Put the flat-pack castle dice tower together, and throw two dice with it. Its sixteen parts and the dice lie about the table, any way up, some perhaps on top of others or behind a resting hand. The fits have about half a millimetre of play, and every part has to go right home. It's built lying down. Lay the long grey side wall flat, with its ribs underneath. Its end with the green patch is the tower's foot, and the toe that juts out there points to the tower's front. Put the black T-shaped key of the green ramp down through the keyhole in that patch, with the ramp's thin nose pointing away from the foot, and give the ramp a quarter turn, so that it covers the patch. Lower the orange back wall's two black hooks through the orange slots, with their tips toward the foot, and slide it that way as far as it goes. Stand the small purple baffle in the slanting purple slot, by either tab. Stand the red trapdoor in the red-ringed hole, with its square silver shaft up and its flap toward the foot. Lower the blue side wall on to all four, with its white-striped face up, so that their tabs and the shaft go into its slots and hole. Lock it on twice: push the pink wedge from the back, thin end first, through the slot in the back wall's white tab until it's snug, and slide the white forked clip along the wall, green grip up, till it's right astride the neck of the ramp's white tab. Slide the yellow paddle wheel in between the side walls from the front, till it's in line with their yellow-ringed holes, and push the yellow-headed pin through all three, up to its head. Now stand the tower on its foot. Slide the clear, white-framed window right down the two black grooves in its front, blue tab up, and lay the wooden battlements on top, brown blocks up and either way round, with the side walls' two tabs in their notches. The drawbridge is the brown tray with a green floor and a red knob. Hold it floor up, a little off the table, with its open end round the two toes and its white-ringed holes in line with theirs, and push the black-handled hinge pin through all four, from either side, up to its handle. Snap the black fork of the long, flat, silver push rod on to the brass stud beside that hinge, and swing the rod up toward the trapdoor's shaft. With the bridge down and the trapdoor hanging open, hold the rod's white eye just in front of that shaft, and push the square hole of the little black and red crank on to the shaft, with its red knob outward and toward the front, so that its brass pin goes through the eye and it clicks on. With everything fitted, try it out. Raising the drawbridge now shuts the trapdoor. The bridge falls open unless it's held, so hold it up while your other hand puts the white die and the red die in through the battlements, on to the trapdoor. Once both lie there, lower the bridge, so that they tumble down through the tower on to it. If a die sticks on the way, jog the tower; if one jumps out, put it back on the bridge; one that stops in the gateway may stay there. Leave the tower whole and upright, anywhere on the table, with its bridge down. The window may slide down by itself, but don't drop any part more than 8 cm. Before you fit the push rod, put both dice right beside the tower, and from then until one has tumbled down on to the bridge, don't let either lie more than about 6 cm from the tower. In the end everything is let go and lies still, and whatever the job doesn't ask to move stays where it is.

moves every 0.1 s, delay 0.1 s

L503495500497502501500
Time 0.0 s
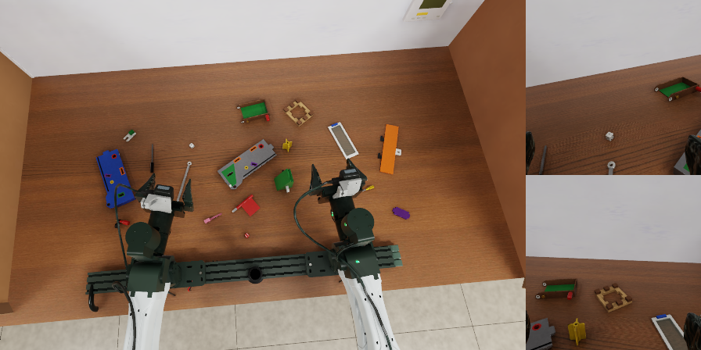C570 R546681322484502599599500516093 L438689312512506599598515487094

L506491500494503502500
L511485503488505504500
L515478505485507505500
L516478509482507507500
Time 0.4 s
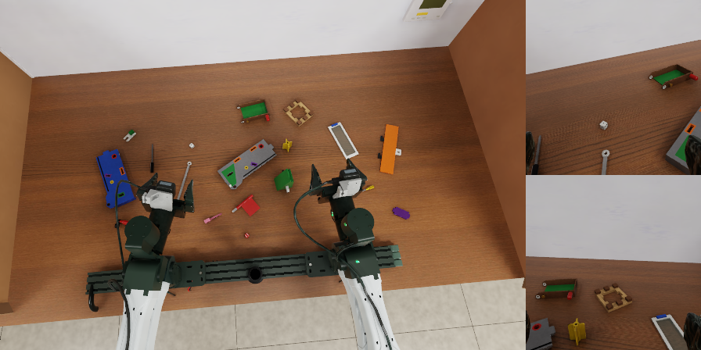C570 R546681322484502599599500516093 L440689312515518597597514482094

L517479511483508508500
L517481515483508509500
L518483518484508509500
L520486522484508510500
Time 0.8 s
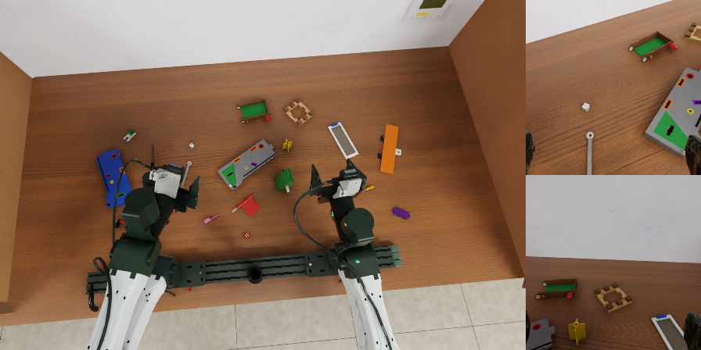C570 R546681322484502599599500516093 L446685315522544587594514469094

L521489524484509510500
L522493525485509510500
L523496526485509510500
L526500527485510510500
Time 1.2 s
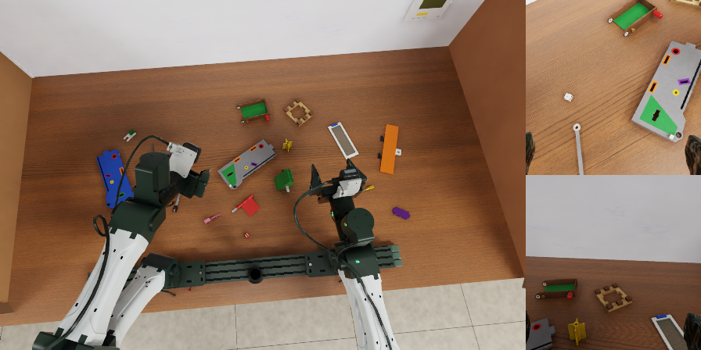C570 R546681322484502599599500516093 L453684322524566571589514456094

L527503528486510510500
L529509527486510511500
L529511526486511511500
L520505520492508507500
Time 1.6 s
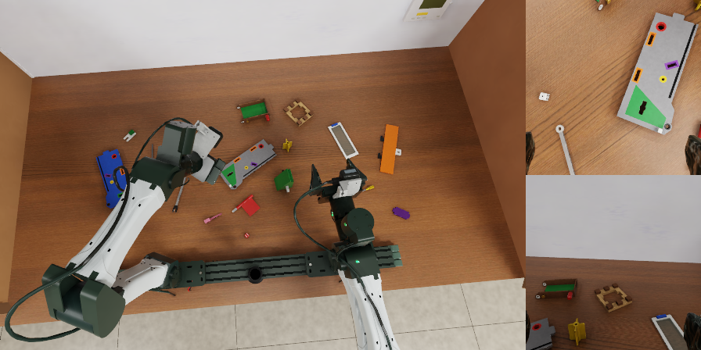C570 R546681322484502599599500516093 L462689330523583550582511444094

L519509519493507507500
L523513518491508508500
L522513517492507507500
L521519515491508507500
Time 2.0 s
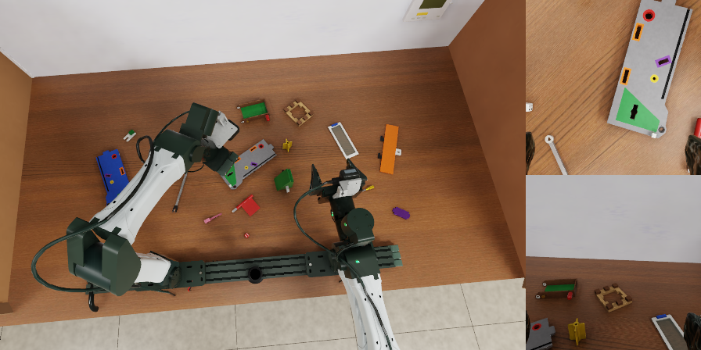C570 R546681322484502599599500516093 L470696336518592534576509435094

L522520515490508508500
L521519515492508507500
L521525512491508507500
L520525510491508507500
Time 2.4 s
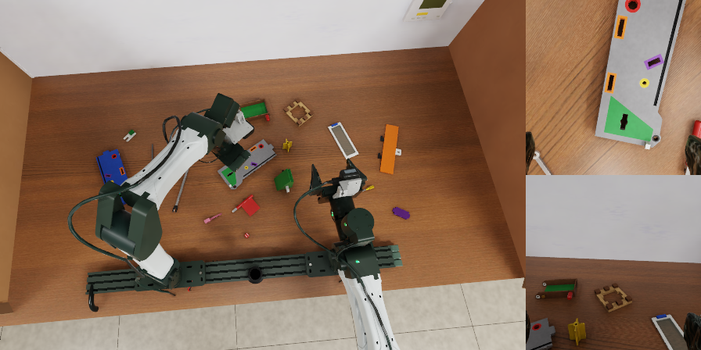C570 R546681322484502599599500516093 L475702338514597522571506430094

L521525510492508507500
L515518507495506505500
L511515505496506505500
L509512505496505504500
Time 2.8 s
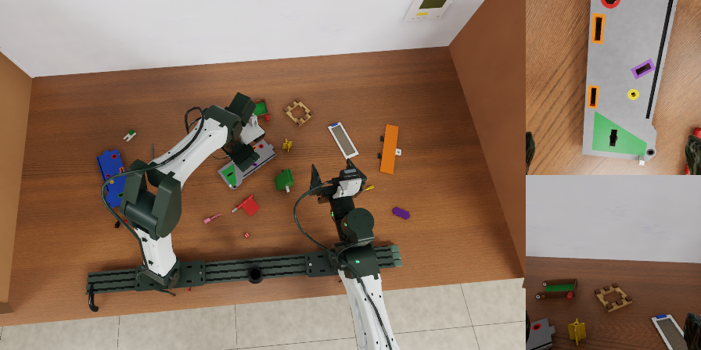C570 R546681322484502599599500516093 L480710340508599511566503425094

L509514505495505504500
L507512503497504503500
L506510503498504503500
L506508503498504503500
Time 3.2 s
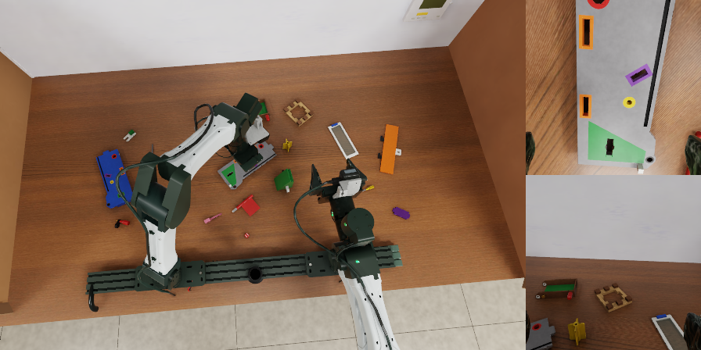C570 R546681322484502599599500516093 L483714340505600505563501422094

L506509504497503503500
L506511503497503503500
L506510503497503503500
L506510503498503502500
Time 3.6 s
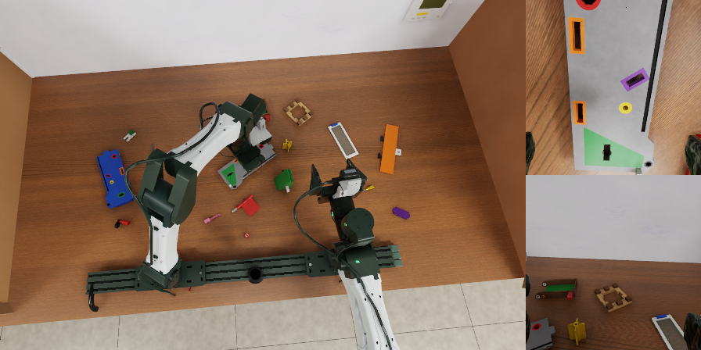C570 R546681322484502599599500516093 L484716340502600502562500421094

L505508503499503502500
L503505503499503501500
L503503504
L503502504
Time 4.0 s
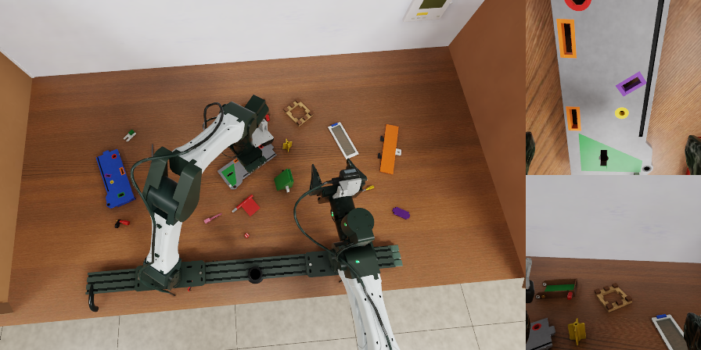C570 R546681322484502599599500516093 L484718340501600500561499421094

L503503504
L502503503
L501503502
hold
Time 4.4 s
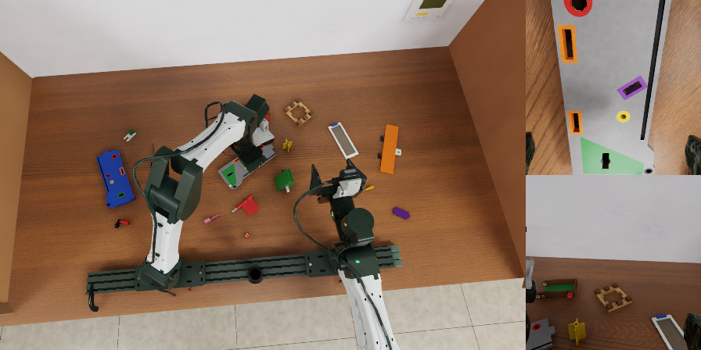C570 R546682322484502599599500516093 L485718341501600499560499420094

hold
hold
hold
hold
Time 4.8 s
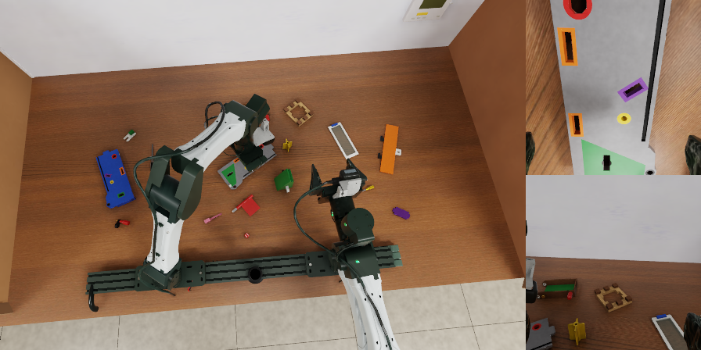C570 R546682322484502599599500516093 L485719341501600500559499419094

L500505499
L499510498
L499517498
L498523498
L497523495
L496521494
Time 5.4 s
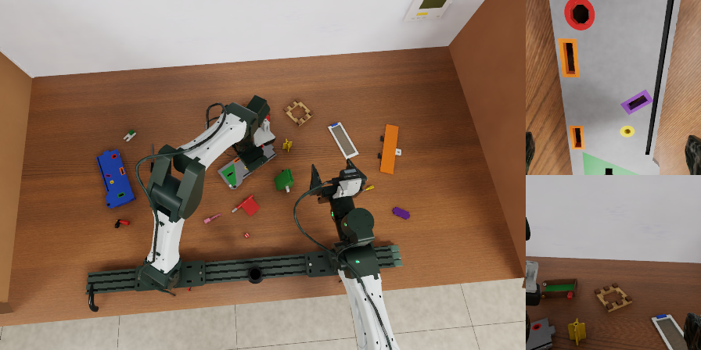C570 R546682322484502599599500516093 L486722342502600501559500419094

L497518495
L497517495
L496514494
L496514494499499501500
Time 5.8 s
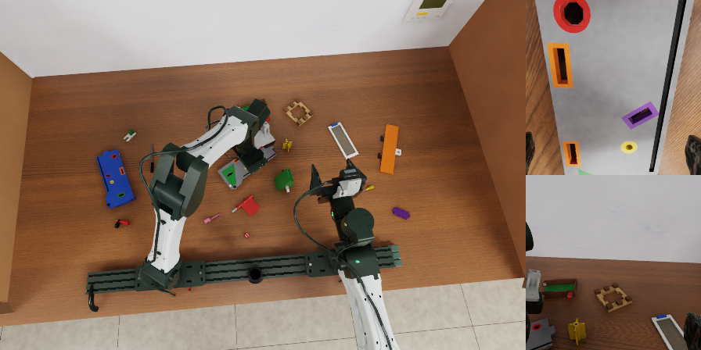C570 R546682322484502599599500516093 L486726342501600500559499419094

L497514496
L497515496
L498515496500499501500
L497512495
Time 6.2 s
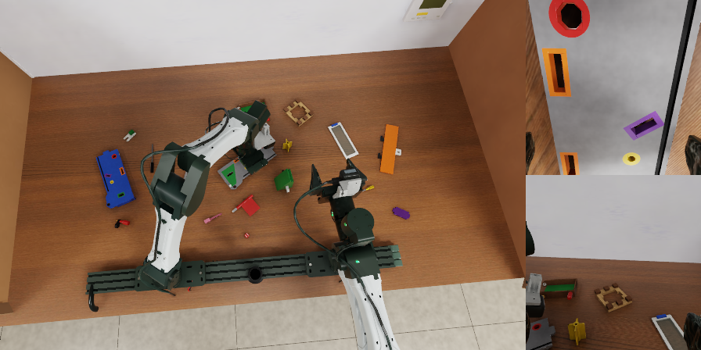C570 R546682322484502599599500516093 L486728343502600501559500419094

L496510494
L496508494
L496507495
L497507495
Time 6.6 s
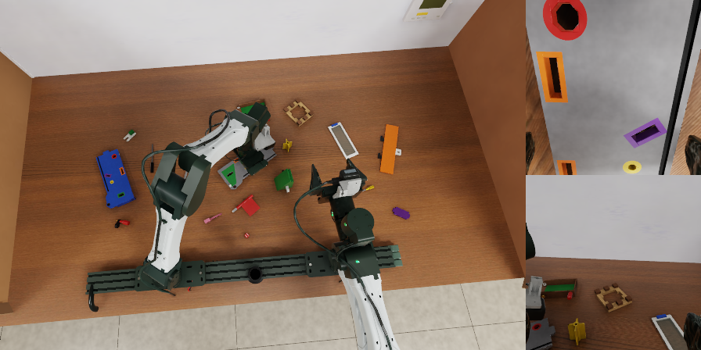C570 R546682322484502599599500516093 L486729343501600502559501419094

L497506495
L498505496
L499503497
L500501499
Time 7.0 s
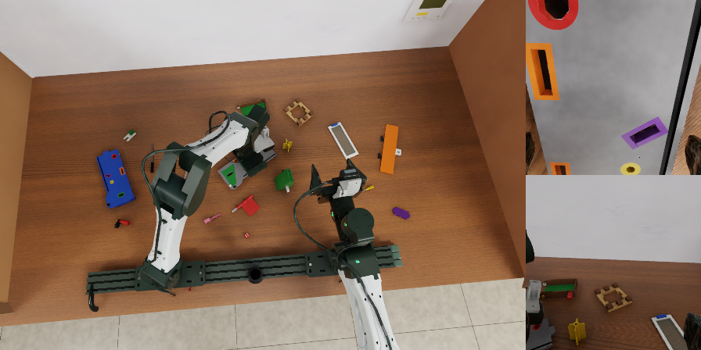C570 R546682322484502599599500516093 L485731341501600501559500419094

hold
hold
hold
L500499500500500499469
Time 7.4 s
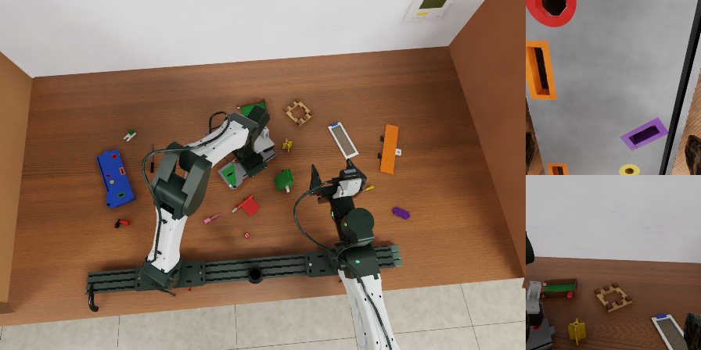C570 R546682322484502599599500516093 L485731341500600501560500420094

L500499500500500500469
L500499500500500500485
L500499500500500500489
L500499500500500499489
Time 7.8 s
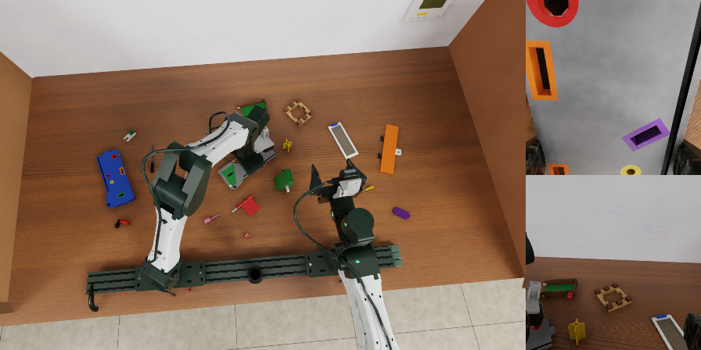C570 R546682322484502599599500516093 L485731341500600501560501420075

L500499500500500499489
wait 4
L501491501
L502483502
L498474499500499500490
L495466497500497500490
L491471496501492499490
L490476499504488498490
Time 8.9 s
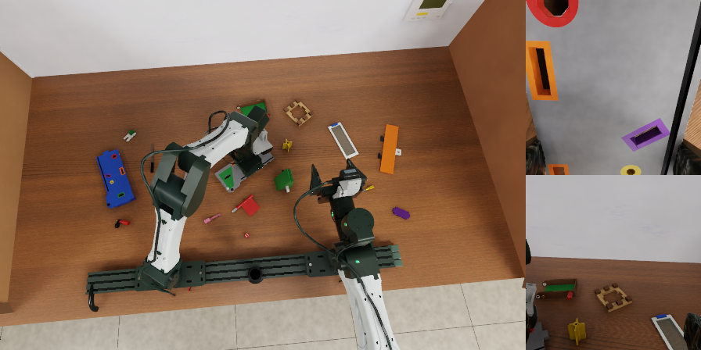C570 R546682322484502599599500516093 L483728338497600496560498420075

L488482499504487498490
L487491500503487498490
L490494503504488498490
L491494503504489498490
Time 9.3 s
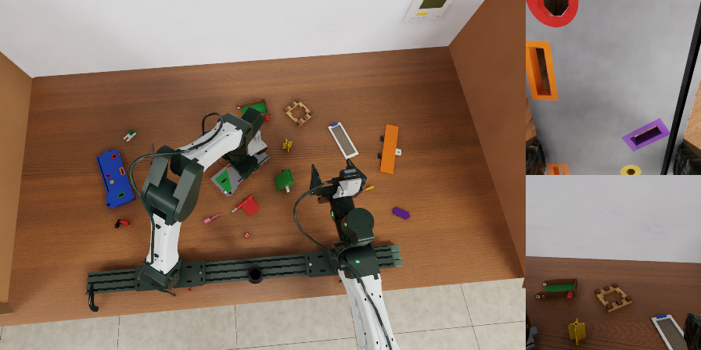C570 R546682322484502599599500516093 L479727335497600496568499427075

L493492504504490498490
L493490505504491498490
L494490505504491498490
L493491505505491498490
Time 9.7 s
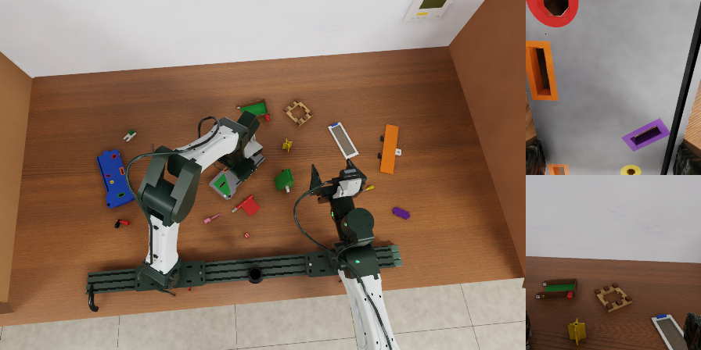C570 R546682322484502599599500516093 L477729333497600496575499433075

L495490506505493498490
L496490506504495499490
L498489507503496499490
L498489507503497498490
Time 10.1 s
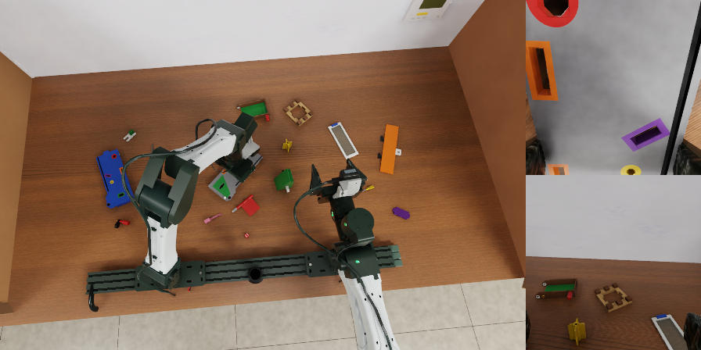C570 R546682322484502599599500516093 L476730333498600497577500436075

L498489507503497498490
L499489507503498498490
L500490506503498499490
L501492504
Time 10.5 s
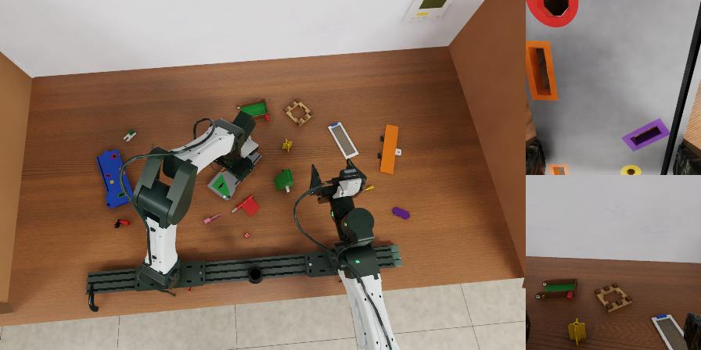C570 R546682322484502599599500516093 L475729333499600499579500438075

L501495503
L501497502
L501498502
L501498502
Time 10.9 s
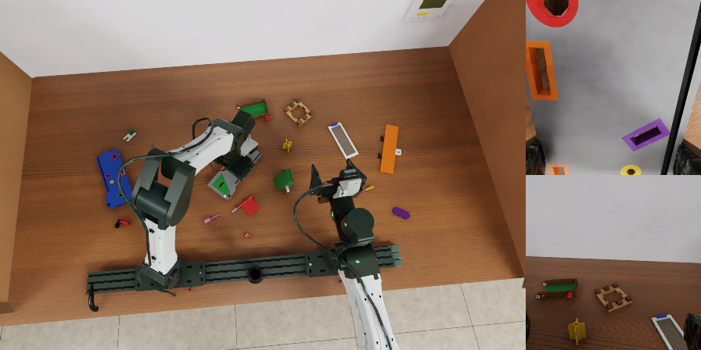C570 R546682322484502599599500516093 L475728334499600500579500439075

L501498502
L501498502
L501498502
L501498502
L501499502
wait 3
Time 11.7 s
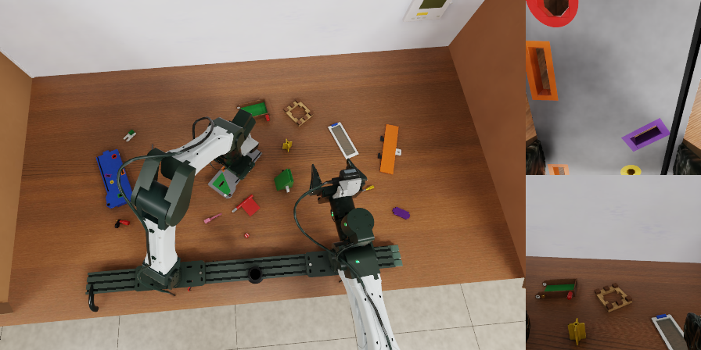C570 R546682322484502599599500516093 L476727334500600500579501439075

hold
L500503500
L499506501
L499509501
L499509501
L499512500
L498515499
L498516498
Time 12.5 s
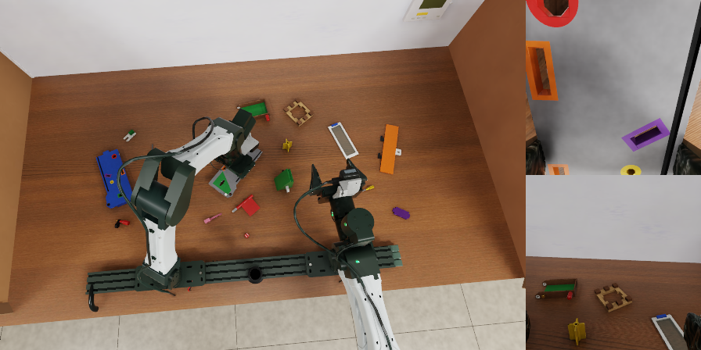C570 R546682322484502599599500516093 L476727336501600503579501439075

L496516496
L495516494497500502490
L496516494497500502490
L495516493497500502490
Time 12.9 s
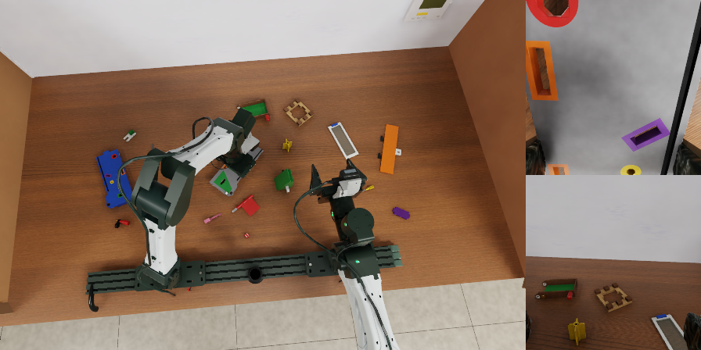C570 R546682322484502599599500516093 L477727336501600504579501439075

L495516493496500502490
L495515492496500502490
L495513493496500502490
L497508495
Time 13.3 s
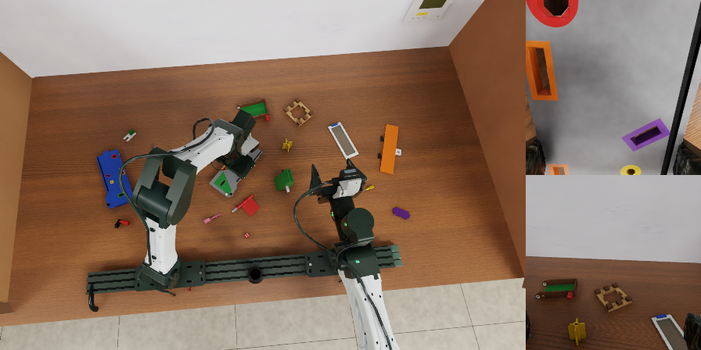C570 R546682322484502599599500516093 L476730335500600501579501439075

L499503498
hold
hold
R498500500498499497475 L500501499500501500519
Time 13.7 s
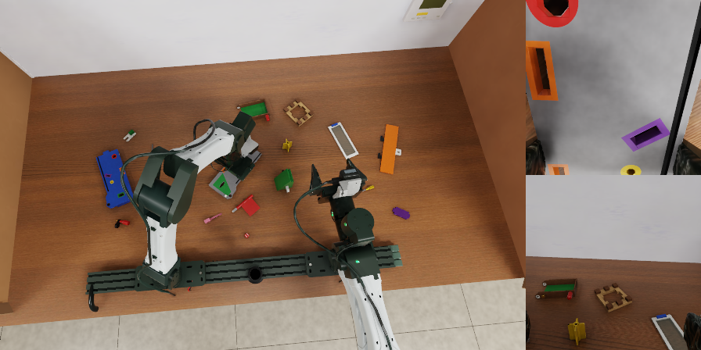C570 R546682322484502599599500516093 L475731335500600501579501439075

R497499501496498494475 L500501498499500500519
R494501502492497488488 L500500499499500500513
R492496502490495484500
R490493501490493481500
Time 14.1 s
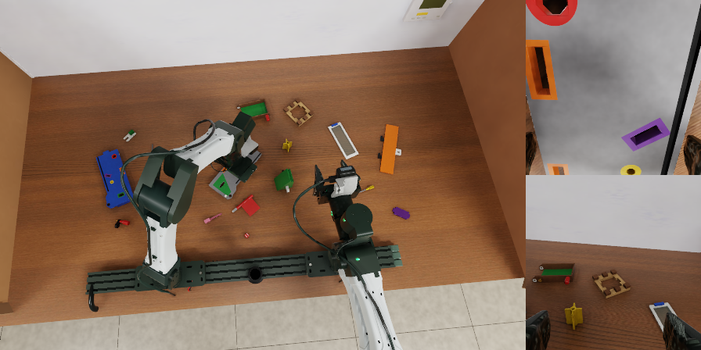C570 R545686323483515597598493518069 L475731335500600501579501439092

R489493502490492480500
R488494503490490480500 L501498501501500500500
R488495503490490480500 L503496503
R488495504491489481500 L503488503502500499500
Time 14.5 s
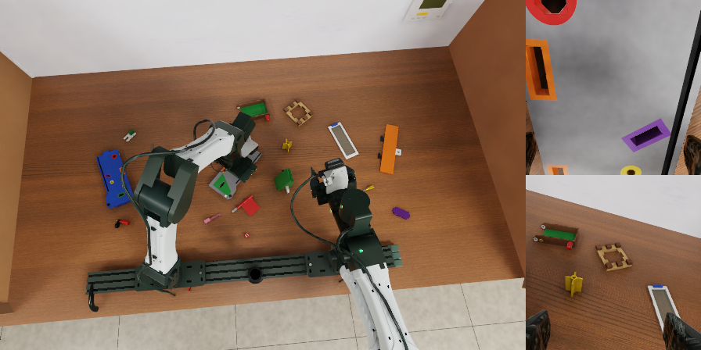C570 R543688323481533593594478527069 L475731335499600501579501439092

R487495504491488481500 L503480504
R488495505491487481500 L504467505
R487495505492487482500 L505454508504500498500
R487496506492486482500 L500448508505500497500
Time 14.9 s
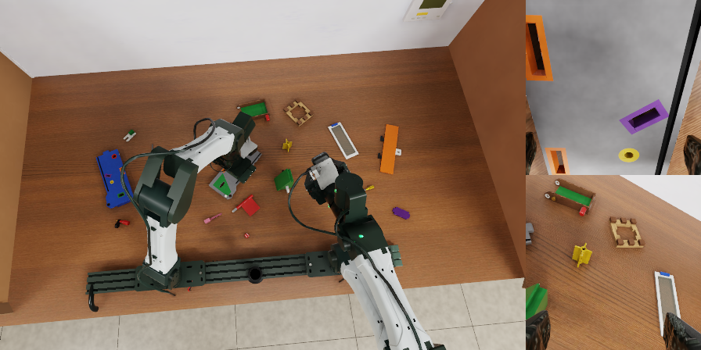C570 R540691323479551584584465542069 L474729333497600496579500439092

R486497506492485482500 L494446507505500497500
R487497506492485483500 L481457507506500496500
R488497506492485484500 L471469509507501496500
R490494506496488489500 L474479506506502497500
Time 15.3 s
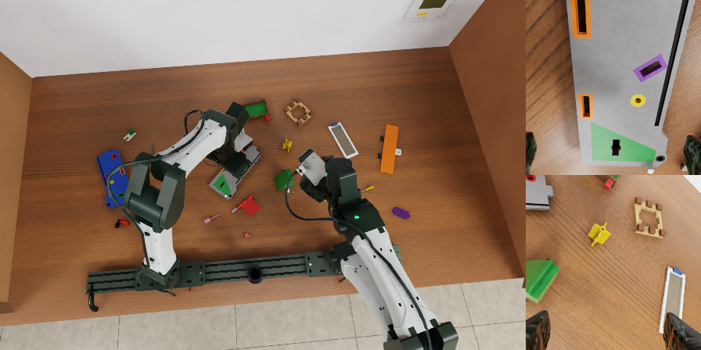C570 R536695324479568570567458561069 L468717333498600497581500441092

R489495507496488489500 L485487501504504498500
R488498505493486488500 L498490500504504499500
R486498507492484487500 L502490501504504499500
R486500507492483486500 L503488502504503498500
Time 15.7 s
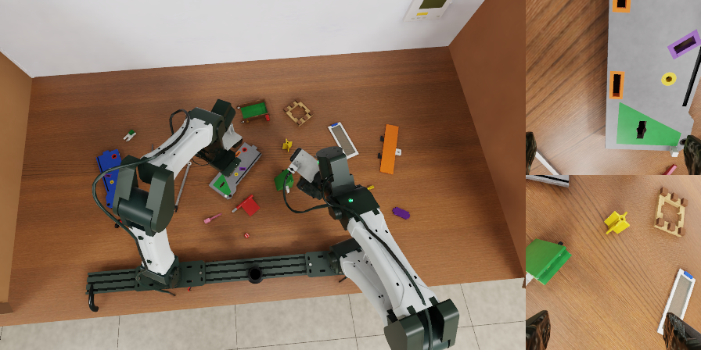C570 R534697324480577561555457572069 L464716333498600496581499441092

R485502507491481486500 L503489502504502498500
R486501507492481487500 L503488502504502498500
R486503508492481488500 L502490502504502499500
R485504506491480488500 L502494501503501499500
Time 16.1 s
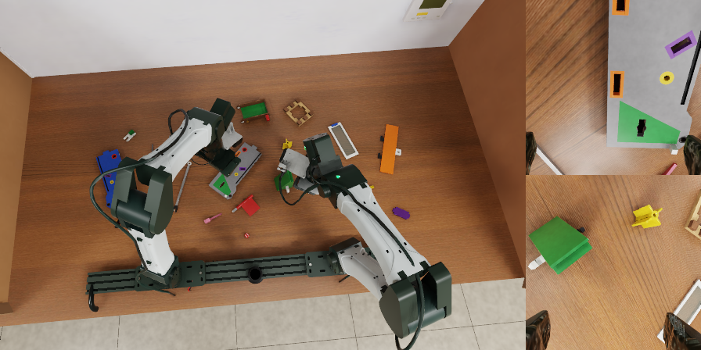C570 R531702324485589543532463587069 L464714334499600499580500440092

R484505506490480489500 L501499500
R484506506490479489500
R485507506490479490500
R485508505490479490500
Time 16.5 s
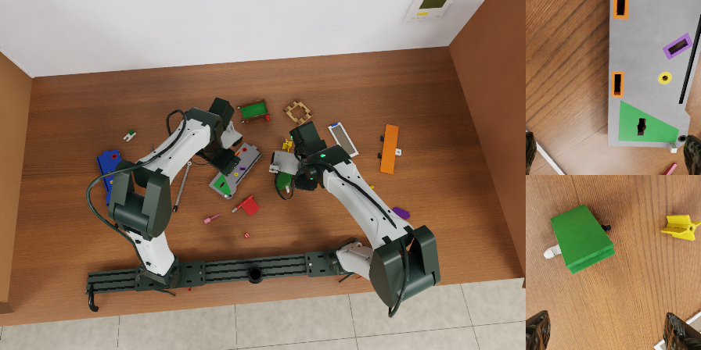C570 R528705324489595528513473595069 L464714334500600500580501439092

R485508505490480492500
R486507505492482493500
R488505505493484495500
R491502504496489497500
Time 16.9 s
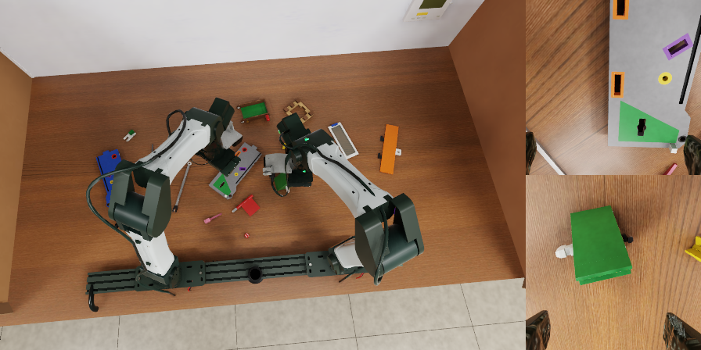C570 R525710325496599513491487599069 L464714334500600501580501439092

R492501503497490498500
R492502501496490498500
R492502501496492498500
R492503501495492498500
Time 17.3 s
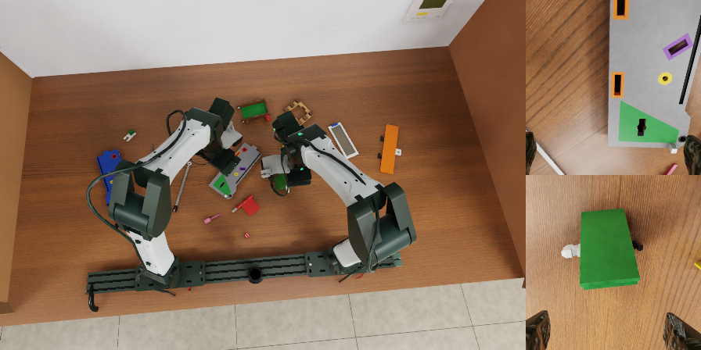C570 R524711324498600508484492598069 L464714334500600501580501439092

R491503501494491497500
R491502502496492498500
R492501503498494500500
R494498503500497500500
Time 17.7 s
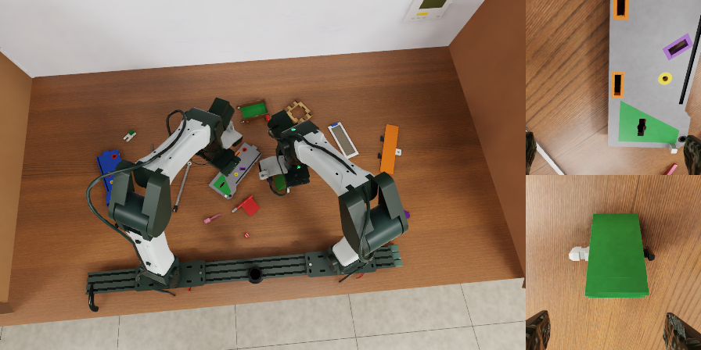C570 R524713324501600502477498597069 L464714334500600501580501439092

R494497503
R495498503
R495498503
R496499502
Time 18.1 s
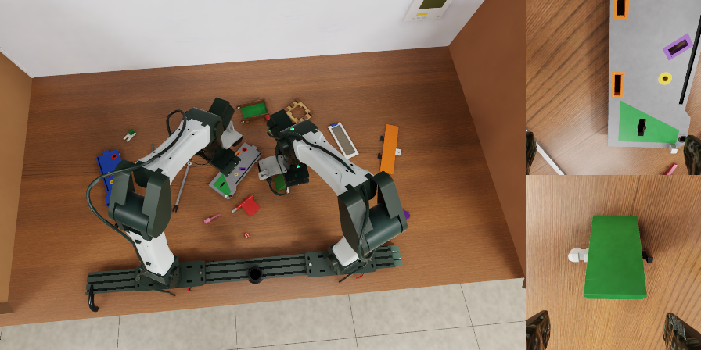C570 R523713324501600502476498597069 L464714334500600501580501439092

R498499501
hold
hold
hold
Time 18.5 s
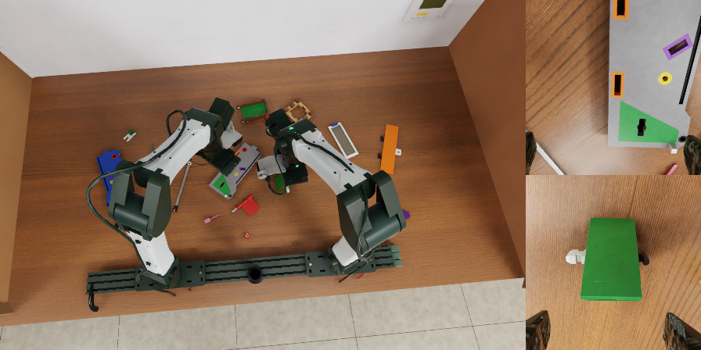C570 R522713324501600502475498597069 L464714334500600501580501439092

hold
R501505500
R503510500499501499500
R503518500498501500500
R502523499498501501500
R504521496497501501500
R505521492496501500500
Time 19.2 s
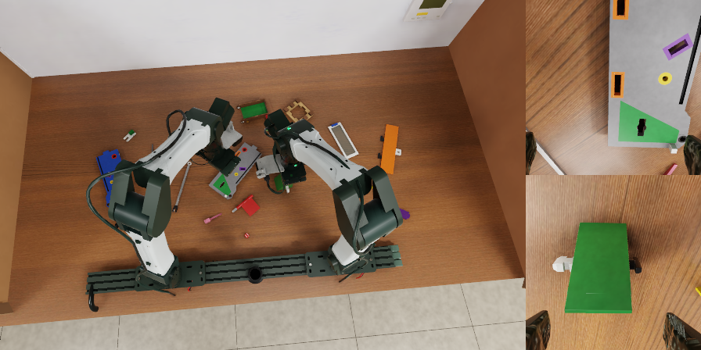C570 R521716326500600503475497597069 L464714334500600501580501439092

R504520493496501501500
R504519493496501501500
R505516492496501500500
R505514493
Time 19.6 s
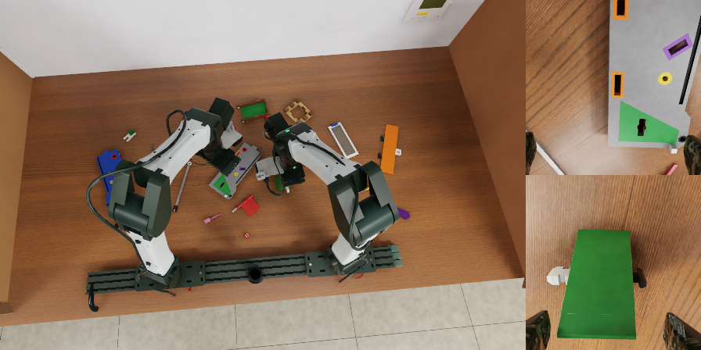C570 R521720326500600501474499597069 L464714334500600501580501439092

R505515494498501501500
R505516494
R506517493
R506514493
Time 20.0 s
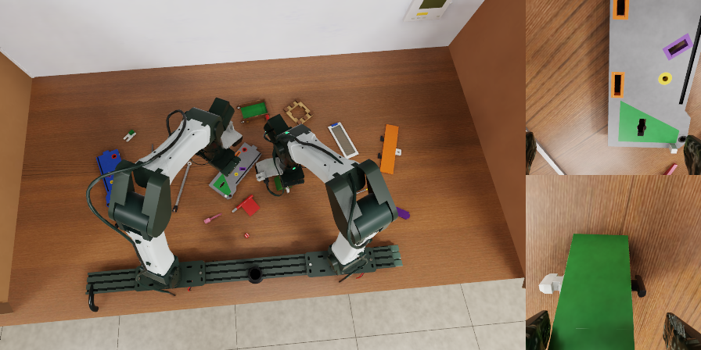C570 R520723326499600502474498596069 L464714334500600501580501439092

R506511493
R506508494
R506508494
R506507494
R506507494
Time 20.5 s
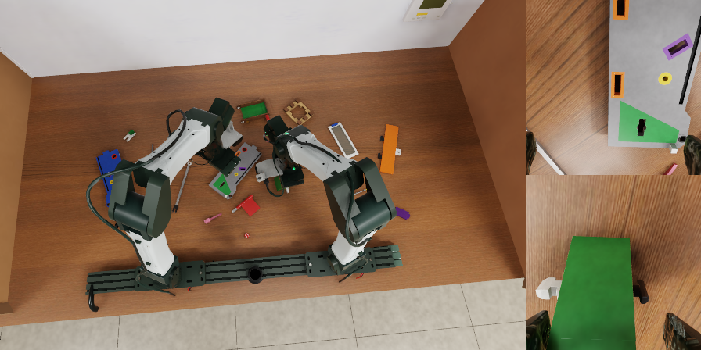C570 R521724326499600501473498596069 L464714334500600501580501439092

R505506495
R503504497
R502502498
R501501499
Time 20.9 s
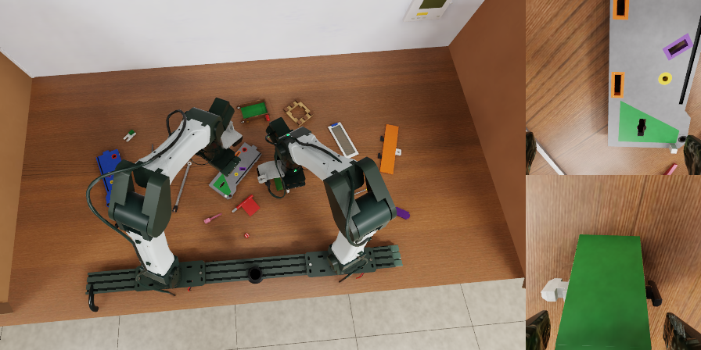C570 R522726325499600500475500597069 L464714334500600501580501439092

hold
hold
hold
R500500500501500500462
R500499500501500500462
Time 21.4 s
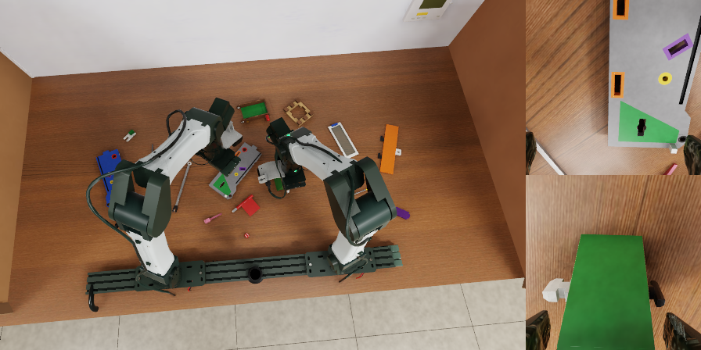C570 R522726325499600500475500597059 L464714334500600501580501439092

R500499500501500500482
R500499500501500500488
R500499500501500500488
R500499500500500500488
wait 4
R500491502502500500490 L498497494502502499460
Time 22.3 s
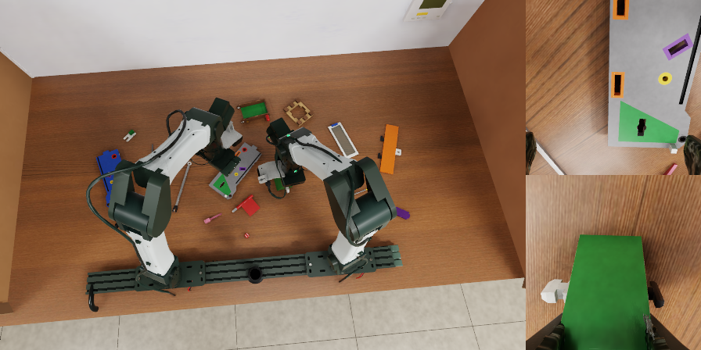C570 R522726325499600500475500597044 L464714334500600501580501439092

R500483505 L496493489504503498460
R498474506503501501490 L495487485509506496460
R495465508503502502490 L496482486515508494472
R485462515503506506490 L495481484517509494483
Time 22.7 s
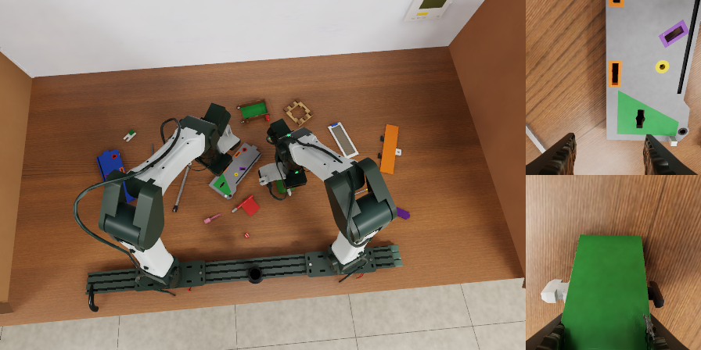C570 R523724322501600496475504597044 L463712330503600508578503438036

R477464518502510510490 L495481483516510495500
R469474515498514514490 L496483483516511495500
R464482512494517517490 L496485483516511496500
R461488510490519518490 L497485482517511496500
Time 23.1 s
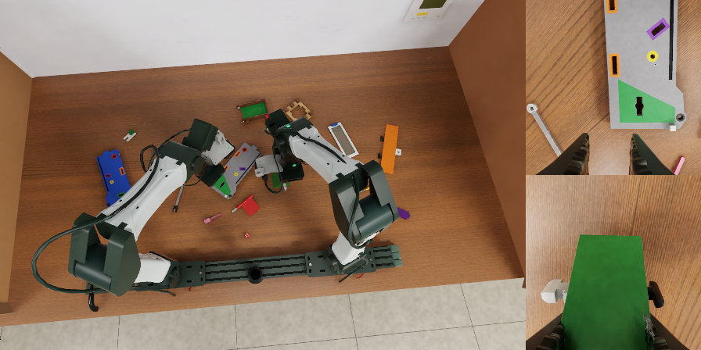C570 R518717324494600494482504598044 L461705325511595529574512433027

R460492507487520518490 L497485483517511496500
R460492507486520518490 L498484484518511496500
R459490507485520518490 L499484485518511496500
R459489508484520518490 L501490490511508498500
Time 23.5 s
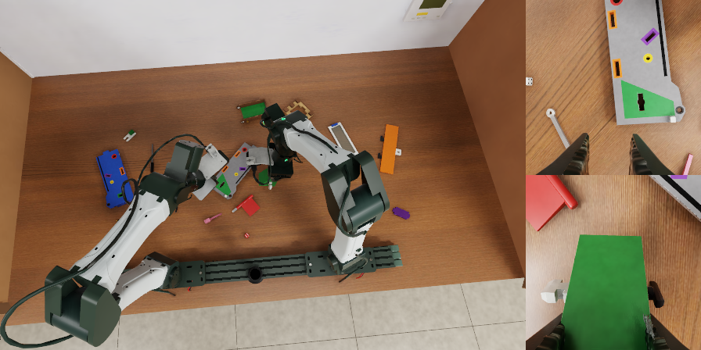C570 R509717325479596484497515599044 L459699320519585549569524431027

R459489508483520518490 L502497494504506500500
R458488507482519517490 L504503498499504501500
R458487507481518517490 L503505499499503500500
R457486507480518517490 L504504499499503500500
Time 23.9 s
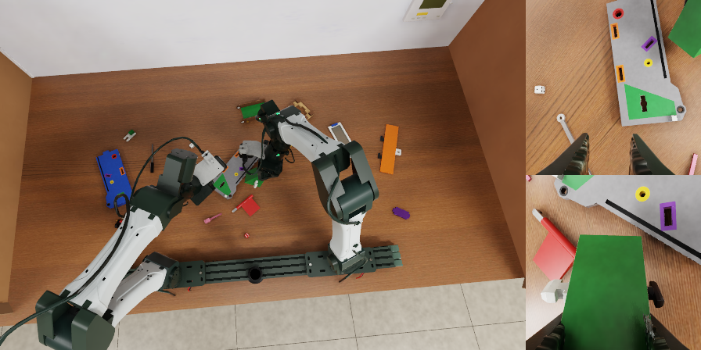C570 R499718325464589474511532594044 L458697318522581555566529431027

R457486506479517516490 L503504499498503500500
R456486505478517516490 L503503499
R456485505478516516490 L502503499
R457484505478515515490
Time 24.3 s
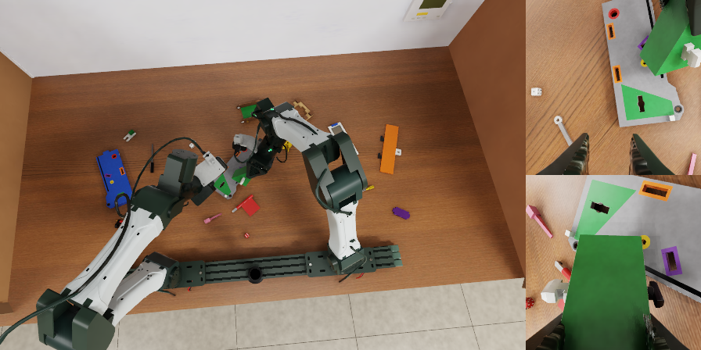C570 R489718326448577463523554581044 L459698318523581553565528429027

R459483505480513514490
R462483504483510513490
R466483503486508513490
R469483504488506512490
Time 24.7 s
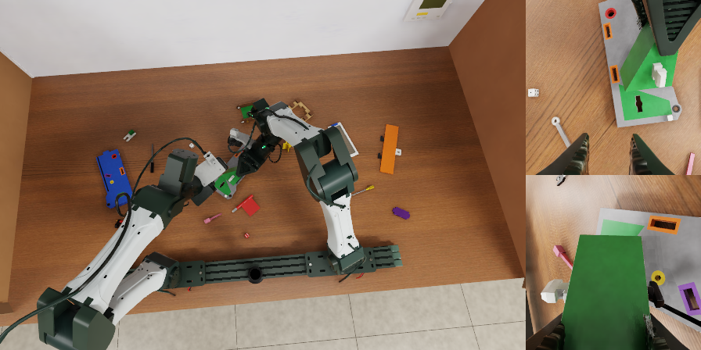C570 R482718327439567458528568567044 L459698318524581553564528429027

R472482504490505511490
R473483504491504511490
R474483503492503511490
R475484504492503510490
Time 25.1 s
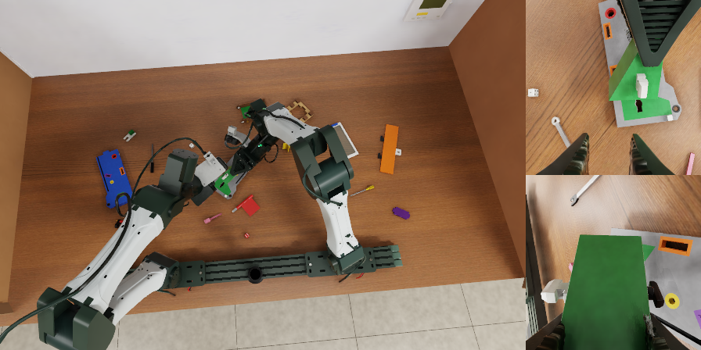C570 R478717327434560456528575560044 L459698318524581553564528429027

R476484504493503510490
R479484504495502509490
R482484503496501508490
R484485502497500507490
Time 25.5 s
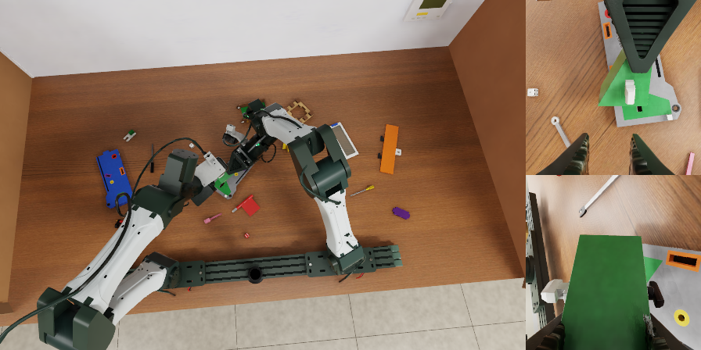C570 R475716327431557455528578556044 L459698318524582553564528428027

R485486502498500507490
R485487502498500507490
R486487502498500507490
R488489502498500506490
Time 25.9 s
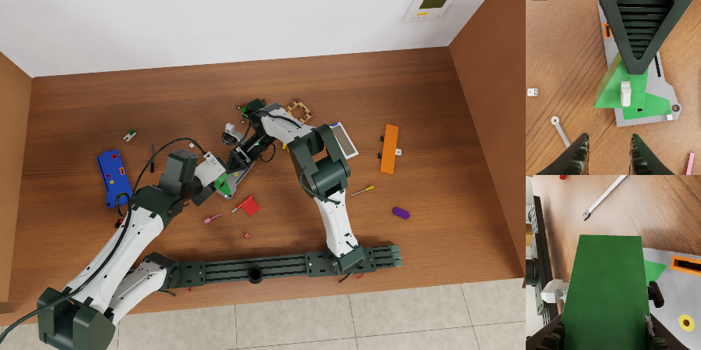C570 R473715328429555455526579555044 L459698318524582553564528428027

R493492501499500504490
R496496501
hold
L500498501
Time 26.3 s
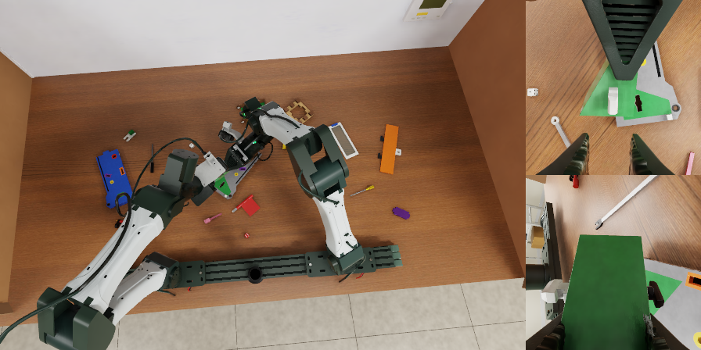C570 R472713328427551454523581554044 L459698318524582553564528428027

hold
L501498501
L501498501
hold
hold
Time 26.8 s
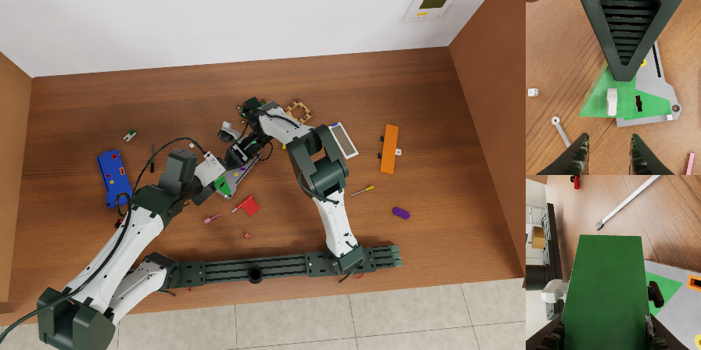C570 R471713328427551454523581554044 L459698318524582553564528428027

hold
L502508504500500500506
L504515506499500500506
L504516505
L503518503
L502519502
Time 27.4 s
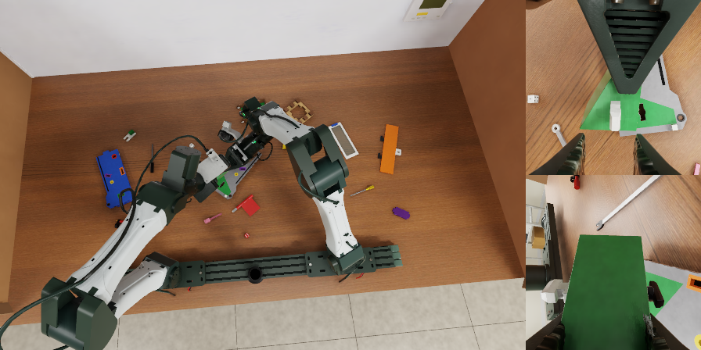C570 R471713328427551454523581554044 L461699321524581554564528429031

L502521501
L500519497497500500500
L500518497
L500517498
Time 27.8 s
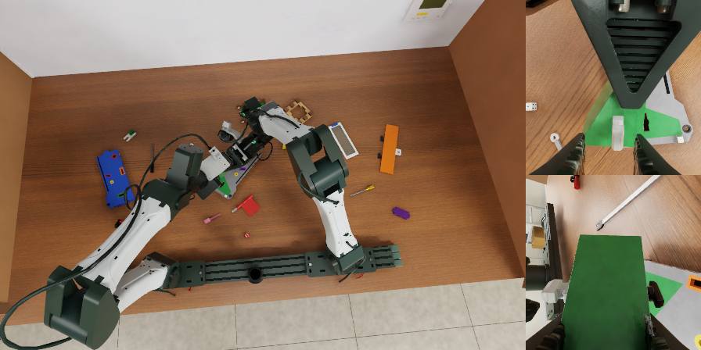C570 R471713328427551454523581554044 L462702323525580554564528429031

L501518499498500500500
L501518498
L500517497
L499515495
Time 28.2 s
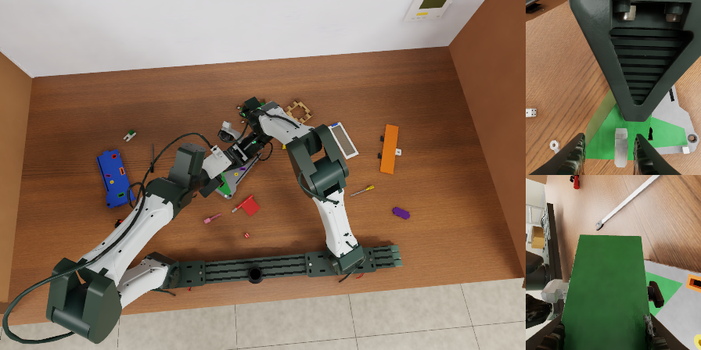C570 R471713328427551454523581554044 L463703325525580555564529429031

L499513493
L498512493
L498512493
L498512493
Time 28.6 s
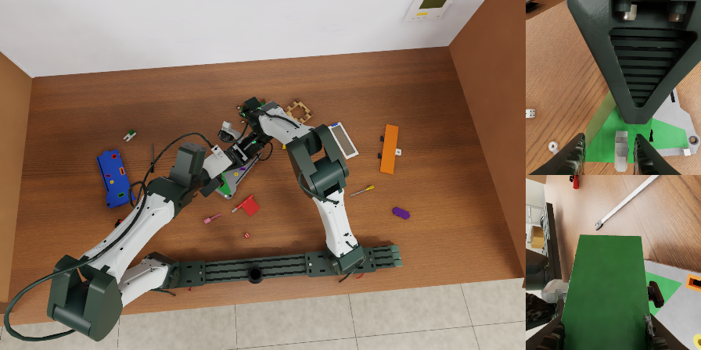C570 R471713328428552454523581554044 L463704325525580554564528429031

L499509495
L500504497
L501502498
hold
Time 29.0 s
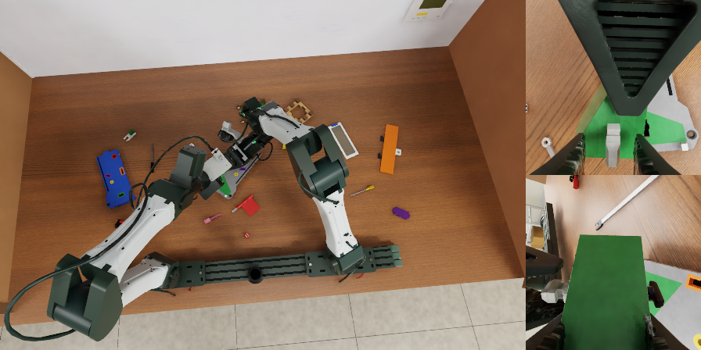C570 R471713328428552454523581554044 L462707324524581553564528428031

hold
hold
hold
L500500500501500500468
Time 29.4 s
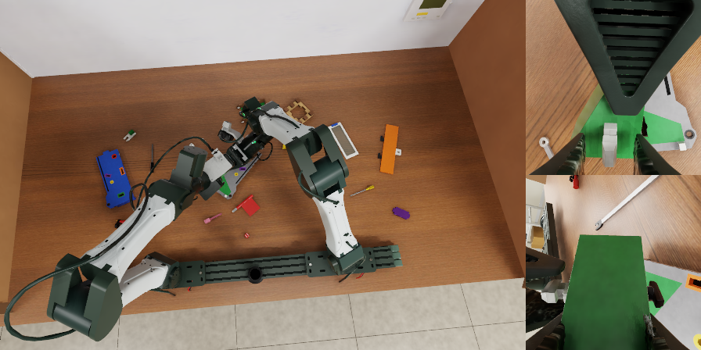C570 R471713328428552454523581554044 L462707324524581553564527428031

L500500500501500500468
L499500500500500500489
L499499500500500500493
L500499500500500500493
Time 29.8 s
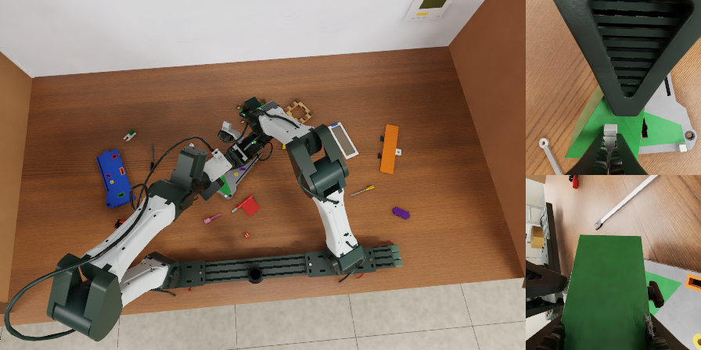C570 R471713328428552454524581554044 L462707324524581553564527429008

L500499500500500500493
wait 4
R500499500500500500522
R501499500500500500522
R501500500500500500515
R502503499 L501498502
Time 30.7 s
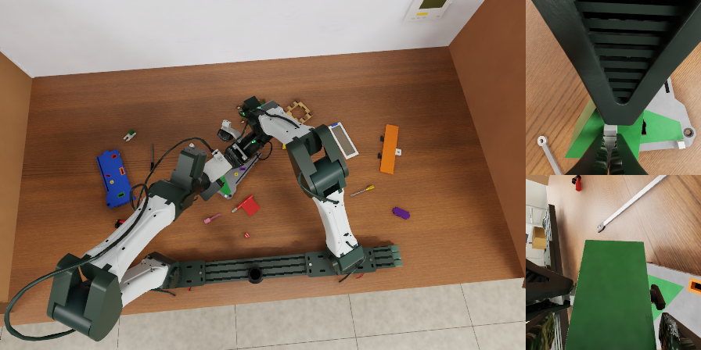C570 R471712328427551454522581554064 L462707323524582552564527428008

R502503499 L501498502
R502503499 L500498502
R502503499 L500498502
R502503499 L501498502
R508498504501500500500 L501498501
R513493510 L501498502
R515491511 L500498502
R515492516504500501500 L500498501
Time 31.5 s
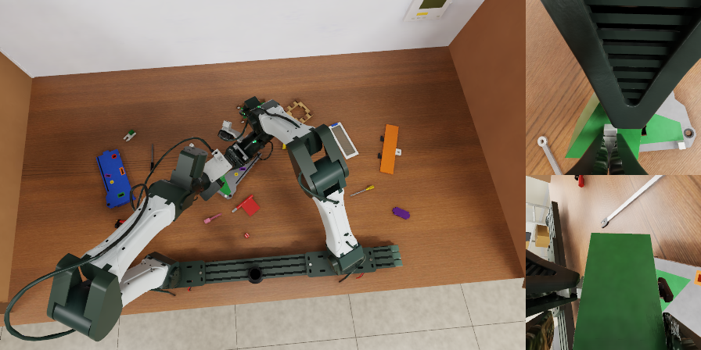C570 R472711328428550453522582553065 L462707324524582552564527428008

R515497513503500500500
R512499510
R512501509
R512501509
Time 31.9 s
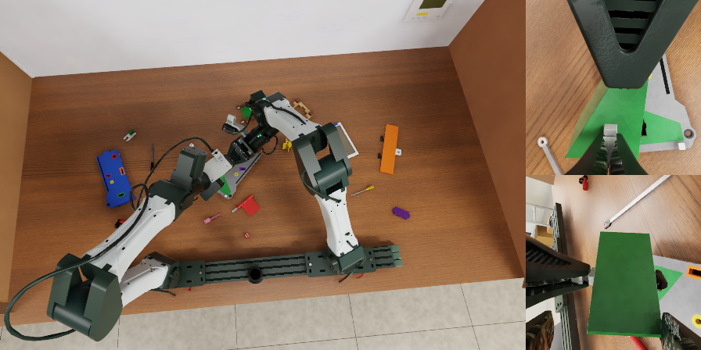C570 R476707330427550453521581554065 L462707324524582553564527428008

R512501509
R511502509501500499500
R509503508
R507505507
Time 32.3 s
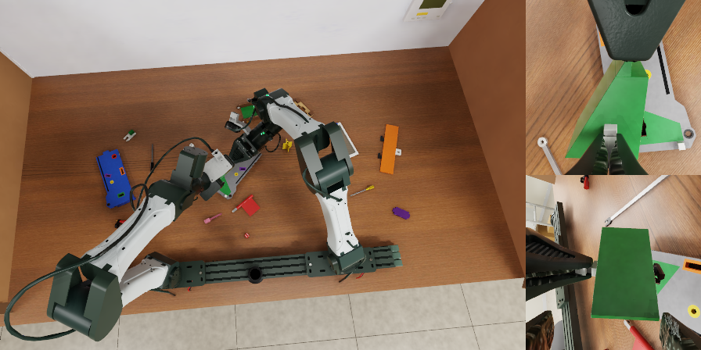C570 R478706331427550453521581554065 L462707324524582553564527428008

R506505506
R505505505
R505505505
R505505505
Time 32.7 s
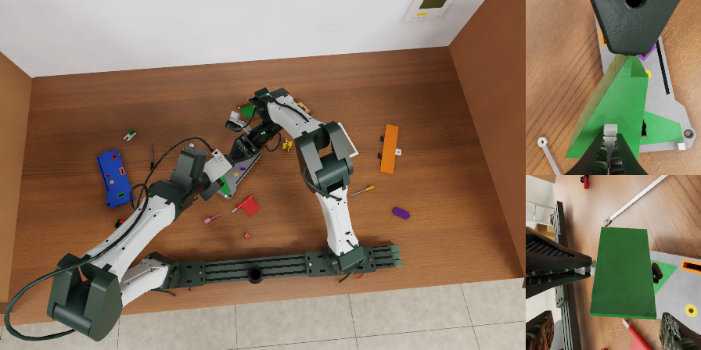C570 R478706332427550453521581555065 L462707324524581553564527428008

R505504504
R503503503
hold
hold
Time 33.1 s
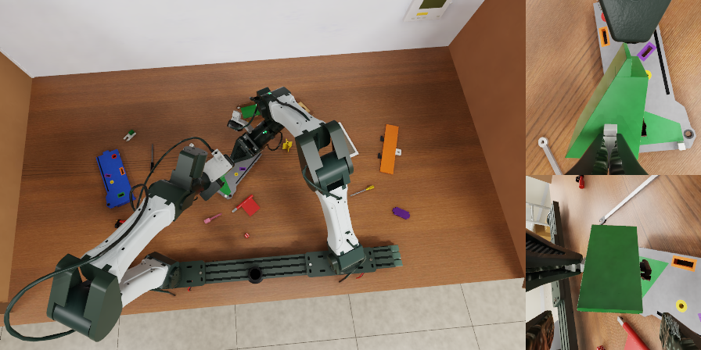C570 R479707333428551454522581555065 L462707324525581553564527428008

hold
hold
R506501500499503498460 L502498502497499500493
R512502500498506496460 L504496503494498500492
R522507501497512492460 L505495503487495502493
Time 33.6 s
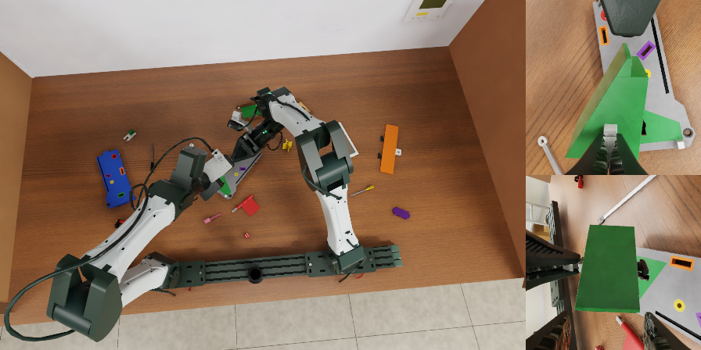C570 R480708333427552454523580555035 L462707323524582552564526428008

R530508502498516489474 L505496503482492503493
R533507503499518487487 L505498502479490504493
R532509504499519487500 L504498502479489505493
R531519503498520487500 L504499503480488506493
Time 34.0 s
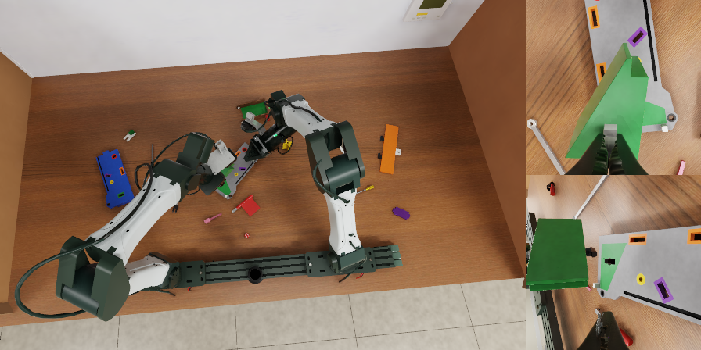C570 R489715337426560468539576551000 L463704323516594531568512428008

R530526501497520488500 L504500502480488507493
R523518498496515490500 L503502502486490505493
R519515499497514492500 L500503500488492506493
R516512502501513494500 L498503496488493507493
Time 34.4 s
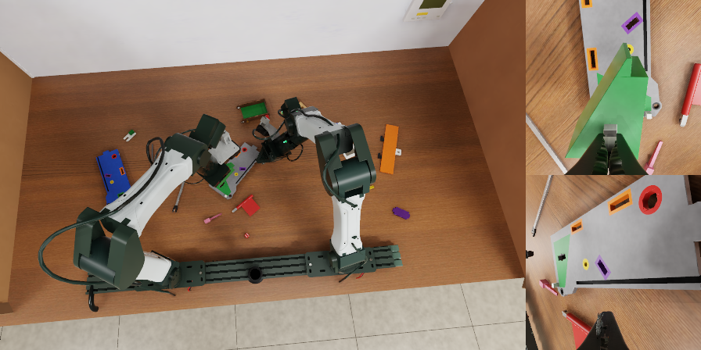C570 R496724338428566478553572544000 L465703323510598516574504432008

R516512502501512494500 L498505496488494507493
R515510500500511494500 L497506497490494507493
R511504500500508496500 L497505498493495506493
R507498498499506497500 L497509499495496505493
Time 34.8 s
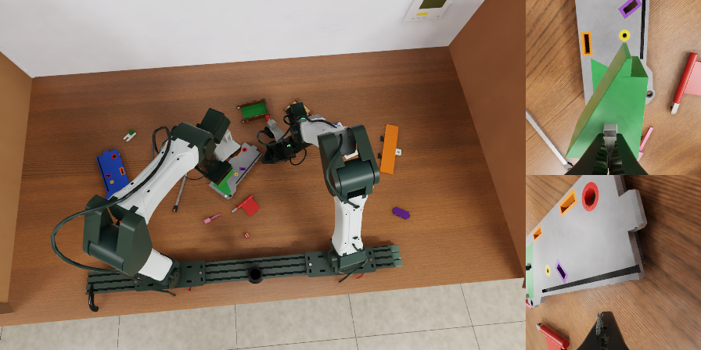C570 R501730340431571487562568539000 L465703321505600505577500436008

R503494498500504499500 L498513499495497505493
R502493497501503500500 L497516499495498505493
R502492497 L498516499495498505493
R501492497 L497515500496498504493
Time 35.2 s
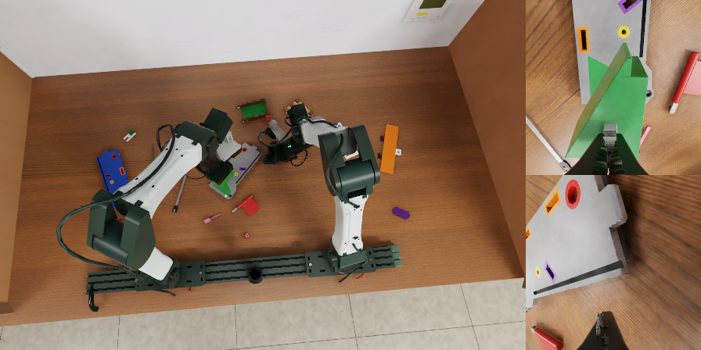C570 R502731340431571487563568538000 L465705321504600502578499437008

R501491497 L497516500496498504493
R501492499 L497515500496498504493
R501496499 L496514498496498504493
L496511498497498504493
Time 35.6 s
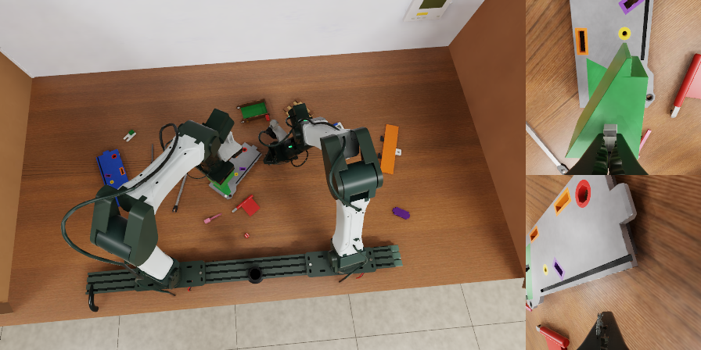C570 R502729340431571489564567538000 L465707322503600501578498438008

L496510498497498504493
L496510497497499504493
L496510498497499504493
L496508498498499503493
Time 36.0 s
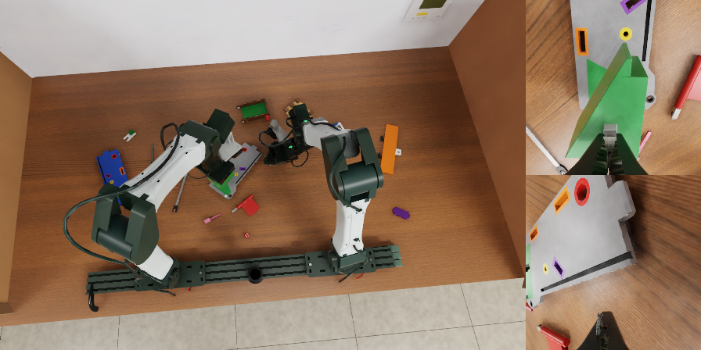C570 R502729340431571489564568537000 L465708322502600500579499439008

L497505498498499502493
L498503498
L498502498
L499501498
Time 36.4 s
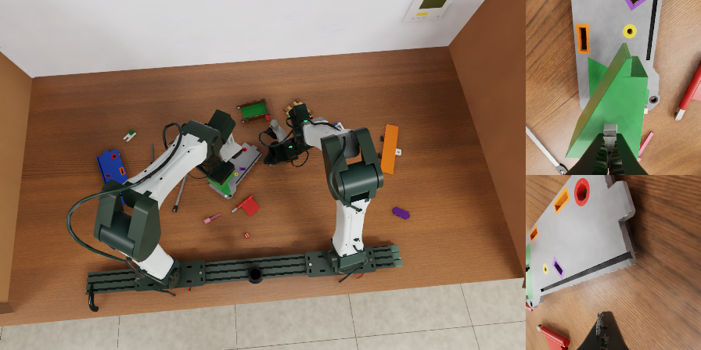C570 R502729340431571489564568537000 L465709322500600499579499439008

L499501498
L499501498
L499500498
L499500498
hold
L500504499501501500493
L500507499
L499509499
L501505501
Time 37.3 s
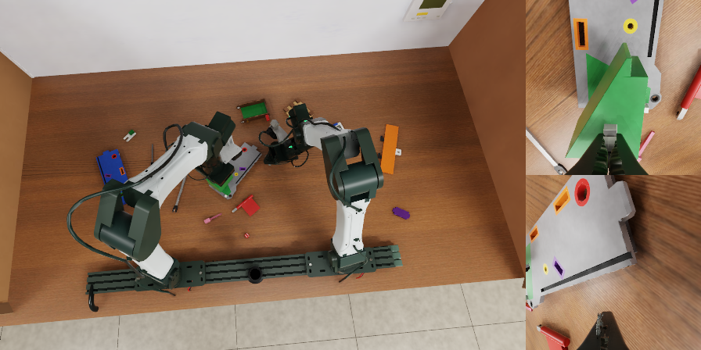C570 R502729340431571489564568537000 L464711321500600499579499439008

L501503501502501499493
L501502502
hold
L501499502
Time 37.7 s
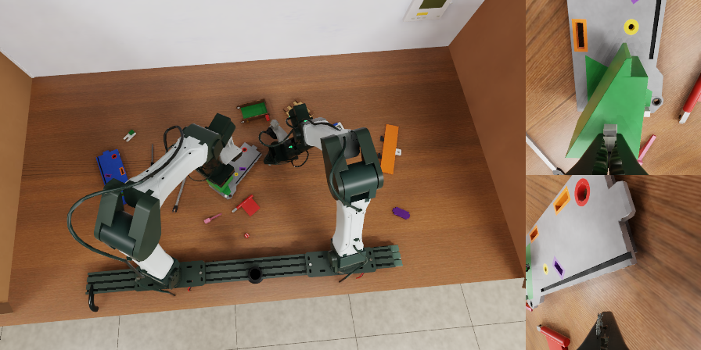C570 R502729340431571489564568537000 L464712321500600499579499439008

L501500502
hold
L500502500
L500503499499501501493
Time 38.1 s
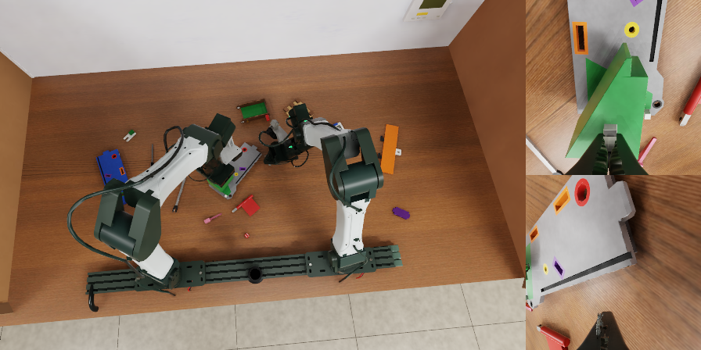C570 R502729340431571489564568537000 L464713321500600500579500439008

L500502499
hold
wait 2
L500504500
L500507501
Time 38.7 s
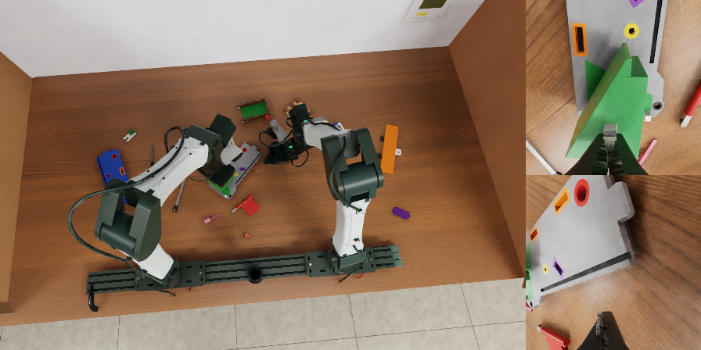C570 R502729340431571489564568537000 L465713321500600500579500439008

L500508501501501500492
L500509501
L500509500
L500506500
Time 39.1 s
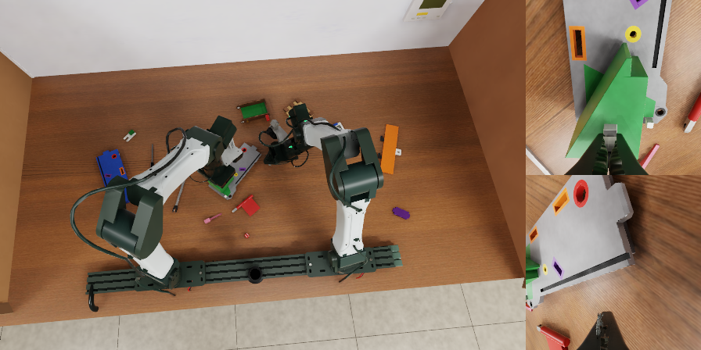C570 R502729340431571489564568537000 L465715321500600500579500439008

L500504499
L500504499
L500504499
L500504499
L500504499
L500504499
L500504499
L500504499
L499504499
L499504499
L499504499
L500504499
R496502502 L500503499500505500492
R493504504 L500502499500510500492
R492506504 L500502499500512500492
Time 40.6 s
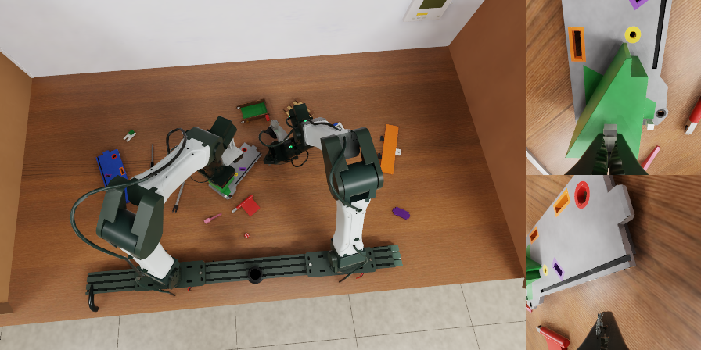C570 R502729340431571490564567538000 L465716322500600500578500437008

R491507504 L500502499500512500492
R491509504499501499500 L500502499500515500493
R490511505 L500503499500518500492
R490512502 L500503499500518500493
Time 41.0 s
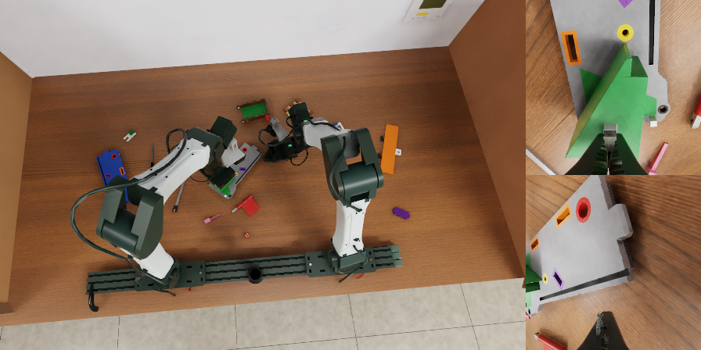C570 R501729343430571493564567539000 L465716322500600500570500429008

R491512499496499499500 L500503499500520500493
R492512499496499499500 L500503499500523500492
R493510500497499499500 L500503499500526500492
R493509500 L500503499500527500493
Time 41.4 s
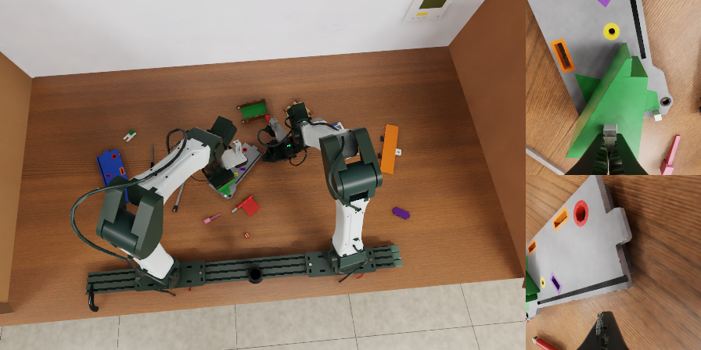C570 R501729343430571493564567538000 L465716323500600501555500417008

R493509500 L500503499500528500493
R492509500 L500503499500528500492
R494507500 L499503499500528500492
R497503501 L499503499500529500492
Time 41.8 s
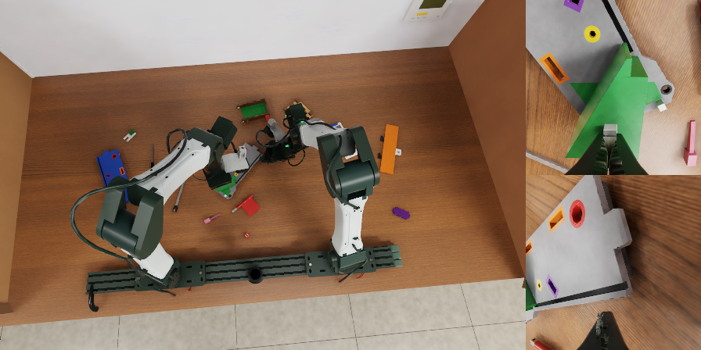C570 R499731342431572492564567538000 L465716323500600501532500405008

R499502501 L499503498500529500492
L500503498500528500492
L499503498500528500493
L499503499500528500492
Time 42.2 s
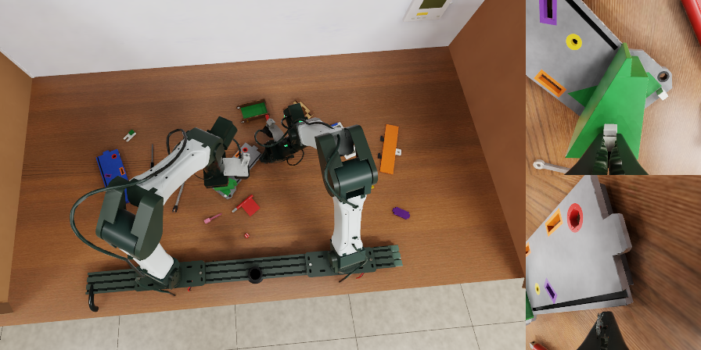C570 R499732343431572491564567537000 L466716324500600501506501400008

L499503499500528500493
L499503498500528501493
L499503498500528501492
L499503499500528500492
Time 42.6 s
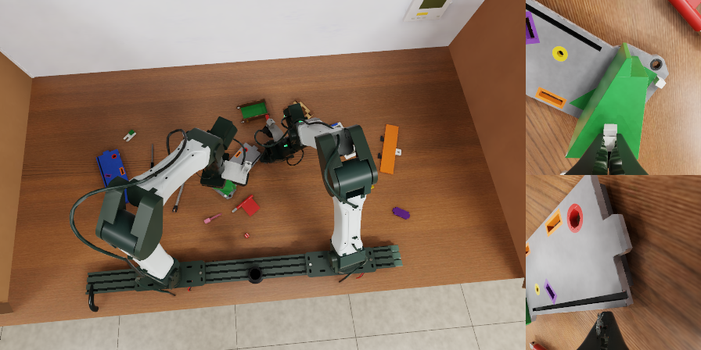C570 R499732343431572491564567537000 L466716324500600501480501402008

L499503498500529500492
L499503498500529500492
L499503499501529500493
L498503499500528501492
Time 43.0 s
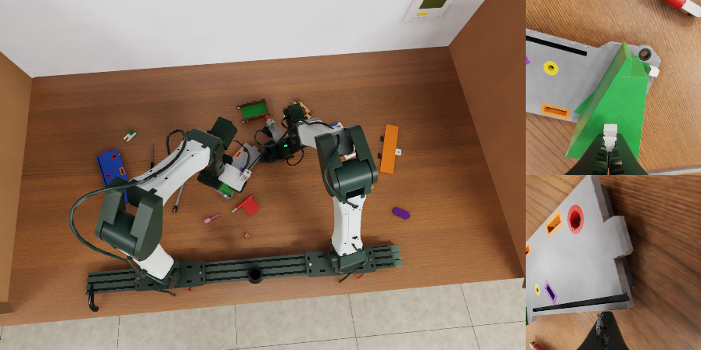C570 R499732343431572491564567537000 L467715325500600501454501411008

L499503499500520500492
L499503499500513500492
L499503499500507500492
L499503499500504500493
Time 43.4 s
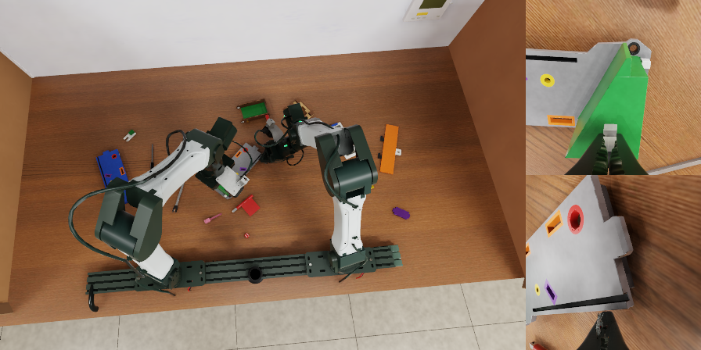C570 R499732343431572491564567537000 L468715325500600501439501421008

L499503499
L499503499
L499503499
L499503499
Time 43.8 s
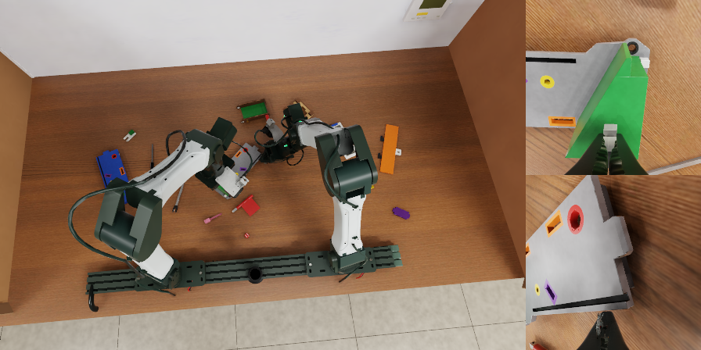C570 R499732343431572491564567537000 L468715325500600501437501422008

L499503499
L499503499
L499503499
L499503499
L499503499
R505499497 L498502499
R511498493501500501500 L498501498
R519491487 L498501498499500500526
R526485481502501501500 L498501498499500500526
R536477486503504499540 L498501498499499500519
R542473493505505497540
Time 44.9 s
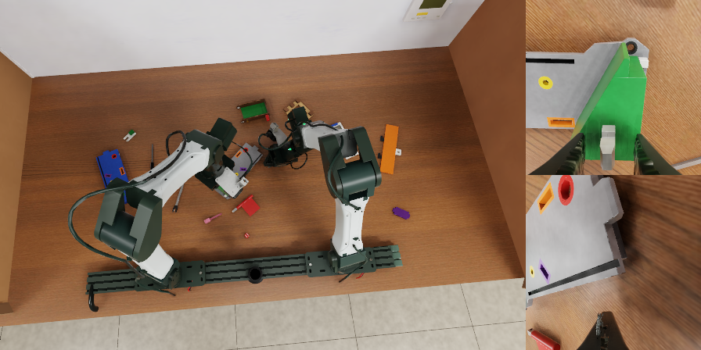C570 R503731339431572490565567535008 L467716325500600501436501423032

R544476495505506494540
R546481496504507492530
R547484495503508490520
R549485496503508489506
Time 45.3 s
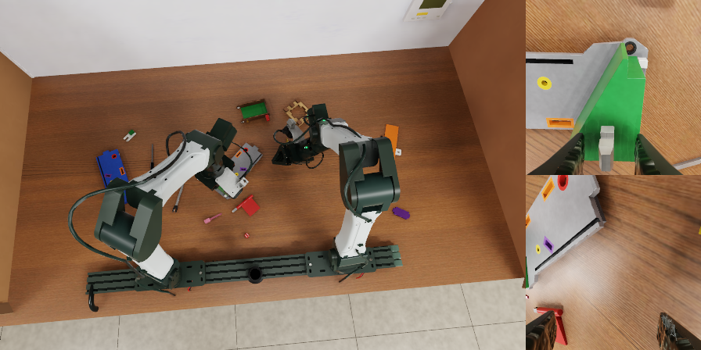C570 R516724339435576496571563531064 L467716324500600501436501423032

R537489496503506491500
R537490496503505491500 L501498500
R540489494502506490500 L501496501501500500500
R548485496502508489500 L503495503
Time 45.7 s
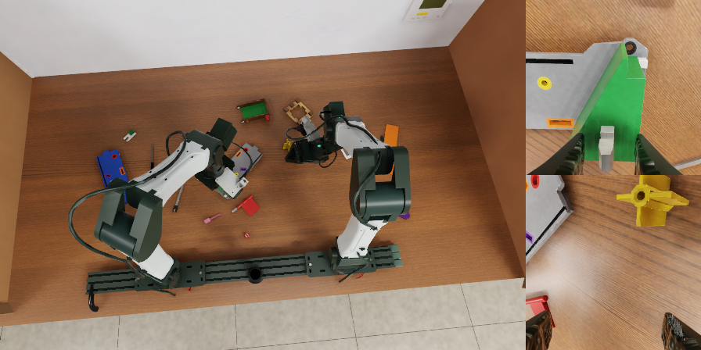C570 R527721339442581501579556525067 L467716324500600501436501423032

R536487499504506491500 L503495503
R537488501504506491500 L502489504
R541487501503506490500 L502484505502499499500
R549485501503508488500 L503479506503499498500
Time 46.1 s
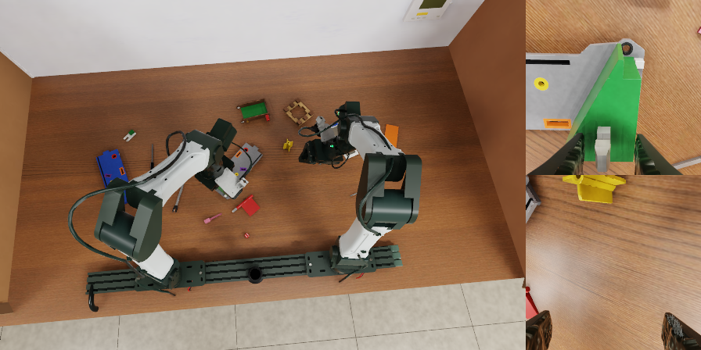C570 R538719337449586503585550518067 L467716324500600500436499423032

R552485504504508487500 L504472507504500498500
R552486502503508487500 L504466505503500498500
R552489501502508487500 L504463506504500498500
R552491500501507487500 L505471508505500497500
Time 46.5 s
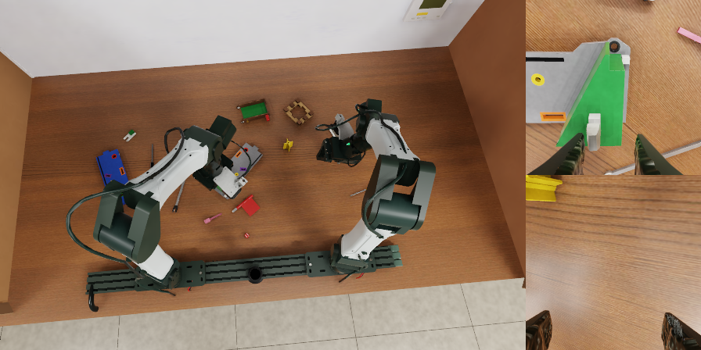C570 R553717338459591506591540508067 L466711322498600497436496423032

R552493499500507487500 L505480508505500497500
R551496498499507487500 L504486506504500498500
R551502496497508487500 L504487505504500498500
R551506495496508488500 L504487506504500498500
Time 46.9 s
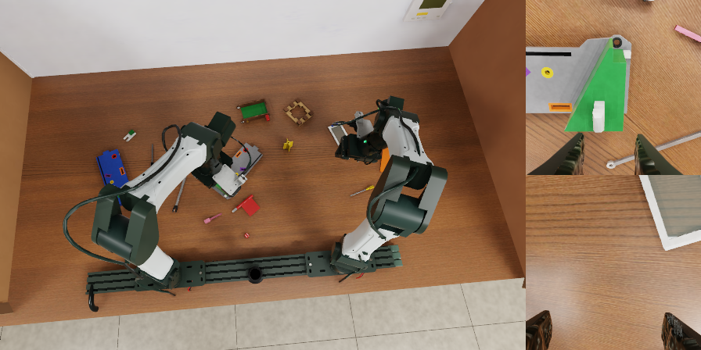C570 R569715339472596510596528499067 L467708323499600498436497423032

R551509493494508488500 L504487506504500498500
R551509493494508488500 L504488505503500498500
R552509493494508488500 L502492503
R550509493494507489500 L501497501
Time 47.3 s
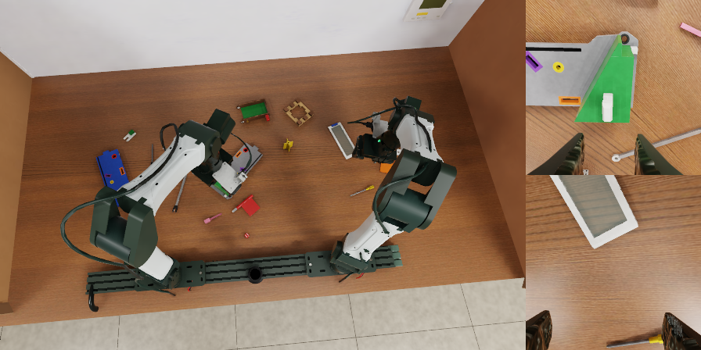C570 R582718339482598507598519490067 L467705324500600500436500423032

R538507493495505491500
R533505494496504492500
R530504494496504492500
R531503495497504492500
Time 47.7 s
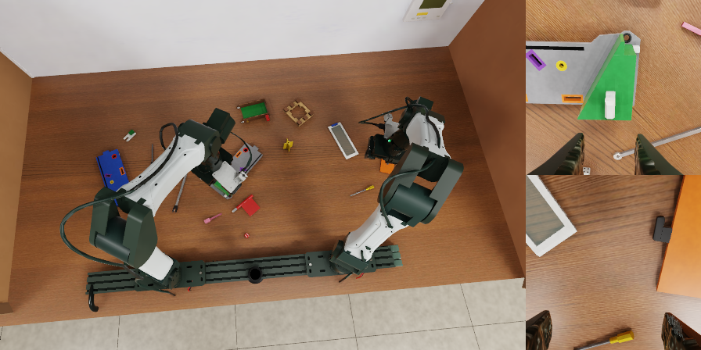C570 R592720339490599504598511483067 L467705324500600501436501423032

R528504494497504493500
R524503494497504494500
R522502494497503495500
R520502495498503496500
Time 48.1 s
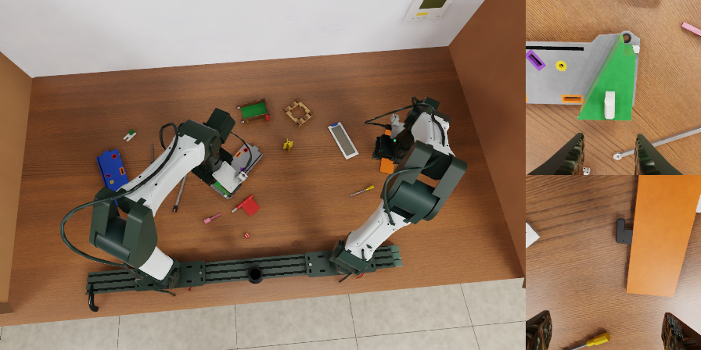C570 R599722339495600501598505480067 L467705324500600501436501423032

R519501495498503496500
R517502494498503496500
R517502494498503496500
R515501495498502496500
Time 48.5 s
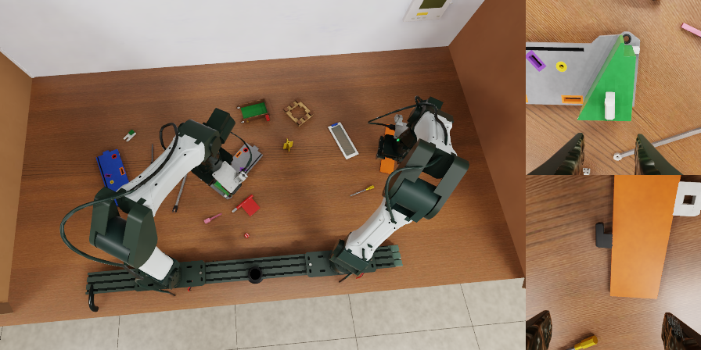C570 R602722339498600500598502478067 L468705324501600501436501423032

R513500495499502497500
R511500496499502498500
R510500496
R509500496
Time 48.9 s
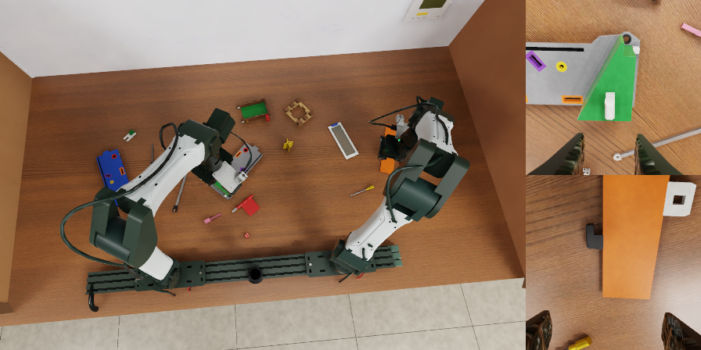C570 R603722339499600500598501478067 L468705324501600501436501423032

R508500495
R507500495
R504500497
R502500498
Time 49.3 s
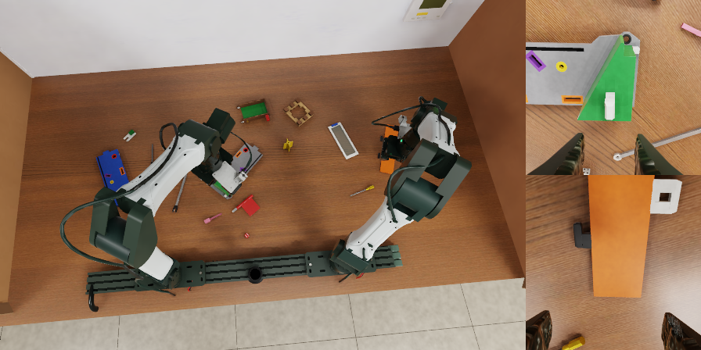C570 R605722338500600499597500476067 L468705324501600501436501423032

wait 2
R500505499
R500510498499499500500
R501518498
R501524497499499500500
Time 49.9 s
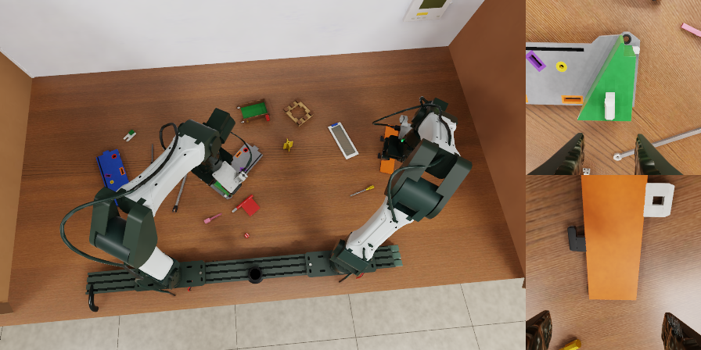C570 R606724339501600500597499476067 L468705324501600501436501423032

R499522494
R496521491497499502500
R495519492497499502500
R495519492497499502500
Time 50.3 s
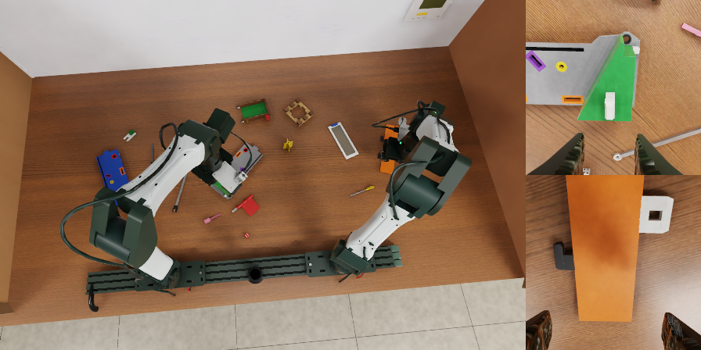C570 R608728340502600501597498477067 L468705324501600501436501423032

R494516491497500502500
R494515492
R495514493498500501500
R495516494
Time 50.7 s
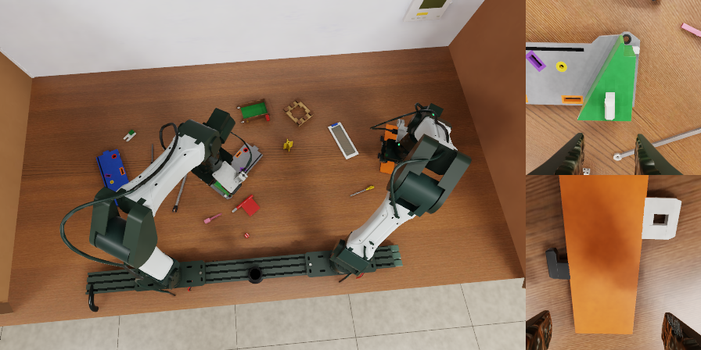C570 R608731340502600501597498477067 L468705324501600501436501423032

R495517493
R494515493498500501500
R494512492
R493509492
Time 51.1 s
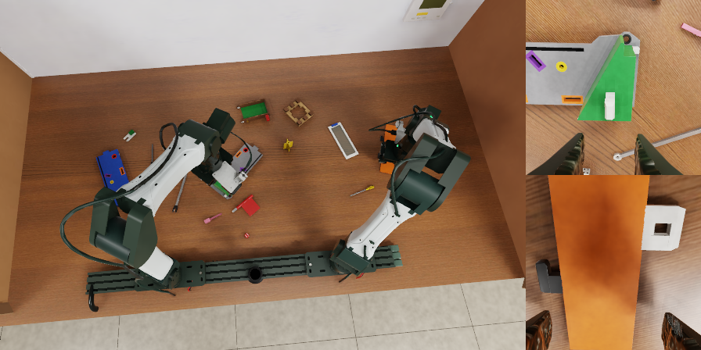C570 R608734340503600501597497477067 L468705324501600501436501423032

R494508493
R494507493
R494507493
R495506494
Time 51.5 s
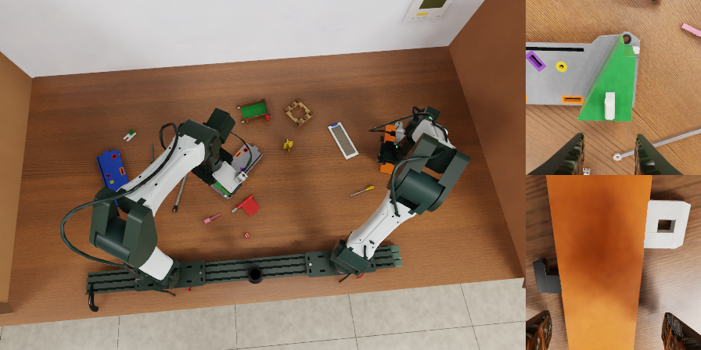C570 R608734339503600501597498477067 L468705324501600501436501423033

R496504497
R498502499
hold
hold
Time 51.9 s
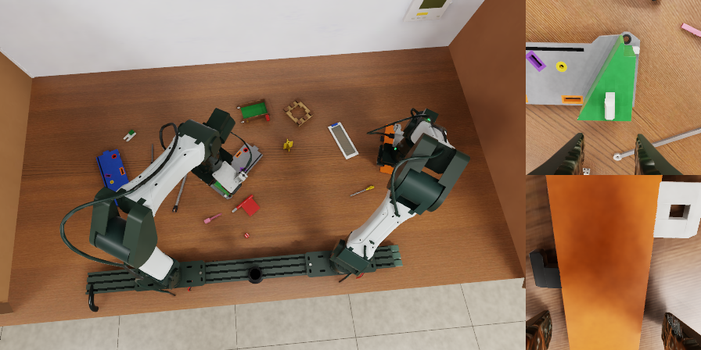C570 R607735338502600500597498477067 L468705324501600501436501423033

R499500500500500500464
R499500500500500500464
R500500500500500500482
R500500499500500500489
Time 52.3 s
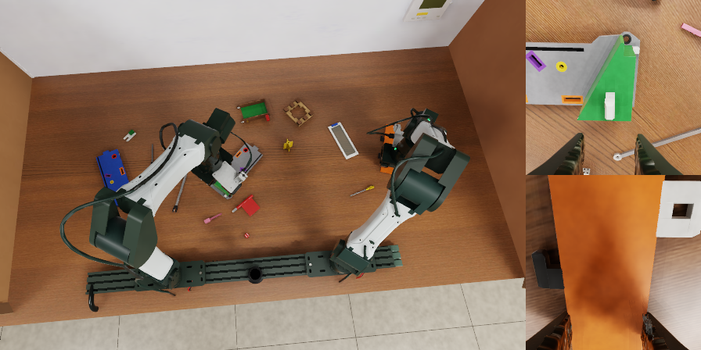C570 R607735338502600500597498477043 L468705324501600501436501423033

R500500499500500500489
R500500500500500500489
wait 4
R500492501 L501497502501495499490
R501484502501500500490 L501494504502491498490
R498474502502498500490 L504488504501484496494
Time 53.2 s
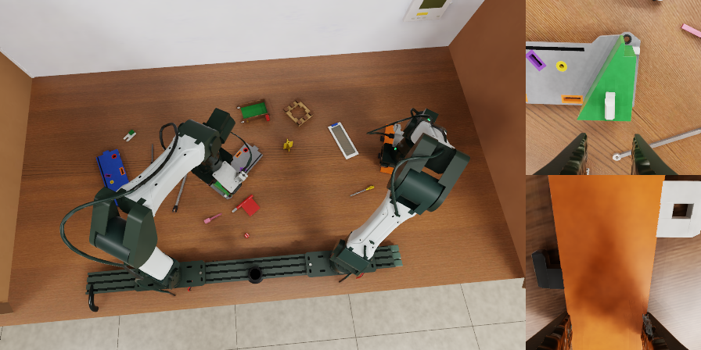C570 R607735338502600500597498477043 L468704324501600501438501422026

R494464500501497500490 L505483503501479493500
R490460502504492497490 L506482503500475491500
R488459509509487493490 L506481502499473491500
R481463511512481491490 L506482503498472491500
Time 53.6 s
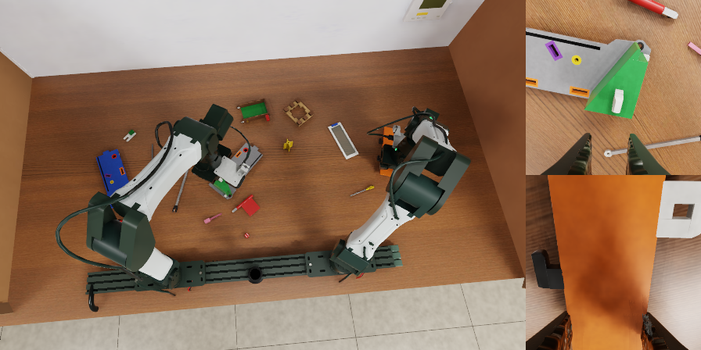C570 R604730335500600496598499480043 L468700325506600503454505411024

R474472507511477491490 L506482503497472490500
R472477505510475490490 L505482503497472490500
R472479504509475490490 L506481502496472490500
R473478505510475490490 L507481502496472490500
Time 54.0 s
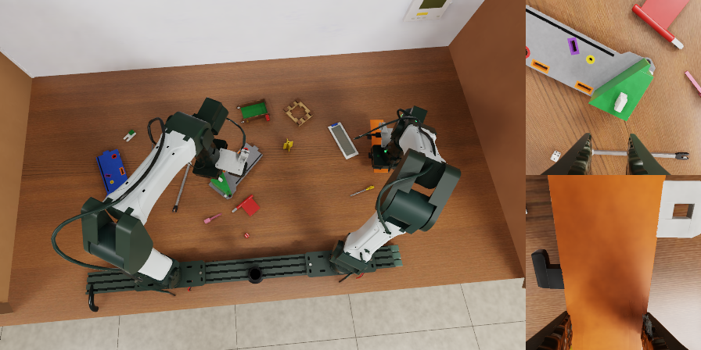C570 R594724335509599508599491504043 L469693325515599503483506402024

R474478505510475490490 L507481503495471490500
R473478504510475489490 L506481503495471490500
R472479504511475489490 L506481503494472490500
R471479504511475489490 L506481502494472490500
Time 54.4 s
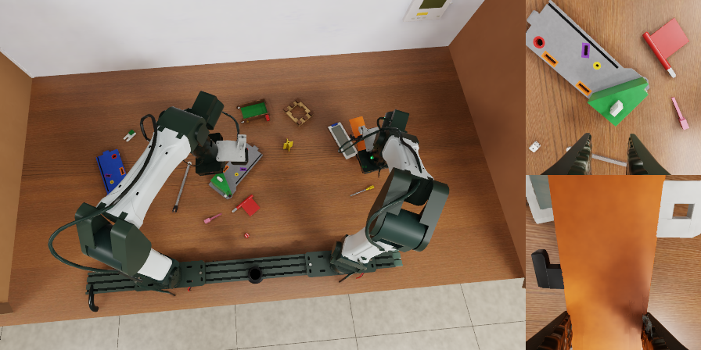C570 R586722335514597519595482525043 L470688325522598504507503400024

R471480504510476489490 L507481503494472489500
R471480504510476489490 L507480501492472489500
R471480504510477490490 L507480500491473489500
R471480503511477490490 L505486500493481491500
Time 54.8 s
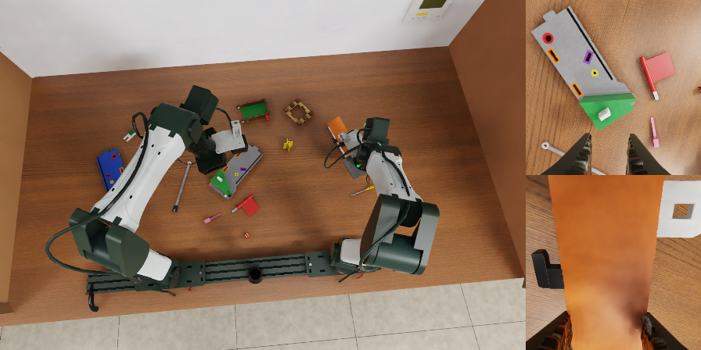C570 R575718335517593533582468548043 L472682324530595504536493407024

R470480504512477489490 L503492501496488494500
R470480503512477489490 L501496501498494497500
R470481502511477489490 L500498502499496498500
R470481502511478489490 L500498502
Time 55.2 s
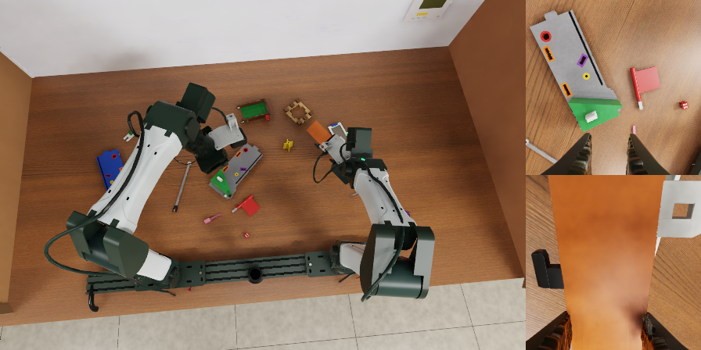C570 R567715335516587546567456560043 L473681323534594504544488411024

R469481503512478489490 L499498502
R469480503512478489490 L499498502
R468480502512478489490 L500498502
R468480501513479489490
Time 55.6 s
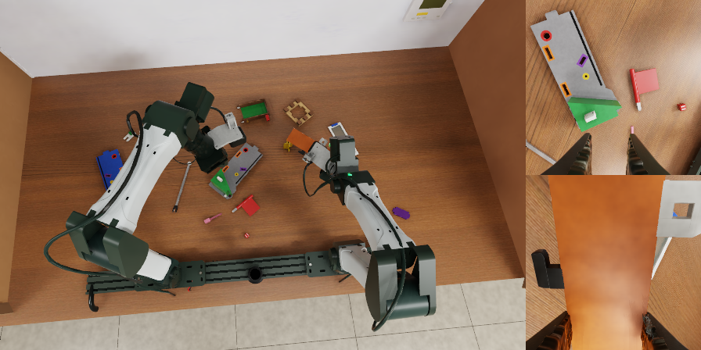C570 R556712335512580558546443569043 L473681323535594504545487412024

R468481501514479489490
R468481501514480489490
R468481500513480489490
R468481500514481489490
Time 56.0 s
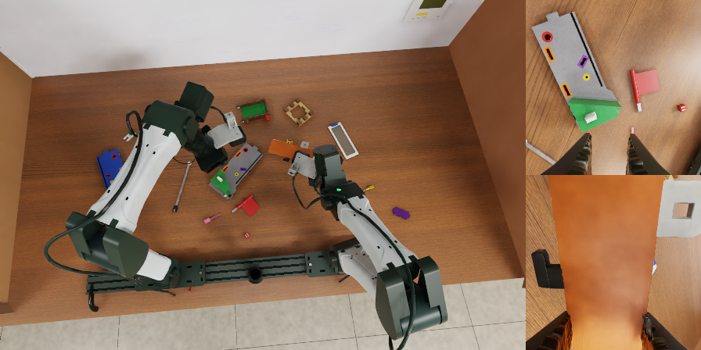C570 R543708335503570572520429568043 L473680324535594504545487412024

R468481500515481490490
R467481500515481490490
R466481499515482489490
R465480500516482490490
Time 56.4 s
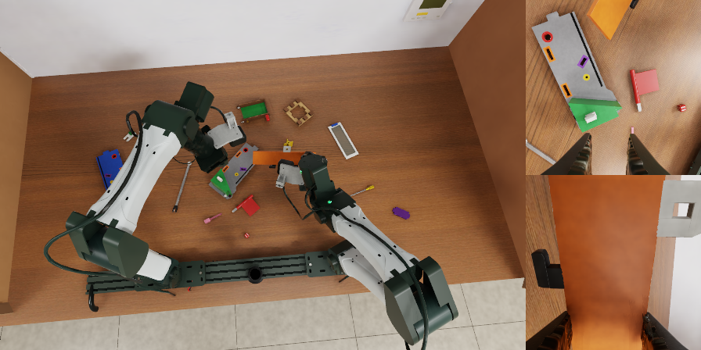C570 R533705334493560580501420560043 L473680324535594504545487412024

R466480499516482490490
R466482499516483489490
R464484499516483489490
R464486498516484489490
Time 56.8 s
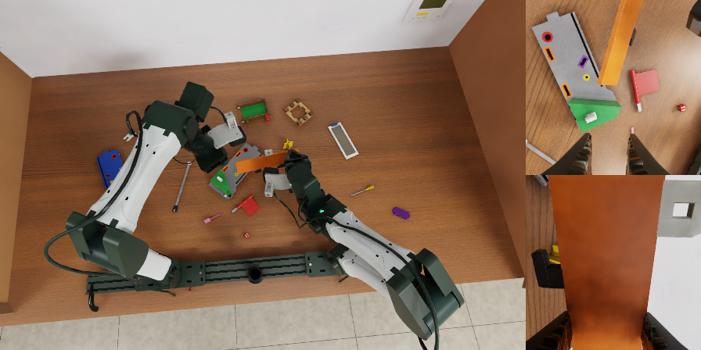C570 R519699335478543588483410540043 L473680324535594504545487412024

R465486498517484489490
R465486498517485490490
R467488498515487490490
R473491497511490491490
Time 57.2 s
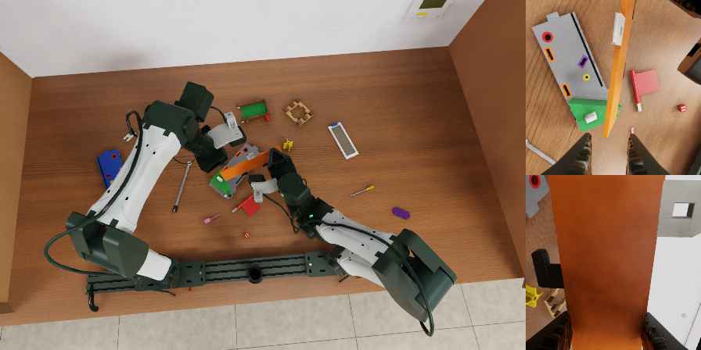C570 R508695334467529590473406521043 L473680324535594504545487412024

R478491498510492493490
R481488499510493496490
R483488499508494498490
R488492498505495498490
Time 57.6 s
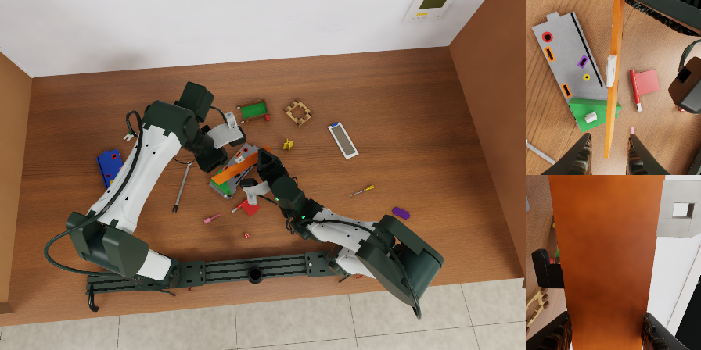C570 R501693334460521589465407507043 L473680324535594504545487412024

R488491498505495499490
R487489498505495501490
R485490497505495501490
R485491497505494501490
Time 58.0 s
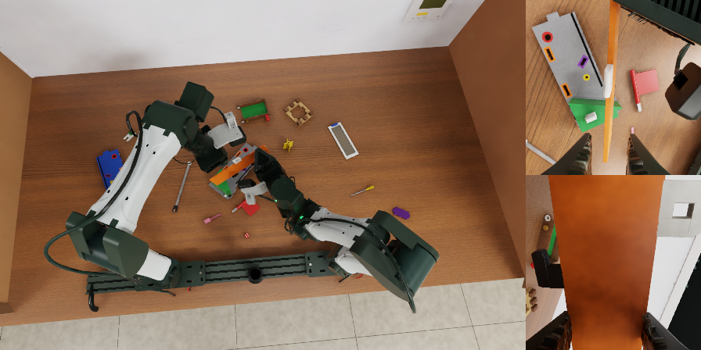C570 R499692334458518589464407502043 L473680324535594504545487412024

R485491497505494500490
R486491497504494500490
R488492497503495501490
R490491498502496502490
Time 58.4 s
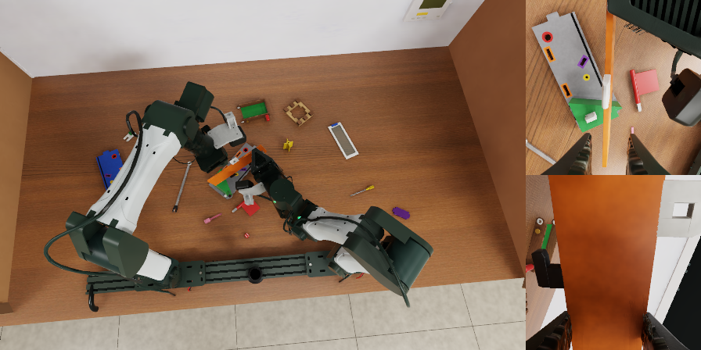C570 R497692334457516589463407499043 L473680324535594504545487412024

R490492498501496502490
R491491498501496502490
R491491498501496502490
R491491498502496502490
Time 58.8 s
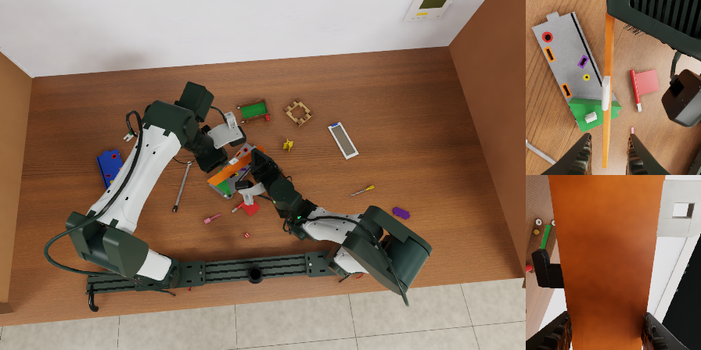C570 R497692334456516588463407498043 L473680324535594504545487412024

R492490498502497502490
R493490499502498502490
R495490501
R497490502
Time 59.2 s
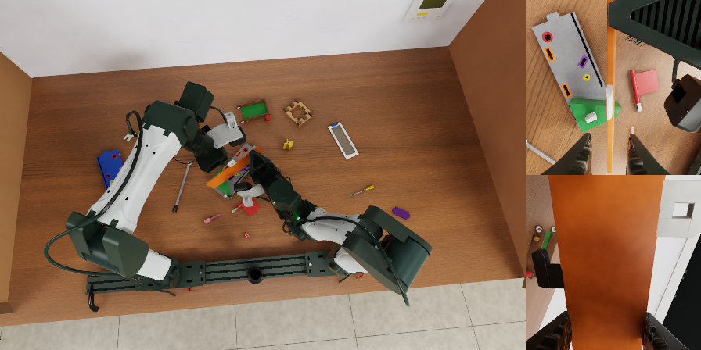C570 R495692333454516587463407497043 L473680324535594504545487412024

R498492502
R500494501
R500496501
R500497501
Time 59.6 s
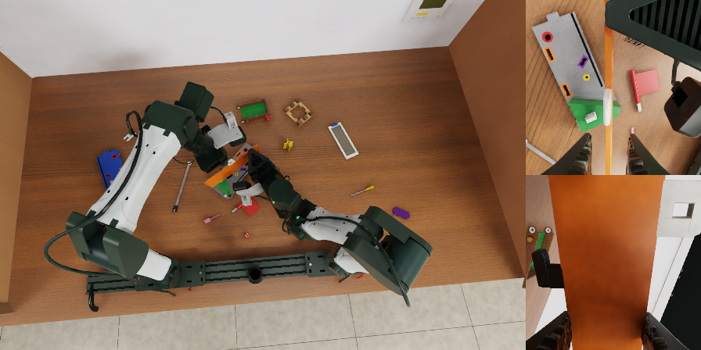C570 R495690333453514587464407496043 L473680324535594504545487412024

hold
hold
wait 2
L503509500499500500506
L506517500498500500506
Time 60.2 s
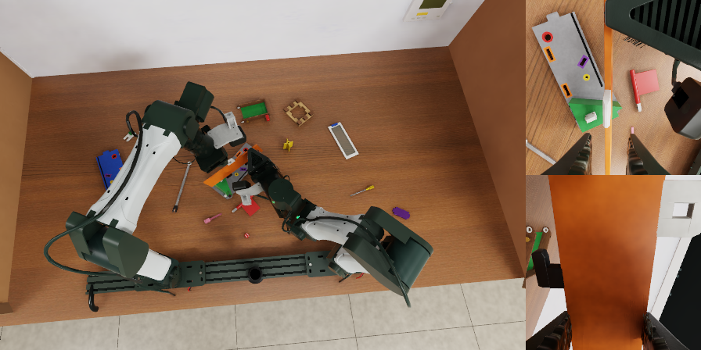C570 R495690333453514587464407496043 L473680324535593505545488412025

L505519497497500500500
L504524493494500501500
L505524493495500501500
L505524493495500501500
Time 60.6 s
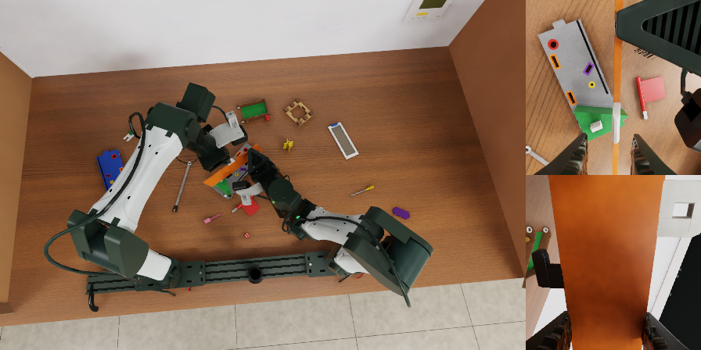C570 R495690333453514587464407496043 L474683326536593508545490412028

L503522492494500501500
L503520493495500501500
L504520494495500501500
L505521494495500501500
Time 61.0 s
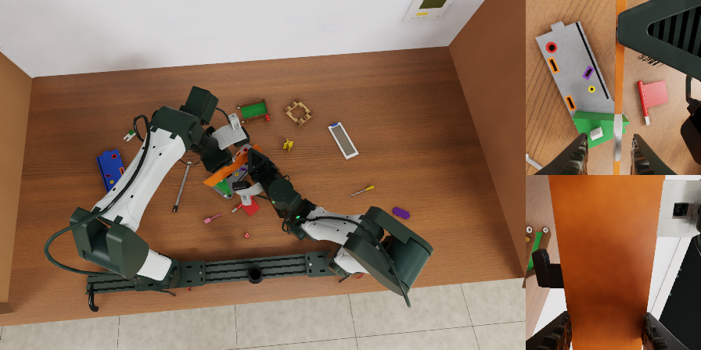C570 R495690333453514587464407496043 L475685326536593508545490411028

L505521494495500501500
L504521494495500501500
L502520492494500502500
L501518492494500502500
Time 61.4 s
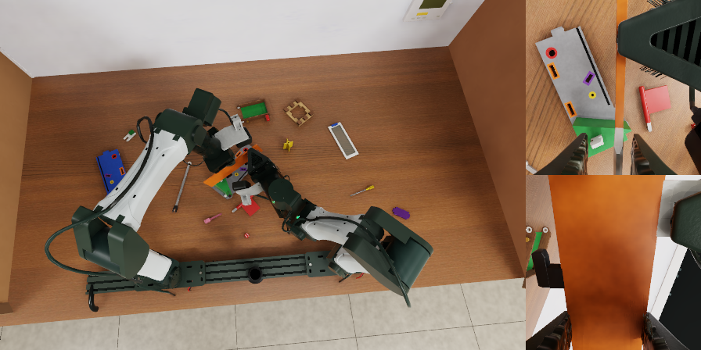C570 R495690333453514587464407496043 L476687327537592509545491411028

L500517492494501502500
L500517492494501502500
L500516493494501502500
L500517493494500502500
L500514494495500501500
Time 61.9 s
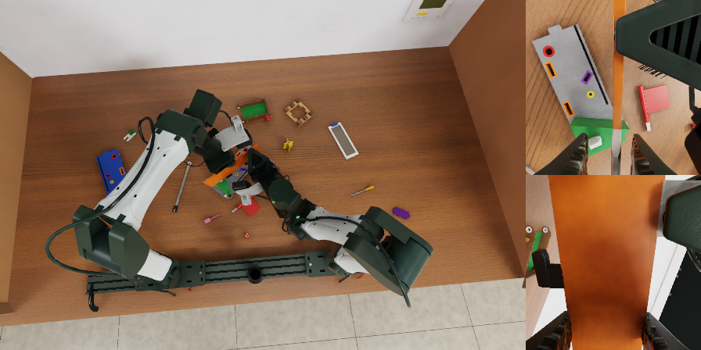C570 R495690333453514587464407496043 L476689326537593508545490411028

L500509496496500501500
L501503498
hold
hold
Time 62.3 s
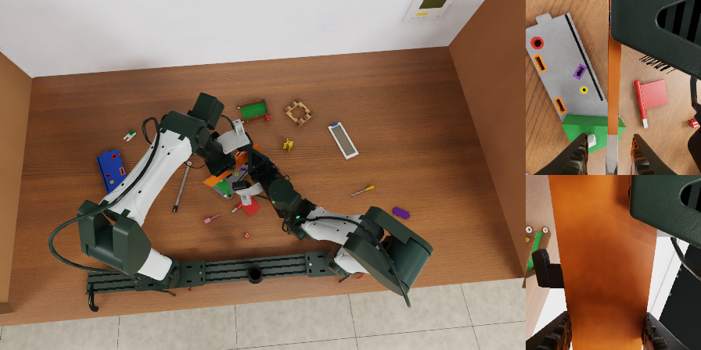C570 R495690333453514587464407496043 L476692325535593504545487412028

hold
hold
L500499500500500500471
L500499500500500500471
L500499500500500500490
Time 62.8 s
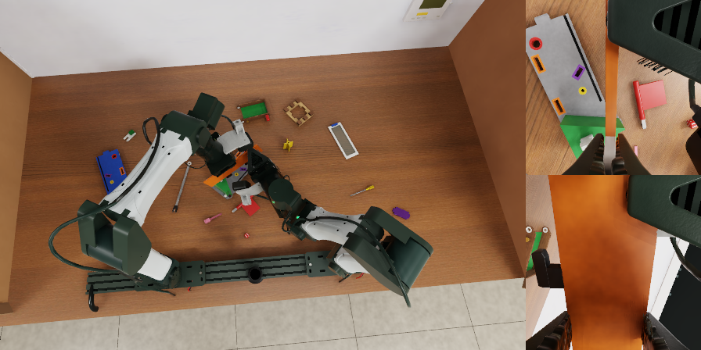C570 R495690334453514587464407496043 L477692325536593504545486412005

hold
hold
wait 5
R500501499500500500522
R500500500500500500522
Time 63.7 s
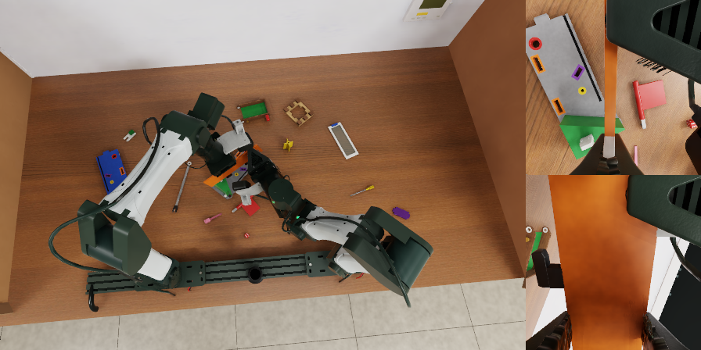C570 R494689334453513587465407495050 L477692325536593504545486412005

R500502500499500500514
R500502499
R501502499
R501502499
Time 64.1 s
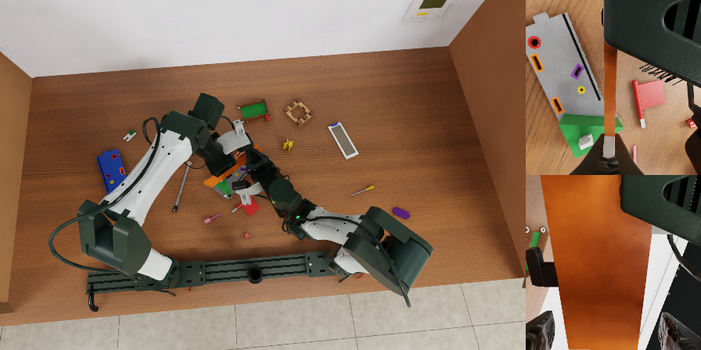C570 R494689334453513587465406495064 L477692325536593504546486412005

hold
hold
R503497491501499501500
R505493485501499502500
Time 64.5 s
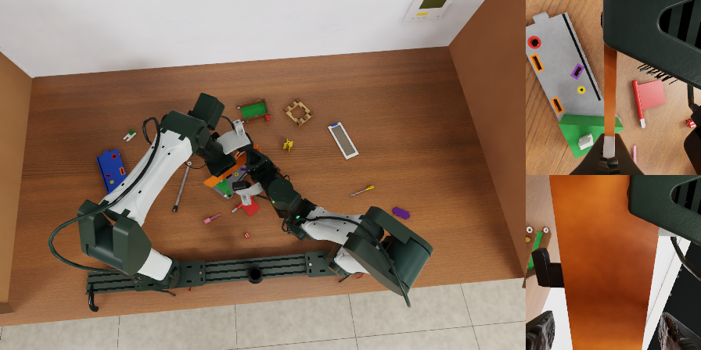C570 R495689333453514587464407496064 L477692325536593504546486412005

R505495483
R509504483
R511509485
R513513486497502497500
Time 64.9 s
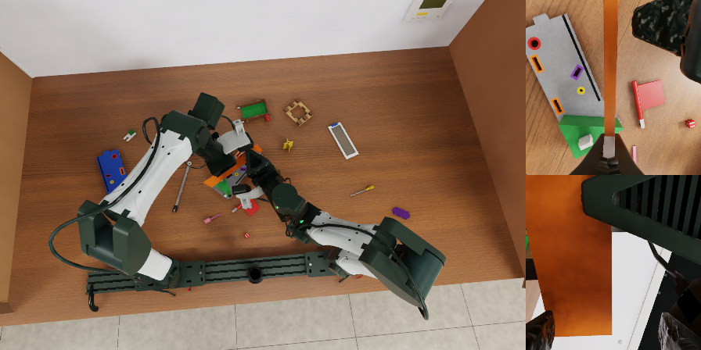C570 R494685329450510586468406492064 L477691325536593504545486412005

R513512488498503497500
R512510489498503498500
R512511490498503498500
R512511490498503498500
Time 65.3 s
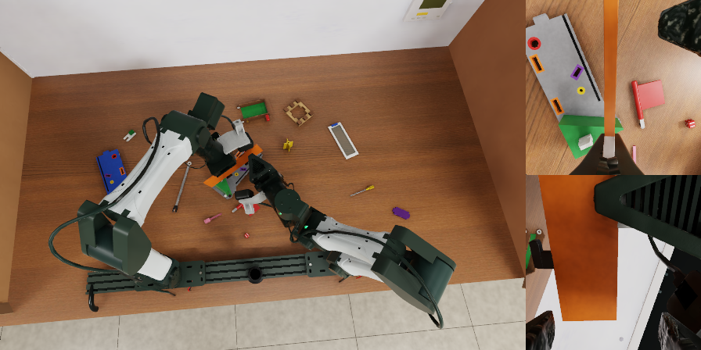C570 R496685326451511586467406493064 L477691325536593504545486412005

R512511491498503497500
R510512493498503497500
R509511496498503498500
R508513497498502498500
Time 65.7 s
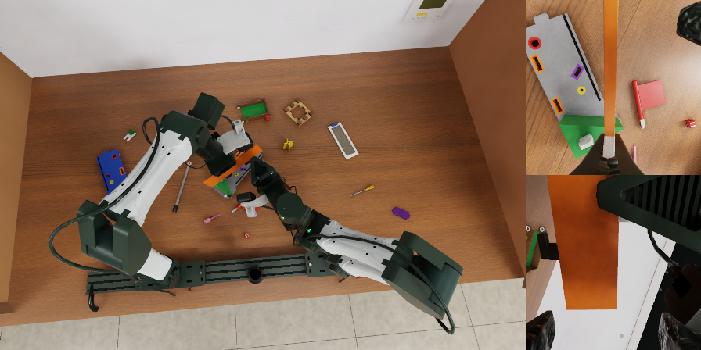C570 R498685324451512587467406494064 L477691325536593504546486412005

R507512497498502498500
R507512497499502498500
R507511497499502498500
R505509498
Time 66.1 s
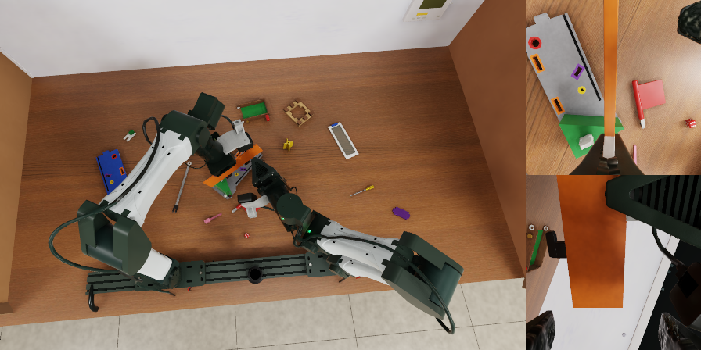C570 R499686324452513587466406495064 L477691325536593504546486412005

R503504499
R501502499
hold
hold
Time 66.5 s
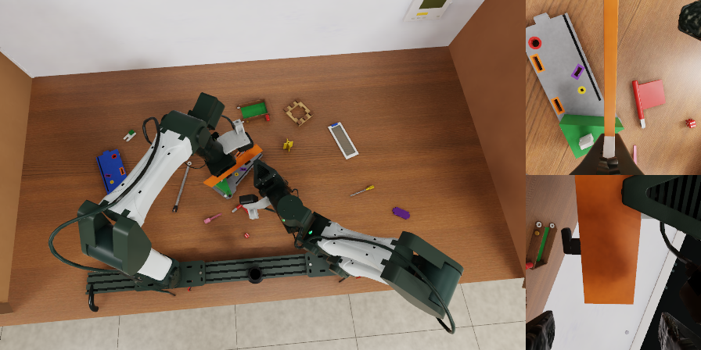C570 R500688323453514587465407496064 L477691325536593504546486412005

hold
hold
L499499506499498501496
L498498513499495503496
L492506519496490508496
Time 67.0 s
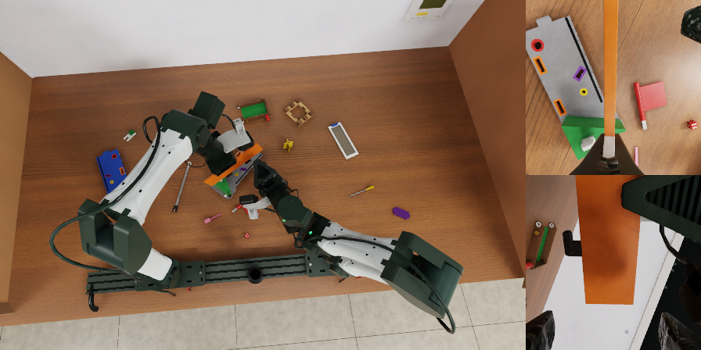C570 R500688323453513587465407496064 L477691326536593505546487412005

L484514520494486512496
L481522522494484513496
L480524522495484513496
L481523520495485513496
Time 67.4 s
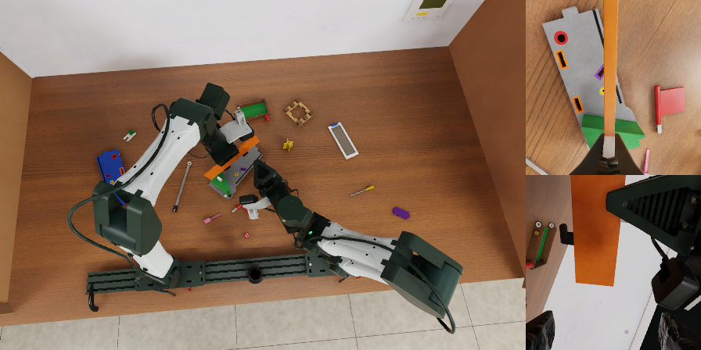C570 R500688323453513587465407496064 L475695333526596504556488418005

L482523519496486512496
L481525519496486513496
L480524518496486513496
L481522516497487512496
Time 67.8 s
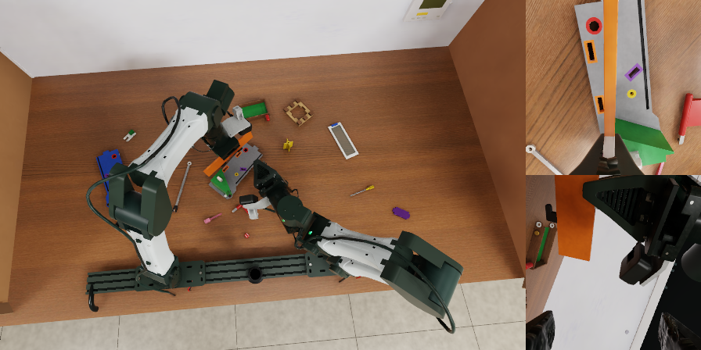C570 R500688323453514587465407496064 L472703340514599502567492426005

L482518512498489510496
L485512508498491508496
L491510504499493506496
L495509501500495505496
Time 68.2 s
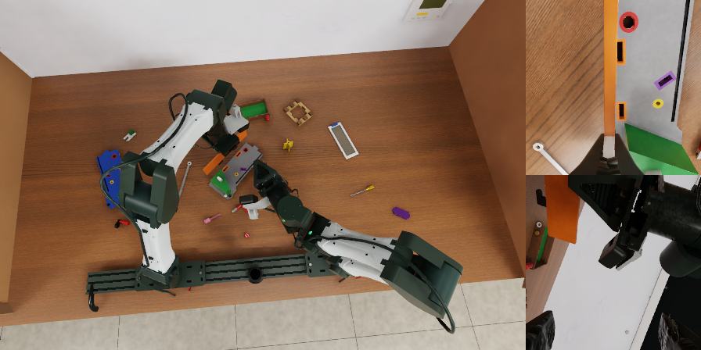C570 R500688323453514587465407496064 L469708344506600501573497432005

L497510499500496504496
L499511497499497504496
L500514494498497504496
L501515492498498504496
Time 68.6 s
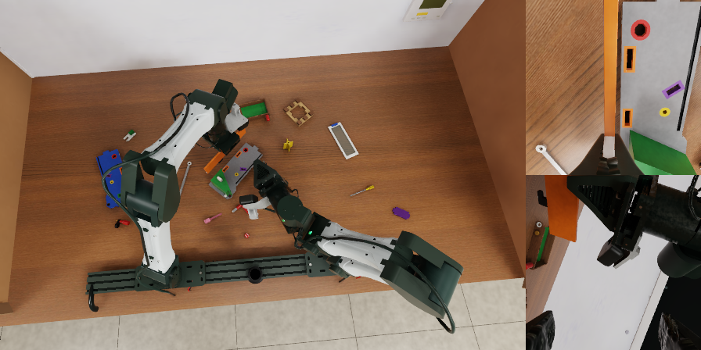C570 R500688323453514587465407496064 L469709345504600504576499435005

L500515491498498504496
L497514490497498504496
L495512491496498503496
L494510491496498503496
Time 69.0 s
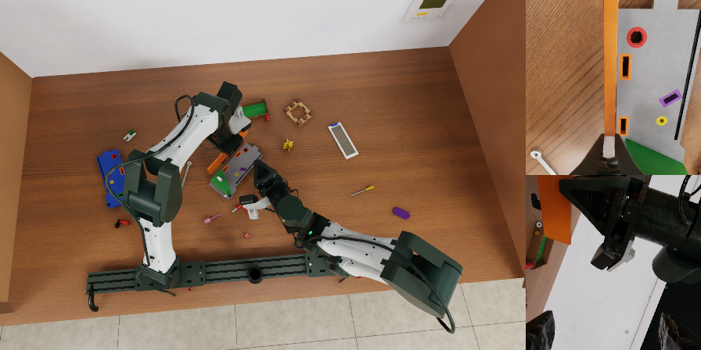C570 R500688323453514587465407496064 L471711345503600505576501436005

L495510491496499503496
L495509491497499503496
L494509492497499503496
L495508493497499502496
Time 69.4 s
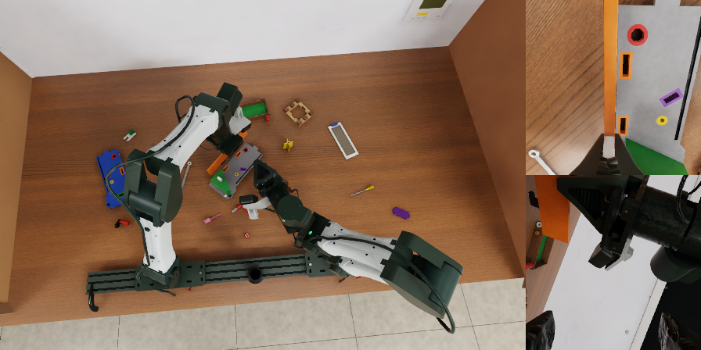C570 R500688323453514587465407496064 L470712344503600504577500436005

L497504496
L499502497
L499501498
hold
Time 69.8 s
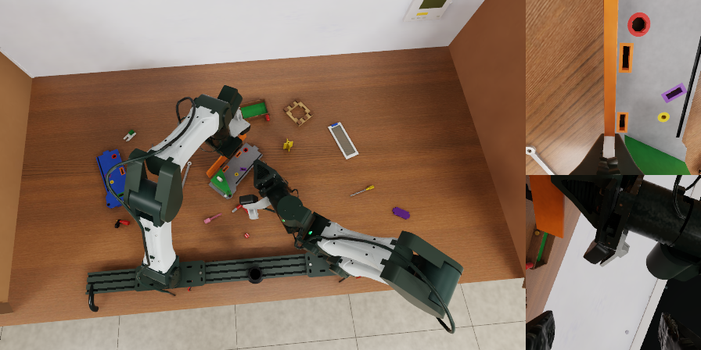C570 R500688323453514587465407496064 L470713343501600502577500437005

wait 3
L502501499
L505502498
L507503497
L507503497
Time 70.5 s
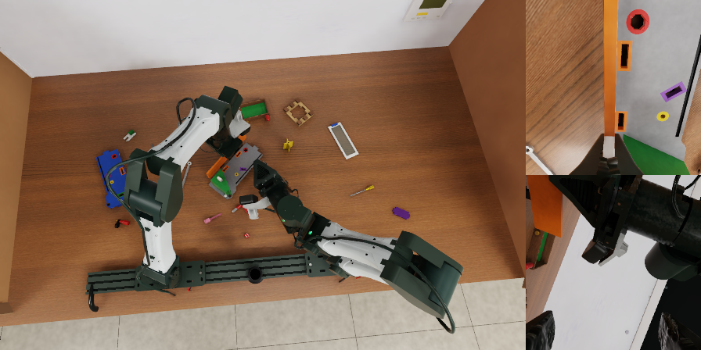C570 R500688323453514587465407496064 L470713343501600501577500437005

L505502499
L503501501
L502501502
L502501502
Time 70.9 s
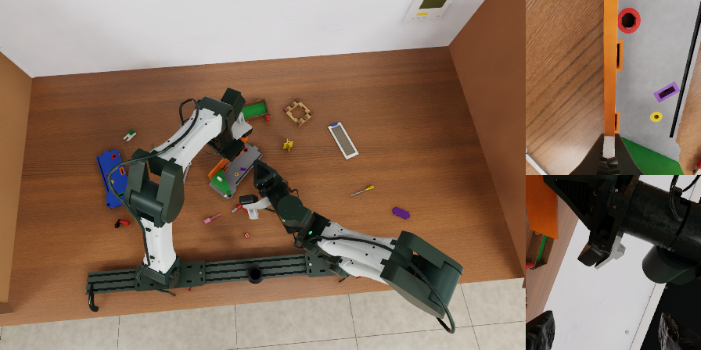C570 R500688323453514587465407496064 L471714342501600501577500437005

L502500502
hold
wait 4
L501503500501500500496
L502506500
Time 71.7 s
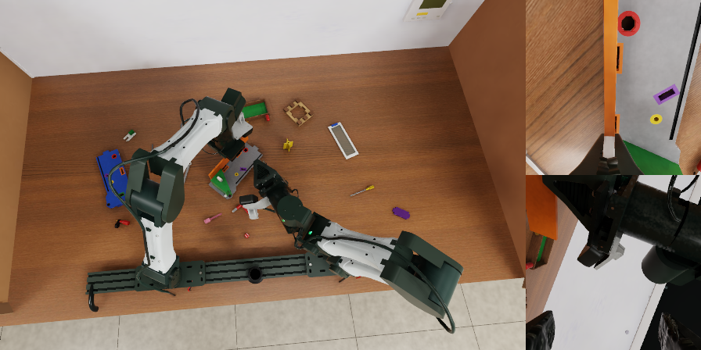C570 R500688323453514587465407496064 L471714342501600502577500437005

L501508498
L500507497
L499505498
L499503498500500501496
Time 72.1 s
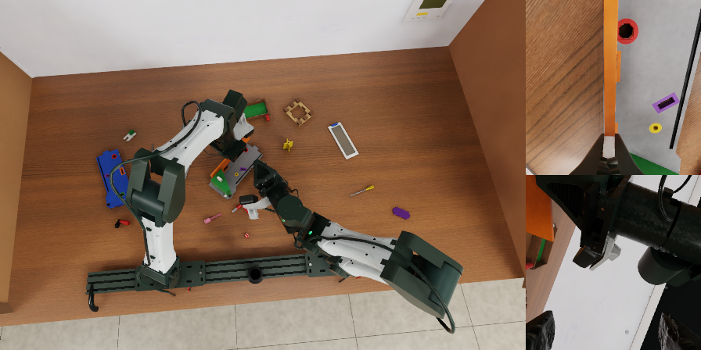C570 R500688323453514587465407496064 L472716342502600503577501437005

L499502499
L498501498
L498501498
L498501498
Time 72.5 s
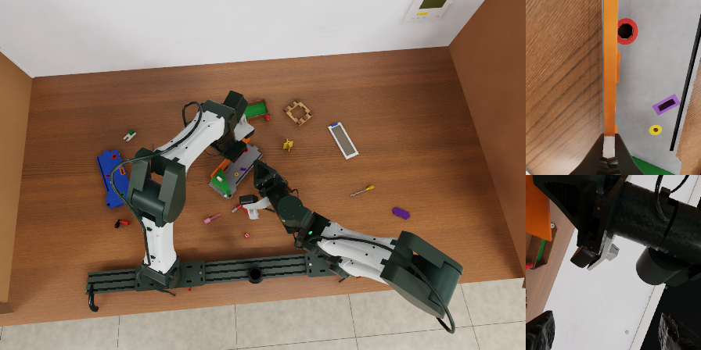C570 R500688323453514587465407496064 L472717342501600503577501436005

L499502499
L499503499499500500496
L499502499
hold
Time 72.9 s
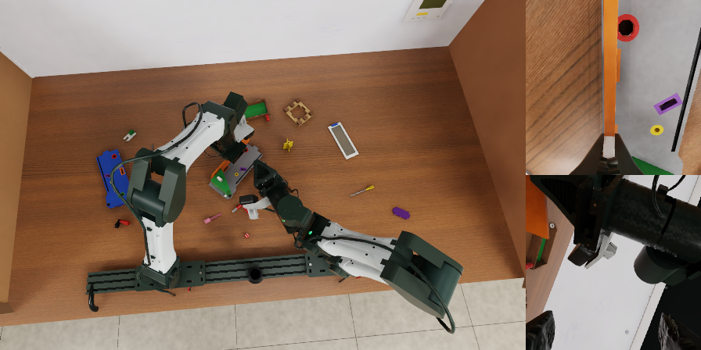C570 R500688323453514587465407496064 L472718342501600502577501437005

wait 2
L499501499
L498501499498500500496
L498500498
L498500498
L499499499
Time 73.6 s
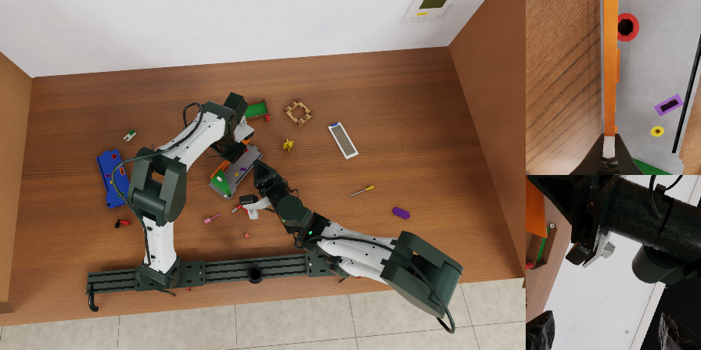C570 R500688323453514587465407496064 L472718342500600502577501437005

L499499500
L500498499
L501499498
L501499498
L501499498
L500500500500500500496
L500500502501500499496
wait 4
L499503500
L499505501
L500507500
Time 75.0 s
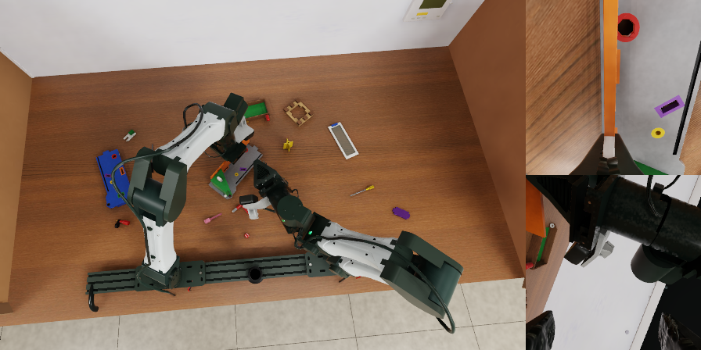C570 R500688323453514587465407496064 L472719342500600502577501437005

L500508500
L499509500
L499506501
L500505500
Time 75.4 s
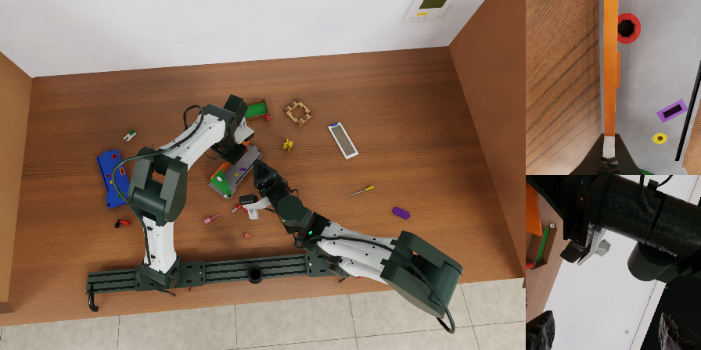C570 R500688323453514587465407496064 L472720342501600503577501437005

L500505500
L499505500
L500505500
L499505500
L499505500
L499505500
L499505500
L500505500
L500505500
L499505500
L499504500
L498503498
L496502496
L495501494
L493501492
L491501490
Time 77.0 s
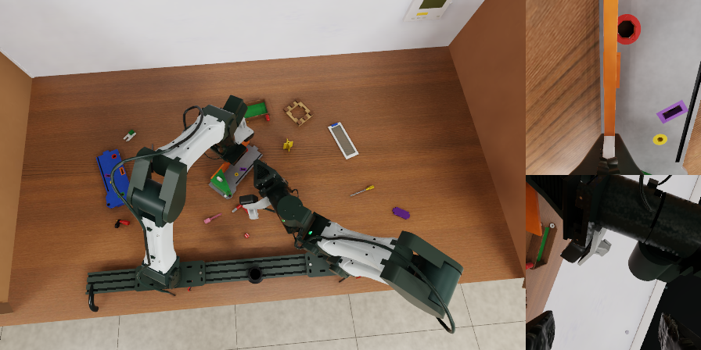C570 R500688323453514587465407496064 L472720342501600504577501437005

L491502489
L492502491
L494501493
L495501494
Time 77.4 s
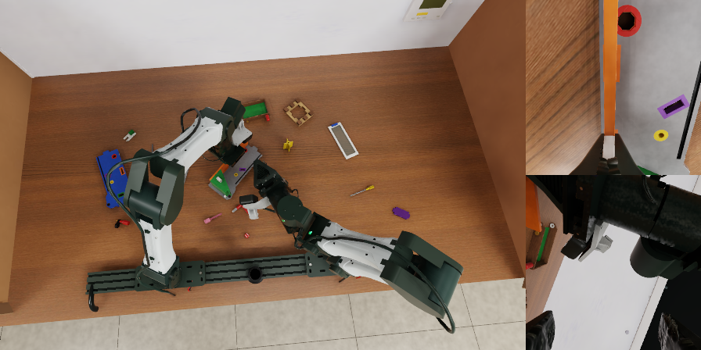C570 R500688323453514587465407496064 L471721340501600504578501437005

L495501494
L495501494
L495501494
L495501494
L495501494
L495501494
L495501494
L495501494
L495501494
L495501494
L496501495499500500496
L496501496
L494501493
L492501491
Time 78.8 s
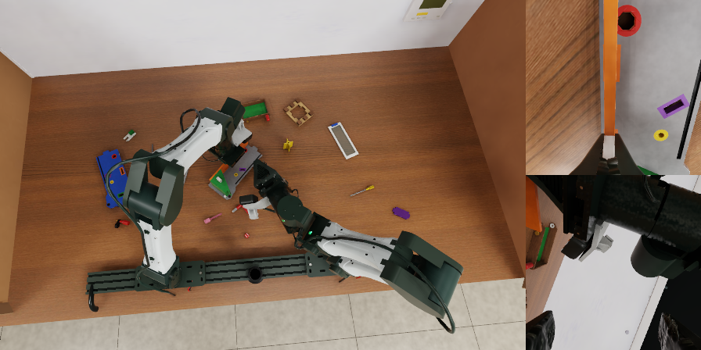C570 R500688323453514587465407496064 L471721340502600505578502437005

L493501491
L494501493
L495501494
L495501494
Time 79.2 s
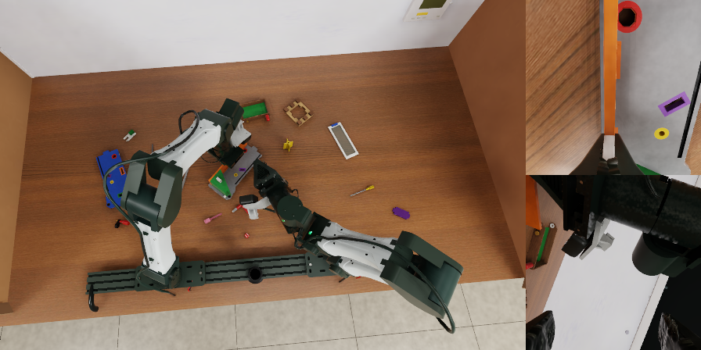C570 R500688323453514587465407496064 L470721340502600505578502437005

L495501494
L495501494
L495501494
L495501494
L495501494
L495501494
L495501494
L495501494
L495501494
R505500499497502503486 L497501496
R509499497494504506486 L499501498499500501496
R519500495490509509493 L499501498499500501526
R527499495488514513500 L499501498499500501526
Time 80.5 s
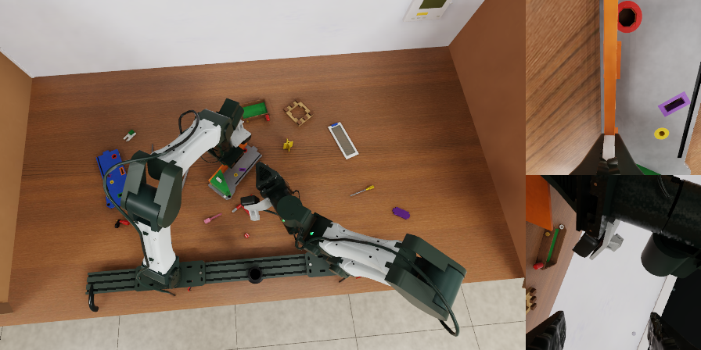C570 R501690322455519587464407501051 L470721340502600505578502437008

R532498497487518516500 L499500499500500501518
R534496498487521518500 L500497500
R532493499488522520500 L500497501
R530488500489523522500 L500496501
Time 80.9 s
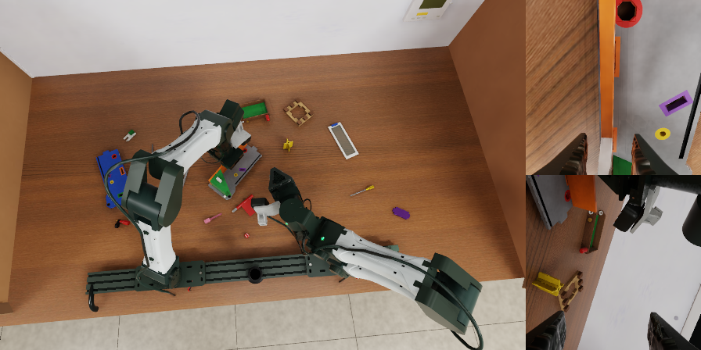C570 R513697319469535588471408527051 L470722339501600504578501437029

R529485501491524523500 L501494502
R530485502492525523500 L502493504502500499500
R530486502493526522500 L503485504
R531486503494527522500 L502477504
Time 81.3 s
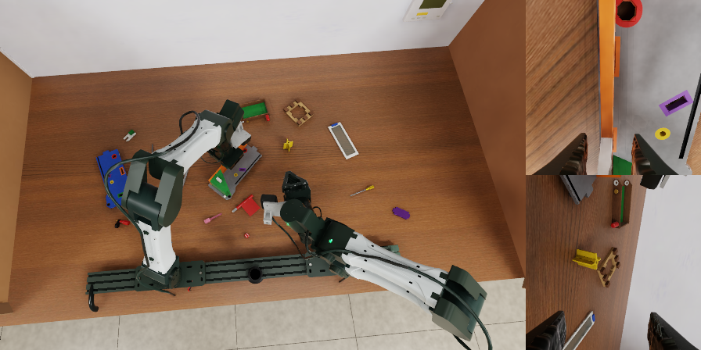C570 R522699316482546587490411545051 L470722339501600504578501437029

R531487503494527522500 L502464503
R530487502495527522500 L502454504503500499500
R528488501495526522500 L503459506505500498500
R527489501496526521500 L505468510507500497500
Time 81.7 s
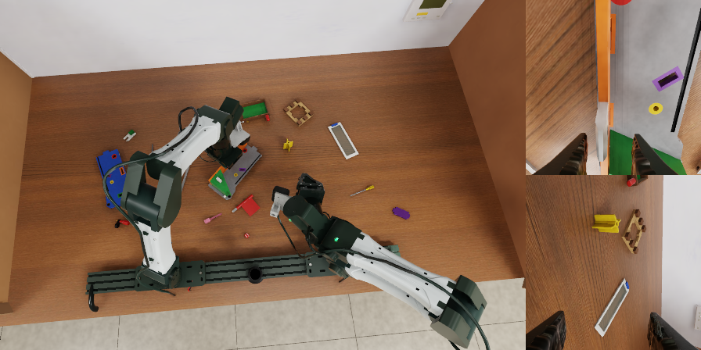C570 R531701315495554584511416554051 L469716337500600499578500437029

R526490501496526521500 L504479508506500497500
R524492500496525521500 L503483506504500498500
R524493499496524521500 L503483505504500498500
R523493498496523520500 L503483506504500498500
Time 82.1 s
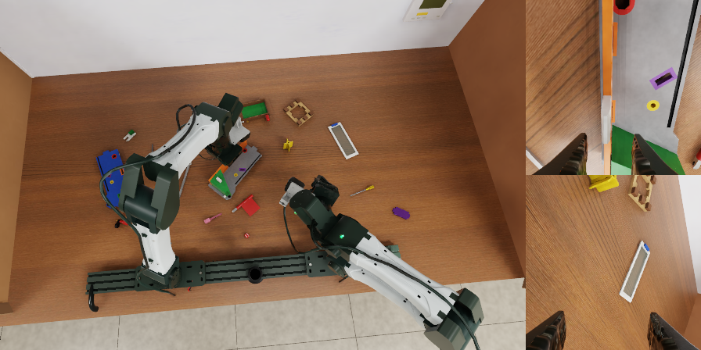C570 R541702314508561579537424554051 L469714338500600501578500437029

R522494498497523520500 L503485506504500498500
R520494498497523519500 L502489504503500499500
R520495497497523519500 L501495501
R520495498498523518500
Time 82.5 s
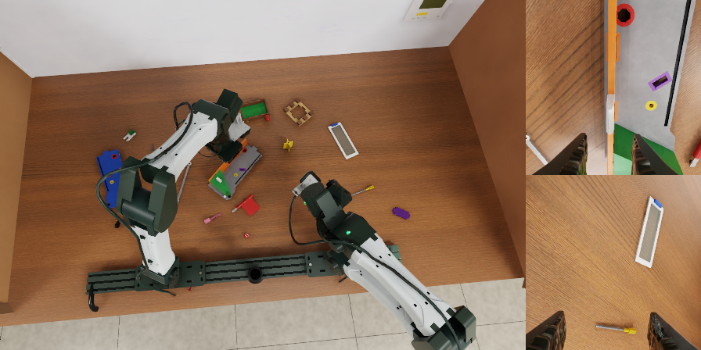C570 R550704312517569570560436548051 L470710339502600505578502437029

R520495498498522518500
R520495497498522517500
R519495497498522517500
R518496498498521516500
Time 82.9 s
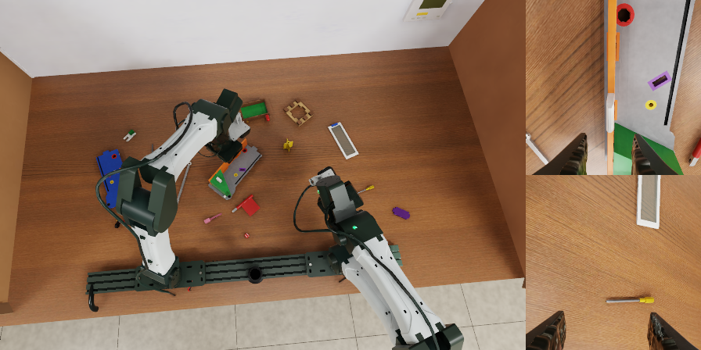C570 R558707310524576561579449533051 L470710339502600505578502437029

R519497498498521516500
R519498497497521515500
R518498496498521515500
R517498497498521515500
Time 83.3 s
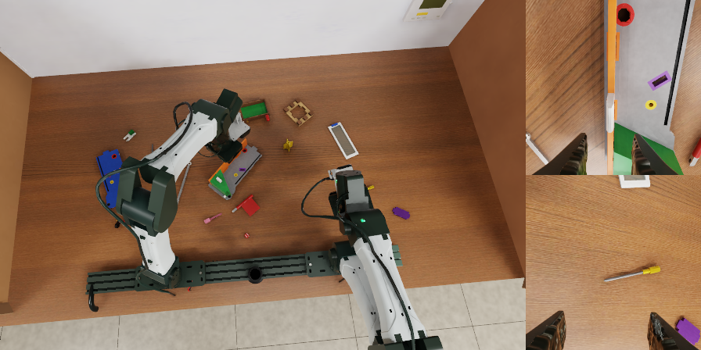C570 R567709307526583548593464512051 L470710339502600505578502437029

R517498498499522515500
R518497499499522514500
R518497498499522514500
R519496499500522513500
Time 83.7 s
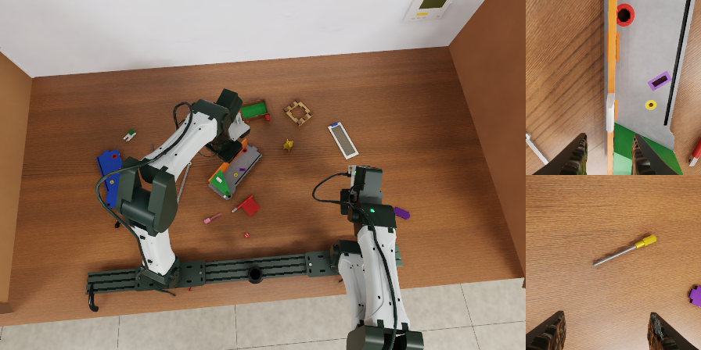C570 R573711305526589539597475492051 L470710339502600505578502437029

R519496499500522513500
R519496500501522512500
R519496500501523512500
R520497500501523511500
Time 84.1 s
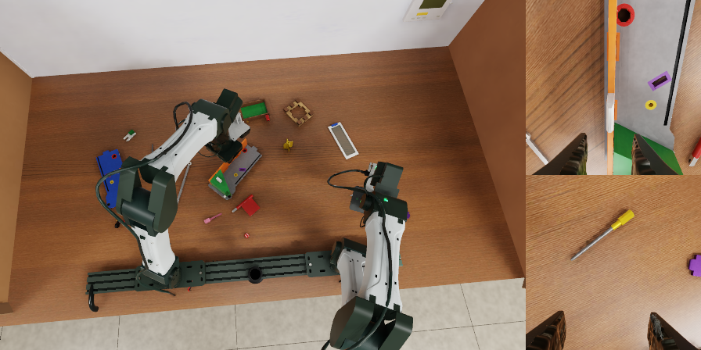C570 R580713303522594527593488466051 L470710339502600505578502437029

R521496501501524511500
R522496501501524511500
R522496501502524510500
R523496501502525510500
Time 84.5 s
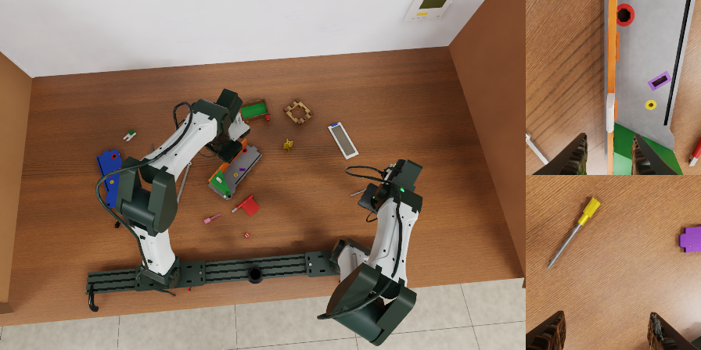C570 R586716301516597518582497443051 L470710339502600505578502437029

R523496500502525509500
R524496501501525509500
R524497500501525509500
R524497500501525509500
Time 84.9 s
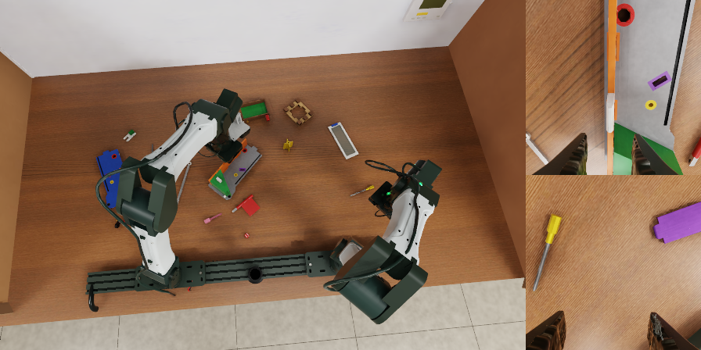C570 R593717300510599513565503424051 L470710339502600505578502437029

R517496500502518506500
R515495501502517505500
R515495501501516505500
R517496500501517505500
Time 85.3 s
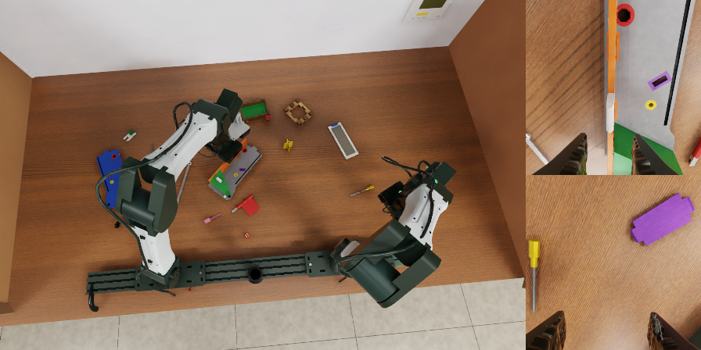C570 R596718300506599511552506415051 L470710339502600505578502437029

R514495501501512503500
R512495501501511503500
R513495501501511503500
R514496500501512503500
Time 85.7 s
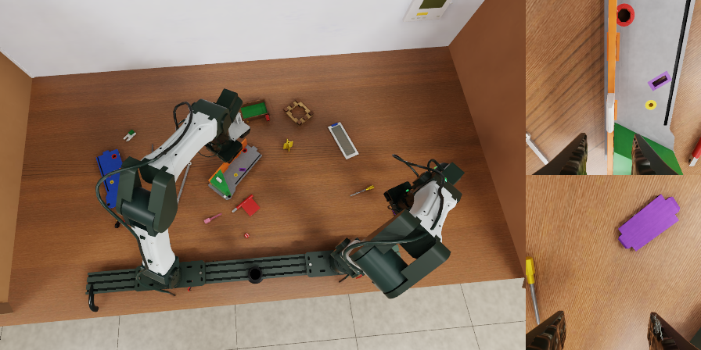C570 R599719299502600509541507409051 L470710339502600505578502437029

R514496499501512503500
R513495500501511503500
R511495501501508502500
R509494502501506501500
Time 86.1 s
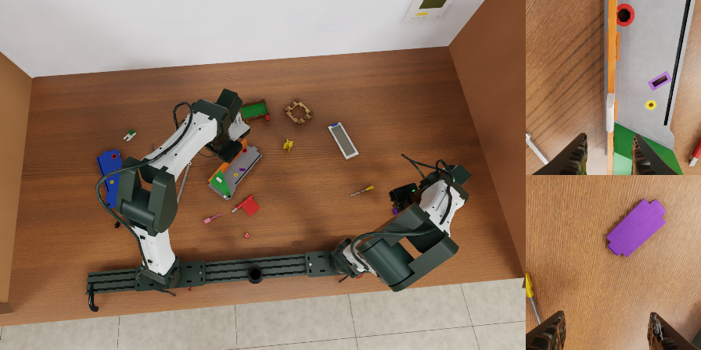C570 R602719299499600508531508405051 L470710339502600505578502437029

R507494501501504500500
R507494501501503500500
R507494501
R507494501
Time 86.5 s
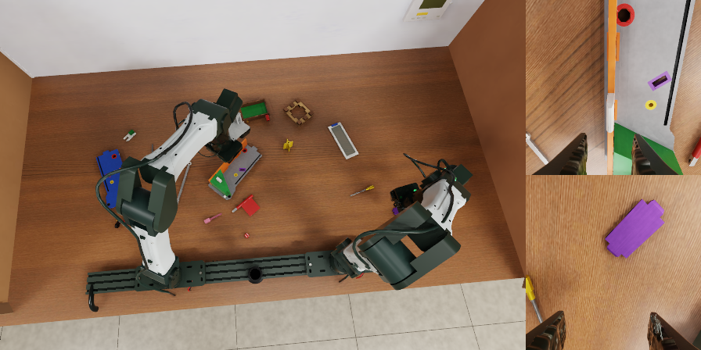C570 R602719299499600508528508404051 L470710339502600505578502437029

R506495501
R503497500
R501499500
hold
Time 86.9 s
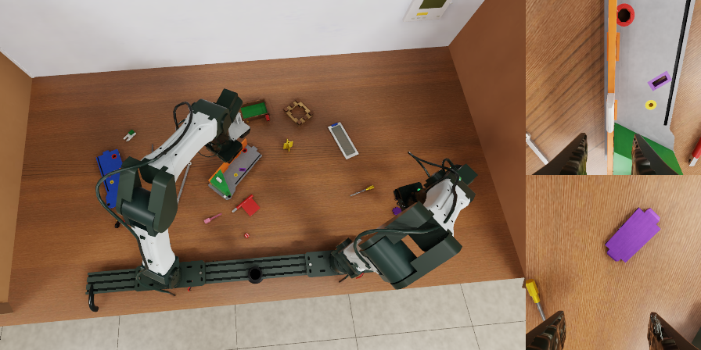C570 R604718299499600509527509404050 L470710339502600505578502437029

hold
R506502498500507503500
R513504497499515506500
R518505496498521508500
R518505496498523509500
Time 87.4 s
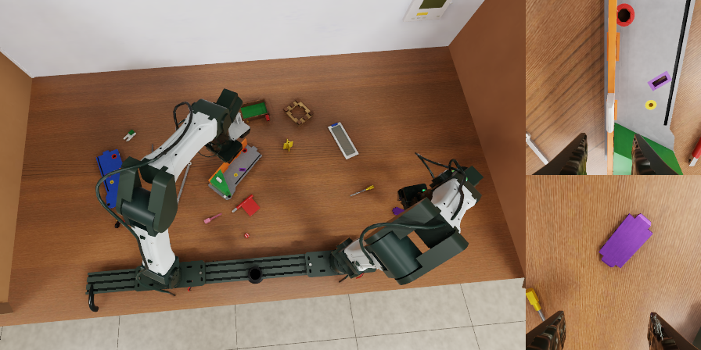C570 R607719298494600507515508401051 L470710339502600505578502437029

R518505496498524509500
R517505497498524508500
R511504498499517506500
R509503498499515505500
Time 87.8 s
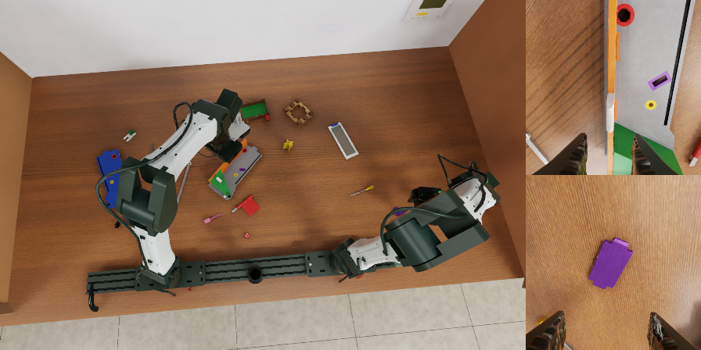C570 R613720297488599507493506400051 L470710339502600505578502437029

R508503498499514505500
R509503498499514505500
R506503499499512505500
R505503499499511505500
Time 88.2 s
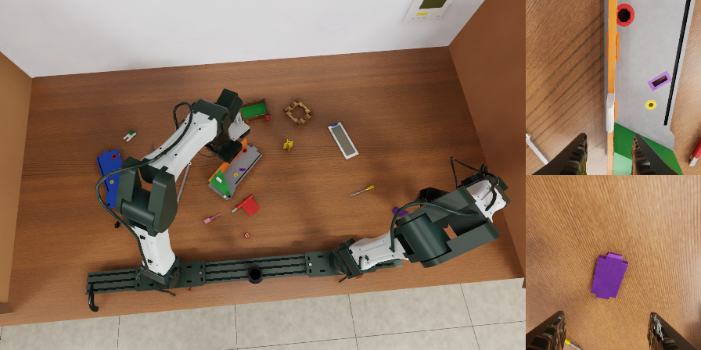C570 R616721296484598507478504402050 L470710339502600505578502437029

R505503499499511505500
R506503498499512506500
R506503498499513506500
R504502499500509504500
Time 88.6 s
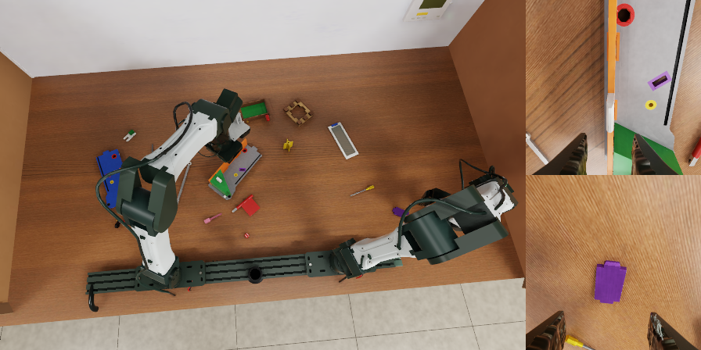C570 R618722296479597508467501406050 L470710339502600505578502437029

R501502500500505502500
hold
hold
hold
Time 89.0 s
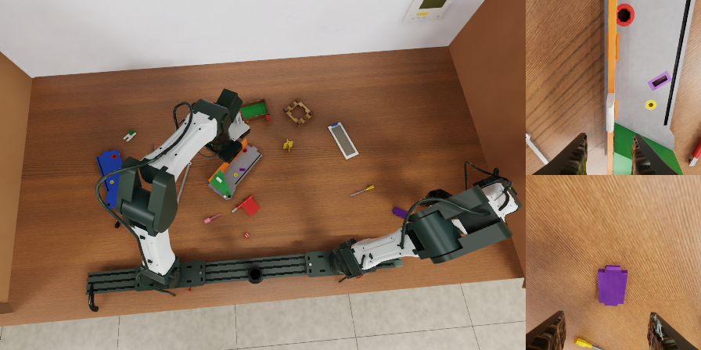C570 R619722296477597510461500408050 L470710339502600505578502437029

hold
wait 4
R495503501498500498500
R490505503497500496500
R487510502494501491500
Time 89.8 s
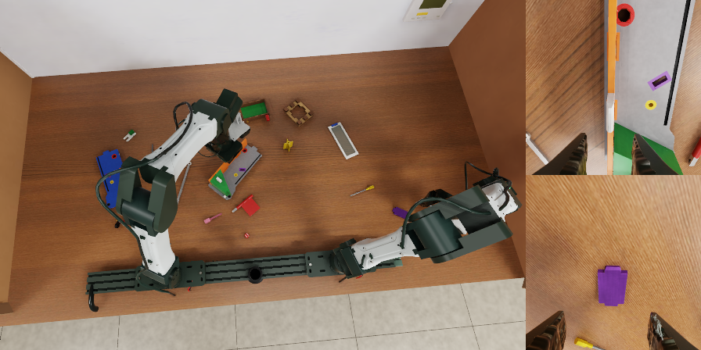C570 R619723296477597510460500408050 L470710339502600505578502437029

R484512501491501486500
R488511498489501483500
R492511494488502483500
R495513492490502488500
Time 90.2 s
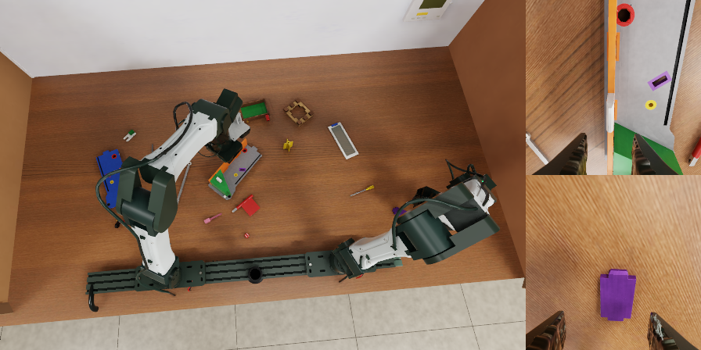C570 R616728298490599505460501408050 L470710339502600505578502437029

R497512491492502493500
R498509492495501495500
R497506494496500497500
R496508494496499498500
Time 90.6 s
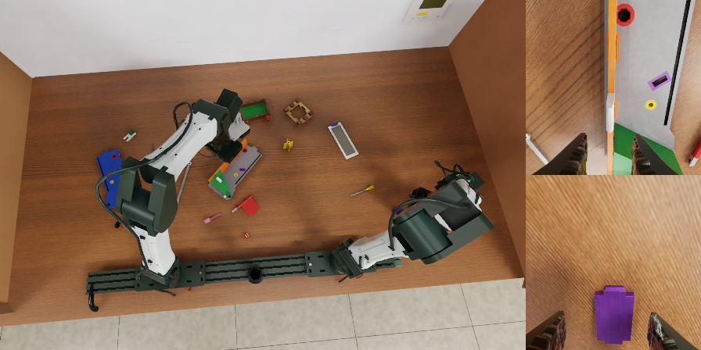C570 R616731298497600501458500409050 L470710339502600505578502437029

R497509496497499498500
R496512496497498498500
R495514495496498499500
R494512495496498499500
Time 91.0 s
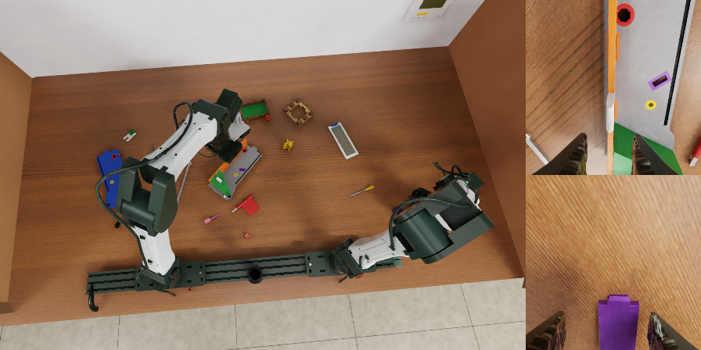C570 R617733298499600502457502410050 L470710339502600505578502437029

R494509495496498499500
R494506495496498500500
R494505495496498500500
R494505495496498500500
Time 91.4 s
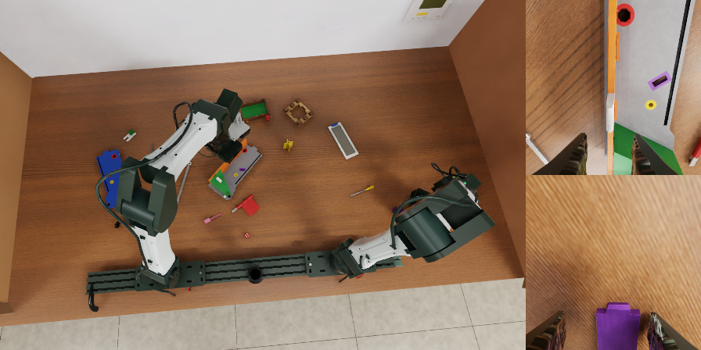C570 R617734298500600502457502410050 L470710339502600505578502437029

R494504495496498499500
R495504496497499499500
R498502497
R498501498
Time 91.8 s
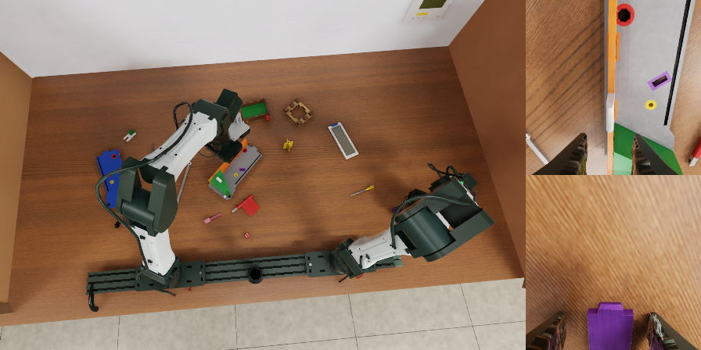C570 R616735297500600499459499409050 L470710339502600505578502437029

R498501497
R498501498
R498501498
R498501498
R499501498
R498501498
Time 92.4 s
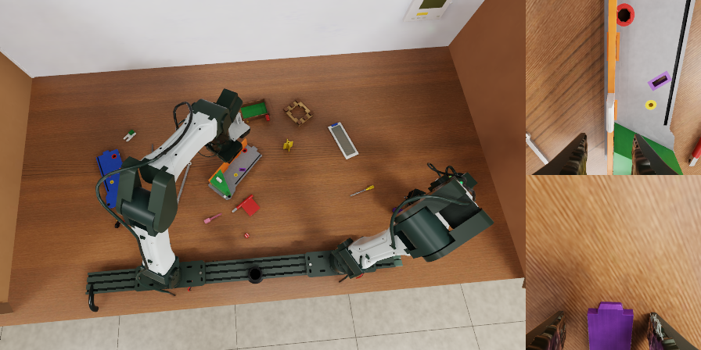C570 R616735297500600499459499409050 L470710339502600505578502437029

R499501498
R499501498
R499501498499500500463
R499501498499500500463
R499501500500500501482
R498501500500500501489
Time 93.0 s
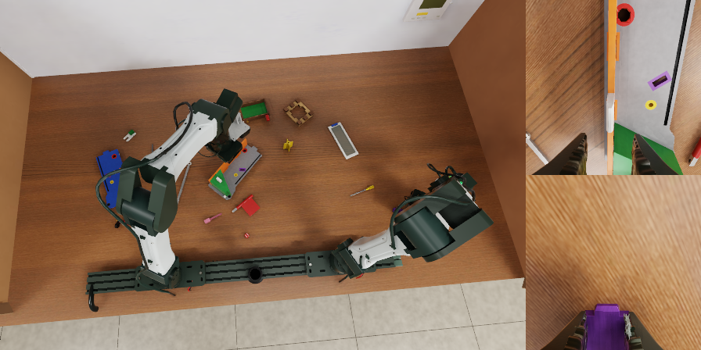C570 R616735297501600498458499409025 L470710339502600505578502437029

R499501500500500501489
R498501500500500501489
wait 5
R501493501501500500490 L502496501500497498493
R504485502501500498490 L504493501501494495493
R501475504501499499490 L511487499499488490500
R500464507502499498490 L517481495496484485500
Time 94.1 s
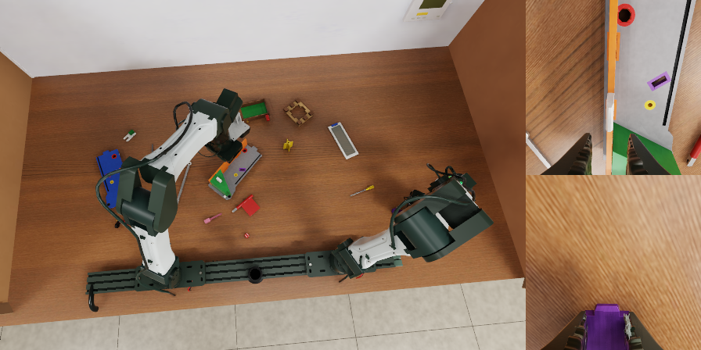C570 R613735295496600495459494409025 L471710339503600504580500440024

R495459516504498498490 L521476495495482482500
R491459523506497498490 L521473495495481481500
R491468522506498498490 L517476497497484484500
R486473523507499500490 L515475497497485485500
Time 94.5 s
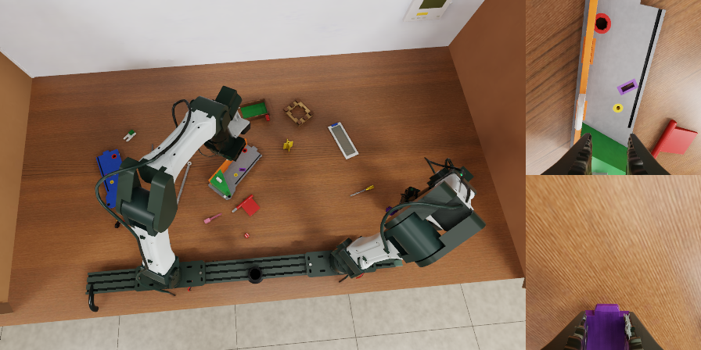C570 R605727296491599493463490408025 L476707337516599499588485455024

R480475524507499502490 L515472497497486485500
R473475527507498504490 L515470497497486484500
R483478524507499502490 L512472498499489487500
R482479523507500502490 L513472497498489487500
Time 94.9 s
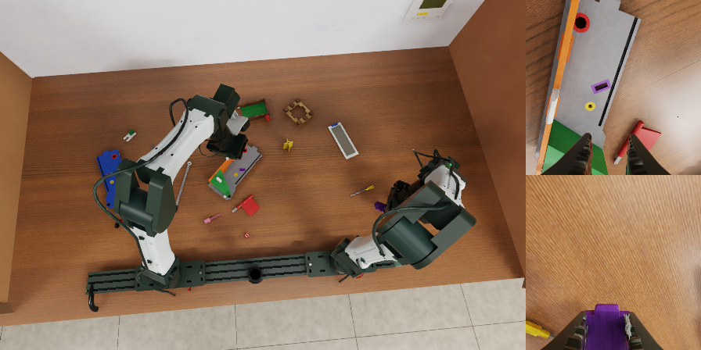C570 R595724300483598491468486406025 L480704335527596496591474467024

R478478524507500503490 L514472497497488486500
R471477527508499505490 L515470496496487485500
R481480524508500503490 L511473497497490488500
R480480524508500504490 L511472497497490488500
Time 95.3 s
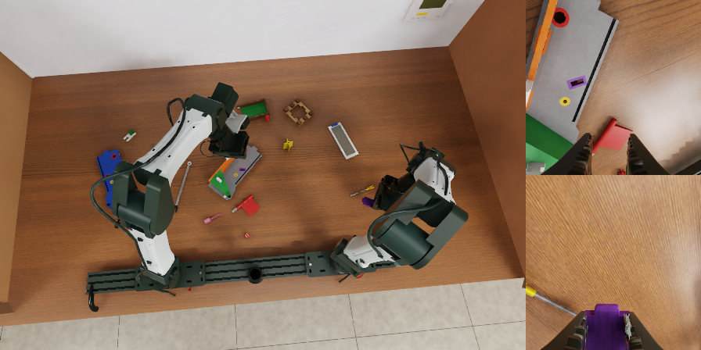C570 R585721303476597490472484405025 L483702333536593494591464478024

R474479524507499505490 L513471497496489487500
R467477527508499506490 L514469496495487485500
R479479525509501504490 L511471497497490488500
R478478525508501505490 L511471496496490487500
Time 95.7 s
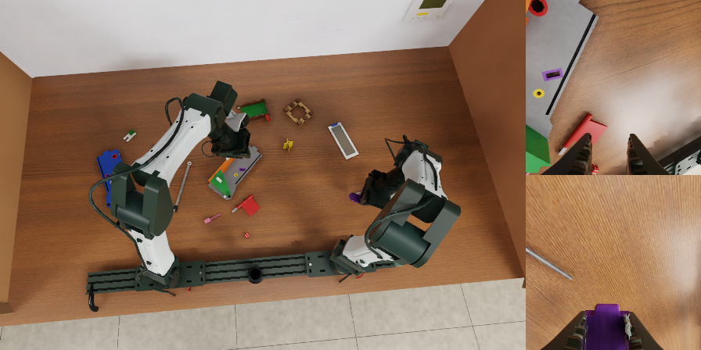C570 R575720306470595488477481405025 L486699332543590492589456488024

R473478525507500506490 L512472496494490487500
R465477527508499508490 L514470496493489485500
R476480523508501506490 L511472497496491488500
R474479523507501507490 L510473498497493489500
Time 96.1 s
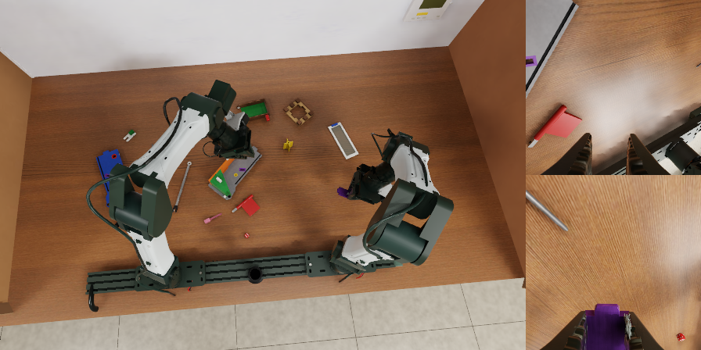C570 R564717309462592487482479404025 L490696330552585489585448502024

R469477524506500508490 L509473499498494489500
R461476525506499510490 L510473499498494488500
R472480521506501508490 L508475500500495490500
R471481521505501509490 L508474500500495490500
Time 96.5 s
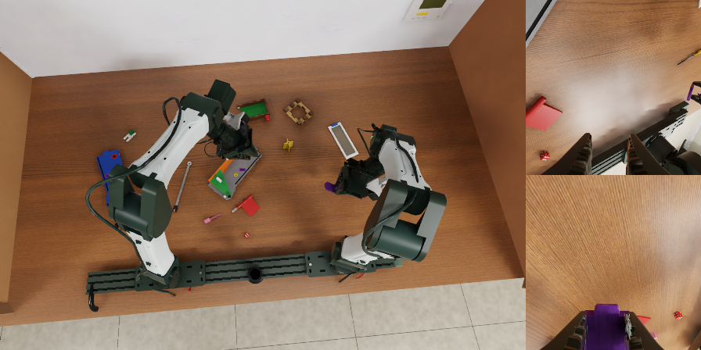C570 R555714312457589487486479403025 L492694330557581488582444508024

R467480523505500510490 L508474500499495490500
R460478526505499512490 L509474499498495489500
R471481521504500510490 L508476500500496490500
R470481521504501510490 L505478501502497492500
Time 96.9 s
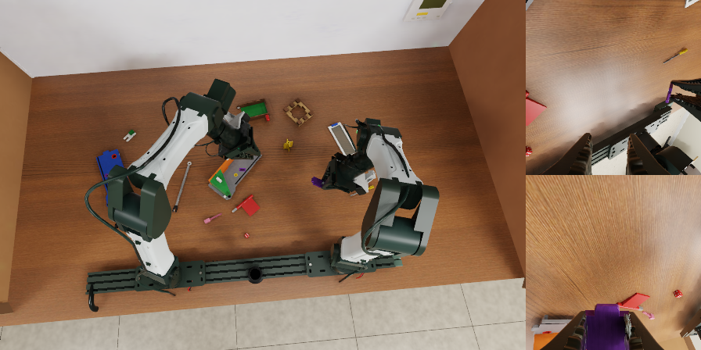C570 R545711315450585485491478403025 L494692329561578487579440514024

R465480523504500511490 L503480501503498493500
R457479525505499512490 L501481501503499494500
R469481523505500510490 L501482500503499495500
R469480522504501511490 L500482500503499495500
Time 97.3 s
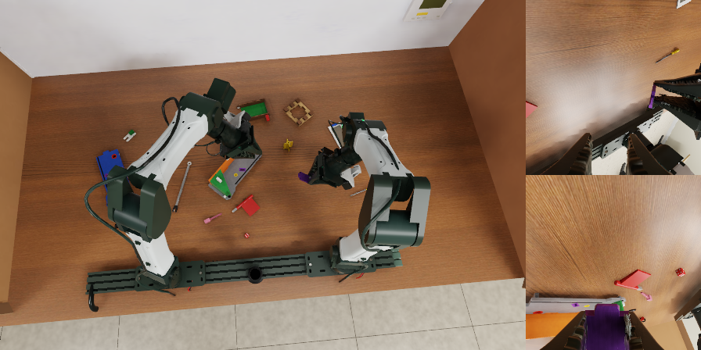C570 R534709319444581483496477403025 L495691329564576487577438516024

R465479524504500512490 L500485500503499496500
R459478525504499513490 L500491501502500497500
R467479521504500511490
R472479519504501511490 L500502500
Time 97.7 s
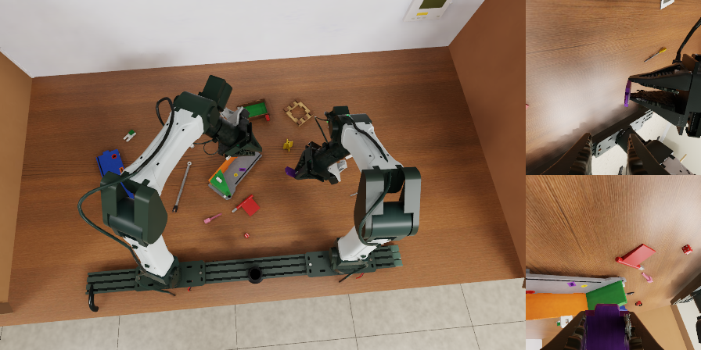C570 R524707322438576481500476403025 L495686329567574490574435514024

R474480519505501510490 L500503500
R474480519505500510490 L500503500
R477480518504500510490 L500503500
R480481517504500509490 L500503500
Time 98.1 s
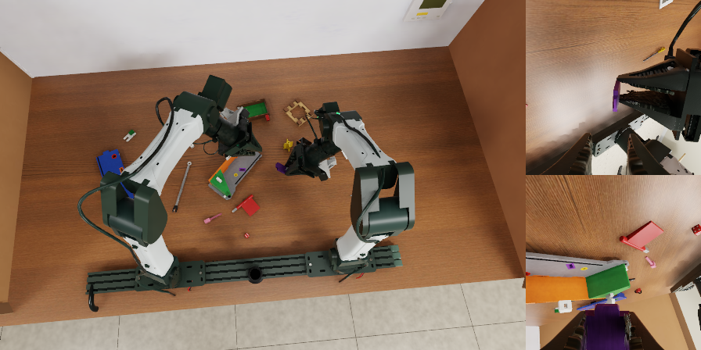C570 R517705324434572481502476403025 L495686329567573490574434515024

R483482516505500508490 L500503500
R484482515505500507490 L500503500
R485482514505500507490 L500502500
R485482514505500507490 L500503500
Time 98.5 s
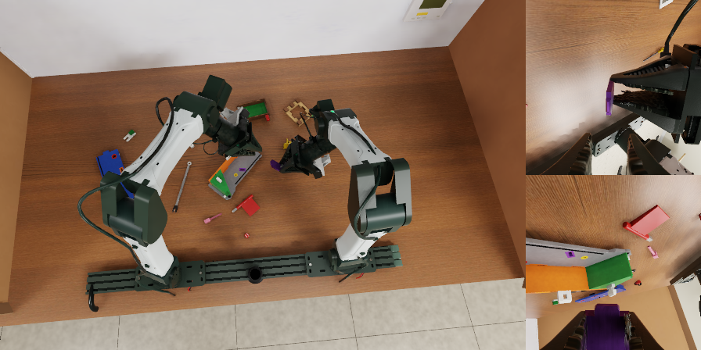C570 R513704326431569480504476403025 L495686329567573490574434515024

R486483514505500507490 L500502500
R488483513505500506490 L500503500
R490484512504500506490 L500502500
R492484512504500505490 L500502500
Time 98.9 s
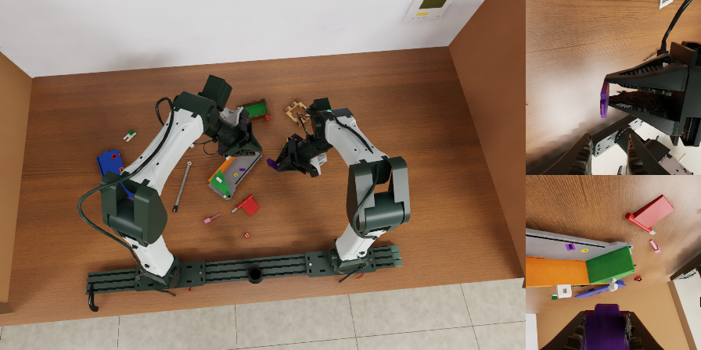C570 R511704327429568480505477403025 L495686329567573490574434515024

R493485511504500505490 L500502500
R494485511505500504490 L500502500
R494485511505500504490 L500502500
R494485510505500504490 L500502500
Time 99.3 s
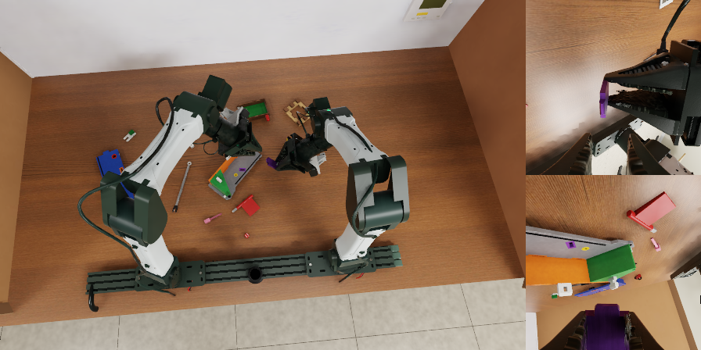C570 R511703327429567480505477403025 L495686329567573490574434515024

R495488508504500504490
R497492504502500503490
R498494502
R499496501
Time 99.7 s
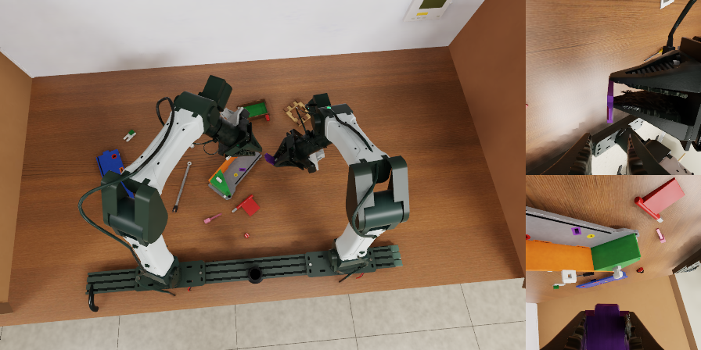C570 R509701329427565482506480402025 L495686329567573490574435515024

hold
hold
hold
L503504497499500501506
L507507495498501501506
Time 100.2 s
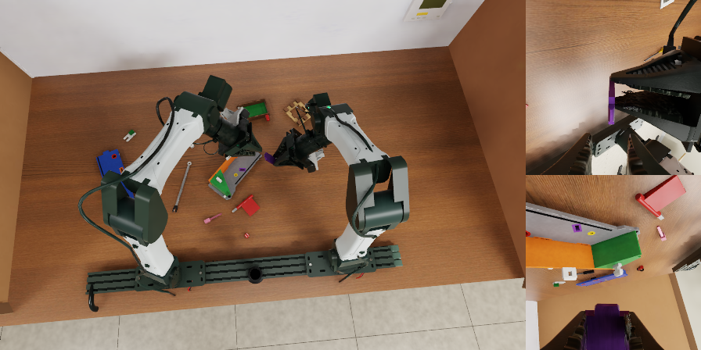C570 R509700330426565482506480402025 L495686329567573490574434515024

L511512494
L514517494497500501500
L511515493496499502500
L508514493496498502500
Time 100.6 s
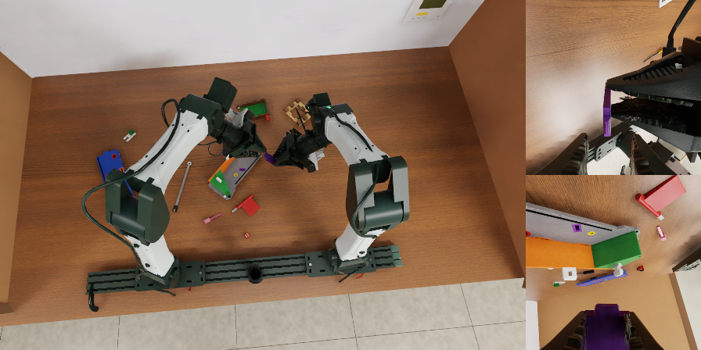C570 R509700330426565482506480402025 L498689329567573489574434513028

L507513495497498502500
L507512495497498502500
L505510495496499502500
L505510495497499502500
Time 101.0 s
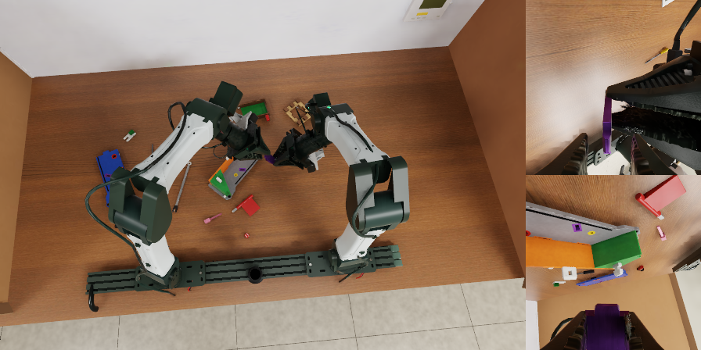C570 R509700330426565482506480402025 L501692329567573489574434513028

L506511496
L507510496
L507511496498498501500
L504510497498498501500
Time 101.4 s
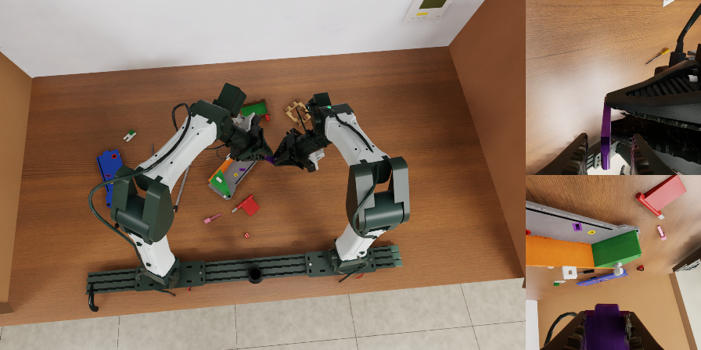C570 R509700330426565482506480402025 L503694329567573489574434512028

L502507495497498502500
L500505496497499502500
L501505496498499502500
L501504496
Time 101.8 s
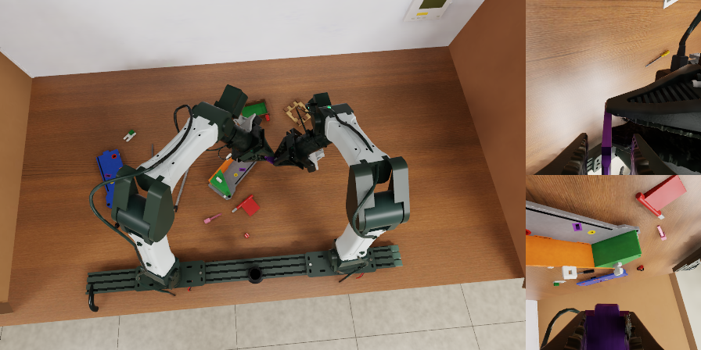C570 R509700330426565482506480402025 L503694329567573489574434513028

L501504496
L500503497
L500502498
hold
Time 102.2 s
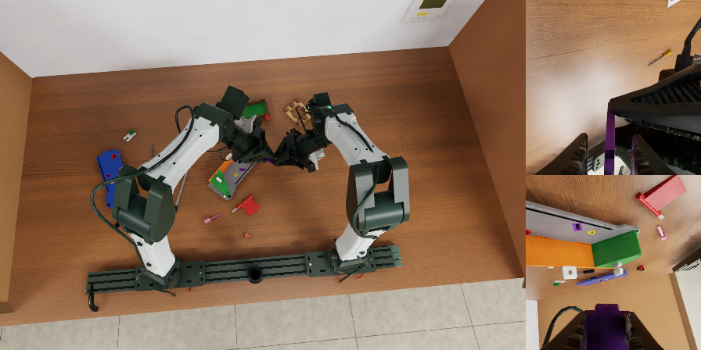C570 R509700330426565482506480402025 L504695328566574489575435515028

hold
hold
hold
hold
L500499500500500499471
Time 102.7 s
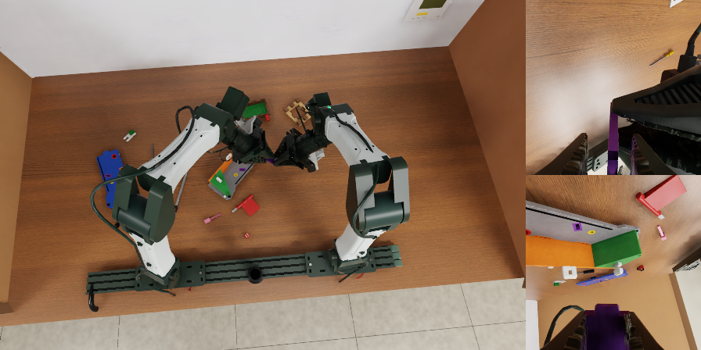C570 R509700330426565482506480402025 L504695328566574488575436515028

L500499500500500499471
L500499500500500499490
hold
hold
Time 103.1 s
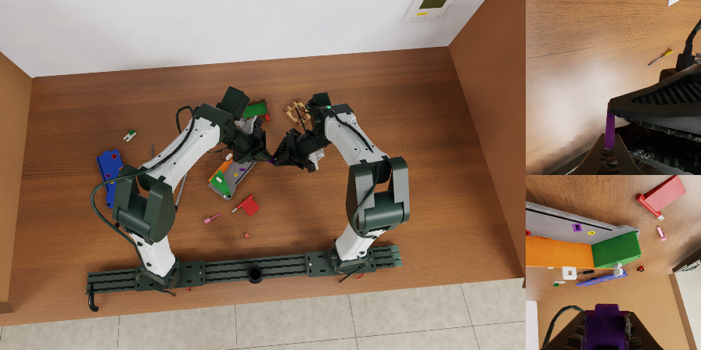C570 R509700329426565482506480402025 L504695328567574488575435514004

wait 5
R500500500500500500522
R500500500500500500522
R500500500500500500514
L501497501
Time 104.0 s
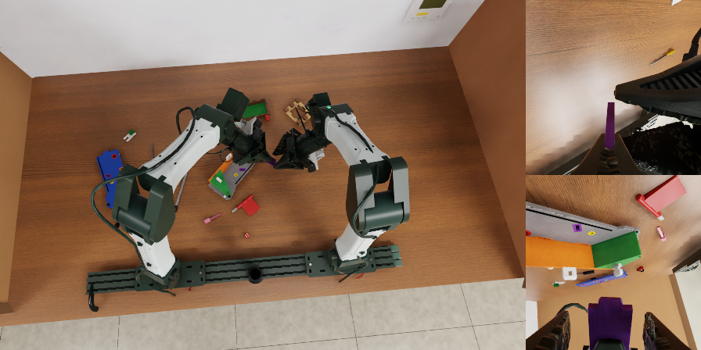C570 R509700329427565482506480402045 L504696327566574488575436516005

L501496502
L501497502
L501497502
L501497502
R507494504501500500500 L501497502
R513488507503500501500 L501497501
R521482506502500500500 L501497502
R530479504500500500500 L501497502
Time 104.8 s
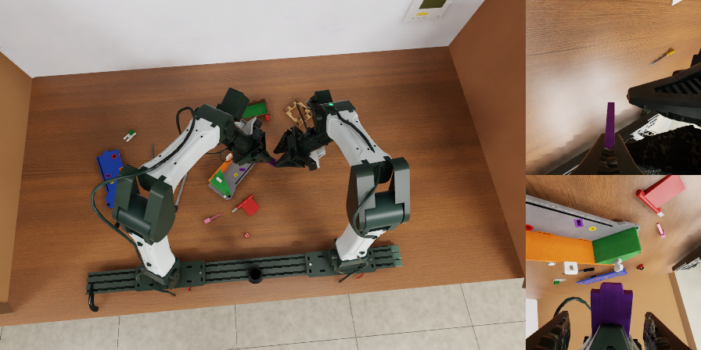C570 R512696330426565482505480402045 L504696327566574488575436516005

R522486504 L501497501
R512497505504498500500 L501497501
R505505501 L500498501
R504506500 L500498501
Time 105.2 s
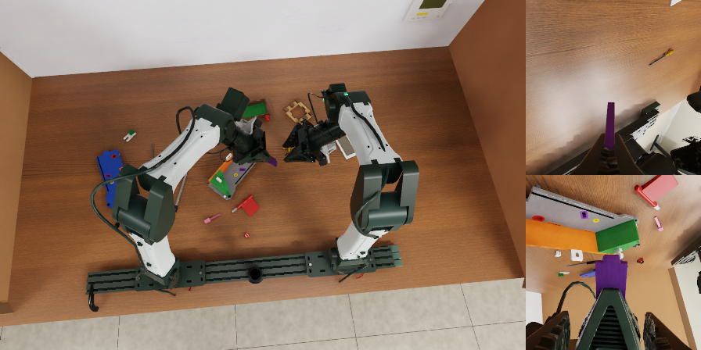C570 R516691332426565484506482402045 L504696328566574488575435516005

R504506500
R504506500
R504506500
R504506500
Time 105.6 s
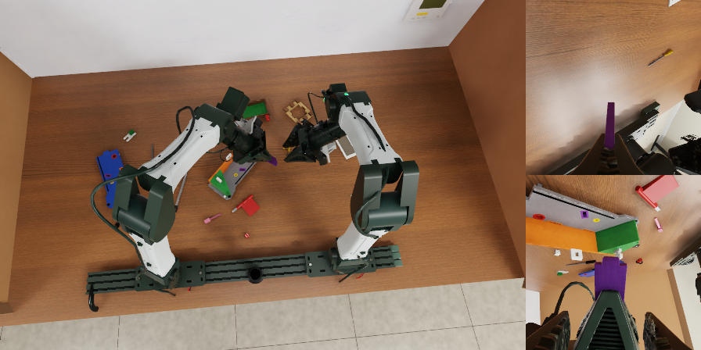C570 R516691332426565484507483402045 L504696328567574488575435515005

R503506499
R502506499
R501504499
R501503499
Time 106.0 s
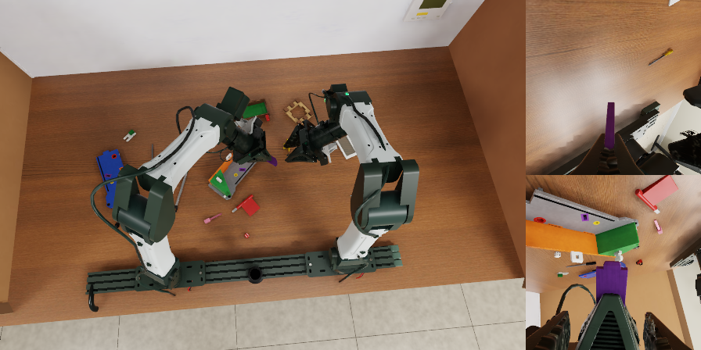C570 R517692332426565483507482402045 L504696328567574488575435515005

R500502499
hold
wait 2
R515501500 L500500501502503500496
R530501501 L500500502504505500496
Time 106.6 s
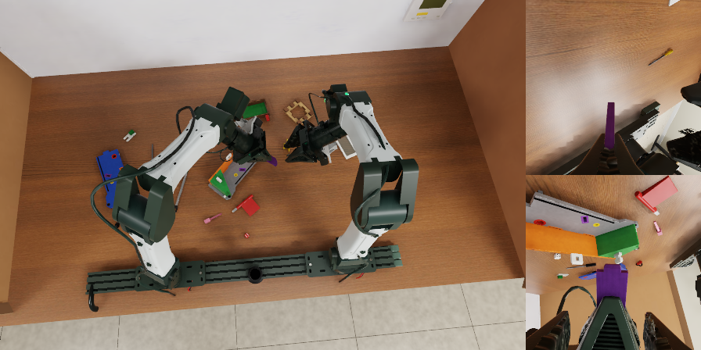C570 R518692331426565483506481402045 L504695328566574488575435515005

R541501505 L500502504505508500496
R528499508506498499500 L499505503504506501496
R513498507507496499500 L496511503505511503496
R502497505506497500500 L492518502506516506496
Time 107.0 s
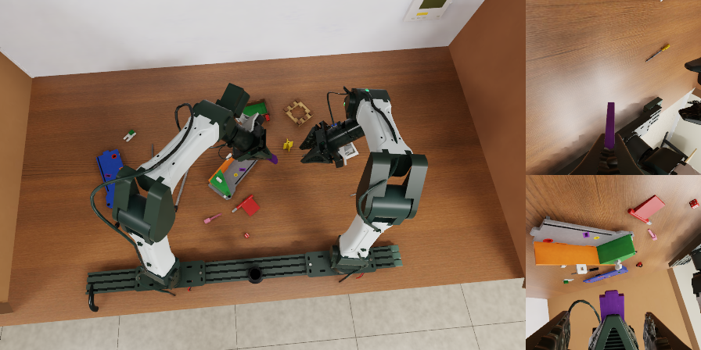C570 R529693332426565482504478403045 L504693328566574487575434506005

R499497504504498500500 L490521505509521506496
R499497504503499500500 L488522507512523506496
R499497504503499500500 L487522507513524506496
R499497503 L486521508513524507496
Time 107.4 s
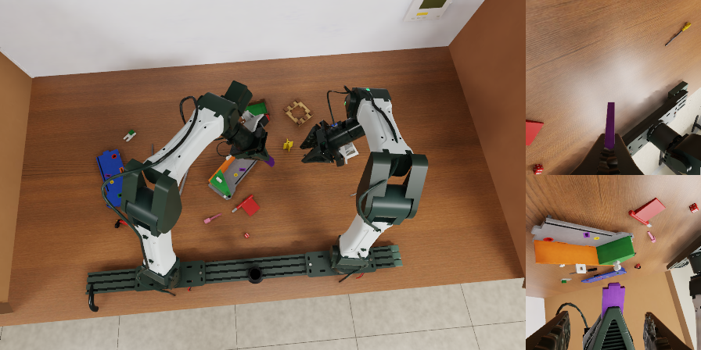C570 R529693332426565482505479402045 L501695328559579481578438487005

R499498502 L485522508513524507496
L485523508513525507496
L485523506512525508496
L485523506512525508496
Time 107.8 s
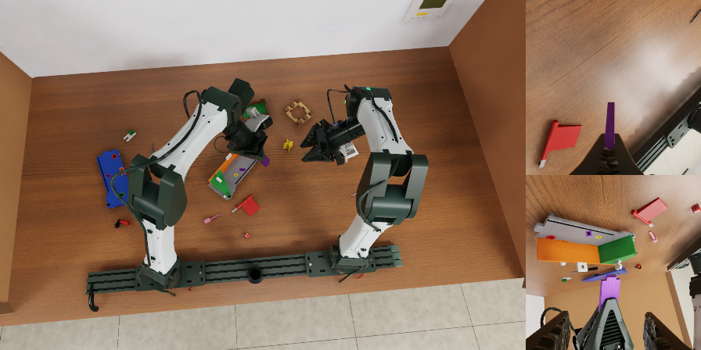C570 R529693332426565483506481402045 L498697330549584478575446460005

L485523505511525508496
L485523503511526509496
L484523502510526509496
L485523501509526509496
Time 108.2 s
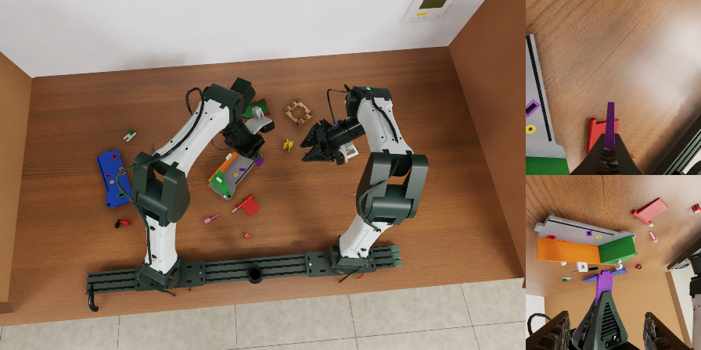C570 R529693332426565483506481402045 L493700332538590479565458437005

L485523502509526509496
L486523503510526509496
L485523502510526510496
L484523501509526510496
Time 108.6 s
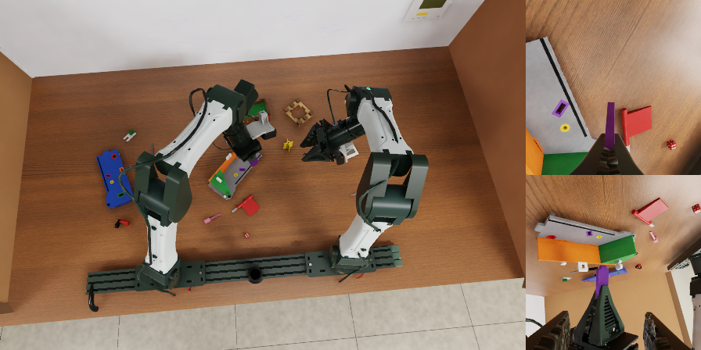C570 R529693333426565483506481402045 L490702334525595482547472416005

L483524500509526510496
L482524500509526510496
L482521499509526510496
L483517499510526509496
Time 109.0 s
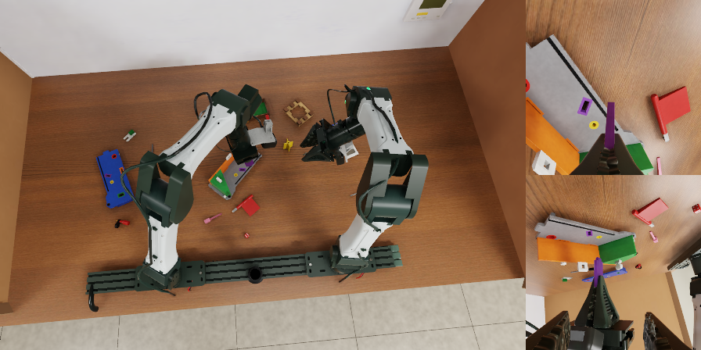C570 R529693333426565483506481402045 L487708335514598487526483405005

L482514500511526509496
L482512500511526509496
L485513500509519508496
L489515500505512506496
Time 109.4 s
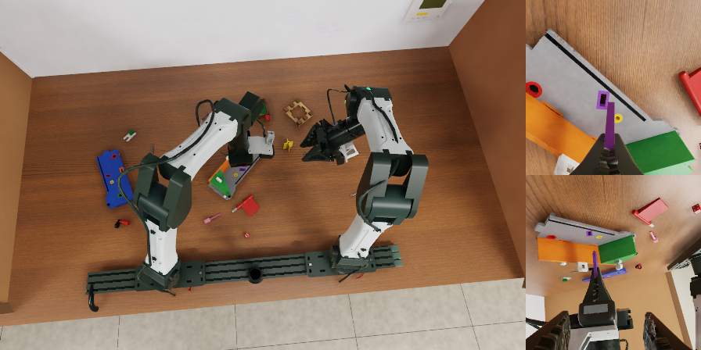C570 R529693333426565483506481402045 L484710336506600494505494400005

L492515499503507505496
L493515498502504503496
L494515497501503503496
L494514497501502503496
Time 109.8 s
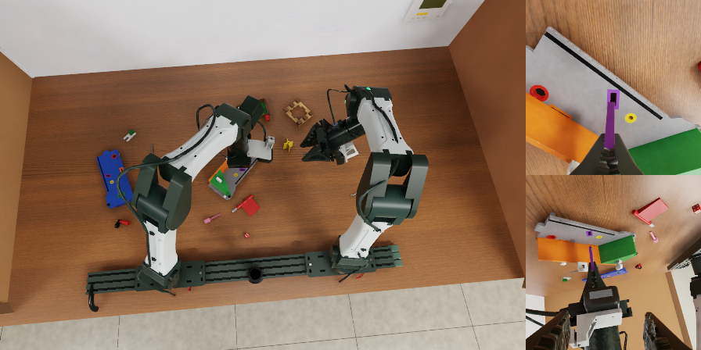C570 R529693333426565483506481402045 L483714337503600499497499400005

L495514498501502502496
L495513497
L495510495
L495508495
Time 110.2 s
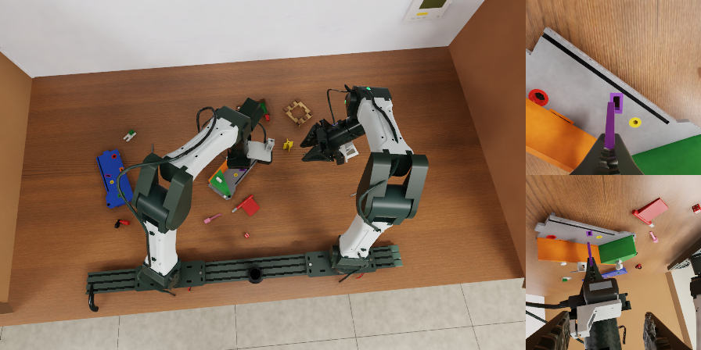C570 R529693333426565483506481402045 L483715338503600500495500400005

L495508495
L495508496
L496508496
L496506497
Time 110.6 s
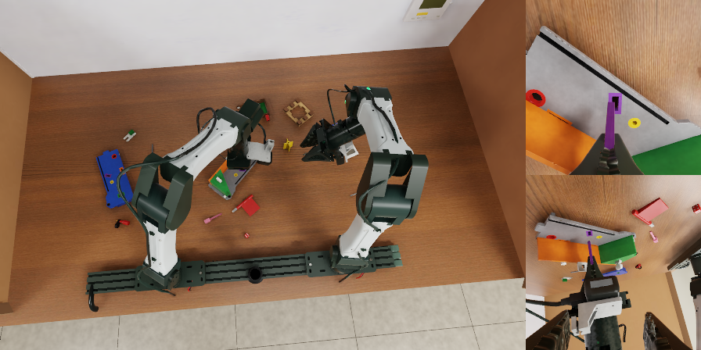C570 R529693333426565483506481402045 L483716337503600500495500400005

L498503498
hold
hold
hold
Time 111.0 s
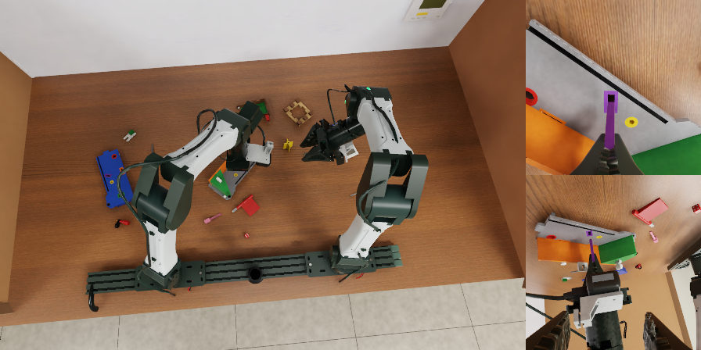C570 R529693333426565483506481402045 L482717337501600499495499400005

hold
L501503500
L501505501501500500496
L502508500
L501507500501500500496
L500505499
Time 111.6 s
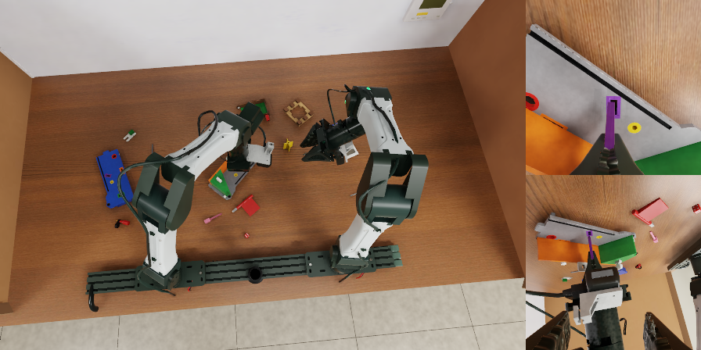C570 R529693333426565483506481402045 L483719337502600501494501400005

L499503499
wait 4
L499503500499499500496
L499505499
L499504499
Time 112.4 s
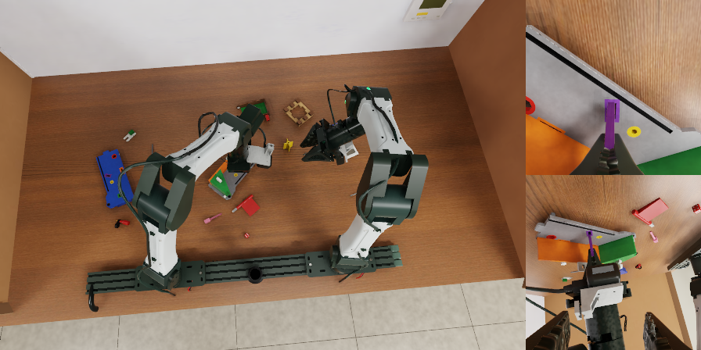C570 R529693333426565483506481402045 L483720337502600501494502400005

L499504498
L499503499
L499503499
L499503499
L499503499
L499503499
L499503499
L500503499
L500503498
L500503499
L500503499
L500502499
L500502499
L500505499
L500508500
L500509500
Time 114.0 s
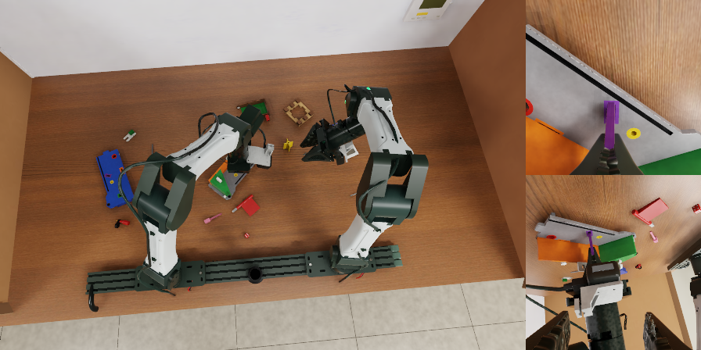C570 R529693333426565483506481402045 L482720337501600501495501400005

L500506499
L501505499
L501503500
L501502500
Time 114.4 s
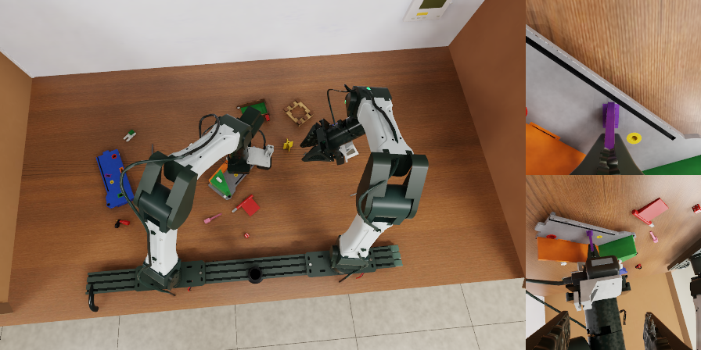C570 R529693333426565483506481402045 L482722337501600501495501400005

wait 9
L501501500500500500526
L501501500499500500526
L500500499499500501518
L499495500
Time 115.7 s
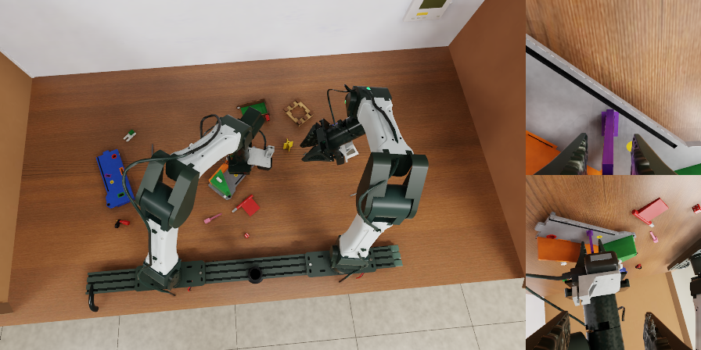C570 R529693333426565483506481402045 L483724337502600499495499400029

L499493501
L499493503
L499493503
L500493503
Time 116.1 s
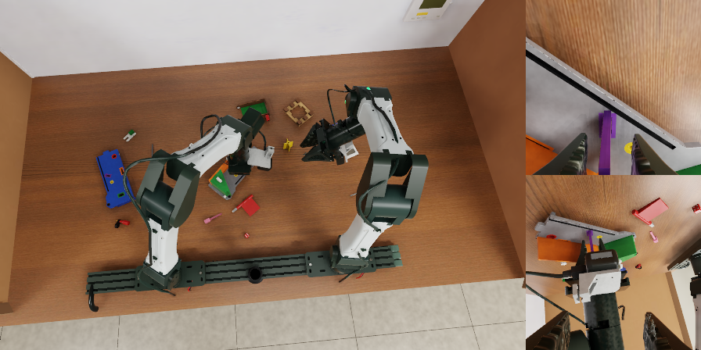C570 R529693333426565483506481402045 L483724336501600499495499400029

L501493504
L500494505
L500495504
L500496502
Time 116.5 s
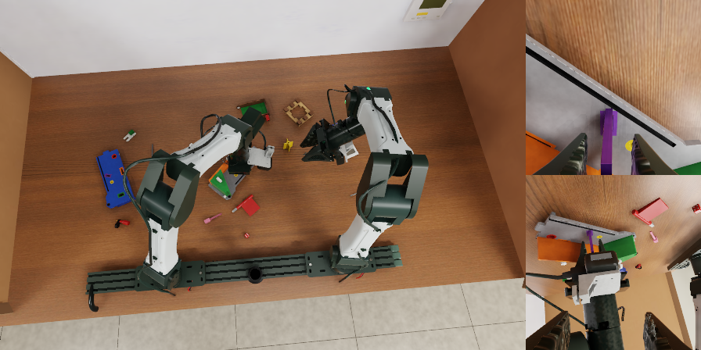C570 R529693333426565483506481402045 L483724337501600499495499400029

L501496502
L501496502
L501496501
L500497500
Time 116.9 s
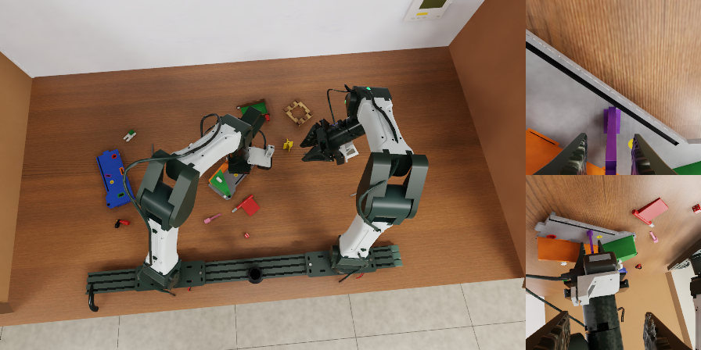C570 R529693333426565483506481402045 L483723337501600500495500400029

hold
hold
hold
hold
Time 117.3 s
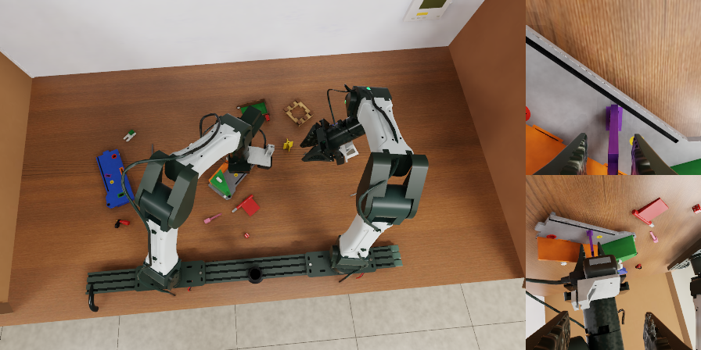C570 R529693333426565483506481402045 L483722337501600501495501400029

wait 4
R497501497502496499522 L500495501501500499500
R494502495504493499522 L501489502
R491505491507487496511 L500477501
R489509488510482494500 L501467502
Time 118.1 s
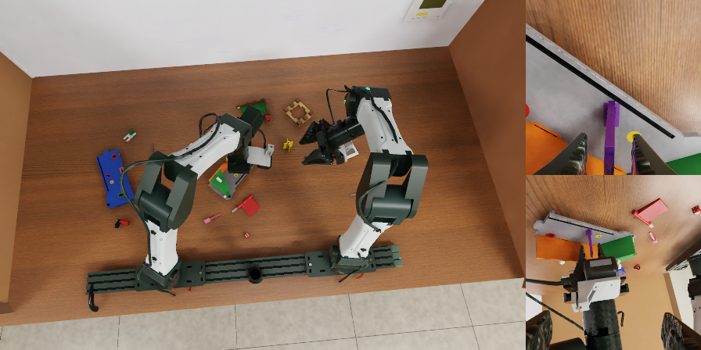C570 R528692332427566482509483402067 L482721336501600500495500400029

R489512485512479492500 L492464503503500498500
R491515483513478492500 L482465503503500498500
R493516482510479492500 L469474501501500499500
R494517482508481492500 L461483500500501500500
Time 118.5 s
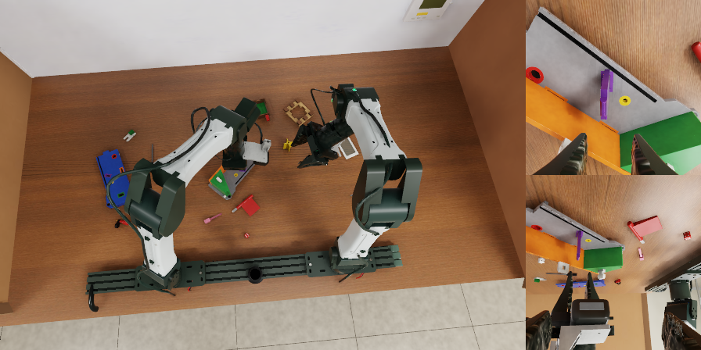C570 R523694329436573479530498405067 L477708336502600501497501400029

R495517484507483493500 L459490496498503501500
R495516484507483493500 L456501491496504502500
R496515484508483493500 L455508492497504501500
R496515484507484494500 L458511493497504501500
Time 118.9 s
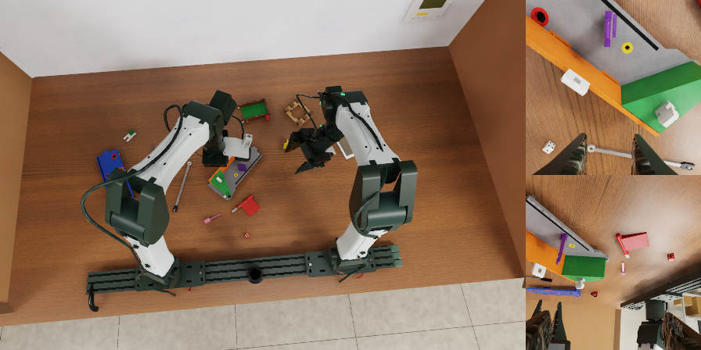C570 R521696326442578477544505410067 L466704335501600501498501400029

R497515484507484494500 L460514496499504500500
R496516484507483493500 L461517499500505500500
R496515484506484493500 L462519498500504500500
R495516483507482493500 L475514497499505500500
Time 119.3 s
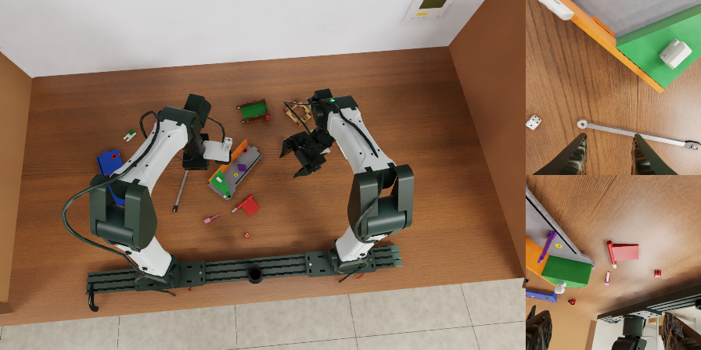C570 R518699324449583476558513419067 L452707334501600501499501400029

R495518483509480493500 L488509497499505500500
R494519481511478492500 L497506498499504500500
R495518481511477492500 L498506498499503500500
R496518481511477492500 L498506498
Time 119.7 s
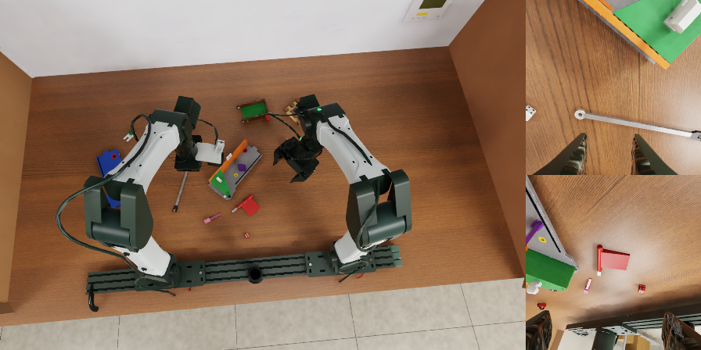C570 R515702320457588478573520435067 L448708334501600501497501400029

R496519482511477492500 L498506498
R496520482511477491500 L498506498
R496520482512477491500 L498504499
R497520482512477491500 L499503499
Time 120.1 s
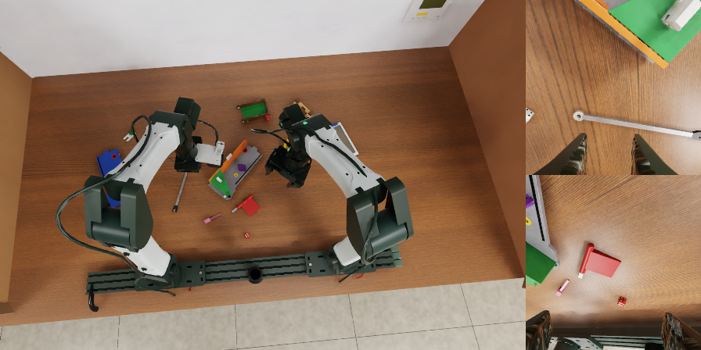C570 R511705316465592482587525457067 L448709333501600500495500400029

R498519482512477491500 L499502500
R498519483512477491500
R498520484512477491500
R499520484512477491500
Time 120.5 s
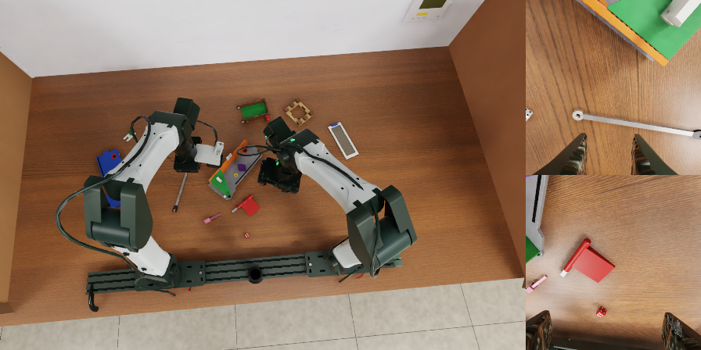C570 R506709311473596490596526487067 L447709333501600500495500400029

R499520484512478491500
R499520484513478492500
R499519485513478492500
R500520485513478491500
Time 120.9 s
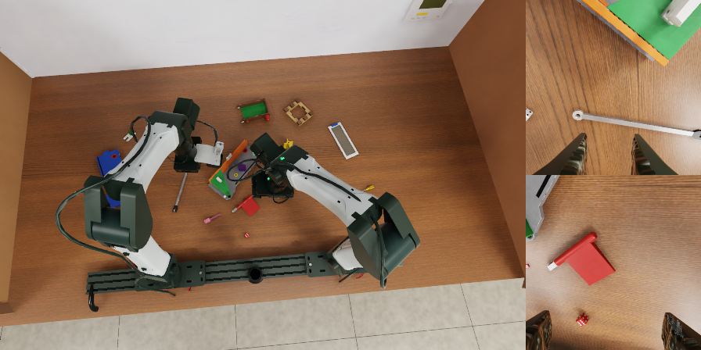C570 R502713307476597499596523513067 L447709333501600500495500400029

R499520485514478491500
R500520485514478491500
R500519486514478491500
R505516491510485492500
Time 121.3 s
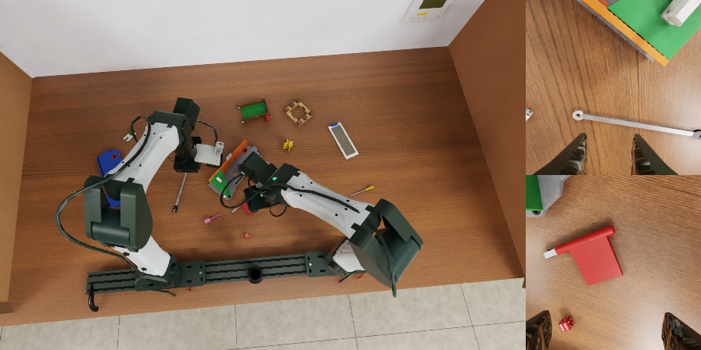C570 R498716303478597509590517539067 L447709333501600500495500400029

R505516492509487492500
R505515493509487493500
R503515491509487493500
R506513493507491493500
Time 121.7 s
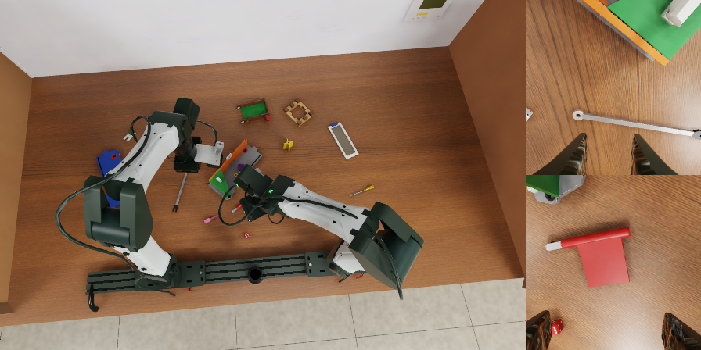C570 R496719300478596515584511553067 L447710333501600500495500400029

R506512495507492494500
R505512496508492495500
R506512496507493495500
R505512496507493494500
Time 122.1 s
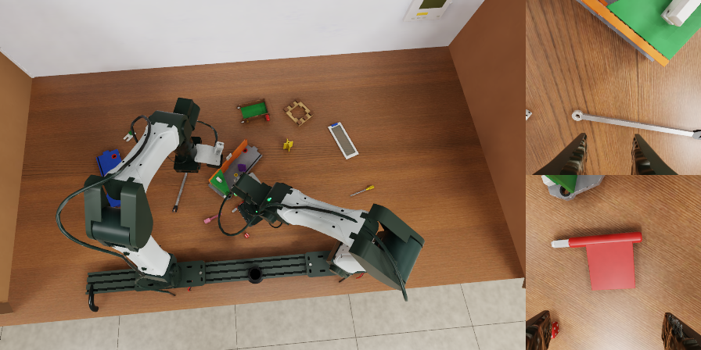C570 R495720300477595519580507560067 L447710333501600500495500400029

R504512496508492494500
R505512496507493494500
R509512497504496494500
R510510498503499495500
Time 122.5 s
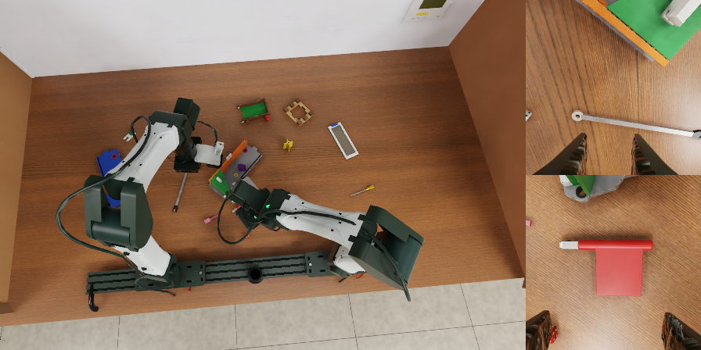C570 R493720299476594524575503566067 L447710333501600500495500400029

R510509498502500495500
R510509498501500495500
R509509498501500496500
R508508498501500496500
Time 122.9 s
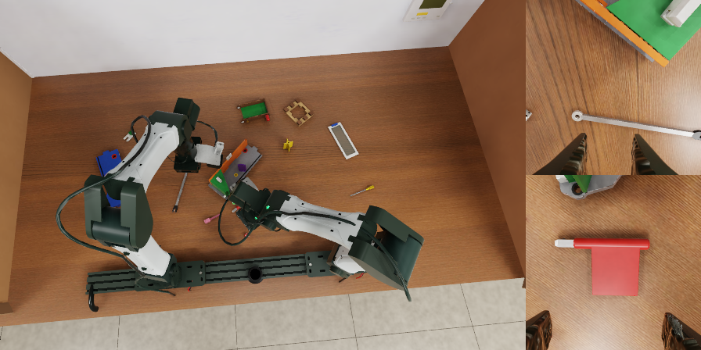C570 R494721299477594525575501566067 L447710333501600500495500400029

R505505499
R502502500
R501502500
R501502499
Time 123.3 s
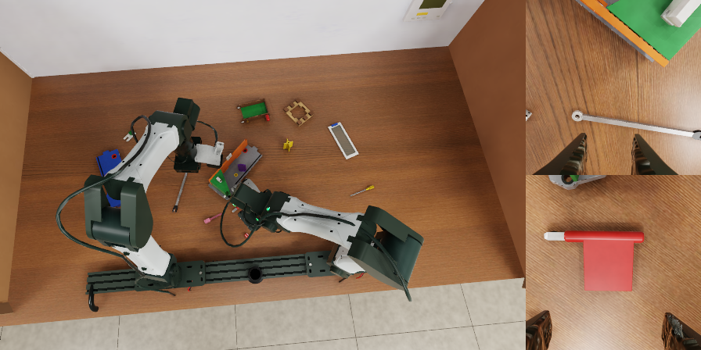C570 R496722299479594526575498566067 L447710333501600500495500400029

R500502499
R500502499
R500502499
hold
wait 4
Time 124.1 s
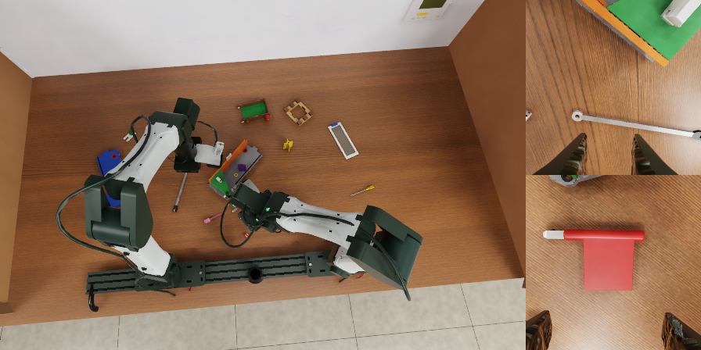C570 R496723299480594526575498566067 L447710333501600500495500400029

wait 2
R499504504
R498509508499501499500
R493514513
R489515515
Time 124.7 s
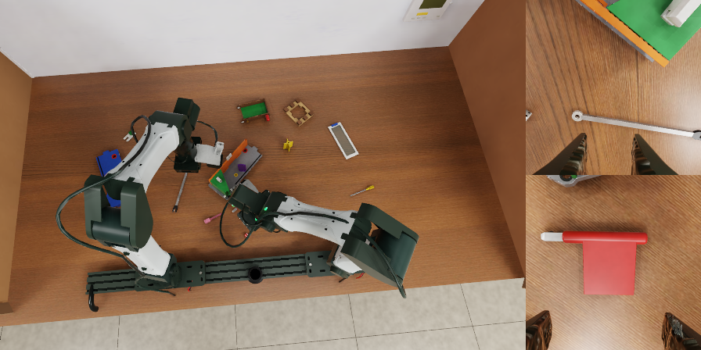C570 R495725299481595525574497567067 L447710333501600500495500400029

R488507516499500502500
R487503516500500504500
R485501515501500505500
R486503512500500504500
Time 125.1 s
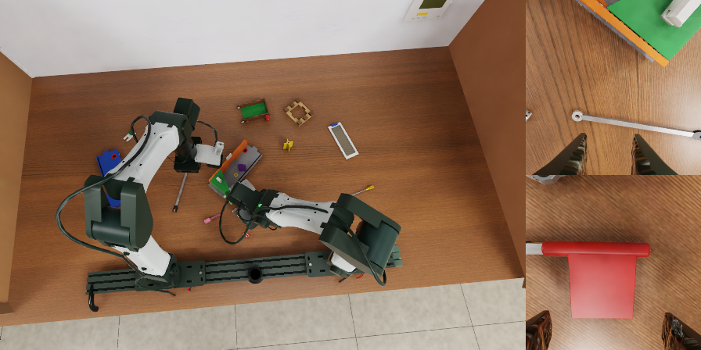C570 R494731302483595525574496567067 L447710333501600500495500400029

R489500510499501504500
R489498510500501504500
R488497511501501505500
R488499511501501505500
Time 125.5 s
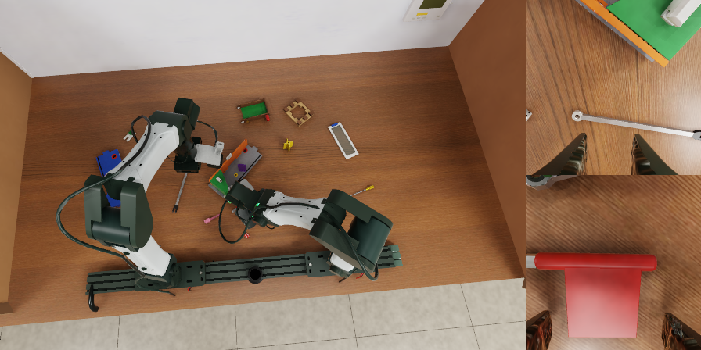C570 R493734302483595525574496567067 L447710333501600500495500400029

R489500511500501504500
R490502510500501504500
R492501510500501503500
R495501507
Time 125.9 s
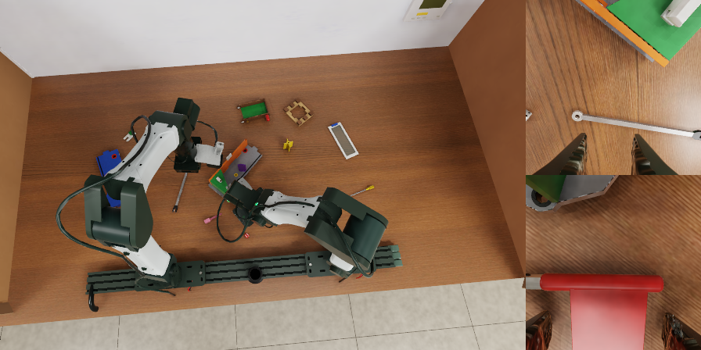C570 R490735304480594526574497567067 L447710333501600500495500400029

R497501506
R497501506
R498501506
R498501505
R498501505
R498501505
R499500504
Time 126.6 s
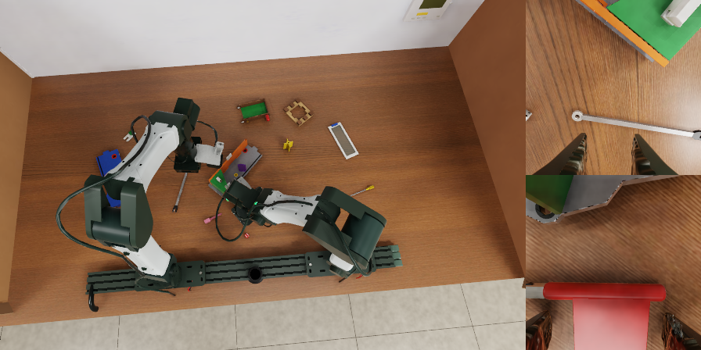C570 R489735305479594526575498567067 L447710333501600500495500400029

R500500503
R500500502
hold
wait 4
R501500501500500500463
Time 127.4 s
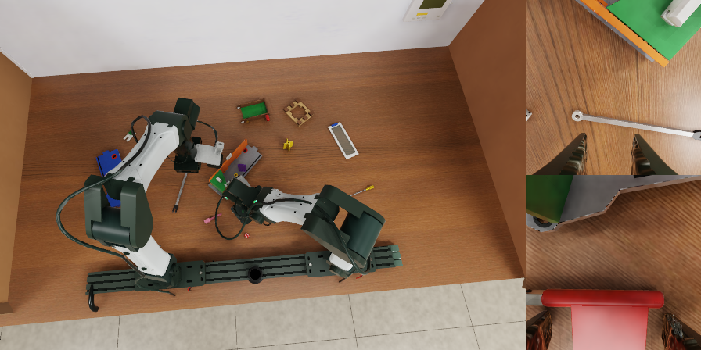C570 R489735306479594526575499566067 L447710333501600500495500400029

R501500500500500500463
R501501499499499500482
R501500499500499500489
R501500499500499500489
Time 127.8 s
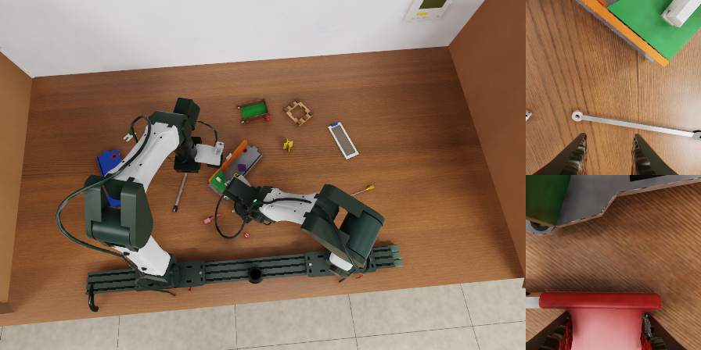C570 R489735306479594526575499566042 L447710333501600500495500400029

R501500498500500500489
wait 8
R499492500 L503498500501496499495
R498483501501500501490 L505496500501492498495
R499472502501501502490 L511492500502486494500
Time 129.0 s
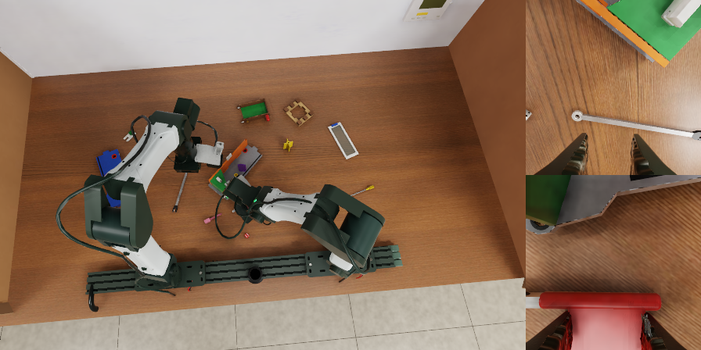C570 R491735305481595524575498566042 L448710333502600500497500400026

R497462505502503504490 L517488501502481490500
R492456512504507510490 L522483501502478488500
R487454519506511516490 L525479501503476486500
R487456523507516520490 L526474503503475485500
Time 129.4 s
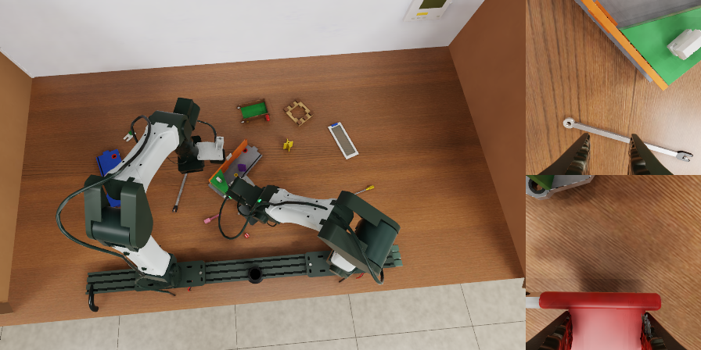C570 R493727305480595525577499564042 L451709332510599500517498401025

R490461523506519522490 L527472503503475485500
R493466521505520523490 L528472502502476484500
R498472518503520522490 L528470502501476484500
R498474516502519523490 L528468502500476484500
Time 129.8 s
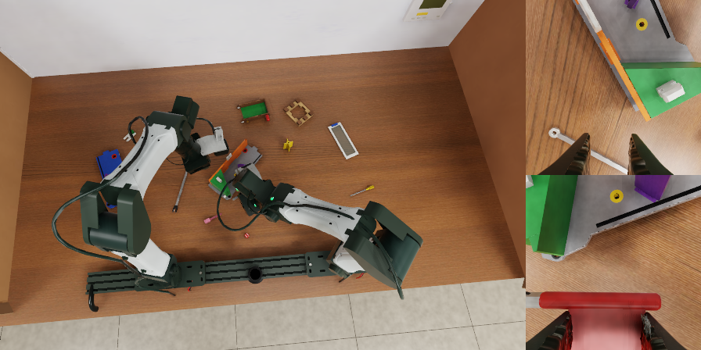C570 R491718311467587536586512549042 L456705332523597503540494409025

R498474517502518524490 L528468502499476483500
R498476516501518524490 L528466502499477483500
R498478516501517524490 L528464501498477483500
R498480516501517524490 L528463500497478483500
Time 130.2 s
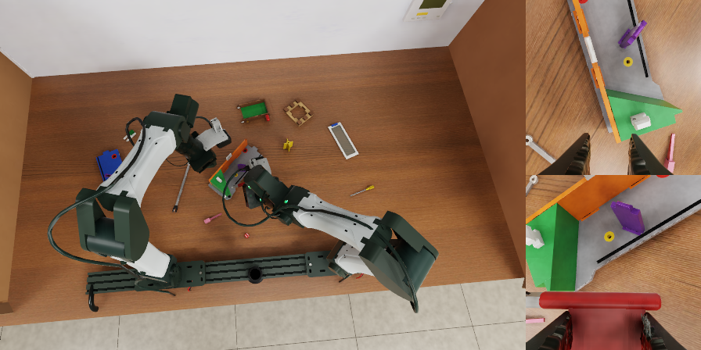C570 R491713316454576546588532535042 L462701331534594506559483421025

R499481516500516524490 L528462500496478482500
R500483517500516524490 L527461499495479482500
R500484517501516524490 L527461498495479482500
R500487512500512517490 L521467499497485486500
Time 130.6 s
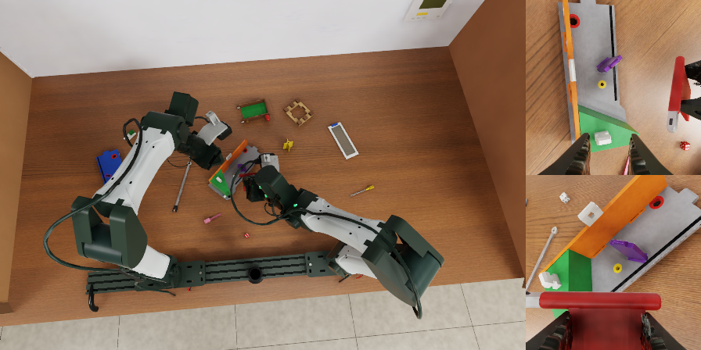C570 R491710320447565555584549524042 L468695330545589508570470435025

R501490510499510515490 L519469498497488487500
R501489512500509514490 L517471497497490488500
R501490512500509514490 L517470497498491488500
R500492510500507512490 L516470498499493489500
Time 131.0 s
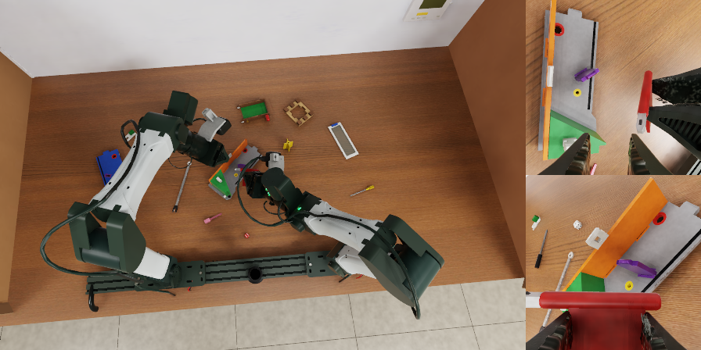C570 R491707323443556560577561517042 L472691328553584508574458448025

R500495508499505508490 L514474499501495492500
R500495509500505509490 L511478500502497494500
R499492511501506511490 L508480500503499496500
R499493509500505510490 L506481500504500497500
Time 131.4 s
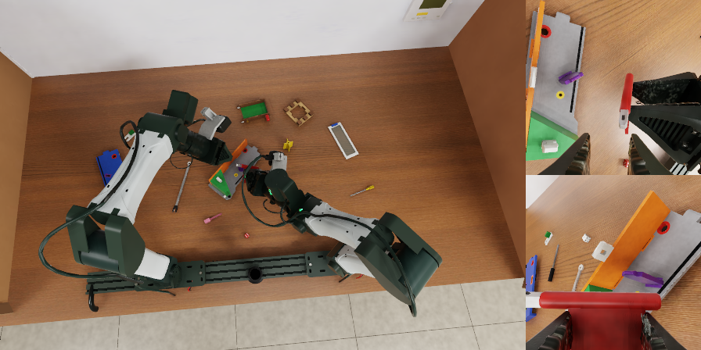C570 R491706325441549564572568514042 L474689328558581508575452454025

R500494509500505510490 L506482501505500497500
R500492511501505511490 L505483500505501498500
R500494510500504509490 L504485500504501498500
R500496507499503506490 L503491501503501499500
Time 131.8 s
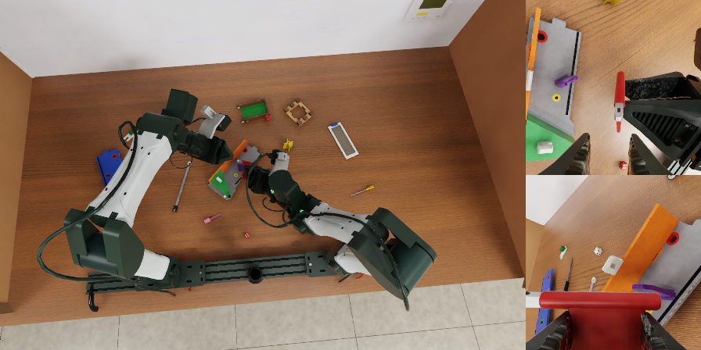C570 R491705327439542567565575512042 L475686328559580511574452453025

R499496505499502504490 L501497500
R498495504500501503490
R498495504500501503490
R498495504
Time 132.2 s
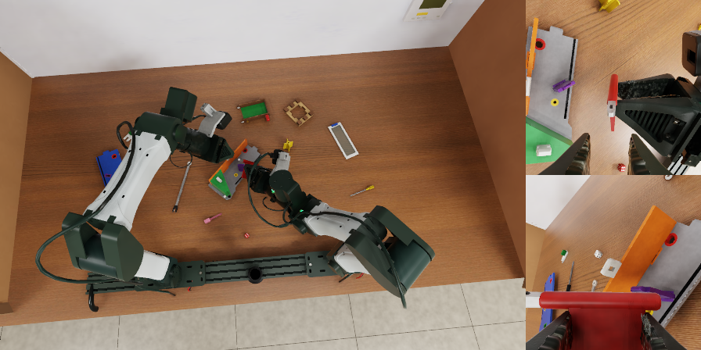C570 R491705328439542568564576510042 L476684328560579512573452452025

R498495504
R498495503
R498495503
R498495503
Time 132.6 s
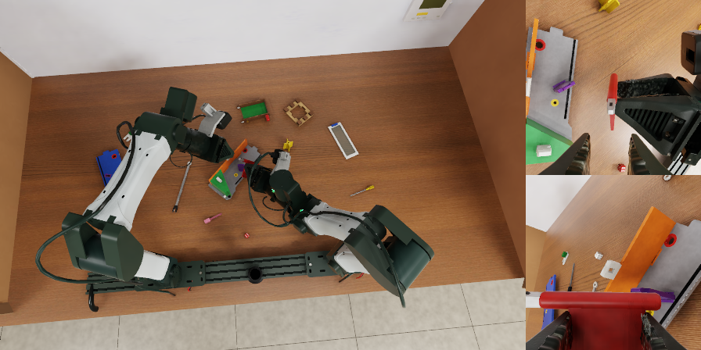C570 R491705328440542568563577509042 L476684328560579512573452452025

R498495503
R498495502
R498495502
R498495502
R498496502
R499498501
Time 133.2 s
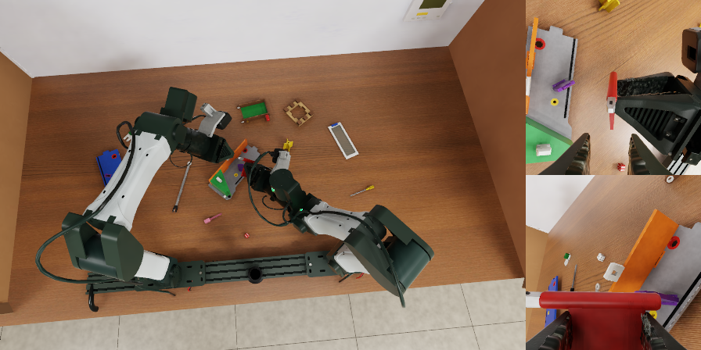C570 R491704329439541568562578509042 L476684328560579512573452452025

hold
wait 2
L505509499499500500506
L510515498498500500506
L509517498
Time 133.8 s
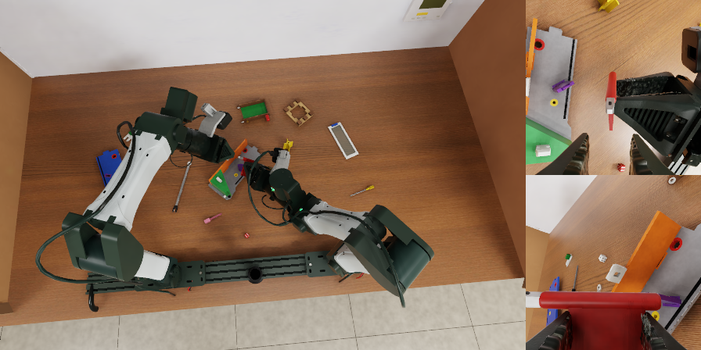C570 R491704329439540568562578509042 L477684328560579512573452451028

L507523496495499500500
L506524497495499500500
L507525496495499501500
L505522496495500501500
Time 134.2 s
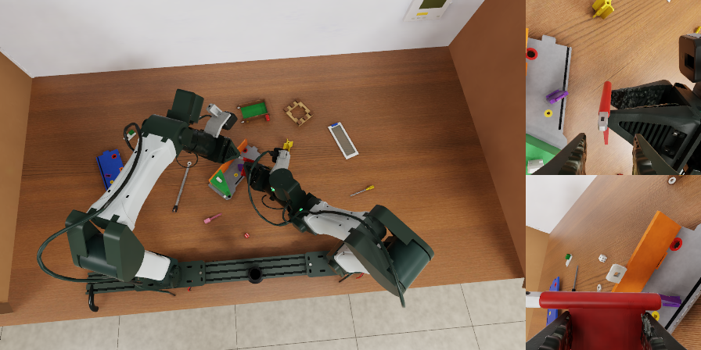C570 R491704329439540568562578509042 L480687329561578513572452450030

L504521497495499501500
L503521499496499501500
L504522498496499501500
L504523498496499502500
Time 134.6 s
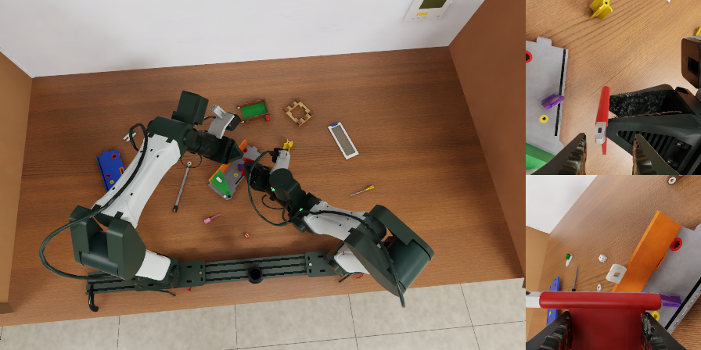C570 R491704329439540568562578509042 L482688330562578513572452450030

L503521497496499502500
L501519497496499502500
L499518497496499502500
L498517497496499502500
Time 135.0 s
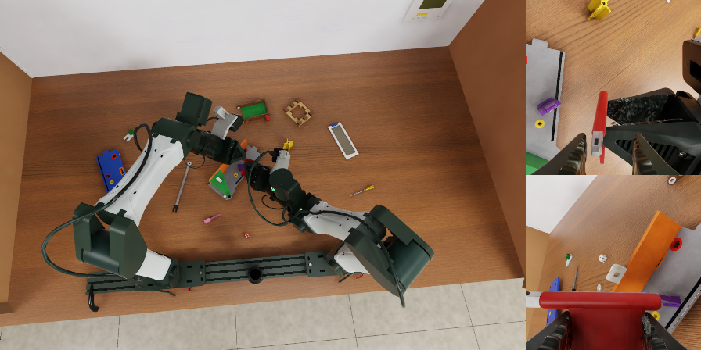C570 R491704329439540568562578509042 L483690330562577513571451450030

L498517497496499502500
L498517497497499502500
L498516497497499502500
L498513496497499502500
L498507498
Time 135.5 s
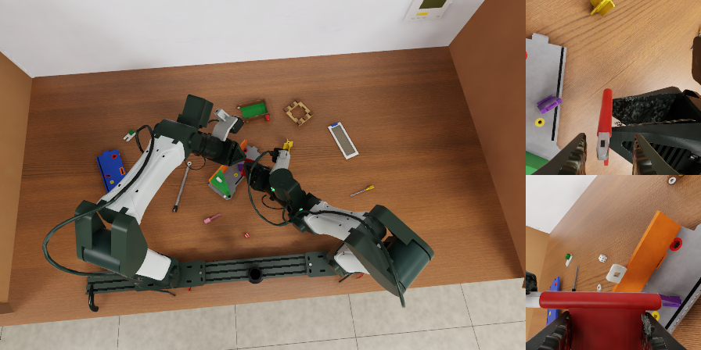C570 R491704329439540568562578509042 L483693329561579511572451451030

L499503500
hold
hold
hold
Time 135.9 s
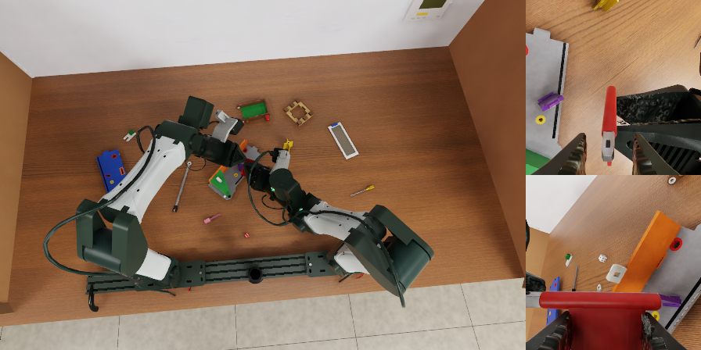C570 R491704329439540568562578509042 L483694329561579511573451452030

hold
L500500500500500500469
L500500500500500500469
L500500500500500500490
L500500500500500500495
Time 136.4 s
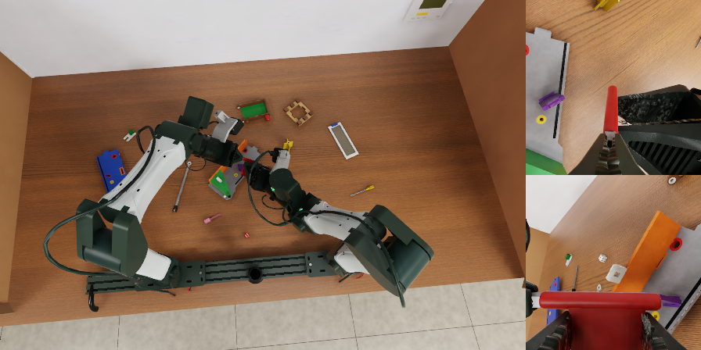C570 R491704329439540568562578509042 L483694329560579511573451452006

L500500500500500500494
L500500500500500500494
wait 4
R500500499500500500514
R500500499500500500510
R500500500500500500506
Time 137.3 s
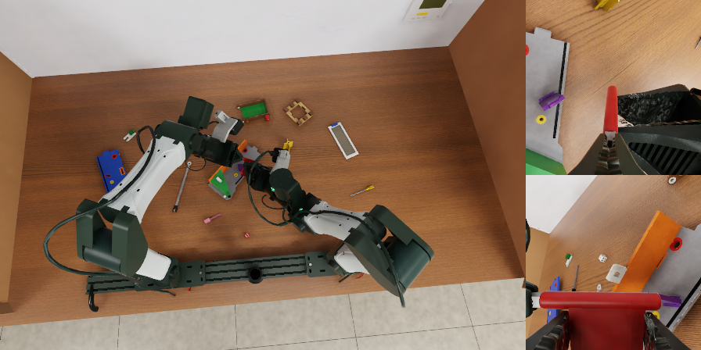C570 R491704329439540568562578509049 L483694329560579511573451452006

hold
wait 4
R502497497
R503494495501500501500
R506490491
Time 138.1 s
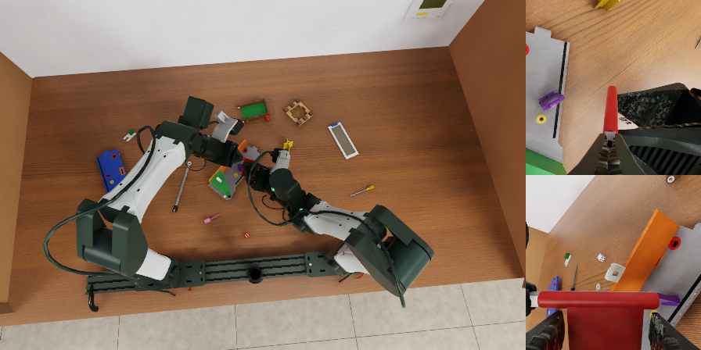C570 R491703328439541568562578509052 L483694329560579511573451452006

R509489488502499502500
R512494486
R512497485500500500500
R513508485497500497500
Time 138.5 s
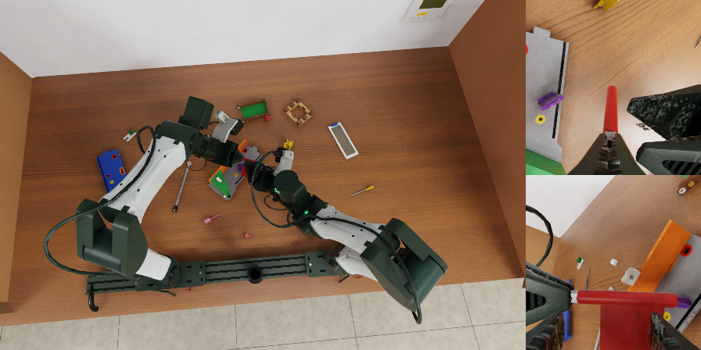C570 R493698327438536570560579512052 L483694329560579511573451452006

R512509487498500497500
R510507488
R511509487498500498500
R511510487497500498500
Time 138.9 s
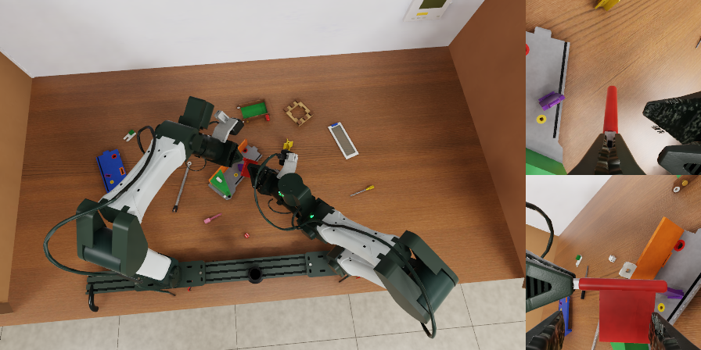C570 R495697324438537569560579511052 L483694329560579511573451452006

R509510489498500498500
R507510491498500498500
R506512493498500497500
R505512493498500497500
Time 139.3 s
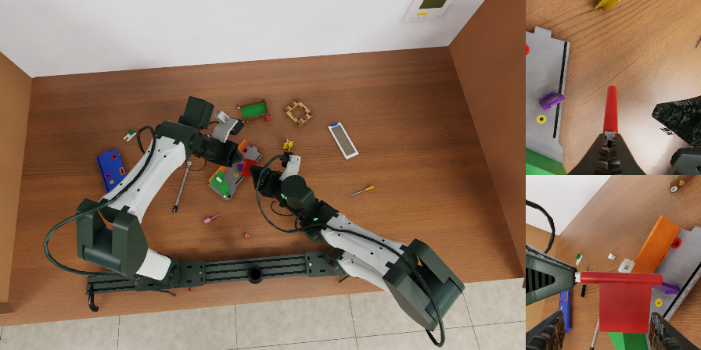C570 R497696323438538569560579511052 L483694329560579511573451452006

R505512494498500498500
R505511494
R503509495
R501504497
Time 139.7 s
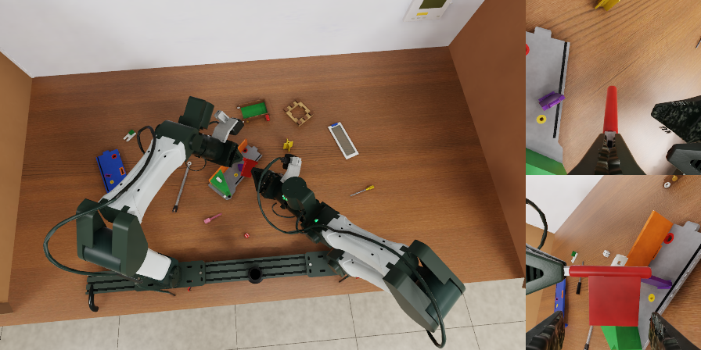C570 R498698322439539569562578510052 L483694329560579511573451452006

R501503498
hold
hold
hold
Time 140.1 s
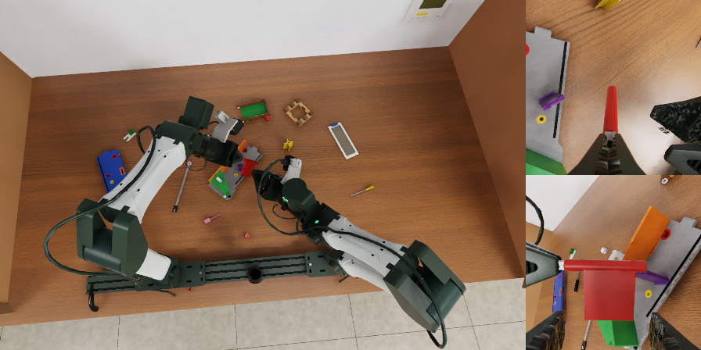C570 R498699321439540568562578510052 L483694329560579511573451452006

hold
L504490505500502502494
L507480510501503504494
L509468518502504511494
L508460523504505516494
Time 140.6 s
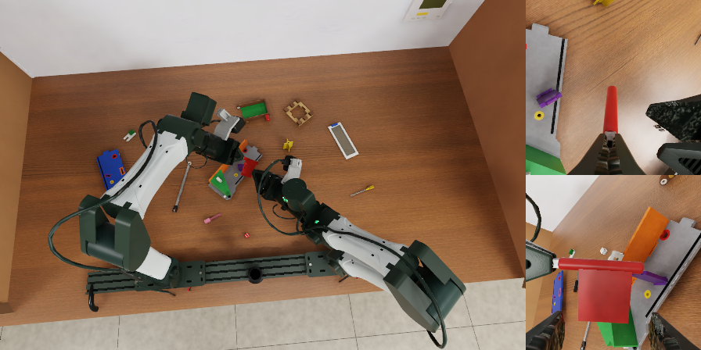C570 R498700321439540568562578510052 L484691329558581507574452453006

L507468527505505520494
L504480528505506522494
L500500524504506524494
L497513522503507524494
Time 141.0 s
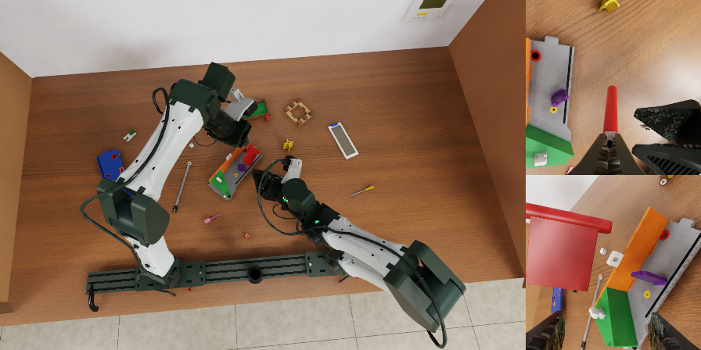C570 R498700321439540568562578510052 L488681337539592502580467449006

L496526520503507523494
L496534521504508521494
L495530516504507518494
L494529515503506517494
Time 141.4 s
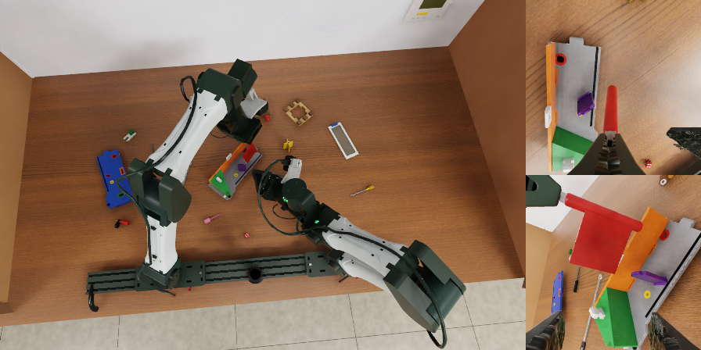C570 R498700321439540568562578510052 L488692342519598498581483444006

L494525515504506515494
L494524514504506514494
L494521512503505512494
L496510511504504508494
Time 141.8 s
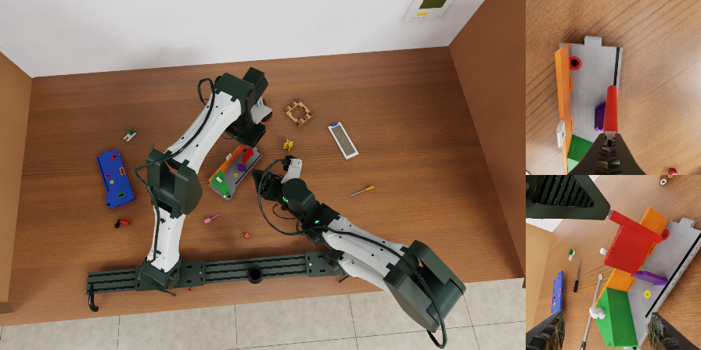C570 R498700321439540568562578509052 L488699344508600497580491441006

L494508512504503506494
L492512513503503505494
L491514513503503505494
L491517511502503506494
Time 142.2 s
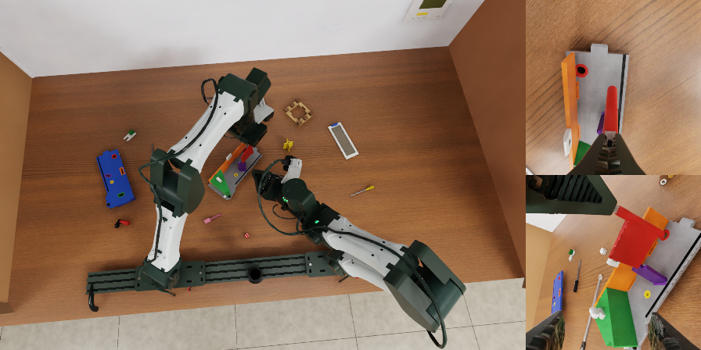C570 R498700321439540568562578509052 L488700346506600500579495439006

L489519511501502506494
L488521511501502506494
L487523512500502506494
L485524511500501507494
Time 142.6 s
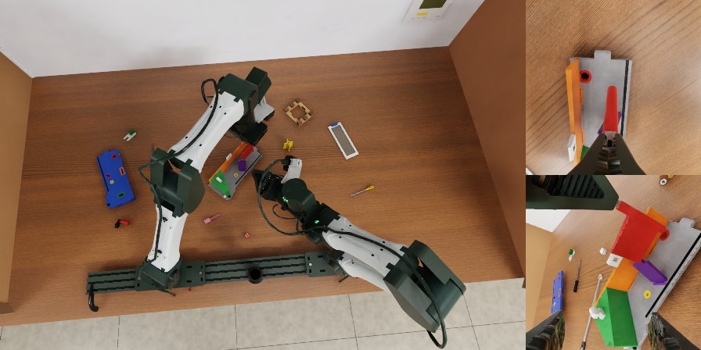C570 R498700321439540568562578509052 L489700347507600502579496438006

L486524509499501507494
L486523508499501507494
L486523507498501507494
L486523507498501507494
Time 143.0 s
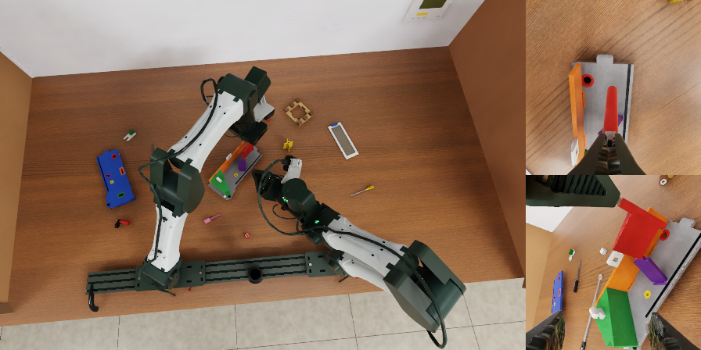C570 R498700321439540568562578510052 L489700348507600503578496438006

L485523507498501507494
L486523507498501507494
L486523507498501507494
L485523507498501507494
L485523507498501507494
L485523507498500507494
L485523507498500507494
L485523507498500507494
L485523507498500507494
L500500500500500500494
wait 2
L499501501
L494507502499500503494
L491512503499500505494
L489515503498500506494
L488517503498500506494
L487519504498500507494
L485521506498500507494
L484523507498500507494
L482525509498500507494
L481527510498500508494
L481528510498501508494
L481527509498501508494
L481527508498501509494
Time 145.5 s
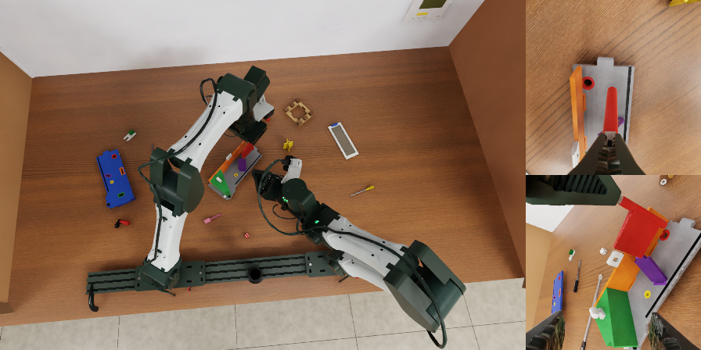C570 R498700321439540568562578510052 L489701349508600503578496438006

L481527508498500509494
L481527508498500509494
L481527508498500509494
L481526508498500509494
L481526507498500509494
L481526507498500509494
L481526507498500509494
L480526507498500509494
L480526507498500509494
L480526507498500509494
L480526507498500509494
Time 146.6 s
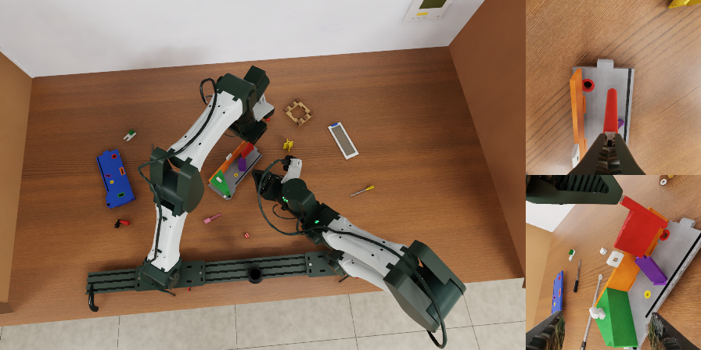C570 R498700321439540568562578510052 L489701349509600503578495438006

L500500500500500500494
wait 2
L498501501
L499498504501500502494
L499495507501500503494
L498499509502500505494
L495503508502500507494
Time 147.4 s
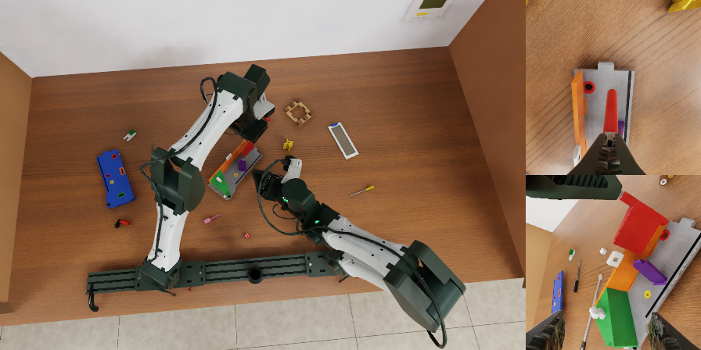C570 R498700321439540568562578510052 L489701351508600504578496438006

L495507505502500506494
L497508504503500504494
L498506498
L497504490
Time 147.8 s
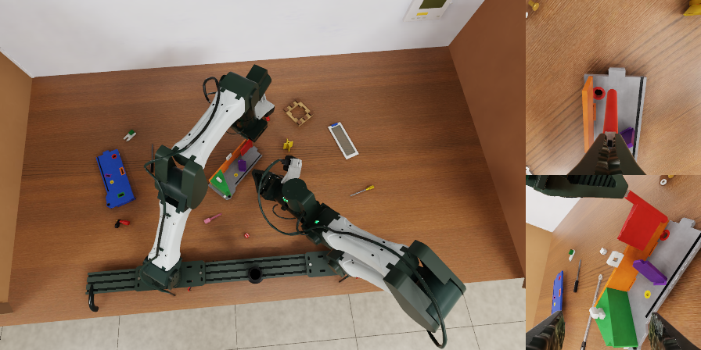C570 R498700321439540568562578510052 L488704352504600505578500438006

L498496487
L500487489
L500479492505500498494
L500478494505500498494
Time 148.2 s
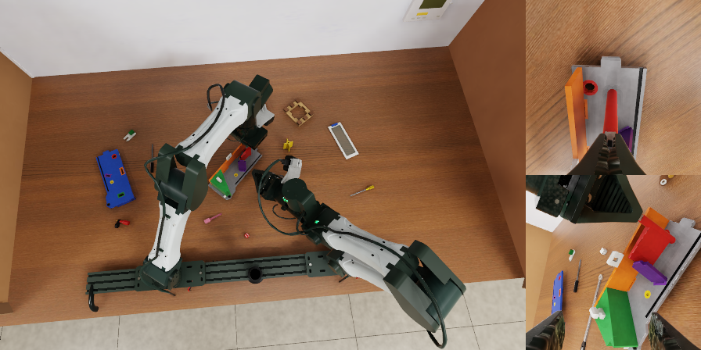C570 R498700321439540568562578510052 L488709348502600501578500437006

L500480494504500498494
L501483495504500499494
L501485494503499499494
L501484494504499499494
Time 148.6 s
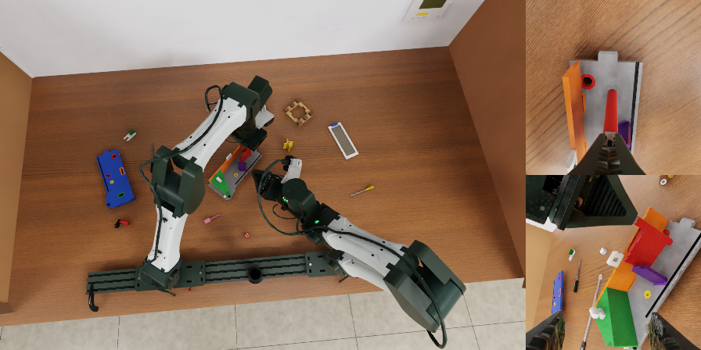C570 R498700321439540568562578510052 L488707347502600502578500437006

L501482494505499498494
L501482496505500498494
L500482498504500499494
L500484499504500499494
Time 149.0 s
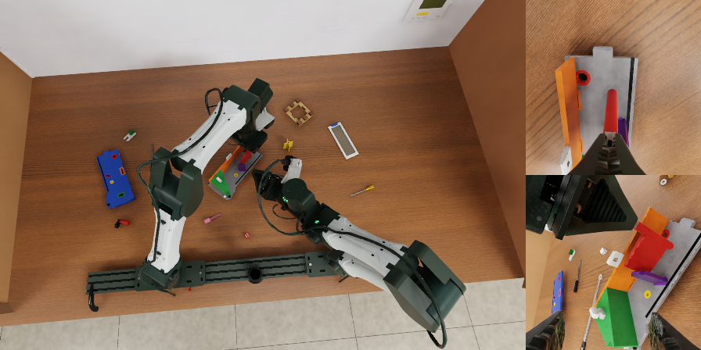C570 R498700321439540568562578510052 L488707345503600503578500437006

L500485500503500499494
L500484499503500499494
L500486500503499499494
L500489500
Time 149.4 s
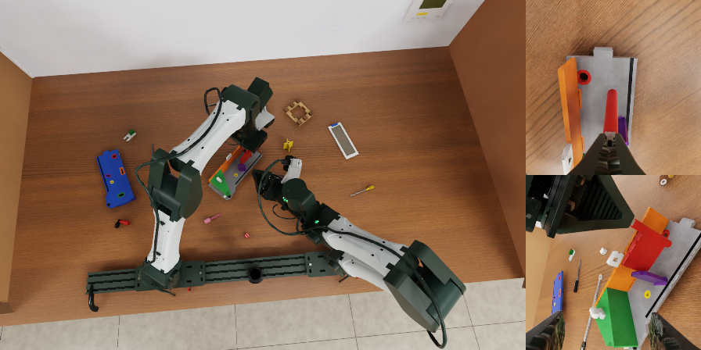C570 R498700321439540568562578510052 L488705345503600505578500437006

L500495499
hold
hold
hold
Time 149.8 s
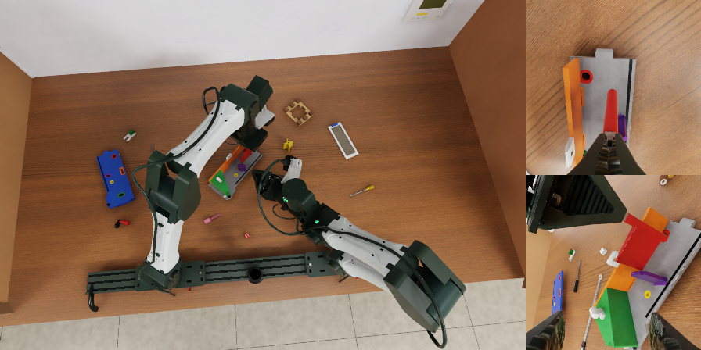C570 R498700321439540568562578510052 L488703345504600507578501438006

hold
L497502506
L495504511498500501494
L493507514
L491514516
L488522513
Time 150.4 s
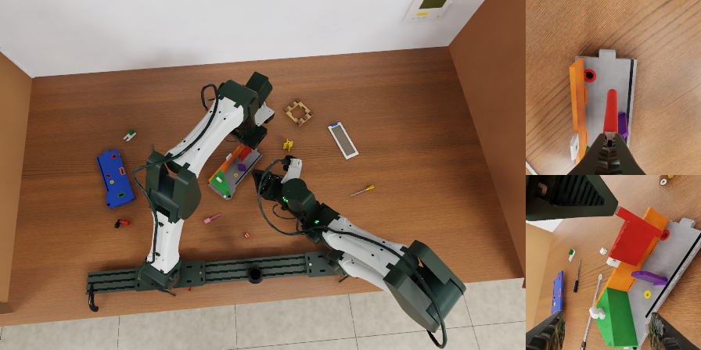C570 R498699321439540568562578510052 L487701346504600507579501438006

L490522511498502501494
L493521511
L492523509498502501494
L491525508497502501494
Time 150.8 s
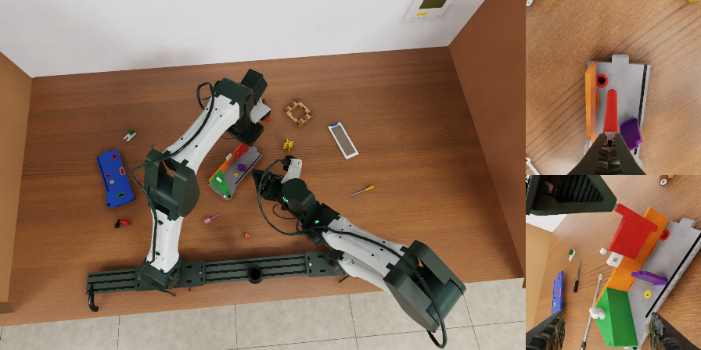C570 R498699321439540568562578510052 L485702349505600509579502438006

L491526507497502501494
L492524504496502502494
L494523502496502502494
L495522501496501502494
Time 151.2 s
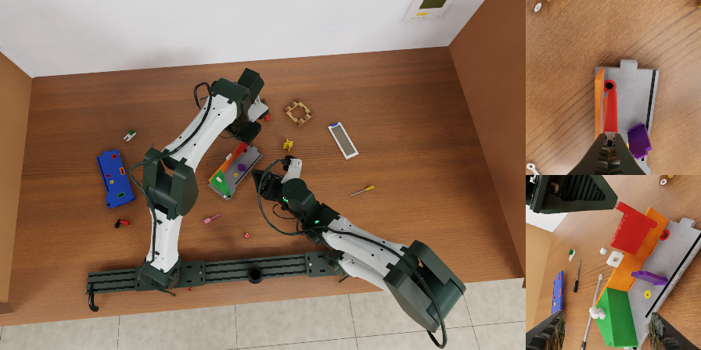C570 R498699321439540568562578510052 L484703351505599510578502438006

L496521501496501502494
L496521501496501502494
L496521501496501502494
L496518501496501501494
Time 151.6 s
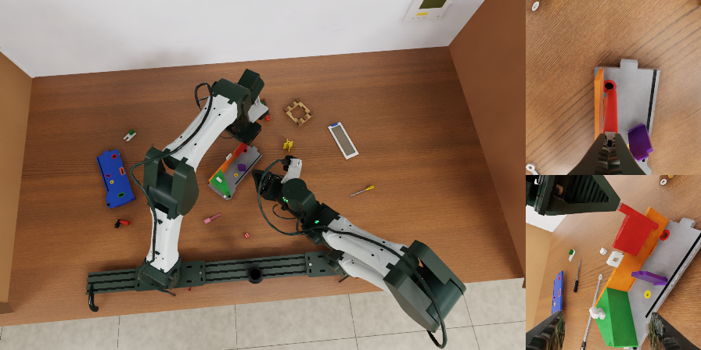C570 R498699321439540568562578510052 L484705351504600509578502438006

L497511500
L499503501
hold
hold
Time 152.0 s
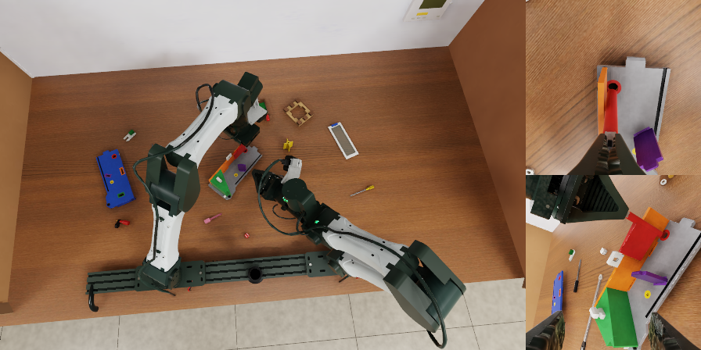C570 R498699321439540568562578510052 L482708351503600506578501437006

hold
L501502501
L502504502501500498494
L502504502
L500503499
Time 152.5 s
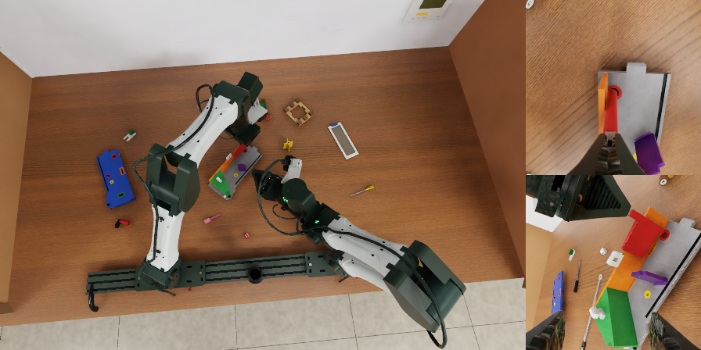C570 R498699321439540568562578510052 L483709352504600507578502437006

hold
hold
L500501498
hold
L500502499
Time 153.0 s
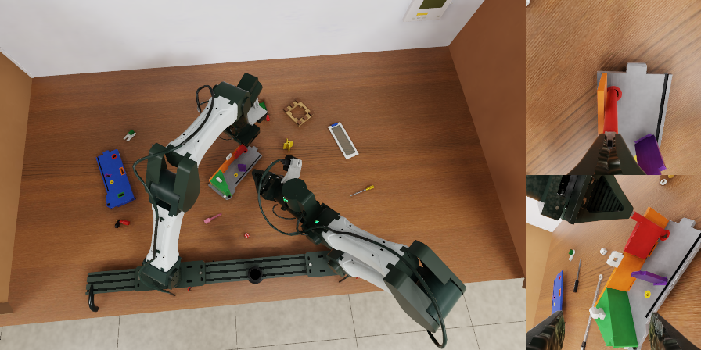C570 R498699321439540568562578510052 L483710352504600506578501437006

L501501500499500500494
hold
hold
hold
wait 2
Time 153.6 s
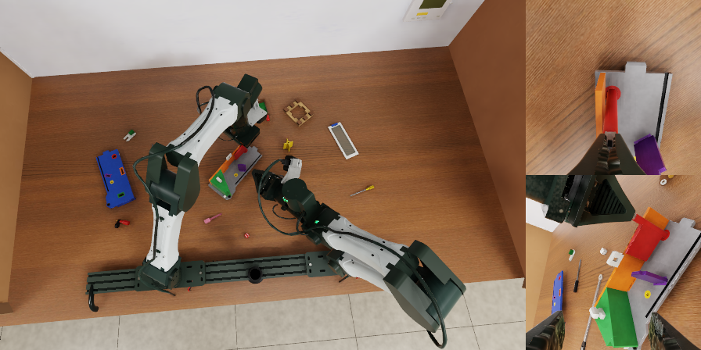C570 R498699321439540568562578510052 L483711352504600506578500437006

L501498502
L501497501
L501498501
L501498501
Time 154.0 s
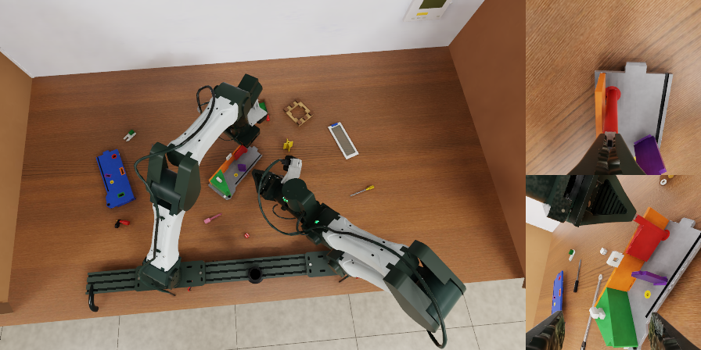C570 R498699321439540568562578510052 L483711352504600505578500437006

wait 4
L500503500
L500506500
L500509500501499500494
L500509500
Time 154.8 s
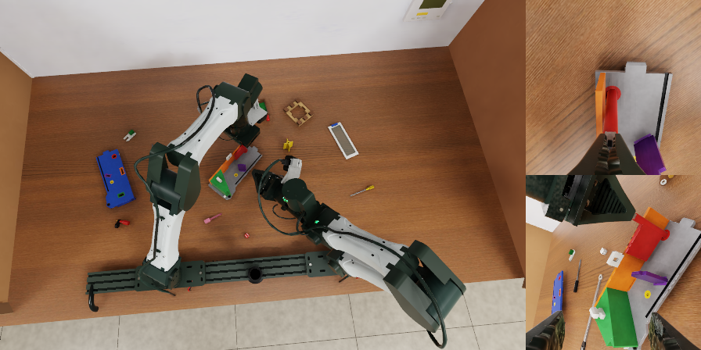C570 R498699321439540568562578510052 L483711352504600506578500437006

L499507499
L499505498
L499505498
L499505498
L499505498
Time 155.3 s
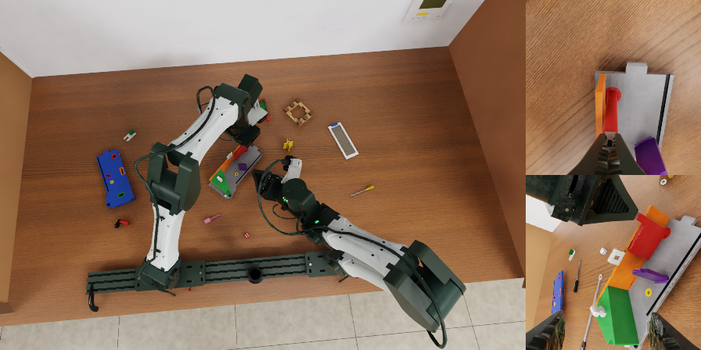C570 R498699321439540568562578510052 L483712353505600506578501437006

L499504498
L499503497
L499503497
L499503498
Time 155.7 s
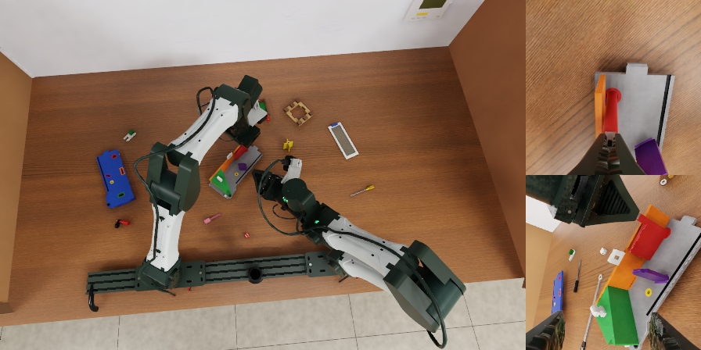C570 R498699321439540568562578510052 L483712352505600507578501437006

L499503498
L499503498
L499503498
L499503498
L499503498
L499503498
L499503498
L499503498499500500526
L499503498499500500526
L499501499499500501518
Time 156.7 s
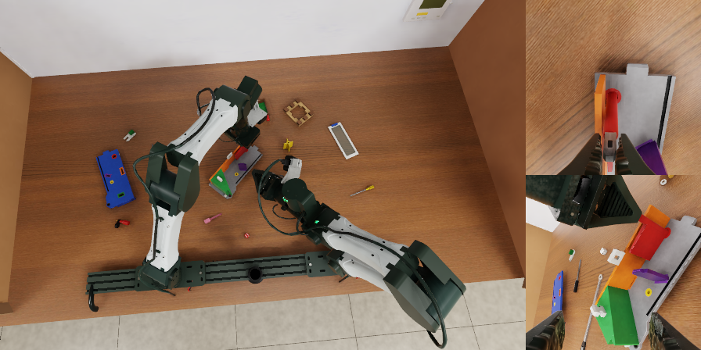C570 R498699321439540568562578510052 L483713352505600507578501438021

L501497502
L501497502
L501497503
L501497503
L501497503
L501498502
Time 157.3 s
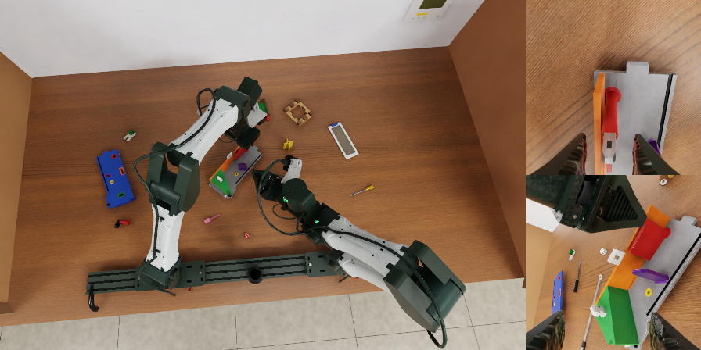C570 R498699321439540568562578510052 L483713352505600506578500438030

hold
hold
hold
hold
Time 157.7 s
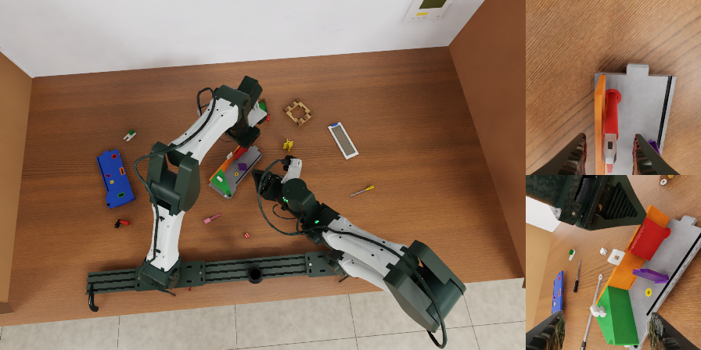C570 R498699321439540568562578510052 L483713352505600507578501438030

L501493501501501499500
L502486503502501499500
L498476498501500500500
L494469493499500501500
L481473490501495499540
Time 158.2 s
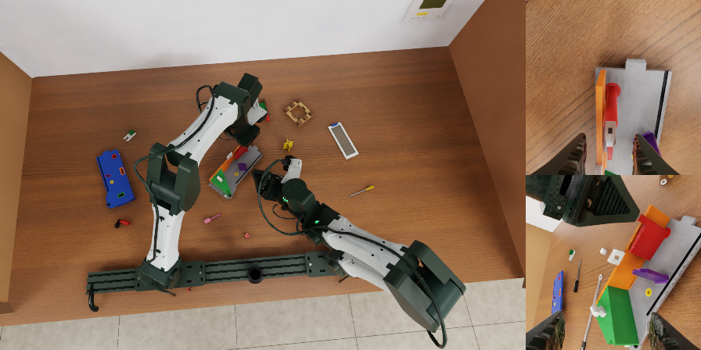C570 R498699321439540568562578510052 L482709351504600505578500438030

L471478491505491497540
L472482492505492497540
L467486491506489496524
L466493490507488496512
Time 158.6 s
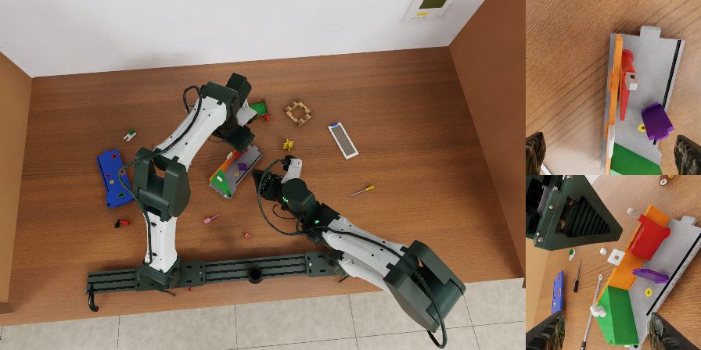C570 R498699321439540568562578510052 L475706348504600506582500442086

L457498484505486496500
L467495488504489497500
L468495488505489497500
L468498487506488497500
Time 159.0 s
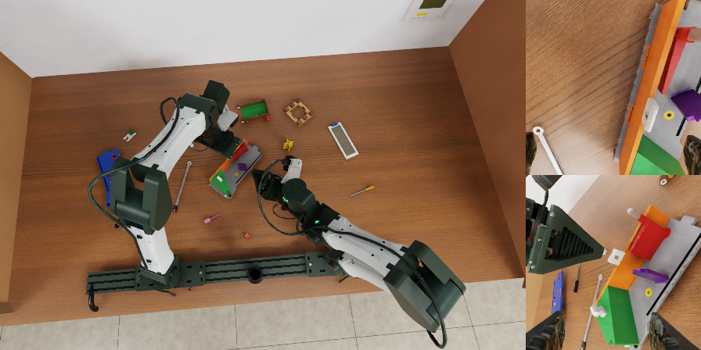C570 R498699321439540568562578510052 L464707344505599511589501453092

L460499484506486497500
L457499485507485497500
L457500484507485497500
L457501483507485497500
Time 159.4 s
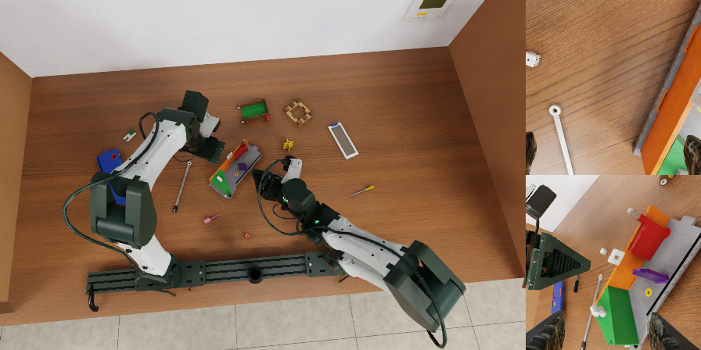C570 R498699321439540568562578510052 L452709340505598517594501465092

L458502483506486497500
L458502483506486498500
L459503483507486498500
L460503483507486498500
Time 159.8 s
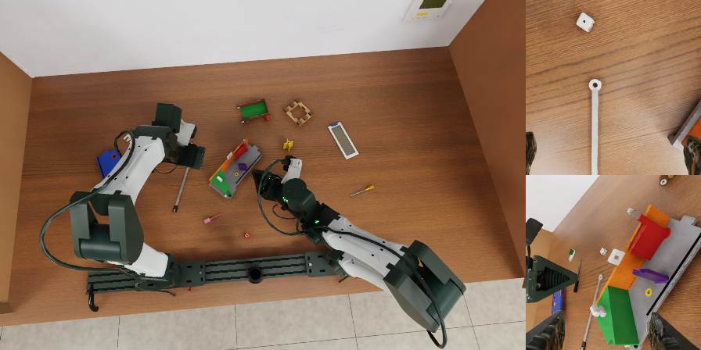C570 R498699321439540568562578510052 L436711334502597524599502483092

L460503482507486498500
L461504483507487498500
L461505482507488498500
L462505482506488499500
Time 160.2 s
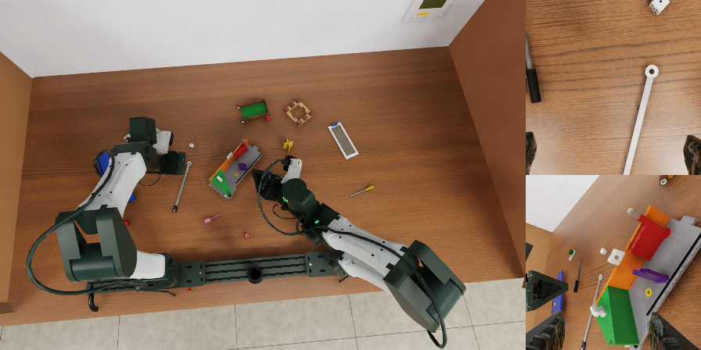C570 R498699321439540568562578510052 L424713329499595530600502499092

L463505482506489499500
L463505483507490500500
L463505483507490500500
L464505482507490500500
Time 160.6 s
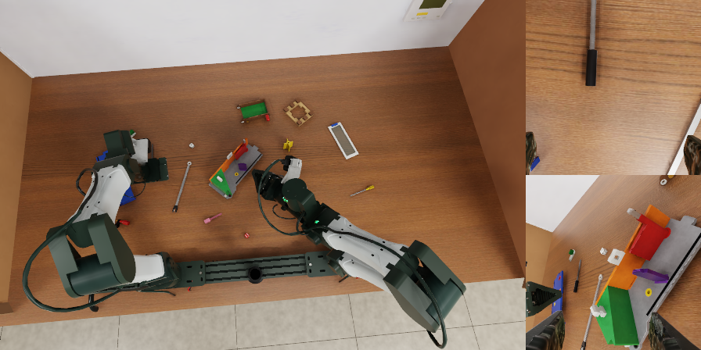C570 R498699321439540568562578510052 L410716324493594535599502515092

L464505483507490500500
L464505483506490501500
L468505484506492501500
L479504487505495501500
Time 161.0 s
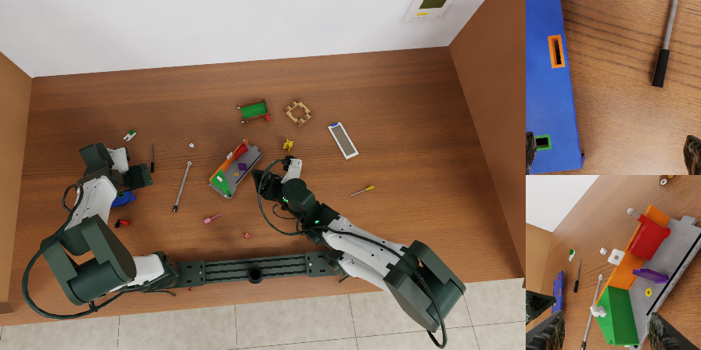C570 R498699321439540568562578510052 L395718319485591539595502532092

L484504489504497500500
L486503491504497500500
L485503492505497501500
L489505492504498500500
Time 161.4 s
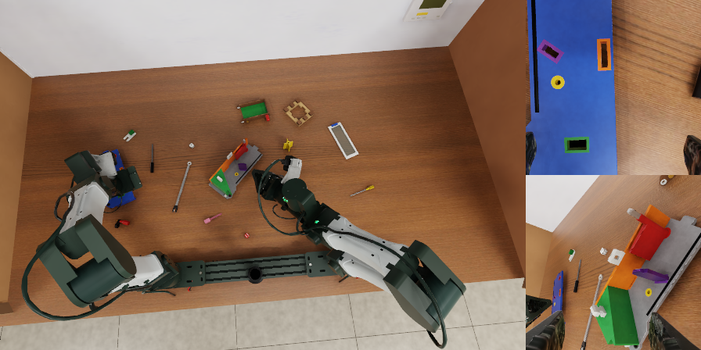C570 R498699321439540568562578510052 L389718317481589541593502538092

L493507492502498500500
L495507493
L496507493501499499500
L495506493502499499500
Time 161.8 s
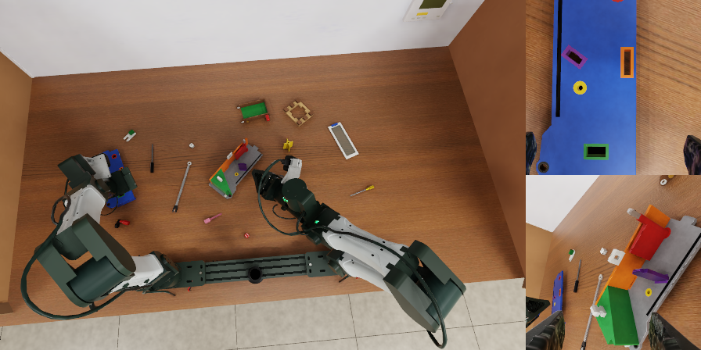C570 R498699321439540568562578510052 L385718316479588543591502541092

L495505493503499500500
L496506493
L500507493
L503506495
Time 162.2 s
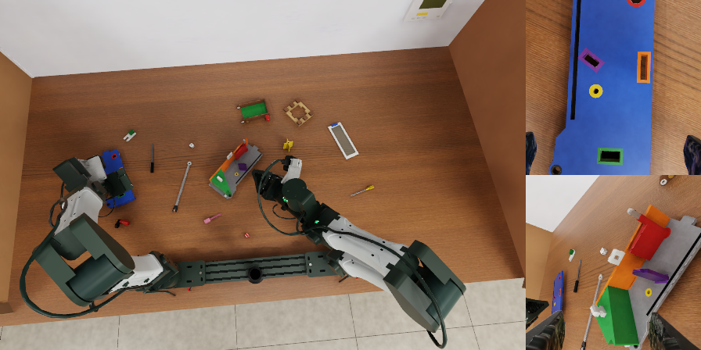C570 R498699321439540568562578510052 L382719315477587544590502544092

L504505496
L504505496
L504505496
L504505495
L504504496
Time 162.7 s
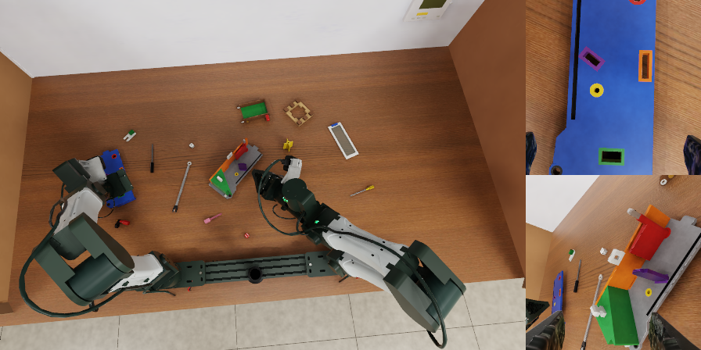C570 R498699321439540568562578510052 L382720315477587544590502543092

L502501498
hold
L500498500
L500498500
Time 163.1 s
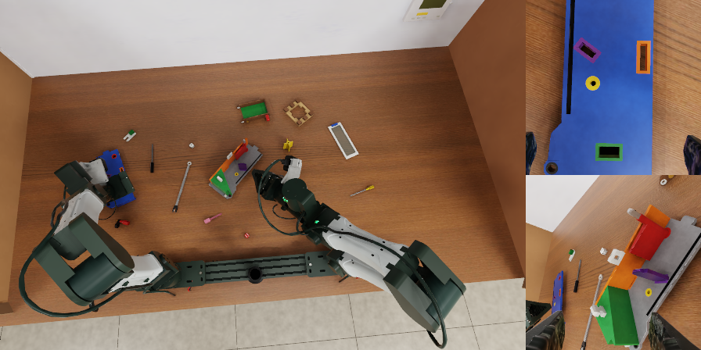C570 R498699321439540568562578510052 L383721314479587544591501542092

L499498500
L499497500
L499497501
L500498501
hold
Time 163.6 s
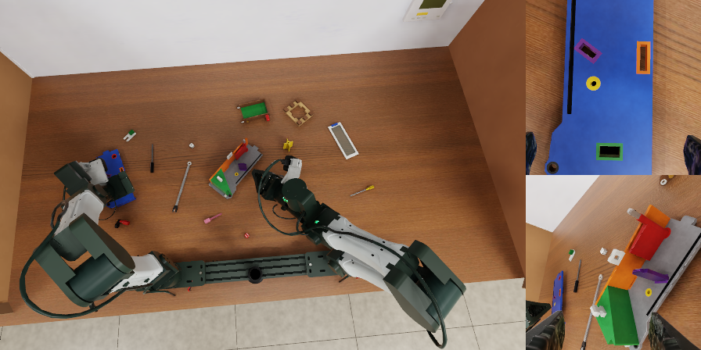C570 R498699321439540568562578510052 L383720314478587545591501542092

hold
L498503505
L496506509
L496510511501500500500
L497510509
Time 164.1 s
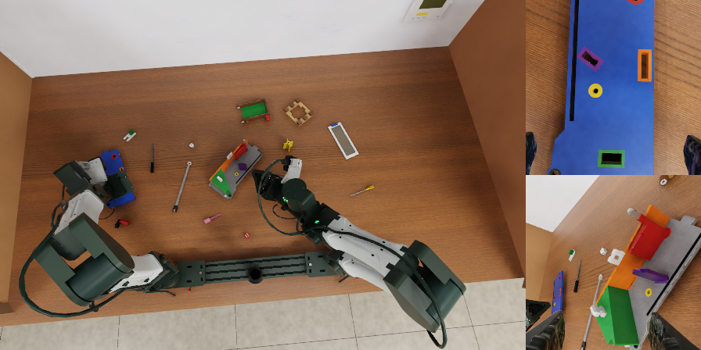C570 R498699321439540568562578510052 L382720315477586546591502542092

L498509508
L498509508
L497508509
L496507511
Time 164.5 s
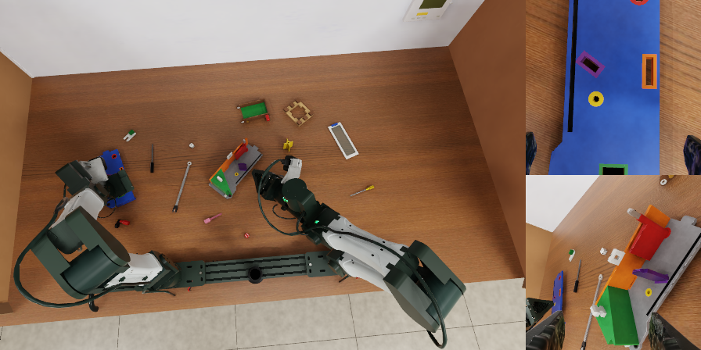C570 R498699321439540568562578510052 L381723316477586546591501542092

L495505513501500500500
L495503513
L496501511
L497500509
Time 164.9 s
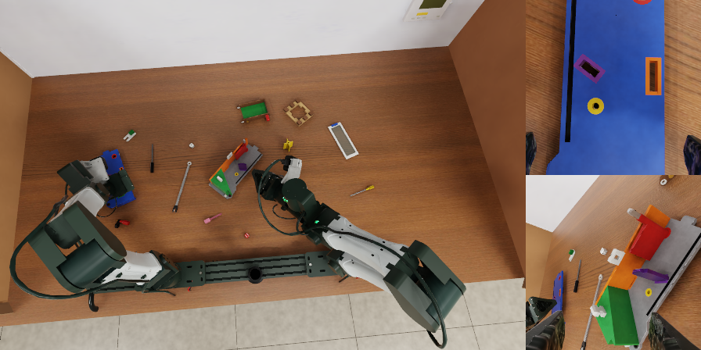C570 R498699321439540568562578510052 L380725317477586546591502542092

L497499509
L498499509
L498500509
L498500507
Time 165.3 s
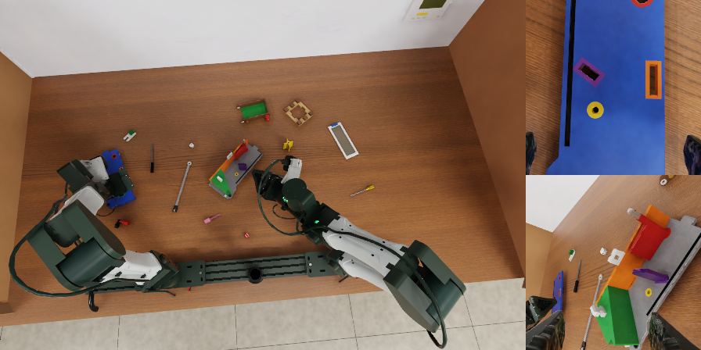C570 R498699321439540568562578510052 L380725319477586546591501542092

L499500503
hold
hold
hold
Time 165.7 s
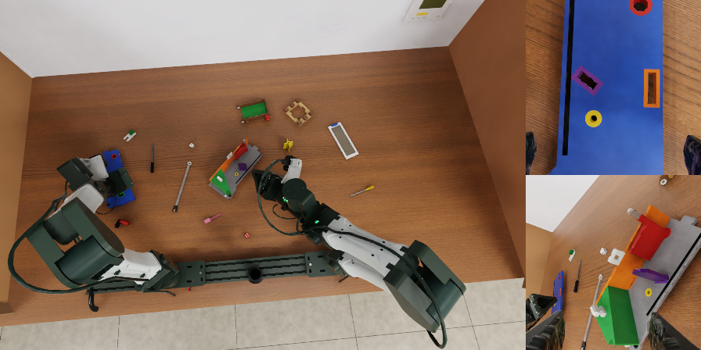C570 R498699321439540568562578510052 L379725319477586547591501542092

L498505503
L497509504
L498511504
L499507502
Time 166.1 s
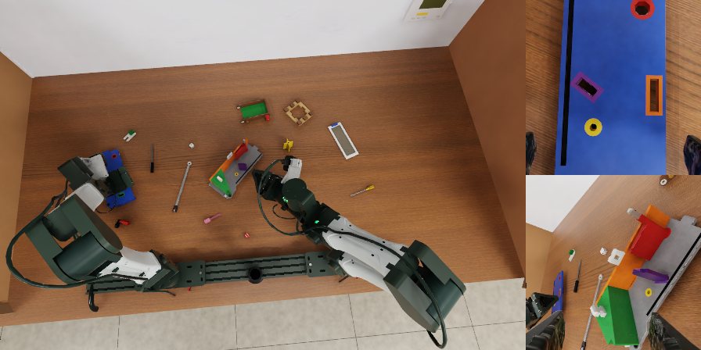C570 R498699321439540568562578510052 L379727321477586547591501542092

L499506502
L498506503
L498507503
L498508503
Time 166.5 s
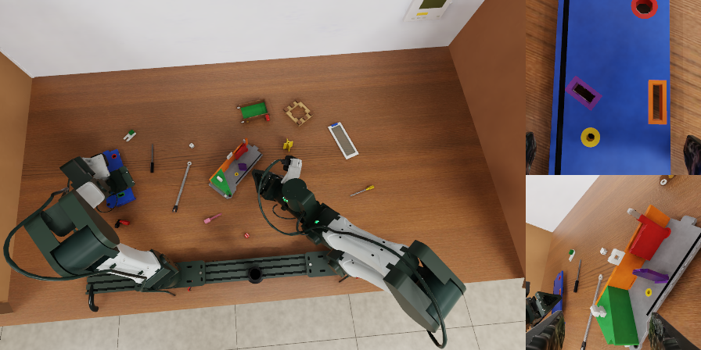C570 R498699321439540568562578510052 L378729322478585547591501542092

L498506503
L499504501
L499502500
hold
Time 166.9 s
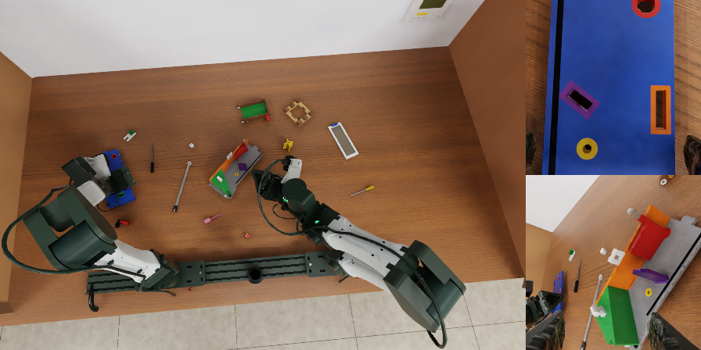C570 R498699321439540568562578510052 L378731323478586547591501542092

hold
L500501499499499500471
L499500499499499501471
L499501499499500501485
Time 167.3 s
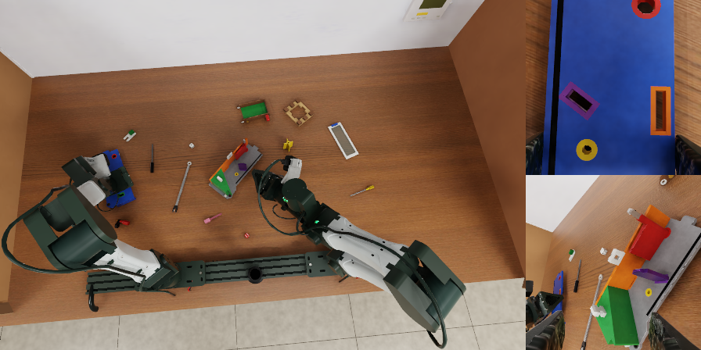C570 R498699321439540568562578510052 L378731323478586547591500542077

L499501499499500501489
L500501499499500500488
L500501499499500500488
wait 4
R499495504498500503540 L498491500500500501490
R498490507496501507540 L496482501501499502490
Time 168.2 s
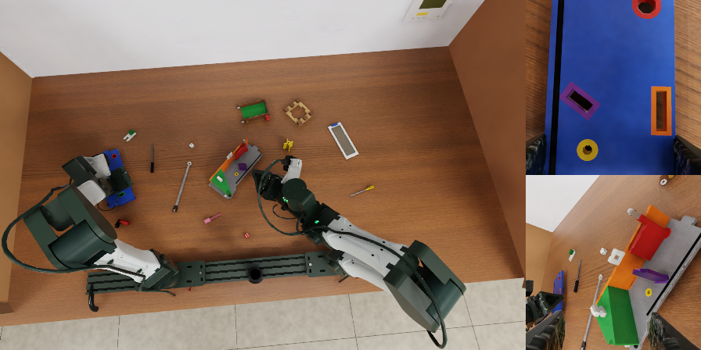C570 R498699321439540568562578509072 L378731323478586546591501542075

R493480509493498514520 L500471503502499501490
R490471513490496520500 L504461506504499500490
R488465512488493523500 L513454518511499497490
R487464509486491524500 L521453527516498494490
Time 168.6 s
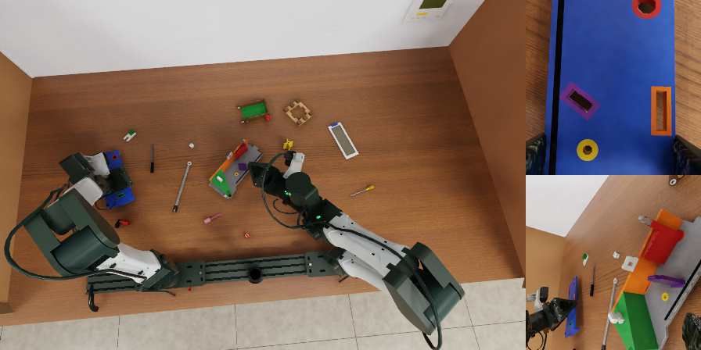C570 R497694324435536566552585505092 L380726322479588543590500543075

R489467506487490523500 L530460531518498489490
R491469504487489521500 L534465531518498486490
R492472503488489518500 L533468529517497486490
R494469502489489517500 L534466529518498485490
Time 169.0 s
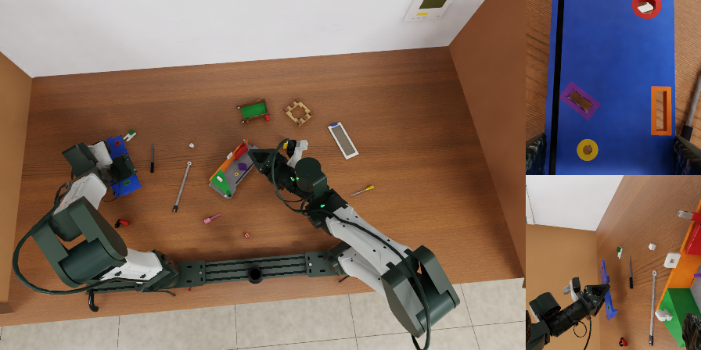C570 R496684327423528557530595495092 L389718331487583554589486543075

R496468502489489517500 L535464528518498484490
R498470501489489516500 L535465525517499484490
R500470500489488515500 L537466522516500483490
R503468499489487515500 L539465520515501482490
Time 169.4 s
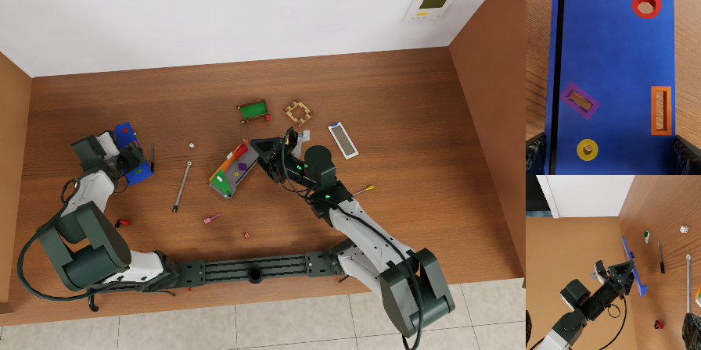C570 R496677328416521550517598489092 L398713338495577564586470542075

R504468499489487514500 L539467517514502482490
R503473496490487512500 L541467514513503482490
R503477494491488509500 L542467511512503481490
R503481494493489508500 L542468508511503481490
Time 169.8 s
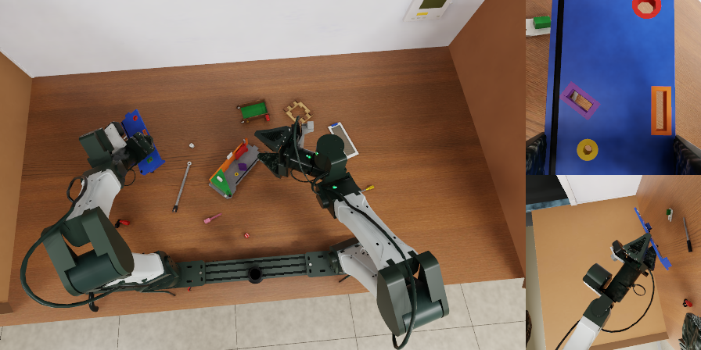C570 R497668329409514540506598481092 L409706344507569572581453536075

R504480495494489507500 L543469505509504480490
R505480496494489507500 L545471502508505479490
R505480497494490506500 L543473500507506480490
R503485497496493504500 L544473497506506479490
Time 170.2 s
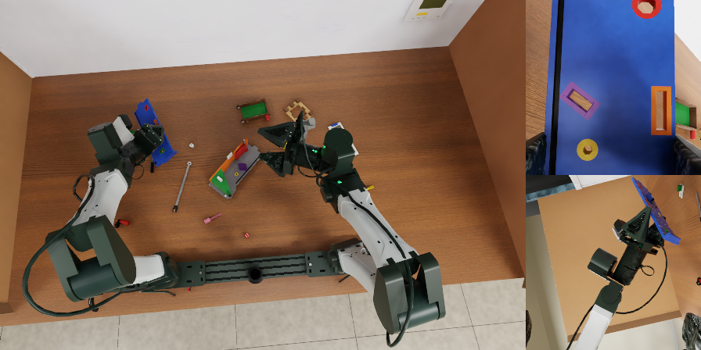C570 R499664327405510531501597474092 L421699348520560577573438529075

R502489498498495503500 L545473494504507479490
R502493500498497502500 L543474493504507480490
R502494502 L543473490503508479490
R502494503 L544473488502509479490
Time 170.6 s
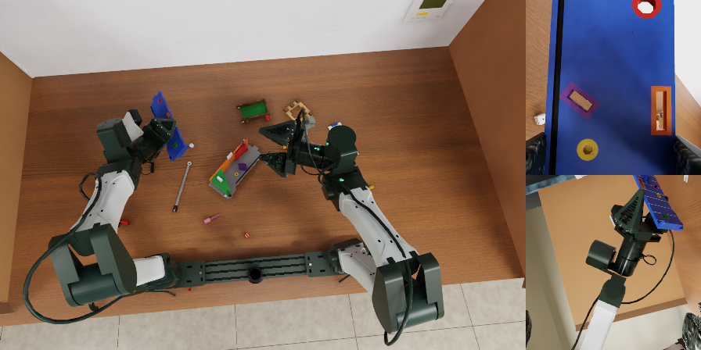C570 R499662326404508526500596471092 L433693350534552578562425523075

R502494504 L542475486502509480490
R502494503 L542474484501510480490
R501496502 L543475481499511480490
R500498501 L540476481499511481490
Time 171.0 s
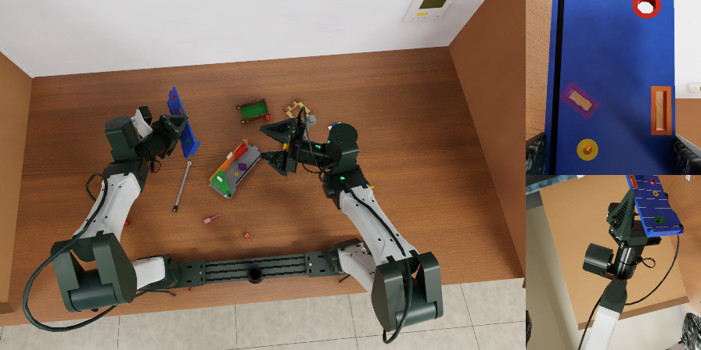C570 R500661327404507526500596471092 L445686349549544576549415518075

L540475478498512481490
L539475475497512481490
L537477475497512483490
L536476473497513483490
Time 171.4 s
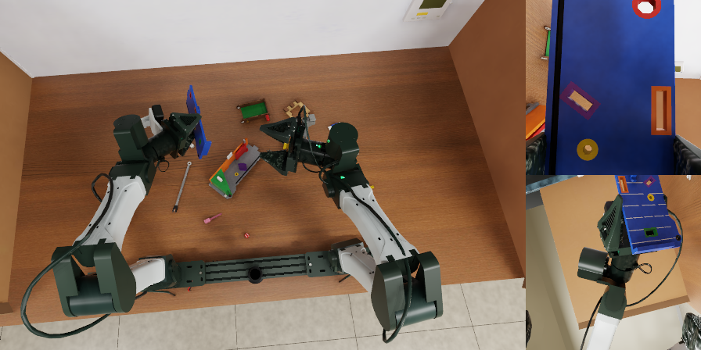C570 R500660327404507525500596471092 L459679345564535569534407515075

L536477470495514483490
L533479471495513484490
L533478468495514484490
L533478465493515484490
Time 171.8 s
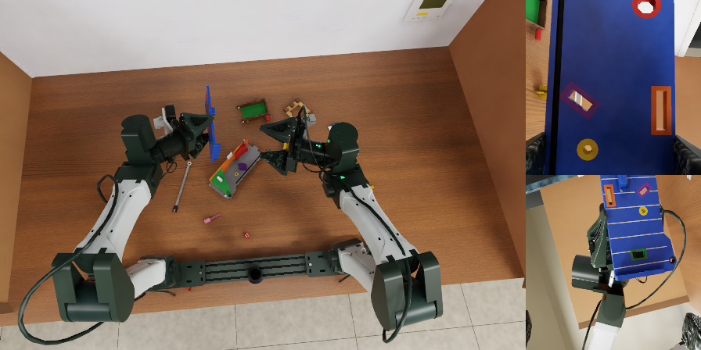C570 R500660327404507525500596471092 L469673340575527560522404515075

L529481466493514486490
L528480464493515486490
L526481463492515487490
L525483463492515488490
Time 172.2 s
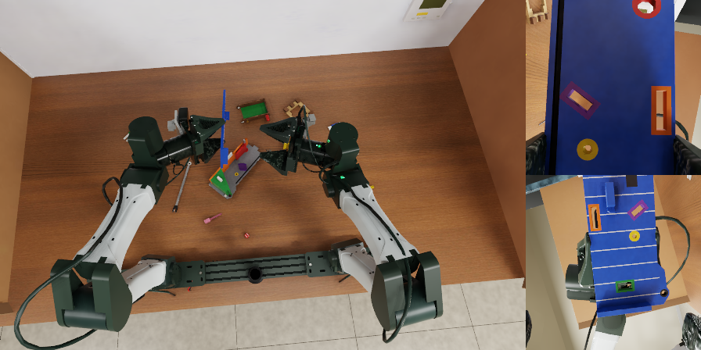C570 R500660327404507525500596471092 L478667332585520548511403520075

L520485466493514490490
L515488470494512492490
L511490473495511493490
L507492478498508495490
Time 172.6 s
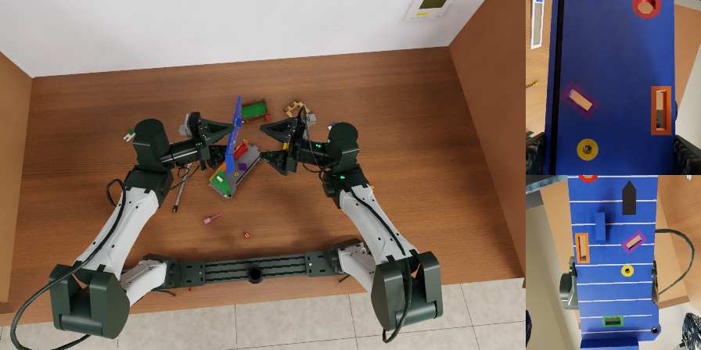C570 R500660327404507525500596471092 L484663326591515538506403525075

L506493479498508496490
L506494480499507497490
L506494480499507496490
L505493480499507496490
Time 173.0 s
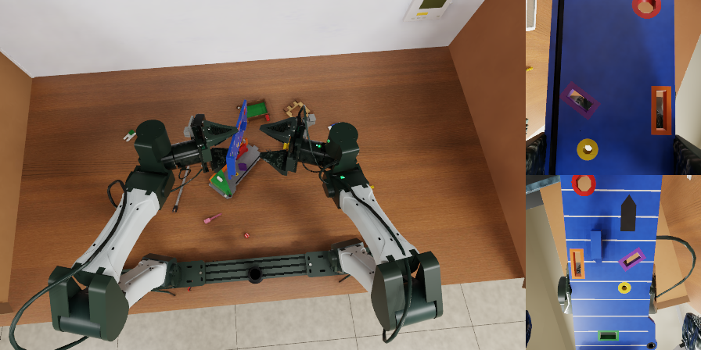C570 R500660327404507525500596471092 L486662324593514534504404527075

L505494481499507496490
L505495481499507497490
L503496482499506497490
L501497485500505498490
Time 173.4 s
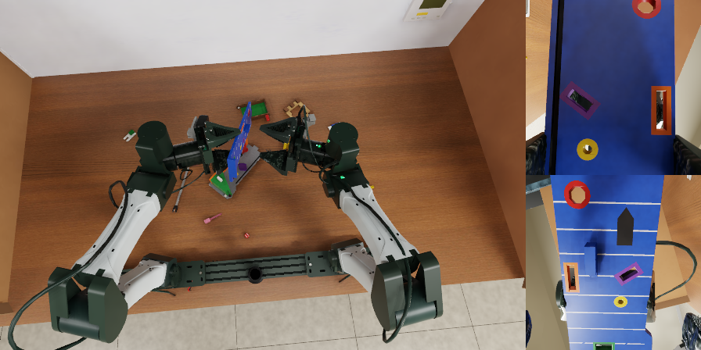C570 R500660327404507525500596471092 L488660322594512530503404529075

L500497486501504498490
L500498488501504499490
L500498488501504499490
L500498488501503499490
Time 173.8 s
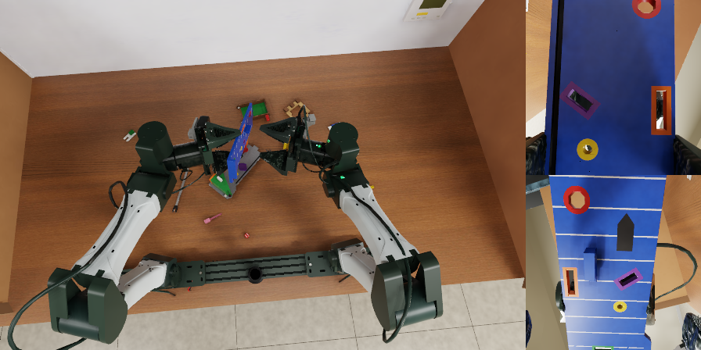C570 R500660327404507525500596471092 L488660321595511529503404529075

L500499490501503499490
L500500494
L500501498
hold
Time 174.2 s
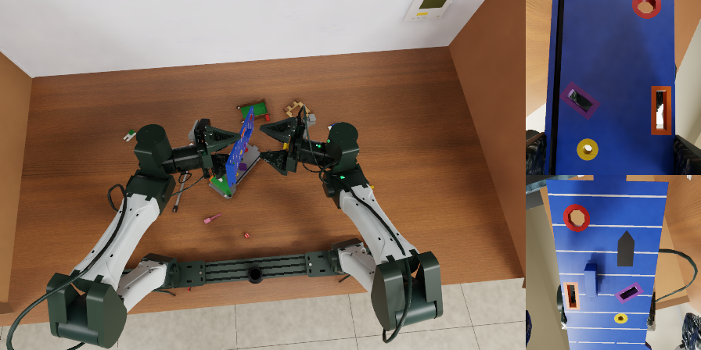C570 R500660327404507525500596471092 L488660318596510526503404528075

hold
hold
hold
R493501501
R486502501499498500500
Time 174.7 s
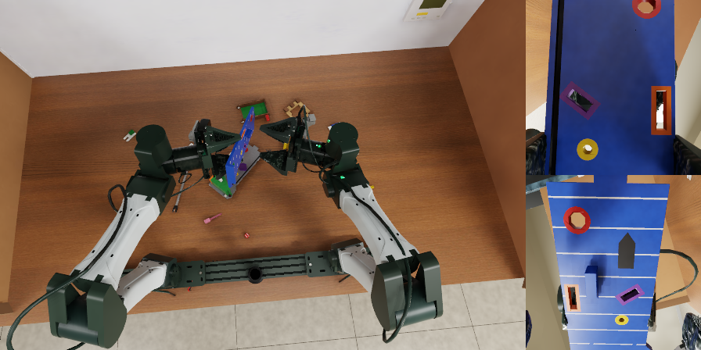C570 R499660327404507525499596472092 L488660318596510526502404528075

R481503504
R480503504
R483502505
R487501504
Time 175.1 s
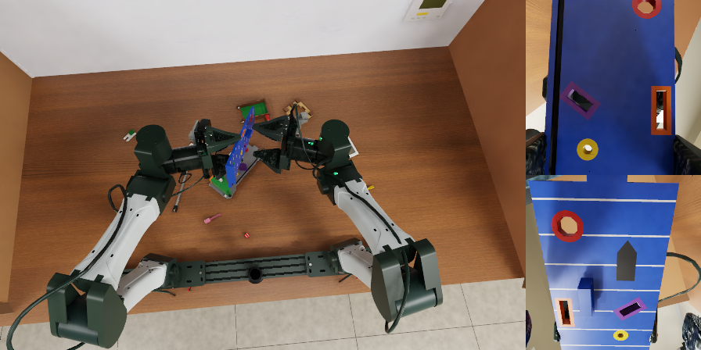C570 R495661328403507523500596471092 L488660318596510526502404528075

R488500504
R489500503500502500500
R489500503
R489500503
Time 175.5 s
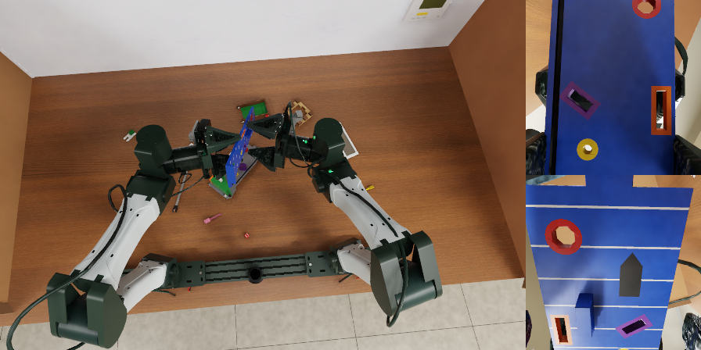C570 R492661329403507524500596471092 L488660318596510526502404528075

R489500503
R492501502
R494501501
R496501500
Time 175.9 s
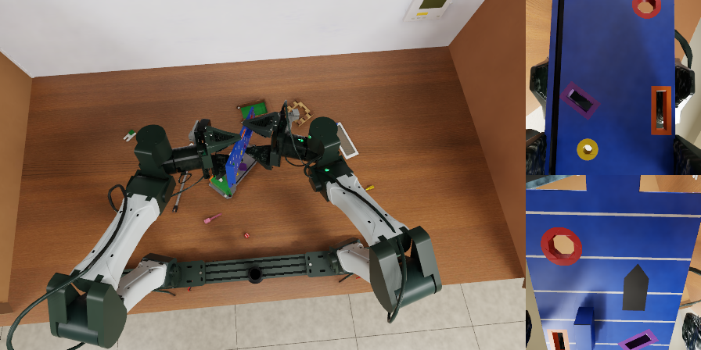C570 R490661331403507525500596471092 L488660318596510526502404528075

R496500499
R496500498
R496500498
R497500499
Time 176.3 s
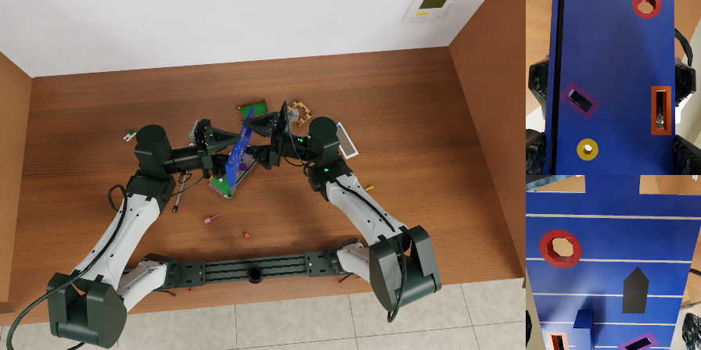C570 R489661330403507525500596471092 L488660318596510526502404528075

R498500499
hold
hold
hold
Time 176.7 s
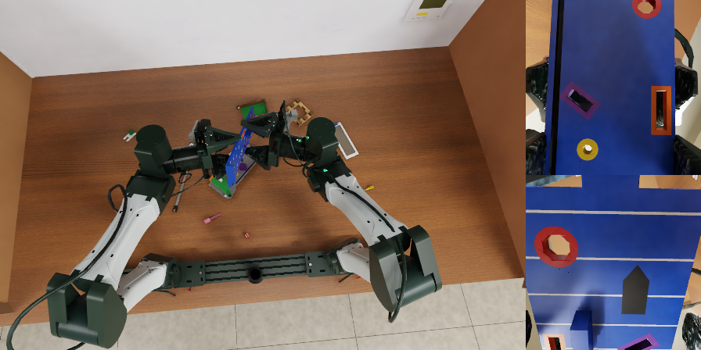C570 R489661330403507525500596471092 L488660318596510526502404528075

hold
R500500500500500500470
R500500500500500500470
R500500500500500500485
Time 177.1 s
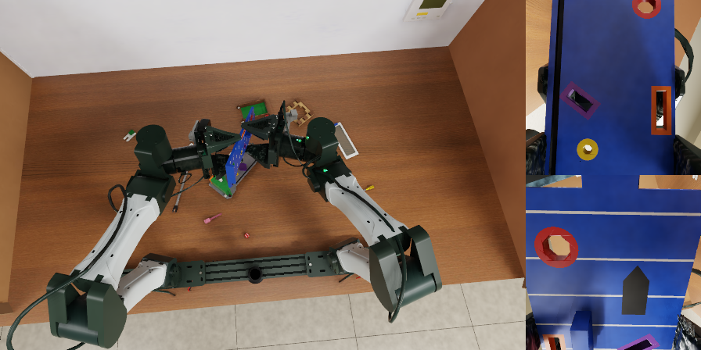C570 R489661330403508525500596471076 L488660318596510526502404528075

R500500500500500500488
R500500500500500500488
R500500500501500500488
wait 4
L500500500500500500519
L500500500500500500519
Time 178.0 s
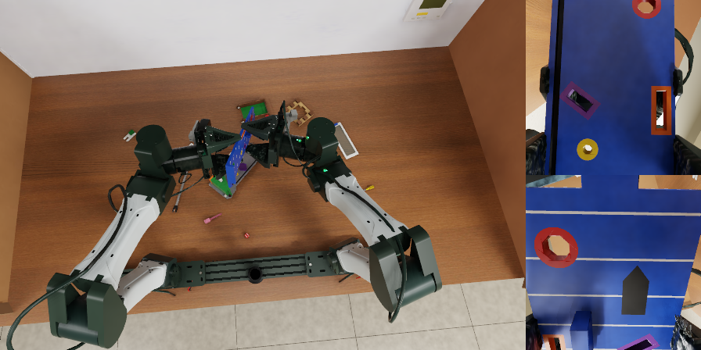C570 R489661330404508525500596471075 L488660318596510526502404528077

L500500500500500500514
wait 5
L491498500501499500500
L484496500502498500500
L484496499502498500500
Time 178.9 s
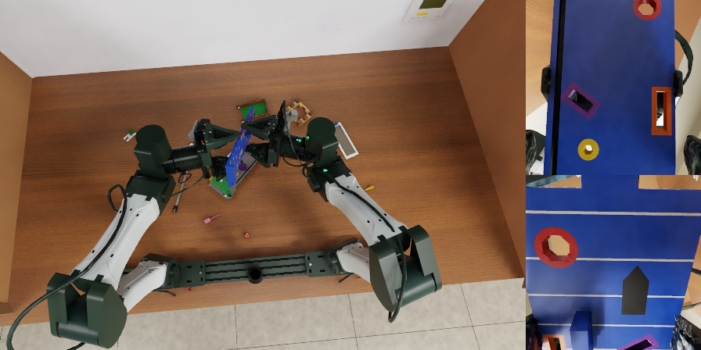C570 R489661330404507525500596471075 L486660319595510528502404529092

L485496493
L487498490502503500500
L487499490501503500500
L489499490501504500500
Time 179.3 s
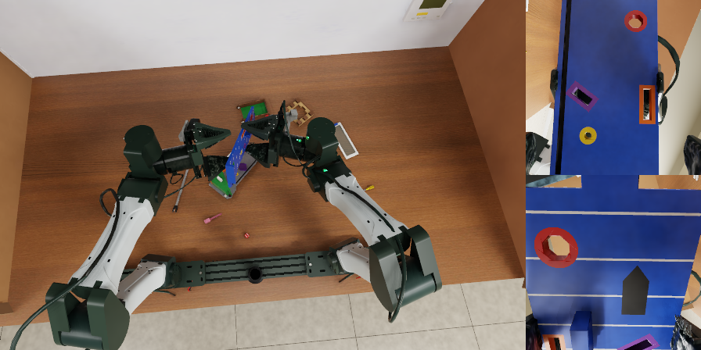C570 R489661330404507525500596471075 L482659319595510530501404529092

L490498490502504500500
L491496490502504500500
L491495490503504500500
L492493491504503500500
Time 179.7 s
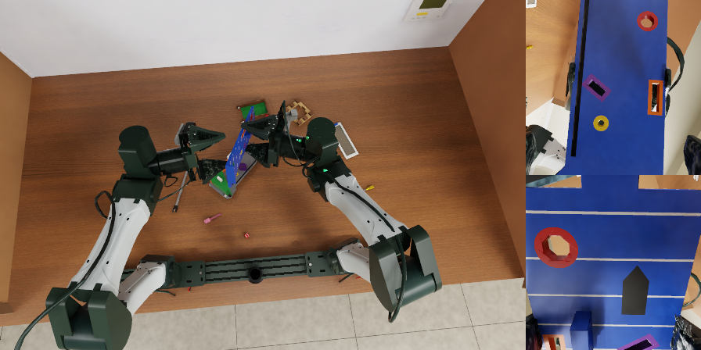C570 R489661330404507525500596471075 L479661317595512528502405532092

L495491493506503499500
L498489494506503499500
L498491495504503499500
L498492496504502500500
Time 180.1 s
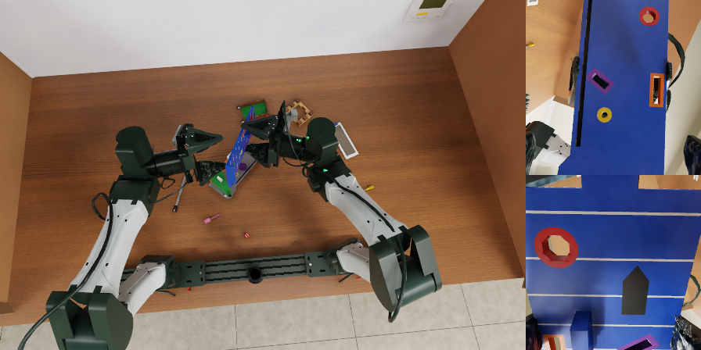C570 R489661330404507525500596472075 L478660316595511527502405531092

L498492497504502500500
L499492497504502500500
L499492499503501500500
L500494499
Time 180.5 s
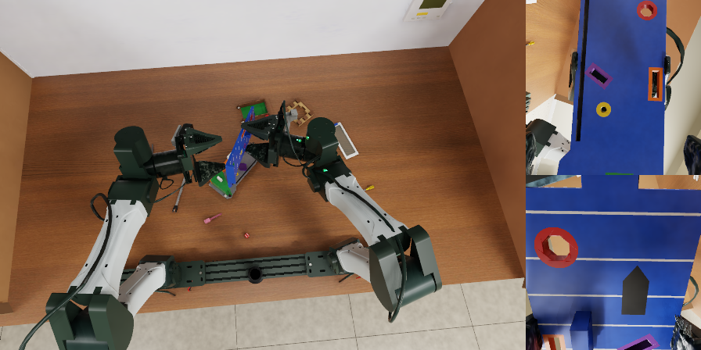C570 R489661330404507525500596472075 L477659315596511526503404529092

L500497500
hold
hold
hold
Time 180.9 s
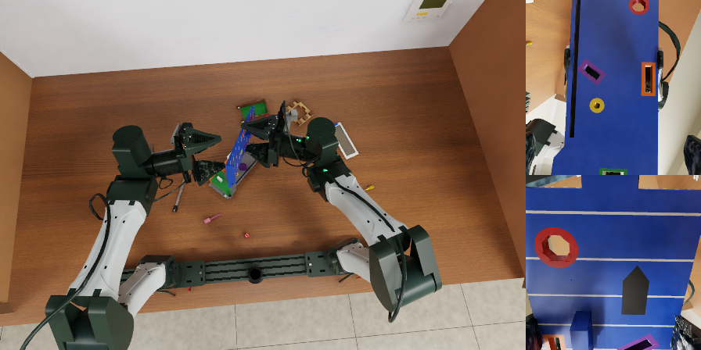C570 R489661330404507525500596472075 L477659315596511526503404528092

R499503500499500497490
R497506500499499493490
R495510503497500487490
R494505507500501483490
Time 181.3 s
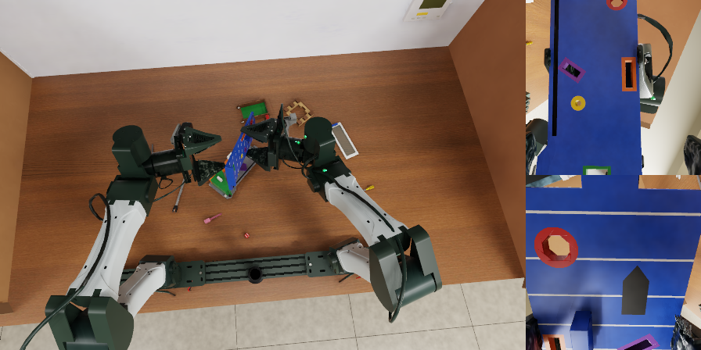C570 R488666329404516523506593464075 L477658315596511526503404528092

R494502512503501481490 L497504503505500502500
R494504514504501480490 L494507505509500504500
R494506516504502479490 L489515509516499508500
R494508516503502479490 L487523511521500512500
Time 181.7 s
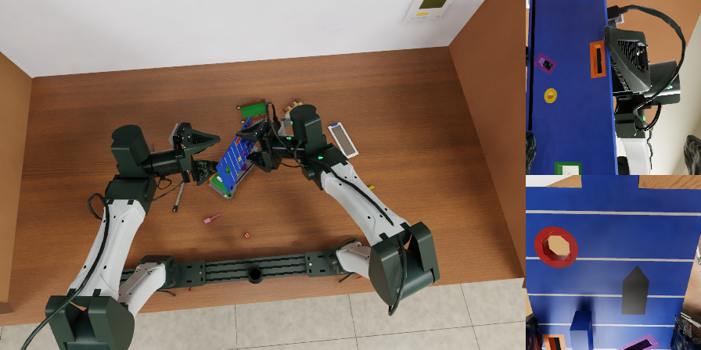C570 R486674330412543520530584454075 L475660316595513528506403525092

R495509516502502478490 L485527513525501514500
R496511517501502478490 L484528515529502516500
R496511517501502478490 L483528517531504517500
R496512517500502478490 L483529517531505518500
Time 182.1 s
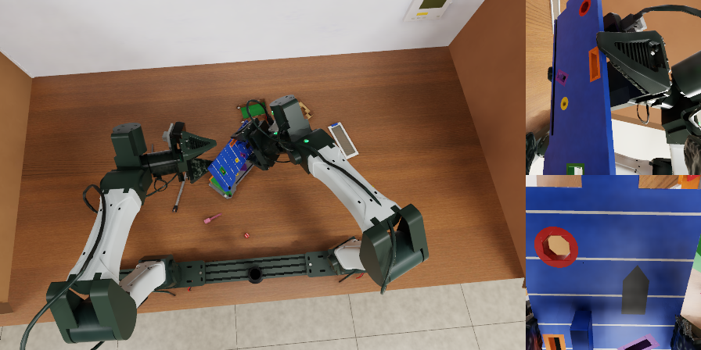C570 R485681332424563517548572450075 L471668319594520529518402512092

R496513516499502478490 L482530517532507518500
R496513516499503478490 L482530516531509518500
R497514516499503477490 L482531516531511517500
R497515516498503477490 L482532516531512517500
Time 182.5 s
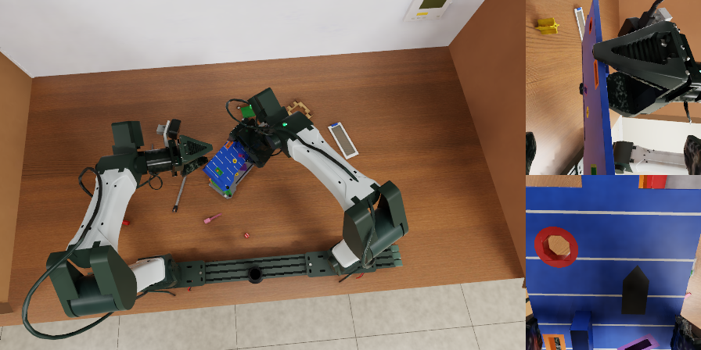C570 R483689334446583511567550445075 L464678324591530528535407487092

R498515516498503477490 L482533515531514516500
R499516516497503477490 L482533514530515515500
R499516515497504477490 L482534514529517513500
R498516515497504477490 L482534513529518512500
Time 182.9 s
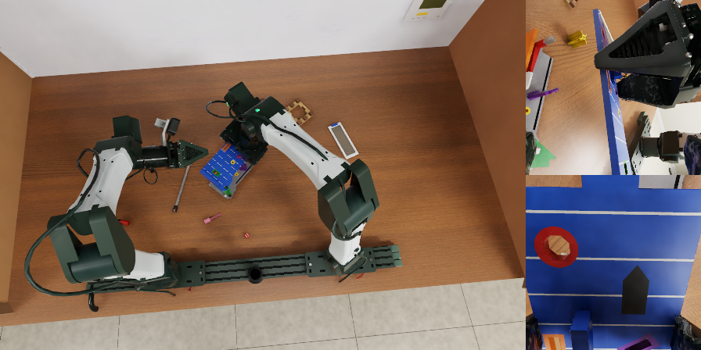C570 R482696336467594504576529443075 L458687328590536524543417465092

R500513512498504481490 L482534513529519510500
R503509510499504485490 L482534512528519508500
R506505507499505487490 L483533511527519506500
R505503506500504489490 L485531509525518504500
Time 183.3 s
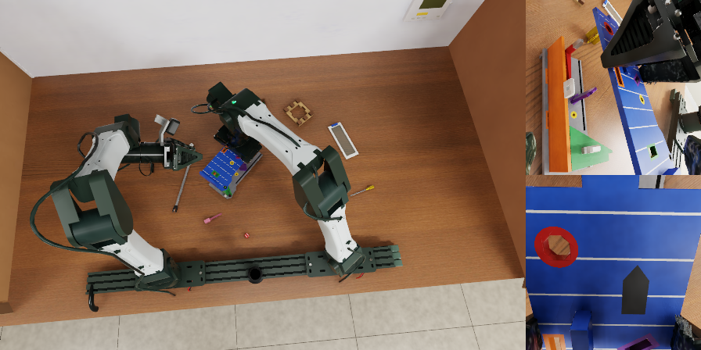C570 R482702338487599499581510442075 L452696333590539517541430442092

R503503505500504491490 L488525507522515503500
R502506505500504493490 L491521505518512502500
R501508506501504495490 L493517502513510501500
R502508505501503496490 L495515500509508500500
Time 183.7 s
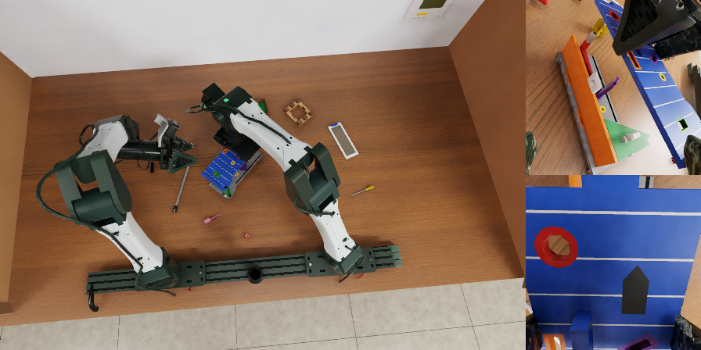C570 R483705339496600498581502441075 L448702337591539511533444424092

R501507504501503496490 L496515499507507500500
R501507503501503496490 L496514499505506500500
R501508504501503497490 L496514499504505499500
R501508504501503497490 L496514499503505499500
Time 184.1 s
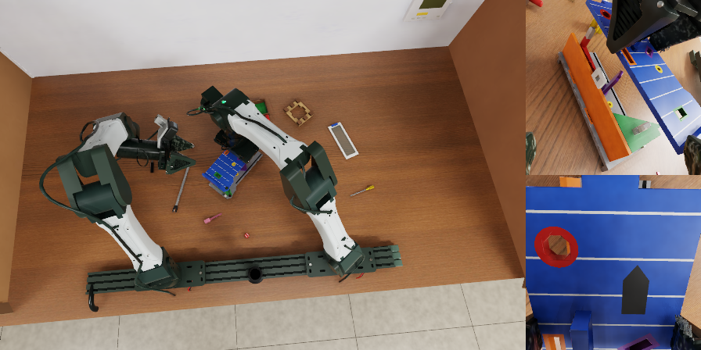C570 R483708339499600498581500441075 L446704338592538508528451418092

R502508504501503497490 L497513499503504499500
R503507502500503497490 L498511499502503500500
R503505501500503497490 L499509498
R503503500500503497490 L500508497
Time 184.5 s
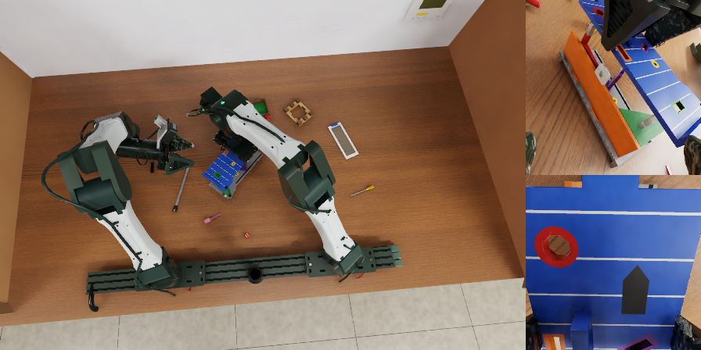C570 R482709340499600498581500441075 L445706338592538507525454415092

R503503500500503498490 L500508497
R503503500500503498490 L500508497497500499500
R503503500500503498490 L500507497497500499500
R503503500499503498490 L500505498
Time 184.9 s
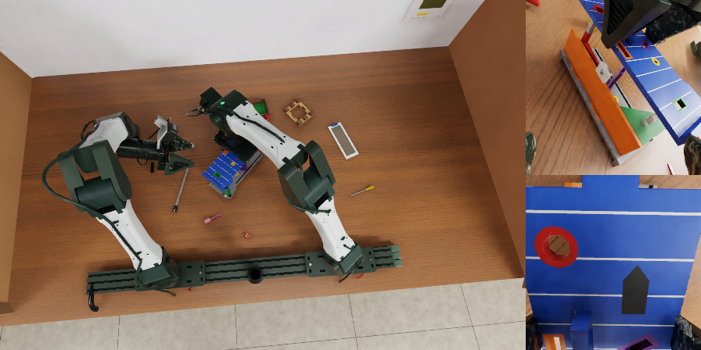C570 R482710340500600499580500440075 L445707338592538506525454415092

R502502499 L500503498
R501501500 L501502498
L501501498
R500497501 L501501498
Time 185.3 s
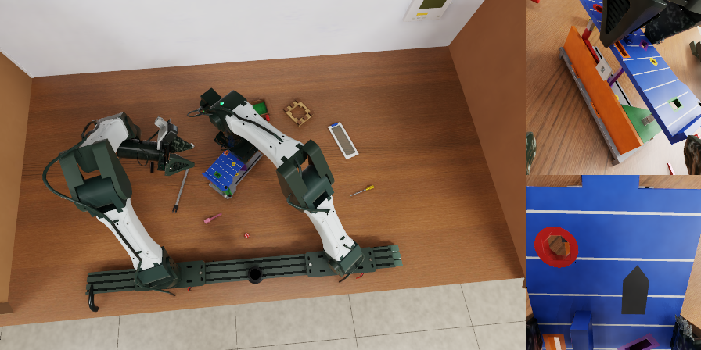C570 R483711340501600498579498438075 L445708338592538506525453415092

R500497500 L501501498
R499497501 L501501498
R499497501
R499497502
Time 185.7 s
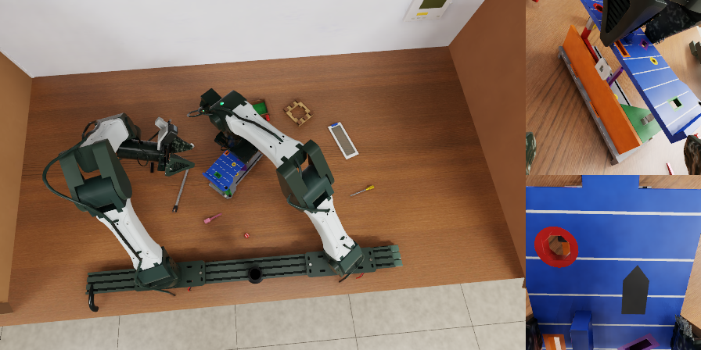C570 R483711340501600498579498438075 L445708337592538506524453415092

R499498502
hold
hold
hold
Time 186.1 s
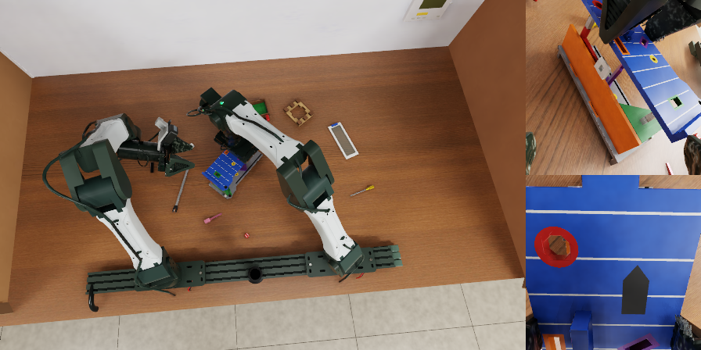C570 R483710340501600498579498438075 L445708337593538505524452416092

R500503500
R500506500501499500490
R500509500
R502512498
R504513496
R504511495
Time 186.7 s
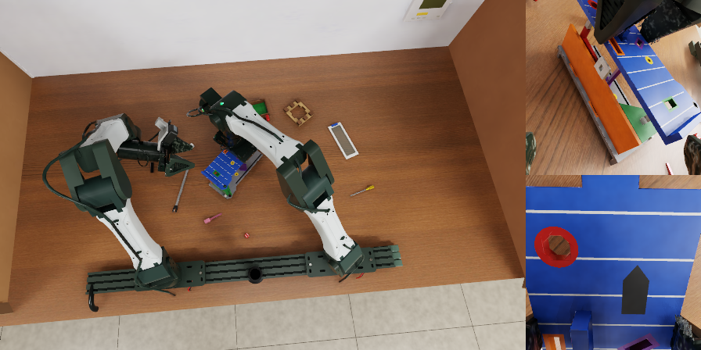C570 R482712341500600500579500438075 L445708337593538505524452416092

R504508496
R504508495
R504508495
R504508496
R502504497
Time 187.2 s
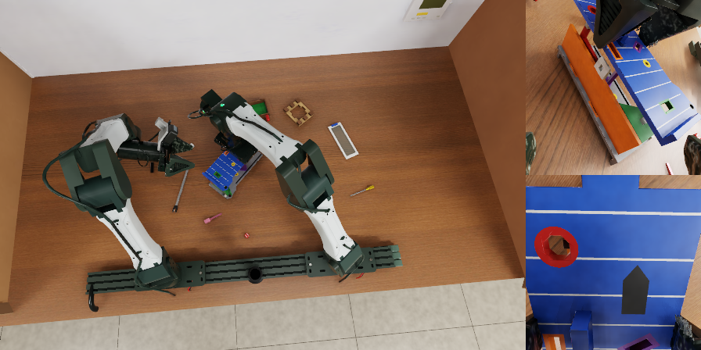C570 R483713340501600499579499438075 L445708337593538505524452416092

R501502498
hold
hold
R499498500
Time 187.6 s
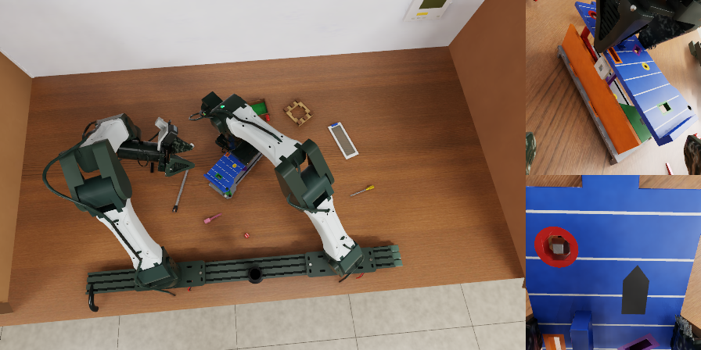C570 R483714340502600498579498438075 L445708337593538505524452416092

R499498500
R499498500
R500498500
R500498501
R500498500
R500498501
R499501501
R499504502
R499505501501500501490
R501505500
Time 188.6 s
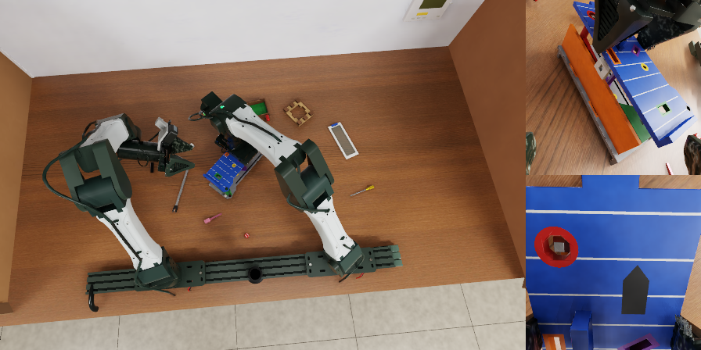C570 R482715341501600500579499439075 L445708337593538505524452416092

R502503498
hold
hold
hold
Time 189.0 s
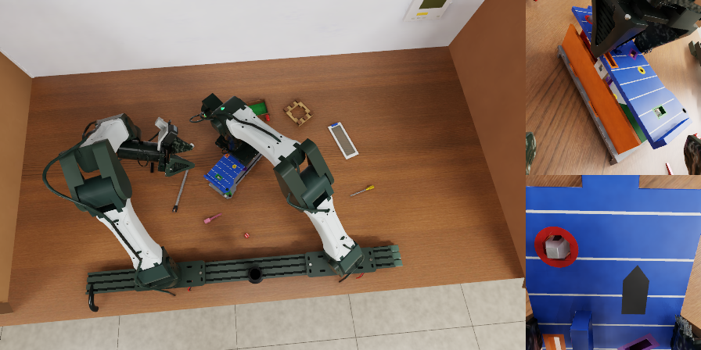C570 R483716340501600499579499439075 L445708337593538505524452416092

R500500500
R500501500
R501503499499500499490
R501502499
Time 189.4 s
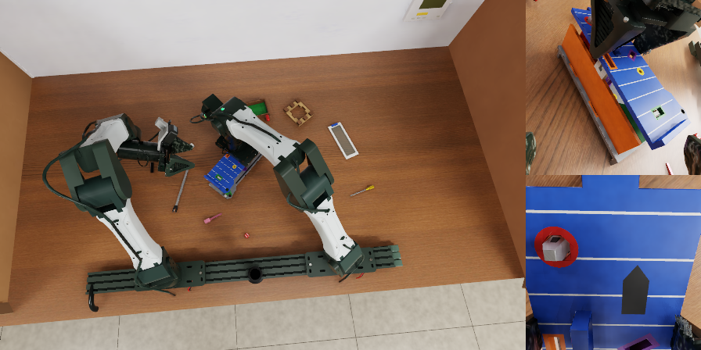C570 R483717340501600499579499439075 L445708337593538505524452416092

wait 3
R500506501
R499509501
R500512500
R501515499
R502517498
R501517499
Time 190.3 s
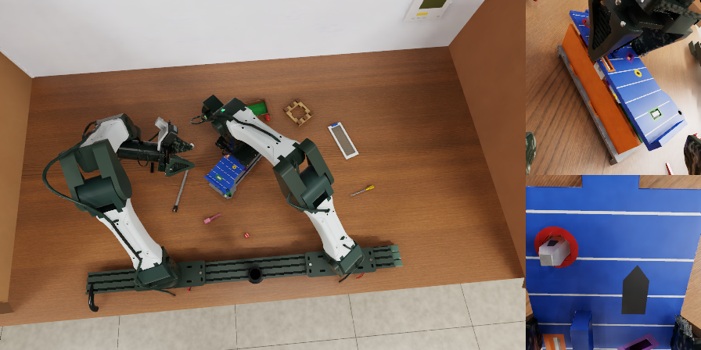C570 R483718340501600500580499440075 L445708337593538505524452416092

R501517499
R501515499
R501514498
R502513498
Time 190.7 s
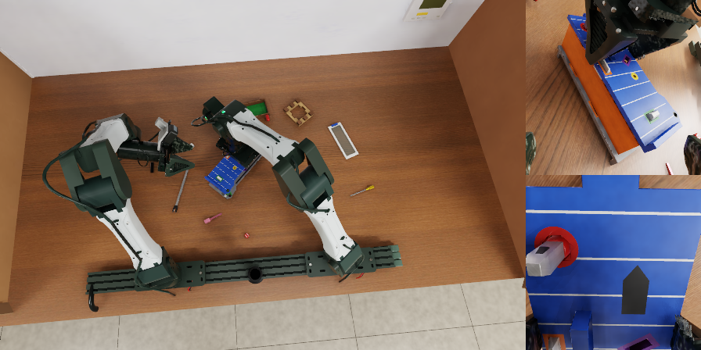C570 R483719340500600500580500440075 L445708337593538505524452416092

R502513498
R501512498
R502511498
R502511498
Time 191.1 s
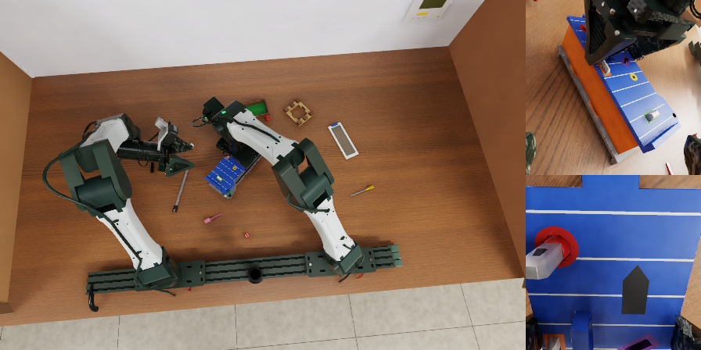C570 R483720340500600500580500440075 L445708337593538505524452416092

R501510498
R501505499
R501505499
R501505499
R501505499
R501505499
R501505499
R501505499
R501505499
R501505499
R501505499
R501503499 L502500494499500503460
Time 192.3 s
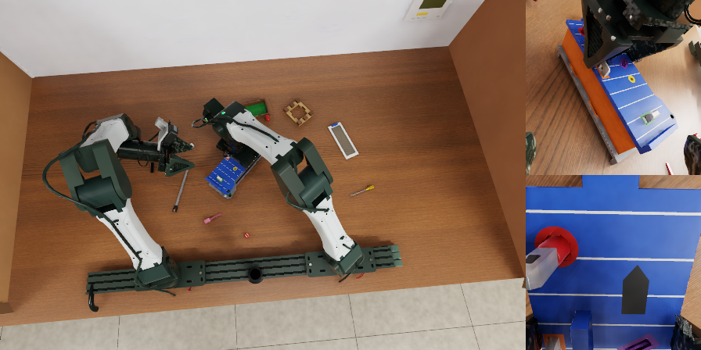C570 R483721340501600500580499440075 L445708337593538505524452416092

R502501500500501500490 L504499488498500506460
R501501500500501500519 L506502478499501513460
R502501499499501500519 L506504471499502520478
R502501499499501500513 L506508466498503524489
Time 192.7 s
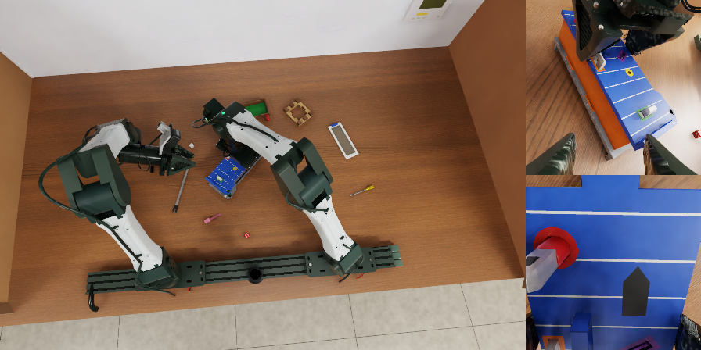C570 R483722340501600499580498440086 L447709333590544507528456415038

R500495501 L504512465496502526500
R500492501 L503516465495501528500
R500492501 L501518465495501529500
R498489503502500502500 L500518466495500529500
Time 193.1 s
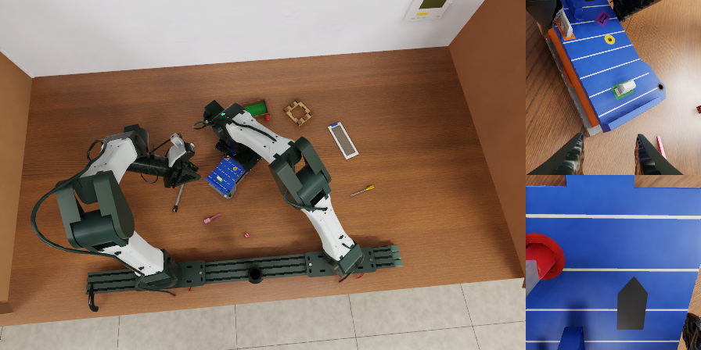C570 R483724340502600498579497439092 L450710323577564504534465413033

R497486504503500503500 L498518467496500529500
R497477505503500503500 L497518468497499529500
R497469505503500503500 L496517469498499530500
R497456505503500503500 L495517471499498530500
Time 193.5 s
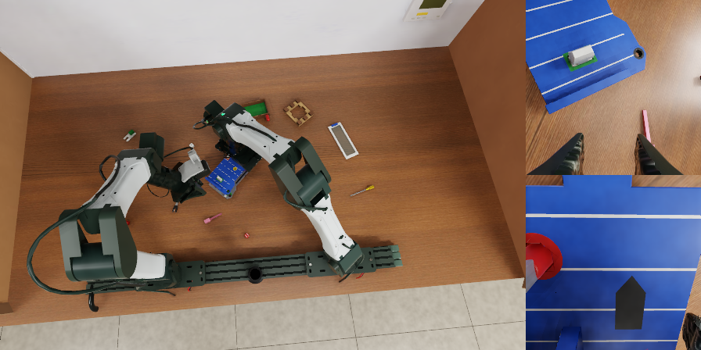C570 R484723339504600496579495439092 L454713310554584500539475411033

R496448505504500504500 L494516474500497529500
R495455506504500504500 L491513484500496522500
R495466507505500505500 L490512486501495521500
R494474508506500505500 L492511486501496521500
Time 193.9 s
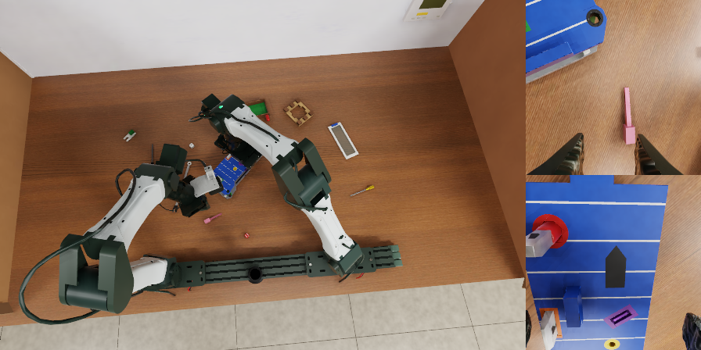C570 R484715339505600495579493439092 L455716303536593499542483411033

R496478506505500505500 L494510484501497520500
R496478506505500505500 L492506492501496515500
R496478506505500505500 L490506494501496514500
R496480505504500504500 L490505493501497514500
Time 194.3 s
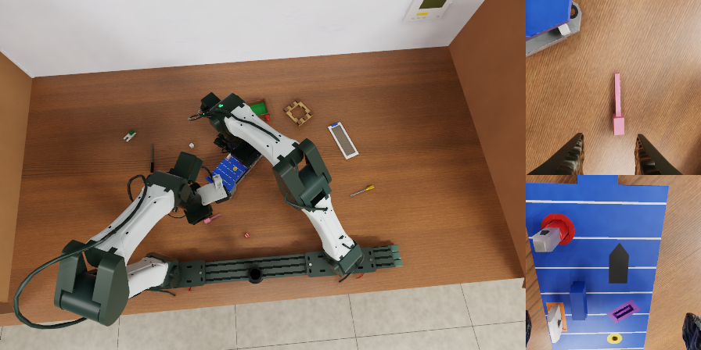C570 R484714339504600496579494439092 L456718298522597500544490411033

R496485504503500503500 L491505491501498513500
R499493502 L490503494501498511500
L490503495501498510500
L491504494501498511500
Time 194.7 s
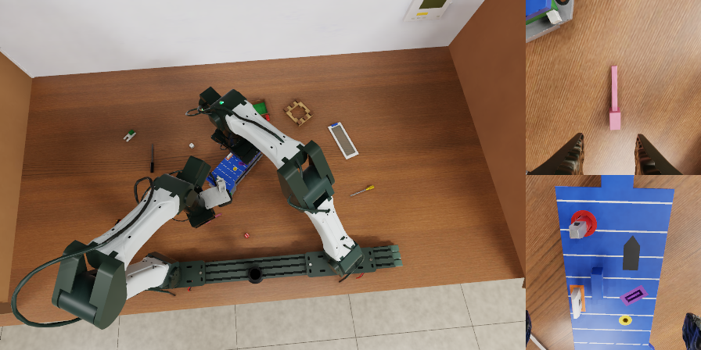C570 R482709340501600500579499439092 L456718296514599501545494411033

L491504492501499512500
L491504492501498512500
L491502495501498509500
L491501498501498507500
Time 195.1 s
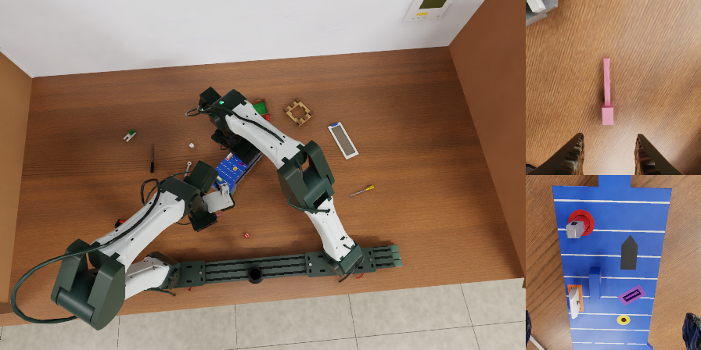C570 R483709340501600499579499439092 L456719294506600500545497411033

L491500500501498506500
L492501500501499505500
L493501500501499505500
L493500500501500504500
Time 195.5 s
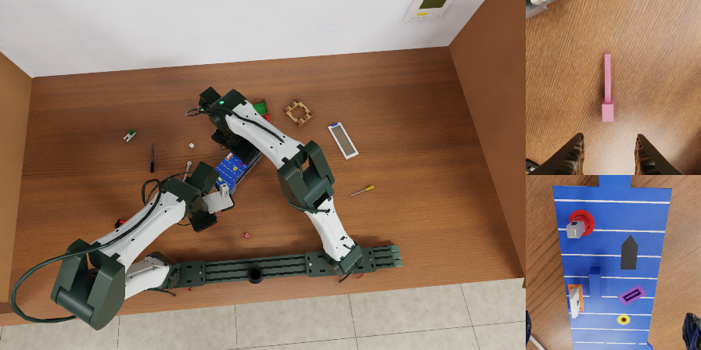C570 R483709340501600499579499439092 L456719294505600501546498411033

L494500499501500503500
L496500500
L498500500
hold
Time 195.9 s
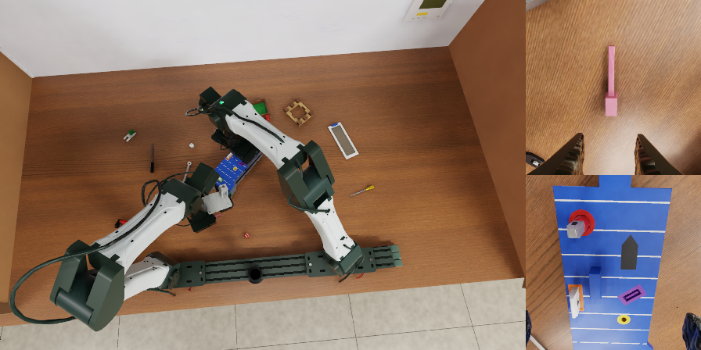C570 R483709340501600500579499439092 L455719293502600502546500411033

hold
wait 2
L500506500
L500511501500499500500
L500513501
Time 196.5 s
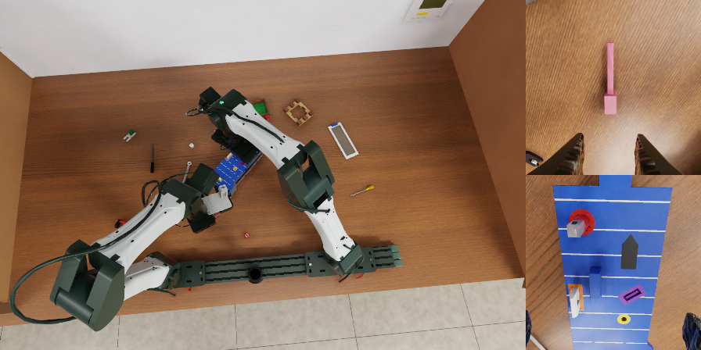C570 R482709340501600499579499439092 L454720293502600501546500411033

L501510502
L500509501
L501510502
L501511502
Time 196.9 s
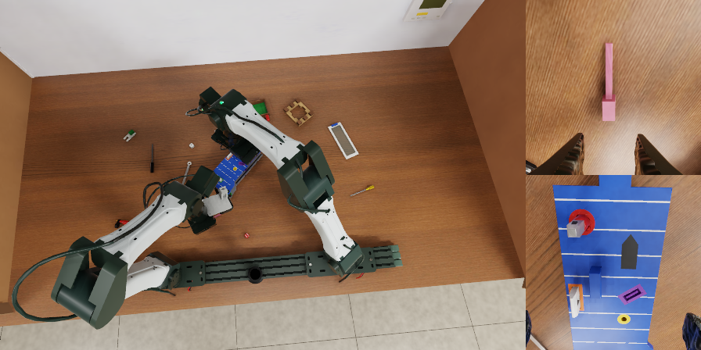C570 R482709340501600499579499439092 L454723293502600501546500411033

L500512502500499501500
L500511501
L500509501
L500506501
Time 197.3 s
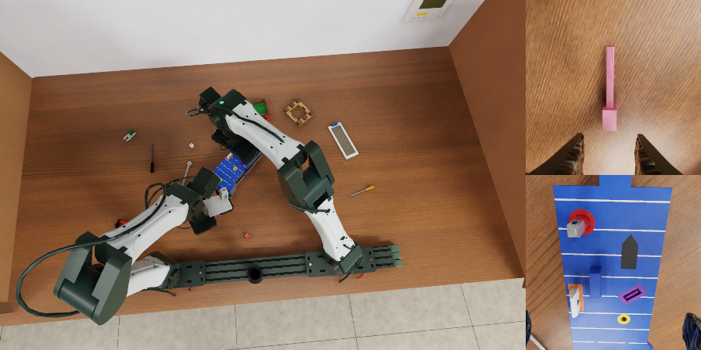C570 R482709340501600499579499439092 L454726293501600502547501412033

L501504502
L501503502
L501503502
L501503502
L501502502
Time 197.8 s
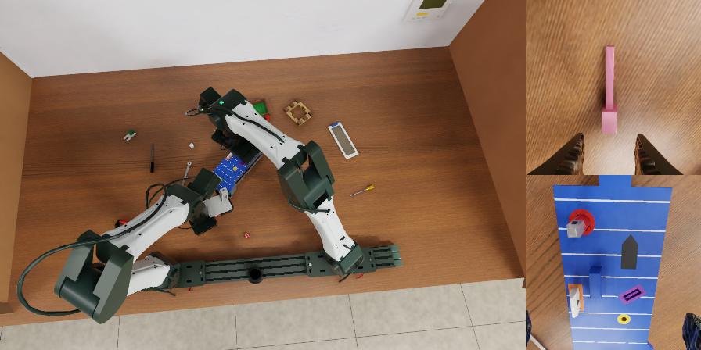C570 R482709340501600499579499439092 L454726293501600501547501412033

hold
hold
hold
hold
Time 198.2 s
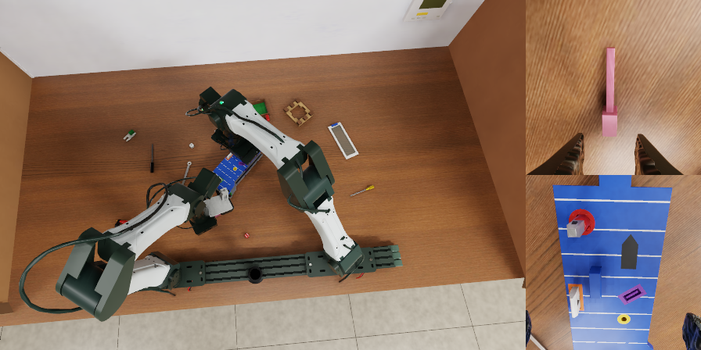C570 R482709340501600499579499439092 L454727293501600501547501412033

L500503500
L499505498499500500500
L498508497
L497509497
L499509498
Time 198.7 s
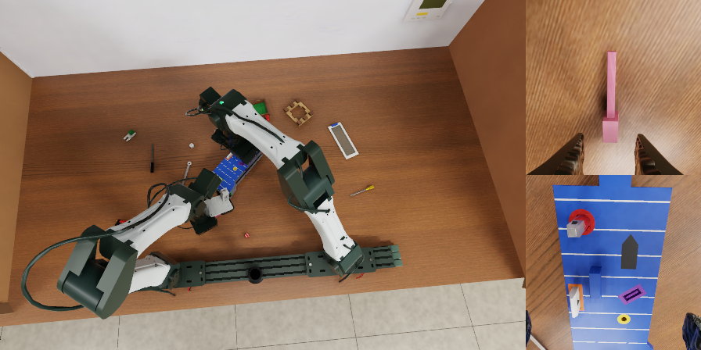C570 R482709340501600499579499439092 L454728293501600501547501412033

L500509497
L500508498499500500500
L500508500500499499500
L500506500
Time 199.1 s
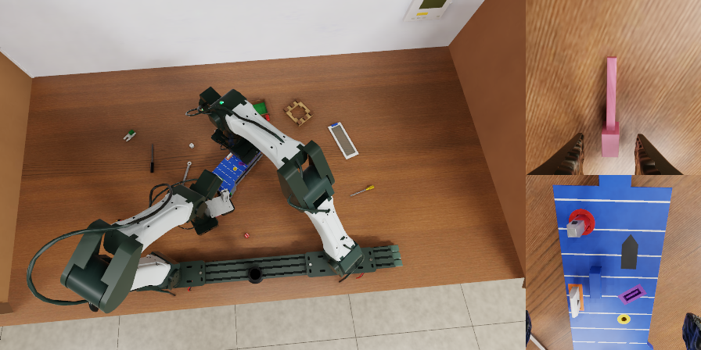C570 R482709340501600499579499439092 L454731293501600502547501412033

L499503498
L499502497
L499501498
L499501498
L499501498
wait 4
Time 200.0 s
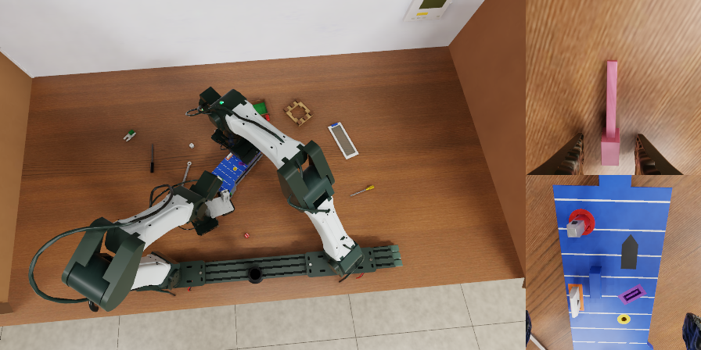C570 R482709340501600499579499439092 L454732293501600502547501412033

L500500500499500500467
L500500500499500500467
L500500500499500500489
L500501500500500500488
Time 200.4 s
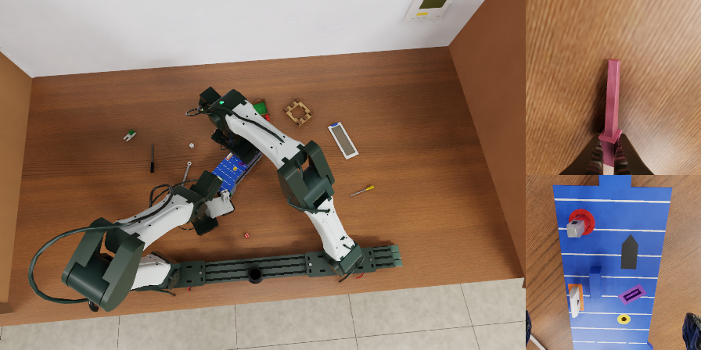C570 R482709340501600499579499439092 L454732293501600502547501412012

L500501500500500500488
hold
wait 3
R503502497502498502460
R507503493505497505460
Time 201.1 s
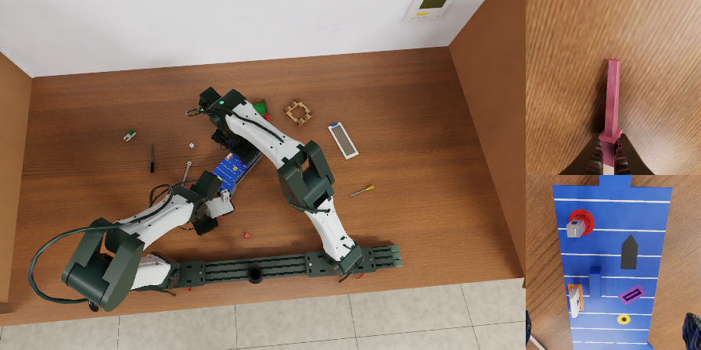C570 R482709340501600500580499439082 L454732293501600502547501412012

R512504488508494509460
R513495486513492514460
R512490487516491517460 L501494502
R514493486516491517477 L502487504501500499490
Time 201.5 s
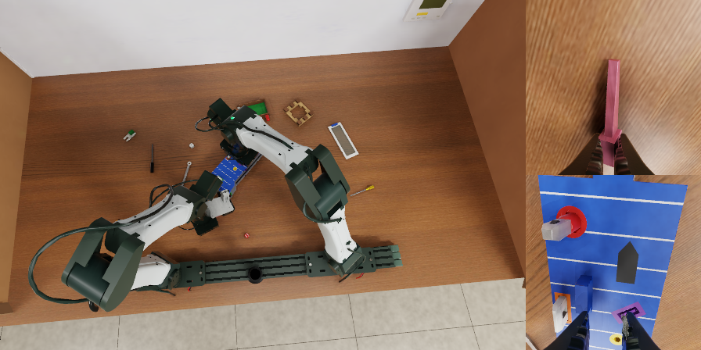C570 R483714338486598513582519446004 L454732293501600502547501412012

R516499485515490515500 L502479505
R516502484515490514500 L504471508503500498490
R515502484516490513500 L507462514506501497490
R514501484517489512500 L508457516506501497490
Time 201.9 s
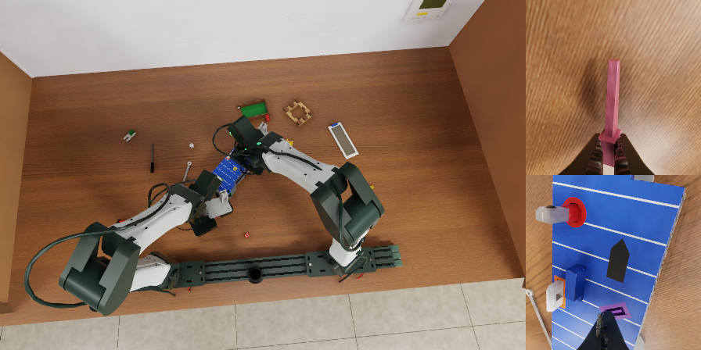C570 R486715336468591527581541458000 L453728292500600499548499412012

R514502484516490511500 L507454523505505497490
R514502485515491510500 L506454531505509497490
R512502487512492507500 L505460530505511497490
R511502488511493506500 L504464531504515498490
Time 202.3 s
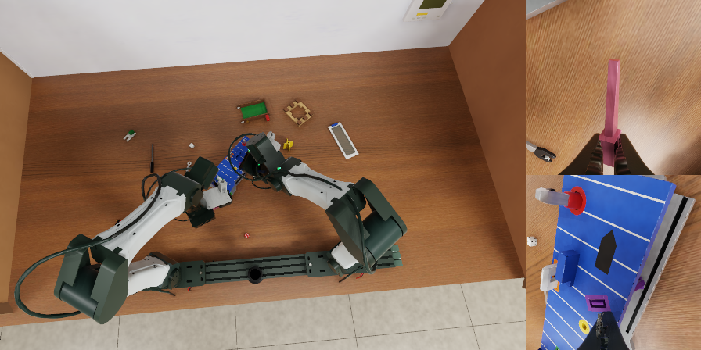C570 R489717333452578540577560476000 L454715299501600502545501411012

R509500490512494506500 L503465531502517499490
R510501489513494507500 L503462536503519499490
R509500491510495505500 L503470528503517499490
R510502490510495504500 L503471529503518499490
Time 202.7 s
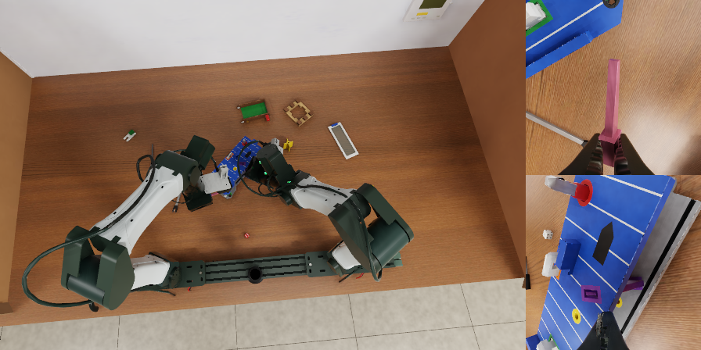C570 R490718332444569546573567487000 L454707307501600501534501406012

R509500490513495506500 L501471531501520500490
R511501489514494506500 L502468536502520499490
R511504488511495504500 L501472539502523499490
R510505489510495503500 L501477541501525499490
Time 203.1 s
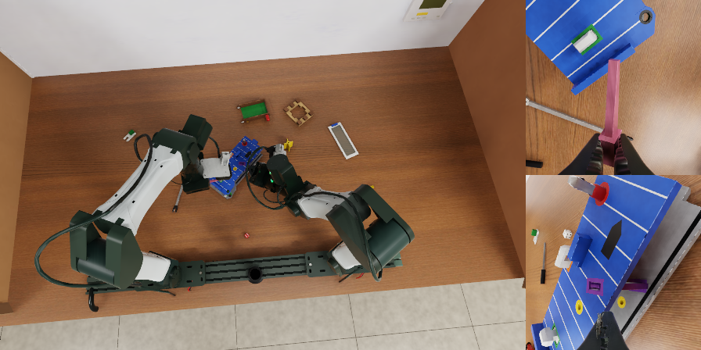C570 R491716331437556553567574502000 L454701317501600500519500402012

R508508490506496501500 L501483533501522499490
R509509489506496501500 L501490533501523499490
R507506490508496502500 L501495535501524499490
R508507490506497501500 L501496532501521499490
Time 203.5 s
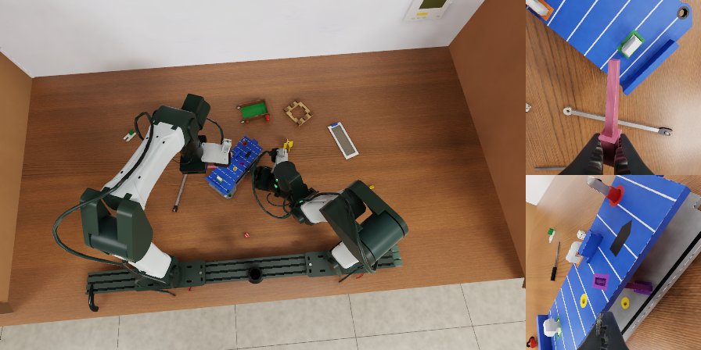C570 R491716330432546557562577513000 L454699330501600499499499400012

R508509491 L501502530500520499490
R507506493 L502505533501521499490
R506502494 L502509535502521498490
R506502494 L502511533501521498490
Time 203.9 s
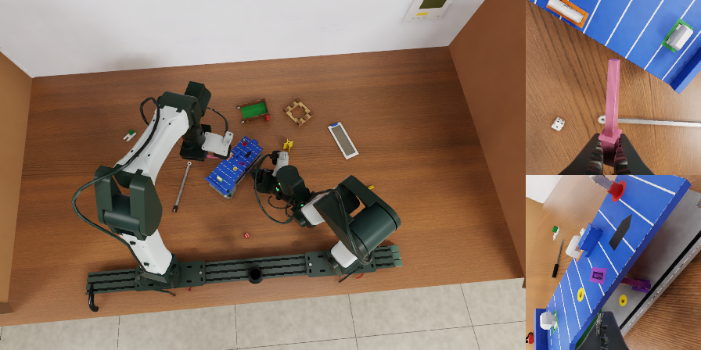C570 R491717329430544557562577516000 L454703340501600497481497402012

R506502494 L503508532502519498490
R505500496 L504506530502517498490
R503498499 L504503525503515498490
R501497500 L504500520503512498490
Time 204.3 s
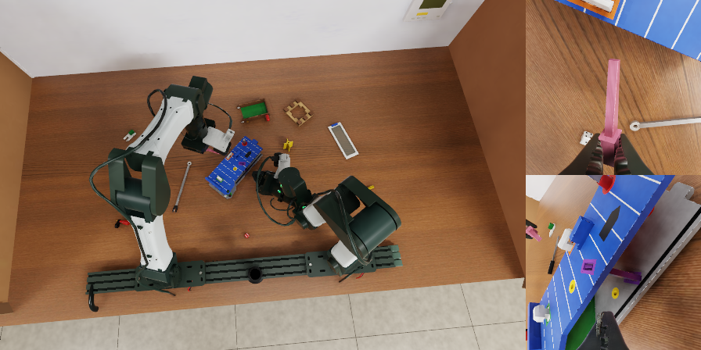C570 R493719327431545556563576516000 L455710349500600495466496406012

R499496500 L506498513503509498490
R499497500 L509497510503507498490
R500497500 L510497507503506498490
R500498500 L512498505503505498490
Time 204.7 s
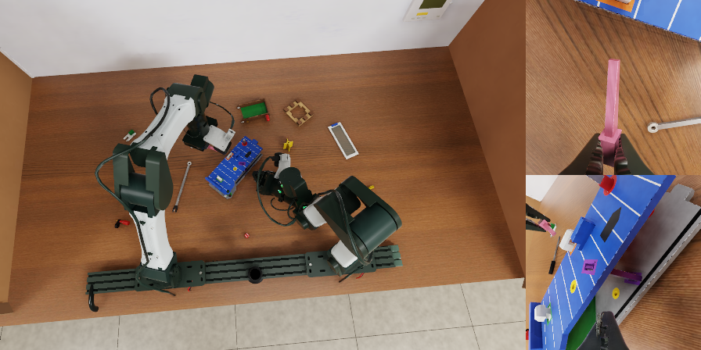C570 R493718327430544556562577516000 L455712352501600496459497409012

L512499503502505498490
L513501499501505499490
L513502497500504499490
L510502496499504499490
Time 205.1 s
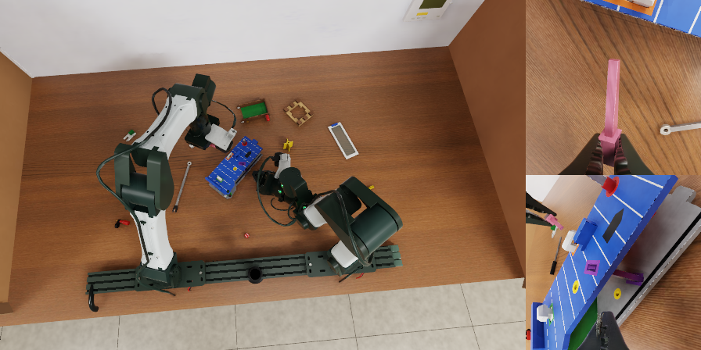C570 R493718327430544557562577517000 L457713354501600500458500409012

L507500497499503499490
L506500497
L506500497
L506499497
L506499497
L505499497
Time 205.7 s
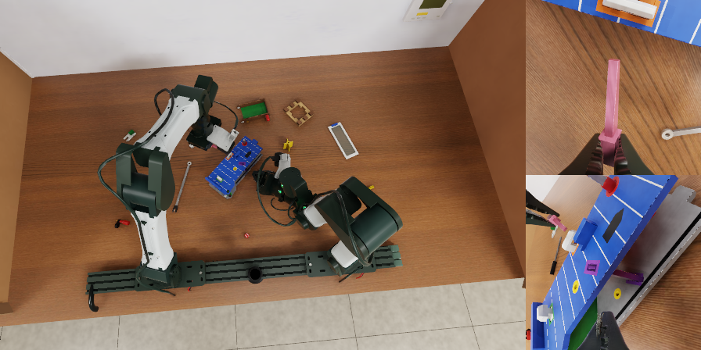C570 R493718327430544557562577517000 L458713354502600499457500410012

L503499498
L501499499
hold
hold
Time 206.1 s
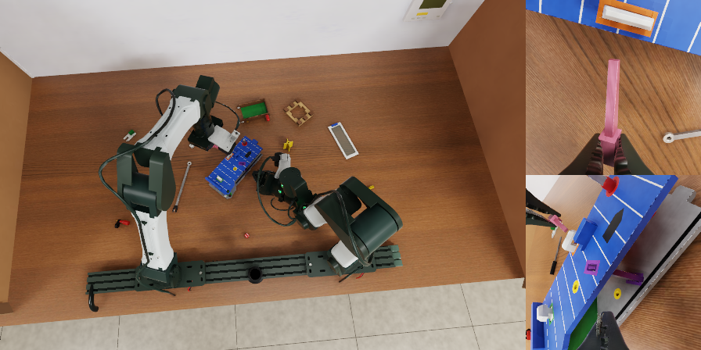C570 R493718327430544557562577517000 L459713353502600499455500411012

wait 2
L503499499501500501490
L505499497
L506500495502500502490
L503500495502499503490
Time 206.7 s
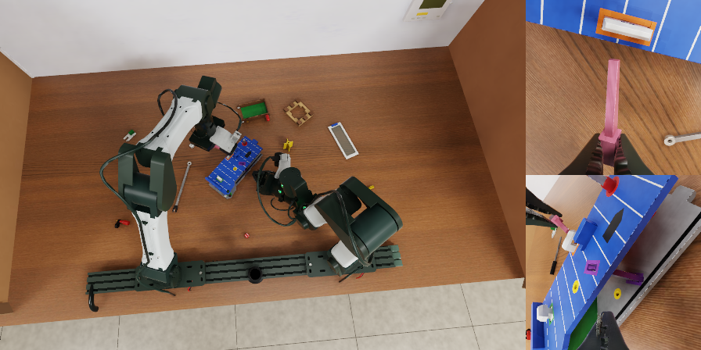C570 R493718327430544557562577517000 L461714352502600498453500412012

L499498497502498502490
L497495501504497502490
L496494502504497502490
L496494502504497502490
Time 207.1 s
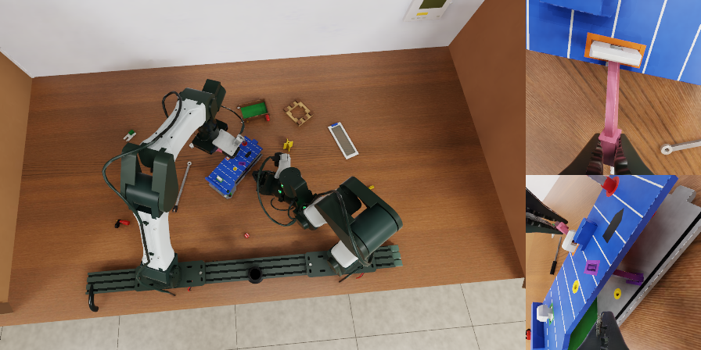C570 R493718327430544557562577517000 L462715351502600497453498412012

L496492503504498502490
L496493502503498501490
L497493502503499501490
L499494502
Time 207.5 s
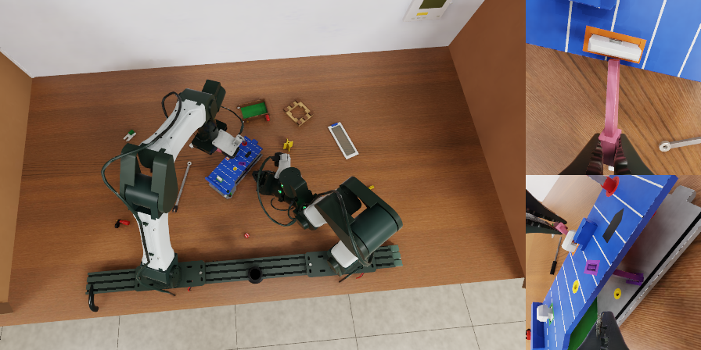C570 R493718327430544557562577517000 L461715351500600499454499411012

L500496501
hold
hold
hold
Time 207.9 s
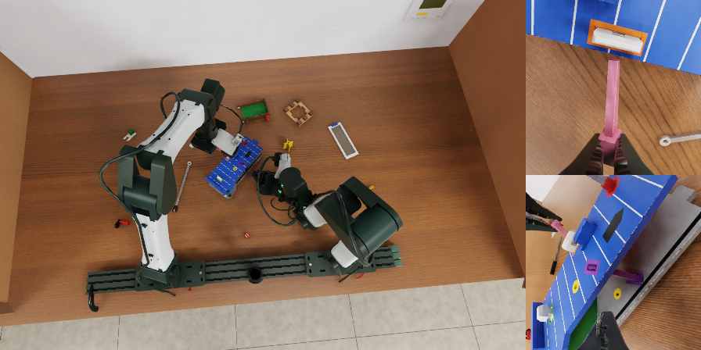C570 R493718327430544557562577517000 L461713351500600501454500411012

R494501503500500501500 L503500499
R489503507501500502500 L506501498500500498490
R486506510 L506501498
R484509512499500501500 L504500498
R485503510 L503499499
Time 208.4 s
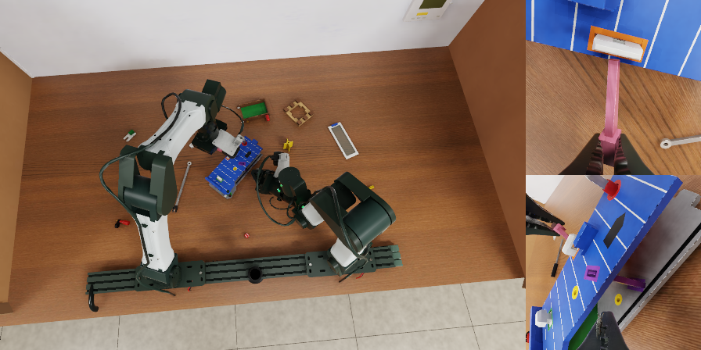C570 R492718329430542557561577518000 L462714351500600501454501411012

R488501506 L503499499
R490502503 L503499499
R491501503 L505499497
R491501503 L506500496
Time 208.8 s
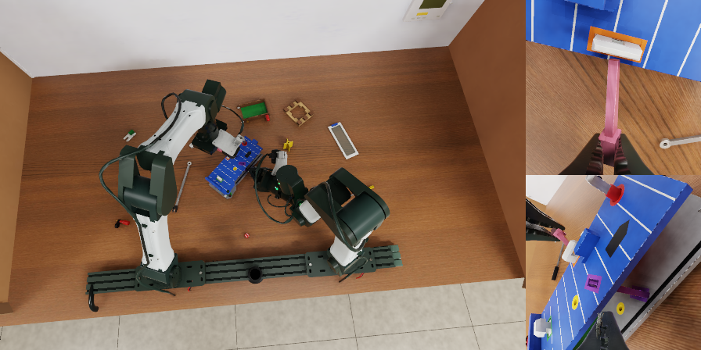C570 R490718331429541557560577519000 L462714351500600501454501411012

R492502502 L506500496
R494502502 L505500497
R497502502 L504501496
R499500502 L503501495
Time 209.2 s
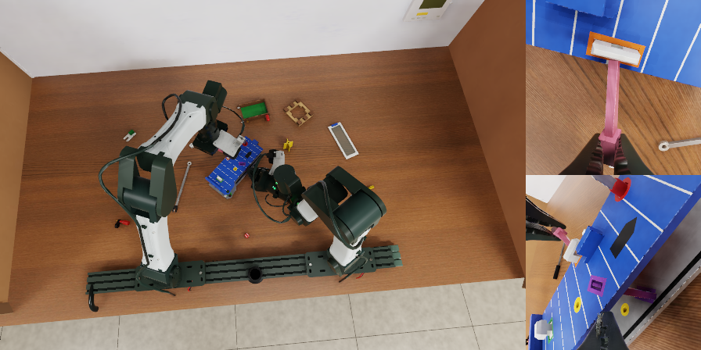C570 R488719331429541556560578518000 L462714350500600501455501411012

L503501495
L503501496
L505501497499503499490
L505501497498506500490
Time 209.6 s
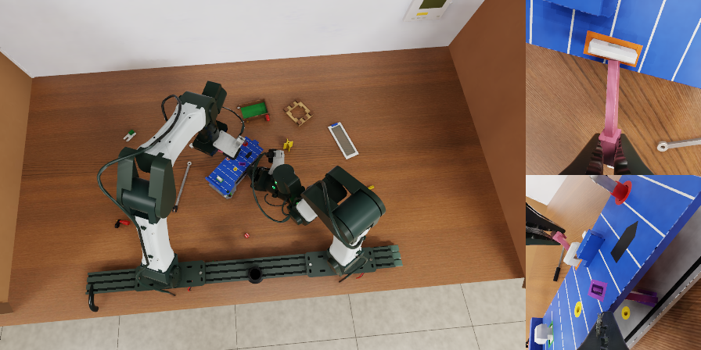C570 R488719331429541557560578518000 L462713350500600502455502411012

L507501499498511500490
L509501501499515500490
L511501503499518499490
L513502503498520499490
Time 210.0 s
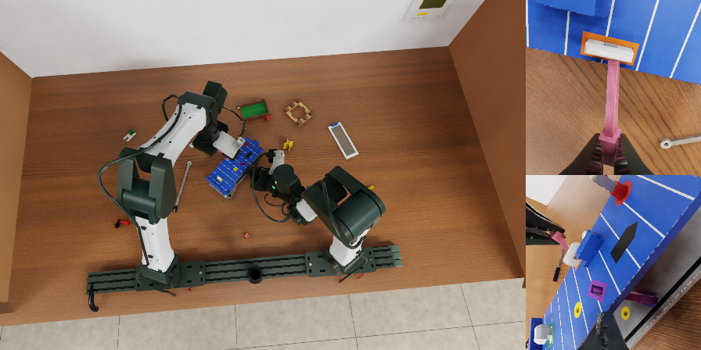C570 R488719331429541557560578518000 L463713350499600503448502414012

L512503502497516499490
L510505500497511499490
L507508498496507499490
L506509498495505499490
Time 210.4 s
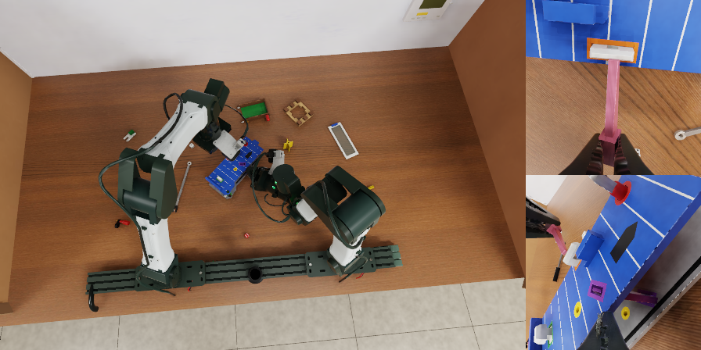C570 R488719331429541557560578518000 L464711351500600504440503420012

L506509498496504499490
L506509498496504499490
L504509500497502500490
L501508500497501501490
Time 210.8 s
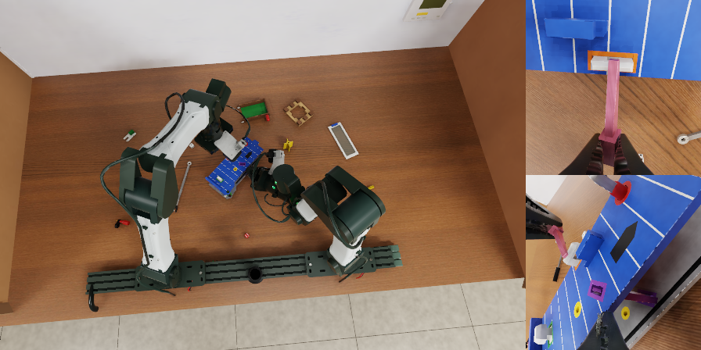C570 R488719331429541557560578518000 L466712351501600503438503422012

L500508500
L499508499
L499507498
L499507498
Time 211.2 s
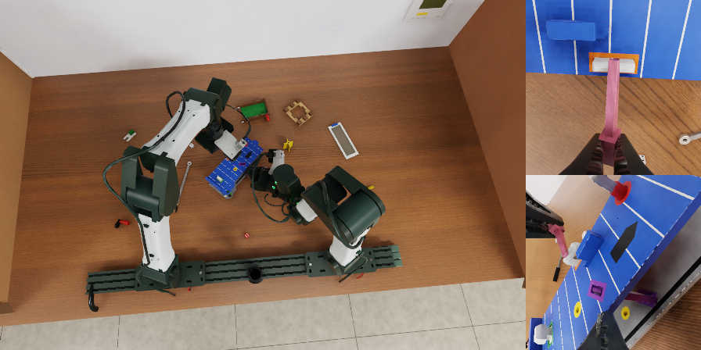C570 R488719331429541557560578518000 L466712351501600501437502423012

L499507498
L499507498
L499507498
L499507498
L499507498
L494504502499499501490
L491502506500499500490
L489500509
L488499509
L487499508
L486498506500498501490
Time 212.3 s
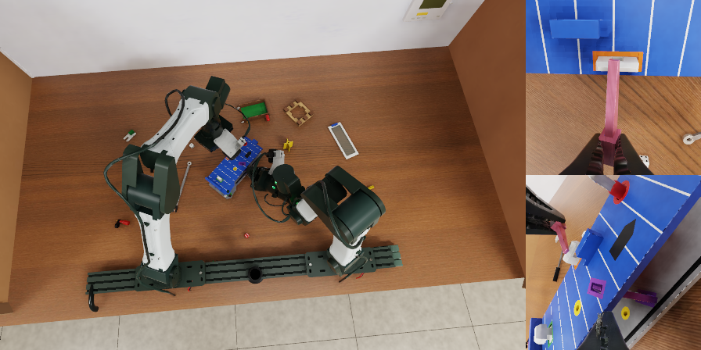C570 R488719331429541557560578518000 L466712352503600500436502423012

L487499504500494502490
L489501502501490503490
L489502500501483504490
L488504496501478504490
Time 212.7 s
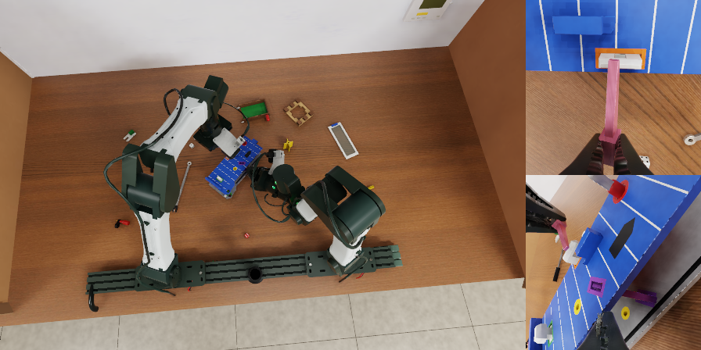C570 R488719331429541557560578518000 L466712353504600500439502421012

L489505496501481504490
L489503497501486504490
L490500498501491504490
L490499499502494504490
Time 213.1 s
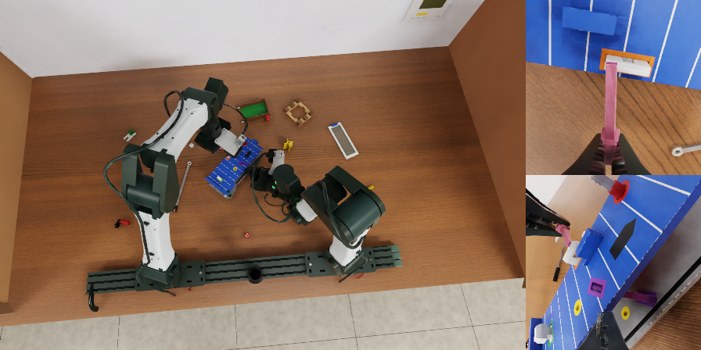C570 R488719331429541557560578518000 L465714352504600499449501414010

L490499499502496504490
L490498499502496504491
L491498499501497504491
L492498499501498503491
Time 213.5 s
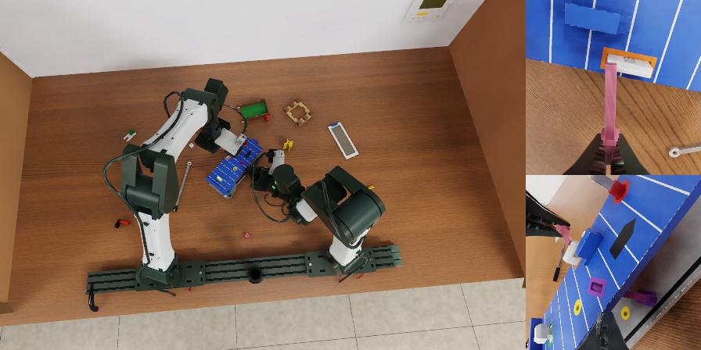C570 R488719331429541557560578518000 L464714352503600500452502413009

L493498499
L495498500
L497499501
L498499501
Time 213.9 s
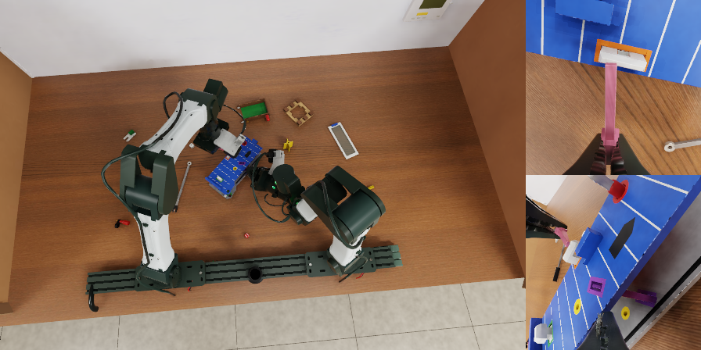C570 R488719331429541557560578518000 L463714352501600501453501412009

L498499500
L498499500
hold
L502498501
L506496502
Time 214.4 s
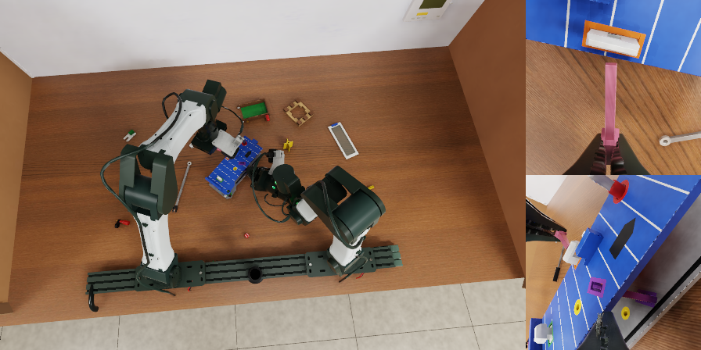C570 R488719331429541557560578518000 L461714351498600500453499411009

L507496502
L507496502
L506498501504500504491
L505500500508499510491
L503500500507498510491
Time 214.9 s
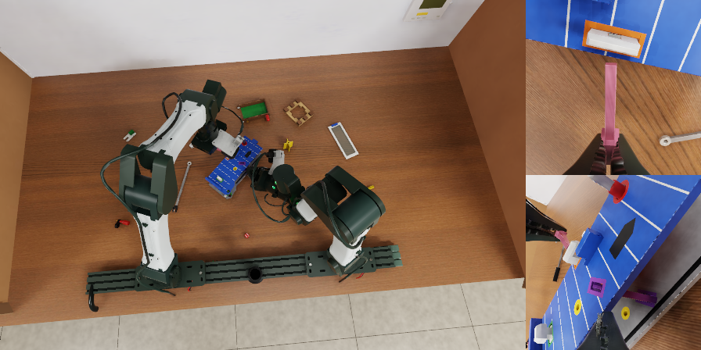C570 R488719331429541557560578518000 L462715352496600503453501412009

L500498497504498507491
L497495500504497504491
L497495500503498503491
L500495499503498502491
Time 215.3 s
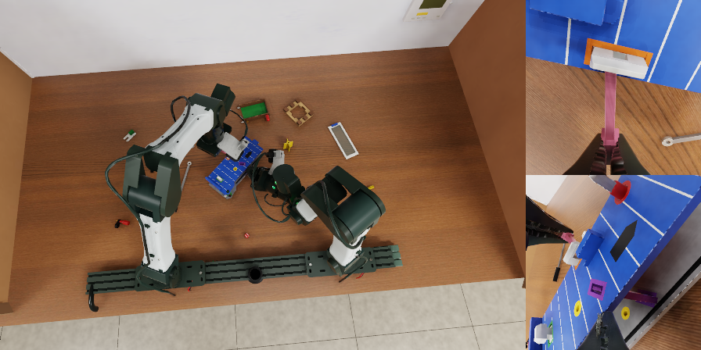C570 R488719331429541557560578518000 L463715351491600504453500412009

L501496498502498502491
L502496498
L503496497
L502497496
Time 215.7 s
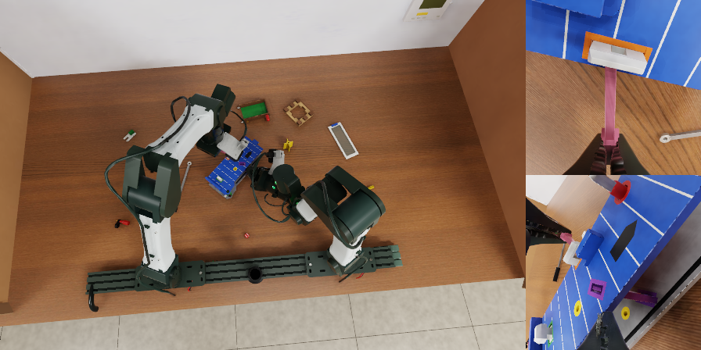C570 R488719331429541557560578518000 L462715351489599505454500411009

L501497496
L500496496
L500496496
L501497497502503500491
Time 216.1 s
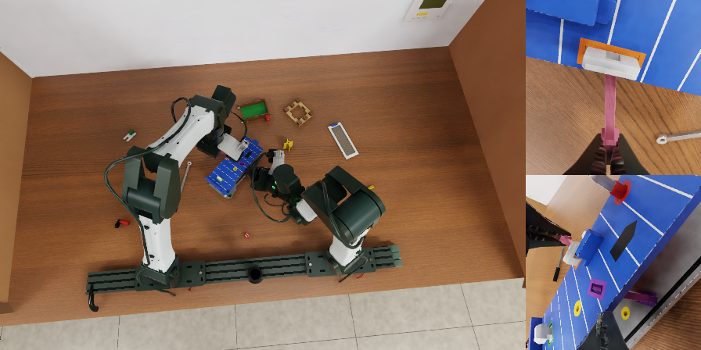C570 R488719331429541557560578518000 L462715350489599505455500411009

L502497498501505501491
L504497500500510501491
L507498501500514501491
L508498503500517500491
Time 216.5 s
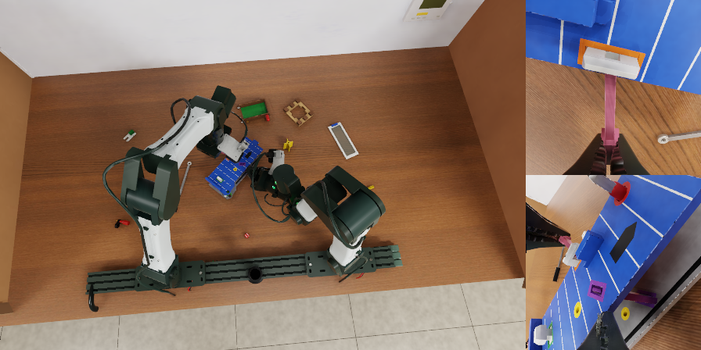C570 R488719331429541557560578518000 L463715350489599506451500413009

L510498505501519500491
L508498504500515500491
L507498503500511500491
L506498502500507500491
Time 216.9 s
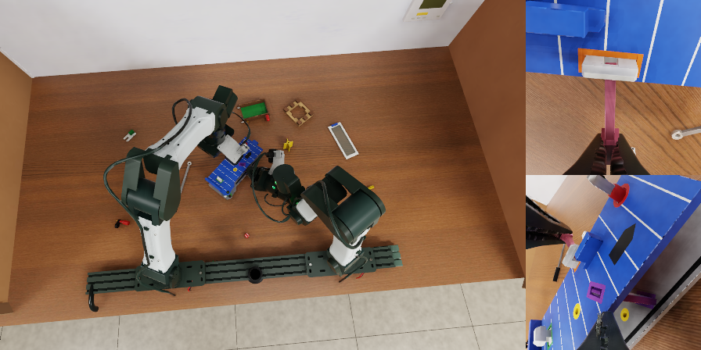C570 R488719331429541557560578518000 L464715351490599508441500419009

L505499502500505500491
L505498502500504500491
L505499502500503500491
L504499503
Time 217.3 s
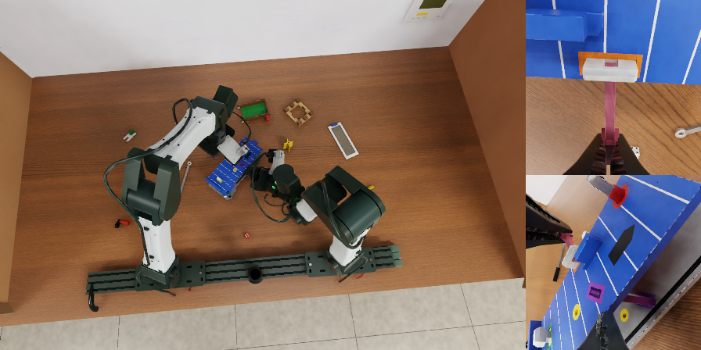C570 R488719331429541557560578518000 L465714351490599508438500421009

L503500502
L502501502
L502501502
hold
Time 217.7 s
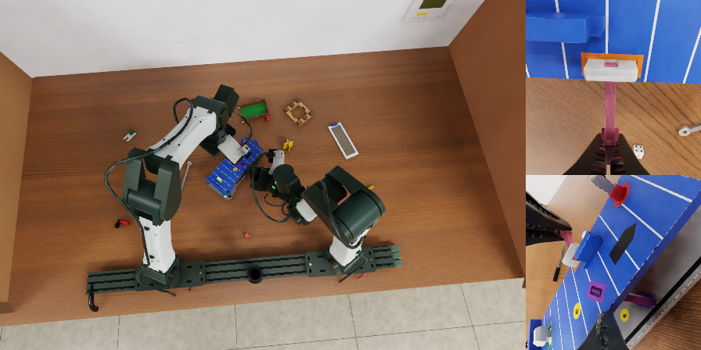C570 R488719331429541557560578518000 L466714351490599508437500422009

hold
hold
hold
L501501500503501502491
L501501499506502504491
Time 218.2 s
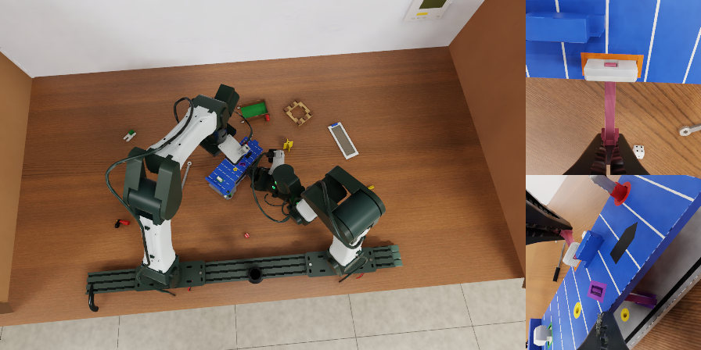C570 R488719331429541557560578518000 L466714351490599508437500423009

L502501497505501503491
L501501492502500502491
L503501489
L505501486
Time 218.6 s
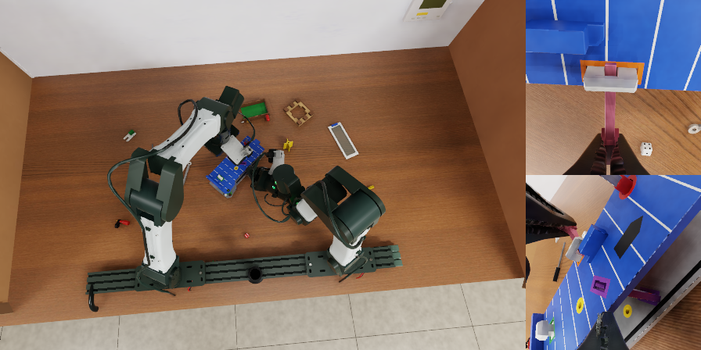C570 R488719331429541557560578518000 L468714352487598513435501424009

L506502485
L506502486
L505502487
L505502487
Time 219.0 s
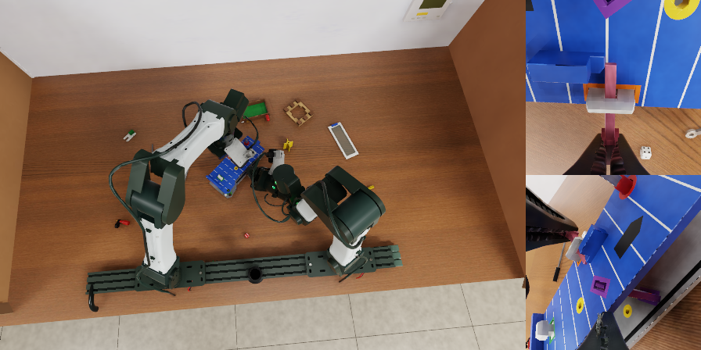C570 R488719331429541557560578518000 L470714350487598513435501424009

L507503485
L507503485
L507504486
L507504486
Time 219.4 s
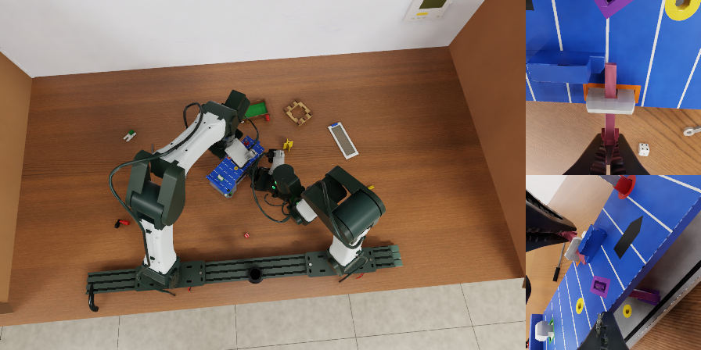C570 R488719331429541557560578518000 L470714350485598515435501424009

L507504486498500497491
L507504486498500497491
L507504486498500497491
L507505487497500498491
L507505488496501498491
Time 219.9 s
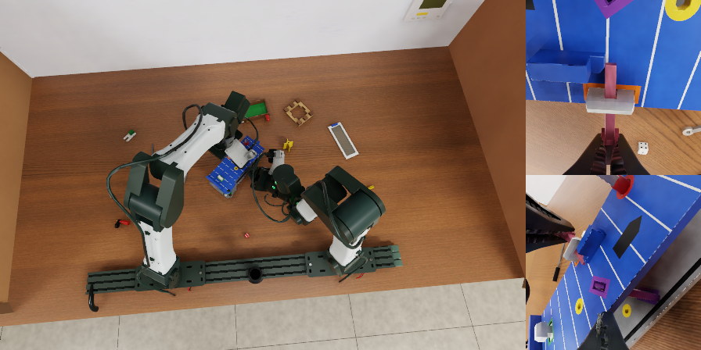C570 R488719331429541557560578518000 L470713350485597516436503423009

L507505488496501498491
L508505488496501497491
L507505488496501497491
L507505488496501497491
L507505488496502497491
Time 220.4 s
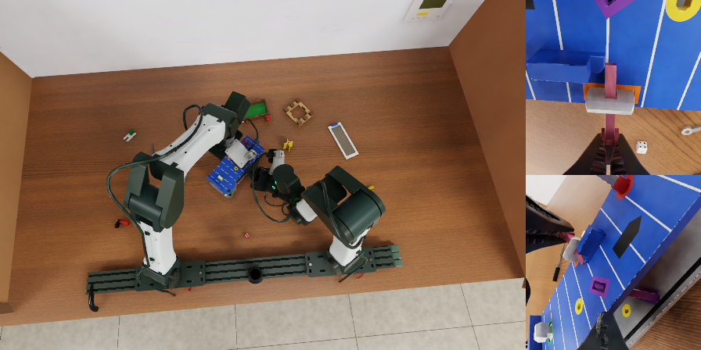C570 R488719331429541557560578518000 L469713350484597517437503422009

L508506488496502497491
L508506488496502497491
L508506488495502498491
L507504491497502499491
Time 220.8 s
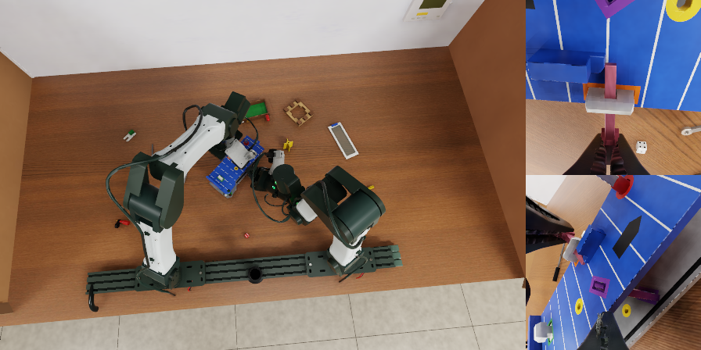C570 R488719331429541557560578518000 L469713350484597517437504422009

L508502494499501501491
L510502492
L512503491498502500491
L514504489497503499491
L514505490497503498491
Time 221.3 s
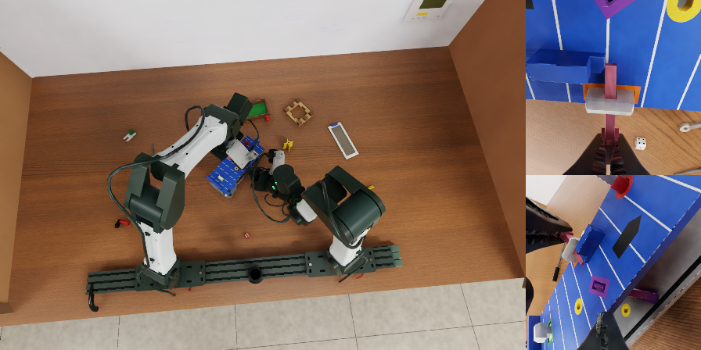C570 R488719331429541557560578518000 L470713350482597518437503422009

L514505490497503498491
L513505490496503497491
L513506489496503497491
L513506490496503497491
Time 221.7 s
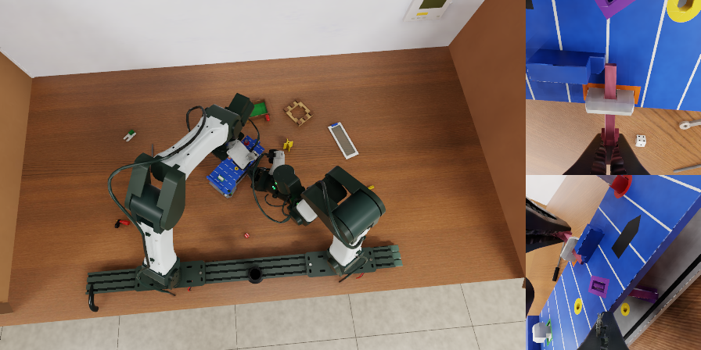C570 R489719331429541557560578518000 L470712350480596519437503422009

L513506489495503497491
L513506489495503497491
L513506490496503496491
L513506490496503496491
L513506489495503496491
L512506489495503497491
L513506489495503496491
L513506490495503496491
L513506490495503496491
L511504491497502498491
L509502493499501499491
L511503491498502499491
L513504489497502499491
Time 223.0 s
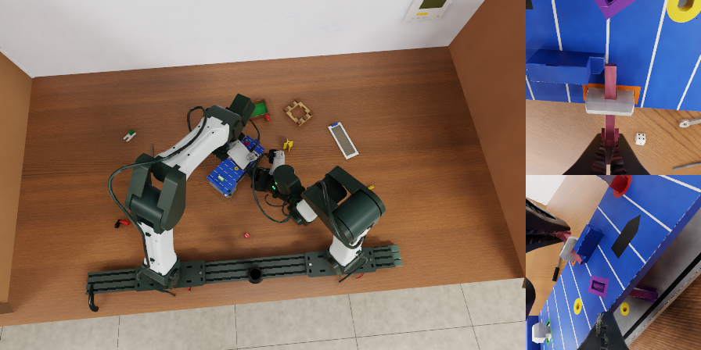C570 R489719331429541557560578518000 L470712349479596520437502422009

L515505487496503498491
L517506487496503497491
R499499501 L516507487496503496491
R499499501 L516507487495503496491
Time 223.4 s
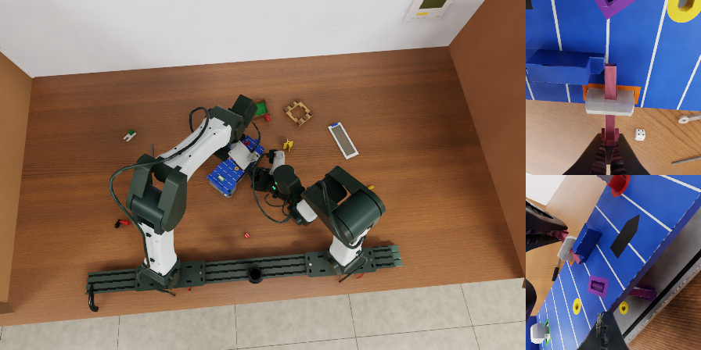C570 R489719331429542557560578517000 L470712349476595522437502422009

R499499501 L515508486494503496491
R499499501 L516508487494503495491
R499498501 L516508487495503495491
R499499501 L516508487495503495491
R499498501 L515508487494503495491
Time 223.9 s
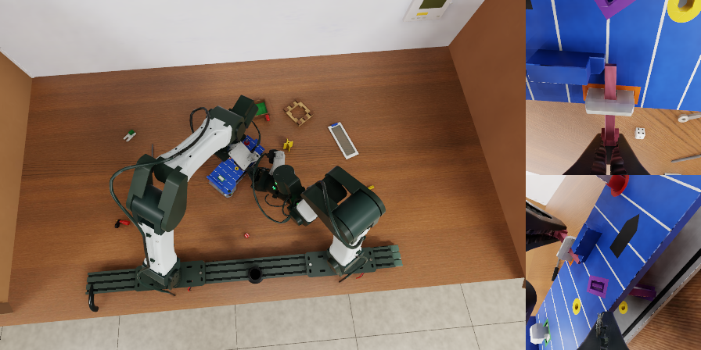C570 R489719331429542557560578517000 L470711349476594522437502422009

R499499501 L515508486494503495491
R499498501 L516508487494503495491
R499499501 L516508487494503495491
R499498501 L516508487494503495491
R499498501 L516508487494503495491
R499498501 L516508487494503495491
R499498501 L500500500500500500491
R499498501
R499498501
R499498501
R499499501 L498502500498501499491
R500500500 L496503503497501498491
L495505504495502496491
R500499500 L495507505493502494491
R498499500 L495507506492503493491
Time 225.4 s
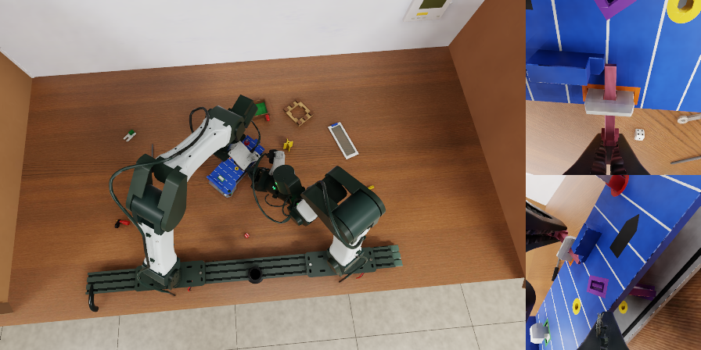C570 R489719331429542557560578517000 L470712349478595521437502422009

R497499501 L493507509492503494491
R497499502 L492507509492502494491
R497498503 L490507508492502494491
R496499504 L490505508494502496491
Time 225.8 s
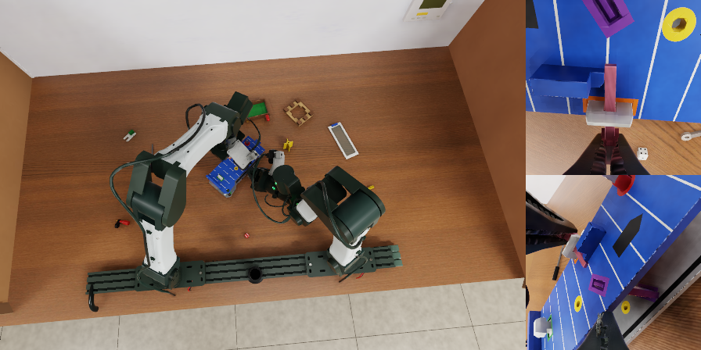C570 R488719331429541557560578518000 L471714349486598513436501423009

R496499504 L491502508497502498491
R497500504 L491501508
R497500504 L491501508
R497500503 L491501508
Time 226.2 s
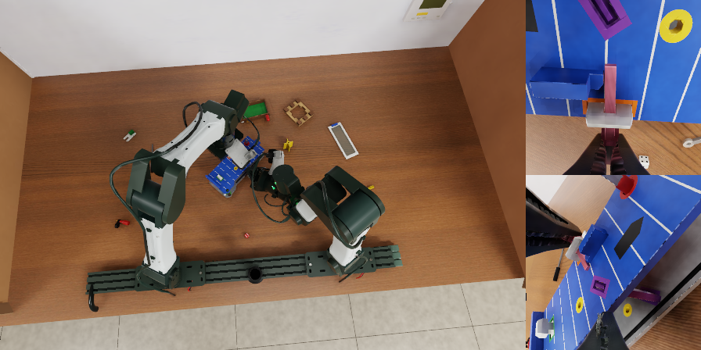C570 R488719331429541557560578518000 L471715349489599510435501424009

R497500503 L491501508
R497500503 L492501507
R498500502 L493501506
L494500505
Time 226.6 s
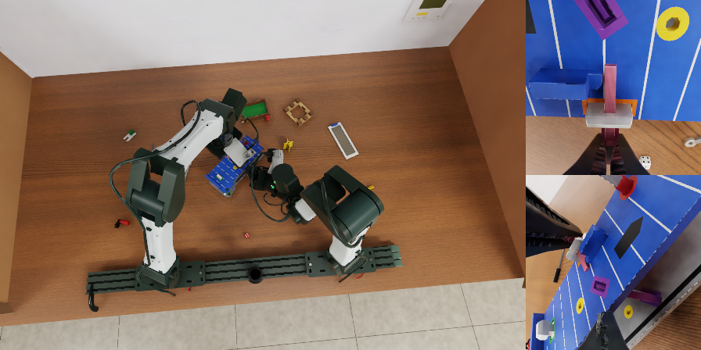C570 R487719332429541557560578518000 L470715350491599509434501425009

L495500504
L495500503
L495500503
L495500502
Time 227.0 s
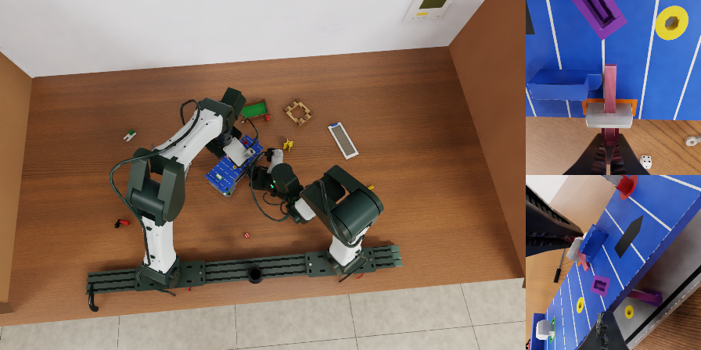C570 R487719332429541557560578518000 L470715350491599508434500425009

L496500502
L496501501
L497500501
L498501500
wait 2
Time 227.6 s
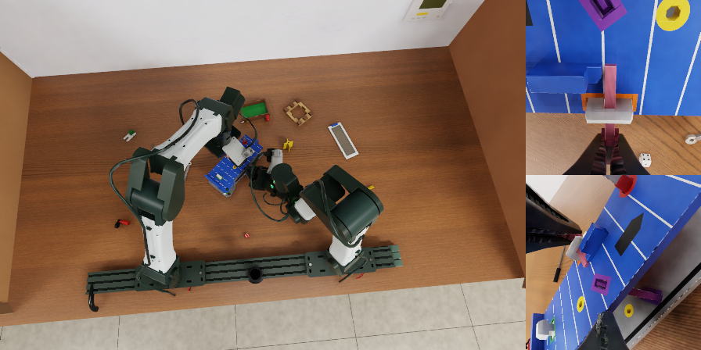C570 R487719332429541557560578518000 L469715351490599509434500425009

hold
hold
hold
hold
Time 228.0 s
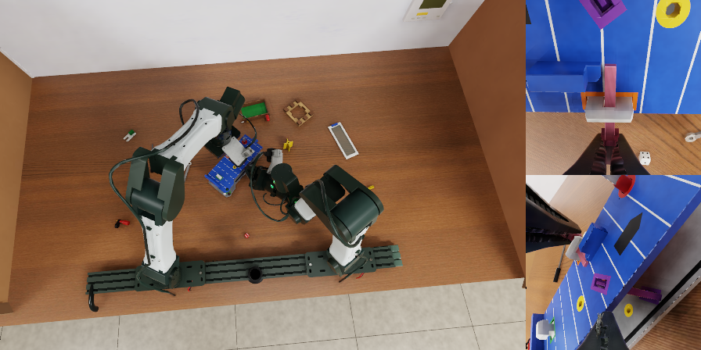C570 R487719332429541557560578518000 L469715351490599509434500425009

L503501497
L505501495499500499491
L507501494
L509502493
L510502492499500498491
L510502492
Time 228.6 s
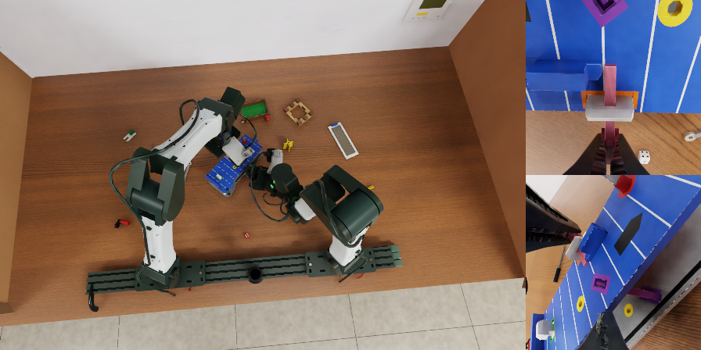C570 R487719332429541557560578518000 L469715351489599510435500424009

L508502493498501498491
L508502493498501497491
L508502493498501497491
L508502493498501497491
L508502493498501497491
L508502493498501497491
L508502493498501497491
L507502493498501497491
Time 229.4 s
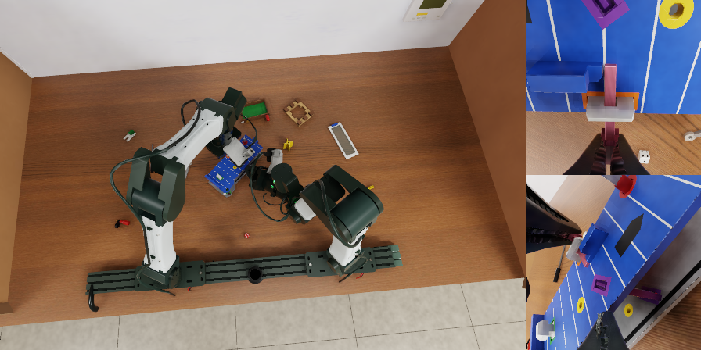C570 R487719332429541557560578518000 L469715350488599510435500424009

L506502494498500498491
L505502496
L503502497
L503502497
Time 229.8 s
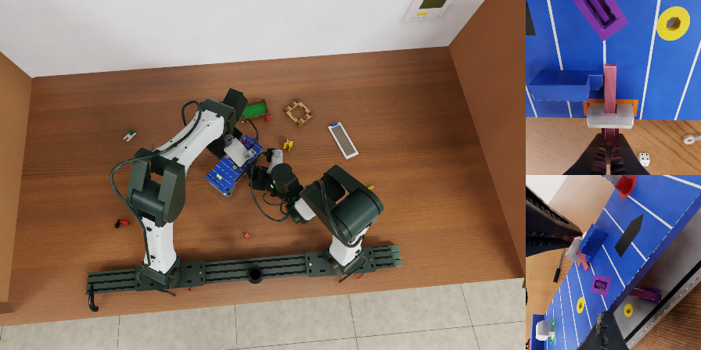C570 R487719332429541557560578518000 L470715350489599510435500424009

L503502497
L503502497
L503502497
L503502497
L503502497
L503502497
L503502497
L503502497
L503502497498501498526
L503502497498501498526
L503501499499501499519
L499498504
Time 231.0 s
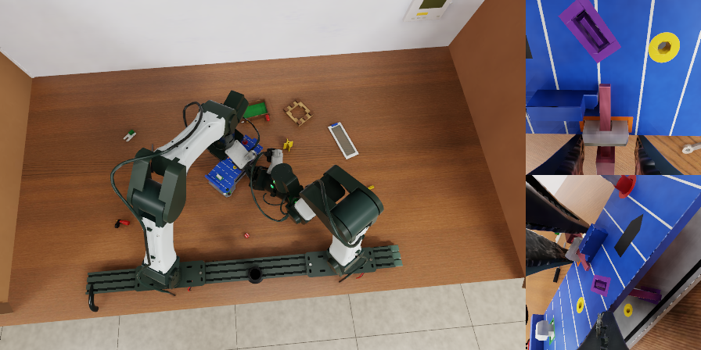C570 R487719332429541557560578518000 L471716348491599507434500425033

L499497504
L499498504
L499498504
L499498504
L499497504
L499498504
L499498504
L498498503
L498498502
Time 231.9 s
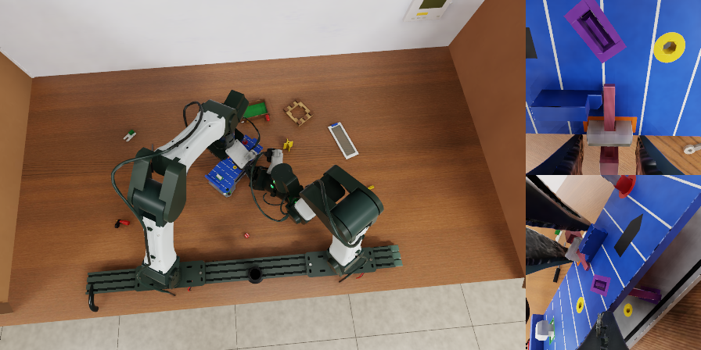C570 R487719332429541557560578518000 L472716349491599508434500425034

L499498502
L499498502
L499498501
L498499501
L498499500
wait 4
R506497497501501500500 L498491502502499501500
R511494493502501501500 L498483504503499502500
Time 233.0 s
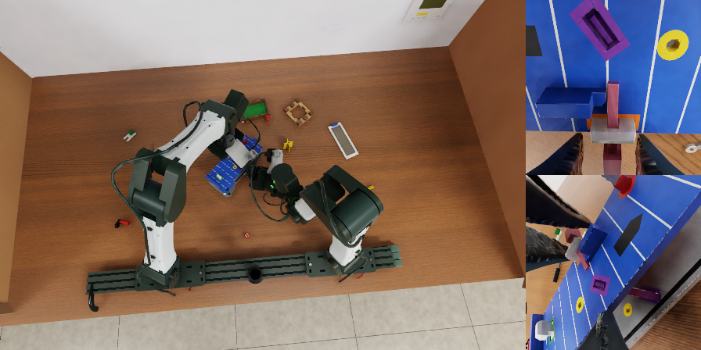C570 R488720331429542557560578517000 L472716349491599508434500425034

R519488485501500501500 L498473504503498501500
R522481481501499501500 L498465505503497500500
R516483487 L489470512503490498500
R505487494502498502500 L481477520503483495500
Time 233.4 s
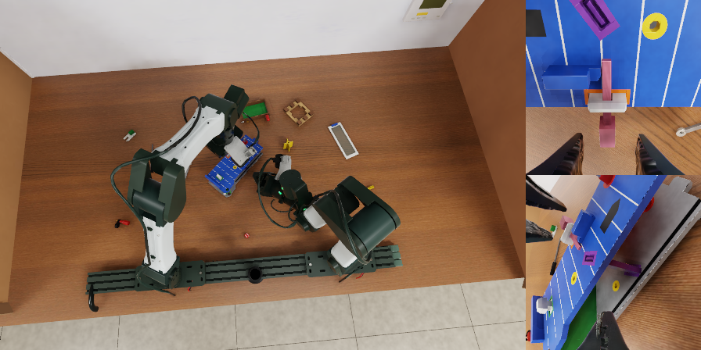C570 R494717326431543558561578515000 L471710349489599507434498425034

R499495498 L470488526502476493500
R499498498 L464499527501473492500
R499497499 L477507517499480494500
R499497499 L479510514498481493500
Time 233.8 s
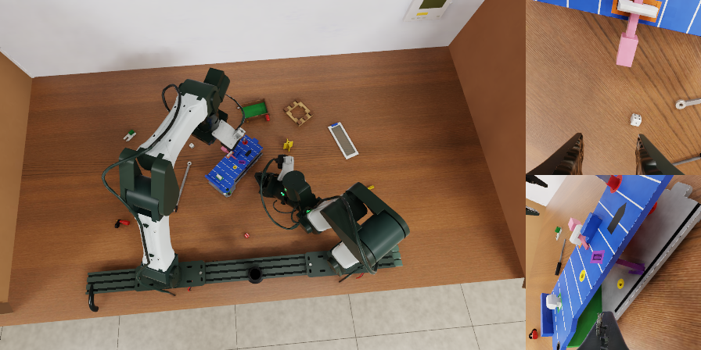C570 R495716325430542558561578516000 L460705357491599509451504413034

R499497499 L477508517499479492500
R499498499 L480505514499482492500
L474506515499480492500
L473507515499479491500
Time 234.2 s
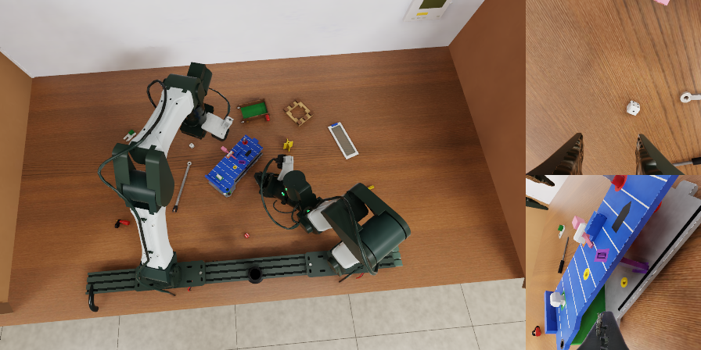C570 R495715325429542557560578517000 L451707362494599508467506406034

L477507513499481492500
L473508512498480492500
L472507513499479491500
L476507511499482492500
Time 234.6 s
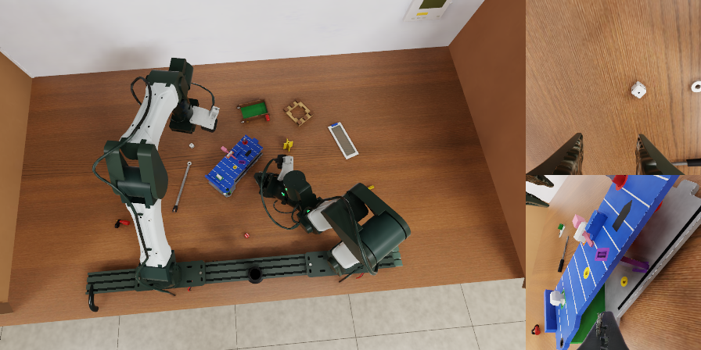C570 R495715325429542557560578517000 L440708366498600508485507401034

L472507510499480492500
L470508510499479491500
L474507509500481492500
L470508508500480492500
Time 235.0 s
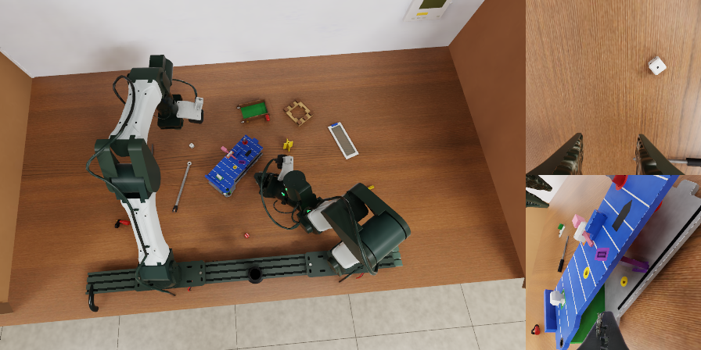C570 R495715325429542557560578517000 L427710370502600508507508401034

L469507509500479491500
L473507508500482491500
L468508506500480491500
L467508505500480491500
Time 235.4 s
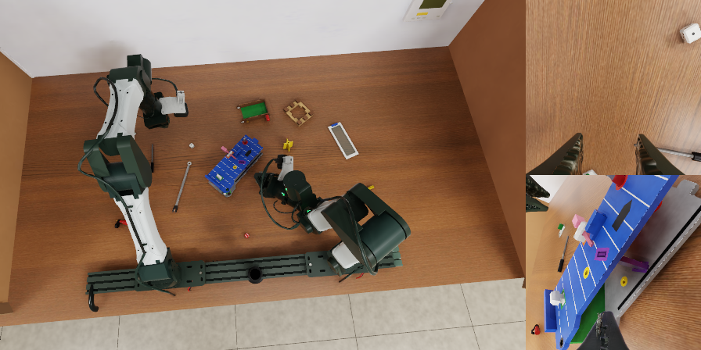C570 R495715325429542557560578517000 L417711372505599510523509403034

L471507504500481491500
L468508503500480491500
L467508502500480491500
L470508502501481491500
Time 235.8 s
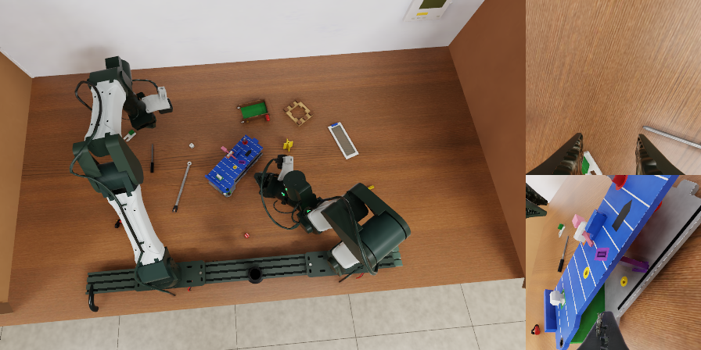C570 R495715325429542557560578517000 L405713372508599512541508409034

L467508500501480491500
L468508500501481491500
L470507500501482491500
L480506500501487493500
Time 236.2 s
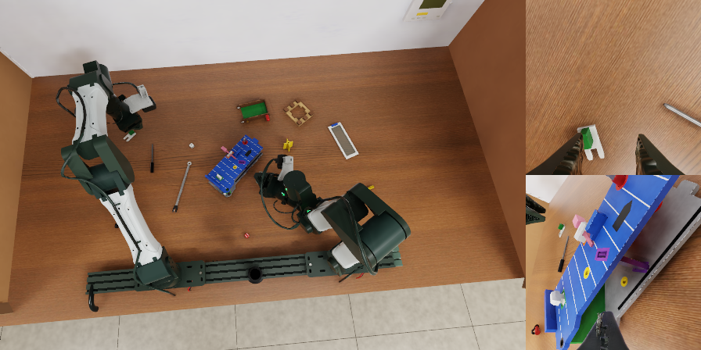C570 R495715325429542557560578518000 L391715371511598516559507419034

L485506499500488493500
L488505500501490493500
L487505500501489493500
L487506498501490493500
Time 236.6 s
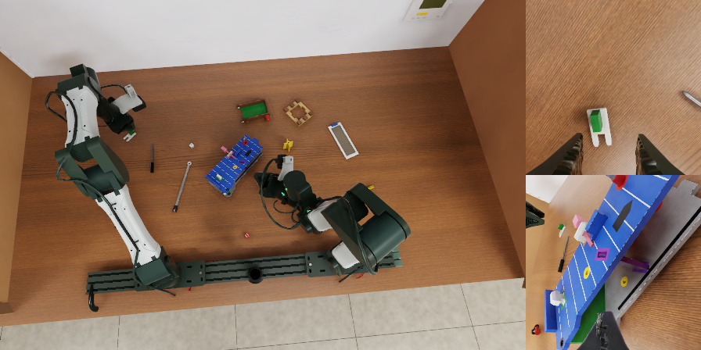C570 R495715325429542557560578518000 L387716370512598517565505424034

L489505499500491494500
L492505499500492494500
L493505500501493494500
L493505499501493494500
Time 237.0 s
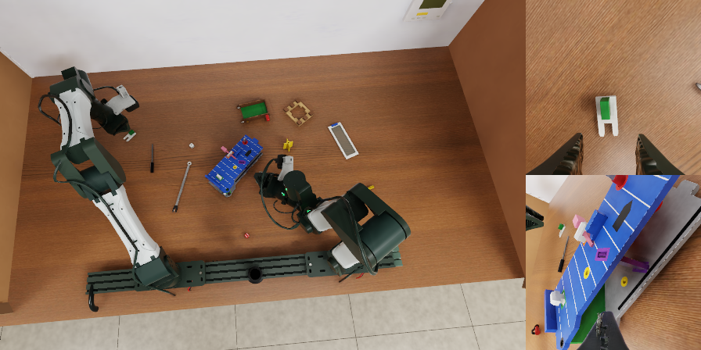C570 R495715325429542557560578518000 L382717369513597519570504429034

L492505499500493494500
L495505499500494495500
L498505500500495495500
L500504500500496496500
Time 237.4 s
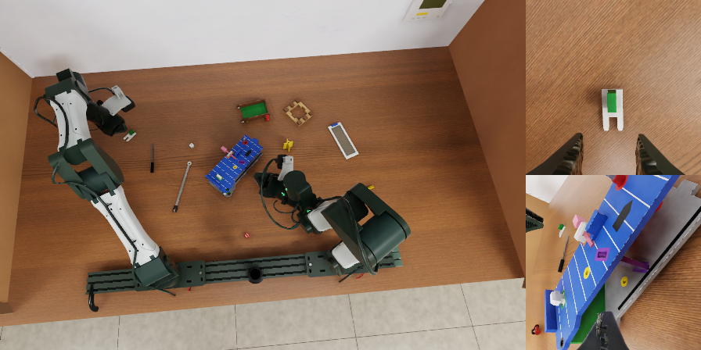C570 R495715325429542557560578518000 L380717369514597520573503432034

L501504500500497496500
L501504500500497496500
L501504499500497496500
L500503500500497496500
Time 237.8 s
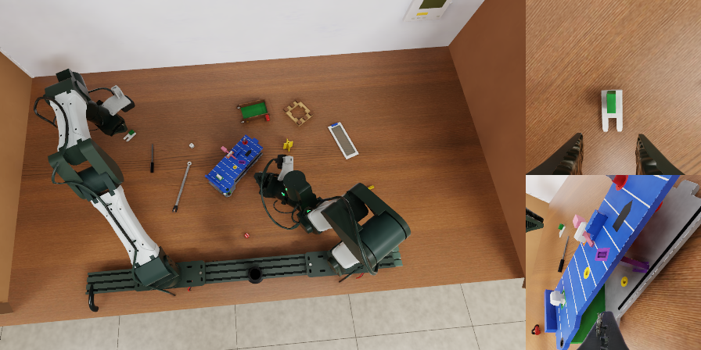C570 R495715325429542557560578518000 L380717369515597520574502433034

L500502499500498497500
hold
hold
hold
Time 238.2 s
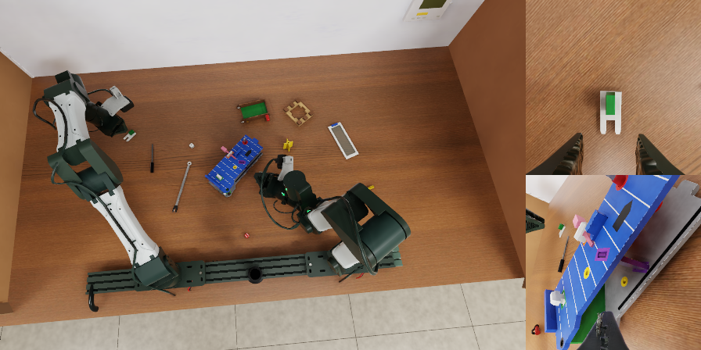C570 R495715325429542557560578518000 L380718368517596520575500434034

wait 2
L504506501
L507513502499500499500
L508519503
L508522504
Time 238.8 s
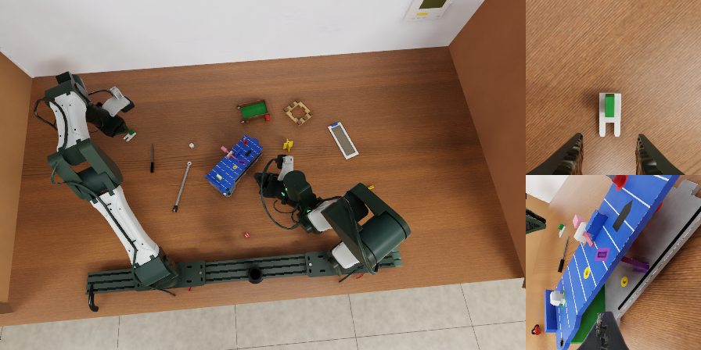C570 R495715325429542557560578518000 L380719369518596521576500435034

L507525503498500500500
L508523501
L508519502
L507516502
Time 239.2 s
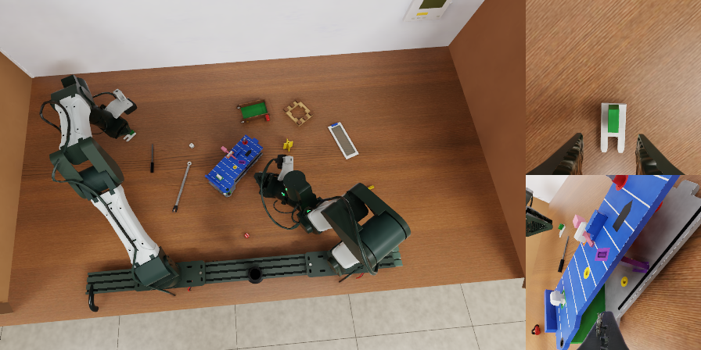C570 R495715325429542557560578518000 L380724370518596521576500435034

L506516502499501501500
L506516503
L507516502
L507514501
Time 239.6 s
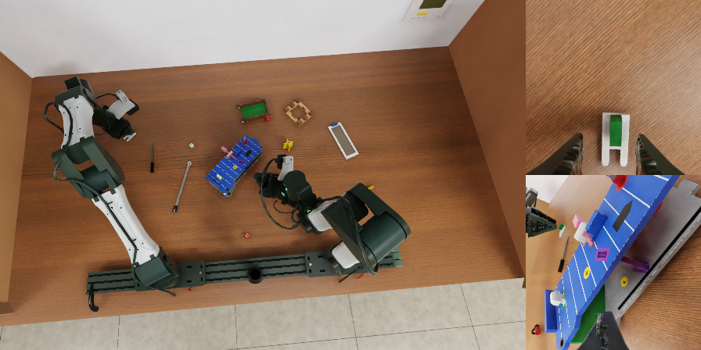C570 R495715325429542557560578518000 L381727371517596522576501436034

L506512500
L505510499
L505509499
L505509499
L505509499
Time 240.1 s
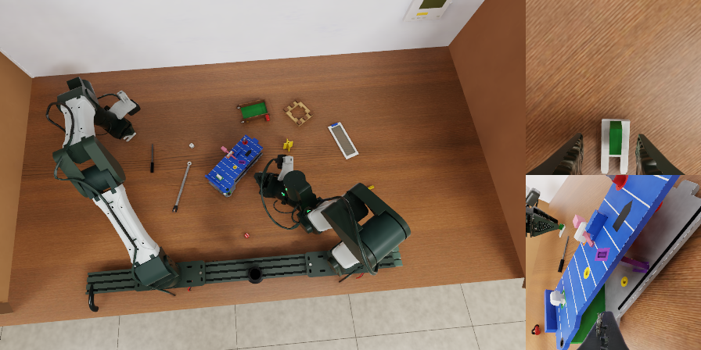C570 R495715325429542557560578518000 L381728371517596522576501435034

L504507499
L502504499
L499502500
hold
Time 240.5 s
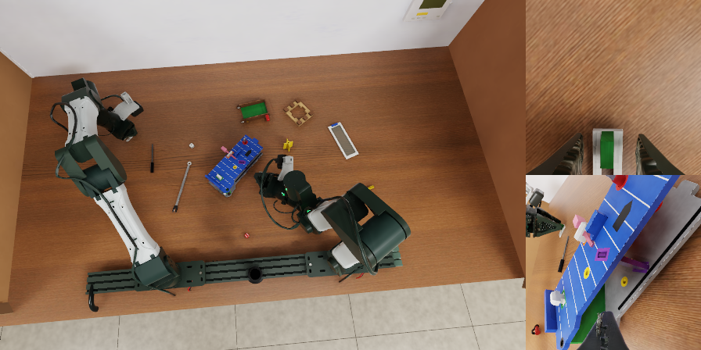C570 R495715325429542557560578518000 L383730371518596520576500435034

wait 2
L499498501
L499498501
L499498501
L499498501
hold
L499498501
L499498501501500500466
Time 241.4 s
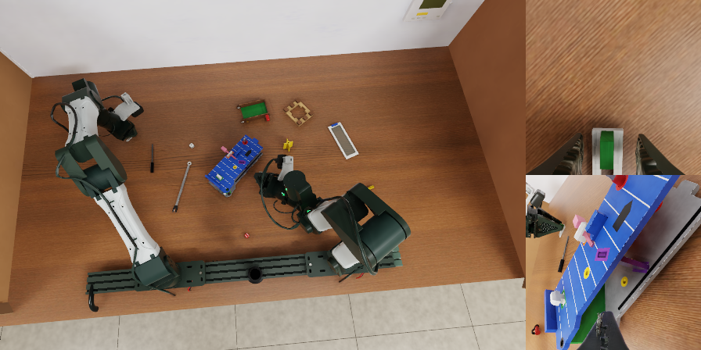C570 R495715325429542557560578518000 L382731371517597520576500435034

L500498501501500500466
L500498501501500500487
L500498501501500500494
L500498501501500500494
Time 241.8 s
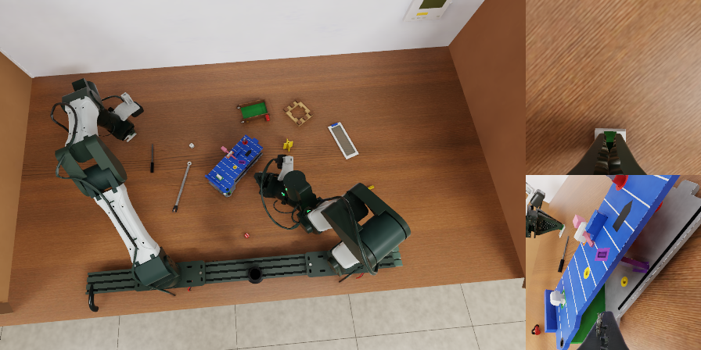C570 R495715325429542557560578518000 L382731371517597520576500435007

L500498500501500500494
hold
L501499499
L502499498
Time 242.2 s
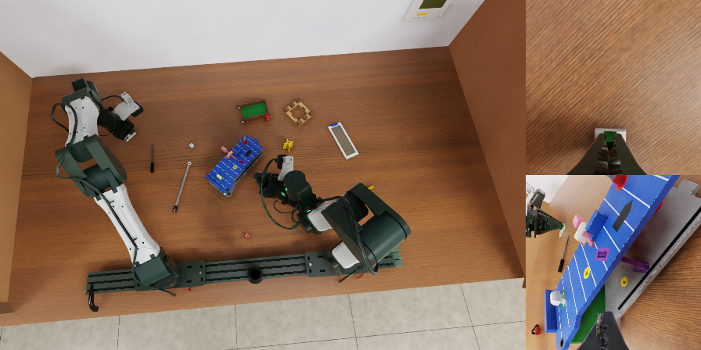C570 R495715325429542557560578518000 L382731372517596521576501435007

L502498498
L502499498
L502499498
L501499499
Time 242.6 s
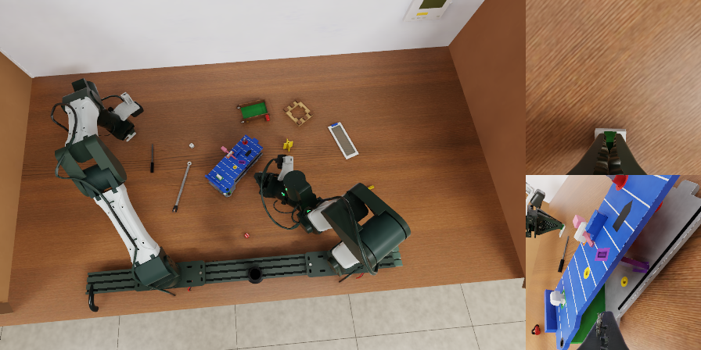C570 R495715325429542557560578518000 L382731372517596521576501435007

hold
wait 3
L500491501
L500484502501500500493
L504475500501500500494
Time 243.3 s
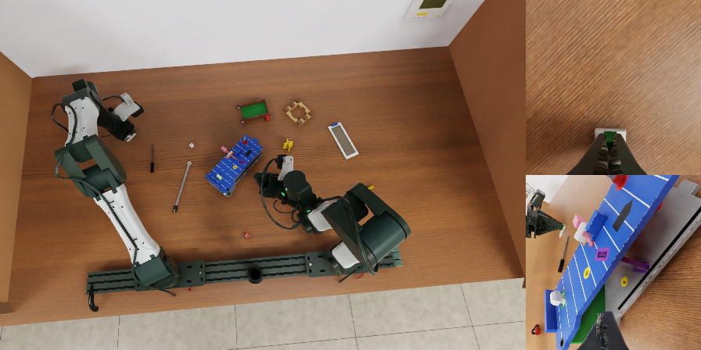C570 R495715325429542557560578518000 L383731370518597519576499435007

L506466501502500501493
L516460498504500501493
L525457498505500502493
L521466499505500502493
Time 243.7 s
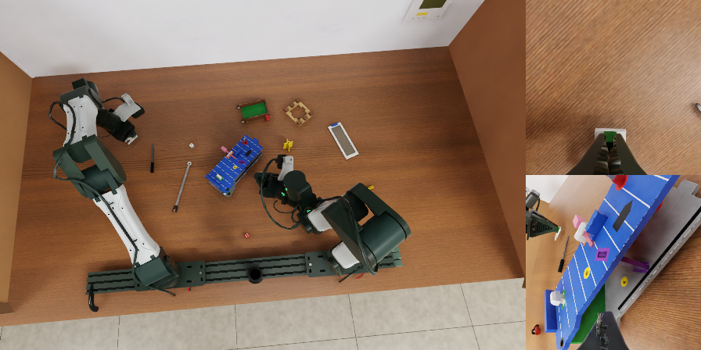C570 R495715325429542557560578518000 L387725366520597515576495435007

L524477498504499502494
L528486493503499502493
L529488489
L532484491503499502494
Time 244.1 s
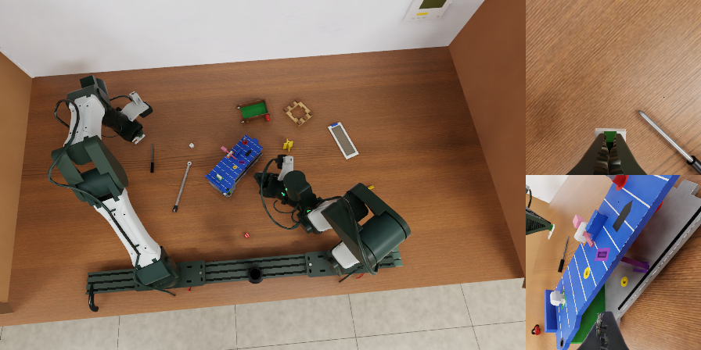C570 R495715325429542557560578518000 L397720363520597517575496434007

L533482491504498503493
L531484491503498503494
L532485490503498503494
L531487490503498503494
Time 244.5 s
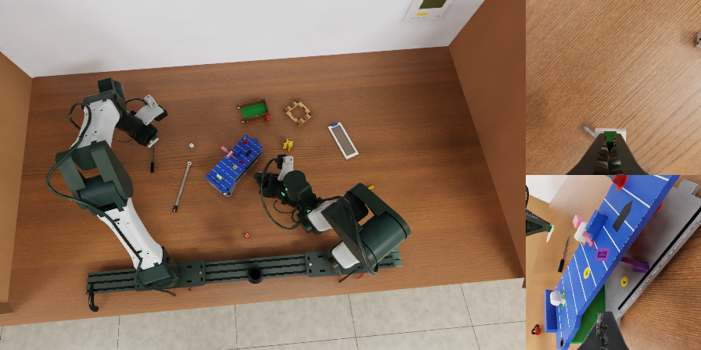C570 R495715325429542557560578518000 L410717359520596518574497433007

L529488489502497503494
L530487490503497503493
L531487490503497503493
L530487490503497503493
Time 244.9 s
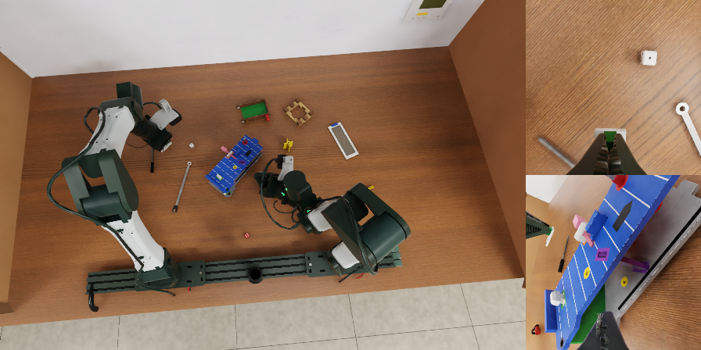C570 R495715325429542557560578518000 L422715354520596518574497433007

L530488491503497503493
L531488490503496503493
L529489491503496502494
L530489491504496502493
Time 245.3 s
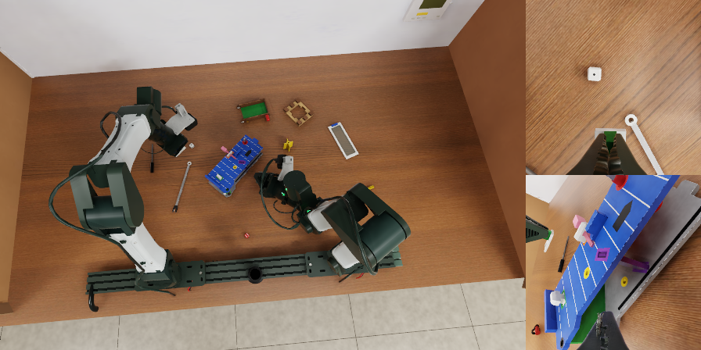C570 R495715325429542557560578518000 L435712348520596518574498433007

L531489491504496502493
L530489491504497502493
L531489491504496501493
L531489491504496501493
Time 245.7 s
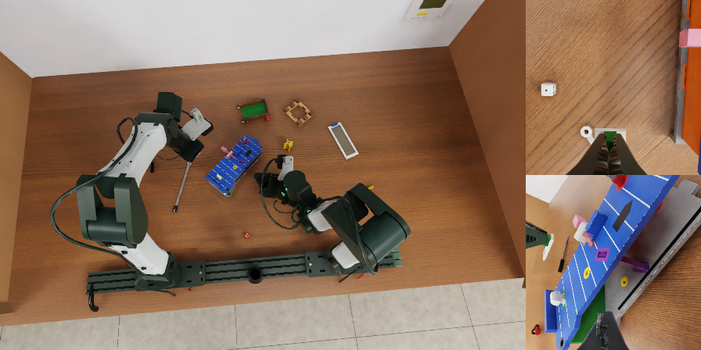C570 R495715325429542557560578518000 L449710343520596520574498433007

L530489491503496501493
L531489492504496501493
L531490492504495501493
L526491493504495501493
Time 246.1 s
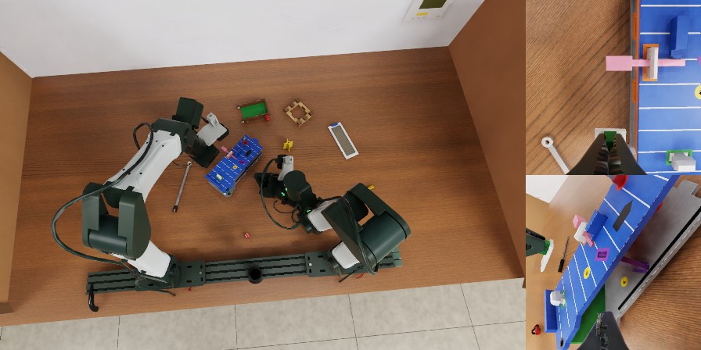C570 R495715325429542557560578518000 L460708338521596520574498433007

L522492495503495501493
L517494496503495502493
L514495497503496502493
L511495499504496502493
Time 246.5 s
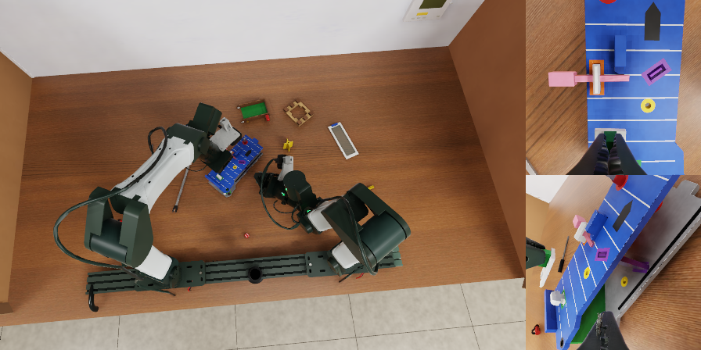C570 R495715325429542557560578518000 L469707334521596520575497434007

L506494503504497502493
L502498505505497502493
L500501506505497501493
L500503505505498501493
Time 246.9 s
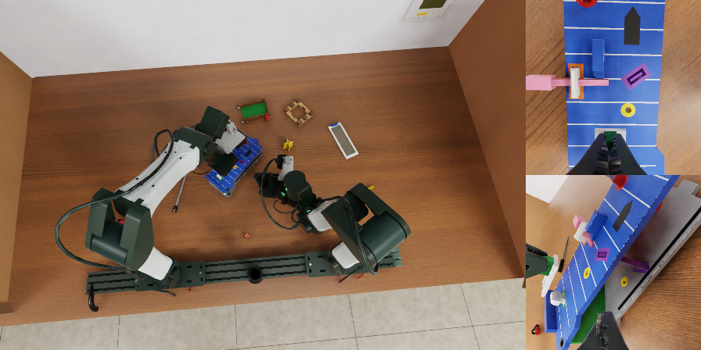C570 R495715325429542557560578518000 L471708332521595521576498435007

L500503505504498501493
L500502505505499501493
L501502505505499501493
L500500505504499502493
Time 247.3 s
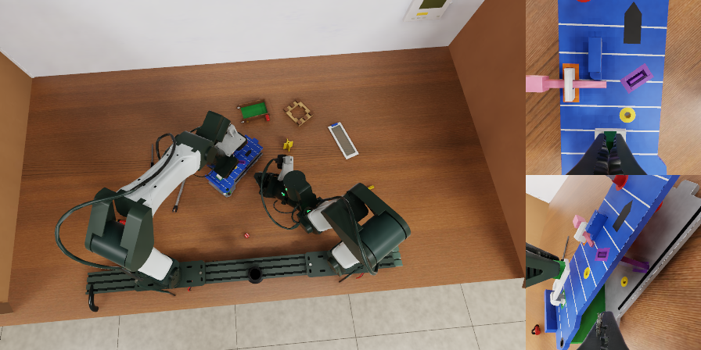C570 R495715325429542557560578518000 L472711332522595522576498435007

L499497506504499502493
L499495508504499502493
L499496507504499502493
L499496508504499502493
L499495508504499502493
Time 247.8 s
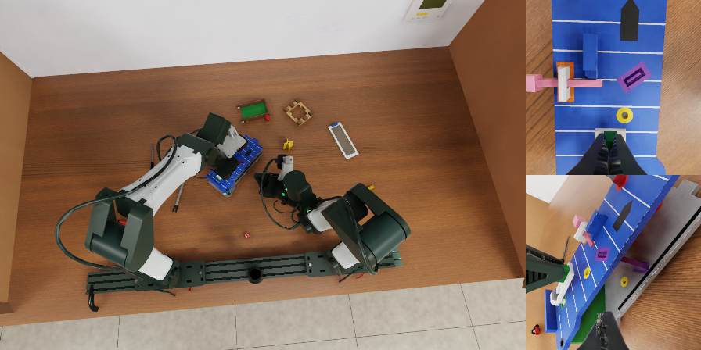C570 R495715325429542557560578518000 L472712331522595523576498435007

L499496507504499501493
L500496506503499501493
L500496503
L500497502
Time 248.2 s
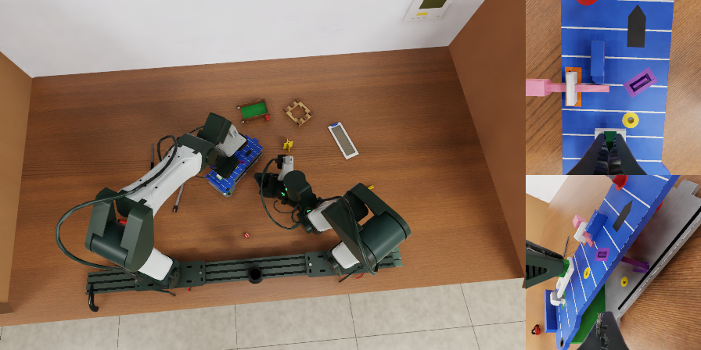C570 R495715325429542557560578518000 L472711332520595525577501436007

L500497502
L501497502
L501497501
L501497501
L501497501
L501498501
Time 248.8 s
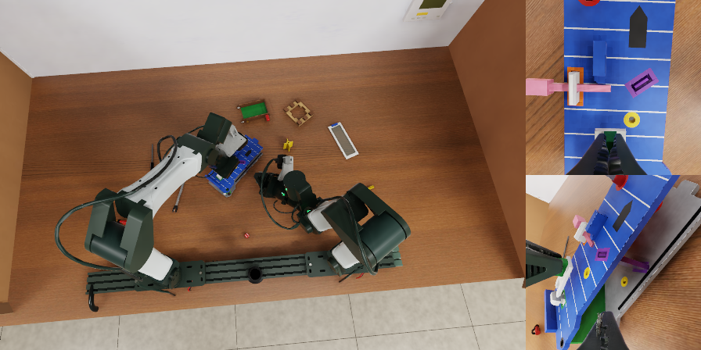C570 R495715325429542557560578518000 L472711333520595526577501436007

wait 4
L499503499
L499506498499501501493
L498509498499501502493
L498510497
L499510497
L499510497
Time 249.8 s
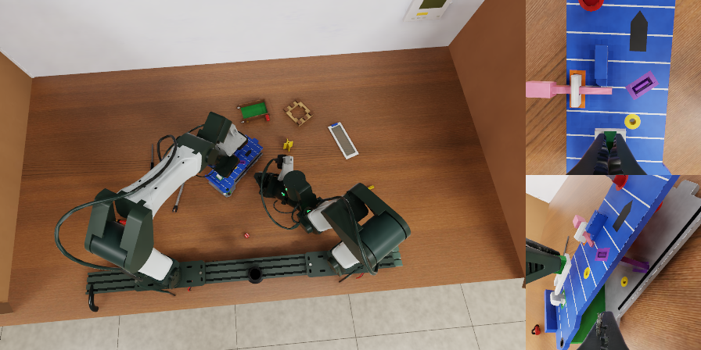C570 R495715325429542557560578518000 L472710333520594526577502436007

L499510497
L498510497
L498512497
L497515495497501502493
L497514494496501503493
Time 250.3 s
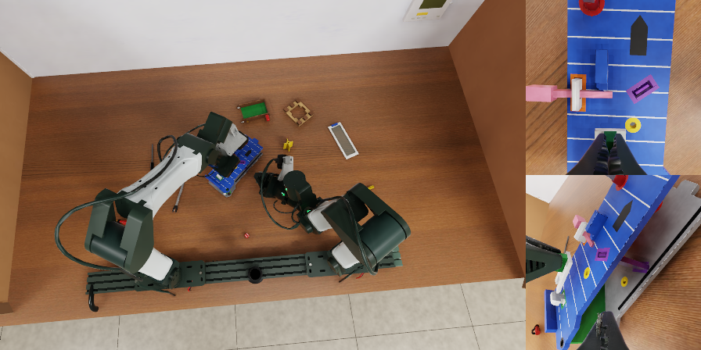C570 R495715325429542557560578518000 L472711333520594527577502436007

L497513495496501502494
L498513495496501502493
L498511495497501502493
L497511495497501502493
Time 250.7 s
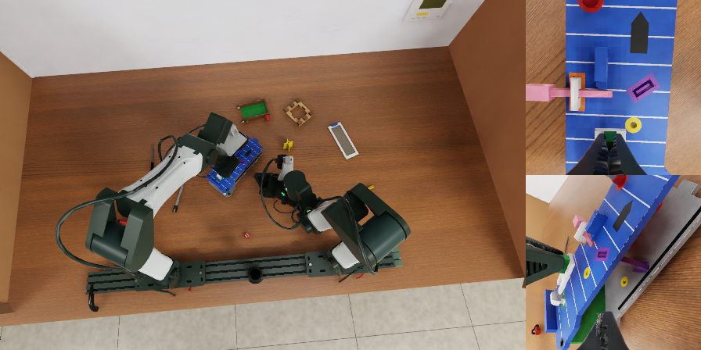C570 R495715325429542557560578518000 L472711333519594527577502436007

L497511495497501502494
L498510495497501502493
L498507497
L499503498
hold
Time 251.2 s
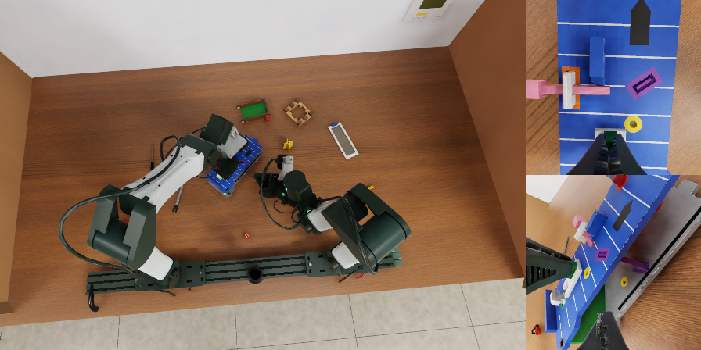C570 R495715325429542557560578518000 L472713333518595524576502435007

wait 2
L497501498
L495502497499499501494
L495502497
L496502497
L496502496
L496502497
L496502496
L497502496
L496502496
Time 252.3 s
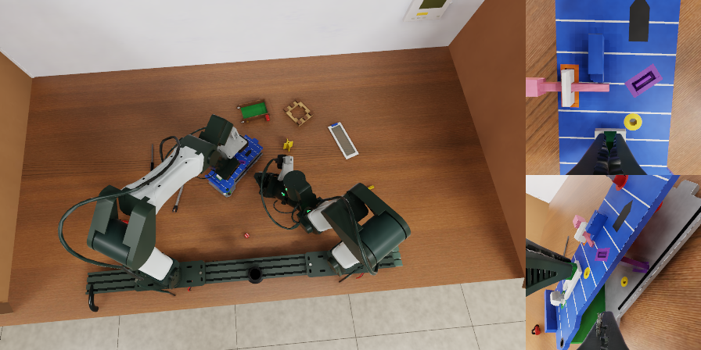C570 R495715325429542557560578518000 L472714332518595524576502435007

L495502496
L495502495
L495502495
L496502497
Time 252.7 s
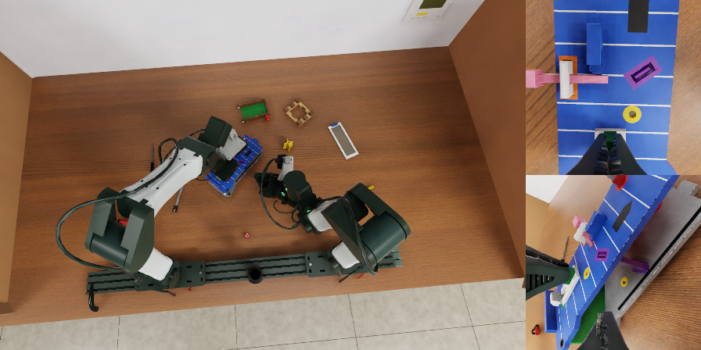C570 R495715325429542557560578518000 L471714331518595524576502435007

L497501498
L497501499
L497501499
L497501499
L497501499
L498501500
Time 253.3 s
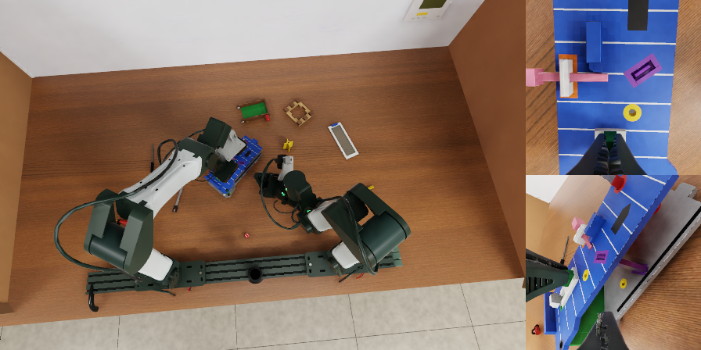C570 R495715325429542557560578518000 L470714330518595524576503435007

L498501500
hold
hold
hold
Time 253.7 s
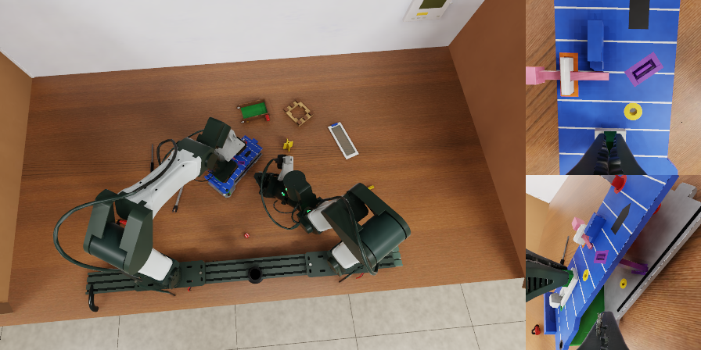C570 R495715325429542557560578518000 L470714330518595524576502435007

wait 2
L503501502
L506500504
L506500505
L507500507500500502494
L505500506
L504500506
L503501504
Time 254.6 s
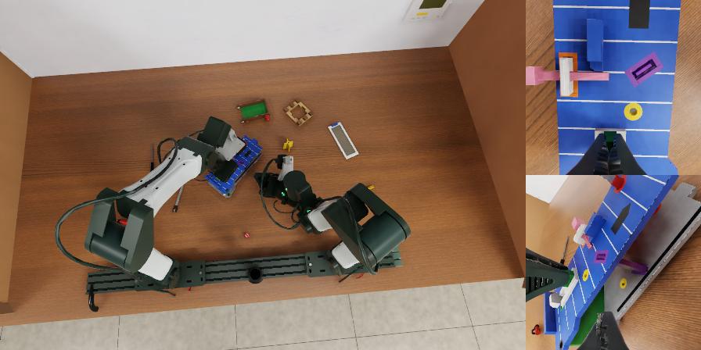C570 R495715325429542557560578518000 L470714330518596523576502435007

L501501503
L501501502
L501501502
L501501502
L501501502
L501501502
L501501501
L499501500
L498501499
L497502497
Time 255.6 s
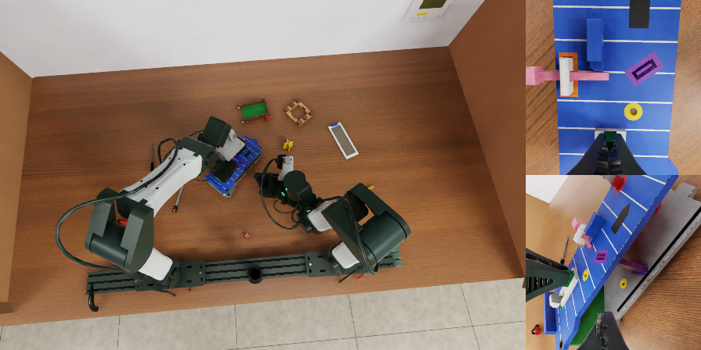C570 R495715325429542557560578518000 L470714330517596523576502435007

L496502496
L496502496
L497502496
L498502497
L498502497
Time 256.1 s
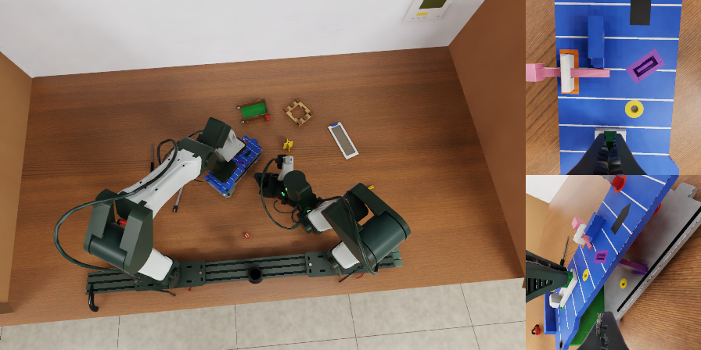C570 R495715325429542557560578518000 L470714330517596524576503435007

L498502497
L498502497
L498502497
L498502497
L498502497
L498502497
L498502497
L498502497
L498502497
L497501495
L495501494
L494501492
L493501491499499501494
L494501492
L496501494
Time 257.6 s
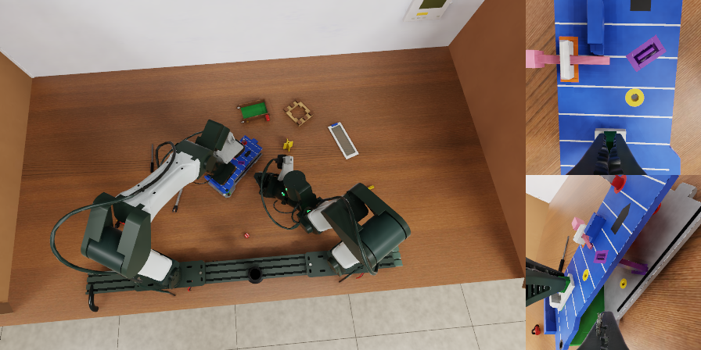C570 R495715325429542557560578518000 L468714328516596524576504435007

L497500496
L497500496
L497500497
L497500497
L498500497
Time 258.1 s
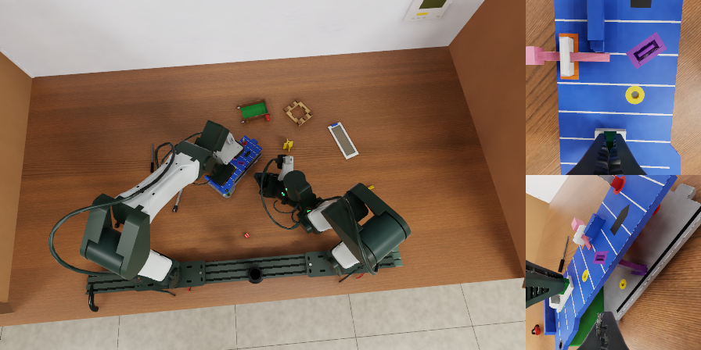C570 R495715325429542557560578518000 L468714328515596524576504435007

L499500498
hold
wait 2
L500500499499500500526
L500500499499500500526
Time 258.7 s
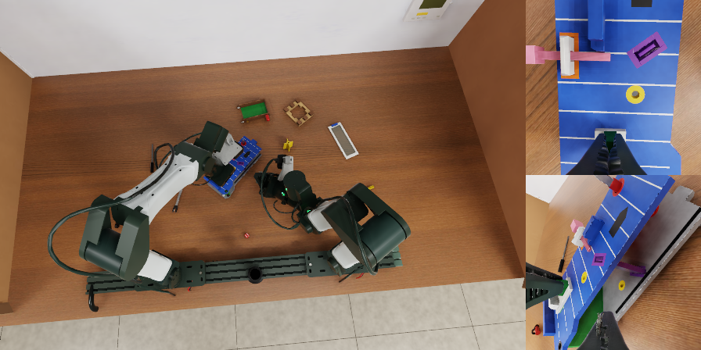C570 R495715325429542557560578518000 L467714327515596523576504436010

L502498502501500499518
L503496506
L506493508503501498500
L506494508503501498500
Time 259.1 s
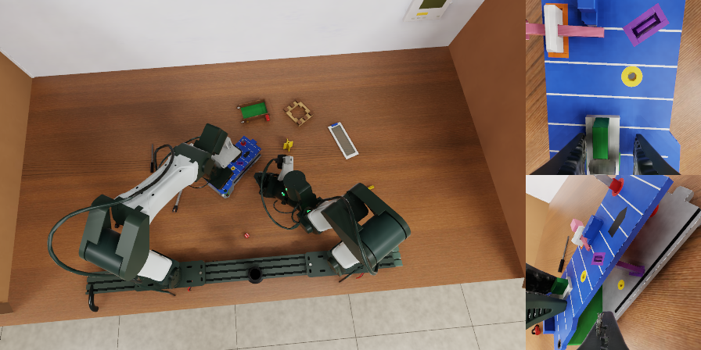C570 R495715325429542557560578518000 L466715325513597520577503436031

L506494508503500498500
L506494508503500498500
L505494508503500498500
L505494506
L503496504
L502498502
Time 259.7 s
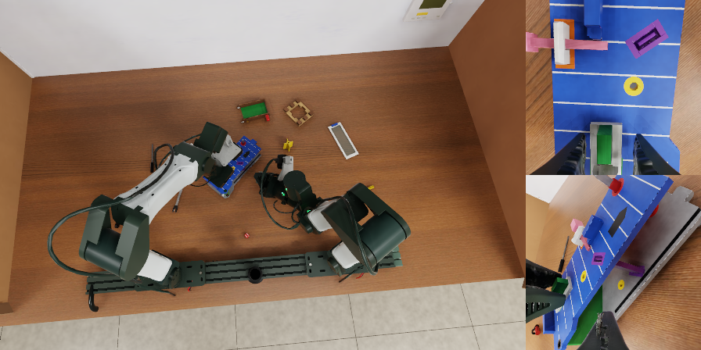C570 R495715325429542557560578518000 L467714326514596522577504436031

L502499501
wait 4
R504497504504500497527 L501492500501501499500
R507494507507501494527 L501483501503501499500
R516494512512502488517 L498471495501501500500
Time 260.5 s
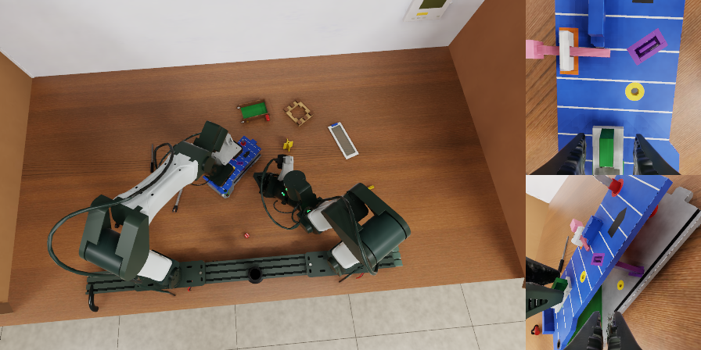C570 R495716325430543557561577518025 L467713328515596524577504436031

R522491517516504484500 L493461487
R524493518515504483500 L495466492
R522495515514504483500 L498478497503501499500
R519495514512503485500 L499491497
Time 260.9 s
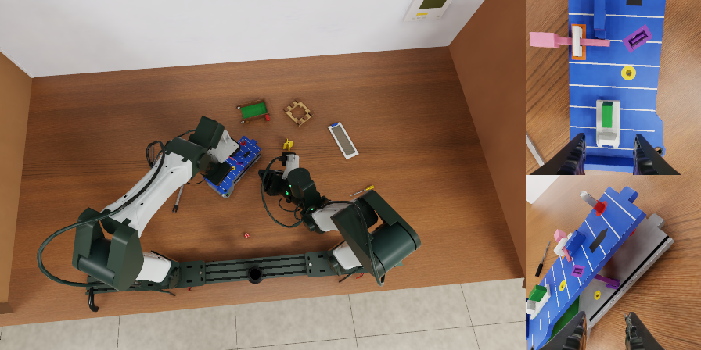C570 R502716329438546563572565524026 L466704326515596524577504436031

R518496513511503485500 L498496495
R523500515511503482500 L499496497
R527503518513504478500 L499496497
R530505520514504476500 L499496498
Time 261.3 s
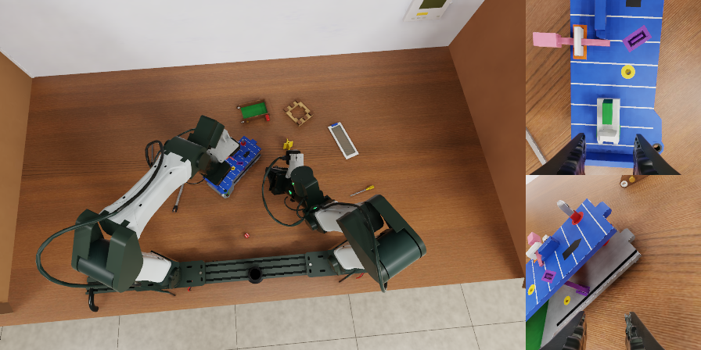C570 R507717331445549568581553527026 L466704325514596523577504436031

R530508521513504474500 L499496499
R529513519511503474500 L500496500
R526513518510503477500 L500497500
R523510517509502480500
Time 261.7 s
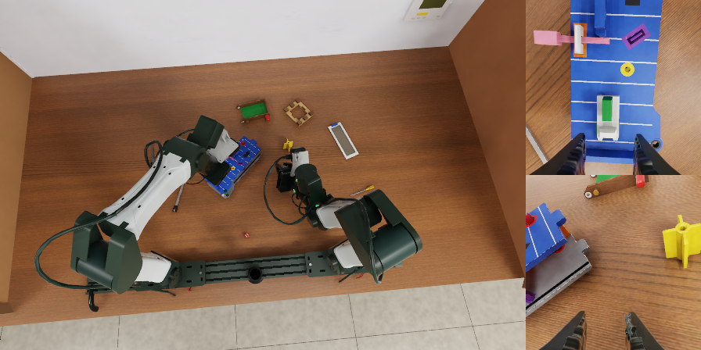C570 R516721337460552575591528529026 L466703325515596523577504436031

R520508513507502482500
R517506511506502485500
R514503511505502488500
R513504509504503489500
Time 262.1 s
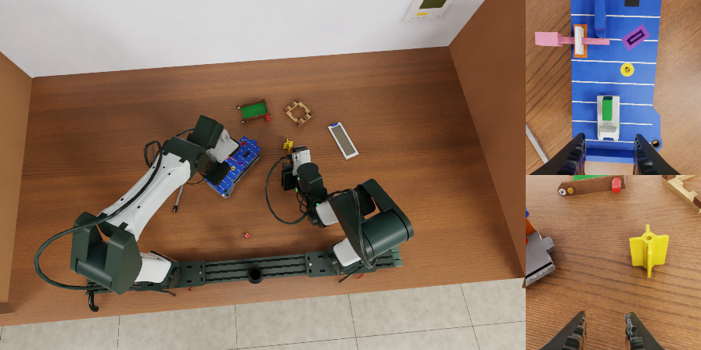C570 R521724339468553579595513530026 L466703325515596523576504436031

R512502509504503490500
R512502509504503491500
R512502509504502491500
R510502508503502493500
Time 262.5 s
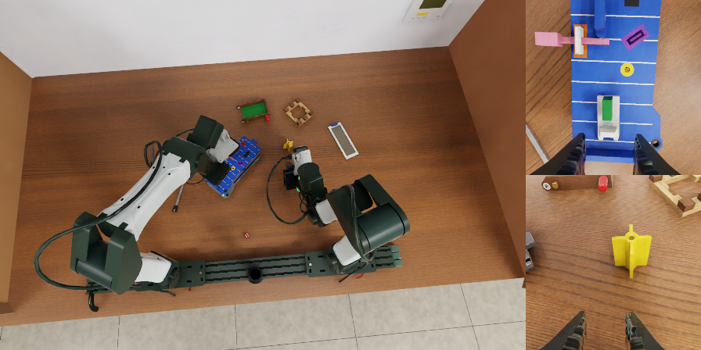C570 R523725341472553580595506529026 L466703325515596523576504436031

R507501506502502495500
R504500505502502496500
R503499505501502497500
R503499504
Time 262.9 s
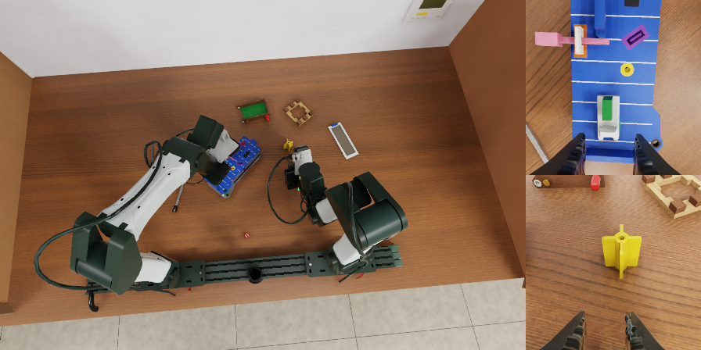C570 R525725341475552581596502528026 L466703325515596523576504436031

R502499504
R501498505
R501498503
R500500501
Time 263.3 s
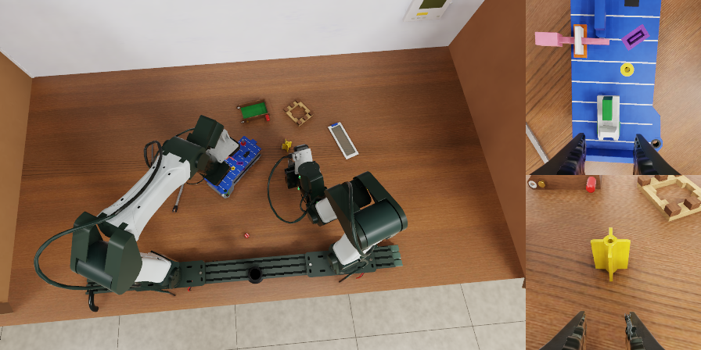C570 R525725342476552582596501527026 L466703325515596523576504436031

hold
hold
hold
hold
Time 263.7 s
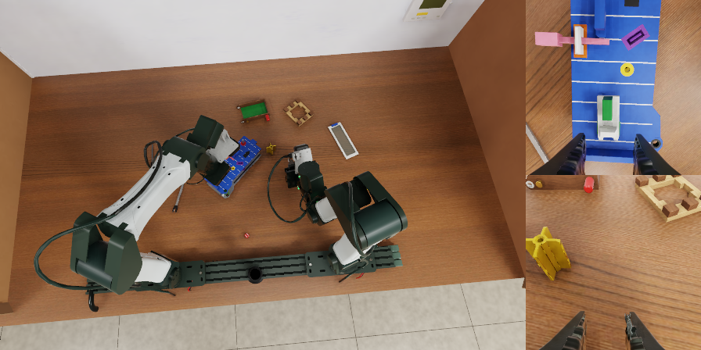C570 R526725342477552582596500527026 L466703325515596523576504436031

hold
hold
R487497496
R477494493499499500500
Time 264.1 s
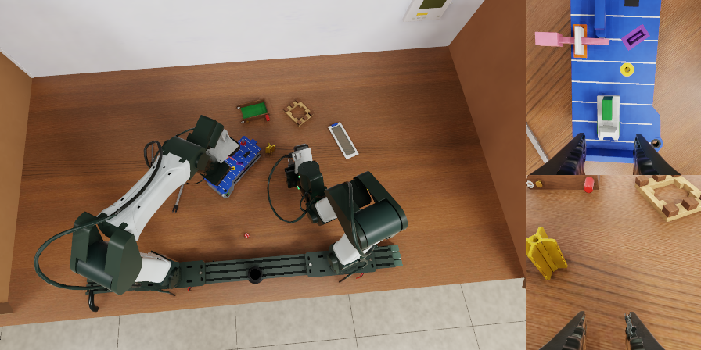C570 R526725342477553582596500527026 L466703325515596523576504436031

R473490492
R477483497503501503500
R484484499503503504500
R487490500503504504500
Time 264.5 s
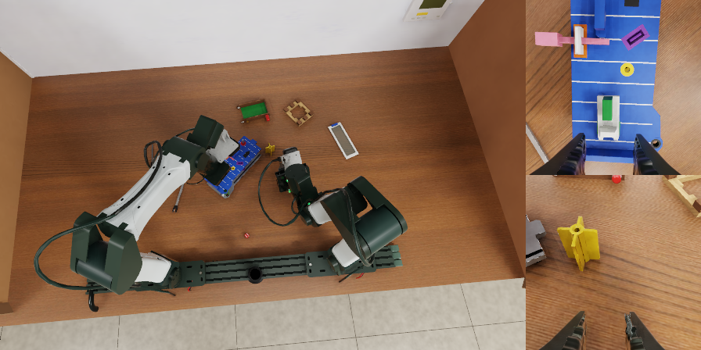C570 R518725339476556579595497531026 L466703325515596523576504436031

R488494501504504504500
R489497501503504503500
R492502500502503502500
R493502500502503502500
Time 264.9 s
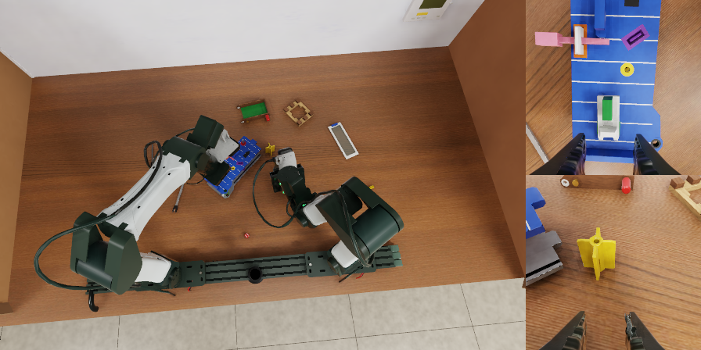C570 R514724339477553581596498529026 L466703325515596523576504436031

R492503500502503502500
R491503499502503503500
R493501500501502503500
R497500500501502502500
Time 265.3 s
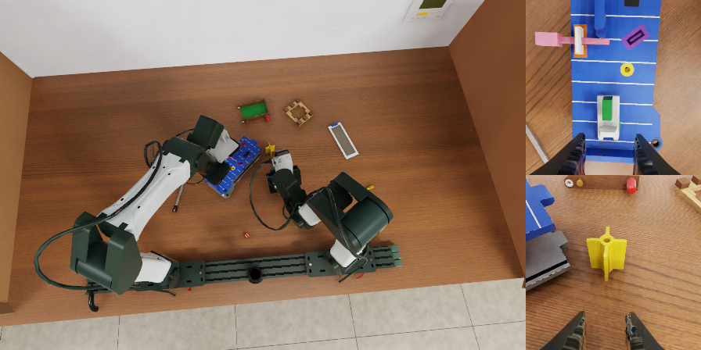C570 R512726339478552583596497528026 L466703325515596523576504436031

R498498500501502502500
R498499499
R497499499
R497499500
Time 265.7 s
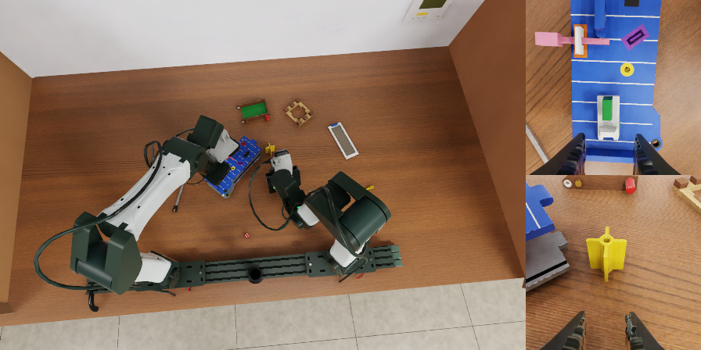C570 R512726339479551583596497527026 L466703325515596523576504436031

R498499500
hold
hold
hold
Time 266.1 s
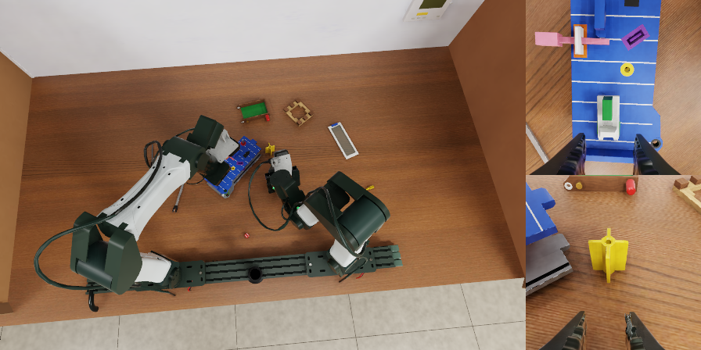C570 R511725339479551583597498526026 L466703325515596523576504436031

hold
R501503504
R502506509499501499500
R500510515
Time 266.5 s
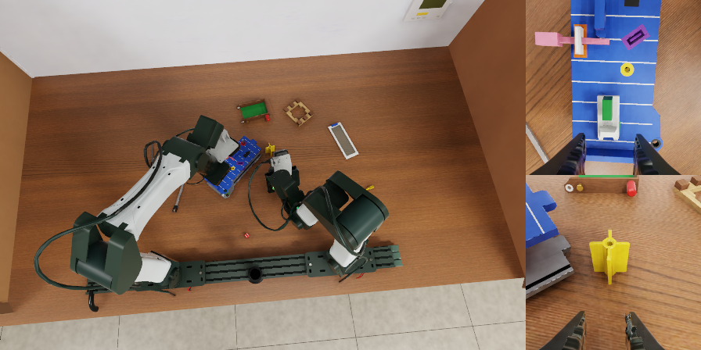C570 R511726339478550584597499526026 L466703325515596523576504436031

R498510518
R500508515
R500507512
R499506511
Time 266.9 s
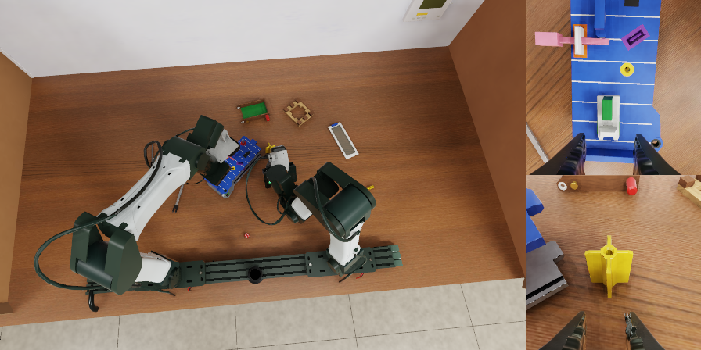C570 R509729344480551584597499524026 L466703325515596523576504436031

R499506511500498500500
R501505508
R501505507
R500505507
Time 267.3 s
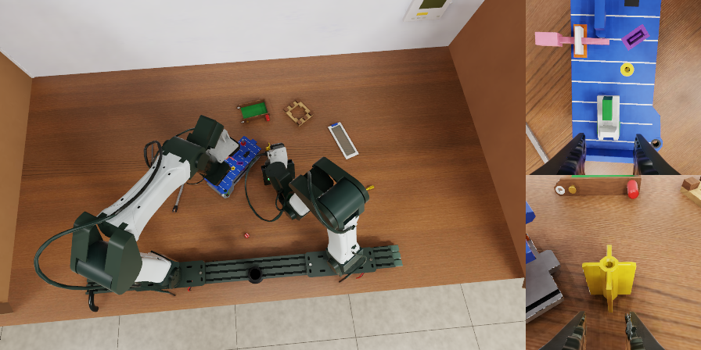C570 R508730347480550584597500524026 L466703325515596523576504436031

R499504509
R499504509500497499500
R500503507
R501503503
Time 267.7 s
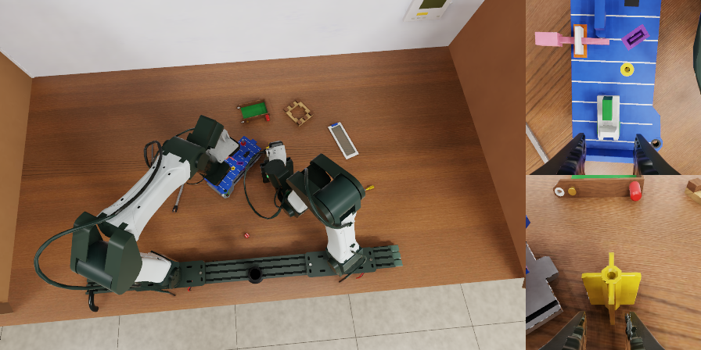C570 R507731349479550584597500524026 L466703325515596523576504436031

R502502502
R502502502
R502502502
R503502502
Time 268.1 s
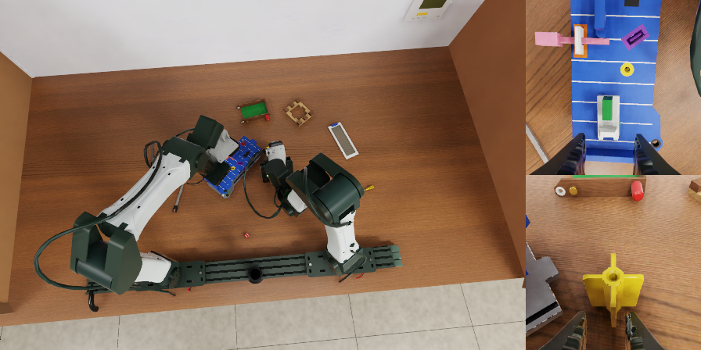C570 R507731349479550584597500525026 L466703325515596523576504436031

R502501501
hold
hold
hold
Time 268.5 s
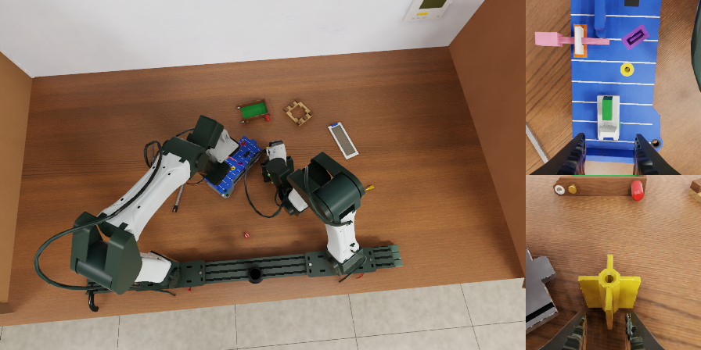C570 R508731350478550583596499526026 L466703325515596523576504436031

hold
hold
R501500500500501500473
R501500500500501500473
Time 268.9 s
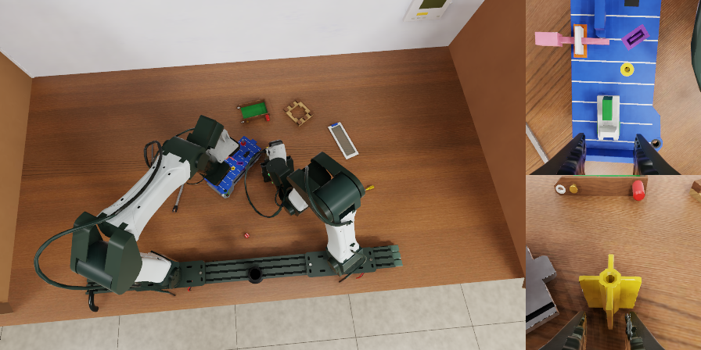C570 R508731350478550583596499526017 L466703325515596523576504436031

R501500500500500500492
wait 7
R499490500501500501498
R497480501502500502498
R498465497
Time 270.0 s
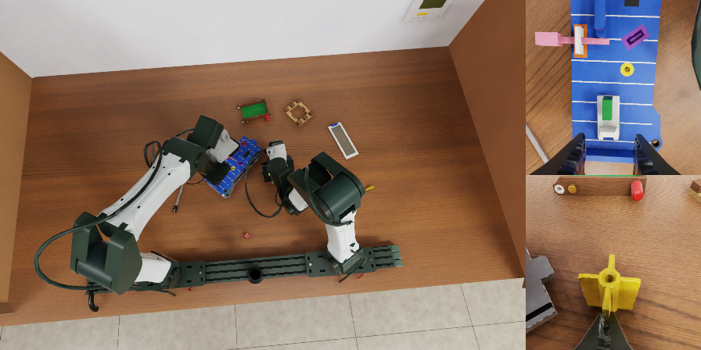C570 R508731350478551583596499526002 L466703325515596523576504436031

R498452493502499503498
R502455485503500502498
R506466476502501500498
R505487469499497498498
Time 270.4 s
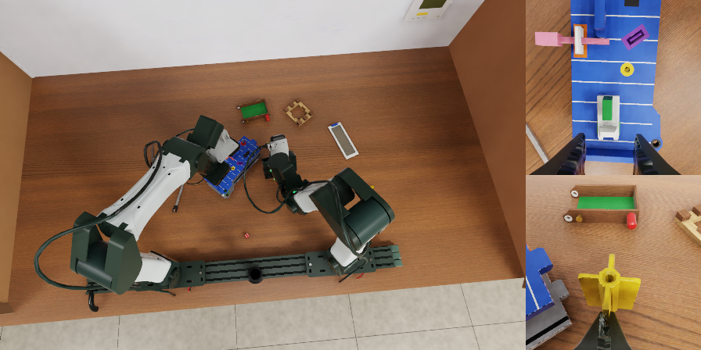C570 R509719348478550584596499526002 L466703325515596523576504436031

R499496468499493499498
R493502474499490499498
R489506476498487499498
R485507478499485499498
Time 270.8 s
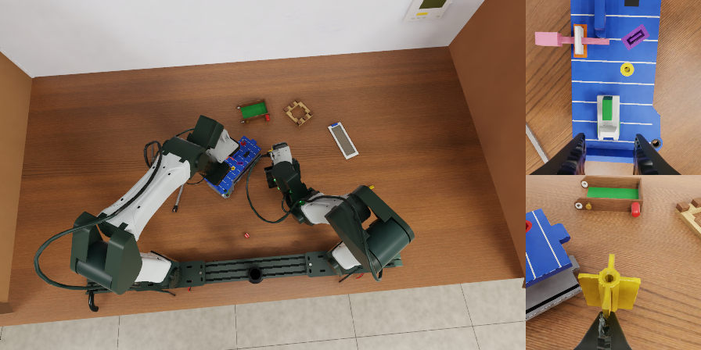C570 R510719339473553581594498533002 L466703325515596523576504436031

R483506478499484500498
R481507477499482500498
R481509476499482499498
R481512476498481498498
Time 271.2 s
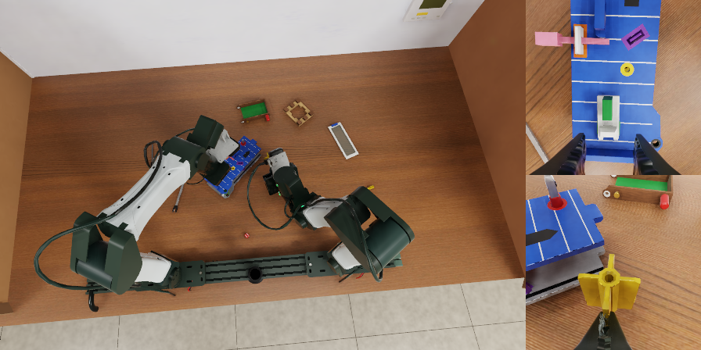C570 R506719335462552577589498545002 L466703325515596523576504436031

R482516475497481497498
R481518470498477498498
R479518464498474498498
R484515469498479498498
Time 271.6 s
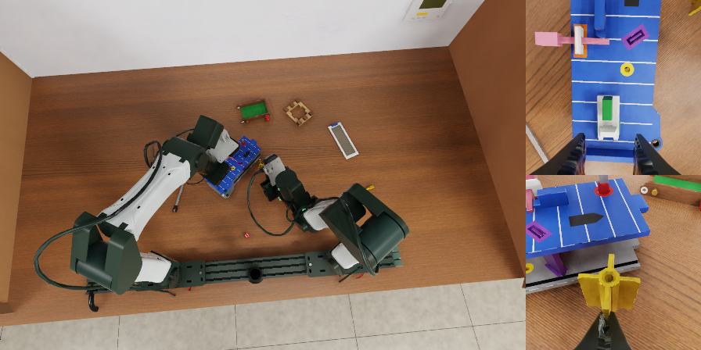C570 R502722330451552570581498559002 L466703325515596523576504436031

R484512469498480499498
R483508471499480500498
R484509470499480500498
R487508474499484500498
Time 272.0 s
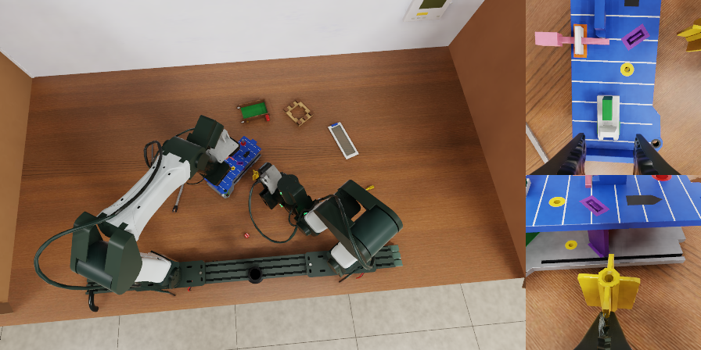C570 R498724324439552560569498572002 L466703325515596523576504436031

R487508482499488500498
R487508488499491500498
R488507492499493500498
R487503496499494500498
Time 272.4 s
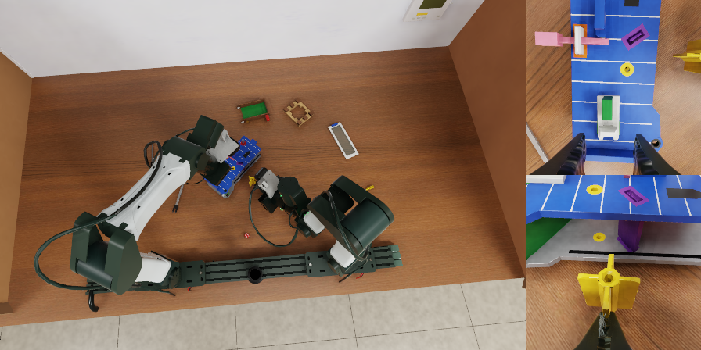C570 R495727320433552553562498579002 L466703325515596523576504436031

R485499499500495501498
R483498500501495502498
R485501499500495501498
R488500498500496501498
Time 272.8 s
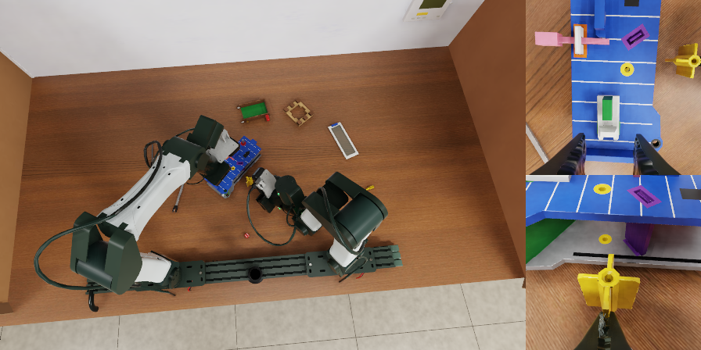C570 R493728321432552552560499580002 L466703325515596523576504436031

R489498498501497501498
R491498496501497501498
R492498497
R493497498
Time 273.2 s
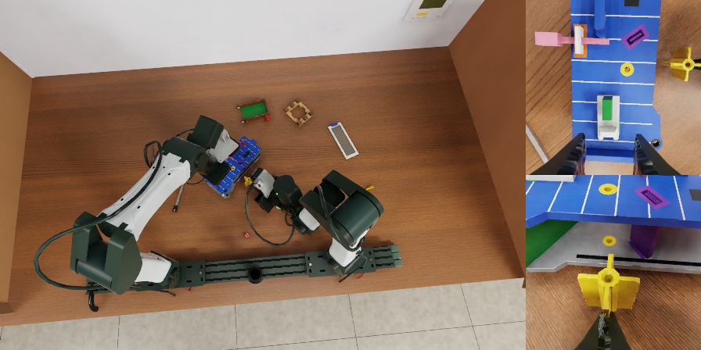C570 R492728321431552551559499581002 L466703325515596523576504436031

R493498497
R494498498
R496499499
hold
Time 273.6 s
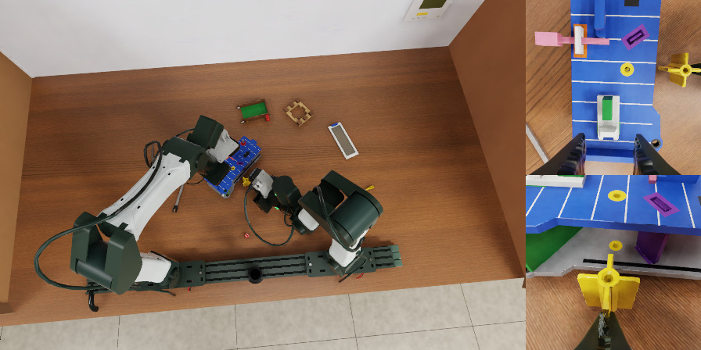C570 R490727320430551550558498582002 L466703325515596523576504436031

hold
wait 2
R498499499500501500498
R497497500500503500498
R498498501500503500498
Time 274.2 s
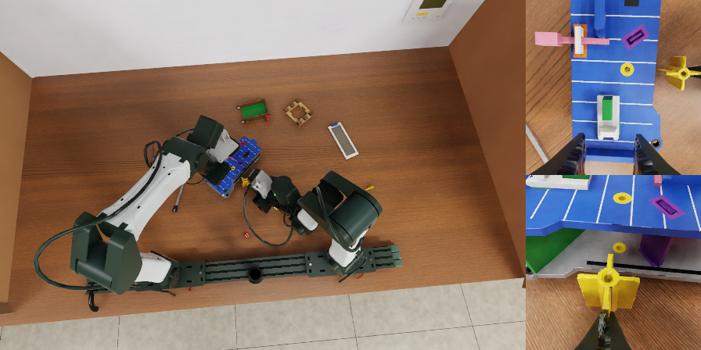C570 R489727319429551549556498583002 L466703325515596523576504436031

R501498503500504500498
R503498504500505500498
R503498504499504501498
R503498504499504501498
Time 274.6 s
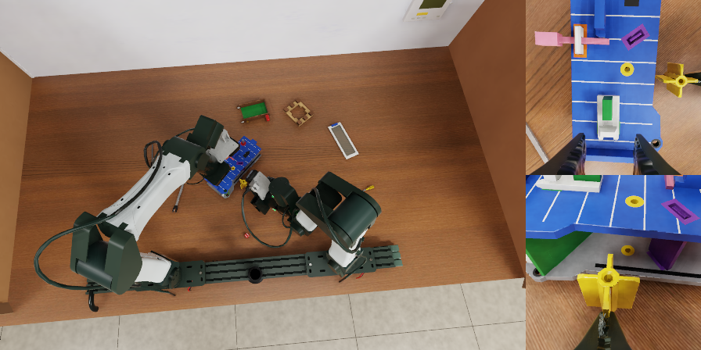C570 R488727319430551549556498583002 L466703325515596523576504436031

R503498504499504501498
R503498504500504500498
R503497503
R501496503
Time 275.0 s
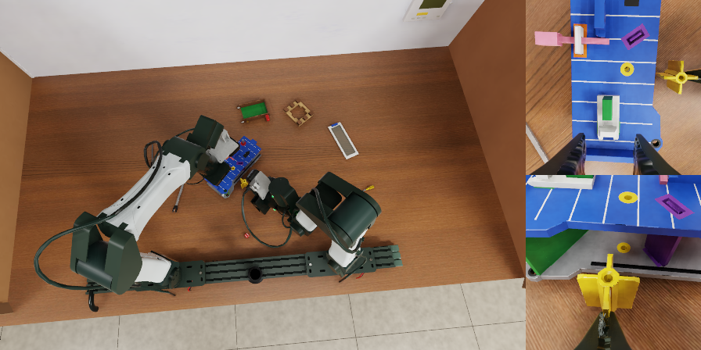C570 R489728320431552551559499581002 L466703325515596523576504436031

R500496502
hold
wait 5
R497500502
R495500505
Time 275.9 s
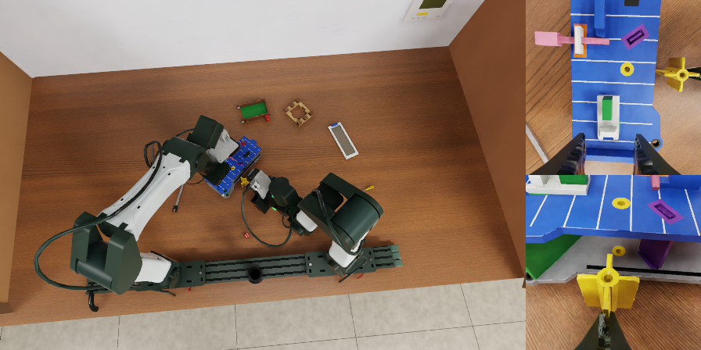C570 R489727320431551552560498580002 L466703325515596523576504436031

R495500505
R497502502
R500505500
R500505499
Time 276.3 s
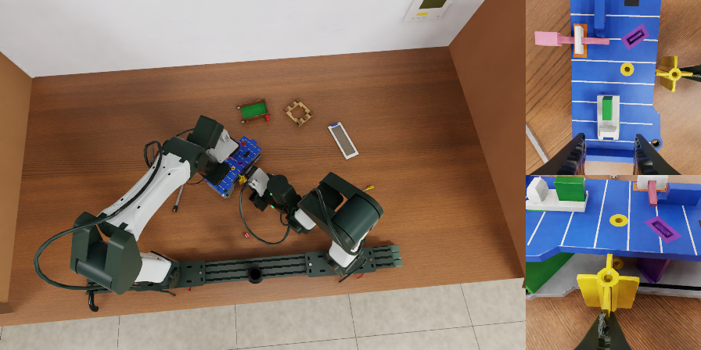C570 R488725322431550553560498580002 L466703325515596523576504436031

R500504500499500500498
R499504501
R498505502
R497505502
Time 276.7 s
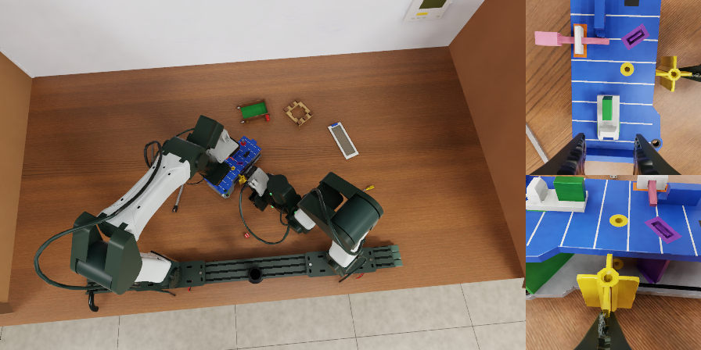C570 R487725322431550553560498580002 L466703325515596523576504436031

R498505501
R497504503
R495504504499500499498
R496504504
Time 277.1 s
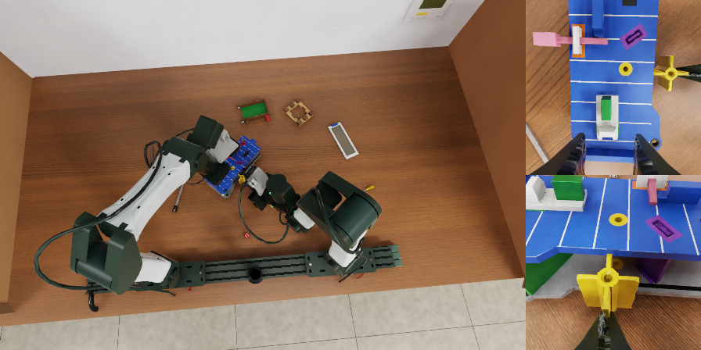C570 R487726322431550552560498580002 L466703325515596523576504436031

R497504502
R499504500
R499504500
R499504500
R499504500
R499504500
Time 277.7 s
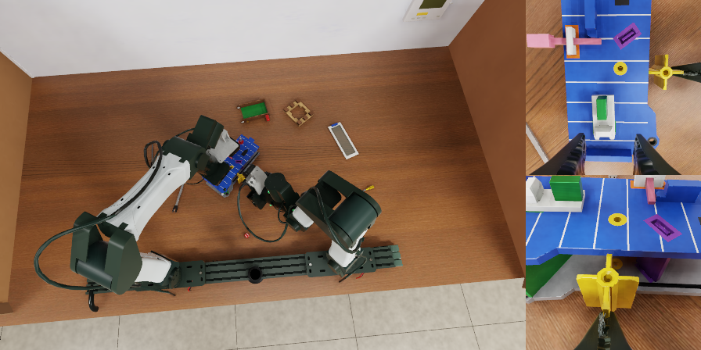C570 R486726323431550552560498580002 L466703325515596523576504436031

R499503500
R499502499
R500502499
hold
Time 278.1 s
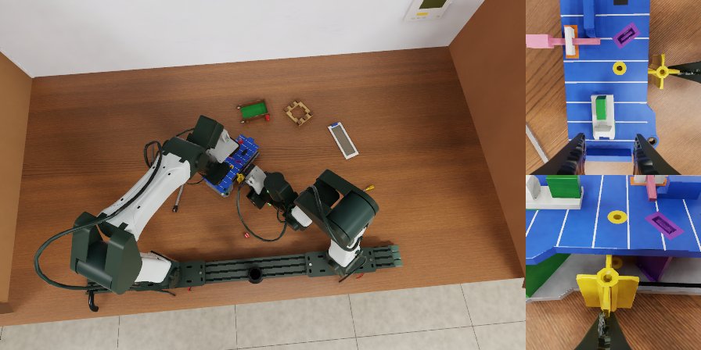C570 R486727323432551552560498580002 L466703325515596523576504436031

hold
hold
hold
hold
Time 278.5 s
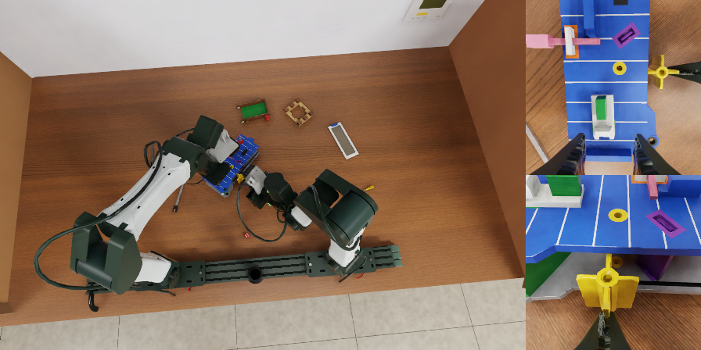C570 R486727323431551552560498580002 L466703325515596523576504436031

R508501495
R514502492
R515504491
R514502489
R514498490500499500498
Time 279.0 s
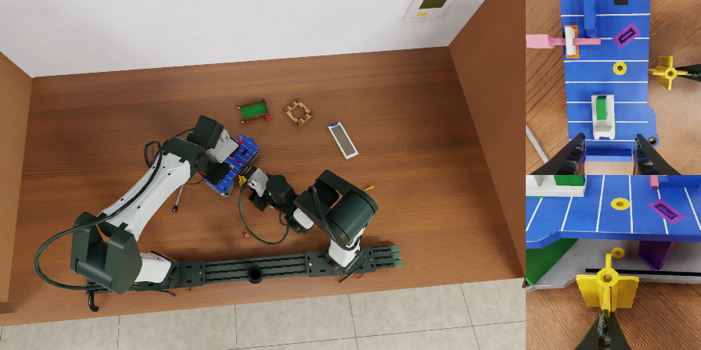C570 R488728322432551552560498580002 L466703325515596523576504436031

R512496492
R506493496501498502498
R500493497501497502498
R499495499
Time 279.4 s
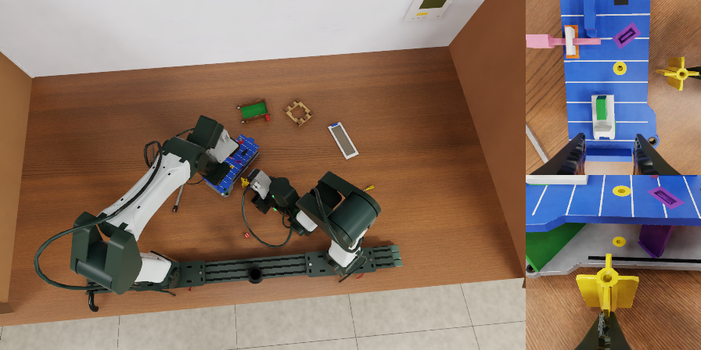C570 R489728320431551551559499580002 L466703325515596523576504436031

R498496503501499500498
R497497505
R496497507
R498498505
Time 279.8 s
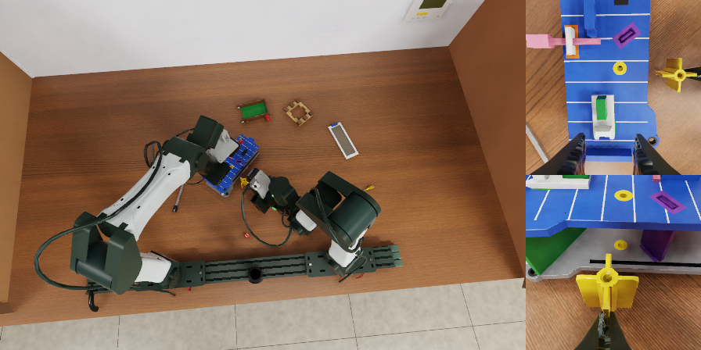C570 R489727320431551551559499581002 L466703325515596523576504436031

R500500503
hold
hold
hold
hold
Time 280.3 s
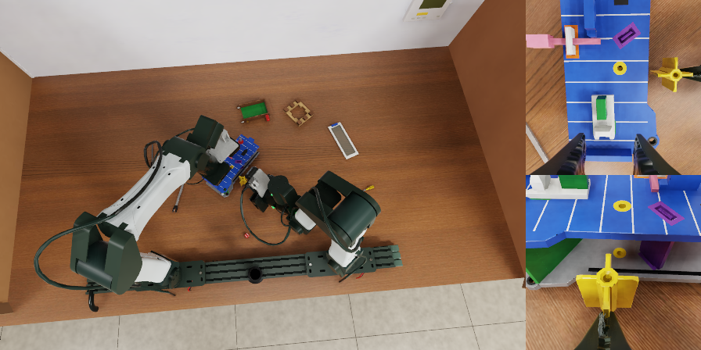C570 R488727321431550552559499581002 L466703325515596523576504436031

hold
hold
hold
hold
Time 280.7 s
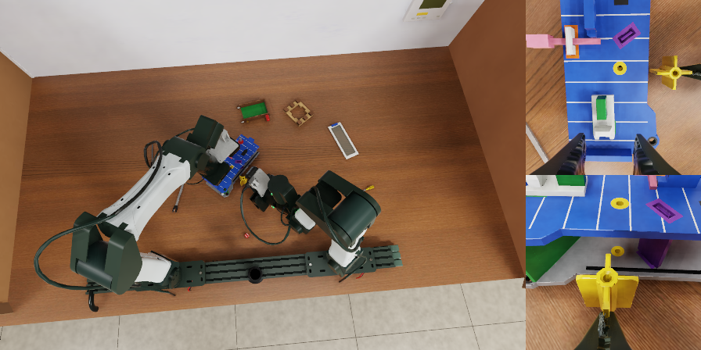C570 R488727322431551552559498581002 L466703325515596523576504436031

hold
hold
R497500502
R495500505499501500498
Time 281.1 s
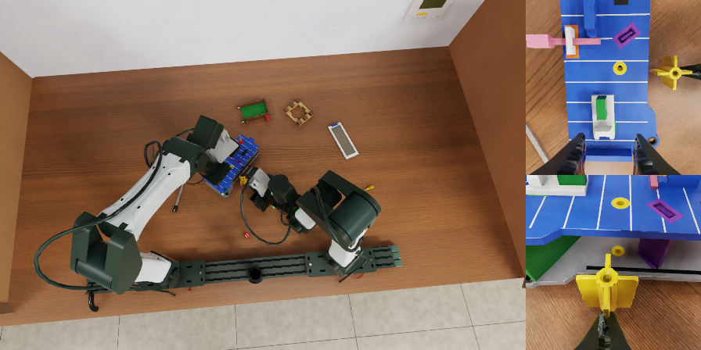C570 R488727322431551551559498581002 L466703325515596523576504436031

R495500505
R497501503
R499502500
R500502500
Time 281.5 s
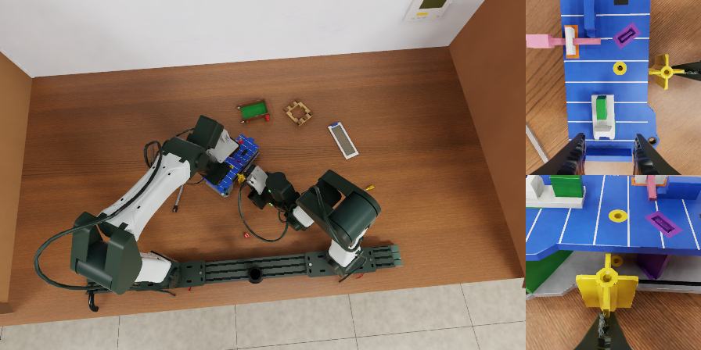C570 R487726323431550551559498581002 L466703325515596523576504436031

R500502500
R499502501
R498501502
R497501502
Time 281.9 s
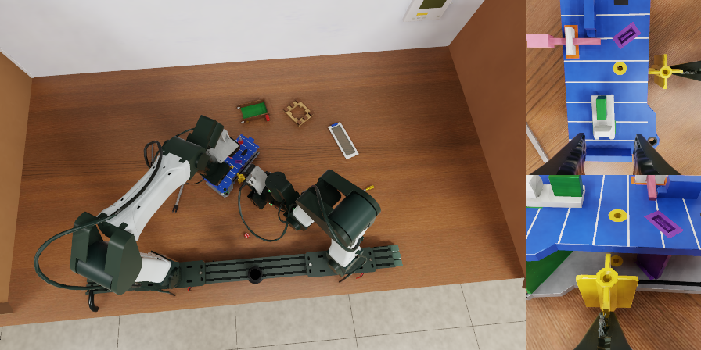C570 R486726323431551551559498581002 L466703325515596523576504436031

R497500501
R497501502
R496501503
R497501503
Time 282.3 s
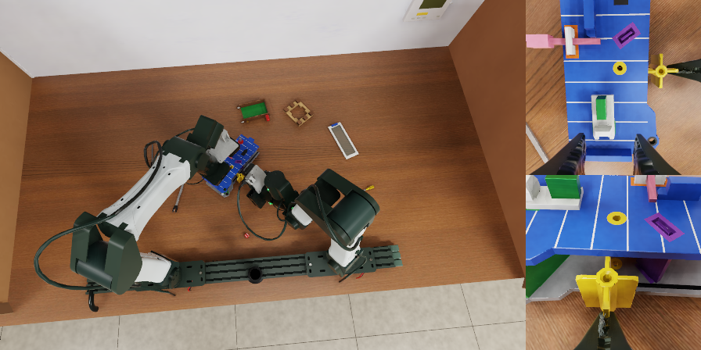C570 R486727324431551551559498581002 L466703325515596523576504436031

R498501501
hold
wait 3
R494499505
R490498508501501501498
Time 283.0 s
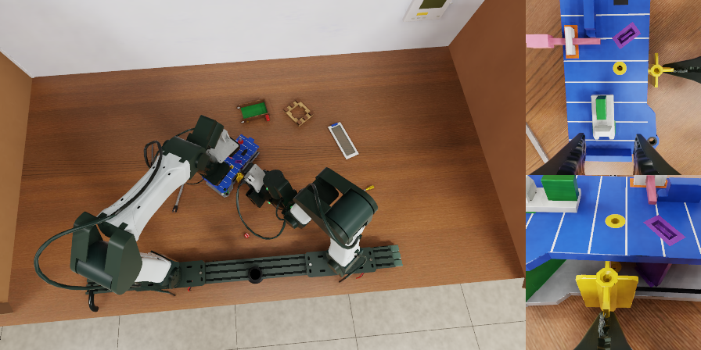C570 R485727325431551551559499581002 L466703325515596523576504436031

R490498508
R491499506
R492499506
R492499506500502500498
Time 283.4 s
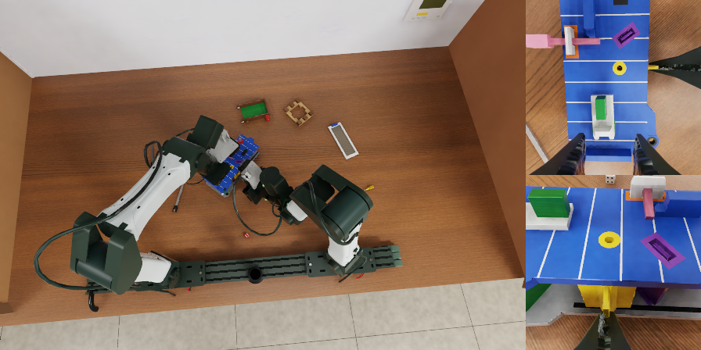C570 R482727328431550552559499581002 L466703325515596523576504436031

R492499506
R494499504
R494500504
R493501504
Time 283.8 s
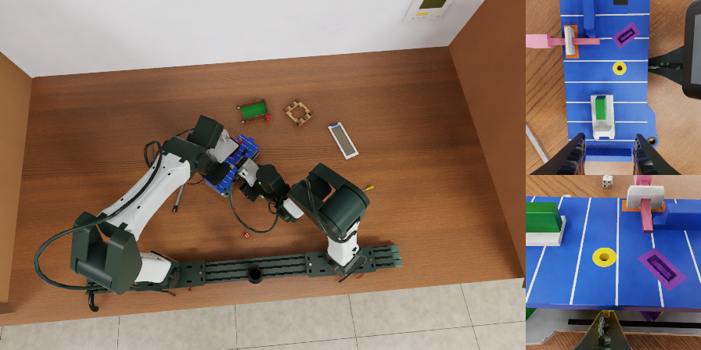C570 R481727330431550553560499580002 L466703325515596523576504436031

R494501503
R496501501
hold
hold
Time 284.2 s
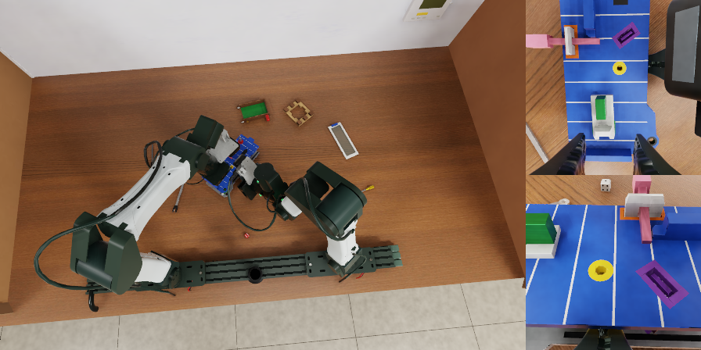C570 R479727331431550553561499580002 L466703325515596523576504436031

hold
hold
hold
hold
hold
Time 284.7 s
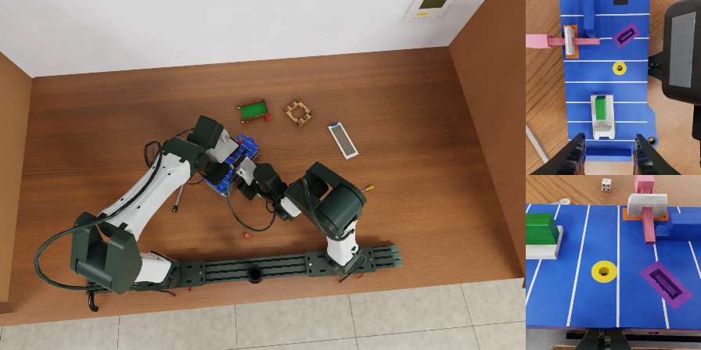C570 R479727331432550553561499580002 L466703325515596523576504436031

hold
R500500499
R500500498
hold
hold
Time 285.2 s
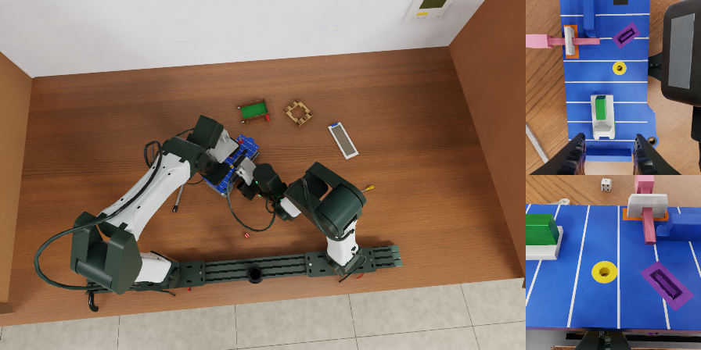C570 R479727331432550553561498579002 L466703325515596523576504436031

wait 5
R500500498499499499498
R500500498
R499500498
R500500498
hold
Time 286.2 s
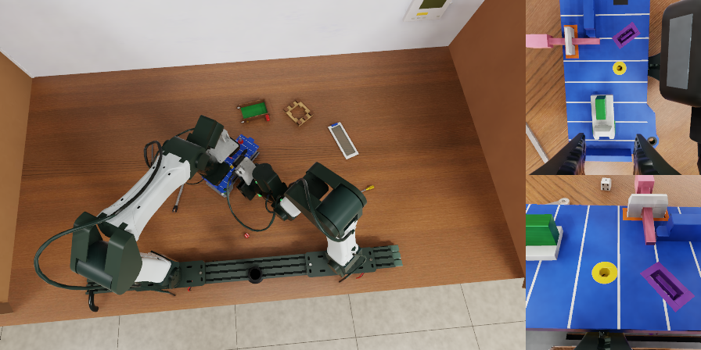C570 R479727331432551553561498579002 L466703325515596523576504436031

hold
hold
hold
R500500499500500500514
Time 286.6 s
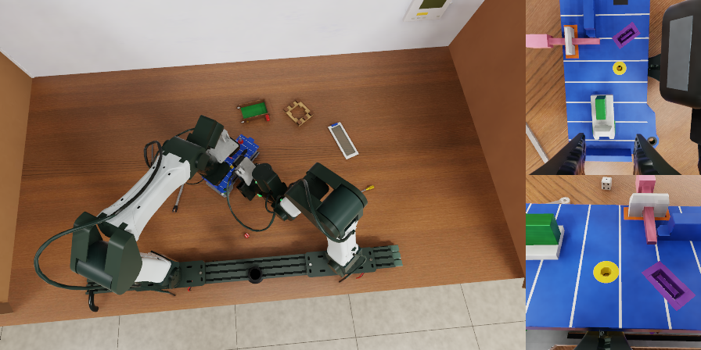C570 R479727330432551553561498579002 L466703325515596523576504436031

R500500500500500500511
R500499500500500501507
R500497502
R500498502
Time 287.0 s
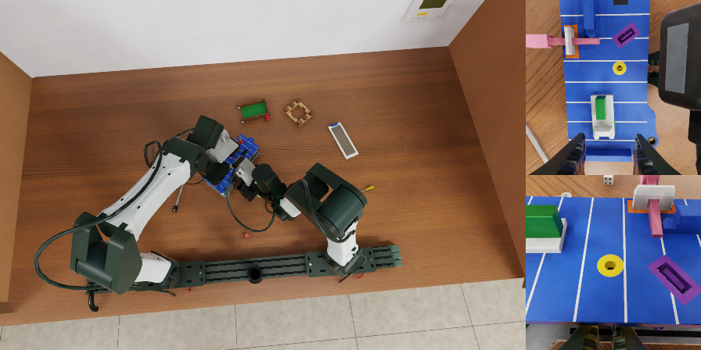C570 R479728330433552552561499580013 L466703325515596523576504436031

R500498502
hold
hold
hold
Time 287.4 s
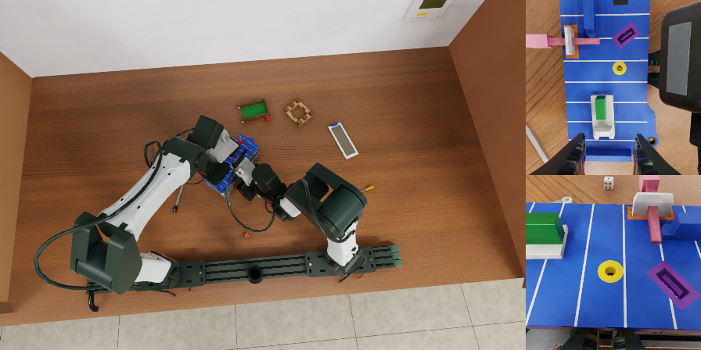C570 R478727330432551553560499580013 L466703325515596523576504436031

hold
hold
R501502499
R501502499
R501502499
R501502499
R501502499
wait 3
R506496498501501500500
R512490495
R520481488
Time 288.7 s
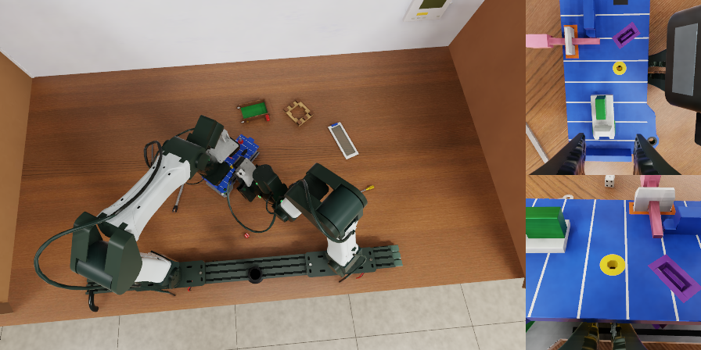C570 R480728329432552552560499580013 L466703325515596523576504436031

R523468486504500502500
R526466486503501503521
R528472486501502501521
R531480490496507500510
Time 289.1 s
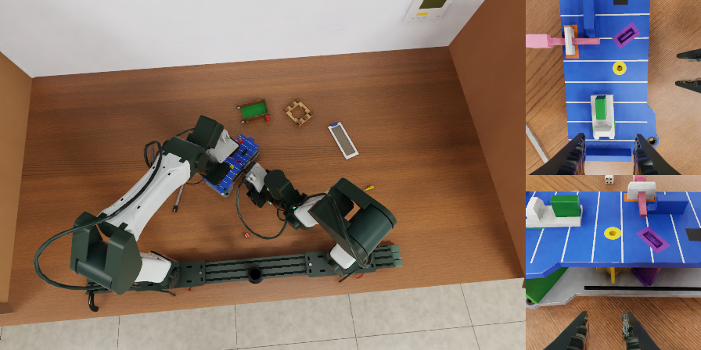C570 R489721322433553552562500579033 L466703325515596523576504436031

R533484495494511499500
R535488502491516499500
R538491506490520499500
R539493509490523500500
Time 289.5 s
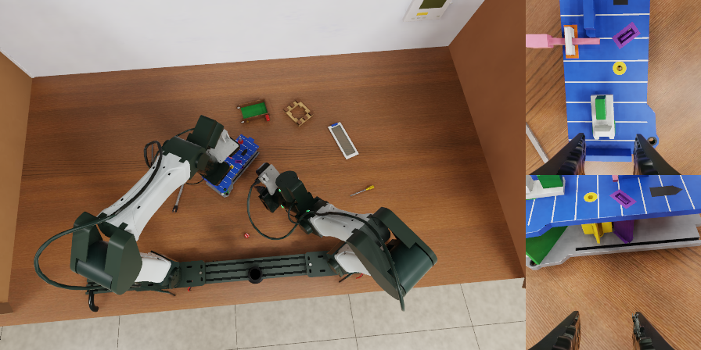C570 R499720318441562552569506572033 L466703325515596523576504436031

R540492511490524500500
R540491512490525500500
R539488514491525500500
R536483517493525501500
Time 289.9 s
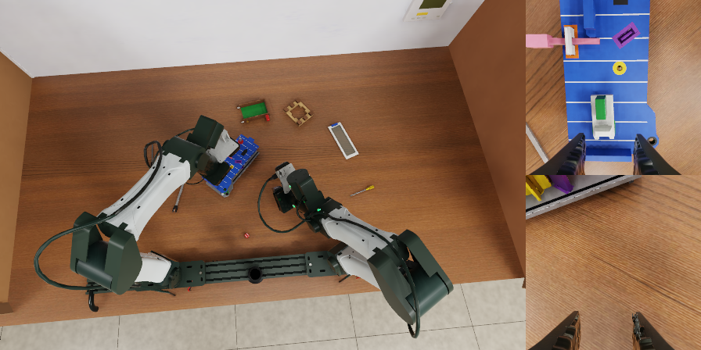C570 R516724317459576550586514549033 L466703325515596523576504436031

R536482518494524501500
R537483517494524501500
R537484516493524501500
R536484515493523501500
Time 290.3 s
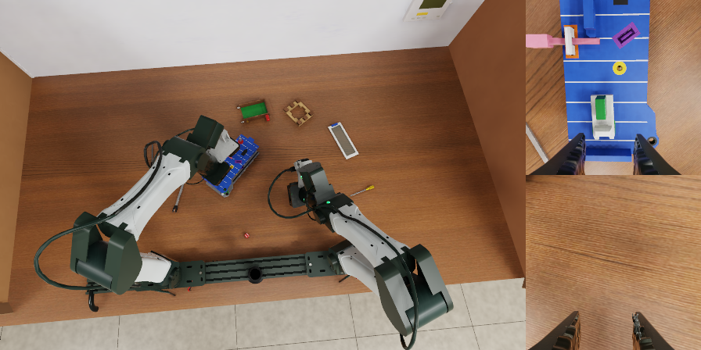C570 R527724318471584547595517527033 L466703325515596523576504436031

R536484514493523502500
R536486513493522502500
R536488511492522502500
R536490510491521502500
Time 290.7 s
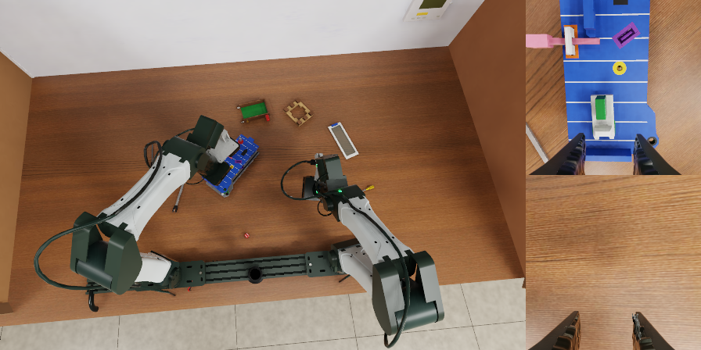C570 R540723319484590541598518499033 L466703325515596523576504436031

R535490510491521503500
R534490510491521504500
R534490510491520504500
R535490510491520504500
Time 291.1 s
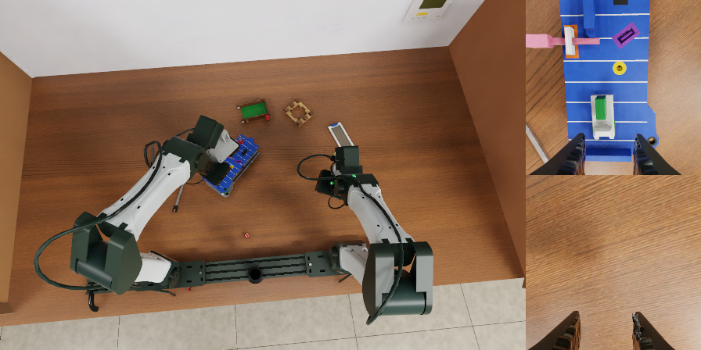C570 R552724319491595529594518472033 L466703325515596523576504436031

R536491510491520504500
R536491509492521504500
R537492509492521504500
R537492508491521504500
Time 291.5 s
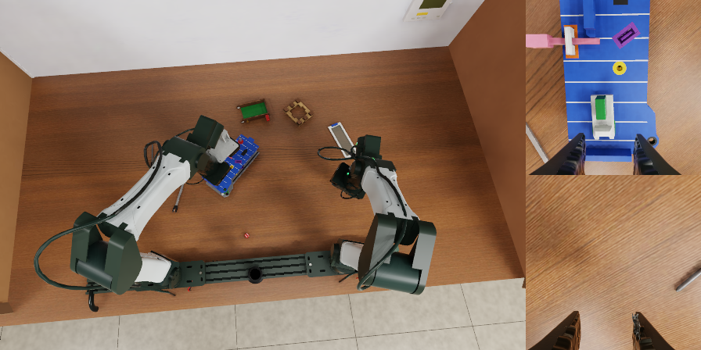C570 R564724319492598516584515448033 L466703325515596523576504436031

R538492508491521504500
R539493508491521503500
R539493508492521503500
R528493508495514502500
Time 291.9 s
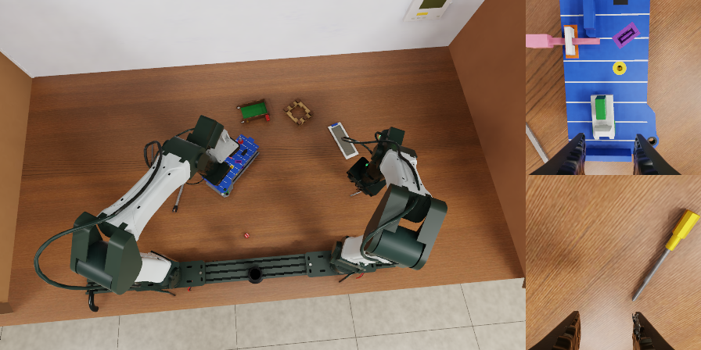C570 R575724320489599504568511428033 L466703325515596523576504436031

R526493507496513501500
R525494505495513501500
R527494505495513501500
R522494505496510500500
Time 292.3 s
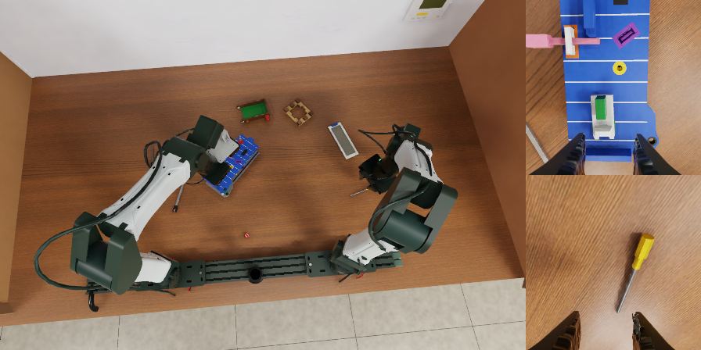C570 R582724320486599498556506417033 L466703325515596523576504436031

R519494504497508500500
R518494503497508500500
R517494502497508501500
R514494503498505500500
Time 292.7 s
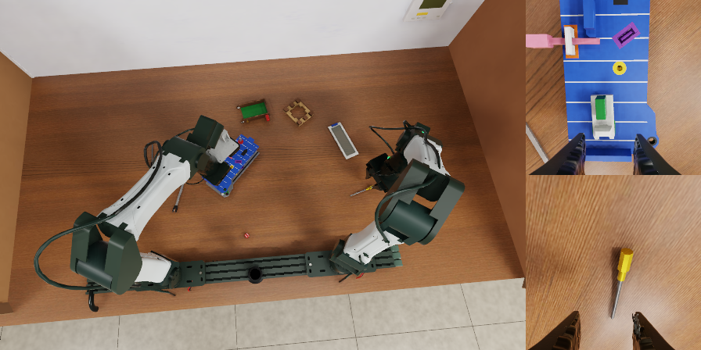C570 R587724320482598494547503412033 L466703325515596523576504436031

R513494503498505500500
R514494503498505500500
R516494502497506500500
R515495502497506500500
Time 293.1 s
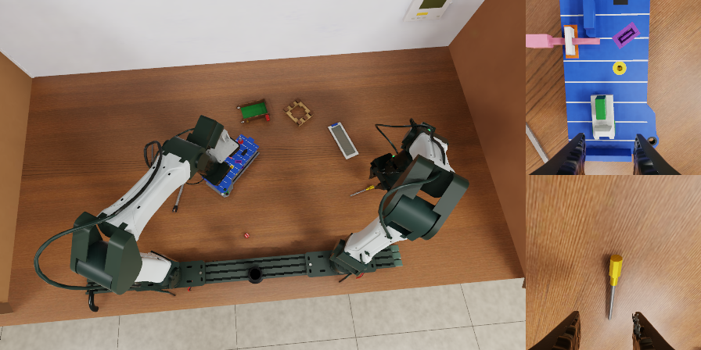C570 R589724320481598492543501410033 L466703325515596523576504436031

R512495502499504499500
R510495503
R508494503
R508494503
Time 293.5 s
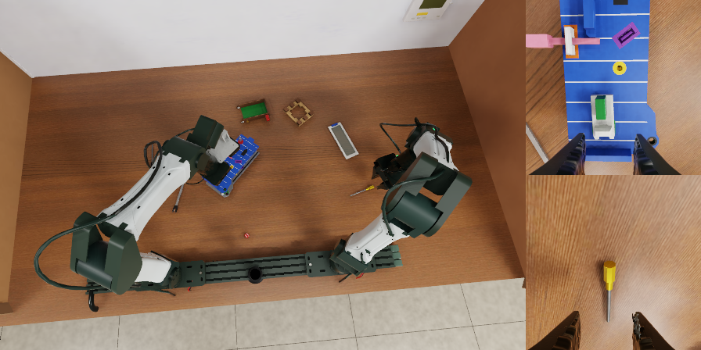C570 R590724320479597490540499408033 L466703324515596523576504436031

R508494503
R508494503
R506496502
R503498500
hold
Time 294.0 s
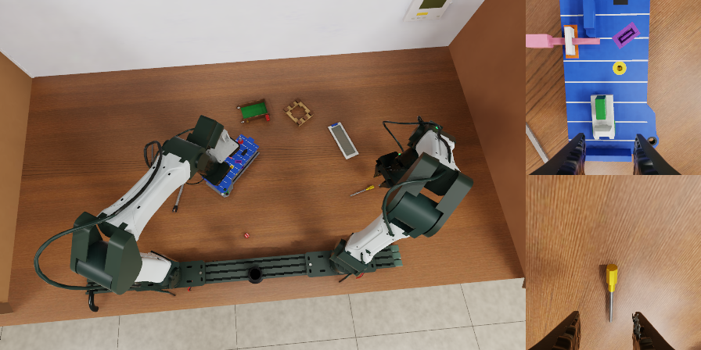C570 R592723321480598492539500408033 L466703324515596523576504436031

hold
R498504499
R495509499499499501500
R494518497
R494523495498500500500
R492521492
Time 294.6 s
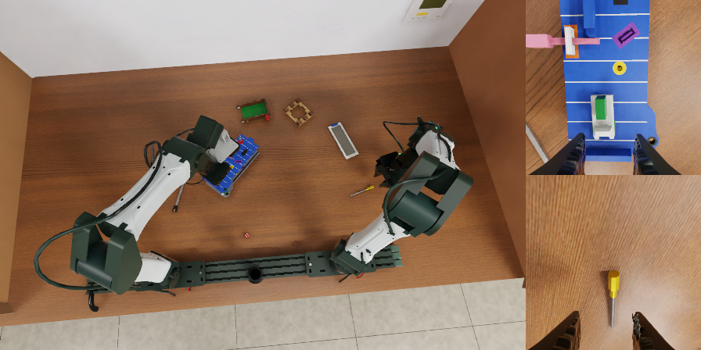C570 R593725321481598493539501408033 L466703324515596523576504436031

R491519491497500501500
R492518493
R491517492497499501500
R491514492497499501500
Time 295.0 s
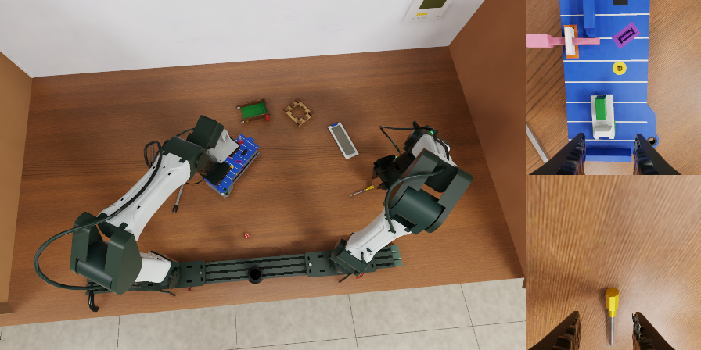C570 R592730321480598492538500408033 L466703324515596523576504436031

R492513493
R492514494
R491515494
R491515494498499500500
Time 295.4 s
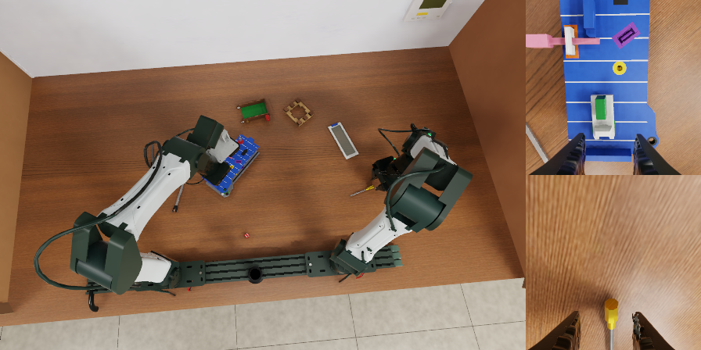C570 R592732321481598492538500408033 L466703324515596523576504436031

R491512494
R491509493
R491507493498499501500
R491507494
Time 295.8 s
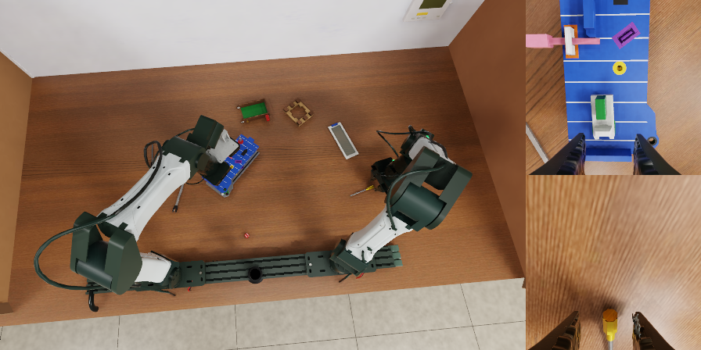C570 R592734321481598493538500407033 L466703324515596523576504436031

R491506494498498501500
R491506494
R493504496
R496503498
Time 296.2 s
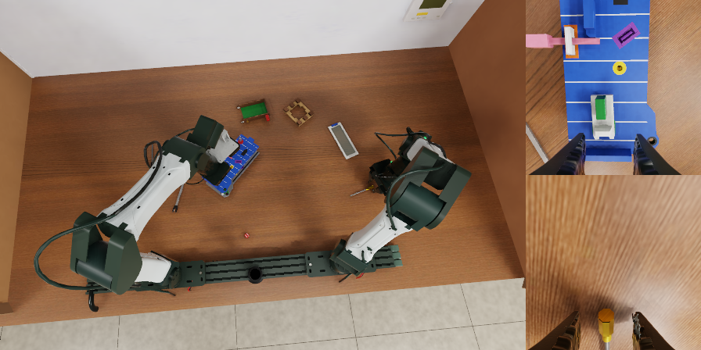C570 R591735319480598491539499408033 L466703324515596523576504436031

R498501499
hold
hold
R499501499499500500466
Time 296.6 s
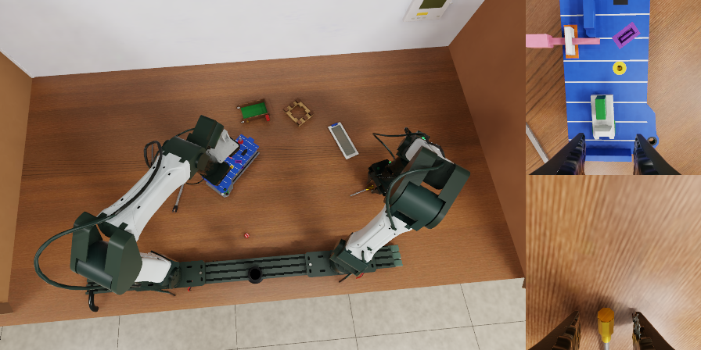C570 R590735319481598491539499408033 L466703324515596523576504436031

R499501499499500500466
R499500501500500501489
R499500501500500501492
R499500501500500501492
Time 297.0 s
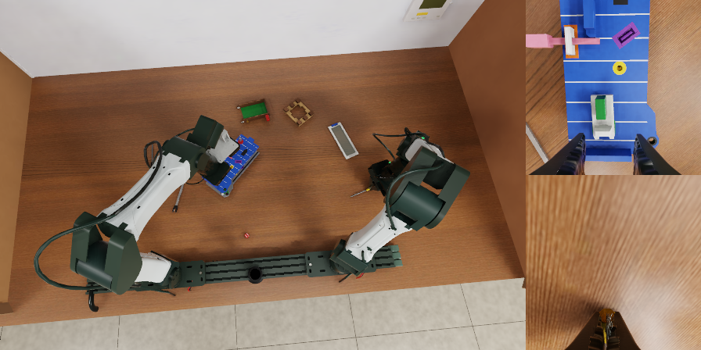C570 R590735319481598490539498408008 L466703324515596523576504436031

R499500501500500501492
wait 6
R502494502501500499492 L487493501501500500500
R503487503 L474486502502500500500
R503485503 L472485502
R500476504503499498492 L471481501503502500500
R496468503504498497492 L469481498502503500500
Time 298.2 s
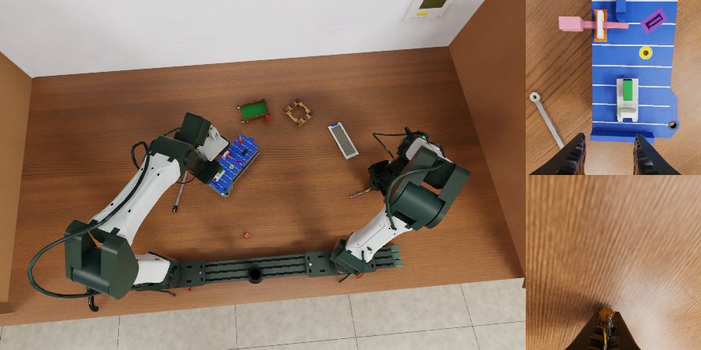C570 R590734318480597488539497408008 L458700325513596524578506438031

R497468504505498497492 L475483499502503499500
R492467509511495495492 L475479499502504498500
R484469510515492494492 L472477496500504497500
R482474507513492495492 L477478500501504497500
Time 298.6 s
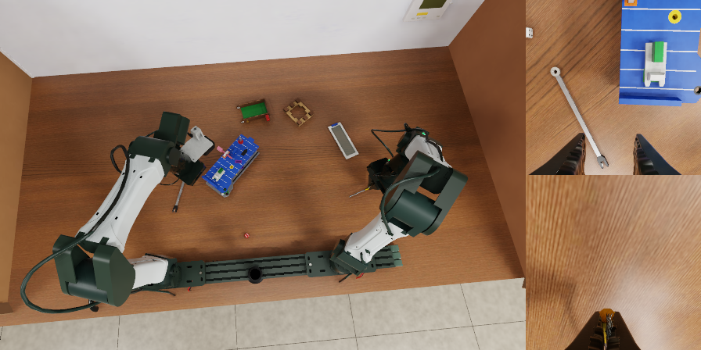C570 R586726319482598491544500410008 L446696321511597520579504438031

R481481504512493497492 L491482505504505497500
R481487503511493497492 L501488505504505497500
R477487501512492498492 L503490503503503497500
R476485502513491497492 L502490503503502497500
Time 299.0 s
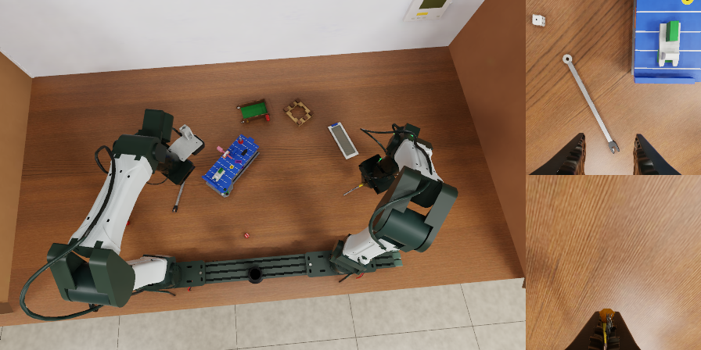C570 R579723320486599500552507415008 L443694322512597521577504436031

R470483504516489497492 L502491503503501497500
R463483505518486497492 L502491503503501497500
R470485503514490498492 L502492503502501498500
R470485503515490498492 L501494503
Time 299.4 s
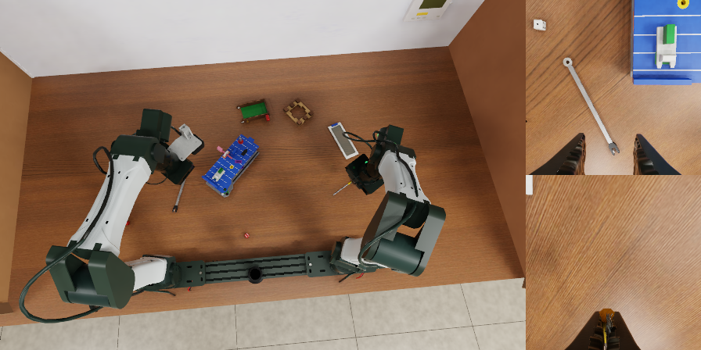C570 R570720321488599512562516423008 L443693322514596523577504436031

R467486504517489497492 L501498501
R473487501514491498492 L500500500
R472486501514491498492
R468487502515490497492
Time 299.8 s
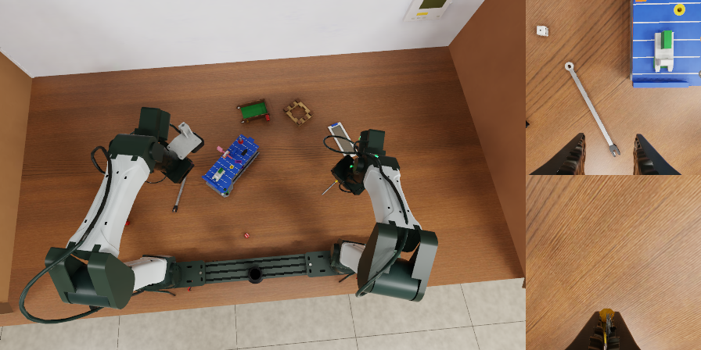C570 R560717323488596525572525436008 L444692322515596524576504435031

R474488501513492497492
R475487501514492497492
R473488502516491495492
R480489501512494496492
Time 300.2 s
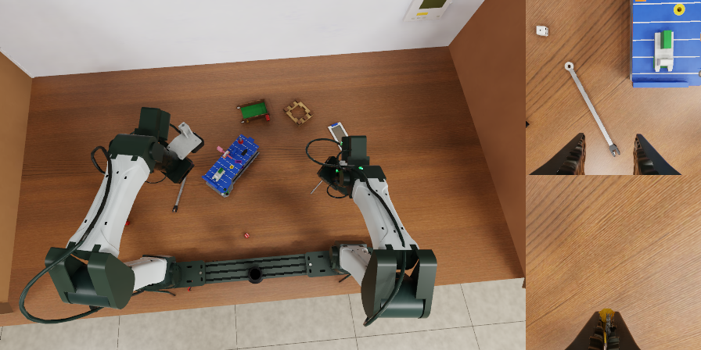C570 R548714324485592537581533451008 L444692322515596523576504435031

R480489501513494495492
R476488503516492494492
R482489501513494495492
R482489502514494495492
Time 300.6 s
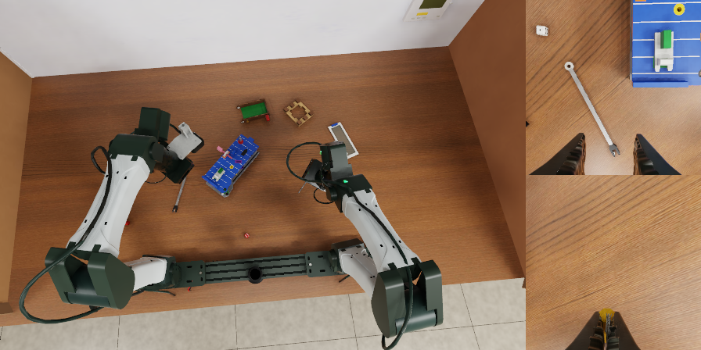C570 R536711325481586548588536470008 L444692322515596523576504435031

R477488505517493494492
R483489503514495495492
R484488503514495494492
R480487505517493494492
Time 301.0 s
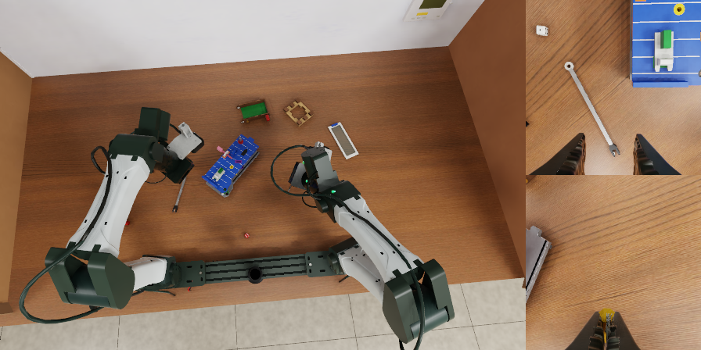C570 R528709326478580556592537483008 L444692322515596523576504435031

R485488504514495495492
R485489504515494494492
R479488506518492493492
R485491504514493493492
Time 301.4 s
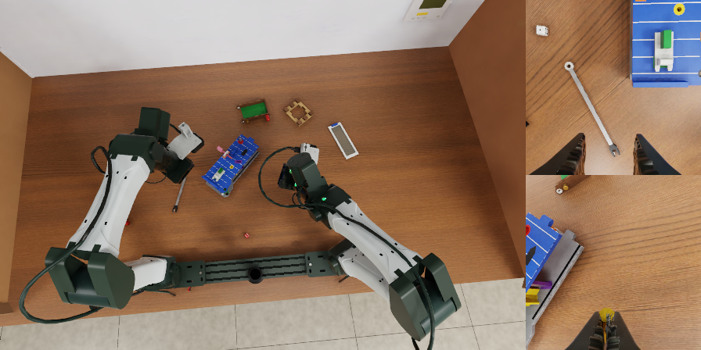C570 R518705328473571565593537499008 L444692322515596523576504435031

R486494503513493491492
R480490506517491491492
R484491505514493492492
R485492504514493491492
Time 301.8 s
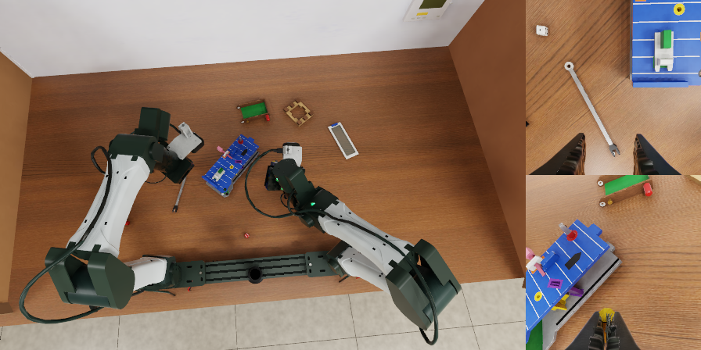C570 R507702329466561571593533516008 L444692322515596523576504435031

R479489506518491491492
R484490505515493493492
R485492504515493490492
R480488507518492490492
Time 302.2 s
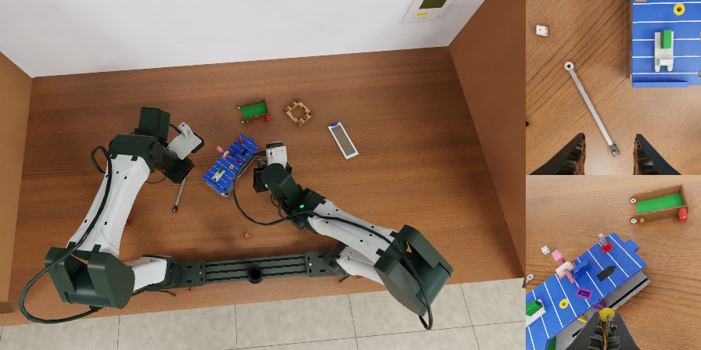C570 R497699330460551576592525531008 L444692322515596523576504435031

R471485507521488490492
R470485507520488490492
R480485506516492491492
R481483507515493493492
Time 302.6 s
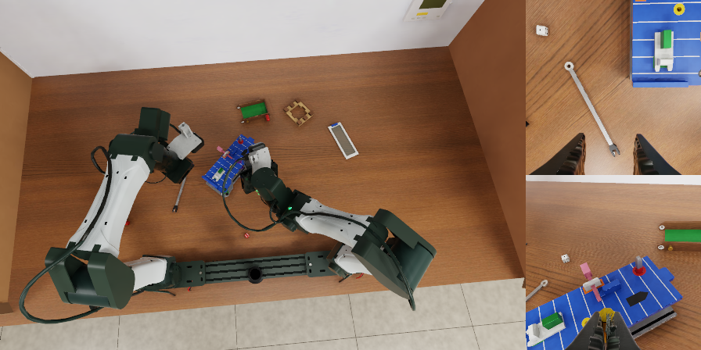C570 R488699331453542578588514546008 L444692322515596523576504435031

R480477509515493496492
R479476508515493497492
R482479506513493497492
R486481505510495498492
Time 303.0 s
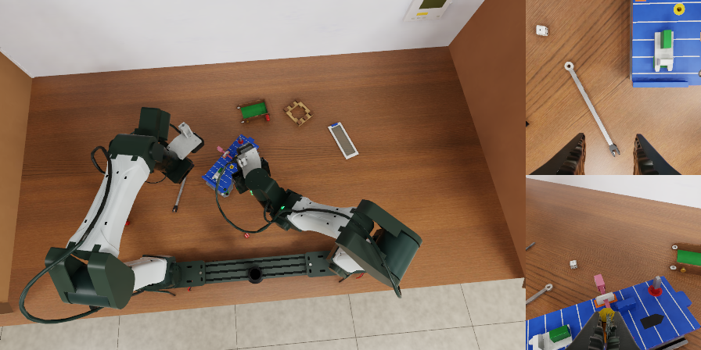C570 R481697332448535578584504554008 L444692322515596523576504435031

R489485504508496500492
R490487503507497501492
R491490503506497502492
R492493503506497502492
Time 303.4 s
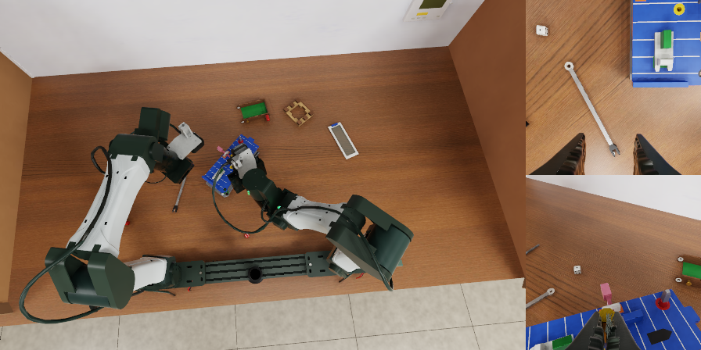C570 R478697333446532578582499557008 L444692322515596523576504435031

R493494502506497502492
R495496501505498501492
R498496500504498500492
R500495499503499500492
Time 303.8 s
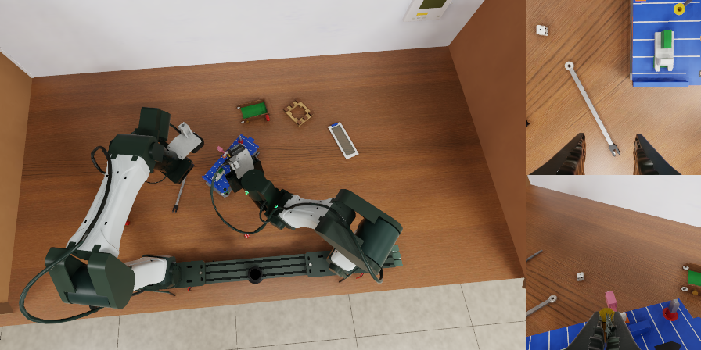C570 R476698334444528578581499558008 L444692322515596523576504435031

R501493499
R501493499
R501493499
R501493500
R501494500
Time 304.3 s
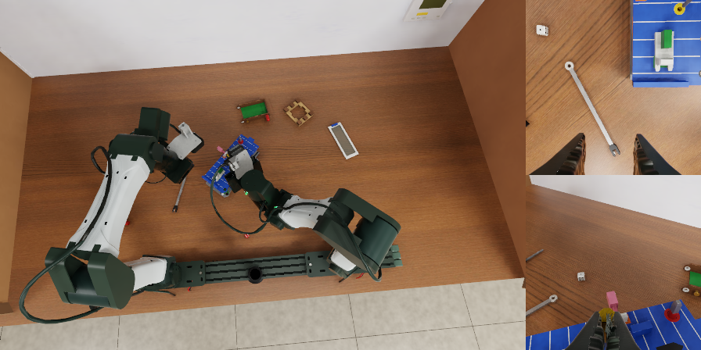C570 R476698334444528578581498559008 L444692322515596523576504435031

R502495500
R502495499
R502496499
R501495500
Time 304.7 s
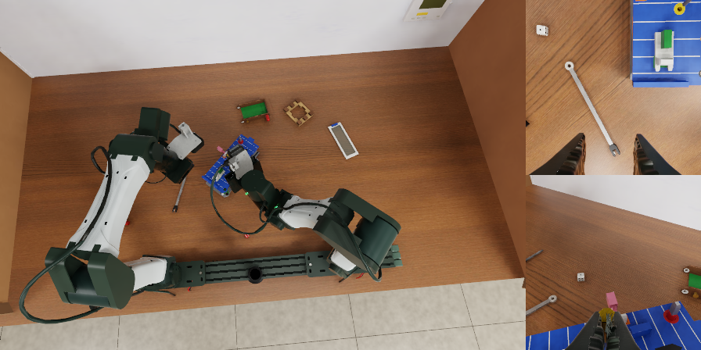C570 R476697334444527578581497559008 L444692322515596523576504435031

R501496500
hold
hold
hold
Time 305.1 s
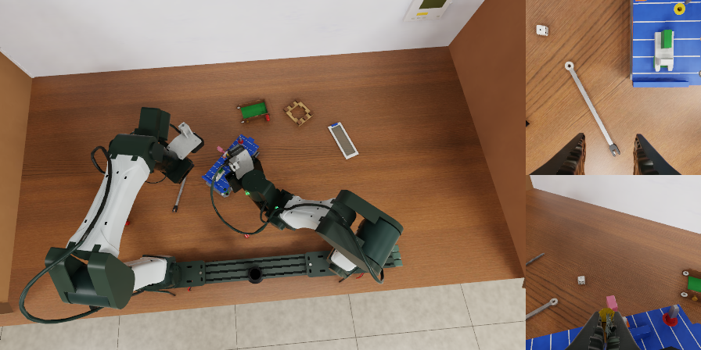C570 R476696334443526578581498559008 L444692322515596523576504435031

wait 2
R500504500
R499506500500499501492
R498509500
R498511500
R499514500
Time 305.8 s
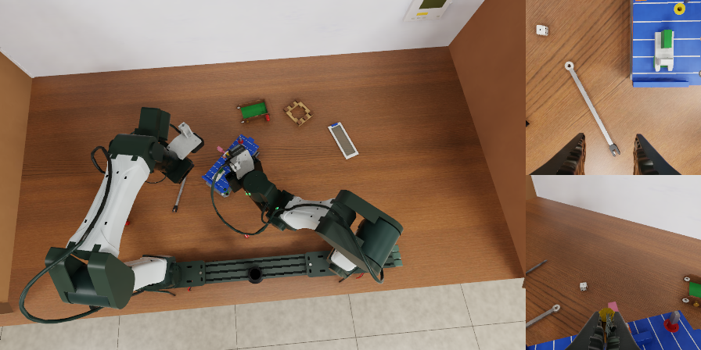C570 R476695333442523578580499560008 L444692322515596523576504435031

R500512500
R500511500
R499512500
R499512501
R499512501
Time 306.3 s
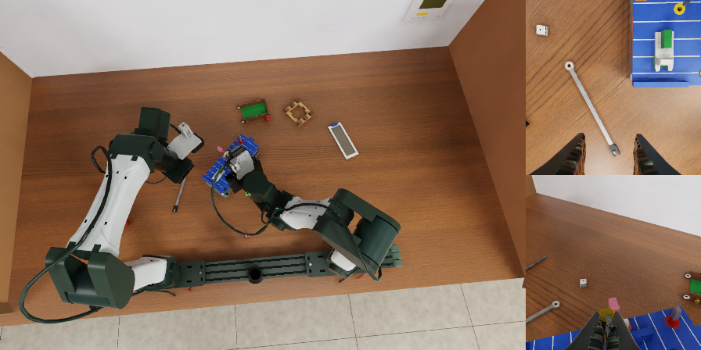C570 R476697333442525578580498560008 L444692322515596523576504435031

R500509500
R500507500
R501506500
R500504500
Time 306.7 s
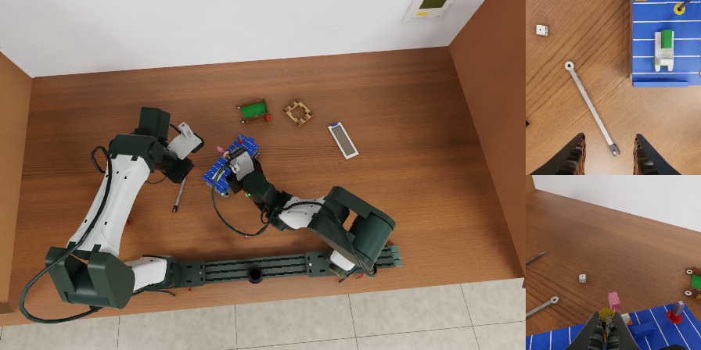C570 R476699333442525578580498560008 L444692322515596523576504435031

R500503500
R500503500
R500503500
R500503500
R500502500
hold
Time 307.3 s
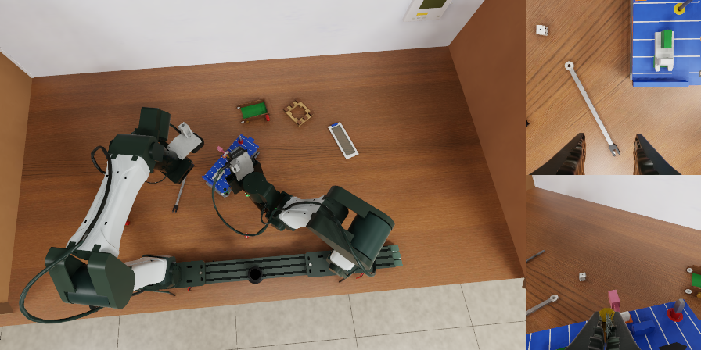C570 R476700333443526578580498560008 L444692322515596523576504435031

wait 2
R500507500499500499492
R501514500
R500521499498500498492
R500525498
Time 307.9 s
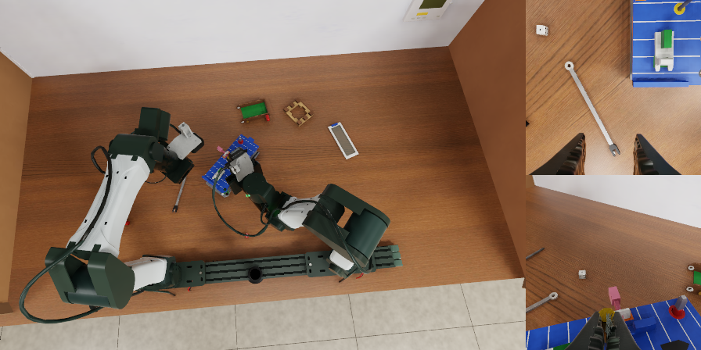C570 R476702333443526578580498560008 L444692322515596523576504435031

R499517498499499499492
R500515499
R500513499500500500492
R501515500
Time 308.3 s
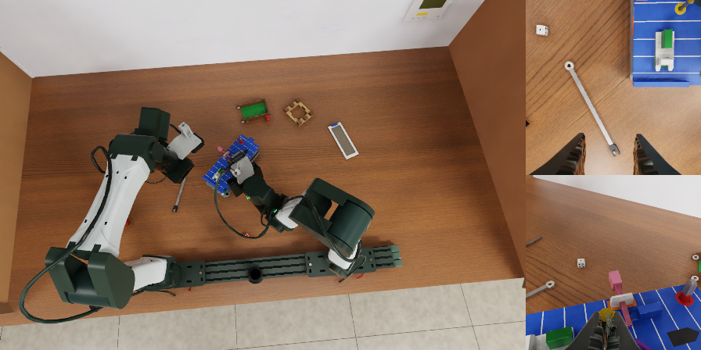C570 R476708333442526577580498560008 L444692322515596523576504435031

R502513500
R500510500
R500509500
R499510500500501500492
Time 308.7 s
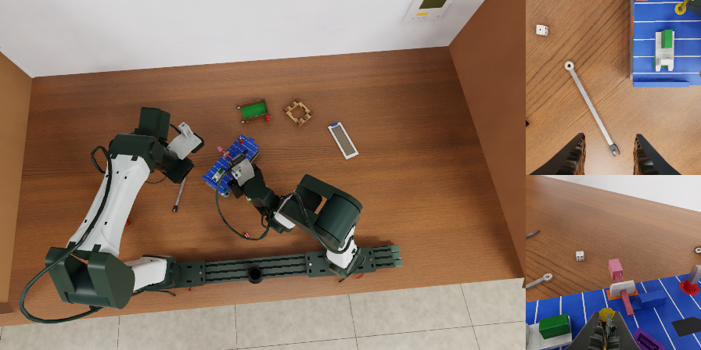C570 R476712333442527577580498560008 L444692322515596523576504435031

R499509500500500501492
R499508500
R499504500
R500503500
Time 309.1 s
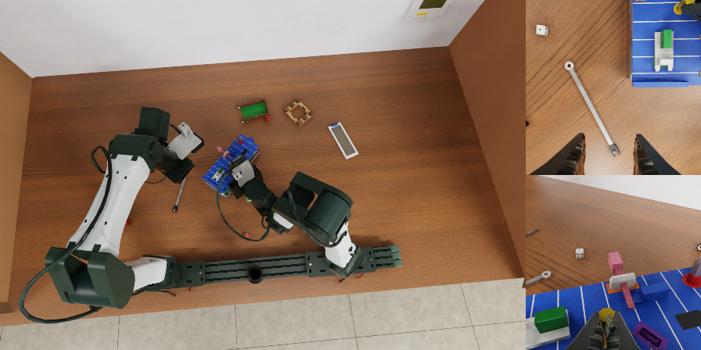C570 R476714333442525577580498560008 L444692322515596523576504435031

R500503500
R500503500
R500503500
R500503500
R500503500
R500503500
R500503500
R500503500
R500502500
R500502500
R500502500
R500502500
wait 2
R500502500500501499526
R500502500500501500526
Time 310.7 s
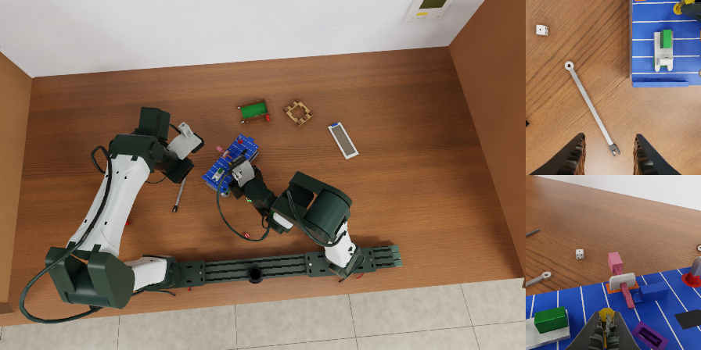C570 R476714333442526577580498560011 L444692322515596523576504435031

R499499500501500500518
R497494499
R497494499
R497495499
R497495500
R497495499
R498495500
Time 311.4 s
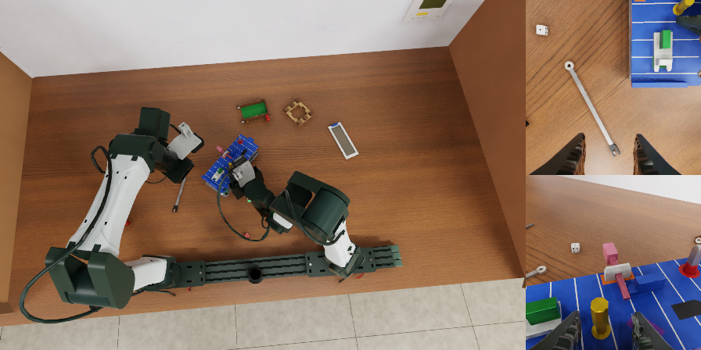C570 R476716334444527578581498559032 L444692322515596523576504435031

R498495500
R499496501
R499496501
R499496501
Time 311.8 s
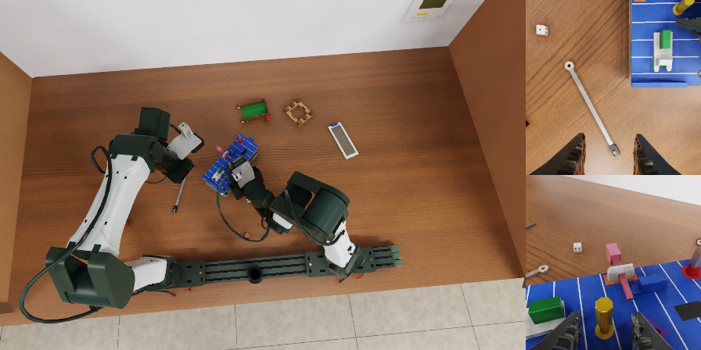C570 R476716333443527578580497560032 L444692322515596523576504435031

R499496501
R500496501
R500496501
R500496501
R500497501
R500497501
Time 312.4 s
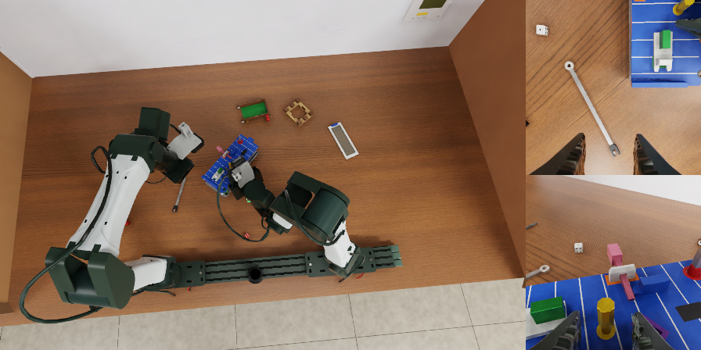C570 R476716333443527577580497560032 L444692322515596523576504435031

R500497501
R500497501
R500497501
R503494497 L485500499
R505492493501500502500 L470500498
R508493489 L460500497
R517498482498501500500 L476500497501504499500
R523498478497502499500 L493499497501506499500
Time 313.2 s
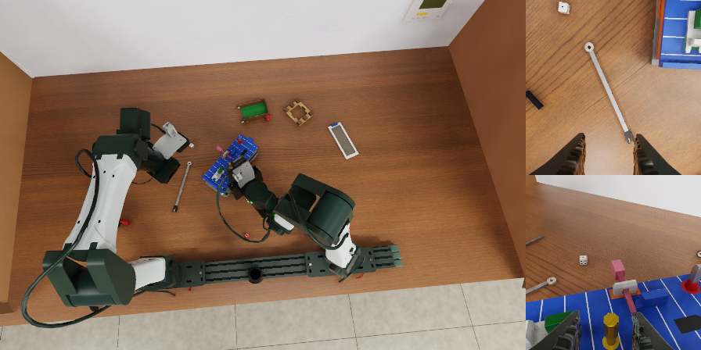C570 R476711332441523577579499561032 L433692322512596523580504440031

R520497483490503499540 L504499497501506498500
R515501491483505498540 L505499497501504498500
R508499498479506501531 L504499498501503498500
R501494504477506504513 L504499497
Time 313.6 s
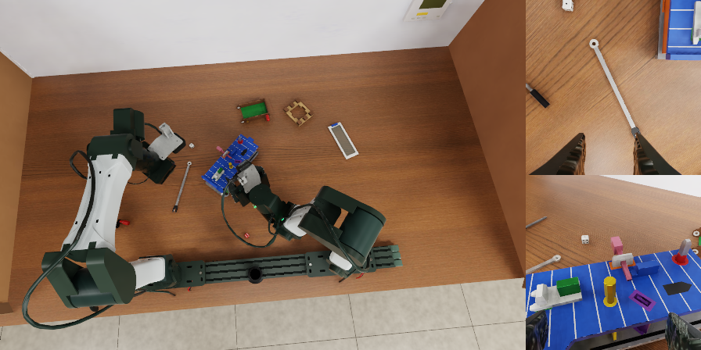C570 R482712326445539574580501560078 L432692322513596523577505437031

R494489508476507507506 L503499498
R493488511476508508500 L502498499
R493490511476509508500 L501498500
R494492510476510507500
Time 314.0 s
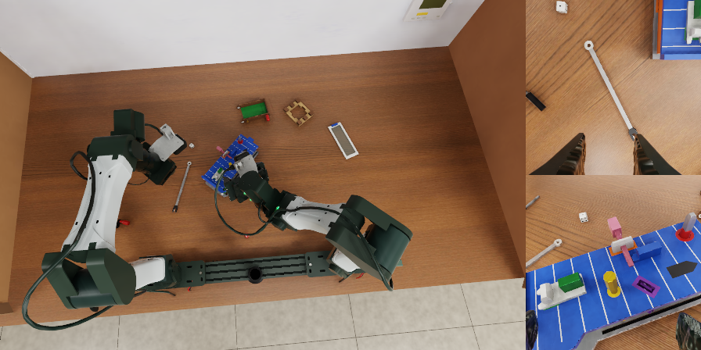C570 R480710326449556565583513554084 L432692322515596523576504435031

R494493509476511506500
R494492509476513506500
R494495510476514505500
R495500510475514504500
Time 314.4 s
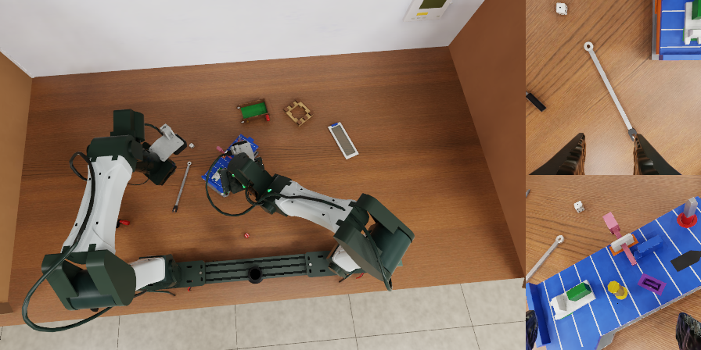C570 R478706328454570554587526541084 L433692321515596523576504435031

R496505509475515502500
R497506508475516502500
R496505508475517501500
R497506508475518500500
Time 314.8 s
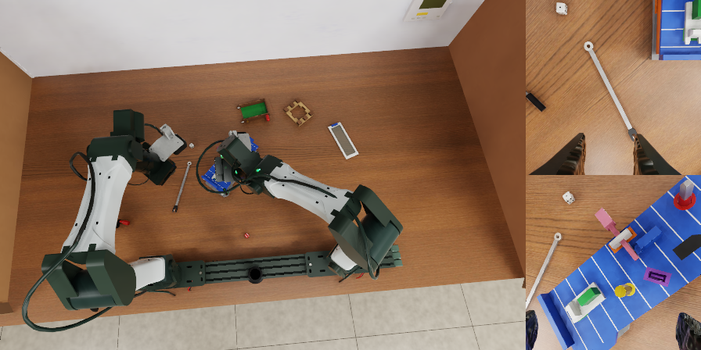C570 R477705329462584538592533520084 L433692321515596523576504435031

R497507508479516500500
R498508507483514500500
R500509507485513500500
R501510507486513499500
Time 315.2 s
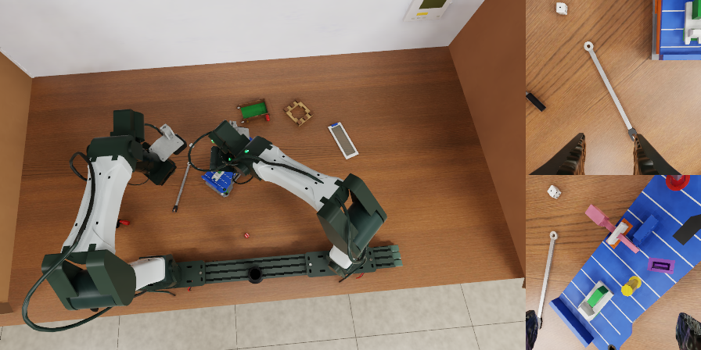C570 R475704330466590528594534504084 L433692321515596523576504435031

R501511508483515497500
R500512508480517496500
R499513509479519496500
R499514508478520497500
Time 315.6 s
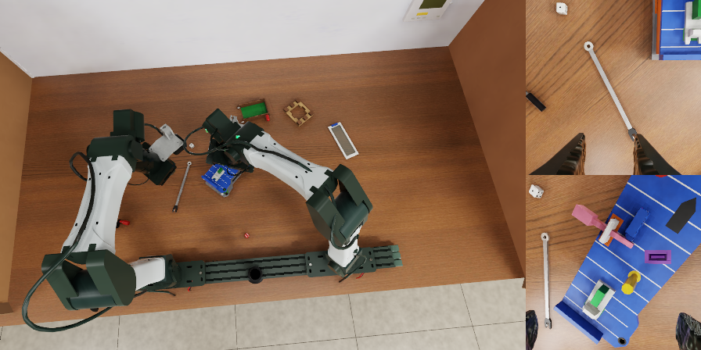C570 R475703331473595517595529487084 L433692321515596523576504435031

R499515508479520497500
R499517508479520496500
R499518507479520495500
R499519506479520495500
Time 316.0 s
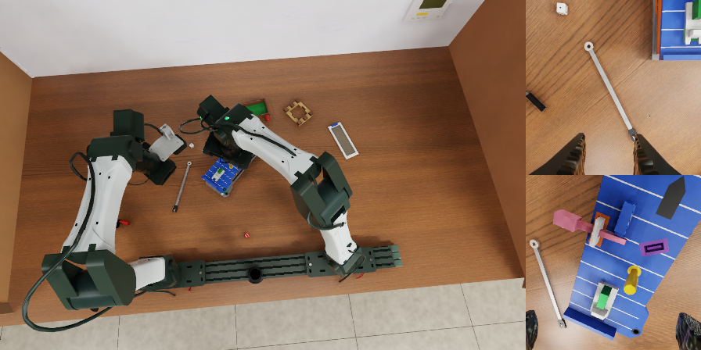C570 R473704333479598502592521467084 L433692321515596524576504435031

R500518505484516496500
R502516503486514496500
R504515501486513495500
R504515501486513494500
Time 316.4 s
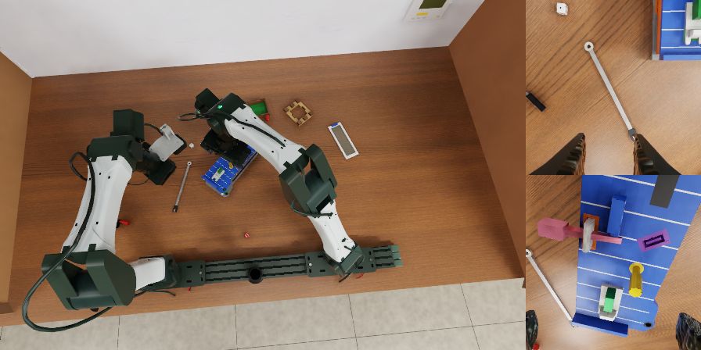C570 R472706333482598490587511453084 L433692321515596524576504435031

R505517501486513494500
R505517501489510495500
R505515502492508496500
R505514502494506496500
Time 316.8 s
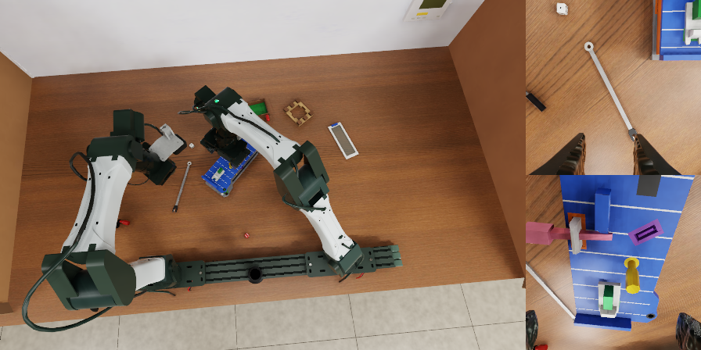C570 R472707333484597482583504445084 L433692321515596524576504435031

R506513502495505496500
R506514502495504496500
R507515502495504496500
R506513502497503497500
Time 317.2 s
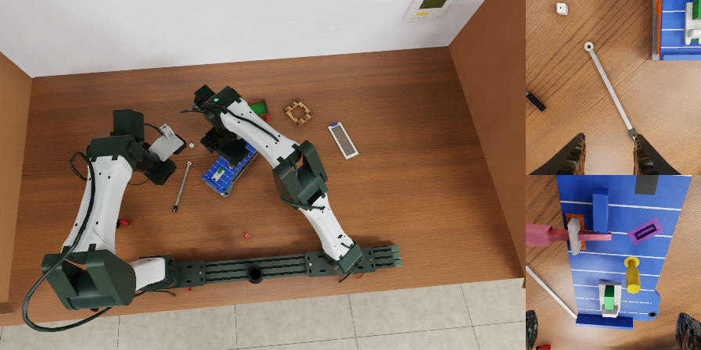C570 R472708333485597480582501443084 L433692321515596524576504435031

R504507501498502498500
R502503499
R501502499
R501502499
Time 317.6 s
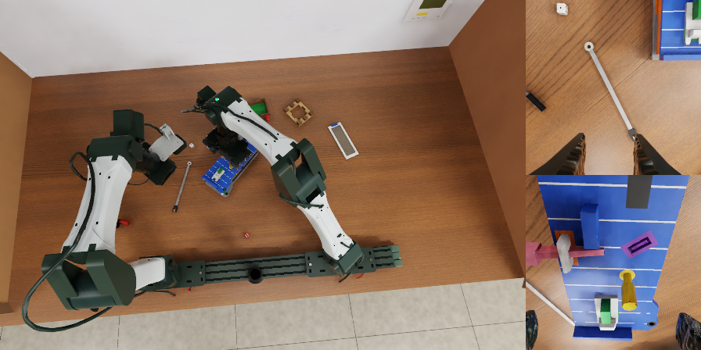C570 R473710334486597479581499441084 L433692321515596524576504435031

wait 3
R498505498
R497509497
R497512496
R497511495
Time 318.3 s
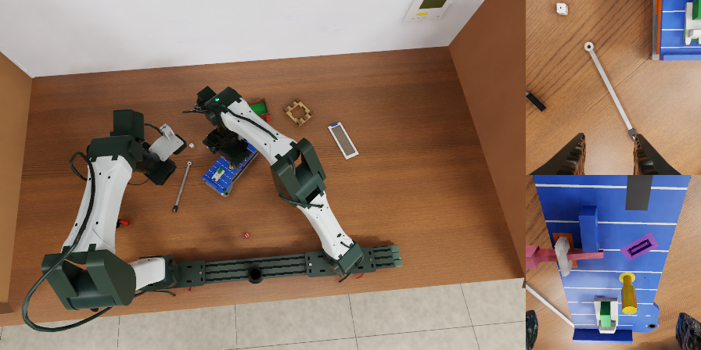C570 R473711334486597479581499441084 L433692321515596524576504435031

R497511494
R497512494
R498513493
R497512493
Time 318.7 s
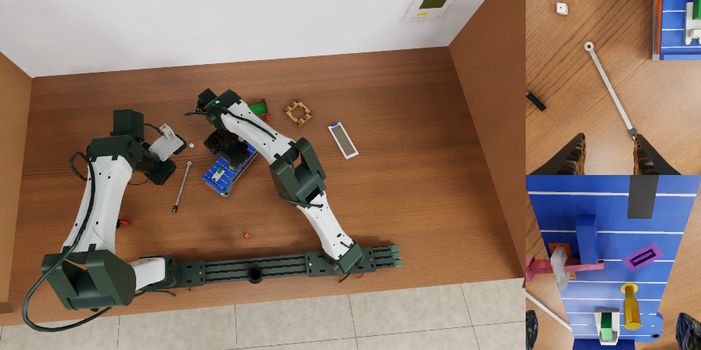C570 R473713334486597479580499440084 L432692321515596524576504435031

R497509493
R497507493
R497505493
R497504493
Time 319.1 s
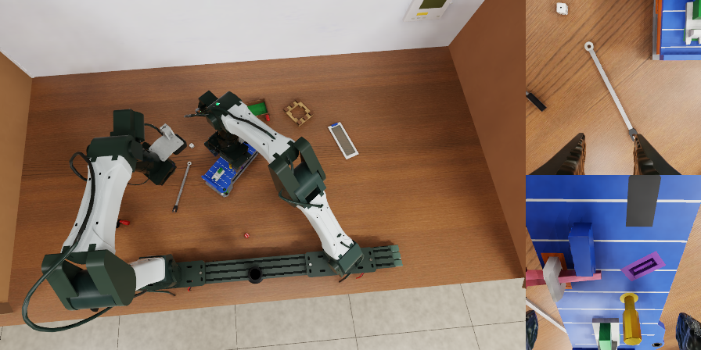C570 R473715334486597479580498440084 L432692321515596524576504435031

R496503494
R496504494
R497503494
R498502496
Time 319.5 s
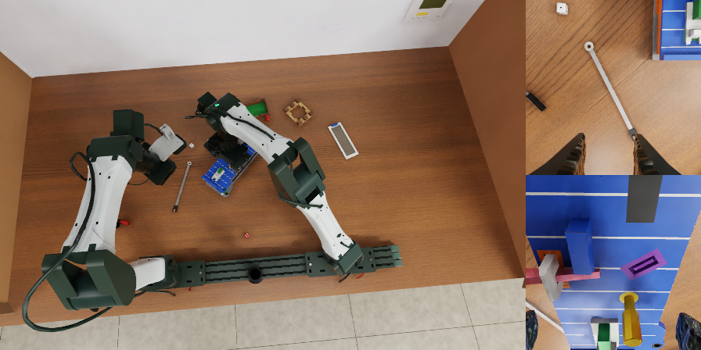C570 R472716333486597478580498440084 L432692321515596524576504435031

hold
hold
hold
R500502499
R500505498
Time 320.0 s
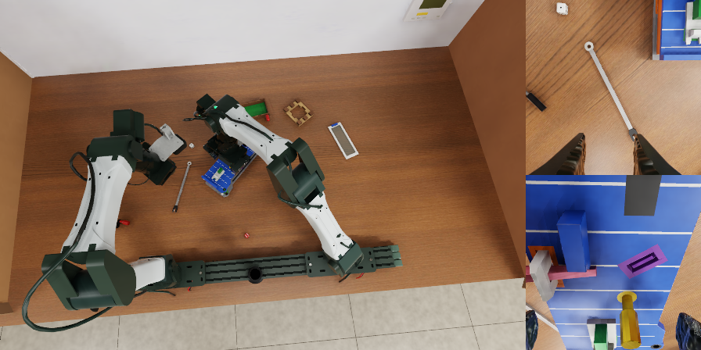C570 R472716332486597478580498441084 L432692321515596524576504435031

R501507497
R500505497
R499503498
R499503498
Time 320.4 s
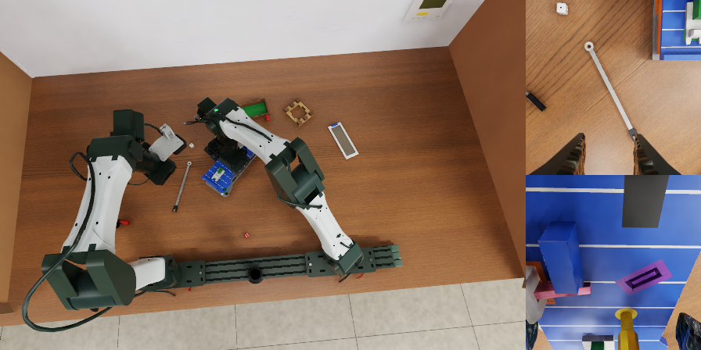C570 R472720332487597478580497441084 L432692321515596524576504435031

R498503498
R498504498
R497504499
R498505499501500501500
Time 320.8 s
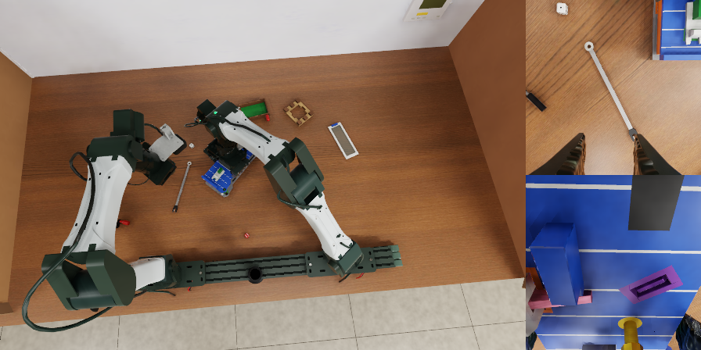C570 R472721331486597478581498441084 L432692321515596524576504435031

R499504499
R501502498
hold
R499498500
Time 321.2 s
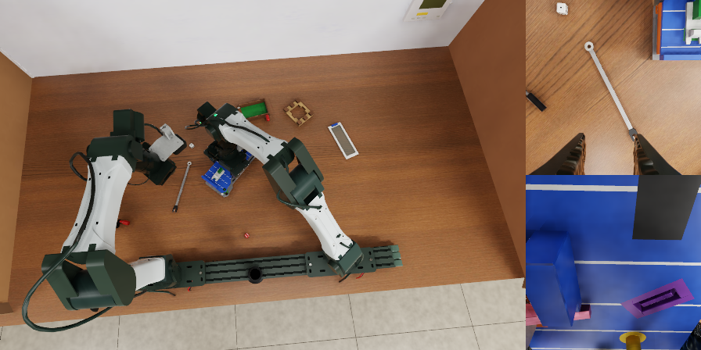C570 R471723331486597479580498441084 L432692321515596524576504435031

R499498500
R499497500
R499497500
R500498500
R500498500
R500498500
R500497500
R500497500
R500497500
R499497500500500501478
R499497501500500501478
R500497501500500500488
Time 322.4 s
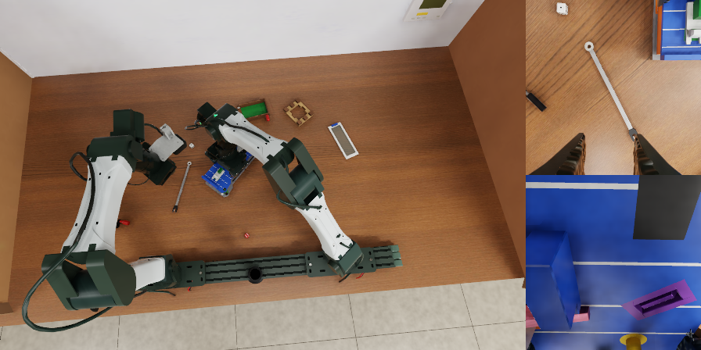C570 R471723331486597479580498441075 L432692321515596524576504435031

R500497500500500500488
R499497501501500501488
R498497502
R499497500
R499497501
R499497501
R499497501
R499498501
R499498501
R500498500
R500498501
R500498500
R500498500
R500498500
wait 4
R499493500 L485500498
R498488501500500501490 L470500497
R495483502 L461499497
R496474501502499502490 L477499497499504500500
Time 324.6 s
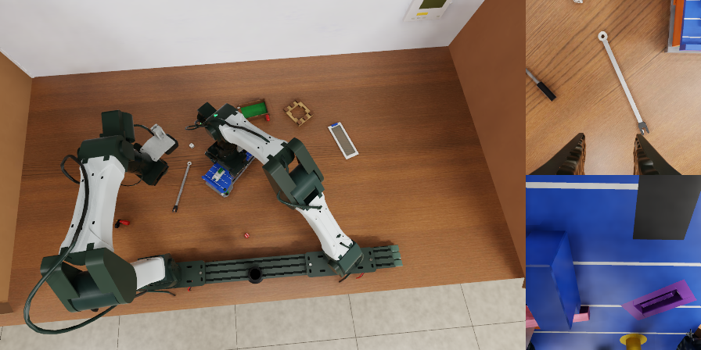C570 R472723330487597477580496441075 L423692320512596524579505440031

R495467503505497502490 L493499501500506499500
R493465507512492502490 L502498503500506498500
R492463512519488503490 L503497504500504498500
R491465516524485502490 L503497504500503498500
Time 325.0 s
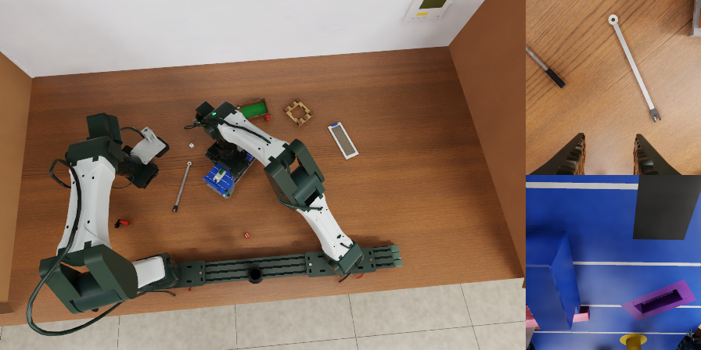C570 R472717329490598481583497444075 L421692319512596523577505437031

R494470517526484500490 L503497504
R500477515525484497490 L502497503
R504481514525485494490 L502498502
R504479516525486493490 L501499502
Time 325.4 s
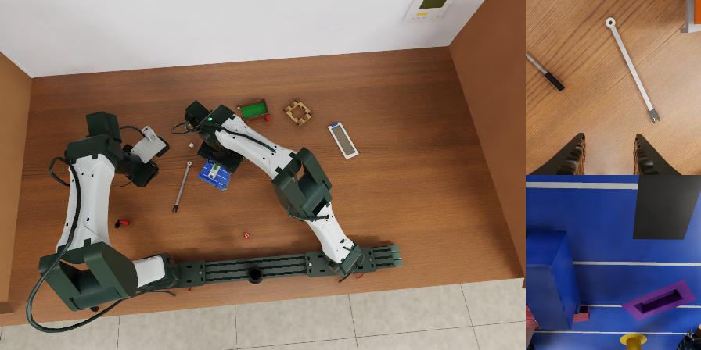C570 R469710332488599502590512458075 L421692320514596523576504435031

R503474517527486494490
R502469518528487494490
R504467518529488492490
R504470519530490491490
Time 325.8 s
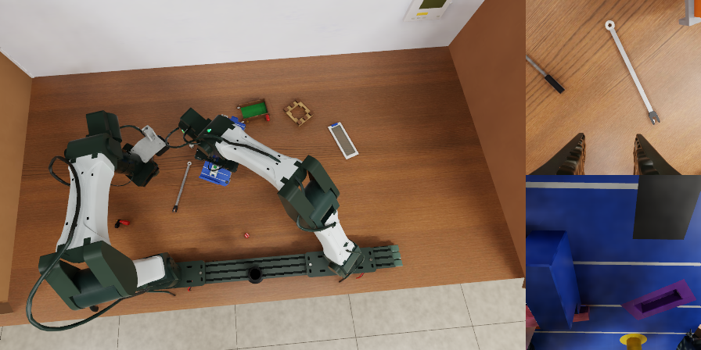C570 R469705334489597523595517474075 L421692321515596523576504435031

R503473521531491491490
R502479524531492490490
R501483527531494489490
R500488529532495489490
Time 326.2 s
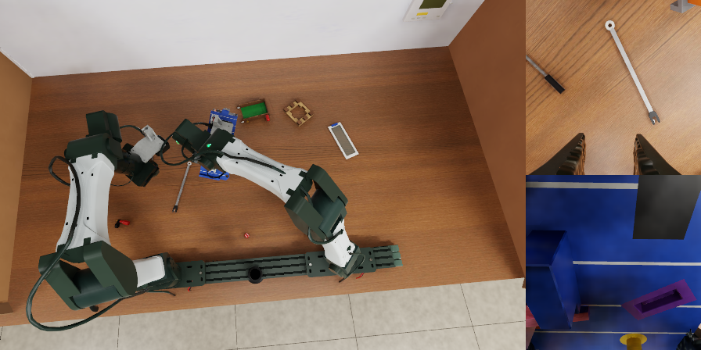C570 R466702337488590543598518488075 L421692321515596523576504435031

R499492531532496489490
R498497532532497488490
R497501533532498488490
R501508530532501486490
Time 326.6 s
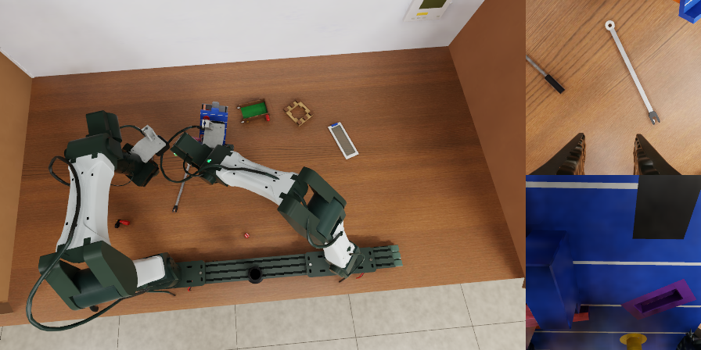C570 R461704345484572567598520503075 L421692321515596523576504435031

R507520524531504483490
R513522517522506482490
R519524511520509481490
R519516511522510485490
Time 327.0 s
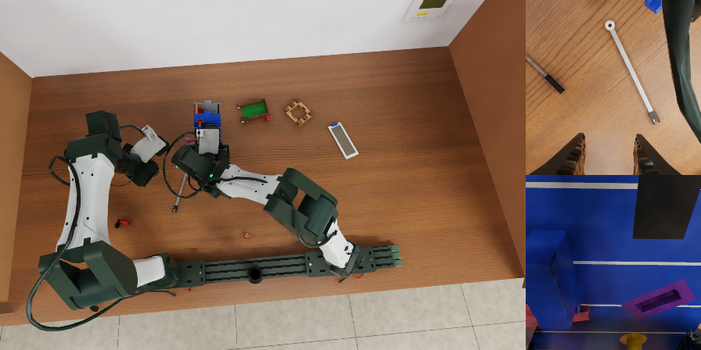C570 R459709348486558580599513508075 L421692321515596523576504435031

R516510511522510488490
R521509507519511487490
R523508505516512487490
R522506504515513489490
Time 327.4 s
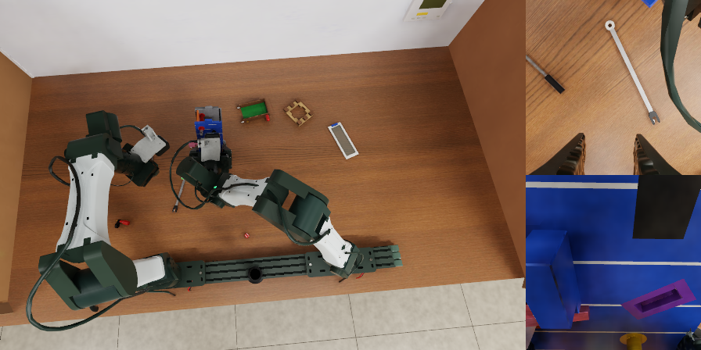C570 R462713349491543590600507507075 L421692321515596523576504435031

R518502505512511491490
R517502504511511492490
R518502503512511493490
R519504502513512493490
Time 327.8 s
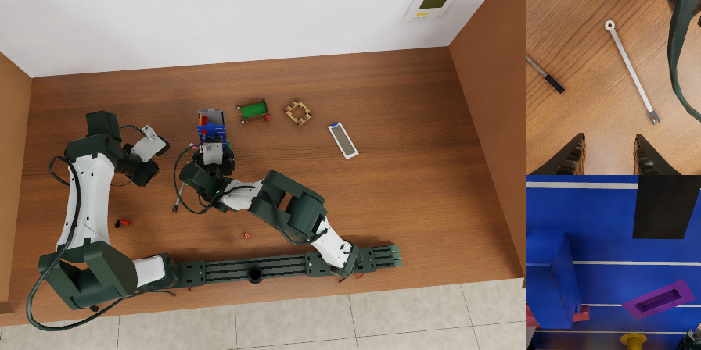C570 R463713349494537593600504505075 L421692321515596523576504435031

R519507501511512492490
R517507502508511491490
R515504503507510493490
R512501504506509495490
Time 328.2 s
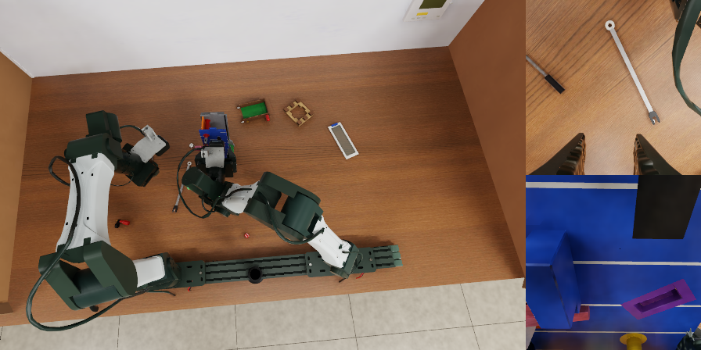C570 R465715349498531595600502502075 L421692321515596523576504435031

R511501503506508495490
R511502503505508495490
R511502503505508495490
R510502503504507496490
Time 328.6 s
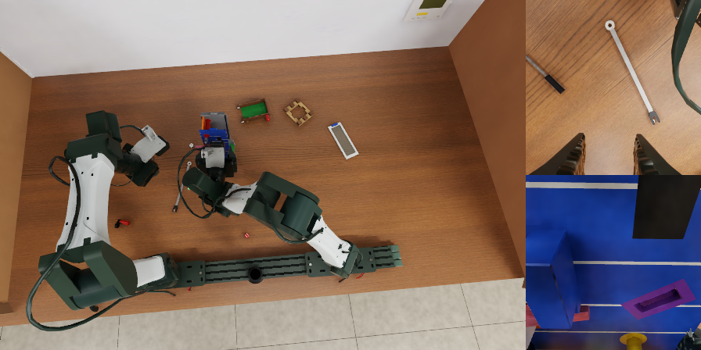C570 R466715349500530595600500500075 L421692321515596523576504435031

R507498503504506498490
R504494502504505500490
R502493502503504501490
R500494502
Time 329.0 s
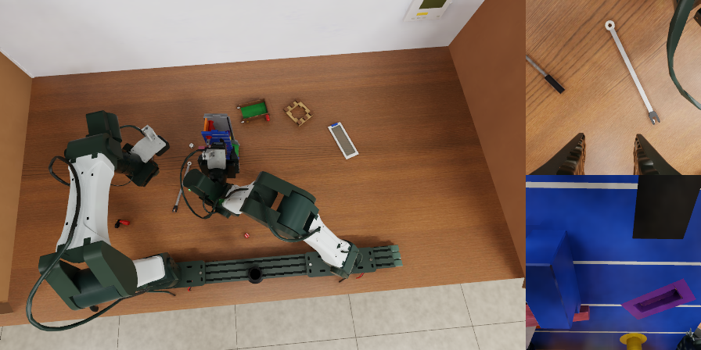C570 R469716349505527596600496496075 L421692321515596523576504435031

R498496502
R496497501
R496498501
R498499501
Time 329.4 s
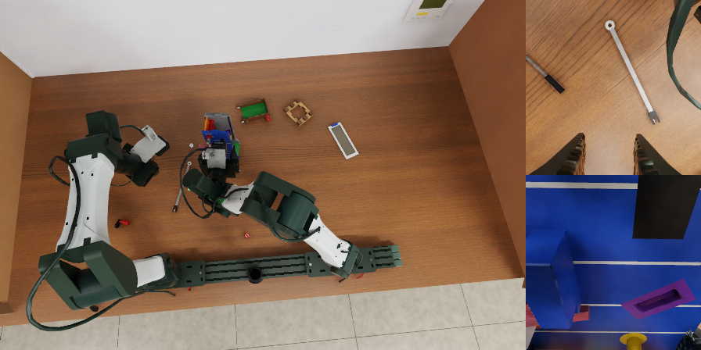C570 R469715350507526596600497494075 L421692321515596523576504435031

hold
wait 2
R499504500
R499507499
R498509499
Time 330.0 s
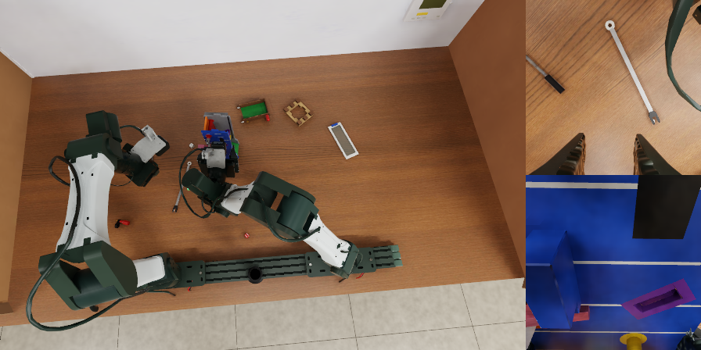C570 R469715350507526596600497494075 L421692321515596523576504435031

R498507499
R498505499
R497504500
R498504500
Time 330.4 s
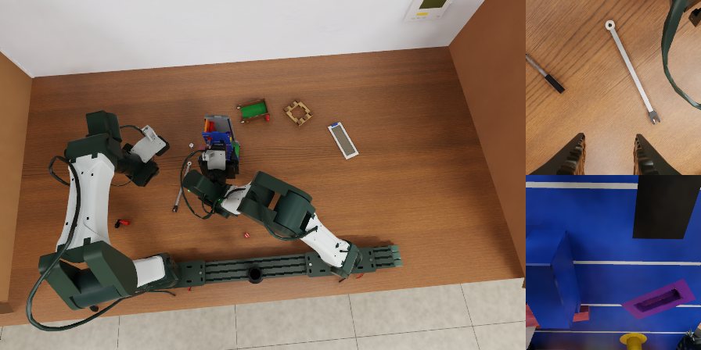C570 R468718350507526596600497494075 L421692321515596523576504435031

R499503500
R500503499
R499503499
R500503499
R499503499
R500503499
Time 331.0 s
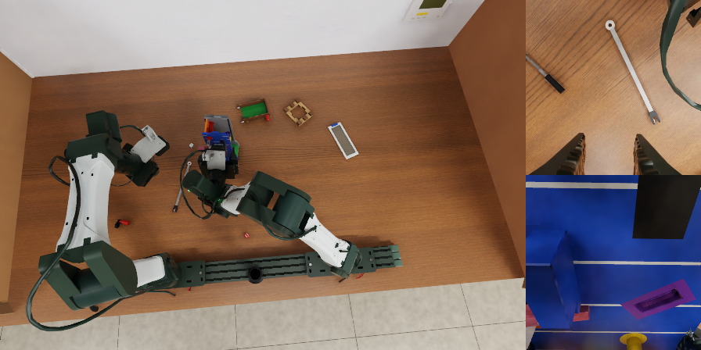C570 R468718350507525596600498494075 L421692321515596523576504435031

R500502499
R500502499
R500502499
R500502499
R500502499
R500502499
R500502499500499500519
R500502499500499500519
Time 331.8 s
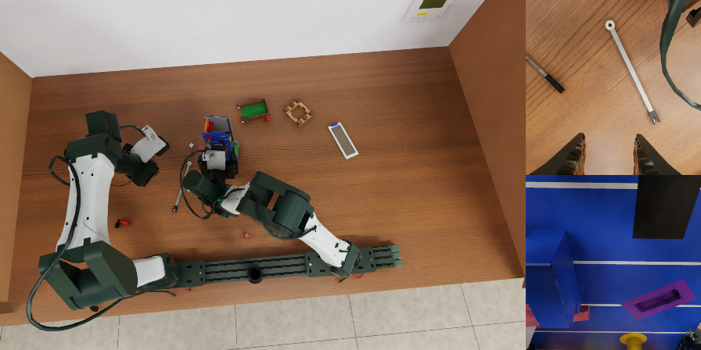C570 R468717350506525597600500493079 L421692321515596523576504435031

R501504499499499498513
R502507499498498497500
R501506499498498497500
R501506499498498497500
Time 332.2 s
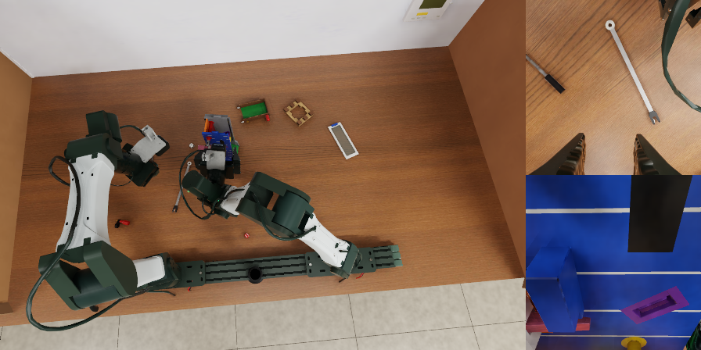C570 R468717350507524597600501493092 L421692321515596523576504435031

R501506499498498497500
R501506499498498498500
R501506499498499498500
R502506499
R502505499
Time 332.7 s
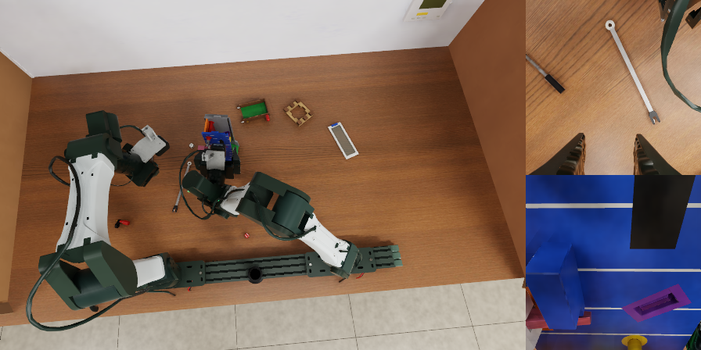C570 R468717350506524597600500494092 L421692321515596523576504435031

R502503500
R501502500
hold
hold
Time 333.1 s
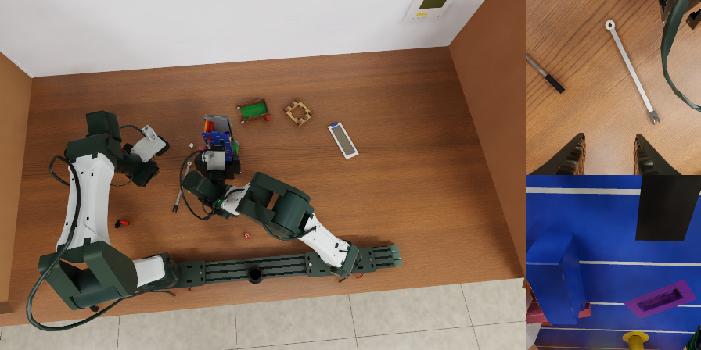C570 R468718349506525597600499495092 L421692321515596523576504435031

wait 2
R500499496
R499497492500500501500
R498495489
R497492486501500504500
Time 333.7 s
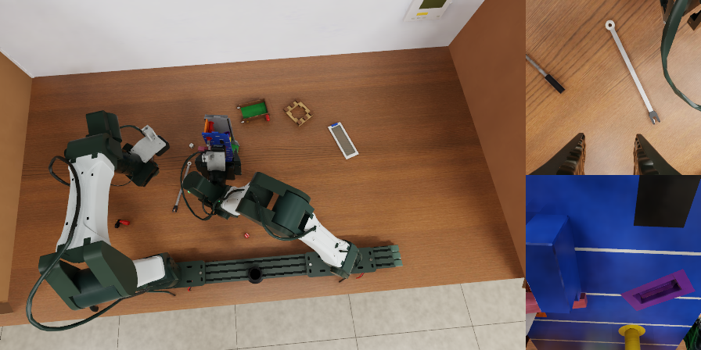C570 R468719349506526596600496495092 L421692321515596523576504435031

R496486481502501505500
R496481477503501506500
R497472472504503507500
R500467468505504507500
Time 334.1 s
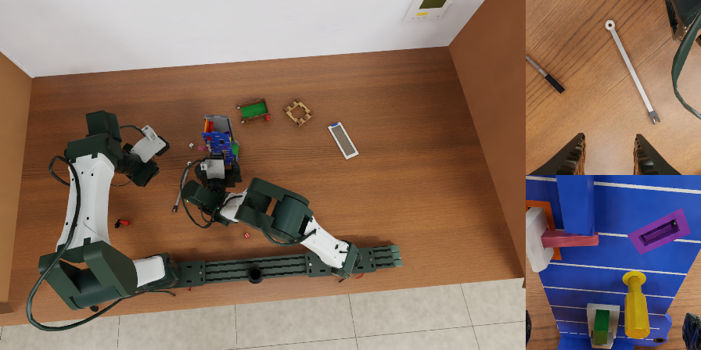C570 R468721342505529596600492497092 L421692321515596523576504435031

R505462473502505505500
R509459479499504502500
R512453491496504501500
R510448499493503500500
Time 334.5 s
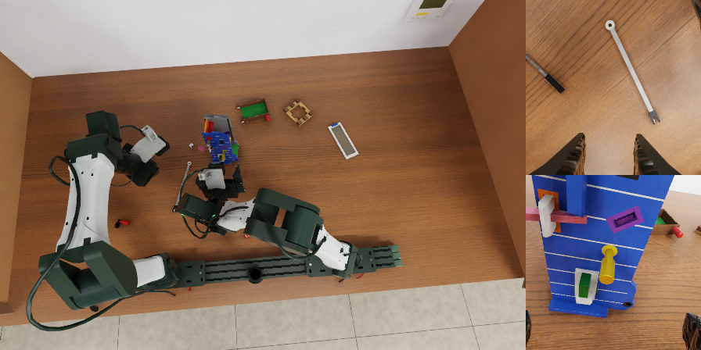C570 R472716332510534594598479497092 L421692321515596523576504435031

R507448504491501500500
R506450507489500500500
R514458512487500499482
R519464514486499498482
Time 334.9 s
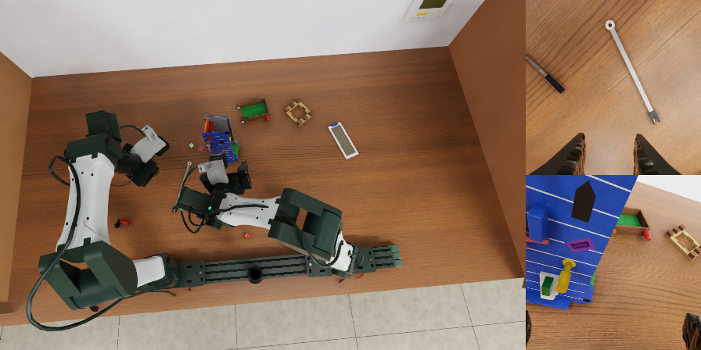C570 R479705331517544588594465500088 L421692321515596523576504435031

R525471515484498497490
R528476516484497497500
R516480513489497500500
R517485514490496502500
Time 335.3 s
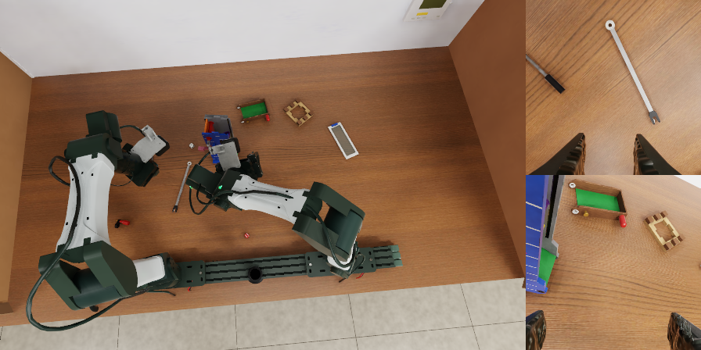C570 R490701335523558578590457506074 L421692321515596523576504435031

R522490515488496502500
R525490515489497501500
R529496515489497502500
R531503514488495502500
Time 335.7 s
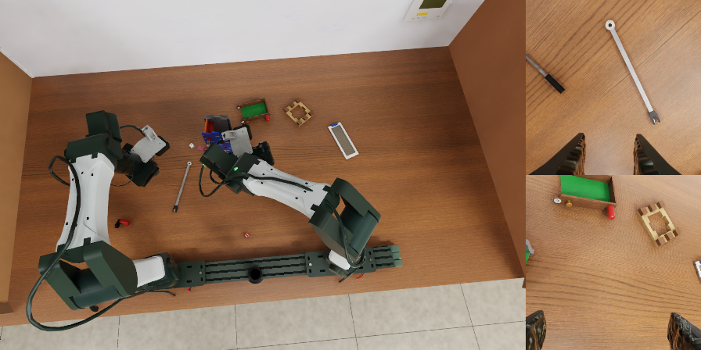C570 R498700340522567571590457512074 L421692321515596523576504435031

R535506517487496503500
R533504519488495504500
R530504520489494506500
R529505521490494506500
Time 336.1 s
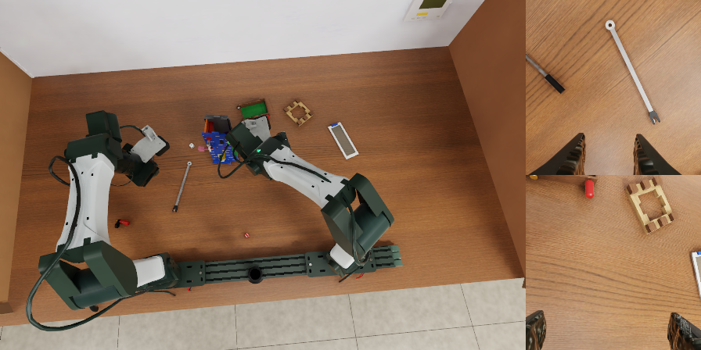C570 R511704346522577560590460518074 L421692321515596523576504435031

R518501514493494506500
R518502514493494505500
R521504516492494505500
R530505521491495505500
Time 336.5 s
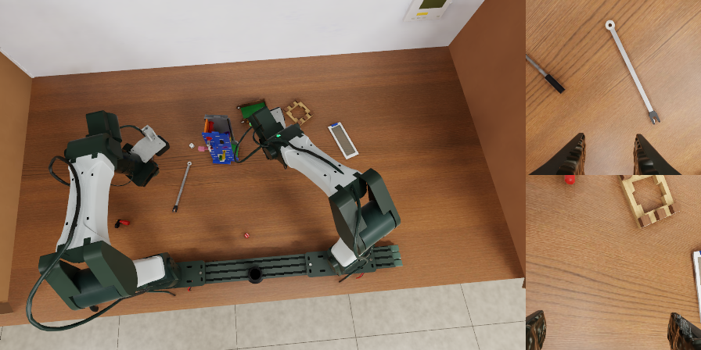C570 R522707352517585550591467524074 L421692321515596523576504435031

R520503518493495505500
R517504520493494505500
R519503523492494506500
R527504528491495506500
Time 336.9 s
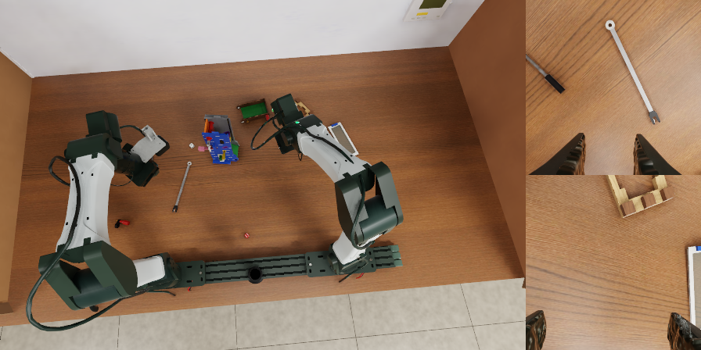C570 R530711355515590542591471529074 L421692321515596523576504435031

R519502523494495505500
R518502523495494505500
R520502524494494505500
R529504528492495506500
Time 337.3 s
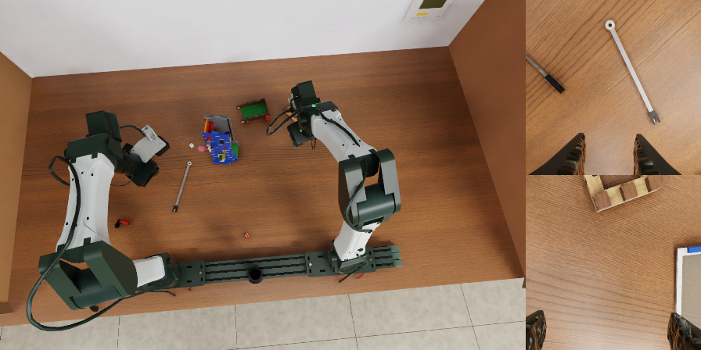C570 R540714360512594532592477533074 L421692321515596523576504435031

R522503523495496505500
R521503524495495505500
R522503525494495505500
R527504528494496505500
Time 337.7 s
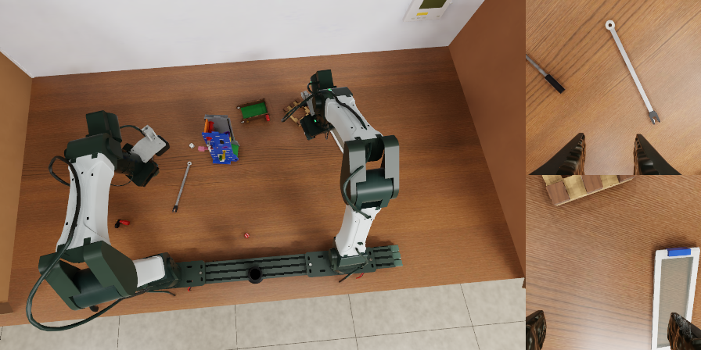C570 R549718365509597521592484536074 L421692321515596523576504435031

R524503524496496505500
R519501521497496505500
R515500518497496505500
R515501518497497504500
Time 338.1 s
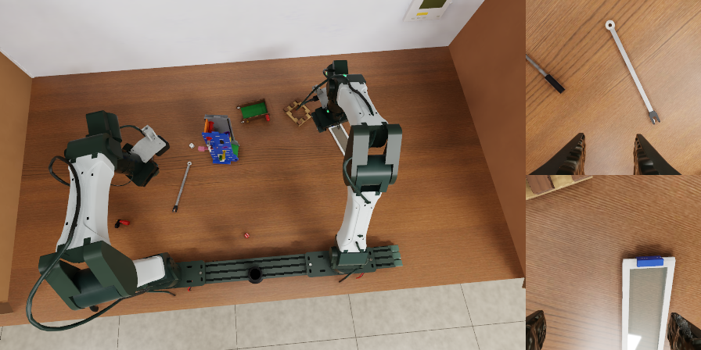C570 R558720371506599512592490539074 L421692321515596523576504435031

R514501516498498504500
R511500515499498504500
R509499513500498503500
R508499513500498503500
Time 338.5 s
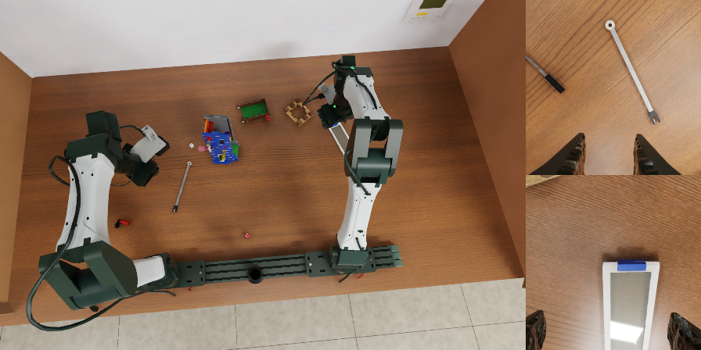C570 R562722373504600505591494541074 L421692321515596523576504435031

R508499511500499503500
R509500512500499503500
R509500511500499503500
R506499510
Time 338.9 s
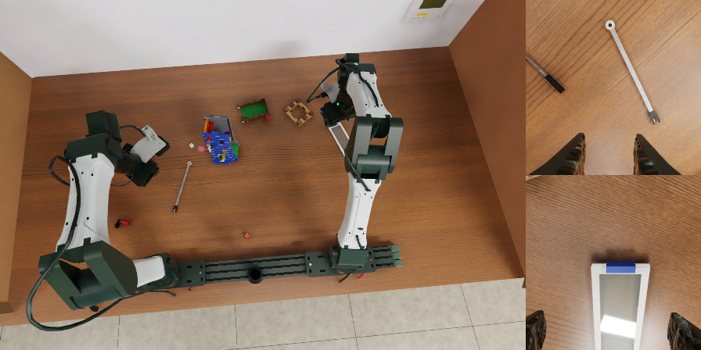C570 R564723374503600502591496542074 L421692321515596523576504435031

R503498509502500502500
R501496508502500502500
R501496508502500502500
R501497508502500502500
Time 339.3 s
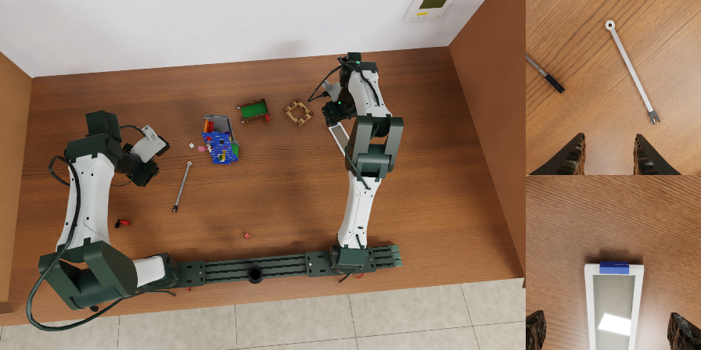C570 R565723375503600501591497542074 L421692321515596523576504435031

R501498507503500502500
R501499505
R501499502
R500499502
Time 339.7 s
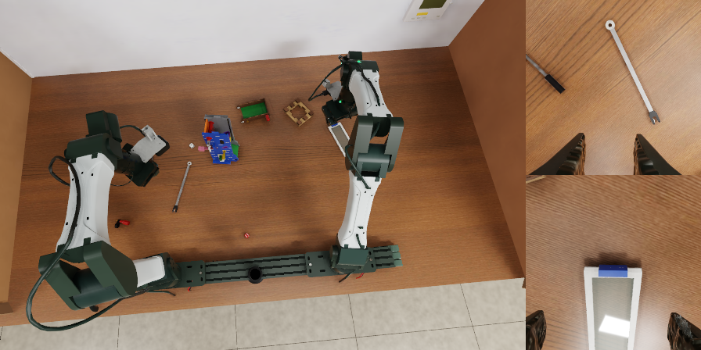C570 R565723375501600502591498542074 L421692321515596523576504435031

R500499502
R500499502
R500499502
hold
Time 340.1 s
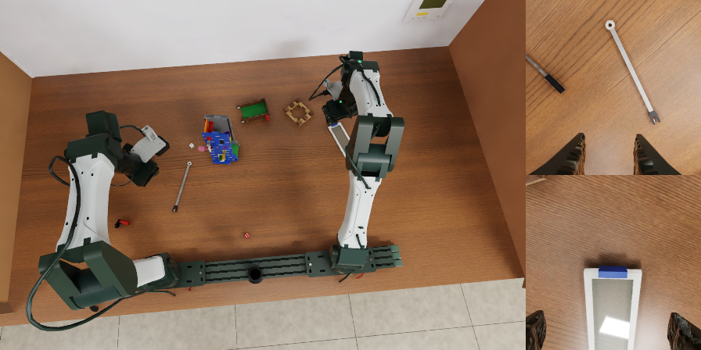C570 R565723376501600503591498542074 L421692321515596523576504435031

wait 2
R498505500
R497510499499500500500
R497518498498500499500
R497524496497500499500
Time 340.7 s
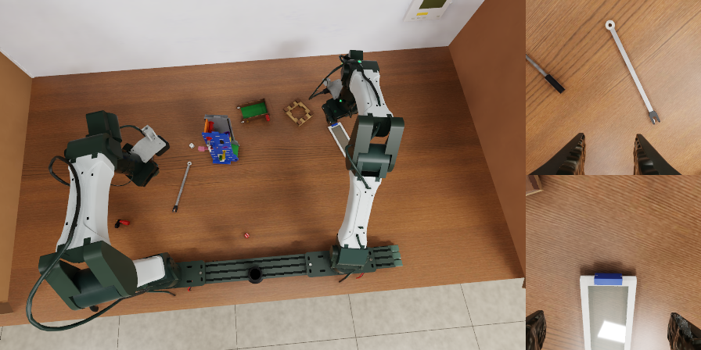C570 R565723378501600506591497542074 L421692321515596523576504435031

R497525493496500499500
R497526490495500498500
R498524491495500498500
R499522491495500498500
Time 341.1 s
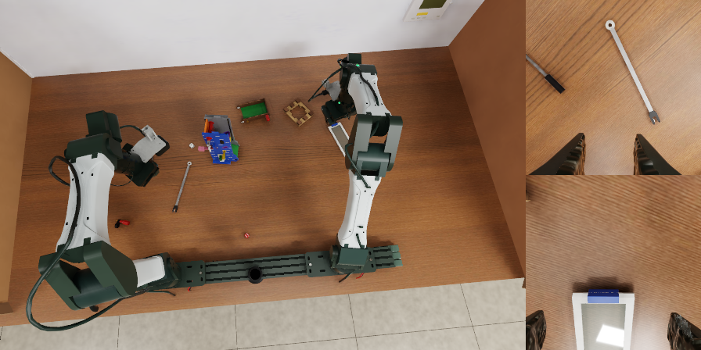C570 R565727379501600507591496542074 L421692321515596523576504435031

R499520490495501499500
R498519490496501499500
R498518491496500499500
R498519491496500498500
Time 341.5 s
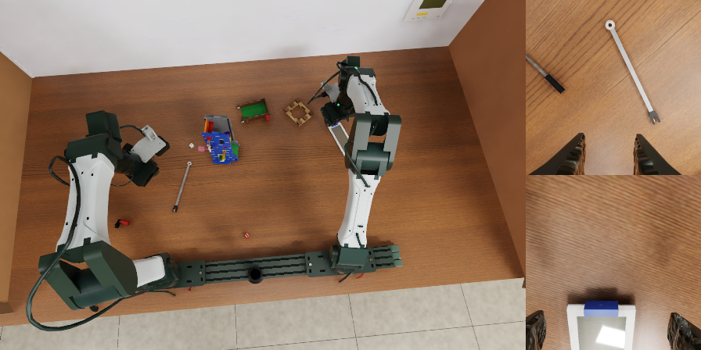C570 R565730380501600507591496542074 L421692321515596523576504435031

R498519492496500498500
R498518490496500499500
R498515489495501499500
R498513489495500499500
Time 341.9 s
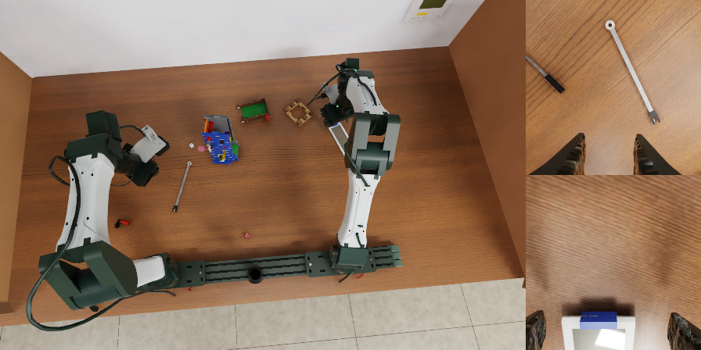C570 R565732380501600508591496542074 L421692321515596523576504435031

R498511490495500498500
R498511490495500498500
R498510490496500499500
R499509491496501499500
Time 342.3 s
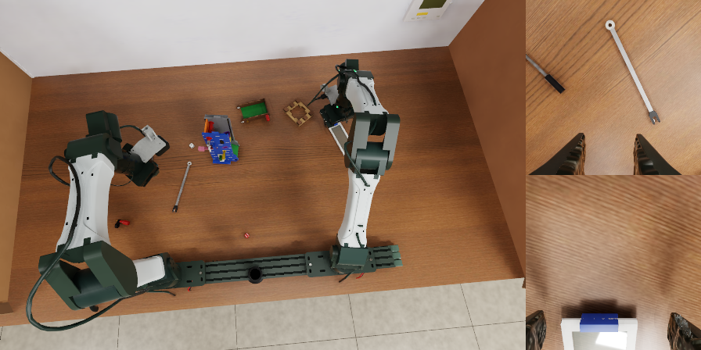C570 R565733380501600507591496542074 L421692321515596523576504435031

R499506494497501499500
R499502497
hold
hold
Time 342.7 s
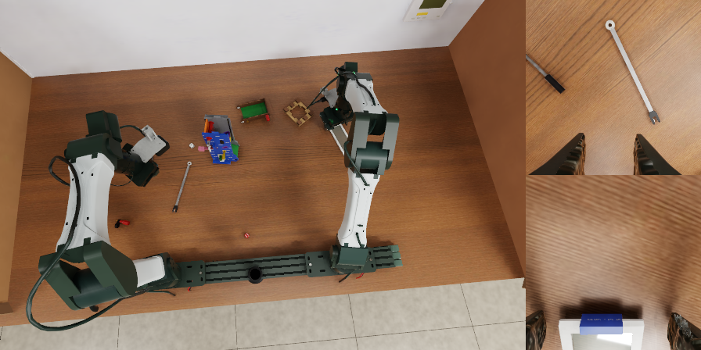C570 R566735378502600505591496542074 L421692321515596523576504435031

hold
hold
hold
hold
R499500500500499500463
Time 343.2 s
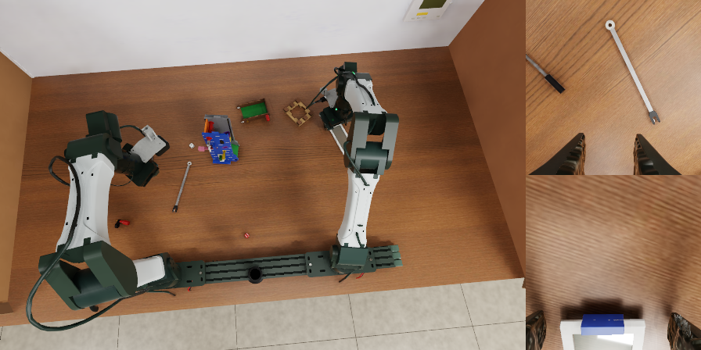C570 R566735378502600505591496541074 L421692321515596523576504435031

R499500500500499500463
R501500500500500500482
R501499500500500500489
R501499500500500500489
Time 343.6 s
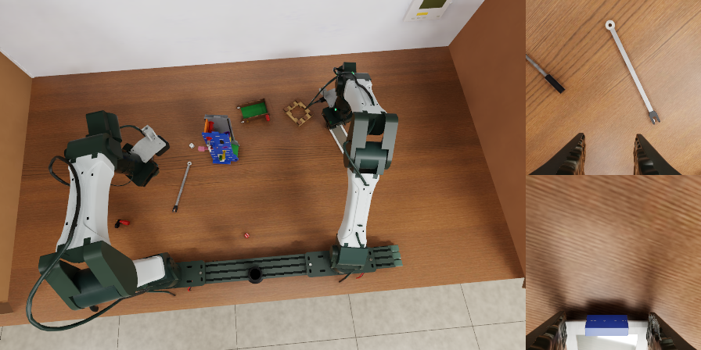C570 R565735378502600505591496542049 L421692321515596523576504435031

R501499500500500500489
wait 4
R502492502501500499490 L506496506501500498500
R503484503 L512492513502500496500
R501475502 L522486522504501491500
R499466505505499500490 L532482526504502487500
R498461508507498500490 L535482524504502486500
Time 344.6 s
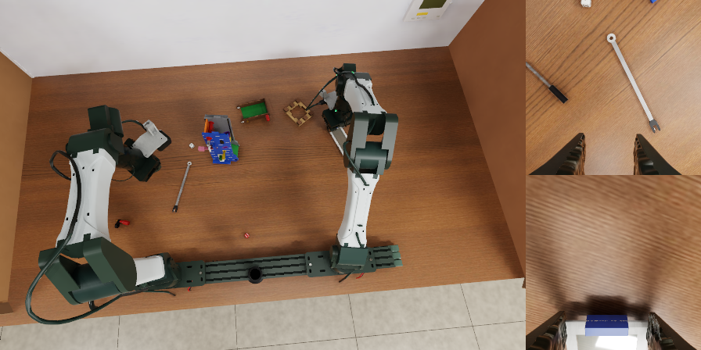C570 R565735374502600499591499542049 L424690325518595525575503434031

R491453510510496503490 L538482522503502484500
R484447510513494506490 L540481521503502483500
R480448509514493508490 L538481520502502484500
R471452504514491512490 L540480518501502483500
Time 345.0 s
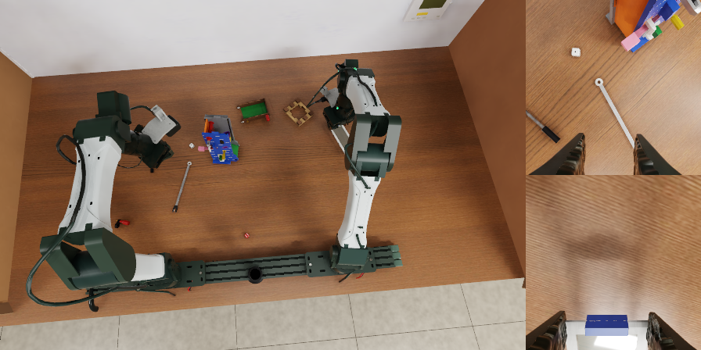C570 R563725374500600503590499544049 L435685334532590529573496432031

R465458499513490514490 L542479517501503483500
R464462499513490515490 L541480514500503483500
R463461500514489516490 L542479512499504482500
R462459500514489516490 L543477510499504481500
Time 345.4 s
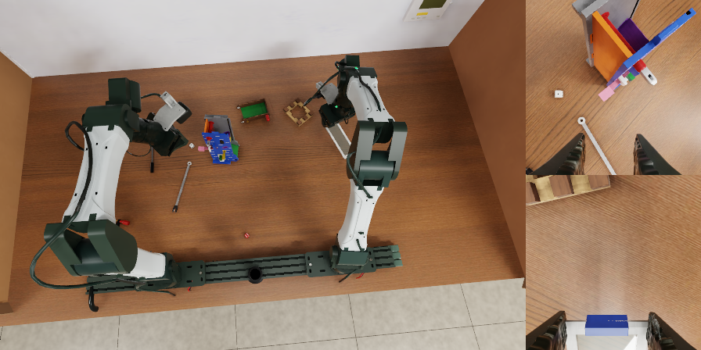C570 R556719372490599509587504549049 L445680339544585530570489429031

R462459499514489516490 L545477509498505481500
R459457498515488517490 L533483505498503486500
R457456496515487519490 L520489502498502490500
R462460497514489517490 L510494500498500494500
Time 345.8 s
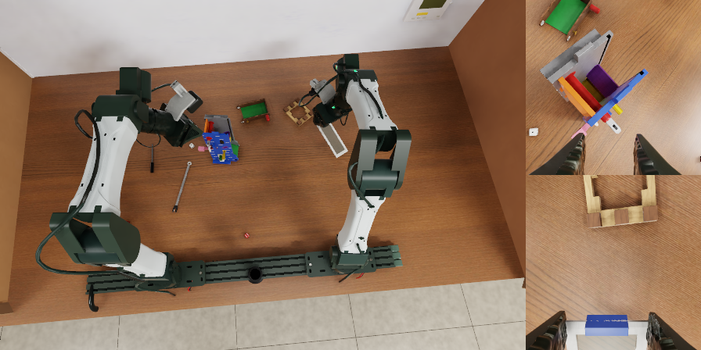C570 R547711370475595517581511557049 L455676342556578527565480426031

R461458496514488517490 L507495500499500496500
R459457495514488518490 L506496500499501497500
R463459495513489516490 L505497500499501497500
R461457494514488517490 L505498500
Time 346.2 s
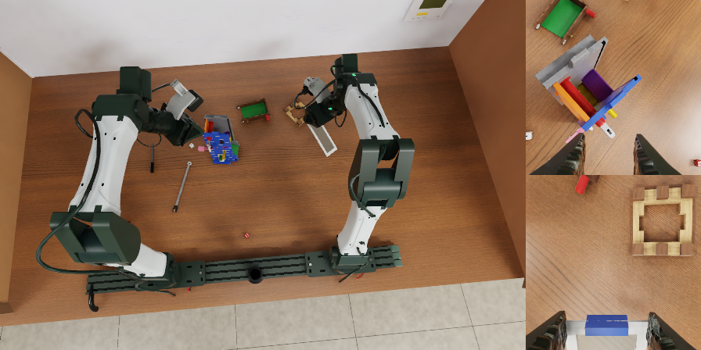C570 R536702368459588523573517566049 L457675343558577527564477427031

R460456493515488518490 L503499500
R463459493514489517490 L502499500
R461457491513488517490
R460455490514488518490
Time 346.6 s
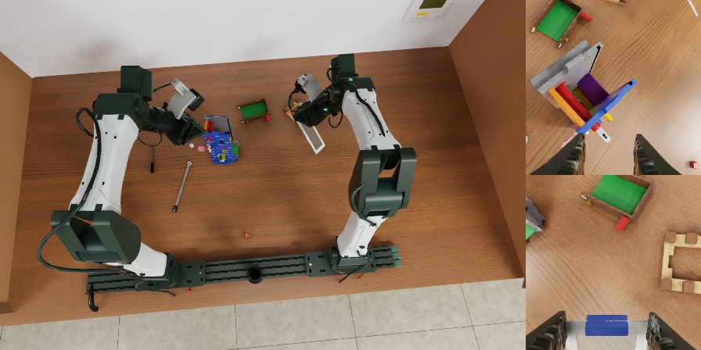C570 R528696366447581527566519573049 L457674343560576526563476426031

R464458490513489517490
R463456488512488518490
R461454488513488519490
R464458488511489517490
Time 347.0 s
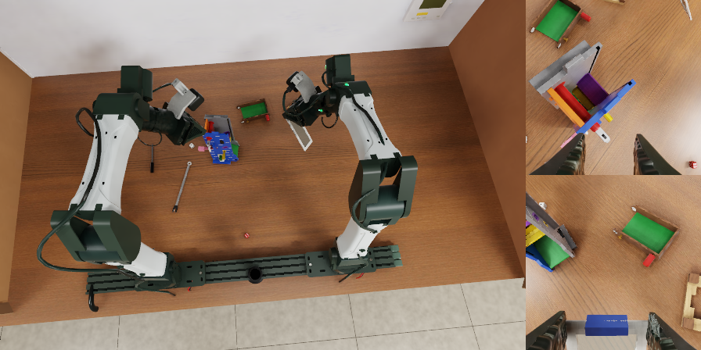C570 R517687365433568529555519582049 L458674343560576526563475426031

R463456485510489518490
R462454485511489519490
R466457485510490518490
R465456482509489518490
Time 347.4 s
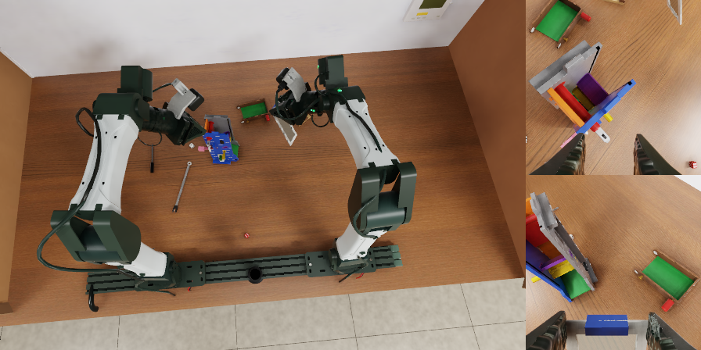C570 R508680363423556530546517587049 L458674343560576526563475426031

R465454482509488519490
R468458482508489517490
R468457480507488517490
R466455479508488518490
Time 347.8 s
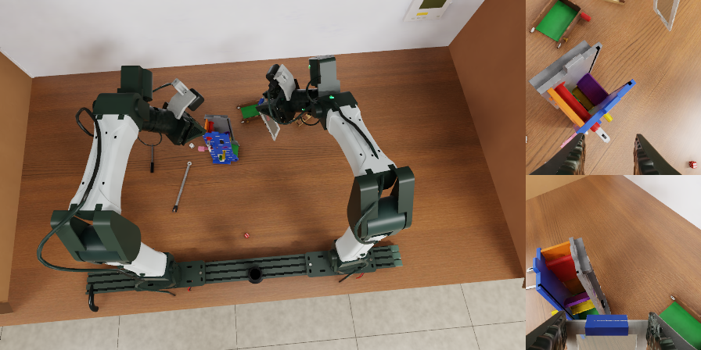C570 R497670361412540527535513593049 L458674343560576526563475426031

R470458480507489516490
R470459477506488516490
R470458478506488516490
R473462478505488515490
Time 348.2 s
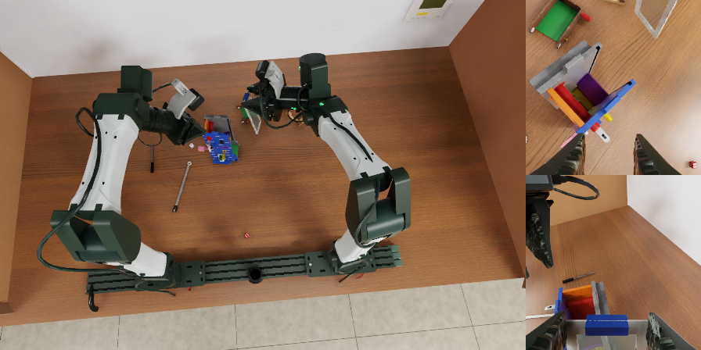C570 R488662360406525523526507596049 L458674343560576526563475426031

R475466477503488513490
R479472479502489511490
R482476481501490509490
R485482484500492508490
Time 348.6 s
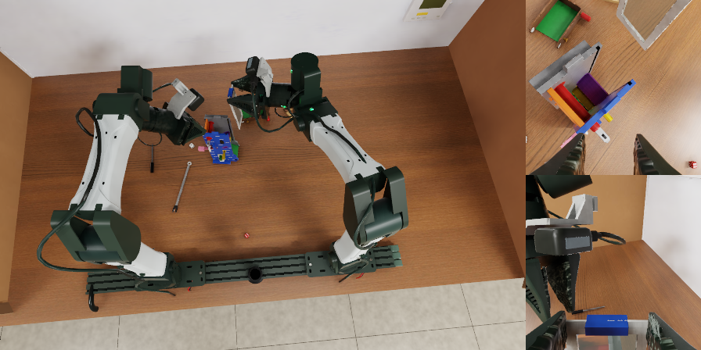C570 R479651355402509515515501599049 L458674343560576526563475426031

R487487487500493506490
R491493490498494504490
R493500492498495503490
R494504494500496503490
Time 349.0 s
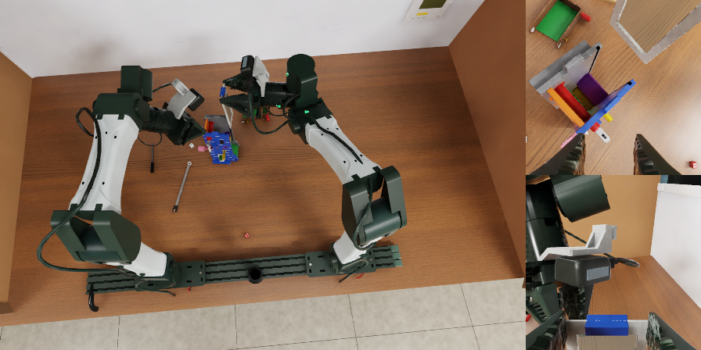C570 R477648353401504512512500599049 L458674343560576526563475426031

R494508494500496502490
R494509494500496502490
R495509494501496502490
R496505494500496502490
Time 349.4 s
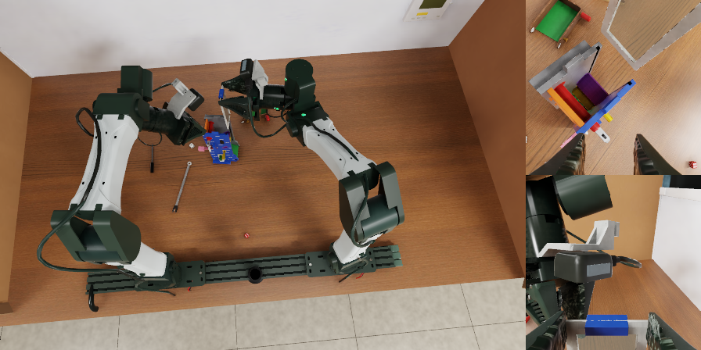C570 R476650353401501511511499599049 L458674343560576526563475426031

R497503494499496501490
R497500494500497501490
R497499494500497501490
R497499494500497501490
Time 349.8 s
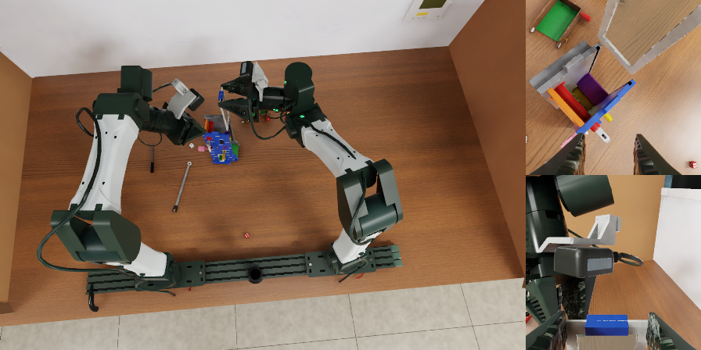C570 R475652353400501510510499600049 L458674343560576526563475426031

R498499494
R498500495
R499500497
hold
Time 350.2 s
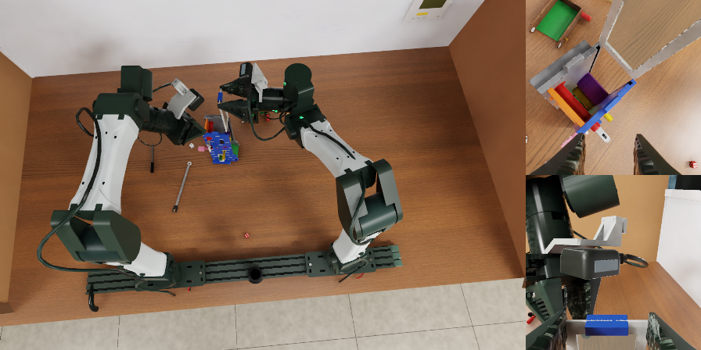C570 R475652352400500508508499600049 L457674343560576526563476427031

hold
hold
hold
R500503500
R500506500501501501490
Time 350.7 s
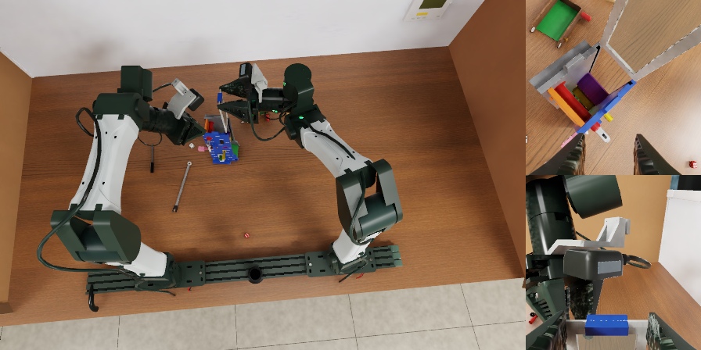C570 R475651351400499507507499600049 L457674343560576526563476427031

R500509500
R500510501
R500506501
R500503501500501500490
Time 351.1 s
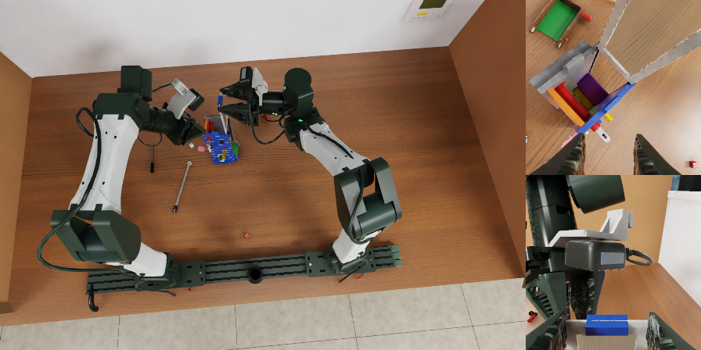C570 R475654351400499507507498600049 L457674343560576526563476427031

hold
hold
hold
R500502501
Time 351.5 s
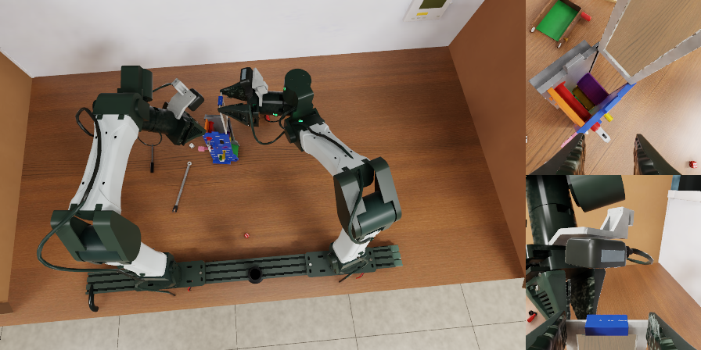C570 R475654351400499507507498600049 L457674343560576526563476427031

R500504502
R500505503
R500505503
R500504502
R500502502
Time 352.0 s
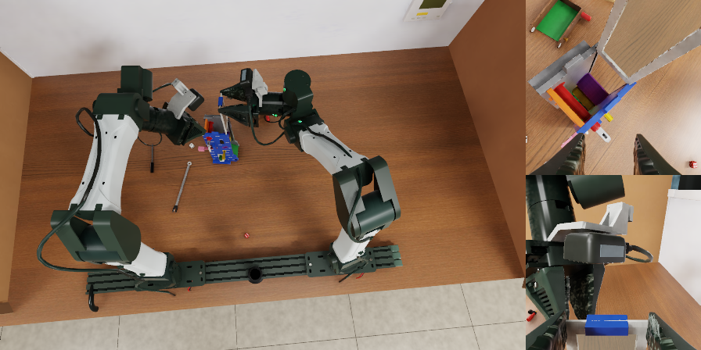C570 R475655351400499507507498600049 L457674343560576526563476427031

hold
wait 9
R501501501
R501504501500499500490
R502507501
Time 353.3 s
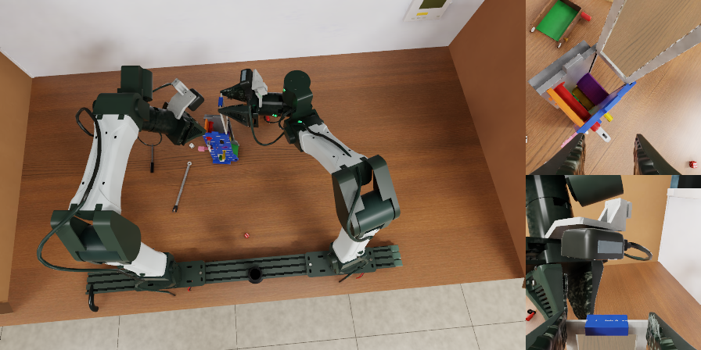C570 R475656351400499507507498600049 L457674343560576526563476427031

R502509501
R503507500
R503506499
R503505499
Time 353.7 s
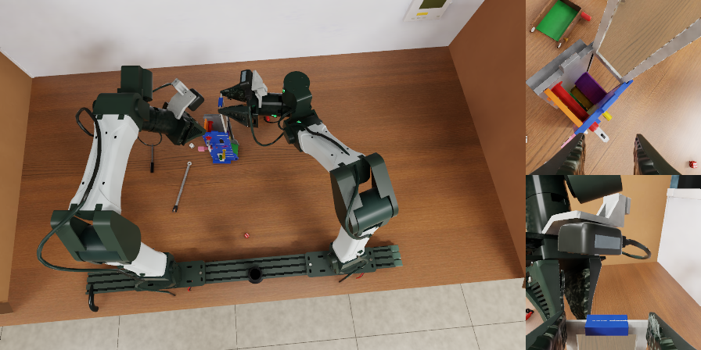C570 R474657352400498507507497600049 L457674343560576526563476427031

R503504499
R503504499
R503504499
R502503498
R501502499
hold
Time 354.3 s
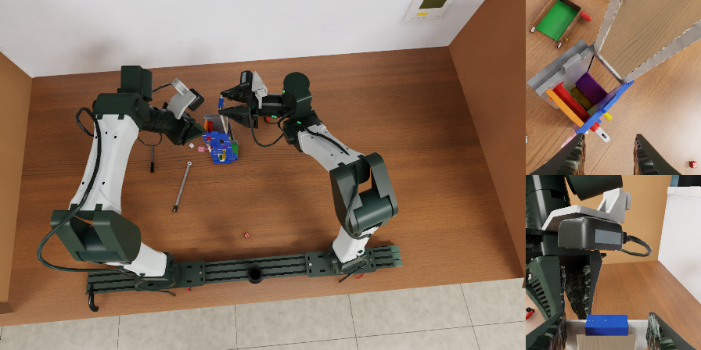C570 R474658352400499507507498600049 L457674343560576526563476427031

hold
hold
hold
hold
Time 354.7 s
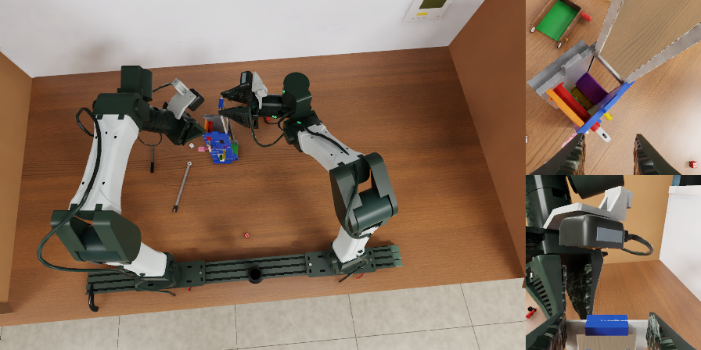C570 R475658351400499506506498600049 L457674343560576526563476427031

R500507500
R500514501498500499490
R500524501
R499530501
R499533501
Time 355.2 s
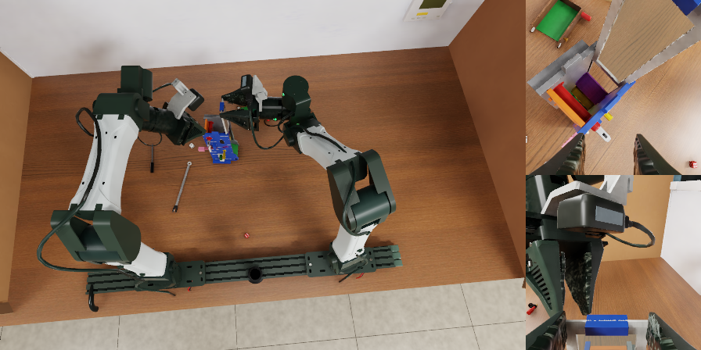C570 R475664352400499506506499600049 L457674343560576526563476427031

R499534501
R500533500499500500490
R499530500
R499522500
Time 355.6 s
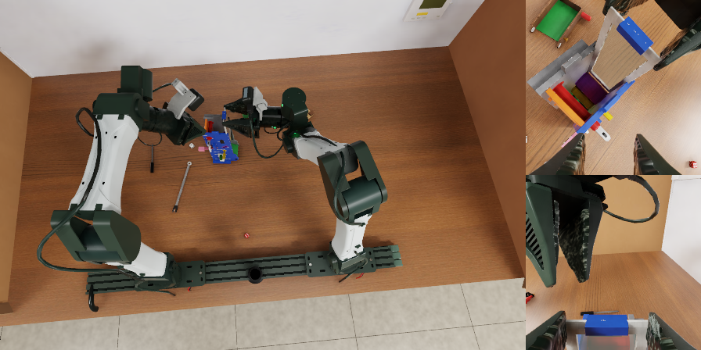C570 R475675352400499506506498600049 L457674343560576526563476427031

R499517500
R499514500500500500490
R499515500
R499514500
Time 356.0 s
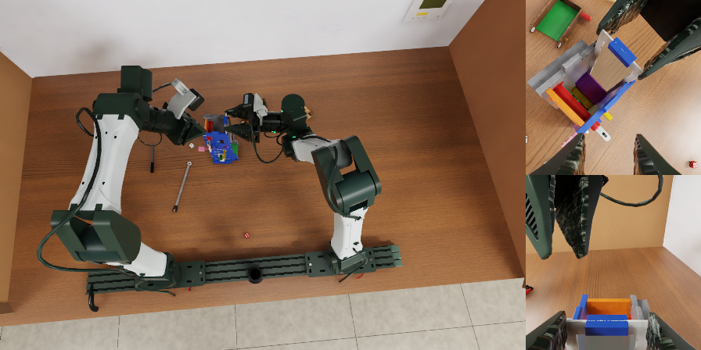C570 R475680352400499505505499600049 L457674343560576526563476427031

R499509500
R500508500
R500508500501500500490
R500509500
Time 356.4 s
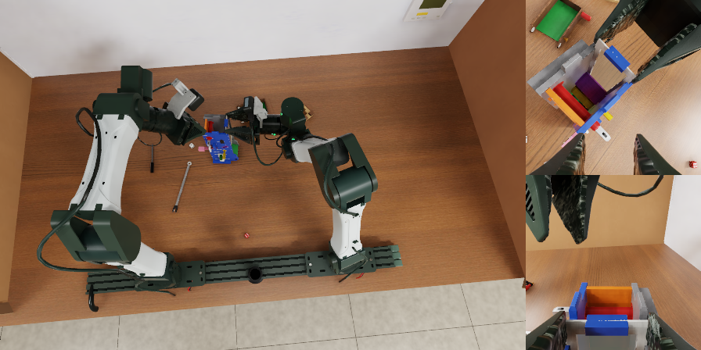C570 R475683352400499505505499600049 L457674343560576526563476427031

R500509500
R500507500
R499507500
R499507500
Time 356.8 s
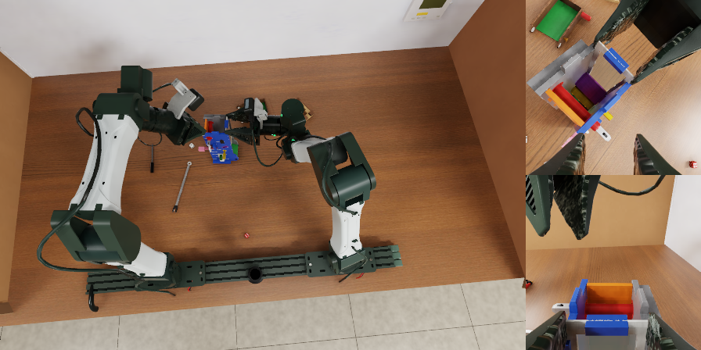C570 R475684351400498505505498600049 L457674343560576526563476427031

R499507500
R499507500
R499507500
R499507500
R500507500
R500507500
R500506500
R500506500
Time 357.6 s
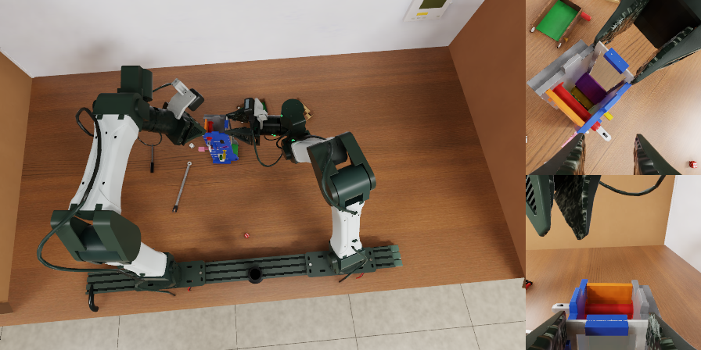C570 R475684351400498505505497600049 L457674343560576526563476427031

R500506500
R500506500
R500506500
R500506500
R500506500
R499503500
R499501500500500500490
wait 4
R499501500499500500517
R499501500499500500517
R499501500499500500512
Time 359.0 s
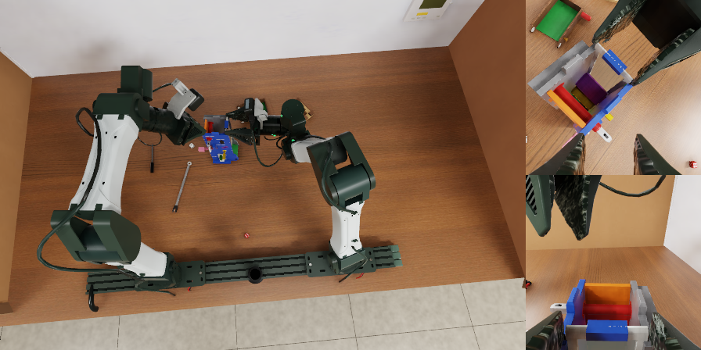C570 R475684352400498505505497600058 L457674343560576526563476427031

hold
R499501499
R499501498
R499501498
R499501498
R499501498
R499501498
R499501498
R499501498
R499501498
R499501498
R499501498
R499501498
R499501498
R499501498
R499501498
R507501499
R515500500500500500500
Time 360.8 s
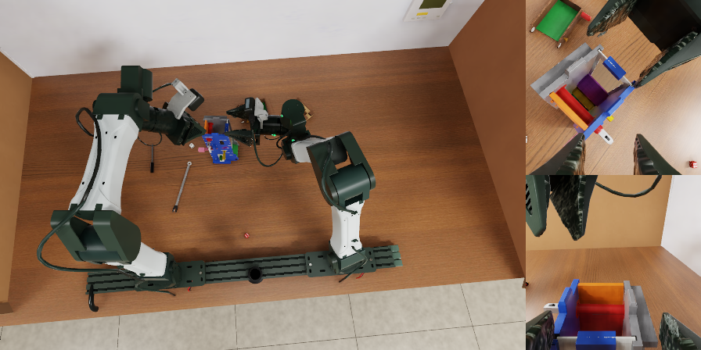C570 R475684352400498506506496600064 L457674343560576526563476427031

R526501497500499499528
R535500494500498498528
R539495502501501495513
R539493507501504491500
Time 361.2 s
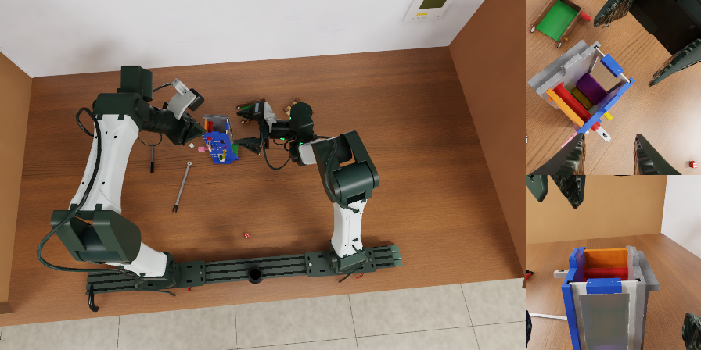C570 R483692352400503508508505600092 L457674343560576526563476427031

R527478506509504494500
R525470511516505493500
R527477515512507490500
R523475518513507492500
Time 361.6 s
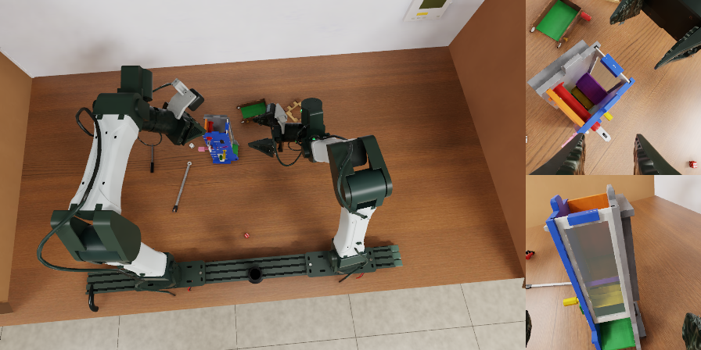C570 R494702352403520511516522596092 L457674343560576526563476427031

R525471528517509490500
R527472531514511488500
R523470529515509490500
R525472532515510488500
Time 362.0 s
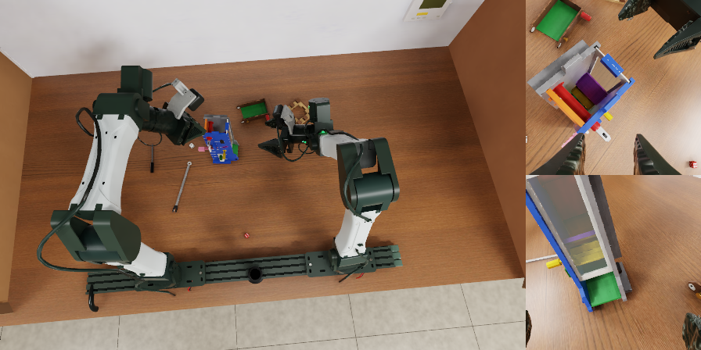C570 R501706355407532517525522594092 L457674343560576526563476427031

R528476533511511486500
R524472531512510489500
R528474534512511487500
R531480533508512485500
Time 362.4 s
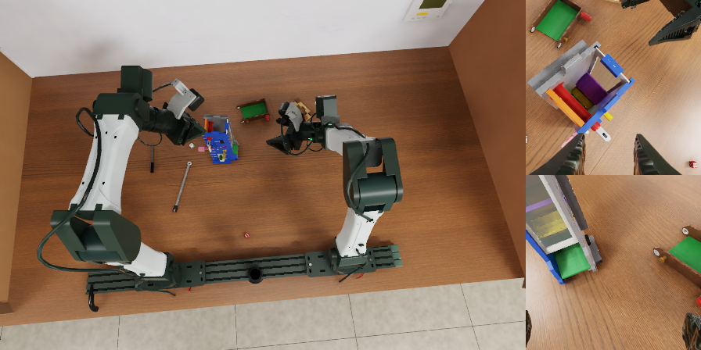C570 R509711359414545524536520591092 L457674343560576526563476427031

R526476531509510488500
R529480534508511487500
R532486534505512485500
R527485531505511488500
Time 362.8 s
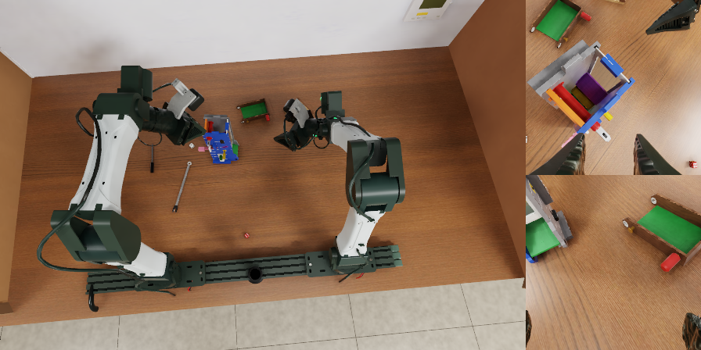C570 R518714364426560530548516586092 L457674343560576526563476427031

R531490532504512487500
R534493533502513485500
R529489531503512488500
R531489532504512487500
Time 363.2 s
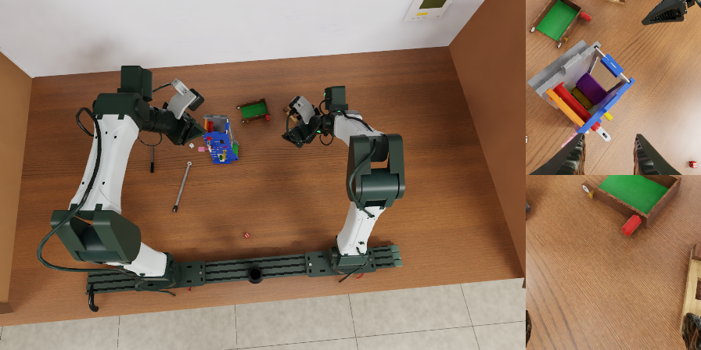C570 R525720368437571533557514581092 L457674343560576526563476427031

R530488531503512487500
R530488532503512487500
R528487530503512488500
R525484527504511490500
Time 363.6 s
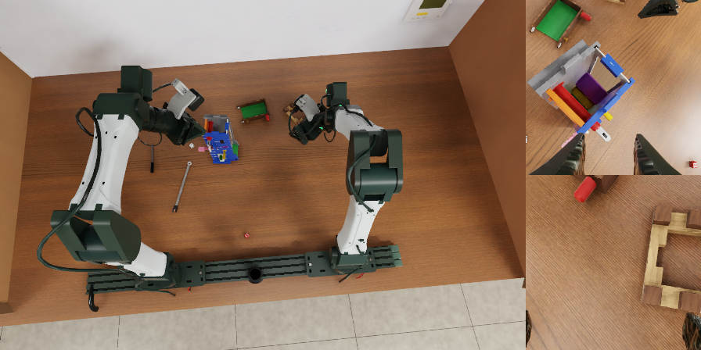C570 R533725372452581533566508575092 L457674343560576526563476427031

R522482525504510492500
R517479523505508495500
R515478523506508496500
R514477523506508497500
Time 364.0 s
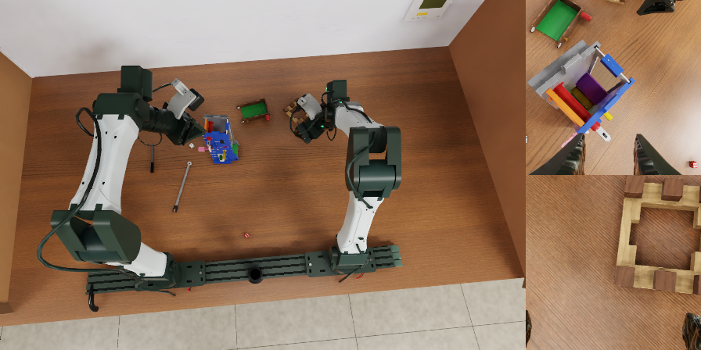C570 R537728374460586533569505572092 L457674343560576526563476427031

R514477523505508497500
R514477523505508497500
R514477523505508497500
R513477522506507497500
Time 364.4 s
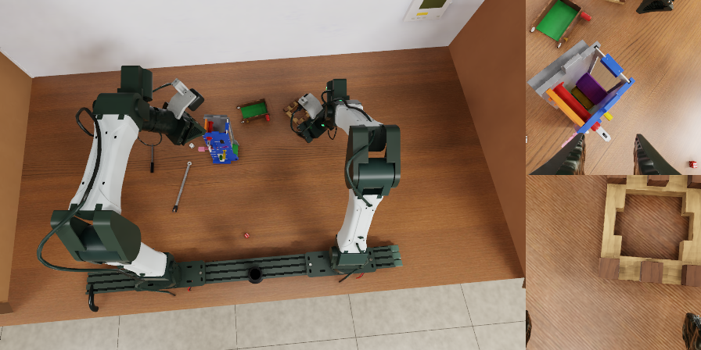C570 R539729374465588532571503570092 L457674343560576526563476427031

R511475522507507498500
R508474521507506499500
R506473520507505500500
R506472520507505501500
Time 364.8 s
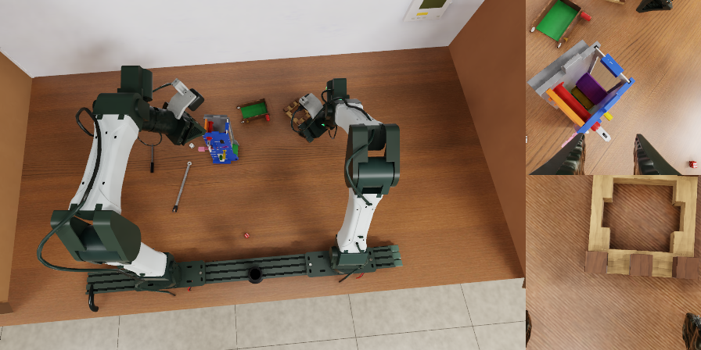C570 R541730375468589532572501569092 L457674343560576526563476427031

R505473520508505501500
R505472520508505501500
R504476517507504501500
R503480512506502501500
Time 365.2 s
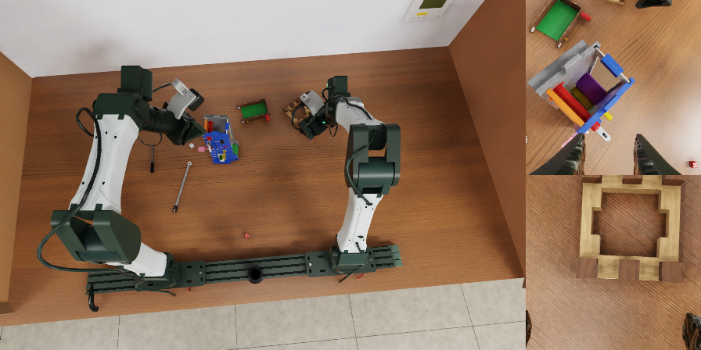C570 R542728378469589534575500567092 L457674343560576526563476427031

R501484508505501501500
R500486505504500500500
R499488503
R499492502
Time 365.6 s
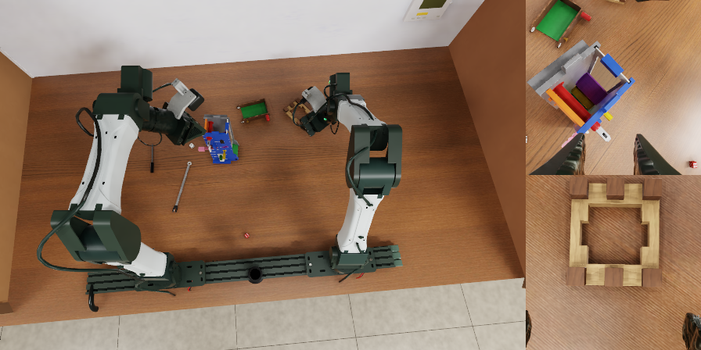C570 R542725380469587538575498566092 L457674343560576526563476427031

R499496501
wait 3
R496505501499499501500
R492509502
R490517505
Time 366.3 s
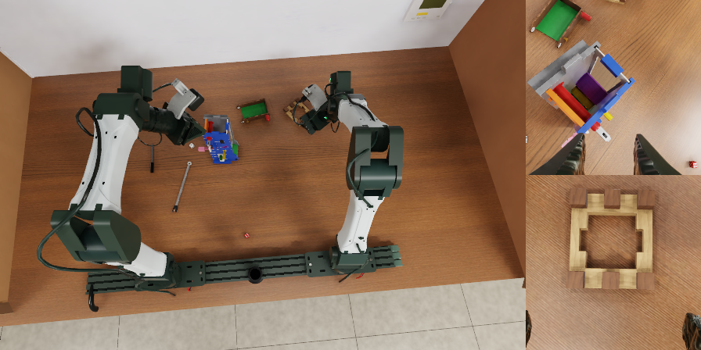C570 R542723380469587539575497566092 L457674343560576526563476427031

R490524506
R490527503496500501500
R489532499494499501500
R488532499494499500500
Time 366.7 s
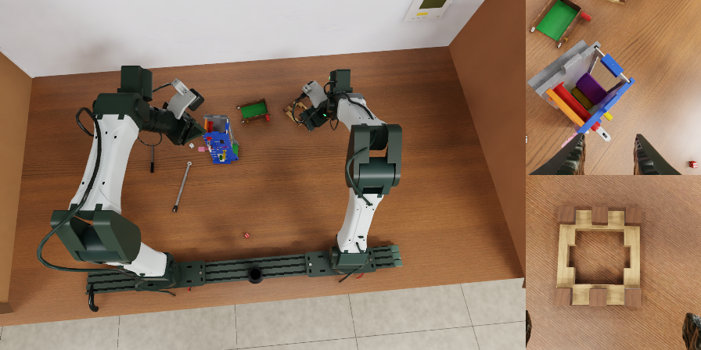C570 R542724384469585542576495565092 L457674343560576526563476427031

R489530500495499500500
R490527498495499500500
R492527497495500500500
R492527499496500500500
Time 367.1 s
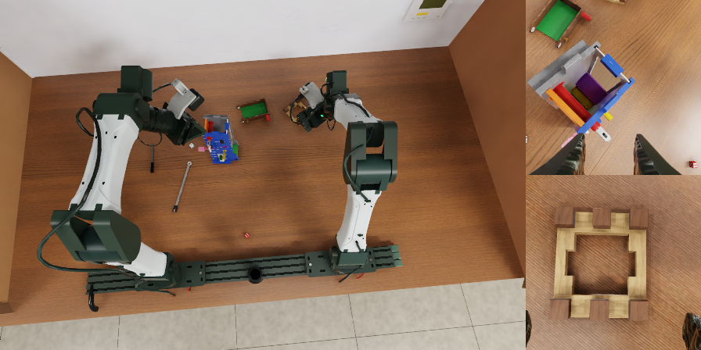C570 R540727386468585542576496565092 L457674343560576526563476427031

R491528499496500500500
R491529498495499500500
R492527496495499500500
R493524496495499499500
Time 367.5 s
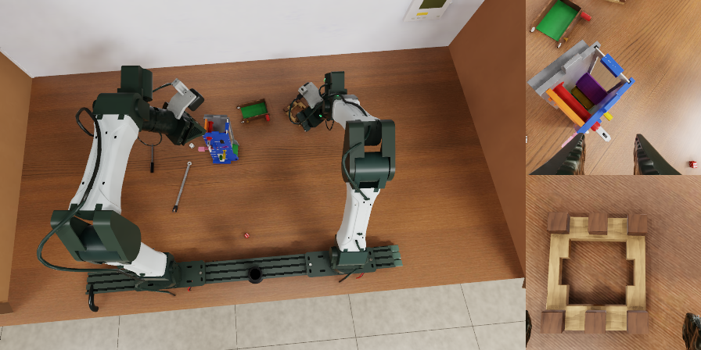C570 R540729387468584543576495565092 L457674343560576526563476427031

R493522494495500499500
R493522494495500500500
R494522493494499500500
R494523493494499500500
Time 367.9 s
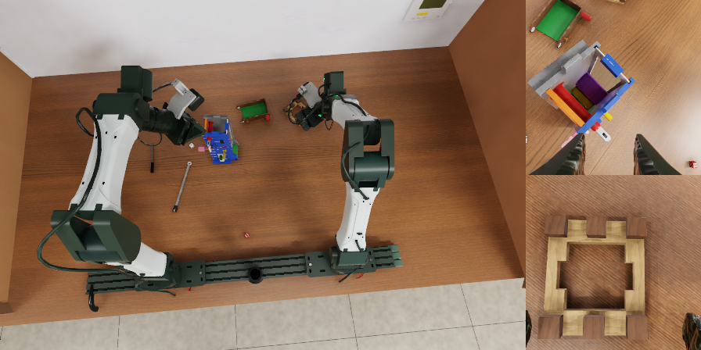C570 R539730387468584543576495565092 L457674343560576526563476427031

R495519493495499500500
R496511495497500500500
R499504497
R500503498
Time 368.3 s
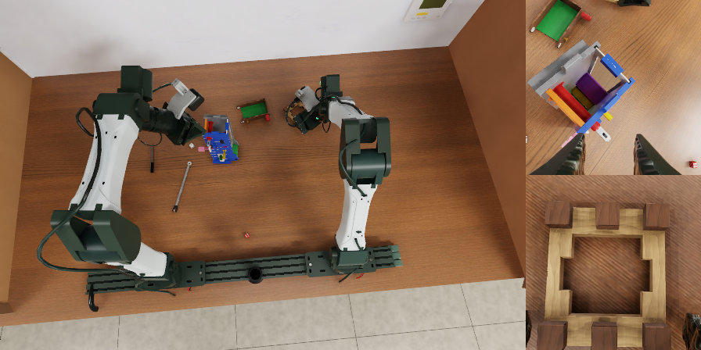C570 R538734386468586540575497566092 L457674343560576526563476427031

R501503498
R501503498
R500503498
R500503498
R500502498
R500502498
R500502498
R500502498
R500502498
R503498498
R505494499
R505495498
R505495499
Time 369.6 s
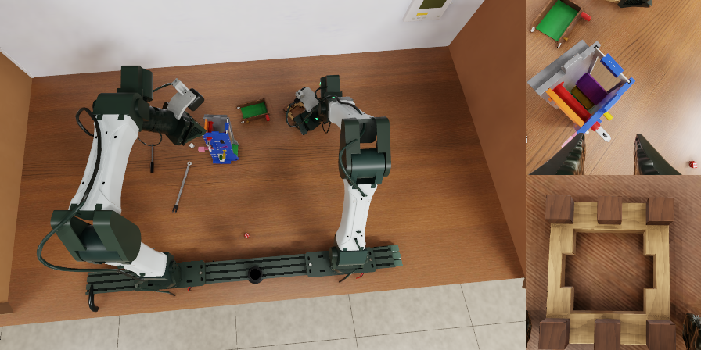C570 R538735385468587539576498565092 L457674343560576526563476427031

R504495500
R504496499
R503495500
R503495500
R503495499
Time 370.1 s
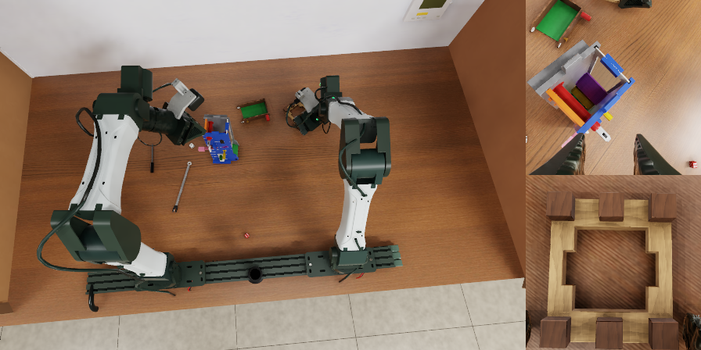C570 R538735385468587539576498565092 L457674343560576526563476427031

R504496499
R503496499500500500500
R502497499
R500499500
R498501502
R497501502500499500500
R497501502
R498501502
R498501502
R498501502
R498501502
R499501502
R500501502
R500501502
R499501502
R499501502
R500501502
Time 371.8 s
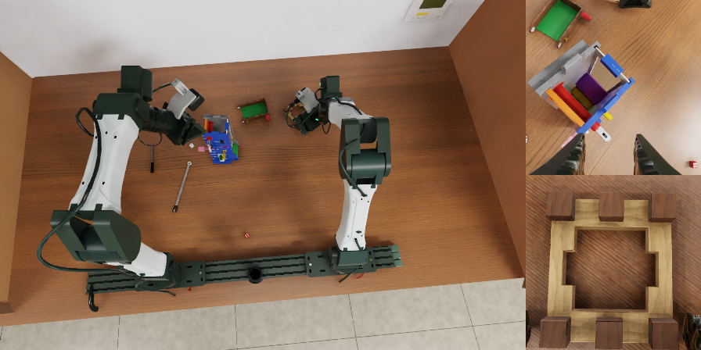C570 R538735385468587539576498565092 L457674343560576526563476427031

hold
hold
hold
hold
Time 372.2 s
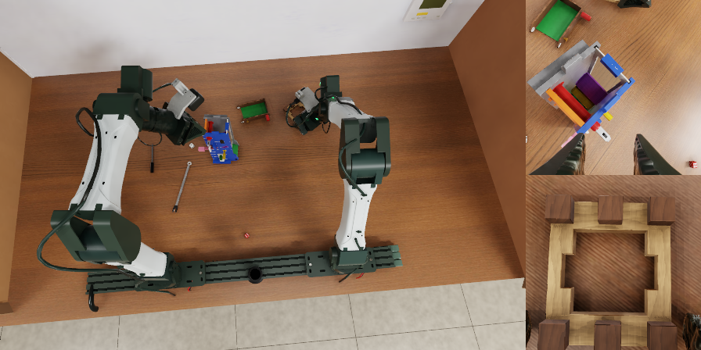C570 R538735386468586539575498566092 L457674343560576526563476427031

hold
R500501500500500500467
R500501500500500500467
R500501499500500500484
R500501499500501500489
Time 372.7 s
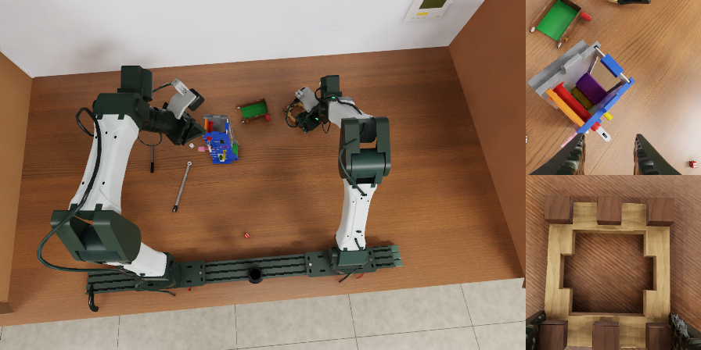C570 R538735386468586539575498566071 L457674343560576526563476427031

R500501499500501500489
R501501499500501500489
hold
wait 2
R500501498
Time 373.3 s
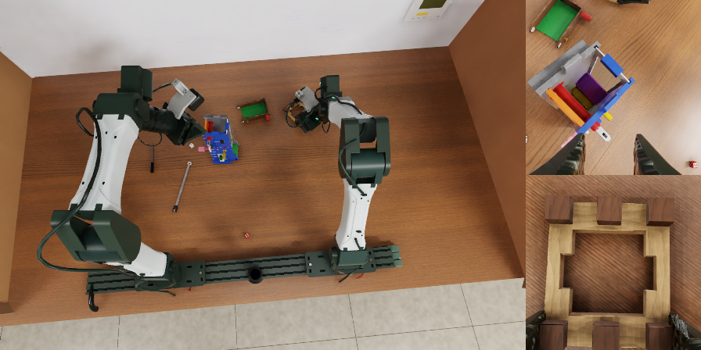C570 R538735386468586539575498566071 L457674343560576526563476427031

R500501498
R501501498
R501501498
R500501498
R500501498
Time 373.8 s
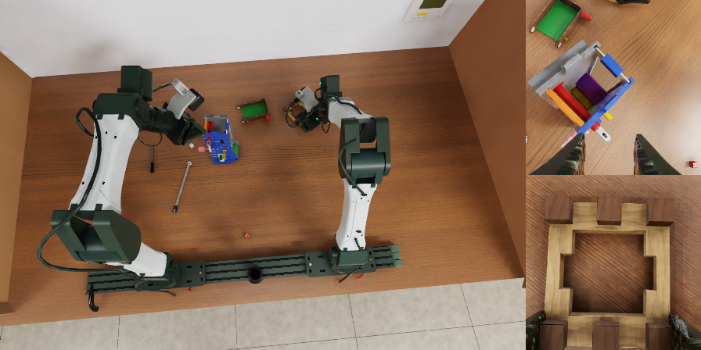C570 R538735386468586540576498565071 L457674343560576526563476427031

R501501498
R501501498
R500501498
R500501498
R500494499 L486494499501500500500
R500487501501500499490 L472488498502500501500
R501483502 L467484501504500501500
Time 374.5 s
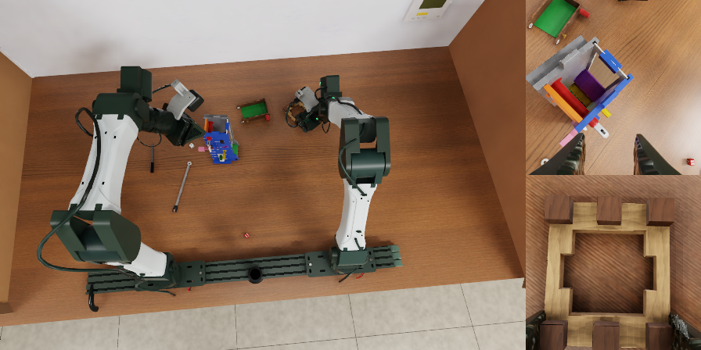C570 R538735386468586540576498565071 L454674341559577524564473428031

R498471503502499499490 L465480500506502500500
R495459504503498499490 L466481495503503499500
R494454508505497499490 L470483495503504499500
R486444513507495500490 L483489501505504499500
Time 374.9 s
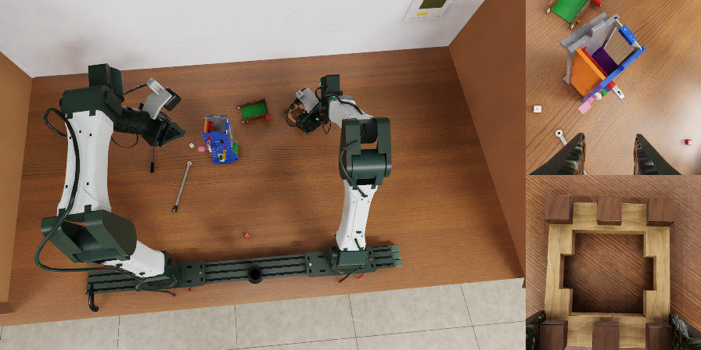C570 R538734383469589535576501565071 L444669338558577525566473430031

R479434517510492500490 L494494503505504499500
R474426520512490500490 L499497502503503499500
R479434521513492501490 L499497502502502499500
R478435517513491501490 L499497502
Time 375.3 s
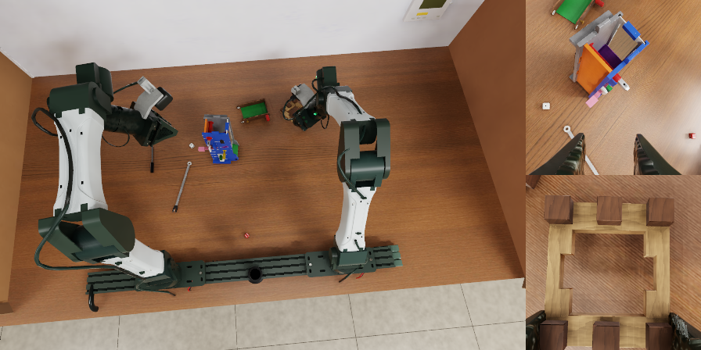C570 R533724383468590531572502569071 L441667338559577526564475427031

R475436510510490501490 L499497502
R469430508510488501490 L499498502
R473436513512490502490 L499499501
R480443513513492503490
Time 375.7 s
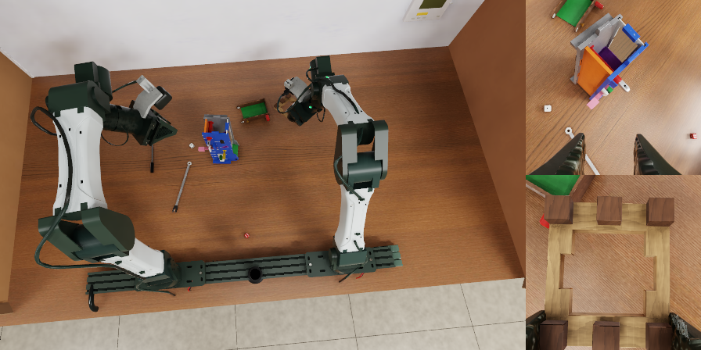C570 R528717382467590528568502573071 L441667339559576526563476426031

R480443506511492503490
R475437499509489503490
R467427497510487504490
R472433503512489504490
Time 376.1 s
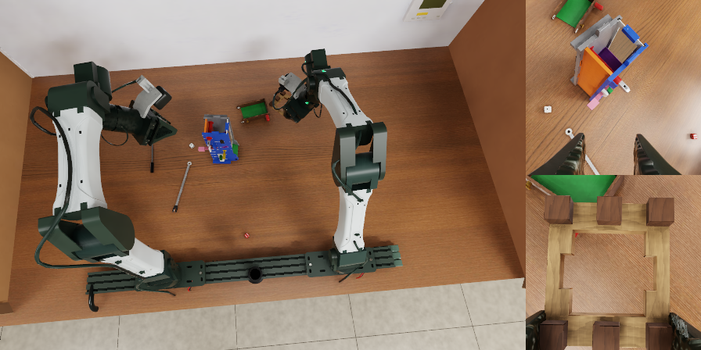C570 R524711380467591524564503577071 L441667339560576526563476426031

R478442505513492505490
R480446499511491505490
R476444492509490504490
R470436490510487505490
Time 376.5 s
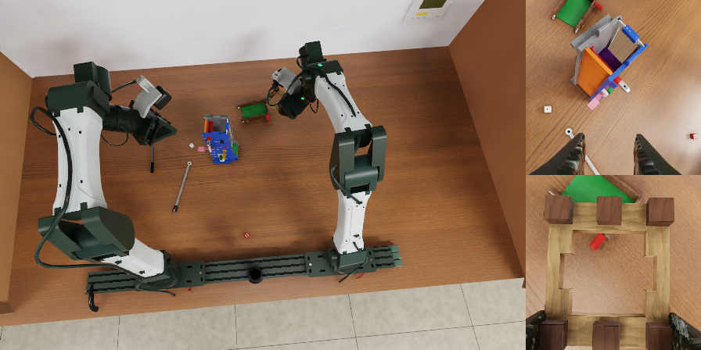C570 R520704378465591524559502580071 L441667339560576526563476426031

R467430490512487505490
R465430488512486506490
R463433485511485506490
R461436483510484506490
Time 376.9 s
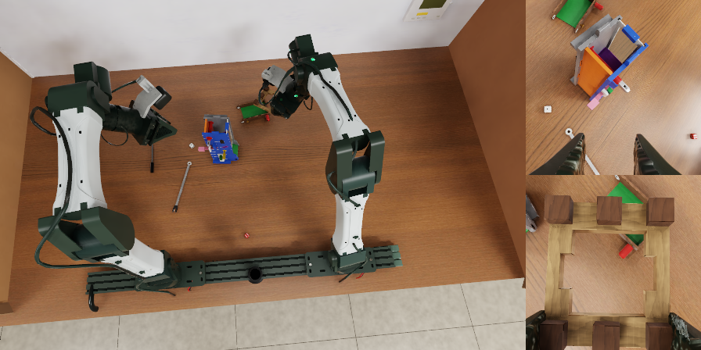C570 R512693372462591520550502587071 L441667339560576526563476426031

R458441481510482506490
R456445481510482506490
R459453482509483506490
R458461482507483506490
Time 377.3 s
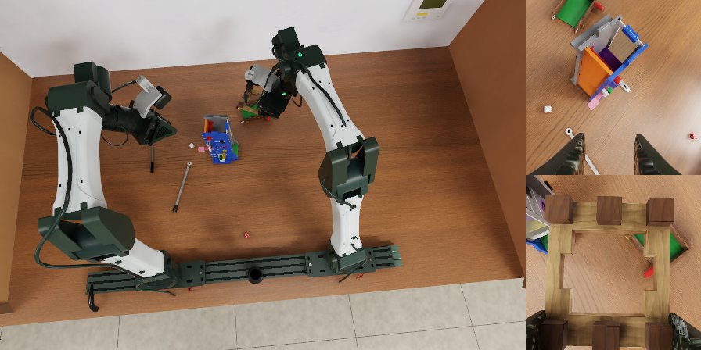C570 R502684367459590516538500593071 L441667339560576526563476426031

R457469481506482506490
R457476483505482506490
R458484478502482505490
R462487476501483505490
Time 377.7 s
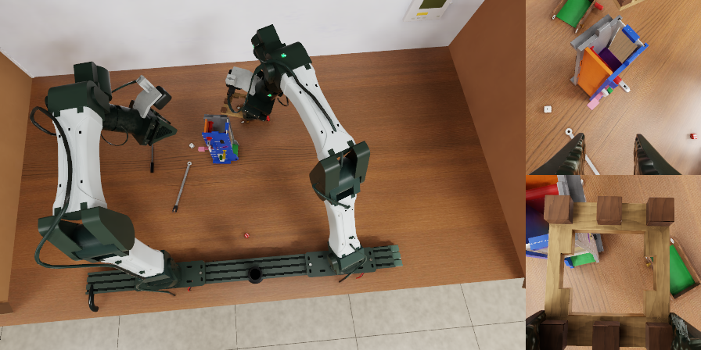C570 R491679361456589512523498597071 L441667339560576526563476426031

R466486477501485505490
R470485480501486505490
R474484484502488505490
R479489490503490506490
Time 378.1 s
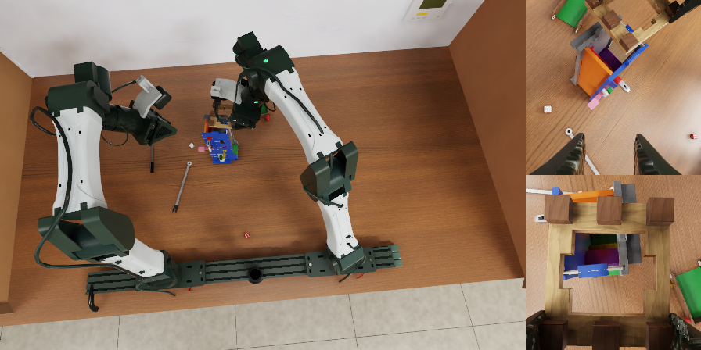C570 R483680354456590504511501599071 L441667339560576526563476426031

R482492493503492506490
R485495495503494506490
R488497493502494505490
R488495491502495505490
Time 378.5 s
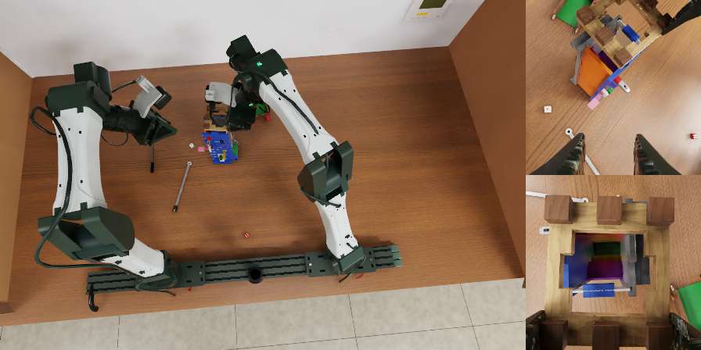C570 R479682353455589503507500600071 L441667339560576526563476426031

R488490492503494506490
R490491491503495505490
R491491491503495504490
R493490491502495502490
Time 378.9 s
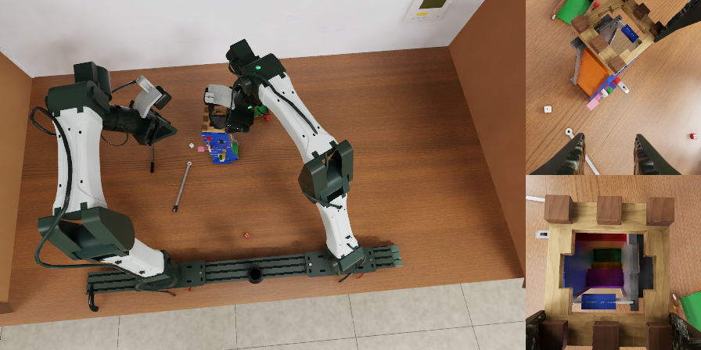C570 R477684353452587503506500600071 L441667339560576526563476426031

R493490491502496502490
R493490492502496502490
R494490491502496502490
R493490491502496502490
R495490493502496502490
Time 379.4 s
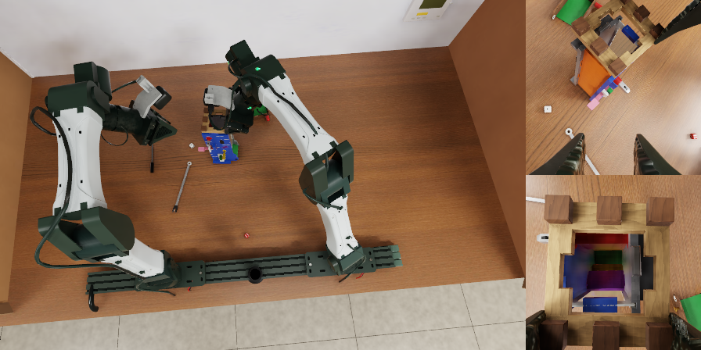C570 R477684353451587503505500600071 L441667339560576526563476426031

R497490495502497502490
R499490497
R499491497
R499491498
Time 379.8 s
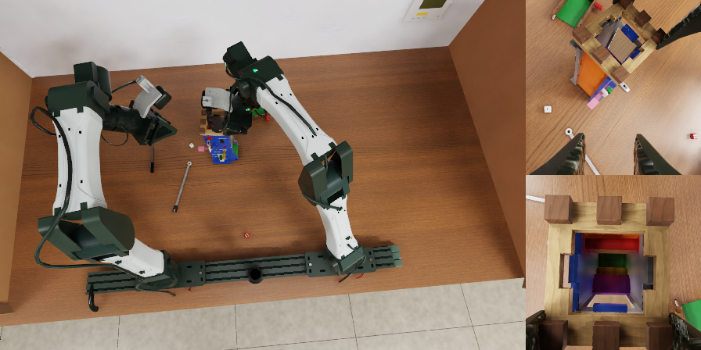C570 R475683351451587502501498600071 L441667339560576526563476426031

R501493500
R501495501
R501497502
R501498502
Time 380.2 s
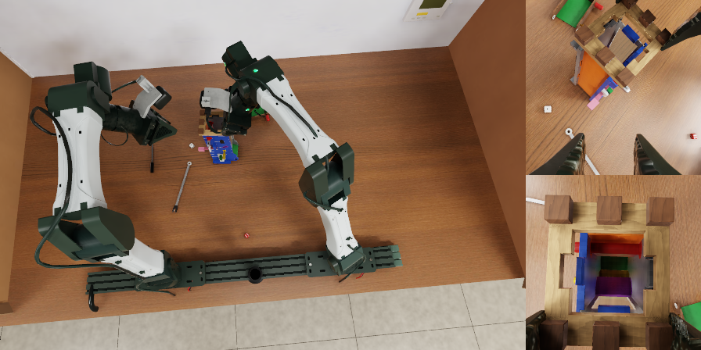C570 R475682350450587502500498600071 L441667339560576526563476426031

R501499503
R501499502
R500499502
hold
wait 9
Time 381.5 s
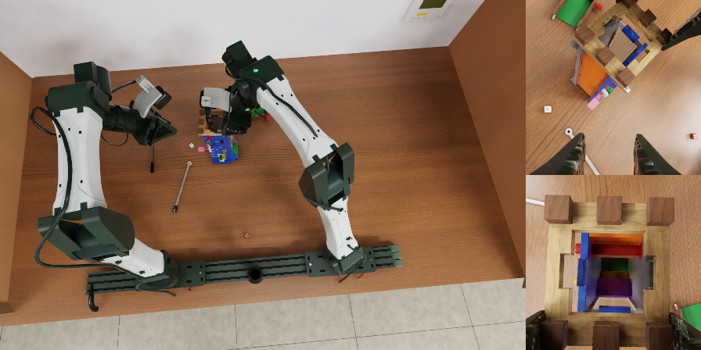C570 R475681350450586502500498600071 L441667339560576526563476426031

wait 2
R502502503
R503503505500502500490
R503504506
R503504505
R503505504
R503505503
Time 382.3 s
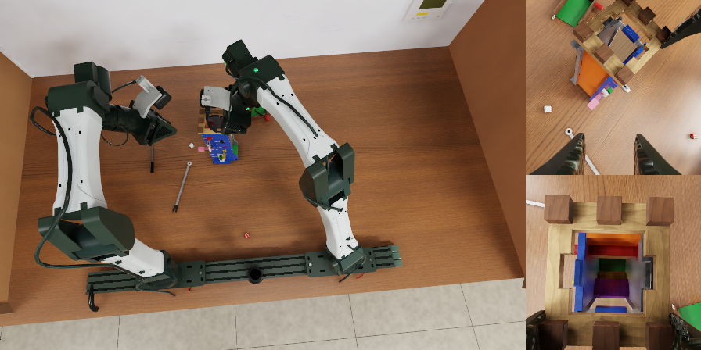C570 R475681351449586503501497600071 L441667339560576526563476426031

R502505503
R503505503
R503505502
R502505501
R501505500
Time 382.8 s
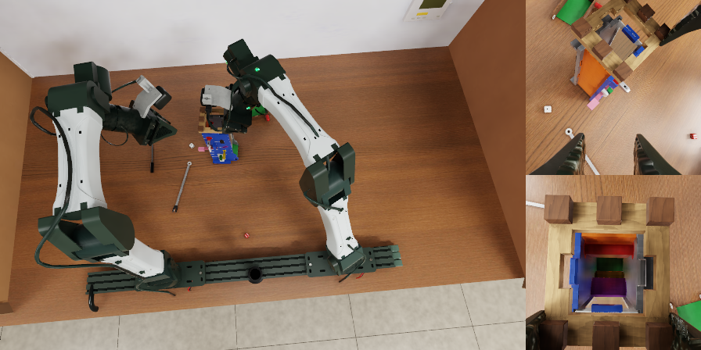C570 R475681352449586504502497600071 L441667339560576526563476426031

R501505499
R501505499
R501505499
R501504500
R500503500
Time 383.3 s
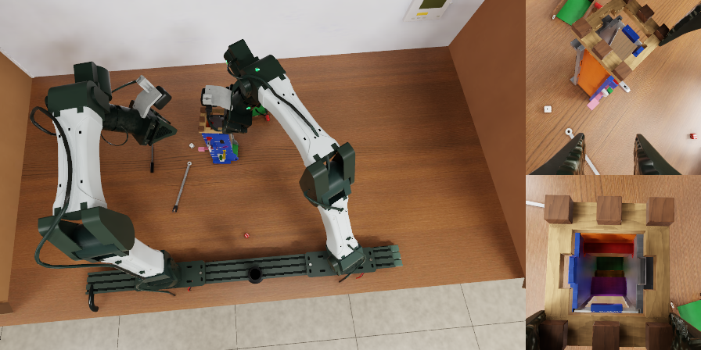C570 R476681352449586503502497600071 L441667339560576526563476426031

R500502500
R500502500
R500502500
R500502500
R500502500
R500502500
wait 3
R498503499
R497506498501499500490
R496506497
R497501495
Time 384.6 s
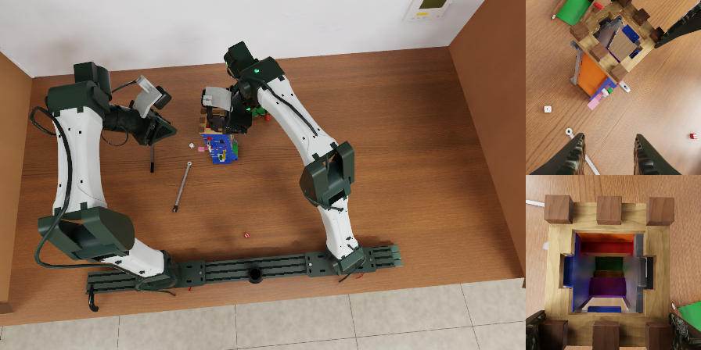C570 R475683352449586503502498600071 L441667339560576526563476426031

R499498495
R500498496
R500498496
R500498496
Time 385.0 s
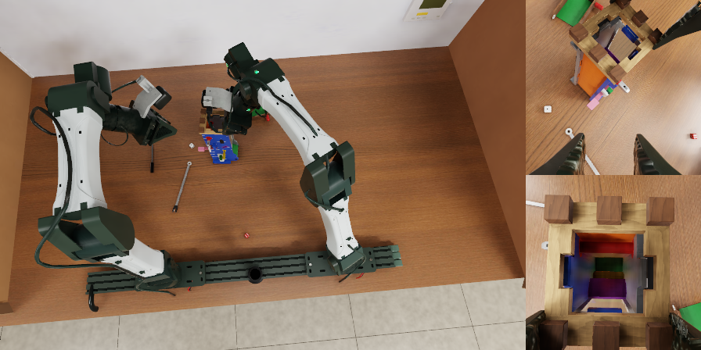C570 R475684352449586503502498600072 L441667339560576526563476426031

R500499496
R499501498500499499490
R499503498
R499502498
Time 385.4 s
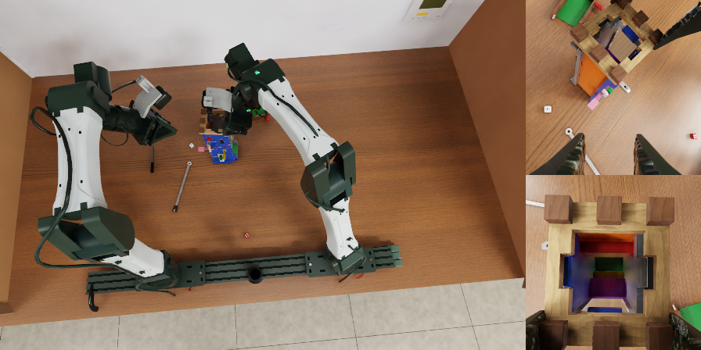C570 R475684352449586503502497600072 L441667339560576526563476426031

R499502498
R499503498
R499502498
R499503498
R499502498
R499502498
R499502499
R499502499
R499502499
R499502499
R499502499
R499502499
R500498498499500499490
R501493497498500498490
R500495499500500500490
R498497506503501502490
R499498505502501503490
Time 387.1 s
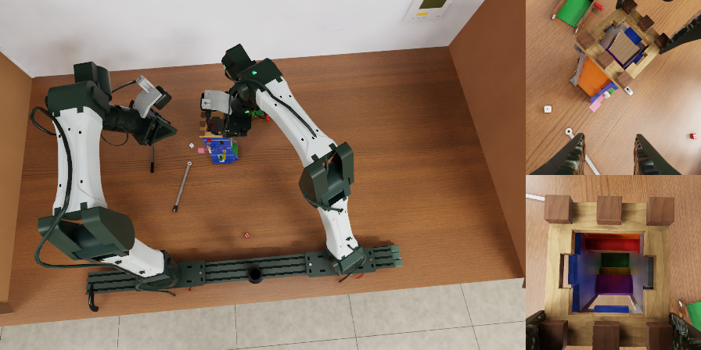C570 R475684350451587502501499600072 L441667339560576526563476426031

R501496503
R502494502
R501492502501501503490
R501492503501501503490
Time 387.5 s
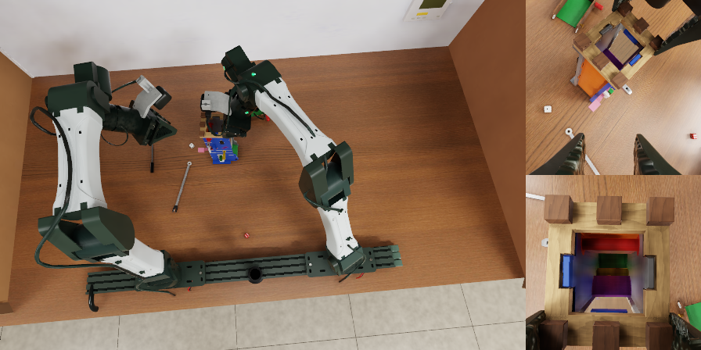C570 R475686350452588502501498600072 L441667339560576526563476426031

R501492503501501503490
R500493503
R500496503
R500496502
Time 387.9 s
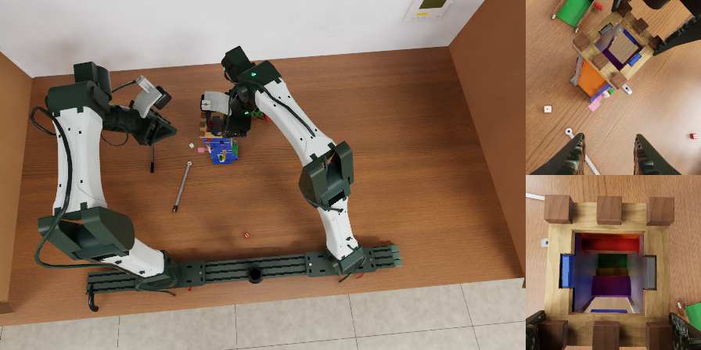C570 R475686351452587502501498600072 L441667339560576526563476426031

R501495501
R502495501
R502495501
R501495500
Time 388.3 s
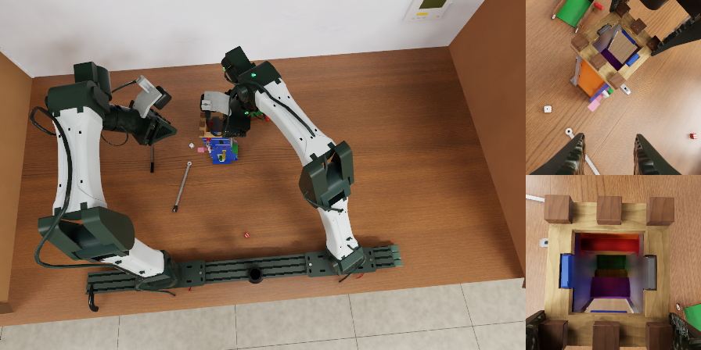C570 R475686351451587503501498600072 L441667339560576526563476426031

R500495500
R500495500
R500495500
R500495500
R500495500
R500495500
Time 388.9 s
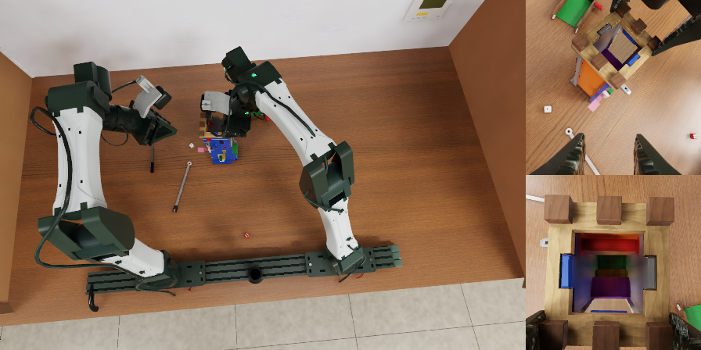C570 R475686351451587503501498600072 L441667339560576526563476426031

R500496500
R500497500
hold
hold
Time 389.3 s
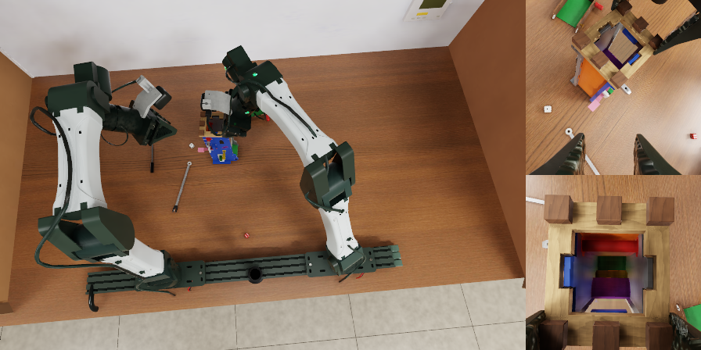C570 R475685351450587503502498600072 L441667339560576526563476426031

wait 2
R500503500
R500506500
R500508500
R500508500
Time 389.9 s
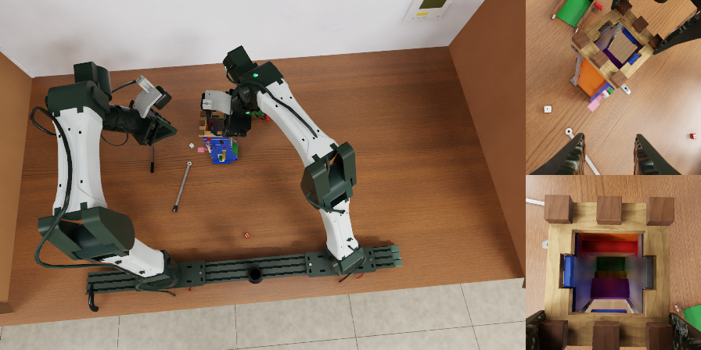C570 R475685351449586504502497600072 L441667339560576526563476426031

R500507500
R500506500
R500506500
R500506500
R500506500
R500506500
R500505500
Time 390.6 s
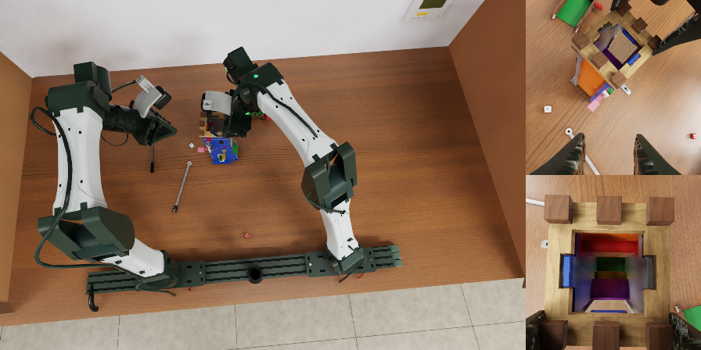C570 R475686351449586503502497600072 L441667339560576526563476426031

R500504500
R500504500
R500504500
R500504500
R500503500
R500503500
R500503501
R500503501
R500502501
R500502501
R500502501
R500502501
R500502501
R501502501
R500502501500500499522
R500502501500500499522
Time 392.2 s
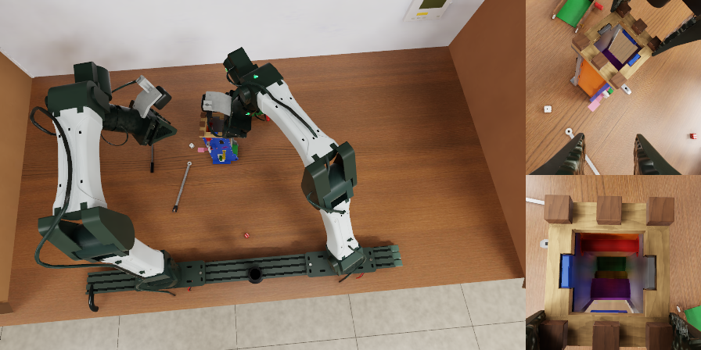C570 R475686351449586503502497600075 L441667339560576526563476426032

R500501501500500499514
hold
R501497501
R500496502
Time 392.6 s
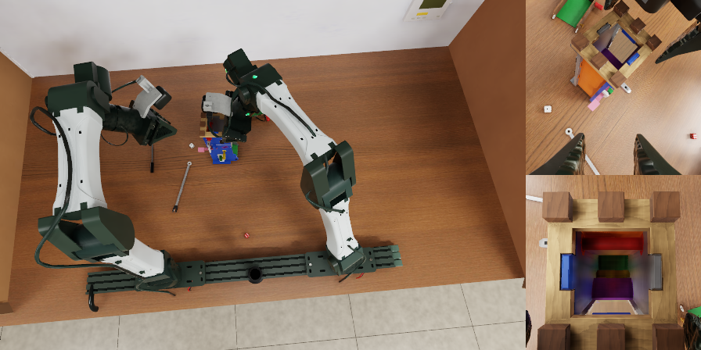C570 R475687351450587502502499600092 L441667339560576526563476426032

R500496502
R500497501
hold
hold
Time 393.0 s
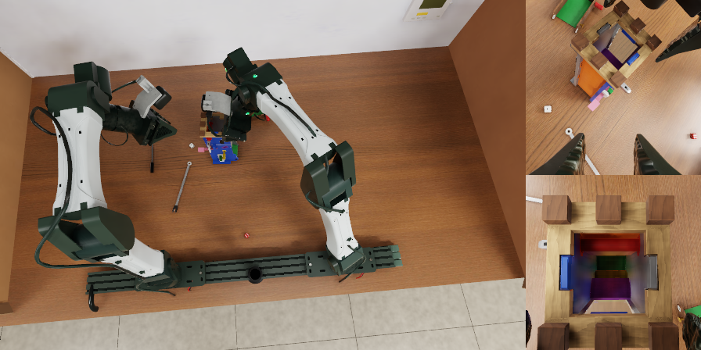C570 R475687351450587503502498600092 L441667339560576526563476426032

hold
R503493501501500501500 L496508497501497500500
R505487502502500501500 L493516494501493499500
R508480501 L487526490503487500500
R510475501502499502500 L483527488505483501500
R510478502502499503500 L486519488504486500500
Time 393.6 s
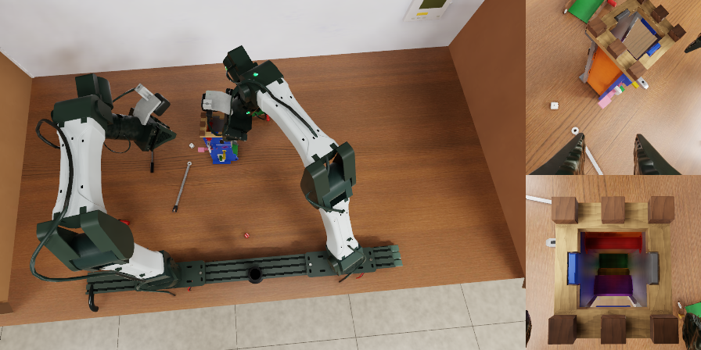C570 R476684350451587502502499600092 L438674339557575534569479430032

R511480505502502502500 L485522489503485500500
R513481505500504501500 L483529492505484501500
R511483505500504502500 L486525490502486501500
R513489513499510500500 L485526488502485500500
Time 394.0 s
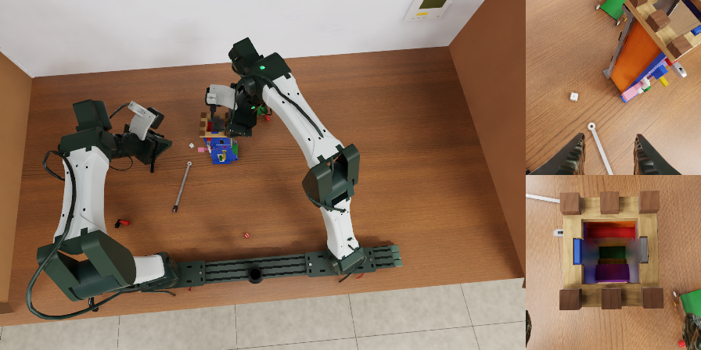C570 R479679351451587504504498600092 L432683336550573548579485441032

R516497516497515498500 L482529492505483501500
R514499516497515498500 L485525490503485500500
R515506517497516497500 L484528489502484500500
R515511518497518497500 L481530492505483501500
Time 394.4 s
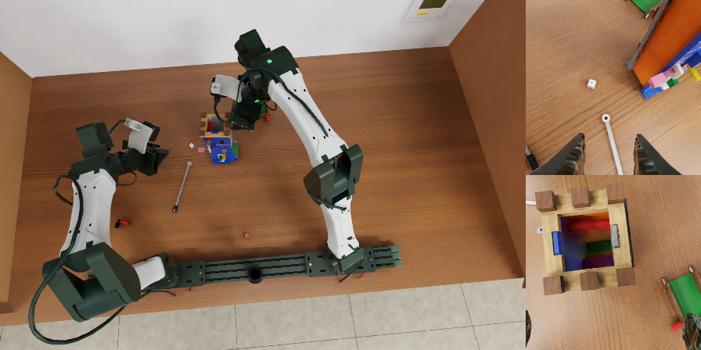C570 R483677355453588509517499599092 L427693334539569561588490454032

R512511516497515498500 L484526491503485501500
R515518519497518497460 L484529490502484500500
R517526522497521497460 L481530492504483501500
R517526518496518497460 L484527491502485500500
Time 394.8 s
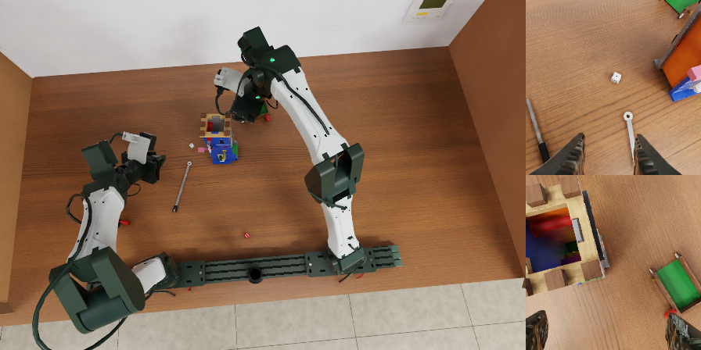C570 R485678361455588516530498595062 L422701333529565570594495466032

R518524514495517497474 L483530489502484500500
R515521514497516498486 L480531492505482501500
R513520510497513498500 L483529490502485500500
R514521508496513497500 L483534488501484499500
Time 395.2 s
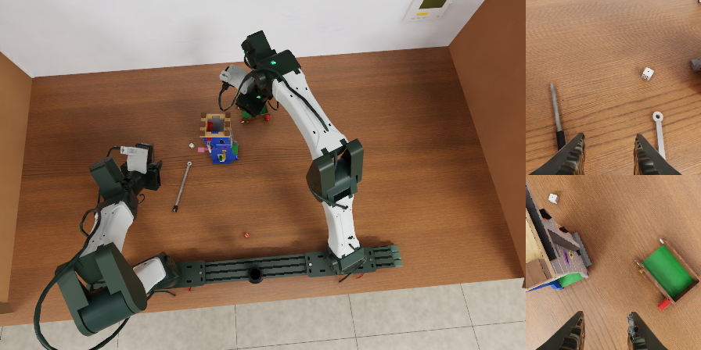C570 R488684366459589521544499590028 L417710331516560578598499480032

R514521510497514498500 L479537490503482500500
R513520509497512498500 L483534489500484499500
R517528513497516498500 L486531487498486498500
R519534520498520498500 L486521492501487500500
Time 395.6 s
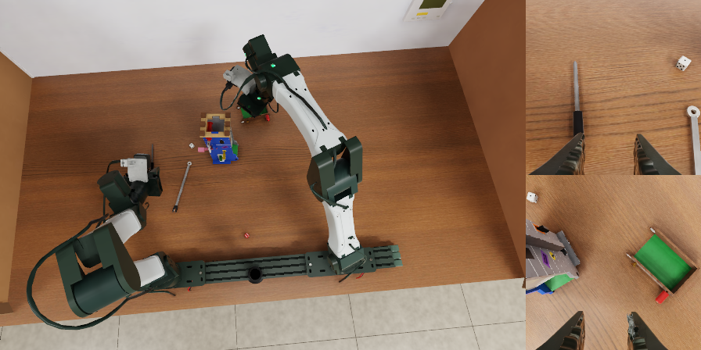C570 R490689370463589526554498584028 L411719329503555583600501496032

R520534516497519498500 L488518493500489500500
R521537517496521498500 L488521491499489499500
R521540519497523498500 L485519492502488501500
R519535514497519498500 L488518491501490500500
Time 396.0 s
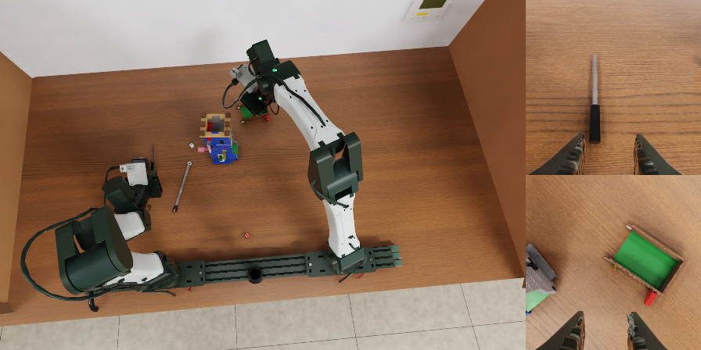C570 R493696376467589533567498574028 L408723329495551586600502505032

R521539514496521498500 L494516490497493499500
R522539518498523500500 L497507493498495499500
R519534514498519500500 L497502495499496500500
R522537511496519499500 L498502496
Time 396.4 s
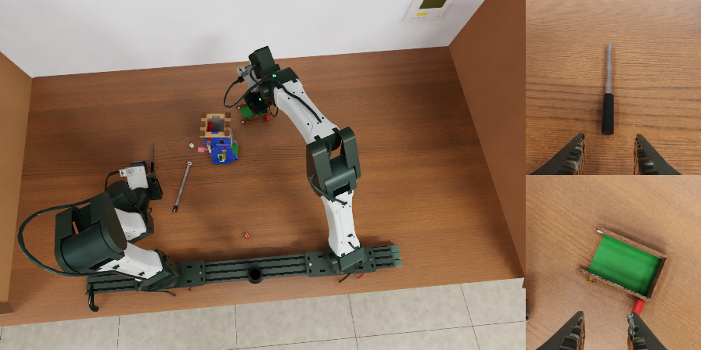C570 R496704383473588539580498560028 L406726327490551585599502510032

R520534513498519499500 L499502496
R519533514499519500500 L500501497
R517528507497514499500
R517525505497512499500
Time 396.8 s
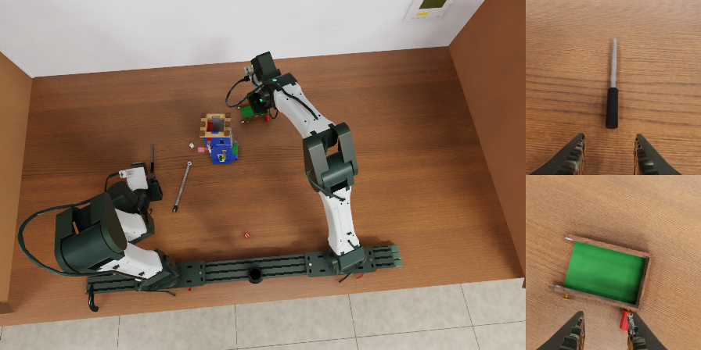C570 R499713388479588543589499546028 L406727326488552584599502513032

R515522507499511499500
R515521508500511499500
R515522506499510499500
R515521504499510499500
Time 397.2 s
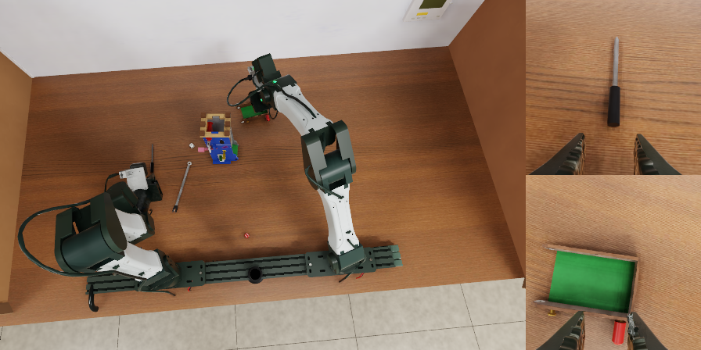C570 R500715391482587546592499538028 L406727326488552584599502513032

R514520503499509499500
R514519503499508499500
R514520503498508498500
R514519502498507498500
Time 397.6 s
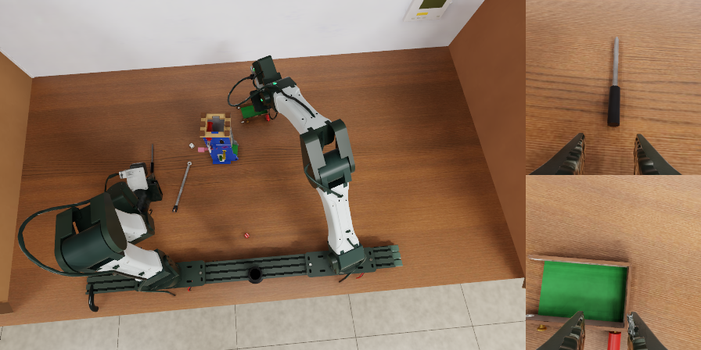C570 R502717393484586549594499533028 L406727326488552584599502513032

R512516501498506498500
R511511501499504499500
R510509501500504499500
R509509500499503499500
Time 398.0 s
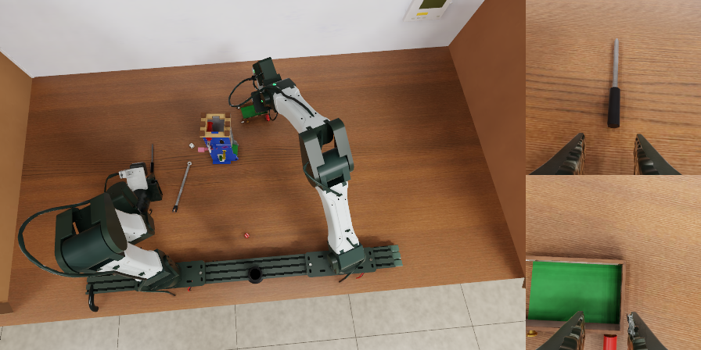C570 R502719393486586548595499530028 L406727326488552584599502513032

R509510498499503499500
R508509498498502499500
R506507498
R502502499
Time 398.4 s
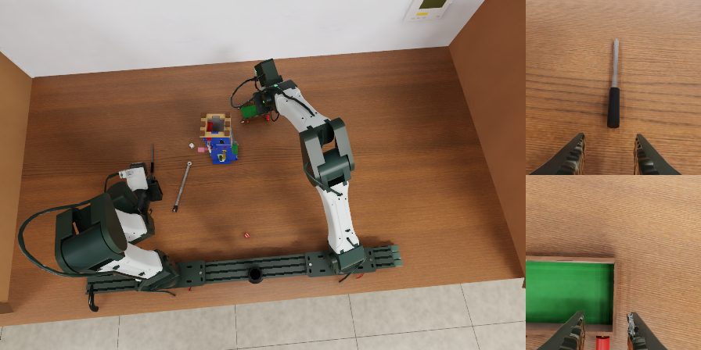C570 R504721394487587548596499528028 L406727326488552584599502513032

R501502499
R500502499
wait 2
R499505501
R499510503
R499516507
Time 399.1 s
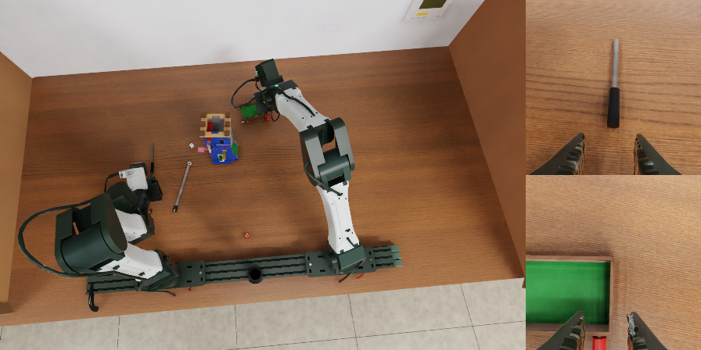C570 R505722393488587548596498528028 L406727326488552584599502513032

R499516511
R499509512
R497501515503500501500
R494494518505500501500
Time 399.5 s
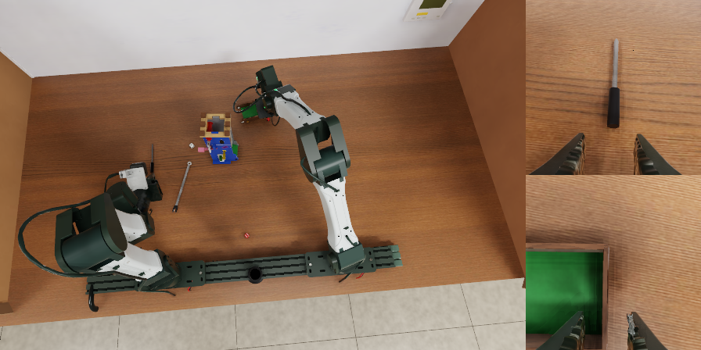C570 R506731393489589544596498527028 L406727326488552584599502513032

R493492519506500501500
R494493516505500501500
R494492515505499502500
R493491516505499502500
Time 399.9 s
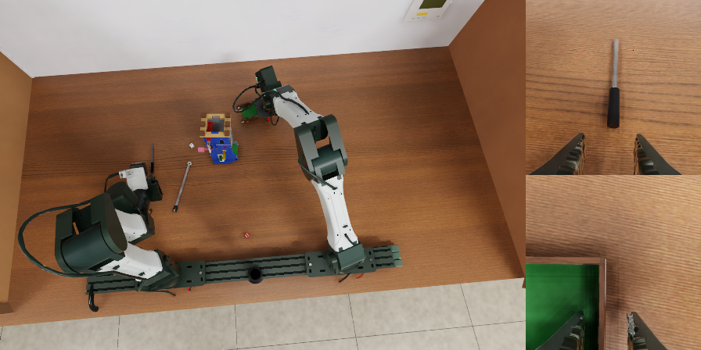C570 R505734395490589545596497527028 L406727326488552584599502513032

R493493516505499502500
R494494516505499502500
R495493513504499502500
R495493510503499501500
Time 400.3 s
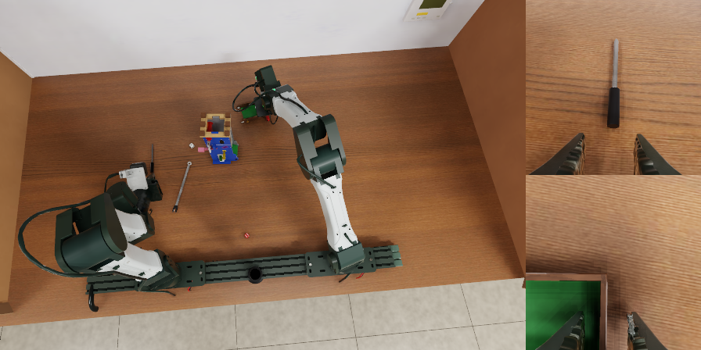C570 R505734397489588546596498527028 L406727326488552584599502513032

R496493509503499501500
R496493508503499501500
R496493508503499501500
R497493508503499501500
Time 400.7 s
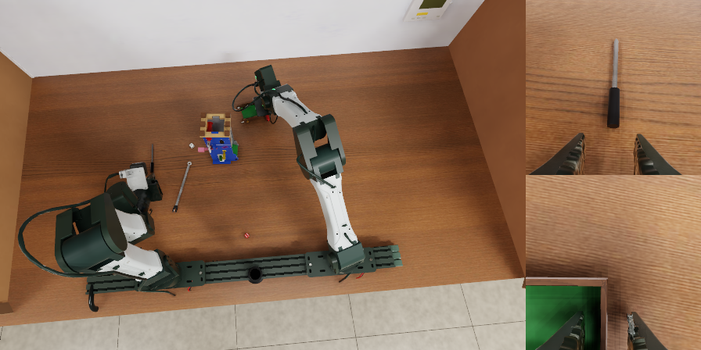C570 R504734398489588547596498527028 L406727326488552584599502513032

R497493507
R497494505
R498494504
R498495503
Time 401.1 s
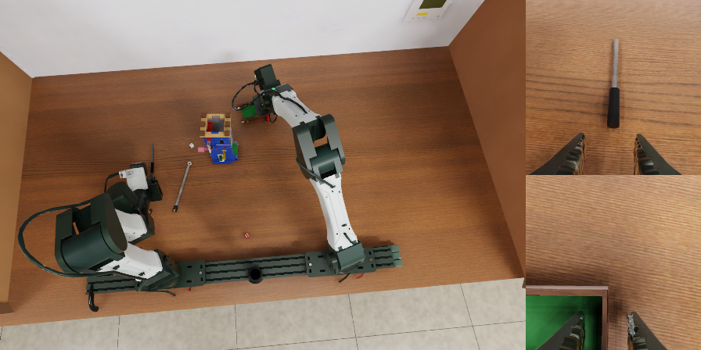C570 R504734399489587548596498527028 L406727326488552584599502513032

R499497502
R499498501
hold
hold
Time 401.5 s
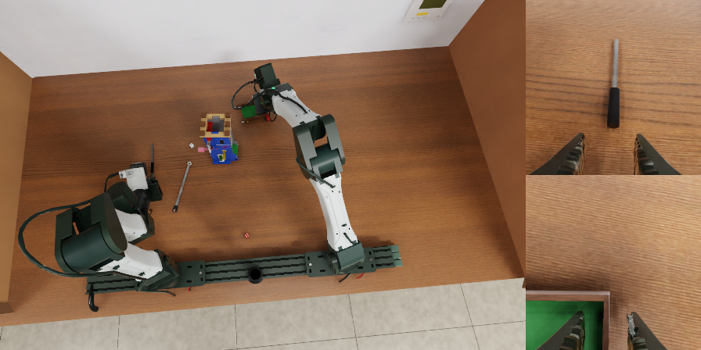C570 R504733400488586549596498527028 L406727326488552584599502513032

R500500499500500500471
R500500499500500500472
R500500499500500500491
hold
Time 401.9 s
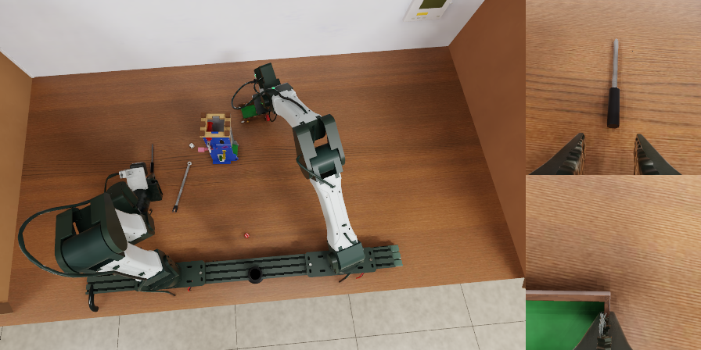C570 R504733400488586549596498527002 L406727326488552584599502513032

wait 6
R499491500 L500500499
R498482501501500501498
R499469495500501501498
R500456488499502501498
R498456492
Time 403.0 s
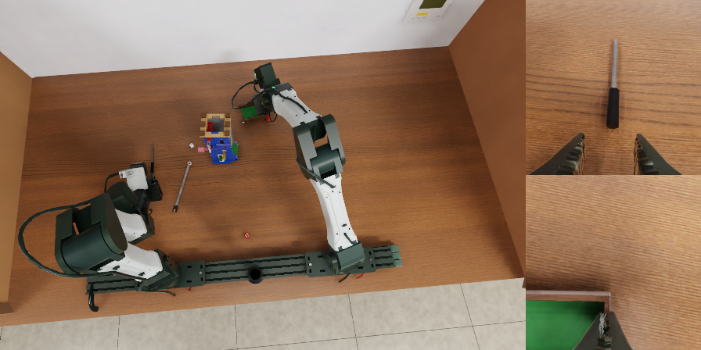C570 R505732397490589544596497527002 L406727326488552585599502513032

R497454487503505503498
R499458476502509503498
R502466474501509502498
R500473469501511501498
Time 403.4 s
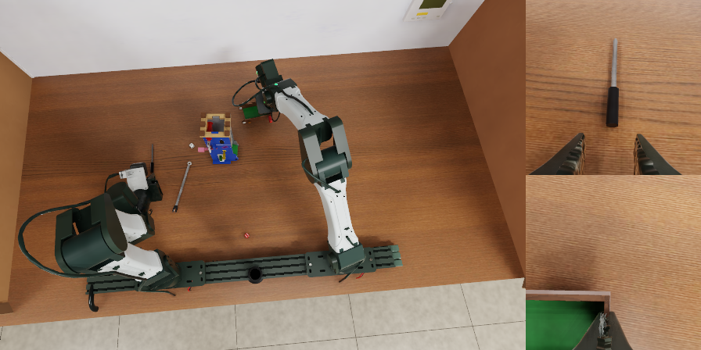C570 R507724393491589545597499523002 L406727326488552585599502513032

R500479462501512501498
R500482462501512501498
R501482463502513501498
R502482463503514501498
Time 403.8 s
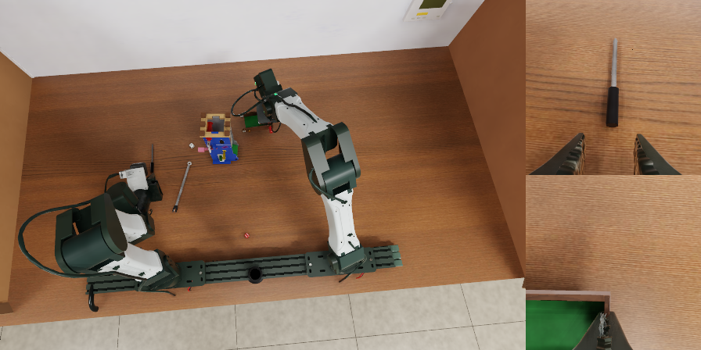C570 R508722381495590542599498515002 L406727326488552585599502513032

R503485459503515500498
R503487458503516500498
R503488461504515501498
R504488464505515501498
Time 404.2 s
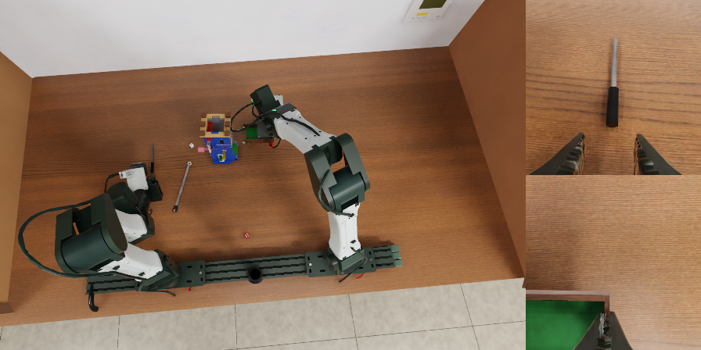C570 R510721365502591542600497501002 L406727326488552585599502513032

R504489465505515501498
R504490466505514501498
R502490477505511501498
R503490480506510501498
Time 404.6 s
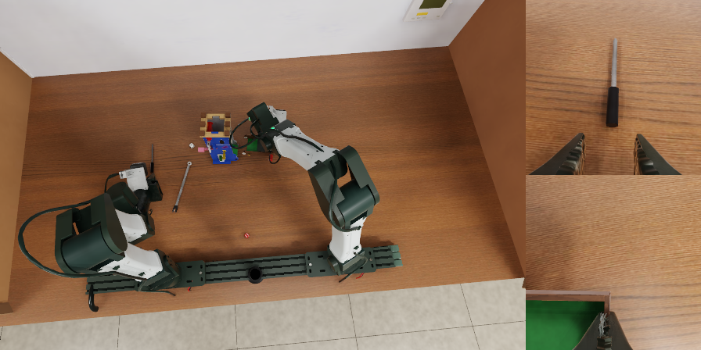C570 R511721355506591542600497492003 L406727326488552585599502513032

R504491481506510500498
R504491479506509499498
R503490483506508500498
R503490487506508500498
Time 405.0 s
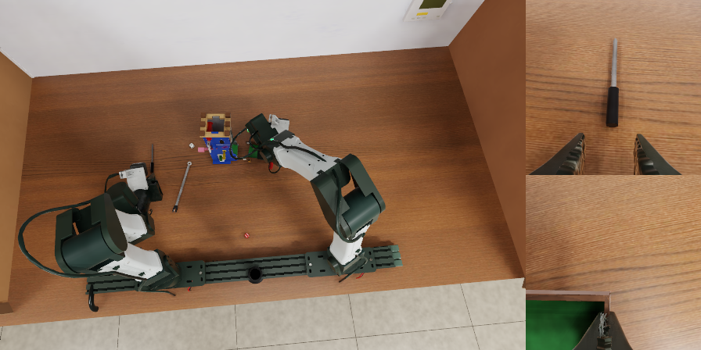C570 R513722348510590543599496485003 L406727326488552585599502513032

R503490490505507500498
R502491490505506500498
R502491490505505500498
R502491490505505500498
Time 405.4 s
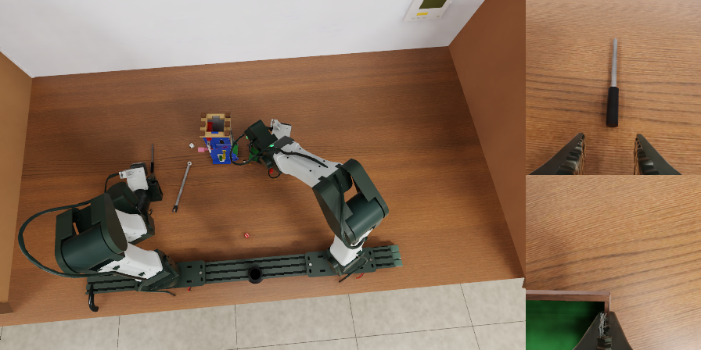C570 R514722345512589544598496480003 L406727326488552585599502513032

R501491491505505500498
R501491494505504500498
R500491496504503500498
R500491498504502500498
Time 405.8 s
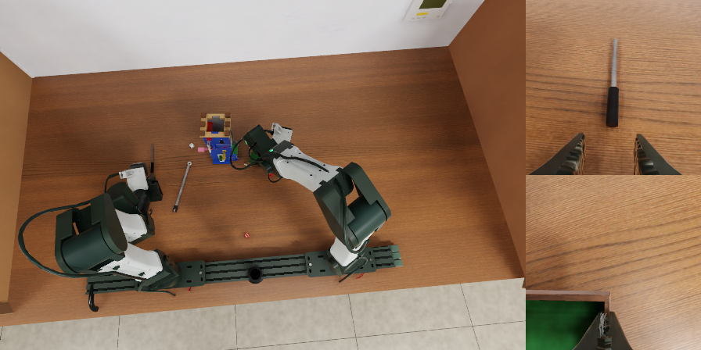C570 R514722342514588545597496478003 L406727326488552585599502513032

R500491498504502500498
R500491498504502500498
R499491498504502500498
R499492500503501500498
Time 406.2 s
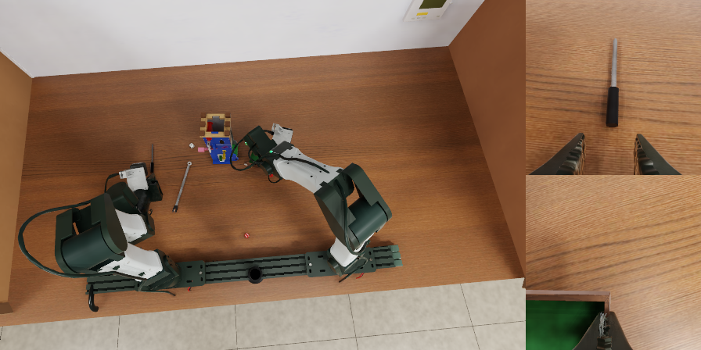C570 R514720342514587547597497476003 L406727326488552585599502513032

R501496500
R502499499
hold
hold
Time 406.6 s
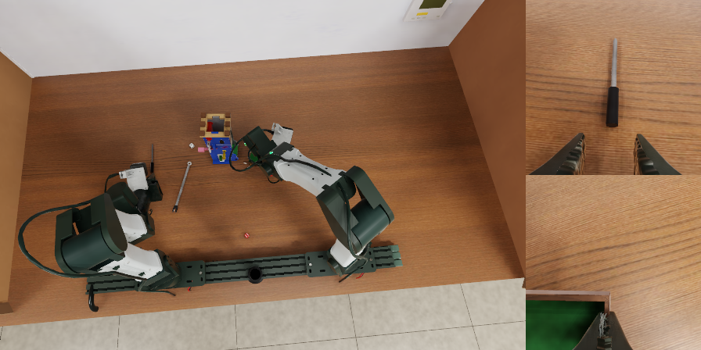C570 R514719342514587548597497476003 L406727326488552585599502513032

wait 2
L501503504500501500500
L502507508499501499500
L501513514
L499514519499501499500
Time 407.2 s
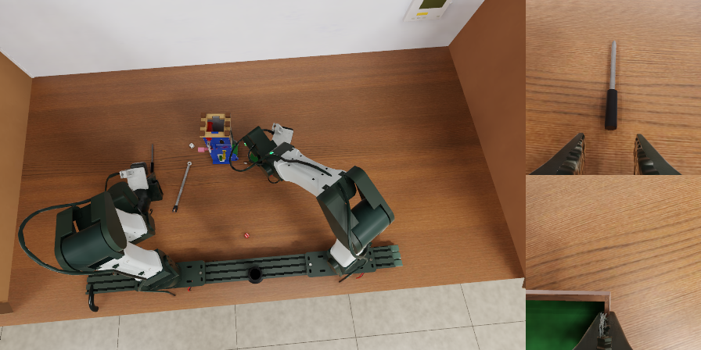C570 R514719342514587548597497475003 L406728327489552585599502512032

L496508519
L495508516
L495508515
L495508515
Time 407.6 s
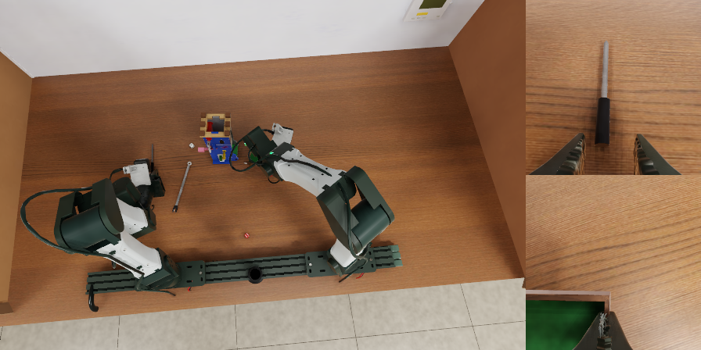C570 R514719342514587548597497475002 L407730331491552585599501510032

L495507511
L494506510
L493506511
L493506513
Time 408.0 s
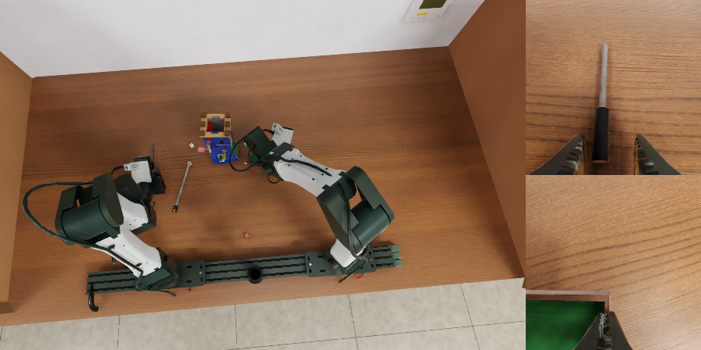C570 R514719342515587548597497476002 L406731334491552585600501510032

L493507512500498501500
L494506510
L495505507
L496504505
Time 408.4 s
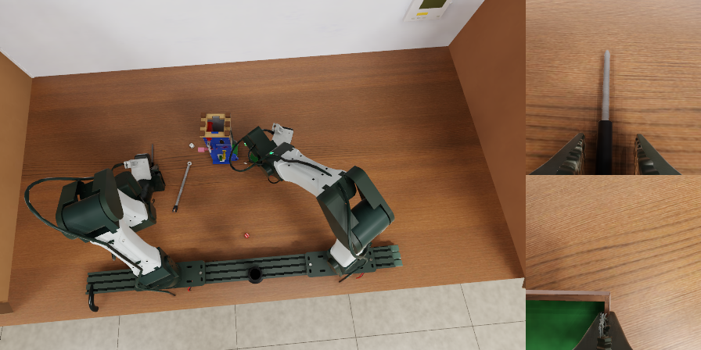C570 R514719342515587548597497476002 L406732336491551586600501510032

L495504505
L495504505
L495504505
L496503503
L498501502
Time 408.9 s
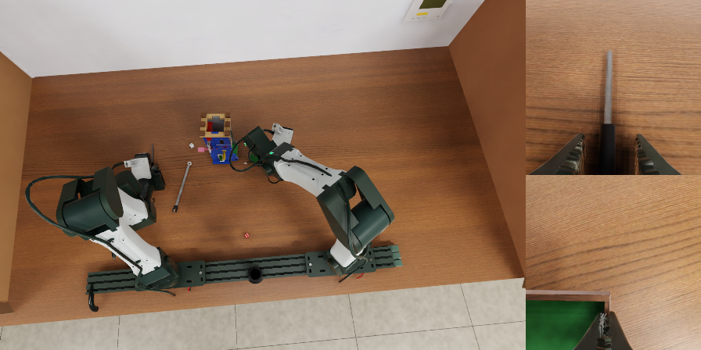C570 R514719342515587548597497476002 L405733337490551585599502511032

hold
hold
hold
hold
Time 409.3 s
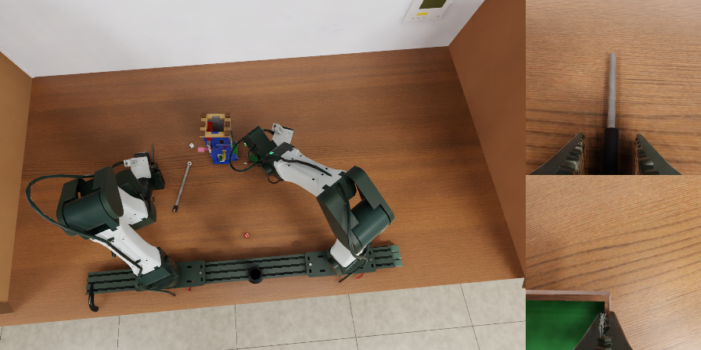C570 R514719342515587548597497476002 L404733337489551585599502512032

hold
L500501499500500500468
L500501499500500500468
L500500499500500500489
L500500499500500500491
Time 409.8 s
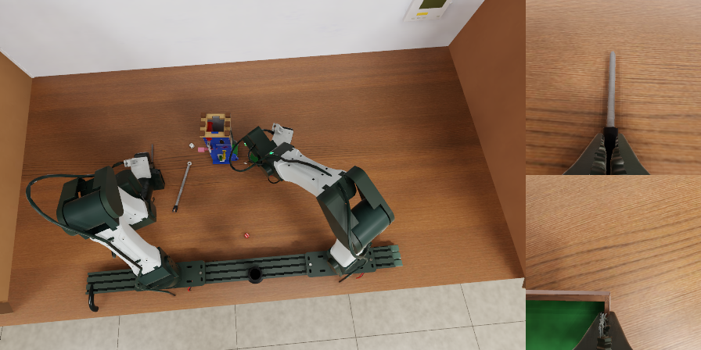C570 R514719342515587548597497476002 L404733337489551585599502512009

L500500499500500500491
L500500499500500500491
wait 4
R501512505 L500492501
R502524510499500499498 L499485502502500501491
R499532513 L499474500
R496538511497500498498 L499466497503499501491
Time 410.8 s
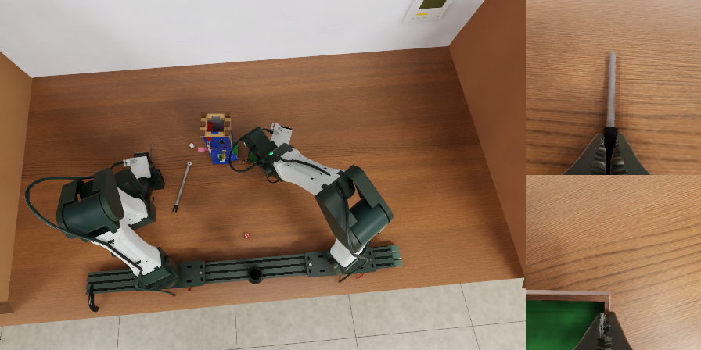C570 R513721344513586550597499477002 L404732337489552585599502512009

R495530510498501498498 L502459491503500501491
R494521509 L505460484503501500491
R496512508 L513468477501502500491
R496506509 L520476474500502500491
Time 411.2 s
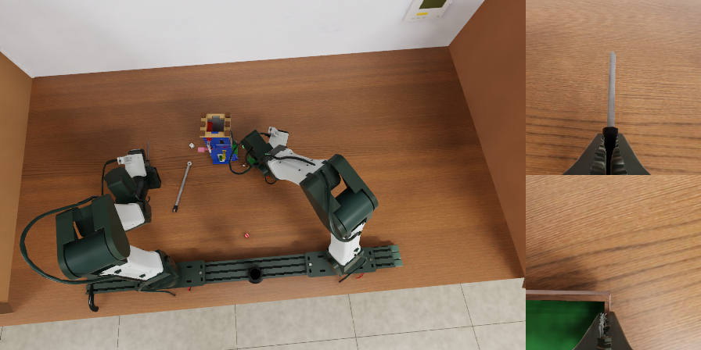C570 R512730345515587547597496477002 L406721334489551585599502512009

R496502510 L529485474497502499491
R496502510 L534490476496501499491
R496502510 L534494479495499500491
R496502510 L532496480494497500491
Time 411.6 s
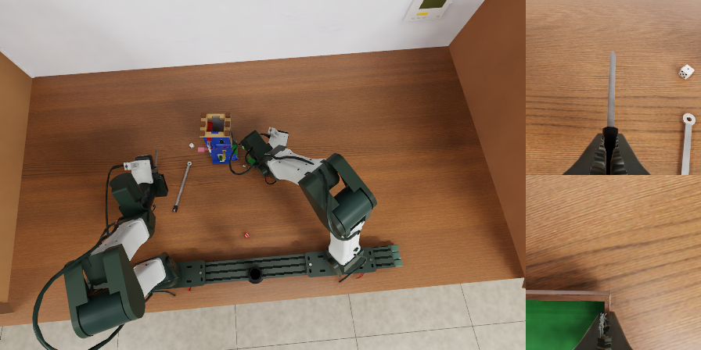C570 R512731345515587547597496477002 L417715326494555583600501507009

R497501508 L529499480494495501491
R499500505 L526500481496493501491
R500500504 L524501482498493502491
R501500502 L523502483499492503491
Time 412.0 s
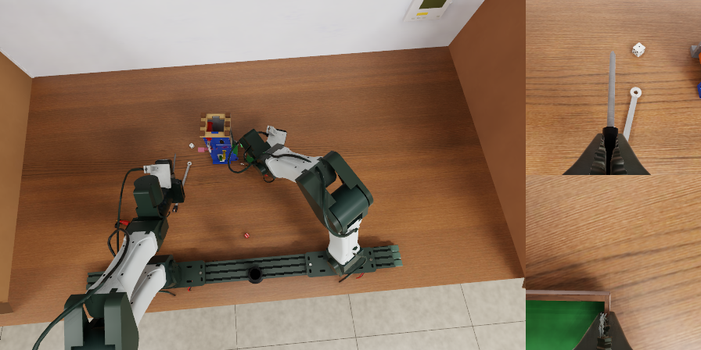C570 R511731346514587547597497477002 L431714321497561579600502503009

R502500502 L524501483500492505491
R502500501 L525499483501492506491
L510497489502491505491
L508492492503489506491
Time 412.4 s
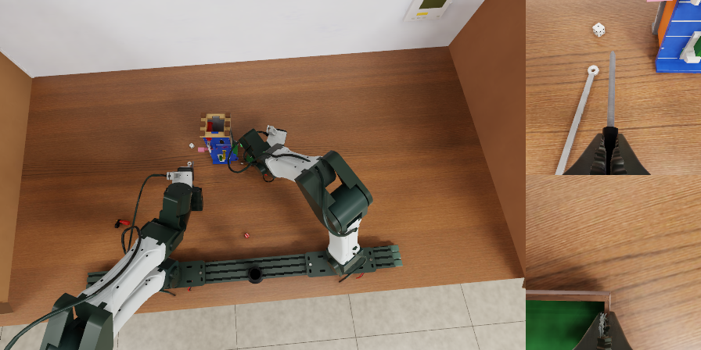C570 R511731347515587548597497476002 L444716315496563578600506500009

L515489492502490509491
L519481496501492511491
L513475502501491512491
L506473507500491511491
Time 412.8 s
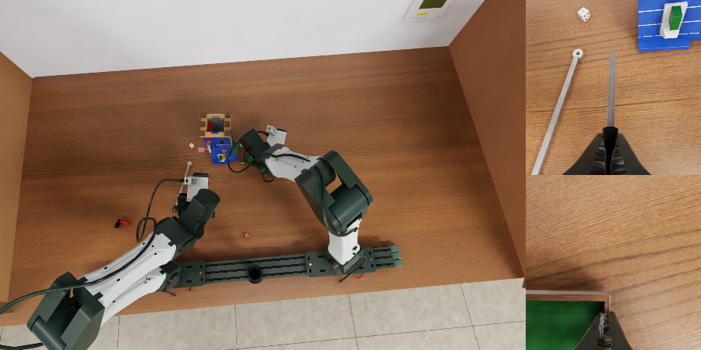C570 R511731347515586548597497476002 L451715310485567573598521500009

L503474508499492511491
L503480507498494510491
L503486505497496509491
L508494504500499504491
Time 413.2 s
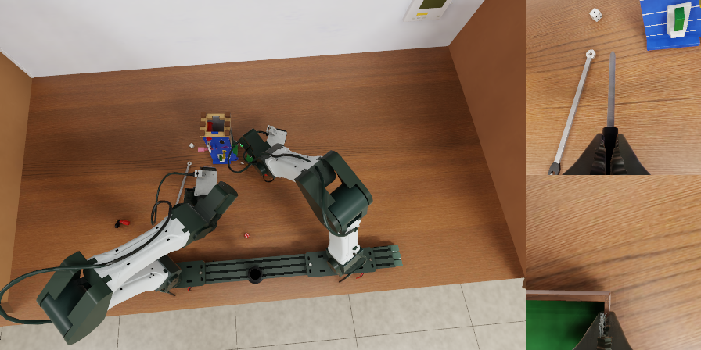C570 R511731347515586548597497476002 L453711311474570567595533502009

L514499504504500500491
L520507503508502495491
L523513503511502492491
L520523498512503491491
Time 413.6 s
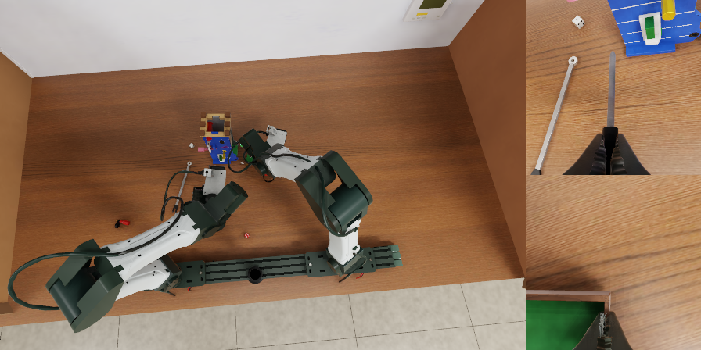C570 R511731347515586548597497476002 L462712313482567572597526501009

L516529495512503492491
L506522494508501496491
L503520495506500497491
L505516498508499495491
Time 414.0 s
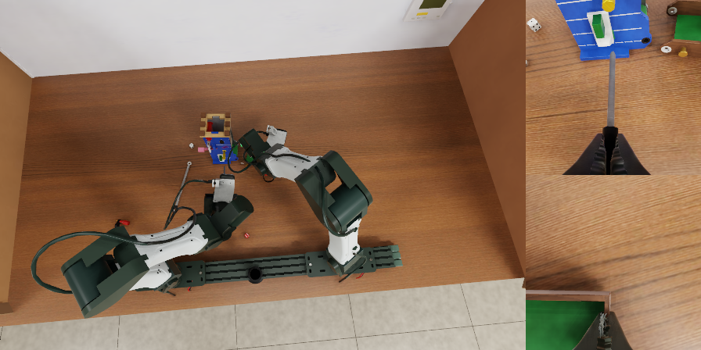C570 R511731347515586548597497476002 L469721313493559580599514498009

L505517497507500496491
L497513496504499500491
L496510498503499500491
L498507500504499499491
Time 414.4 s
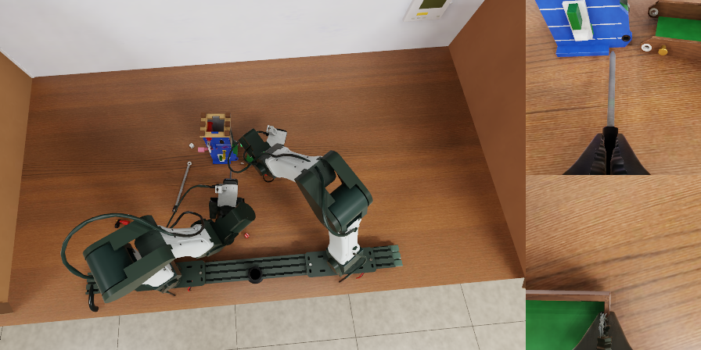C570 R511731347515586548597497476002 L473725313499554584600507497009

L499509499503499499491
L498509498503499500491
L498508499503499500491
L497508499503499500491
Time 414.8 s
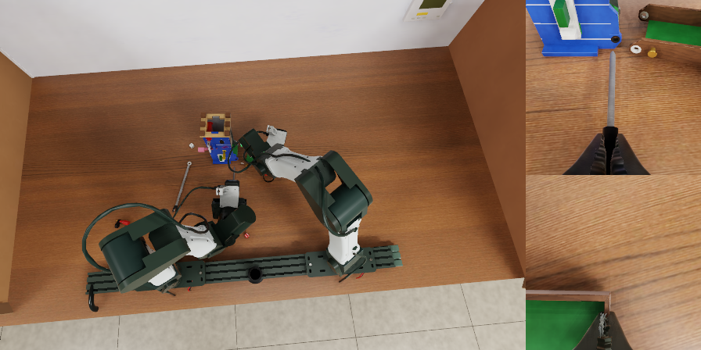C570 R511731347515586548597497476002 L475727313502551586600502496009

L497508499502499500491
L495506498
L494504498
L494502498
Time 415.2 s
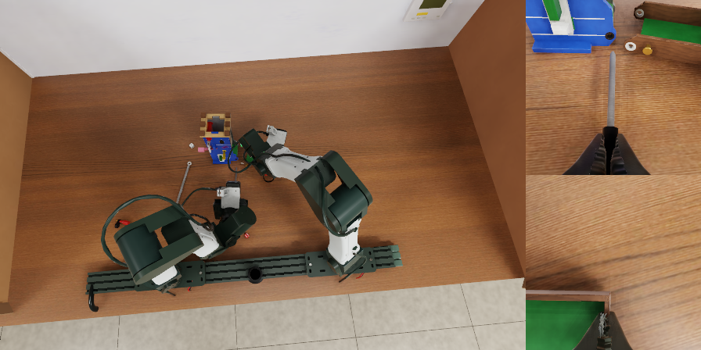C570 R511731347515586548597497476002 L476729314503550587600500496009

L494501498
L494501498
L494501498
L495501499
L497500500
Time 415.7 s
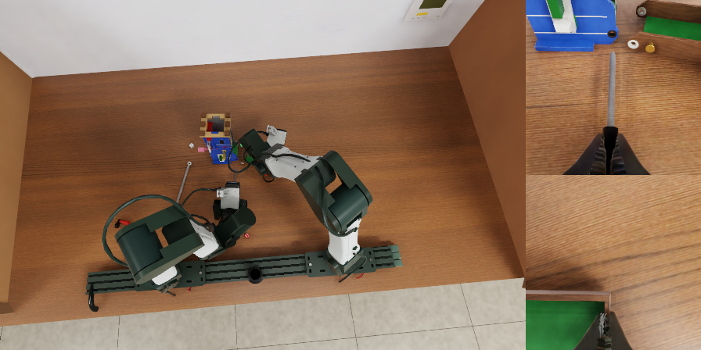C570 R511731347515586548597497476002 L475730313502550587600501497009

hold
hold
hold
hold
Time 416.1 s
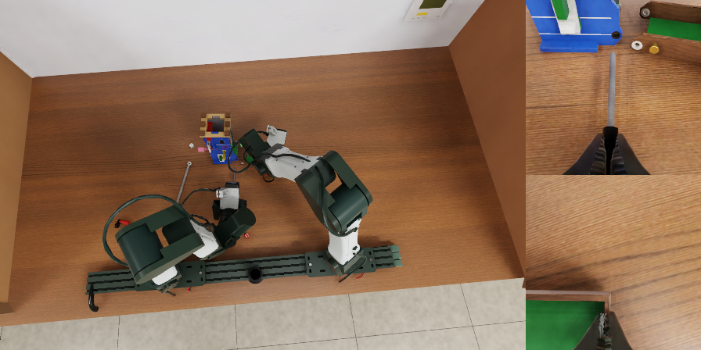C570 R511731347515586548597497476002 L475729313502549587600502497009

R495500501 L500502503
R490500502501499501498 L500504506
R488499503 L502505508500500500491
R486499501 L502505510
R488498501 L504503509
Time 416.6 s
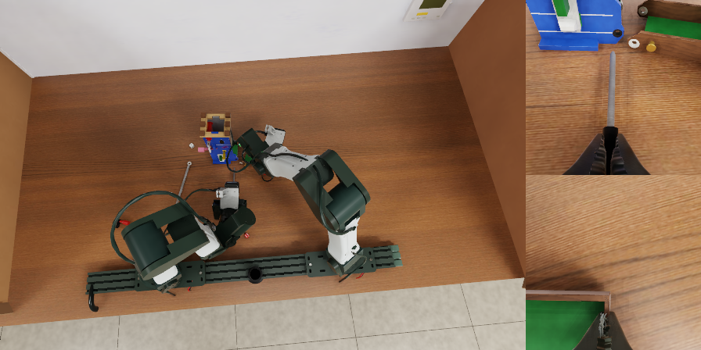C570 R509731348514586548597497477002 L474731314501549587600502498009

R493498499 L506499507
R497499498 L508497506
R498499498 L508497507
R498499499 L508497507
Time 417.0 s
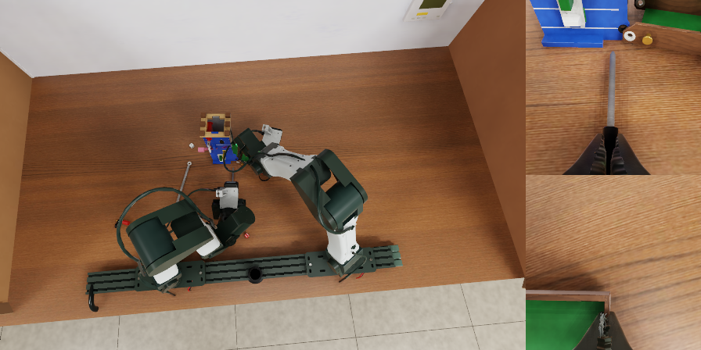C570 R507731348513586549597498477002 L474732314500549587600503499009

R498499499 L508497506
R500499502 L506498504
R502499504 L504499502
R503500506 L502499502
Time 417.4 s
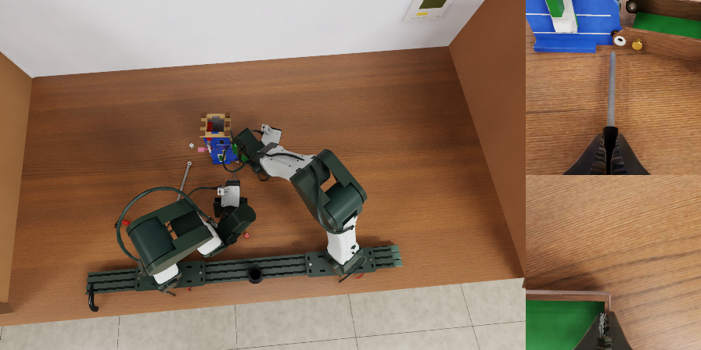C570 R506731348513586549597498477002 L475731316501549587600502498009

R503500508
R503500506
R503500504
R505500502499500498498
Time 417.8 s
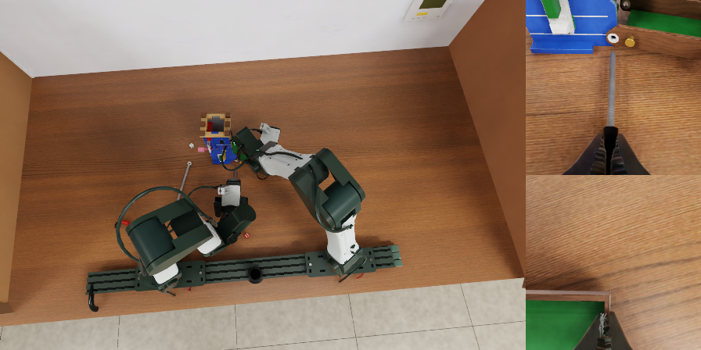C570 R505731349513586549597499477002 L476731316502549587600502497009

R506501502
R506500504
R506500505499498498498
R505500508500495498498
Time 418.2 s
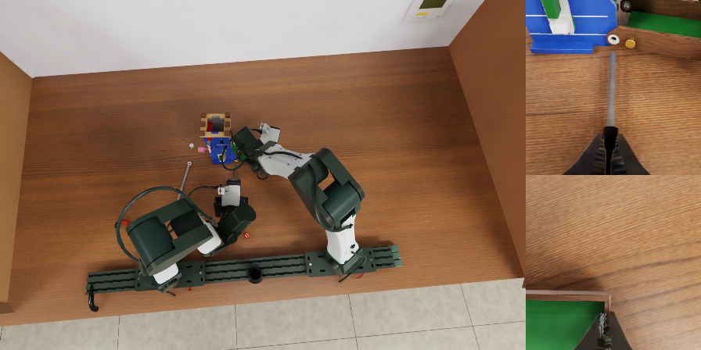C570 R505731349513586549597498477002 L476731316502549587600502497009

R505500510499492498498
R504500511499491499498
R502501511499490499498
R501501512499489500498
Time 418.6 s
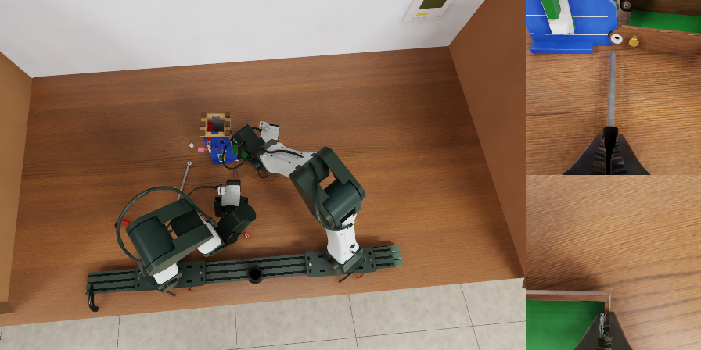C570 R506731352512586550599496484002 L476731316502549587600502497009

R500501512499489500498
R500501512499489501498
R499500512499489501498
R499500510499491502498
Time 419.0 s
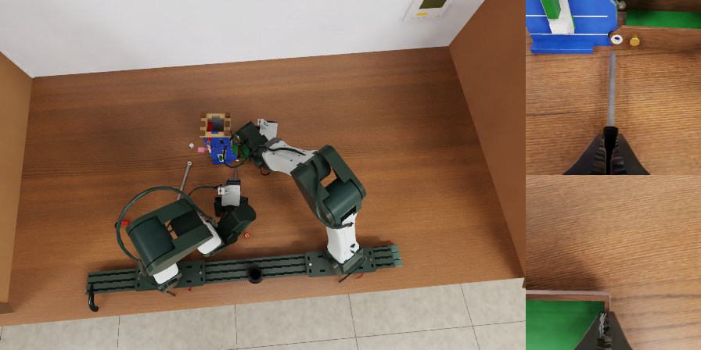C570 R505731354507586551600496492002 L476731316502549587600502497009

R499500508499493502498
R499500506499495502498
R497500502499497502498
R495500500
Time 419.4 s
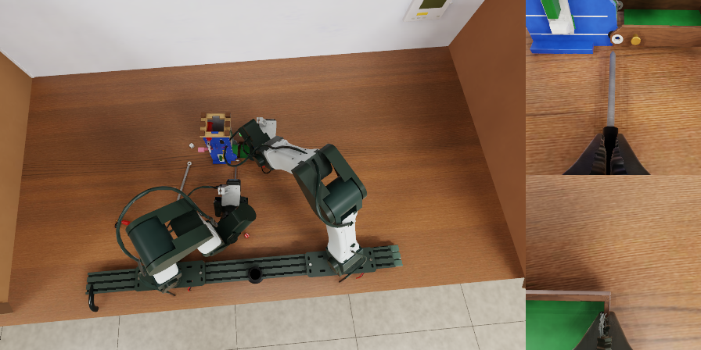C570 R505731355505586551600496497002 L476731316502549587600502497009

R496500499
R497500500
R498500500
R497500500
R497500500
R498500500
R498500500
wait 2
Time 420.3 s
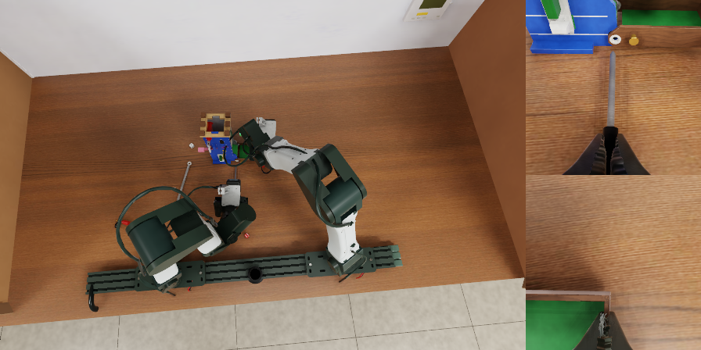C570 R504731355503586550600498498002 L476731316502549587600502497009

hold
hold
hold
L500500503
L499499506501499501491
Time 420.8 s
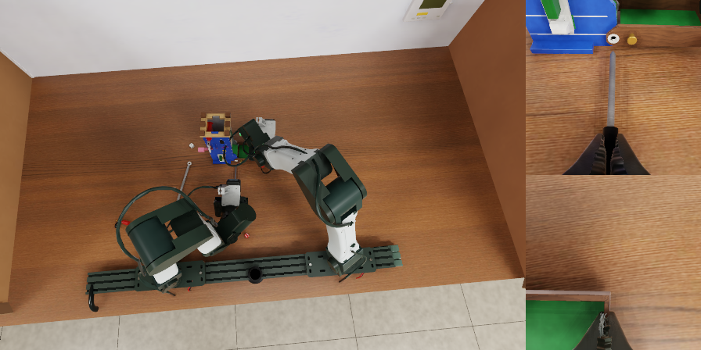C570 R504731355502586550600498498002 L476731316502549587600502497009

L501499508
L502501508500500501491
L501503506
L500505503
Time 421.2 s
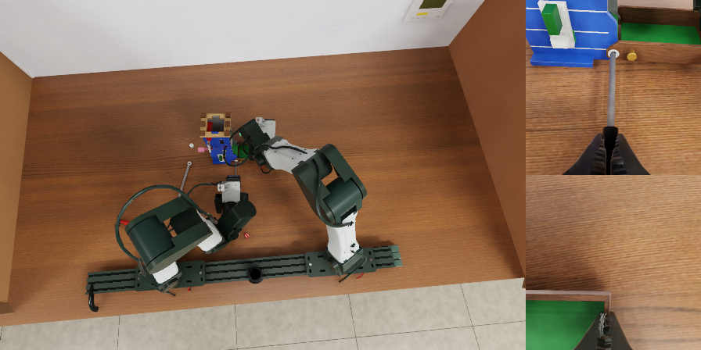C570 R504731355502586550600498499002 L476730320500547588600499500009

L500506500498502503491
L500505499498502503491
L501505499498502502491
L502505501498502502491
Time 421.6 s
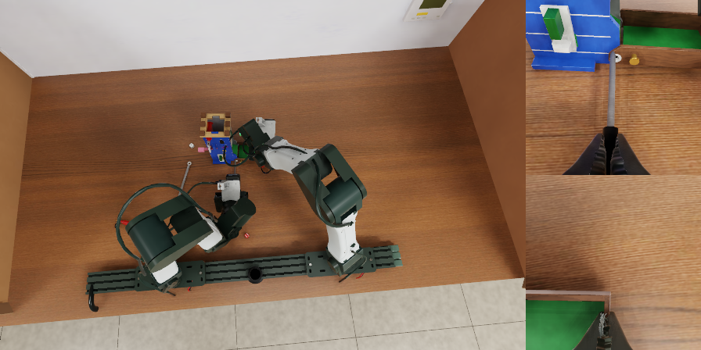C570 R503731355502586550600498499002 L476730320500547588600500500009

L502505501498502502491
L503505501498502501491
L502504501
L501503501499501501491
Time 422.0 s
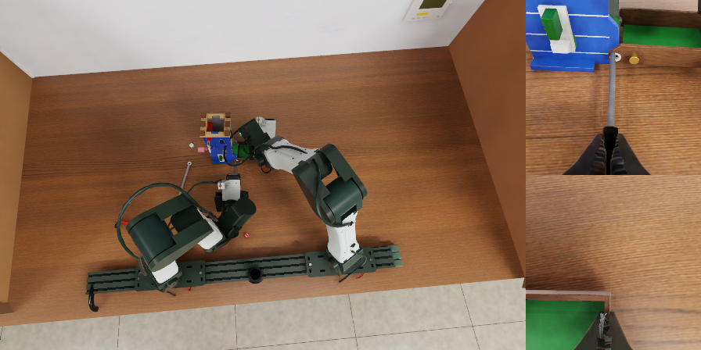C570 R504731355502586550600498498002 L476730320500547588600500500009

L501503501
L501504501
L501505501
L501505501
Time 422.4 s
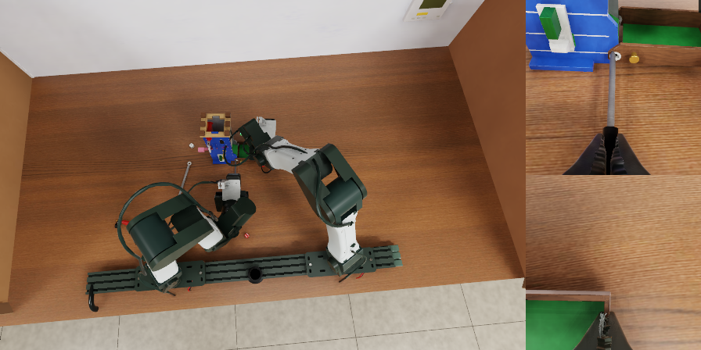C570 R504731355502586550600498498002 L476730320500547588600500500009

L501504502500501501491
L501502502501500500491
L501502502500501501491
L500503501498501502491
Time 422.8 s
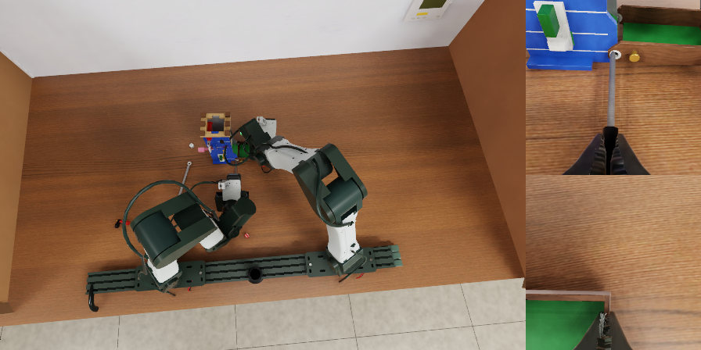C570 R504731356503586550600498498002 L476731321501547588600500500009

L500503501498501502491
L500503501
L500502501
L500502501
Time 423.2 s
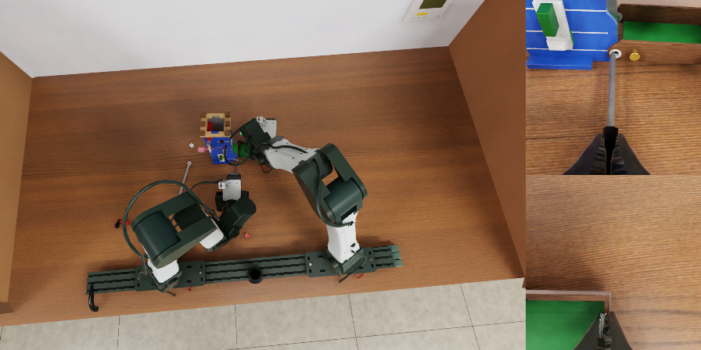C570 R504731356503586550600498498002 L476731321500547588600500499009

L500502501
L500502501
hold
hold
hold
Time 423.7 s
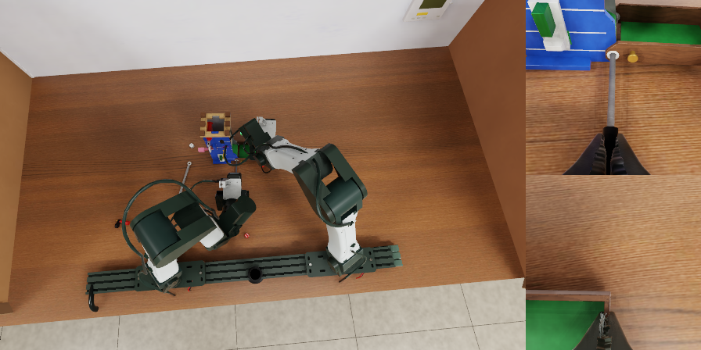C570 R504731355502587550600499499002 L476731321501548588600500499009

L499501498
L499501498
R498499501501499499498 L500500498
R496499501501497499498 L501500498
R496499501
R497499501
R497499501
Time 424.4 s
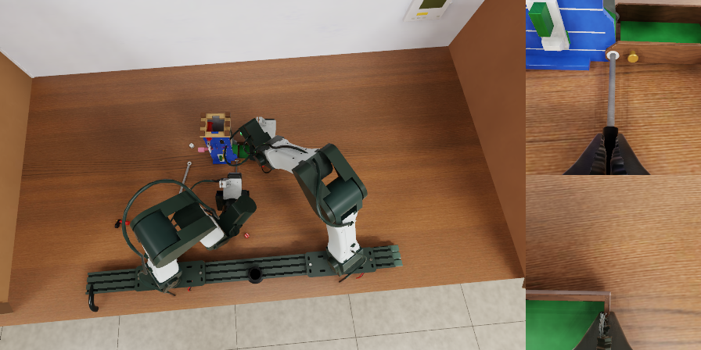C570 R504731355502587550600498500002 L476731321501549587600501499009

R497499501
R497499501
R497499501
R497499501
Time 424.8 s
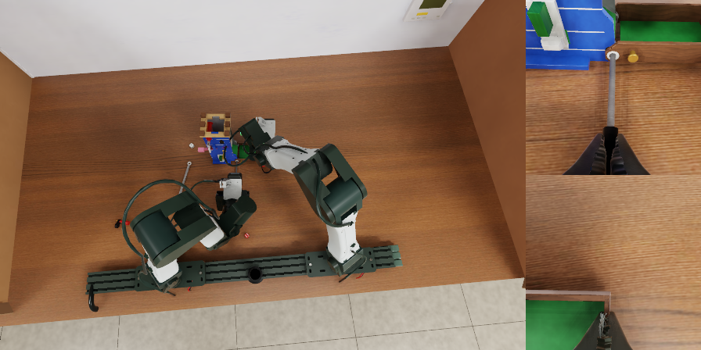C570 R504731355502586550600497501002 L476731321501549587600501498009

R498499501
R498499501
hold
hold
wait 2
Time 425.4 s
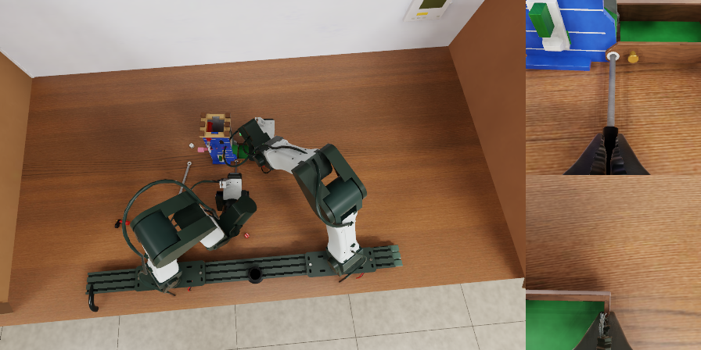C570 R503731355502586551600497501002 L476731321500548587600502499009

hold
L497500501
L495500502500501501491
L496500501
L495500502
L496500503500502500491
L497500504
L498501503
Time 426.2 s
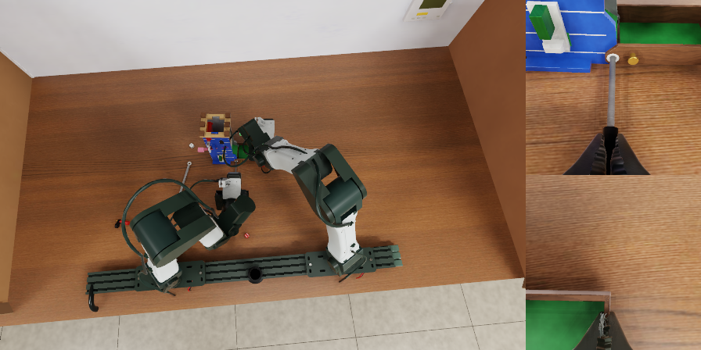C570 R503731355501586551600498501002 L476731322501548587600501498009

L498501502
L498501502
L498501502
L499501501
L499501501
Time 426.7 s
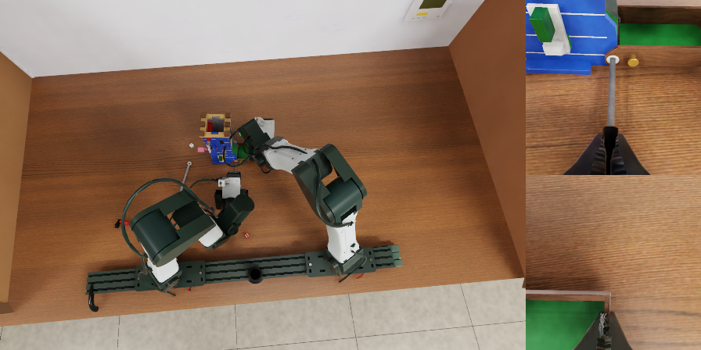C570 R503731355501586551600498501002 L476731322501548587600501498009

hold
hold
hold
hold
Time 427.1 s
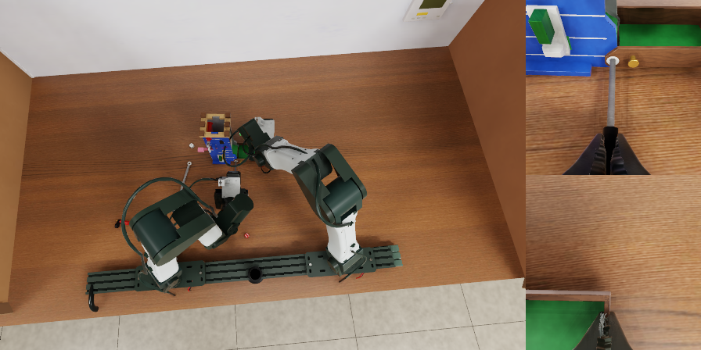C570 R503731355501586551600498502002 L475731323502548588600501497009

hold
L499501505
L498500509500499501491
L499500513
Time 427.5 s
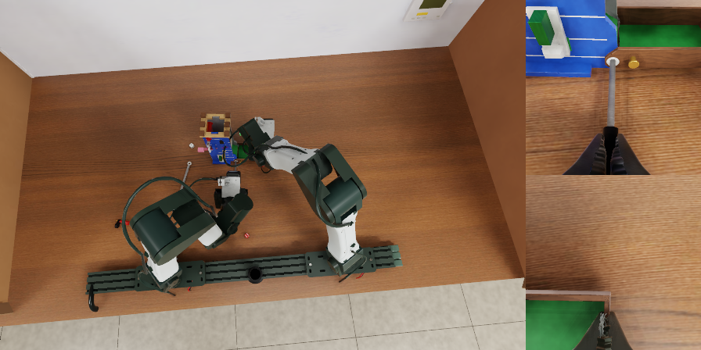C570 R503731355501586551600498502002 L475731323502548588600501497009

L499500516
L499500513
L499500512
L499500512
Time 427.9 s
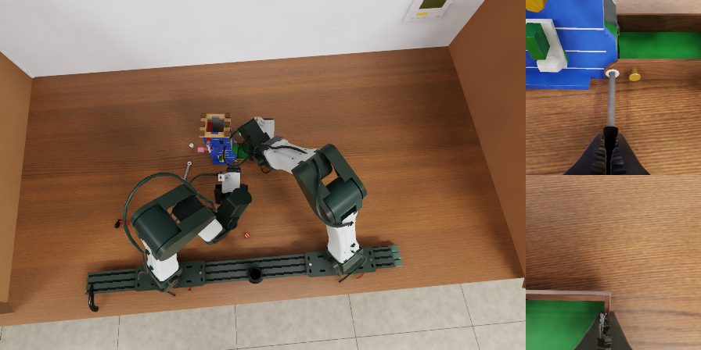C570 R503731355501586551600498502002 L475731327502548587600502496009

L499500513
L500500513501499500491
L500500512
L501500512500500500491
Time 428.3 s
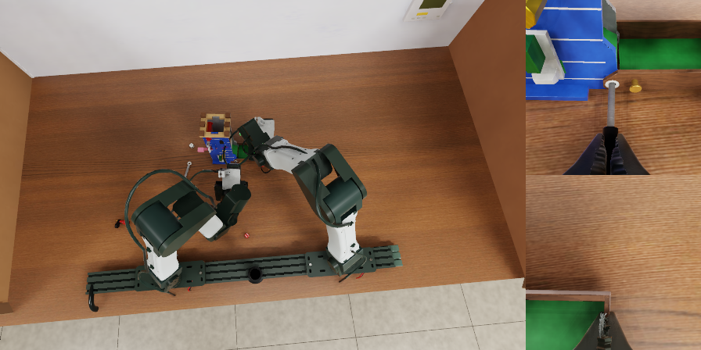C570 R503731355501586551600498502002 L475731330503548588600501496009

L501500510
L501500508
L501500506
L501500505
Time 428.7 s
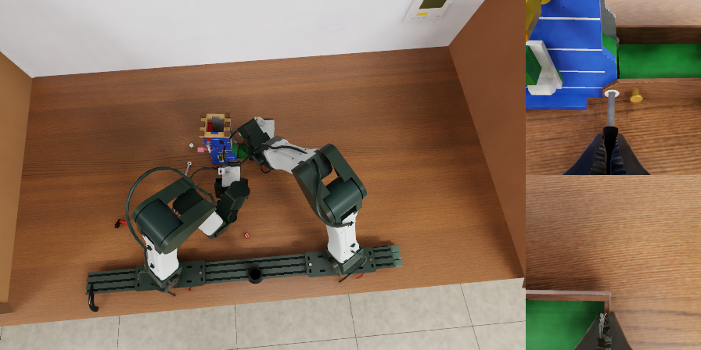C570 R503731355501586551600498502002 L475731331503548588600501496009

L501500504
L501500504
L501500503
hold
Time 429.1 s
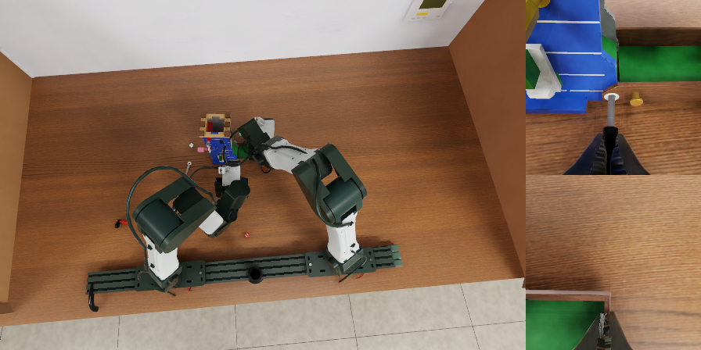C570 R503731355501586551600498502002 L476731332503548588600501496009

hold
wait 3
R501500499500502500498 L500499502
R501500497 L500498505
R501500497 L500498506
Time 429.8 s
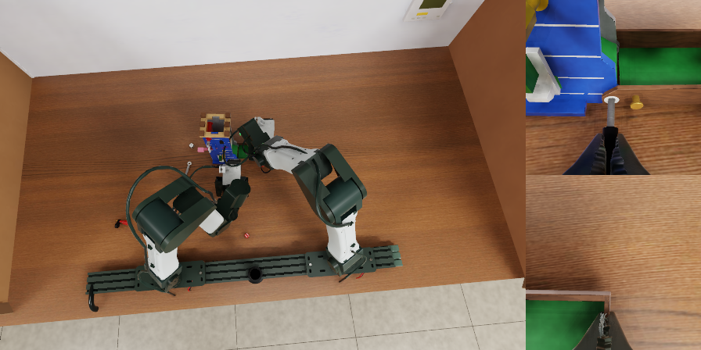C570 R503731356501586551600498501002 L476731333502548588600502497009

R501501497 L500499506
R501501497 L499499505499500500491
R501501497 L499499504
R501501497 L499499504
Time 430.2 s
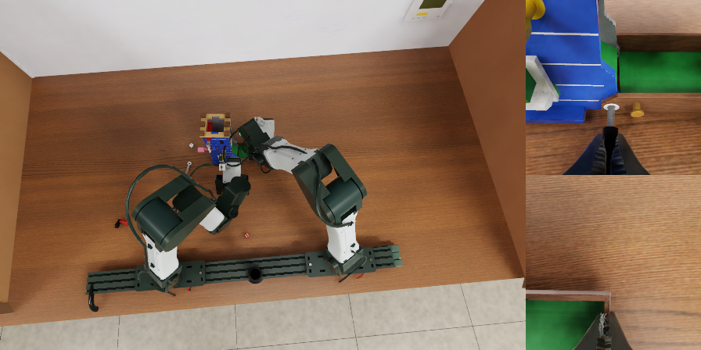C570 R503731355501586551600498501002 L476731334502549587600501497009

R501501497 L499499504
R501501497 L500499506
R501501497 L500500508
R501501498 L500500506
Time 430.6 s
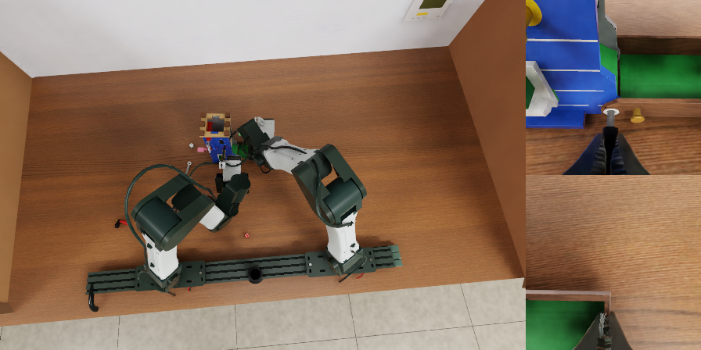C570 R503731356502586551600498500002 L476731335502549587600501497009

R500501497 L500500504
R500501497 L499500503
R500501497 L499500503
R500501497 L500500503
R500501497 L499500503
R500501497 L499500503
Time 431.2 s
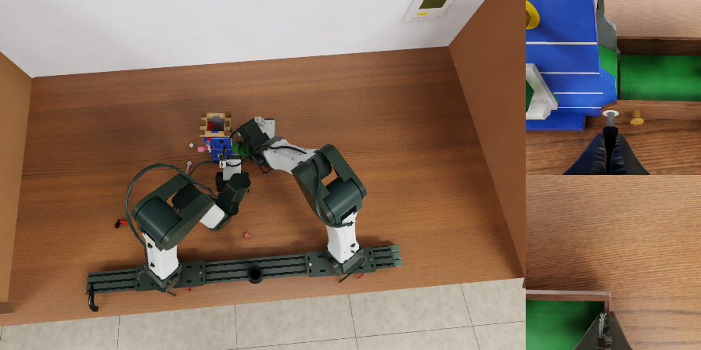C570 R503731356503586551600498499002 L476731336502549587600501497009

R499501497 L499500502
R499501497 L499500502
R499501498
R499501498
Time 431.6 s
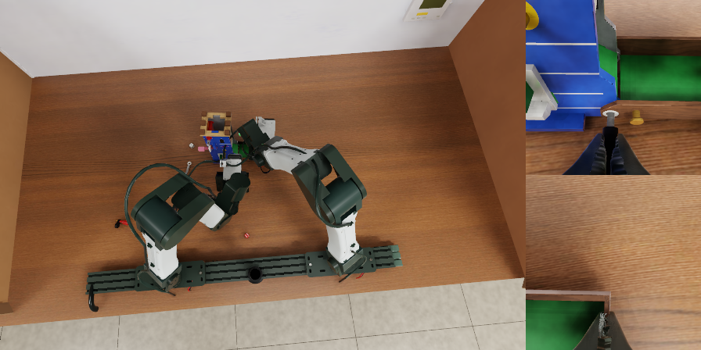C570 R504731356503586552600498498002 L476731336503549587600502496009

R499501498
R499501498
R499501498
R499501498
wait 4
R500501501 L500500499
R501501503498499500498 L502500496500501500491
R501501503 L502500496
R501500504 L501500496
R501500504 L501500496
R500500504 L501500496
R501499505 L501499496501500500491
R501499505 L500499499
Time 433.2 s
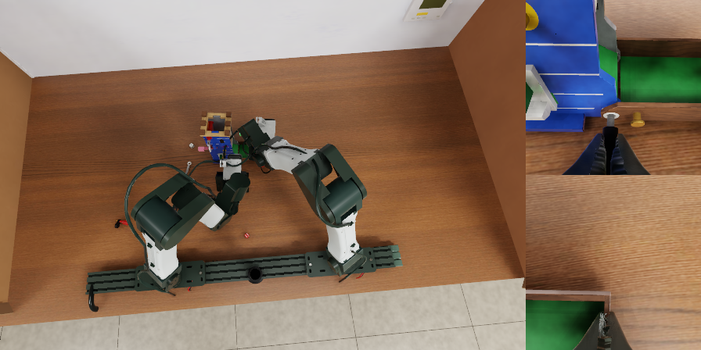C570 R504731355503586551600498498002 L476731336503549587600502496009

R500499505 L498500502
R500499505 L499500504
R500499505 L499500505
R499500504 L499500505
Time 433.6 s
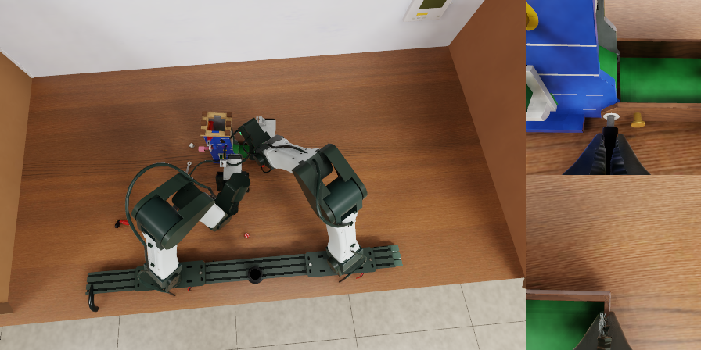C570 R504731355503587550600498499002 L476731336503549587600501496009

R499500504 L499500505
R499500503 L498500504
R499500502 L498500503
L498500503
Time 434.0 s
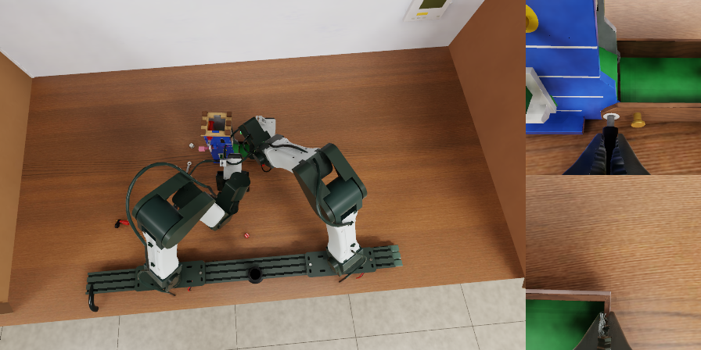C570 R504731356503587550600497499002 L476731337503549587600501496009

L498500502
L498500502
hold
hold
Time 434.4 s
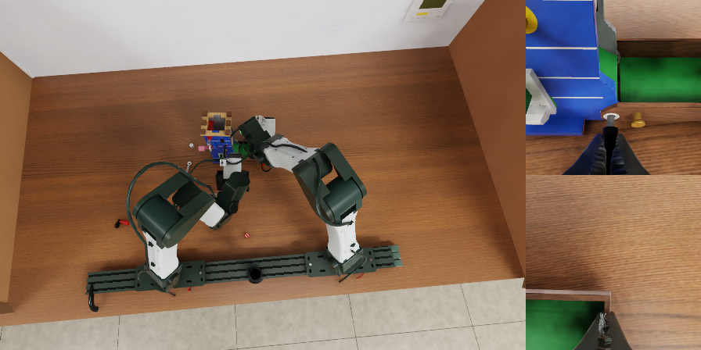C570 R504731356502587550600497499002 L476731337503549587600501495009

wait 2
L500500498
L502500495500500500491
L501500496
L501500496
L501500496
L501500496
L500500497
L498499498501499500491
L499500500
L499500502500500500491
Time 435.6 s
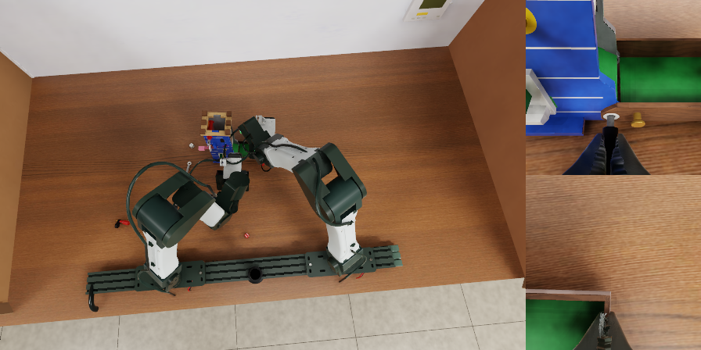C570 R504731356502587550600498499002 L476731338503549587600502495009

L499500502
hold
hold
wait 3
R500500501500499500498 L501500498
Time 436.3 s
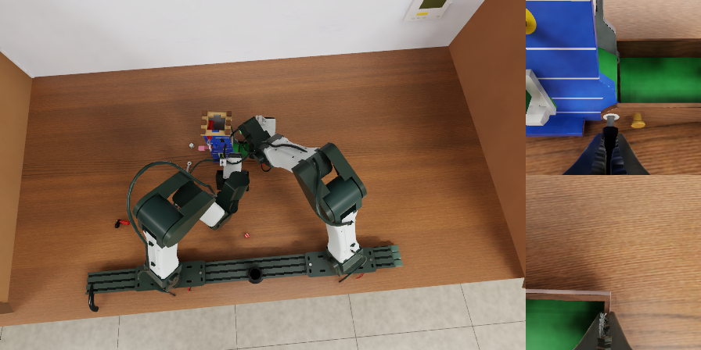C570 R504731356502587550600498499002 L476731338503549587600502495009

L502500496
R500500501 L501500496
R499500502501497500498 L501500496
R499499503501497500498 L501500496
R499500502501497500498 L501500496
R499500502501497500498 L501500496
R499500502501497500498 L500500497
R500500502501497500498 L498499498501499500491
R500500502 L499500500
L500501502500501500491
L501501502
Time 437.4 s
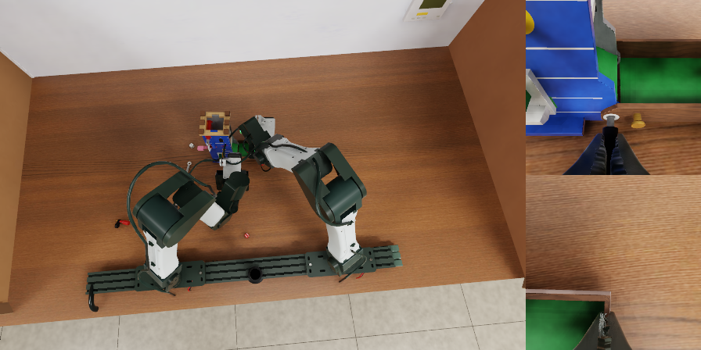C570 R503731357501586551600499500002 L476731338502548588600502496009

L501501502
R502500501 L501501502
L502501502
L502501502
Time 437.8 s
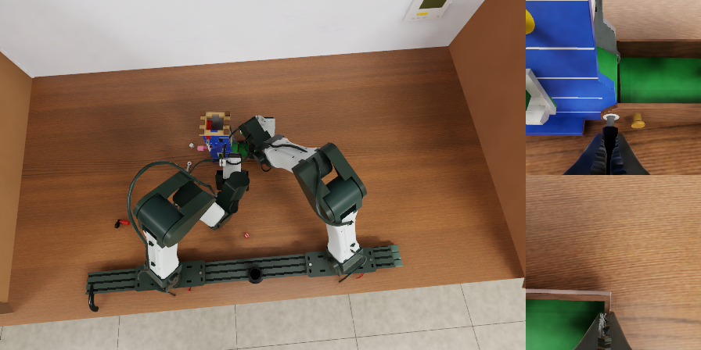C570 R503731357501586551600499501002 L476731338502548588600502496009

L501501502
L502500502
L502501501
hold
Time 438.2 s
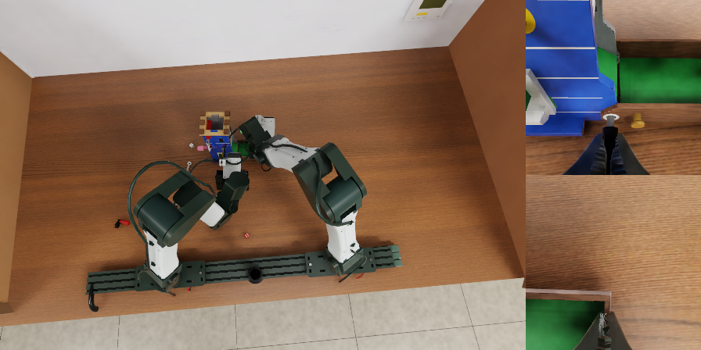C570 R503731357500586551600499501002 L476731338502548588600501496009

hold
R501501500498500500498 L501500498
R500502500497501500498 L501500496500500500491
L501500496
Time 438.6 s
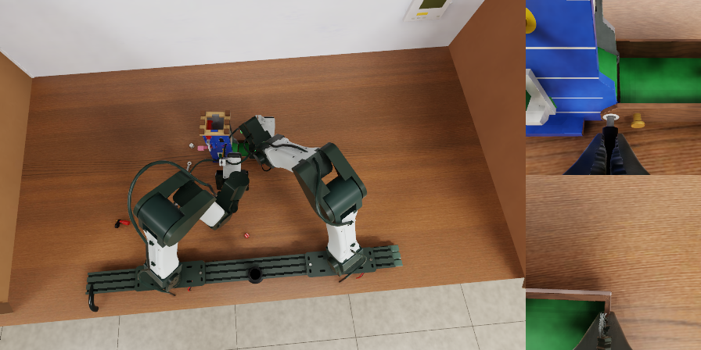C570 R503731357500586551600499502002 L476731338503548588600501496009

R498500501 L501500496
R498500502 L501500496
R497500502 L501500496
R497501501 L499499497
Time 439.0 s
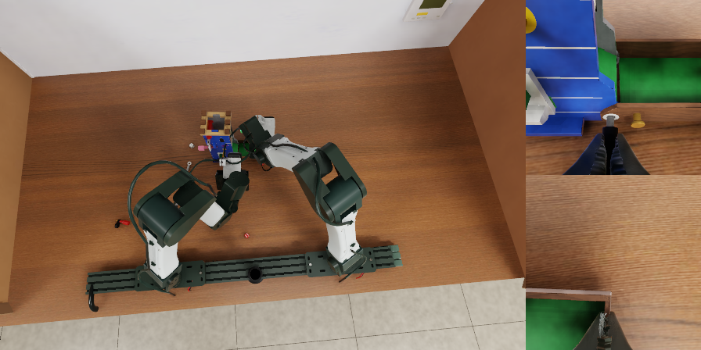C570 R503731357501586550600498502002 L476731338503548588600501496009

R498501501 L497499498501499501491
R498501501 L498499500
R498501501 L499500502
R498500501 L499500502
R498500501 L499500502
R498500501 L499499502
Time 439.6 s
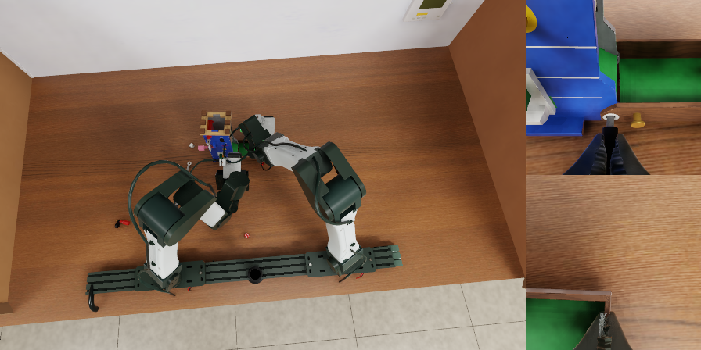C570 R503731357501587550600498502002 L476731338503548588600501496009

R498500501
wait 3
R499499499501500501498 L501500498500500500491
R498498499503500500498 L502500495
R499499498 L502500496
L502500496
R501499498 L501500496
R501500498 L502500496
R501499498 L500500497
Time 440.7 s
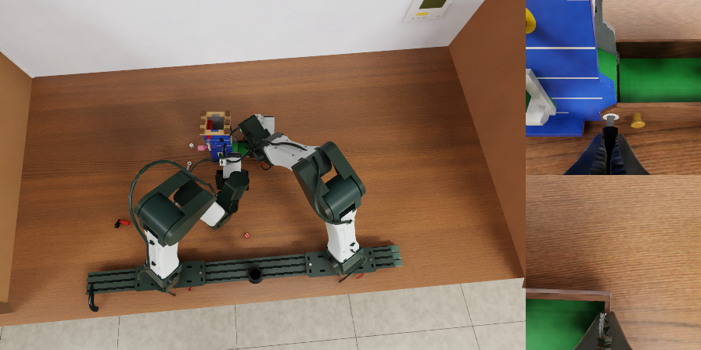C570 R503731357500587549600498502002 L476731338502548588600502496009

R502499498 L498499499501499499491
R503499498 L499500500500500499491
R502498498 L500500502
R502498498
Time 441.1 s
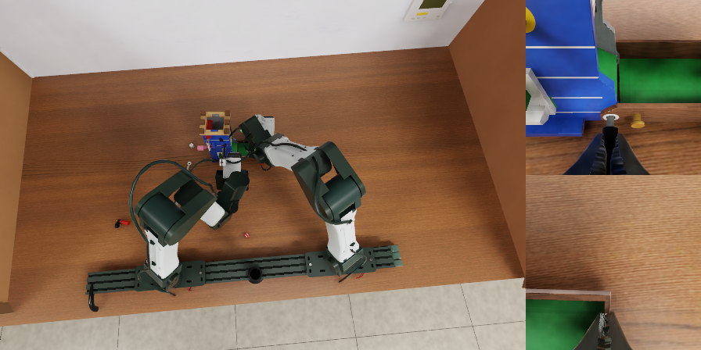C570 R503731358500586550600500502002 L475731338502548588600502497009

R502498498
R502498498
R501498499
R501499499
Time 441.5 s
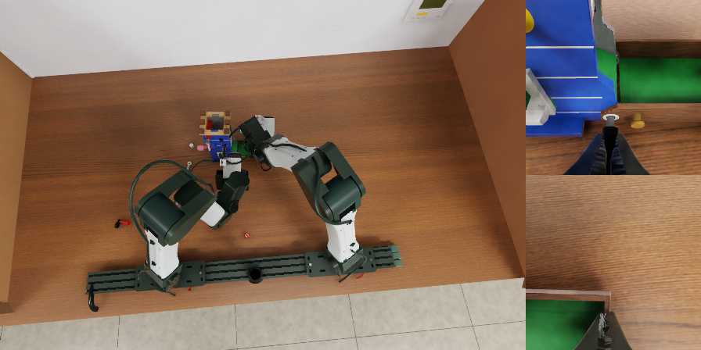C570 R503731357500586551600499501002 L475731338502548588600503496009

R501498499
R501498499
hold
hold
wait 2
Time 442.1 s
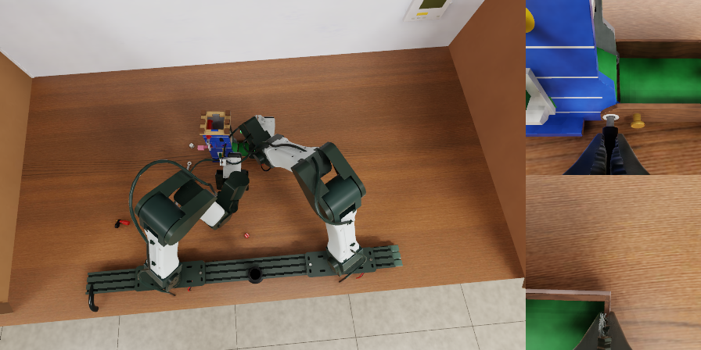C570 R503731357501586551600499500002 L476731338503548588600502496009

hold
hold
hold
R500500502 L501500498
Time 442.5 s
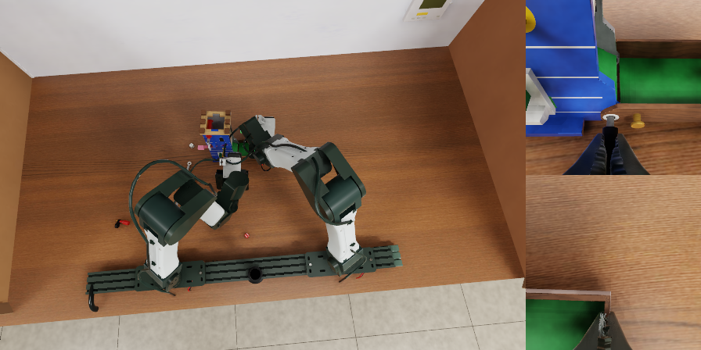C570 R503731357501586551600499500002 L476731338503548588600502496009

R501501503499499500498 L502500496500501500491
R501501504498498500498 L502500496
R500501504497498500498 L501500496
R501501505498498500498 L501500496
R500501505498498501498 L501500496
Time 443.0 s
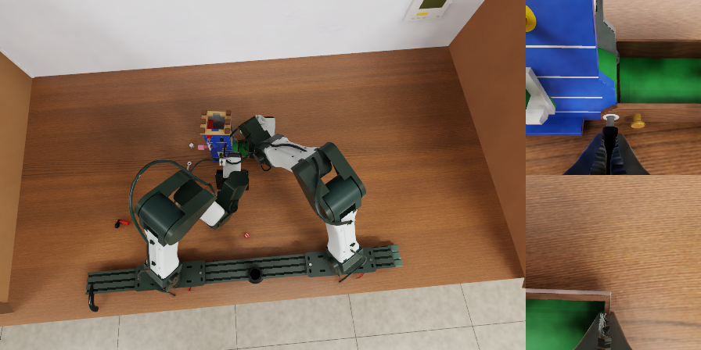C570 R503731357502586551600498500002 L476731338504548588600501495009

R500501505498498501498 L499500497501500501491
R500501505498498501498 L497499498501499501491
R500502505498498501498 L498500500
R499502504498498501498 L498501502500500502491
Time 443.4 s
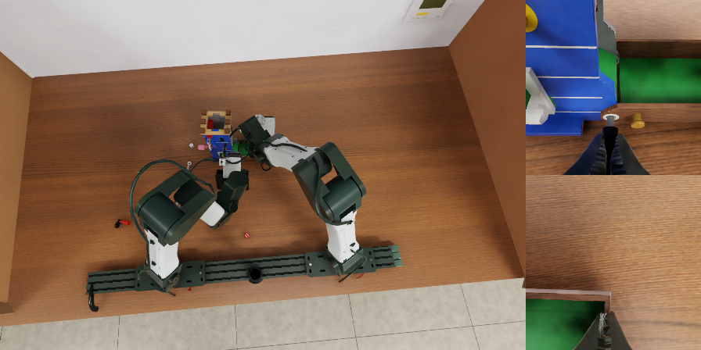C570 R503730358502586551600497501002 L476731338504548588600500496009

R498502503498498502498 L498501502
R498503503 L499501501
R497504502 L498501500
R497504501 L498502500
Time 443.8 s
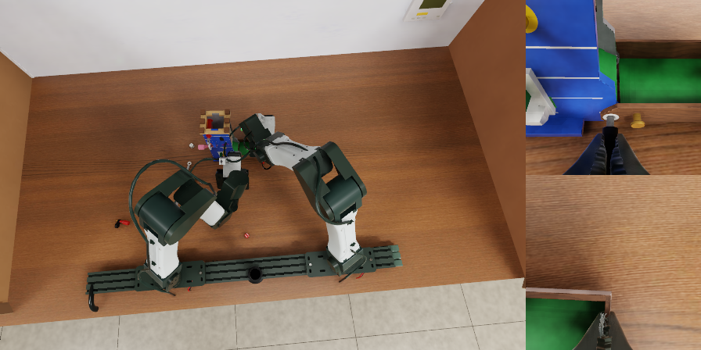C570 R503730358501586550600498503002 L476731339504547588600499496009

R498503500 L498502500500500503491
R498503500 L498502499500500503491
R498502499 L498501499500500503491
R498502500 L498501499
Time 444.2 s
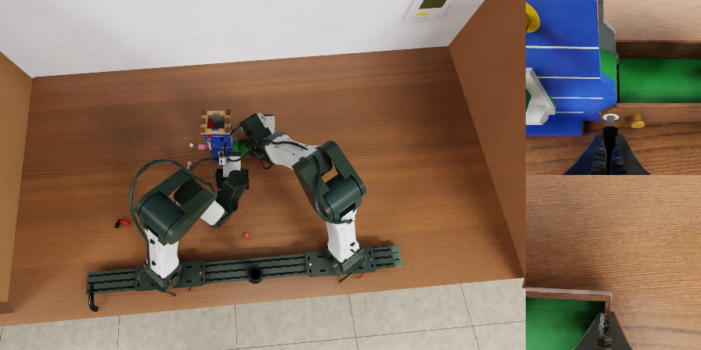C570 R503731358500587550600498503002 L476731339504547588600499496009

hold
hold
hold
hold
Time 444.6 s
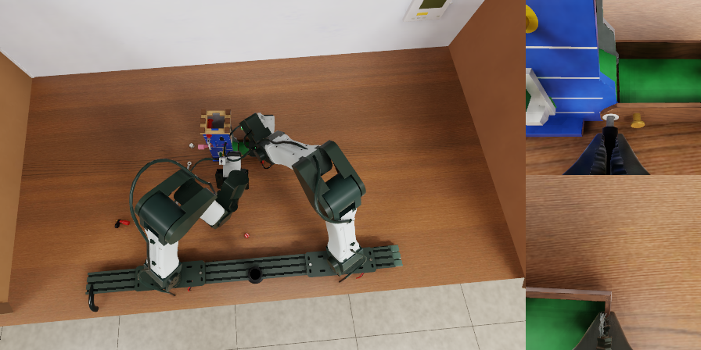C570 R503731358500587549600499503002 L476731339503547588600501496009

hold
L500500502
L500499504
R502501499 L500499506
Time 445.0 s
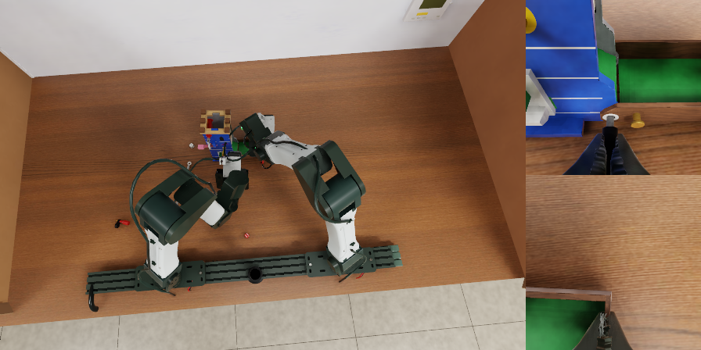C570 R503731358499587549600499503003 L476731339503547588600502496009

R502500499 L500499508
R502500499 L500500510
L500500511
L500500509
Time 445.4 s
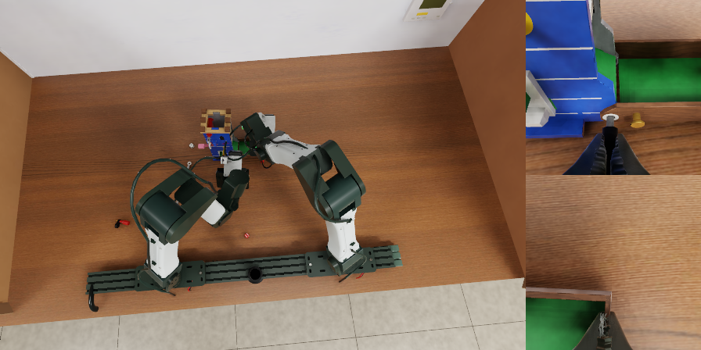C570 R503731359499587549600499502003 L476731340503547588600504495009

R500500498 L499500508500499497491
R499500497 L499500507500499496491
R499500497 L499500507500499496491
R499500497 L499500507500499496491
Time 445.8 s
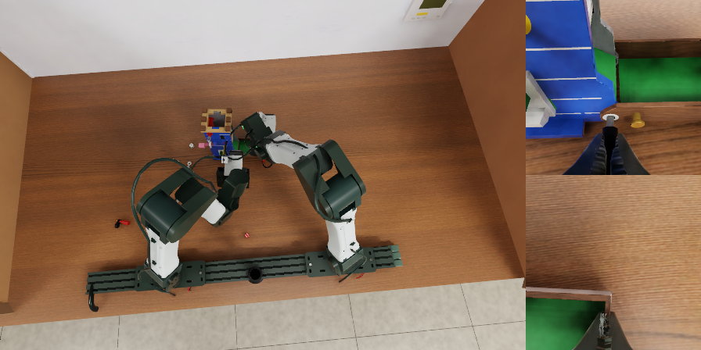C570 R504731359500587549600499502003 L476731340503547588600505494009

R499500497 L499500507500499496491
R499500497 L499500507499499496491
R499500497 L499500507499499496491
R499500497 L499500507500498496491
R499500498 L499500507500498496491
R499500498 L499500507500498496491
R499500498 L499500506499498496491
R499500498 L499500506499498496491
R499500499 L500499504500499497491
R499500500500499500498 L502499501
R499500501 L503498499500499499491
L503498499499498498491
L503498498499497498491
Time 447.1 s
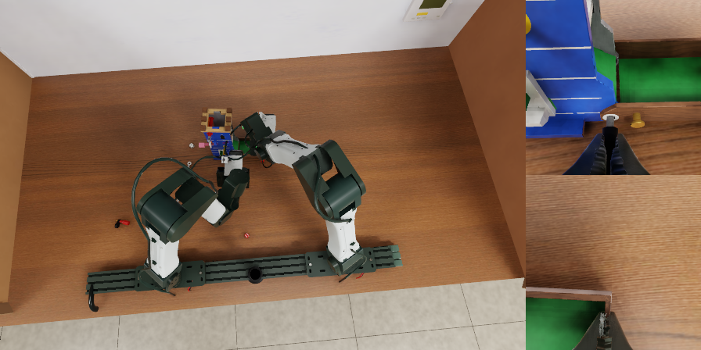C570 R504731359500587549600499502003 L476731340502547588600505495009

L502498498498496498491
L501499497498495497491
L500499497498496496491
L500499497499497495491
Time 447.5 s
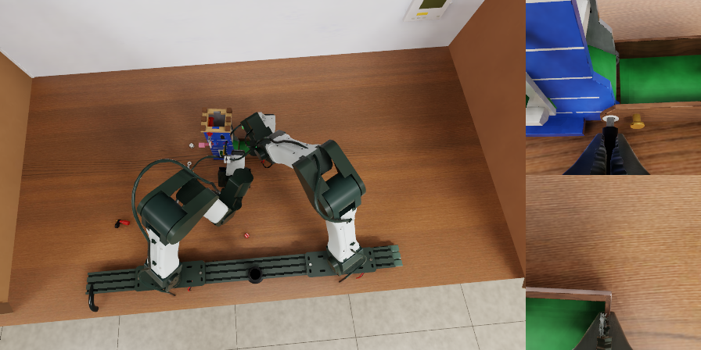C570 R504731359500587549600499503003 L476731340498548588599510497009

L500499498499497494491
L500499498499497494491
L500499498499497494491
L500499497499497494491
L500499498499498495491
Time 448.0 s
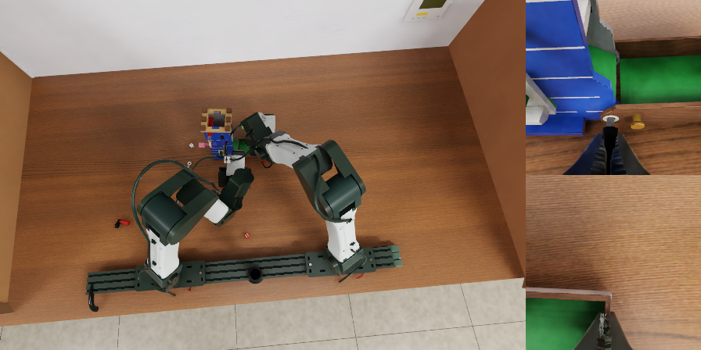C570 R503731359499587549600499503003 L476731340498548588600508498009

L500500498499498496491
hold
hold
hold
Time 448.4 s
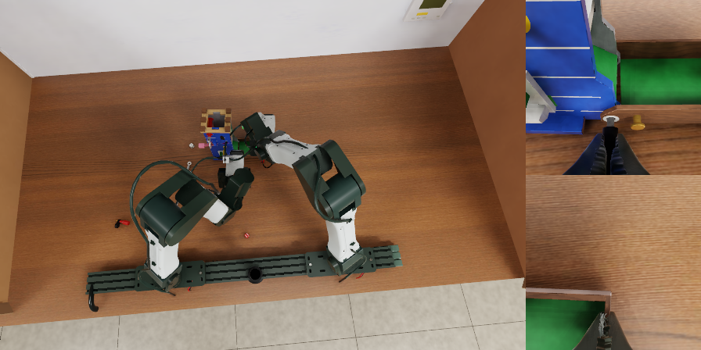C570 R503731359499587549600499504002 L476731340498548587600505499009

hold
hold
R501500500 L498499501500500499491
R500500500500500500498 L496499503501499499491
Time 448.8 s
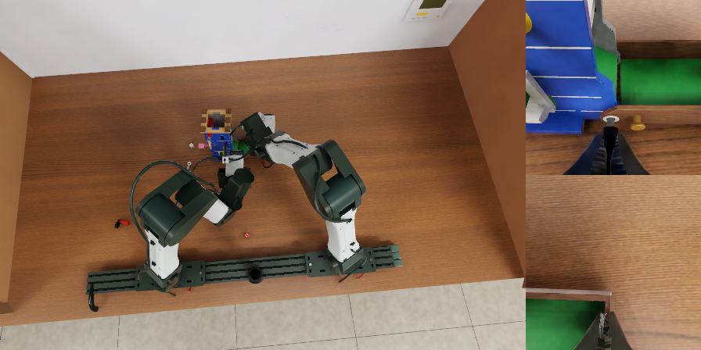C570 R503731359499587549600499504002 L476731340498549587600504500009

R499501499 L497498504501499497491
R498501498499499500498 L498497506501499496491
R498501498 L497497506501499496491
R498501498 L496497506501499497491
R498501498 L496496506501499496491
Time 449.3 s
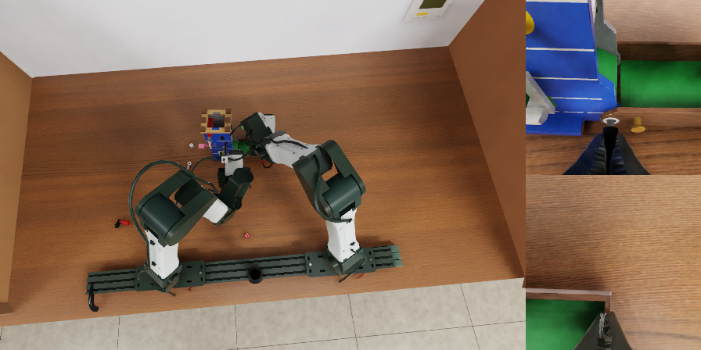C570 R503731359499587549600499504002 L476731340499549587600502500009

R498501498 L496496507502499495491
R498501498 L498495509502499493491
R498501498 L499494511502500491491
R498501498 L499494510502500493491
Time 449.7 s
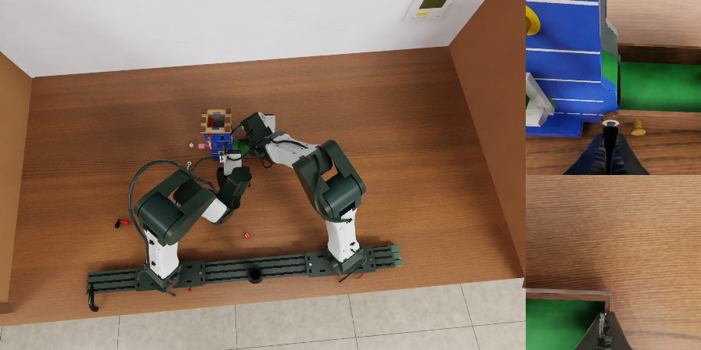C570 R503731359499587549600499504002 L476731341502549587600496500009

R498501498 L499494509503500495491
R498501498 L499494508503500497491
R498501498 L499494508503499498491
R498501498 L499495508503499498491
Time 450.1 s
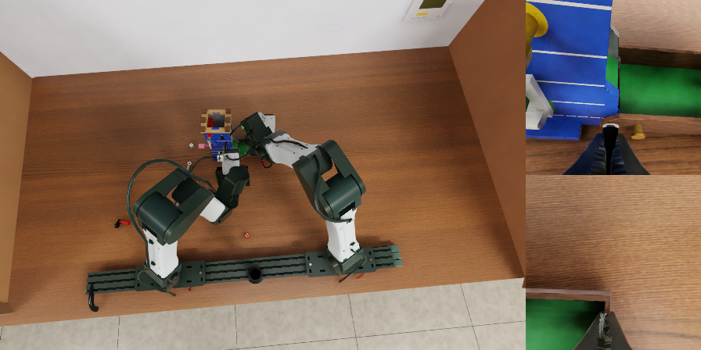C570 R503731359499587549600499503002 L476731341504549587600493500009

R498501498 L499494508503499499491
R498501499 L499495507
R499501499 L500495506
R499501498 L500495505
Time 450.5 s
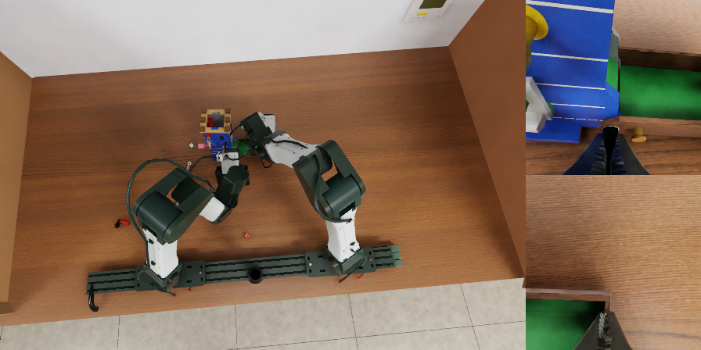C570 R503731359499587549600499504002 L476731341504549587600492500009

R499501498 L500495505
R499501498 L500495505
R499501498 L500496505
R499501498 L500496505
R499501498 L500495505
R499501498 L500495505
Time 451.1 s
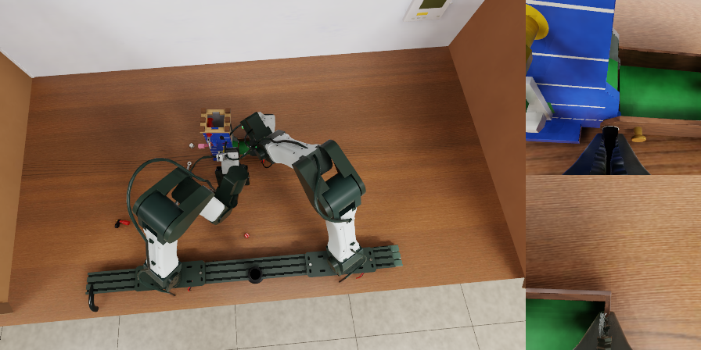C570 R503731359499587549600499503002 L476731341504549587600491500009

R499501498 L499495505
R499501498 L499495505
R500501499 L500497503501500500491
R501501500500500500498 L500500501
R502501501 L501502499500501501491
R502501501 L501503498
R502501501 L501502498
R502501501 L501502498
R502501501 L501502498
R502501501 L500502498
R502501501 L501502498
R502501501 L501502498
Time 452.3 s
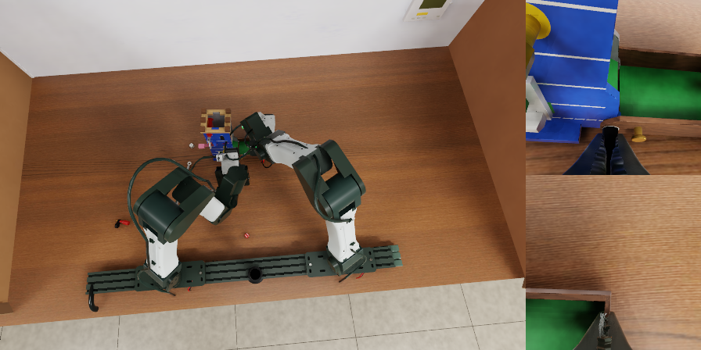C570 R503731359499587549600499504002 L476731341505548587600491500009

R502501501 L500502498
R502501501 L500502498
R502501500 L500502498
R502501500 L501502498
R502501500 L500501498
R502501500 L500502498
R502501500 L500502499
R502501500500501500514 L501501499499500501514
R502501500500501499514 L501501499499500501514
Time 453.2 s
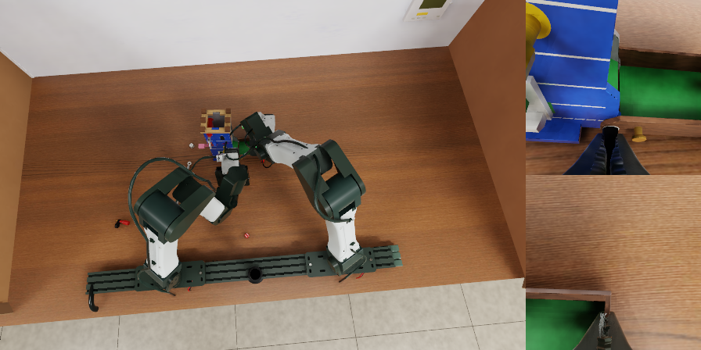C570 R503731359499587548600499505004 L476731341504548588600492500010

R503500501501503500510 L501501499499500500511
R506497505503506499500 L502501499
R506497506503507499500 L502501499
R506497506503507499500 L502501499
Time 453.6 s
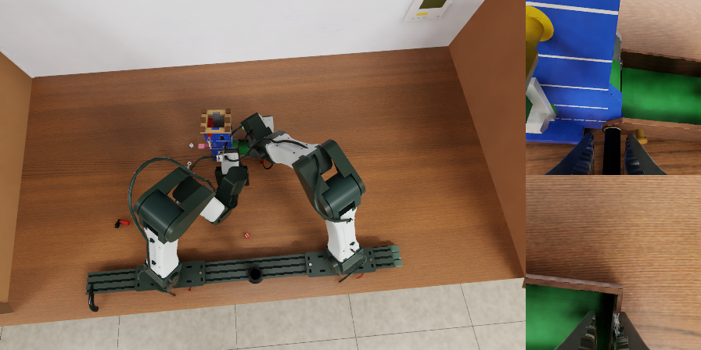C570 R502732357496589546600500510015 L476731341503548588600493500021

R506497506503506499500 L502500500
R505496505503505499500 L502499500
R503497504502504499500 L502499500
R502497504 L502499500
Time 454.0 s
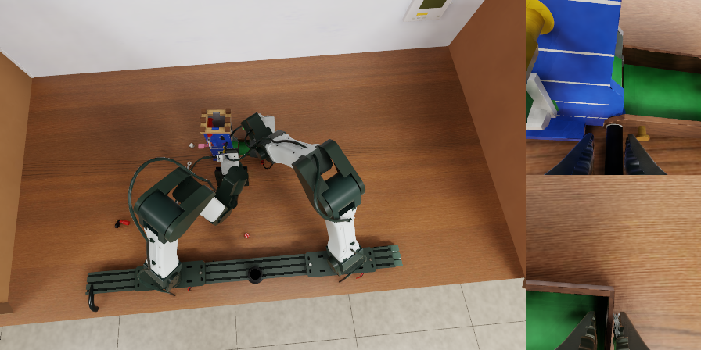C570 R503732358499588547600499505015 L476732341503549587600494500021

R500498503 L502499500
R499498502 L502499500
R498498502 L502498501
R498498502 L501498501
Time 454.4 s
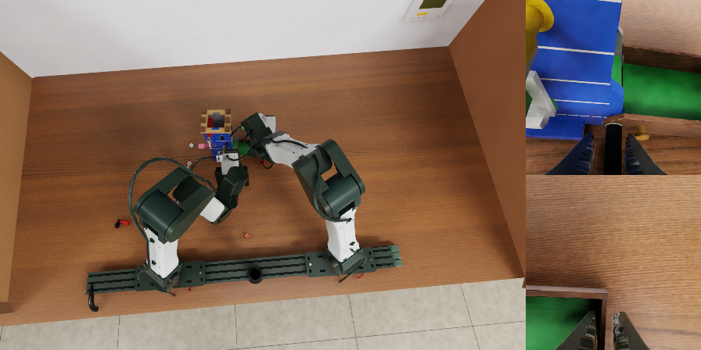C570 R504732358500588548600498503015 L476732341504549587600493500021

R498498502 L501498501
R498498502 L501498501
R498498502 L501498501
R498498501 L501498501
L500498501
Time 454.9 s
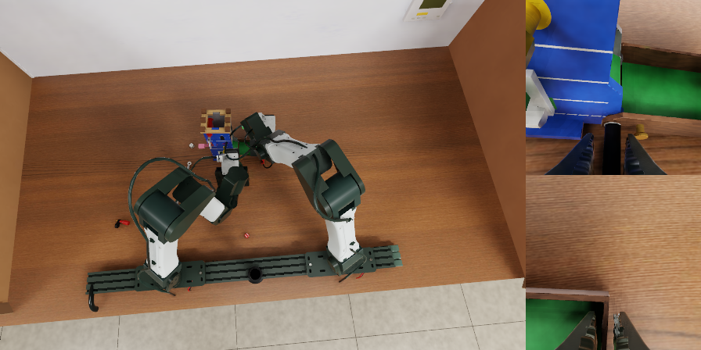C570 R504732359500588548600498503015 L476732341504549587600493500021

hold
hold
R498492497501499501500 L501496497
R497485495502499502500 L502493493501501499500
R498474488501499501500 L501492490
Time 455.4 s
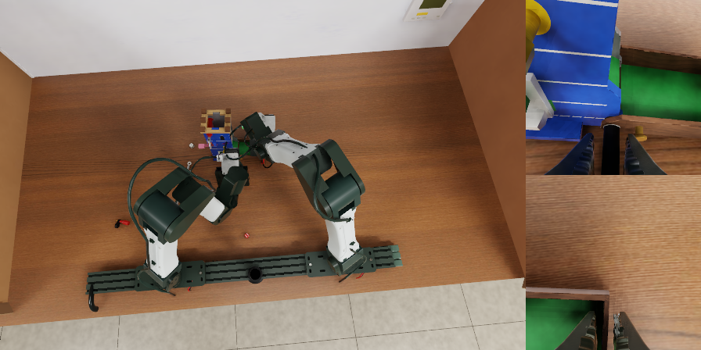C570 R503732358500588547600498504015 L477730341505548588600491499021

R500463482 L498496486
R500464487503500502500 L494497478499500501511
R501473493503501503500 L492495472498499501511
R504488494 L487490467499497502511
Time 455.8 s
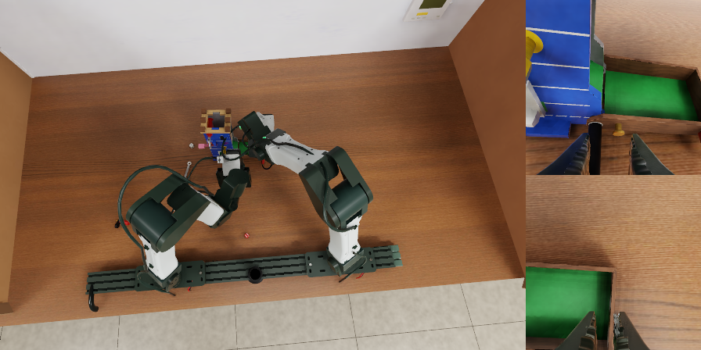C570 R503723355499588547600498505015 L479726337508547588599489496031

R504494495 L483486466500496503506
R503493497 L476488470500497504500
R503493497 L472491475499499505500
R503493497 L468496486497504506500
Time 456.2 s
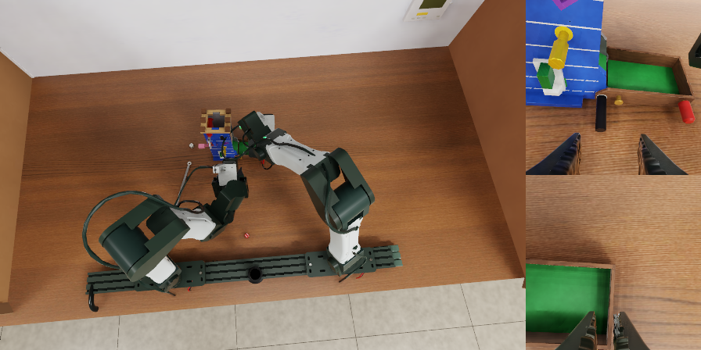C570 R503724354500588547600498505015 L475720327508547588599490496036

R503493497 L467499494497508507500
R503494497 L466503501496512508500
R503497497 L470508500494516510500
R503501497 L474510501493519510500
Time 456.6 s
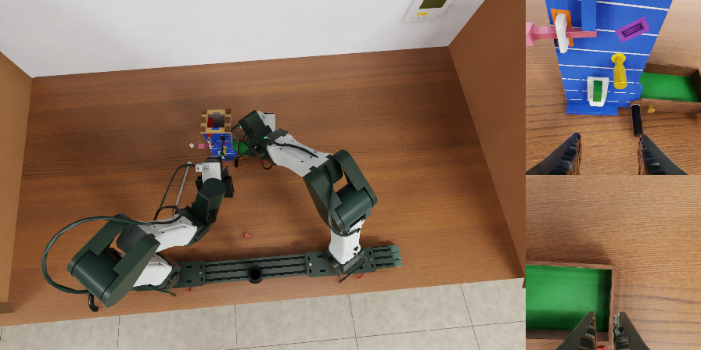C570 R503721354499588548600499504015 L465716329510547588599491494036

R502502498 L478510501494521510500
L480511501494522509500
L481510502494523508500
L482506505495523507500
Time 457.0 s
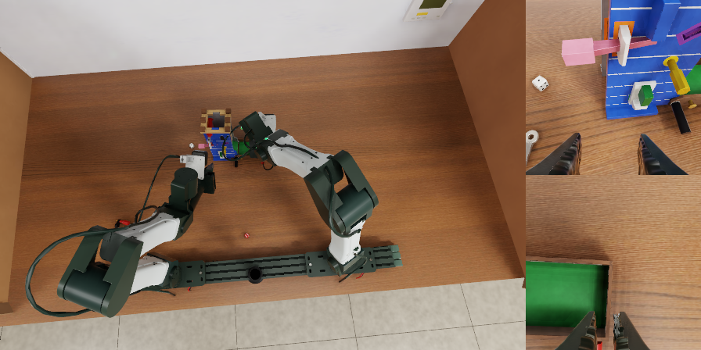C570 R504722353499588547600499504015 L453717332516554583598497483036

L485498510498524506500
L486496512500524506500
L486499511499524505500
L485503510497524505500
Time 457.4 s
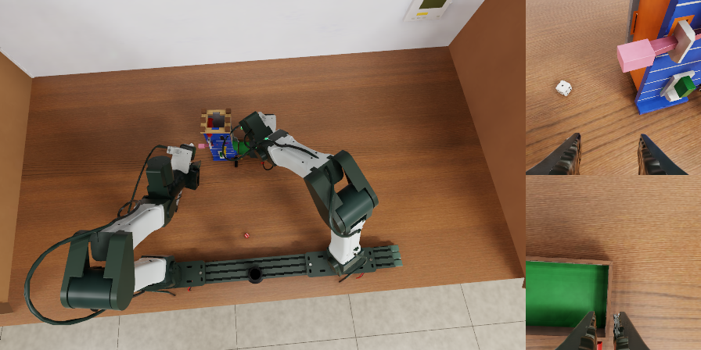C570 R504722353499588547600499504015 L443716336526559576595501468036

L484503510498523505500
L483501512500523505500
L483502513500523504500
L482503514500523504500
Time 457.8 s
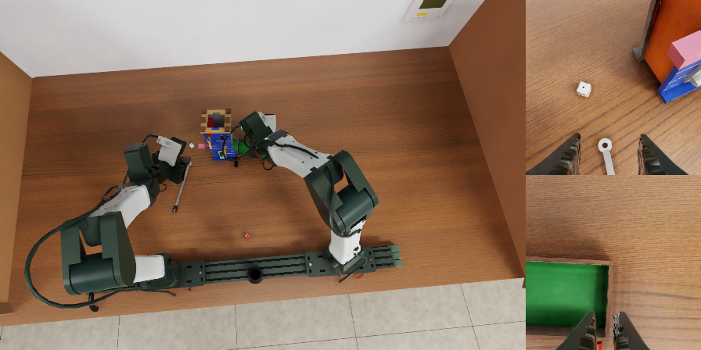C570 R504722353499588547600499504015 L434716340537566566587501450036

L481503514500522504500
L485506513499522502500
L489511512498522500500
L498514511501517500500
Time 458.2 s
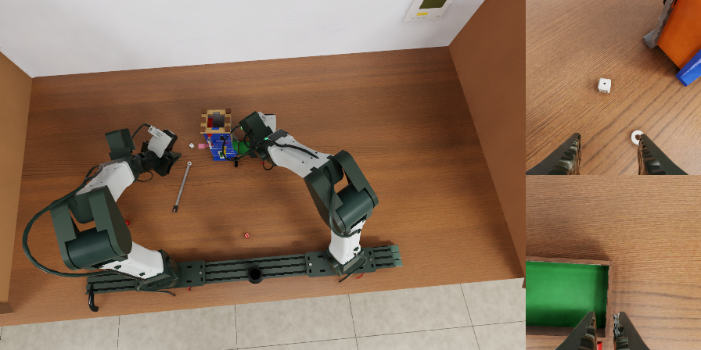C570 R504722353499588547600499504015 L428717345545571555578499437036

L503514510503511500500
L507513507503507499500
L507512508502505499500
L507512506501504499500
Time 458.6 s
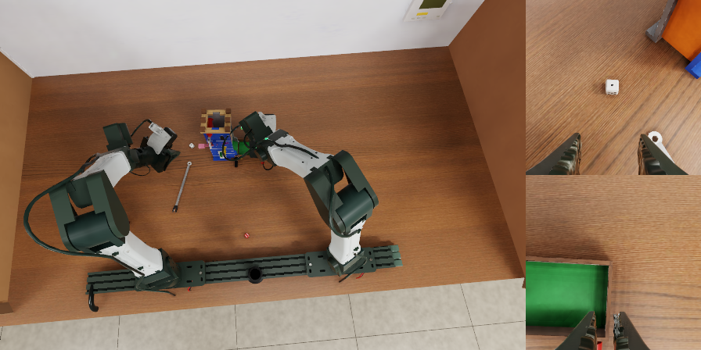C570 R504722353499588548600499504015 L426720348548571552572501431036

L508513505500504499500
L507513506500503499500
L507514506
L505512504
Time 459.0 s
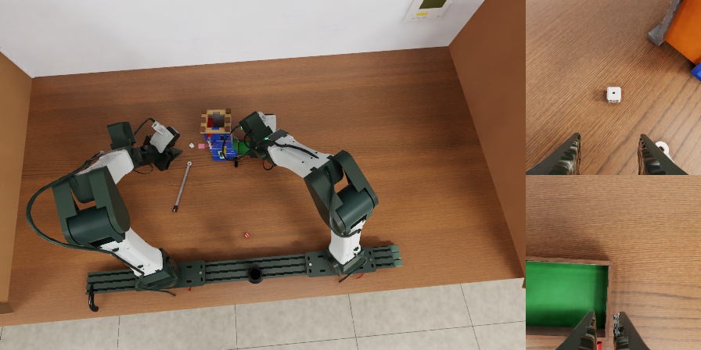C570 R504722353499588548600499504015 L428721350549570552570503429036

L504510501
L502509500
L502508501
L502508501
L502508500
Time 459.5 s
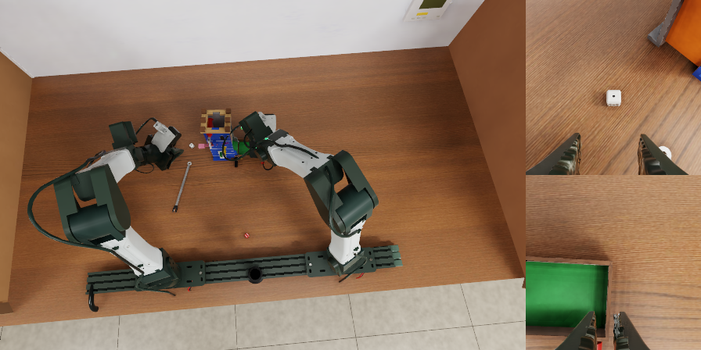C570 R504722353499588548600499504015 L428722351549570552570503429036

L502507499
L502504500
L502501500
hold
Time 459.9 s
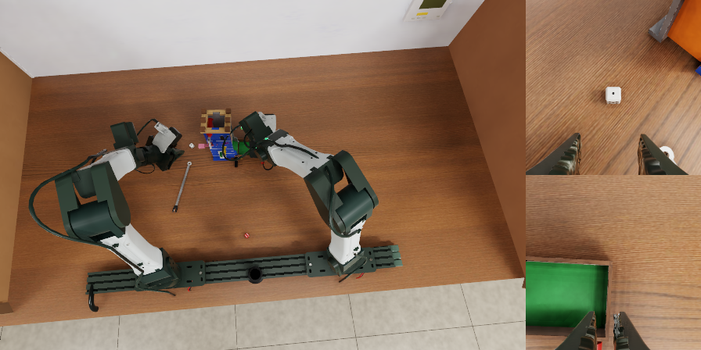C570 R504722353499588548600499504015 L428724351550570551570502429036

hold
hold
hold
hold
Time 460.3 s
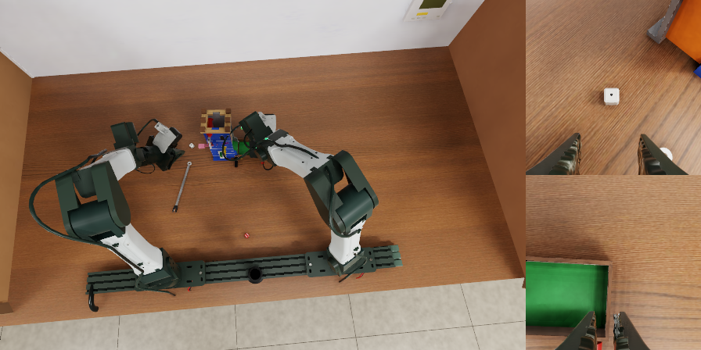C570 R504722353499588548600499504015 L429724351551570550570501428036

hold
L504504501500500499500
L508507502499500499500
L512513505
L512516506497498498500
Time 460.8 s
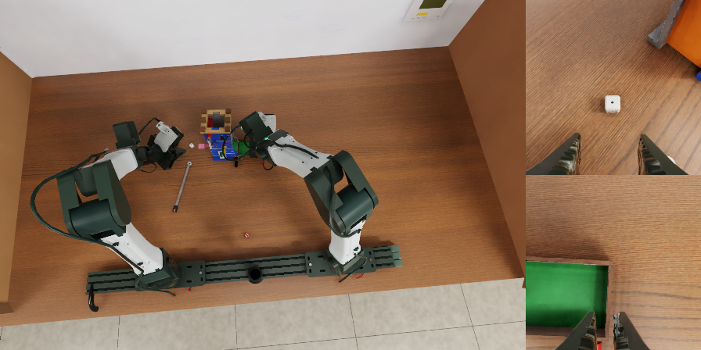C570 R504722353499588548600499504015 L430725353551569551569503427036

L508514505497497499500
L505512504497496499500
L503511504498497500500
L502513503497497500500
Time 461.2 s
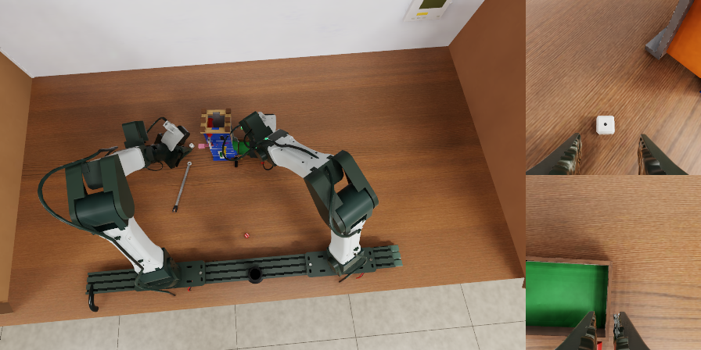C570 R504722353499588548600499504015 L434728355553568551568502427036

L500511501497497501500
L499509503498497501500
L499508505499497502500
L500509505498497502500
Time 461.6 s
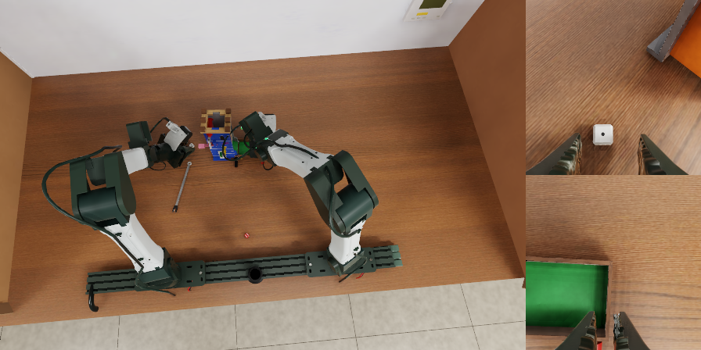C570 R504722353499588548600499504015 L435730356553567551568502427036

L500510505498497502500
L498508504498497502500
L497506502498497502500
L496505500498497502500
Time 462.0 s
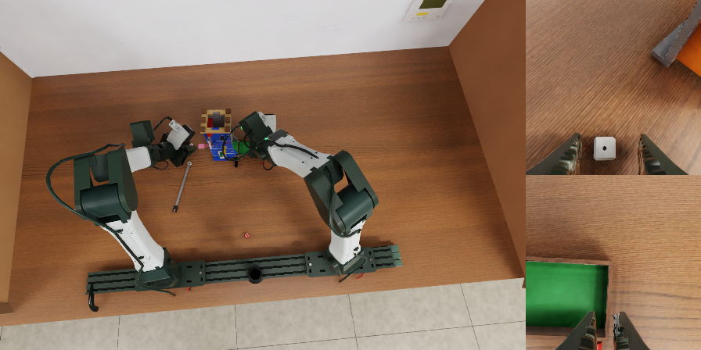C570 R504722353499588548600499504015 L437732358553568551569502427036

L496504500498497502500
L496504500498497501500
L496504500499497501500
L497503500
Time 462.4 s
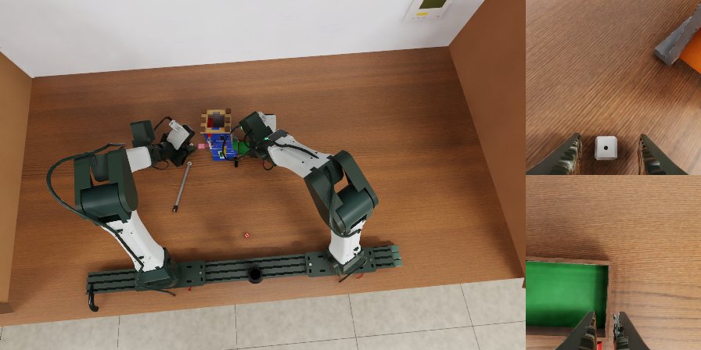C570 R504722353499588548600499504015 L436732358552568552570502428036

L498503498
L499503497
L499503497
L500502497
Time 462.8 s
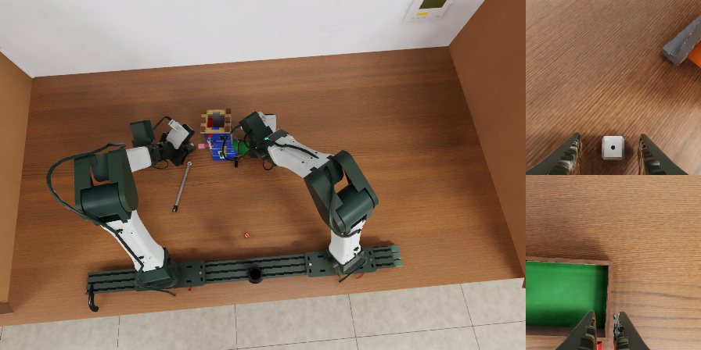C570 R504722353499588548600499504015 L436732359550569553571502429036

L500502497
L500502497
L501502497
L501502497
L501502498
L500501499
hold
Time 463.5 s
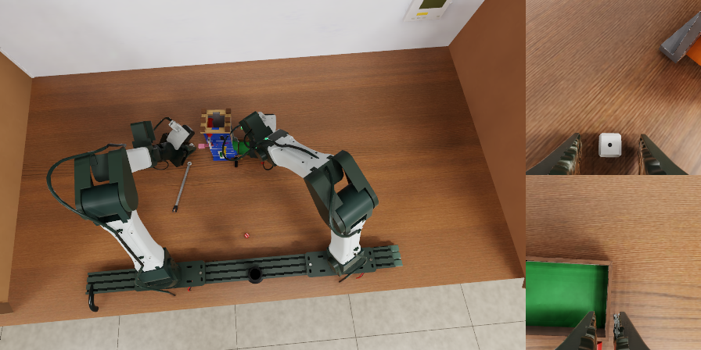C570 R504722353499588548600499504015 L436733358550569552571502429036

hold
L500500499499500500469
L501500499500501500469
L500500500500500500486
L500500500500500500494
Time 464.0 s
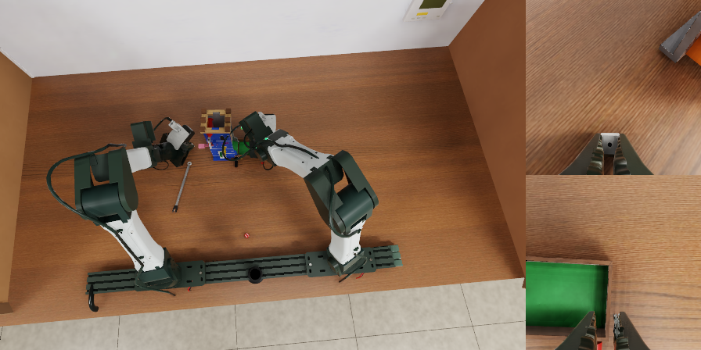C570 R504722353499588548600499504015 L436733358550569552571502429012

L500500500499500500494
L500500499500500500494
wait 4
L500491502501500501490
L499482504502500501490
L495466501
L492450501503500502490
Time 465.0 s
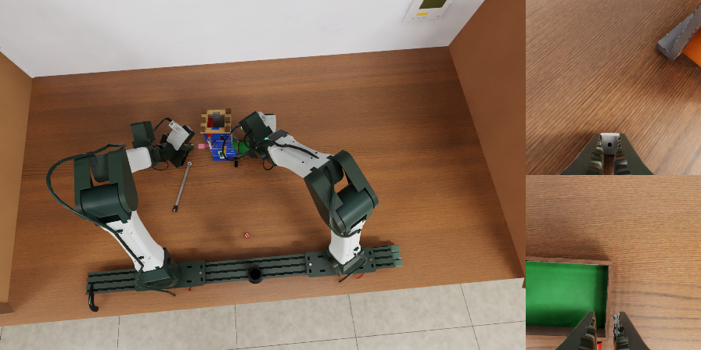C570 R504722353499588548600499504015 L436732355551571549571498429012

L487443503507500503490
L480443506510501503490
L483458506509506503490
L491470507508511503490
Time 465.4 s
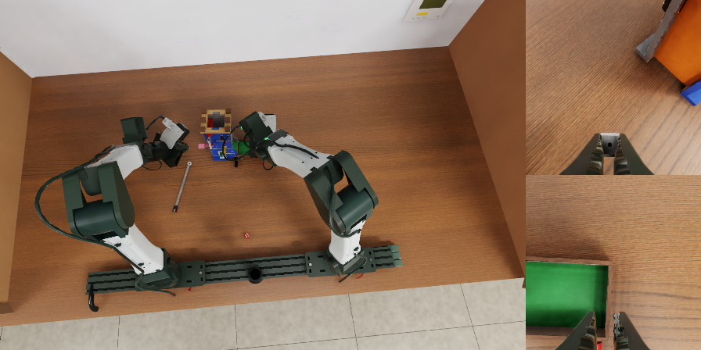C570 R504722353499588548600499504015 L434722352551572547571496430012

L500479511509515503490
L504485514509516503490
L506493515507517502490
L508498513505517502490
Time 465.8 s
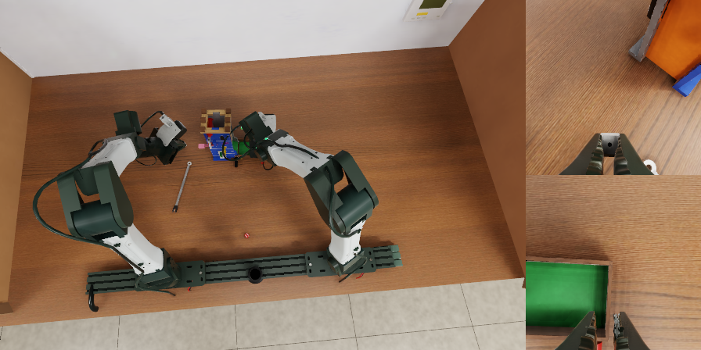C570 R504722353499588548600499504015 L433719353554573542562499422012

L510498514506518501490
L513498515507519501490
L514499516507519500490
L514501515507519501490
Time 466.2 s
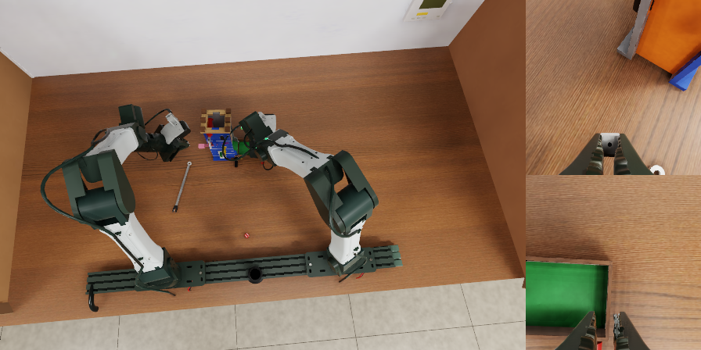C570 R504722353499588548600499504015 L436722355559574532549498413012

L516503515507521500490
L517504514507521499490
L516504513508520498490
L514502510507517497490
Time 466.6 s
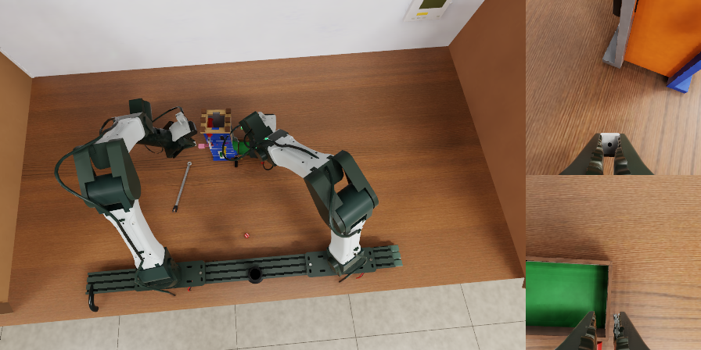C570 R504722353499588548600499504015 L441727358565574519530498405012

L513499509507514497490
L512497508507512496490
L511497507506511496490
L510497507505510496490
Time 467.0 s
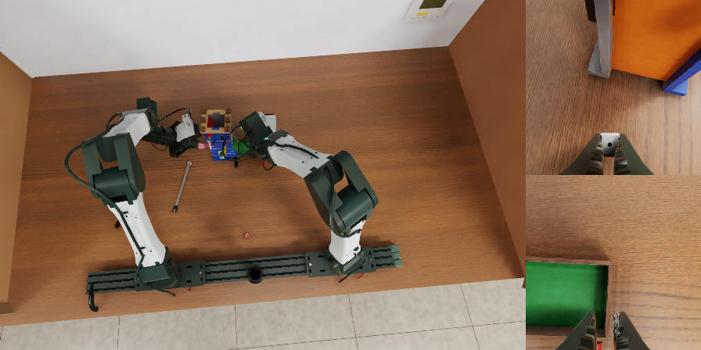C570 R504722353499588548600499504015 L444729359568572512518499402012

L510498507504510496490
L510497507504509496490
L508495508505506497490
L505494508505504498490
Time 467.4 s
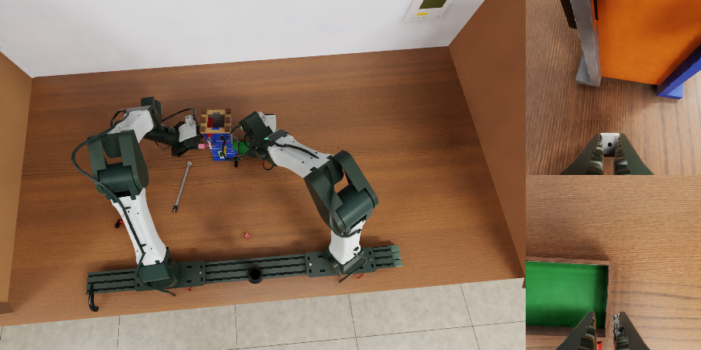C570 R504722353499588548600499504015 L446731359570571506511498401012

L504492508505502498490
L503492508504502498490
L503493507504502498490
L503493508504502498490
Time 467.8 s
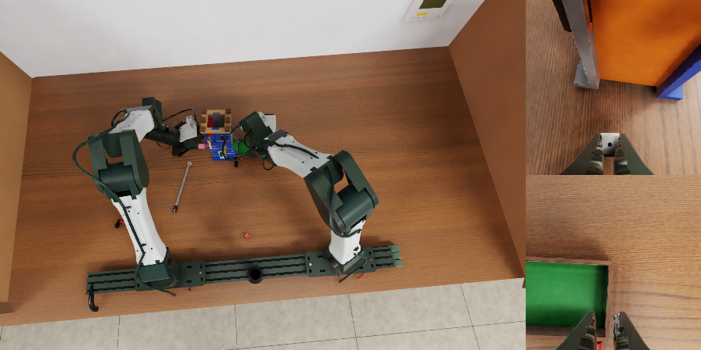C570 R504722353499588548600499504015 L446731359570571506510499400012

L503494506503501498490
L502496503
hold
hold
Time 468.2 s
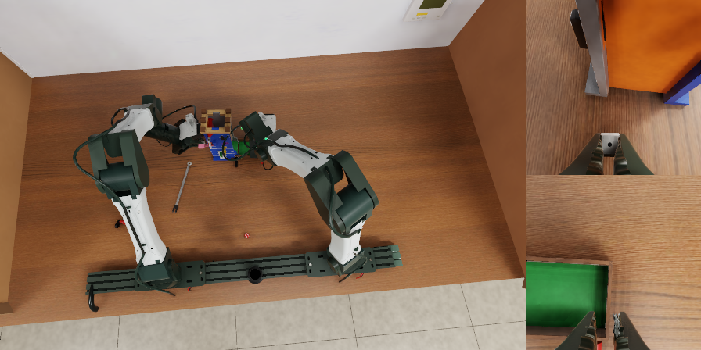C570 R504722353499588548600499504015 L447729361571570508509502400012

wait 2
L500504501
L500507501
L500509501
L500510501
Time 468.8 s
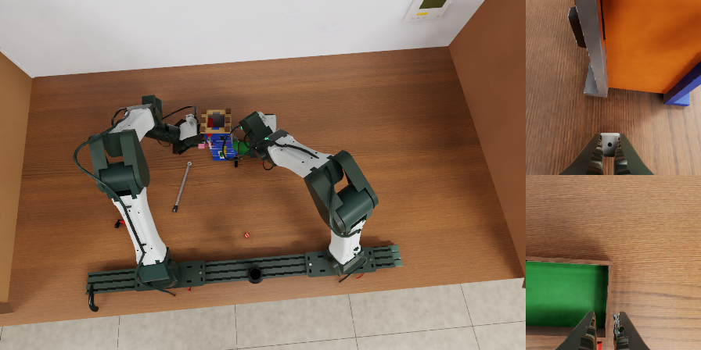C570 R504722353499588548600499504015 L447730360572569507508501400012

L501510502
L501508501
L501505500
L500503499
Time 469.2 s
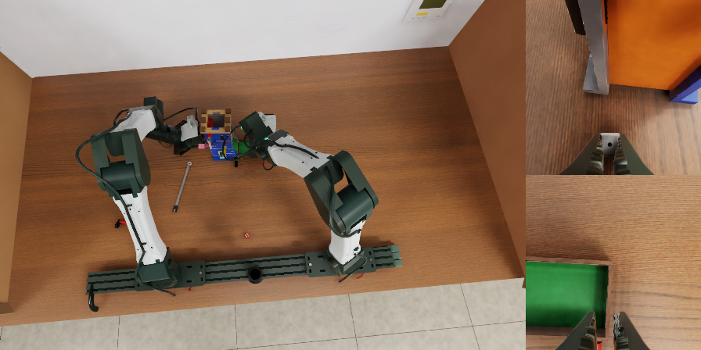C570 R504722353499588548600499504015 L447732361572569507508502400012

L500503499
L500503499
L500503498
L500503497
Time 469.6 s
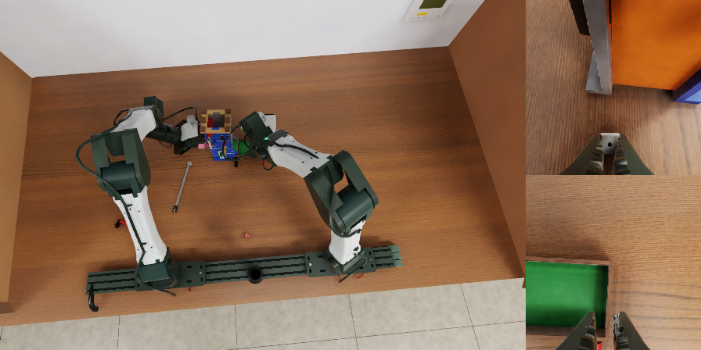C570 R504722353499588548600499504015 L447732362572569508508503400012

L500503497
L500503497
L500502498
L500502498
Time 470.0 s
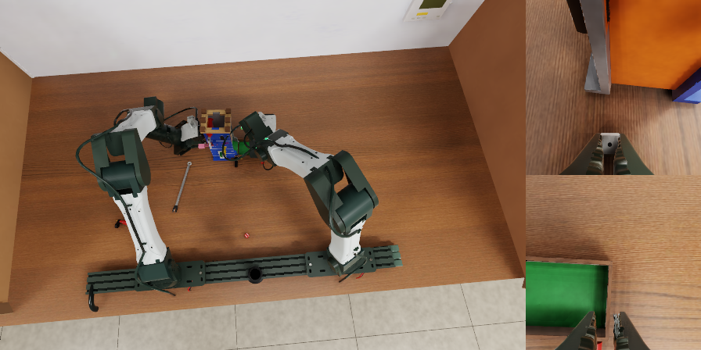C570 R504722353499588548600499504015 L447733361572569508508502400012

hold
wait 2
L500501499500500500526
L499501500500500500526
L499500500500500500519
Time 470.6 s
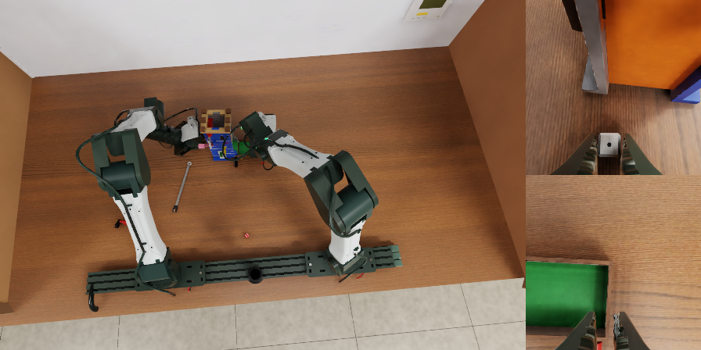C570 R504722353499588548600499504015 L447733361572569507508502400027

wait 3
L497497503
L494494504502500500500
L487485504
L480477503
L468474502503498502500
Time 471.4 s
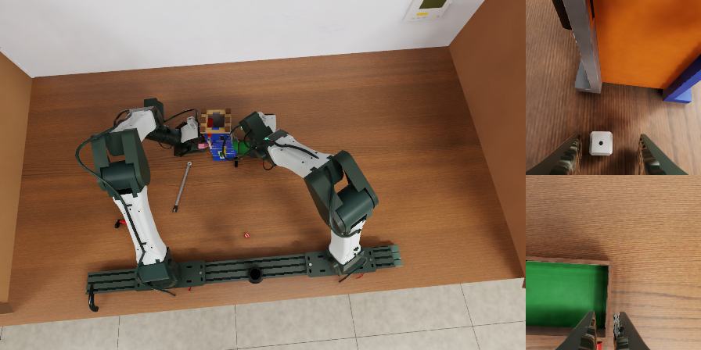C570 R504722353499588548600499504015 L447732359572569505508499400036

L460473500503496504500
L466476500504497504500
L464476498504496507500
L462475494502495509500
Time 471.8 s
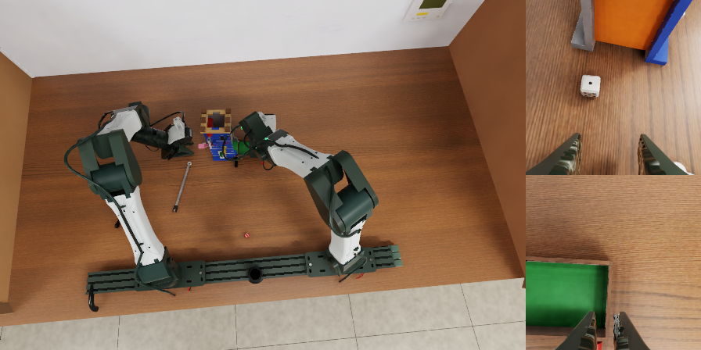C570 R504722353499588548600499504015 L437731355572569504514492401036

L457475488500494511500
L466480490500495509500
L471484485498493510500
L474486479494491510500
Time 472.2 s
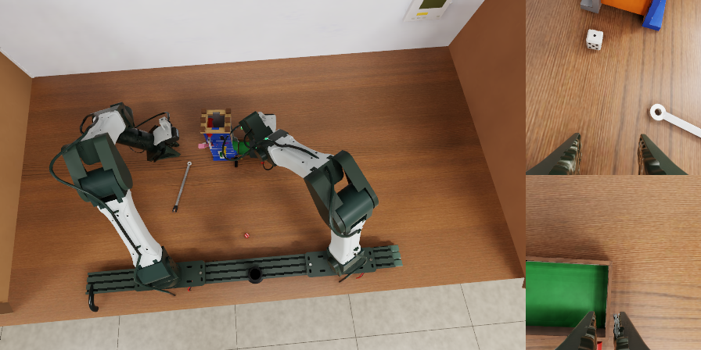C570 R504722353499588548600499504015 L426727352567574507521490403036

L477484475492486511500
L481482475491482512500
L492483478491482511500
L498485483493483509500
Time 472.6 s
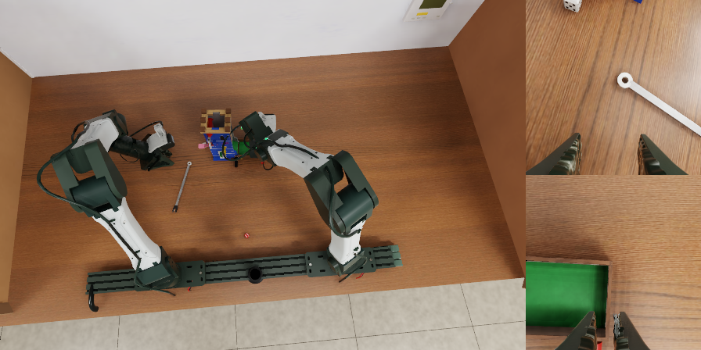C570 R504722353499588548600499504015 L422725341559581506536481409036

L502487486493484508500
L504488486493484507500
L507487488494485507500
L509487488495485506500
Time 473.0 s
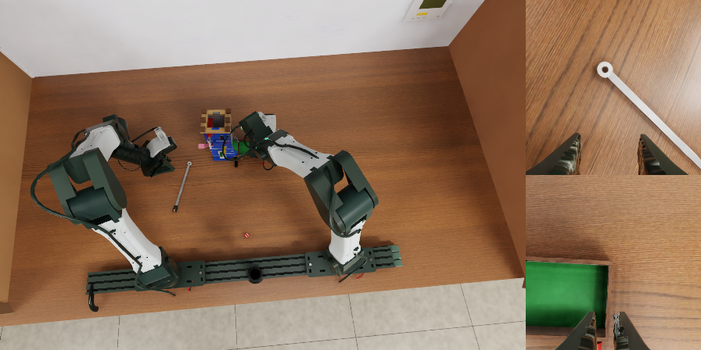C570 R504722353499588548600499504015 L424724336554584507549476416036

L510487489495485506500
L511487488495485506500
L515487485493482506500
L520487481492479507500
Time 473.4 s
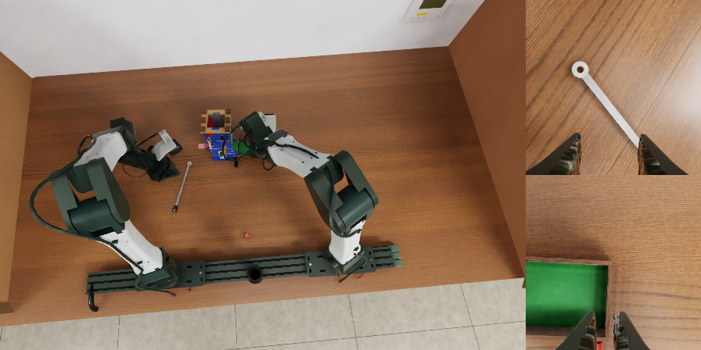C570 R504722353499588548600499504015 L428723331550586508560472425036

L522487479491476508500
L522487479490473508500
L521488480490472508500
L521488481490471508500
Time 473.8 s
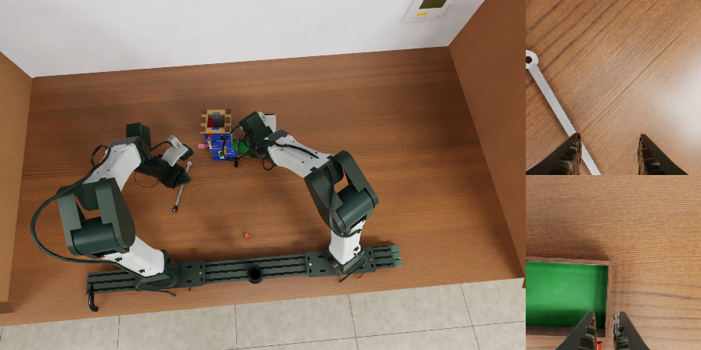C570 R504722353499588548600499504015 L438720323543590507575468442036

L521489480490471508500
L520489480490470508500
L520490479489470508500
L520490478489469508500
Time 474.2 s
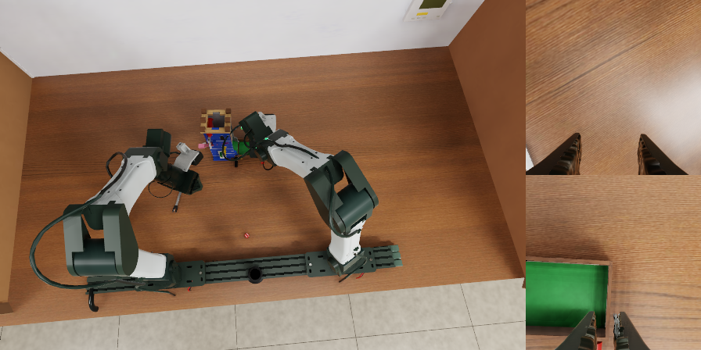C570 R504722353499588548600499504015 L448718315536593505588468465036

L520491476489469508500
L520491475489469508500
L519491476489469509500
L519491476489468509500
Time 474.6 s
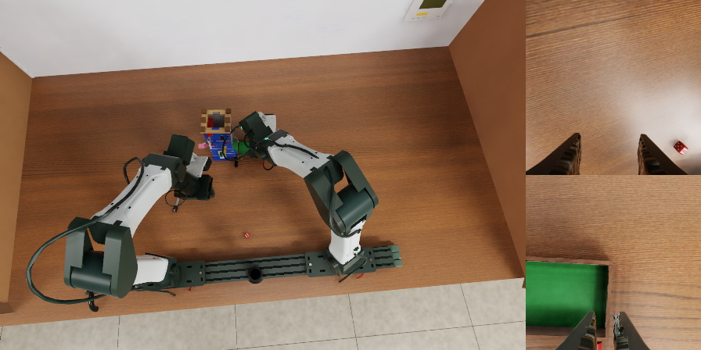C570 R504722353499588548600499504015 L458715306530596501595471491036

L518491477489468509500
L518491478490468509500
L515490484493471508500
L513489490496475507500
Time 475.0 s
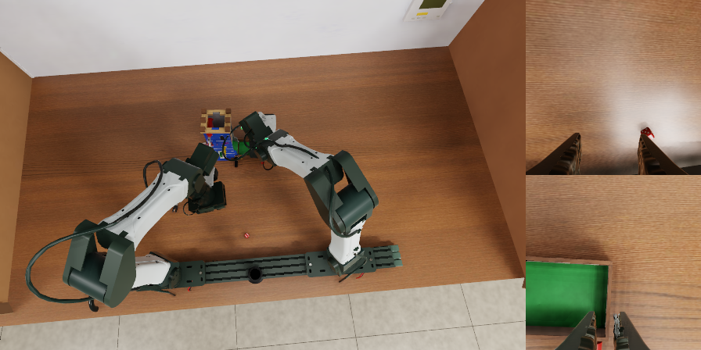C570 R504722353499588548600499504015 L467714296523597491596479520036

L512488494498478506500
L513486495499480505500
L514487495499481505500
L515489494498481505500
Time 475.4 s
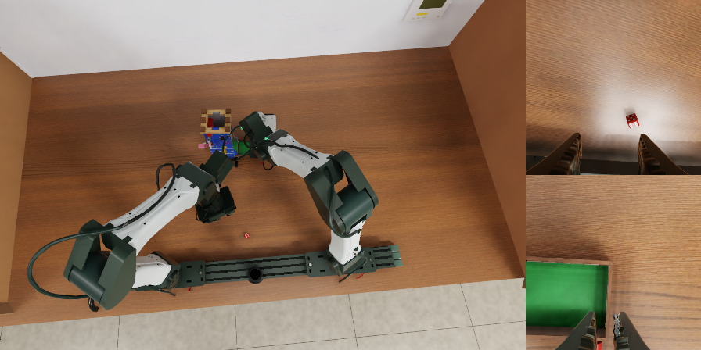C570 R504722353499588548600499504015 L473713290519597487591487539036

L515490492497481505500
L514491490496480506500
L515496488495480506500
L516500488495481505500
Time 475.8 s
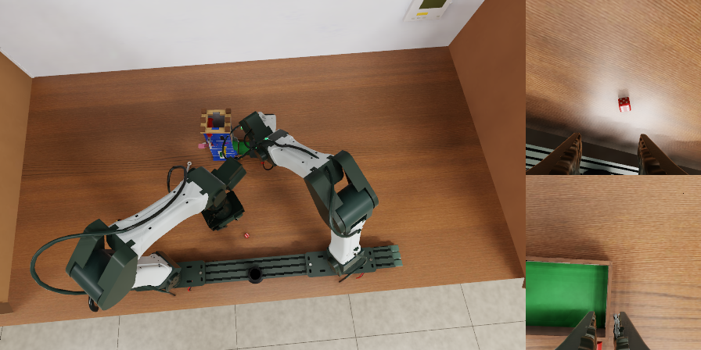C570 R504722353499588548600499504015 L478712284515597482584497555036

L513499492497485503500
L510503497499490501500
L509506502501493500500
L506509501501496500500
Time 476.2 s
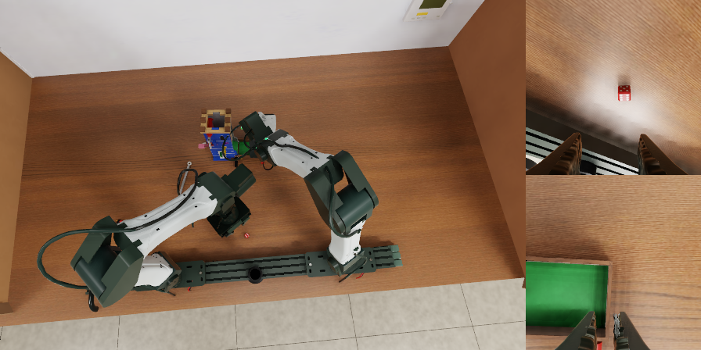C570 R504722353499588548600499504015 L483714282515597480577501564036

L502510499501497500500
L501509498
L501508498
L501508498
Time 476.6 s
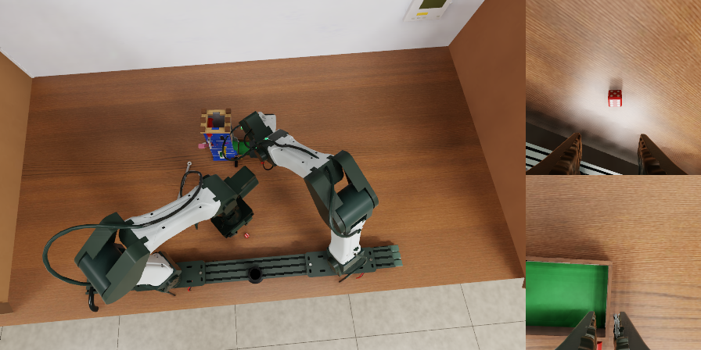C570 R504722353499588548600499504015 L484717281516597481576500565036

L501508499
L501506499
L500503500
hold
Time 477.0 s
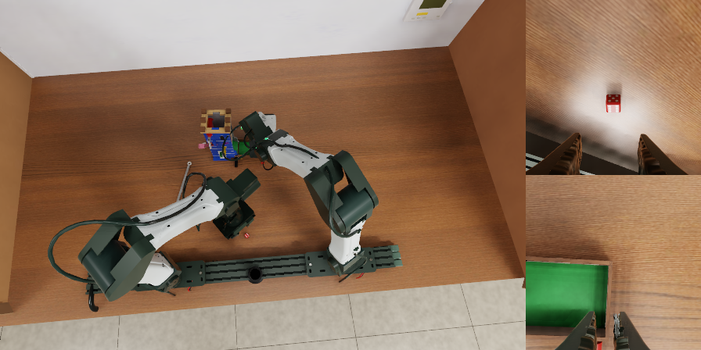C570 R504722353499588548600499504015 L485719281516597481576501565036

hold
hold
L499505498501499501500
L498510495499499501500
L499516494500498502500
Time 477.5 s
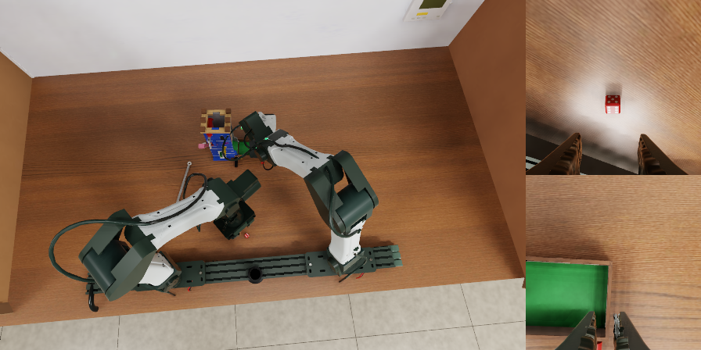C570 R504722353499588548600499504015 L485720280516597481576500566036

L501519496500497501500
L501514497501497501500
L499512498500497502500
L500510498
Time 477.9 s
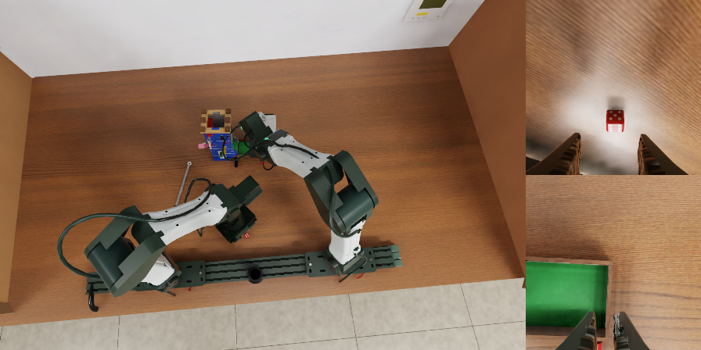C570 R504722353499588548600499504015 L486726279517597481574500567036

L500511499
L499508499
L500507500501499500500
L501507500
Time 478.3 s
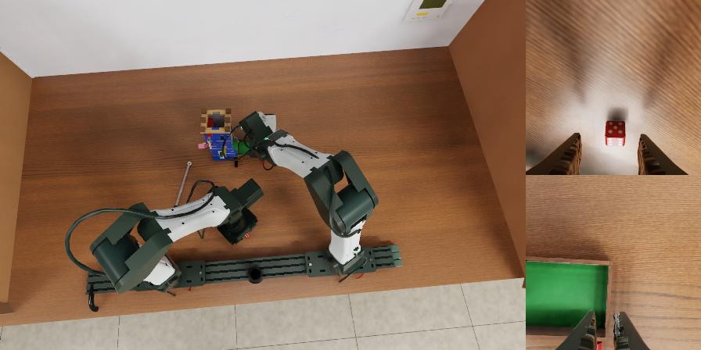C570 R504722353499588548600499504015 L486729278517597481573501568036

L501508500
L501508500501500500500
L500505500
L499502500
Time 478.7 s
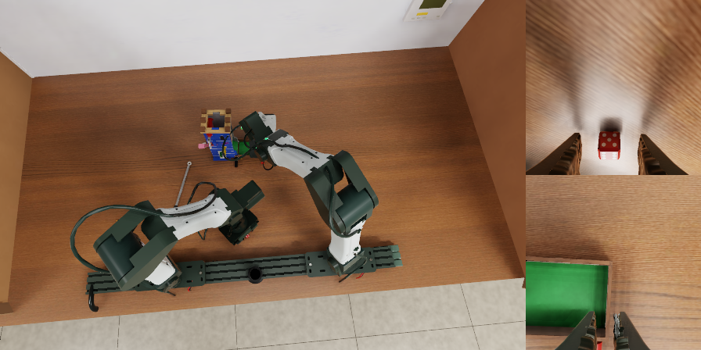C570 R504722353499588548600499504015 L487731278518597482573499568036

hold
hold
hold
L500500500501500501469
L500500500501500501469
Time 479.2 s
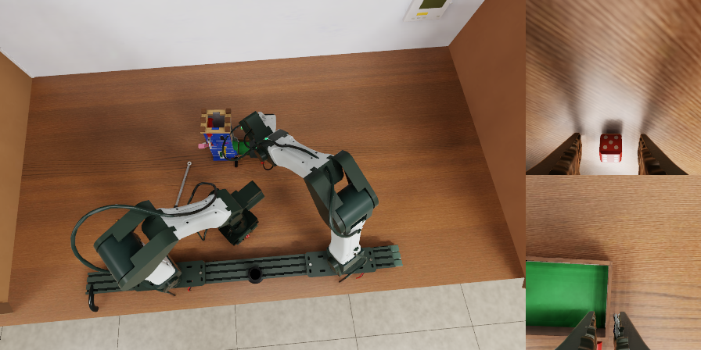C570 R504722353499588548600499504015 L487731278518597482573499568028

L500500501501500501486
L499500502501500501494
L499500502501500500494
L499500501501500500494
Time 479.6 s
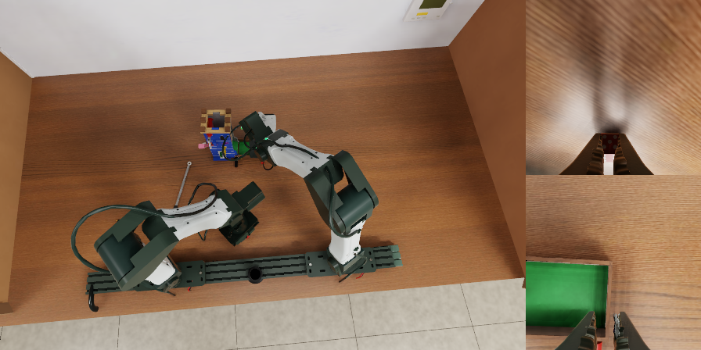C570 R504722353499588548600499504015 L487731278517597482573499568012

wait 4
L502492502501500499490
L504483503501500498490
L504471507502500497490
L507461513504501496490
L509454531509502494490
L507453544513504493490
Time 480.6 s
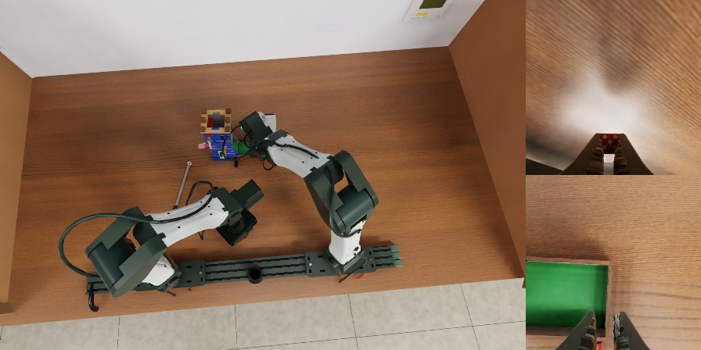C570 R504722353499588548600499504015 L486725278516597482573500568012

L501453556517506494490
L496454562520508496490
L489453564521509498490
L483452563521510500490
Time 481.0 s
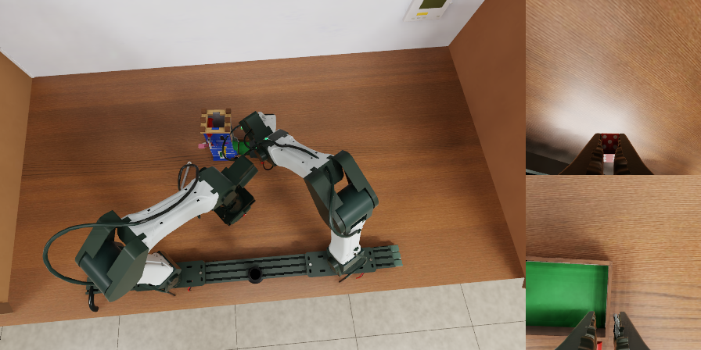C570 R504722353499588548600499504015 L485711297519598498574487566012

L477451559521510502490
L473450556521510503490
L467449552521510505490
L464447549521509507490
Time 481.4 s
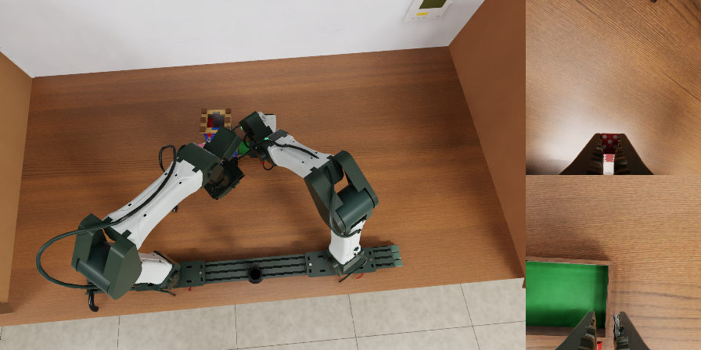C570 R504722353499588548600499504015 L477701312517598512577479560012

L459446544520509509490
L456445541519509510490
L452444536518508512490
L450444532517508513490
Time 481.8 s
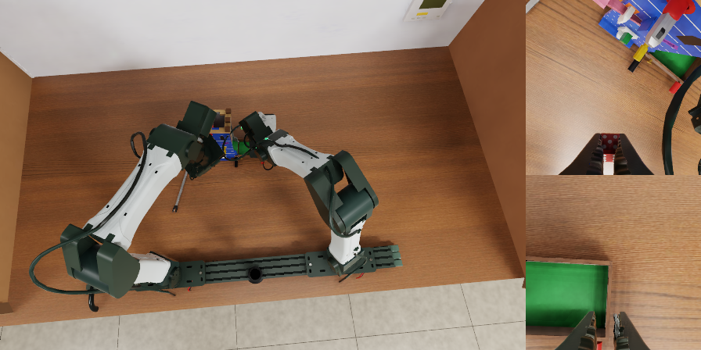C570 R504722353499588548600499504015 L463688324509596527582478553012

L447443525516507514490
L445443521515507515490
L443443515514506517490
L443443511513506518490
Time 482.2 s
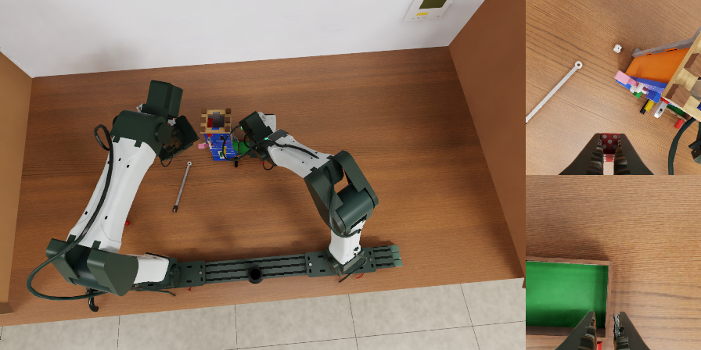C570 R504722353499588548600499504015 L446674332497592539586482549012

L443444503510505519490
L443445497509504520490
L447450495507503519490
L451455494505502517490
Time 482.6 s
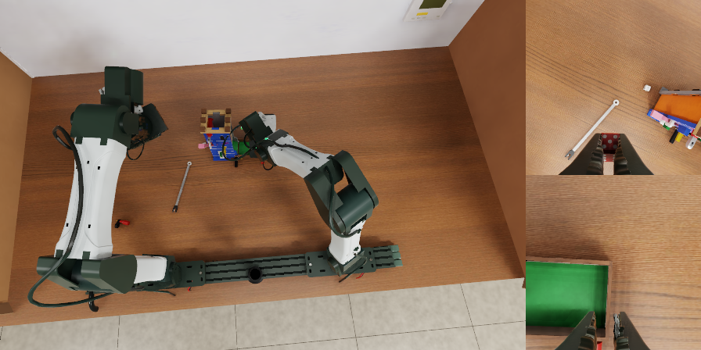C570 R504722353499588548600499504015 L428661333482587545588494547012

L459465498503500514490
L466475503501499511490
L477490511498499506490
L484501517496498501490
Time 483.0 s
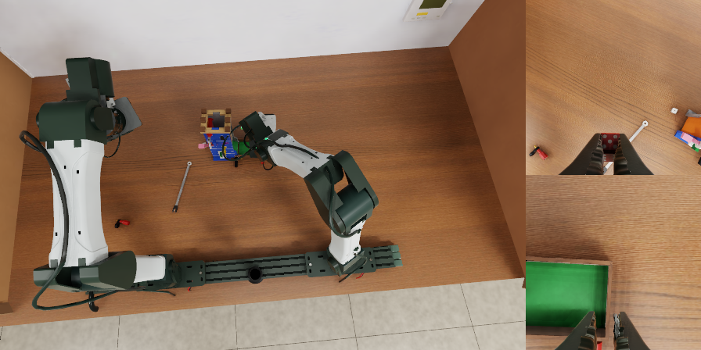C570 R504722353499588548600499504015 L416651333471583547587503549012

L494512524495497496490
L501517529496496492490
L505512522498497492490
L510515521498496490490
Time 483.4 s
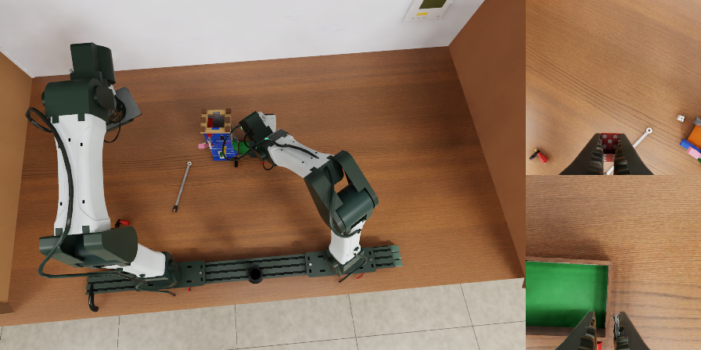C570 R504722353499588548600499504015 L414659341472588539586505551012

L514515522499495488490
L517520525498494486490
L520527525496494486490
L523528524496493486490
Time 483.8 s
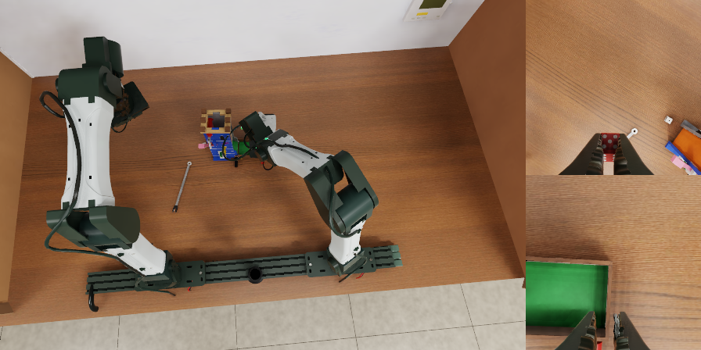C570 R504722353499588548600499504015 L416665347477591534583500556012

L526527523496493485490
L520516517499495488490
L520517516498494489490
L521519517498494489490
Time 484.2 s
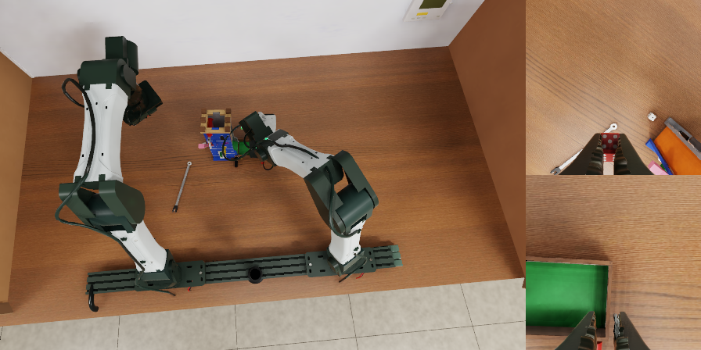C570 R504722353499588548600499504015 L422675353485595527579495561012

L525528521496493488490
L520522516497494489490
L520521516497494489490
L521520517498493489490
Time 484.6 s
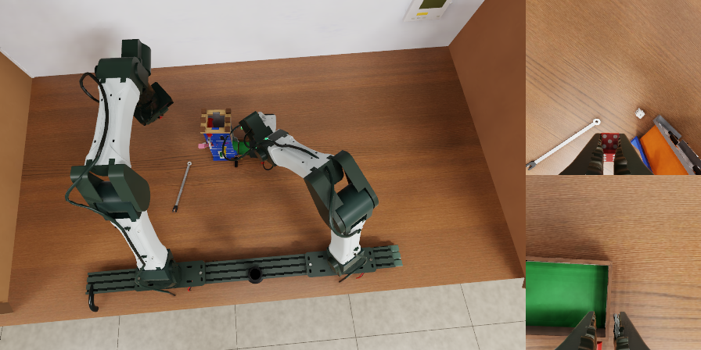C570 R504722353499588548600499504015 L427685357492598519574493567012

L525527519496492488490
L522522515497494490490
L522523513496493491490
L522523514497492490490
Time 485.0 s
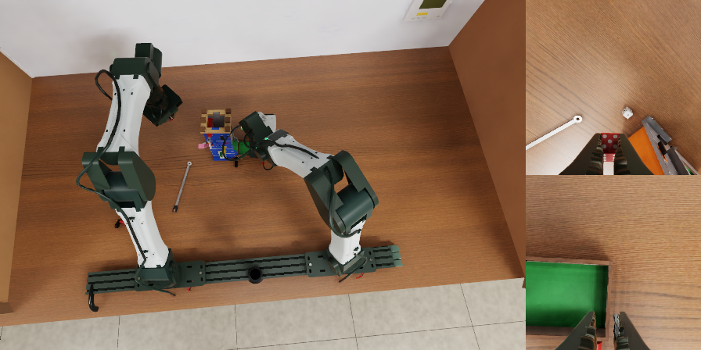C570 R504722353499588548600499504015 L432695360499599512568492573012

L525530515495491489490
L521523511496493491490
L522524510495492491490
L523524511496492491490
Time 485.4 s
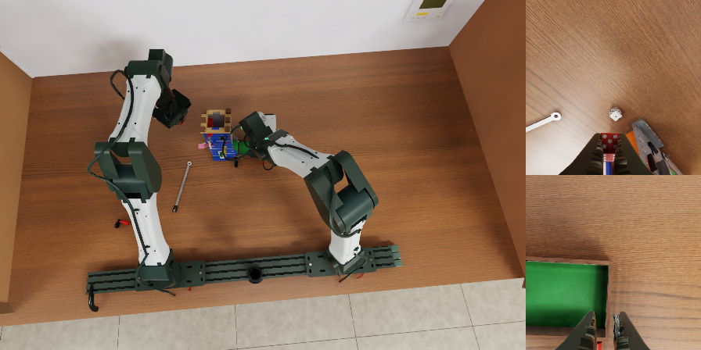C570 R504722353499588548600499504015 L437704362504600506562493578012

L526531511494491490490
L521525508495493492490
L522524507495492492490
L521520508496492492490
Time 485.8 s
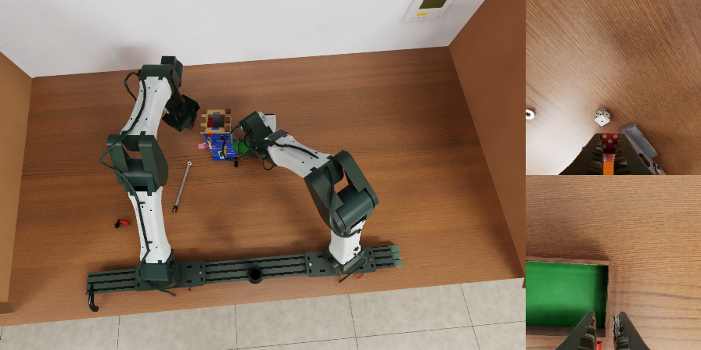C570 R504722353499588548600499504015 L443715364510599498555497583012

L521521508496492492490
L518519506496493493490
L516515505497494493490
L515511506498495494490
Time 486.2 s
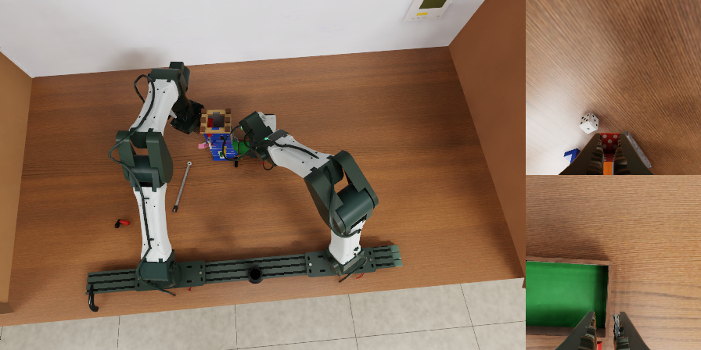C570 R504722353499588548600499504015 L447721364514599493550499587012

L515509506499496494490
L514509506498497495490
L513508505498497495490
L512508504498497495490
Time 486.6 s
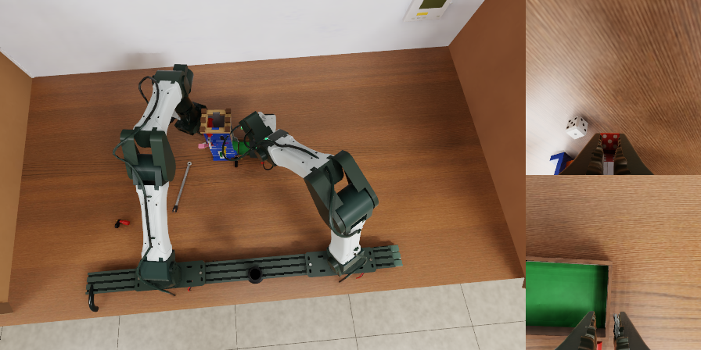C570 R504722353499588548600499504015 L449725365517598492547500588012

L511507503498497495490
L511506503499497495490
L510504503499498496490
L509502503499499496490
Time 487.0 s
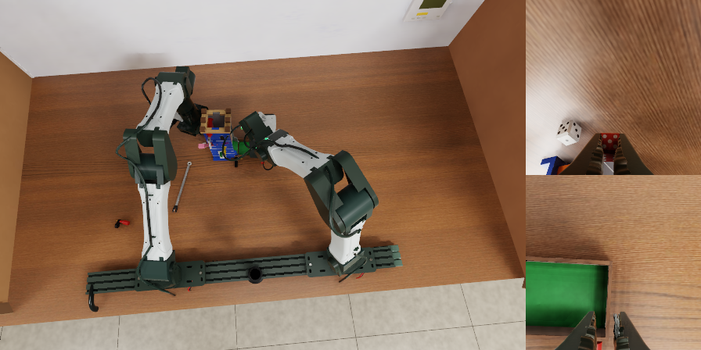C570 R504722353499588548600499504015 L451727365519598490544501590012

L508503503499499496490
L507502504500499497490
L507500503500499497490
L506499503
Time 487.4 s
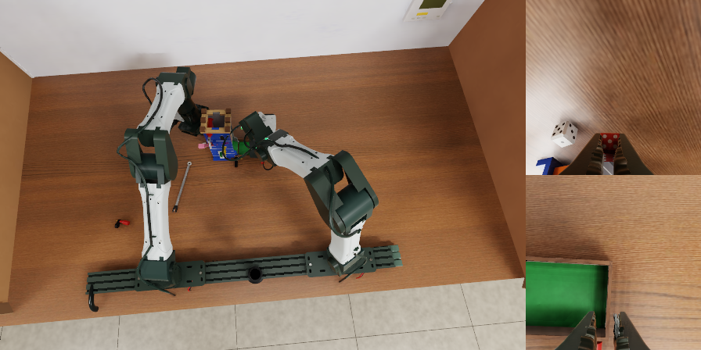C570 R504722353499588548600499504015 L451728365520597490544501590012

L505500503
L504500501
L502500499
hold
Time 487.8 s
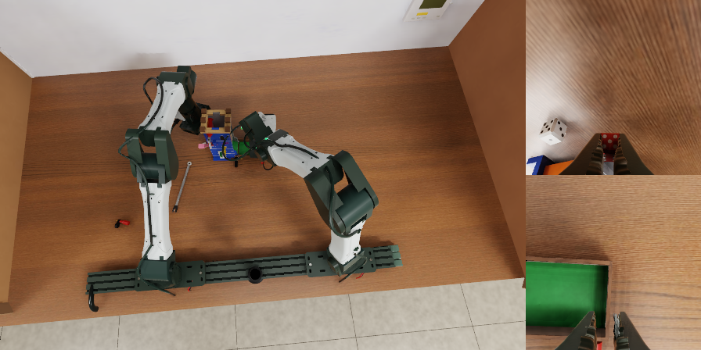C570 R504722353499588548600499504015 L452728366522597490543499590012

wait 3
L500503500
L500506501
L500509501
L500512500
L500512500501501500490
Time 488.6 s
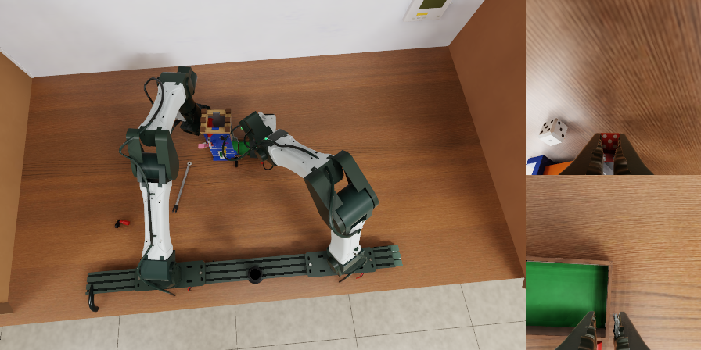C570 R504722353499588548600499504015 L453728366522597490543500590012

L500510499
L500508496
L500505496
L500504497
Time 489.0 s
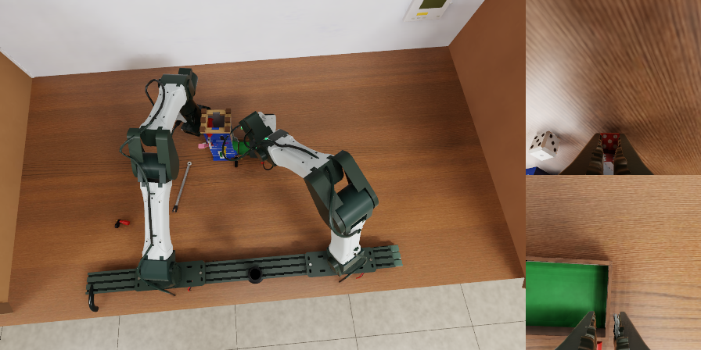C570 R504722353499588548600499504015 L453730366522597491543499590012

L500504497
L500504497
L500502498
hold
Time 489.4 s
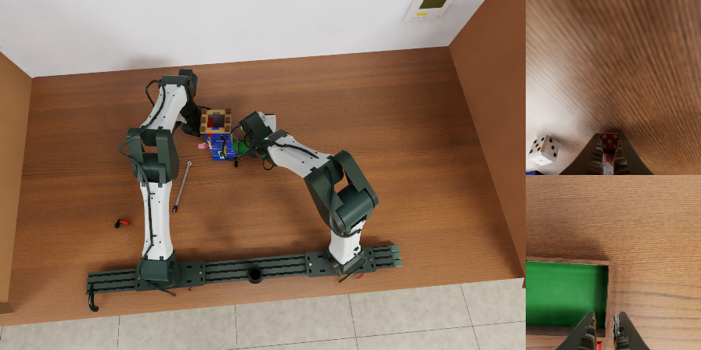C570 R504722353499588548600499504015 L453731366522597490543499590012

hold
hold
hold
hold
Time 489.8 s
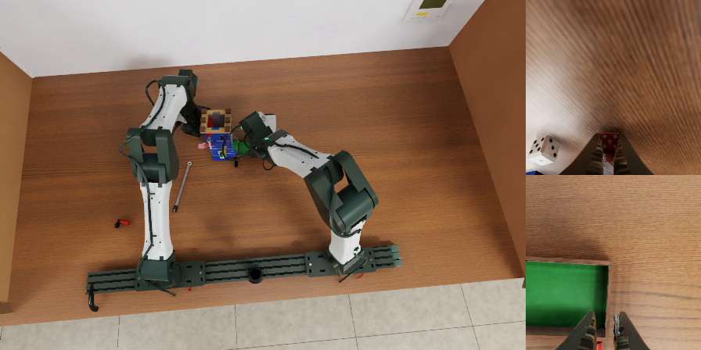C570 R504722353499588548600499504015 L453731366522597491543499590012

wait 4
L499501499500500500526
L499501499500500500526
L499500500500500501519
L498500500
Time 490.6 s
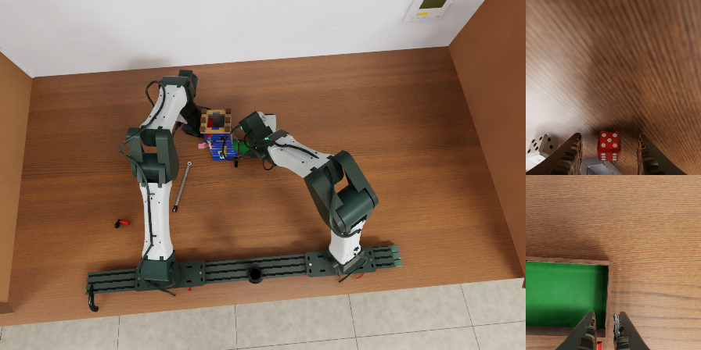C570 R504722353499588548600499504015 L453731366524597491543498590036

L498500500
L498500501
L497497503
L497495506502500501500
L495485507
L494475509
L491464507503501499500
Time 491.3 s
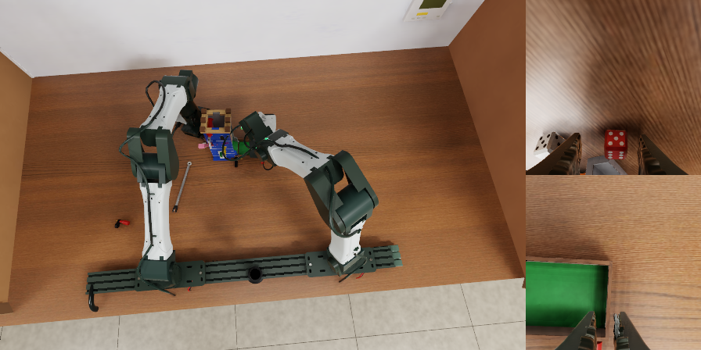C570 R504722353499588548600499504015 L453729365522597488544501590036

L489459506505503499500
L483455505511509499500
L478449506517514499500
L475441503522518499500
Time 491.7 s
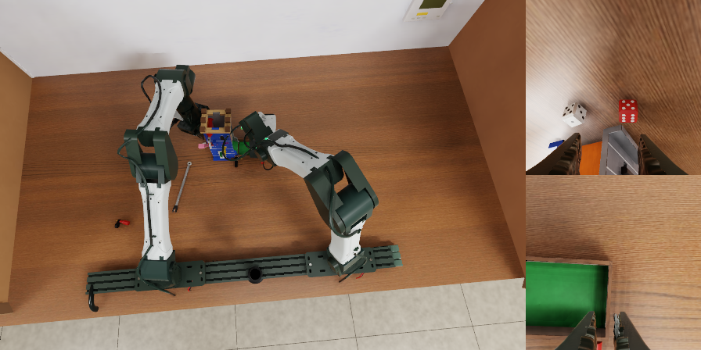C570 R504722353499588548600499504015 L451723363522597487549501587036

L476440502525520500500
L477446495523521502495
L477453490522521503495
L477458487521521504500
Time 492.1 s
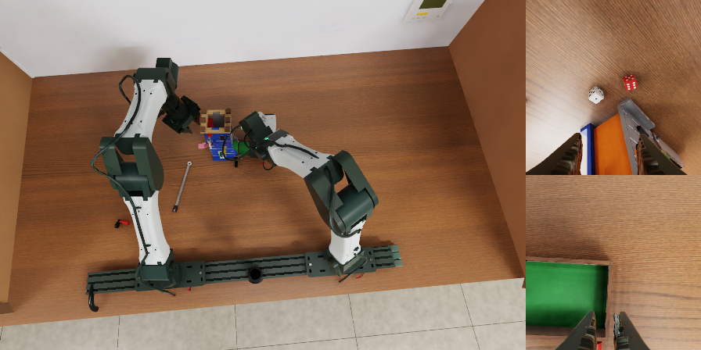C570 R504722353499588548600499504015 L445710361521598503565484574034

L477459485521521505500
L478462482521522507500
L480466481520522508500
L482473479518522509500
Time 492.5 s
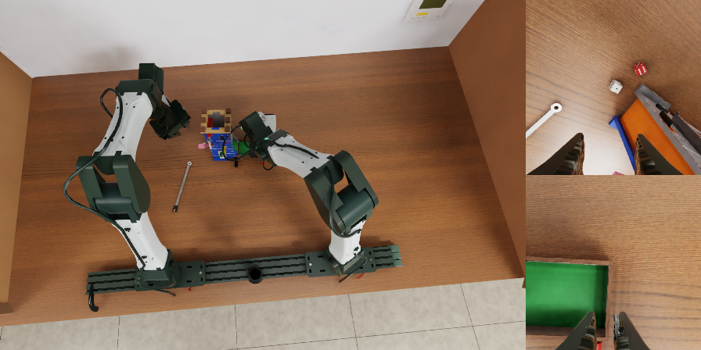C570 R504722353499588548600499504015 L438701352518597519582475552033

L483478479515521509500
L485484478512521510500
L487488480511521510500
L490493480508522510500
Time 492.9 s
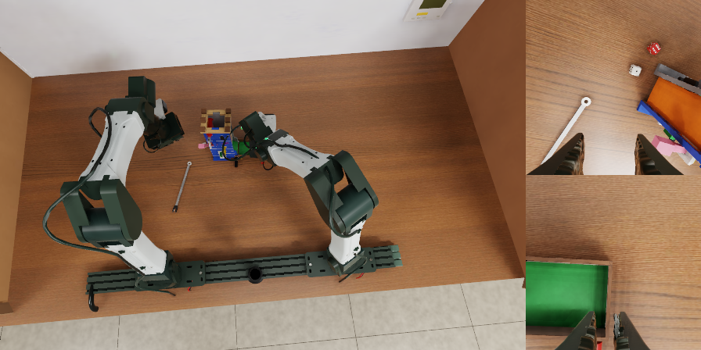C570 R504722353499588548600499504015 L435699345515596524592477533033

L491497480505522511500
L493499484502519509500
L495500487501517508500
L498500489500515507500
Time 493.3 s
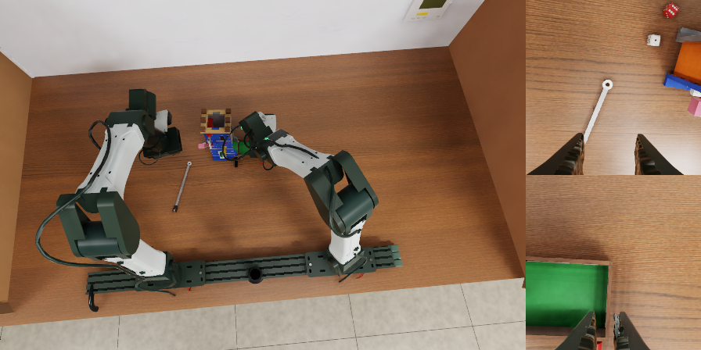C570 R504722353499588548600499504015 L433702337511597521598486514033

L498500487499513507500
L499500486498514506500
L499502485497514506500
L499503483496514505500
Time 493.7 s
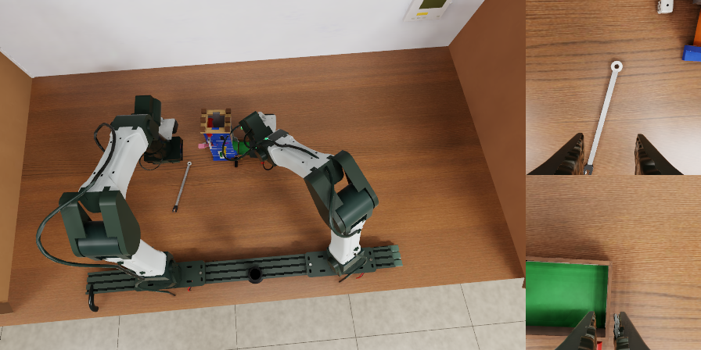C570 R504722353499588548600499504015 L432706332507599512600493499033

L500504480494514505500
L499508480494514505500
L498511483495513505500
L498509488496510504500
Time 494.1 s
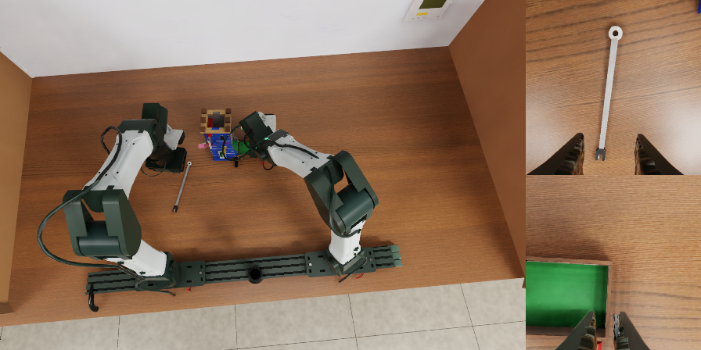C570 R504722353499588548600499504015 L433710326504600503599497487033

L498509496499507503500
L498510502501504502500
L498511504
L499510504
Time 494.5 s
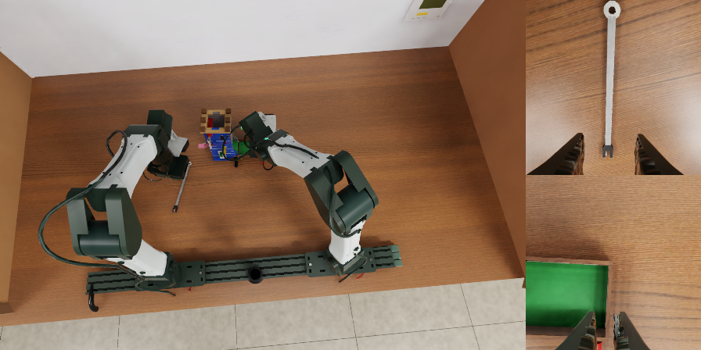C570 R504722353499588548600499504015 L432715323500600500598500479033

L500509505
L500508505
L500507505
L500507505502501500500
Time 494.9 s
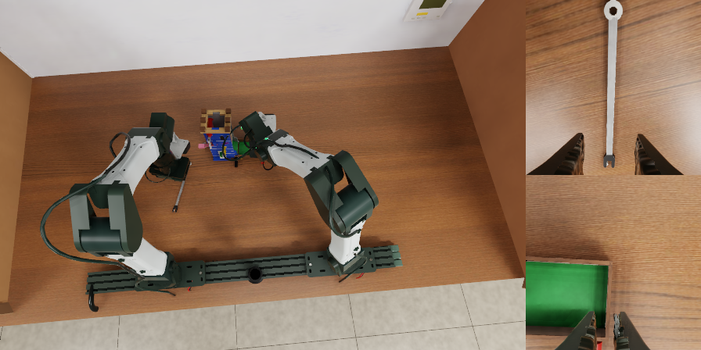C570 R504722353499588548600499504015 L432718323500600500598500479033

L500505505
L500503504
L500501505
L500500505
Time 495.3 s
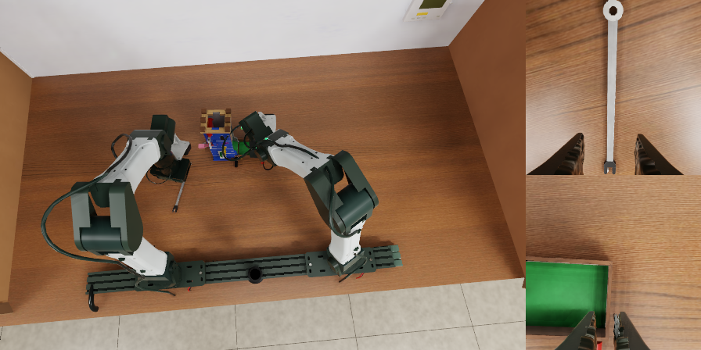C570 R504722353499588548600499504015 L432719323500600500598500478033

L500499505
L500499505
L500499504
L500499504
L500499503
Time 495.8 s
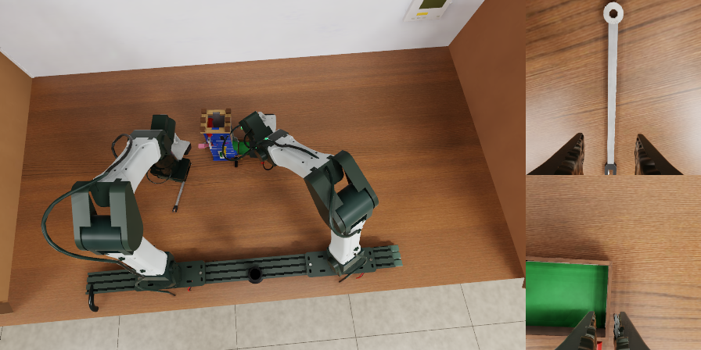C570 R504722353499588548600499504015 L432720324500600501598501478033

L500498503
L500498503
L501498503
L501498503
L500498503
L500498503
L500498503
L500499502
hold
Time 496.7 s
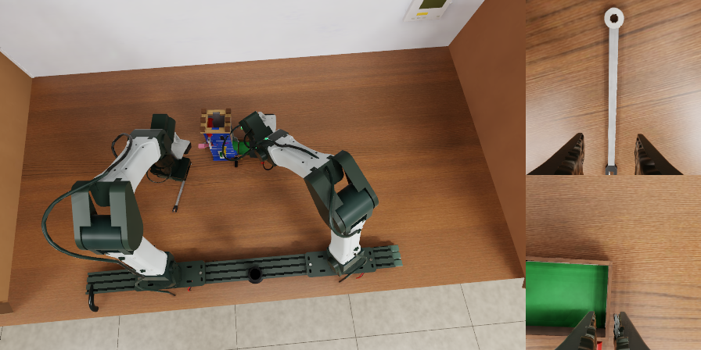C570 R504722353499588548600499504015 L432719324500600501598501478033

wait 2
L500505498
L500510496499500500500
L499518495
L499525492497500501500
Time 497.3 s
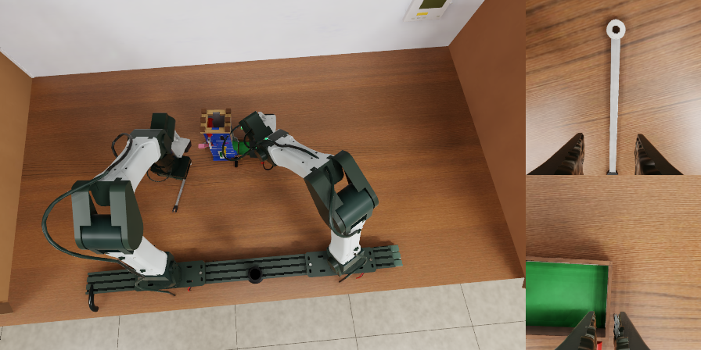C570 R504722353499588548600499504015 L432720326500600504598501478033

L499523489496500501500
L500520487495500500500
L501518489496500499500
L501518489497500499500
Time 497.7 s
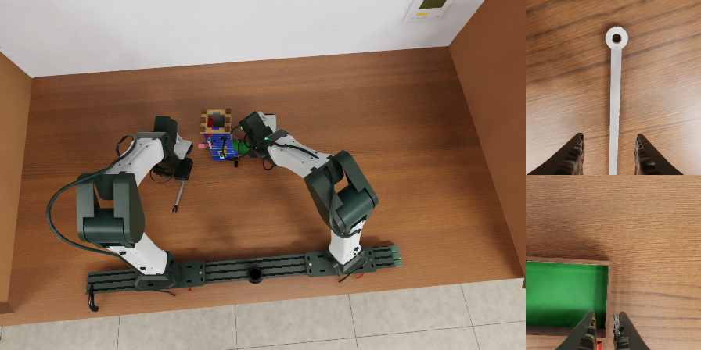C570 R504722353499588548600499504015 L432725327500600504598501478033

L501515487496500499500
L501513488496500500500
L501514490
L501515490498500500500
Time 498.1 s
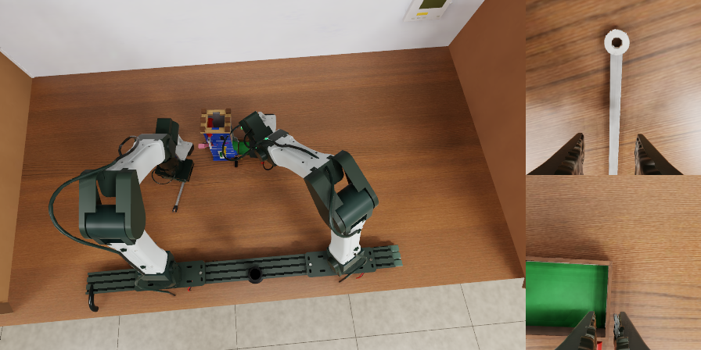C570 R504722353499588548600499504015 L432728327500600504598501478033

L500516489
L500512488497499500500
L500510488496499500500
L500507488497499500500
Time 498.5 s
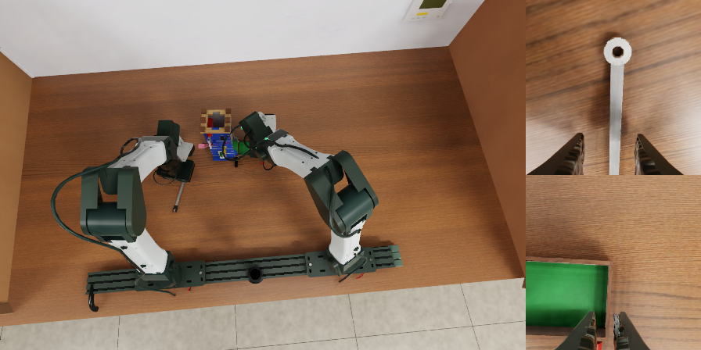C570 R504722353499588548600499504015 L432731328500600505598501478033

L500507489497499500500
L500507489497499500500
L500506489497500500500
L500505491
L500503495
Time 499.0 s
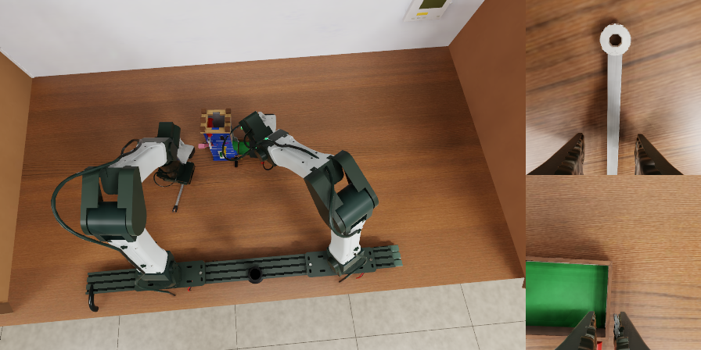C570 R504722353499588548600499504015 L432732326500600503598501478033

L500501497
L500501498
L500501498
L500501498
L500501498
L500501498
L500501498
L500501498
L500501498
L500501498
L500501498499500500467
L500501498499500500467
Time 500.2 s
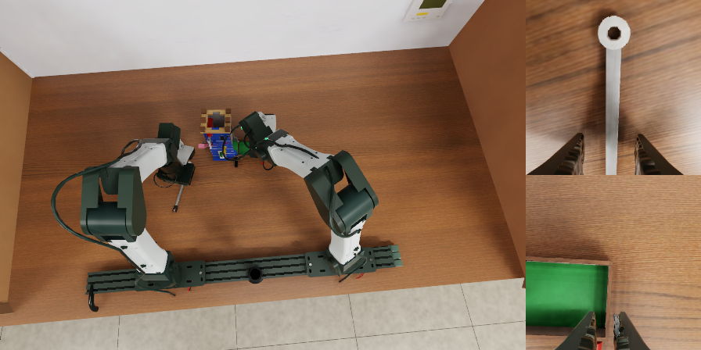C570 R504722353499588548600499504015 L432732325500600503598501478022

L500500498499500500489
L501498499499500500494
L500498499499500500494
L500498499499500500494
L500498499
L499498499
L499498499
L499498499
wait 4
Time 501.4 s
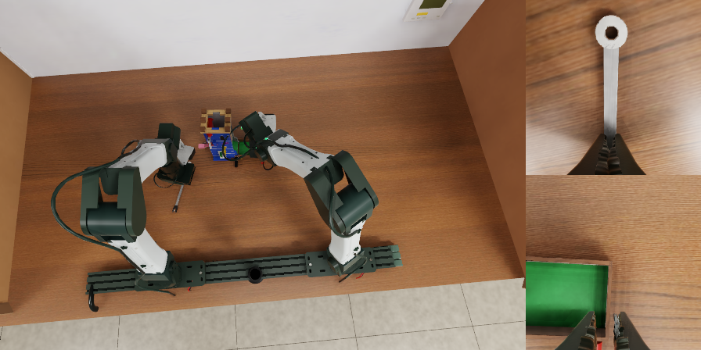C570 R504722353499588548600499504015 L432732325500600502598500478006

hold
L500499502
L500499502
L500499502
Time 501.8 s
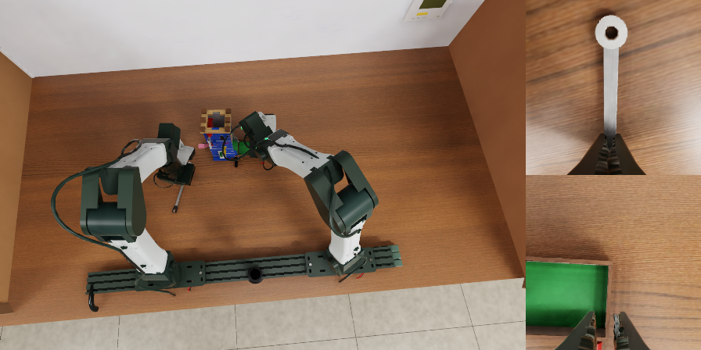C570 R504722353499588548600499504015 L432732325500600502598500478006

L501499502
R503498495501497500509 L500491504502500500494
R505496490502493500509 L499483506503500501494
R504491484505486502500 L500471505504500500494
R501486481507481505500 L502461506507500499494
R498484478507477507500 L508454506513500495494
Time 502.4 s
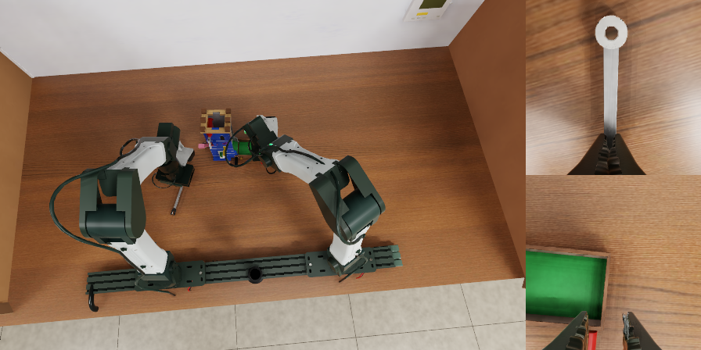C570 R504720351494586551599501511024 L432728322500600498598499478006

R499486477506475507500 L513454504516501492494
R499488477505474507500 L521456499518502488494
R497489476505474507500 L527462491518504484494
R495488476506473507500 L531466487518505482494
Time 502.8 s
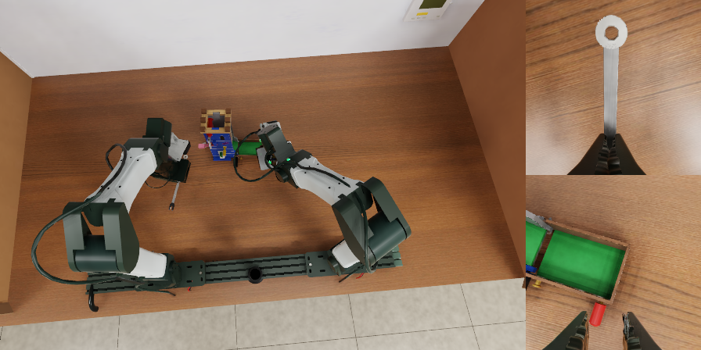C570 R505714345475579556594507532024 L435714322506599514597498477006

R494487475507472508500 L532467490519506481494
R494487475507472508500 L534466492519508481494
R494487474507472508500 L534466491519509481494
R493486474508471509500 L534466490518510481494
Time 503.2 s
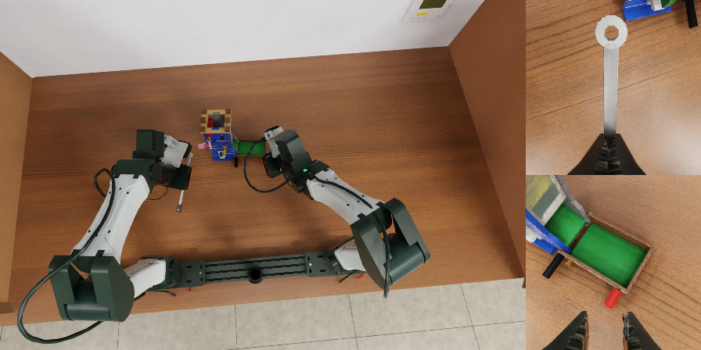C570 R505709339456572554584511554024 L442703319522592533595488471006

R492484474509471509500 L533466489518511481494
R491484473509471509500 L533468489518512481494
R491484472509470510500 L534470488518513482494
R492485471509470510500 L534472487517515483494
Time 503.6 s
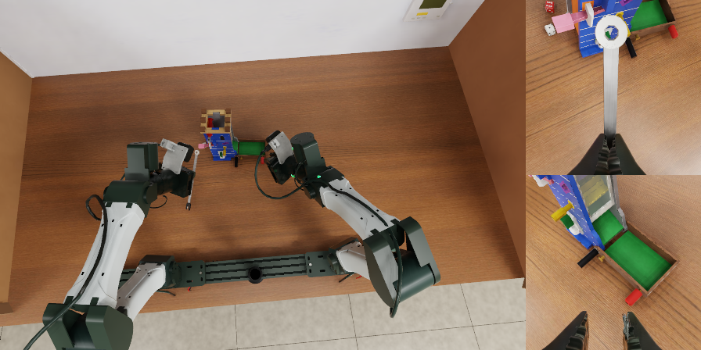C570 R504704333438563547568512573024 L451693316539578549589481459006

R492484470509470510500 L534474487516515483494
R492484468509470510500 L533476487516516483494
R493484467509470510500 L533478486516516483494
R494484467510470510500 L532481485516516484494
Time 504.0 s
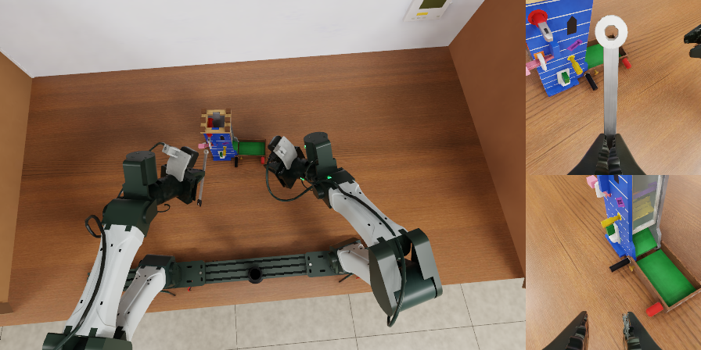C570 R504699327423553535546510588024 L459686315556560557580479443006

R494483468511470511500 L532483483516516484494
R494480469512470512500 L531486483515517485494
R494476471513470513500 L530488482513518485494
R494471474514470514500 L529489482512519486494
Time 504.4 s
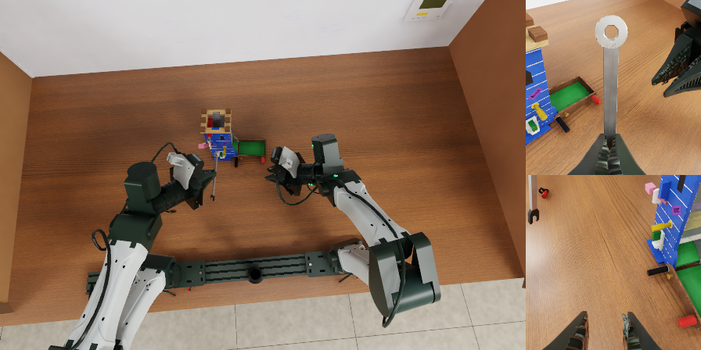C570 R504697317413547516522509597024 L468680313572538558567483428006

R494470477516470515500 L529491480512519487494
R494470477516471517500 L528491480512520488494
R495469478517472518500 L527492479511520489494
R496474488517480517500 L519498484506515492494
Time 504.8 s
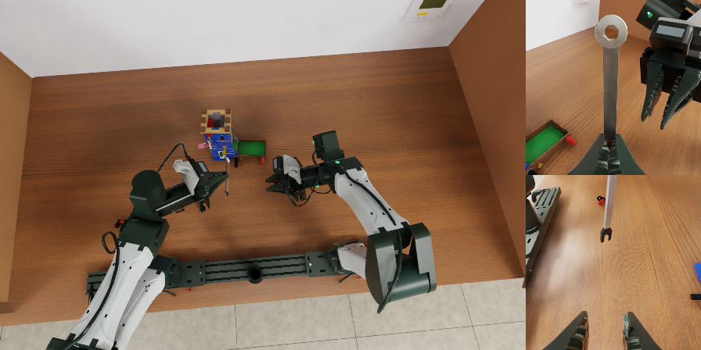C570 R503692307408539491494510599024 L477675311585517550551492415006

R496480501518488515500 L518501484504514494494
R497485505513495511500 L517499485506514494494
R498488505507498508500 L516498486506514494494
R499490504503499507500 L513500487504512495494
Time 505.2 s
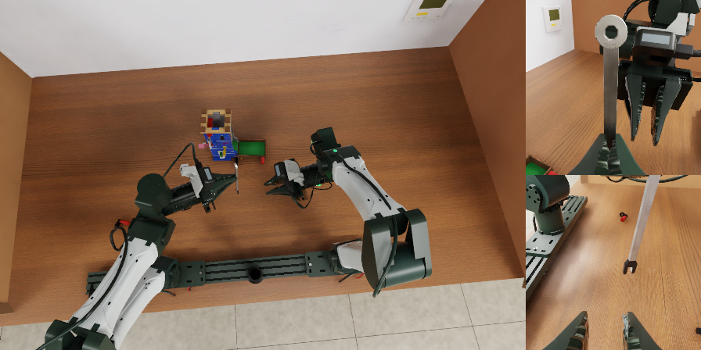C570 R503688304407532482480496598024 L484672309593505538538500407006

R499491504502500506500 L511501487503511496494
R499493504501500505500 L510500487503510497494
R499496502 L509501488503509498494
R499498501 L508500489504509498494
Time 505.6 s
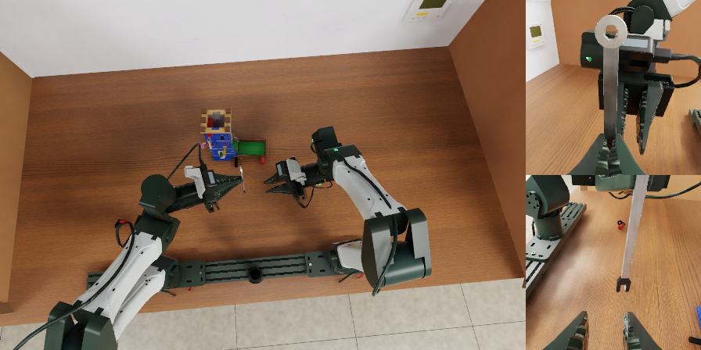C570 R502686305406528483480493598024 L487671307596500530530504405006

L508499489504508497494
L507501490503508498494
L504503491501506499494
L502503493500504499494
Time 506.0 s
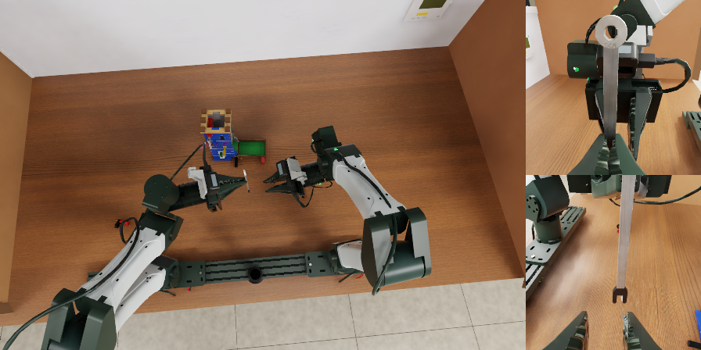C570 R502685305405527483480492598024 L490671306597498524524507403006

L501502493500503499494
L501503494
L500503494
L500502495
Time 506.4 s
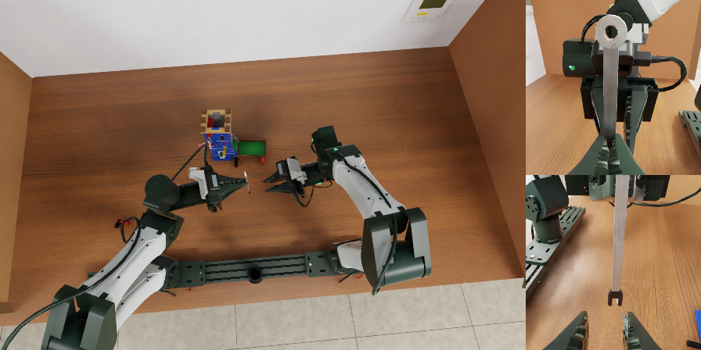C570 R502685305405527483480492598024 L490671306597497523523507403006

L500501497
hold
hold
hold
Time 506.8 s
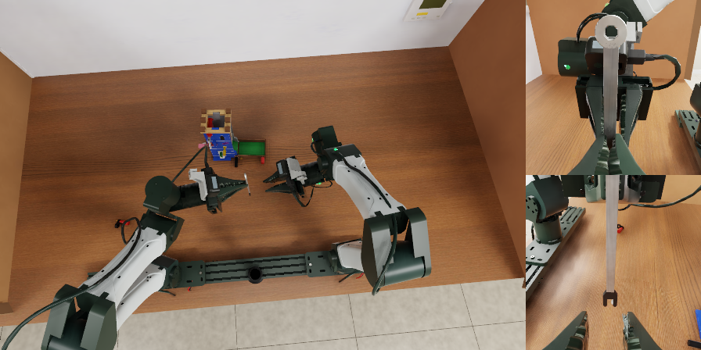C570 R502685305405527483480493598024 L490671305598497521521507403006

hold
R494501497498499500507
R487502494497499501507
R482504491494499500500
R482505485490499499500
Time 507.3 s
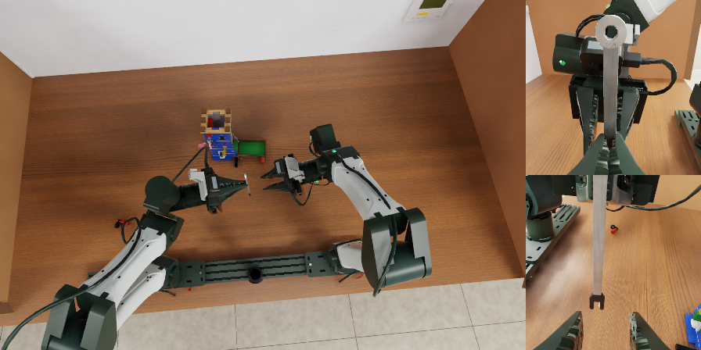C570 R500686307405526484480487597030 L490671305598497521521507403006

R485505486488500498500
R490507488489501497500
R492507491491501497500
R492507493494501497500
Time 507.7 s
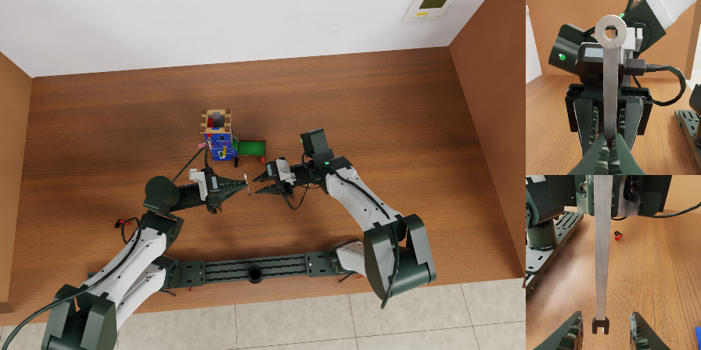C570 R495686305405524482479491597030 L490671305598497521521507403006

R492507493496501497500
R492507493496501497500
R492507493497501497500
R495507494497501497500
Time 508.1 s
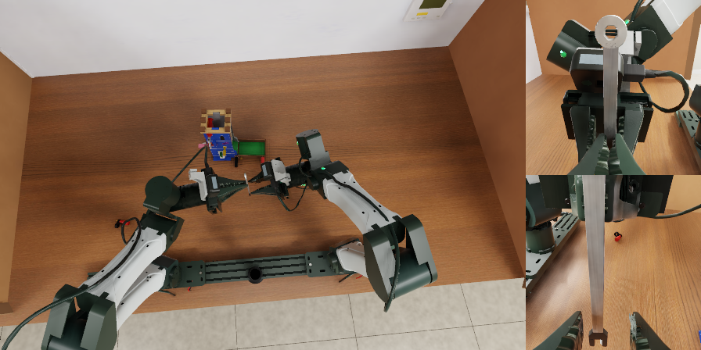C570 R492687305405524482480491597030 L490671305598497521521507403006

R498506494497501497500
R499505495498500498500
R499505494
R499504494
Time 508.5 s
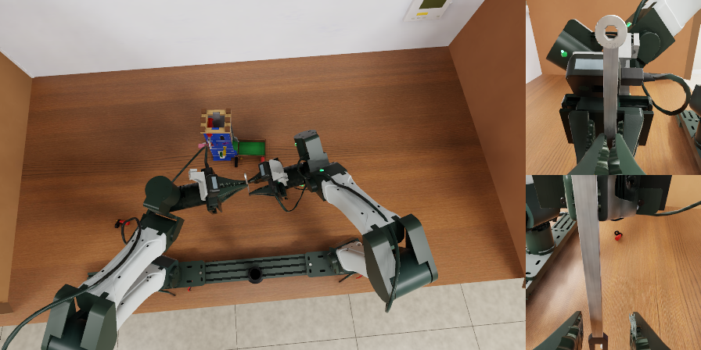C570 R491687305405525483480493598030 L490671305598497521521507403006

R499504494
R500503496
R500502498
hold
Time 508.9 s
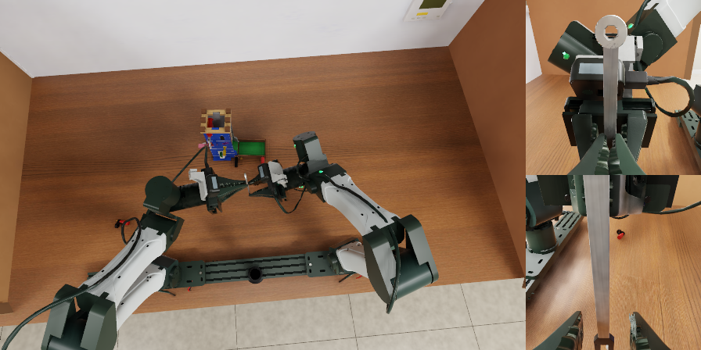C570 R491688304405526482480494598030 L490671305598497521521507403006

hold
hold
hold
R500500499500500500469
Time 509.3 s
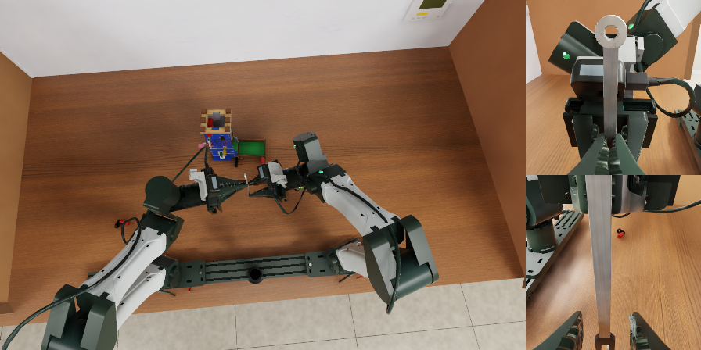C570 R491688304405526482480494598030 L490671305598497521521507403006

R500500499500500500469
R500500500500500500490
R500500500500500500494
R500500500500500500494
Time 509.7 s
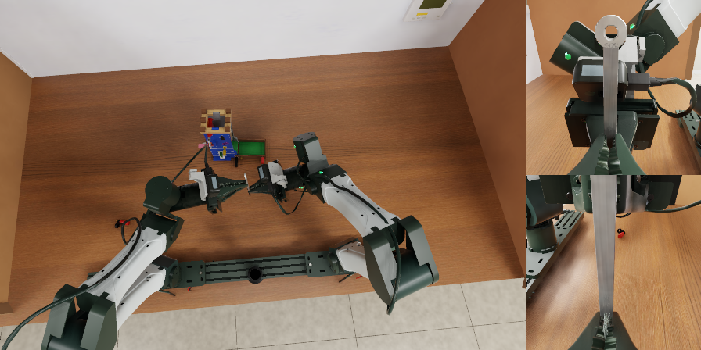C570 R491688303405526482480494598006 L490671305598497521522507403006

R500500500500500500494
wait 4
L500500500500500500522
L500500500500500500522
L500500500500500500516
hold
hold
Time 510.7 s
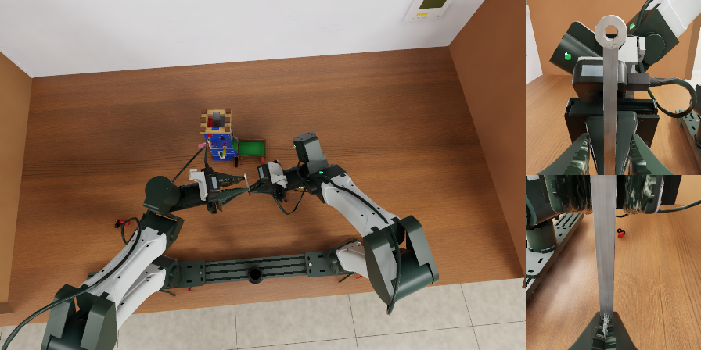C570 R491688304405526482480494598006 L490671305598497521522507403026

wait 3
L491499500501499500500
L484499500501498500500
L484499499
L486502497
L487504495
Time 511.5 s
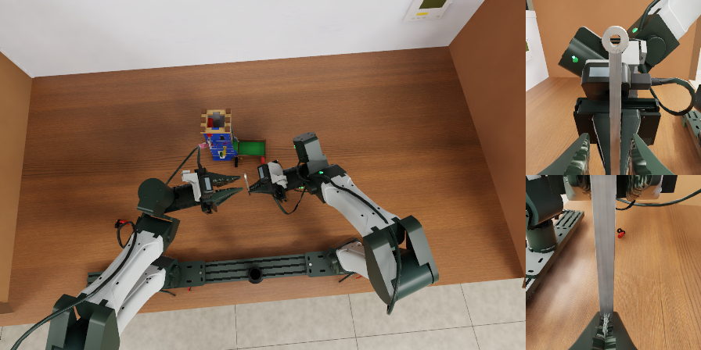C570 R491688304405526482480494598006 L486670305597495524524509403026

L487505495
L489504495498502501500
L490504495497503501500
L491503495498503501500
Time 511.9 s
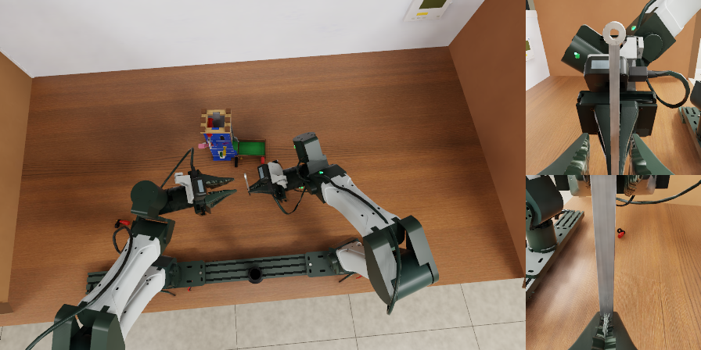C570 R491688304405526482480494598006 L482670304597496523524509403026

L491503495498502500500
L492503496
L494503497
L496501498
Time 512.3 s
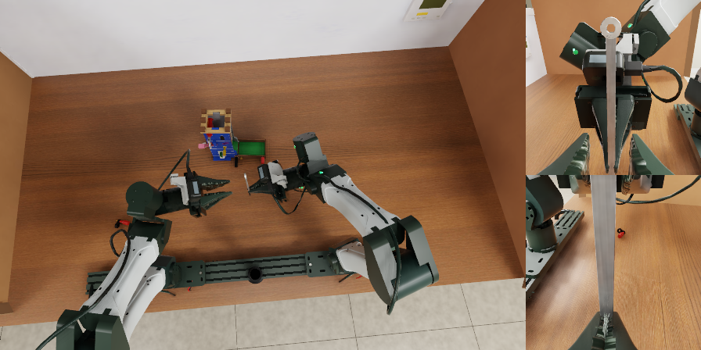C570 R491688304405526482480494598006 L480671302597496522522508403026

L498501499
L498501500
L498501500
L498501500
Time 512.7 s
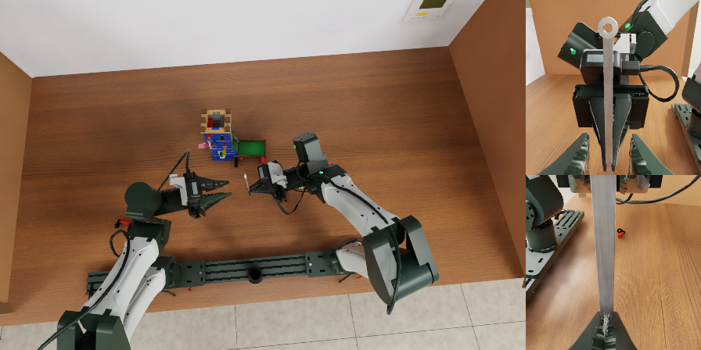C570 R491688304405526482480494598006 L480671302598496521521508403026

L498501501
hold
hold
hold
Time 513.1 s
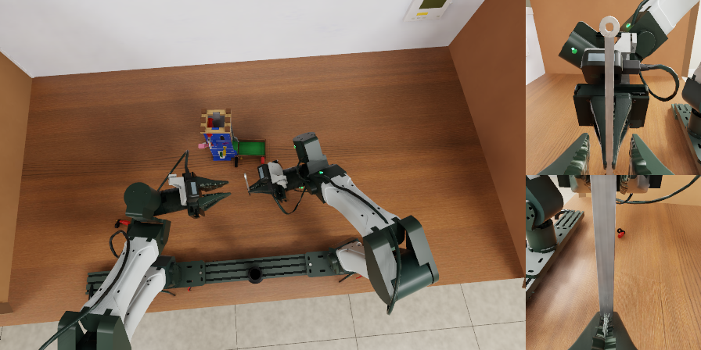C570 R491688304405526482480494598006 L479671302598496521522507403026

hold
R499501501499504500494 L497501504498498500500
R498503502498507499494 L495501508496495500500
R496506507497515497494 L490504517491489499500
R494510514496522496494 L486507525487484499500
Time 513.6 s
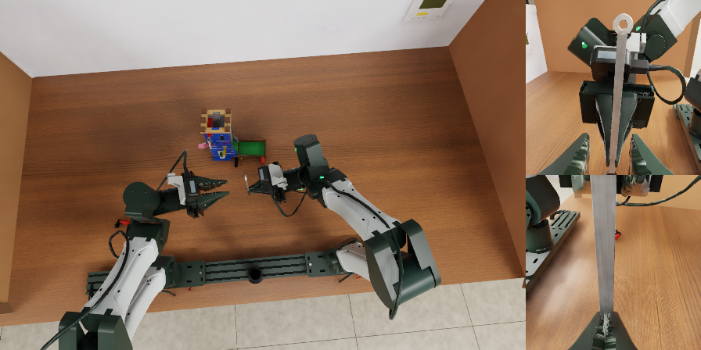C570 R490688304404525487484488598006 L478672303597497524525504403026

R494513519494527495494 L481509531485480499500
R495516524492530494494 L479509533484478498500
R495516528493532494494 L477508533485477498500
R496514530496533495494 L475509532485477498500
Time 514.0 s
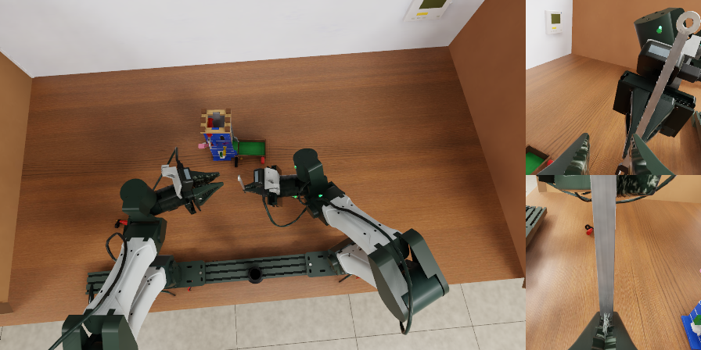C570 R488691306404527506503488599006 L472676310591501541540488409026

R497512532497534495494 L473510531485477498500
R499511533499535496494 L471510530486476498500
R500510535501536496494 L470510528486476498500
R501512535501536496494 L468510526486476498500
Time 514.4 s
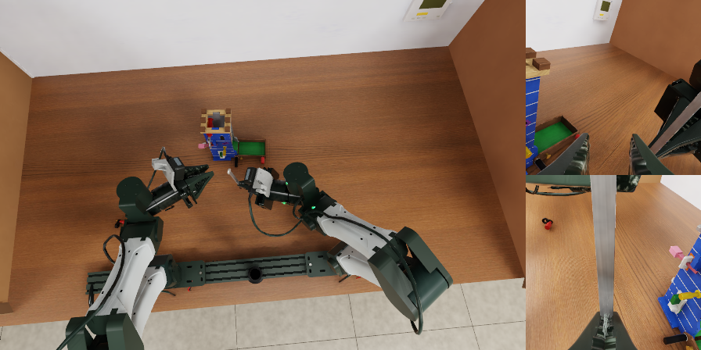C570 R483694312411530533531487594006 L463682317578510562561469427026

R503514536500537496494 L466511524487476499500
R505514536500537496494 L465510522487476499500
R505510536502537497494 L464510520488476499500
R504504537504537498494 L463509519488476499500
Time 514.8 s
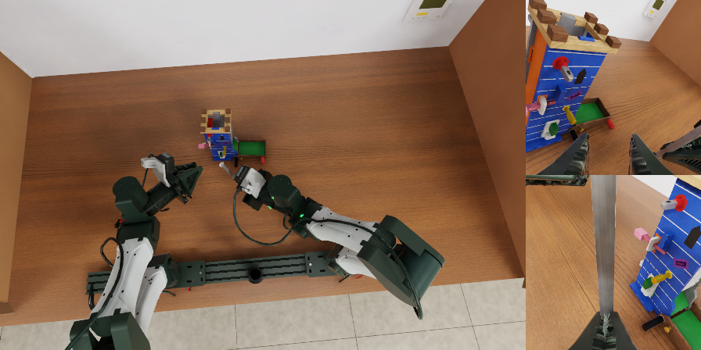C570 R482699317423535554552484584006 L454689320564519574573457447026

R501496539506537500494 L462509516489476499500
R500490539507537502494 L461508514489476499500
R500491537507537503494 L461508511489476499500
R501492535506536502494 L460509509489476500500
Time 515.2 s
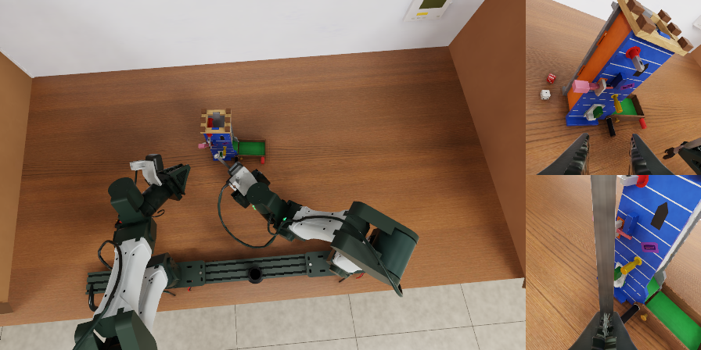C570 R479703325447536577575478562006 L443697322544533583582447478026

R502493533506536502494 L460508507489476500500
R502494531506536502494 L459507505489475500500
R502496529507535502494 L458506502490475501500
R503497527507535502494 L458506500490475501500
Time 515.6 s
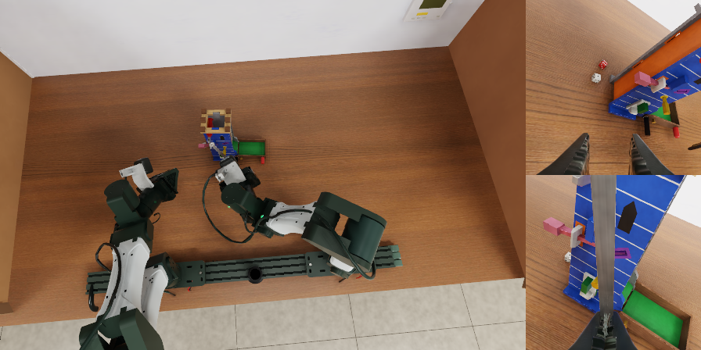C570 R477705332470535589588474540006 L434703320527545585583444503026

R505495523507531502494 L458506497490475501500
R506493519508527503494 L458506494490476501500
R506492516508524503494 L459506491490476502500
R505493514508522502494 L460505489490476502500
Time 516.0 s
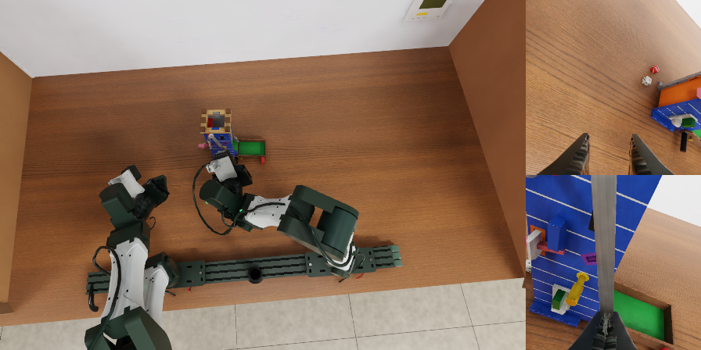C570 R478707337495534594594469516006 L423709315508558581577444532026

R503492510507517503494 L461505487489476503500
R501491507507512504494 L461504484489475503500
R500491505506508504494 L461504481489475503500
R499492505505506502494 L462503479489475504500
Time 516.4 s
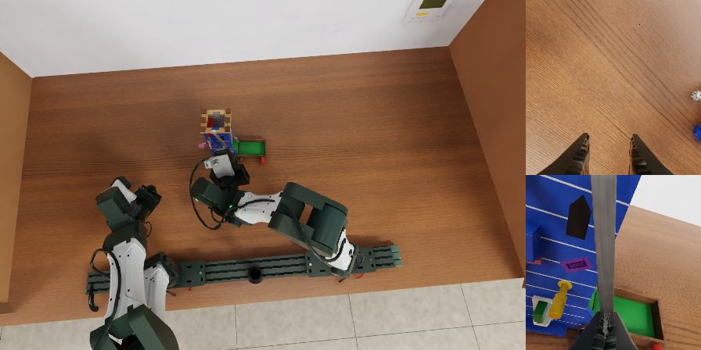C570 R479707339506531595595469504006 L415715308491570571566450557026

R499494505504505501494 L463502476489475504500
R498494504504504501494 L465501474489476505500
R499496503503503501494 L467500473489476505500
R500497502502502500494 L470498475490479505500
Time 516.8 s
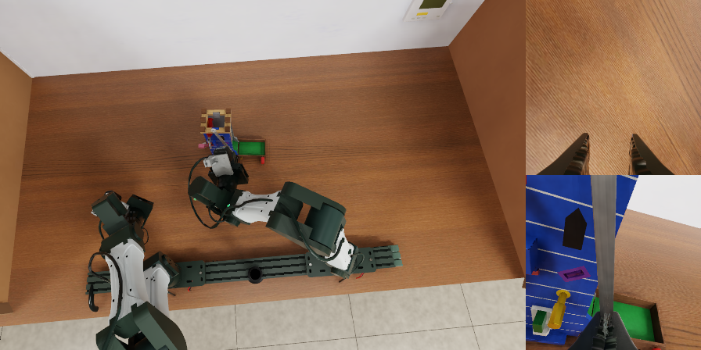C570 R479706340510529595595470499006 L407720297475581553547462580026

R499498501 L474495480492482505500
L478493483494486506500
L482492485494488505500
L484492487495490505500
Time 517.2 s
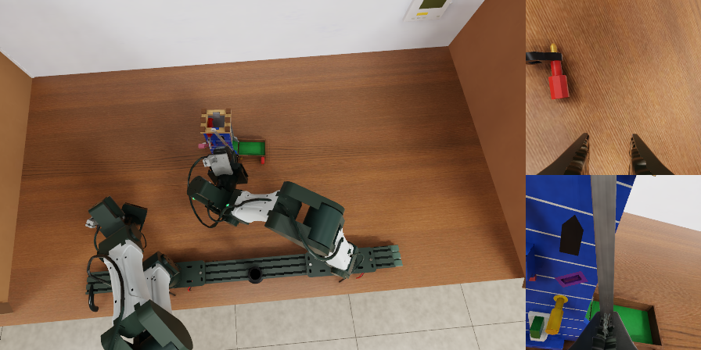C570 R479705340511527596595470498006 L404722291467584543535469588026

L487490493497493505500
L488490495497494505500
L488491494497494504500
L488491494497494504500
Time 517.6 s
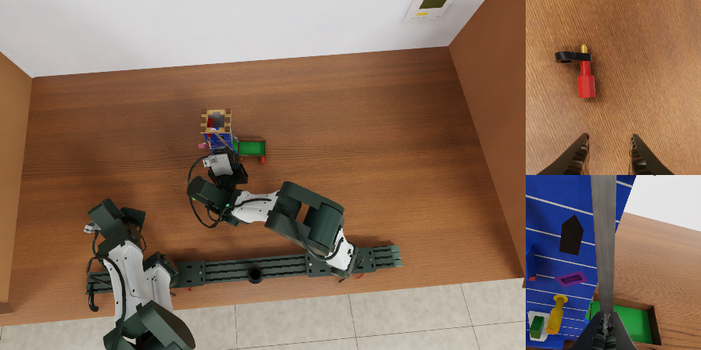C570 R479705340511527596595470498006 L402723287464586536529473592026

L488491494497494504500
L489491494496494504500
L489490495497495504500
L490490497498496504500
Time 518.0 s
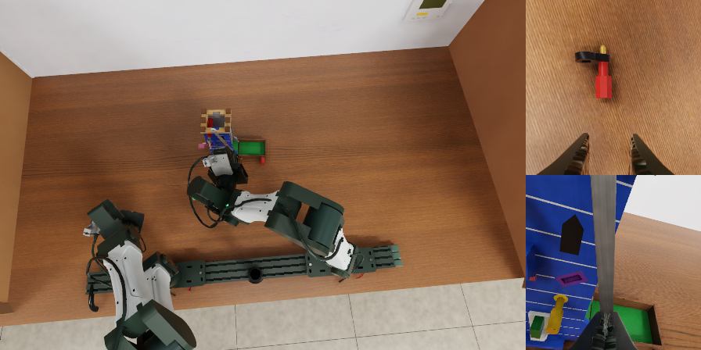C570 R479705340511527596595470498006 L402723285462587532525477594026

L491490499499497504500
L491490501499498504500
L492490501499498504500
L492490501499499503500
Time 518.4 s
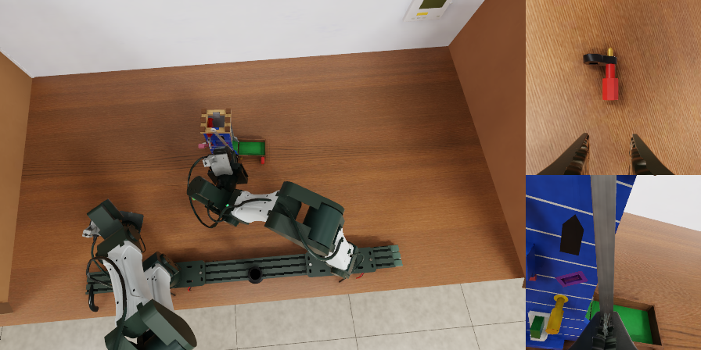C570 R479705340511527596595470498006 L401723284461587531524477594026

L493490502499499503500
L494492502
L497496500
hold
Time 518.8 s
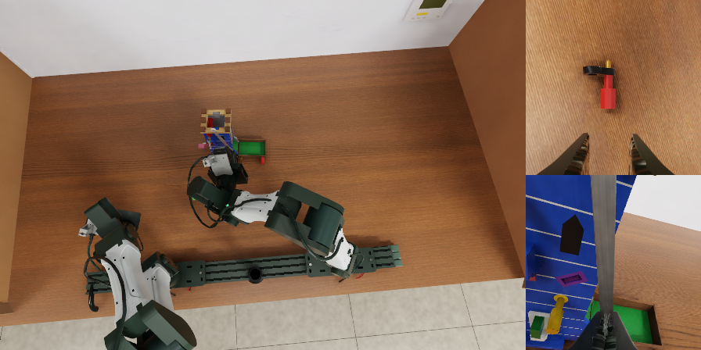C570 R479705340511527596595470498006 L399721284459586530523478595026

hold
hold
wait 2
L496504502499501494500
L493507503498502489500
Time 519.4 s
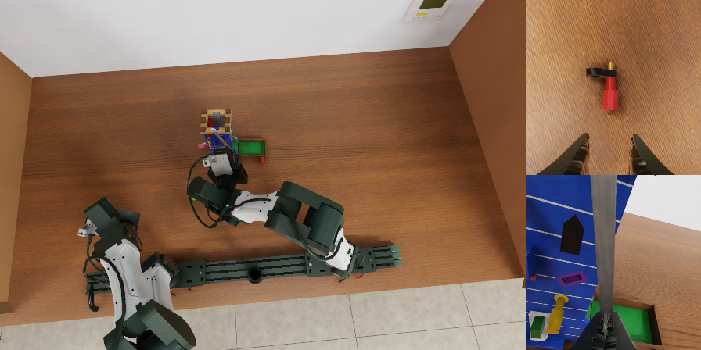C570 R479706340511527596595470498006 L399720284459587528522479595026

L494509505498504487500
L496507509501506489500
L497505510503506491500
L497505510503506491500
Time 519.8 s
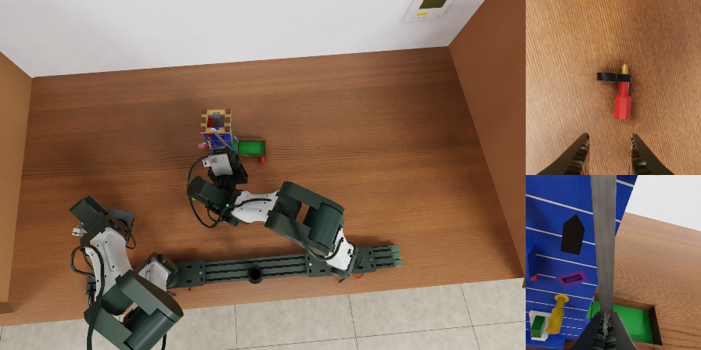C570 R479706340510528596595470498006 L396723283470593523519482597026

L498505509502505491500
L497504509502505491500
L498502508503504494500
L500501505503504496500
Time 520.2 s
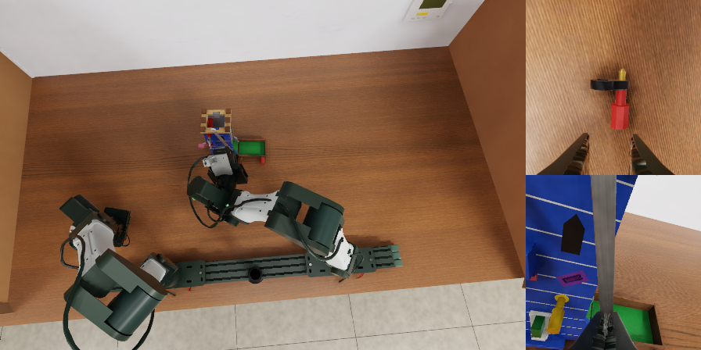C570 R479706340510528596595470498006 L394726285481596522519481596026

L502500504503503498500
L502500503503502499500
L502500503503502499500
L502500502502502499500
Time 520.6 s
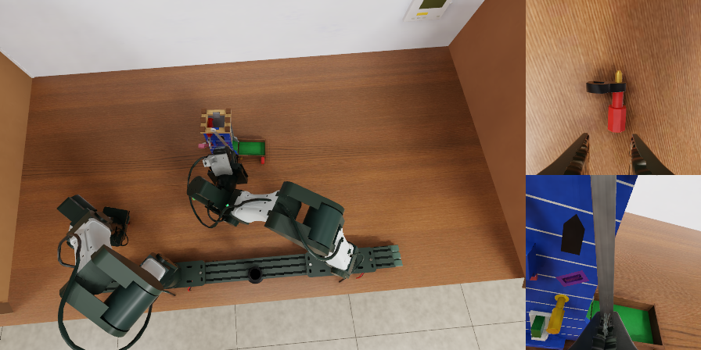C570 R479706340510528596595470498006 L394726285482596523520481596026

L501500502
hold
hold
hold
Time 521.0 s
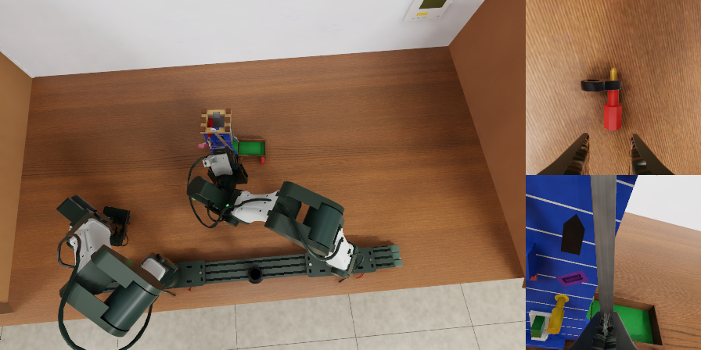C570 R479706340510528596595470498006 L395726286483595525522479595026

hold
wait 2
L502502501
L503505502500501499500
L502508501
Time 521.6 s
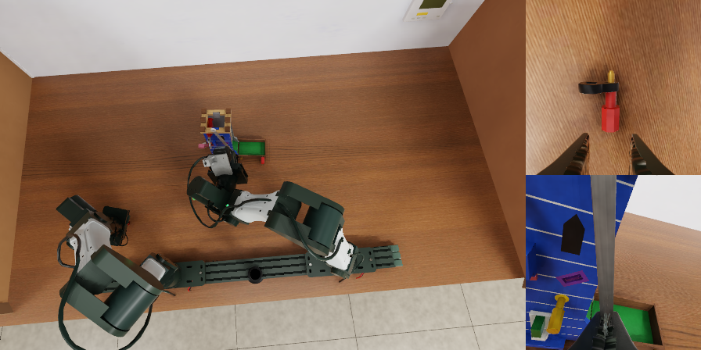C570 R479706340510528596595470498006 L394725286482595526522478595026

L503511500498500498500
L504512499
L505512499
L505513498
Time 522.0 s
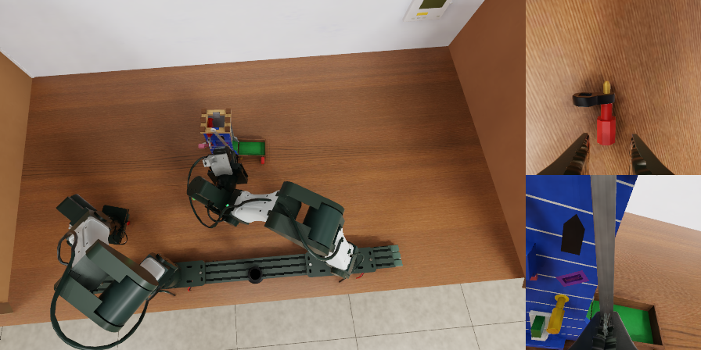C570 R479706340510528596595470498006 L393727288482595526522478595026

L506515497
L506515497498499498500
L506514498498499499500
L506511497
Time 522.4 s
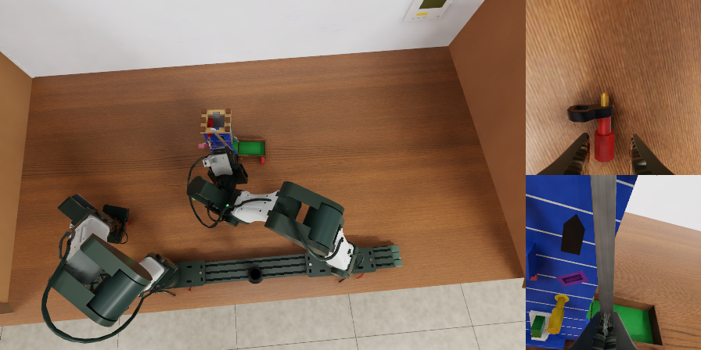C570 R479706340510528596595470498006 L392730289481594527522477595026

L508509496
L508508495498499498500
L508507495
L508507495498499498500
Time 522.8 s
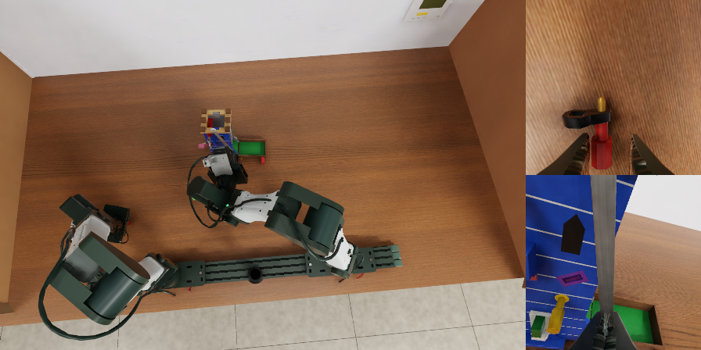C570 R479706340510528596595470498006 L392730289481594528523477595026

L507506495498499498500
L505505496
L503503498
L502502499
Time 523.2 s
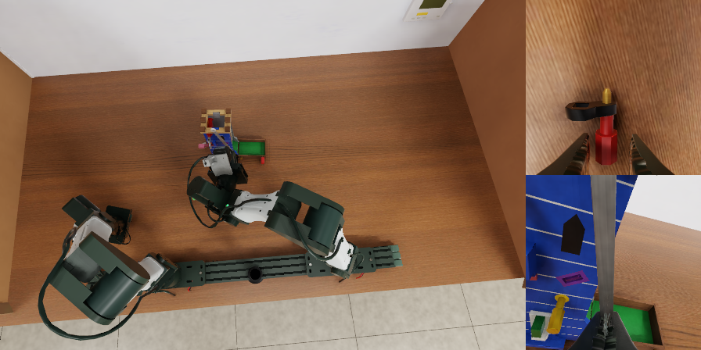C570 R479706340510528596595470498006 L393732288482595527522478595026

hold
hold
hold
L500500499499500500479
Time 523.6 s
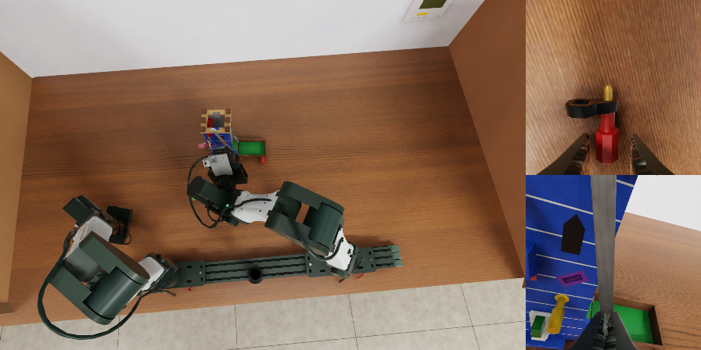C570 R479706340510528596595470498006 L394732288483595526522478595026

L500500500499500500479
L500500500500500500491
L500500500500500500494
L500500500500500500494
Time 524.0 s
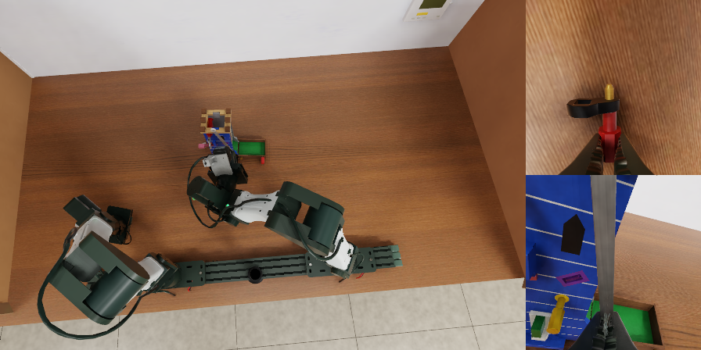C570 R479706340510528596595470498006 L394732288483595526522478595012

L500500500500500500494
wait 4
R501508506500500499494 L498493501
R501515512500501498494 L497486502501500501490
R504516511499501496494 L496486503
R504517512498500496494 L493481505503500503490
R505513514 L491478507503500504490
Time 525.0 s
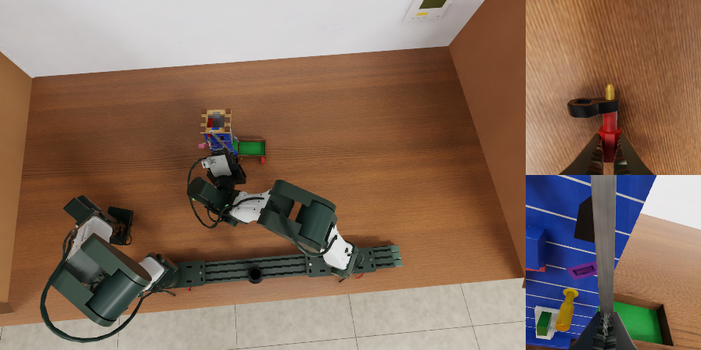C570 R477709342510527596595470499006 L395731287485596524521479595012

R505514514 L490476508504500504490
R505512511 L489479509504500505490
R505510508 L492481507503500504490
R505508507500501501494 L493481505502500502490
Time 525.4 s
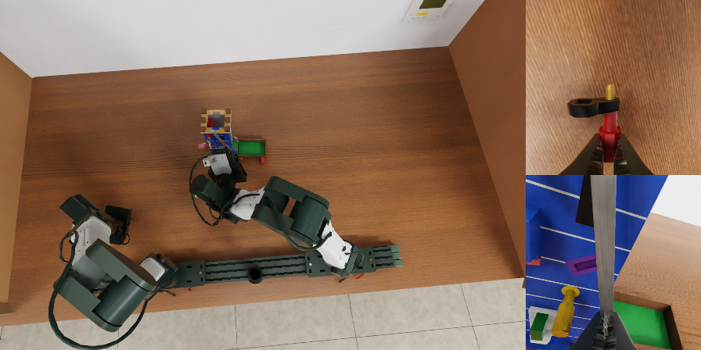C570 R477714344509527596595469500006 L395728287484596525521479595012

R506509507 L493480505502500502490
R508511507 L492479506503500503490
R509513506 L493479506503500503490
R509512506 L493480506503500503490
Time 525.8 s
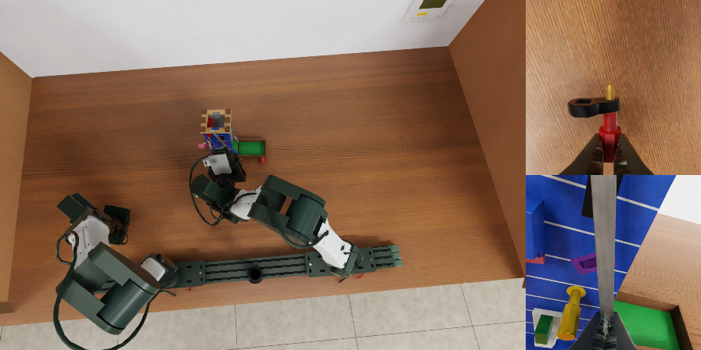C570 R476715345509526596596471499006 L396725287486596524521480596012

R509509505 L492483507503500503490
R509507504 L492486507503500503490
R509505504 L493487506503500503490
R509505504 L493488506503500503490
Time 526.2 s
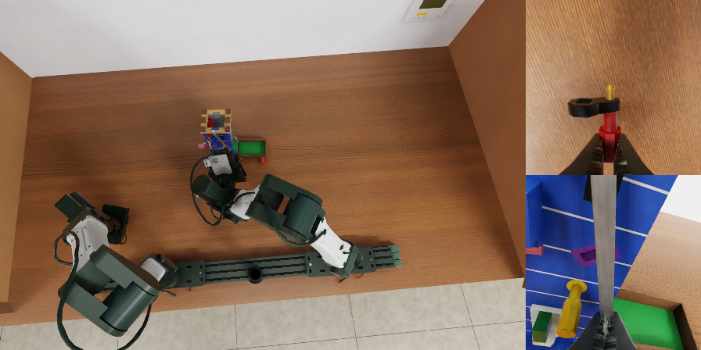C570 R476717345509527596596471500006 L395724287486596524521480596012

R509505504 L493488506503500503490
R509505504 L494490505502500503490
R508505503 L497494503
R506505502 L499498501
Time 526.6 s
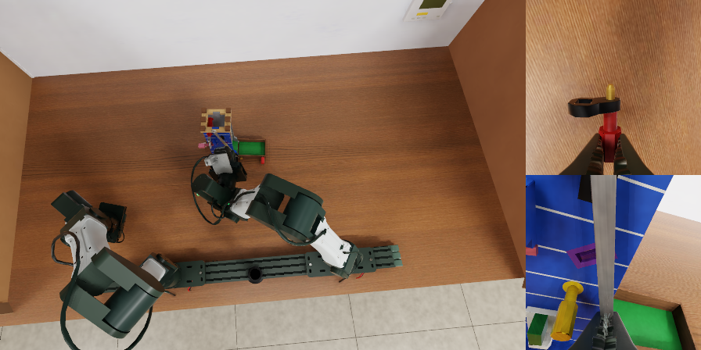C570 R477717346509527596596471499006 L394721288483595526522478595012

R506504501
R505504500
R504503500
R502502500
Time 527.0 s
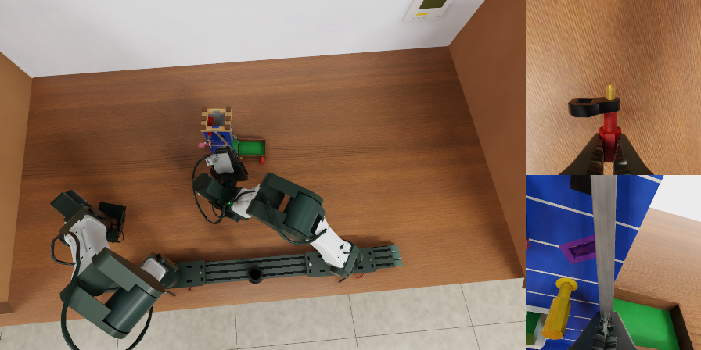C570 R478717346510527596595470499006 L394721288483595526522478595012

R502502500
hold
hold
hold
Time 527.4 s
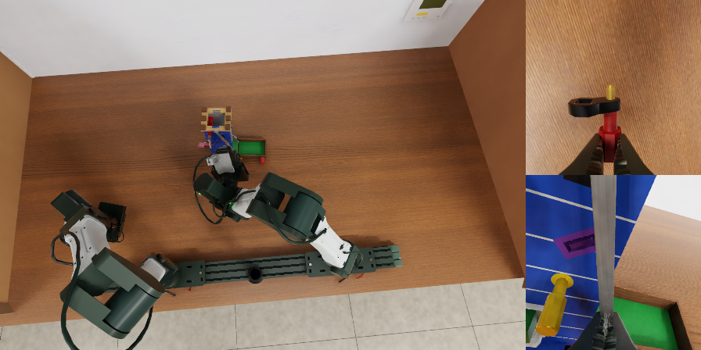C570 R479718346510527596595470499006 L394721288483595526522478595012

hold
R501502501500499501494
R503503503
R504504504
R502502503
hold
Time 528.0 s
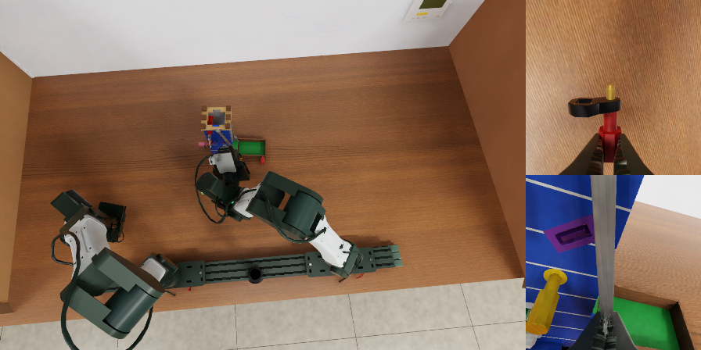C570 R480719347509527596596471499006 L394721288483595525522478595012

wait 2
R500501500499499501494
R501504501497499501494
R501504501
hold
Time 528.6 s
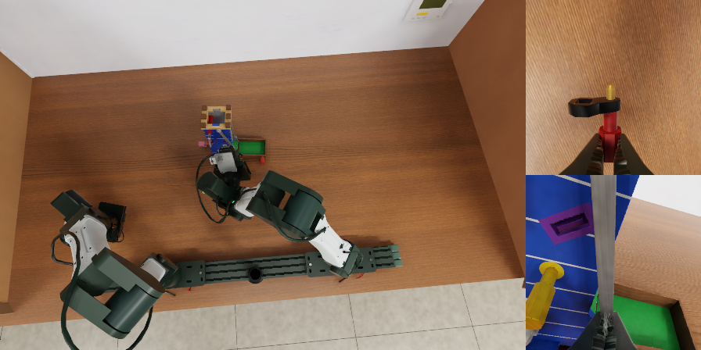C570 R480720348509529595595470500006 L394721288483595525522478595012

hold
R499498499
R499498499
R499498499
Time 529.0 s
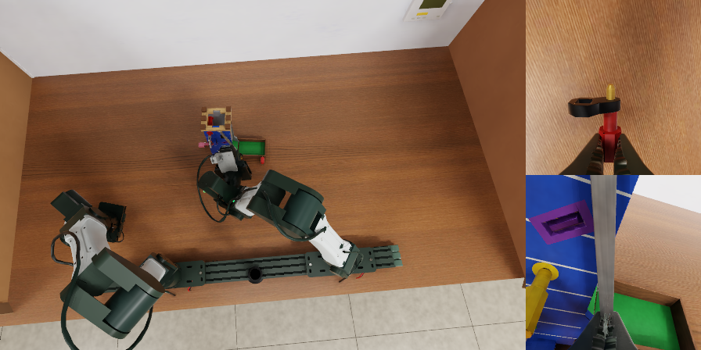C570 R480721348509530595595470501006 L394721288483595525522478595012

R499500499
R500502499500501500494
hold
hold
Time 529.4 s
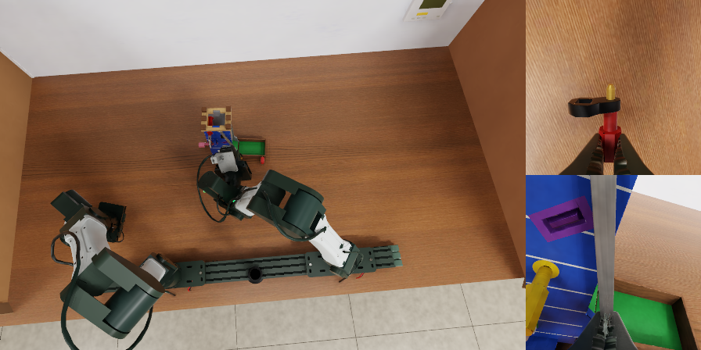C570 R480721348509531595596471501006 L394721288483595525522478595012

hold
hold
R499503499
R500506499
R500508498501500500494
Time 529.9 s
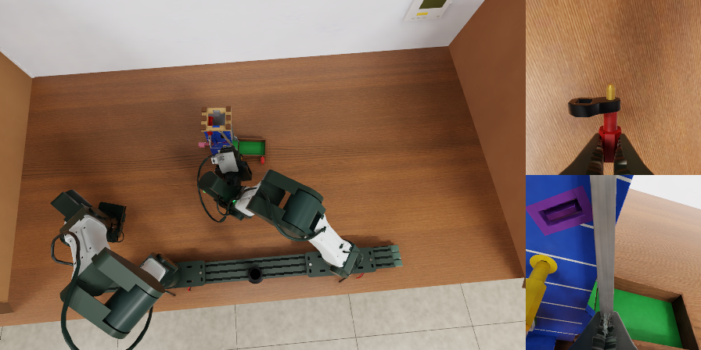C570 R481722348509531595596471500006 L394721288483595525522478595012

R500509498
R501510497501499500494
R501510496
R501509496
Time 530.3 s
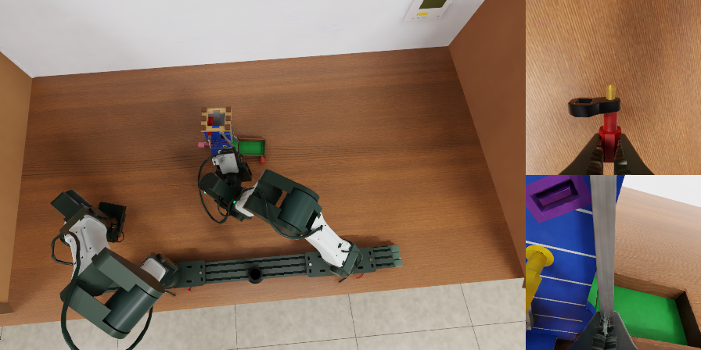C570 R481724348509529595596473499006 L394721288483595525522478595012

R500507496499498498494
R499503497
R499503497
R499503497
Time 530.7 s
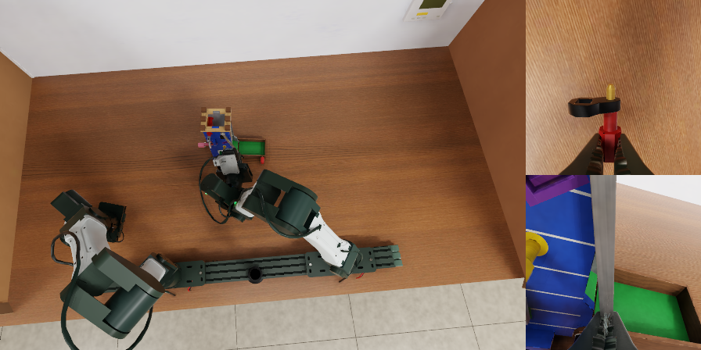C570 R481725348509529595596473499006 L394721288483595525522478595012

R499503497
R499503497
R499503497
R500503498
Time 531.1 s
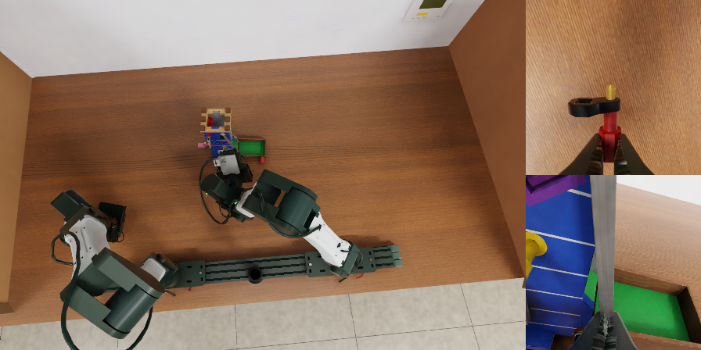C570 R481725347509529595596473499006 L394721288483595525522478595012

R501503499
R501503499
R500503499
R500503499
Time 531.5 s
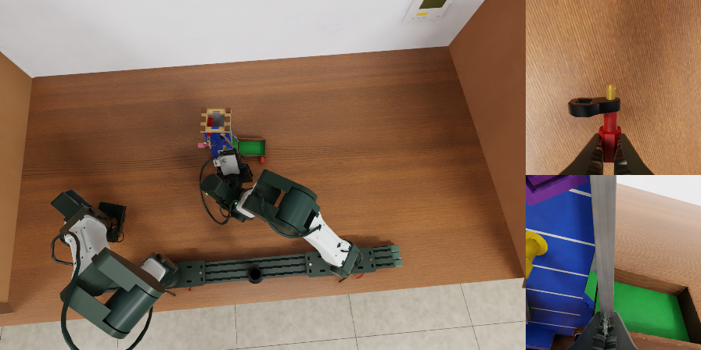C570 R481725347509529595596473500006 L394721288483595525522478595012

R501502499
R501502499
R501502499
R501502499
R501502499
R501502499
R499502500500499497494 L502494510501505501490
R497502500500499494494 L504489520501509501490
R497502500500499492494 L508483530501514502490
R496501501500499492494 L512482534499517501490
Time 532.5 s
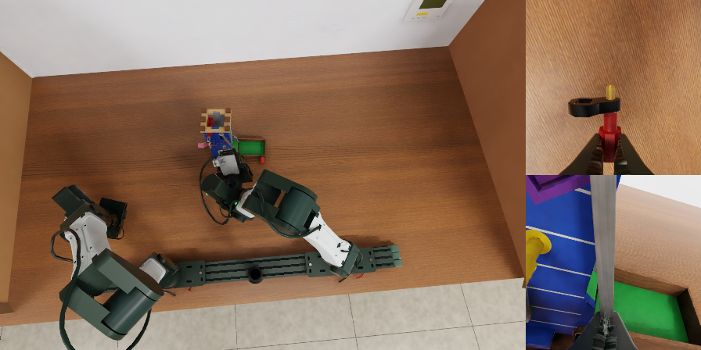C570 R481725347508529595595469501006 L395717294483594529530477593012

R496500501501500493494 L513486528498516500490
R497500501501501493494 L514487527498516501490
R497500502502501492494 L517486527497517502490
R498500502502501493494 L517487526497516502490
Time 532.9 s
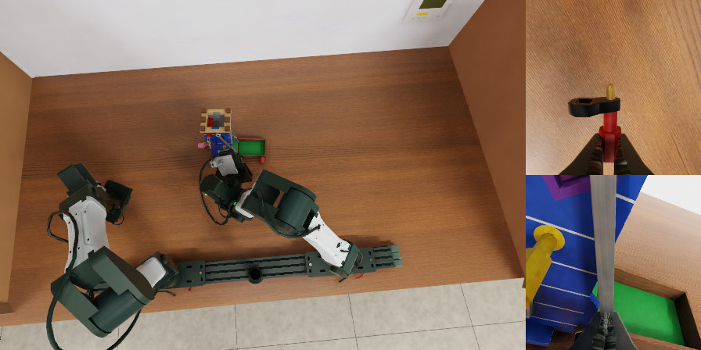C570 R481725347509529595593462502006 L400711304489595530547478586012

R499500501501502494494 L519487525498516502490
R499500501501502497494 L521487525497517503490
R499499502 L522488524497517503490
R499499502 L523487523498517503490
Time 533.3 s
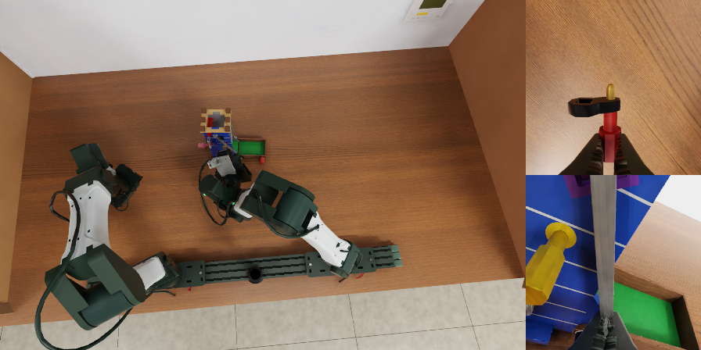C570 R480725347510528595591459503006 L406706312492595531560480577012

L525487522497517503490
R499499502 L526488521498516503490
R499499502 L528488521498516503490
L530488518497516503490
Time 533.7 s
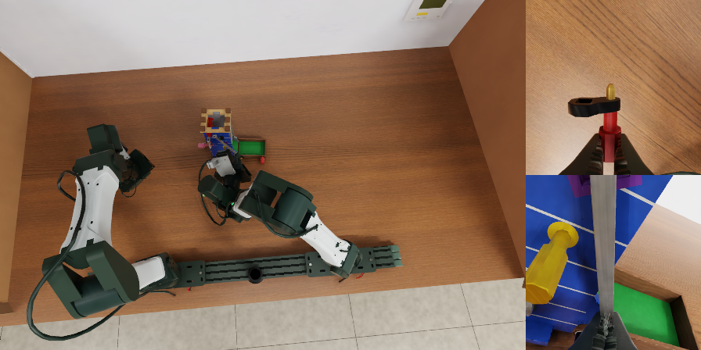C570 R480725347512527596591457501006 L417700320496595531576483563012

L530488518498517503490
R498499501 L531489517498517503490
L532489514498517503490
L534489513498517503490
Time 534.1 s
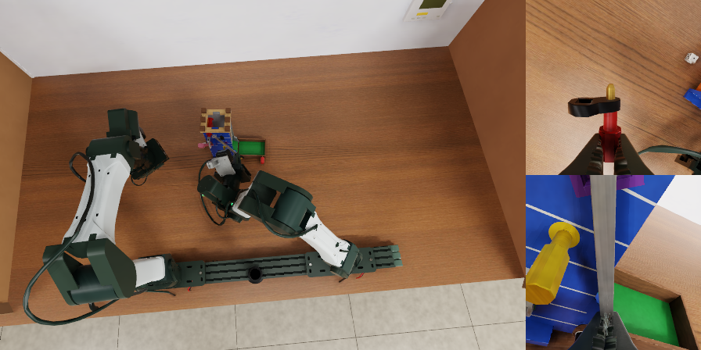C570 R480725347512527596590457500006 L428695326500595530586485548012

L535489511499517504490
L536490510499517504490
L536490509498517504490
L522495507498511503490
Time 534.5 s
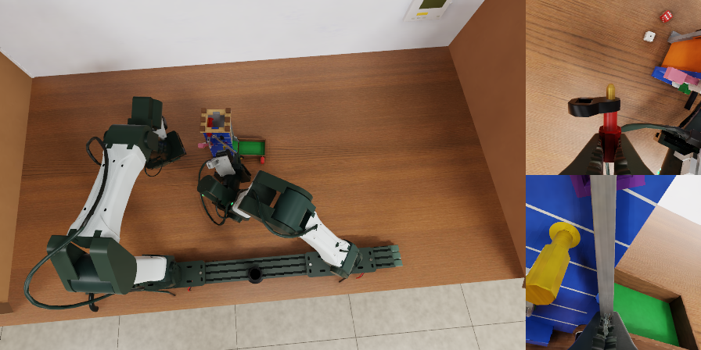C570 R480725347512527596590457500006 L441690330504596529594487531012

L523495505499511503490
L528494502499513504490
L534492503499515504490
L525495503499511503490
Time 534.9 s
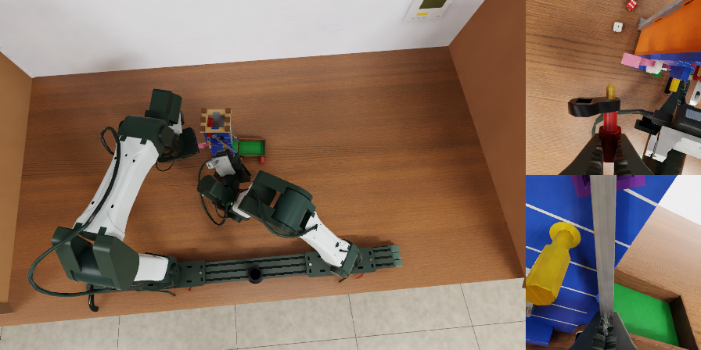C570 R480725347512527596590457500006 L449686330505596529597489520012

L519498501498509503490
L517499499498508504490
L517499499499509504490
L514500500499508503490
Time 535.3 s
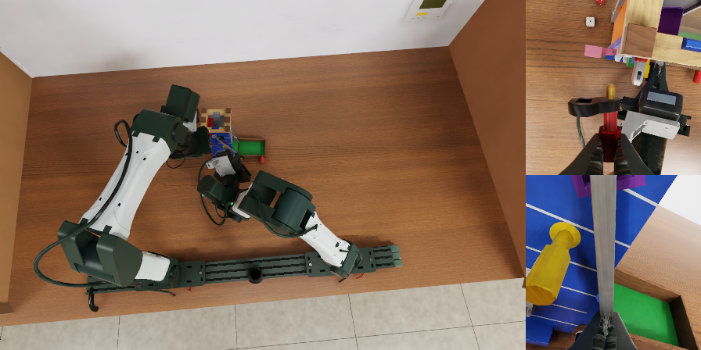C570 R480725347512527596590457500006 L458683330507596528599490508012

L510501500498506503490
L508502501498505503490
L508503501498505503490
L507502501499505503490
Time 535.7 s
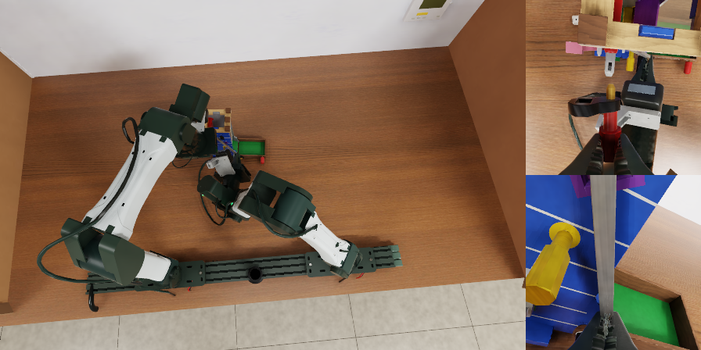C570 R480725347512527596590457500006 L461682330507596527600491504012

L507502501499505503490
L507502501499504503490
L504504502498503502490
L501505502498502502490
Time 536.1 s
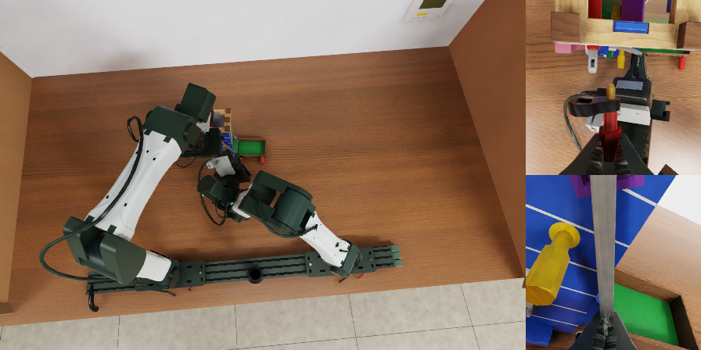C570 R480725347512527596590457500006 L463681329507596527600492500012

L499505502498502502490
L499505502
L499505502
L499505502
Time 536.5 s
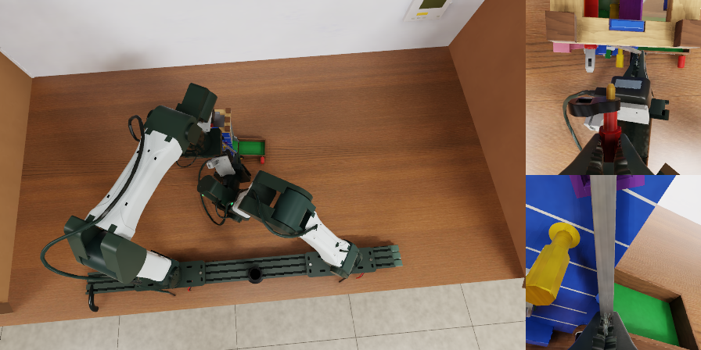C570 R480725347512527596590457500006 L464682329507596526600493499012

L499504502
L499502501
hold
hold
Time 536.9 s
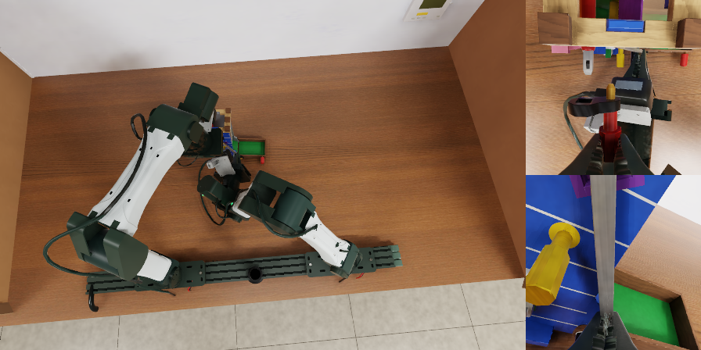C570 R480725347512527596590457500006 L464683330507597525600494498012

hold
R500500499501499500494 L498507500
R499500499 L497513499
L497515498
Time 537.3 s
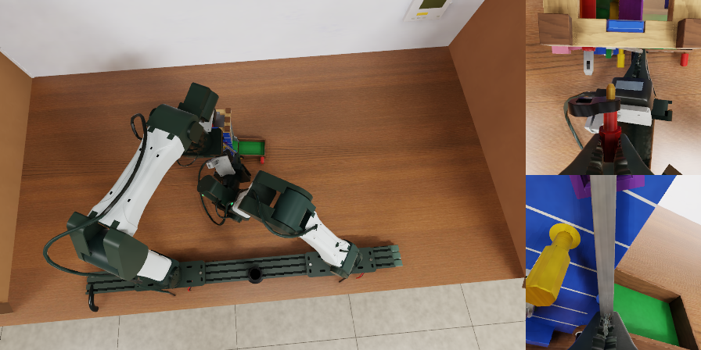C570 R480725347512527596591458500006 L464683330507596526600494497012

L496517496499500501490
L496515498
L496514498501500500490
L496514498
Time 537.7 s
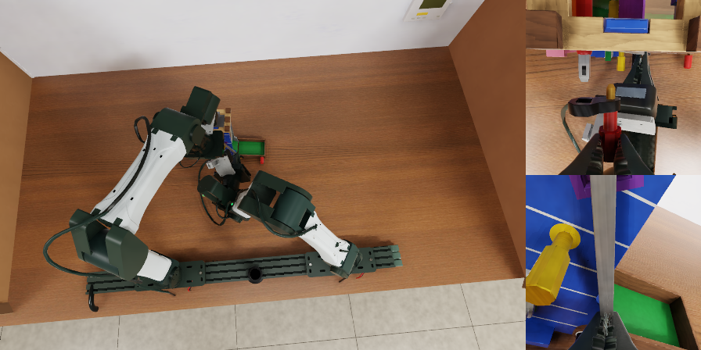C570 R480725347512526596591458500006 L464687331506596526600494497012

L496511497
L496509499
L496509501502500500490
L496508500
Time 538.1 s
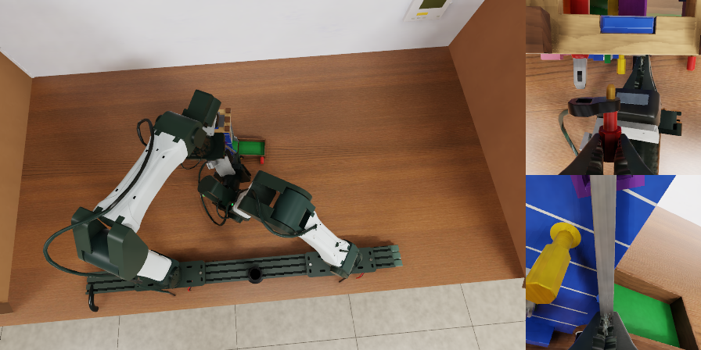C570 R480725347511526596591458501006 L464690331507596527600494496012

L495507498
L495504497
L495504497
L495504497
L496504497
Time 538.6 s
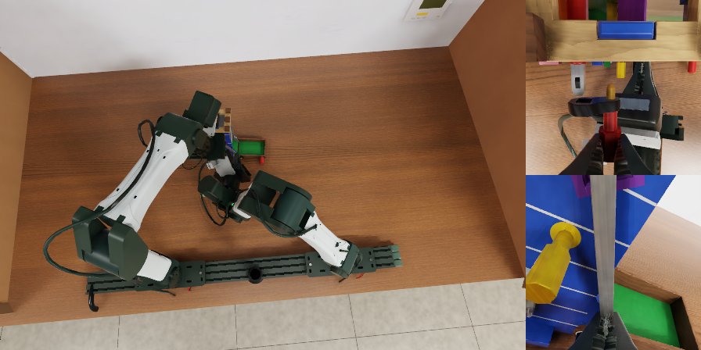C570 R480725347511526596591458501006 L464691332507596527600495495012

L496501498
L498499499
L499498500
hold
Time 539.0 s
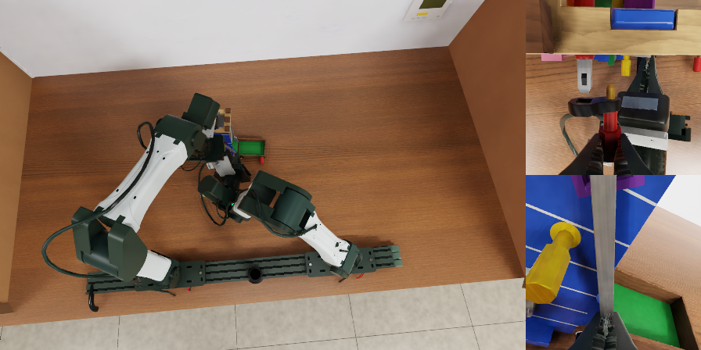C570 R480725347511526596591458501006 L463692331506596527600495496012

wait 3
L501499500
L501498500499500499490
L501498501
L501498501
L502498502
L503498503
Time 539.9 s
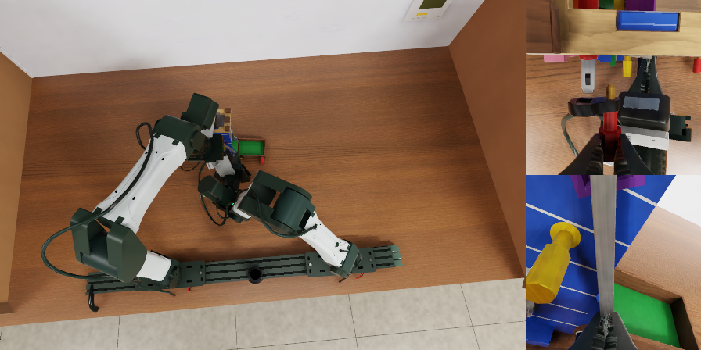C570 R480725347511526596591458501006 L463692331506596528600495496012

L503498503
L503498503
L503498504
L503499504
L503500504
L503503503
L502504502500501500490
L502502502
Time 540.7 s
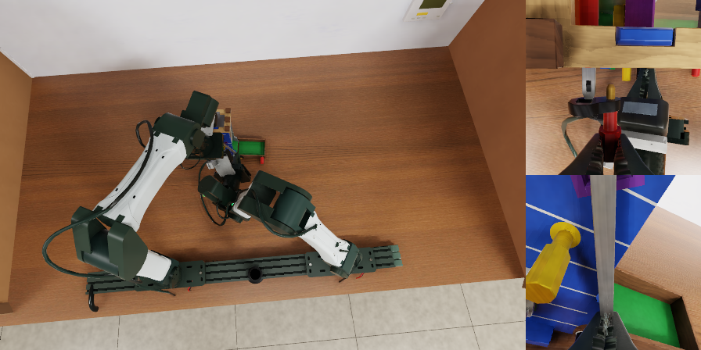C570 R480725347511526596591458501006 L463691332506596528600495496012

L502502502
L501502502
L501502502
L501502502
L501502501
L501502501
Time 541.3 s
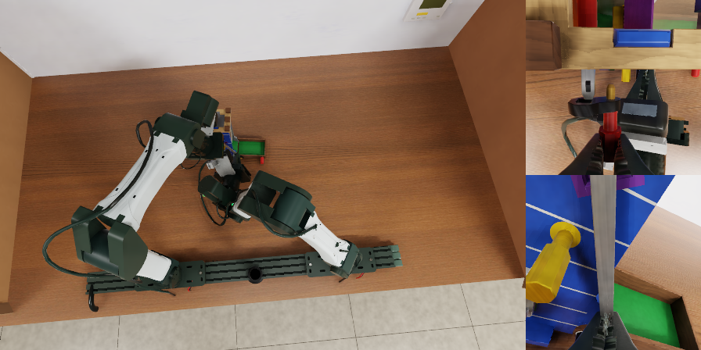C570 R480725347511526596591458501006 L463691333507596528600494496012

L501502501
hold
hold
hold
hold
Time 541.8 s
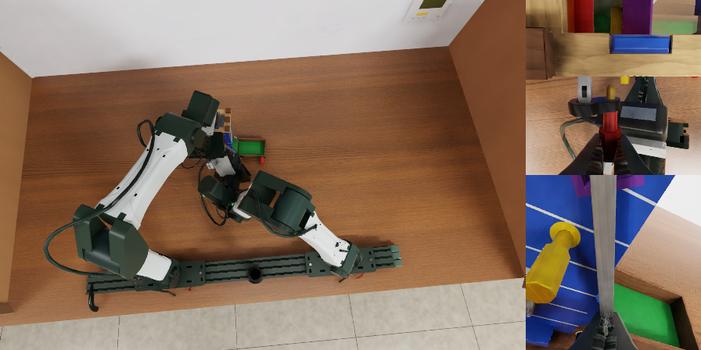C570 R480725347511526596591458501006 L463692333507596528600494496012

hold
L500499502
R500501500 L500499504
L500499505
L500498505499500499490
L500497506
L500498506
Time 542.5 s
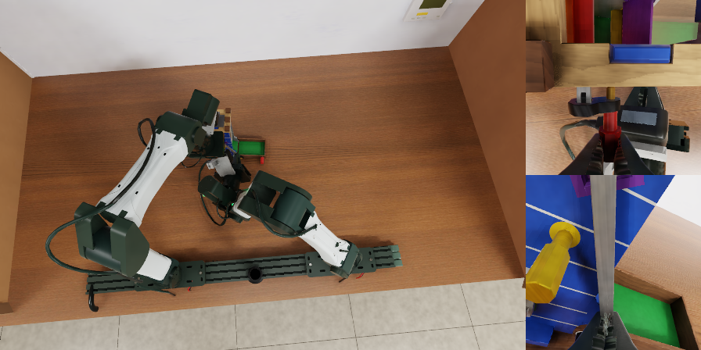C570 R480725347511526596591458501006 L463692334507596528600494496012

L500498506
L500498507
L500498506
L500498506
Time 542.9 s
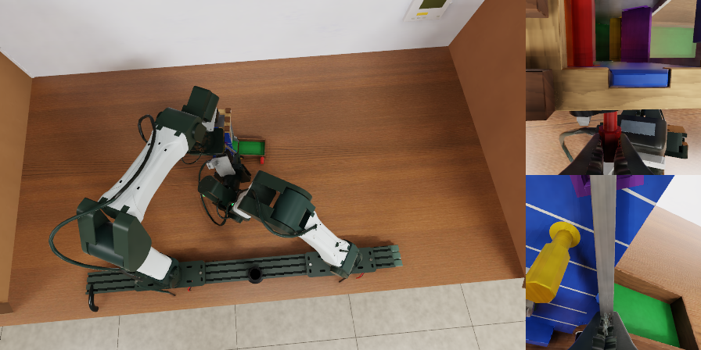C570 R480725347511526596591458501006 L463692336507596527600494495012

L500498508
L500498507
L500499504499499500490
L501499501501499500490
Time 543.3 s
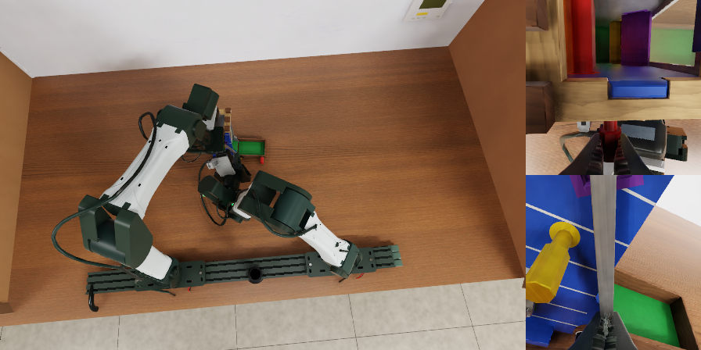C570 R480725347511526596591458501006 L463692337507596526600494495012

L502498499502500501490
L501499499
L501499498
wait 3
L501499498
hold
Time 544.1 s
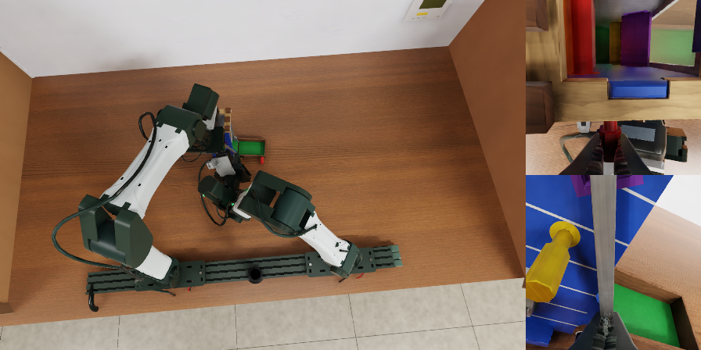C570 R480725347511526596591458501006 L463692337507596527600494495012

hold
L500499498
L500499499
L500499499
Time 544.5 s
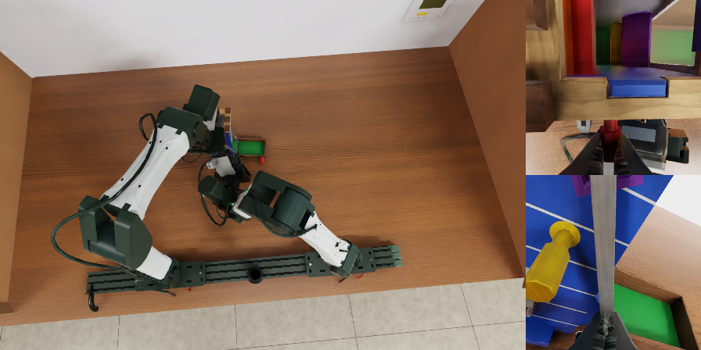C570 R480725347511526596591458501006 L463692337506596528600495495012

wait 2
R500501500500500500514 L500498499500499500514
R500501500500500500514 L500498499500499500514
R500500500500500500511 L500499499500500500511
R500493501
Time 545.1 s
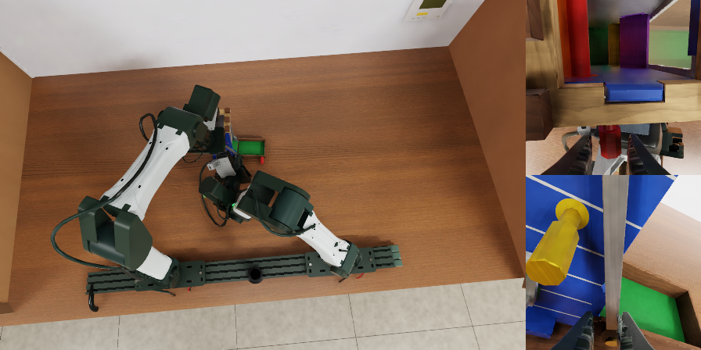C570 R480727347511527596590457502018 L464692337507596528600494495024

R500493501
R500493501
R500493501
R500493501
R500494500
R499494500
R500494501
R500494501
R500495500
R500495500
R500495501
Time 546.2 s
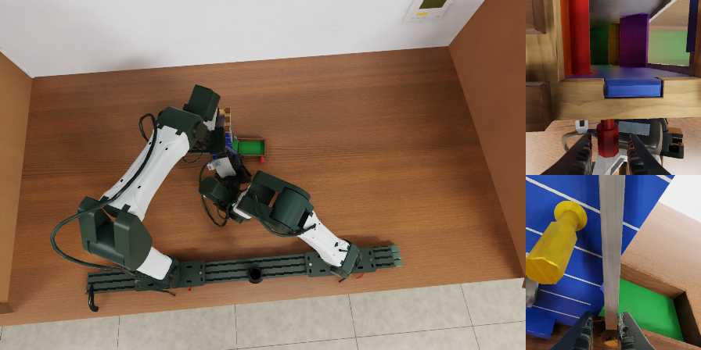C570 R480727347511527596590457502019 L464692337507596528600494495024

R500496501
R499496501
R499496501
R499497501
R499497501
hold
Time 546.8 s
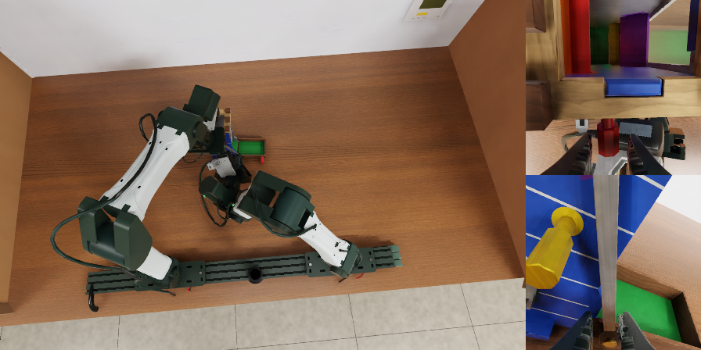C570 R480726347511527596590457502019 L464692337507596528600494495024

hold
hold
R499499501
hold
hold
R498499500
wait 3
R497496495501500502500 L500491500501500499500
R494493490501499503500 L500482500502500499500
R495490481501500503500 L499468498
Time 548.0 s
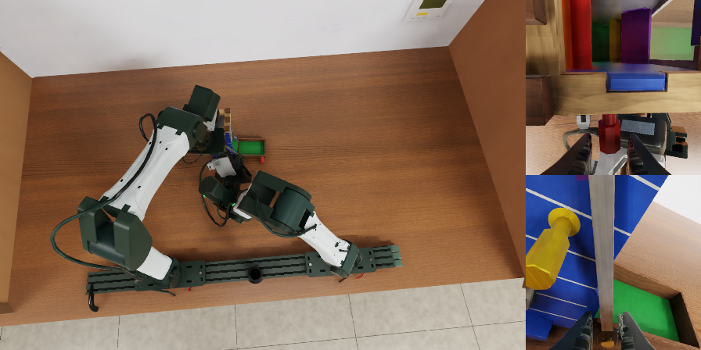C570 R480726347511526596590457501019 L463692335506596526600495496024

R498490473 L499454498504500499500
R501493476501502503500 L500457500505500498500
R513494481499503506518 L498465499505501499500
R523495485496503510518 L494473495502502500500
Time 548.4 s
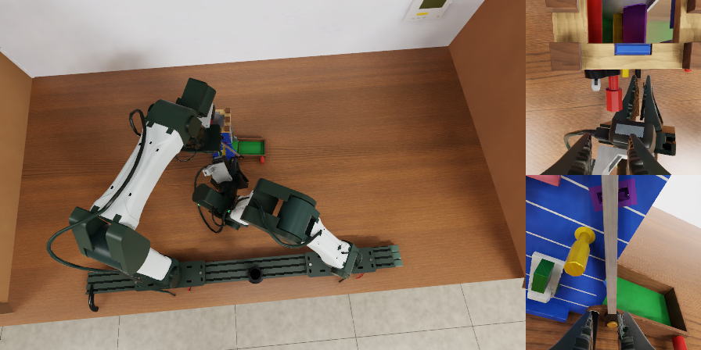C570 R479721340511527596591458501028 L462681332506596526600495496024

R533497489493504514509 L491483500504508499500
R536502492490503518500 L489490510508514496500
R538516496488503520500 L488500514508517495500
R539526498486503521500 L489511510506520495500
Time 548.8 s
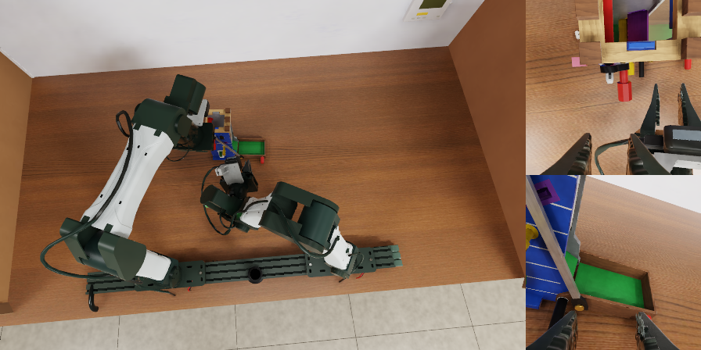C570 R488717337511533594595470500036 L458677333508595530599495490024

R534536497485502522500 L492517509504522496500
R528538495485501524500 L492516508504522495500
R517530494488499518500 L491516510506525494500
R507522493491498510500 L490519512508527493500
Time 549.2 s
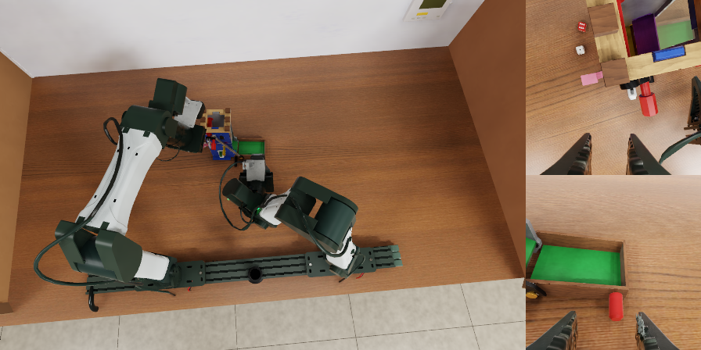C570 R499724338507545589600491497037 L453683336516593532596493473024

R501514494494498505500 L490520513508530492500
R502510495496498503500 L491521513508532492500
R503509496497499502500 L495519513508529493500
R504509496497499501500 L498521511506525493500
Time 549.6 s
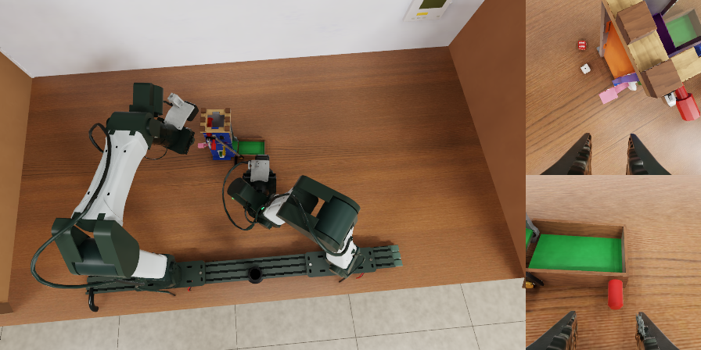C570 R499726337502549587600497499037 L445689342530589534585492448024

R504508497 L500519510505522494500
R503506498 L499517511505519494500
R502504499 L498517511505518494500
R501503500 L497517511505517494500
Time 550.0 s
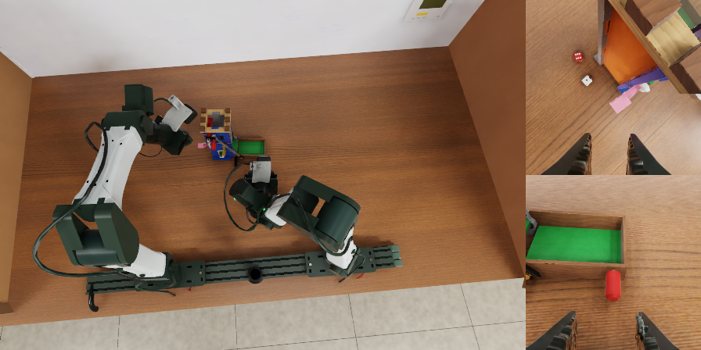C570 R500728336501550586600498499037 L443694345539587532574492433024

R502502500 L496516511505517493500
R501502500 L496515512506517493500
R501502500 L493517515508521492500
L491518519510525491500
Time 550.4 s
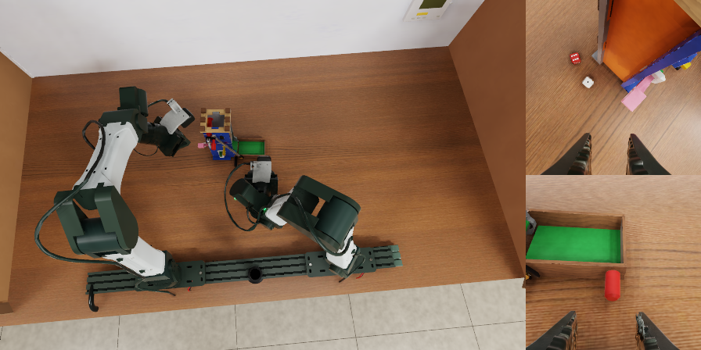C570 R500728336502550586600498499037 L440700347546584527563490423024

L491516520510525492500
L494512517510523492500
L495508517511521492500
L494508517511519492500
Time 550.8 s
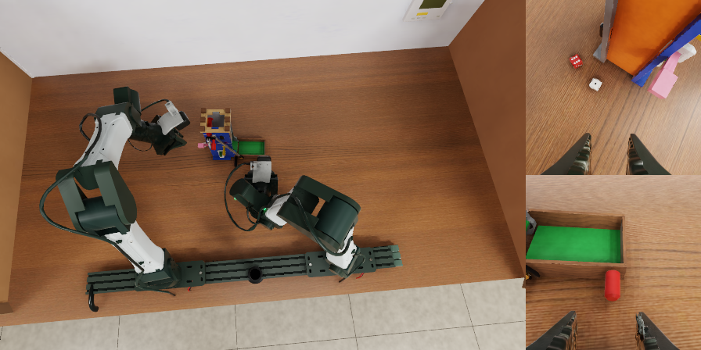C570 R500728336502550586600498499037 L436706351554581521547491412024

L494511516511519492500
L494514516510518492500
L494515516510518492500
L494515516510518492500
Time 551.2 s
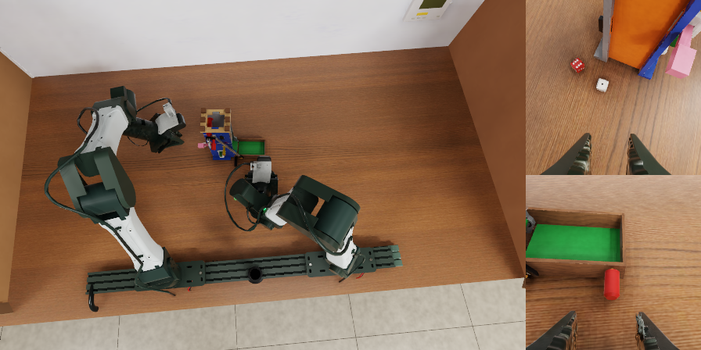C570 R500728336502551586600498499037 L434710354561578515531495405024

L497518512508518491500
L500520510506518490500
L502516508506513492500
L506514510507507494500
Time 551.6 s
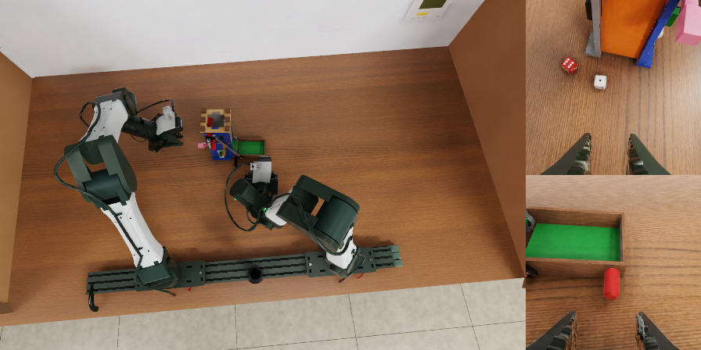C570 R500728336502551586600498499037 L433716356567574505513495401024

L508509511507503495500
L511510510505502494500
L512512506502501494500
L513514504501501494500
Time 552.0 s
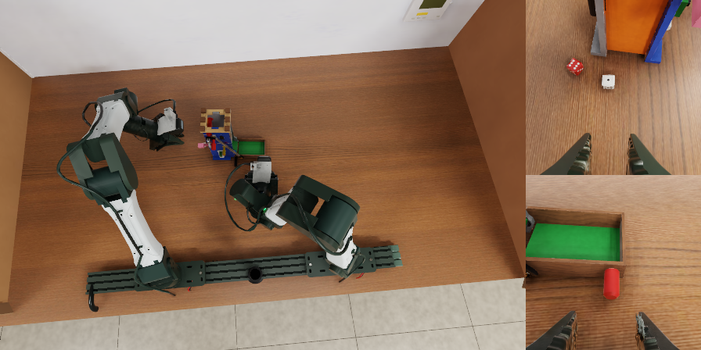C570 R500728336502551586600498499037 L433718359568573508509502400024

L514516502500501494500
L513517501499500494500
L513517501498500494500
L512515500498500494500
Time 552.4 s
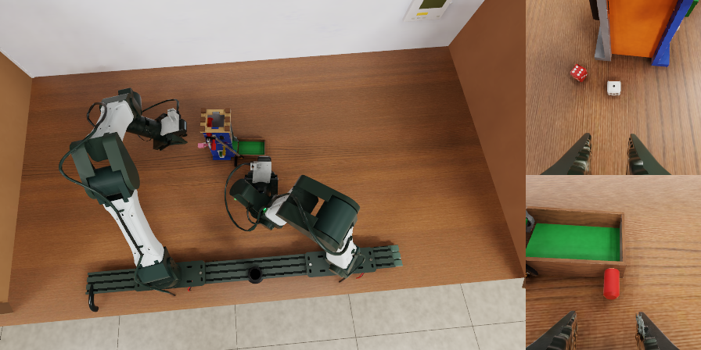C570 R500728336502551586600498499037 L435720360568573508508504400024

L510512500497500494500
L508510499497499494500
L507510500497499495500
L507509500498499495500
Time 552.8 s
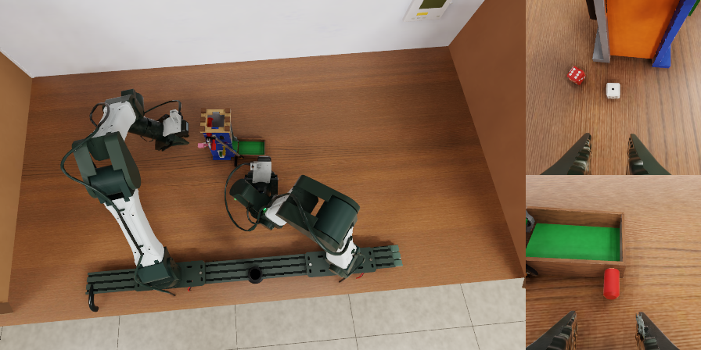C570 R500728336502551586600498499037 L436721360568573508507504400024

L507509500498499495500
L506507500498499495500
L504504500498499497500
L502501500
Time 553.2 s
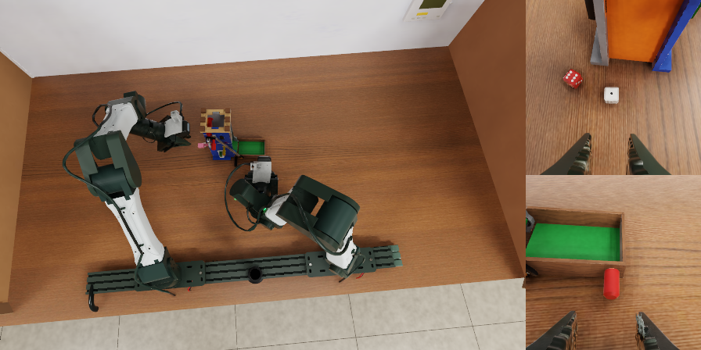C570 R500728336502551586600498499037 L437723360571570507508502400024

hold
hold
hold
hold
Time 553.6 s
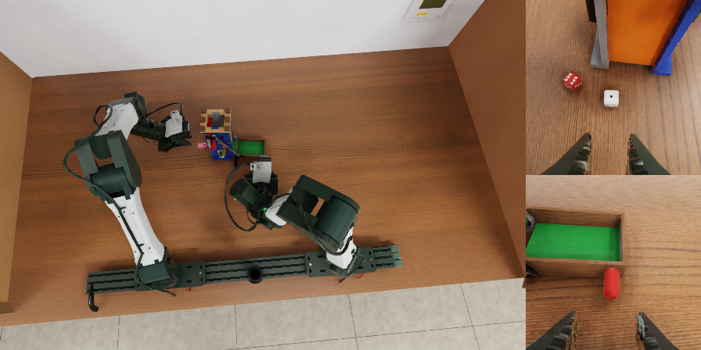C570 R500728336502551586600498499037 L438723360571570507508501400024

R502503507500501499500
R504505512
R503505512
R499504511
R496504509
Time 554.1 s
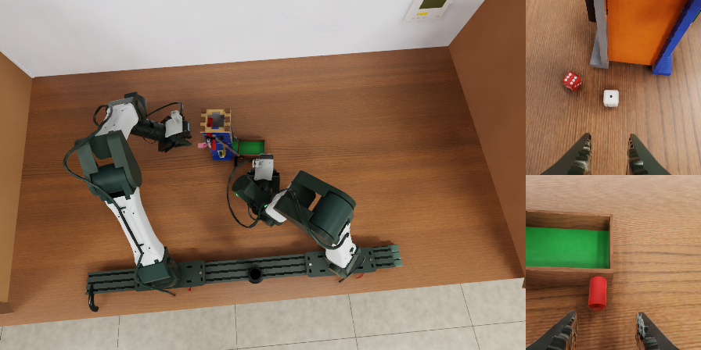C570 R502730339505550586600496496037 L438723360571570507508501400024

R495504509
R495503506
R493502506499497501500
R492503507499497502500
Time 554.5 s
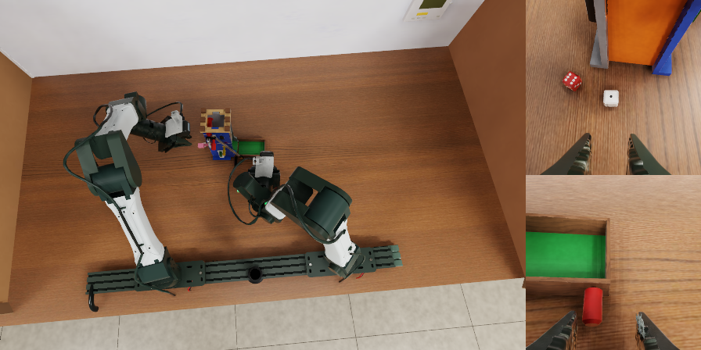C570 R503731342506550586600495496037 L438723360571570507508501400024

R492503508500497503500
R493504507499497503500
R493503504499497502500
R493501503499497502500
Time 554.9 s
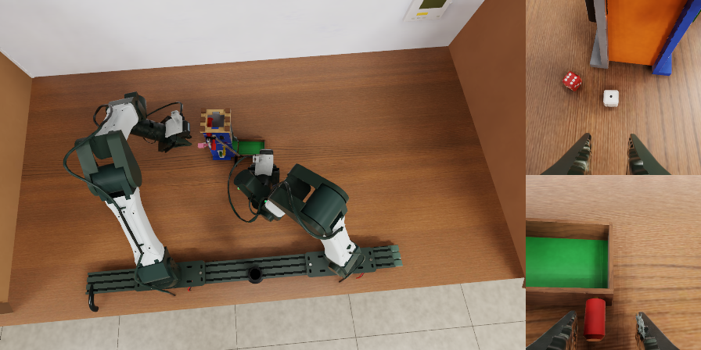C570 R502732344505550587600496496037 L438723360571570507508501400024

R493500501499497502500
R493500501499498502500
R494500501499498502500
R494500501499498502500
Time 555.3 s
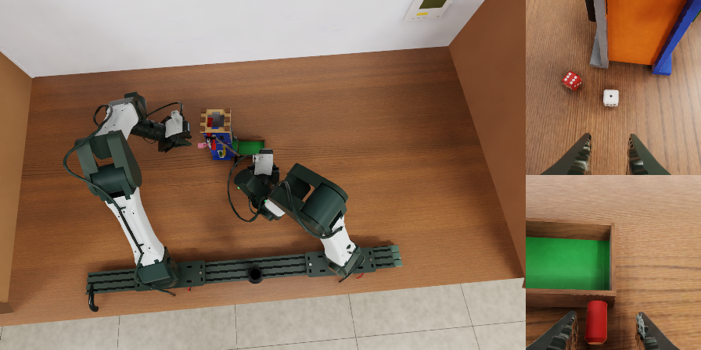C570 R502732344504550587600497497037 L438723360571570507508501400024

R496501500
R497501500
hold
hold
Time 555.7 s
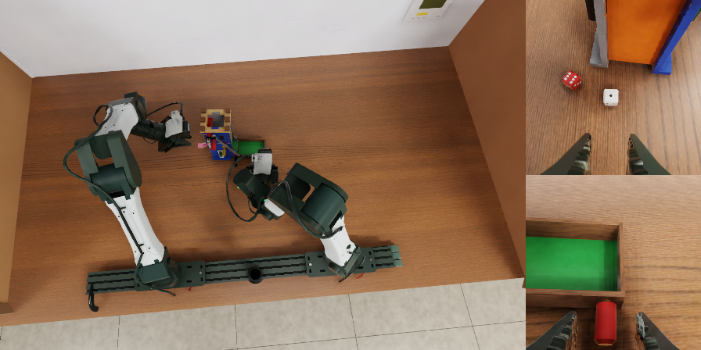C570 R501732344502550586600498498037 L438724360571570507508501400024

hold
hold
hold
R500500500500500500463
R501500500500500500463
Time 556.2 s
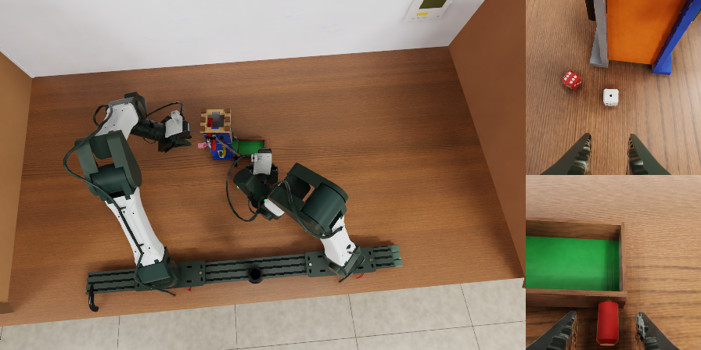C570 R500732344502551586600498499014 L438724360571570507508501400024

R500500500500500500486
R500500500500500500489
R500500500500500500489
R500500500500500500489
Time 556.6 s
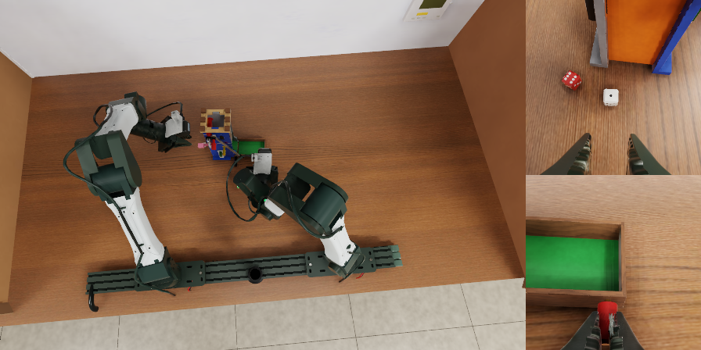C570 R501732345502551586600498499011 L438724360571570507508501400024

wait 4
L500500500500500500513
L500500500500500500513
L500500500500500500507
hold
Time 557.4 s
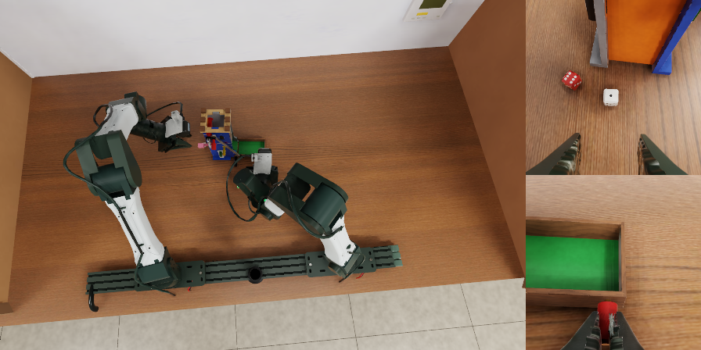C570 R501732345502551586600498499011 L438724360571570507508501400036

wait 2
L504502499
L508505498499500500500
L514509499
L516511501
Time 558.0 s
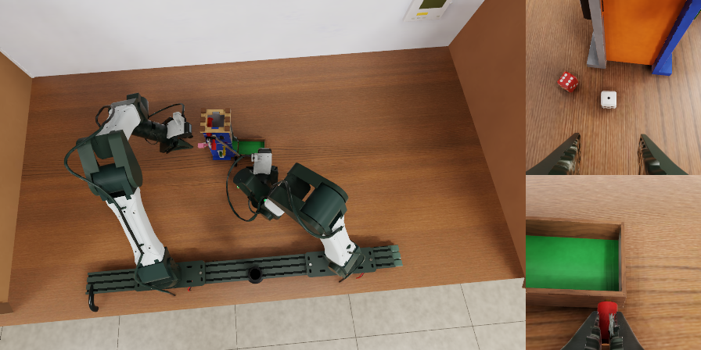C570 R501732345502551586600498499011 L440726360571570507507502400036

L512509501
L510508499498499498500
L508509500
L508509500
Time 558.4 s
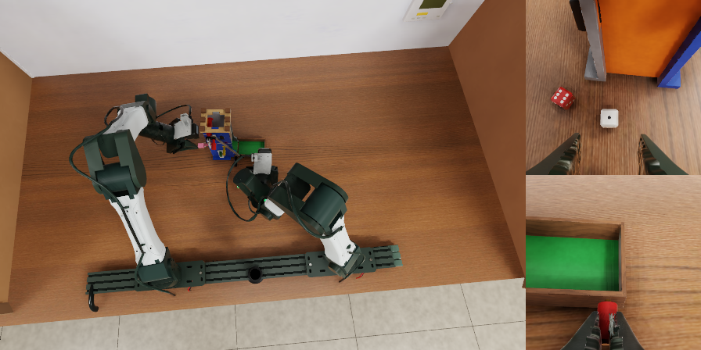C570 R501732345502551586600498499011 L443728360571570507507503400036

L508508499497499498500
L508509499497499498500
L507510500498499498500
L507512500498499498500
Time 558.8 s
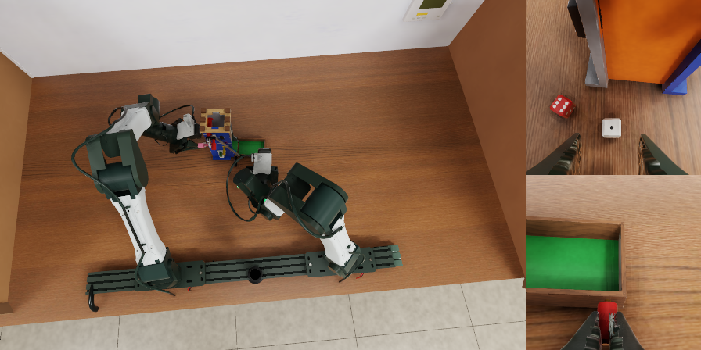C570 R501732345502551586600498499011 L445729361570571508507504400036

L508513499498499498500
L507512498497499498500
L505510497496499498500
L503508497496499498500
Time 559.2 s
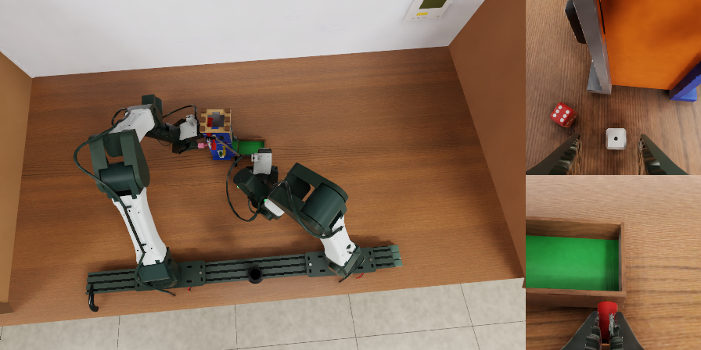C570 R501732345502551586600498499011 L447730362570571509507505400036

L502508498496499498500
L502508498496499498500
L502508498497499498500
L501506499497499498500
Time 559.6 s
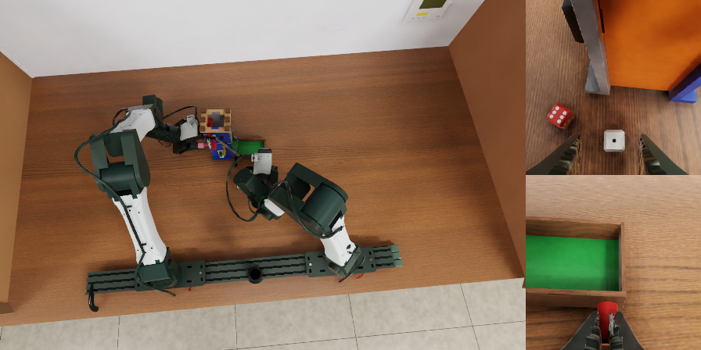C570 R501732345502551586600498499011 L447731361570571508507504400036

L501503499
hold
hold
hold
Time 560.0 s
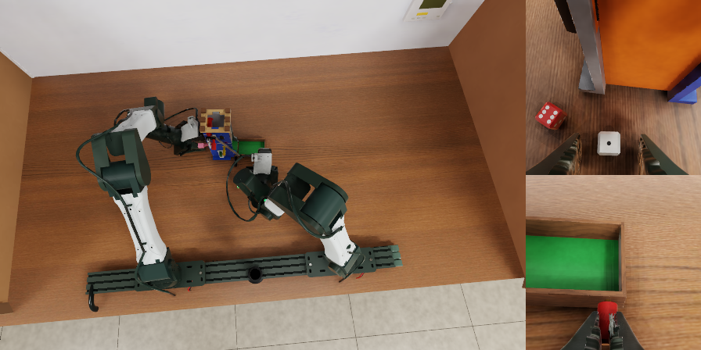C570 R501732345502551586600498499011 L447733361571570507508502400036

hold
hold
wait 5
L500499501501500500469
L500499501501500500469
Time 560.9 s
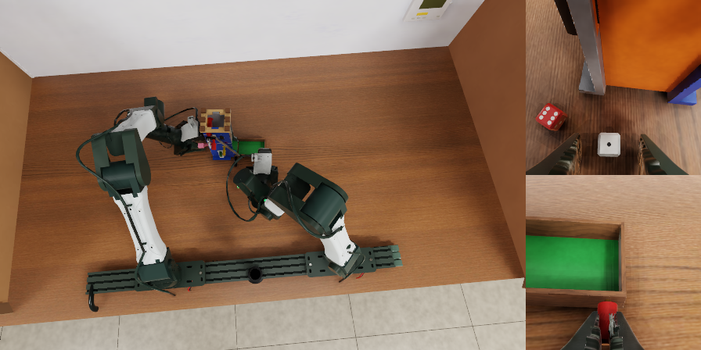C570 R501732345502551586600498499011 L447733361572569507508502400020

L500499501501500500486
L500499501501500500494
L500499501501500500494
L500499501500500500494
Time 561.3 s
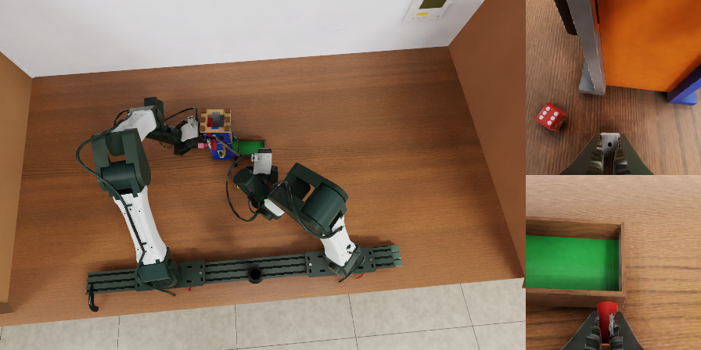C570 R501732345502551586600498499011 L447732361572570507508502400012

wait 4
R500493500501500503490 L500493501501500500490
R499487500501500506490 L500486502
R498482500501500508490 L500480502
R496477500501500510490 L499475502
R495475499501500512490 L499471502503500500490
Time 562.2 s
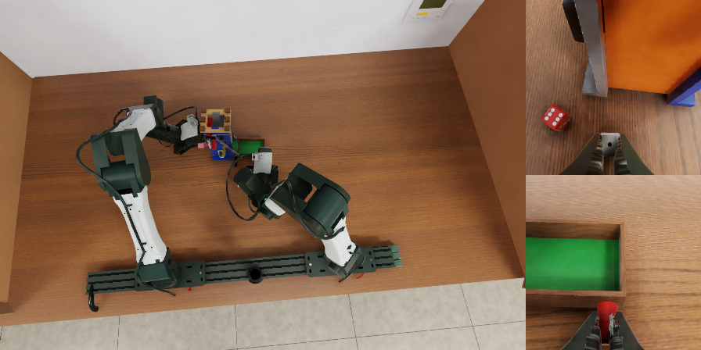C570 R500731345501551586600500499011 L447731361572569506508501400012

R494475499501500513490 L500466503504500501490
R492477498501500513490 L500462505506500501490
R492478497501500513490 L499460506506500501490
R491479497501500513490 L499459504505500501490
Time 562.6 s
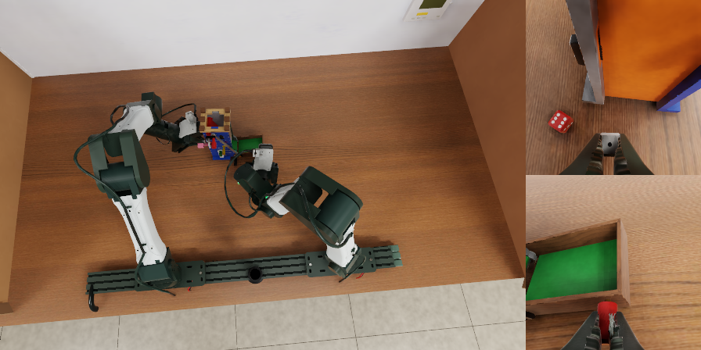C570 R499725345497551586600508499011 L447726361572569506508500400012

R489480498501500513490 L499457503505500501490
R489481498501500512490 L496456503505500501490
R488482498501499511490 L493456503505500501490
R487481499501499510490 L491458502505500501490
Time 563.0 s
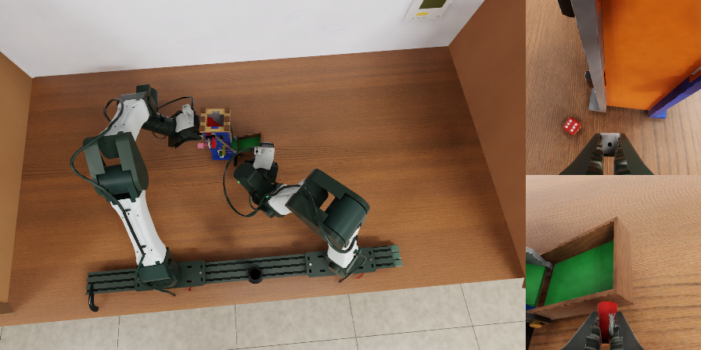C570 R497722345494551586599515498011 L447717361572569505508499400012

R486480499501499510490 L488459501505500501490
R483478499502499512490 L484458499504498500490
R481477500502500513490 L482456497504496500490
R478477499502499514490 L488454498503492502490
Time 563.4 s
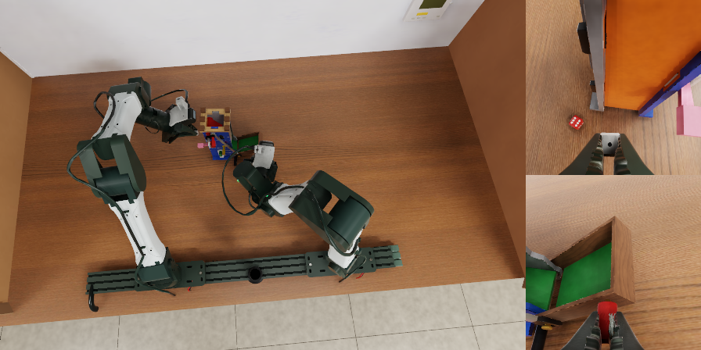C570 R496720345492551586598520497011 L444707360572569505510496401012

R475476499502499515490 L495451499503487503490
R474476499502499515490 L503453500501484503490
R473478498501498515490 L506459498499482503490
R473480497501498514490 L509469494495481503490
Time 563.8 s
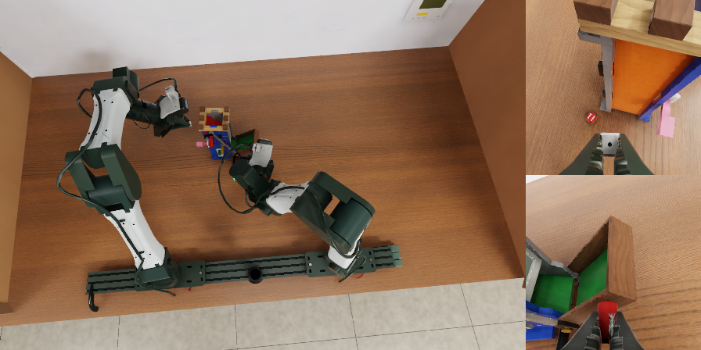C570 R492716346489549586596529496011 L443693361570569518524502403012

R473482496501498514490 L511475492492481503490
R472484496501497514490 L512472493492478504490
R472487495500497513490 L513468495493475504490
R472490496500497513490 L514464496493472504490
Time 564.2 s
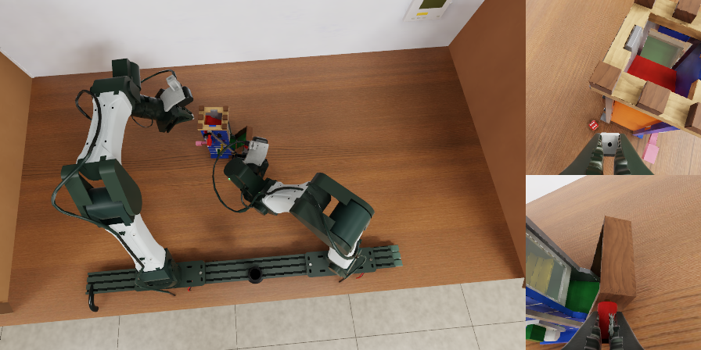C570 R487713346485547587593537497011 L447686361565571526539498408012

R472492496500498513490 L513464497493471504490
R480495496500499510490 L511467497492470505490
R486498495500499506490 L508468498493469505490
R490499495499498504490 L505468501495471505490
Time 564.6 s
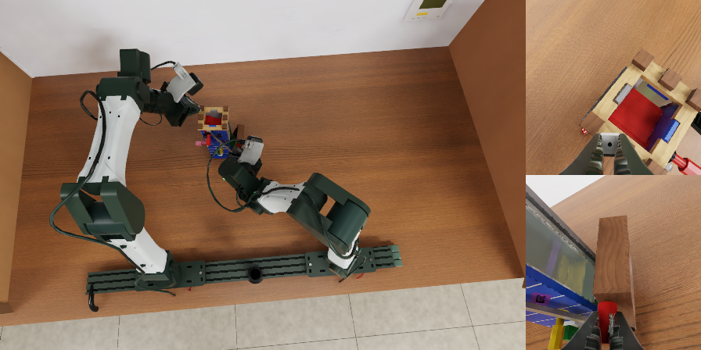C570 R481711346480545587589545497011 L454676360556575535559494420012

R491499495499498503490 L502467501498473505490
R491499495500498503490 L501469500499476505490
R491499495500498503490 L502471497498477505490
R493499496 L503474494497477506490
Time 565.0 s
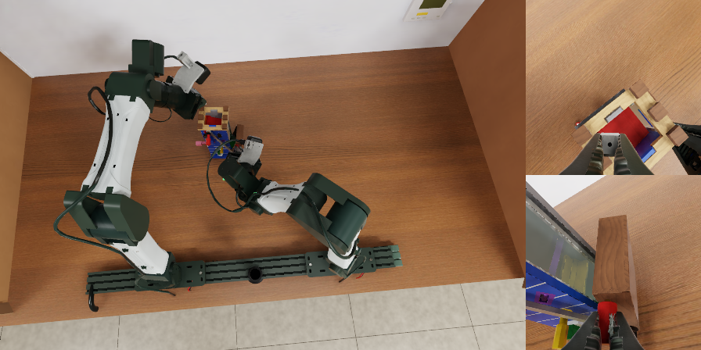C570 R481711346479545587588547497011 L459669360544579542576492435012

R495500497 L504478491497476508490
R496500497 L503490489497479508490
R496500497 L501500489498482509490
R497500498 L497507490500486508490
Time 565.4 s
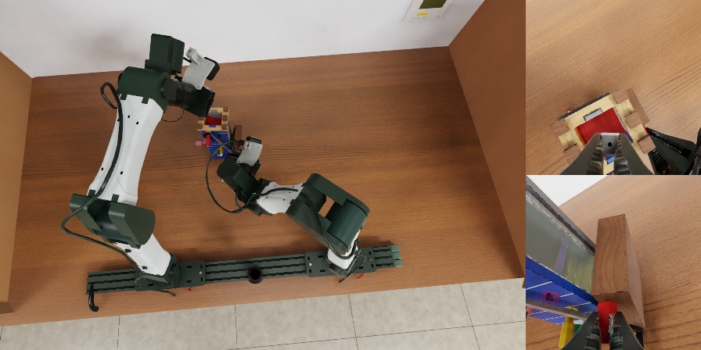C570 R480710346478544587588548498011 L465665357532584543587493450012

R498501499 L495512490501490507490
L494511491502493506490
L493508492503495506490
L494504493503497505490
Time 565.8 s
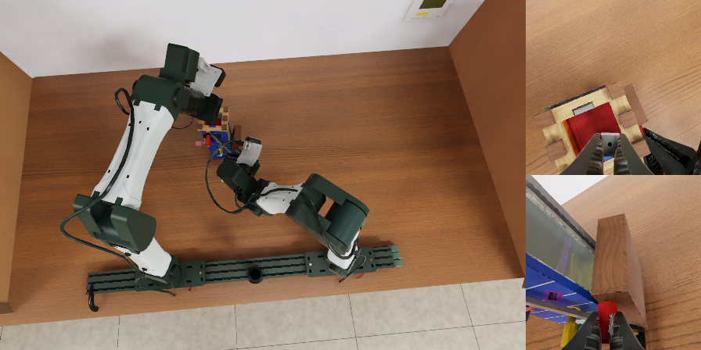C570 R479710345478544587588548498011 L467671355527586544589495455012

L494502493504497505490
L494502494504498505490
L495502493503498505490
L495502494503498504490
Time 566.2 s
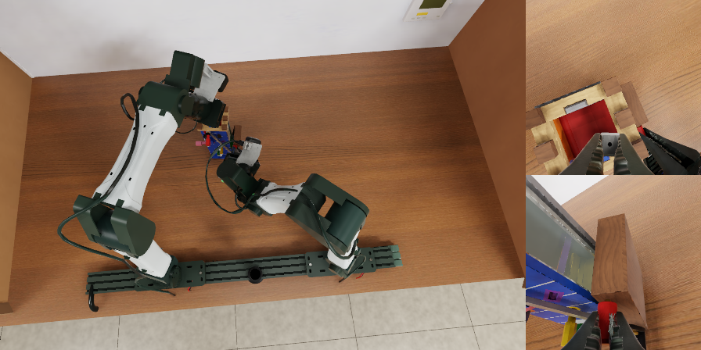C570 R479710345478544587588548498011 L468673354526586544589496455012

L494499495503498504490
L493497495503497504490
L492495496504497503490
L492494496504498503490
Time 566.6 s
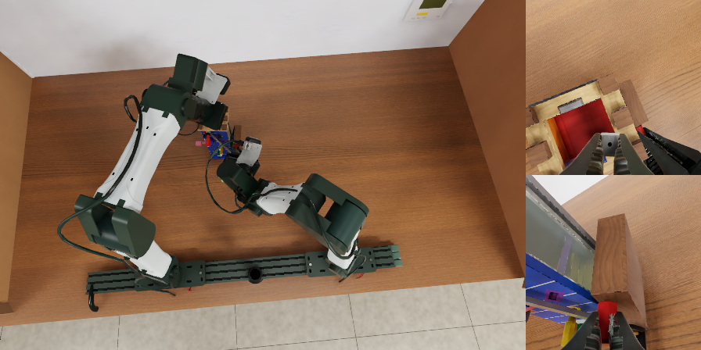C570 R479710345478544587588548498011 L468675353525586544589497455012

L492494496503498503490
L492494496503498503490
L493495497503498503490
L496497499502499502490
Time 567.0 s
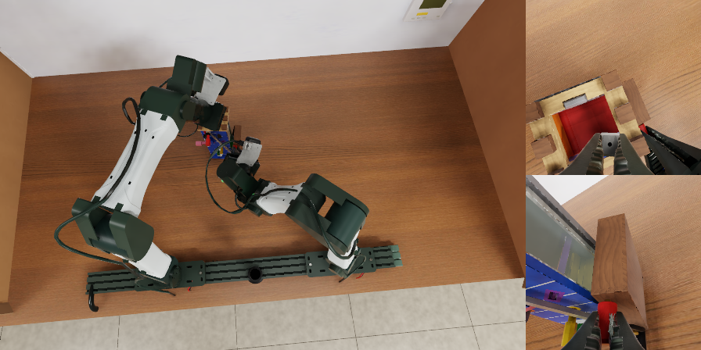C570 R479710345478544587588548498011 L467673352523586546590500456012

L498500500
hold
hold
hold
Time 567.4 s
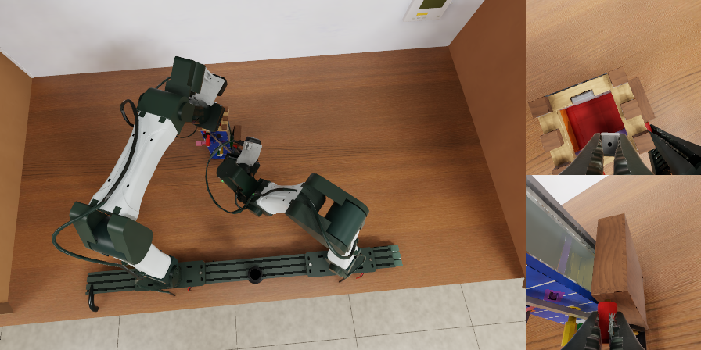C570 R479710345478544587588548498011 L466673352521586547590501457012

hold
R498500500
R495499501500501500490
R495499501
R495499501
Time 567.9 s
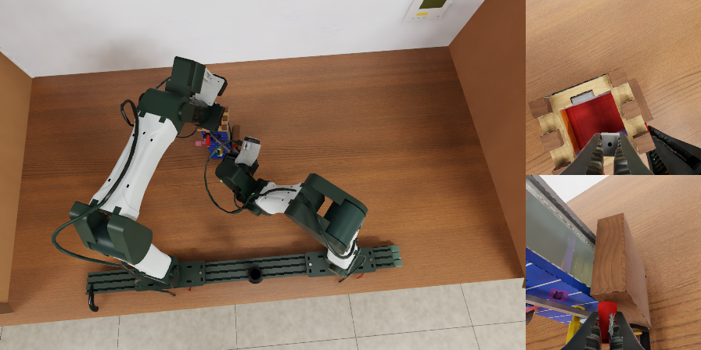C570 R478710345477544587587549499011 L466673352521586547590501457012

R496499502500503500490
R497499502500503500490
R500500501500503500490
hold
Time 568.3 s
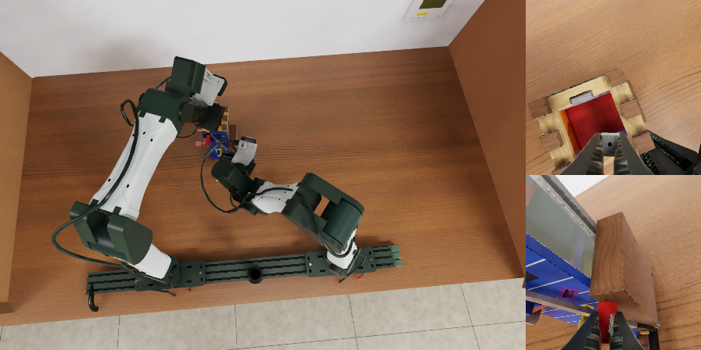C570 R476710346477544587588548498011 L466673352521586547590501457012

hold
hold
L496505502
L492509503499501500490
L492508502
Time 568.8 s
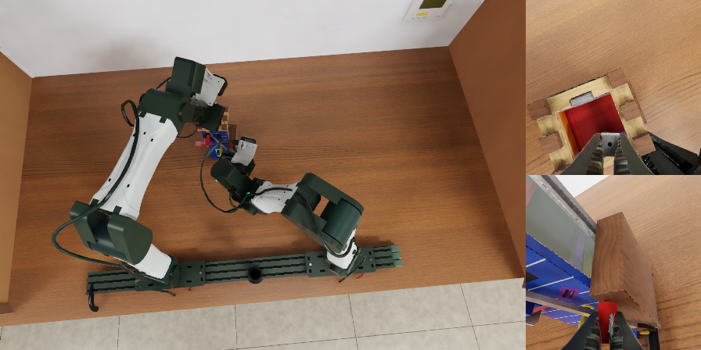C570 R476710346478544587588548498011 L466674352522586547590501457012

L493508502
L496510502
L497509501
L497507500
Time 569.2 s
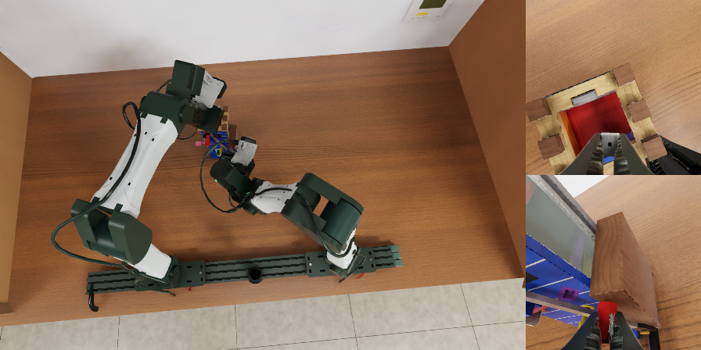C570 R476710346478544587587549497011 L465678353521586546590502456012

L497506501
L497507500
L497506501
L497506502501501499490
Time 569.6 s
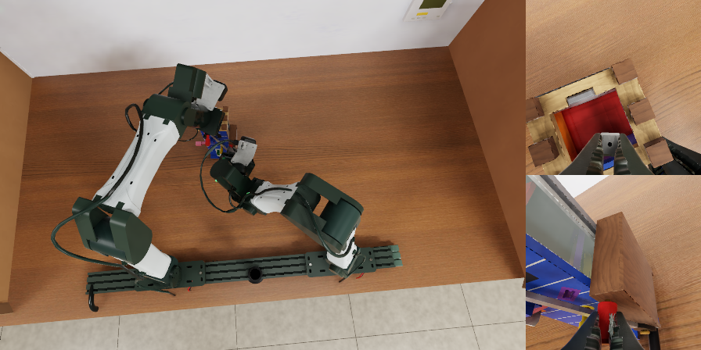C570 R476710346478544587587549497011 L465680353521586546590502456012

L497504503
L497502501
L497499501
L497499501
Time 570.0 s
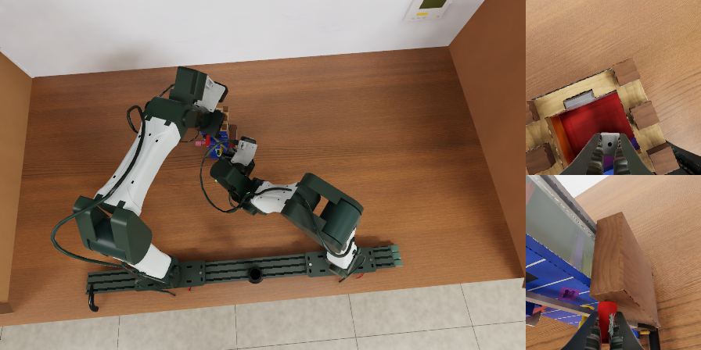C570 R476710346478544587587549497011 L465682353521586547590502456012

L497499501
L497499501
L498499500
hold
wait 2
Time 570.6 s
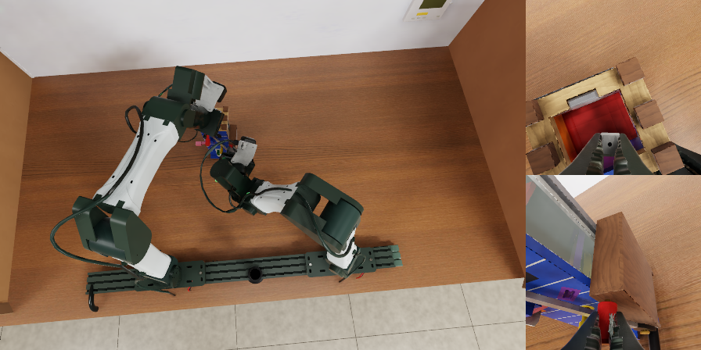C570 R476710346478544587587549497011 L465682353522586547590501455012

hold
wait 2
L500500500500500500514
L500500500500500500507
hold
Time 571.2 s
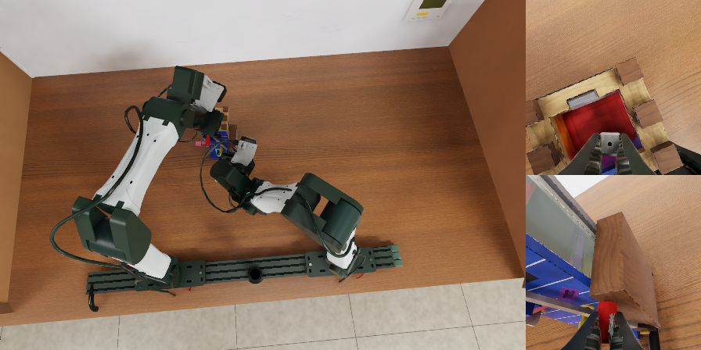C570 R476710346478544587587549497011 L465682353522586547589501455017

hold
hold
hold
hold
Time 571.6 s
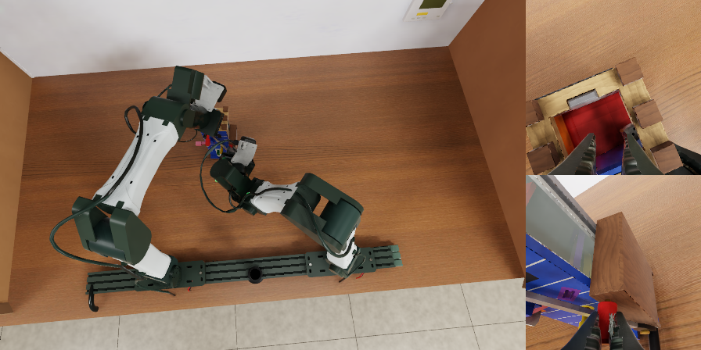C570 R476710346478544587587549497011 L465681353522586547589501455019

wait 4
L500494502501500500500
L500489503
L500483503502500500500
L499477505
L497472503502499500520
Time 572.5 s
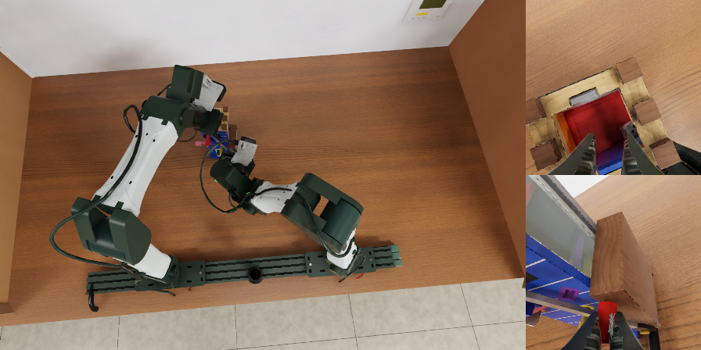C570 R476710346478544587587549497011 L464679353522586547589501455019

L495469501500499500520
L492468506503500492511
L490468514507502484500
L488470516510504479500
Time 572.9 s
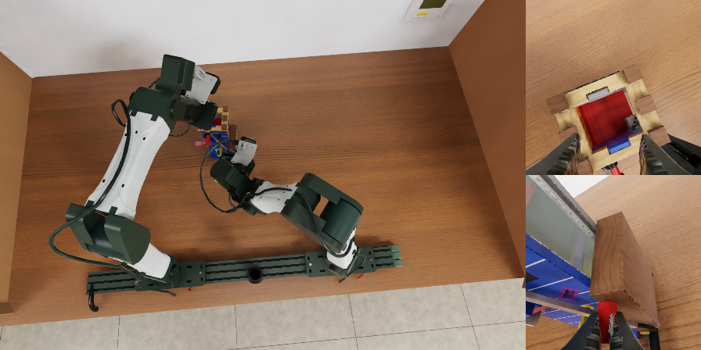C570 R476710346478544587587549497011 L460671355526583549590497457038

L491467513512507477500
L492468504512509478500
L492472499511511480500
L493477498509510481500
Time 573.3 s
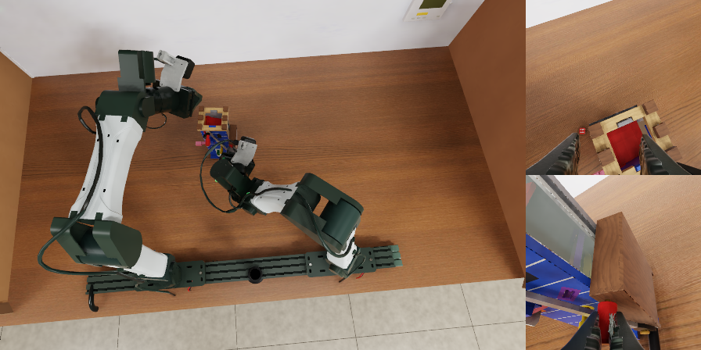C570 R476710346478544587587549497011 L454662360542568560588487454038

L494479499508509482500
L496484500504507483500
L497488502502505484500
L500494505497502484500
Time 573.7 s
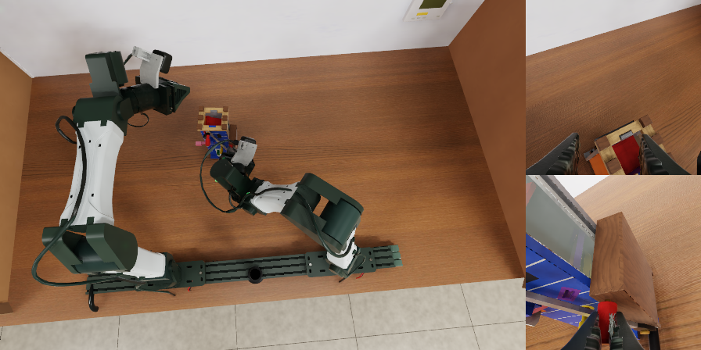C570 R476710346478544587587549497011 L448656361555554564583478448038

L502501507492500484500
L503512510485497485500
L502520516481494486500
L501524519478490488500
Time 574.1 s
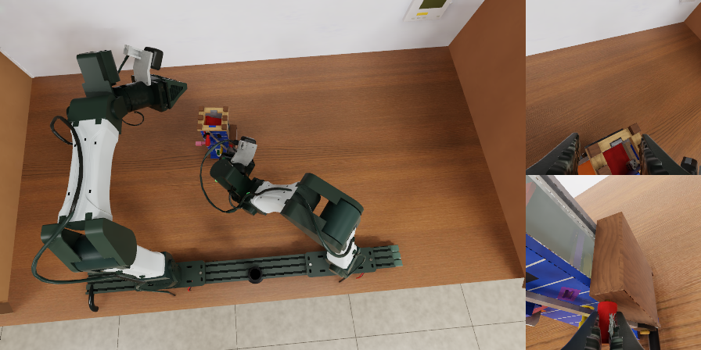C570 R476710346478544587587548497011 L448656362561549562579465450038

L500525518476488489500
L500525518476486490500
L501528518476485492500
L501530517475485493500
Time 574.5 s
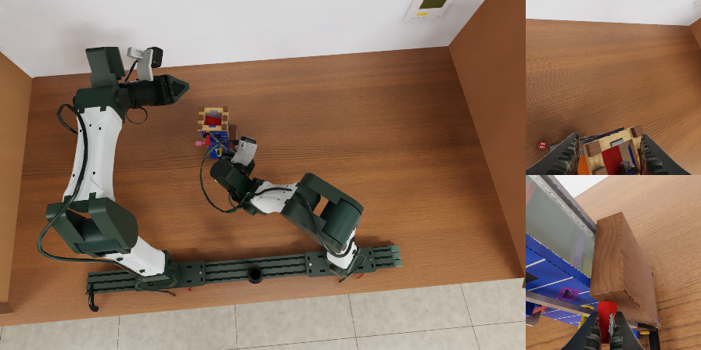C570 R476710346478544587587548497011 L447663365560556557579447469038

L502532516474485494500
L502532516475484495500
L502533516476483495500
L502534514476483496500
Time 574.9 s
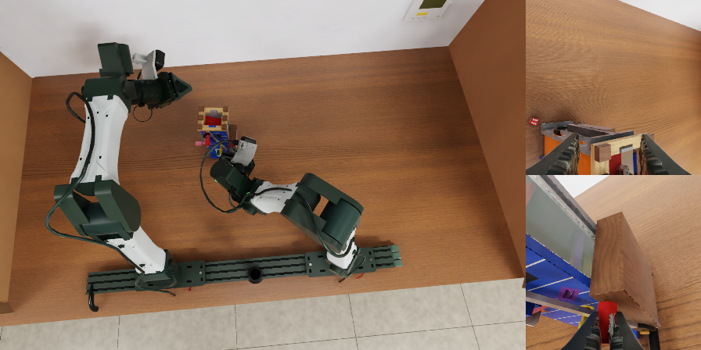C570 R476710346478544587587548497011 L447672368556565551578437494038

L502535513475483496500
L502536512475482497500
L502536511476482498500
L502536509476481499500
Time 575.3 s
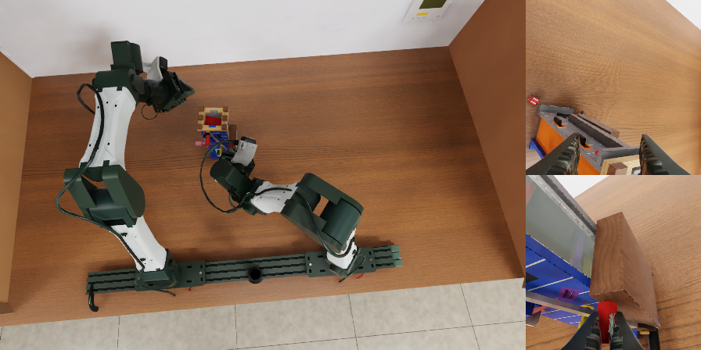C570 R476710346478544587587548497011 L448682370551575542573436525038

L502537508476481500500
L502538507476481501500
L502539506476481501500
L501540505477480502500
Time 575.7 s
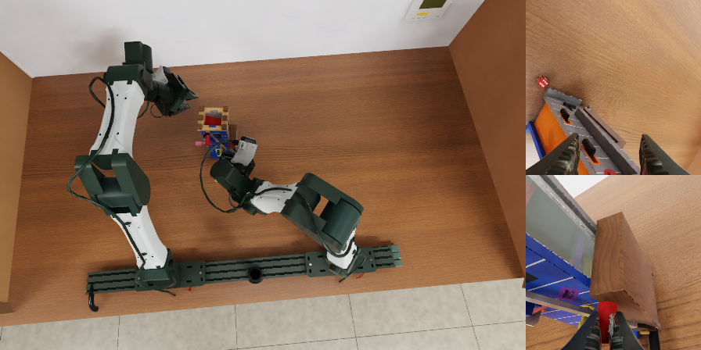C570 R476710346478544587587548497011 L448689371547582533567443548038

L501540504477480503500
L501540502477480504500
L501540501477480505500
L501540499478479506500
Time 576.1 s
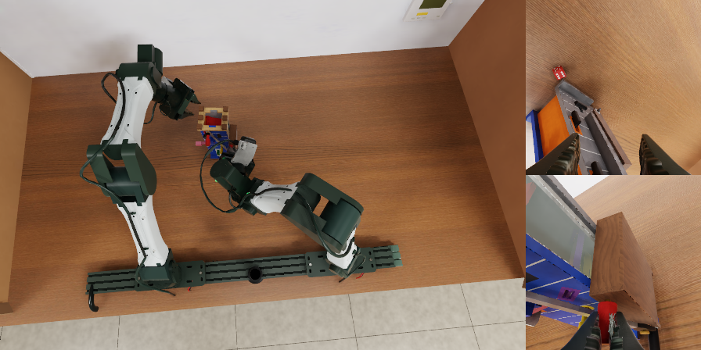C570 R476710346478544587587548497011 L449698371541589522557457570038

L500541498478479506500
L500539497479480507500
L500536497481481507500
L500532497484484507500
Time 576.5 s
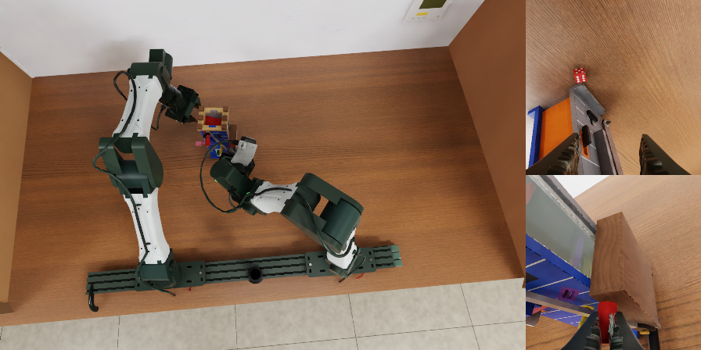C570 R476710346478544587587548497011 L449707370535593511544474586038

L500527496486487507500
L499524496488489507500
L500522496490491507500
L500519497492494506500
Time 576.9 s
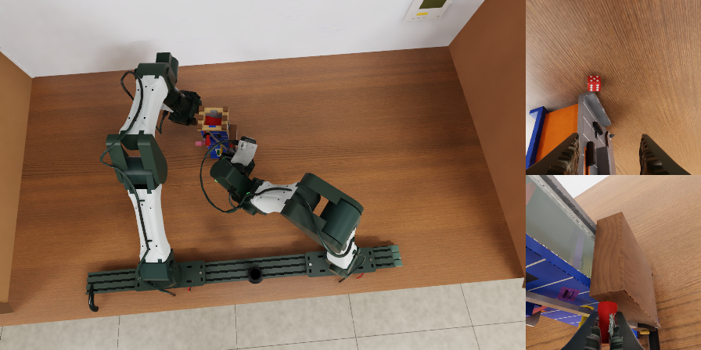C570 R476710346478544587587548497011 L449712369531595504534486593038

L501518497492494505500
L500519496492494505500
L501521495491494505500
L501521494491495506500
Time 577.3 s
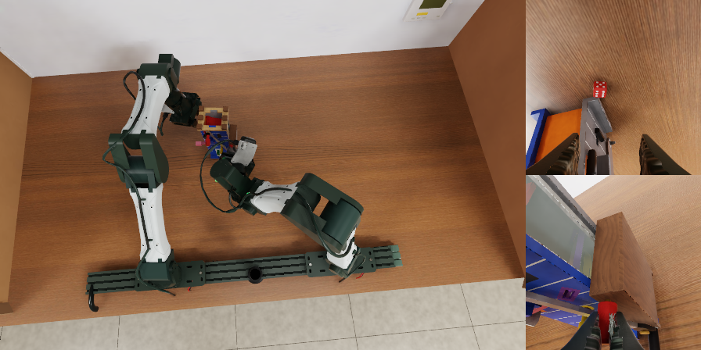C570 R476710346478544587587548497011 L449714368528596501529490595038

L502519496492496505500
L502516498494497504500
L501513499496498503500
L501513498496499503500
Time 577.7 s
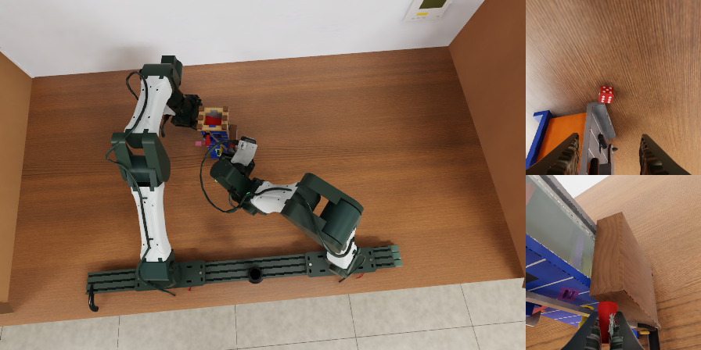C570 R476710346478544587587548497011 L449715368527596498526495596038

L501513498496499503500
L501513498496499503500
L502511498496499503500
L502507498497499502500
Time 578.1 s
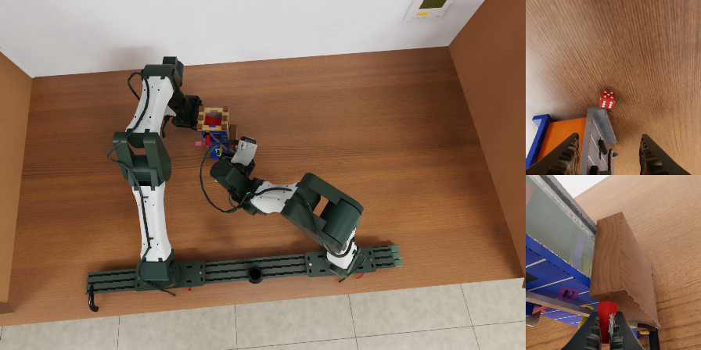C570 R476710346478544587587548497011 L449718367525597495526498597038

L501502500
hold
hold
hold
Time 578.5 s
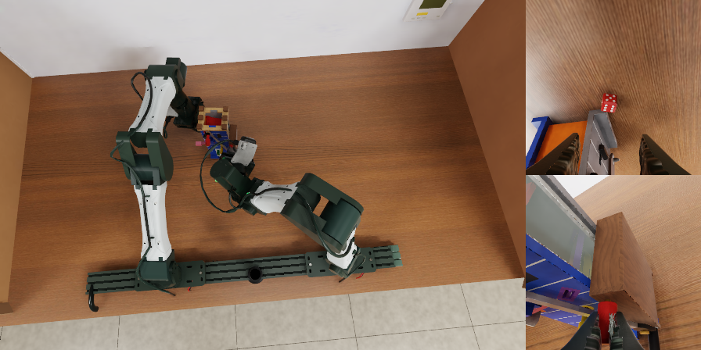C570 R476710346478544587587548497011 L450718367524597495525499597038

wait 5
L502506498
L504511497
L505517495
L507518494
L506511496
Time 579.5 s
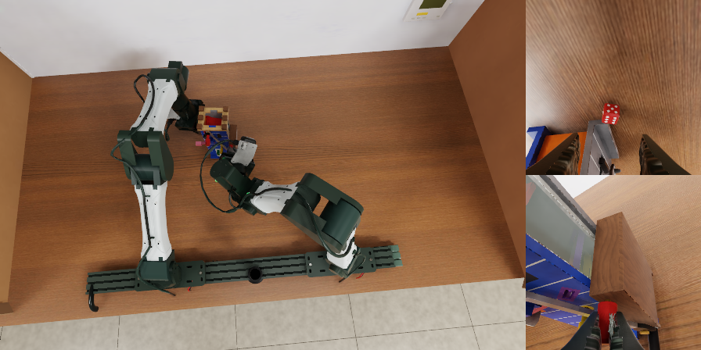C570 R476710346478544587587548497011 L450724367524597494525500597038

L505508496
L504508497
L503508496
L504507496
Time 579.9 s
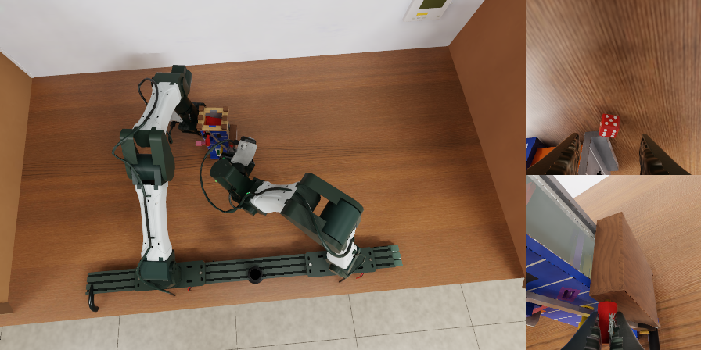C570 R476710346478544587587548497011 L451726367524597494525500597038

L504507497
L504507497
L504509496
L504509498
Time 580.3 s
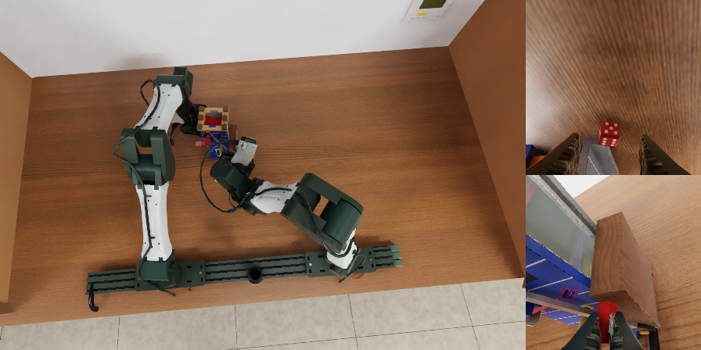C570 R476710346478544587587548497011 L452728367524597494525499597038

L504510498
L503509497
L502509497
L502507496
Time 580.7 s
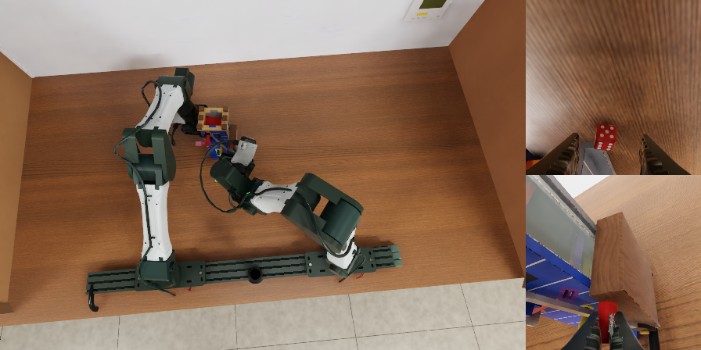C570 R476710346478544587587548497011 L453729367524597495525499597038

L502507496
L502506496
L502506496
L502504497
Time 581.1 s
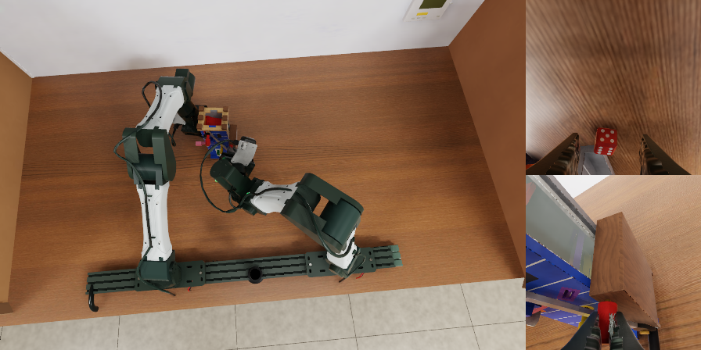C570 R476710346478544587587548497011 L453730367524597495525499597038

L501502498
L500502499
hold
hold
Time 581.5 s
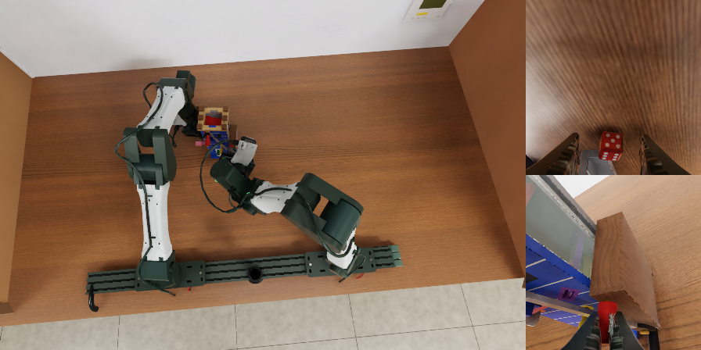C570 R476710346478544587587548497011 L453731366524597494525500597038

hold
L500499500501500500467
L500499500501500500468
L500498500501500500486
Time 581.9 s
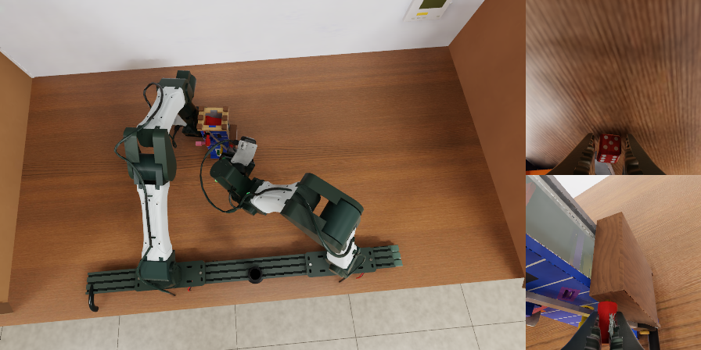C570 R476710346478544587587548497011 L453731366524597494525500597017

L500498500501500500494
L500497500500500500494
L500497500500500500494
L500498500
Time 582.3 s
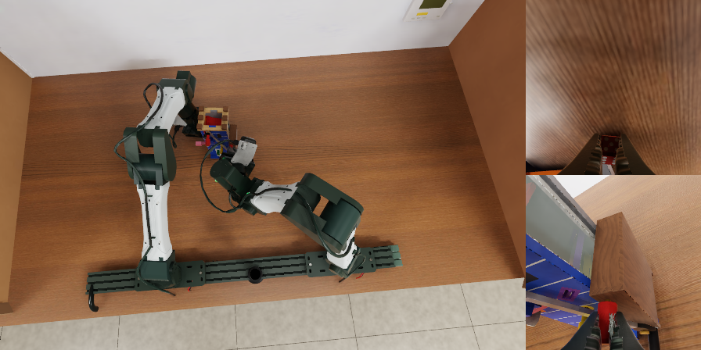C570 R476710346478544587587548497011 L453731366524597494525500597013

L500497500
L500498500
L500498500
L500498500
L500498501
L500498501
L500498501
L500498501
L500498501
L500498501
L500498501
L500498501
L500490503502500500490
L500482504
L499472503503501500490
L499463505504503500490
L497464513510506499490
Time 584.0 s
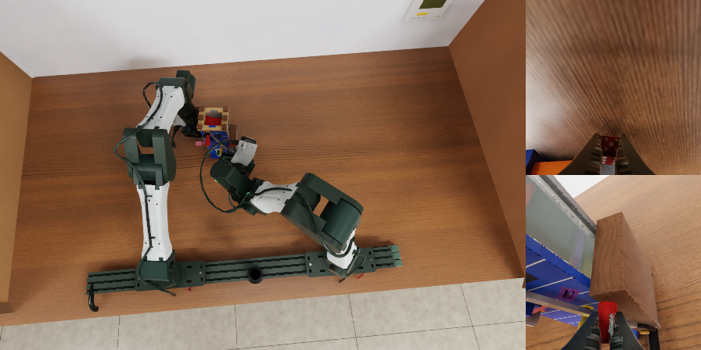C570 R476710346478544587587548497011 L453729365523597492525502597013

L495468522515510498490
L494476528519514498490
L492483533522517498490
L489484534523518499490
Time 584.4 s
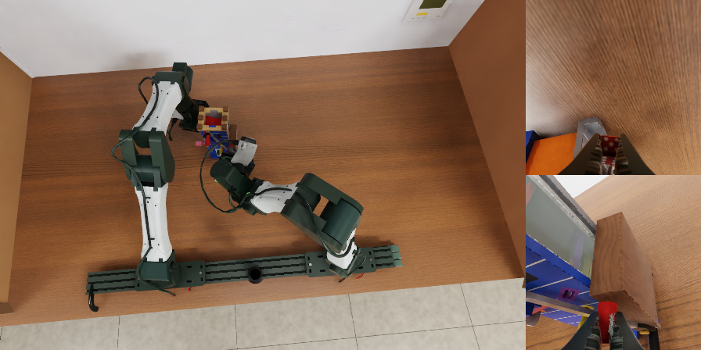C570 R476710346478544587587548497011 L453723369524597501533491594013

L487485530523519500490
L488485526522519501490
L488486523521519502490
L488485522520519503490
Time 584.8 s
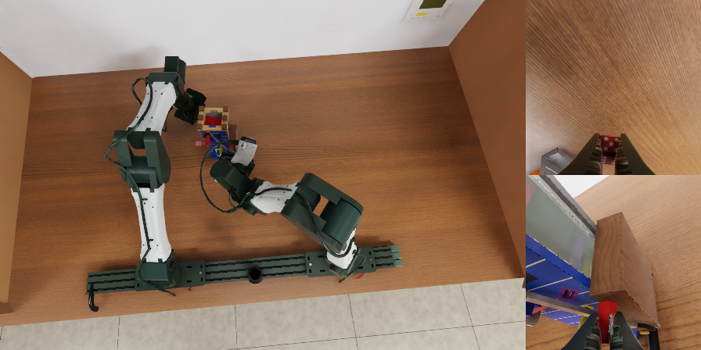C570 R476710346478544587587548497011 L448721381525594523550467580013

L488484522521519503490
L488482523521519504490
L488481522521519505490
L487479521521519507490
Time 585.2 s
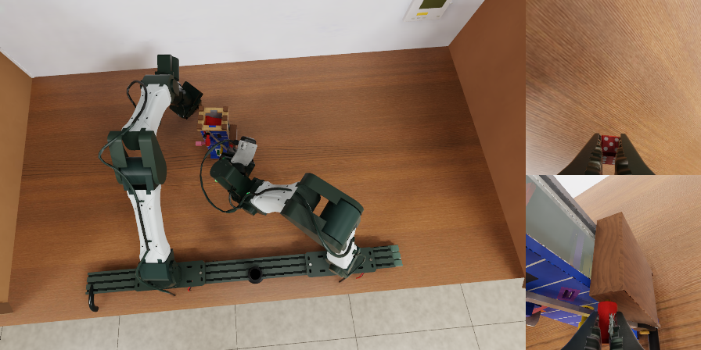C570 R476710346478544587587548497011 L445719388525590537561456565013

L487478520521519508490
L487477519522518509490
L486476519522518510490
L486475516521517511490
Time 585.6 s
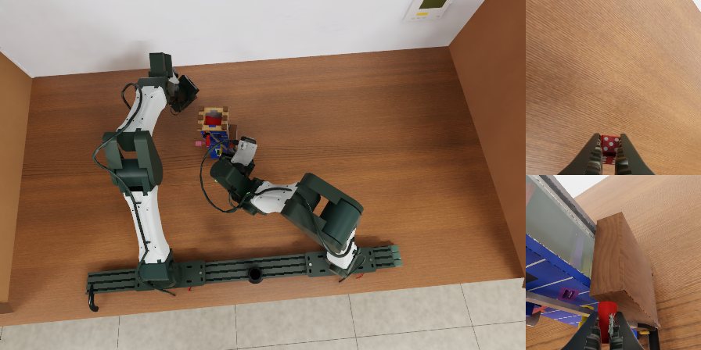C570 R476710346478544587587548497011 L441716395525582552574449544013

L486474516521517511490
L486473515521516512490
L486472514522516513490
L486471513521515514490
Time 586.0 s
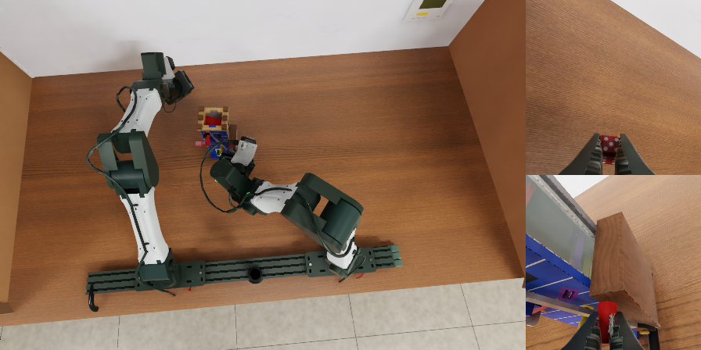C570 R476710346478544587587548497011 L437711401525572565584451522013

L485471511521515515490
L485470511521514516490
L485470509521513516490
L485469508521512517490
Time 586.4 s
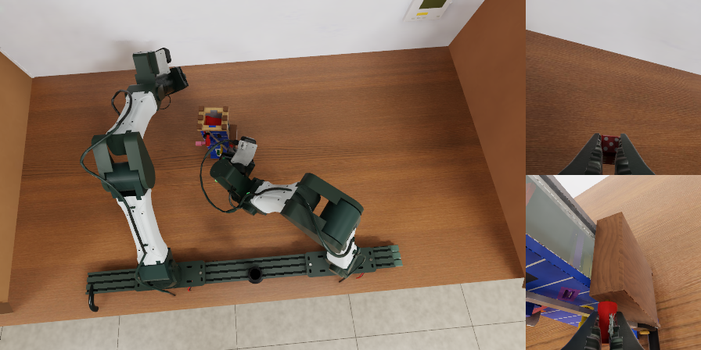C570 R476710346478544587587548497011 L432704407523559577593463500013

L485468506521512518490
L485467505520511519490
L485467504520511519490
L485467503520510520490
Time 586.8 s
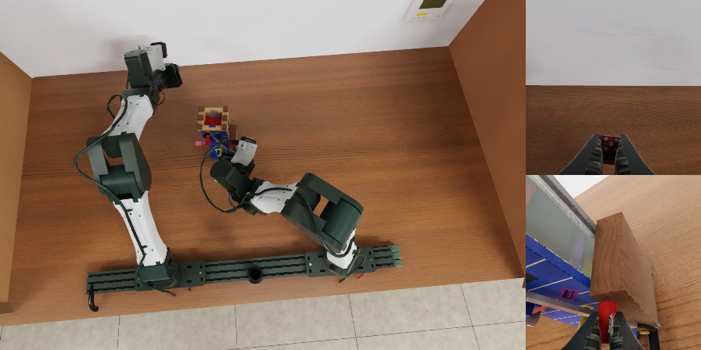C570 R476710346478544587587548497011 L427696410522546586597481486013

L485467502520509520490
L486467500520508521490
L486467499520508521490
L486467497519507522490
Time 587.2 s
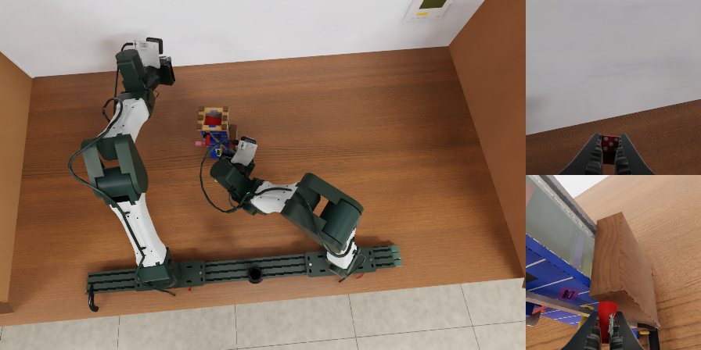C570 R476710346478544587587548497011 L423689412521534592598500478013

L486467496519506522490
L486466495519505523490
L487466494519505523490
L487467493518504523490
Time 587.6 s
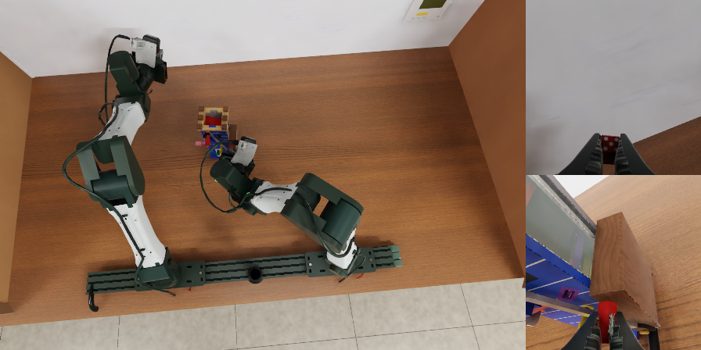C570 R476710346478544587587548497011 L419680412519520596594524476013

L487467491518503523490
L488467490518502524490
L489466488519502524490
L492468488517501523490
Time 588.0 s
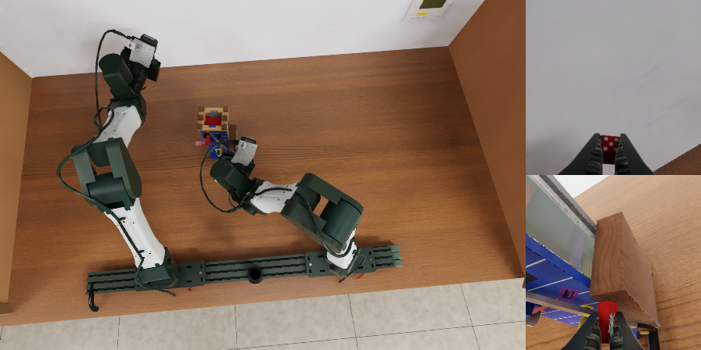C570 R476710346478544587587548497011 L416671411518505598586547481013

L493470487515500521490
L498472488513500517490
L500472489511500514490
L504477491507500509490
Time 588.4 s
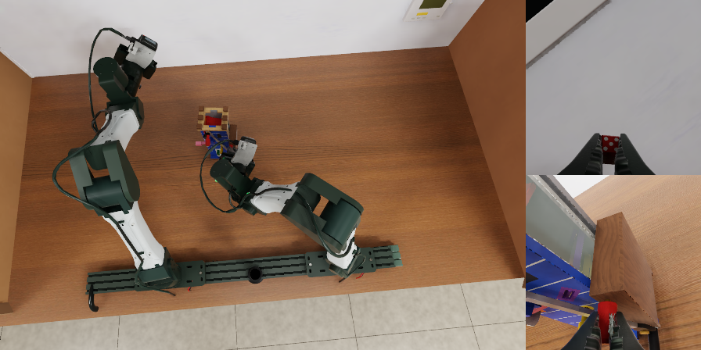C570 R476710346478544587587548497011 L415662408518494598575565490013

L508480493504500505490
L514485495499500500490
L519490498495501496490
L525494499491501491490
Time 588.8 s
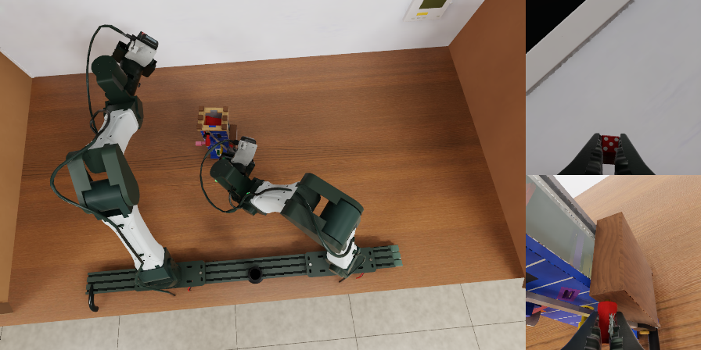C570 R476710346478544587587548497011 L417659407519495598574566489013

L526494501489500487490
L526490499488498485490
L527483498489497484490
L525478495490496484490
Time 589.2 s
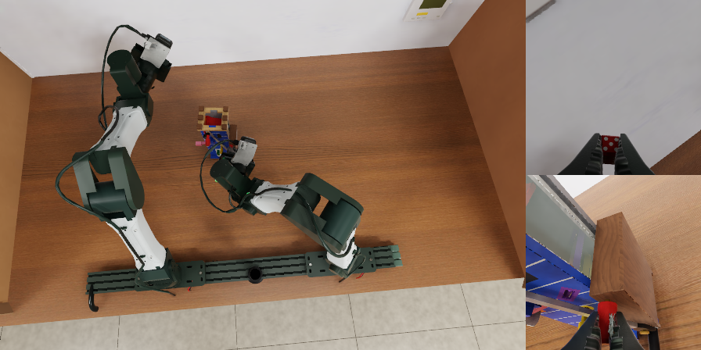C570 R476710346478544587587548497011 L429667406521516597583550474013

L521476494492495486490
L516477495494495488490
L512478496496495490490
L509480496498495492490
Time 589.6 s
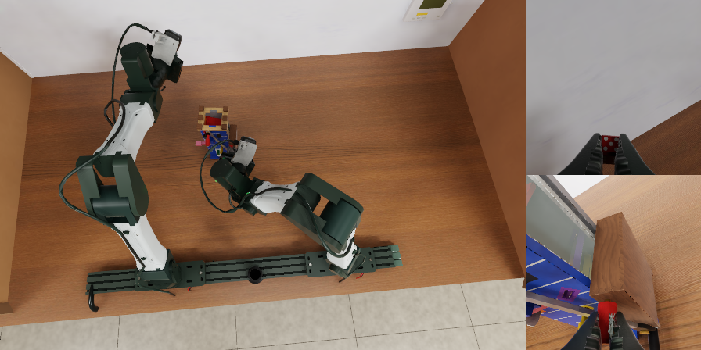C570 R476710346478544587587548497011 L436668404520526594589536471013

L507480497499496494490
L506479497500497495490
L506478498500497496490
L506478498501498496490
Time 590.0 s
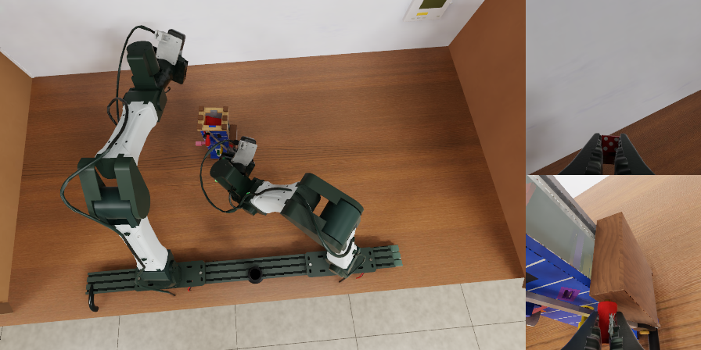C570 R476710346478544587587548497011 L439670402519533592592528471012

L507477498501498496490
L505477498502498497490
L503476500504498498490
L501476501505499499490
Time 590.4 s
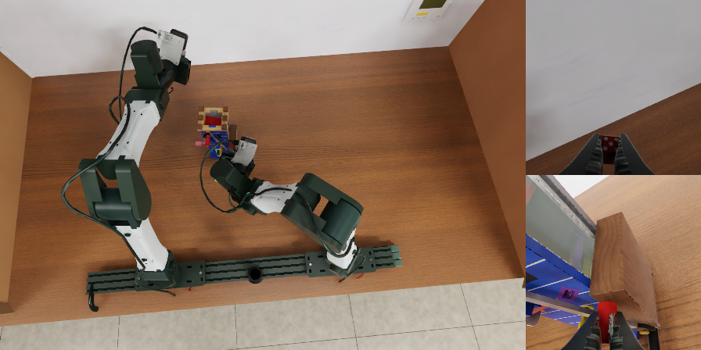C570 R476710346478544587587548497011 L441670401519536592593524472012

L500477501505499499490
L500478501505500500490
L500478501505500500490
L500480501504500500490
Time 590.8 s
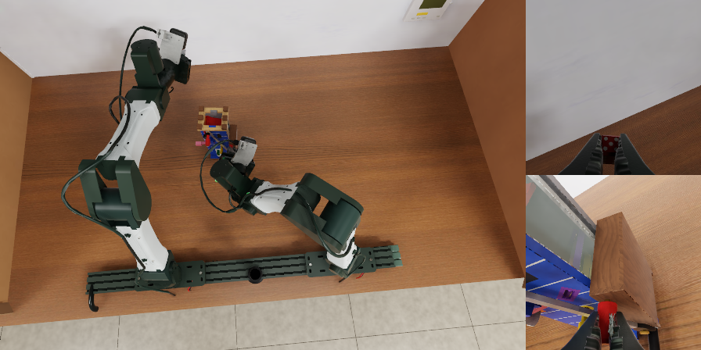C570 R476710346478544587587548497011 L441668401518535592593524473012

L500486501
L500495501
L500502500
L500505500
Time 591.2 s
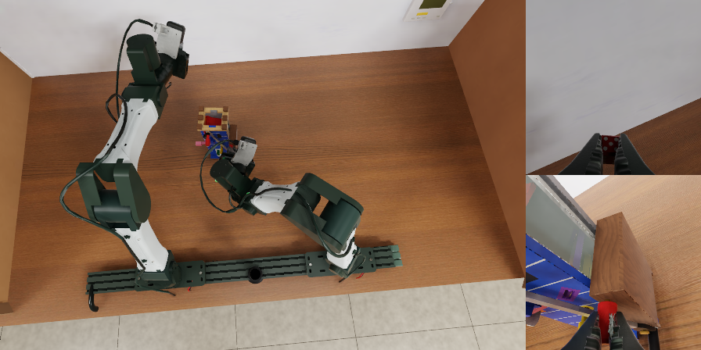C570 R476710346478544587587548497011 L441663401518531593593525474012

L500504500
L500504500
L500504500
L500503500
L500503500
L500503500
L500503501
L500503500
L511507492492498496490
L521511483485496492490
L529505476483494490490
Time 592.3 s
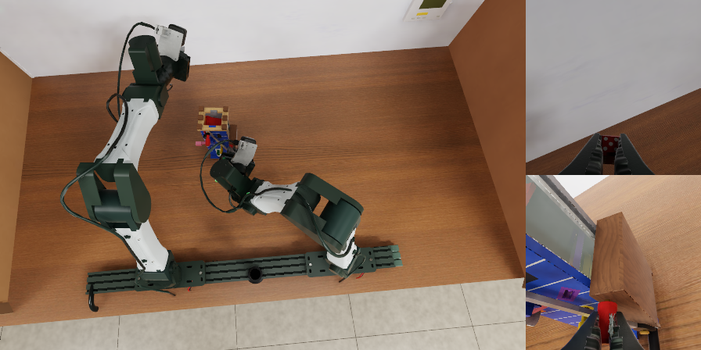C570 R476710346478544587587548497011 L443668399518539590594521473012

L529491473486491489490
L515481482494491491490
L511480481494490492490
L511488474489489493490
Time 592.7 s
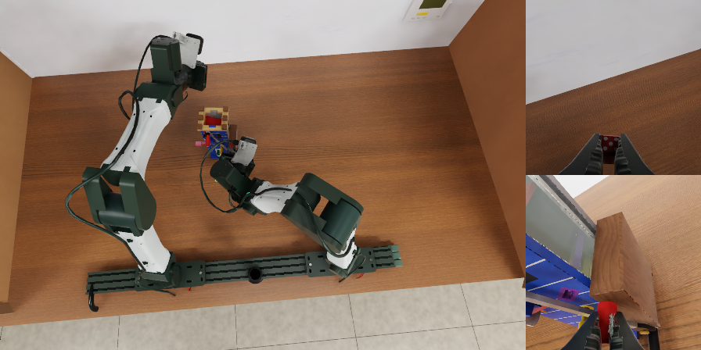C570 R476710346478544587587548497011 L454671389517556581596507475012

L508491478491490494490
L510487479494490495490
L506487477494490496490
L505487473493489497490
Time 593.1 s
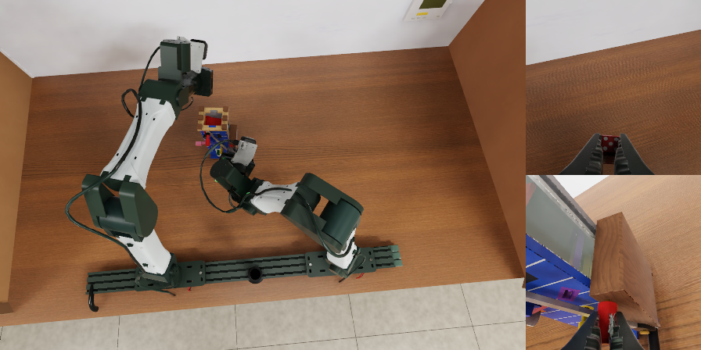C570 R476710346478544587587548497011 L458672380513568572598500482012

L506486473493489497490
L505486471493489498490
L503488470493488499490
L502489469493488499490
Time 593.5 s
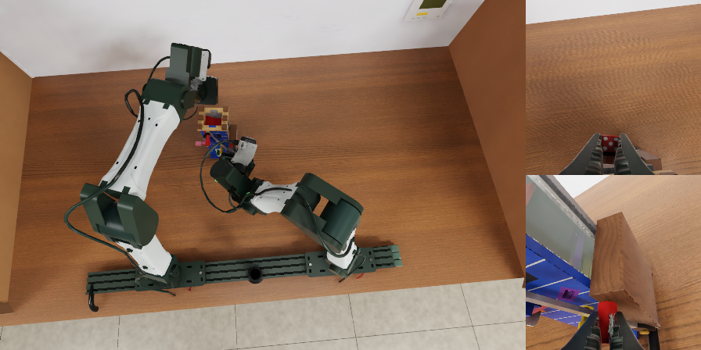C570 R476710346478544587587548497011 L461671369508576564599499490012

L502490469493488500490
L499494471493488501490
L497498475494488502490
L495500480494489502490
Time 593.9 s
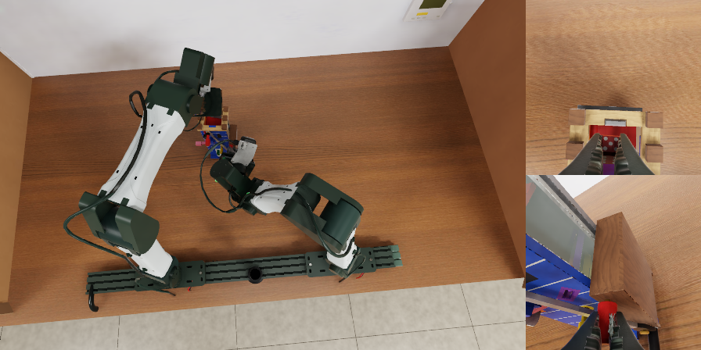C570 R476710346478544587587548497011 L463671357501584554600500499012

L495498488497492501490
L497500500501494500490
L498503506502496499490
L499507507502497500490
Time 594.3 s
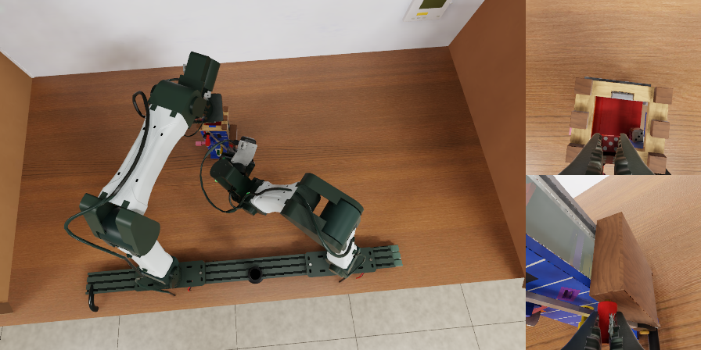C570 R476710346478544587587548497011 L462672353496587550600501506012

L499510507
L498514506
L497517505
L497520505
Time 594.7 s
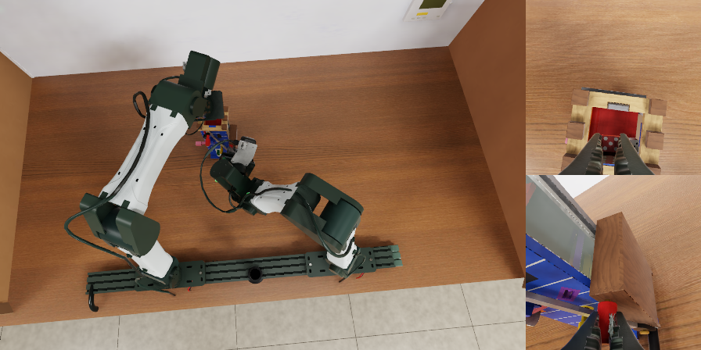C570 R476710346478544587587548497011 L463671355497585553600500506012

L498521505498498501490
L498519504
L498518502497499501490
L497516502497499501490
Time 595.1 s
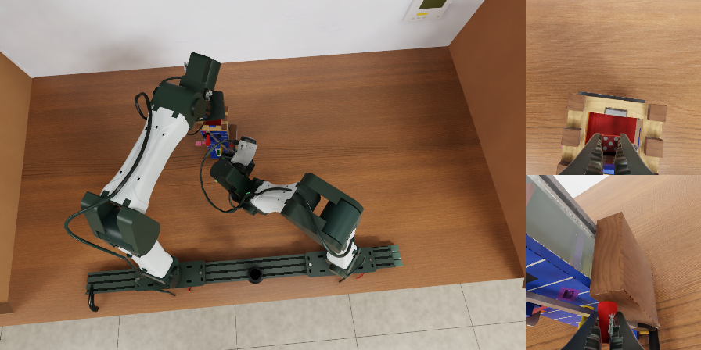C570 R476710346478544587587548497011 L463673356497585553600499506012

L497516501497499501490
L497516502497499501490
L497515501497499501490
L498512502497499501490
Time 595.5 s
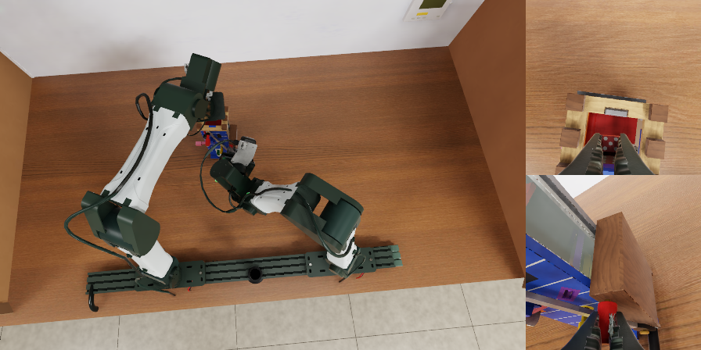C570 R476710346478544587587548497011 L463674356497585553600500506012

L498510502
L498507502
L498503501
hold
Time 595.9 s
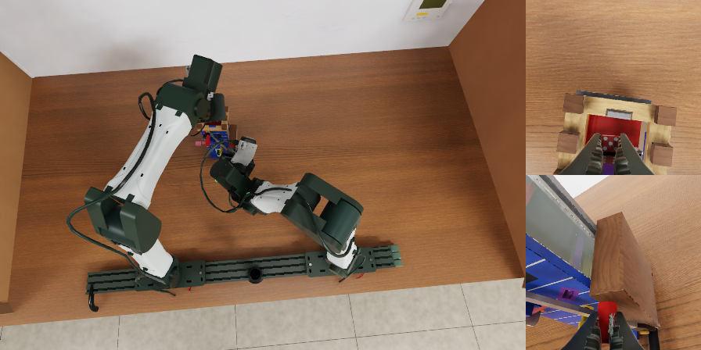C570 R476710346478544587587548497011 L463676356496586551600501507012

hold
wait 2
L501506499
L501510498500500501490
L500513497
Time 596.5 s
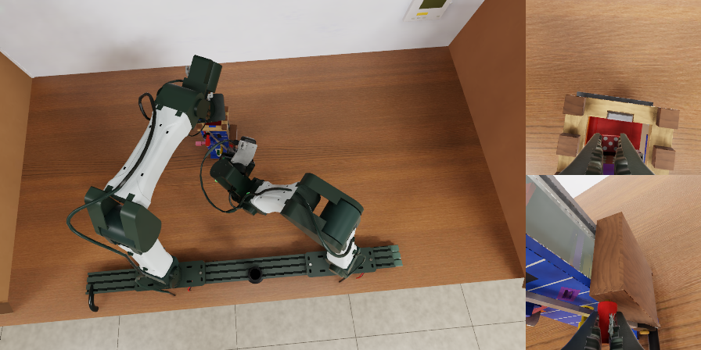C570 R476710346478544587587548497011 L463679356496586550600501507012

L501509498
L501503498
L501500499
L501500499
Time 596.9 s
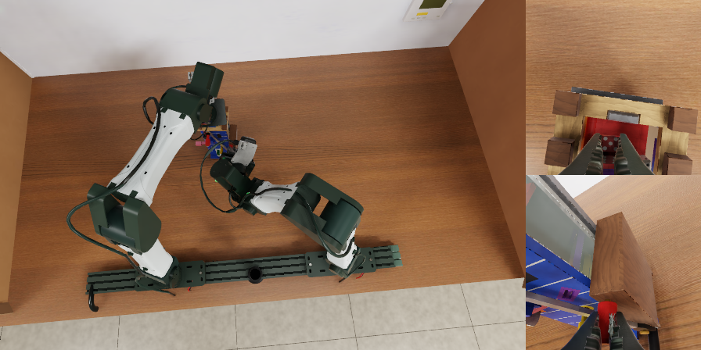C570 R476710346478544587587548497011 L462683356495587549600501507012

L501500499
L501501499
L502501501503500500490
hold
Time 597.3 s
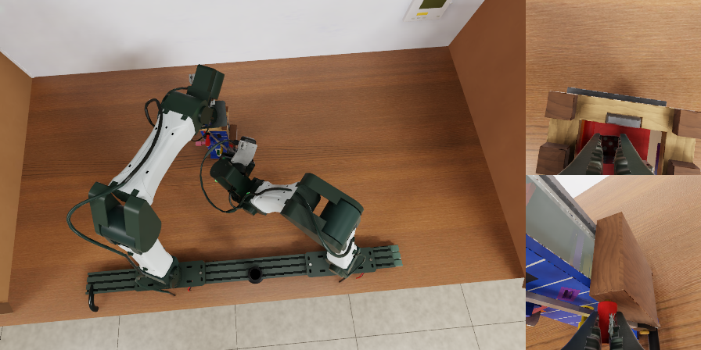C570 R476710346478544587587548497011 L463685356495587550600501507012

L501497499
L501494499
L501493499
L501492499
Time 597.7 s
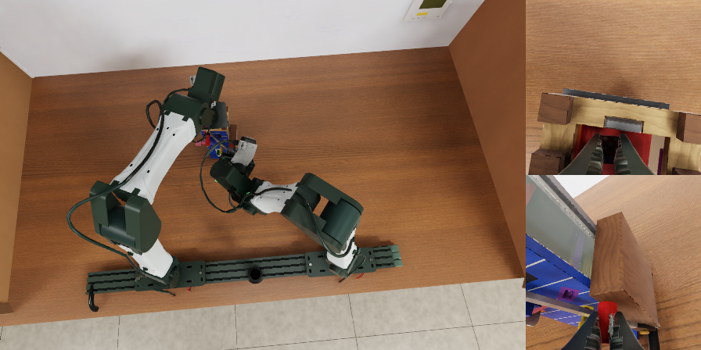C570 R476710346478544587587548497011 L463687357495587550600501508012

L501492499
L501492499
L501493499
L501493499
L501494499
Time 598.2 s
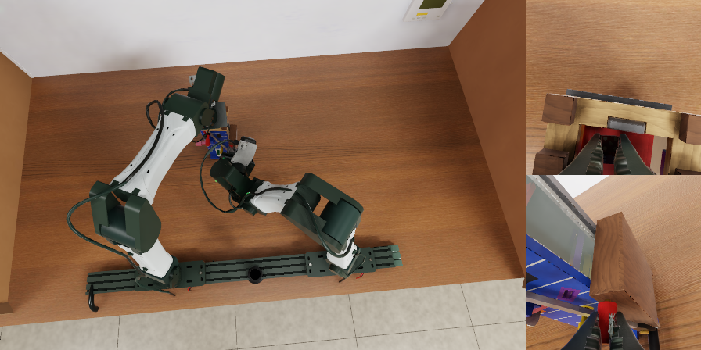C570 R476710346478544587587548497011 L462686357494586550600502508012

L501495499
L501498499
hold
hold
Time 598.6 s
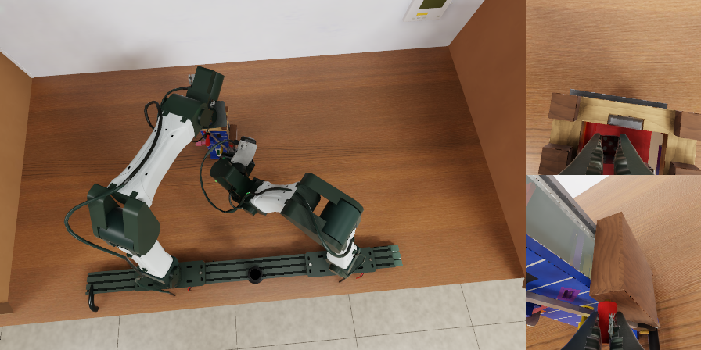C570 R476710346478544587587548497011 L462685356495586551600501508012

hold
L500500500500501500514
L500500500500501500507
hold
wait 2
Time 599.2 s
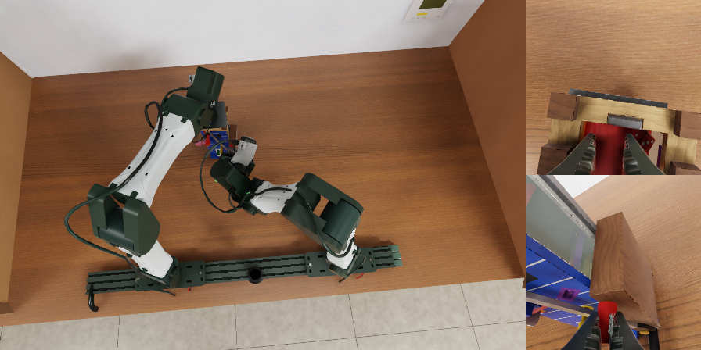C570 R476710346478544587587548497011 L462685356495586552600501508019

hold
hold
hold
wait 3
L502495501
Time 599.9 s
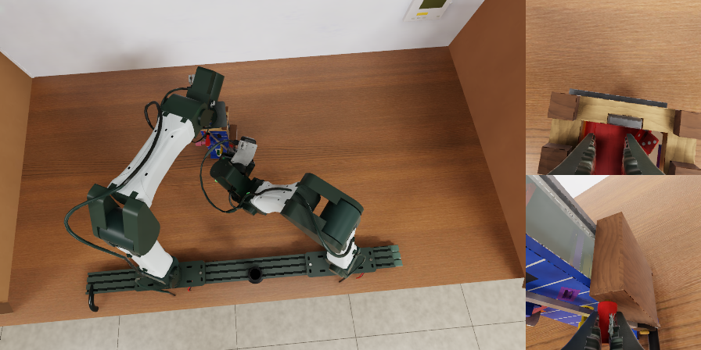C570 R476710346478544587587548497011 L462685356495585552600501508019

L502490502501500499500
L502484504
L502479505502500499500
L502469504
L500465500500500500500
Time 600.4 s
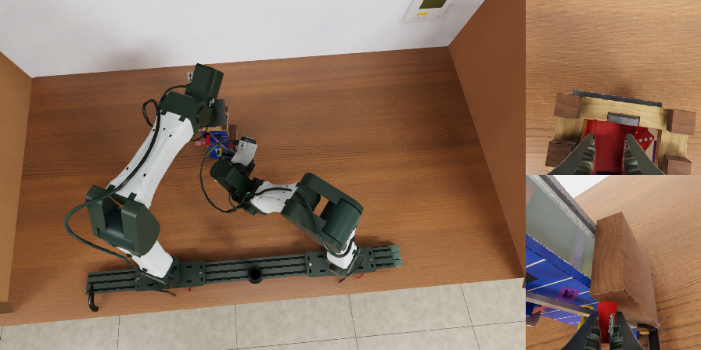C570 R476710346478544587587548497011 L462681356495585552600501508019

L501473501
L502484505
L501498504
L501500503
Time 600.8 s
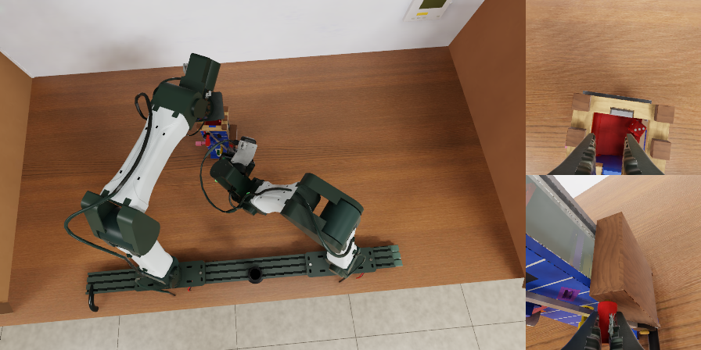C570 R476710346478544587587548497011 L462674356495585553600501508019

L502500503
L501500503
L501501504
L501504503
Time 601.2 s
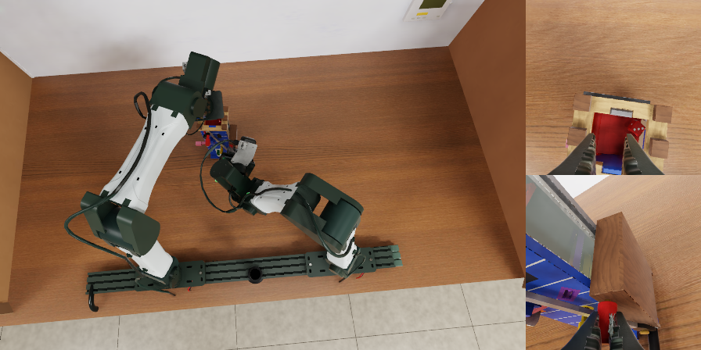C570 R476710346478544587587548497011 L462672356496585553600500508019

L501505502
L500504500
hold
hold
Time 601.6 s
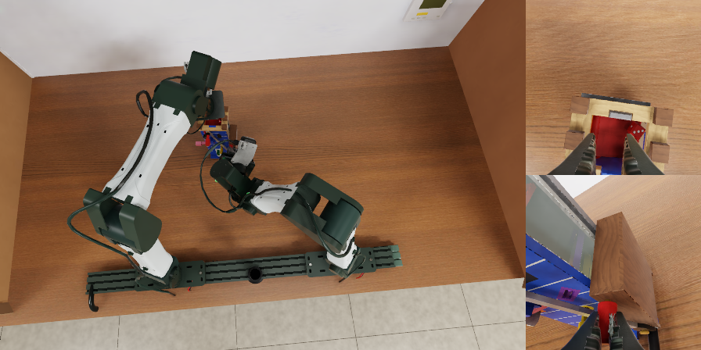C570 R476710346478544587587548497011 L462673356495585552600501508019

hold
R508501501500500497490
R516502501499500494490
R522506499499499490490
R528509498498499487490
R529513498498499486490
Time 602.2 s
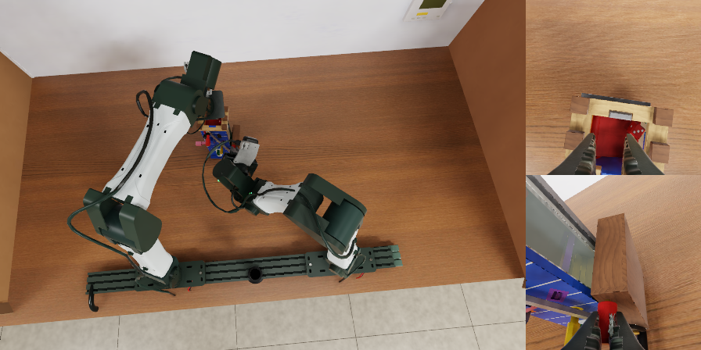C570 R480711345481545587590543497011 L462673356495585552600501508019

R529515498498499485490
R527519498498499484490
R525521497497498485490
R522522498497498485490
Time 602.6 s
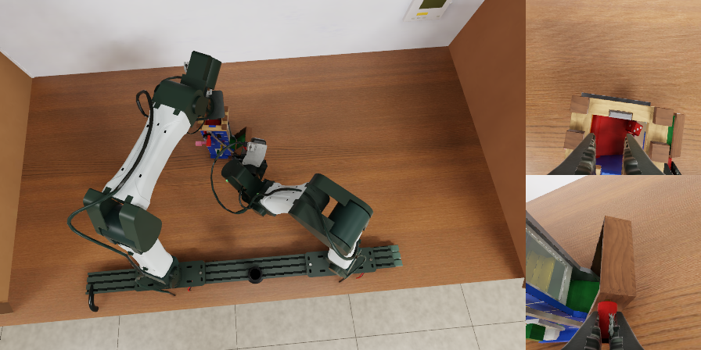C570 R489715345489548587595530496011 L462673356495585552600501508019

R518523498498497486490
R514524499498497486490
R512525499498498487490
R506517499499498491490
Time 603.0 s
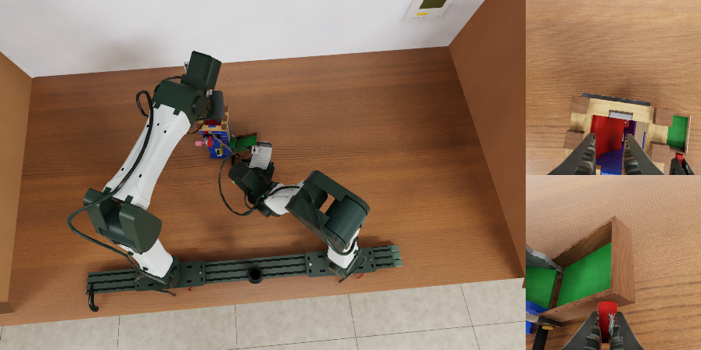C570 R496722345496551586599516495011 L462673356495585552600501508019

R504514500500497492490
R503513500500497493490
R503514500499498492490
R502511500499498494490
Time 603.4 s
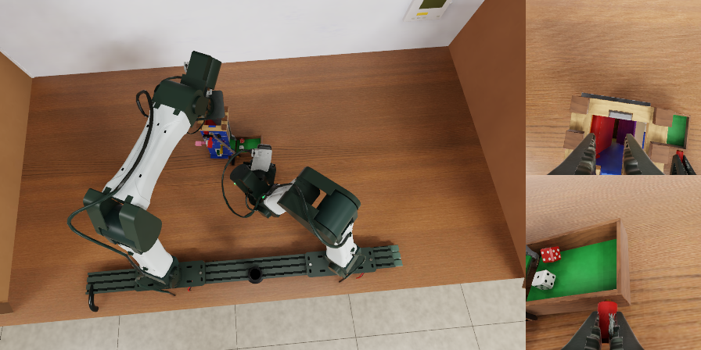C570 R498727345499552585600508496011 L462673356495585552600501508019

R500508501500498495490
R500507502501499495490
R500508502501499494490
R501507503502500494490
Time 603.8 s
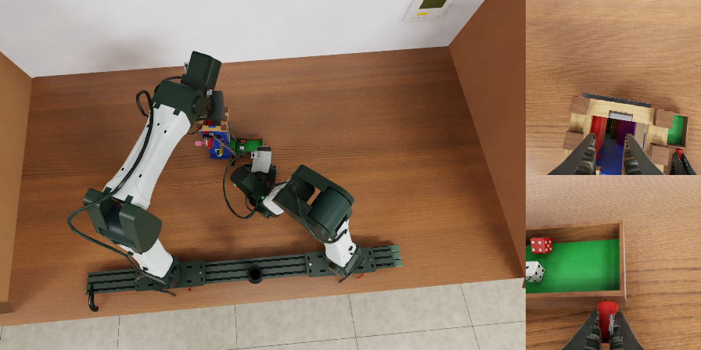C570 R498731344501553585600504497011 L462674356495585552600501507019

R501506503502500494490
R500502503502500495490
R500500503502501497490
R499500503
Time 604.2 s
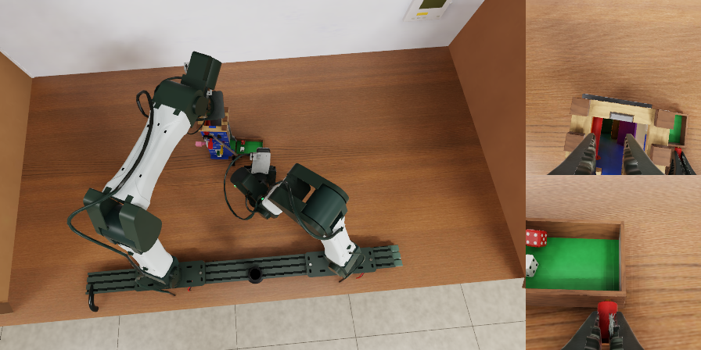C570 R499732344502552585600501497011 L462674356495586552600501507019

R499500503
R499500503
R499500503
R499500503
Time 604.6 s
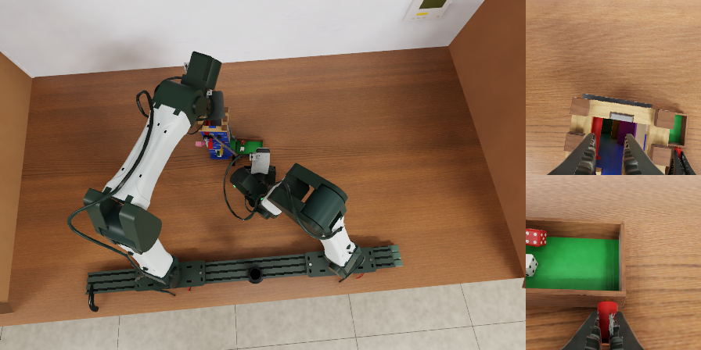C570 R499732345503552586600500497011 L462674356495586552600501507019

R500499502
hold
hold
hold
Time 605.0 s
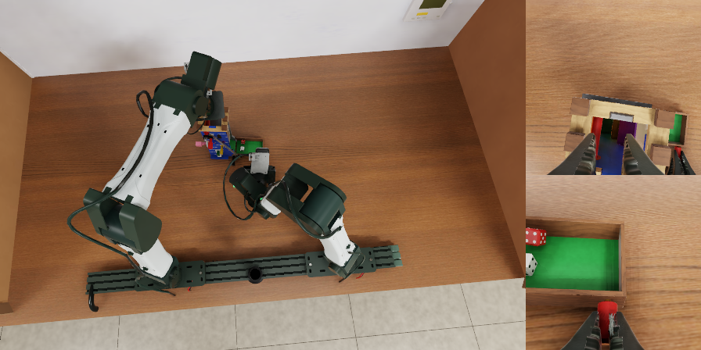C570 R499732345503551586600499497011 L462674356495586552600501507019

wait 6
R499499501500500500527
R499499501500500500527
R499499500500500500520
hold
hold
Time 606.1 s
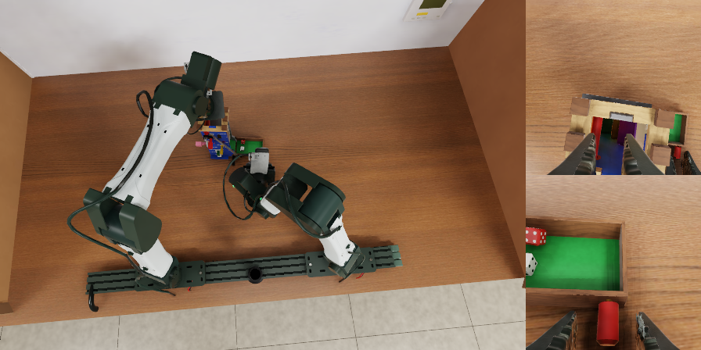C570 R499733345504551586600498497037 L462674356495586552600501507019

hold
R500498501
R499498501
R499498500
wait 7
R499493499501500501500
R498488497501499502500
R497483495501499503500
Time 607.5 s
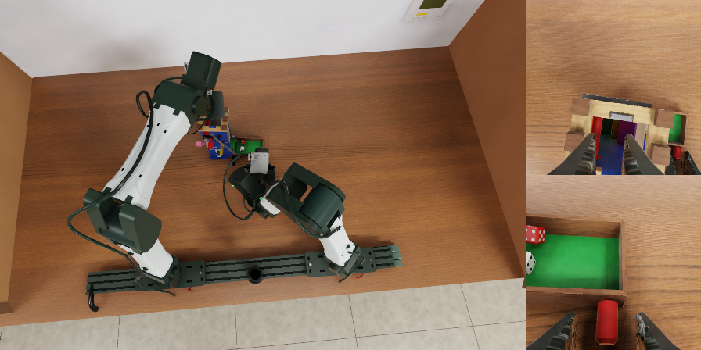C570 R499732345504552586600498497037 L462674356495585552600501507019

R496481492501499503500
R497479484
R498476478
R501472473
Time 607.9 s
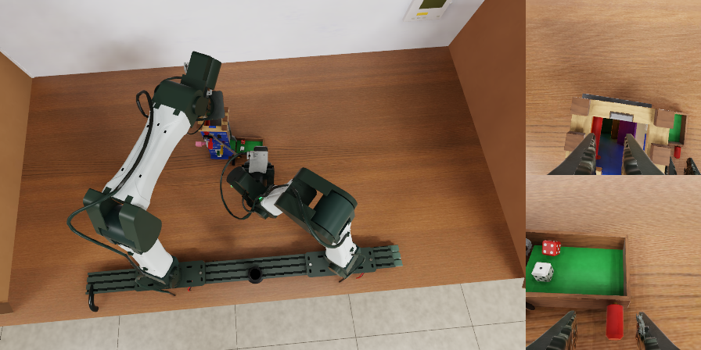C570 R497726343502552586600499498037 L462674356495585552600501507019

R505471471501502500500
R507482479
R505492489
R506501495
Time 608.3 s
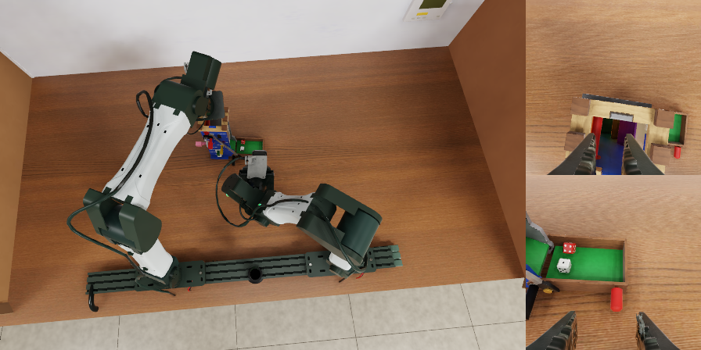C570 R497716336502551586600499498037 L462674356495585552600501507019

R505504495
R505505495
R505505495
R504504496
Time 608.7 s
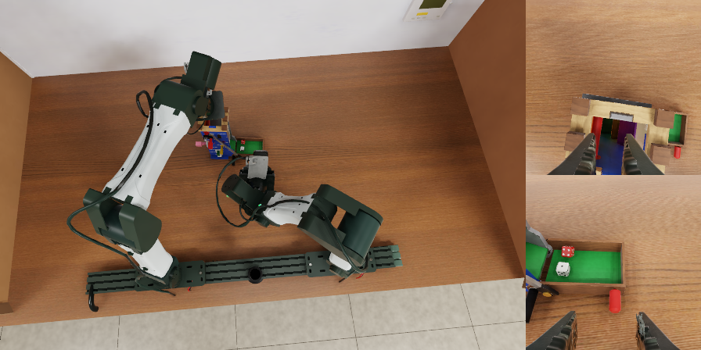C570 R498717335503551586600499497037 L462674356495585552600501507019

R502502497
hold
hold
hold
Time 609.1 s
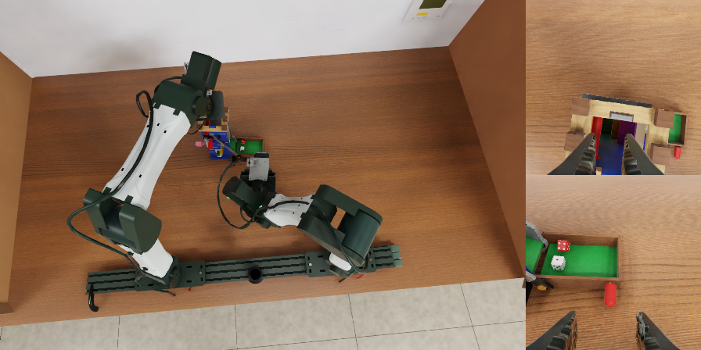C570 R498717334504551586600499497037 L462674356495585552600501507019

hold
hold
hold
hold
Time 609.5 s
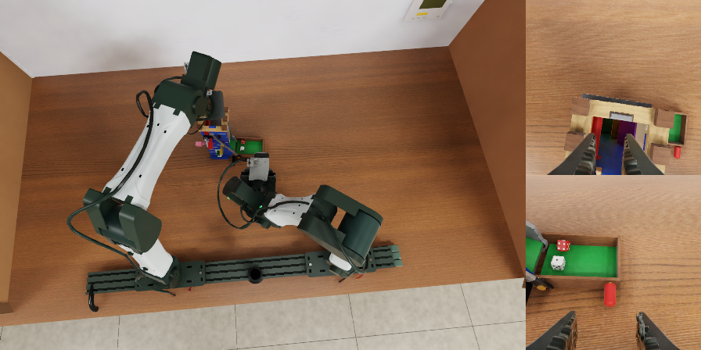C570 R498717334504551586600499497037 L462674356495585552600501507019

hold
hold
hold
hold
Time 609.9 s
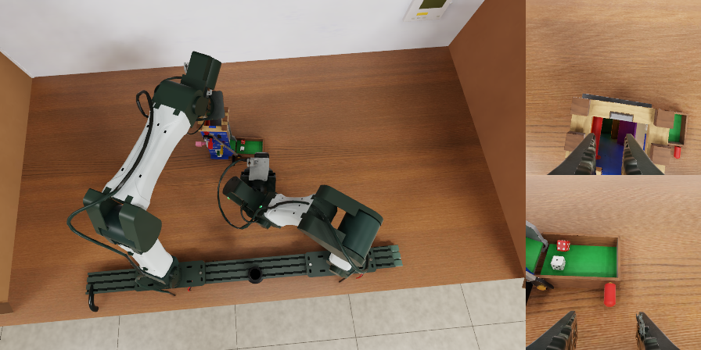C570 R498717334504551586600499497037 L462674356495585552600501507019

hold
hold
hold
hold
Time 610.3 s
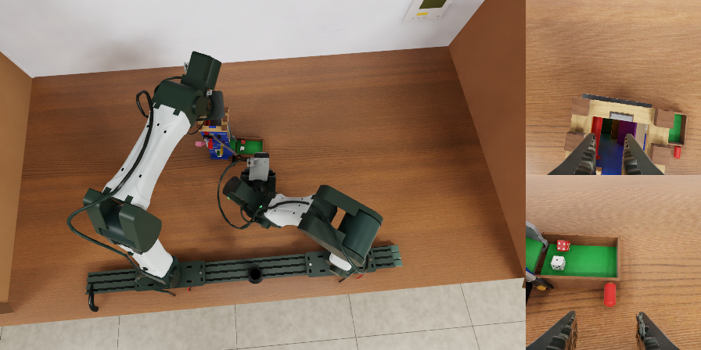C570 R498717334504551586600499497037 L462674356495585552600501507019

done
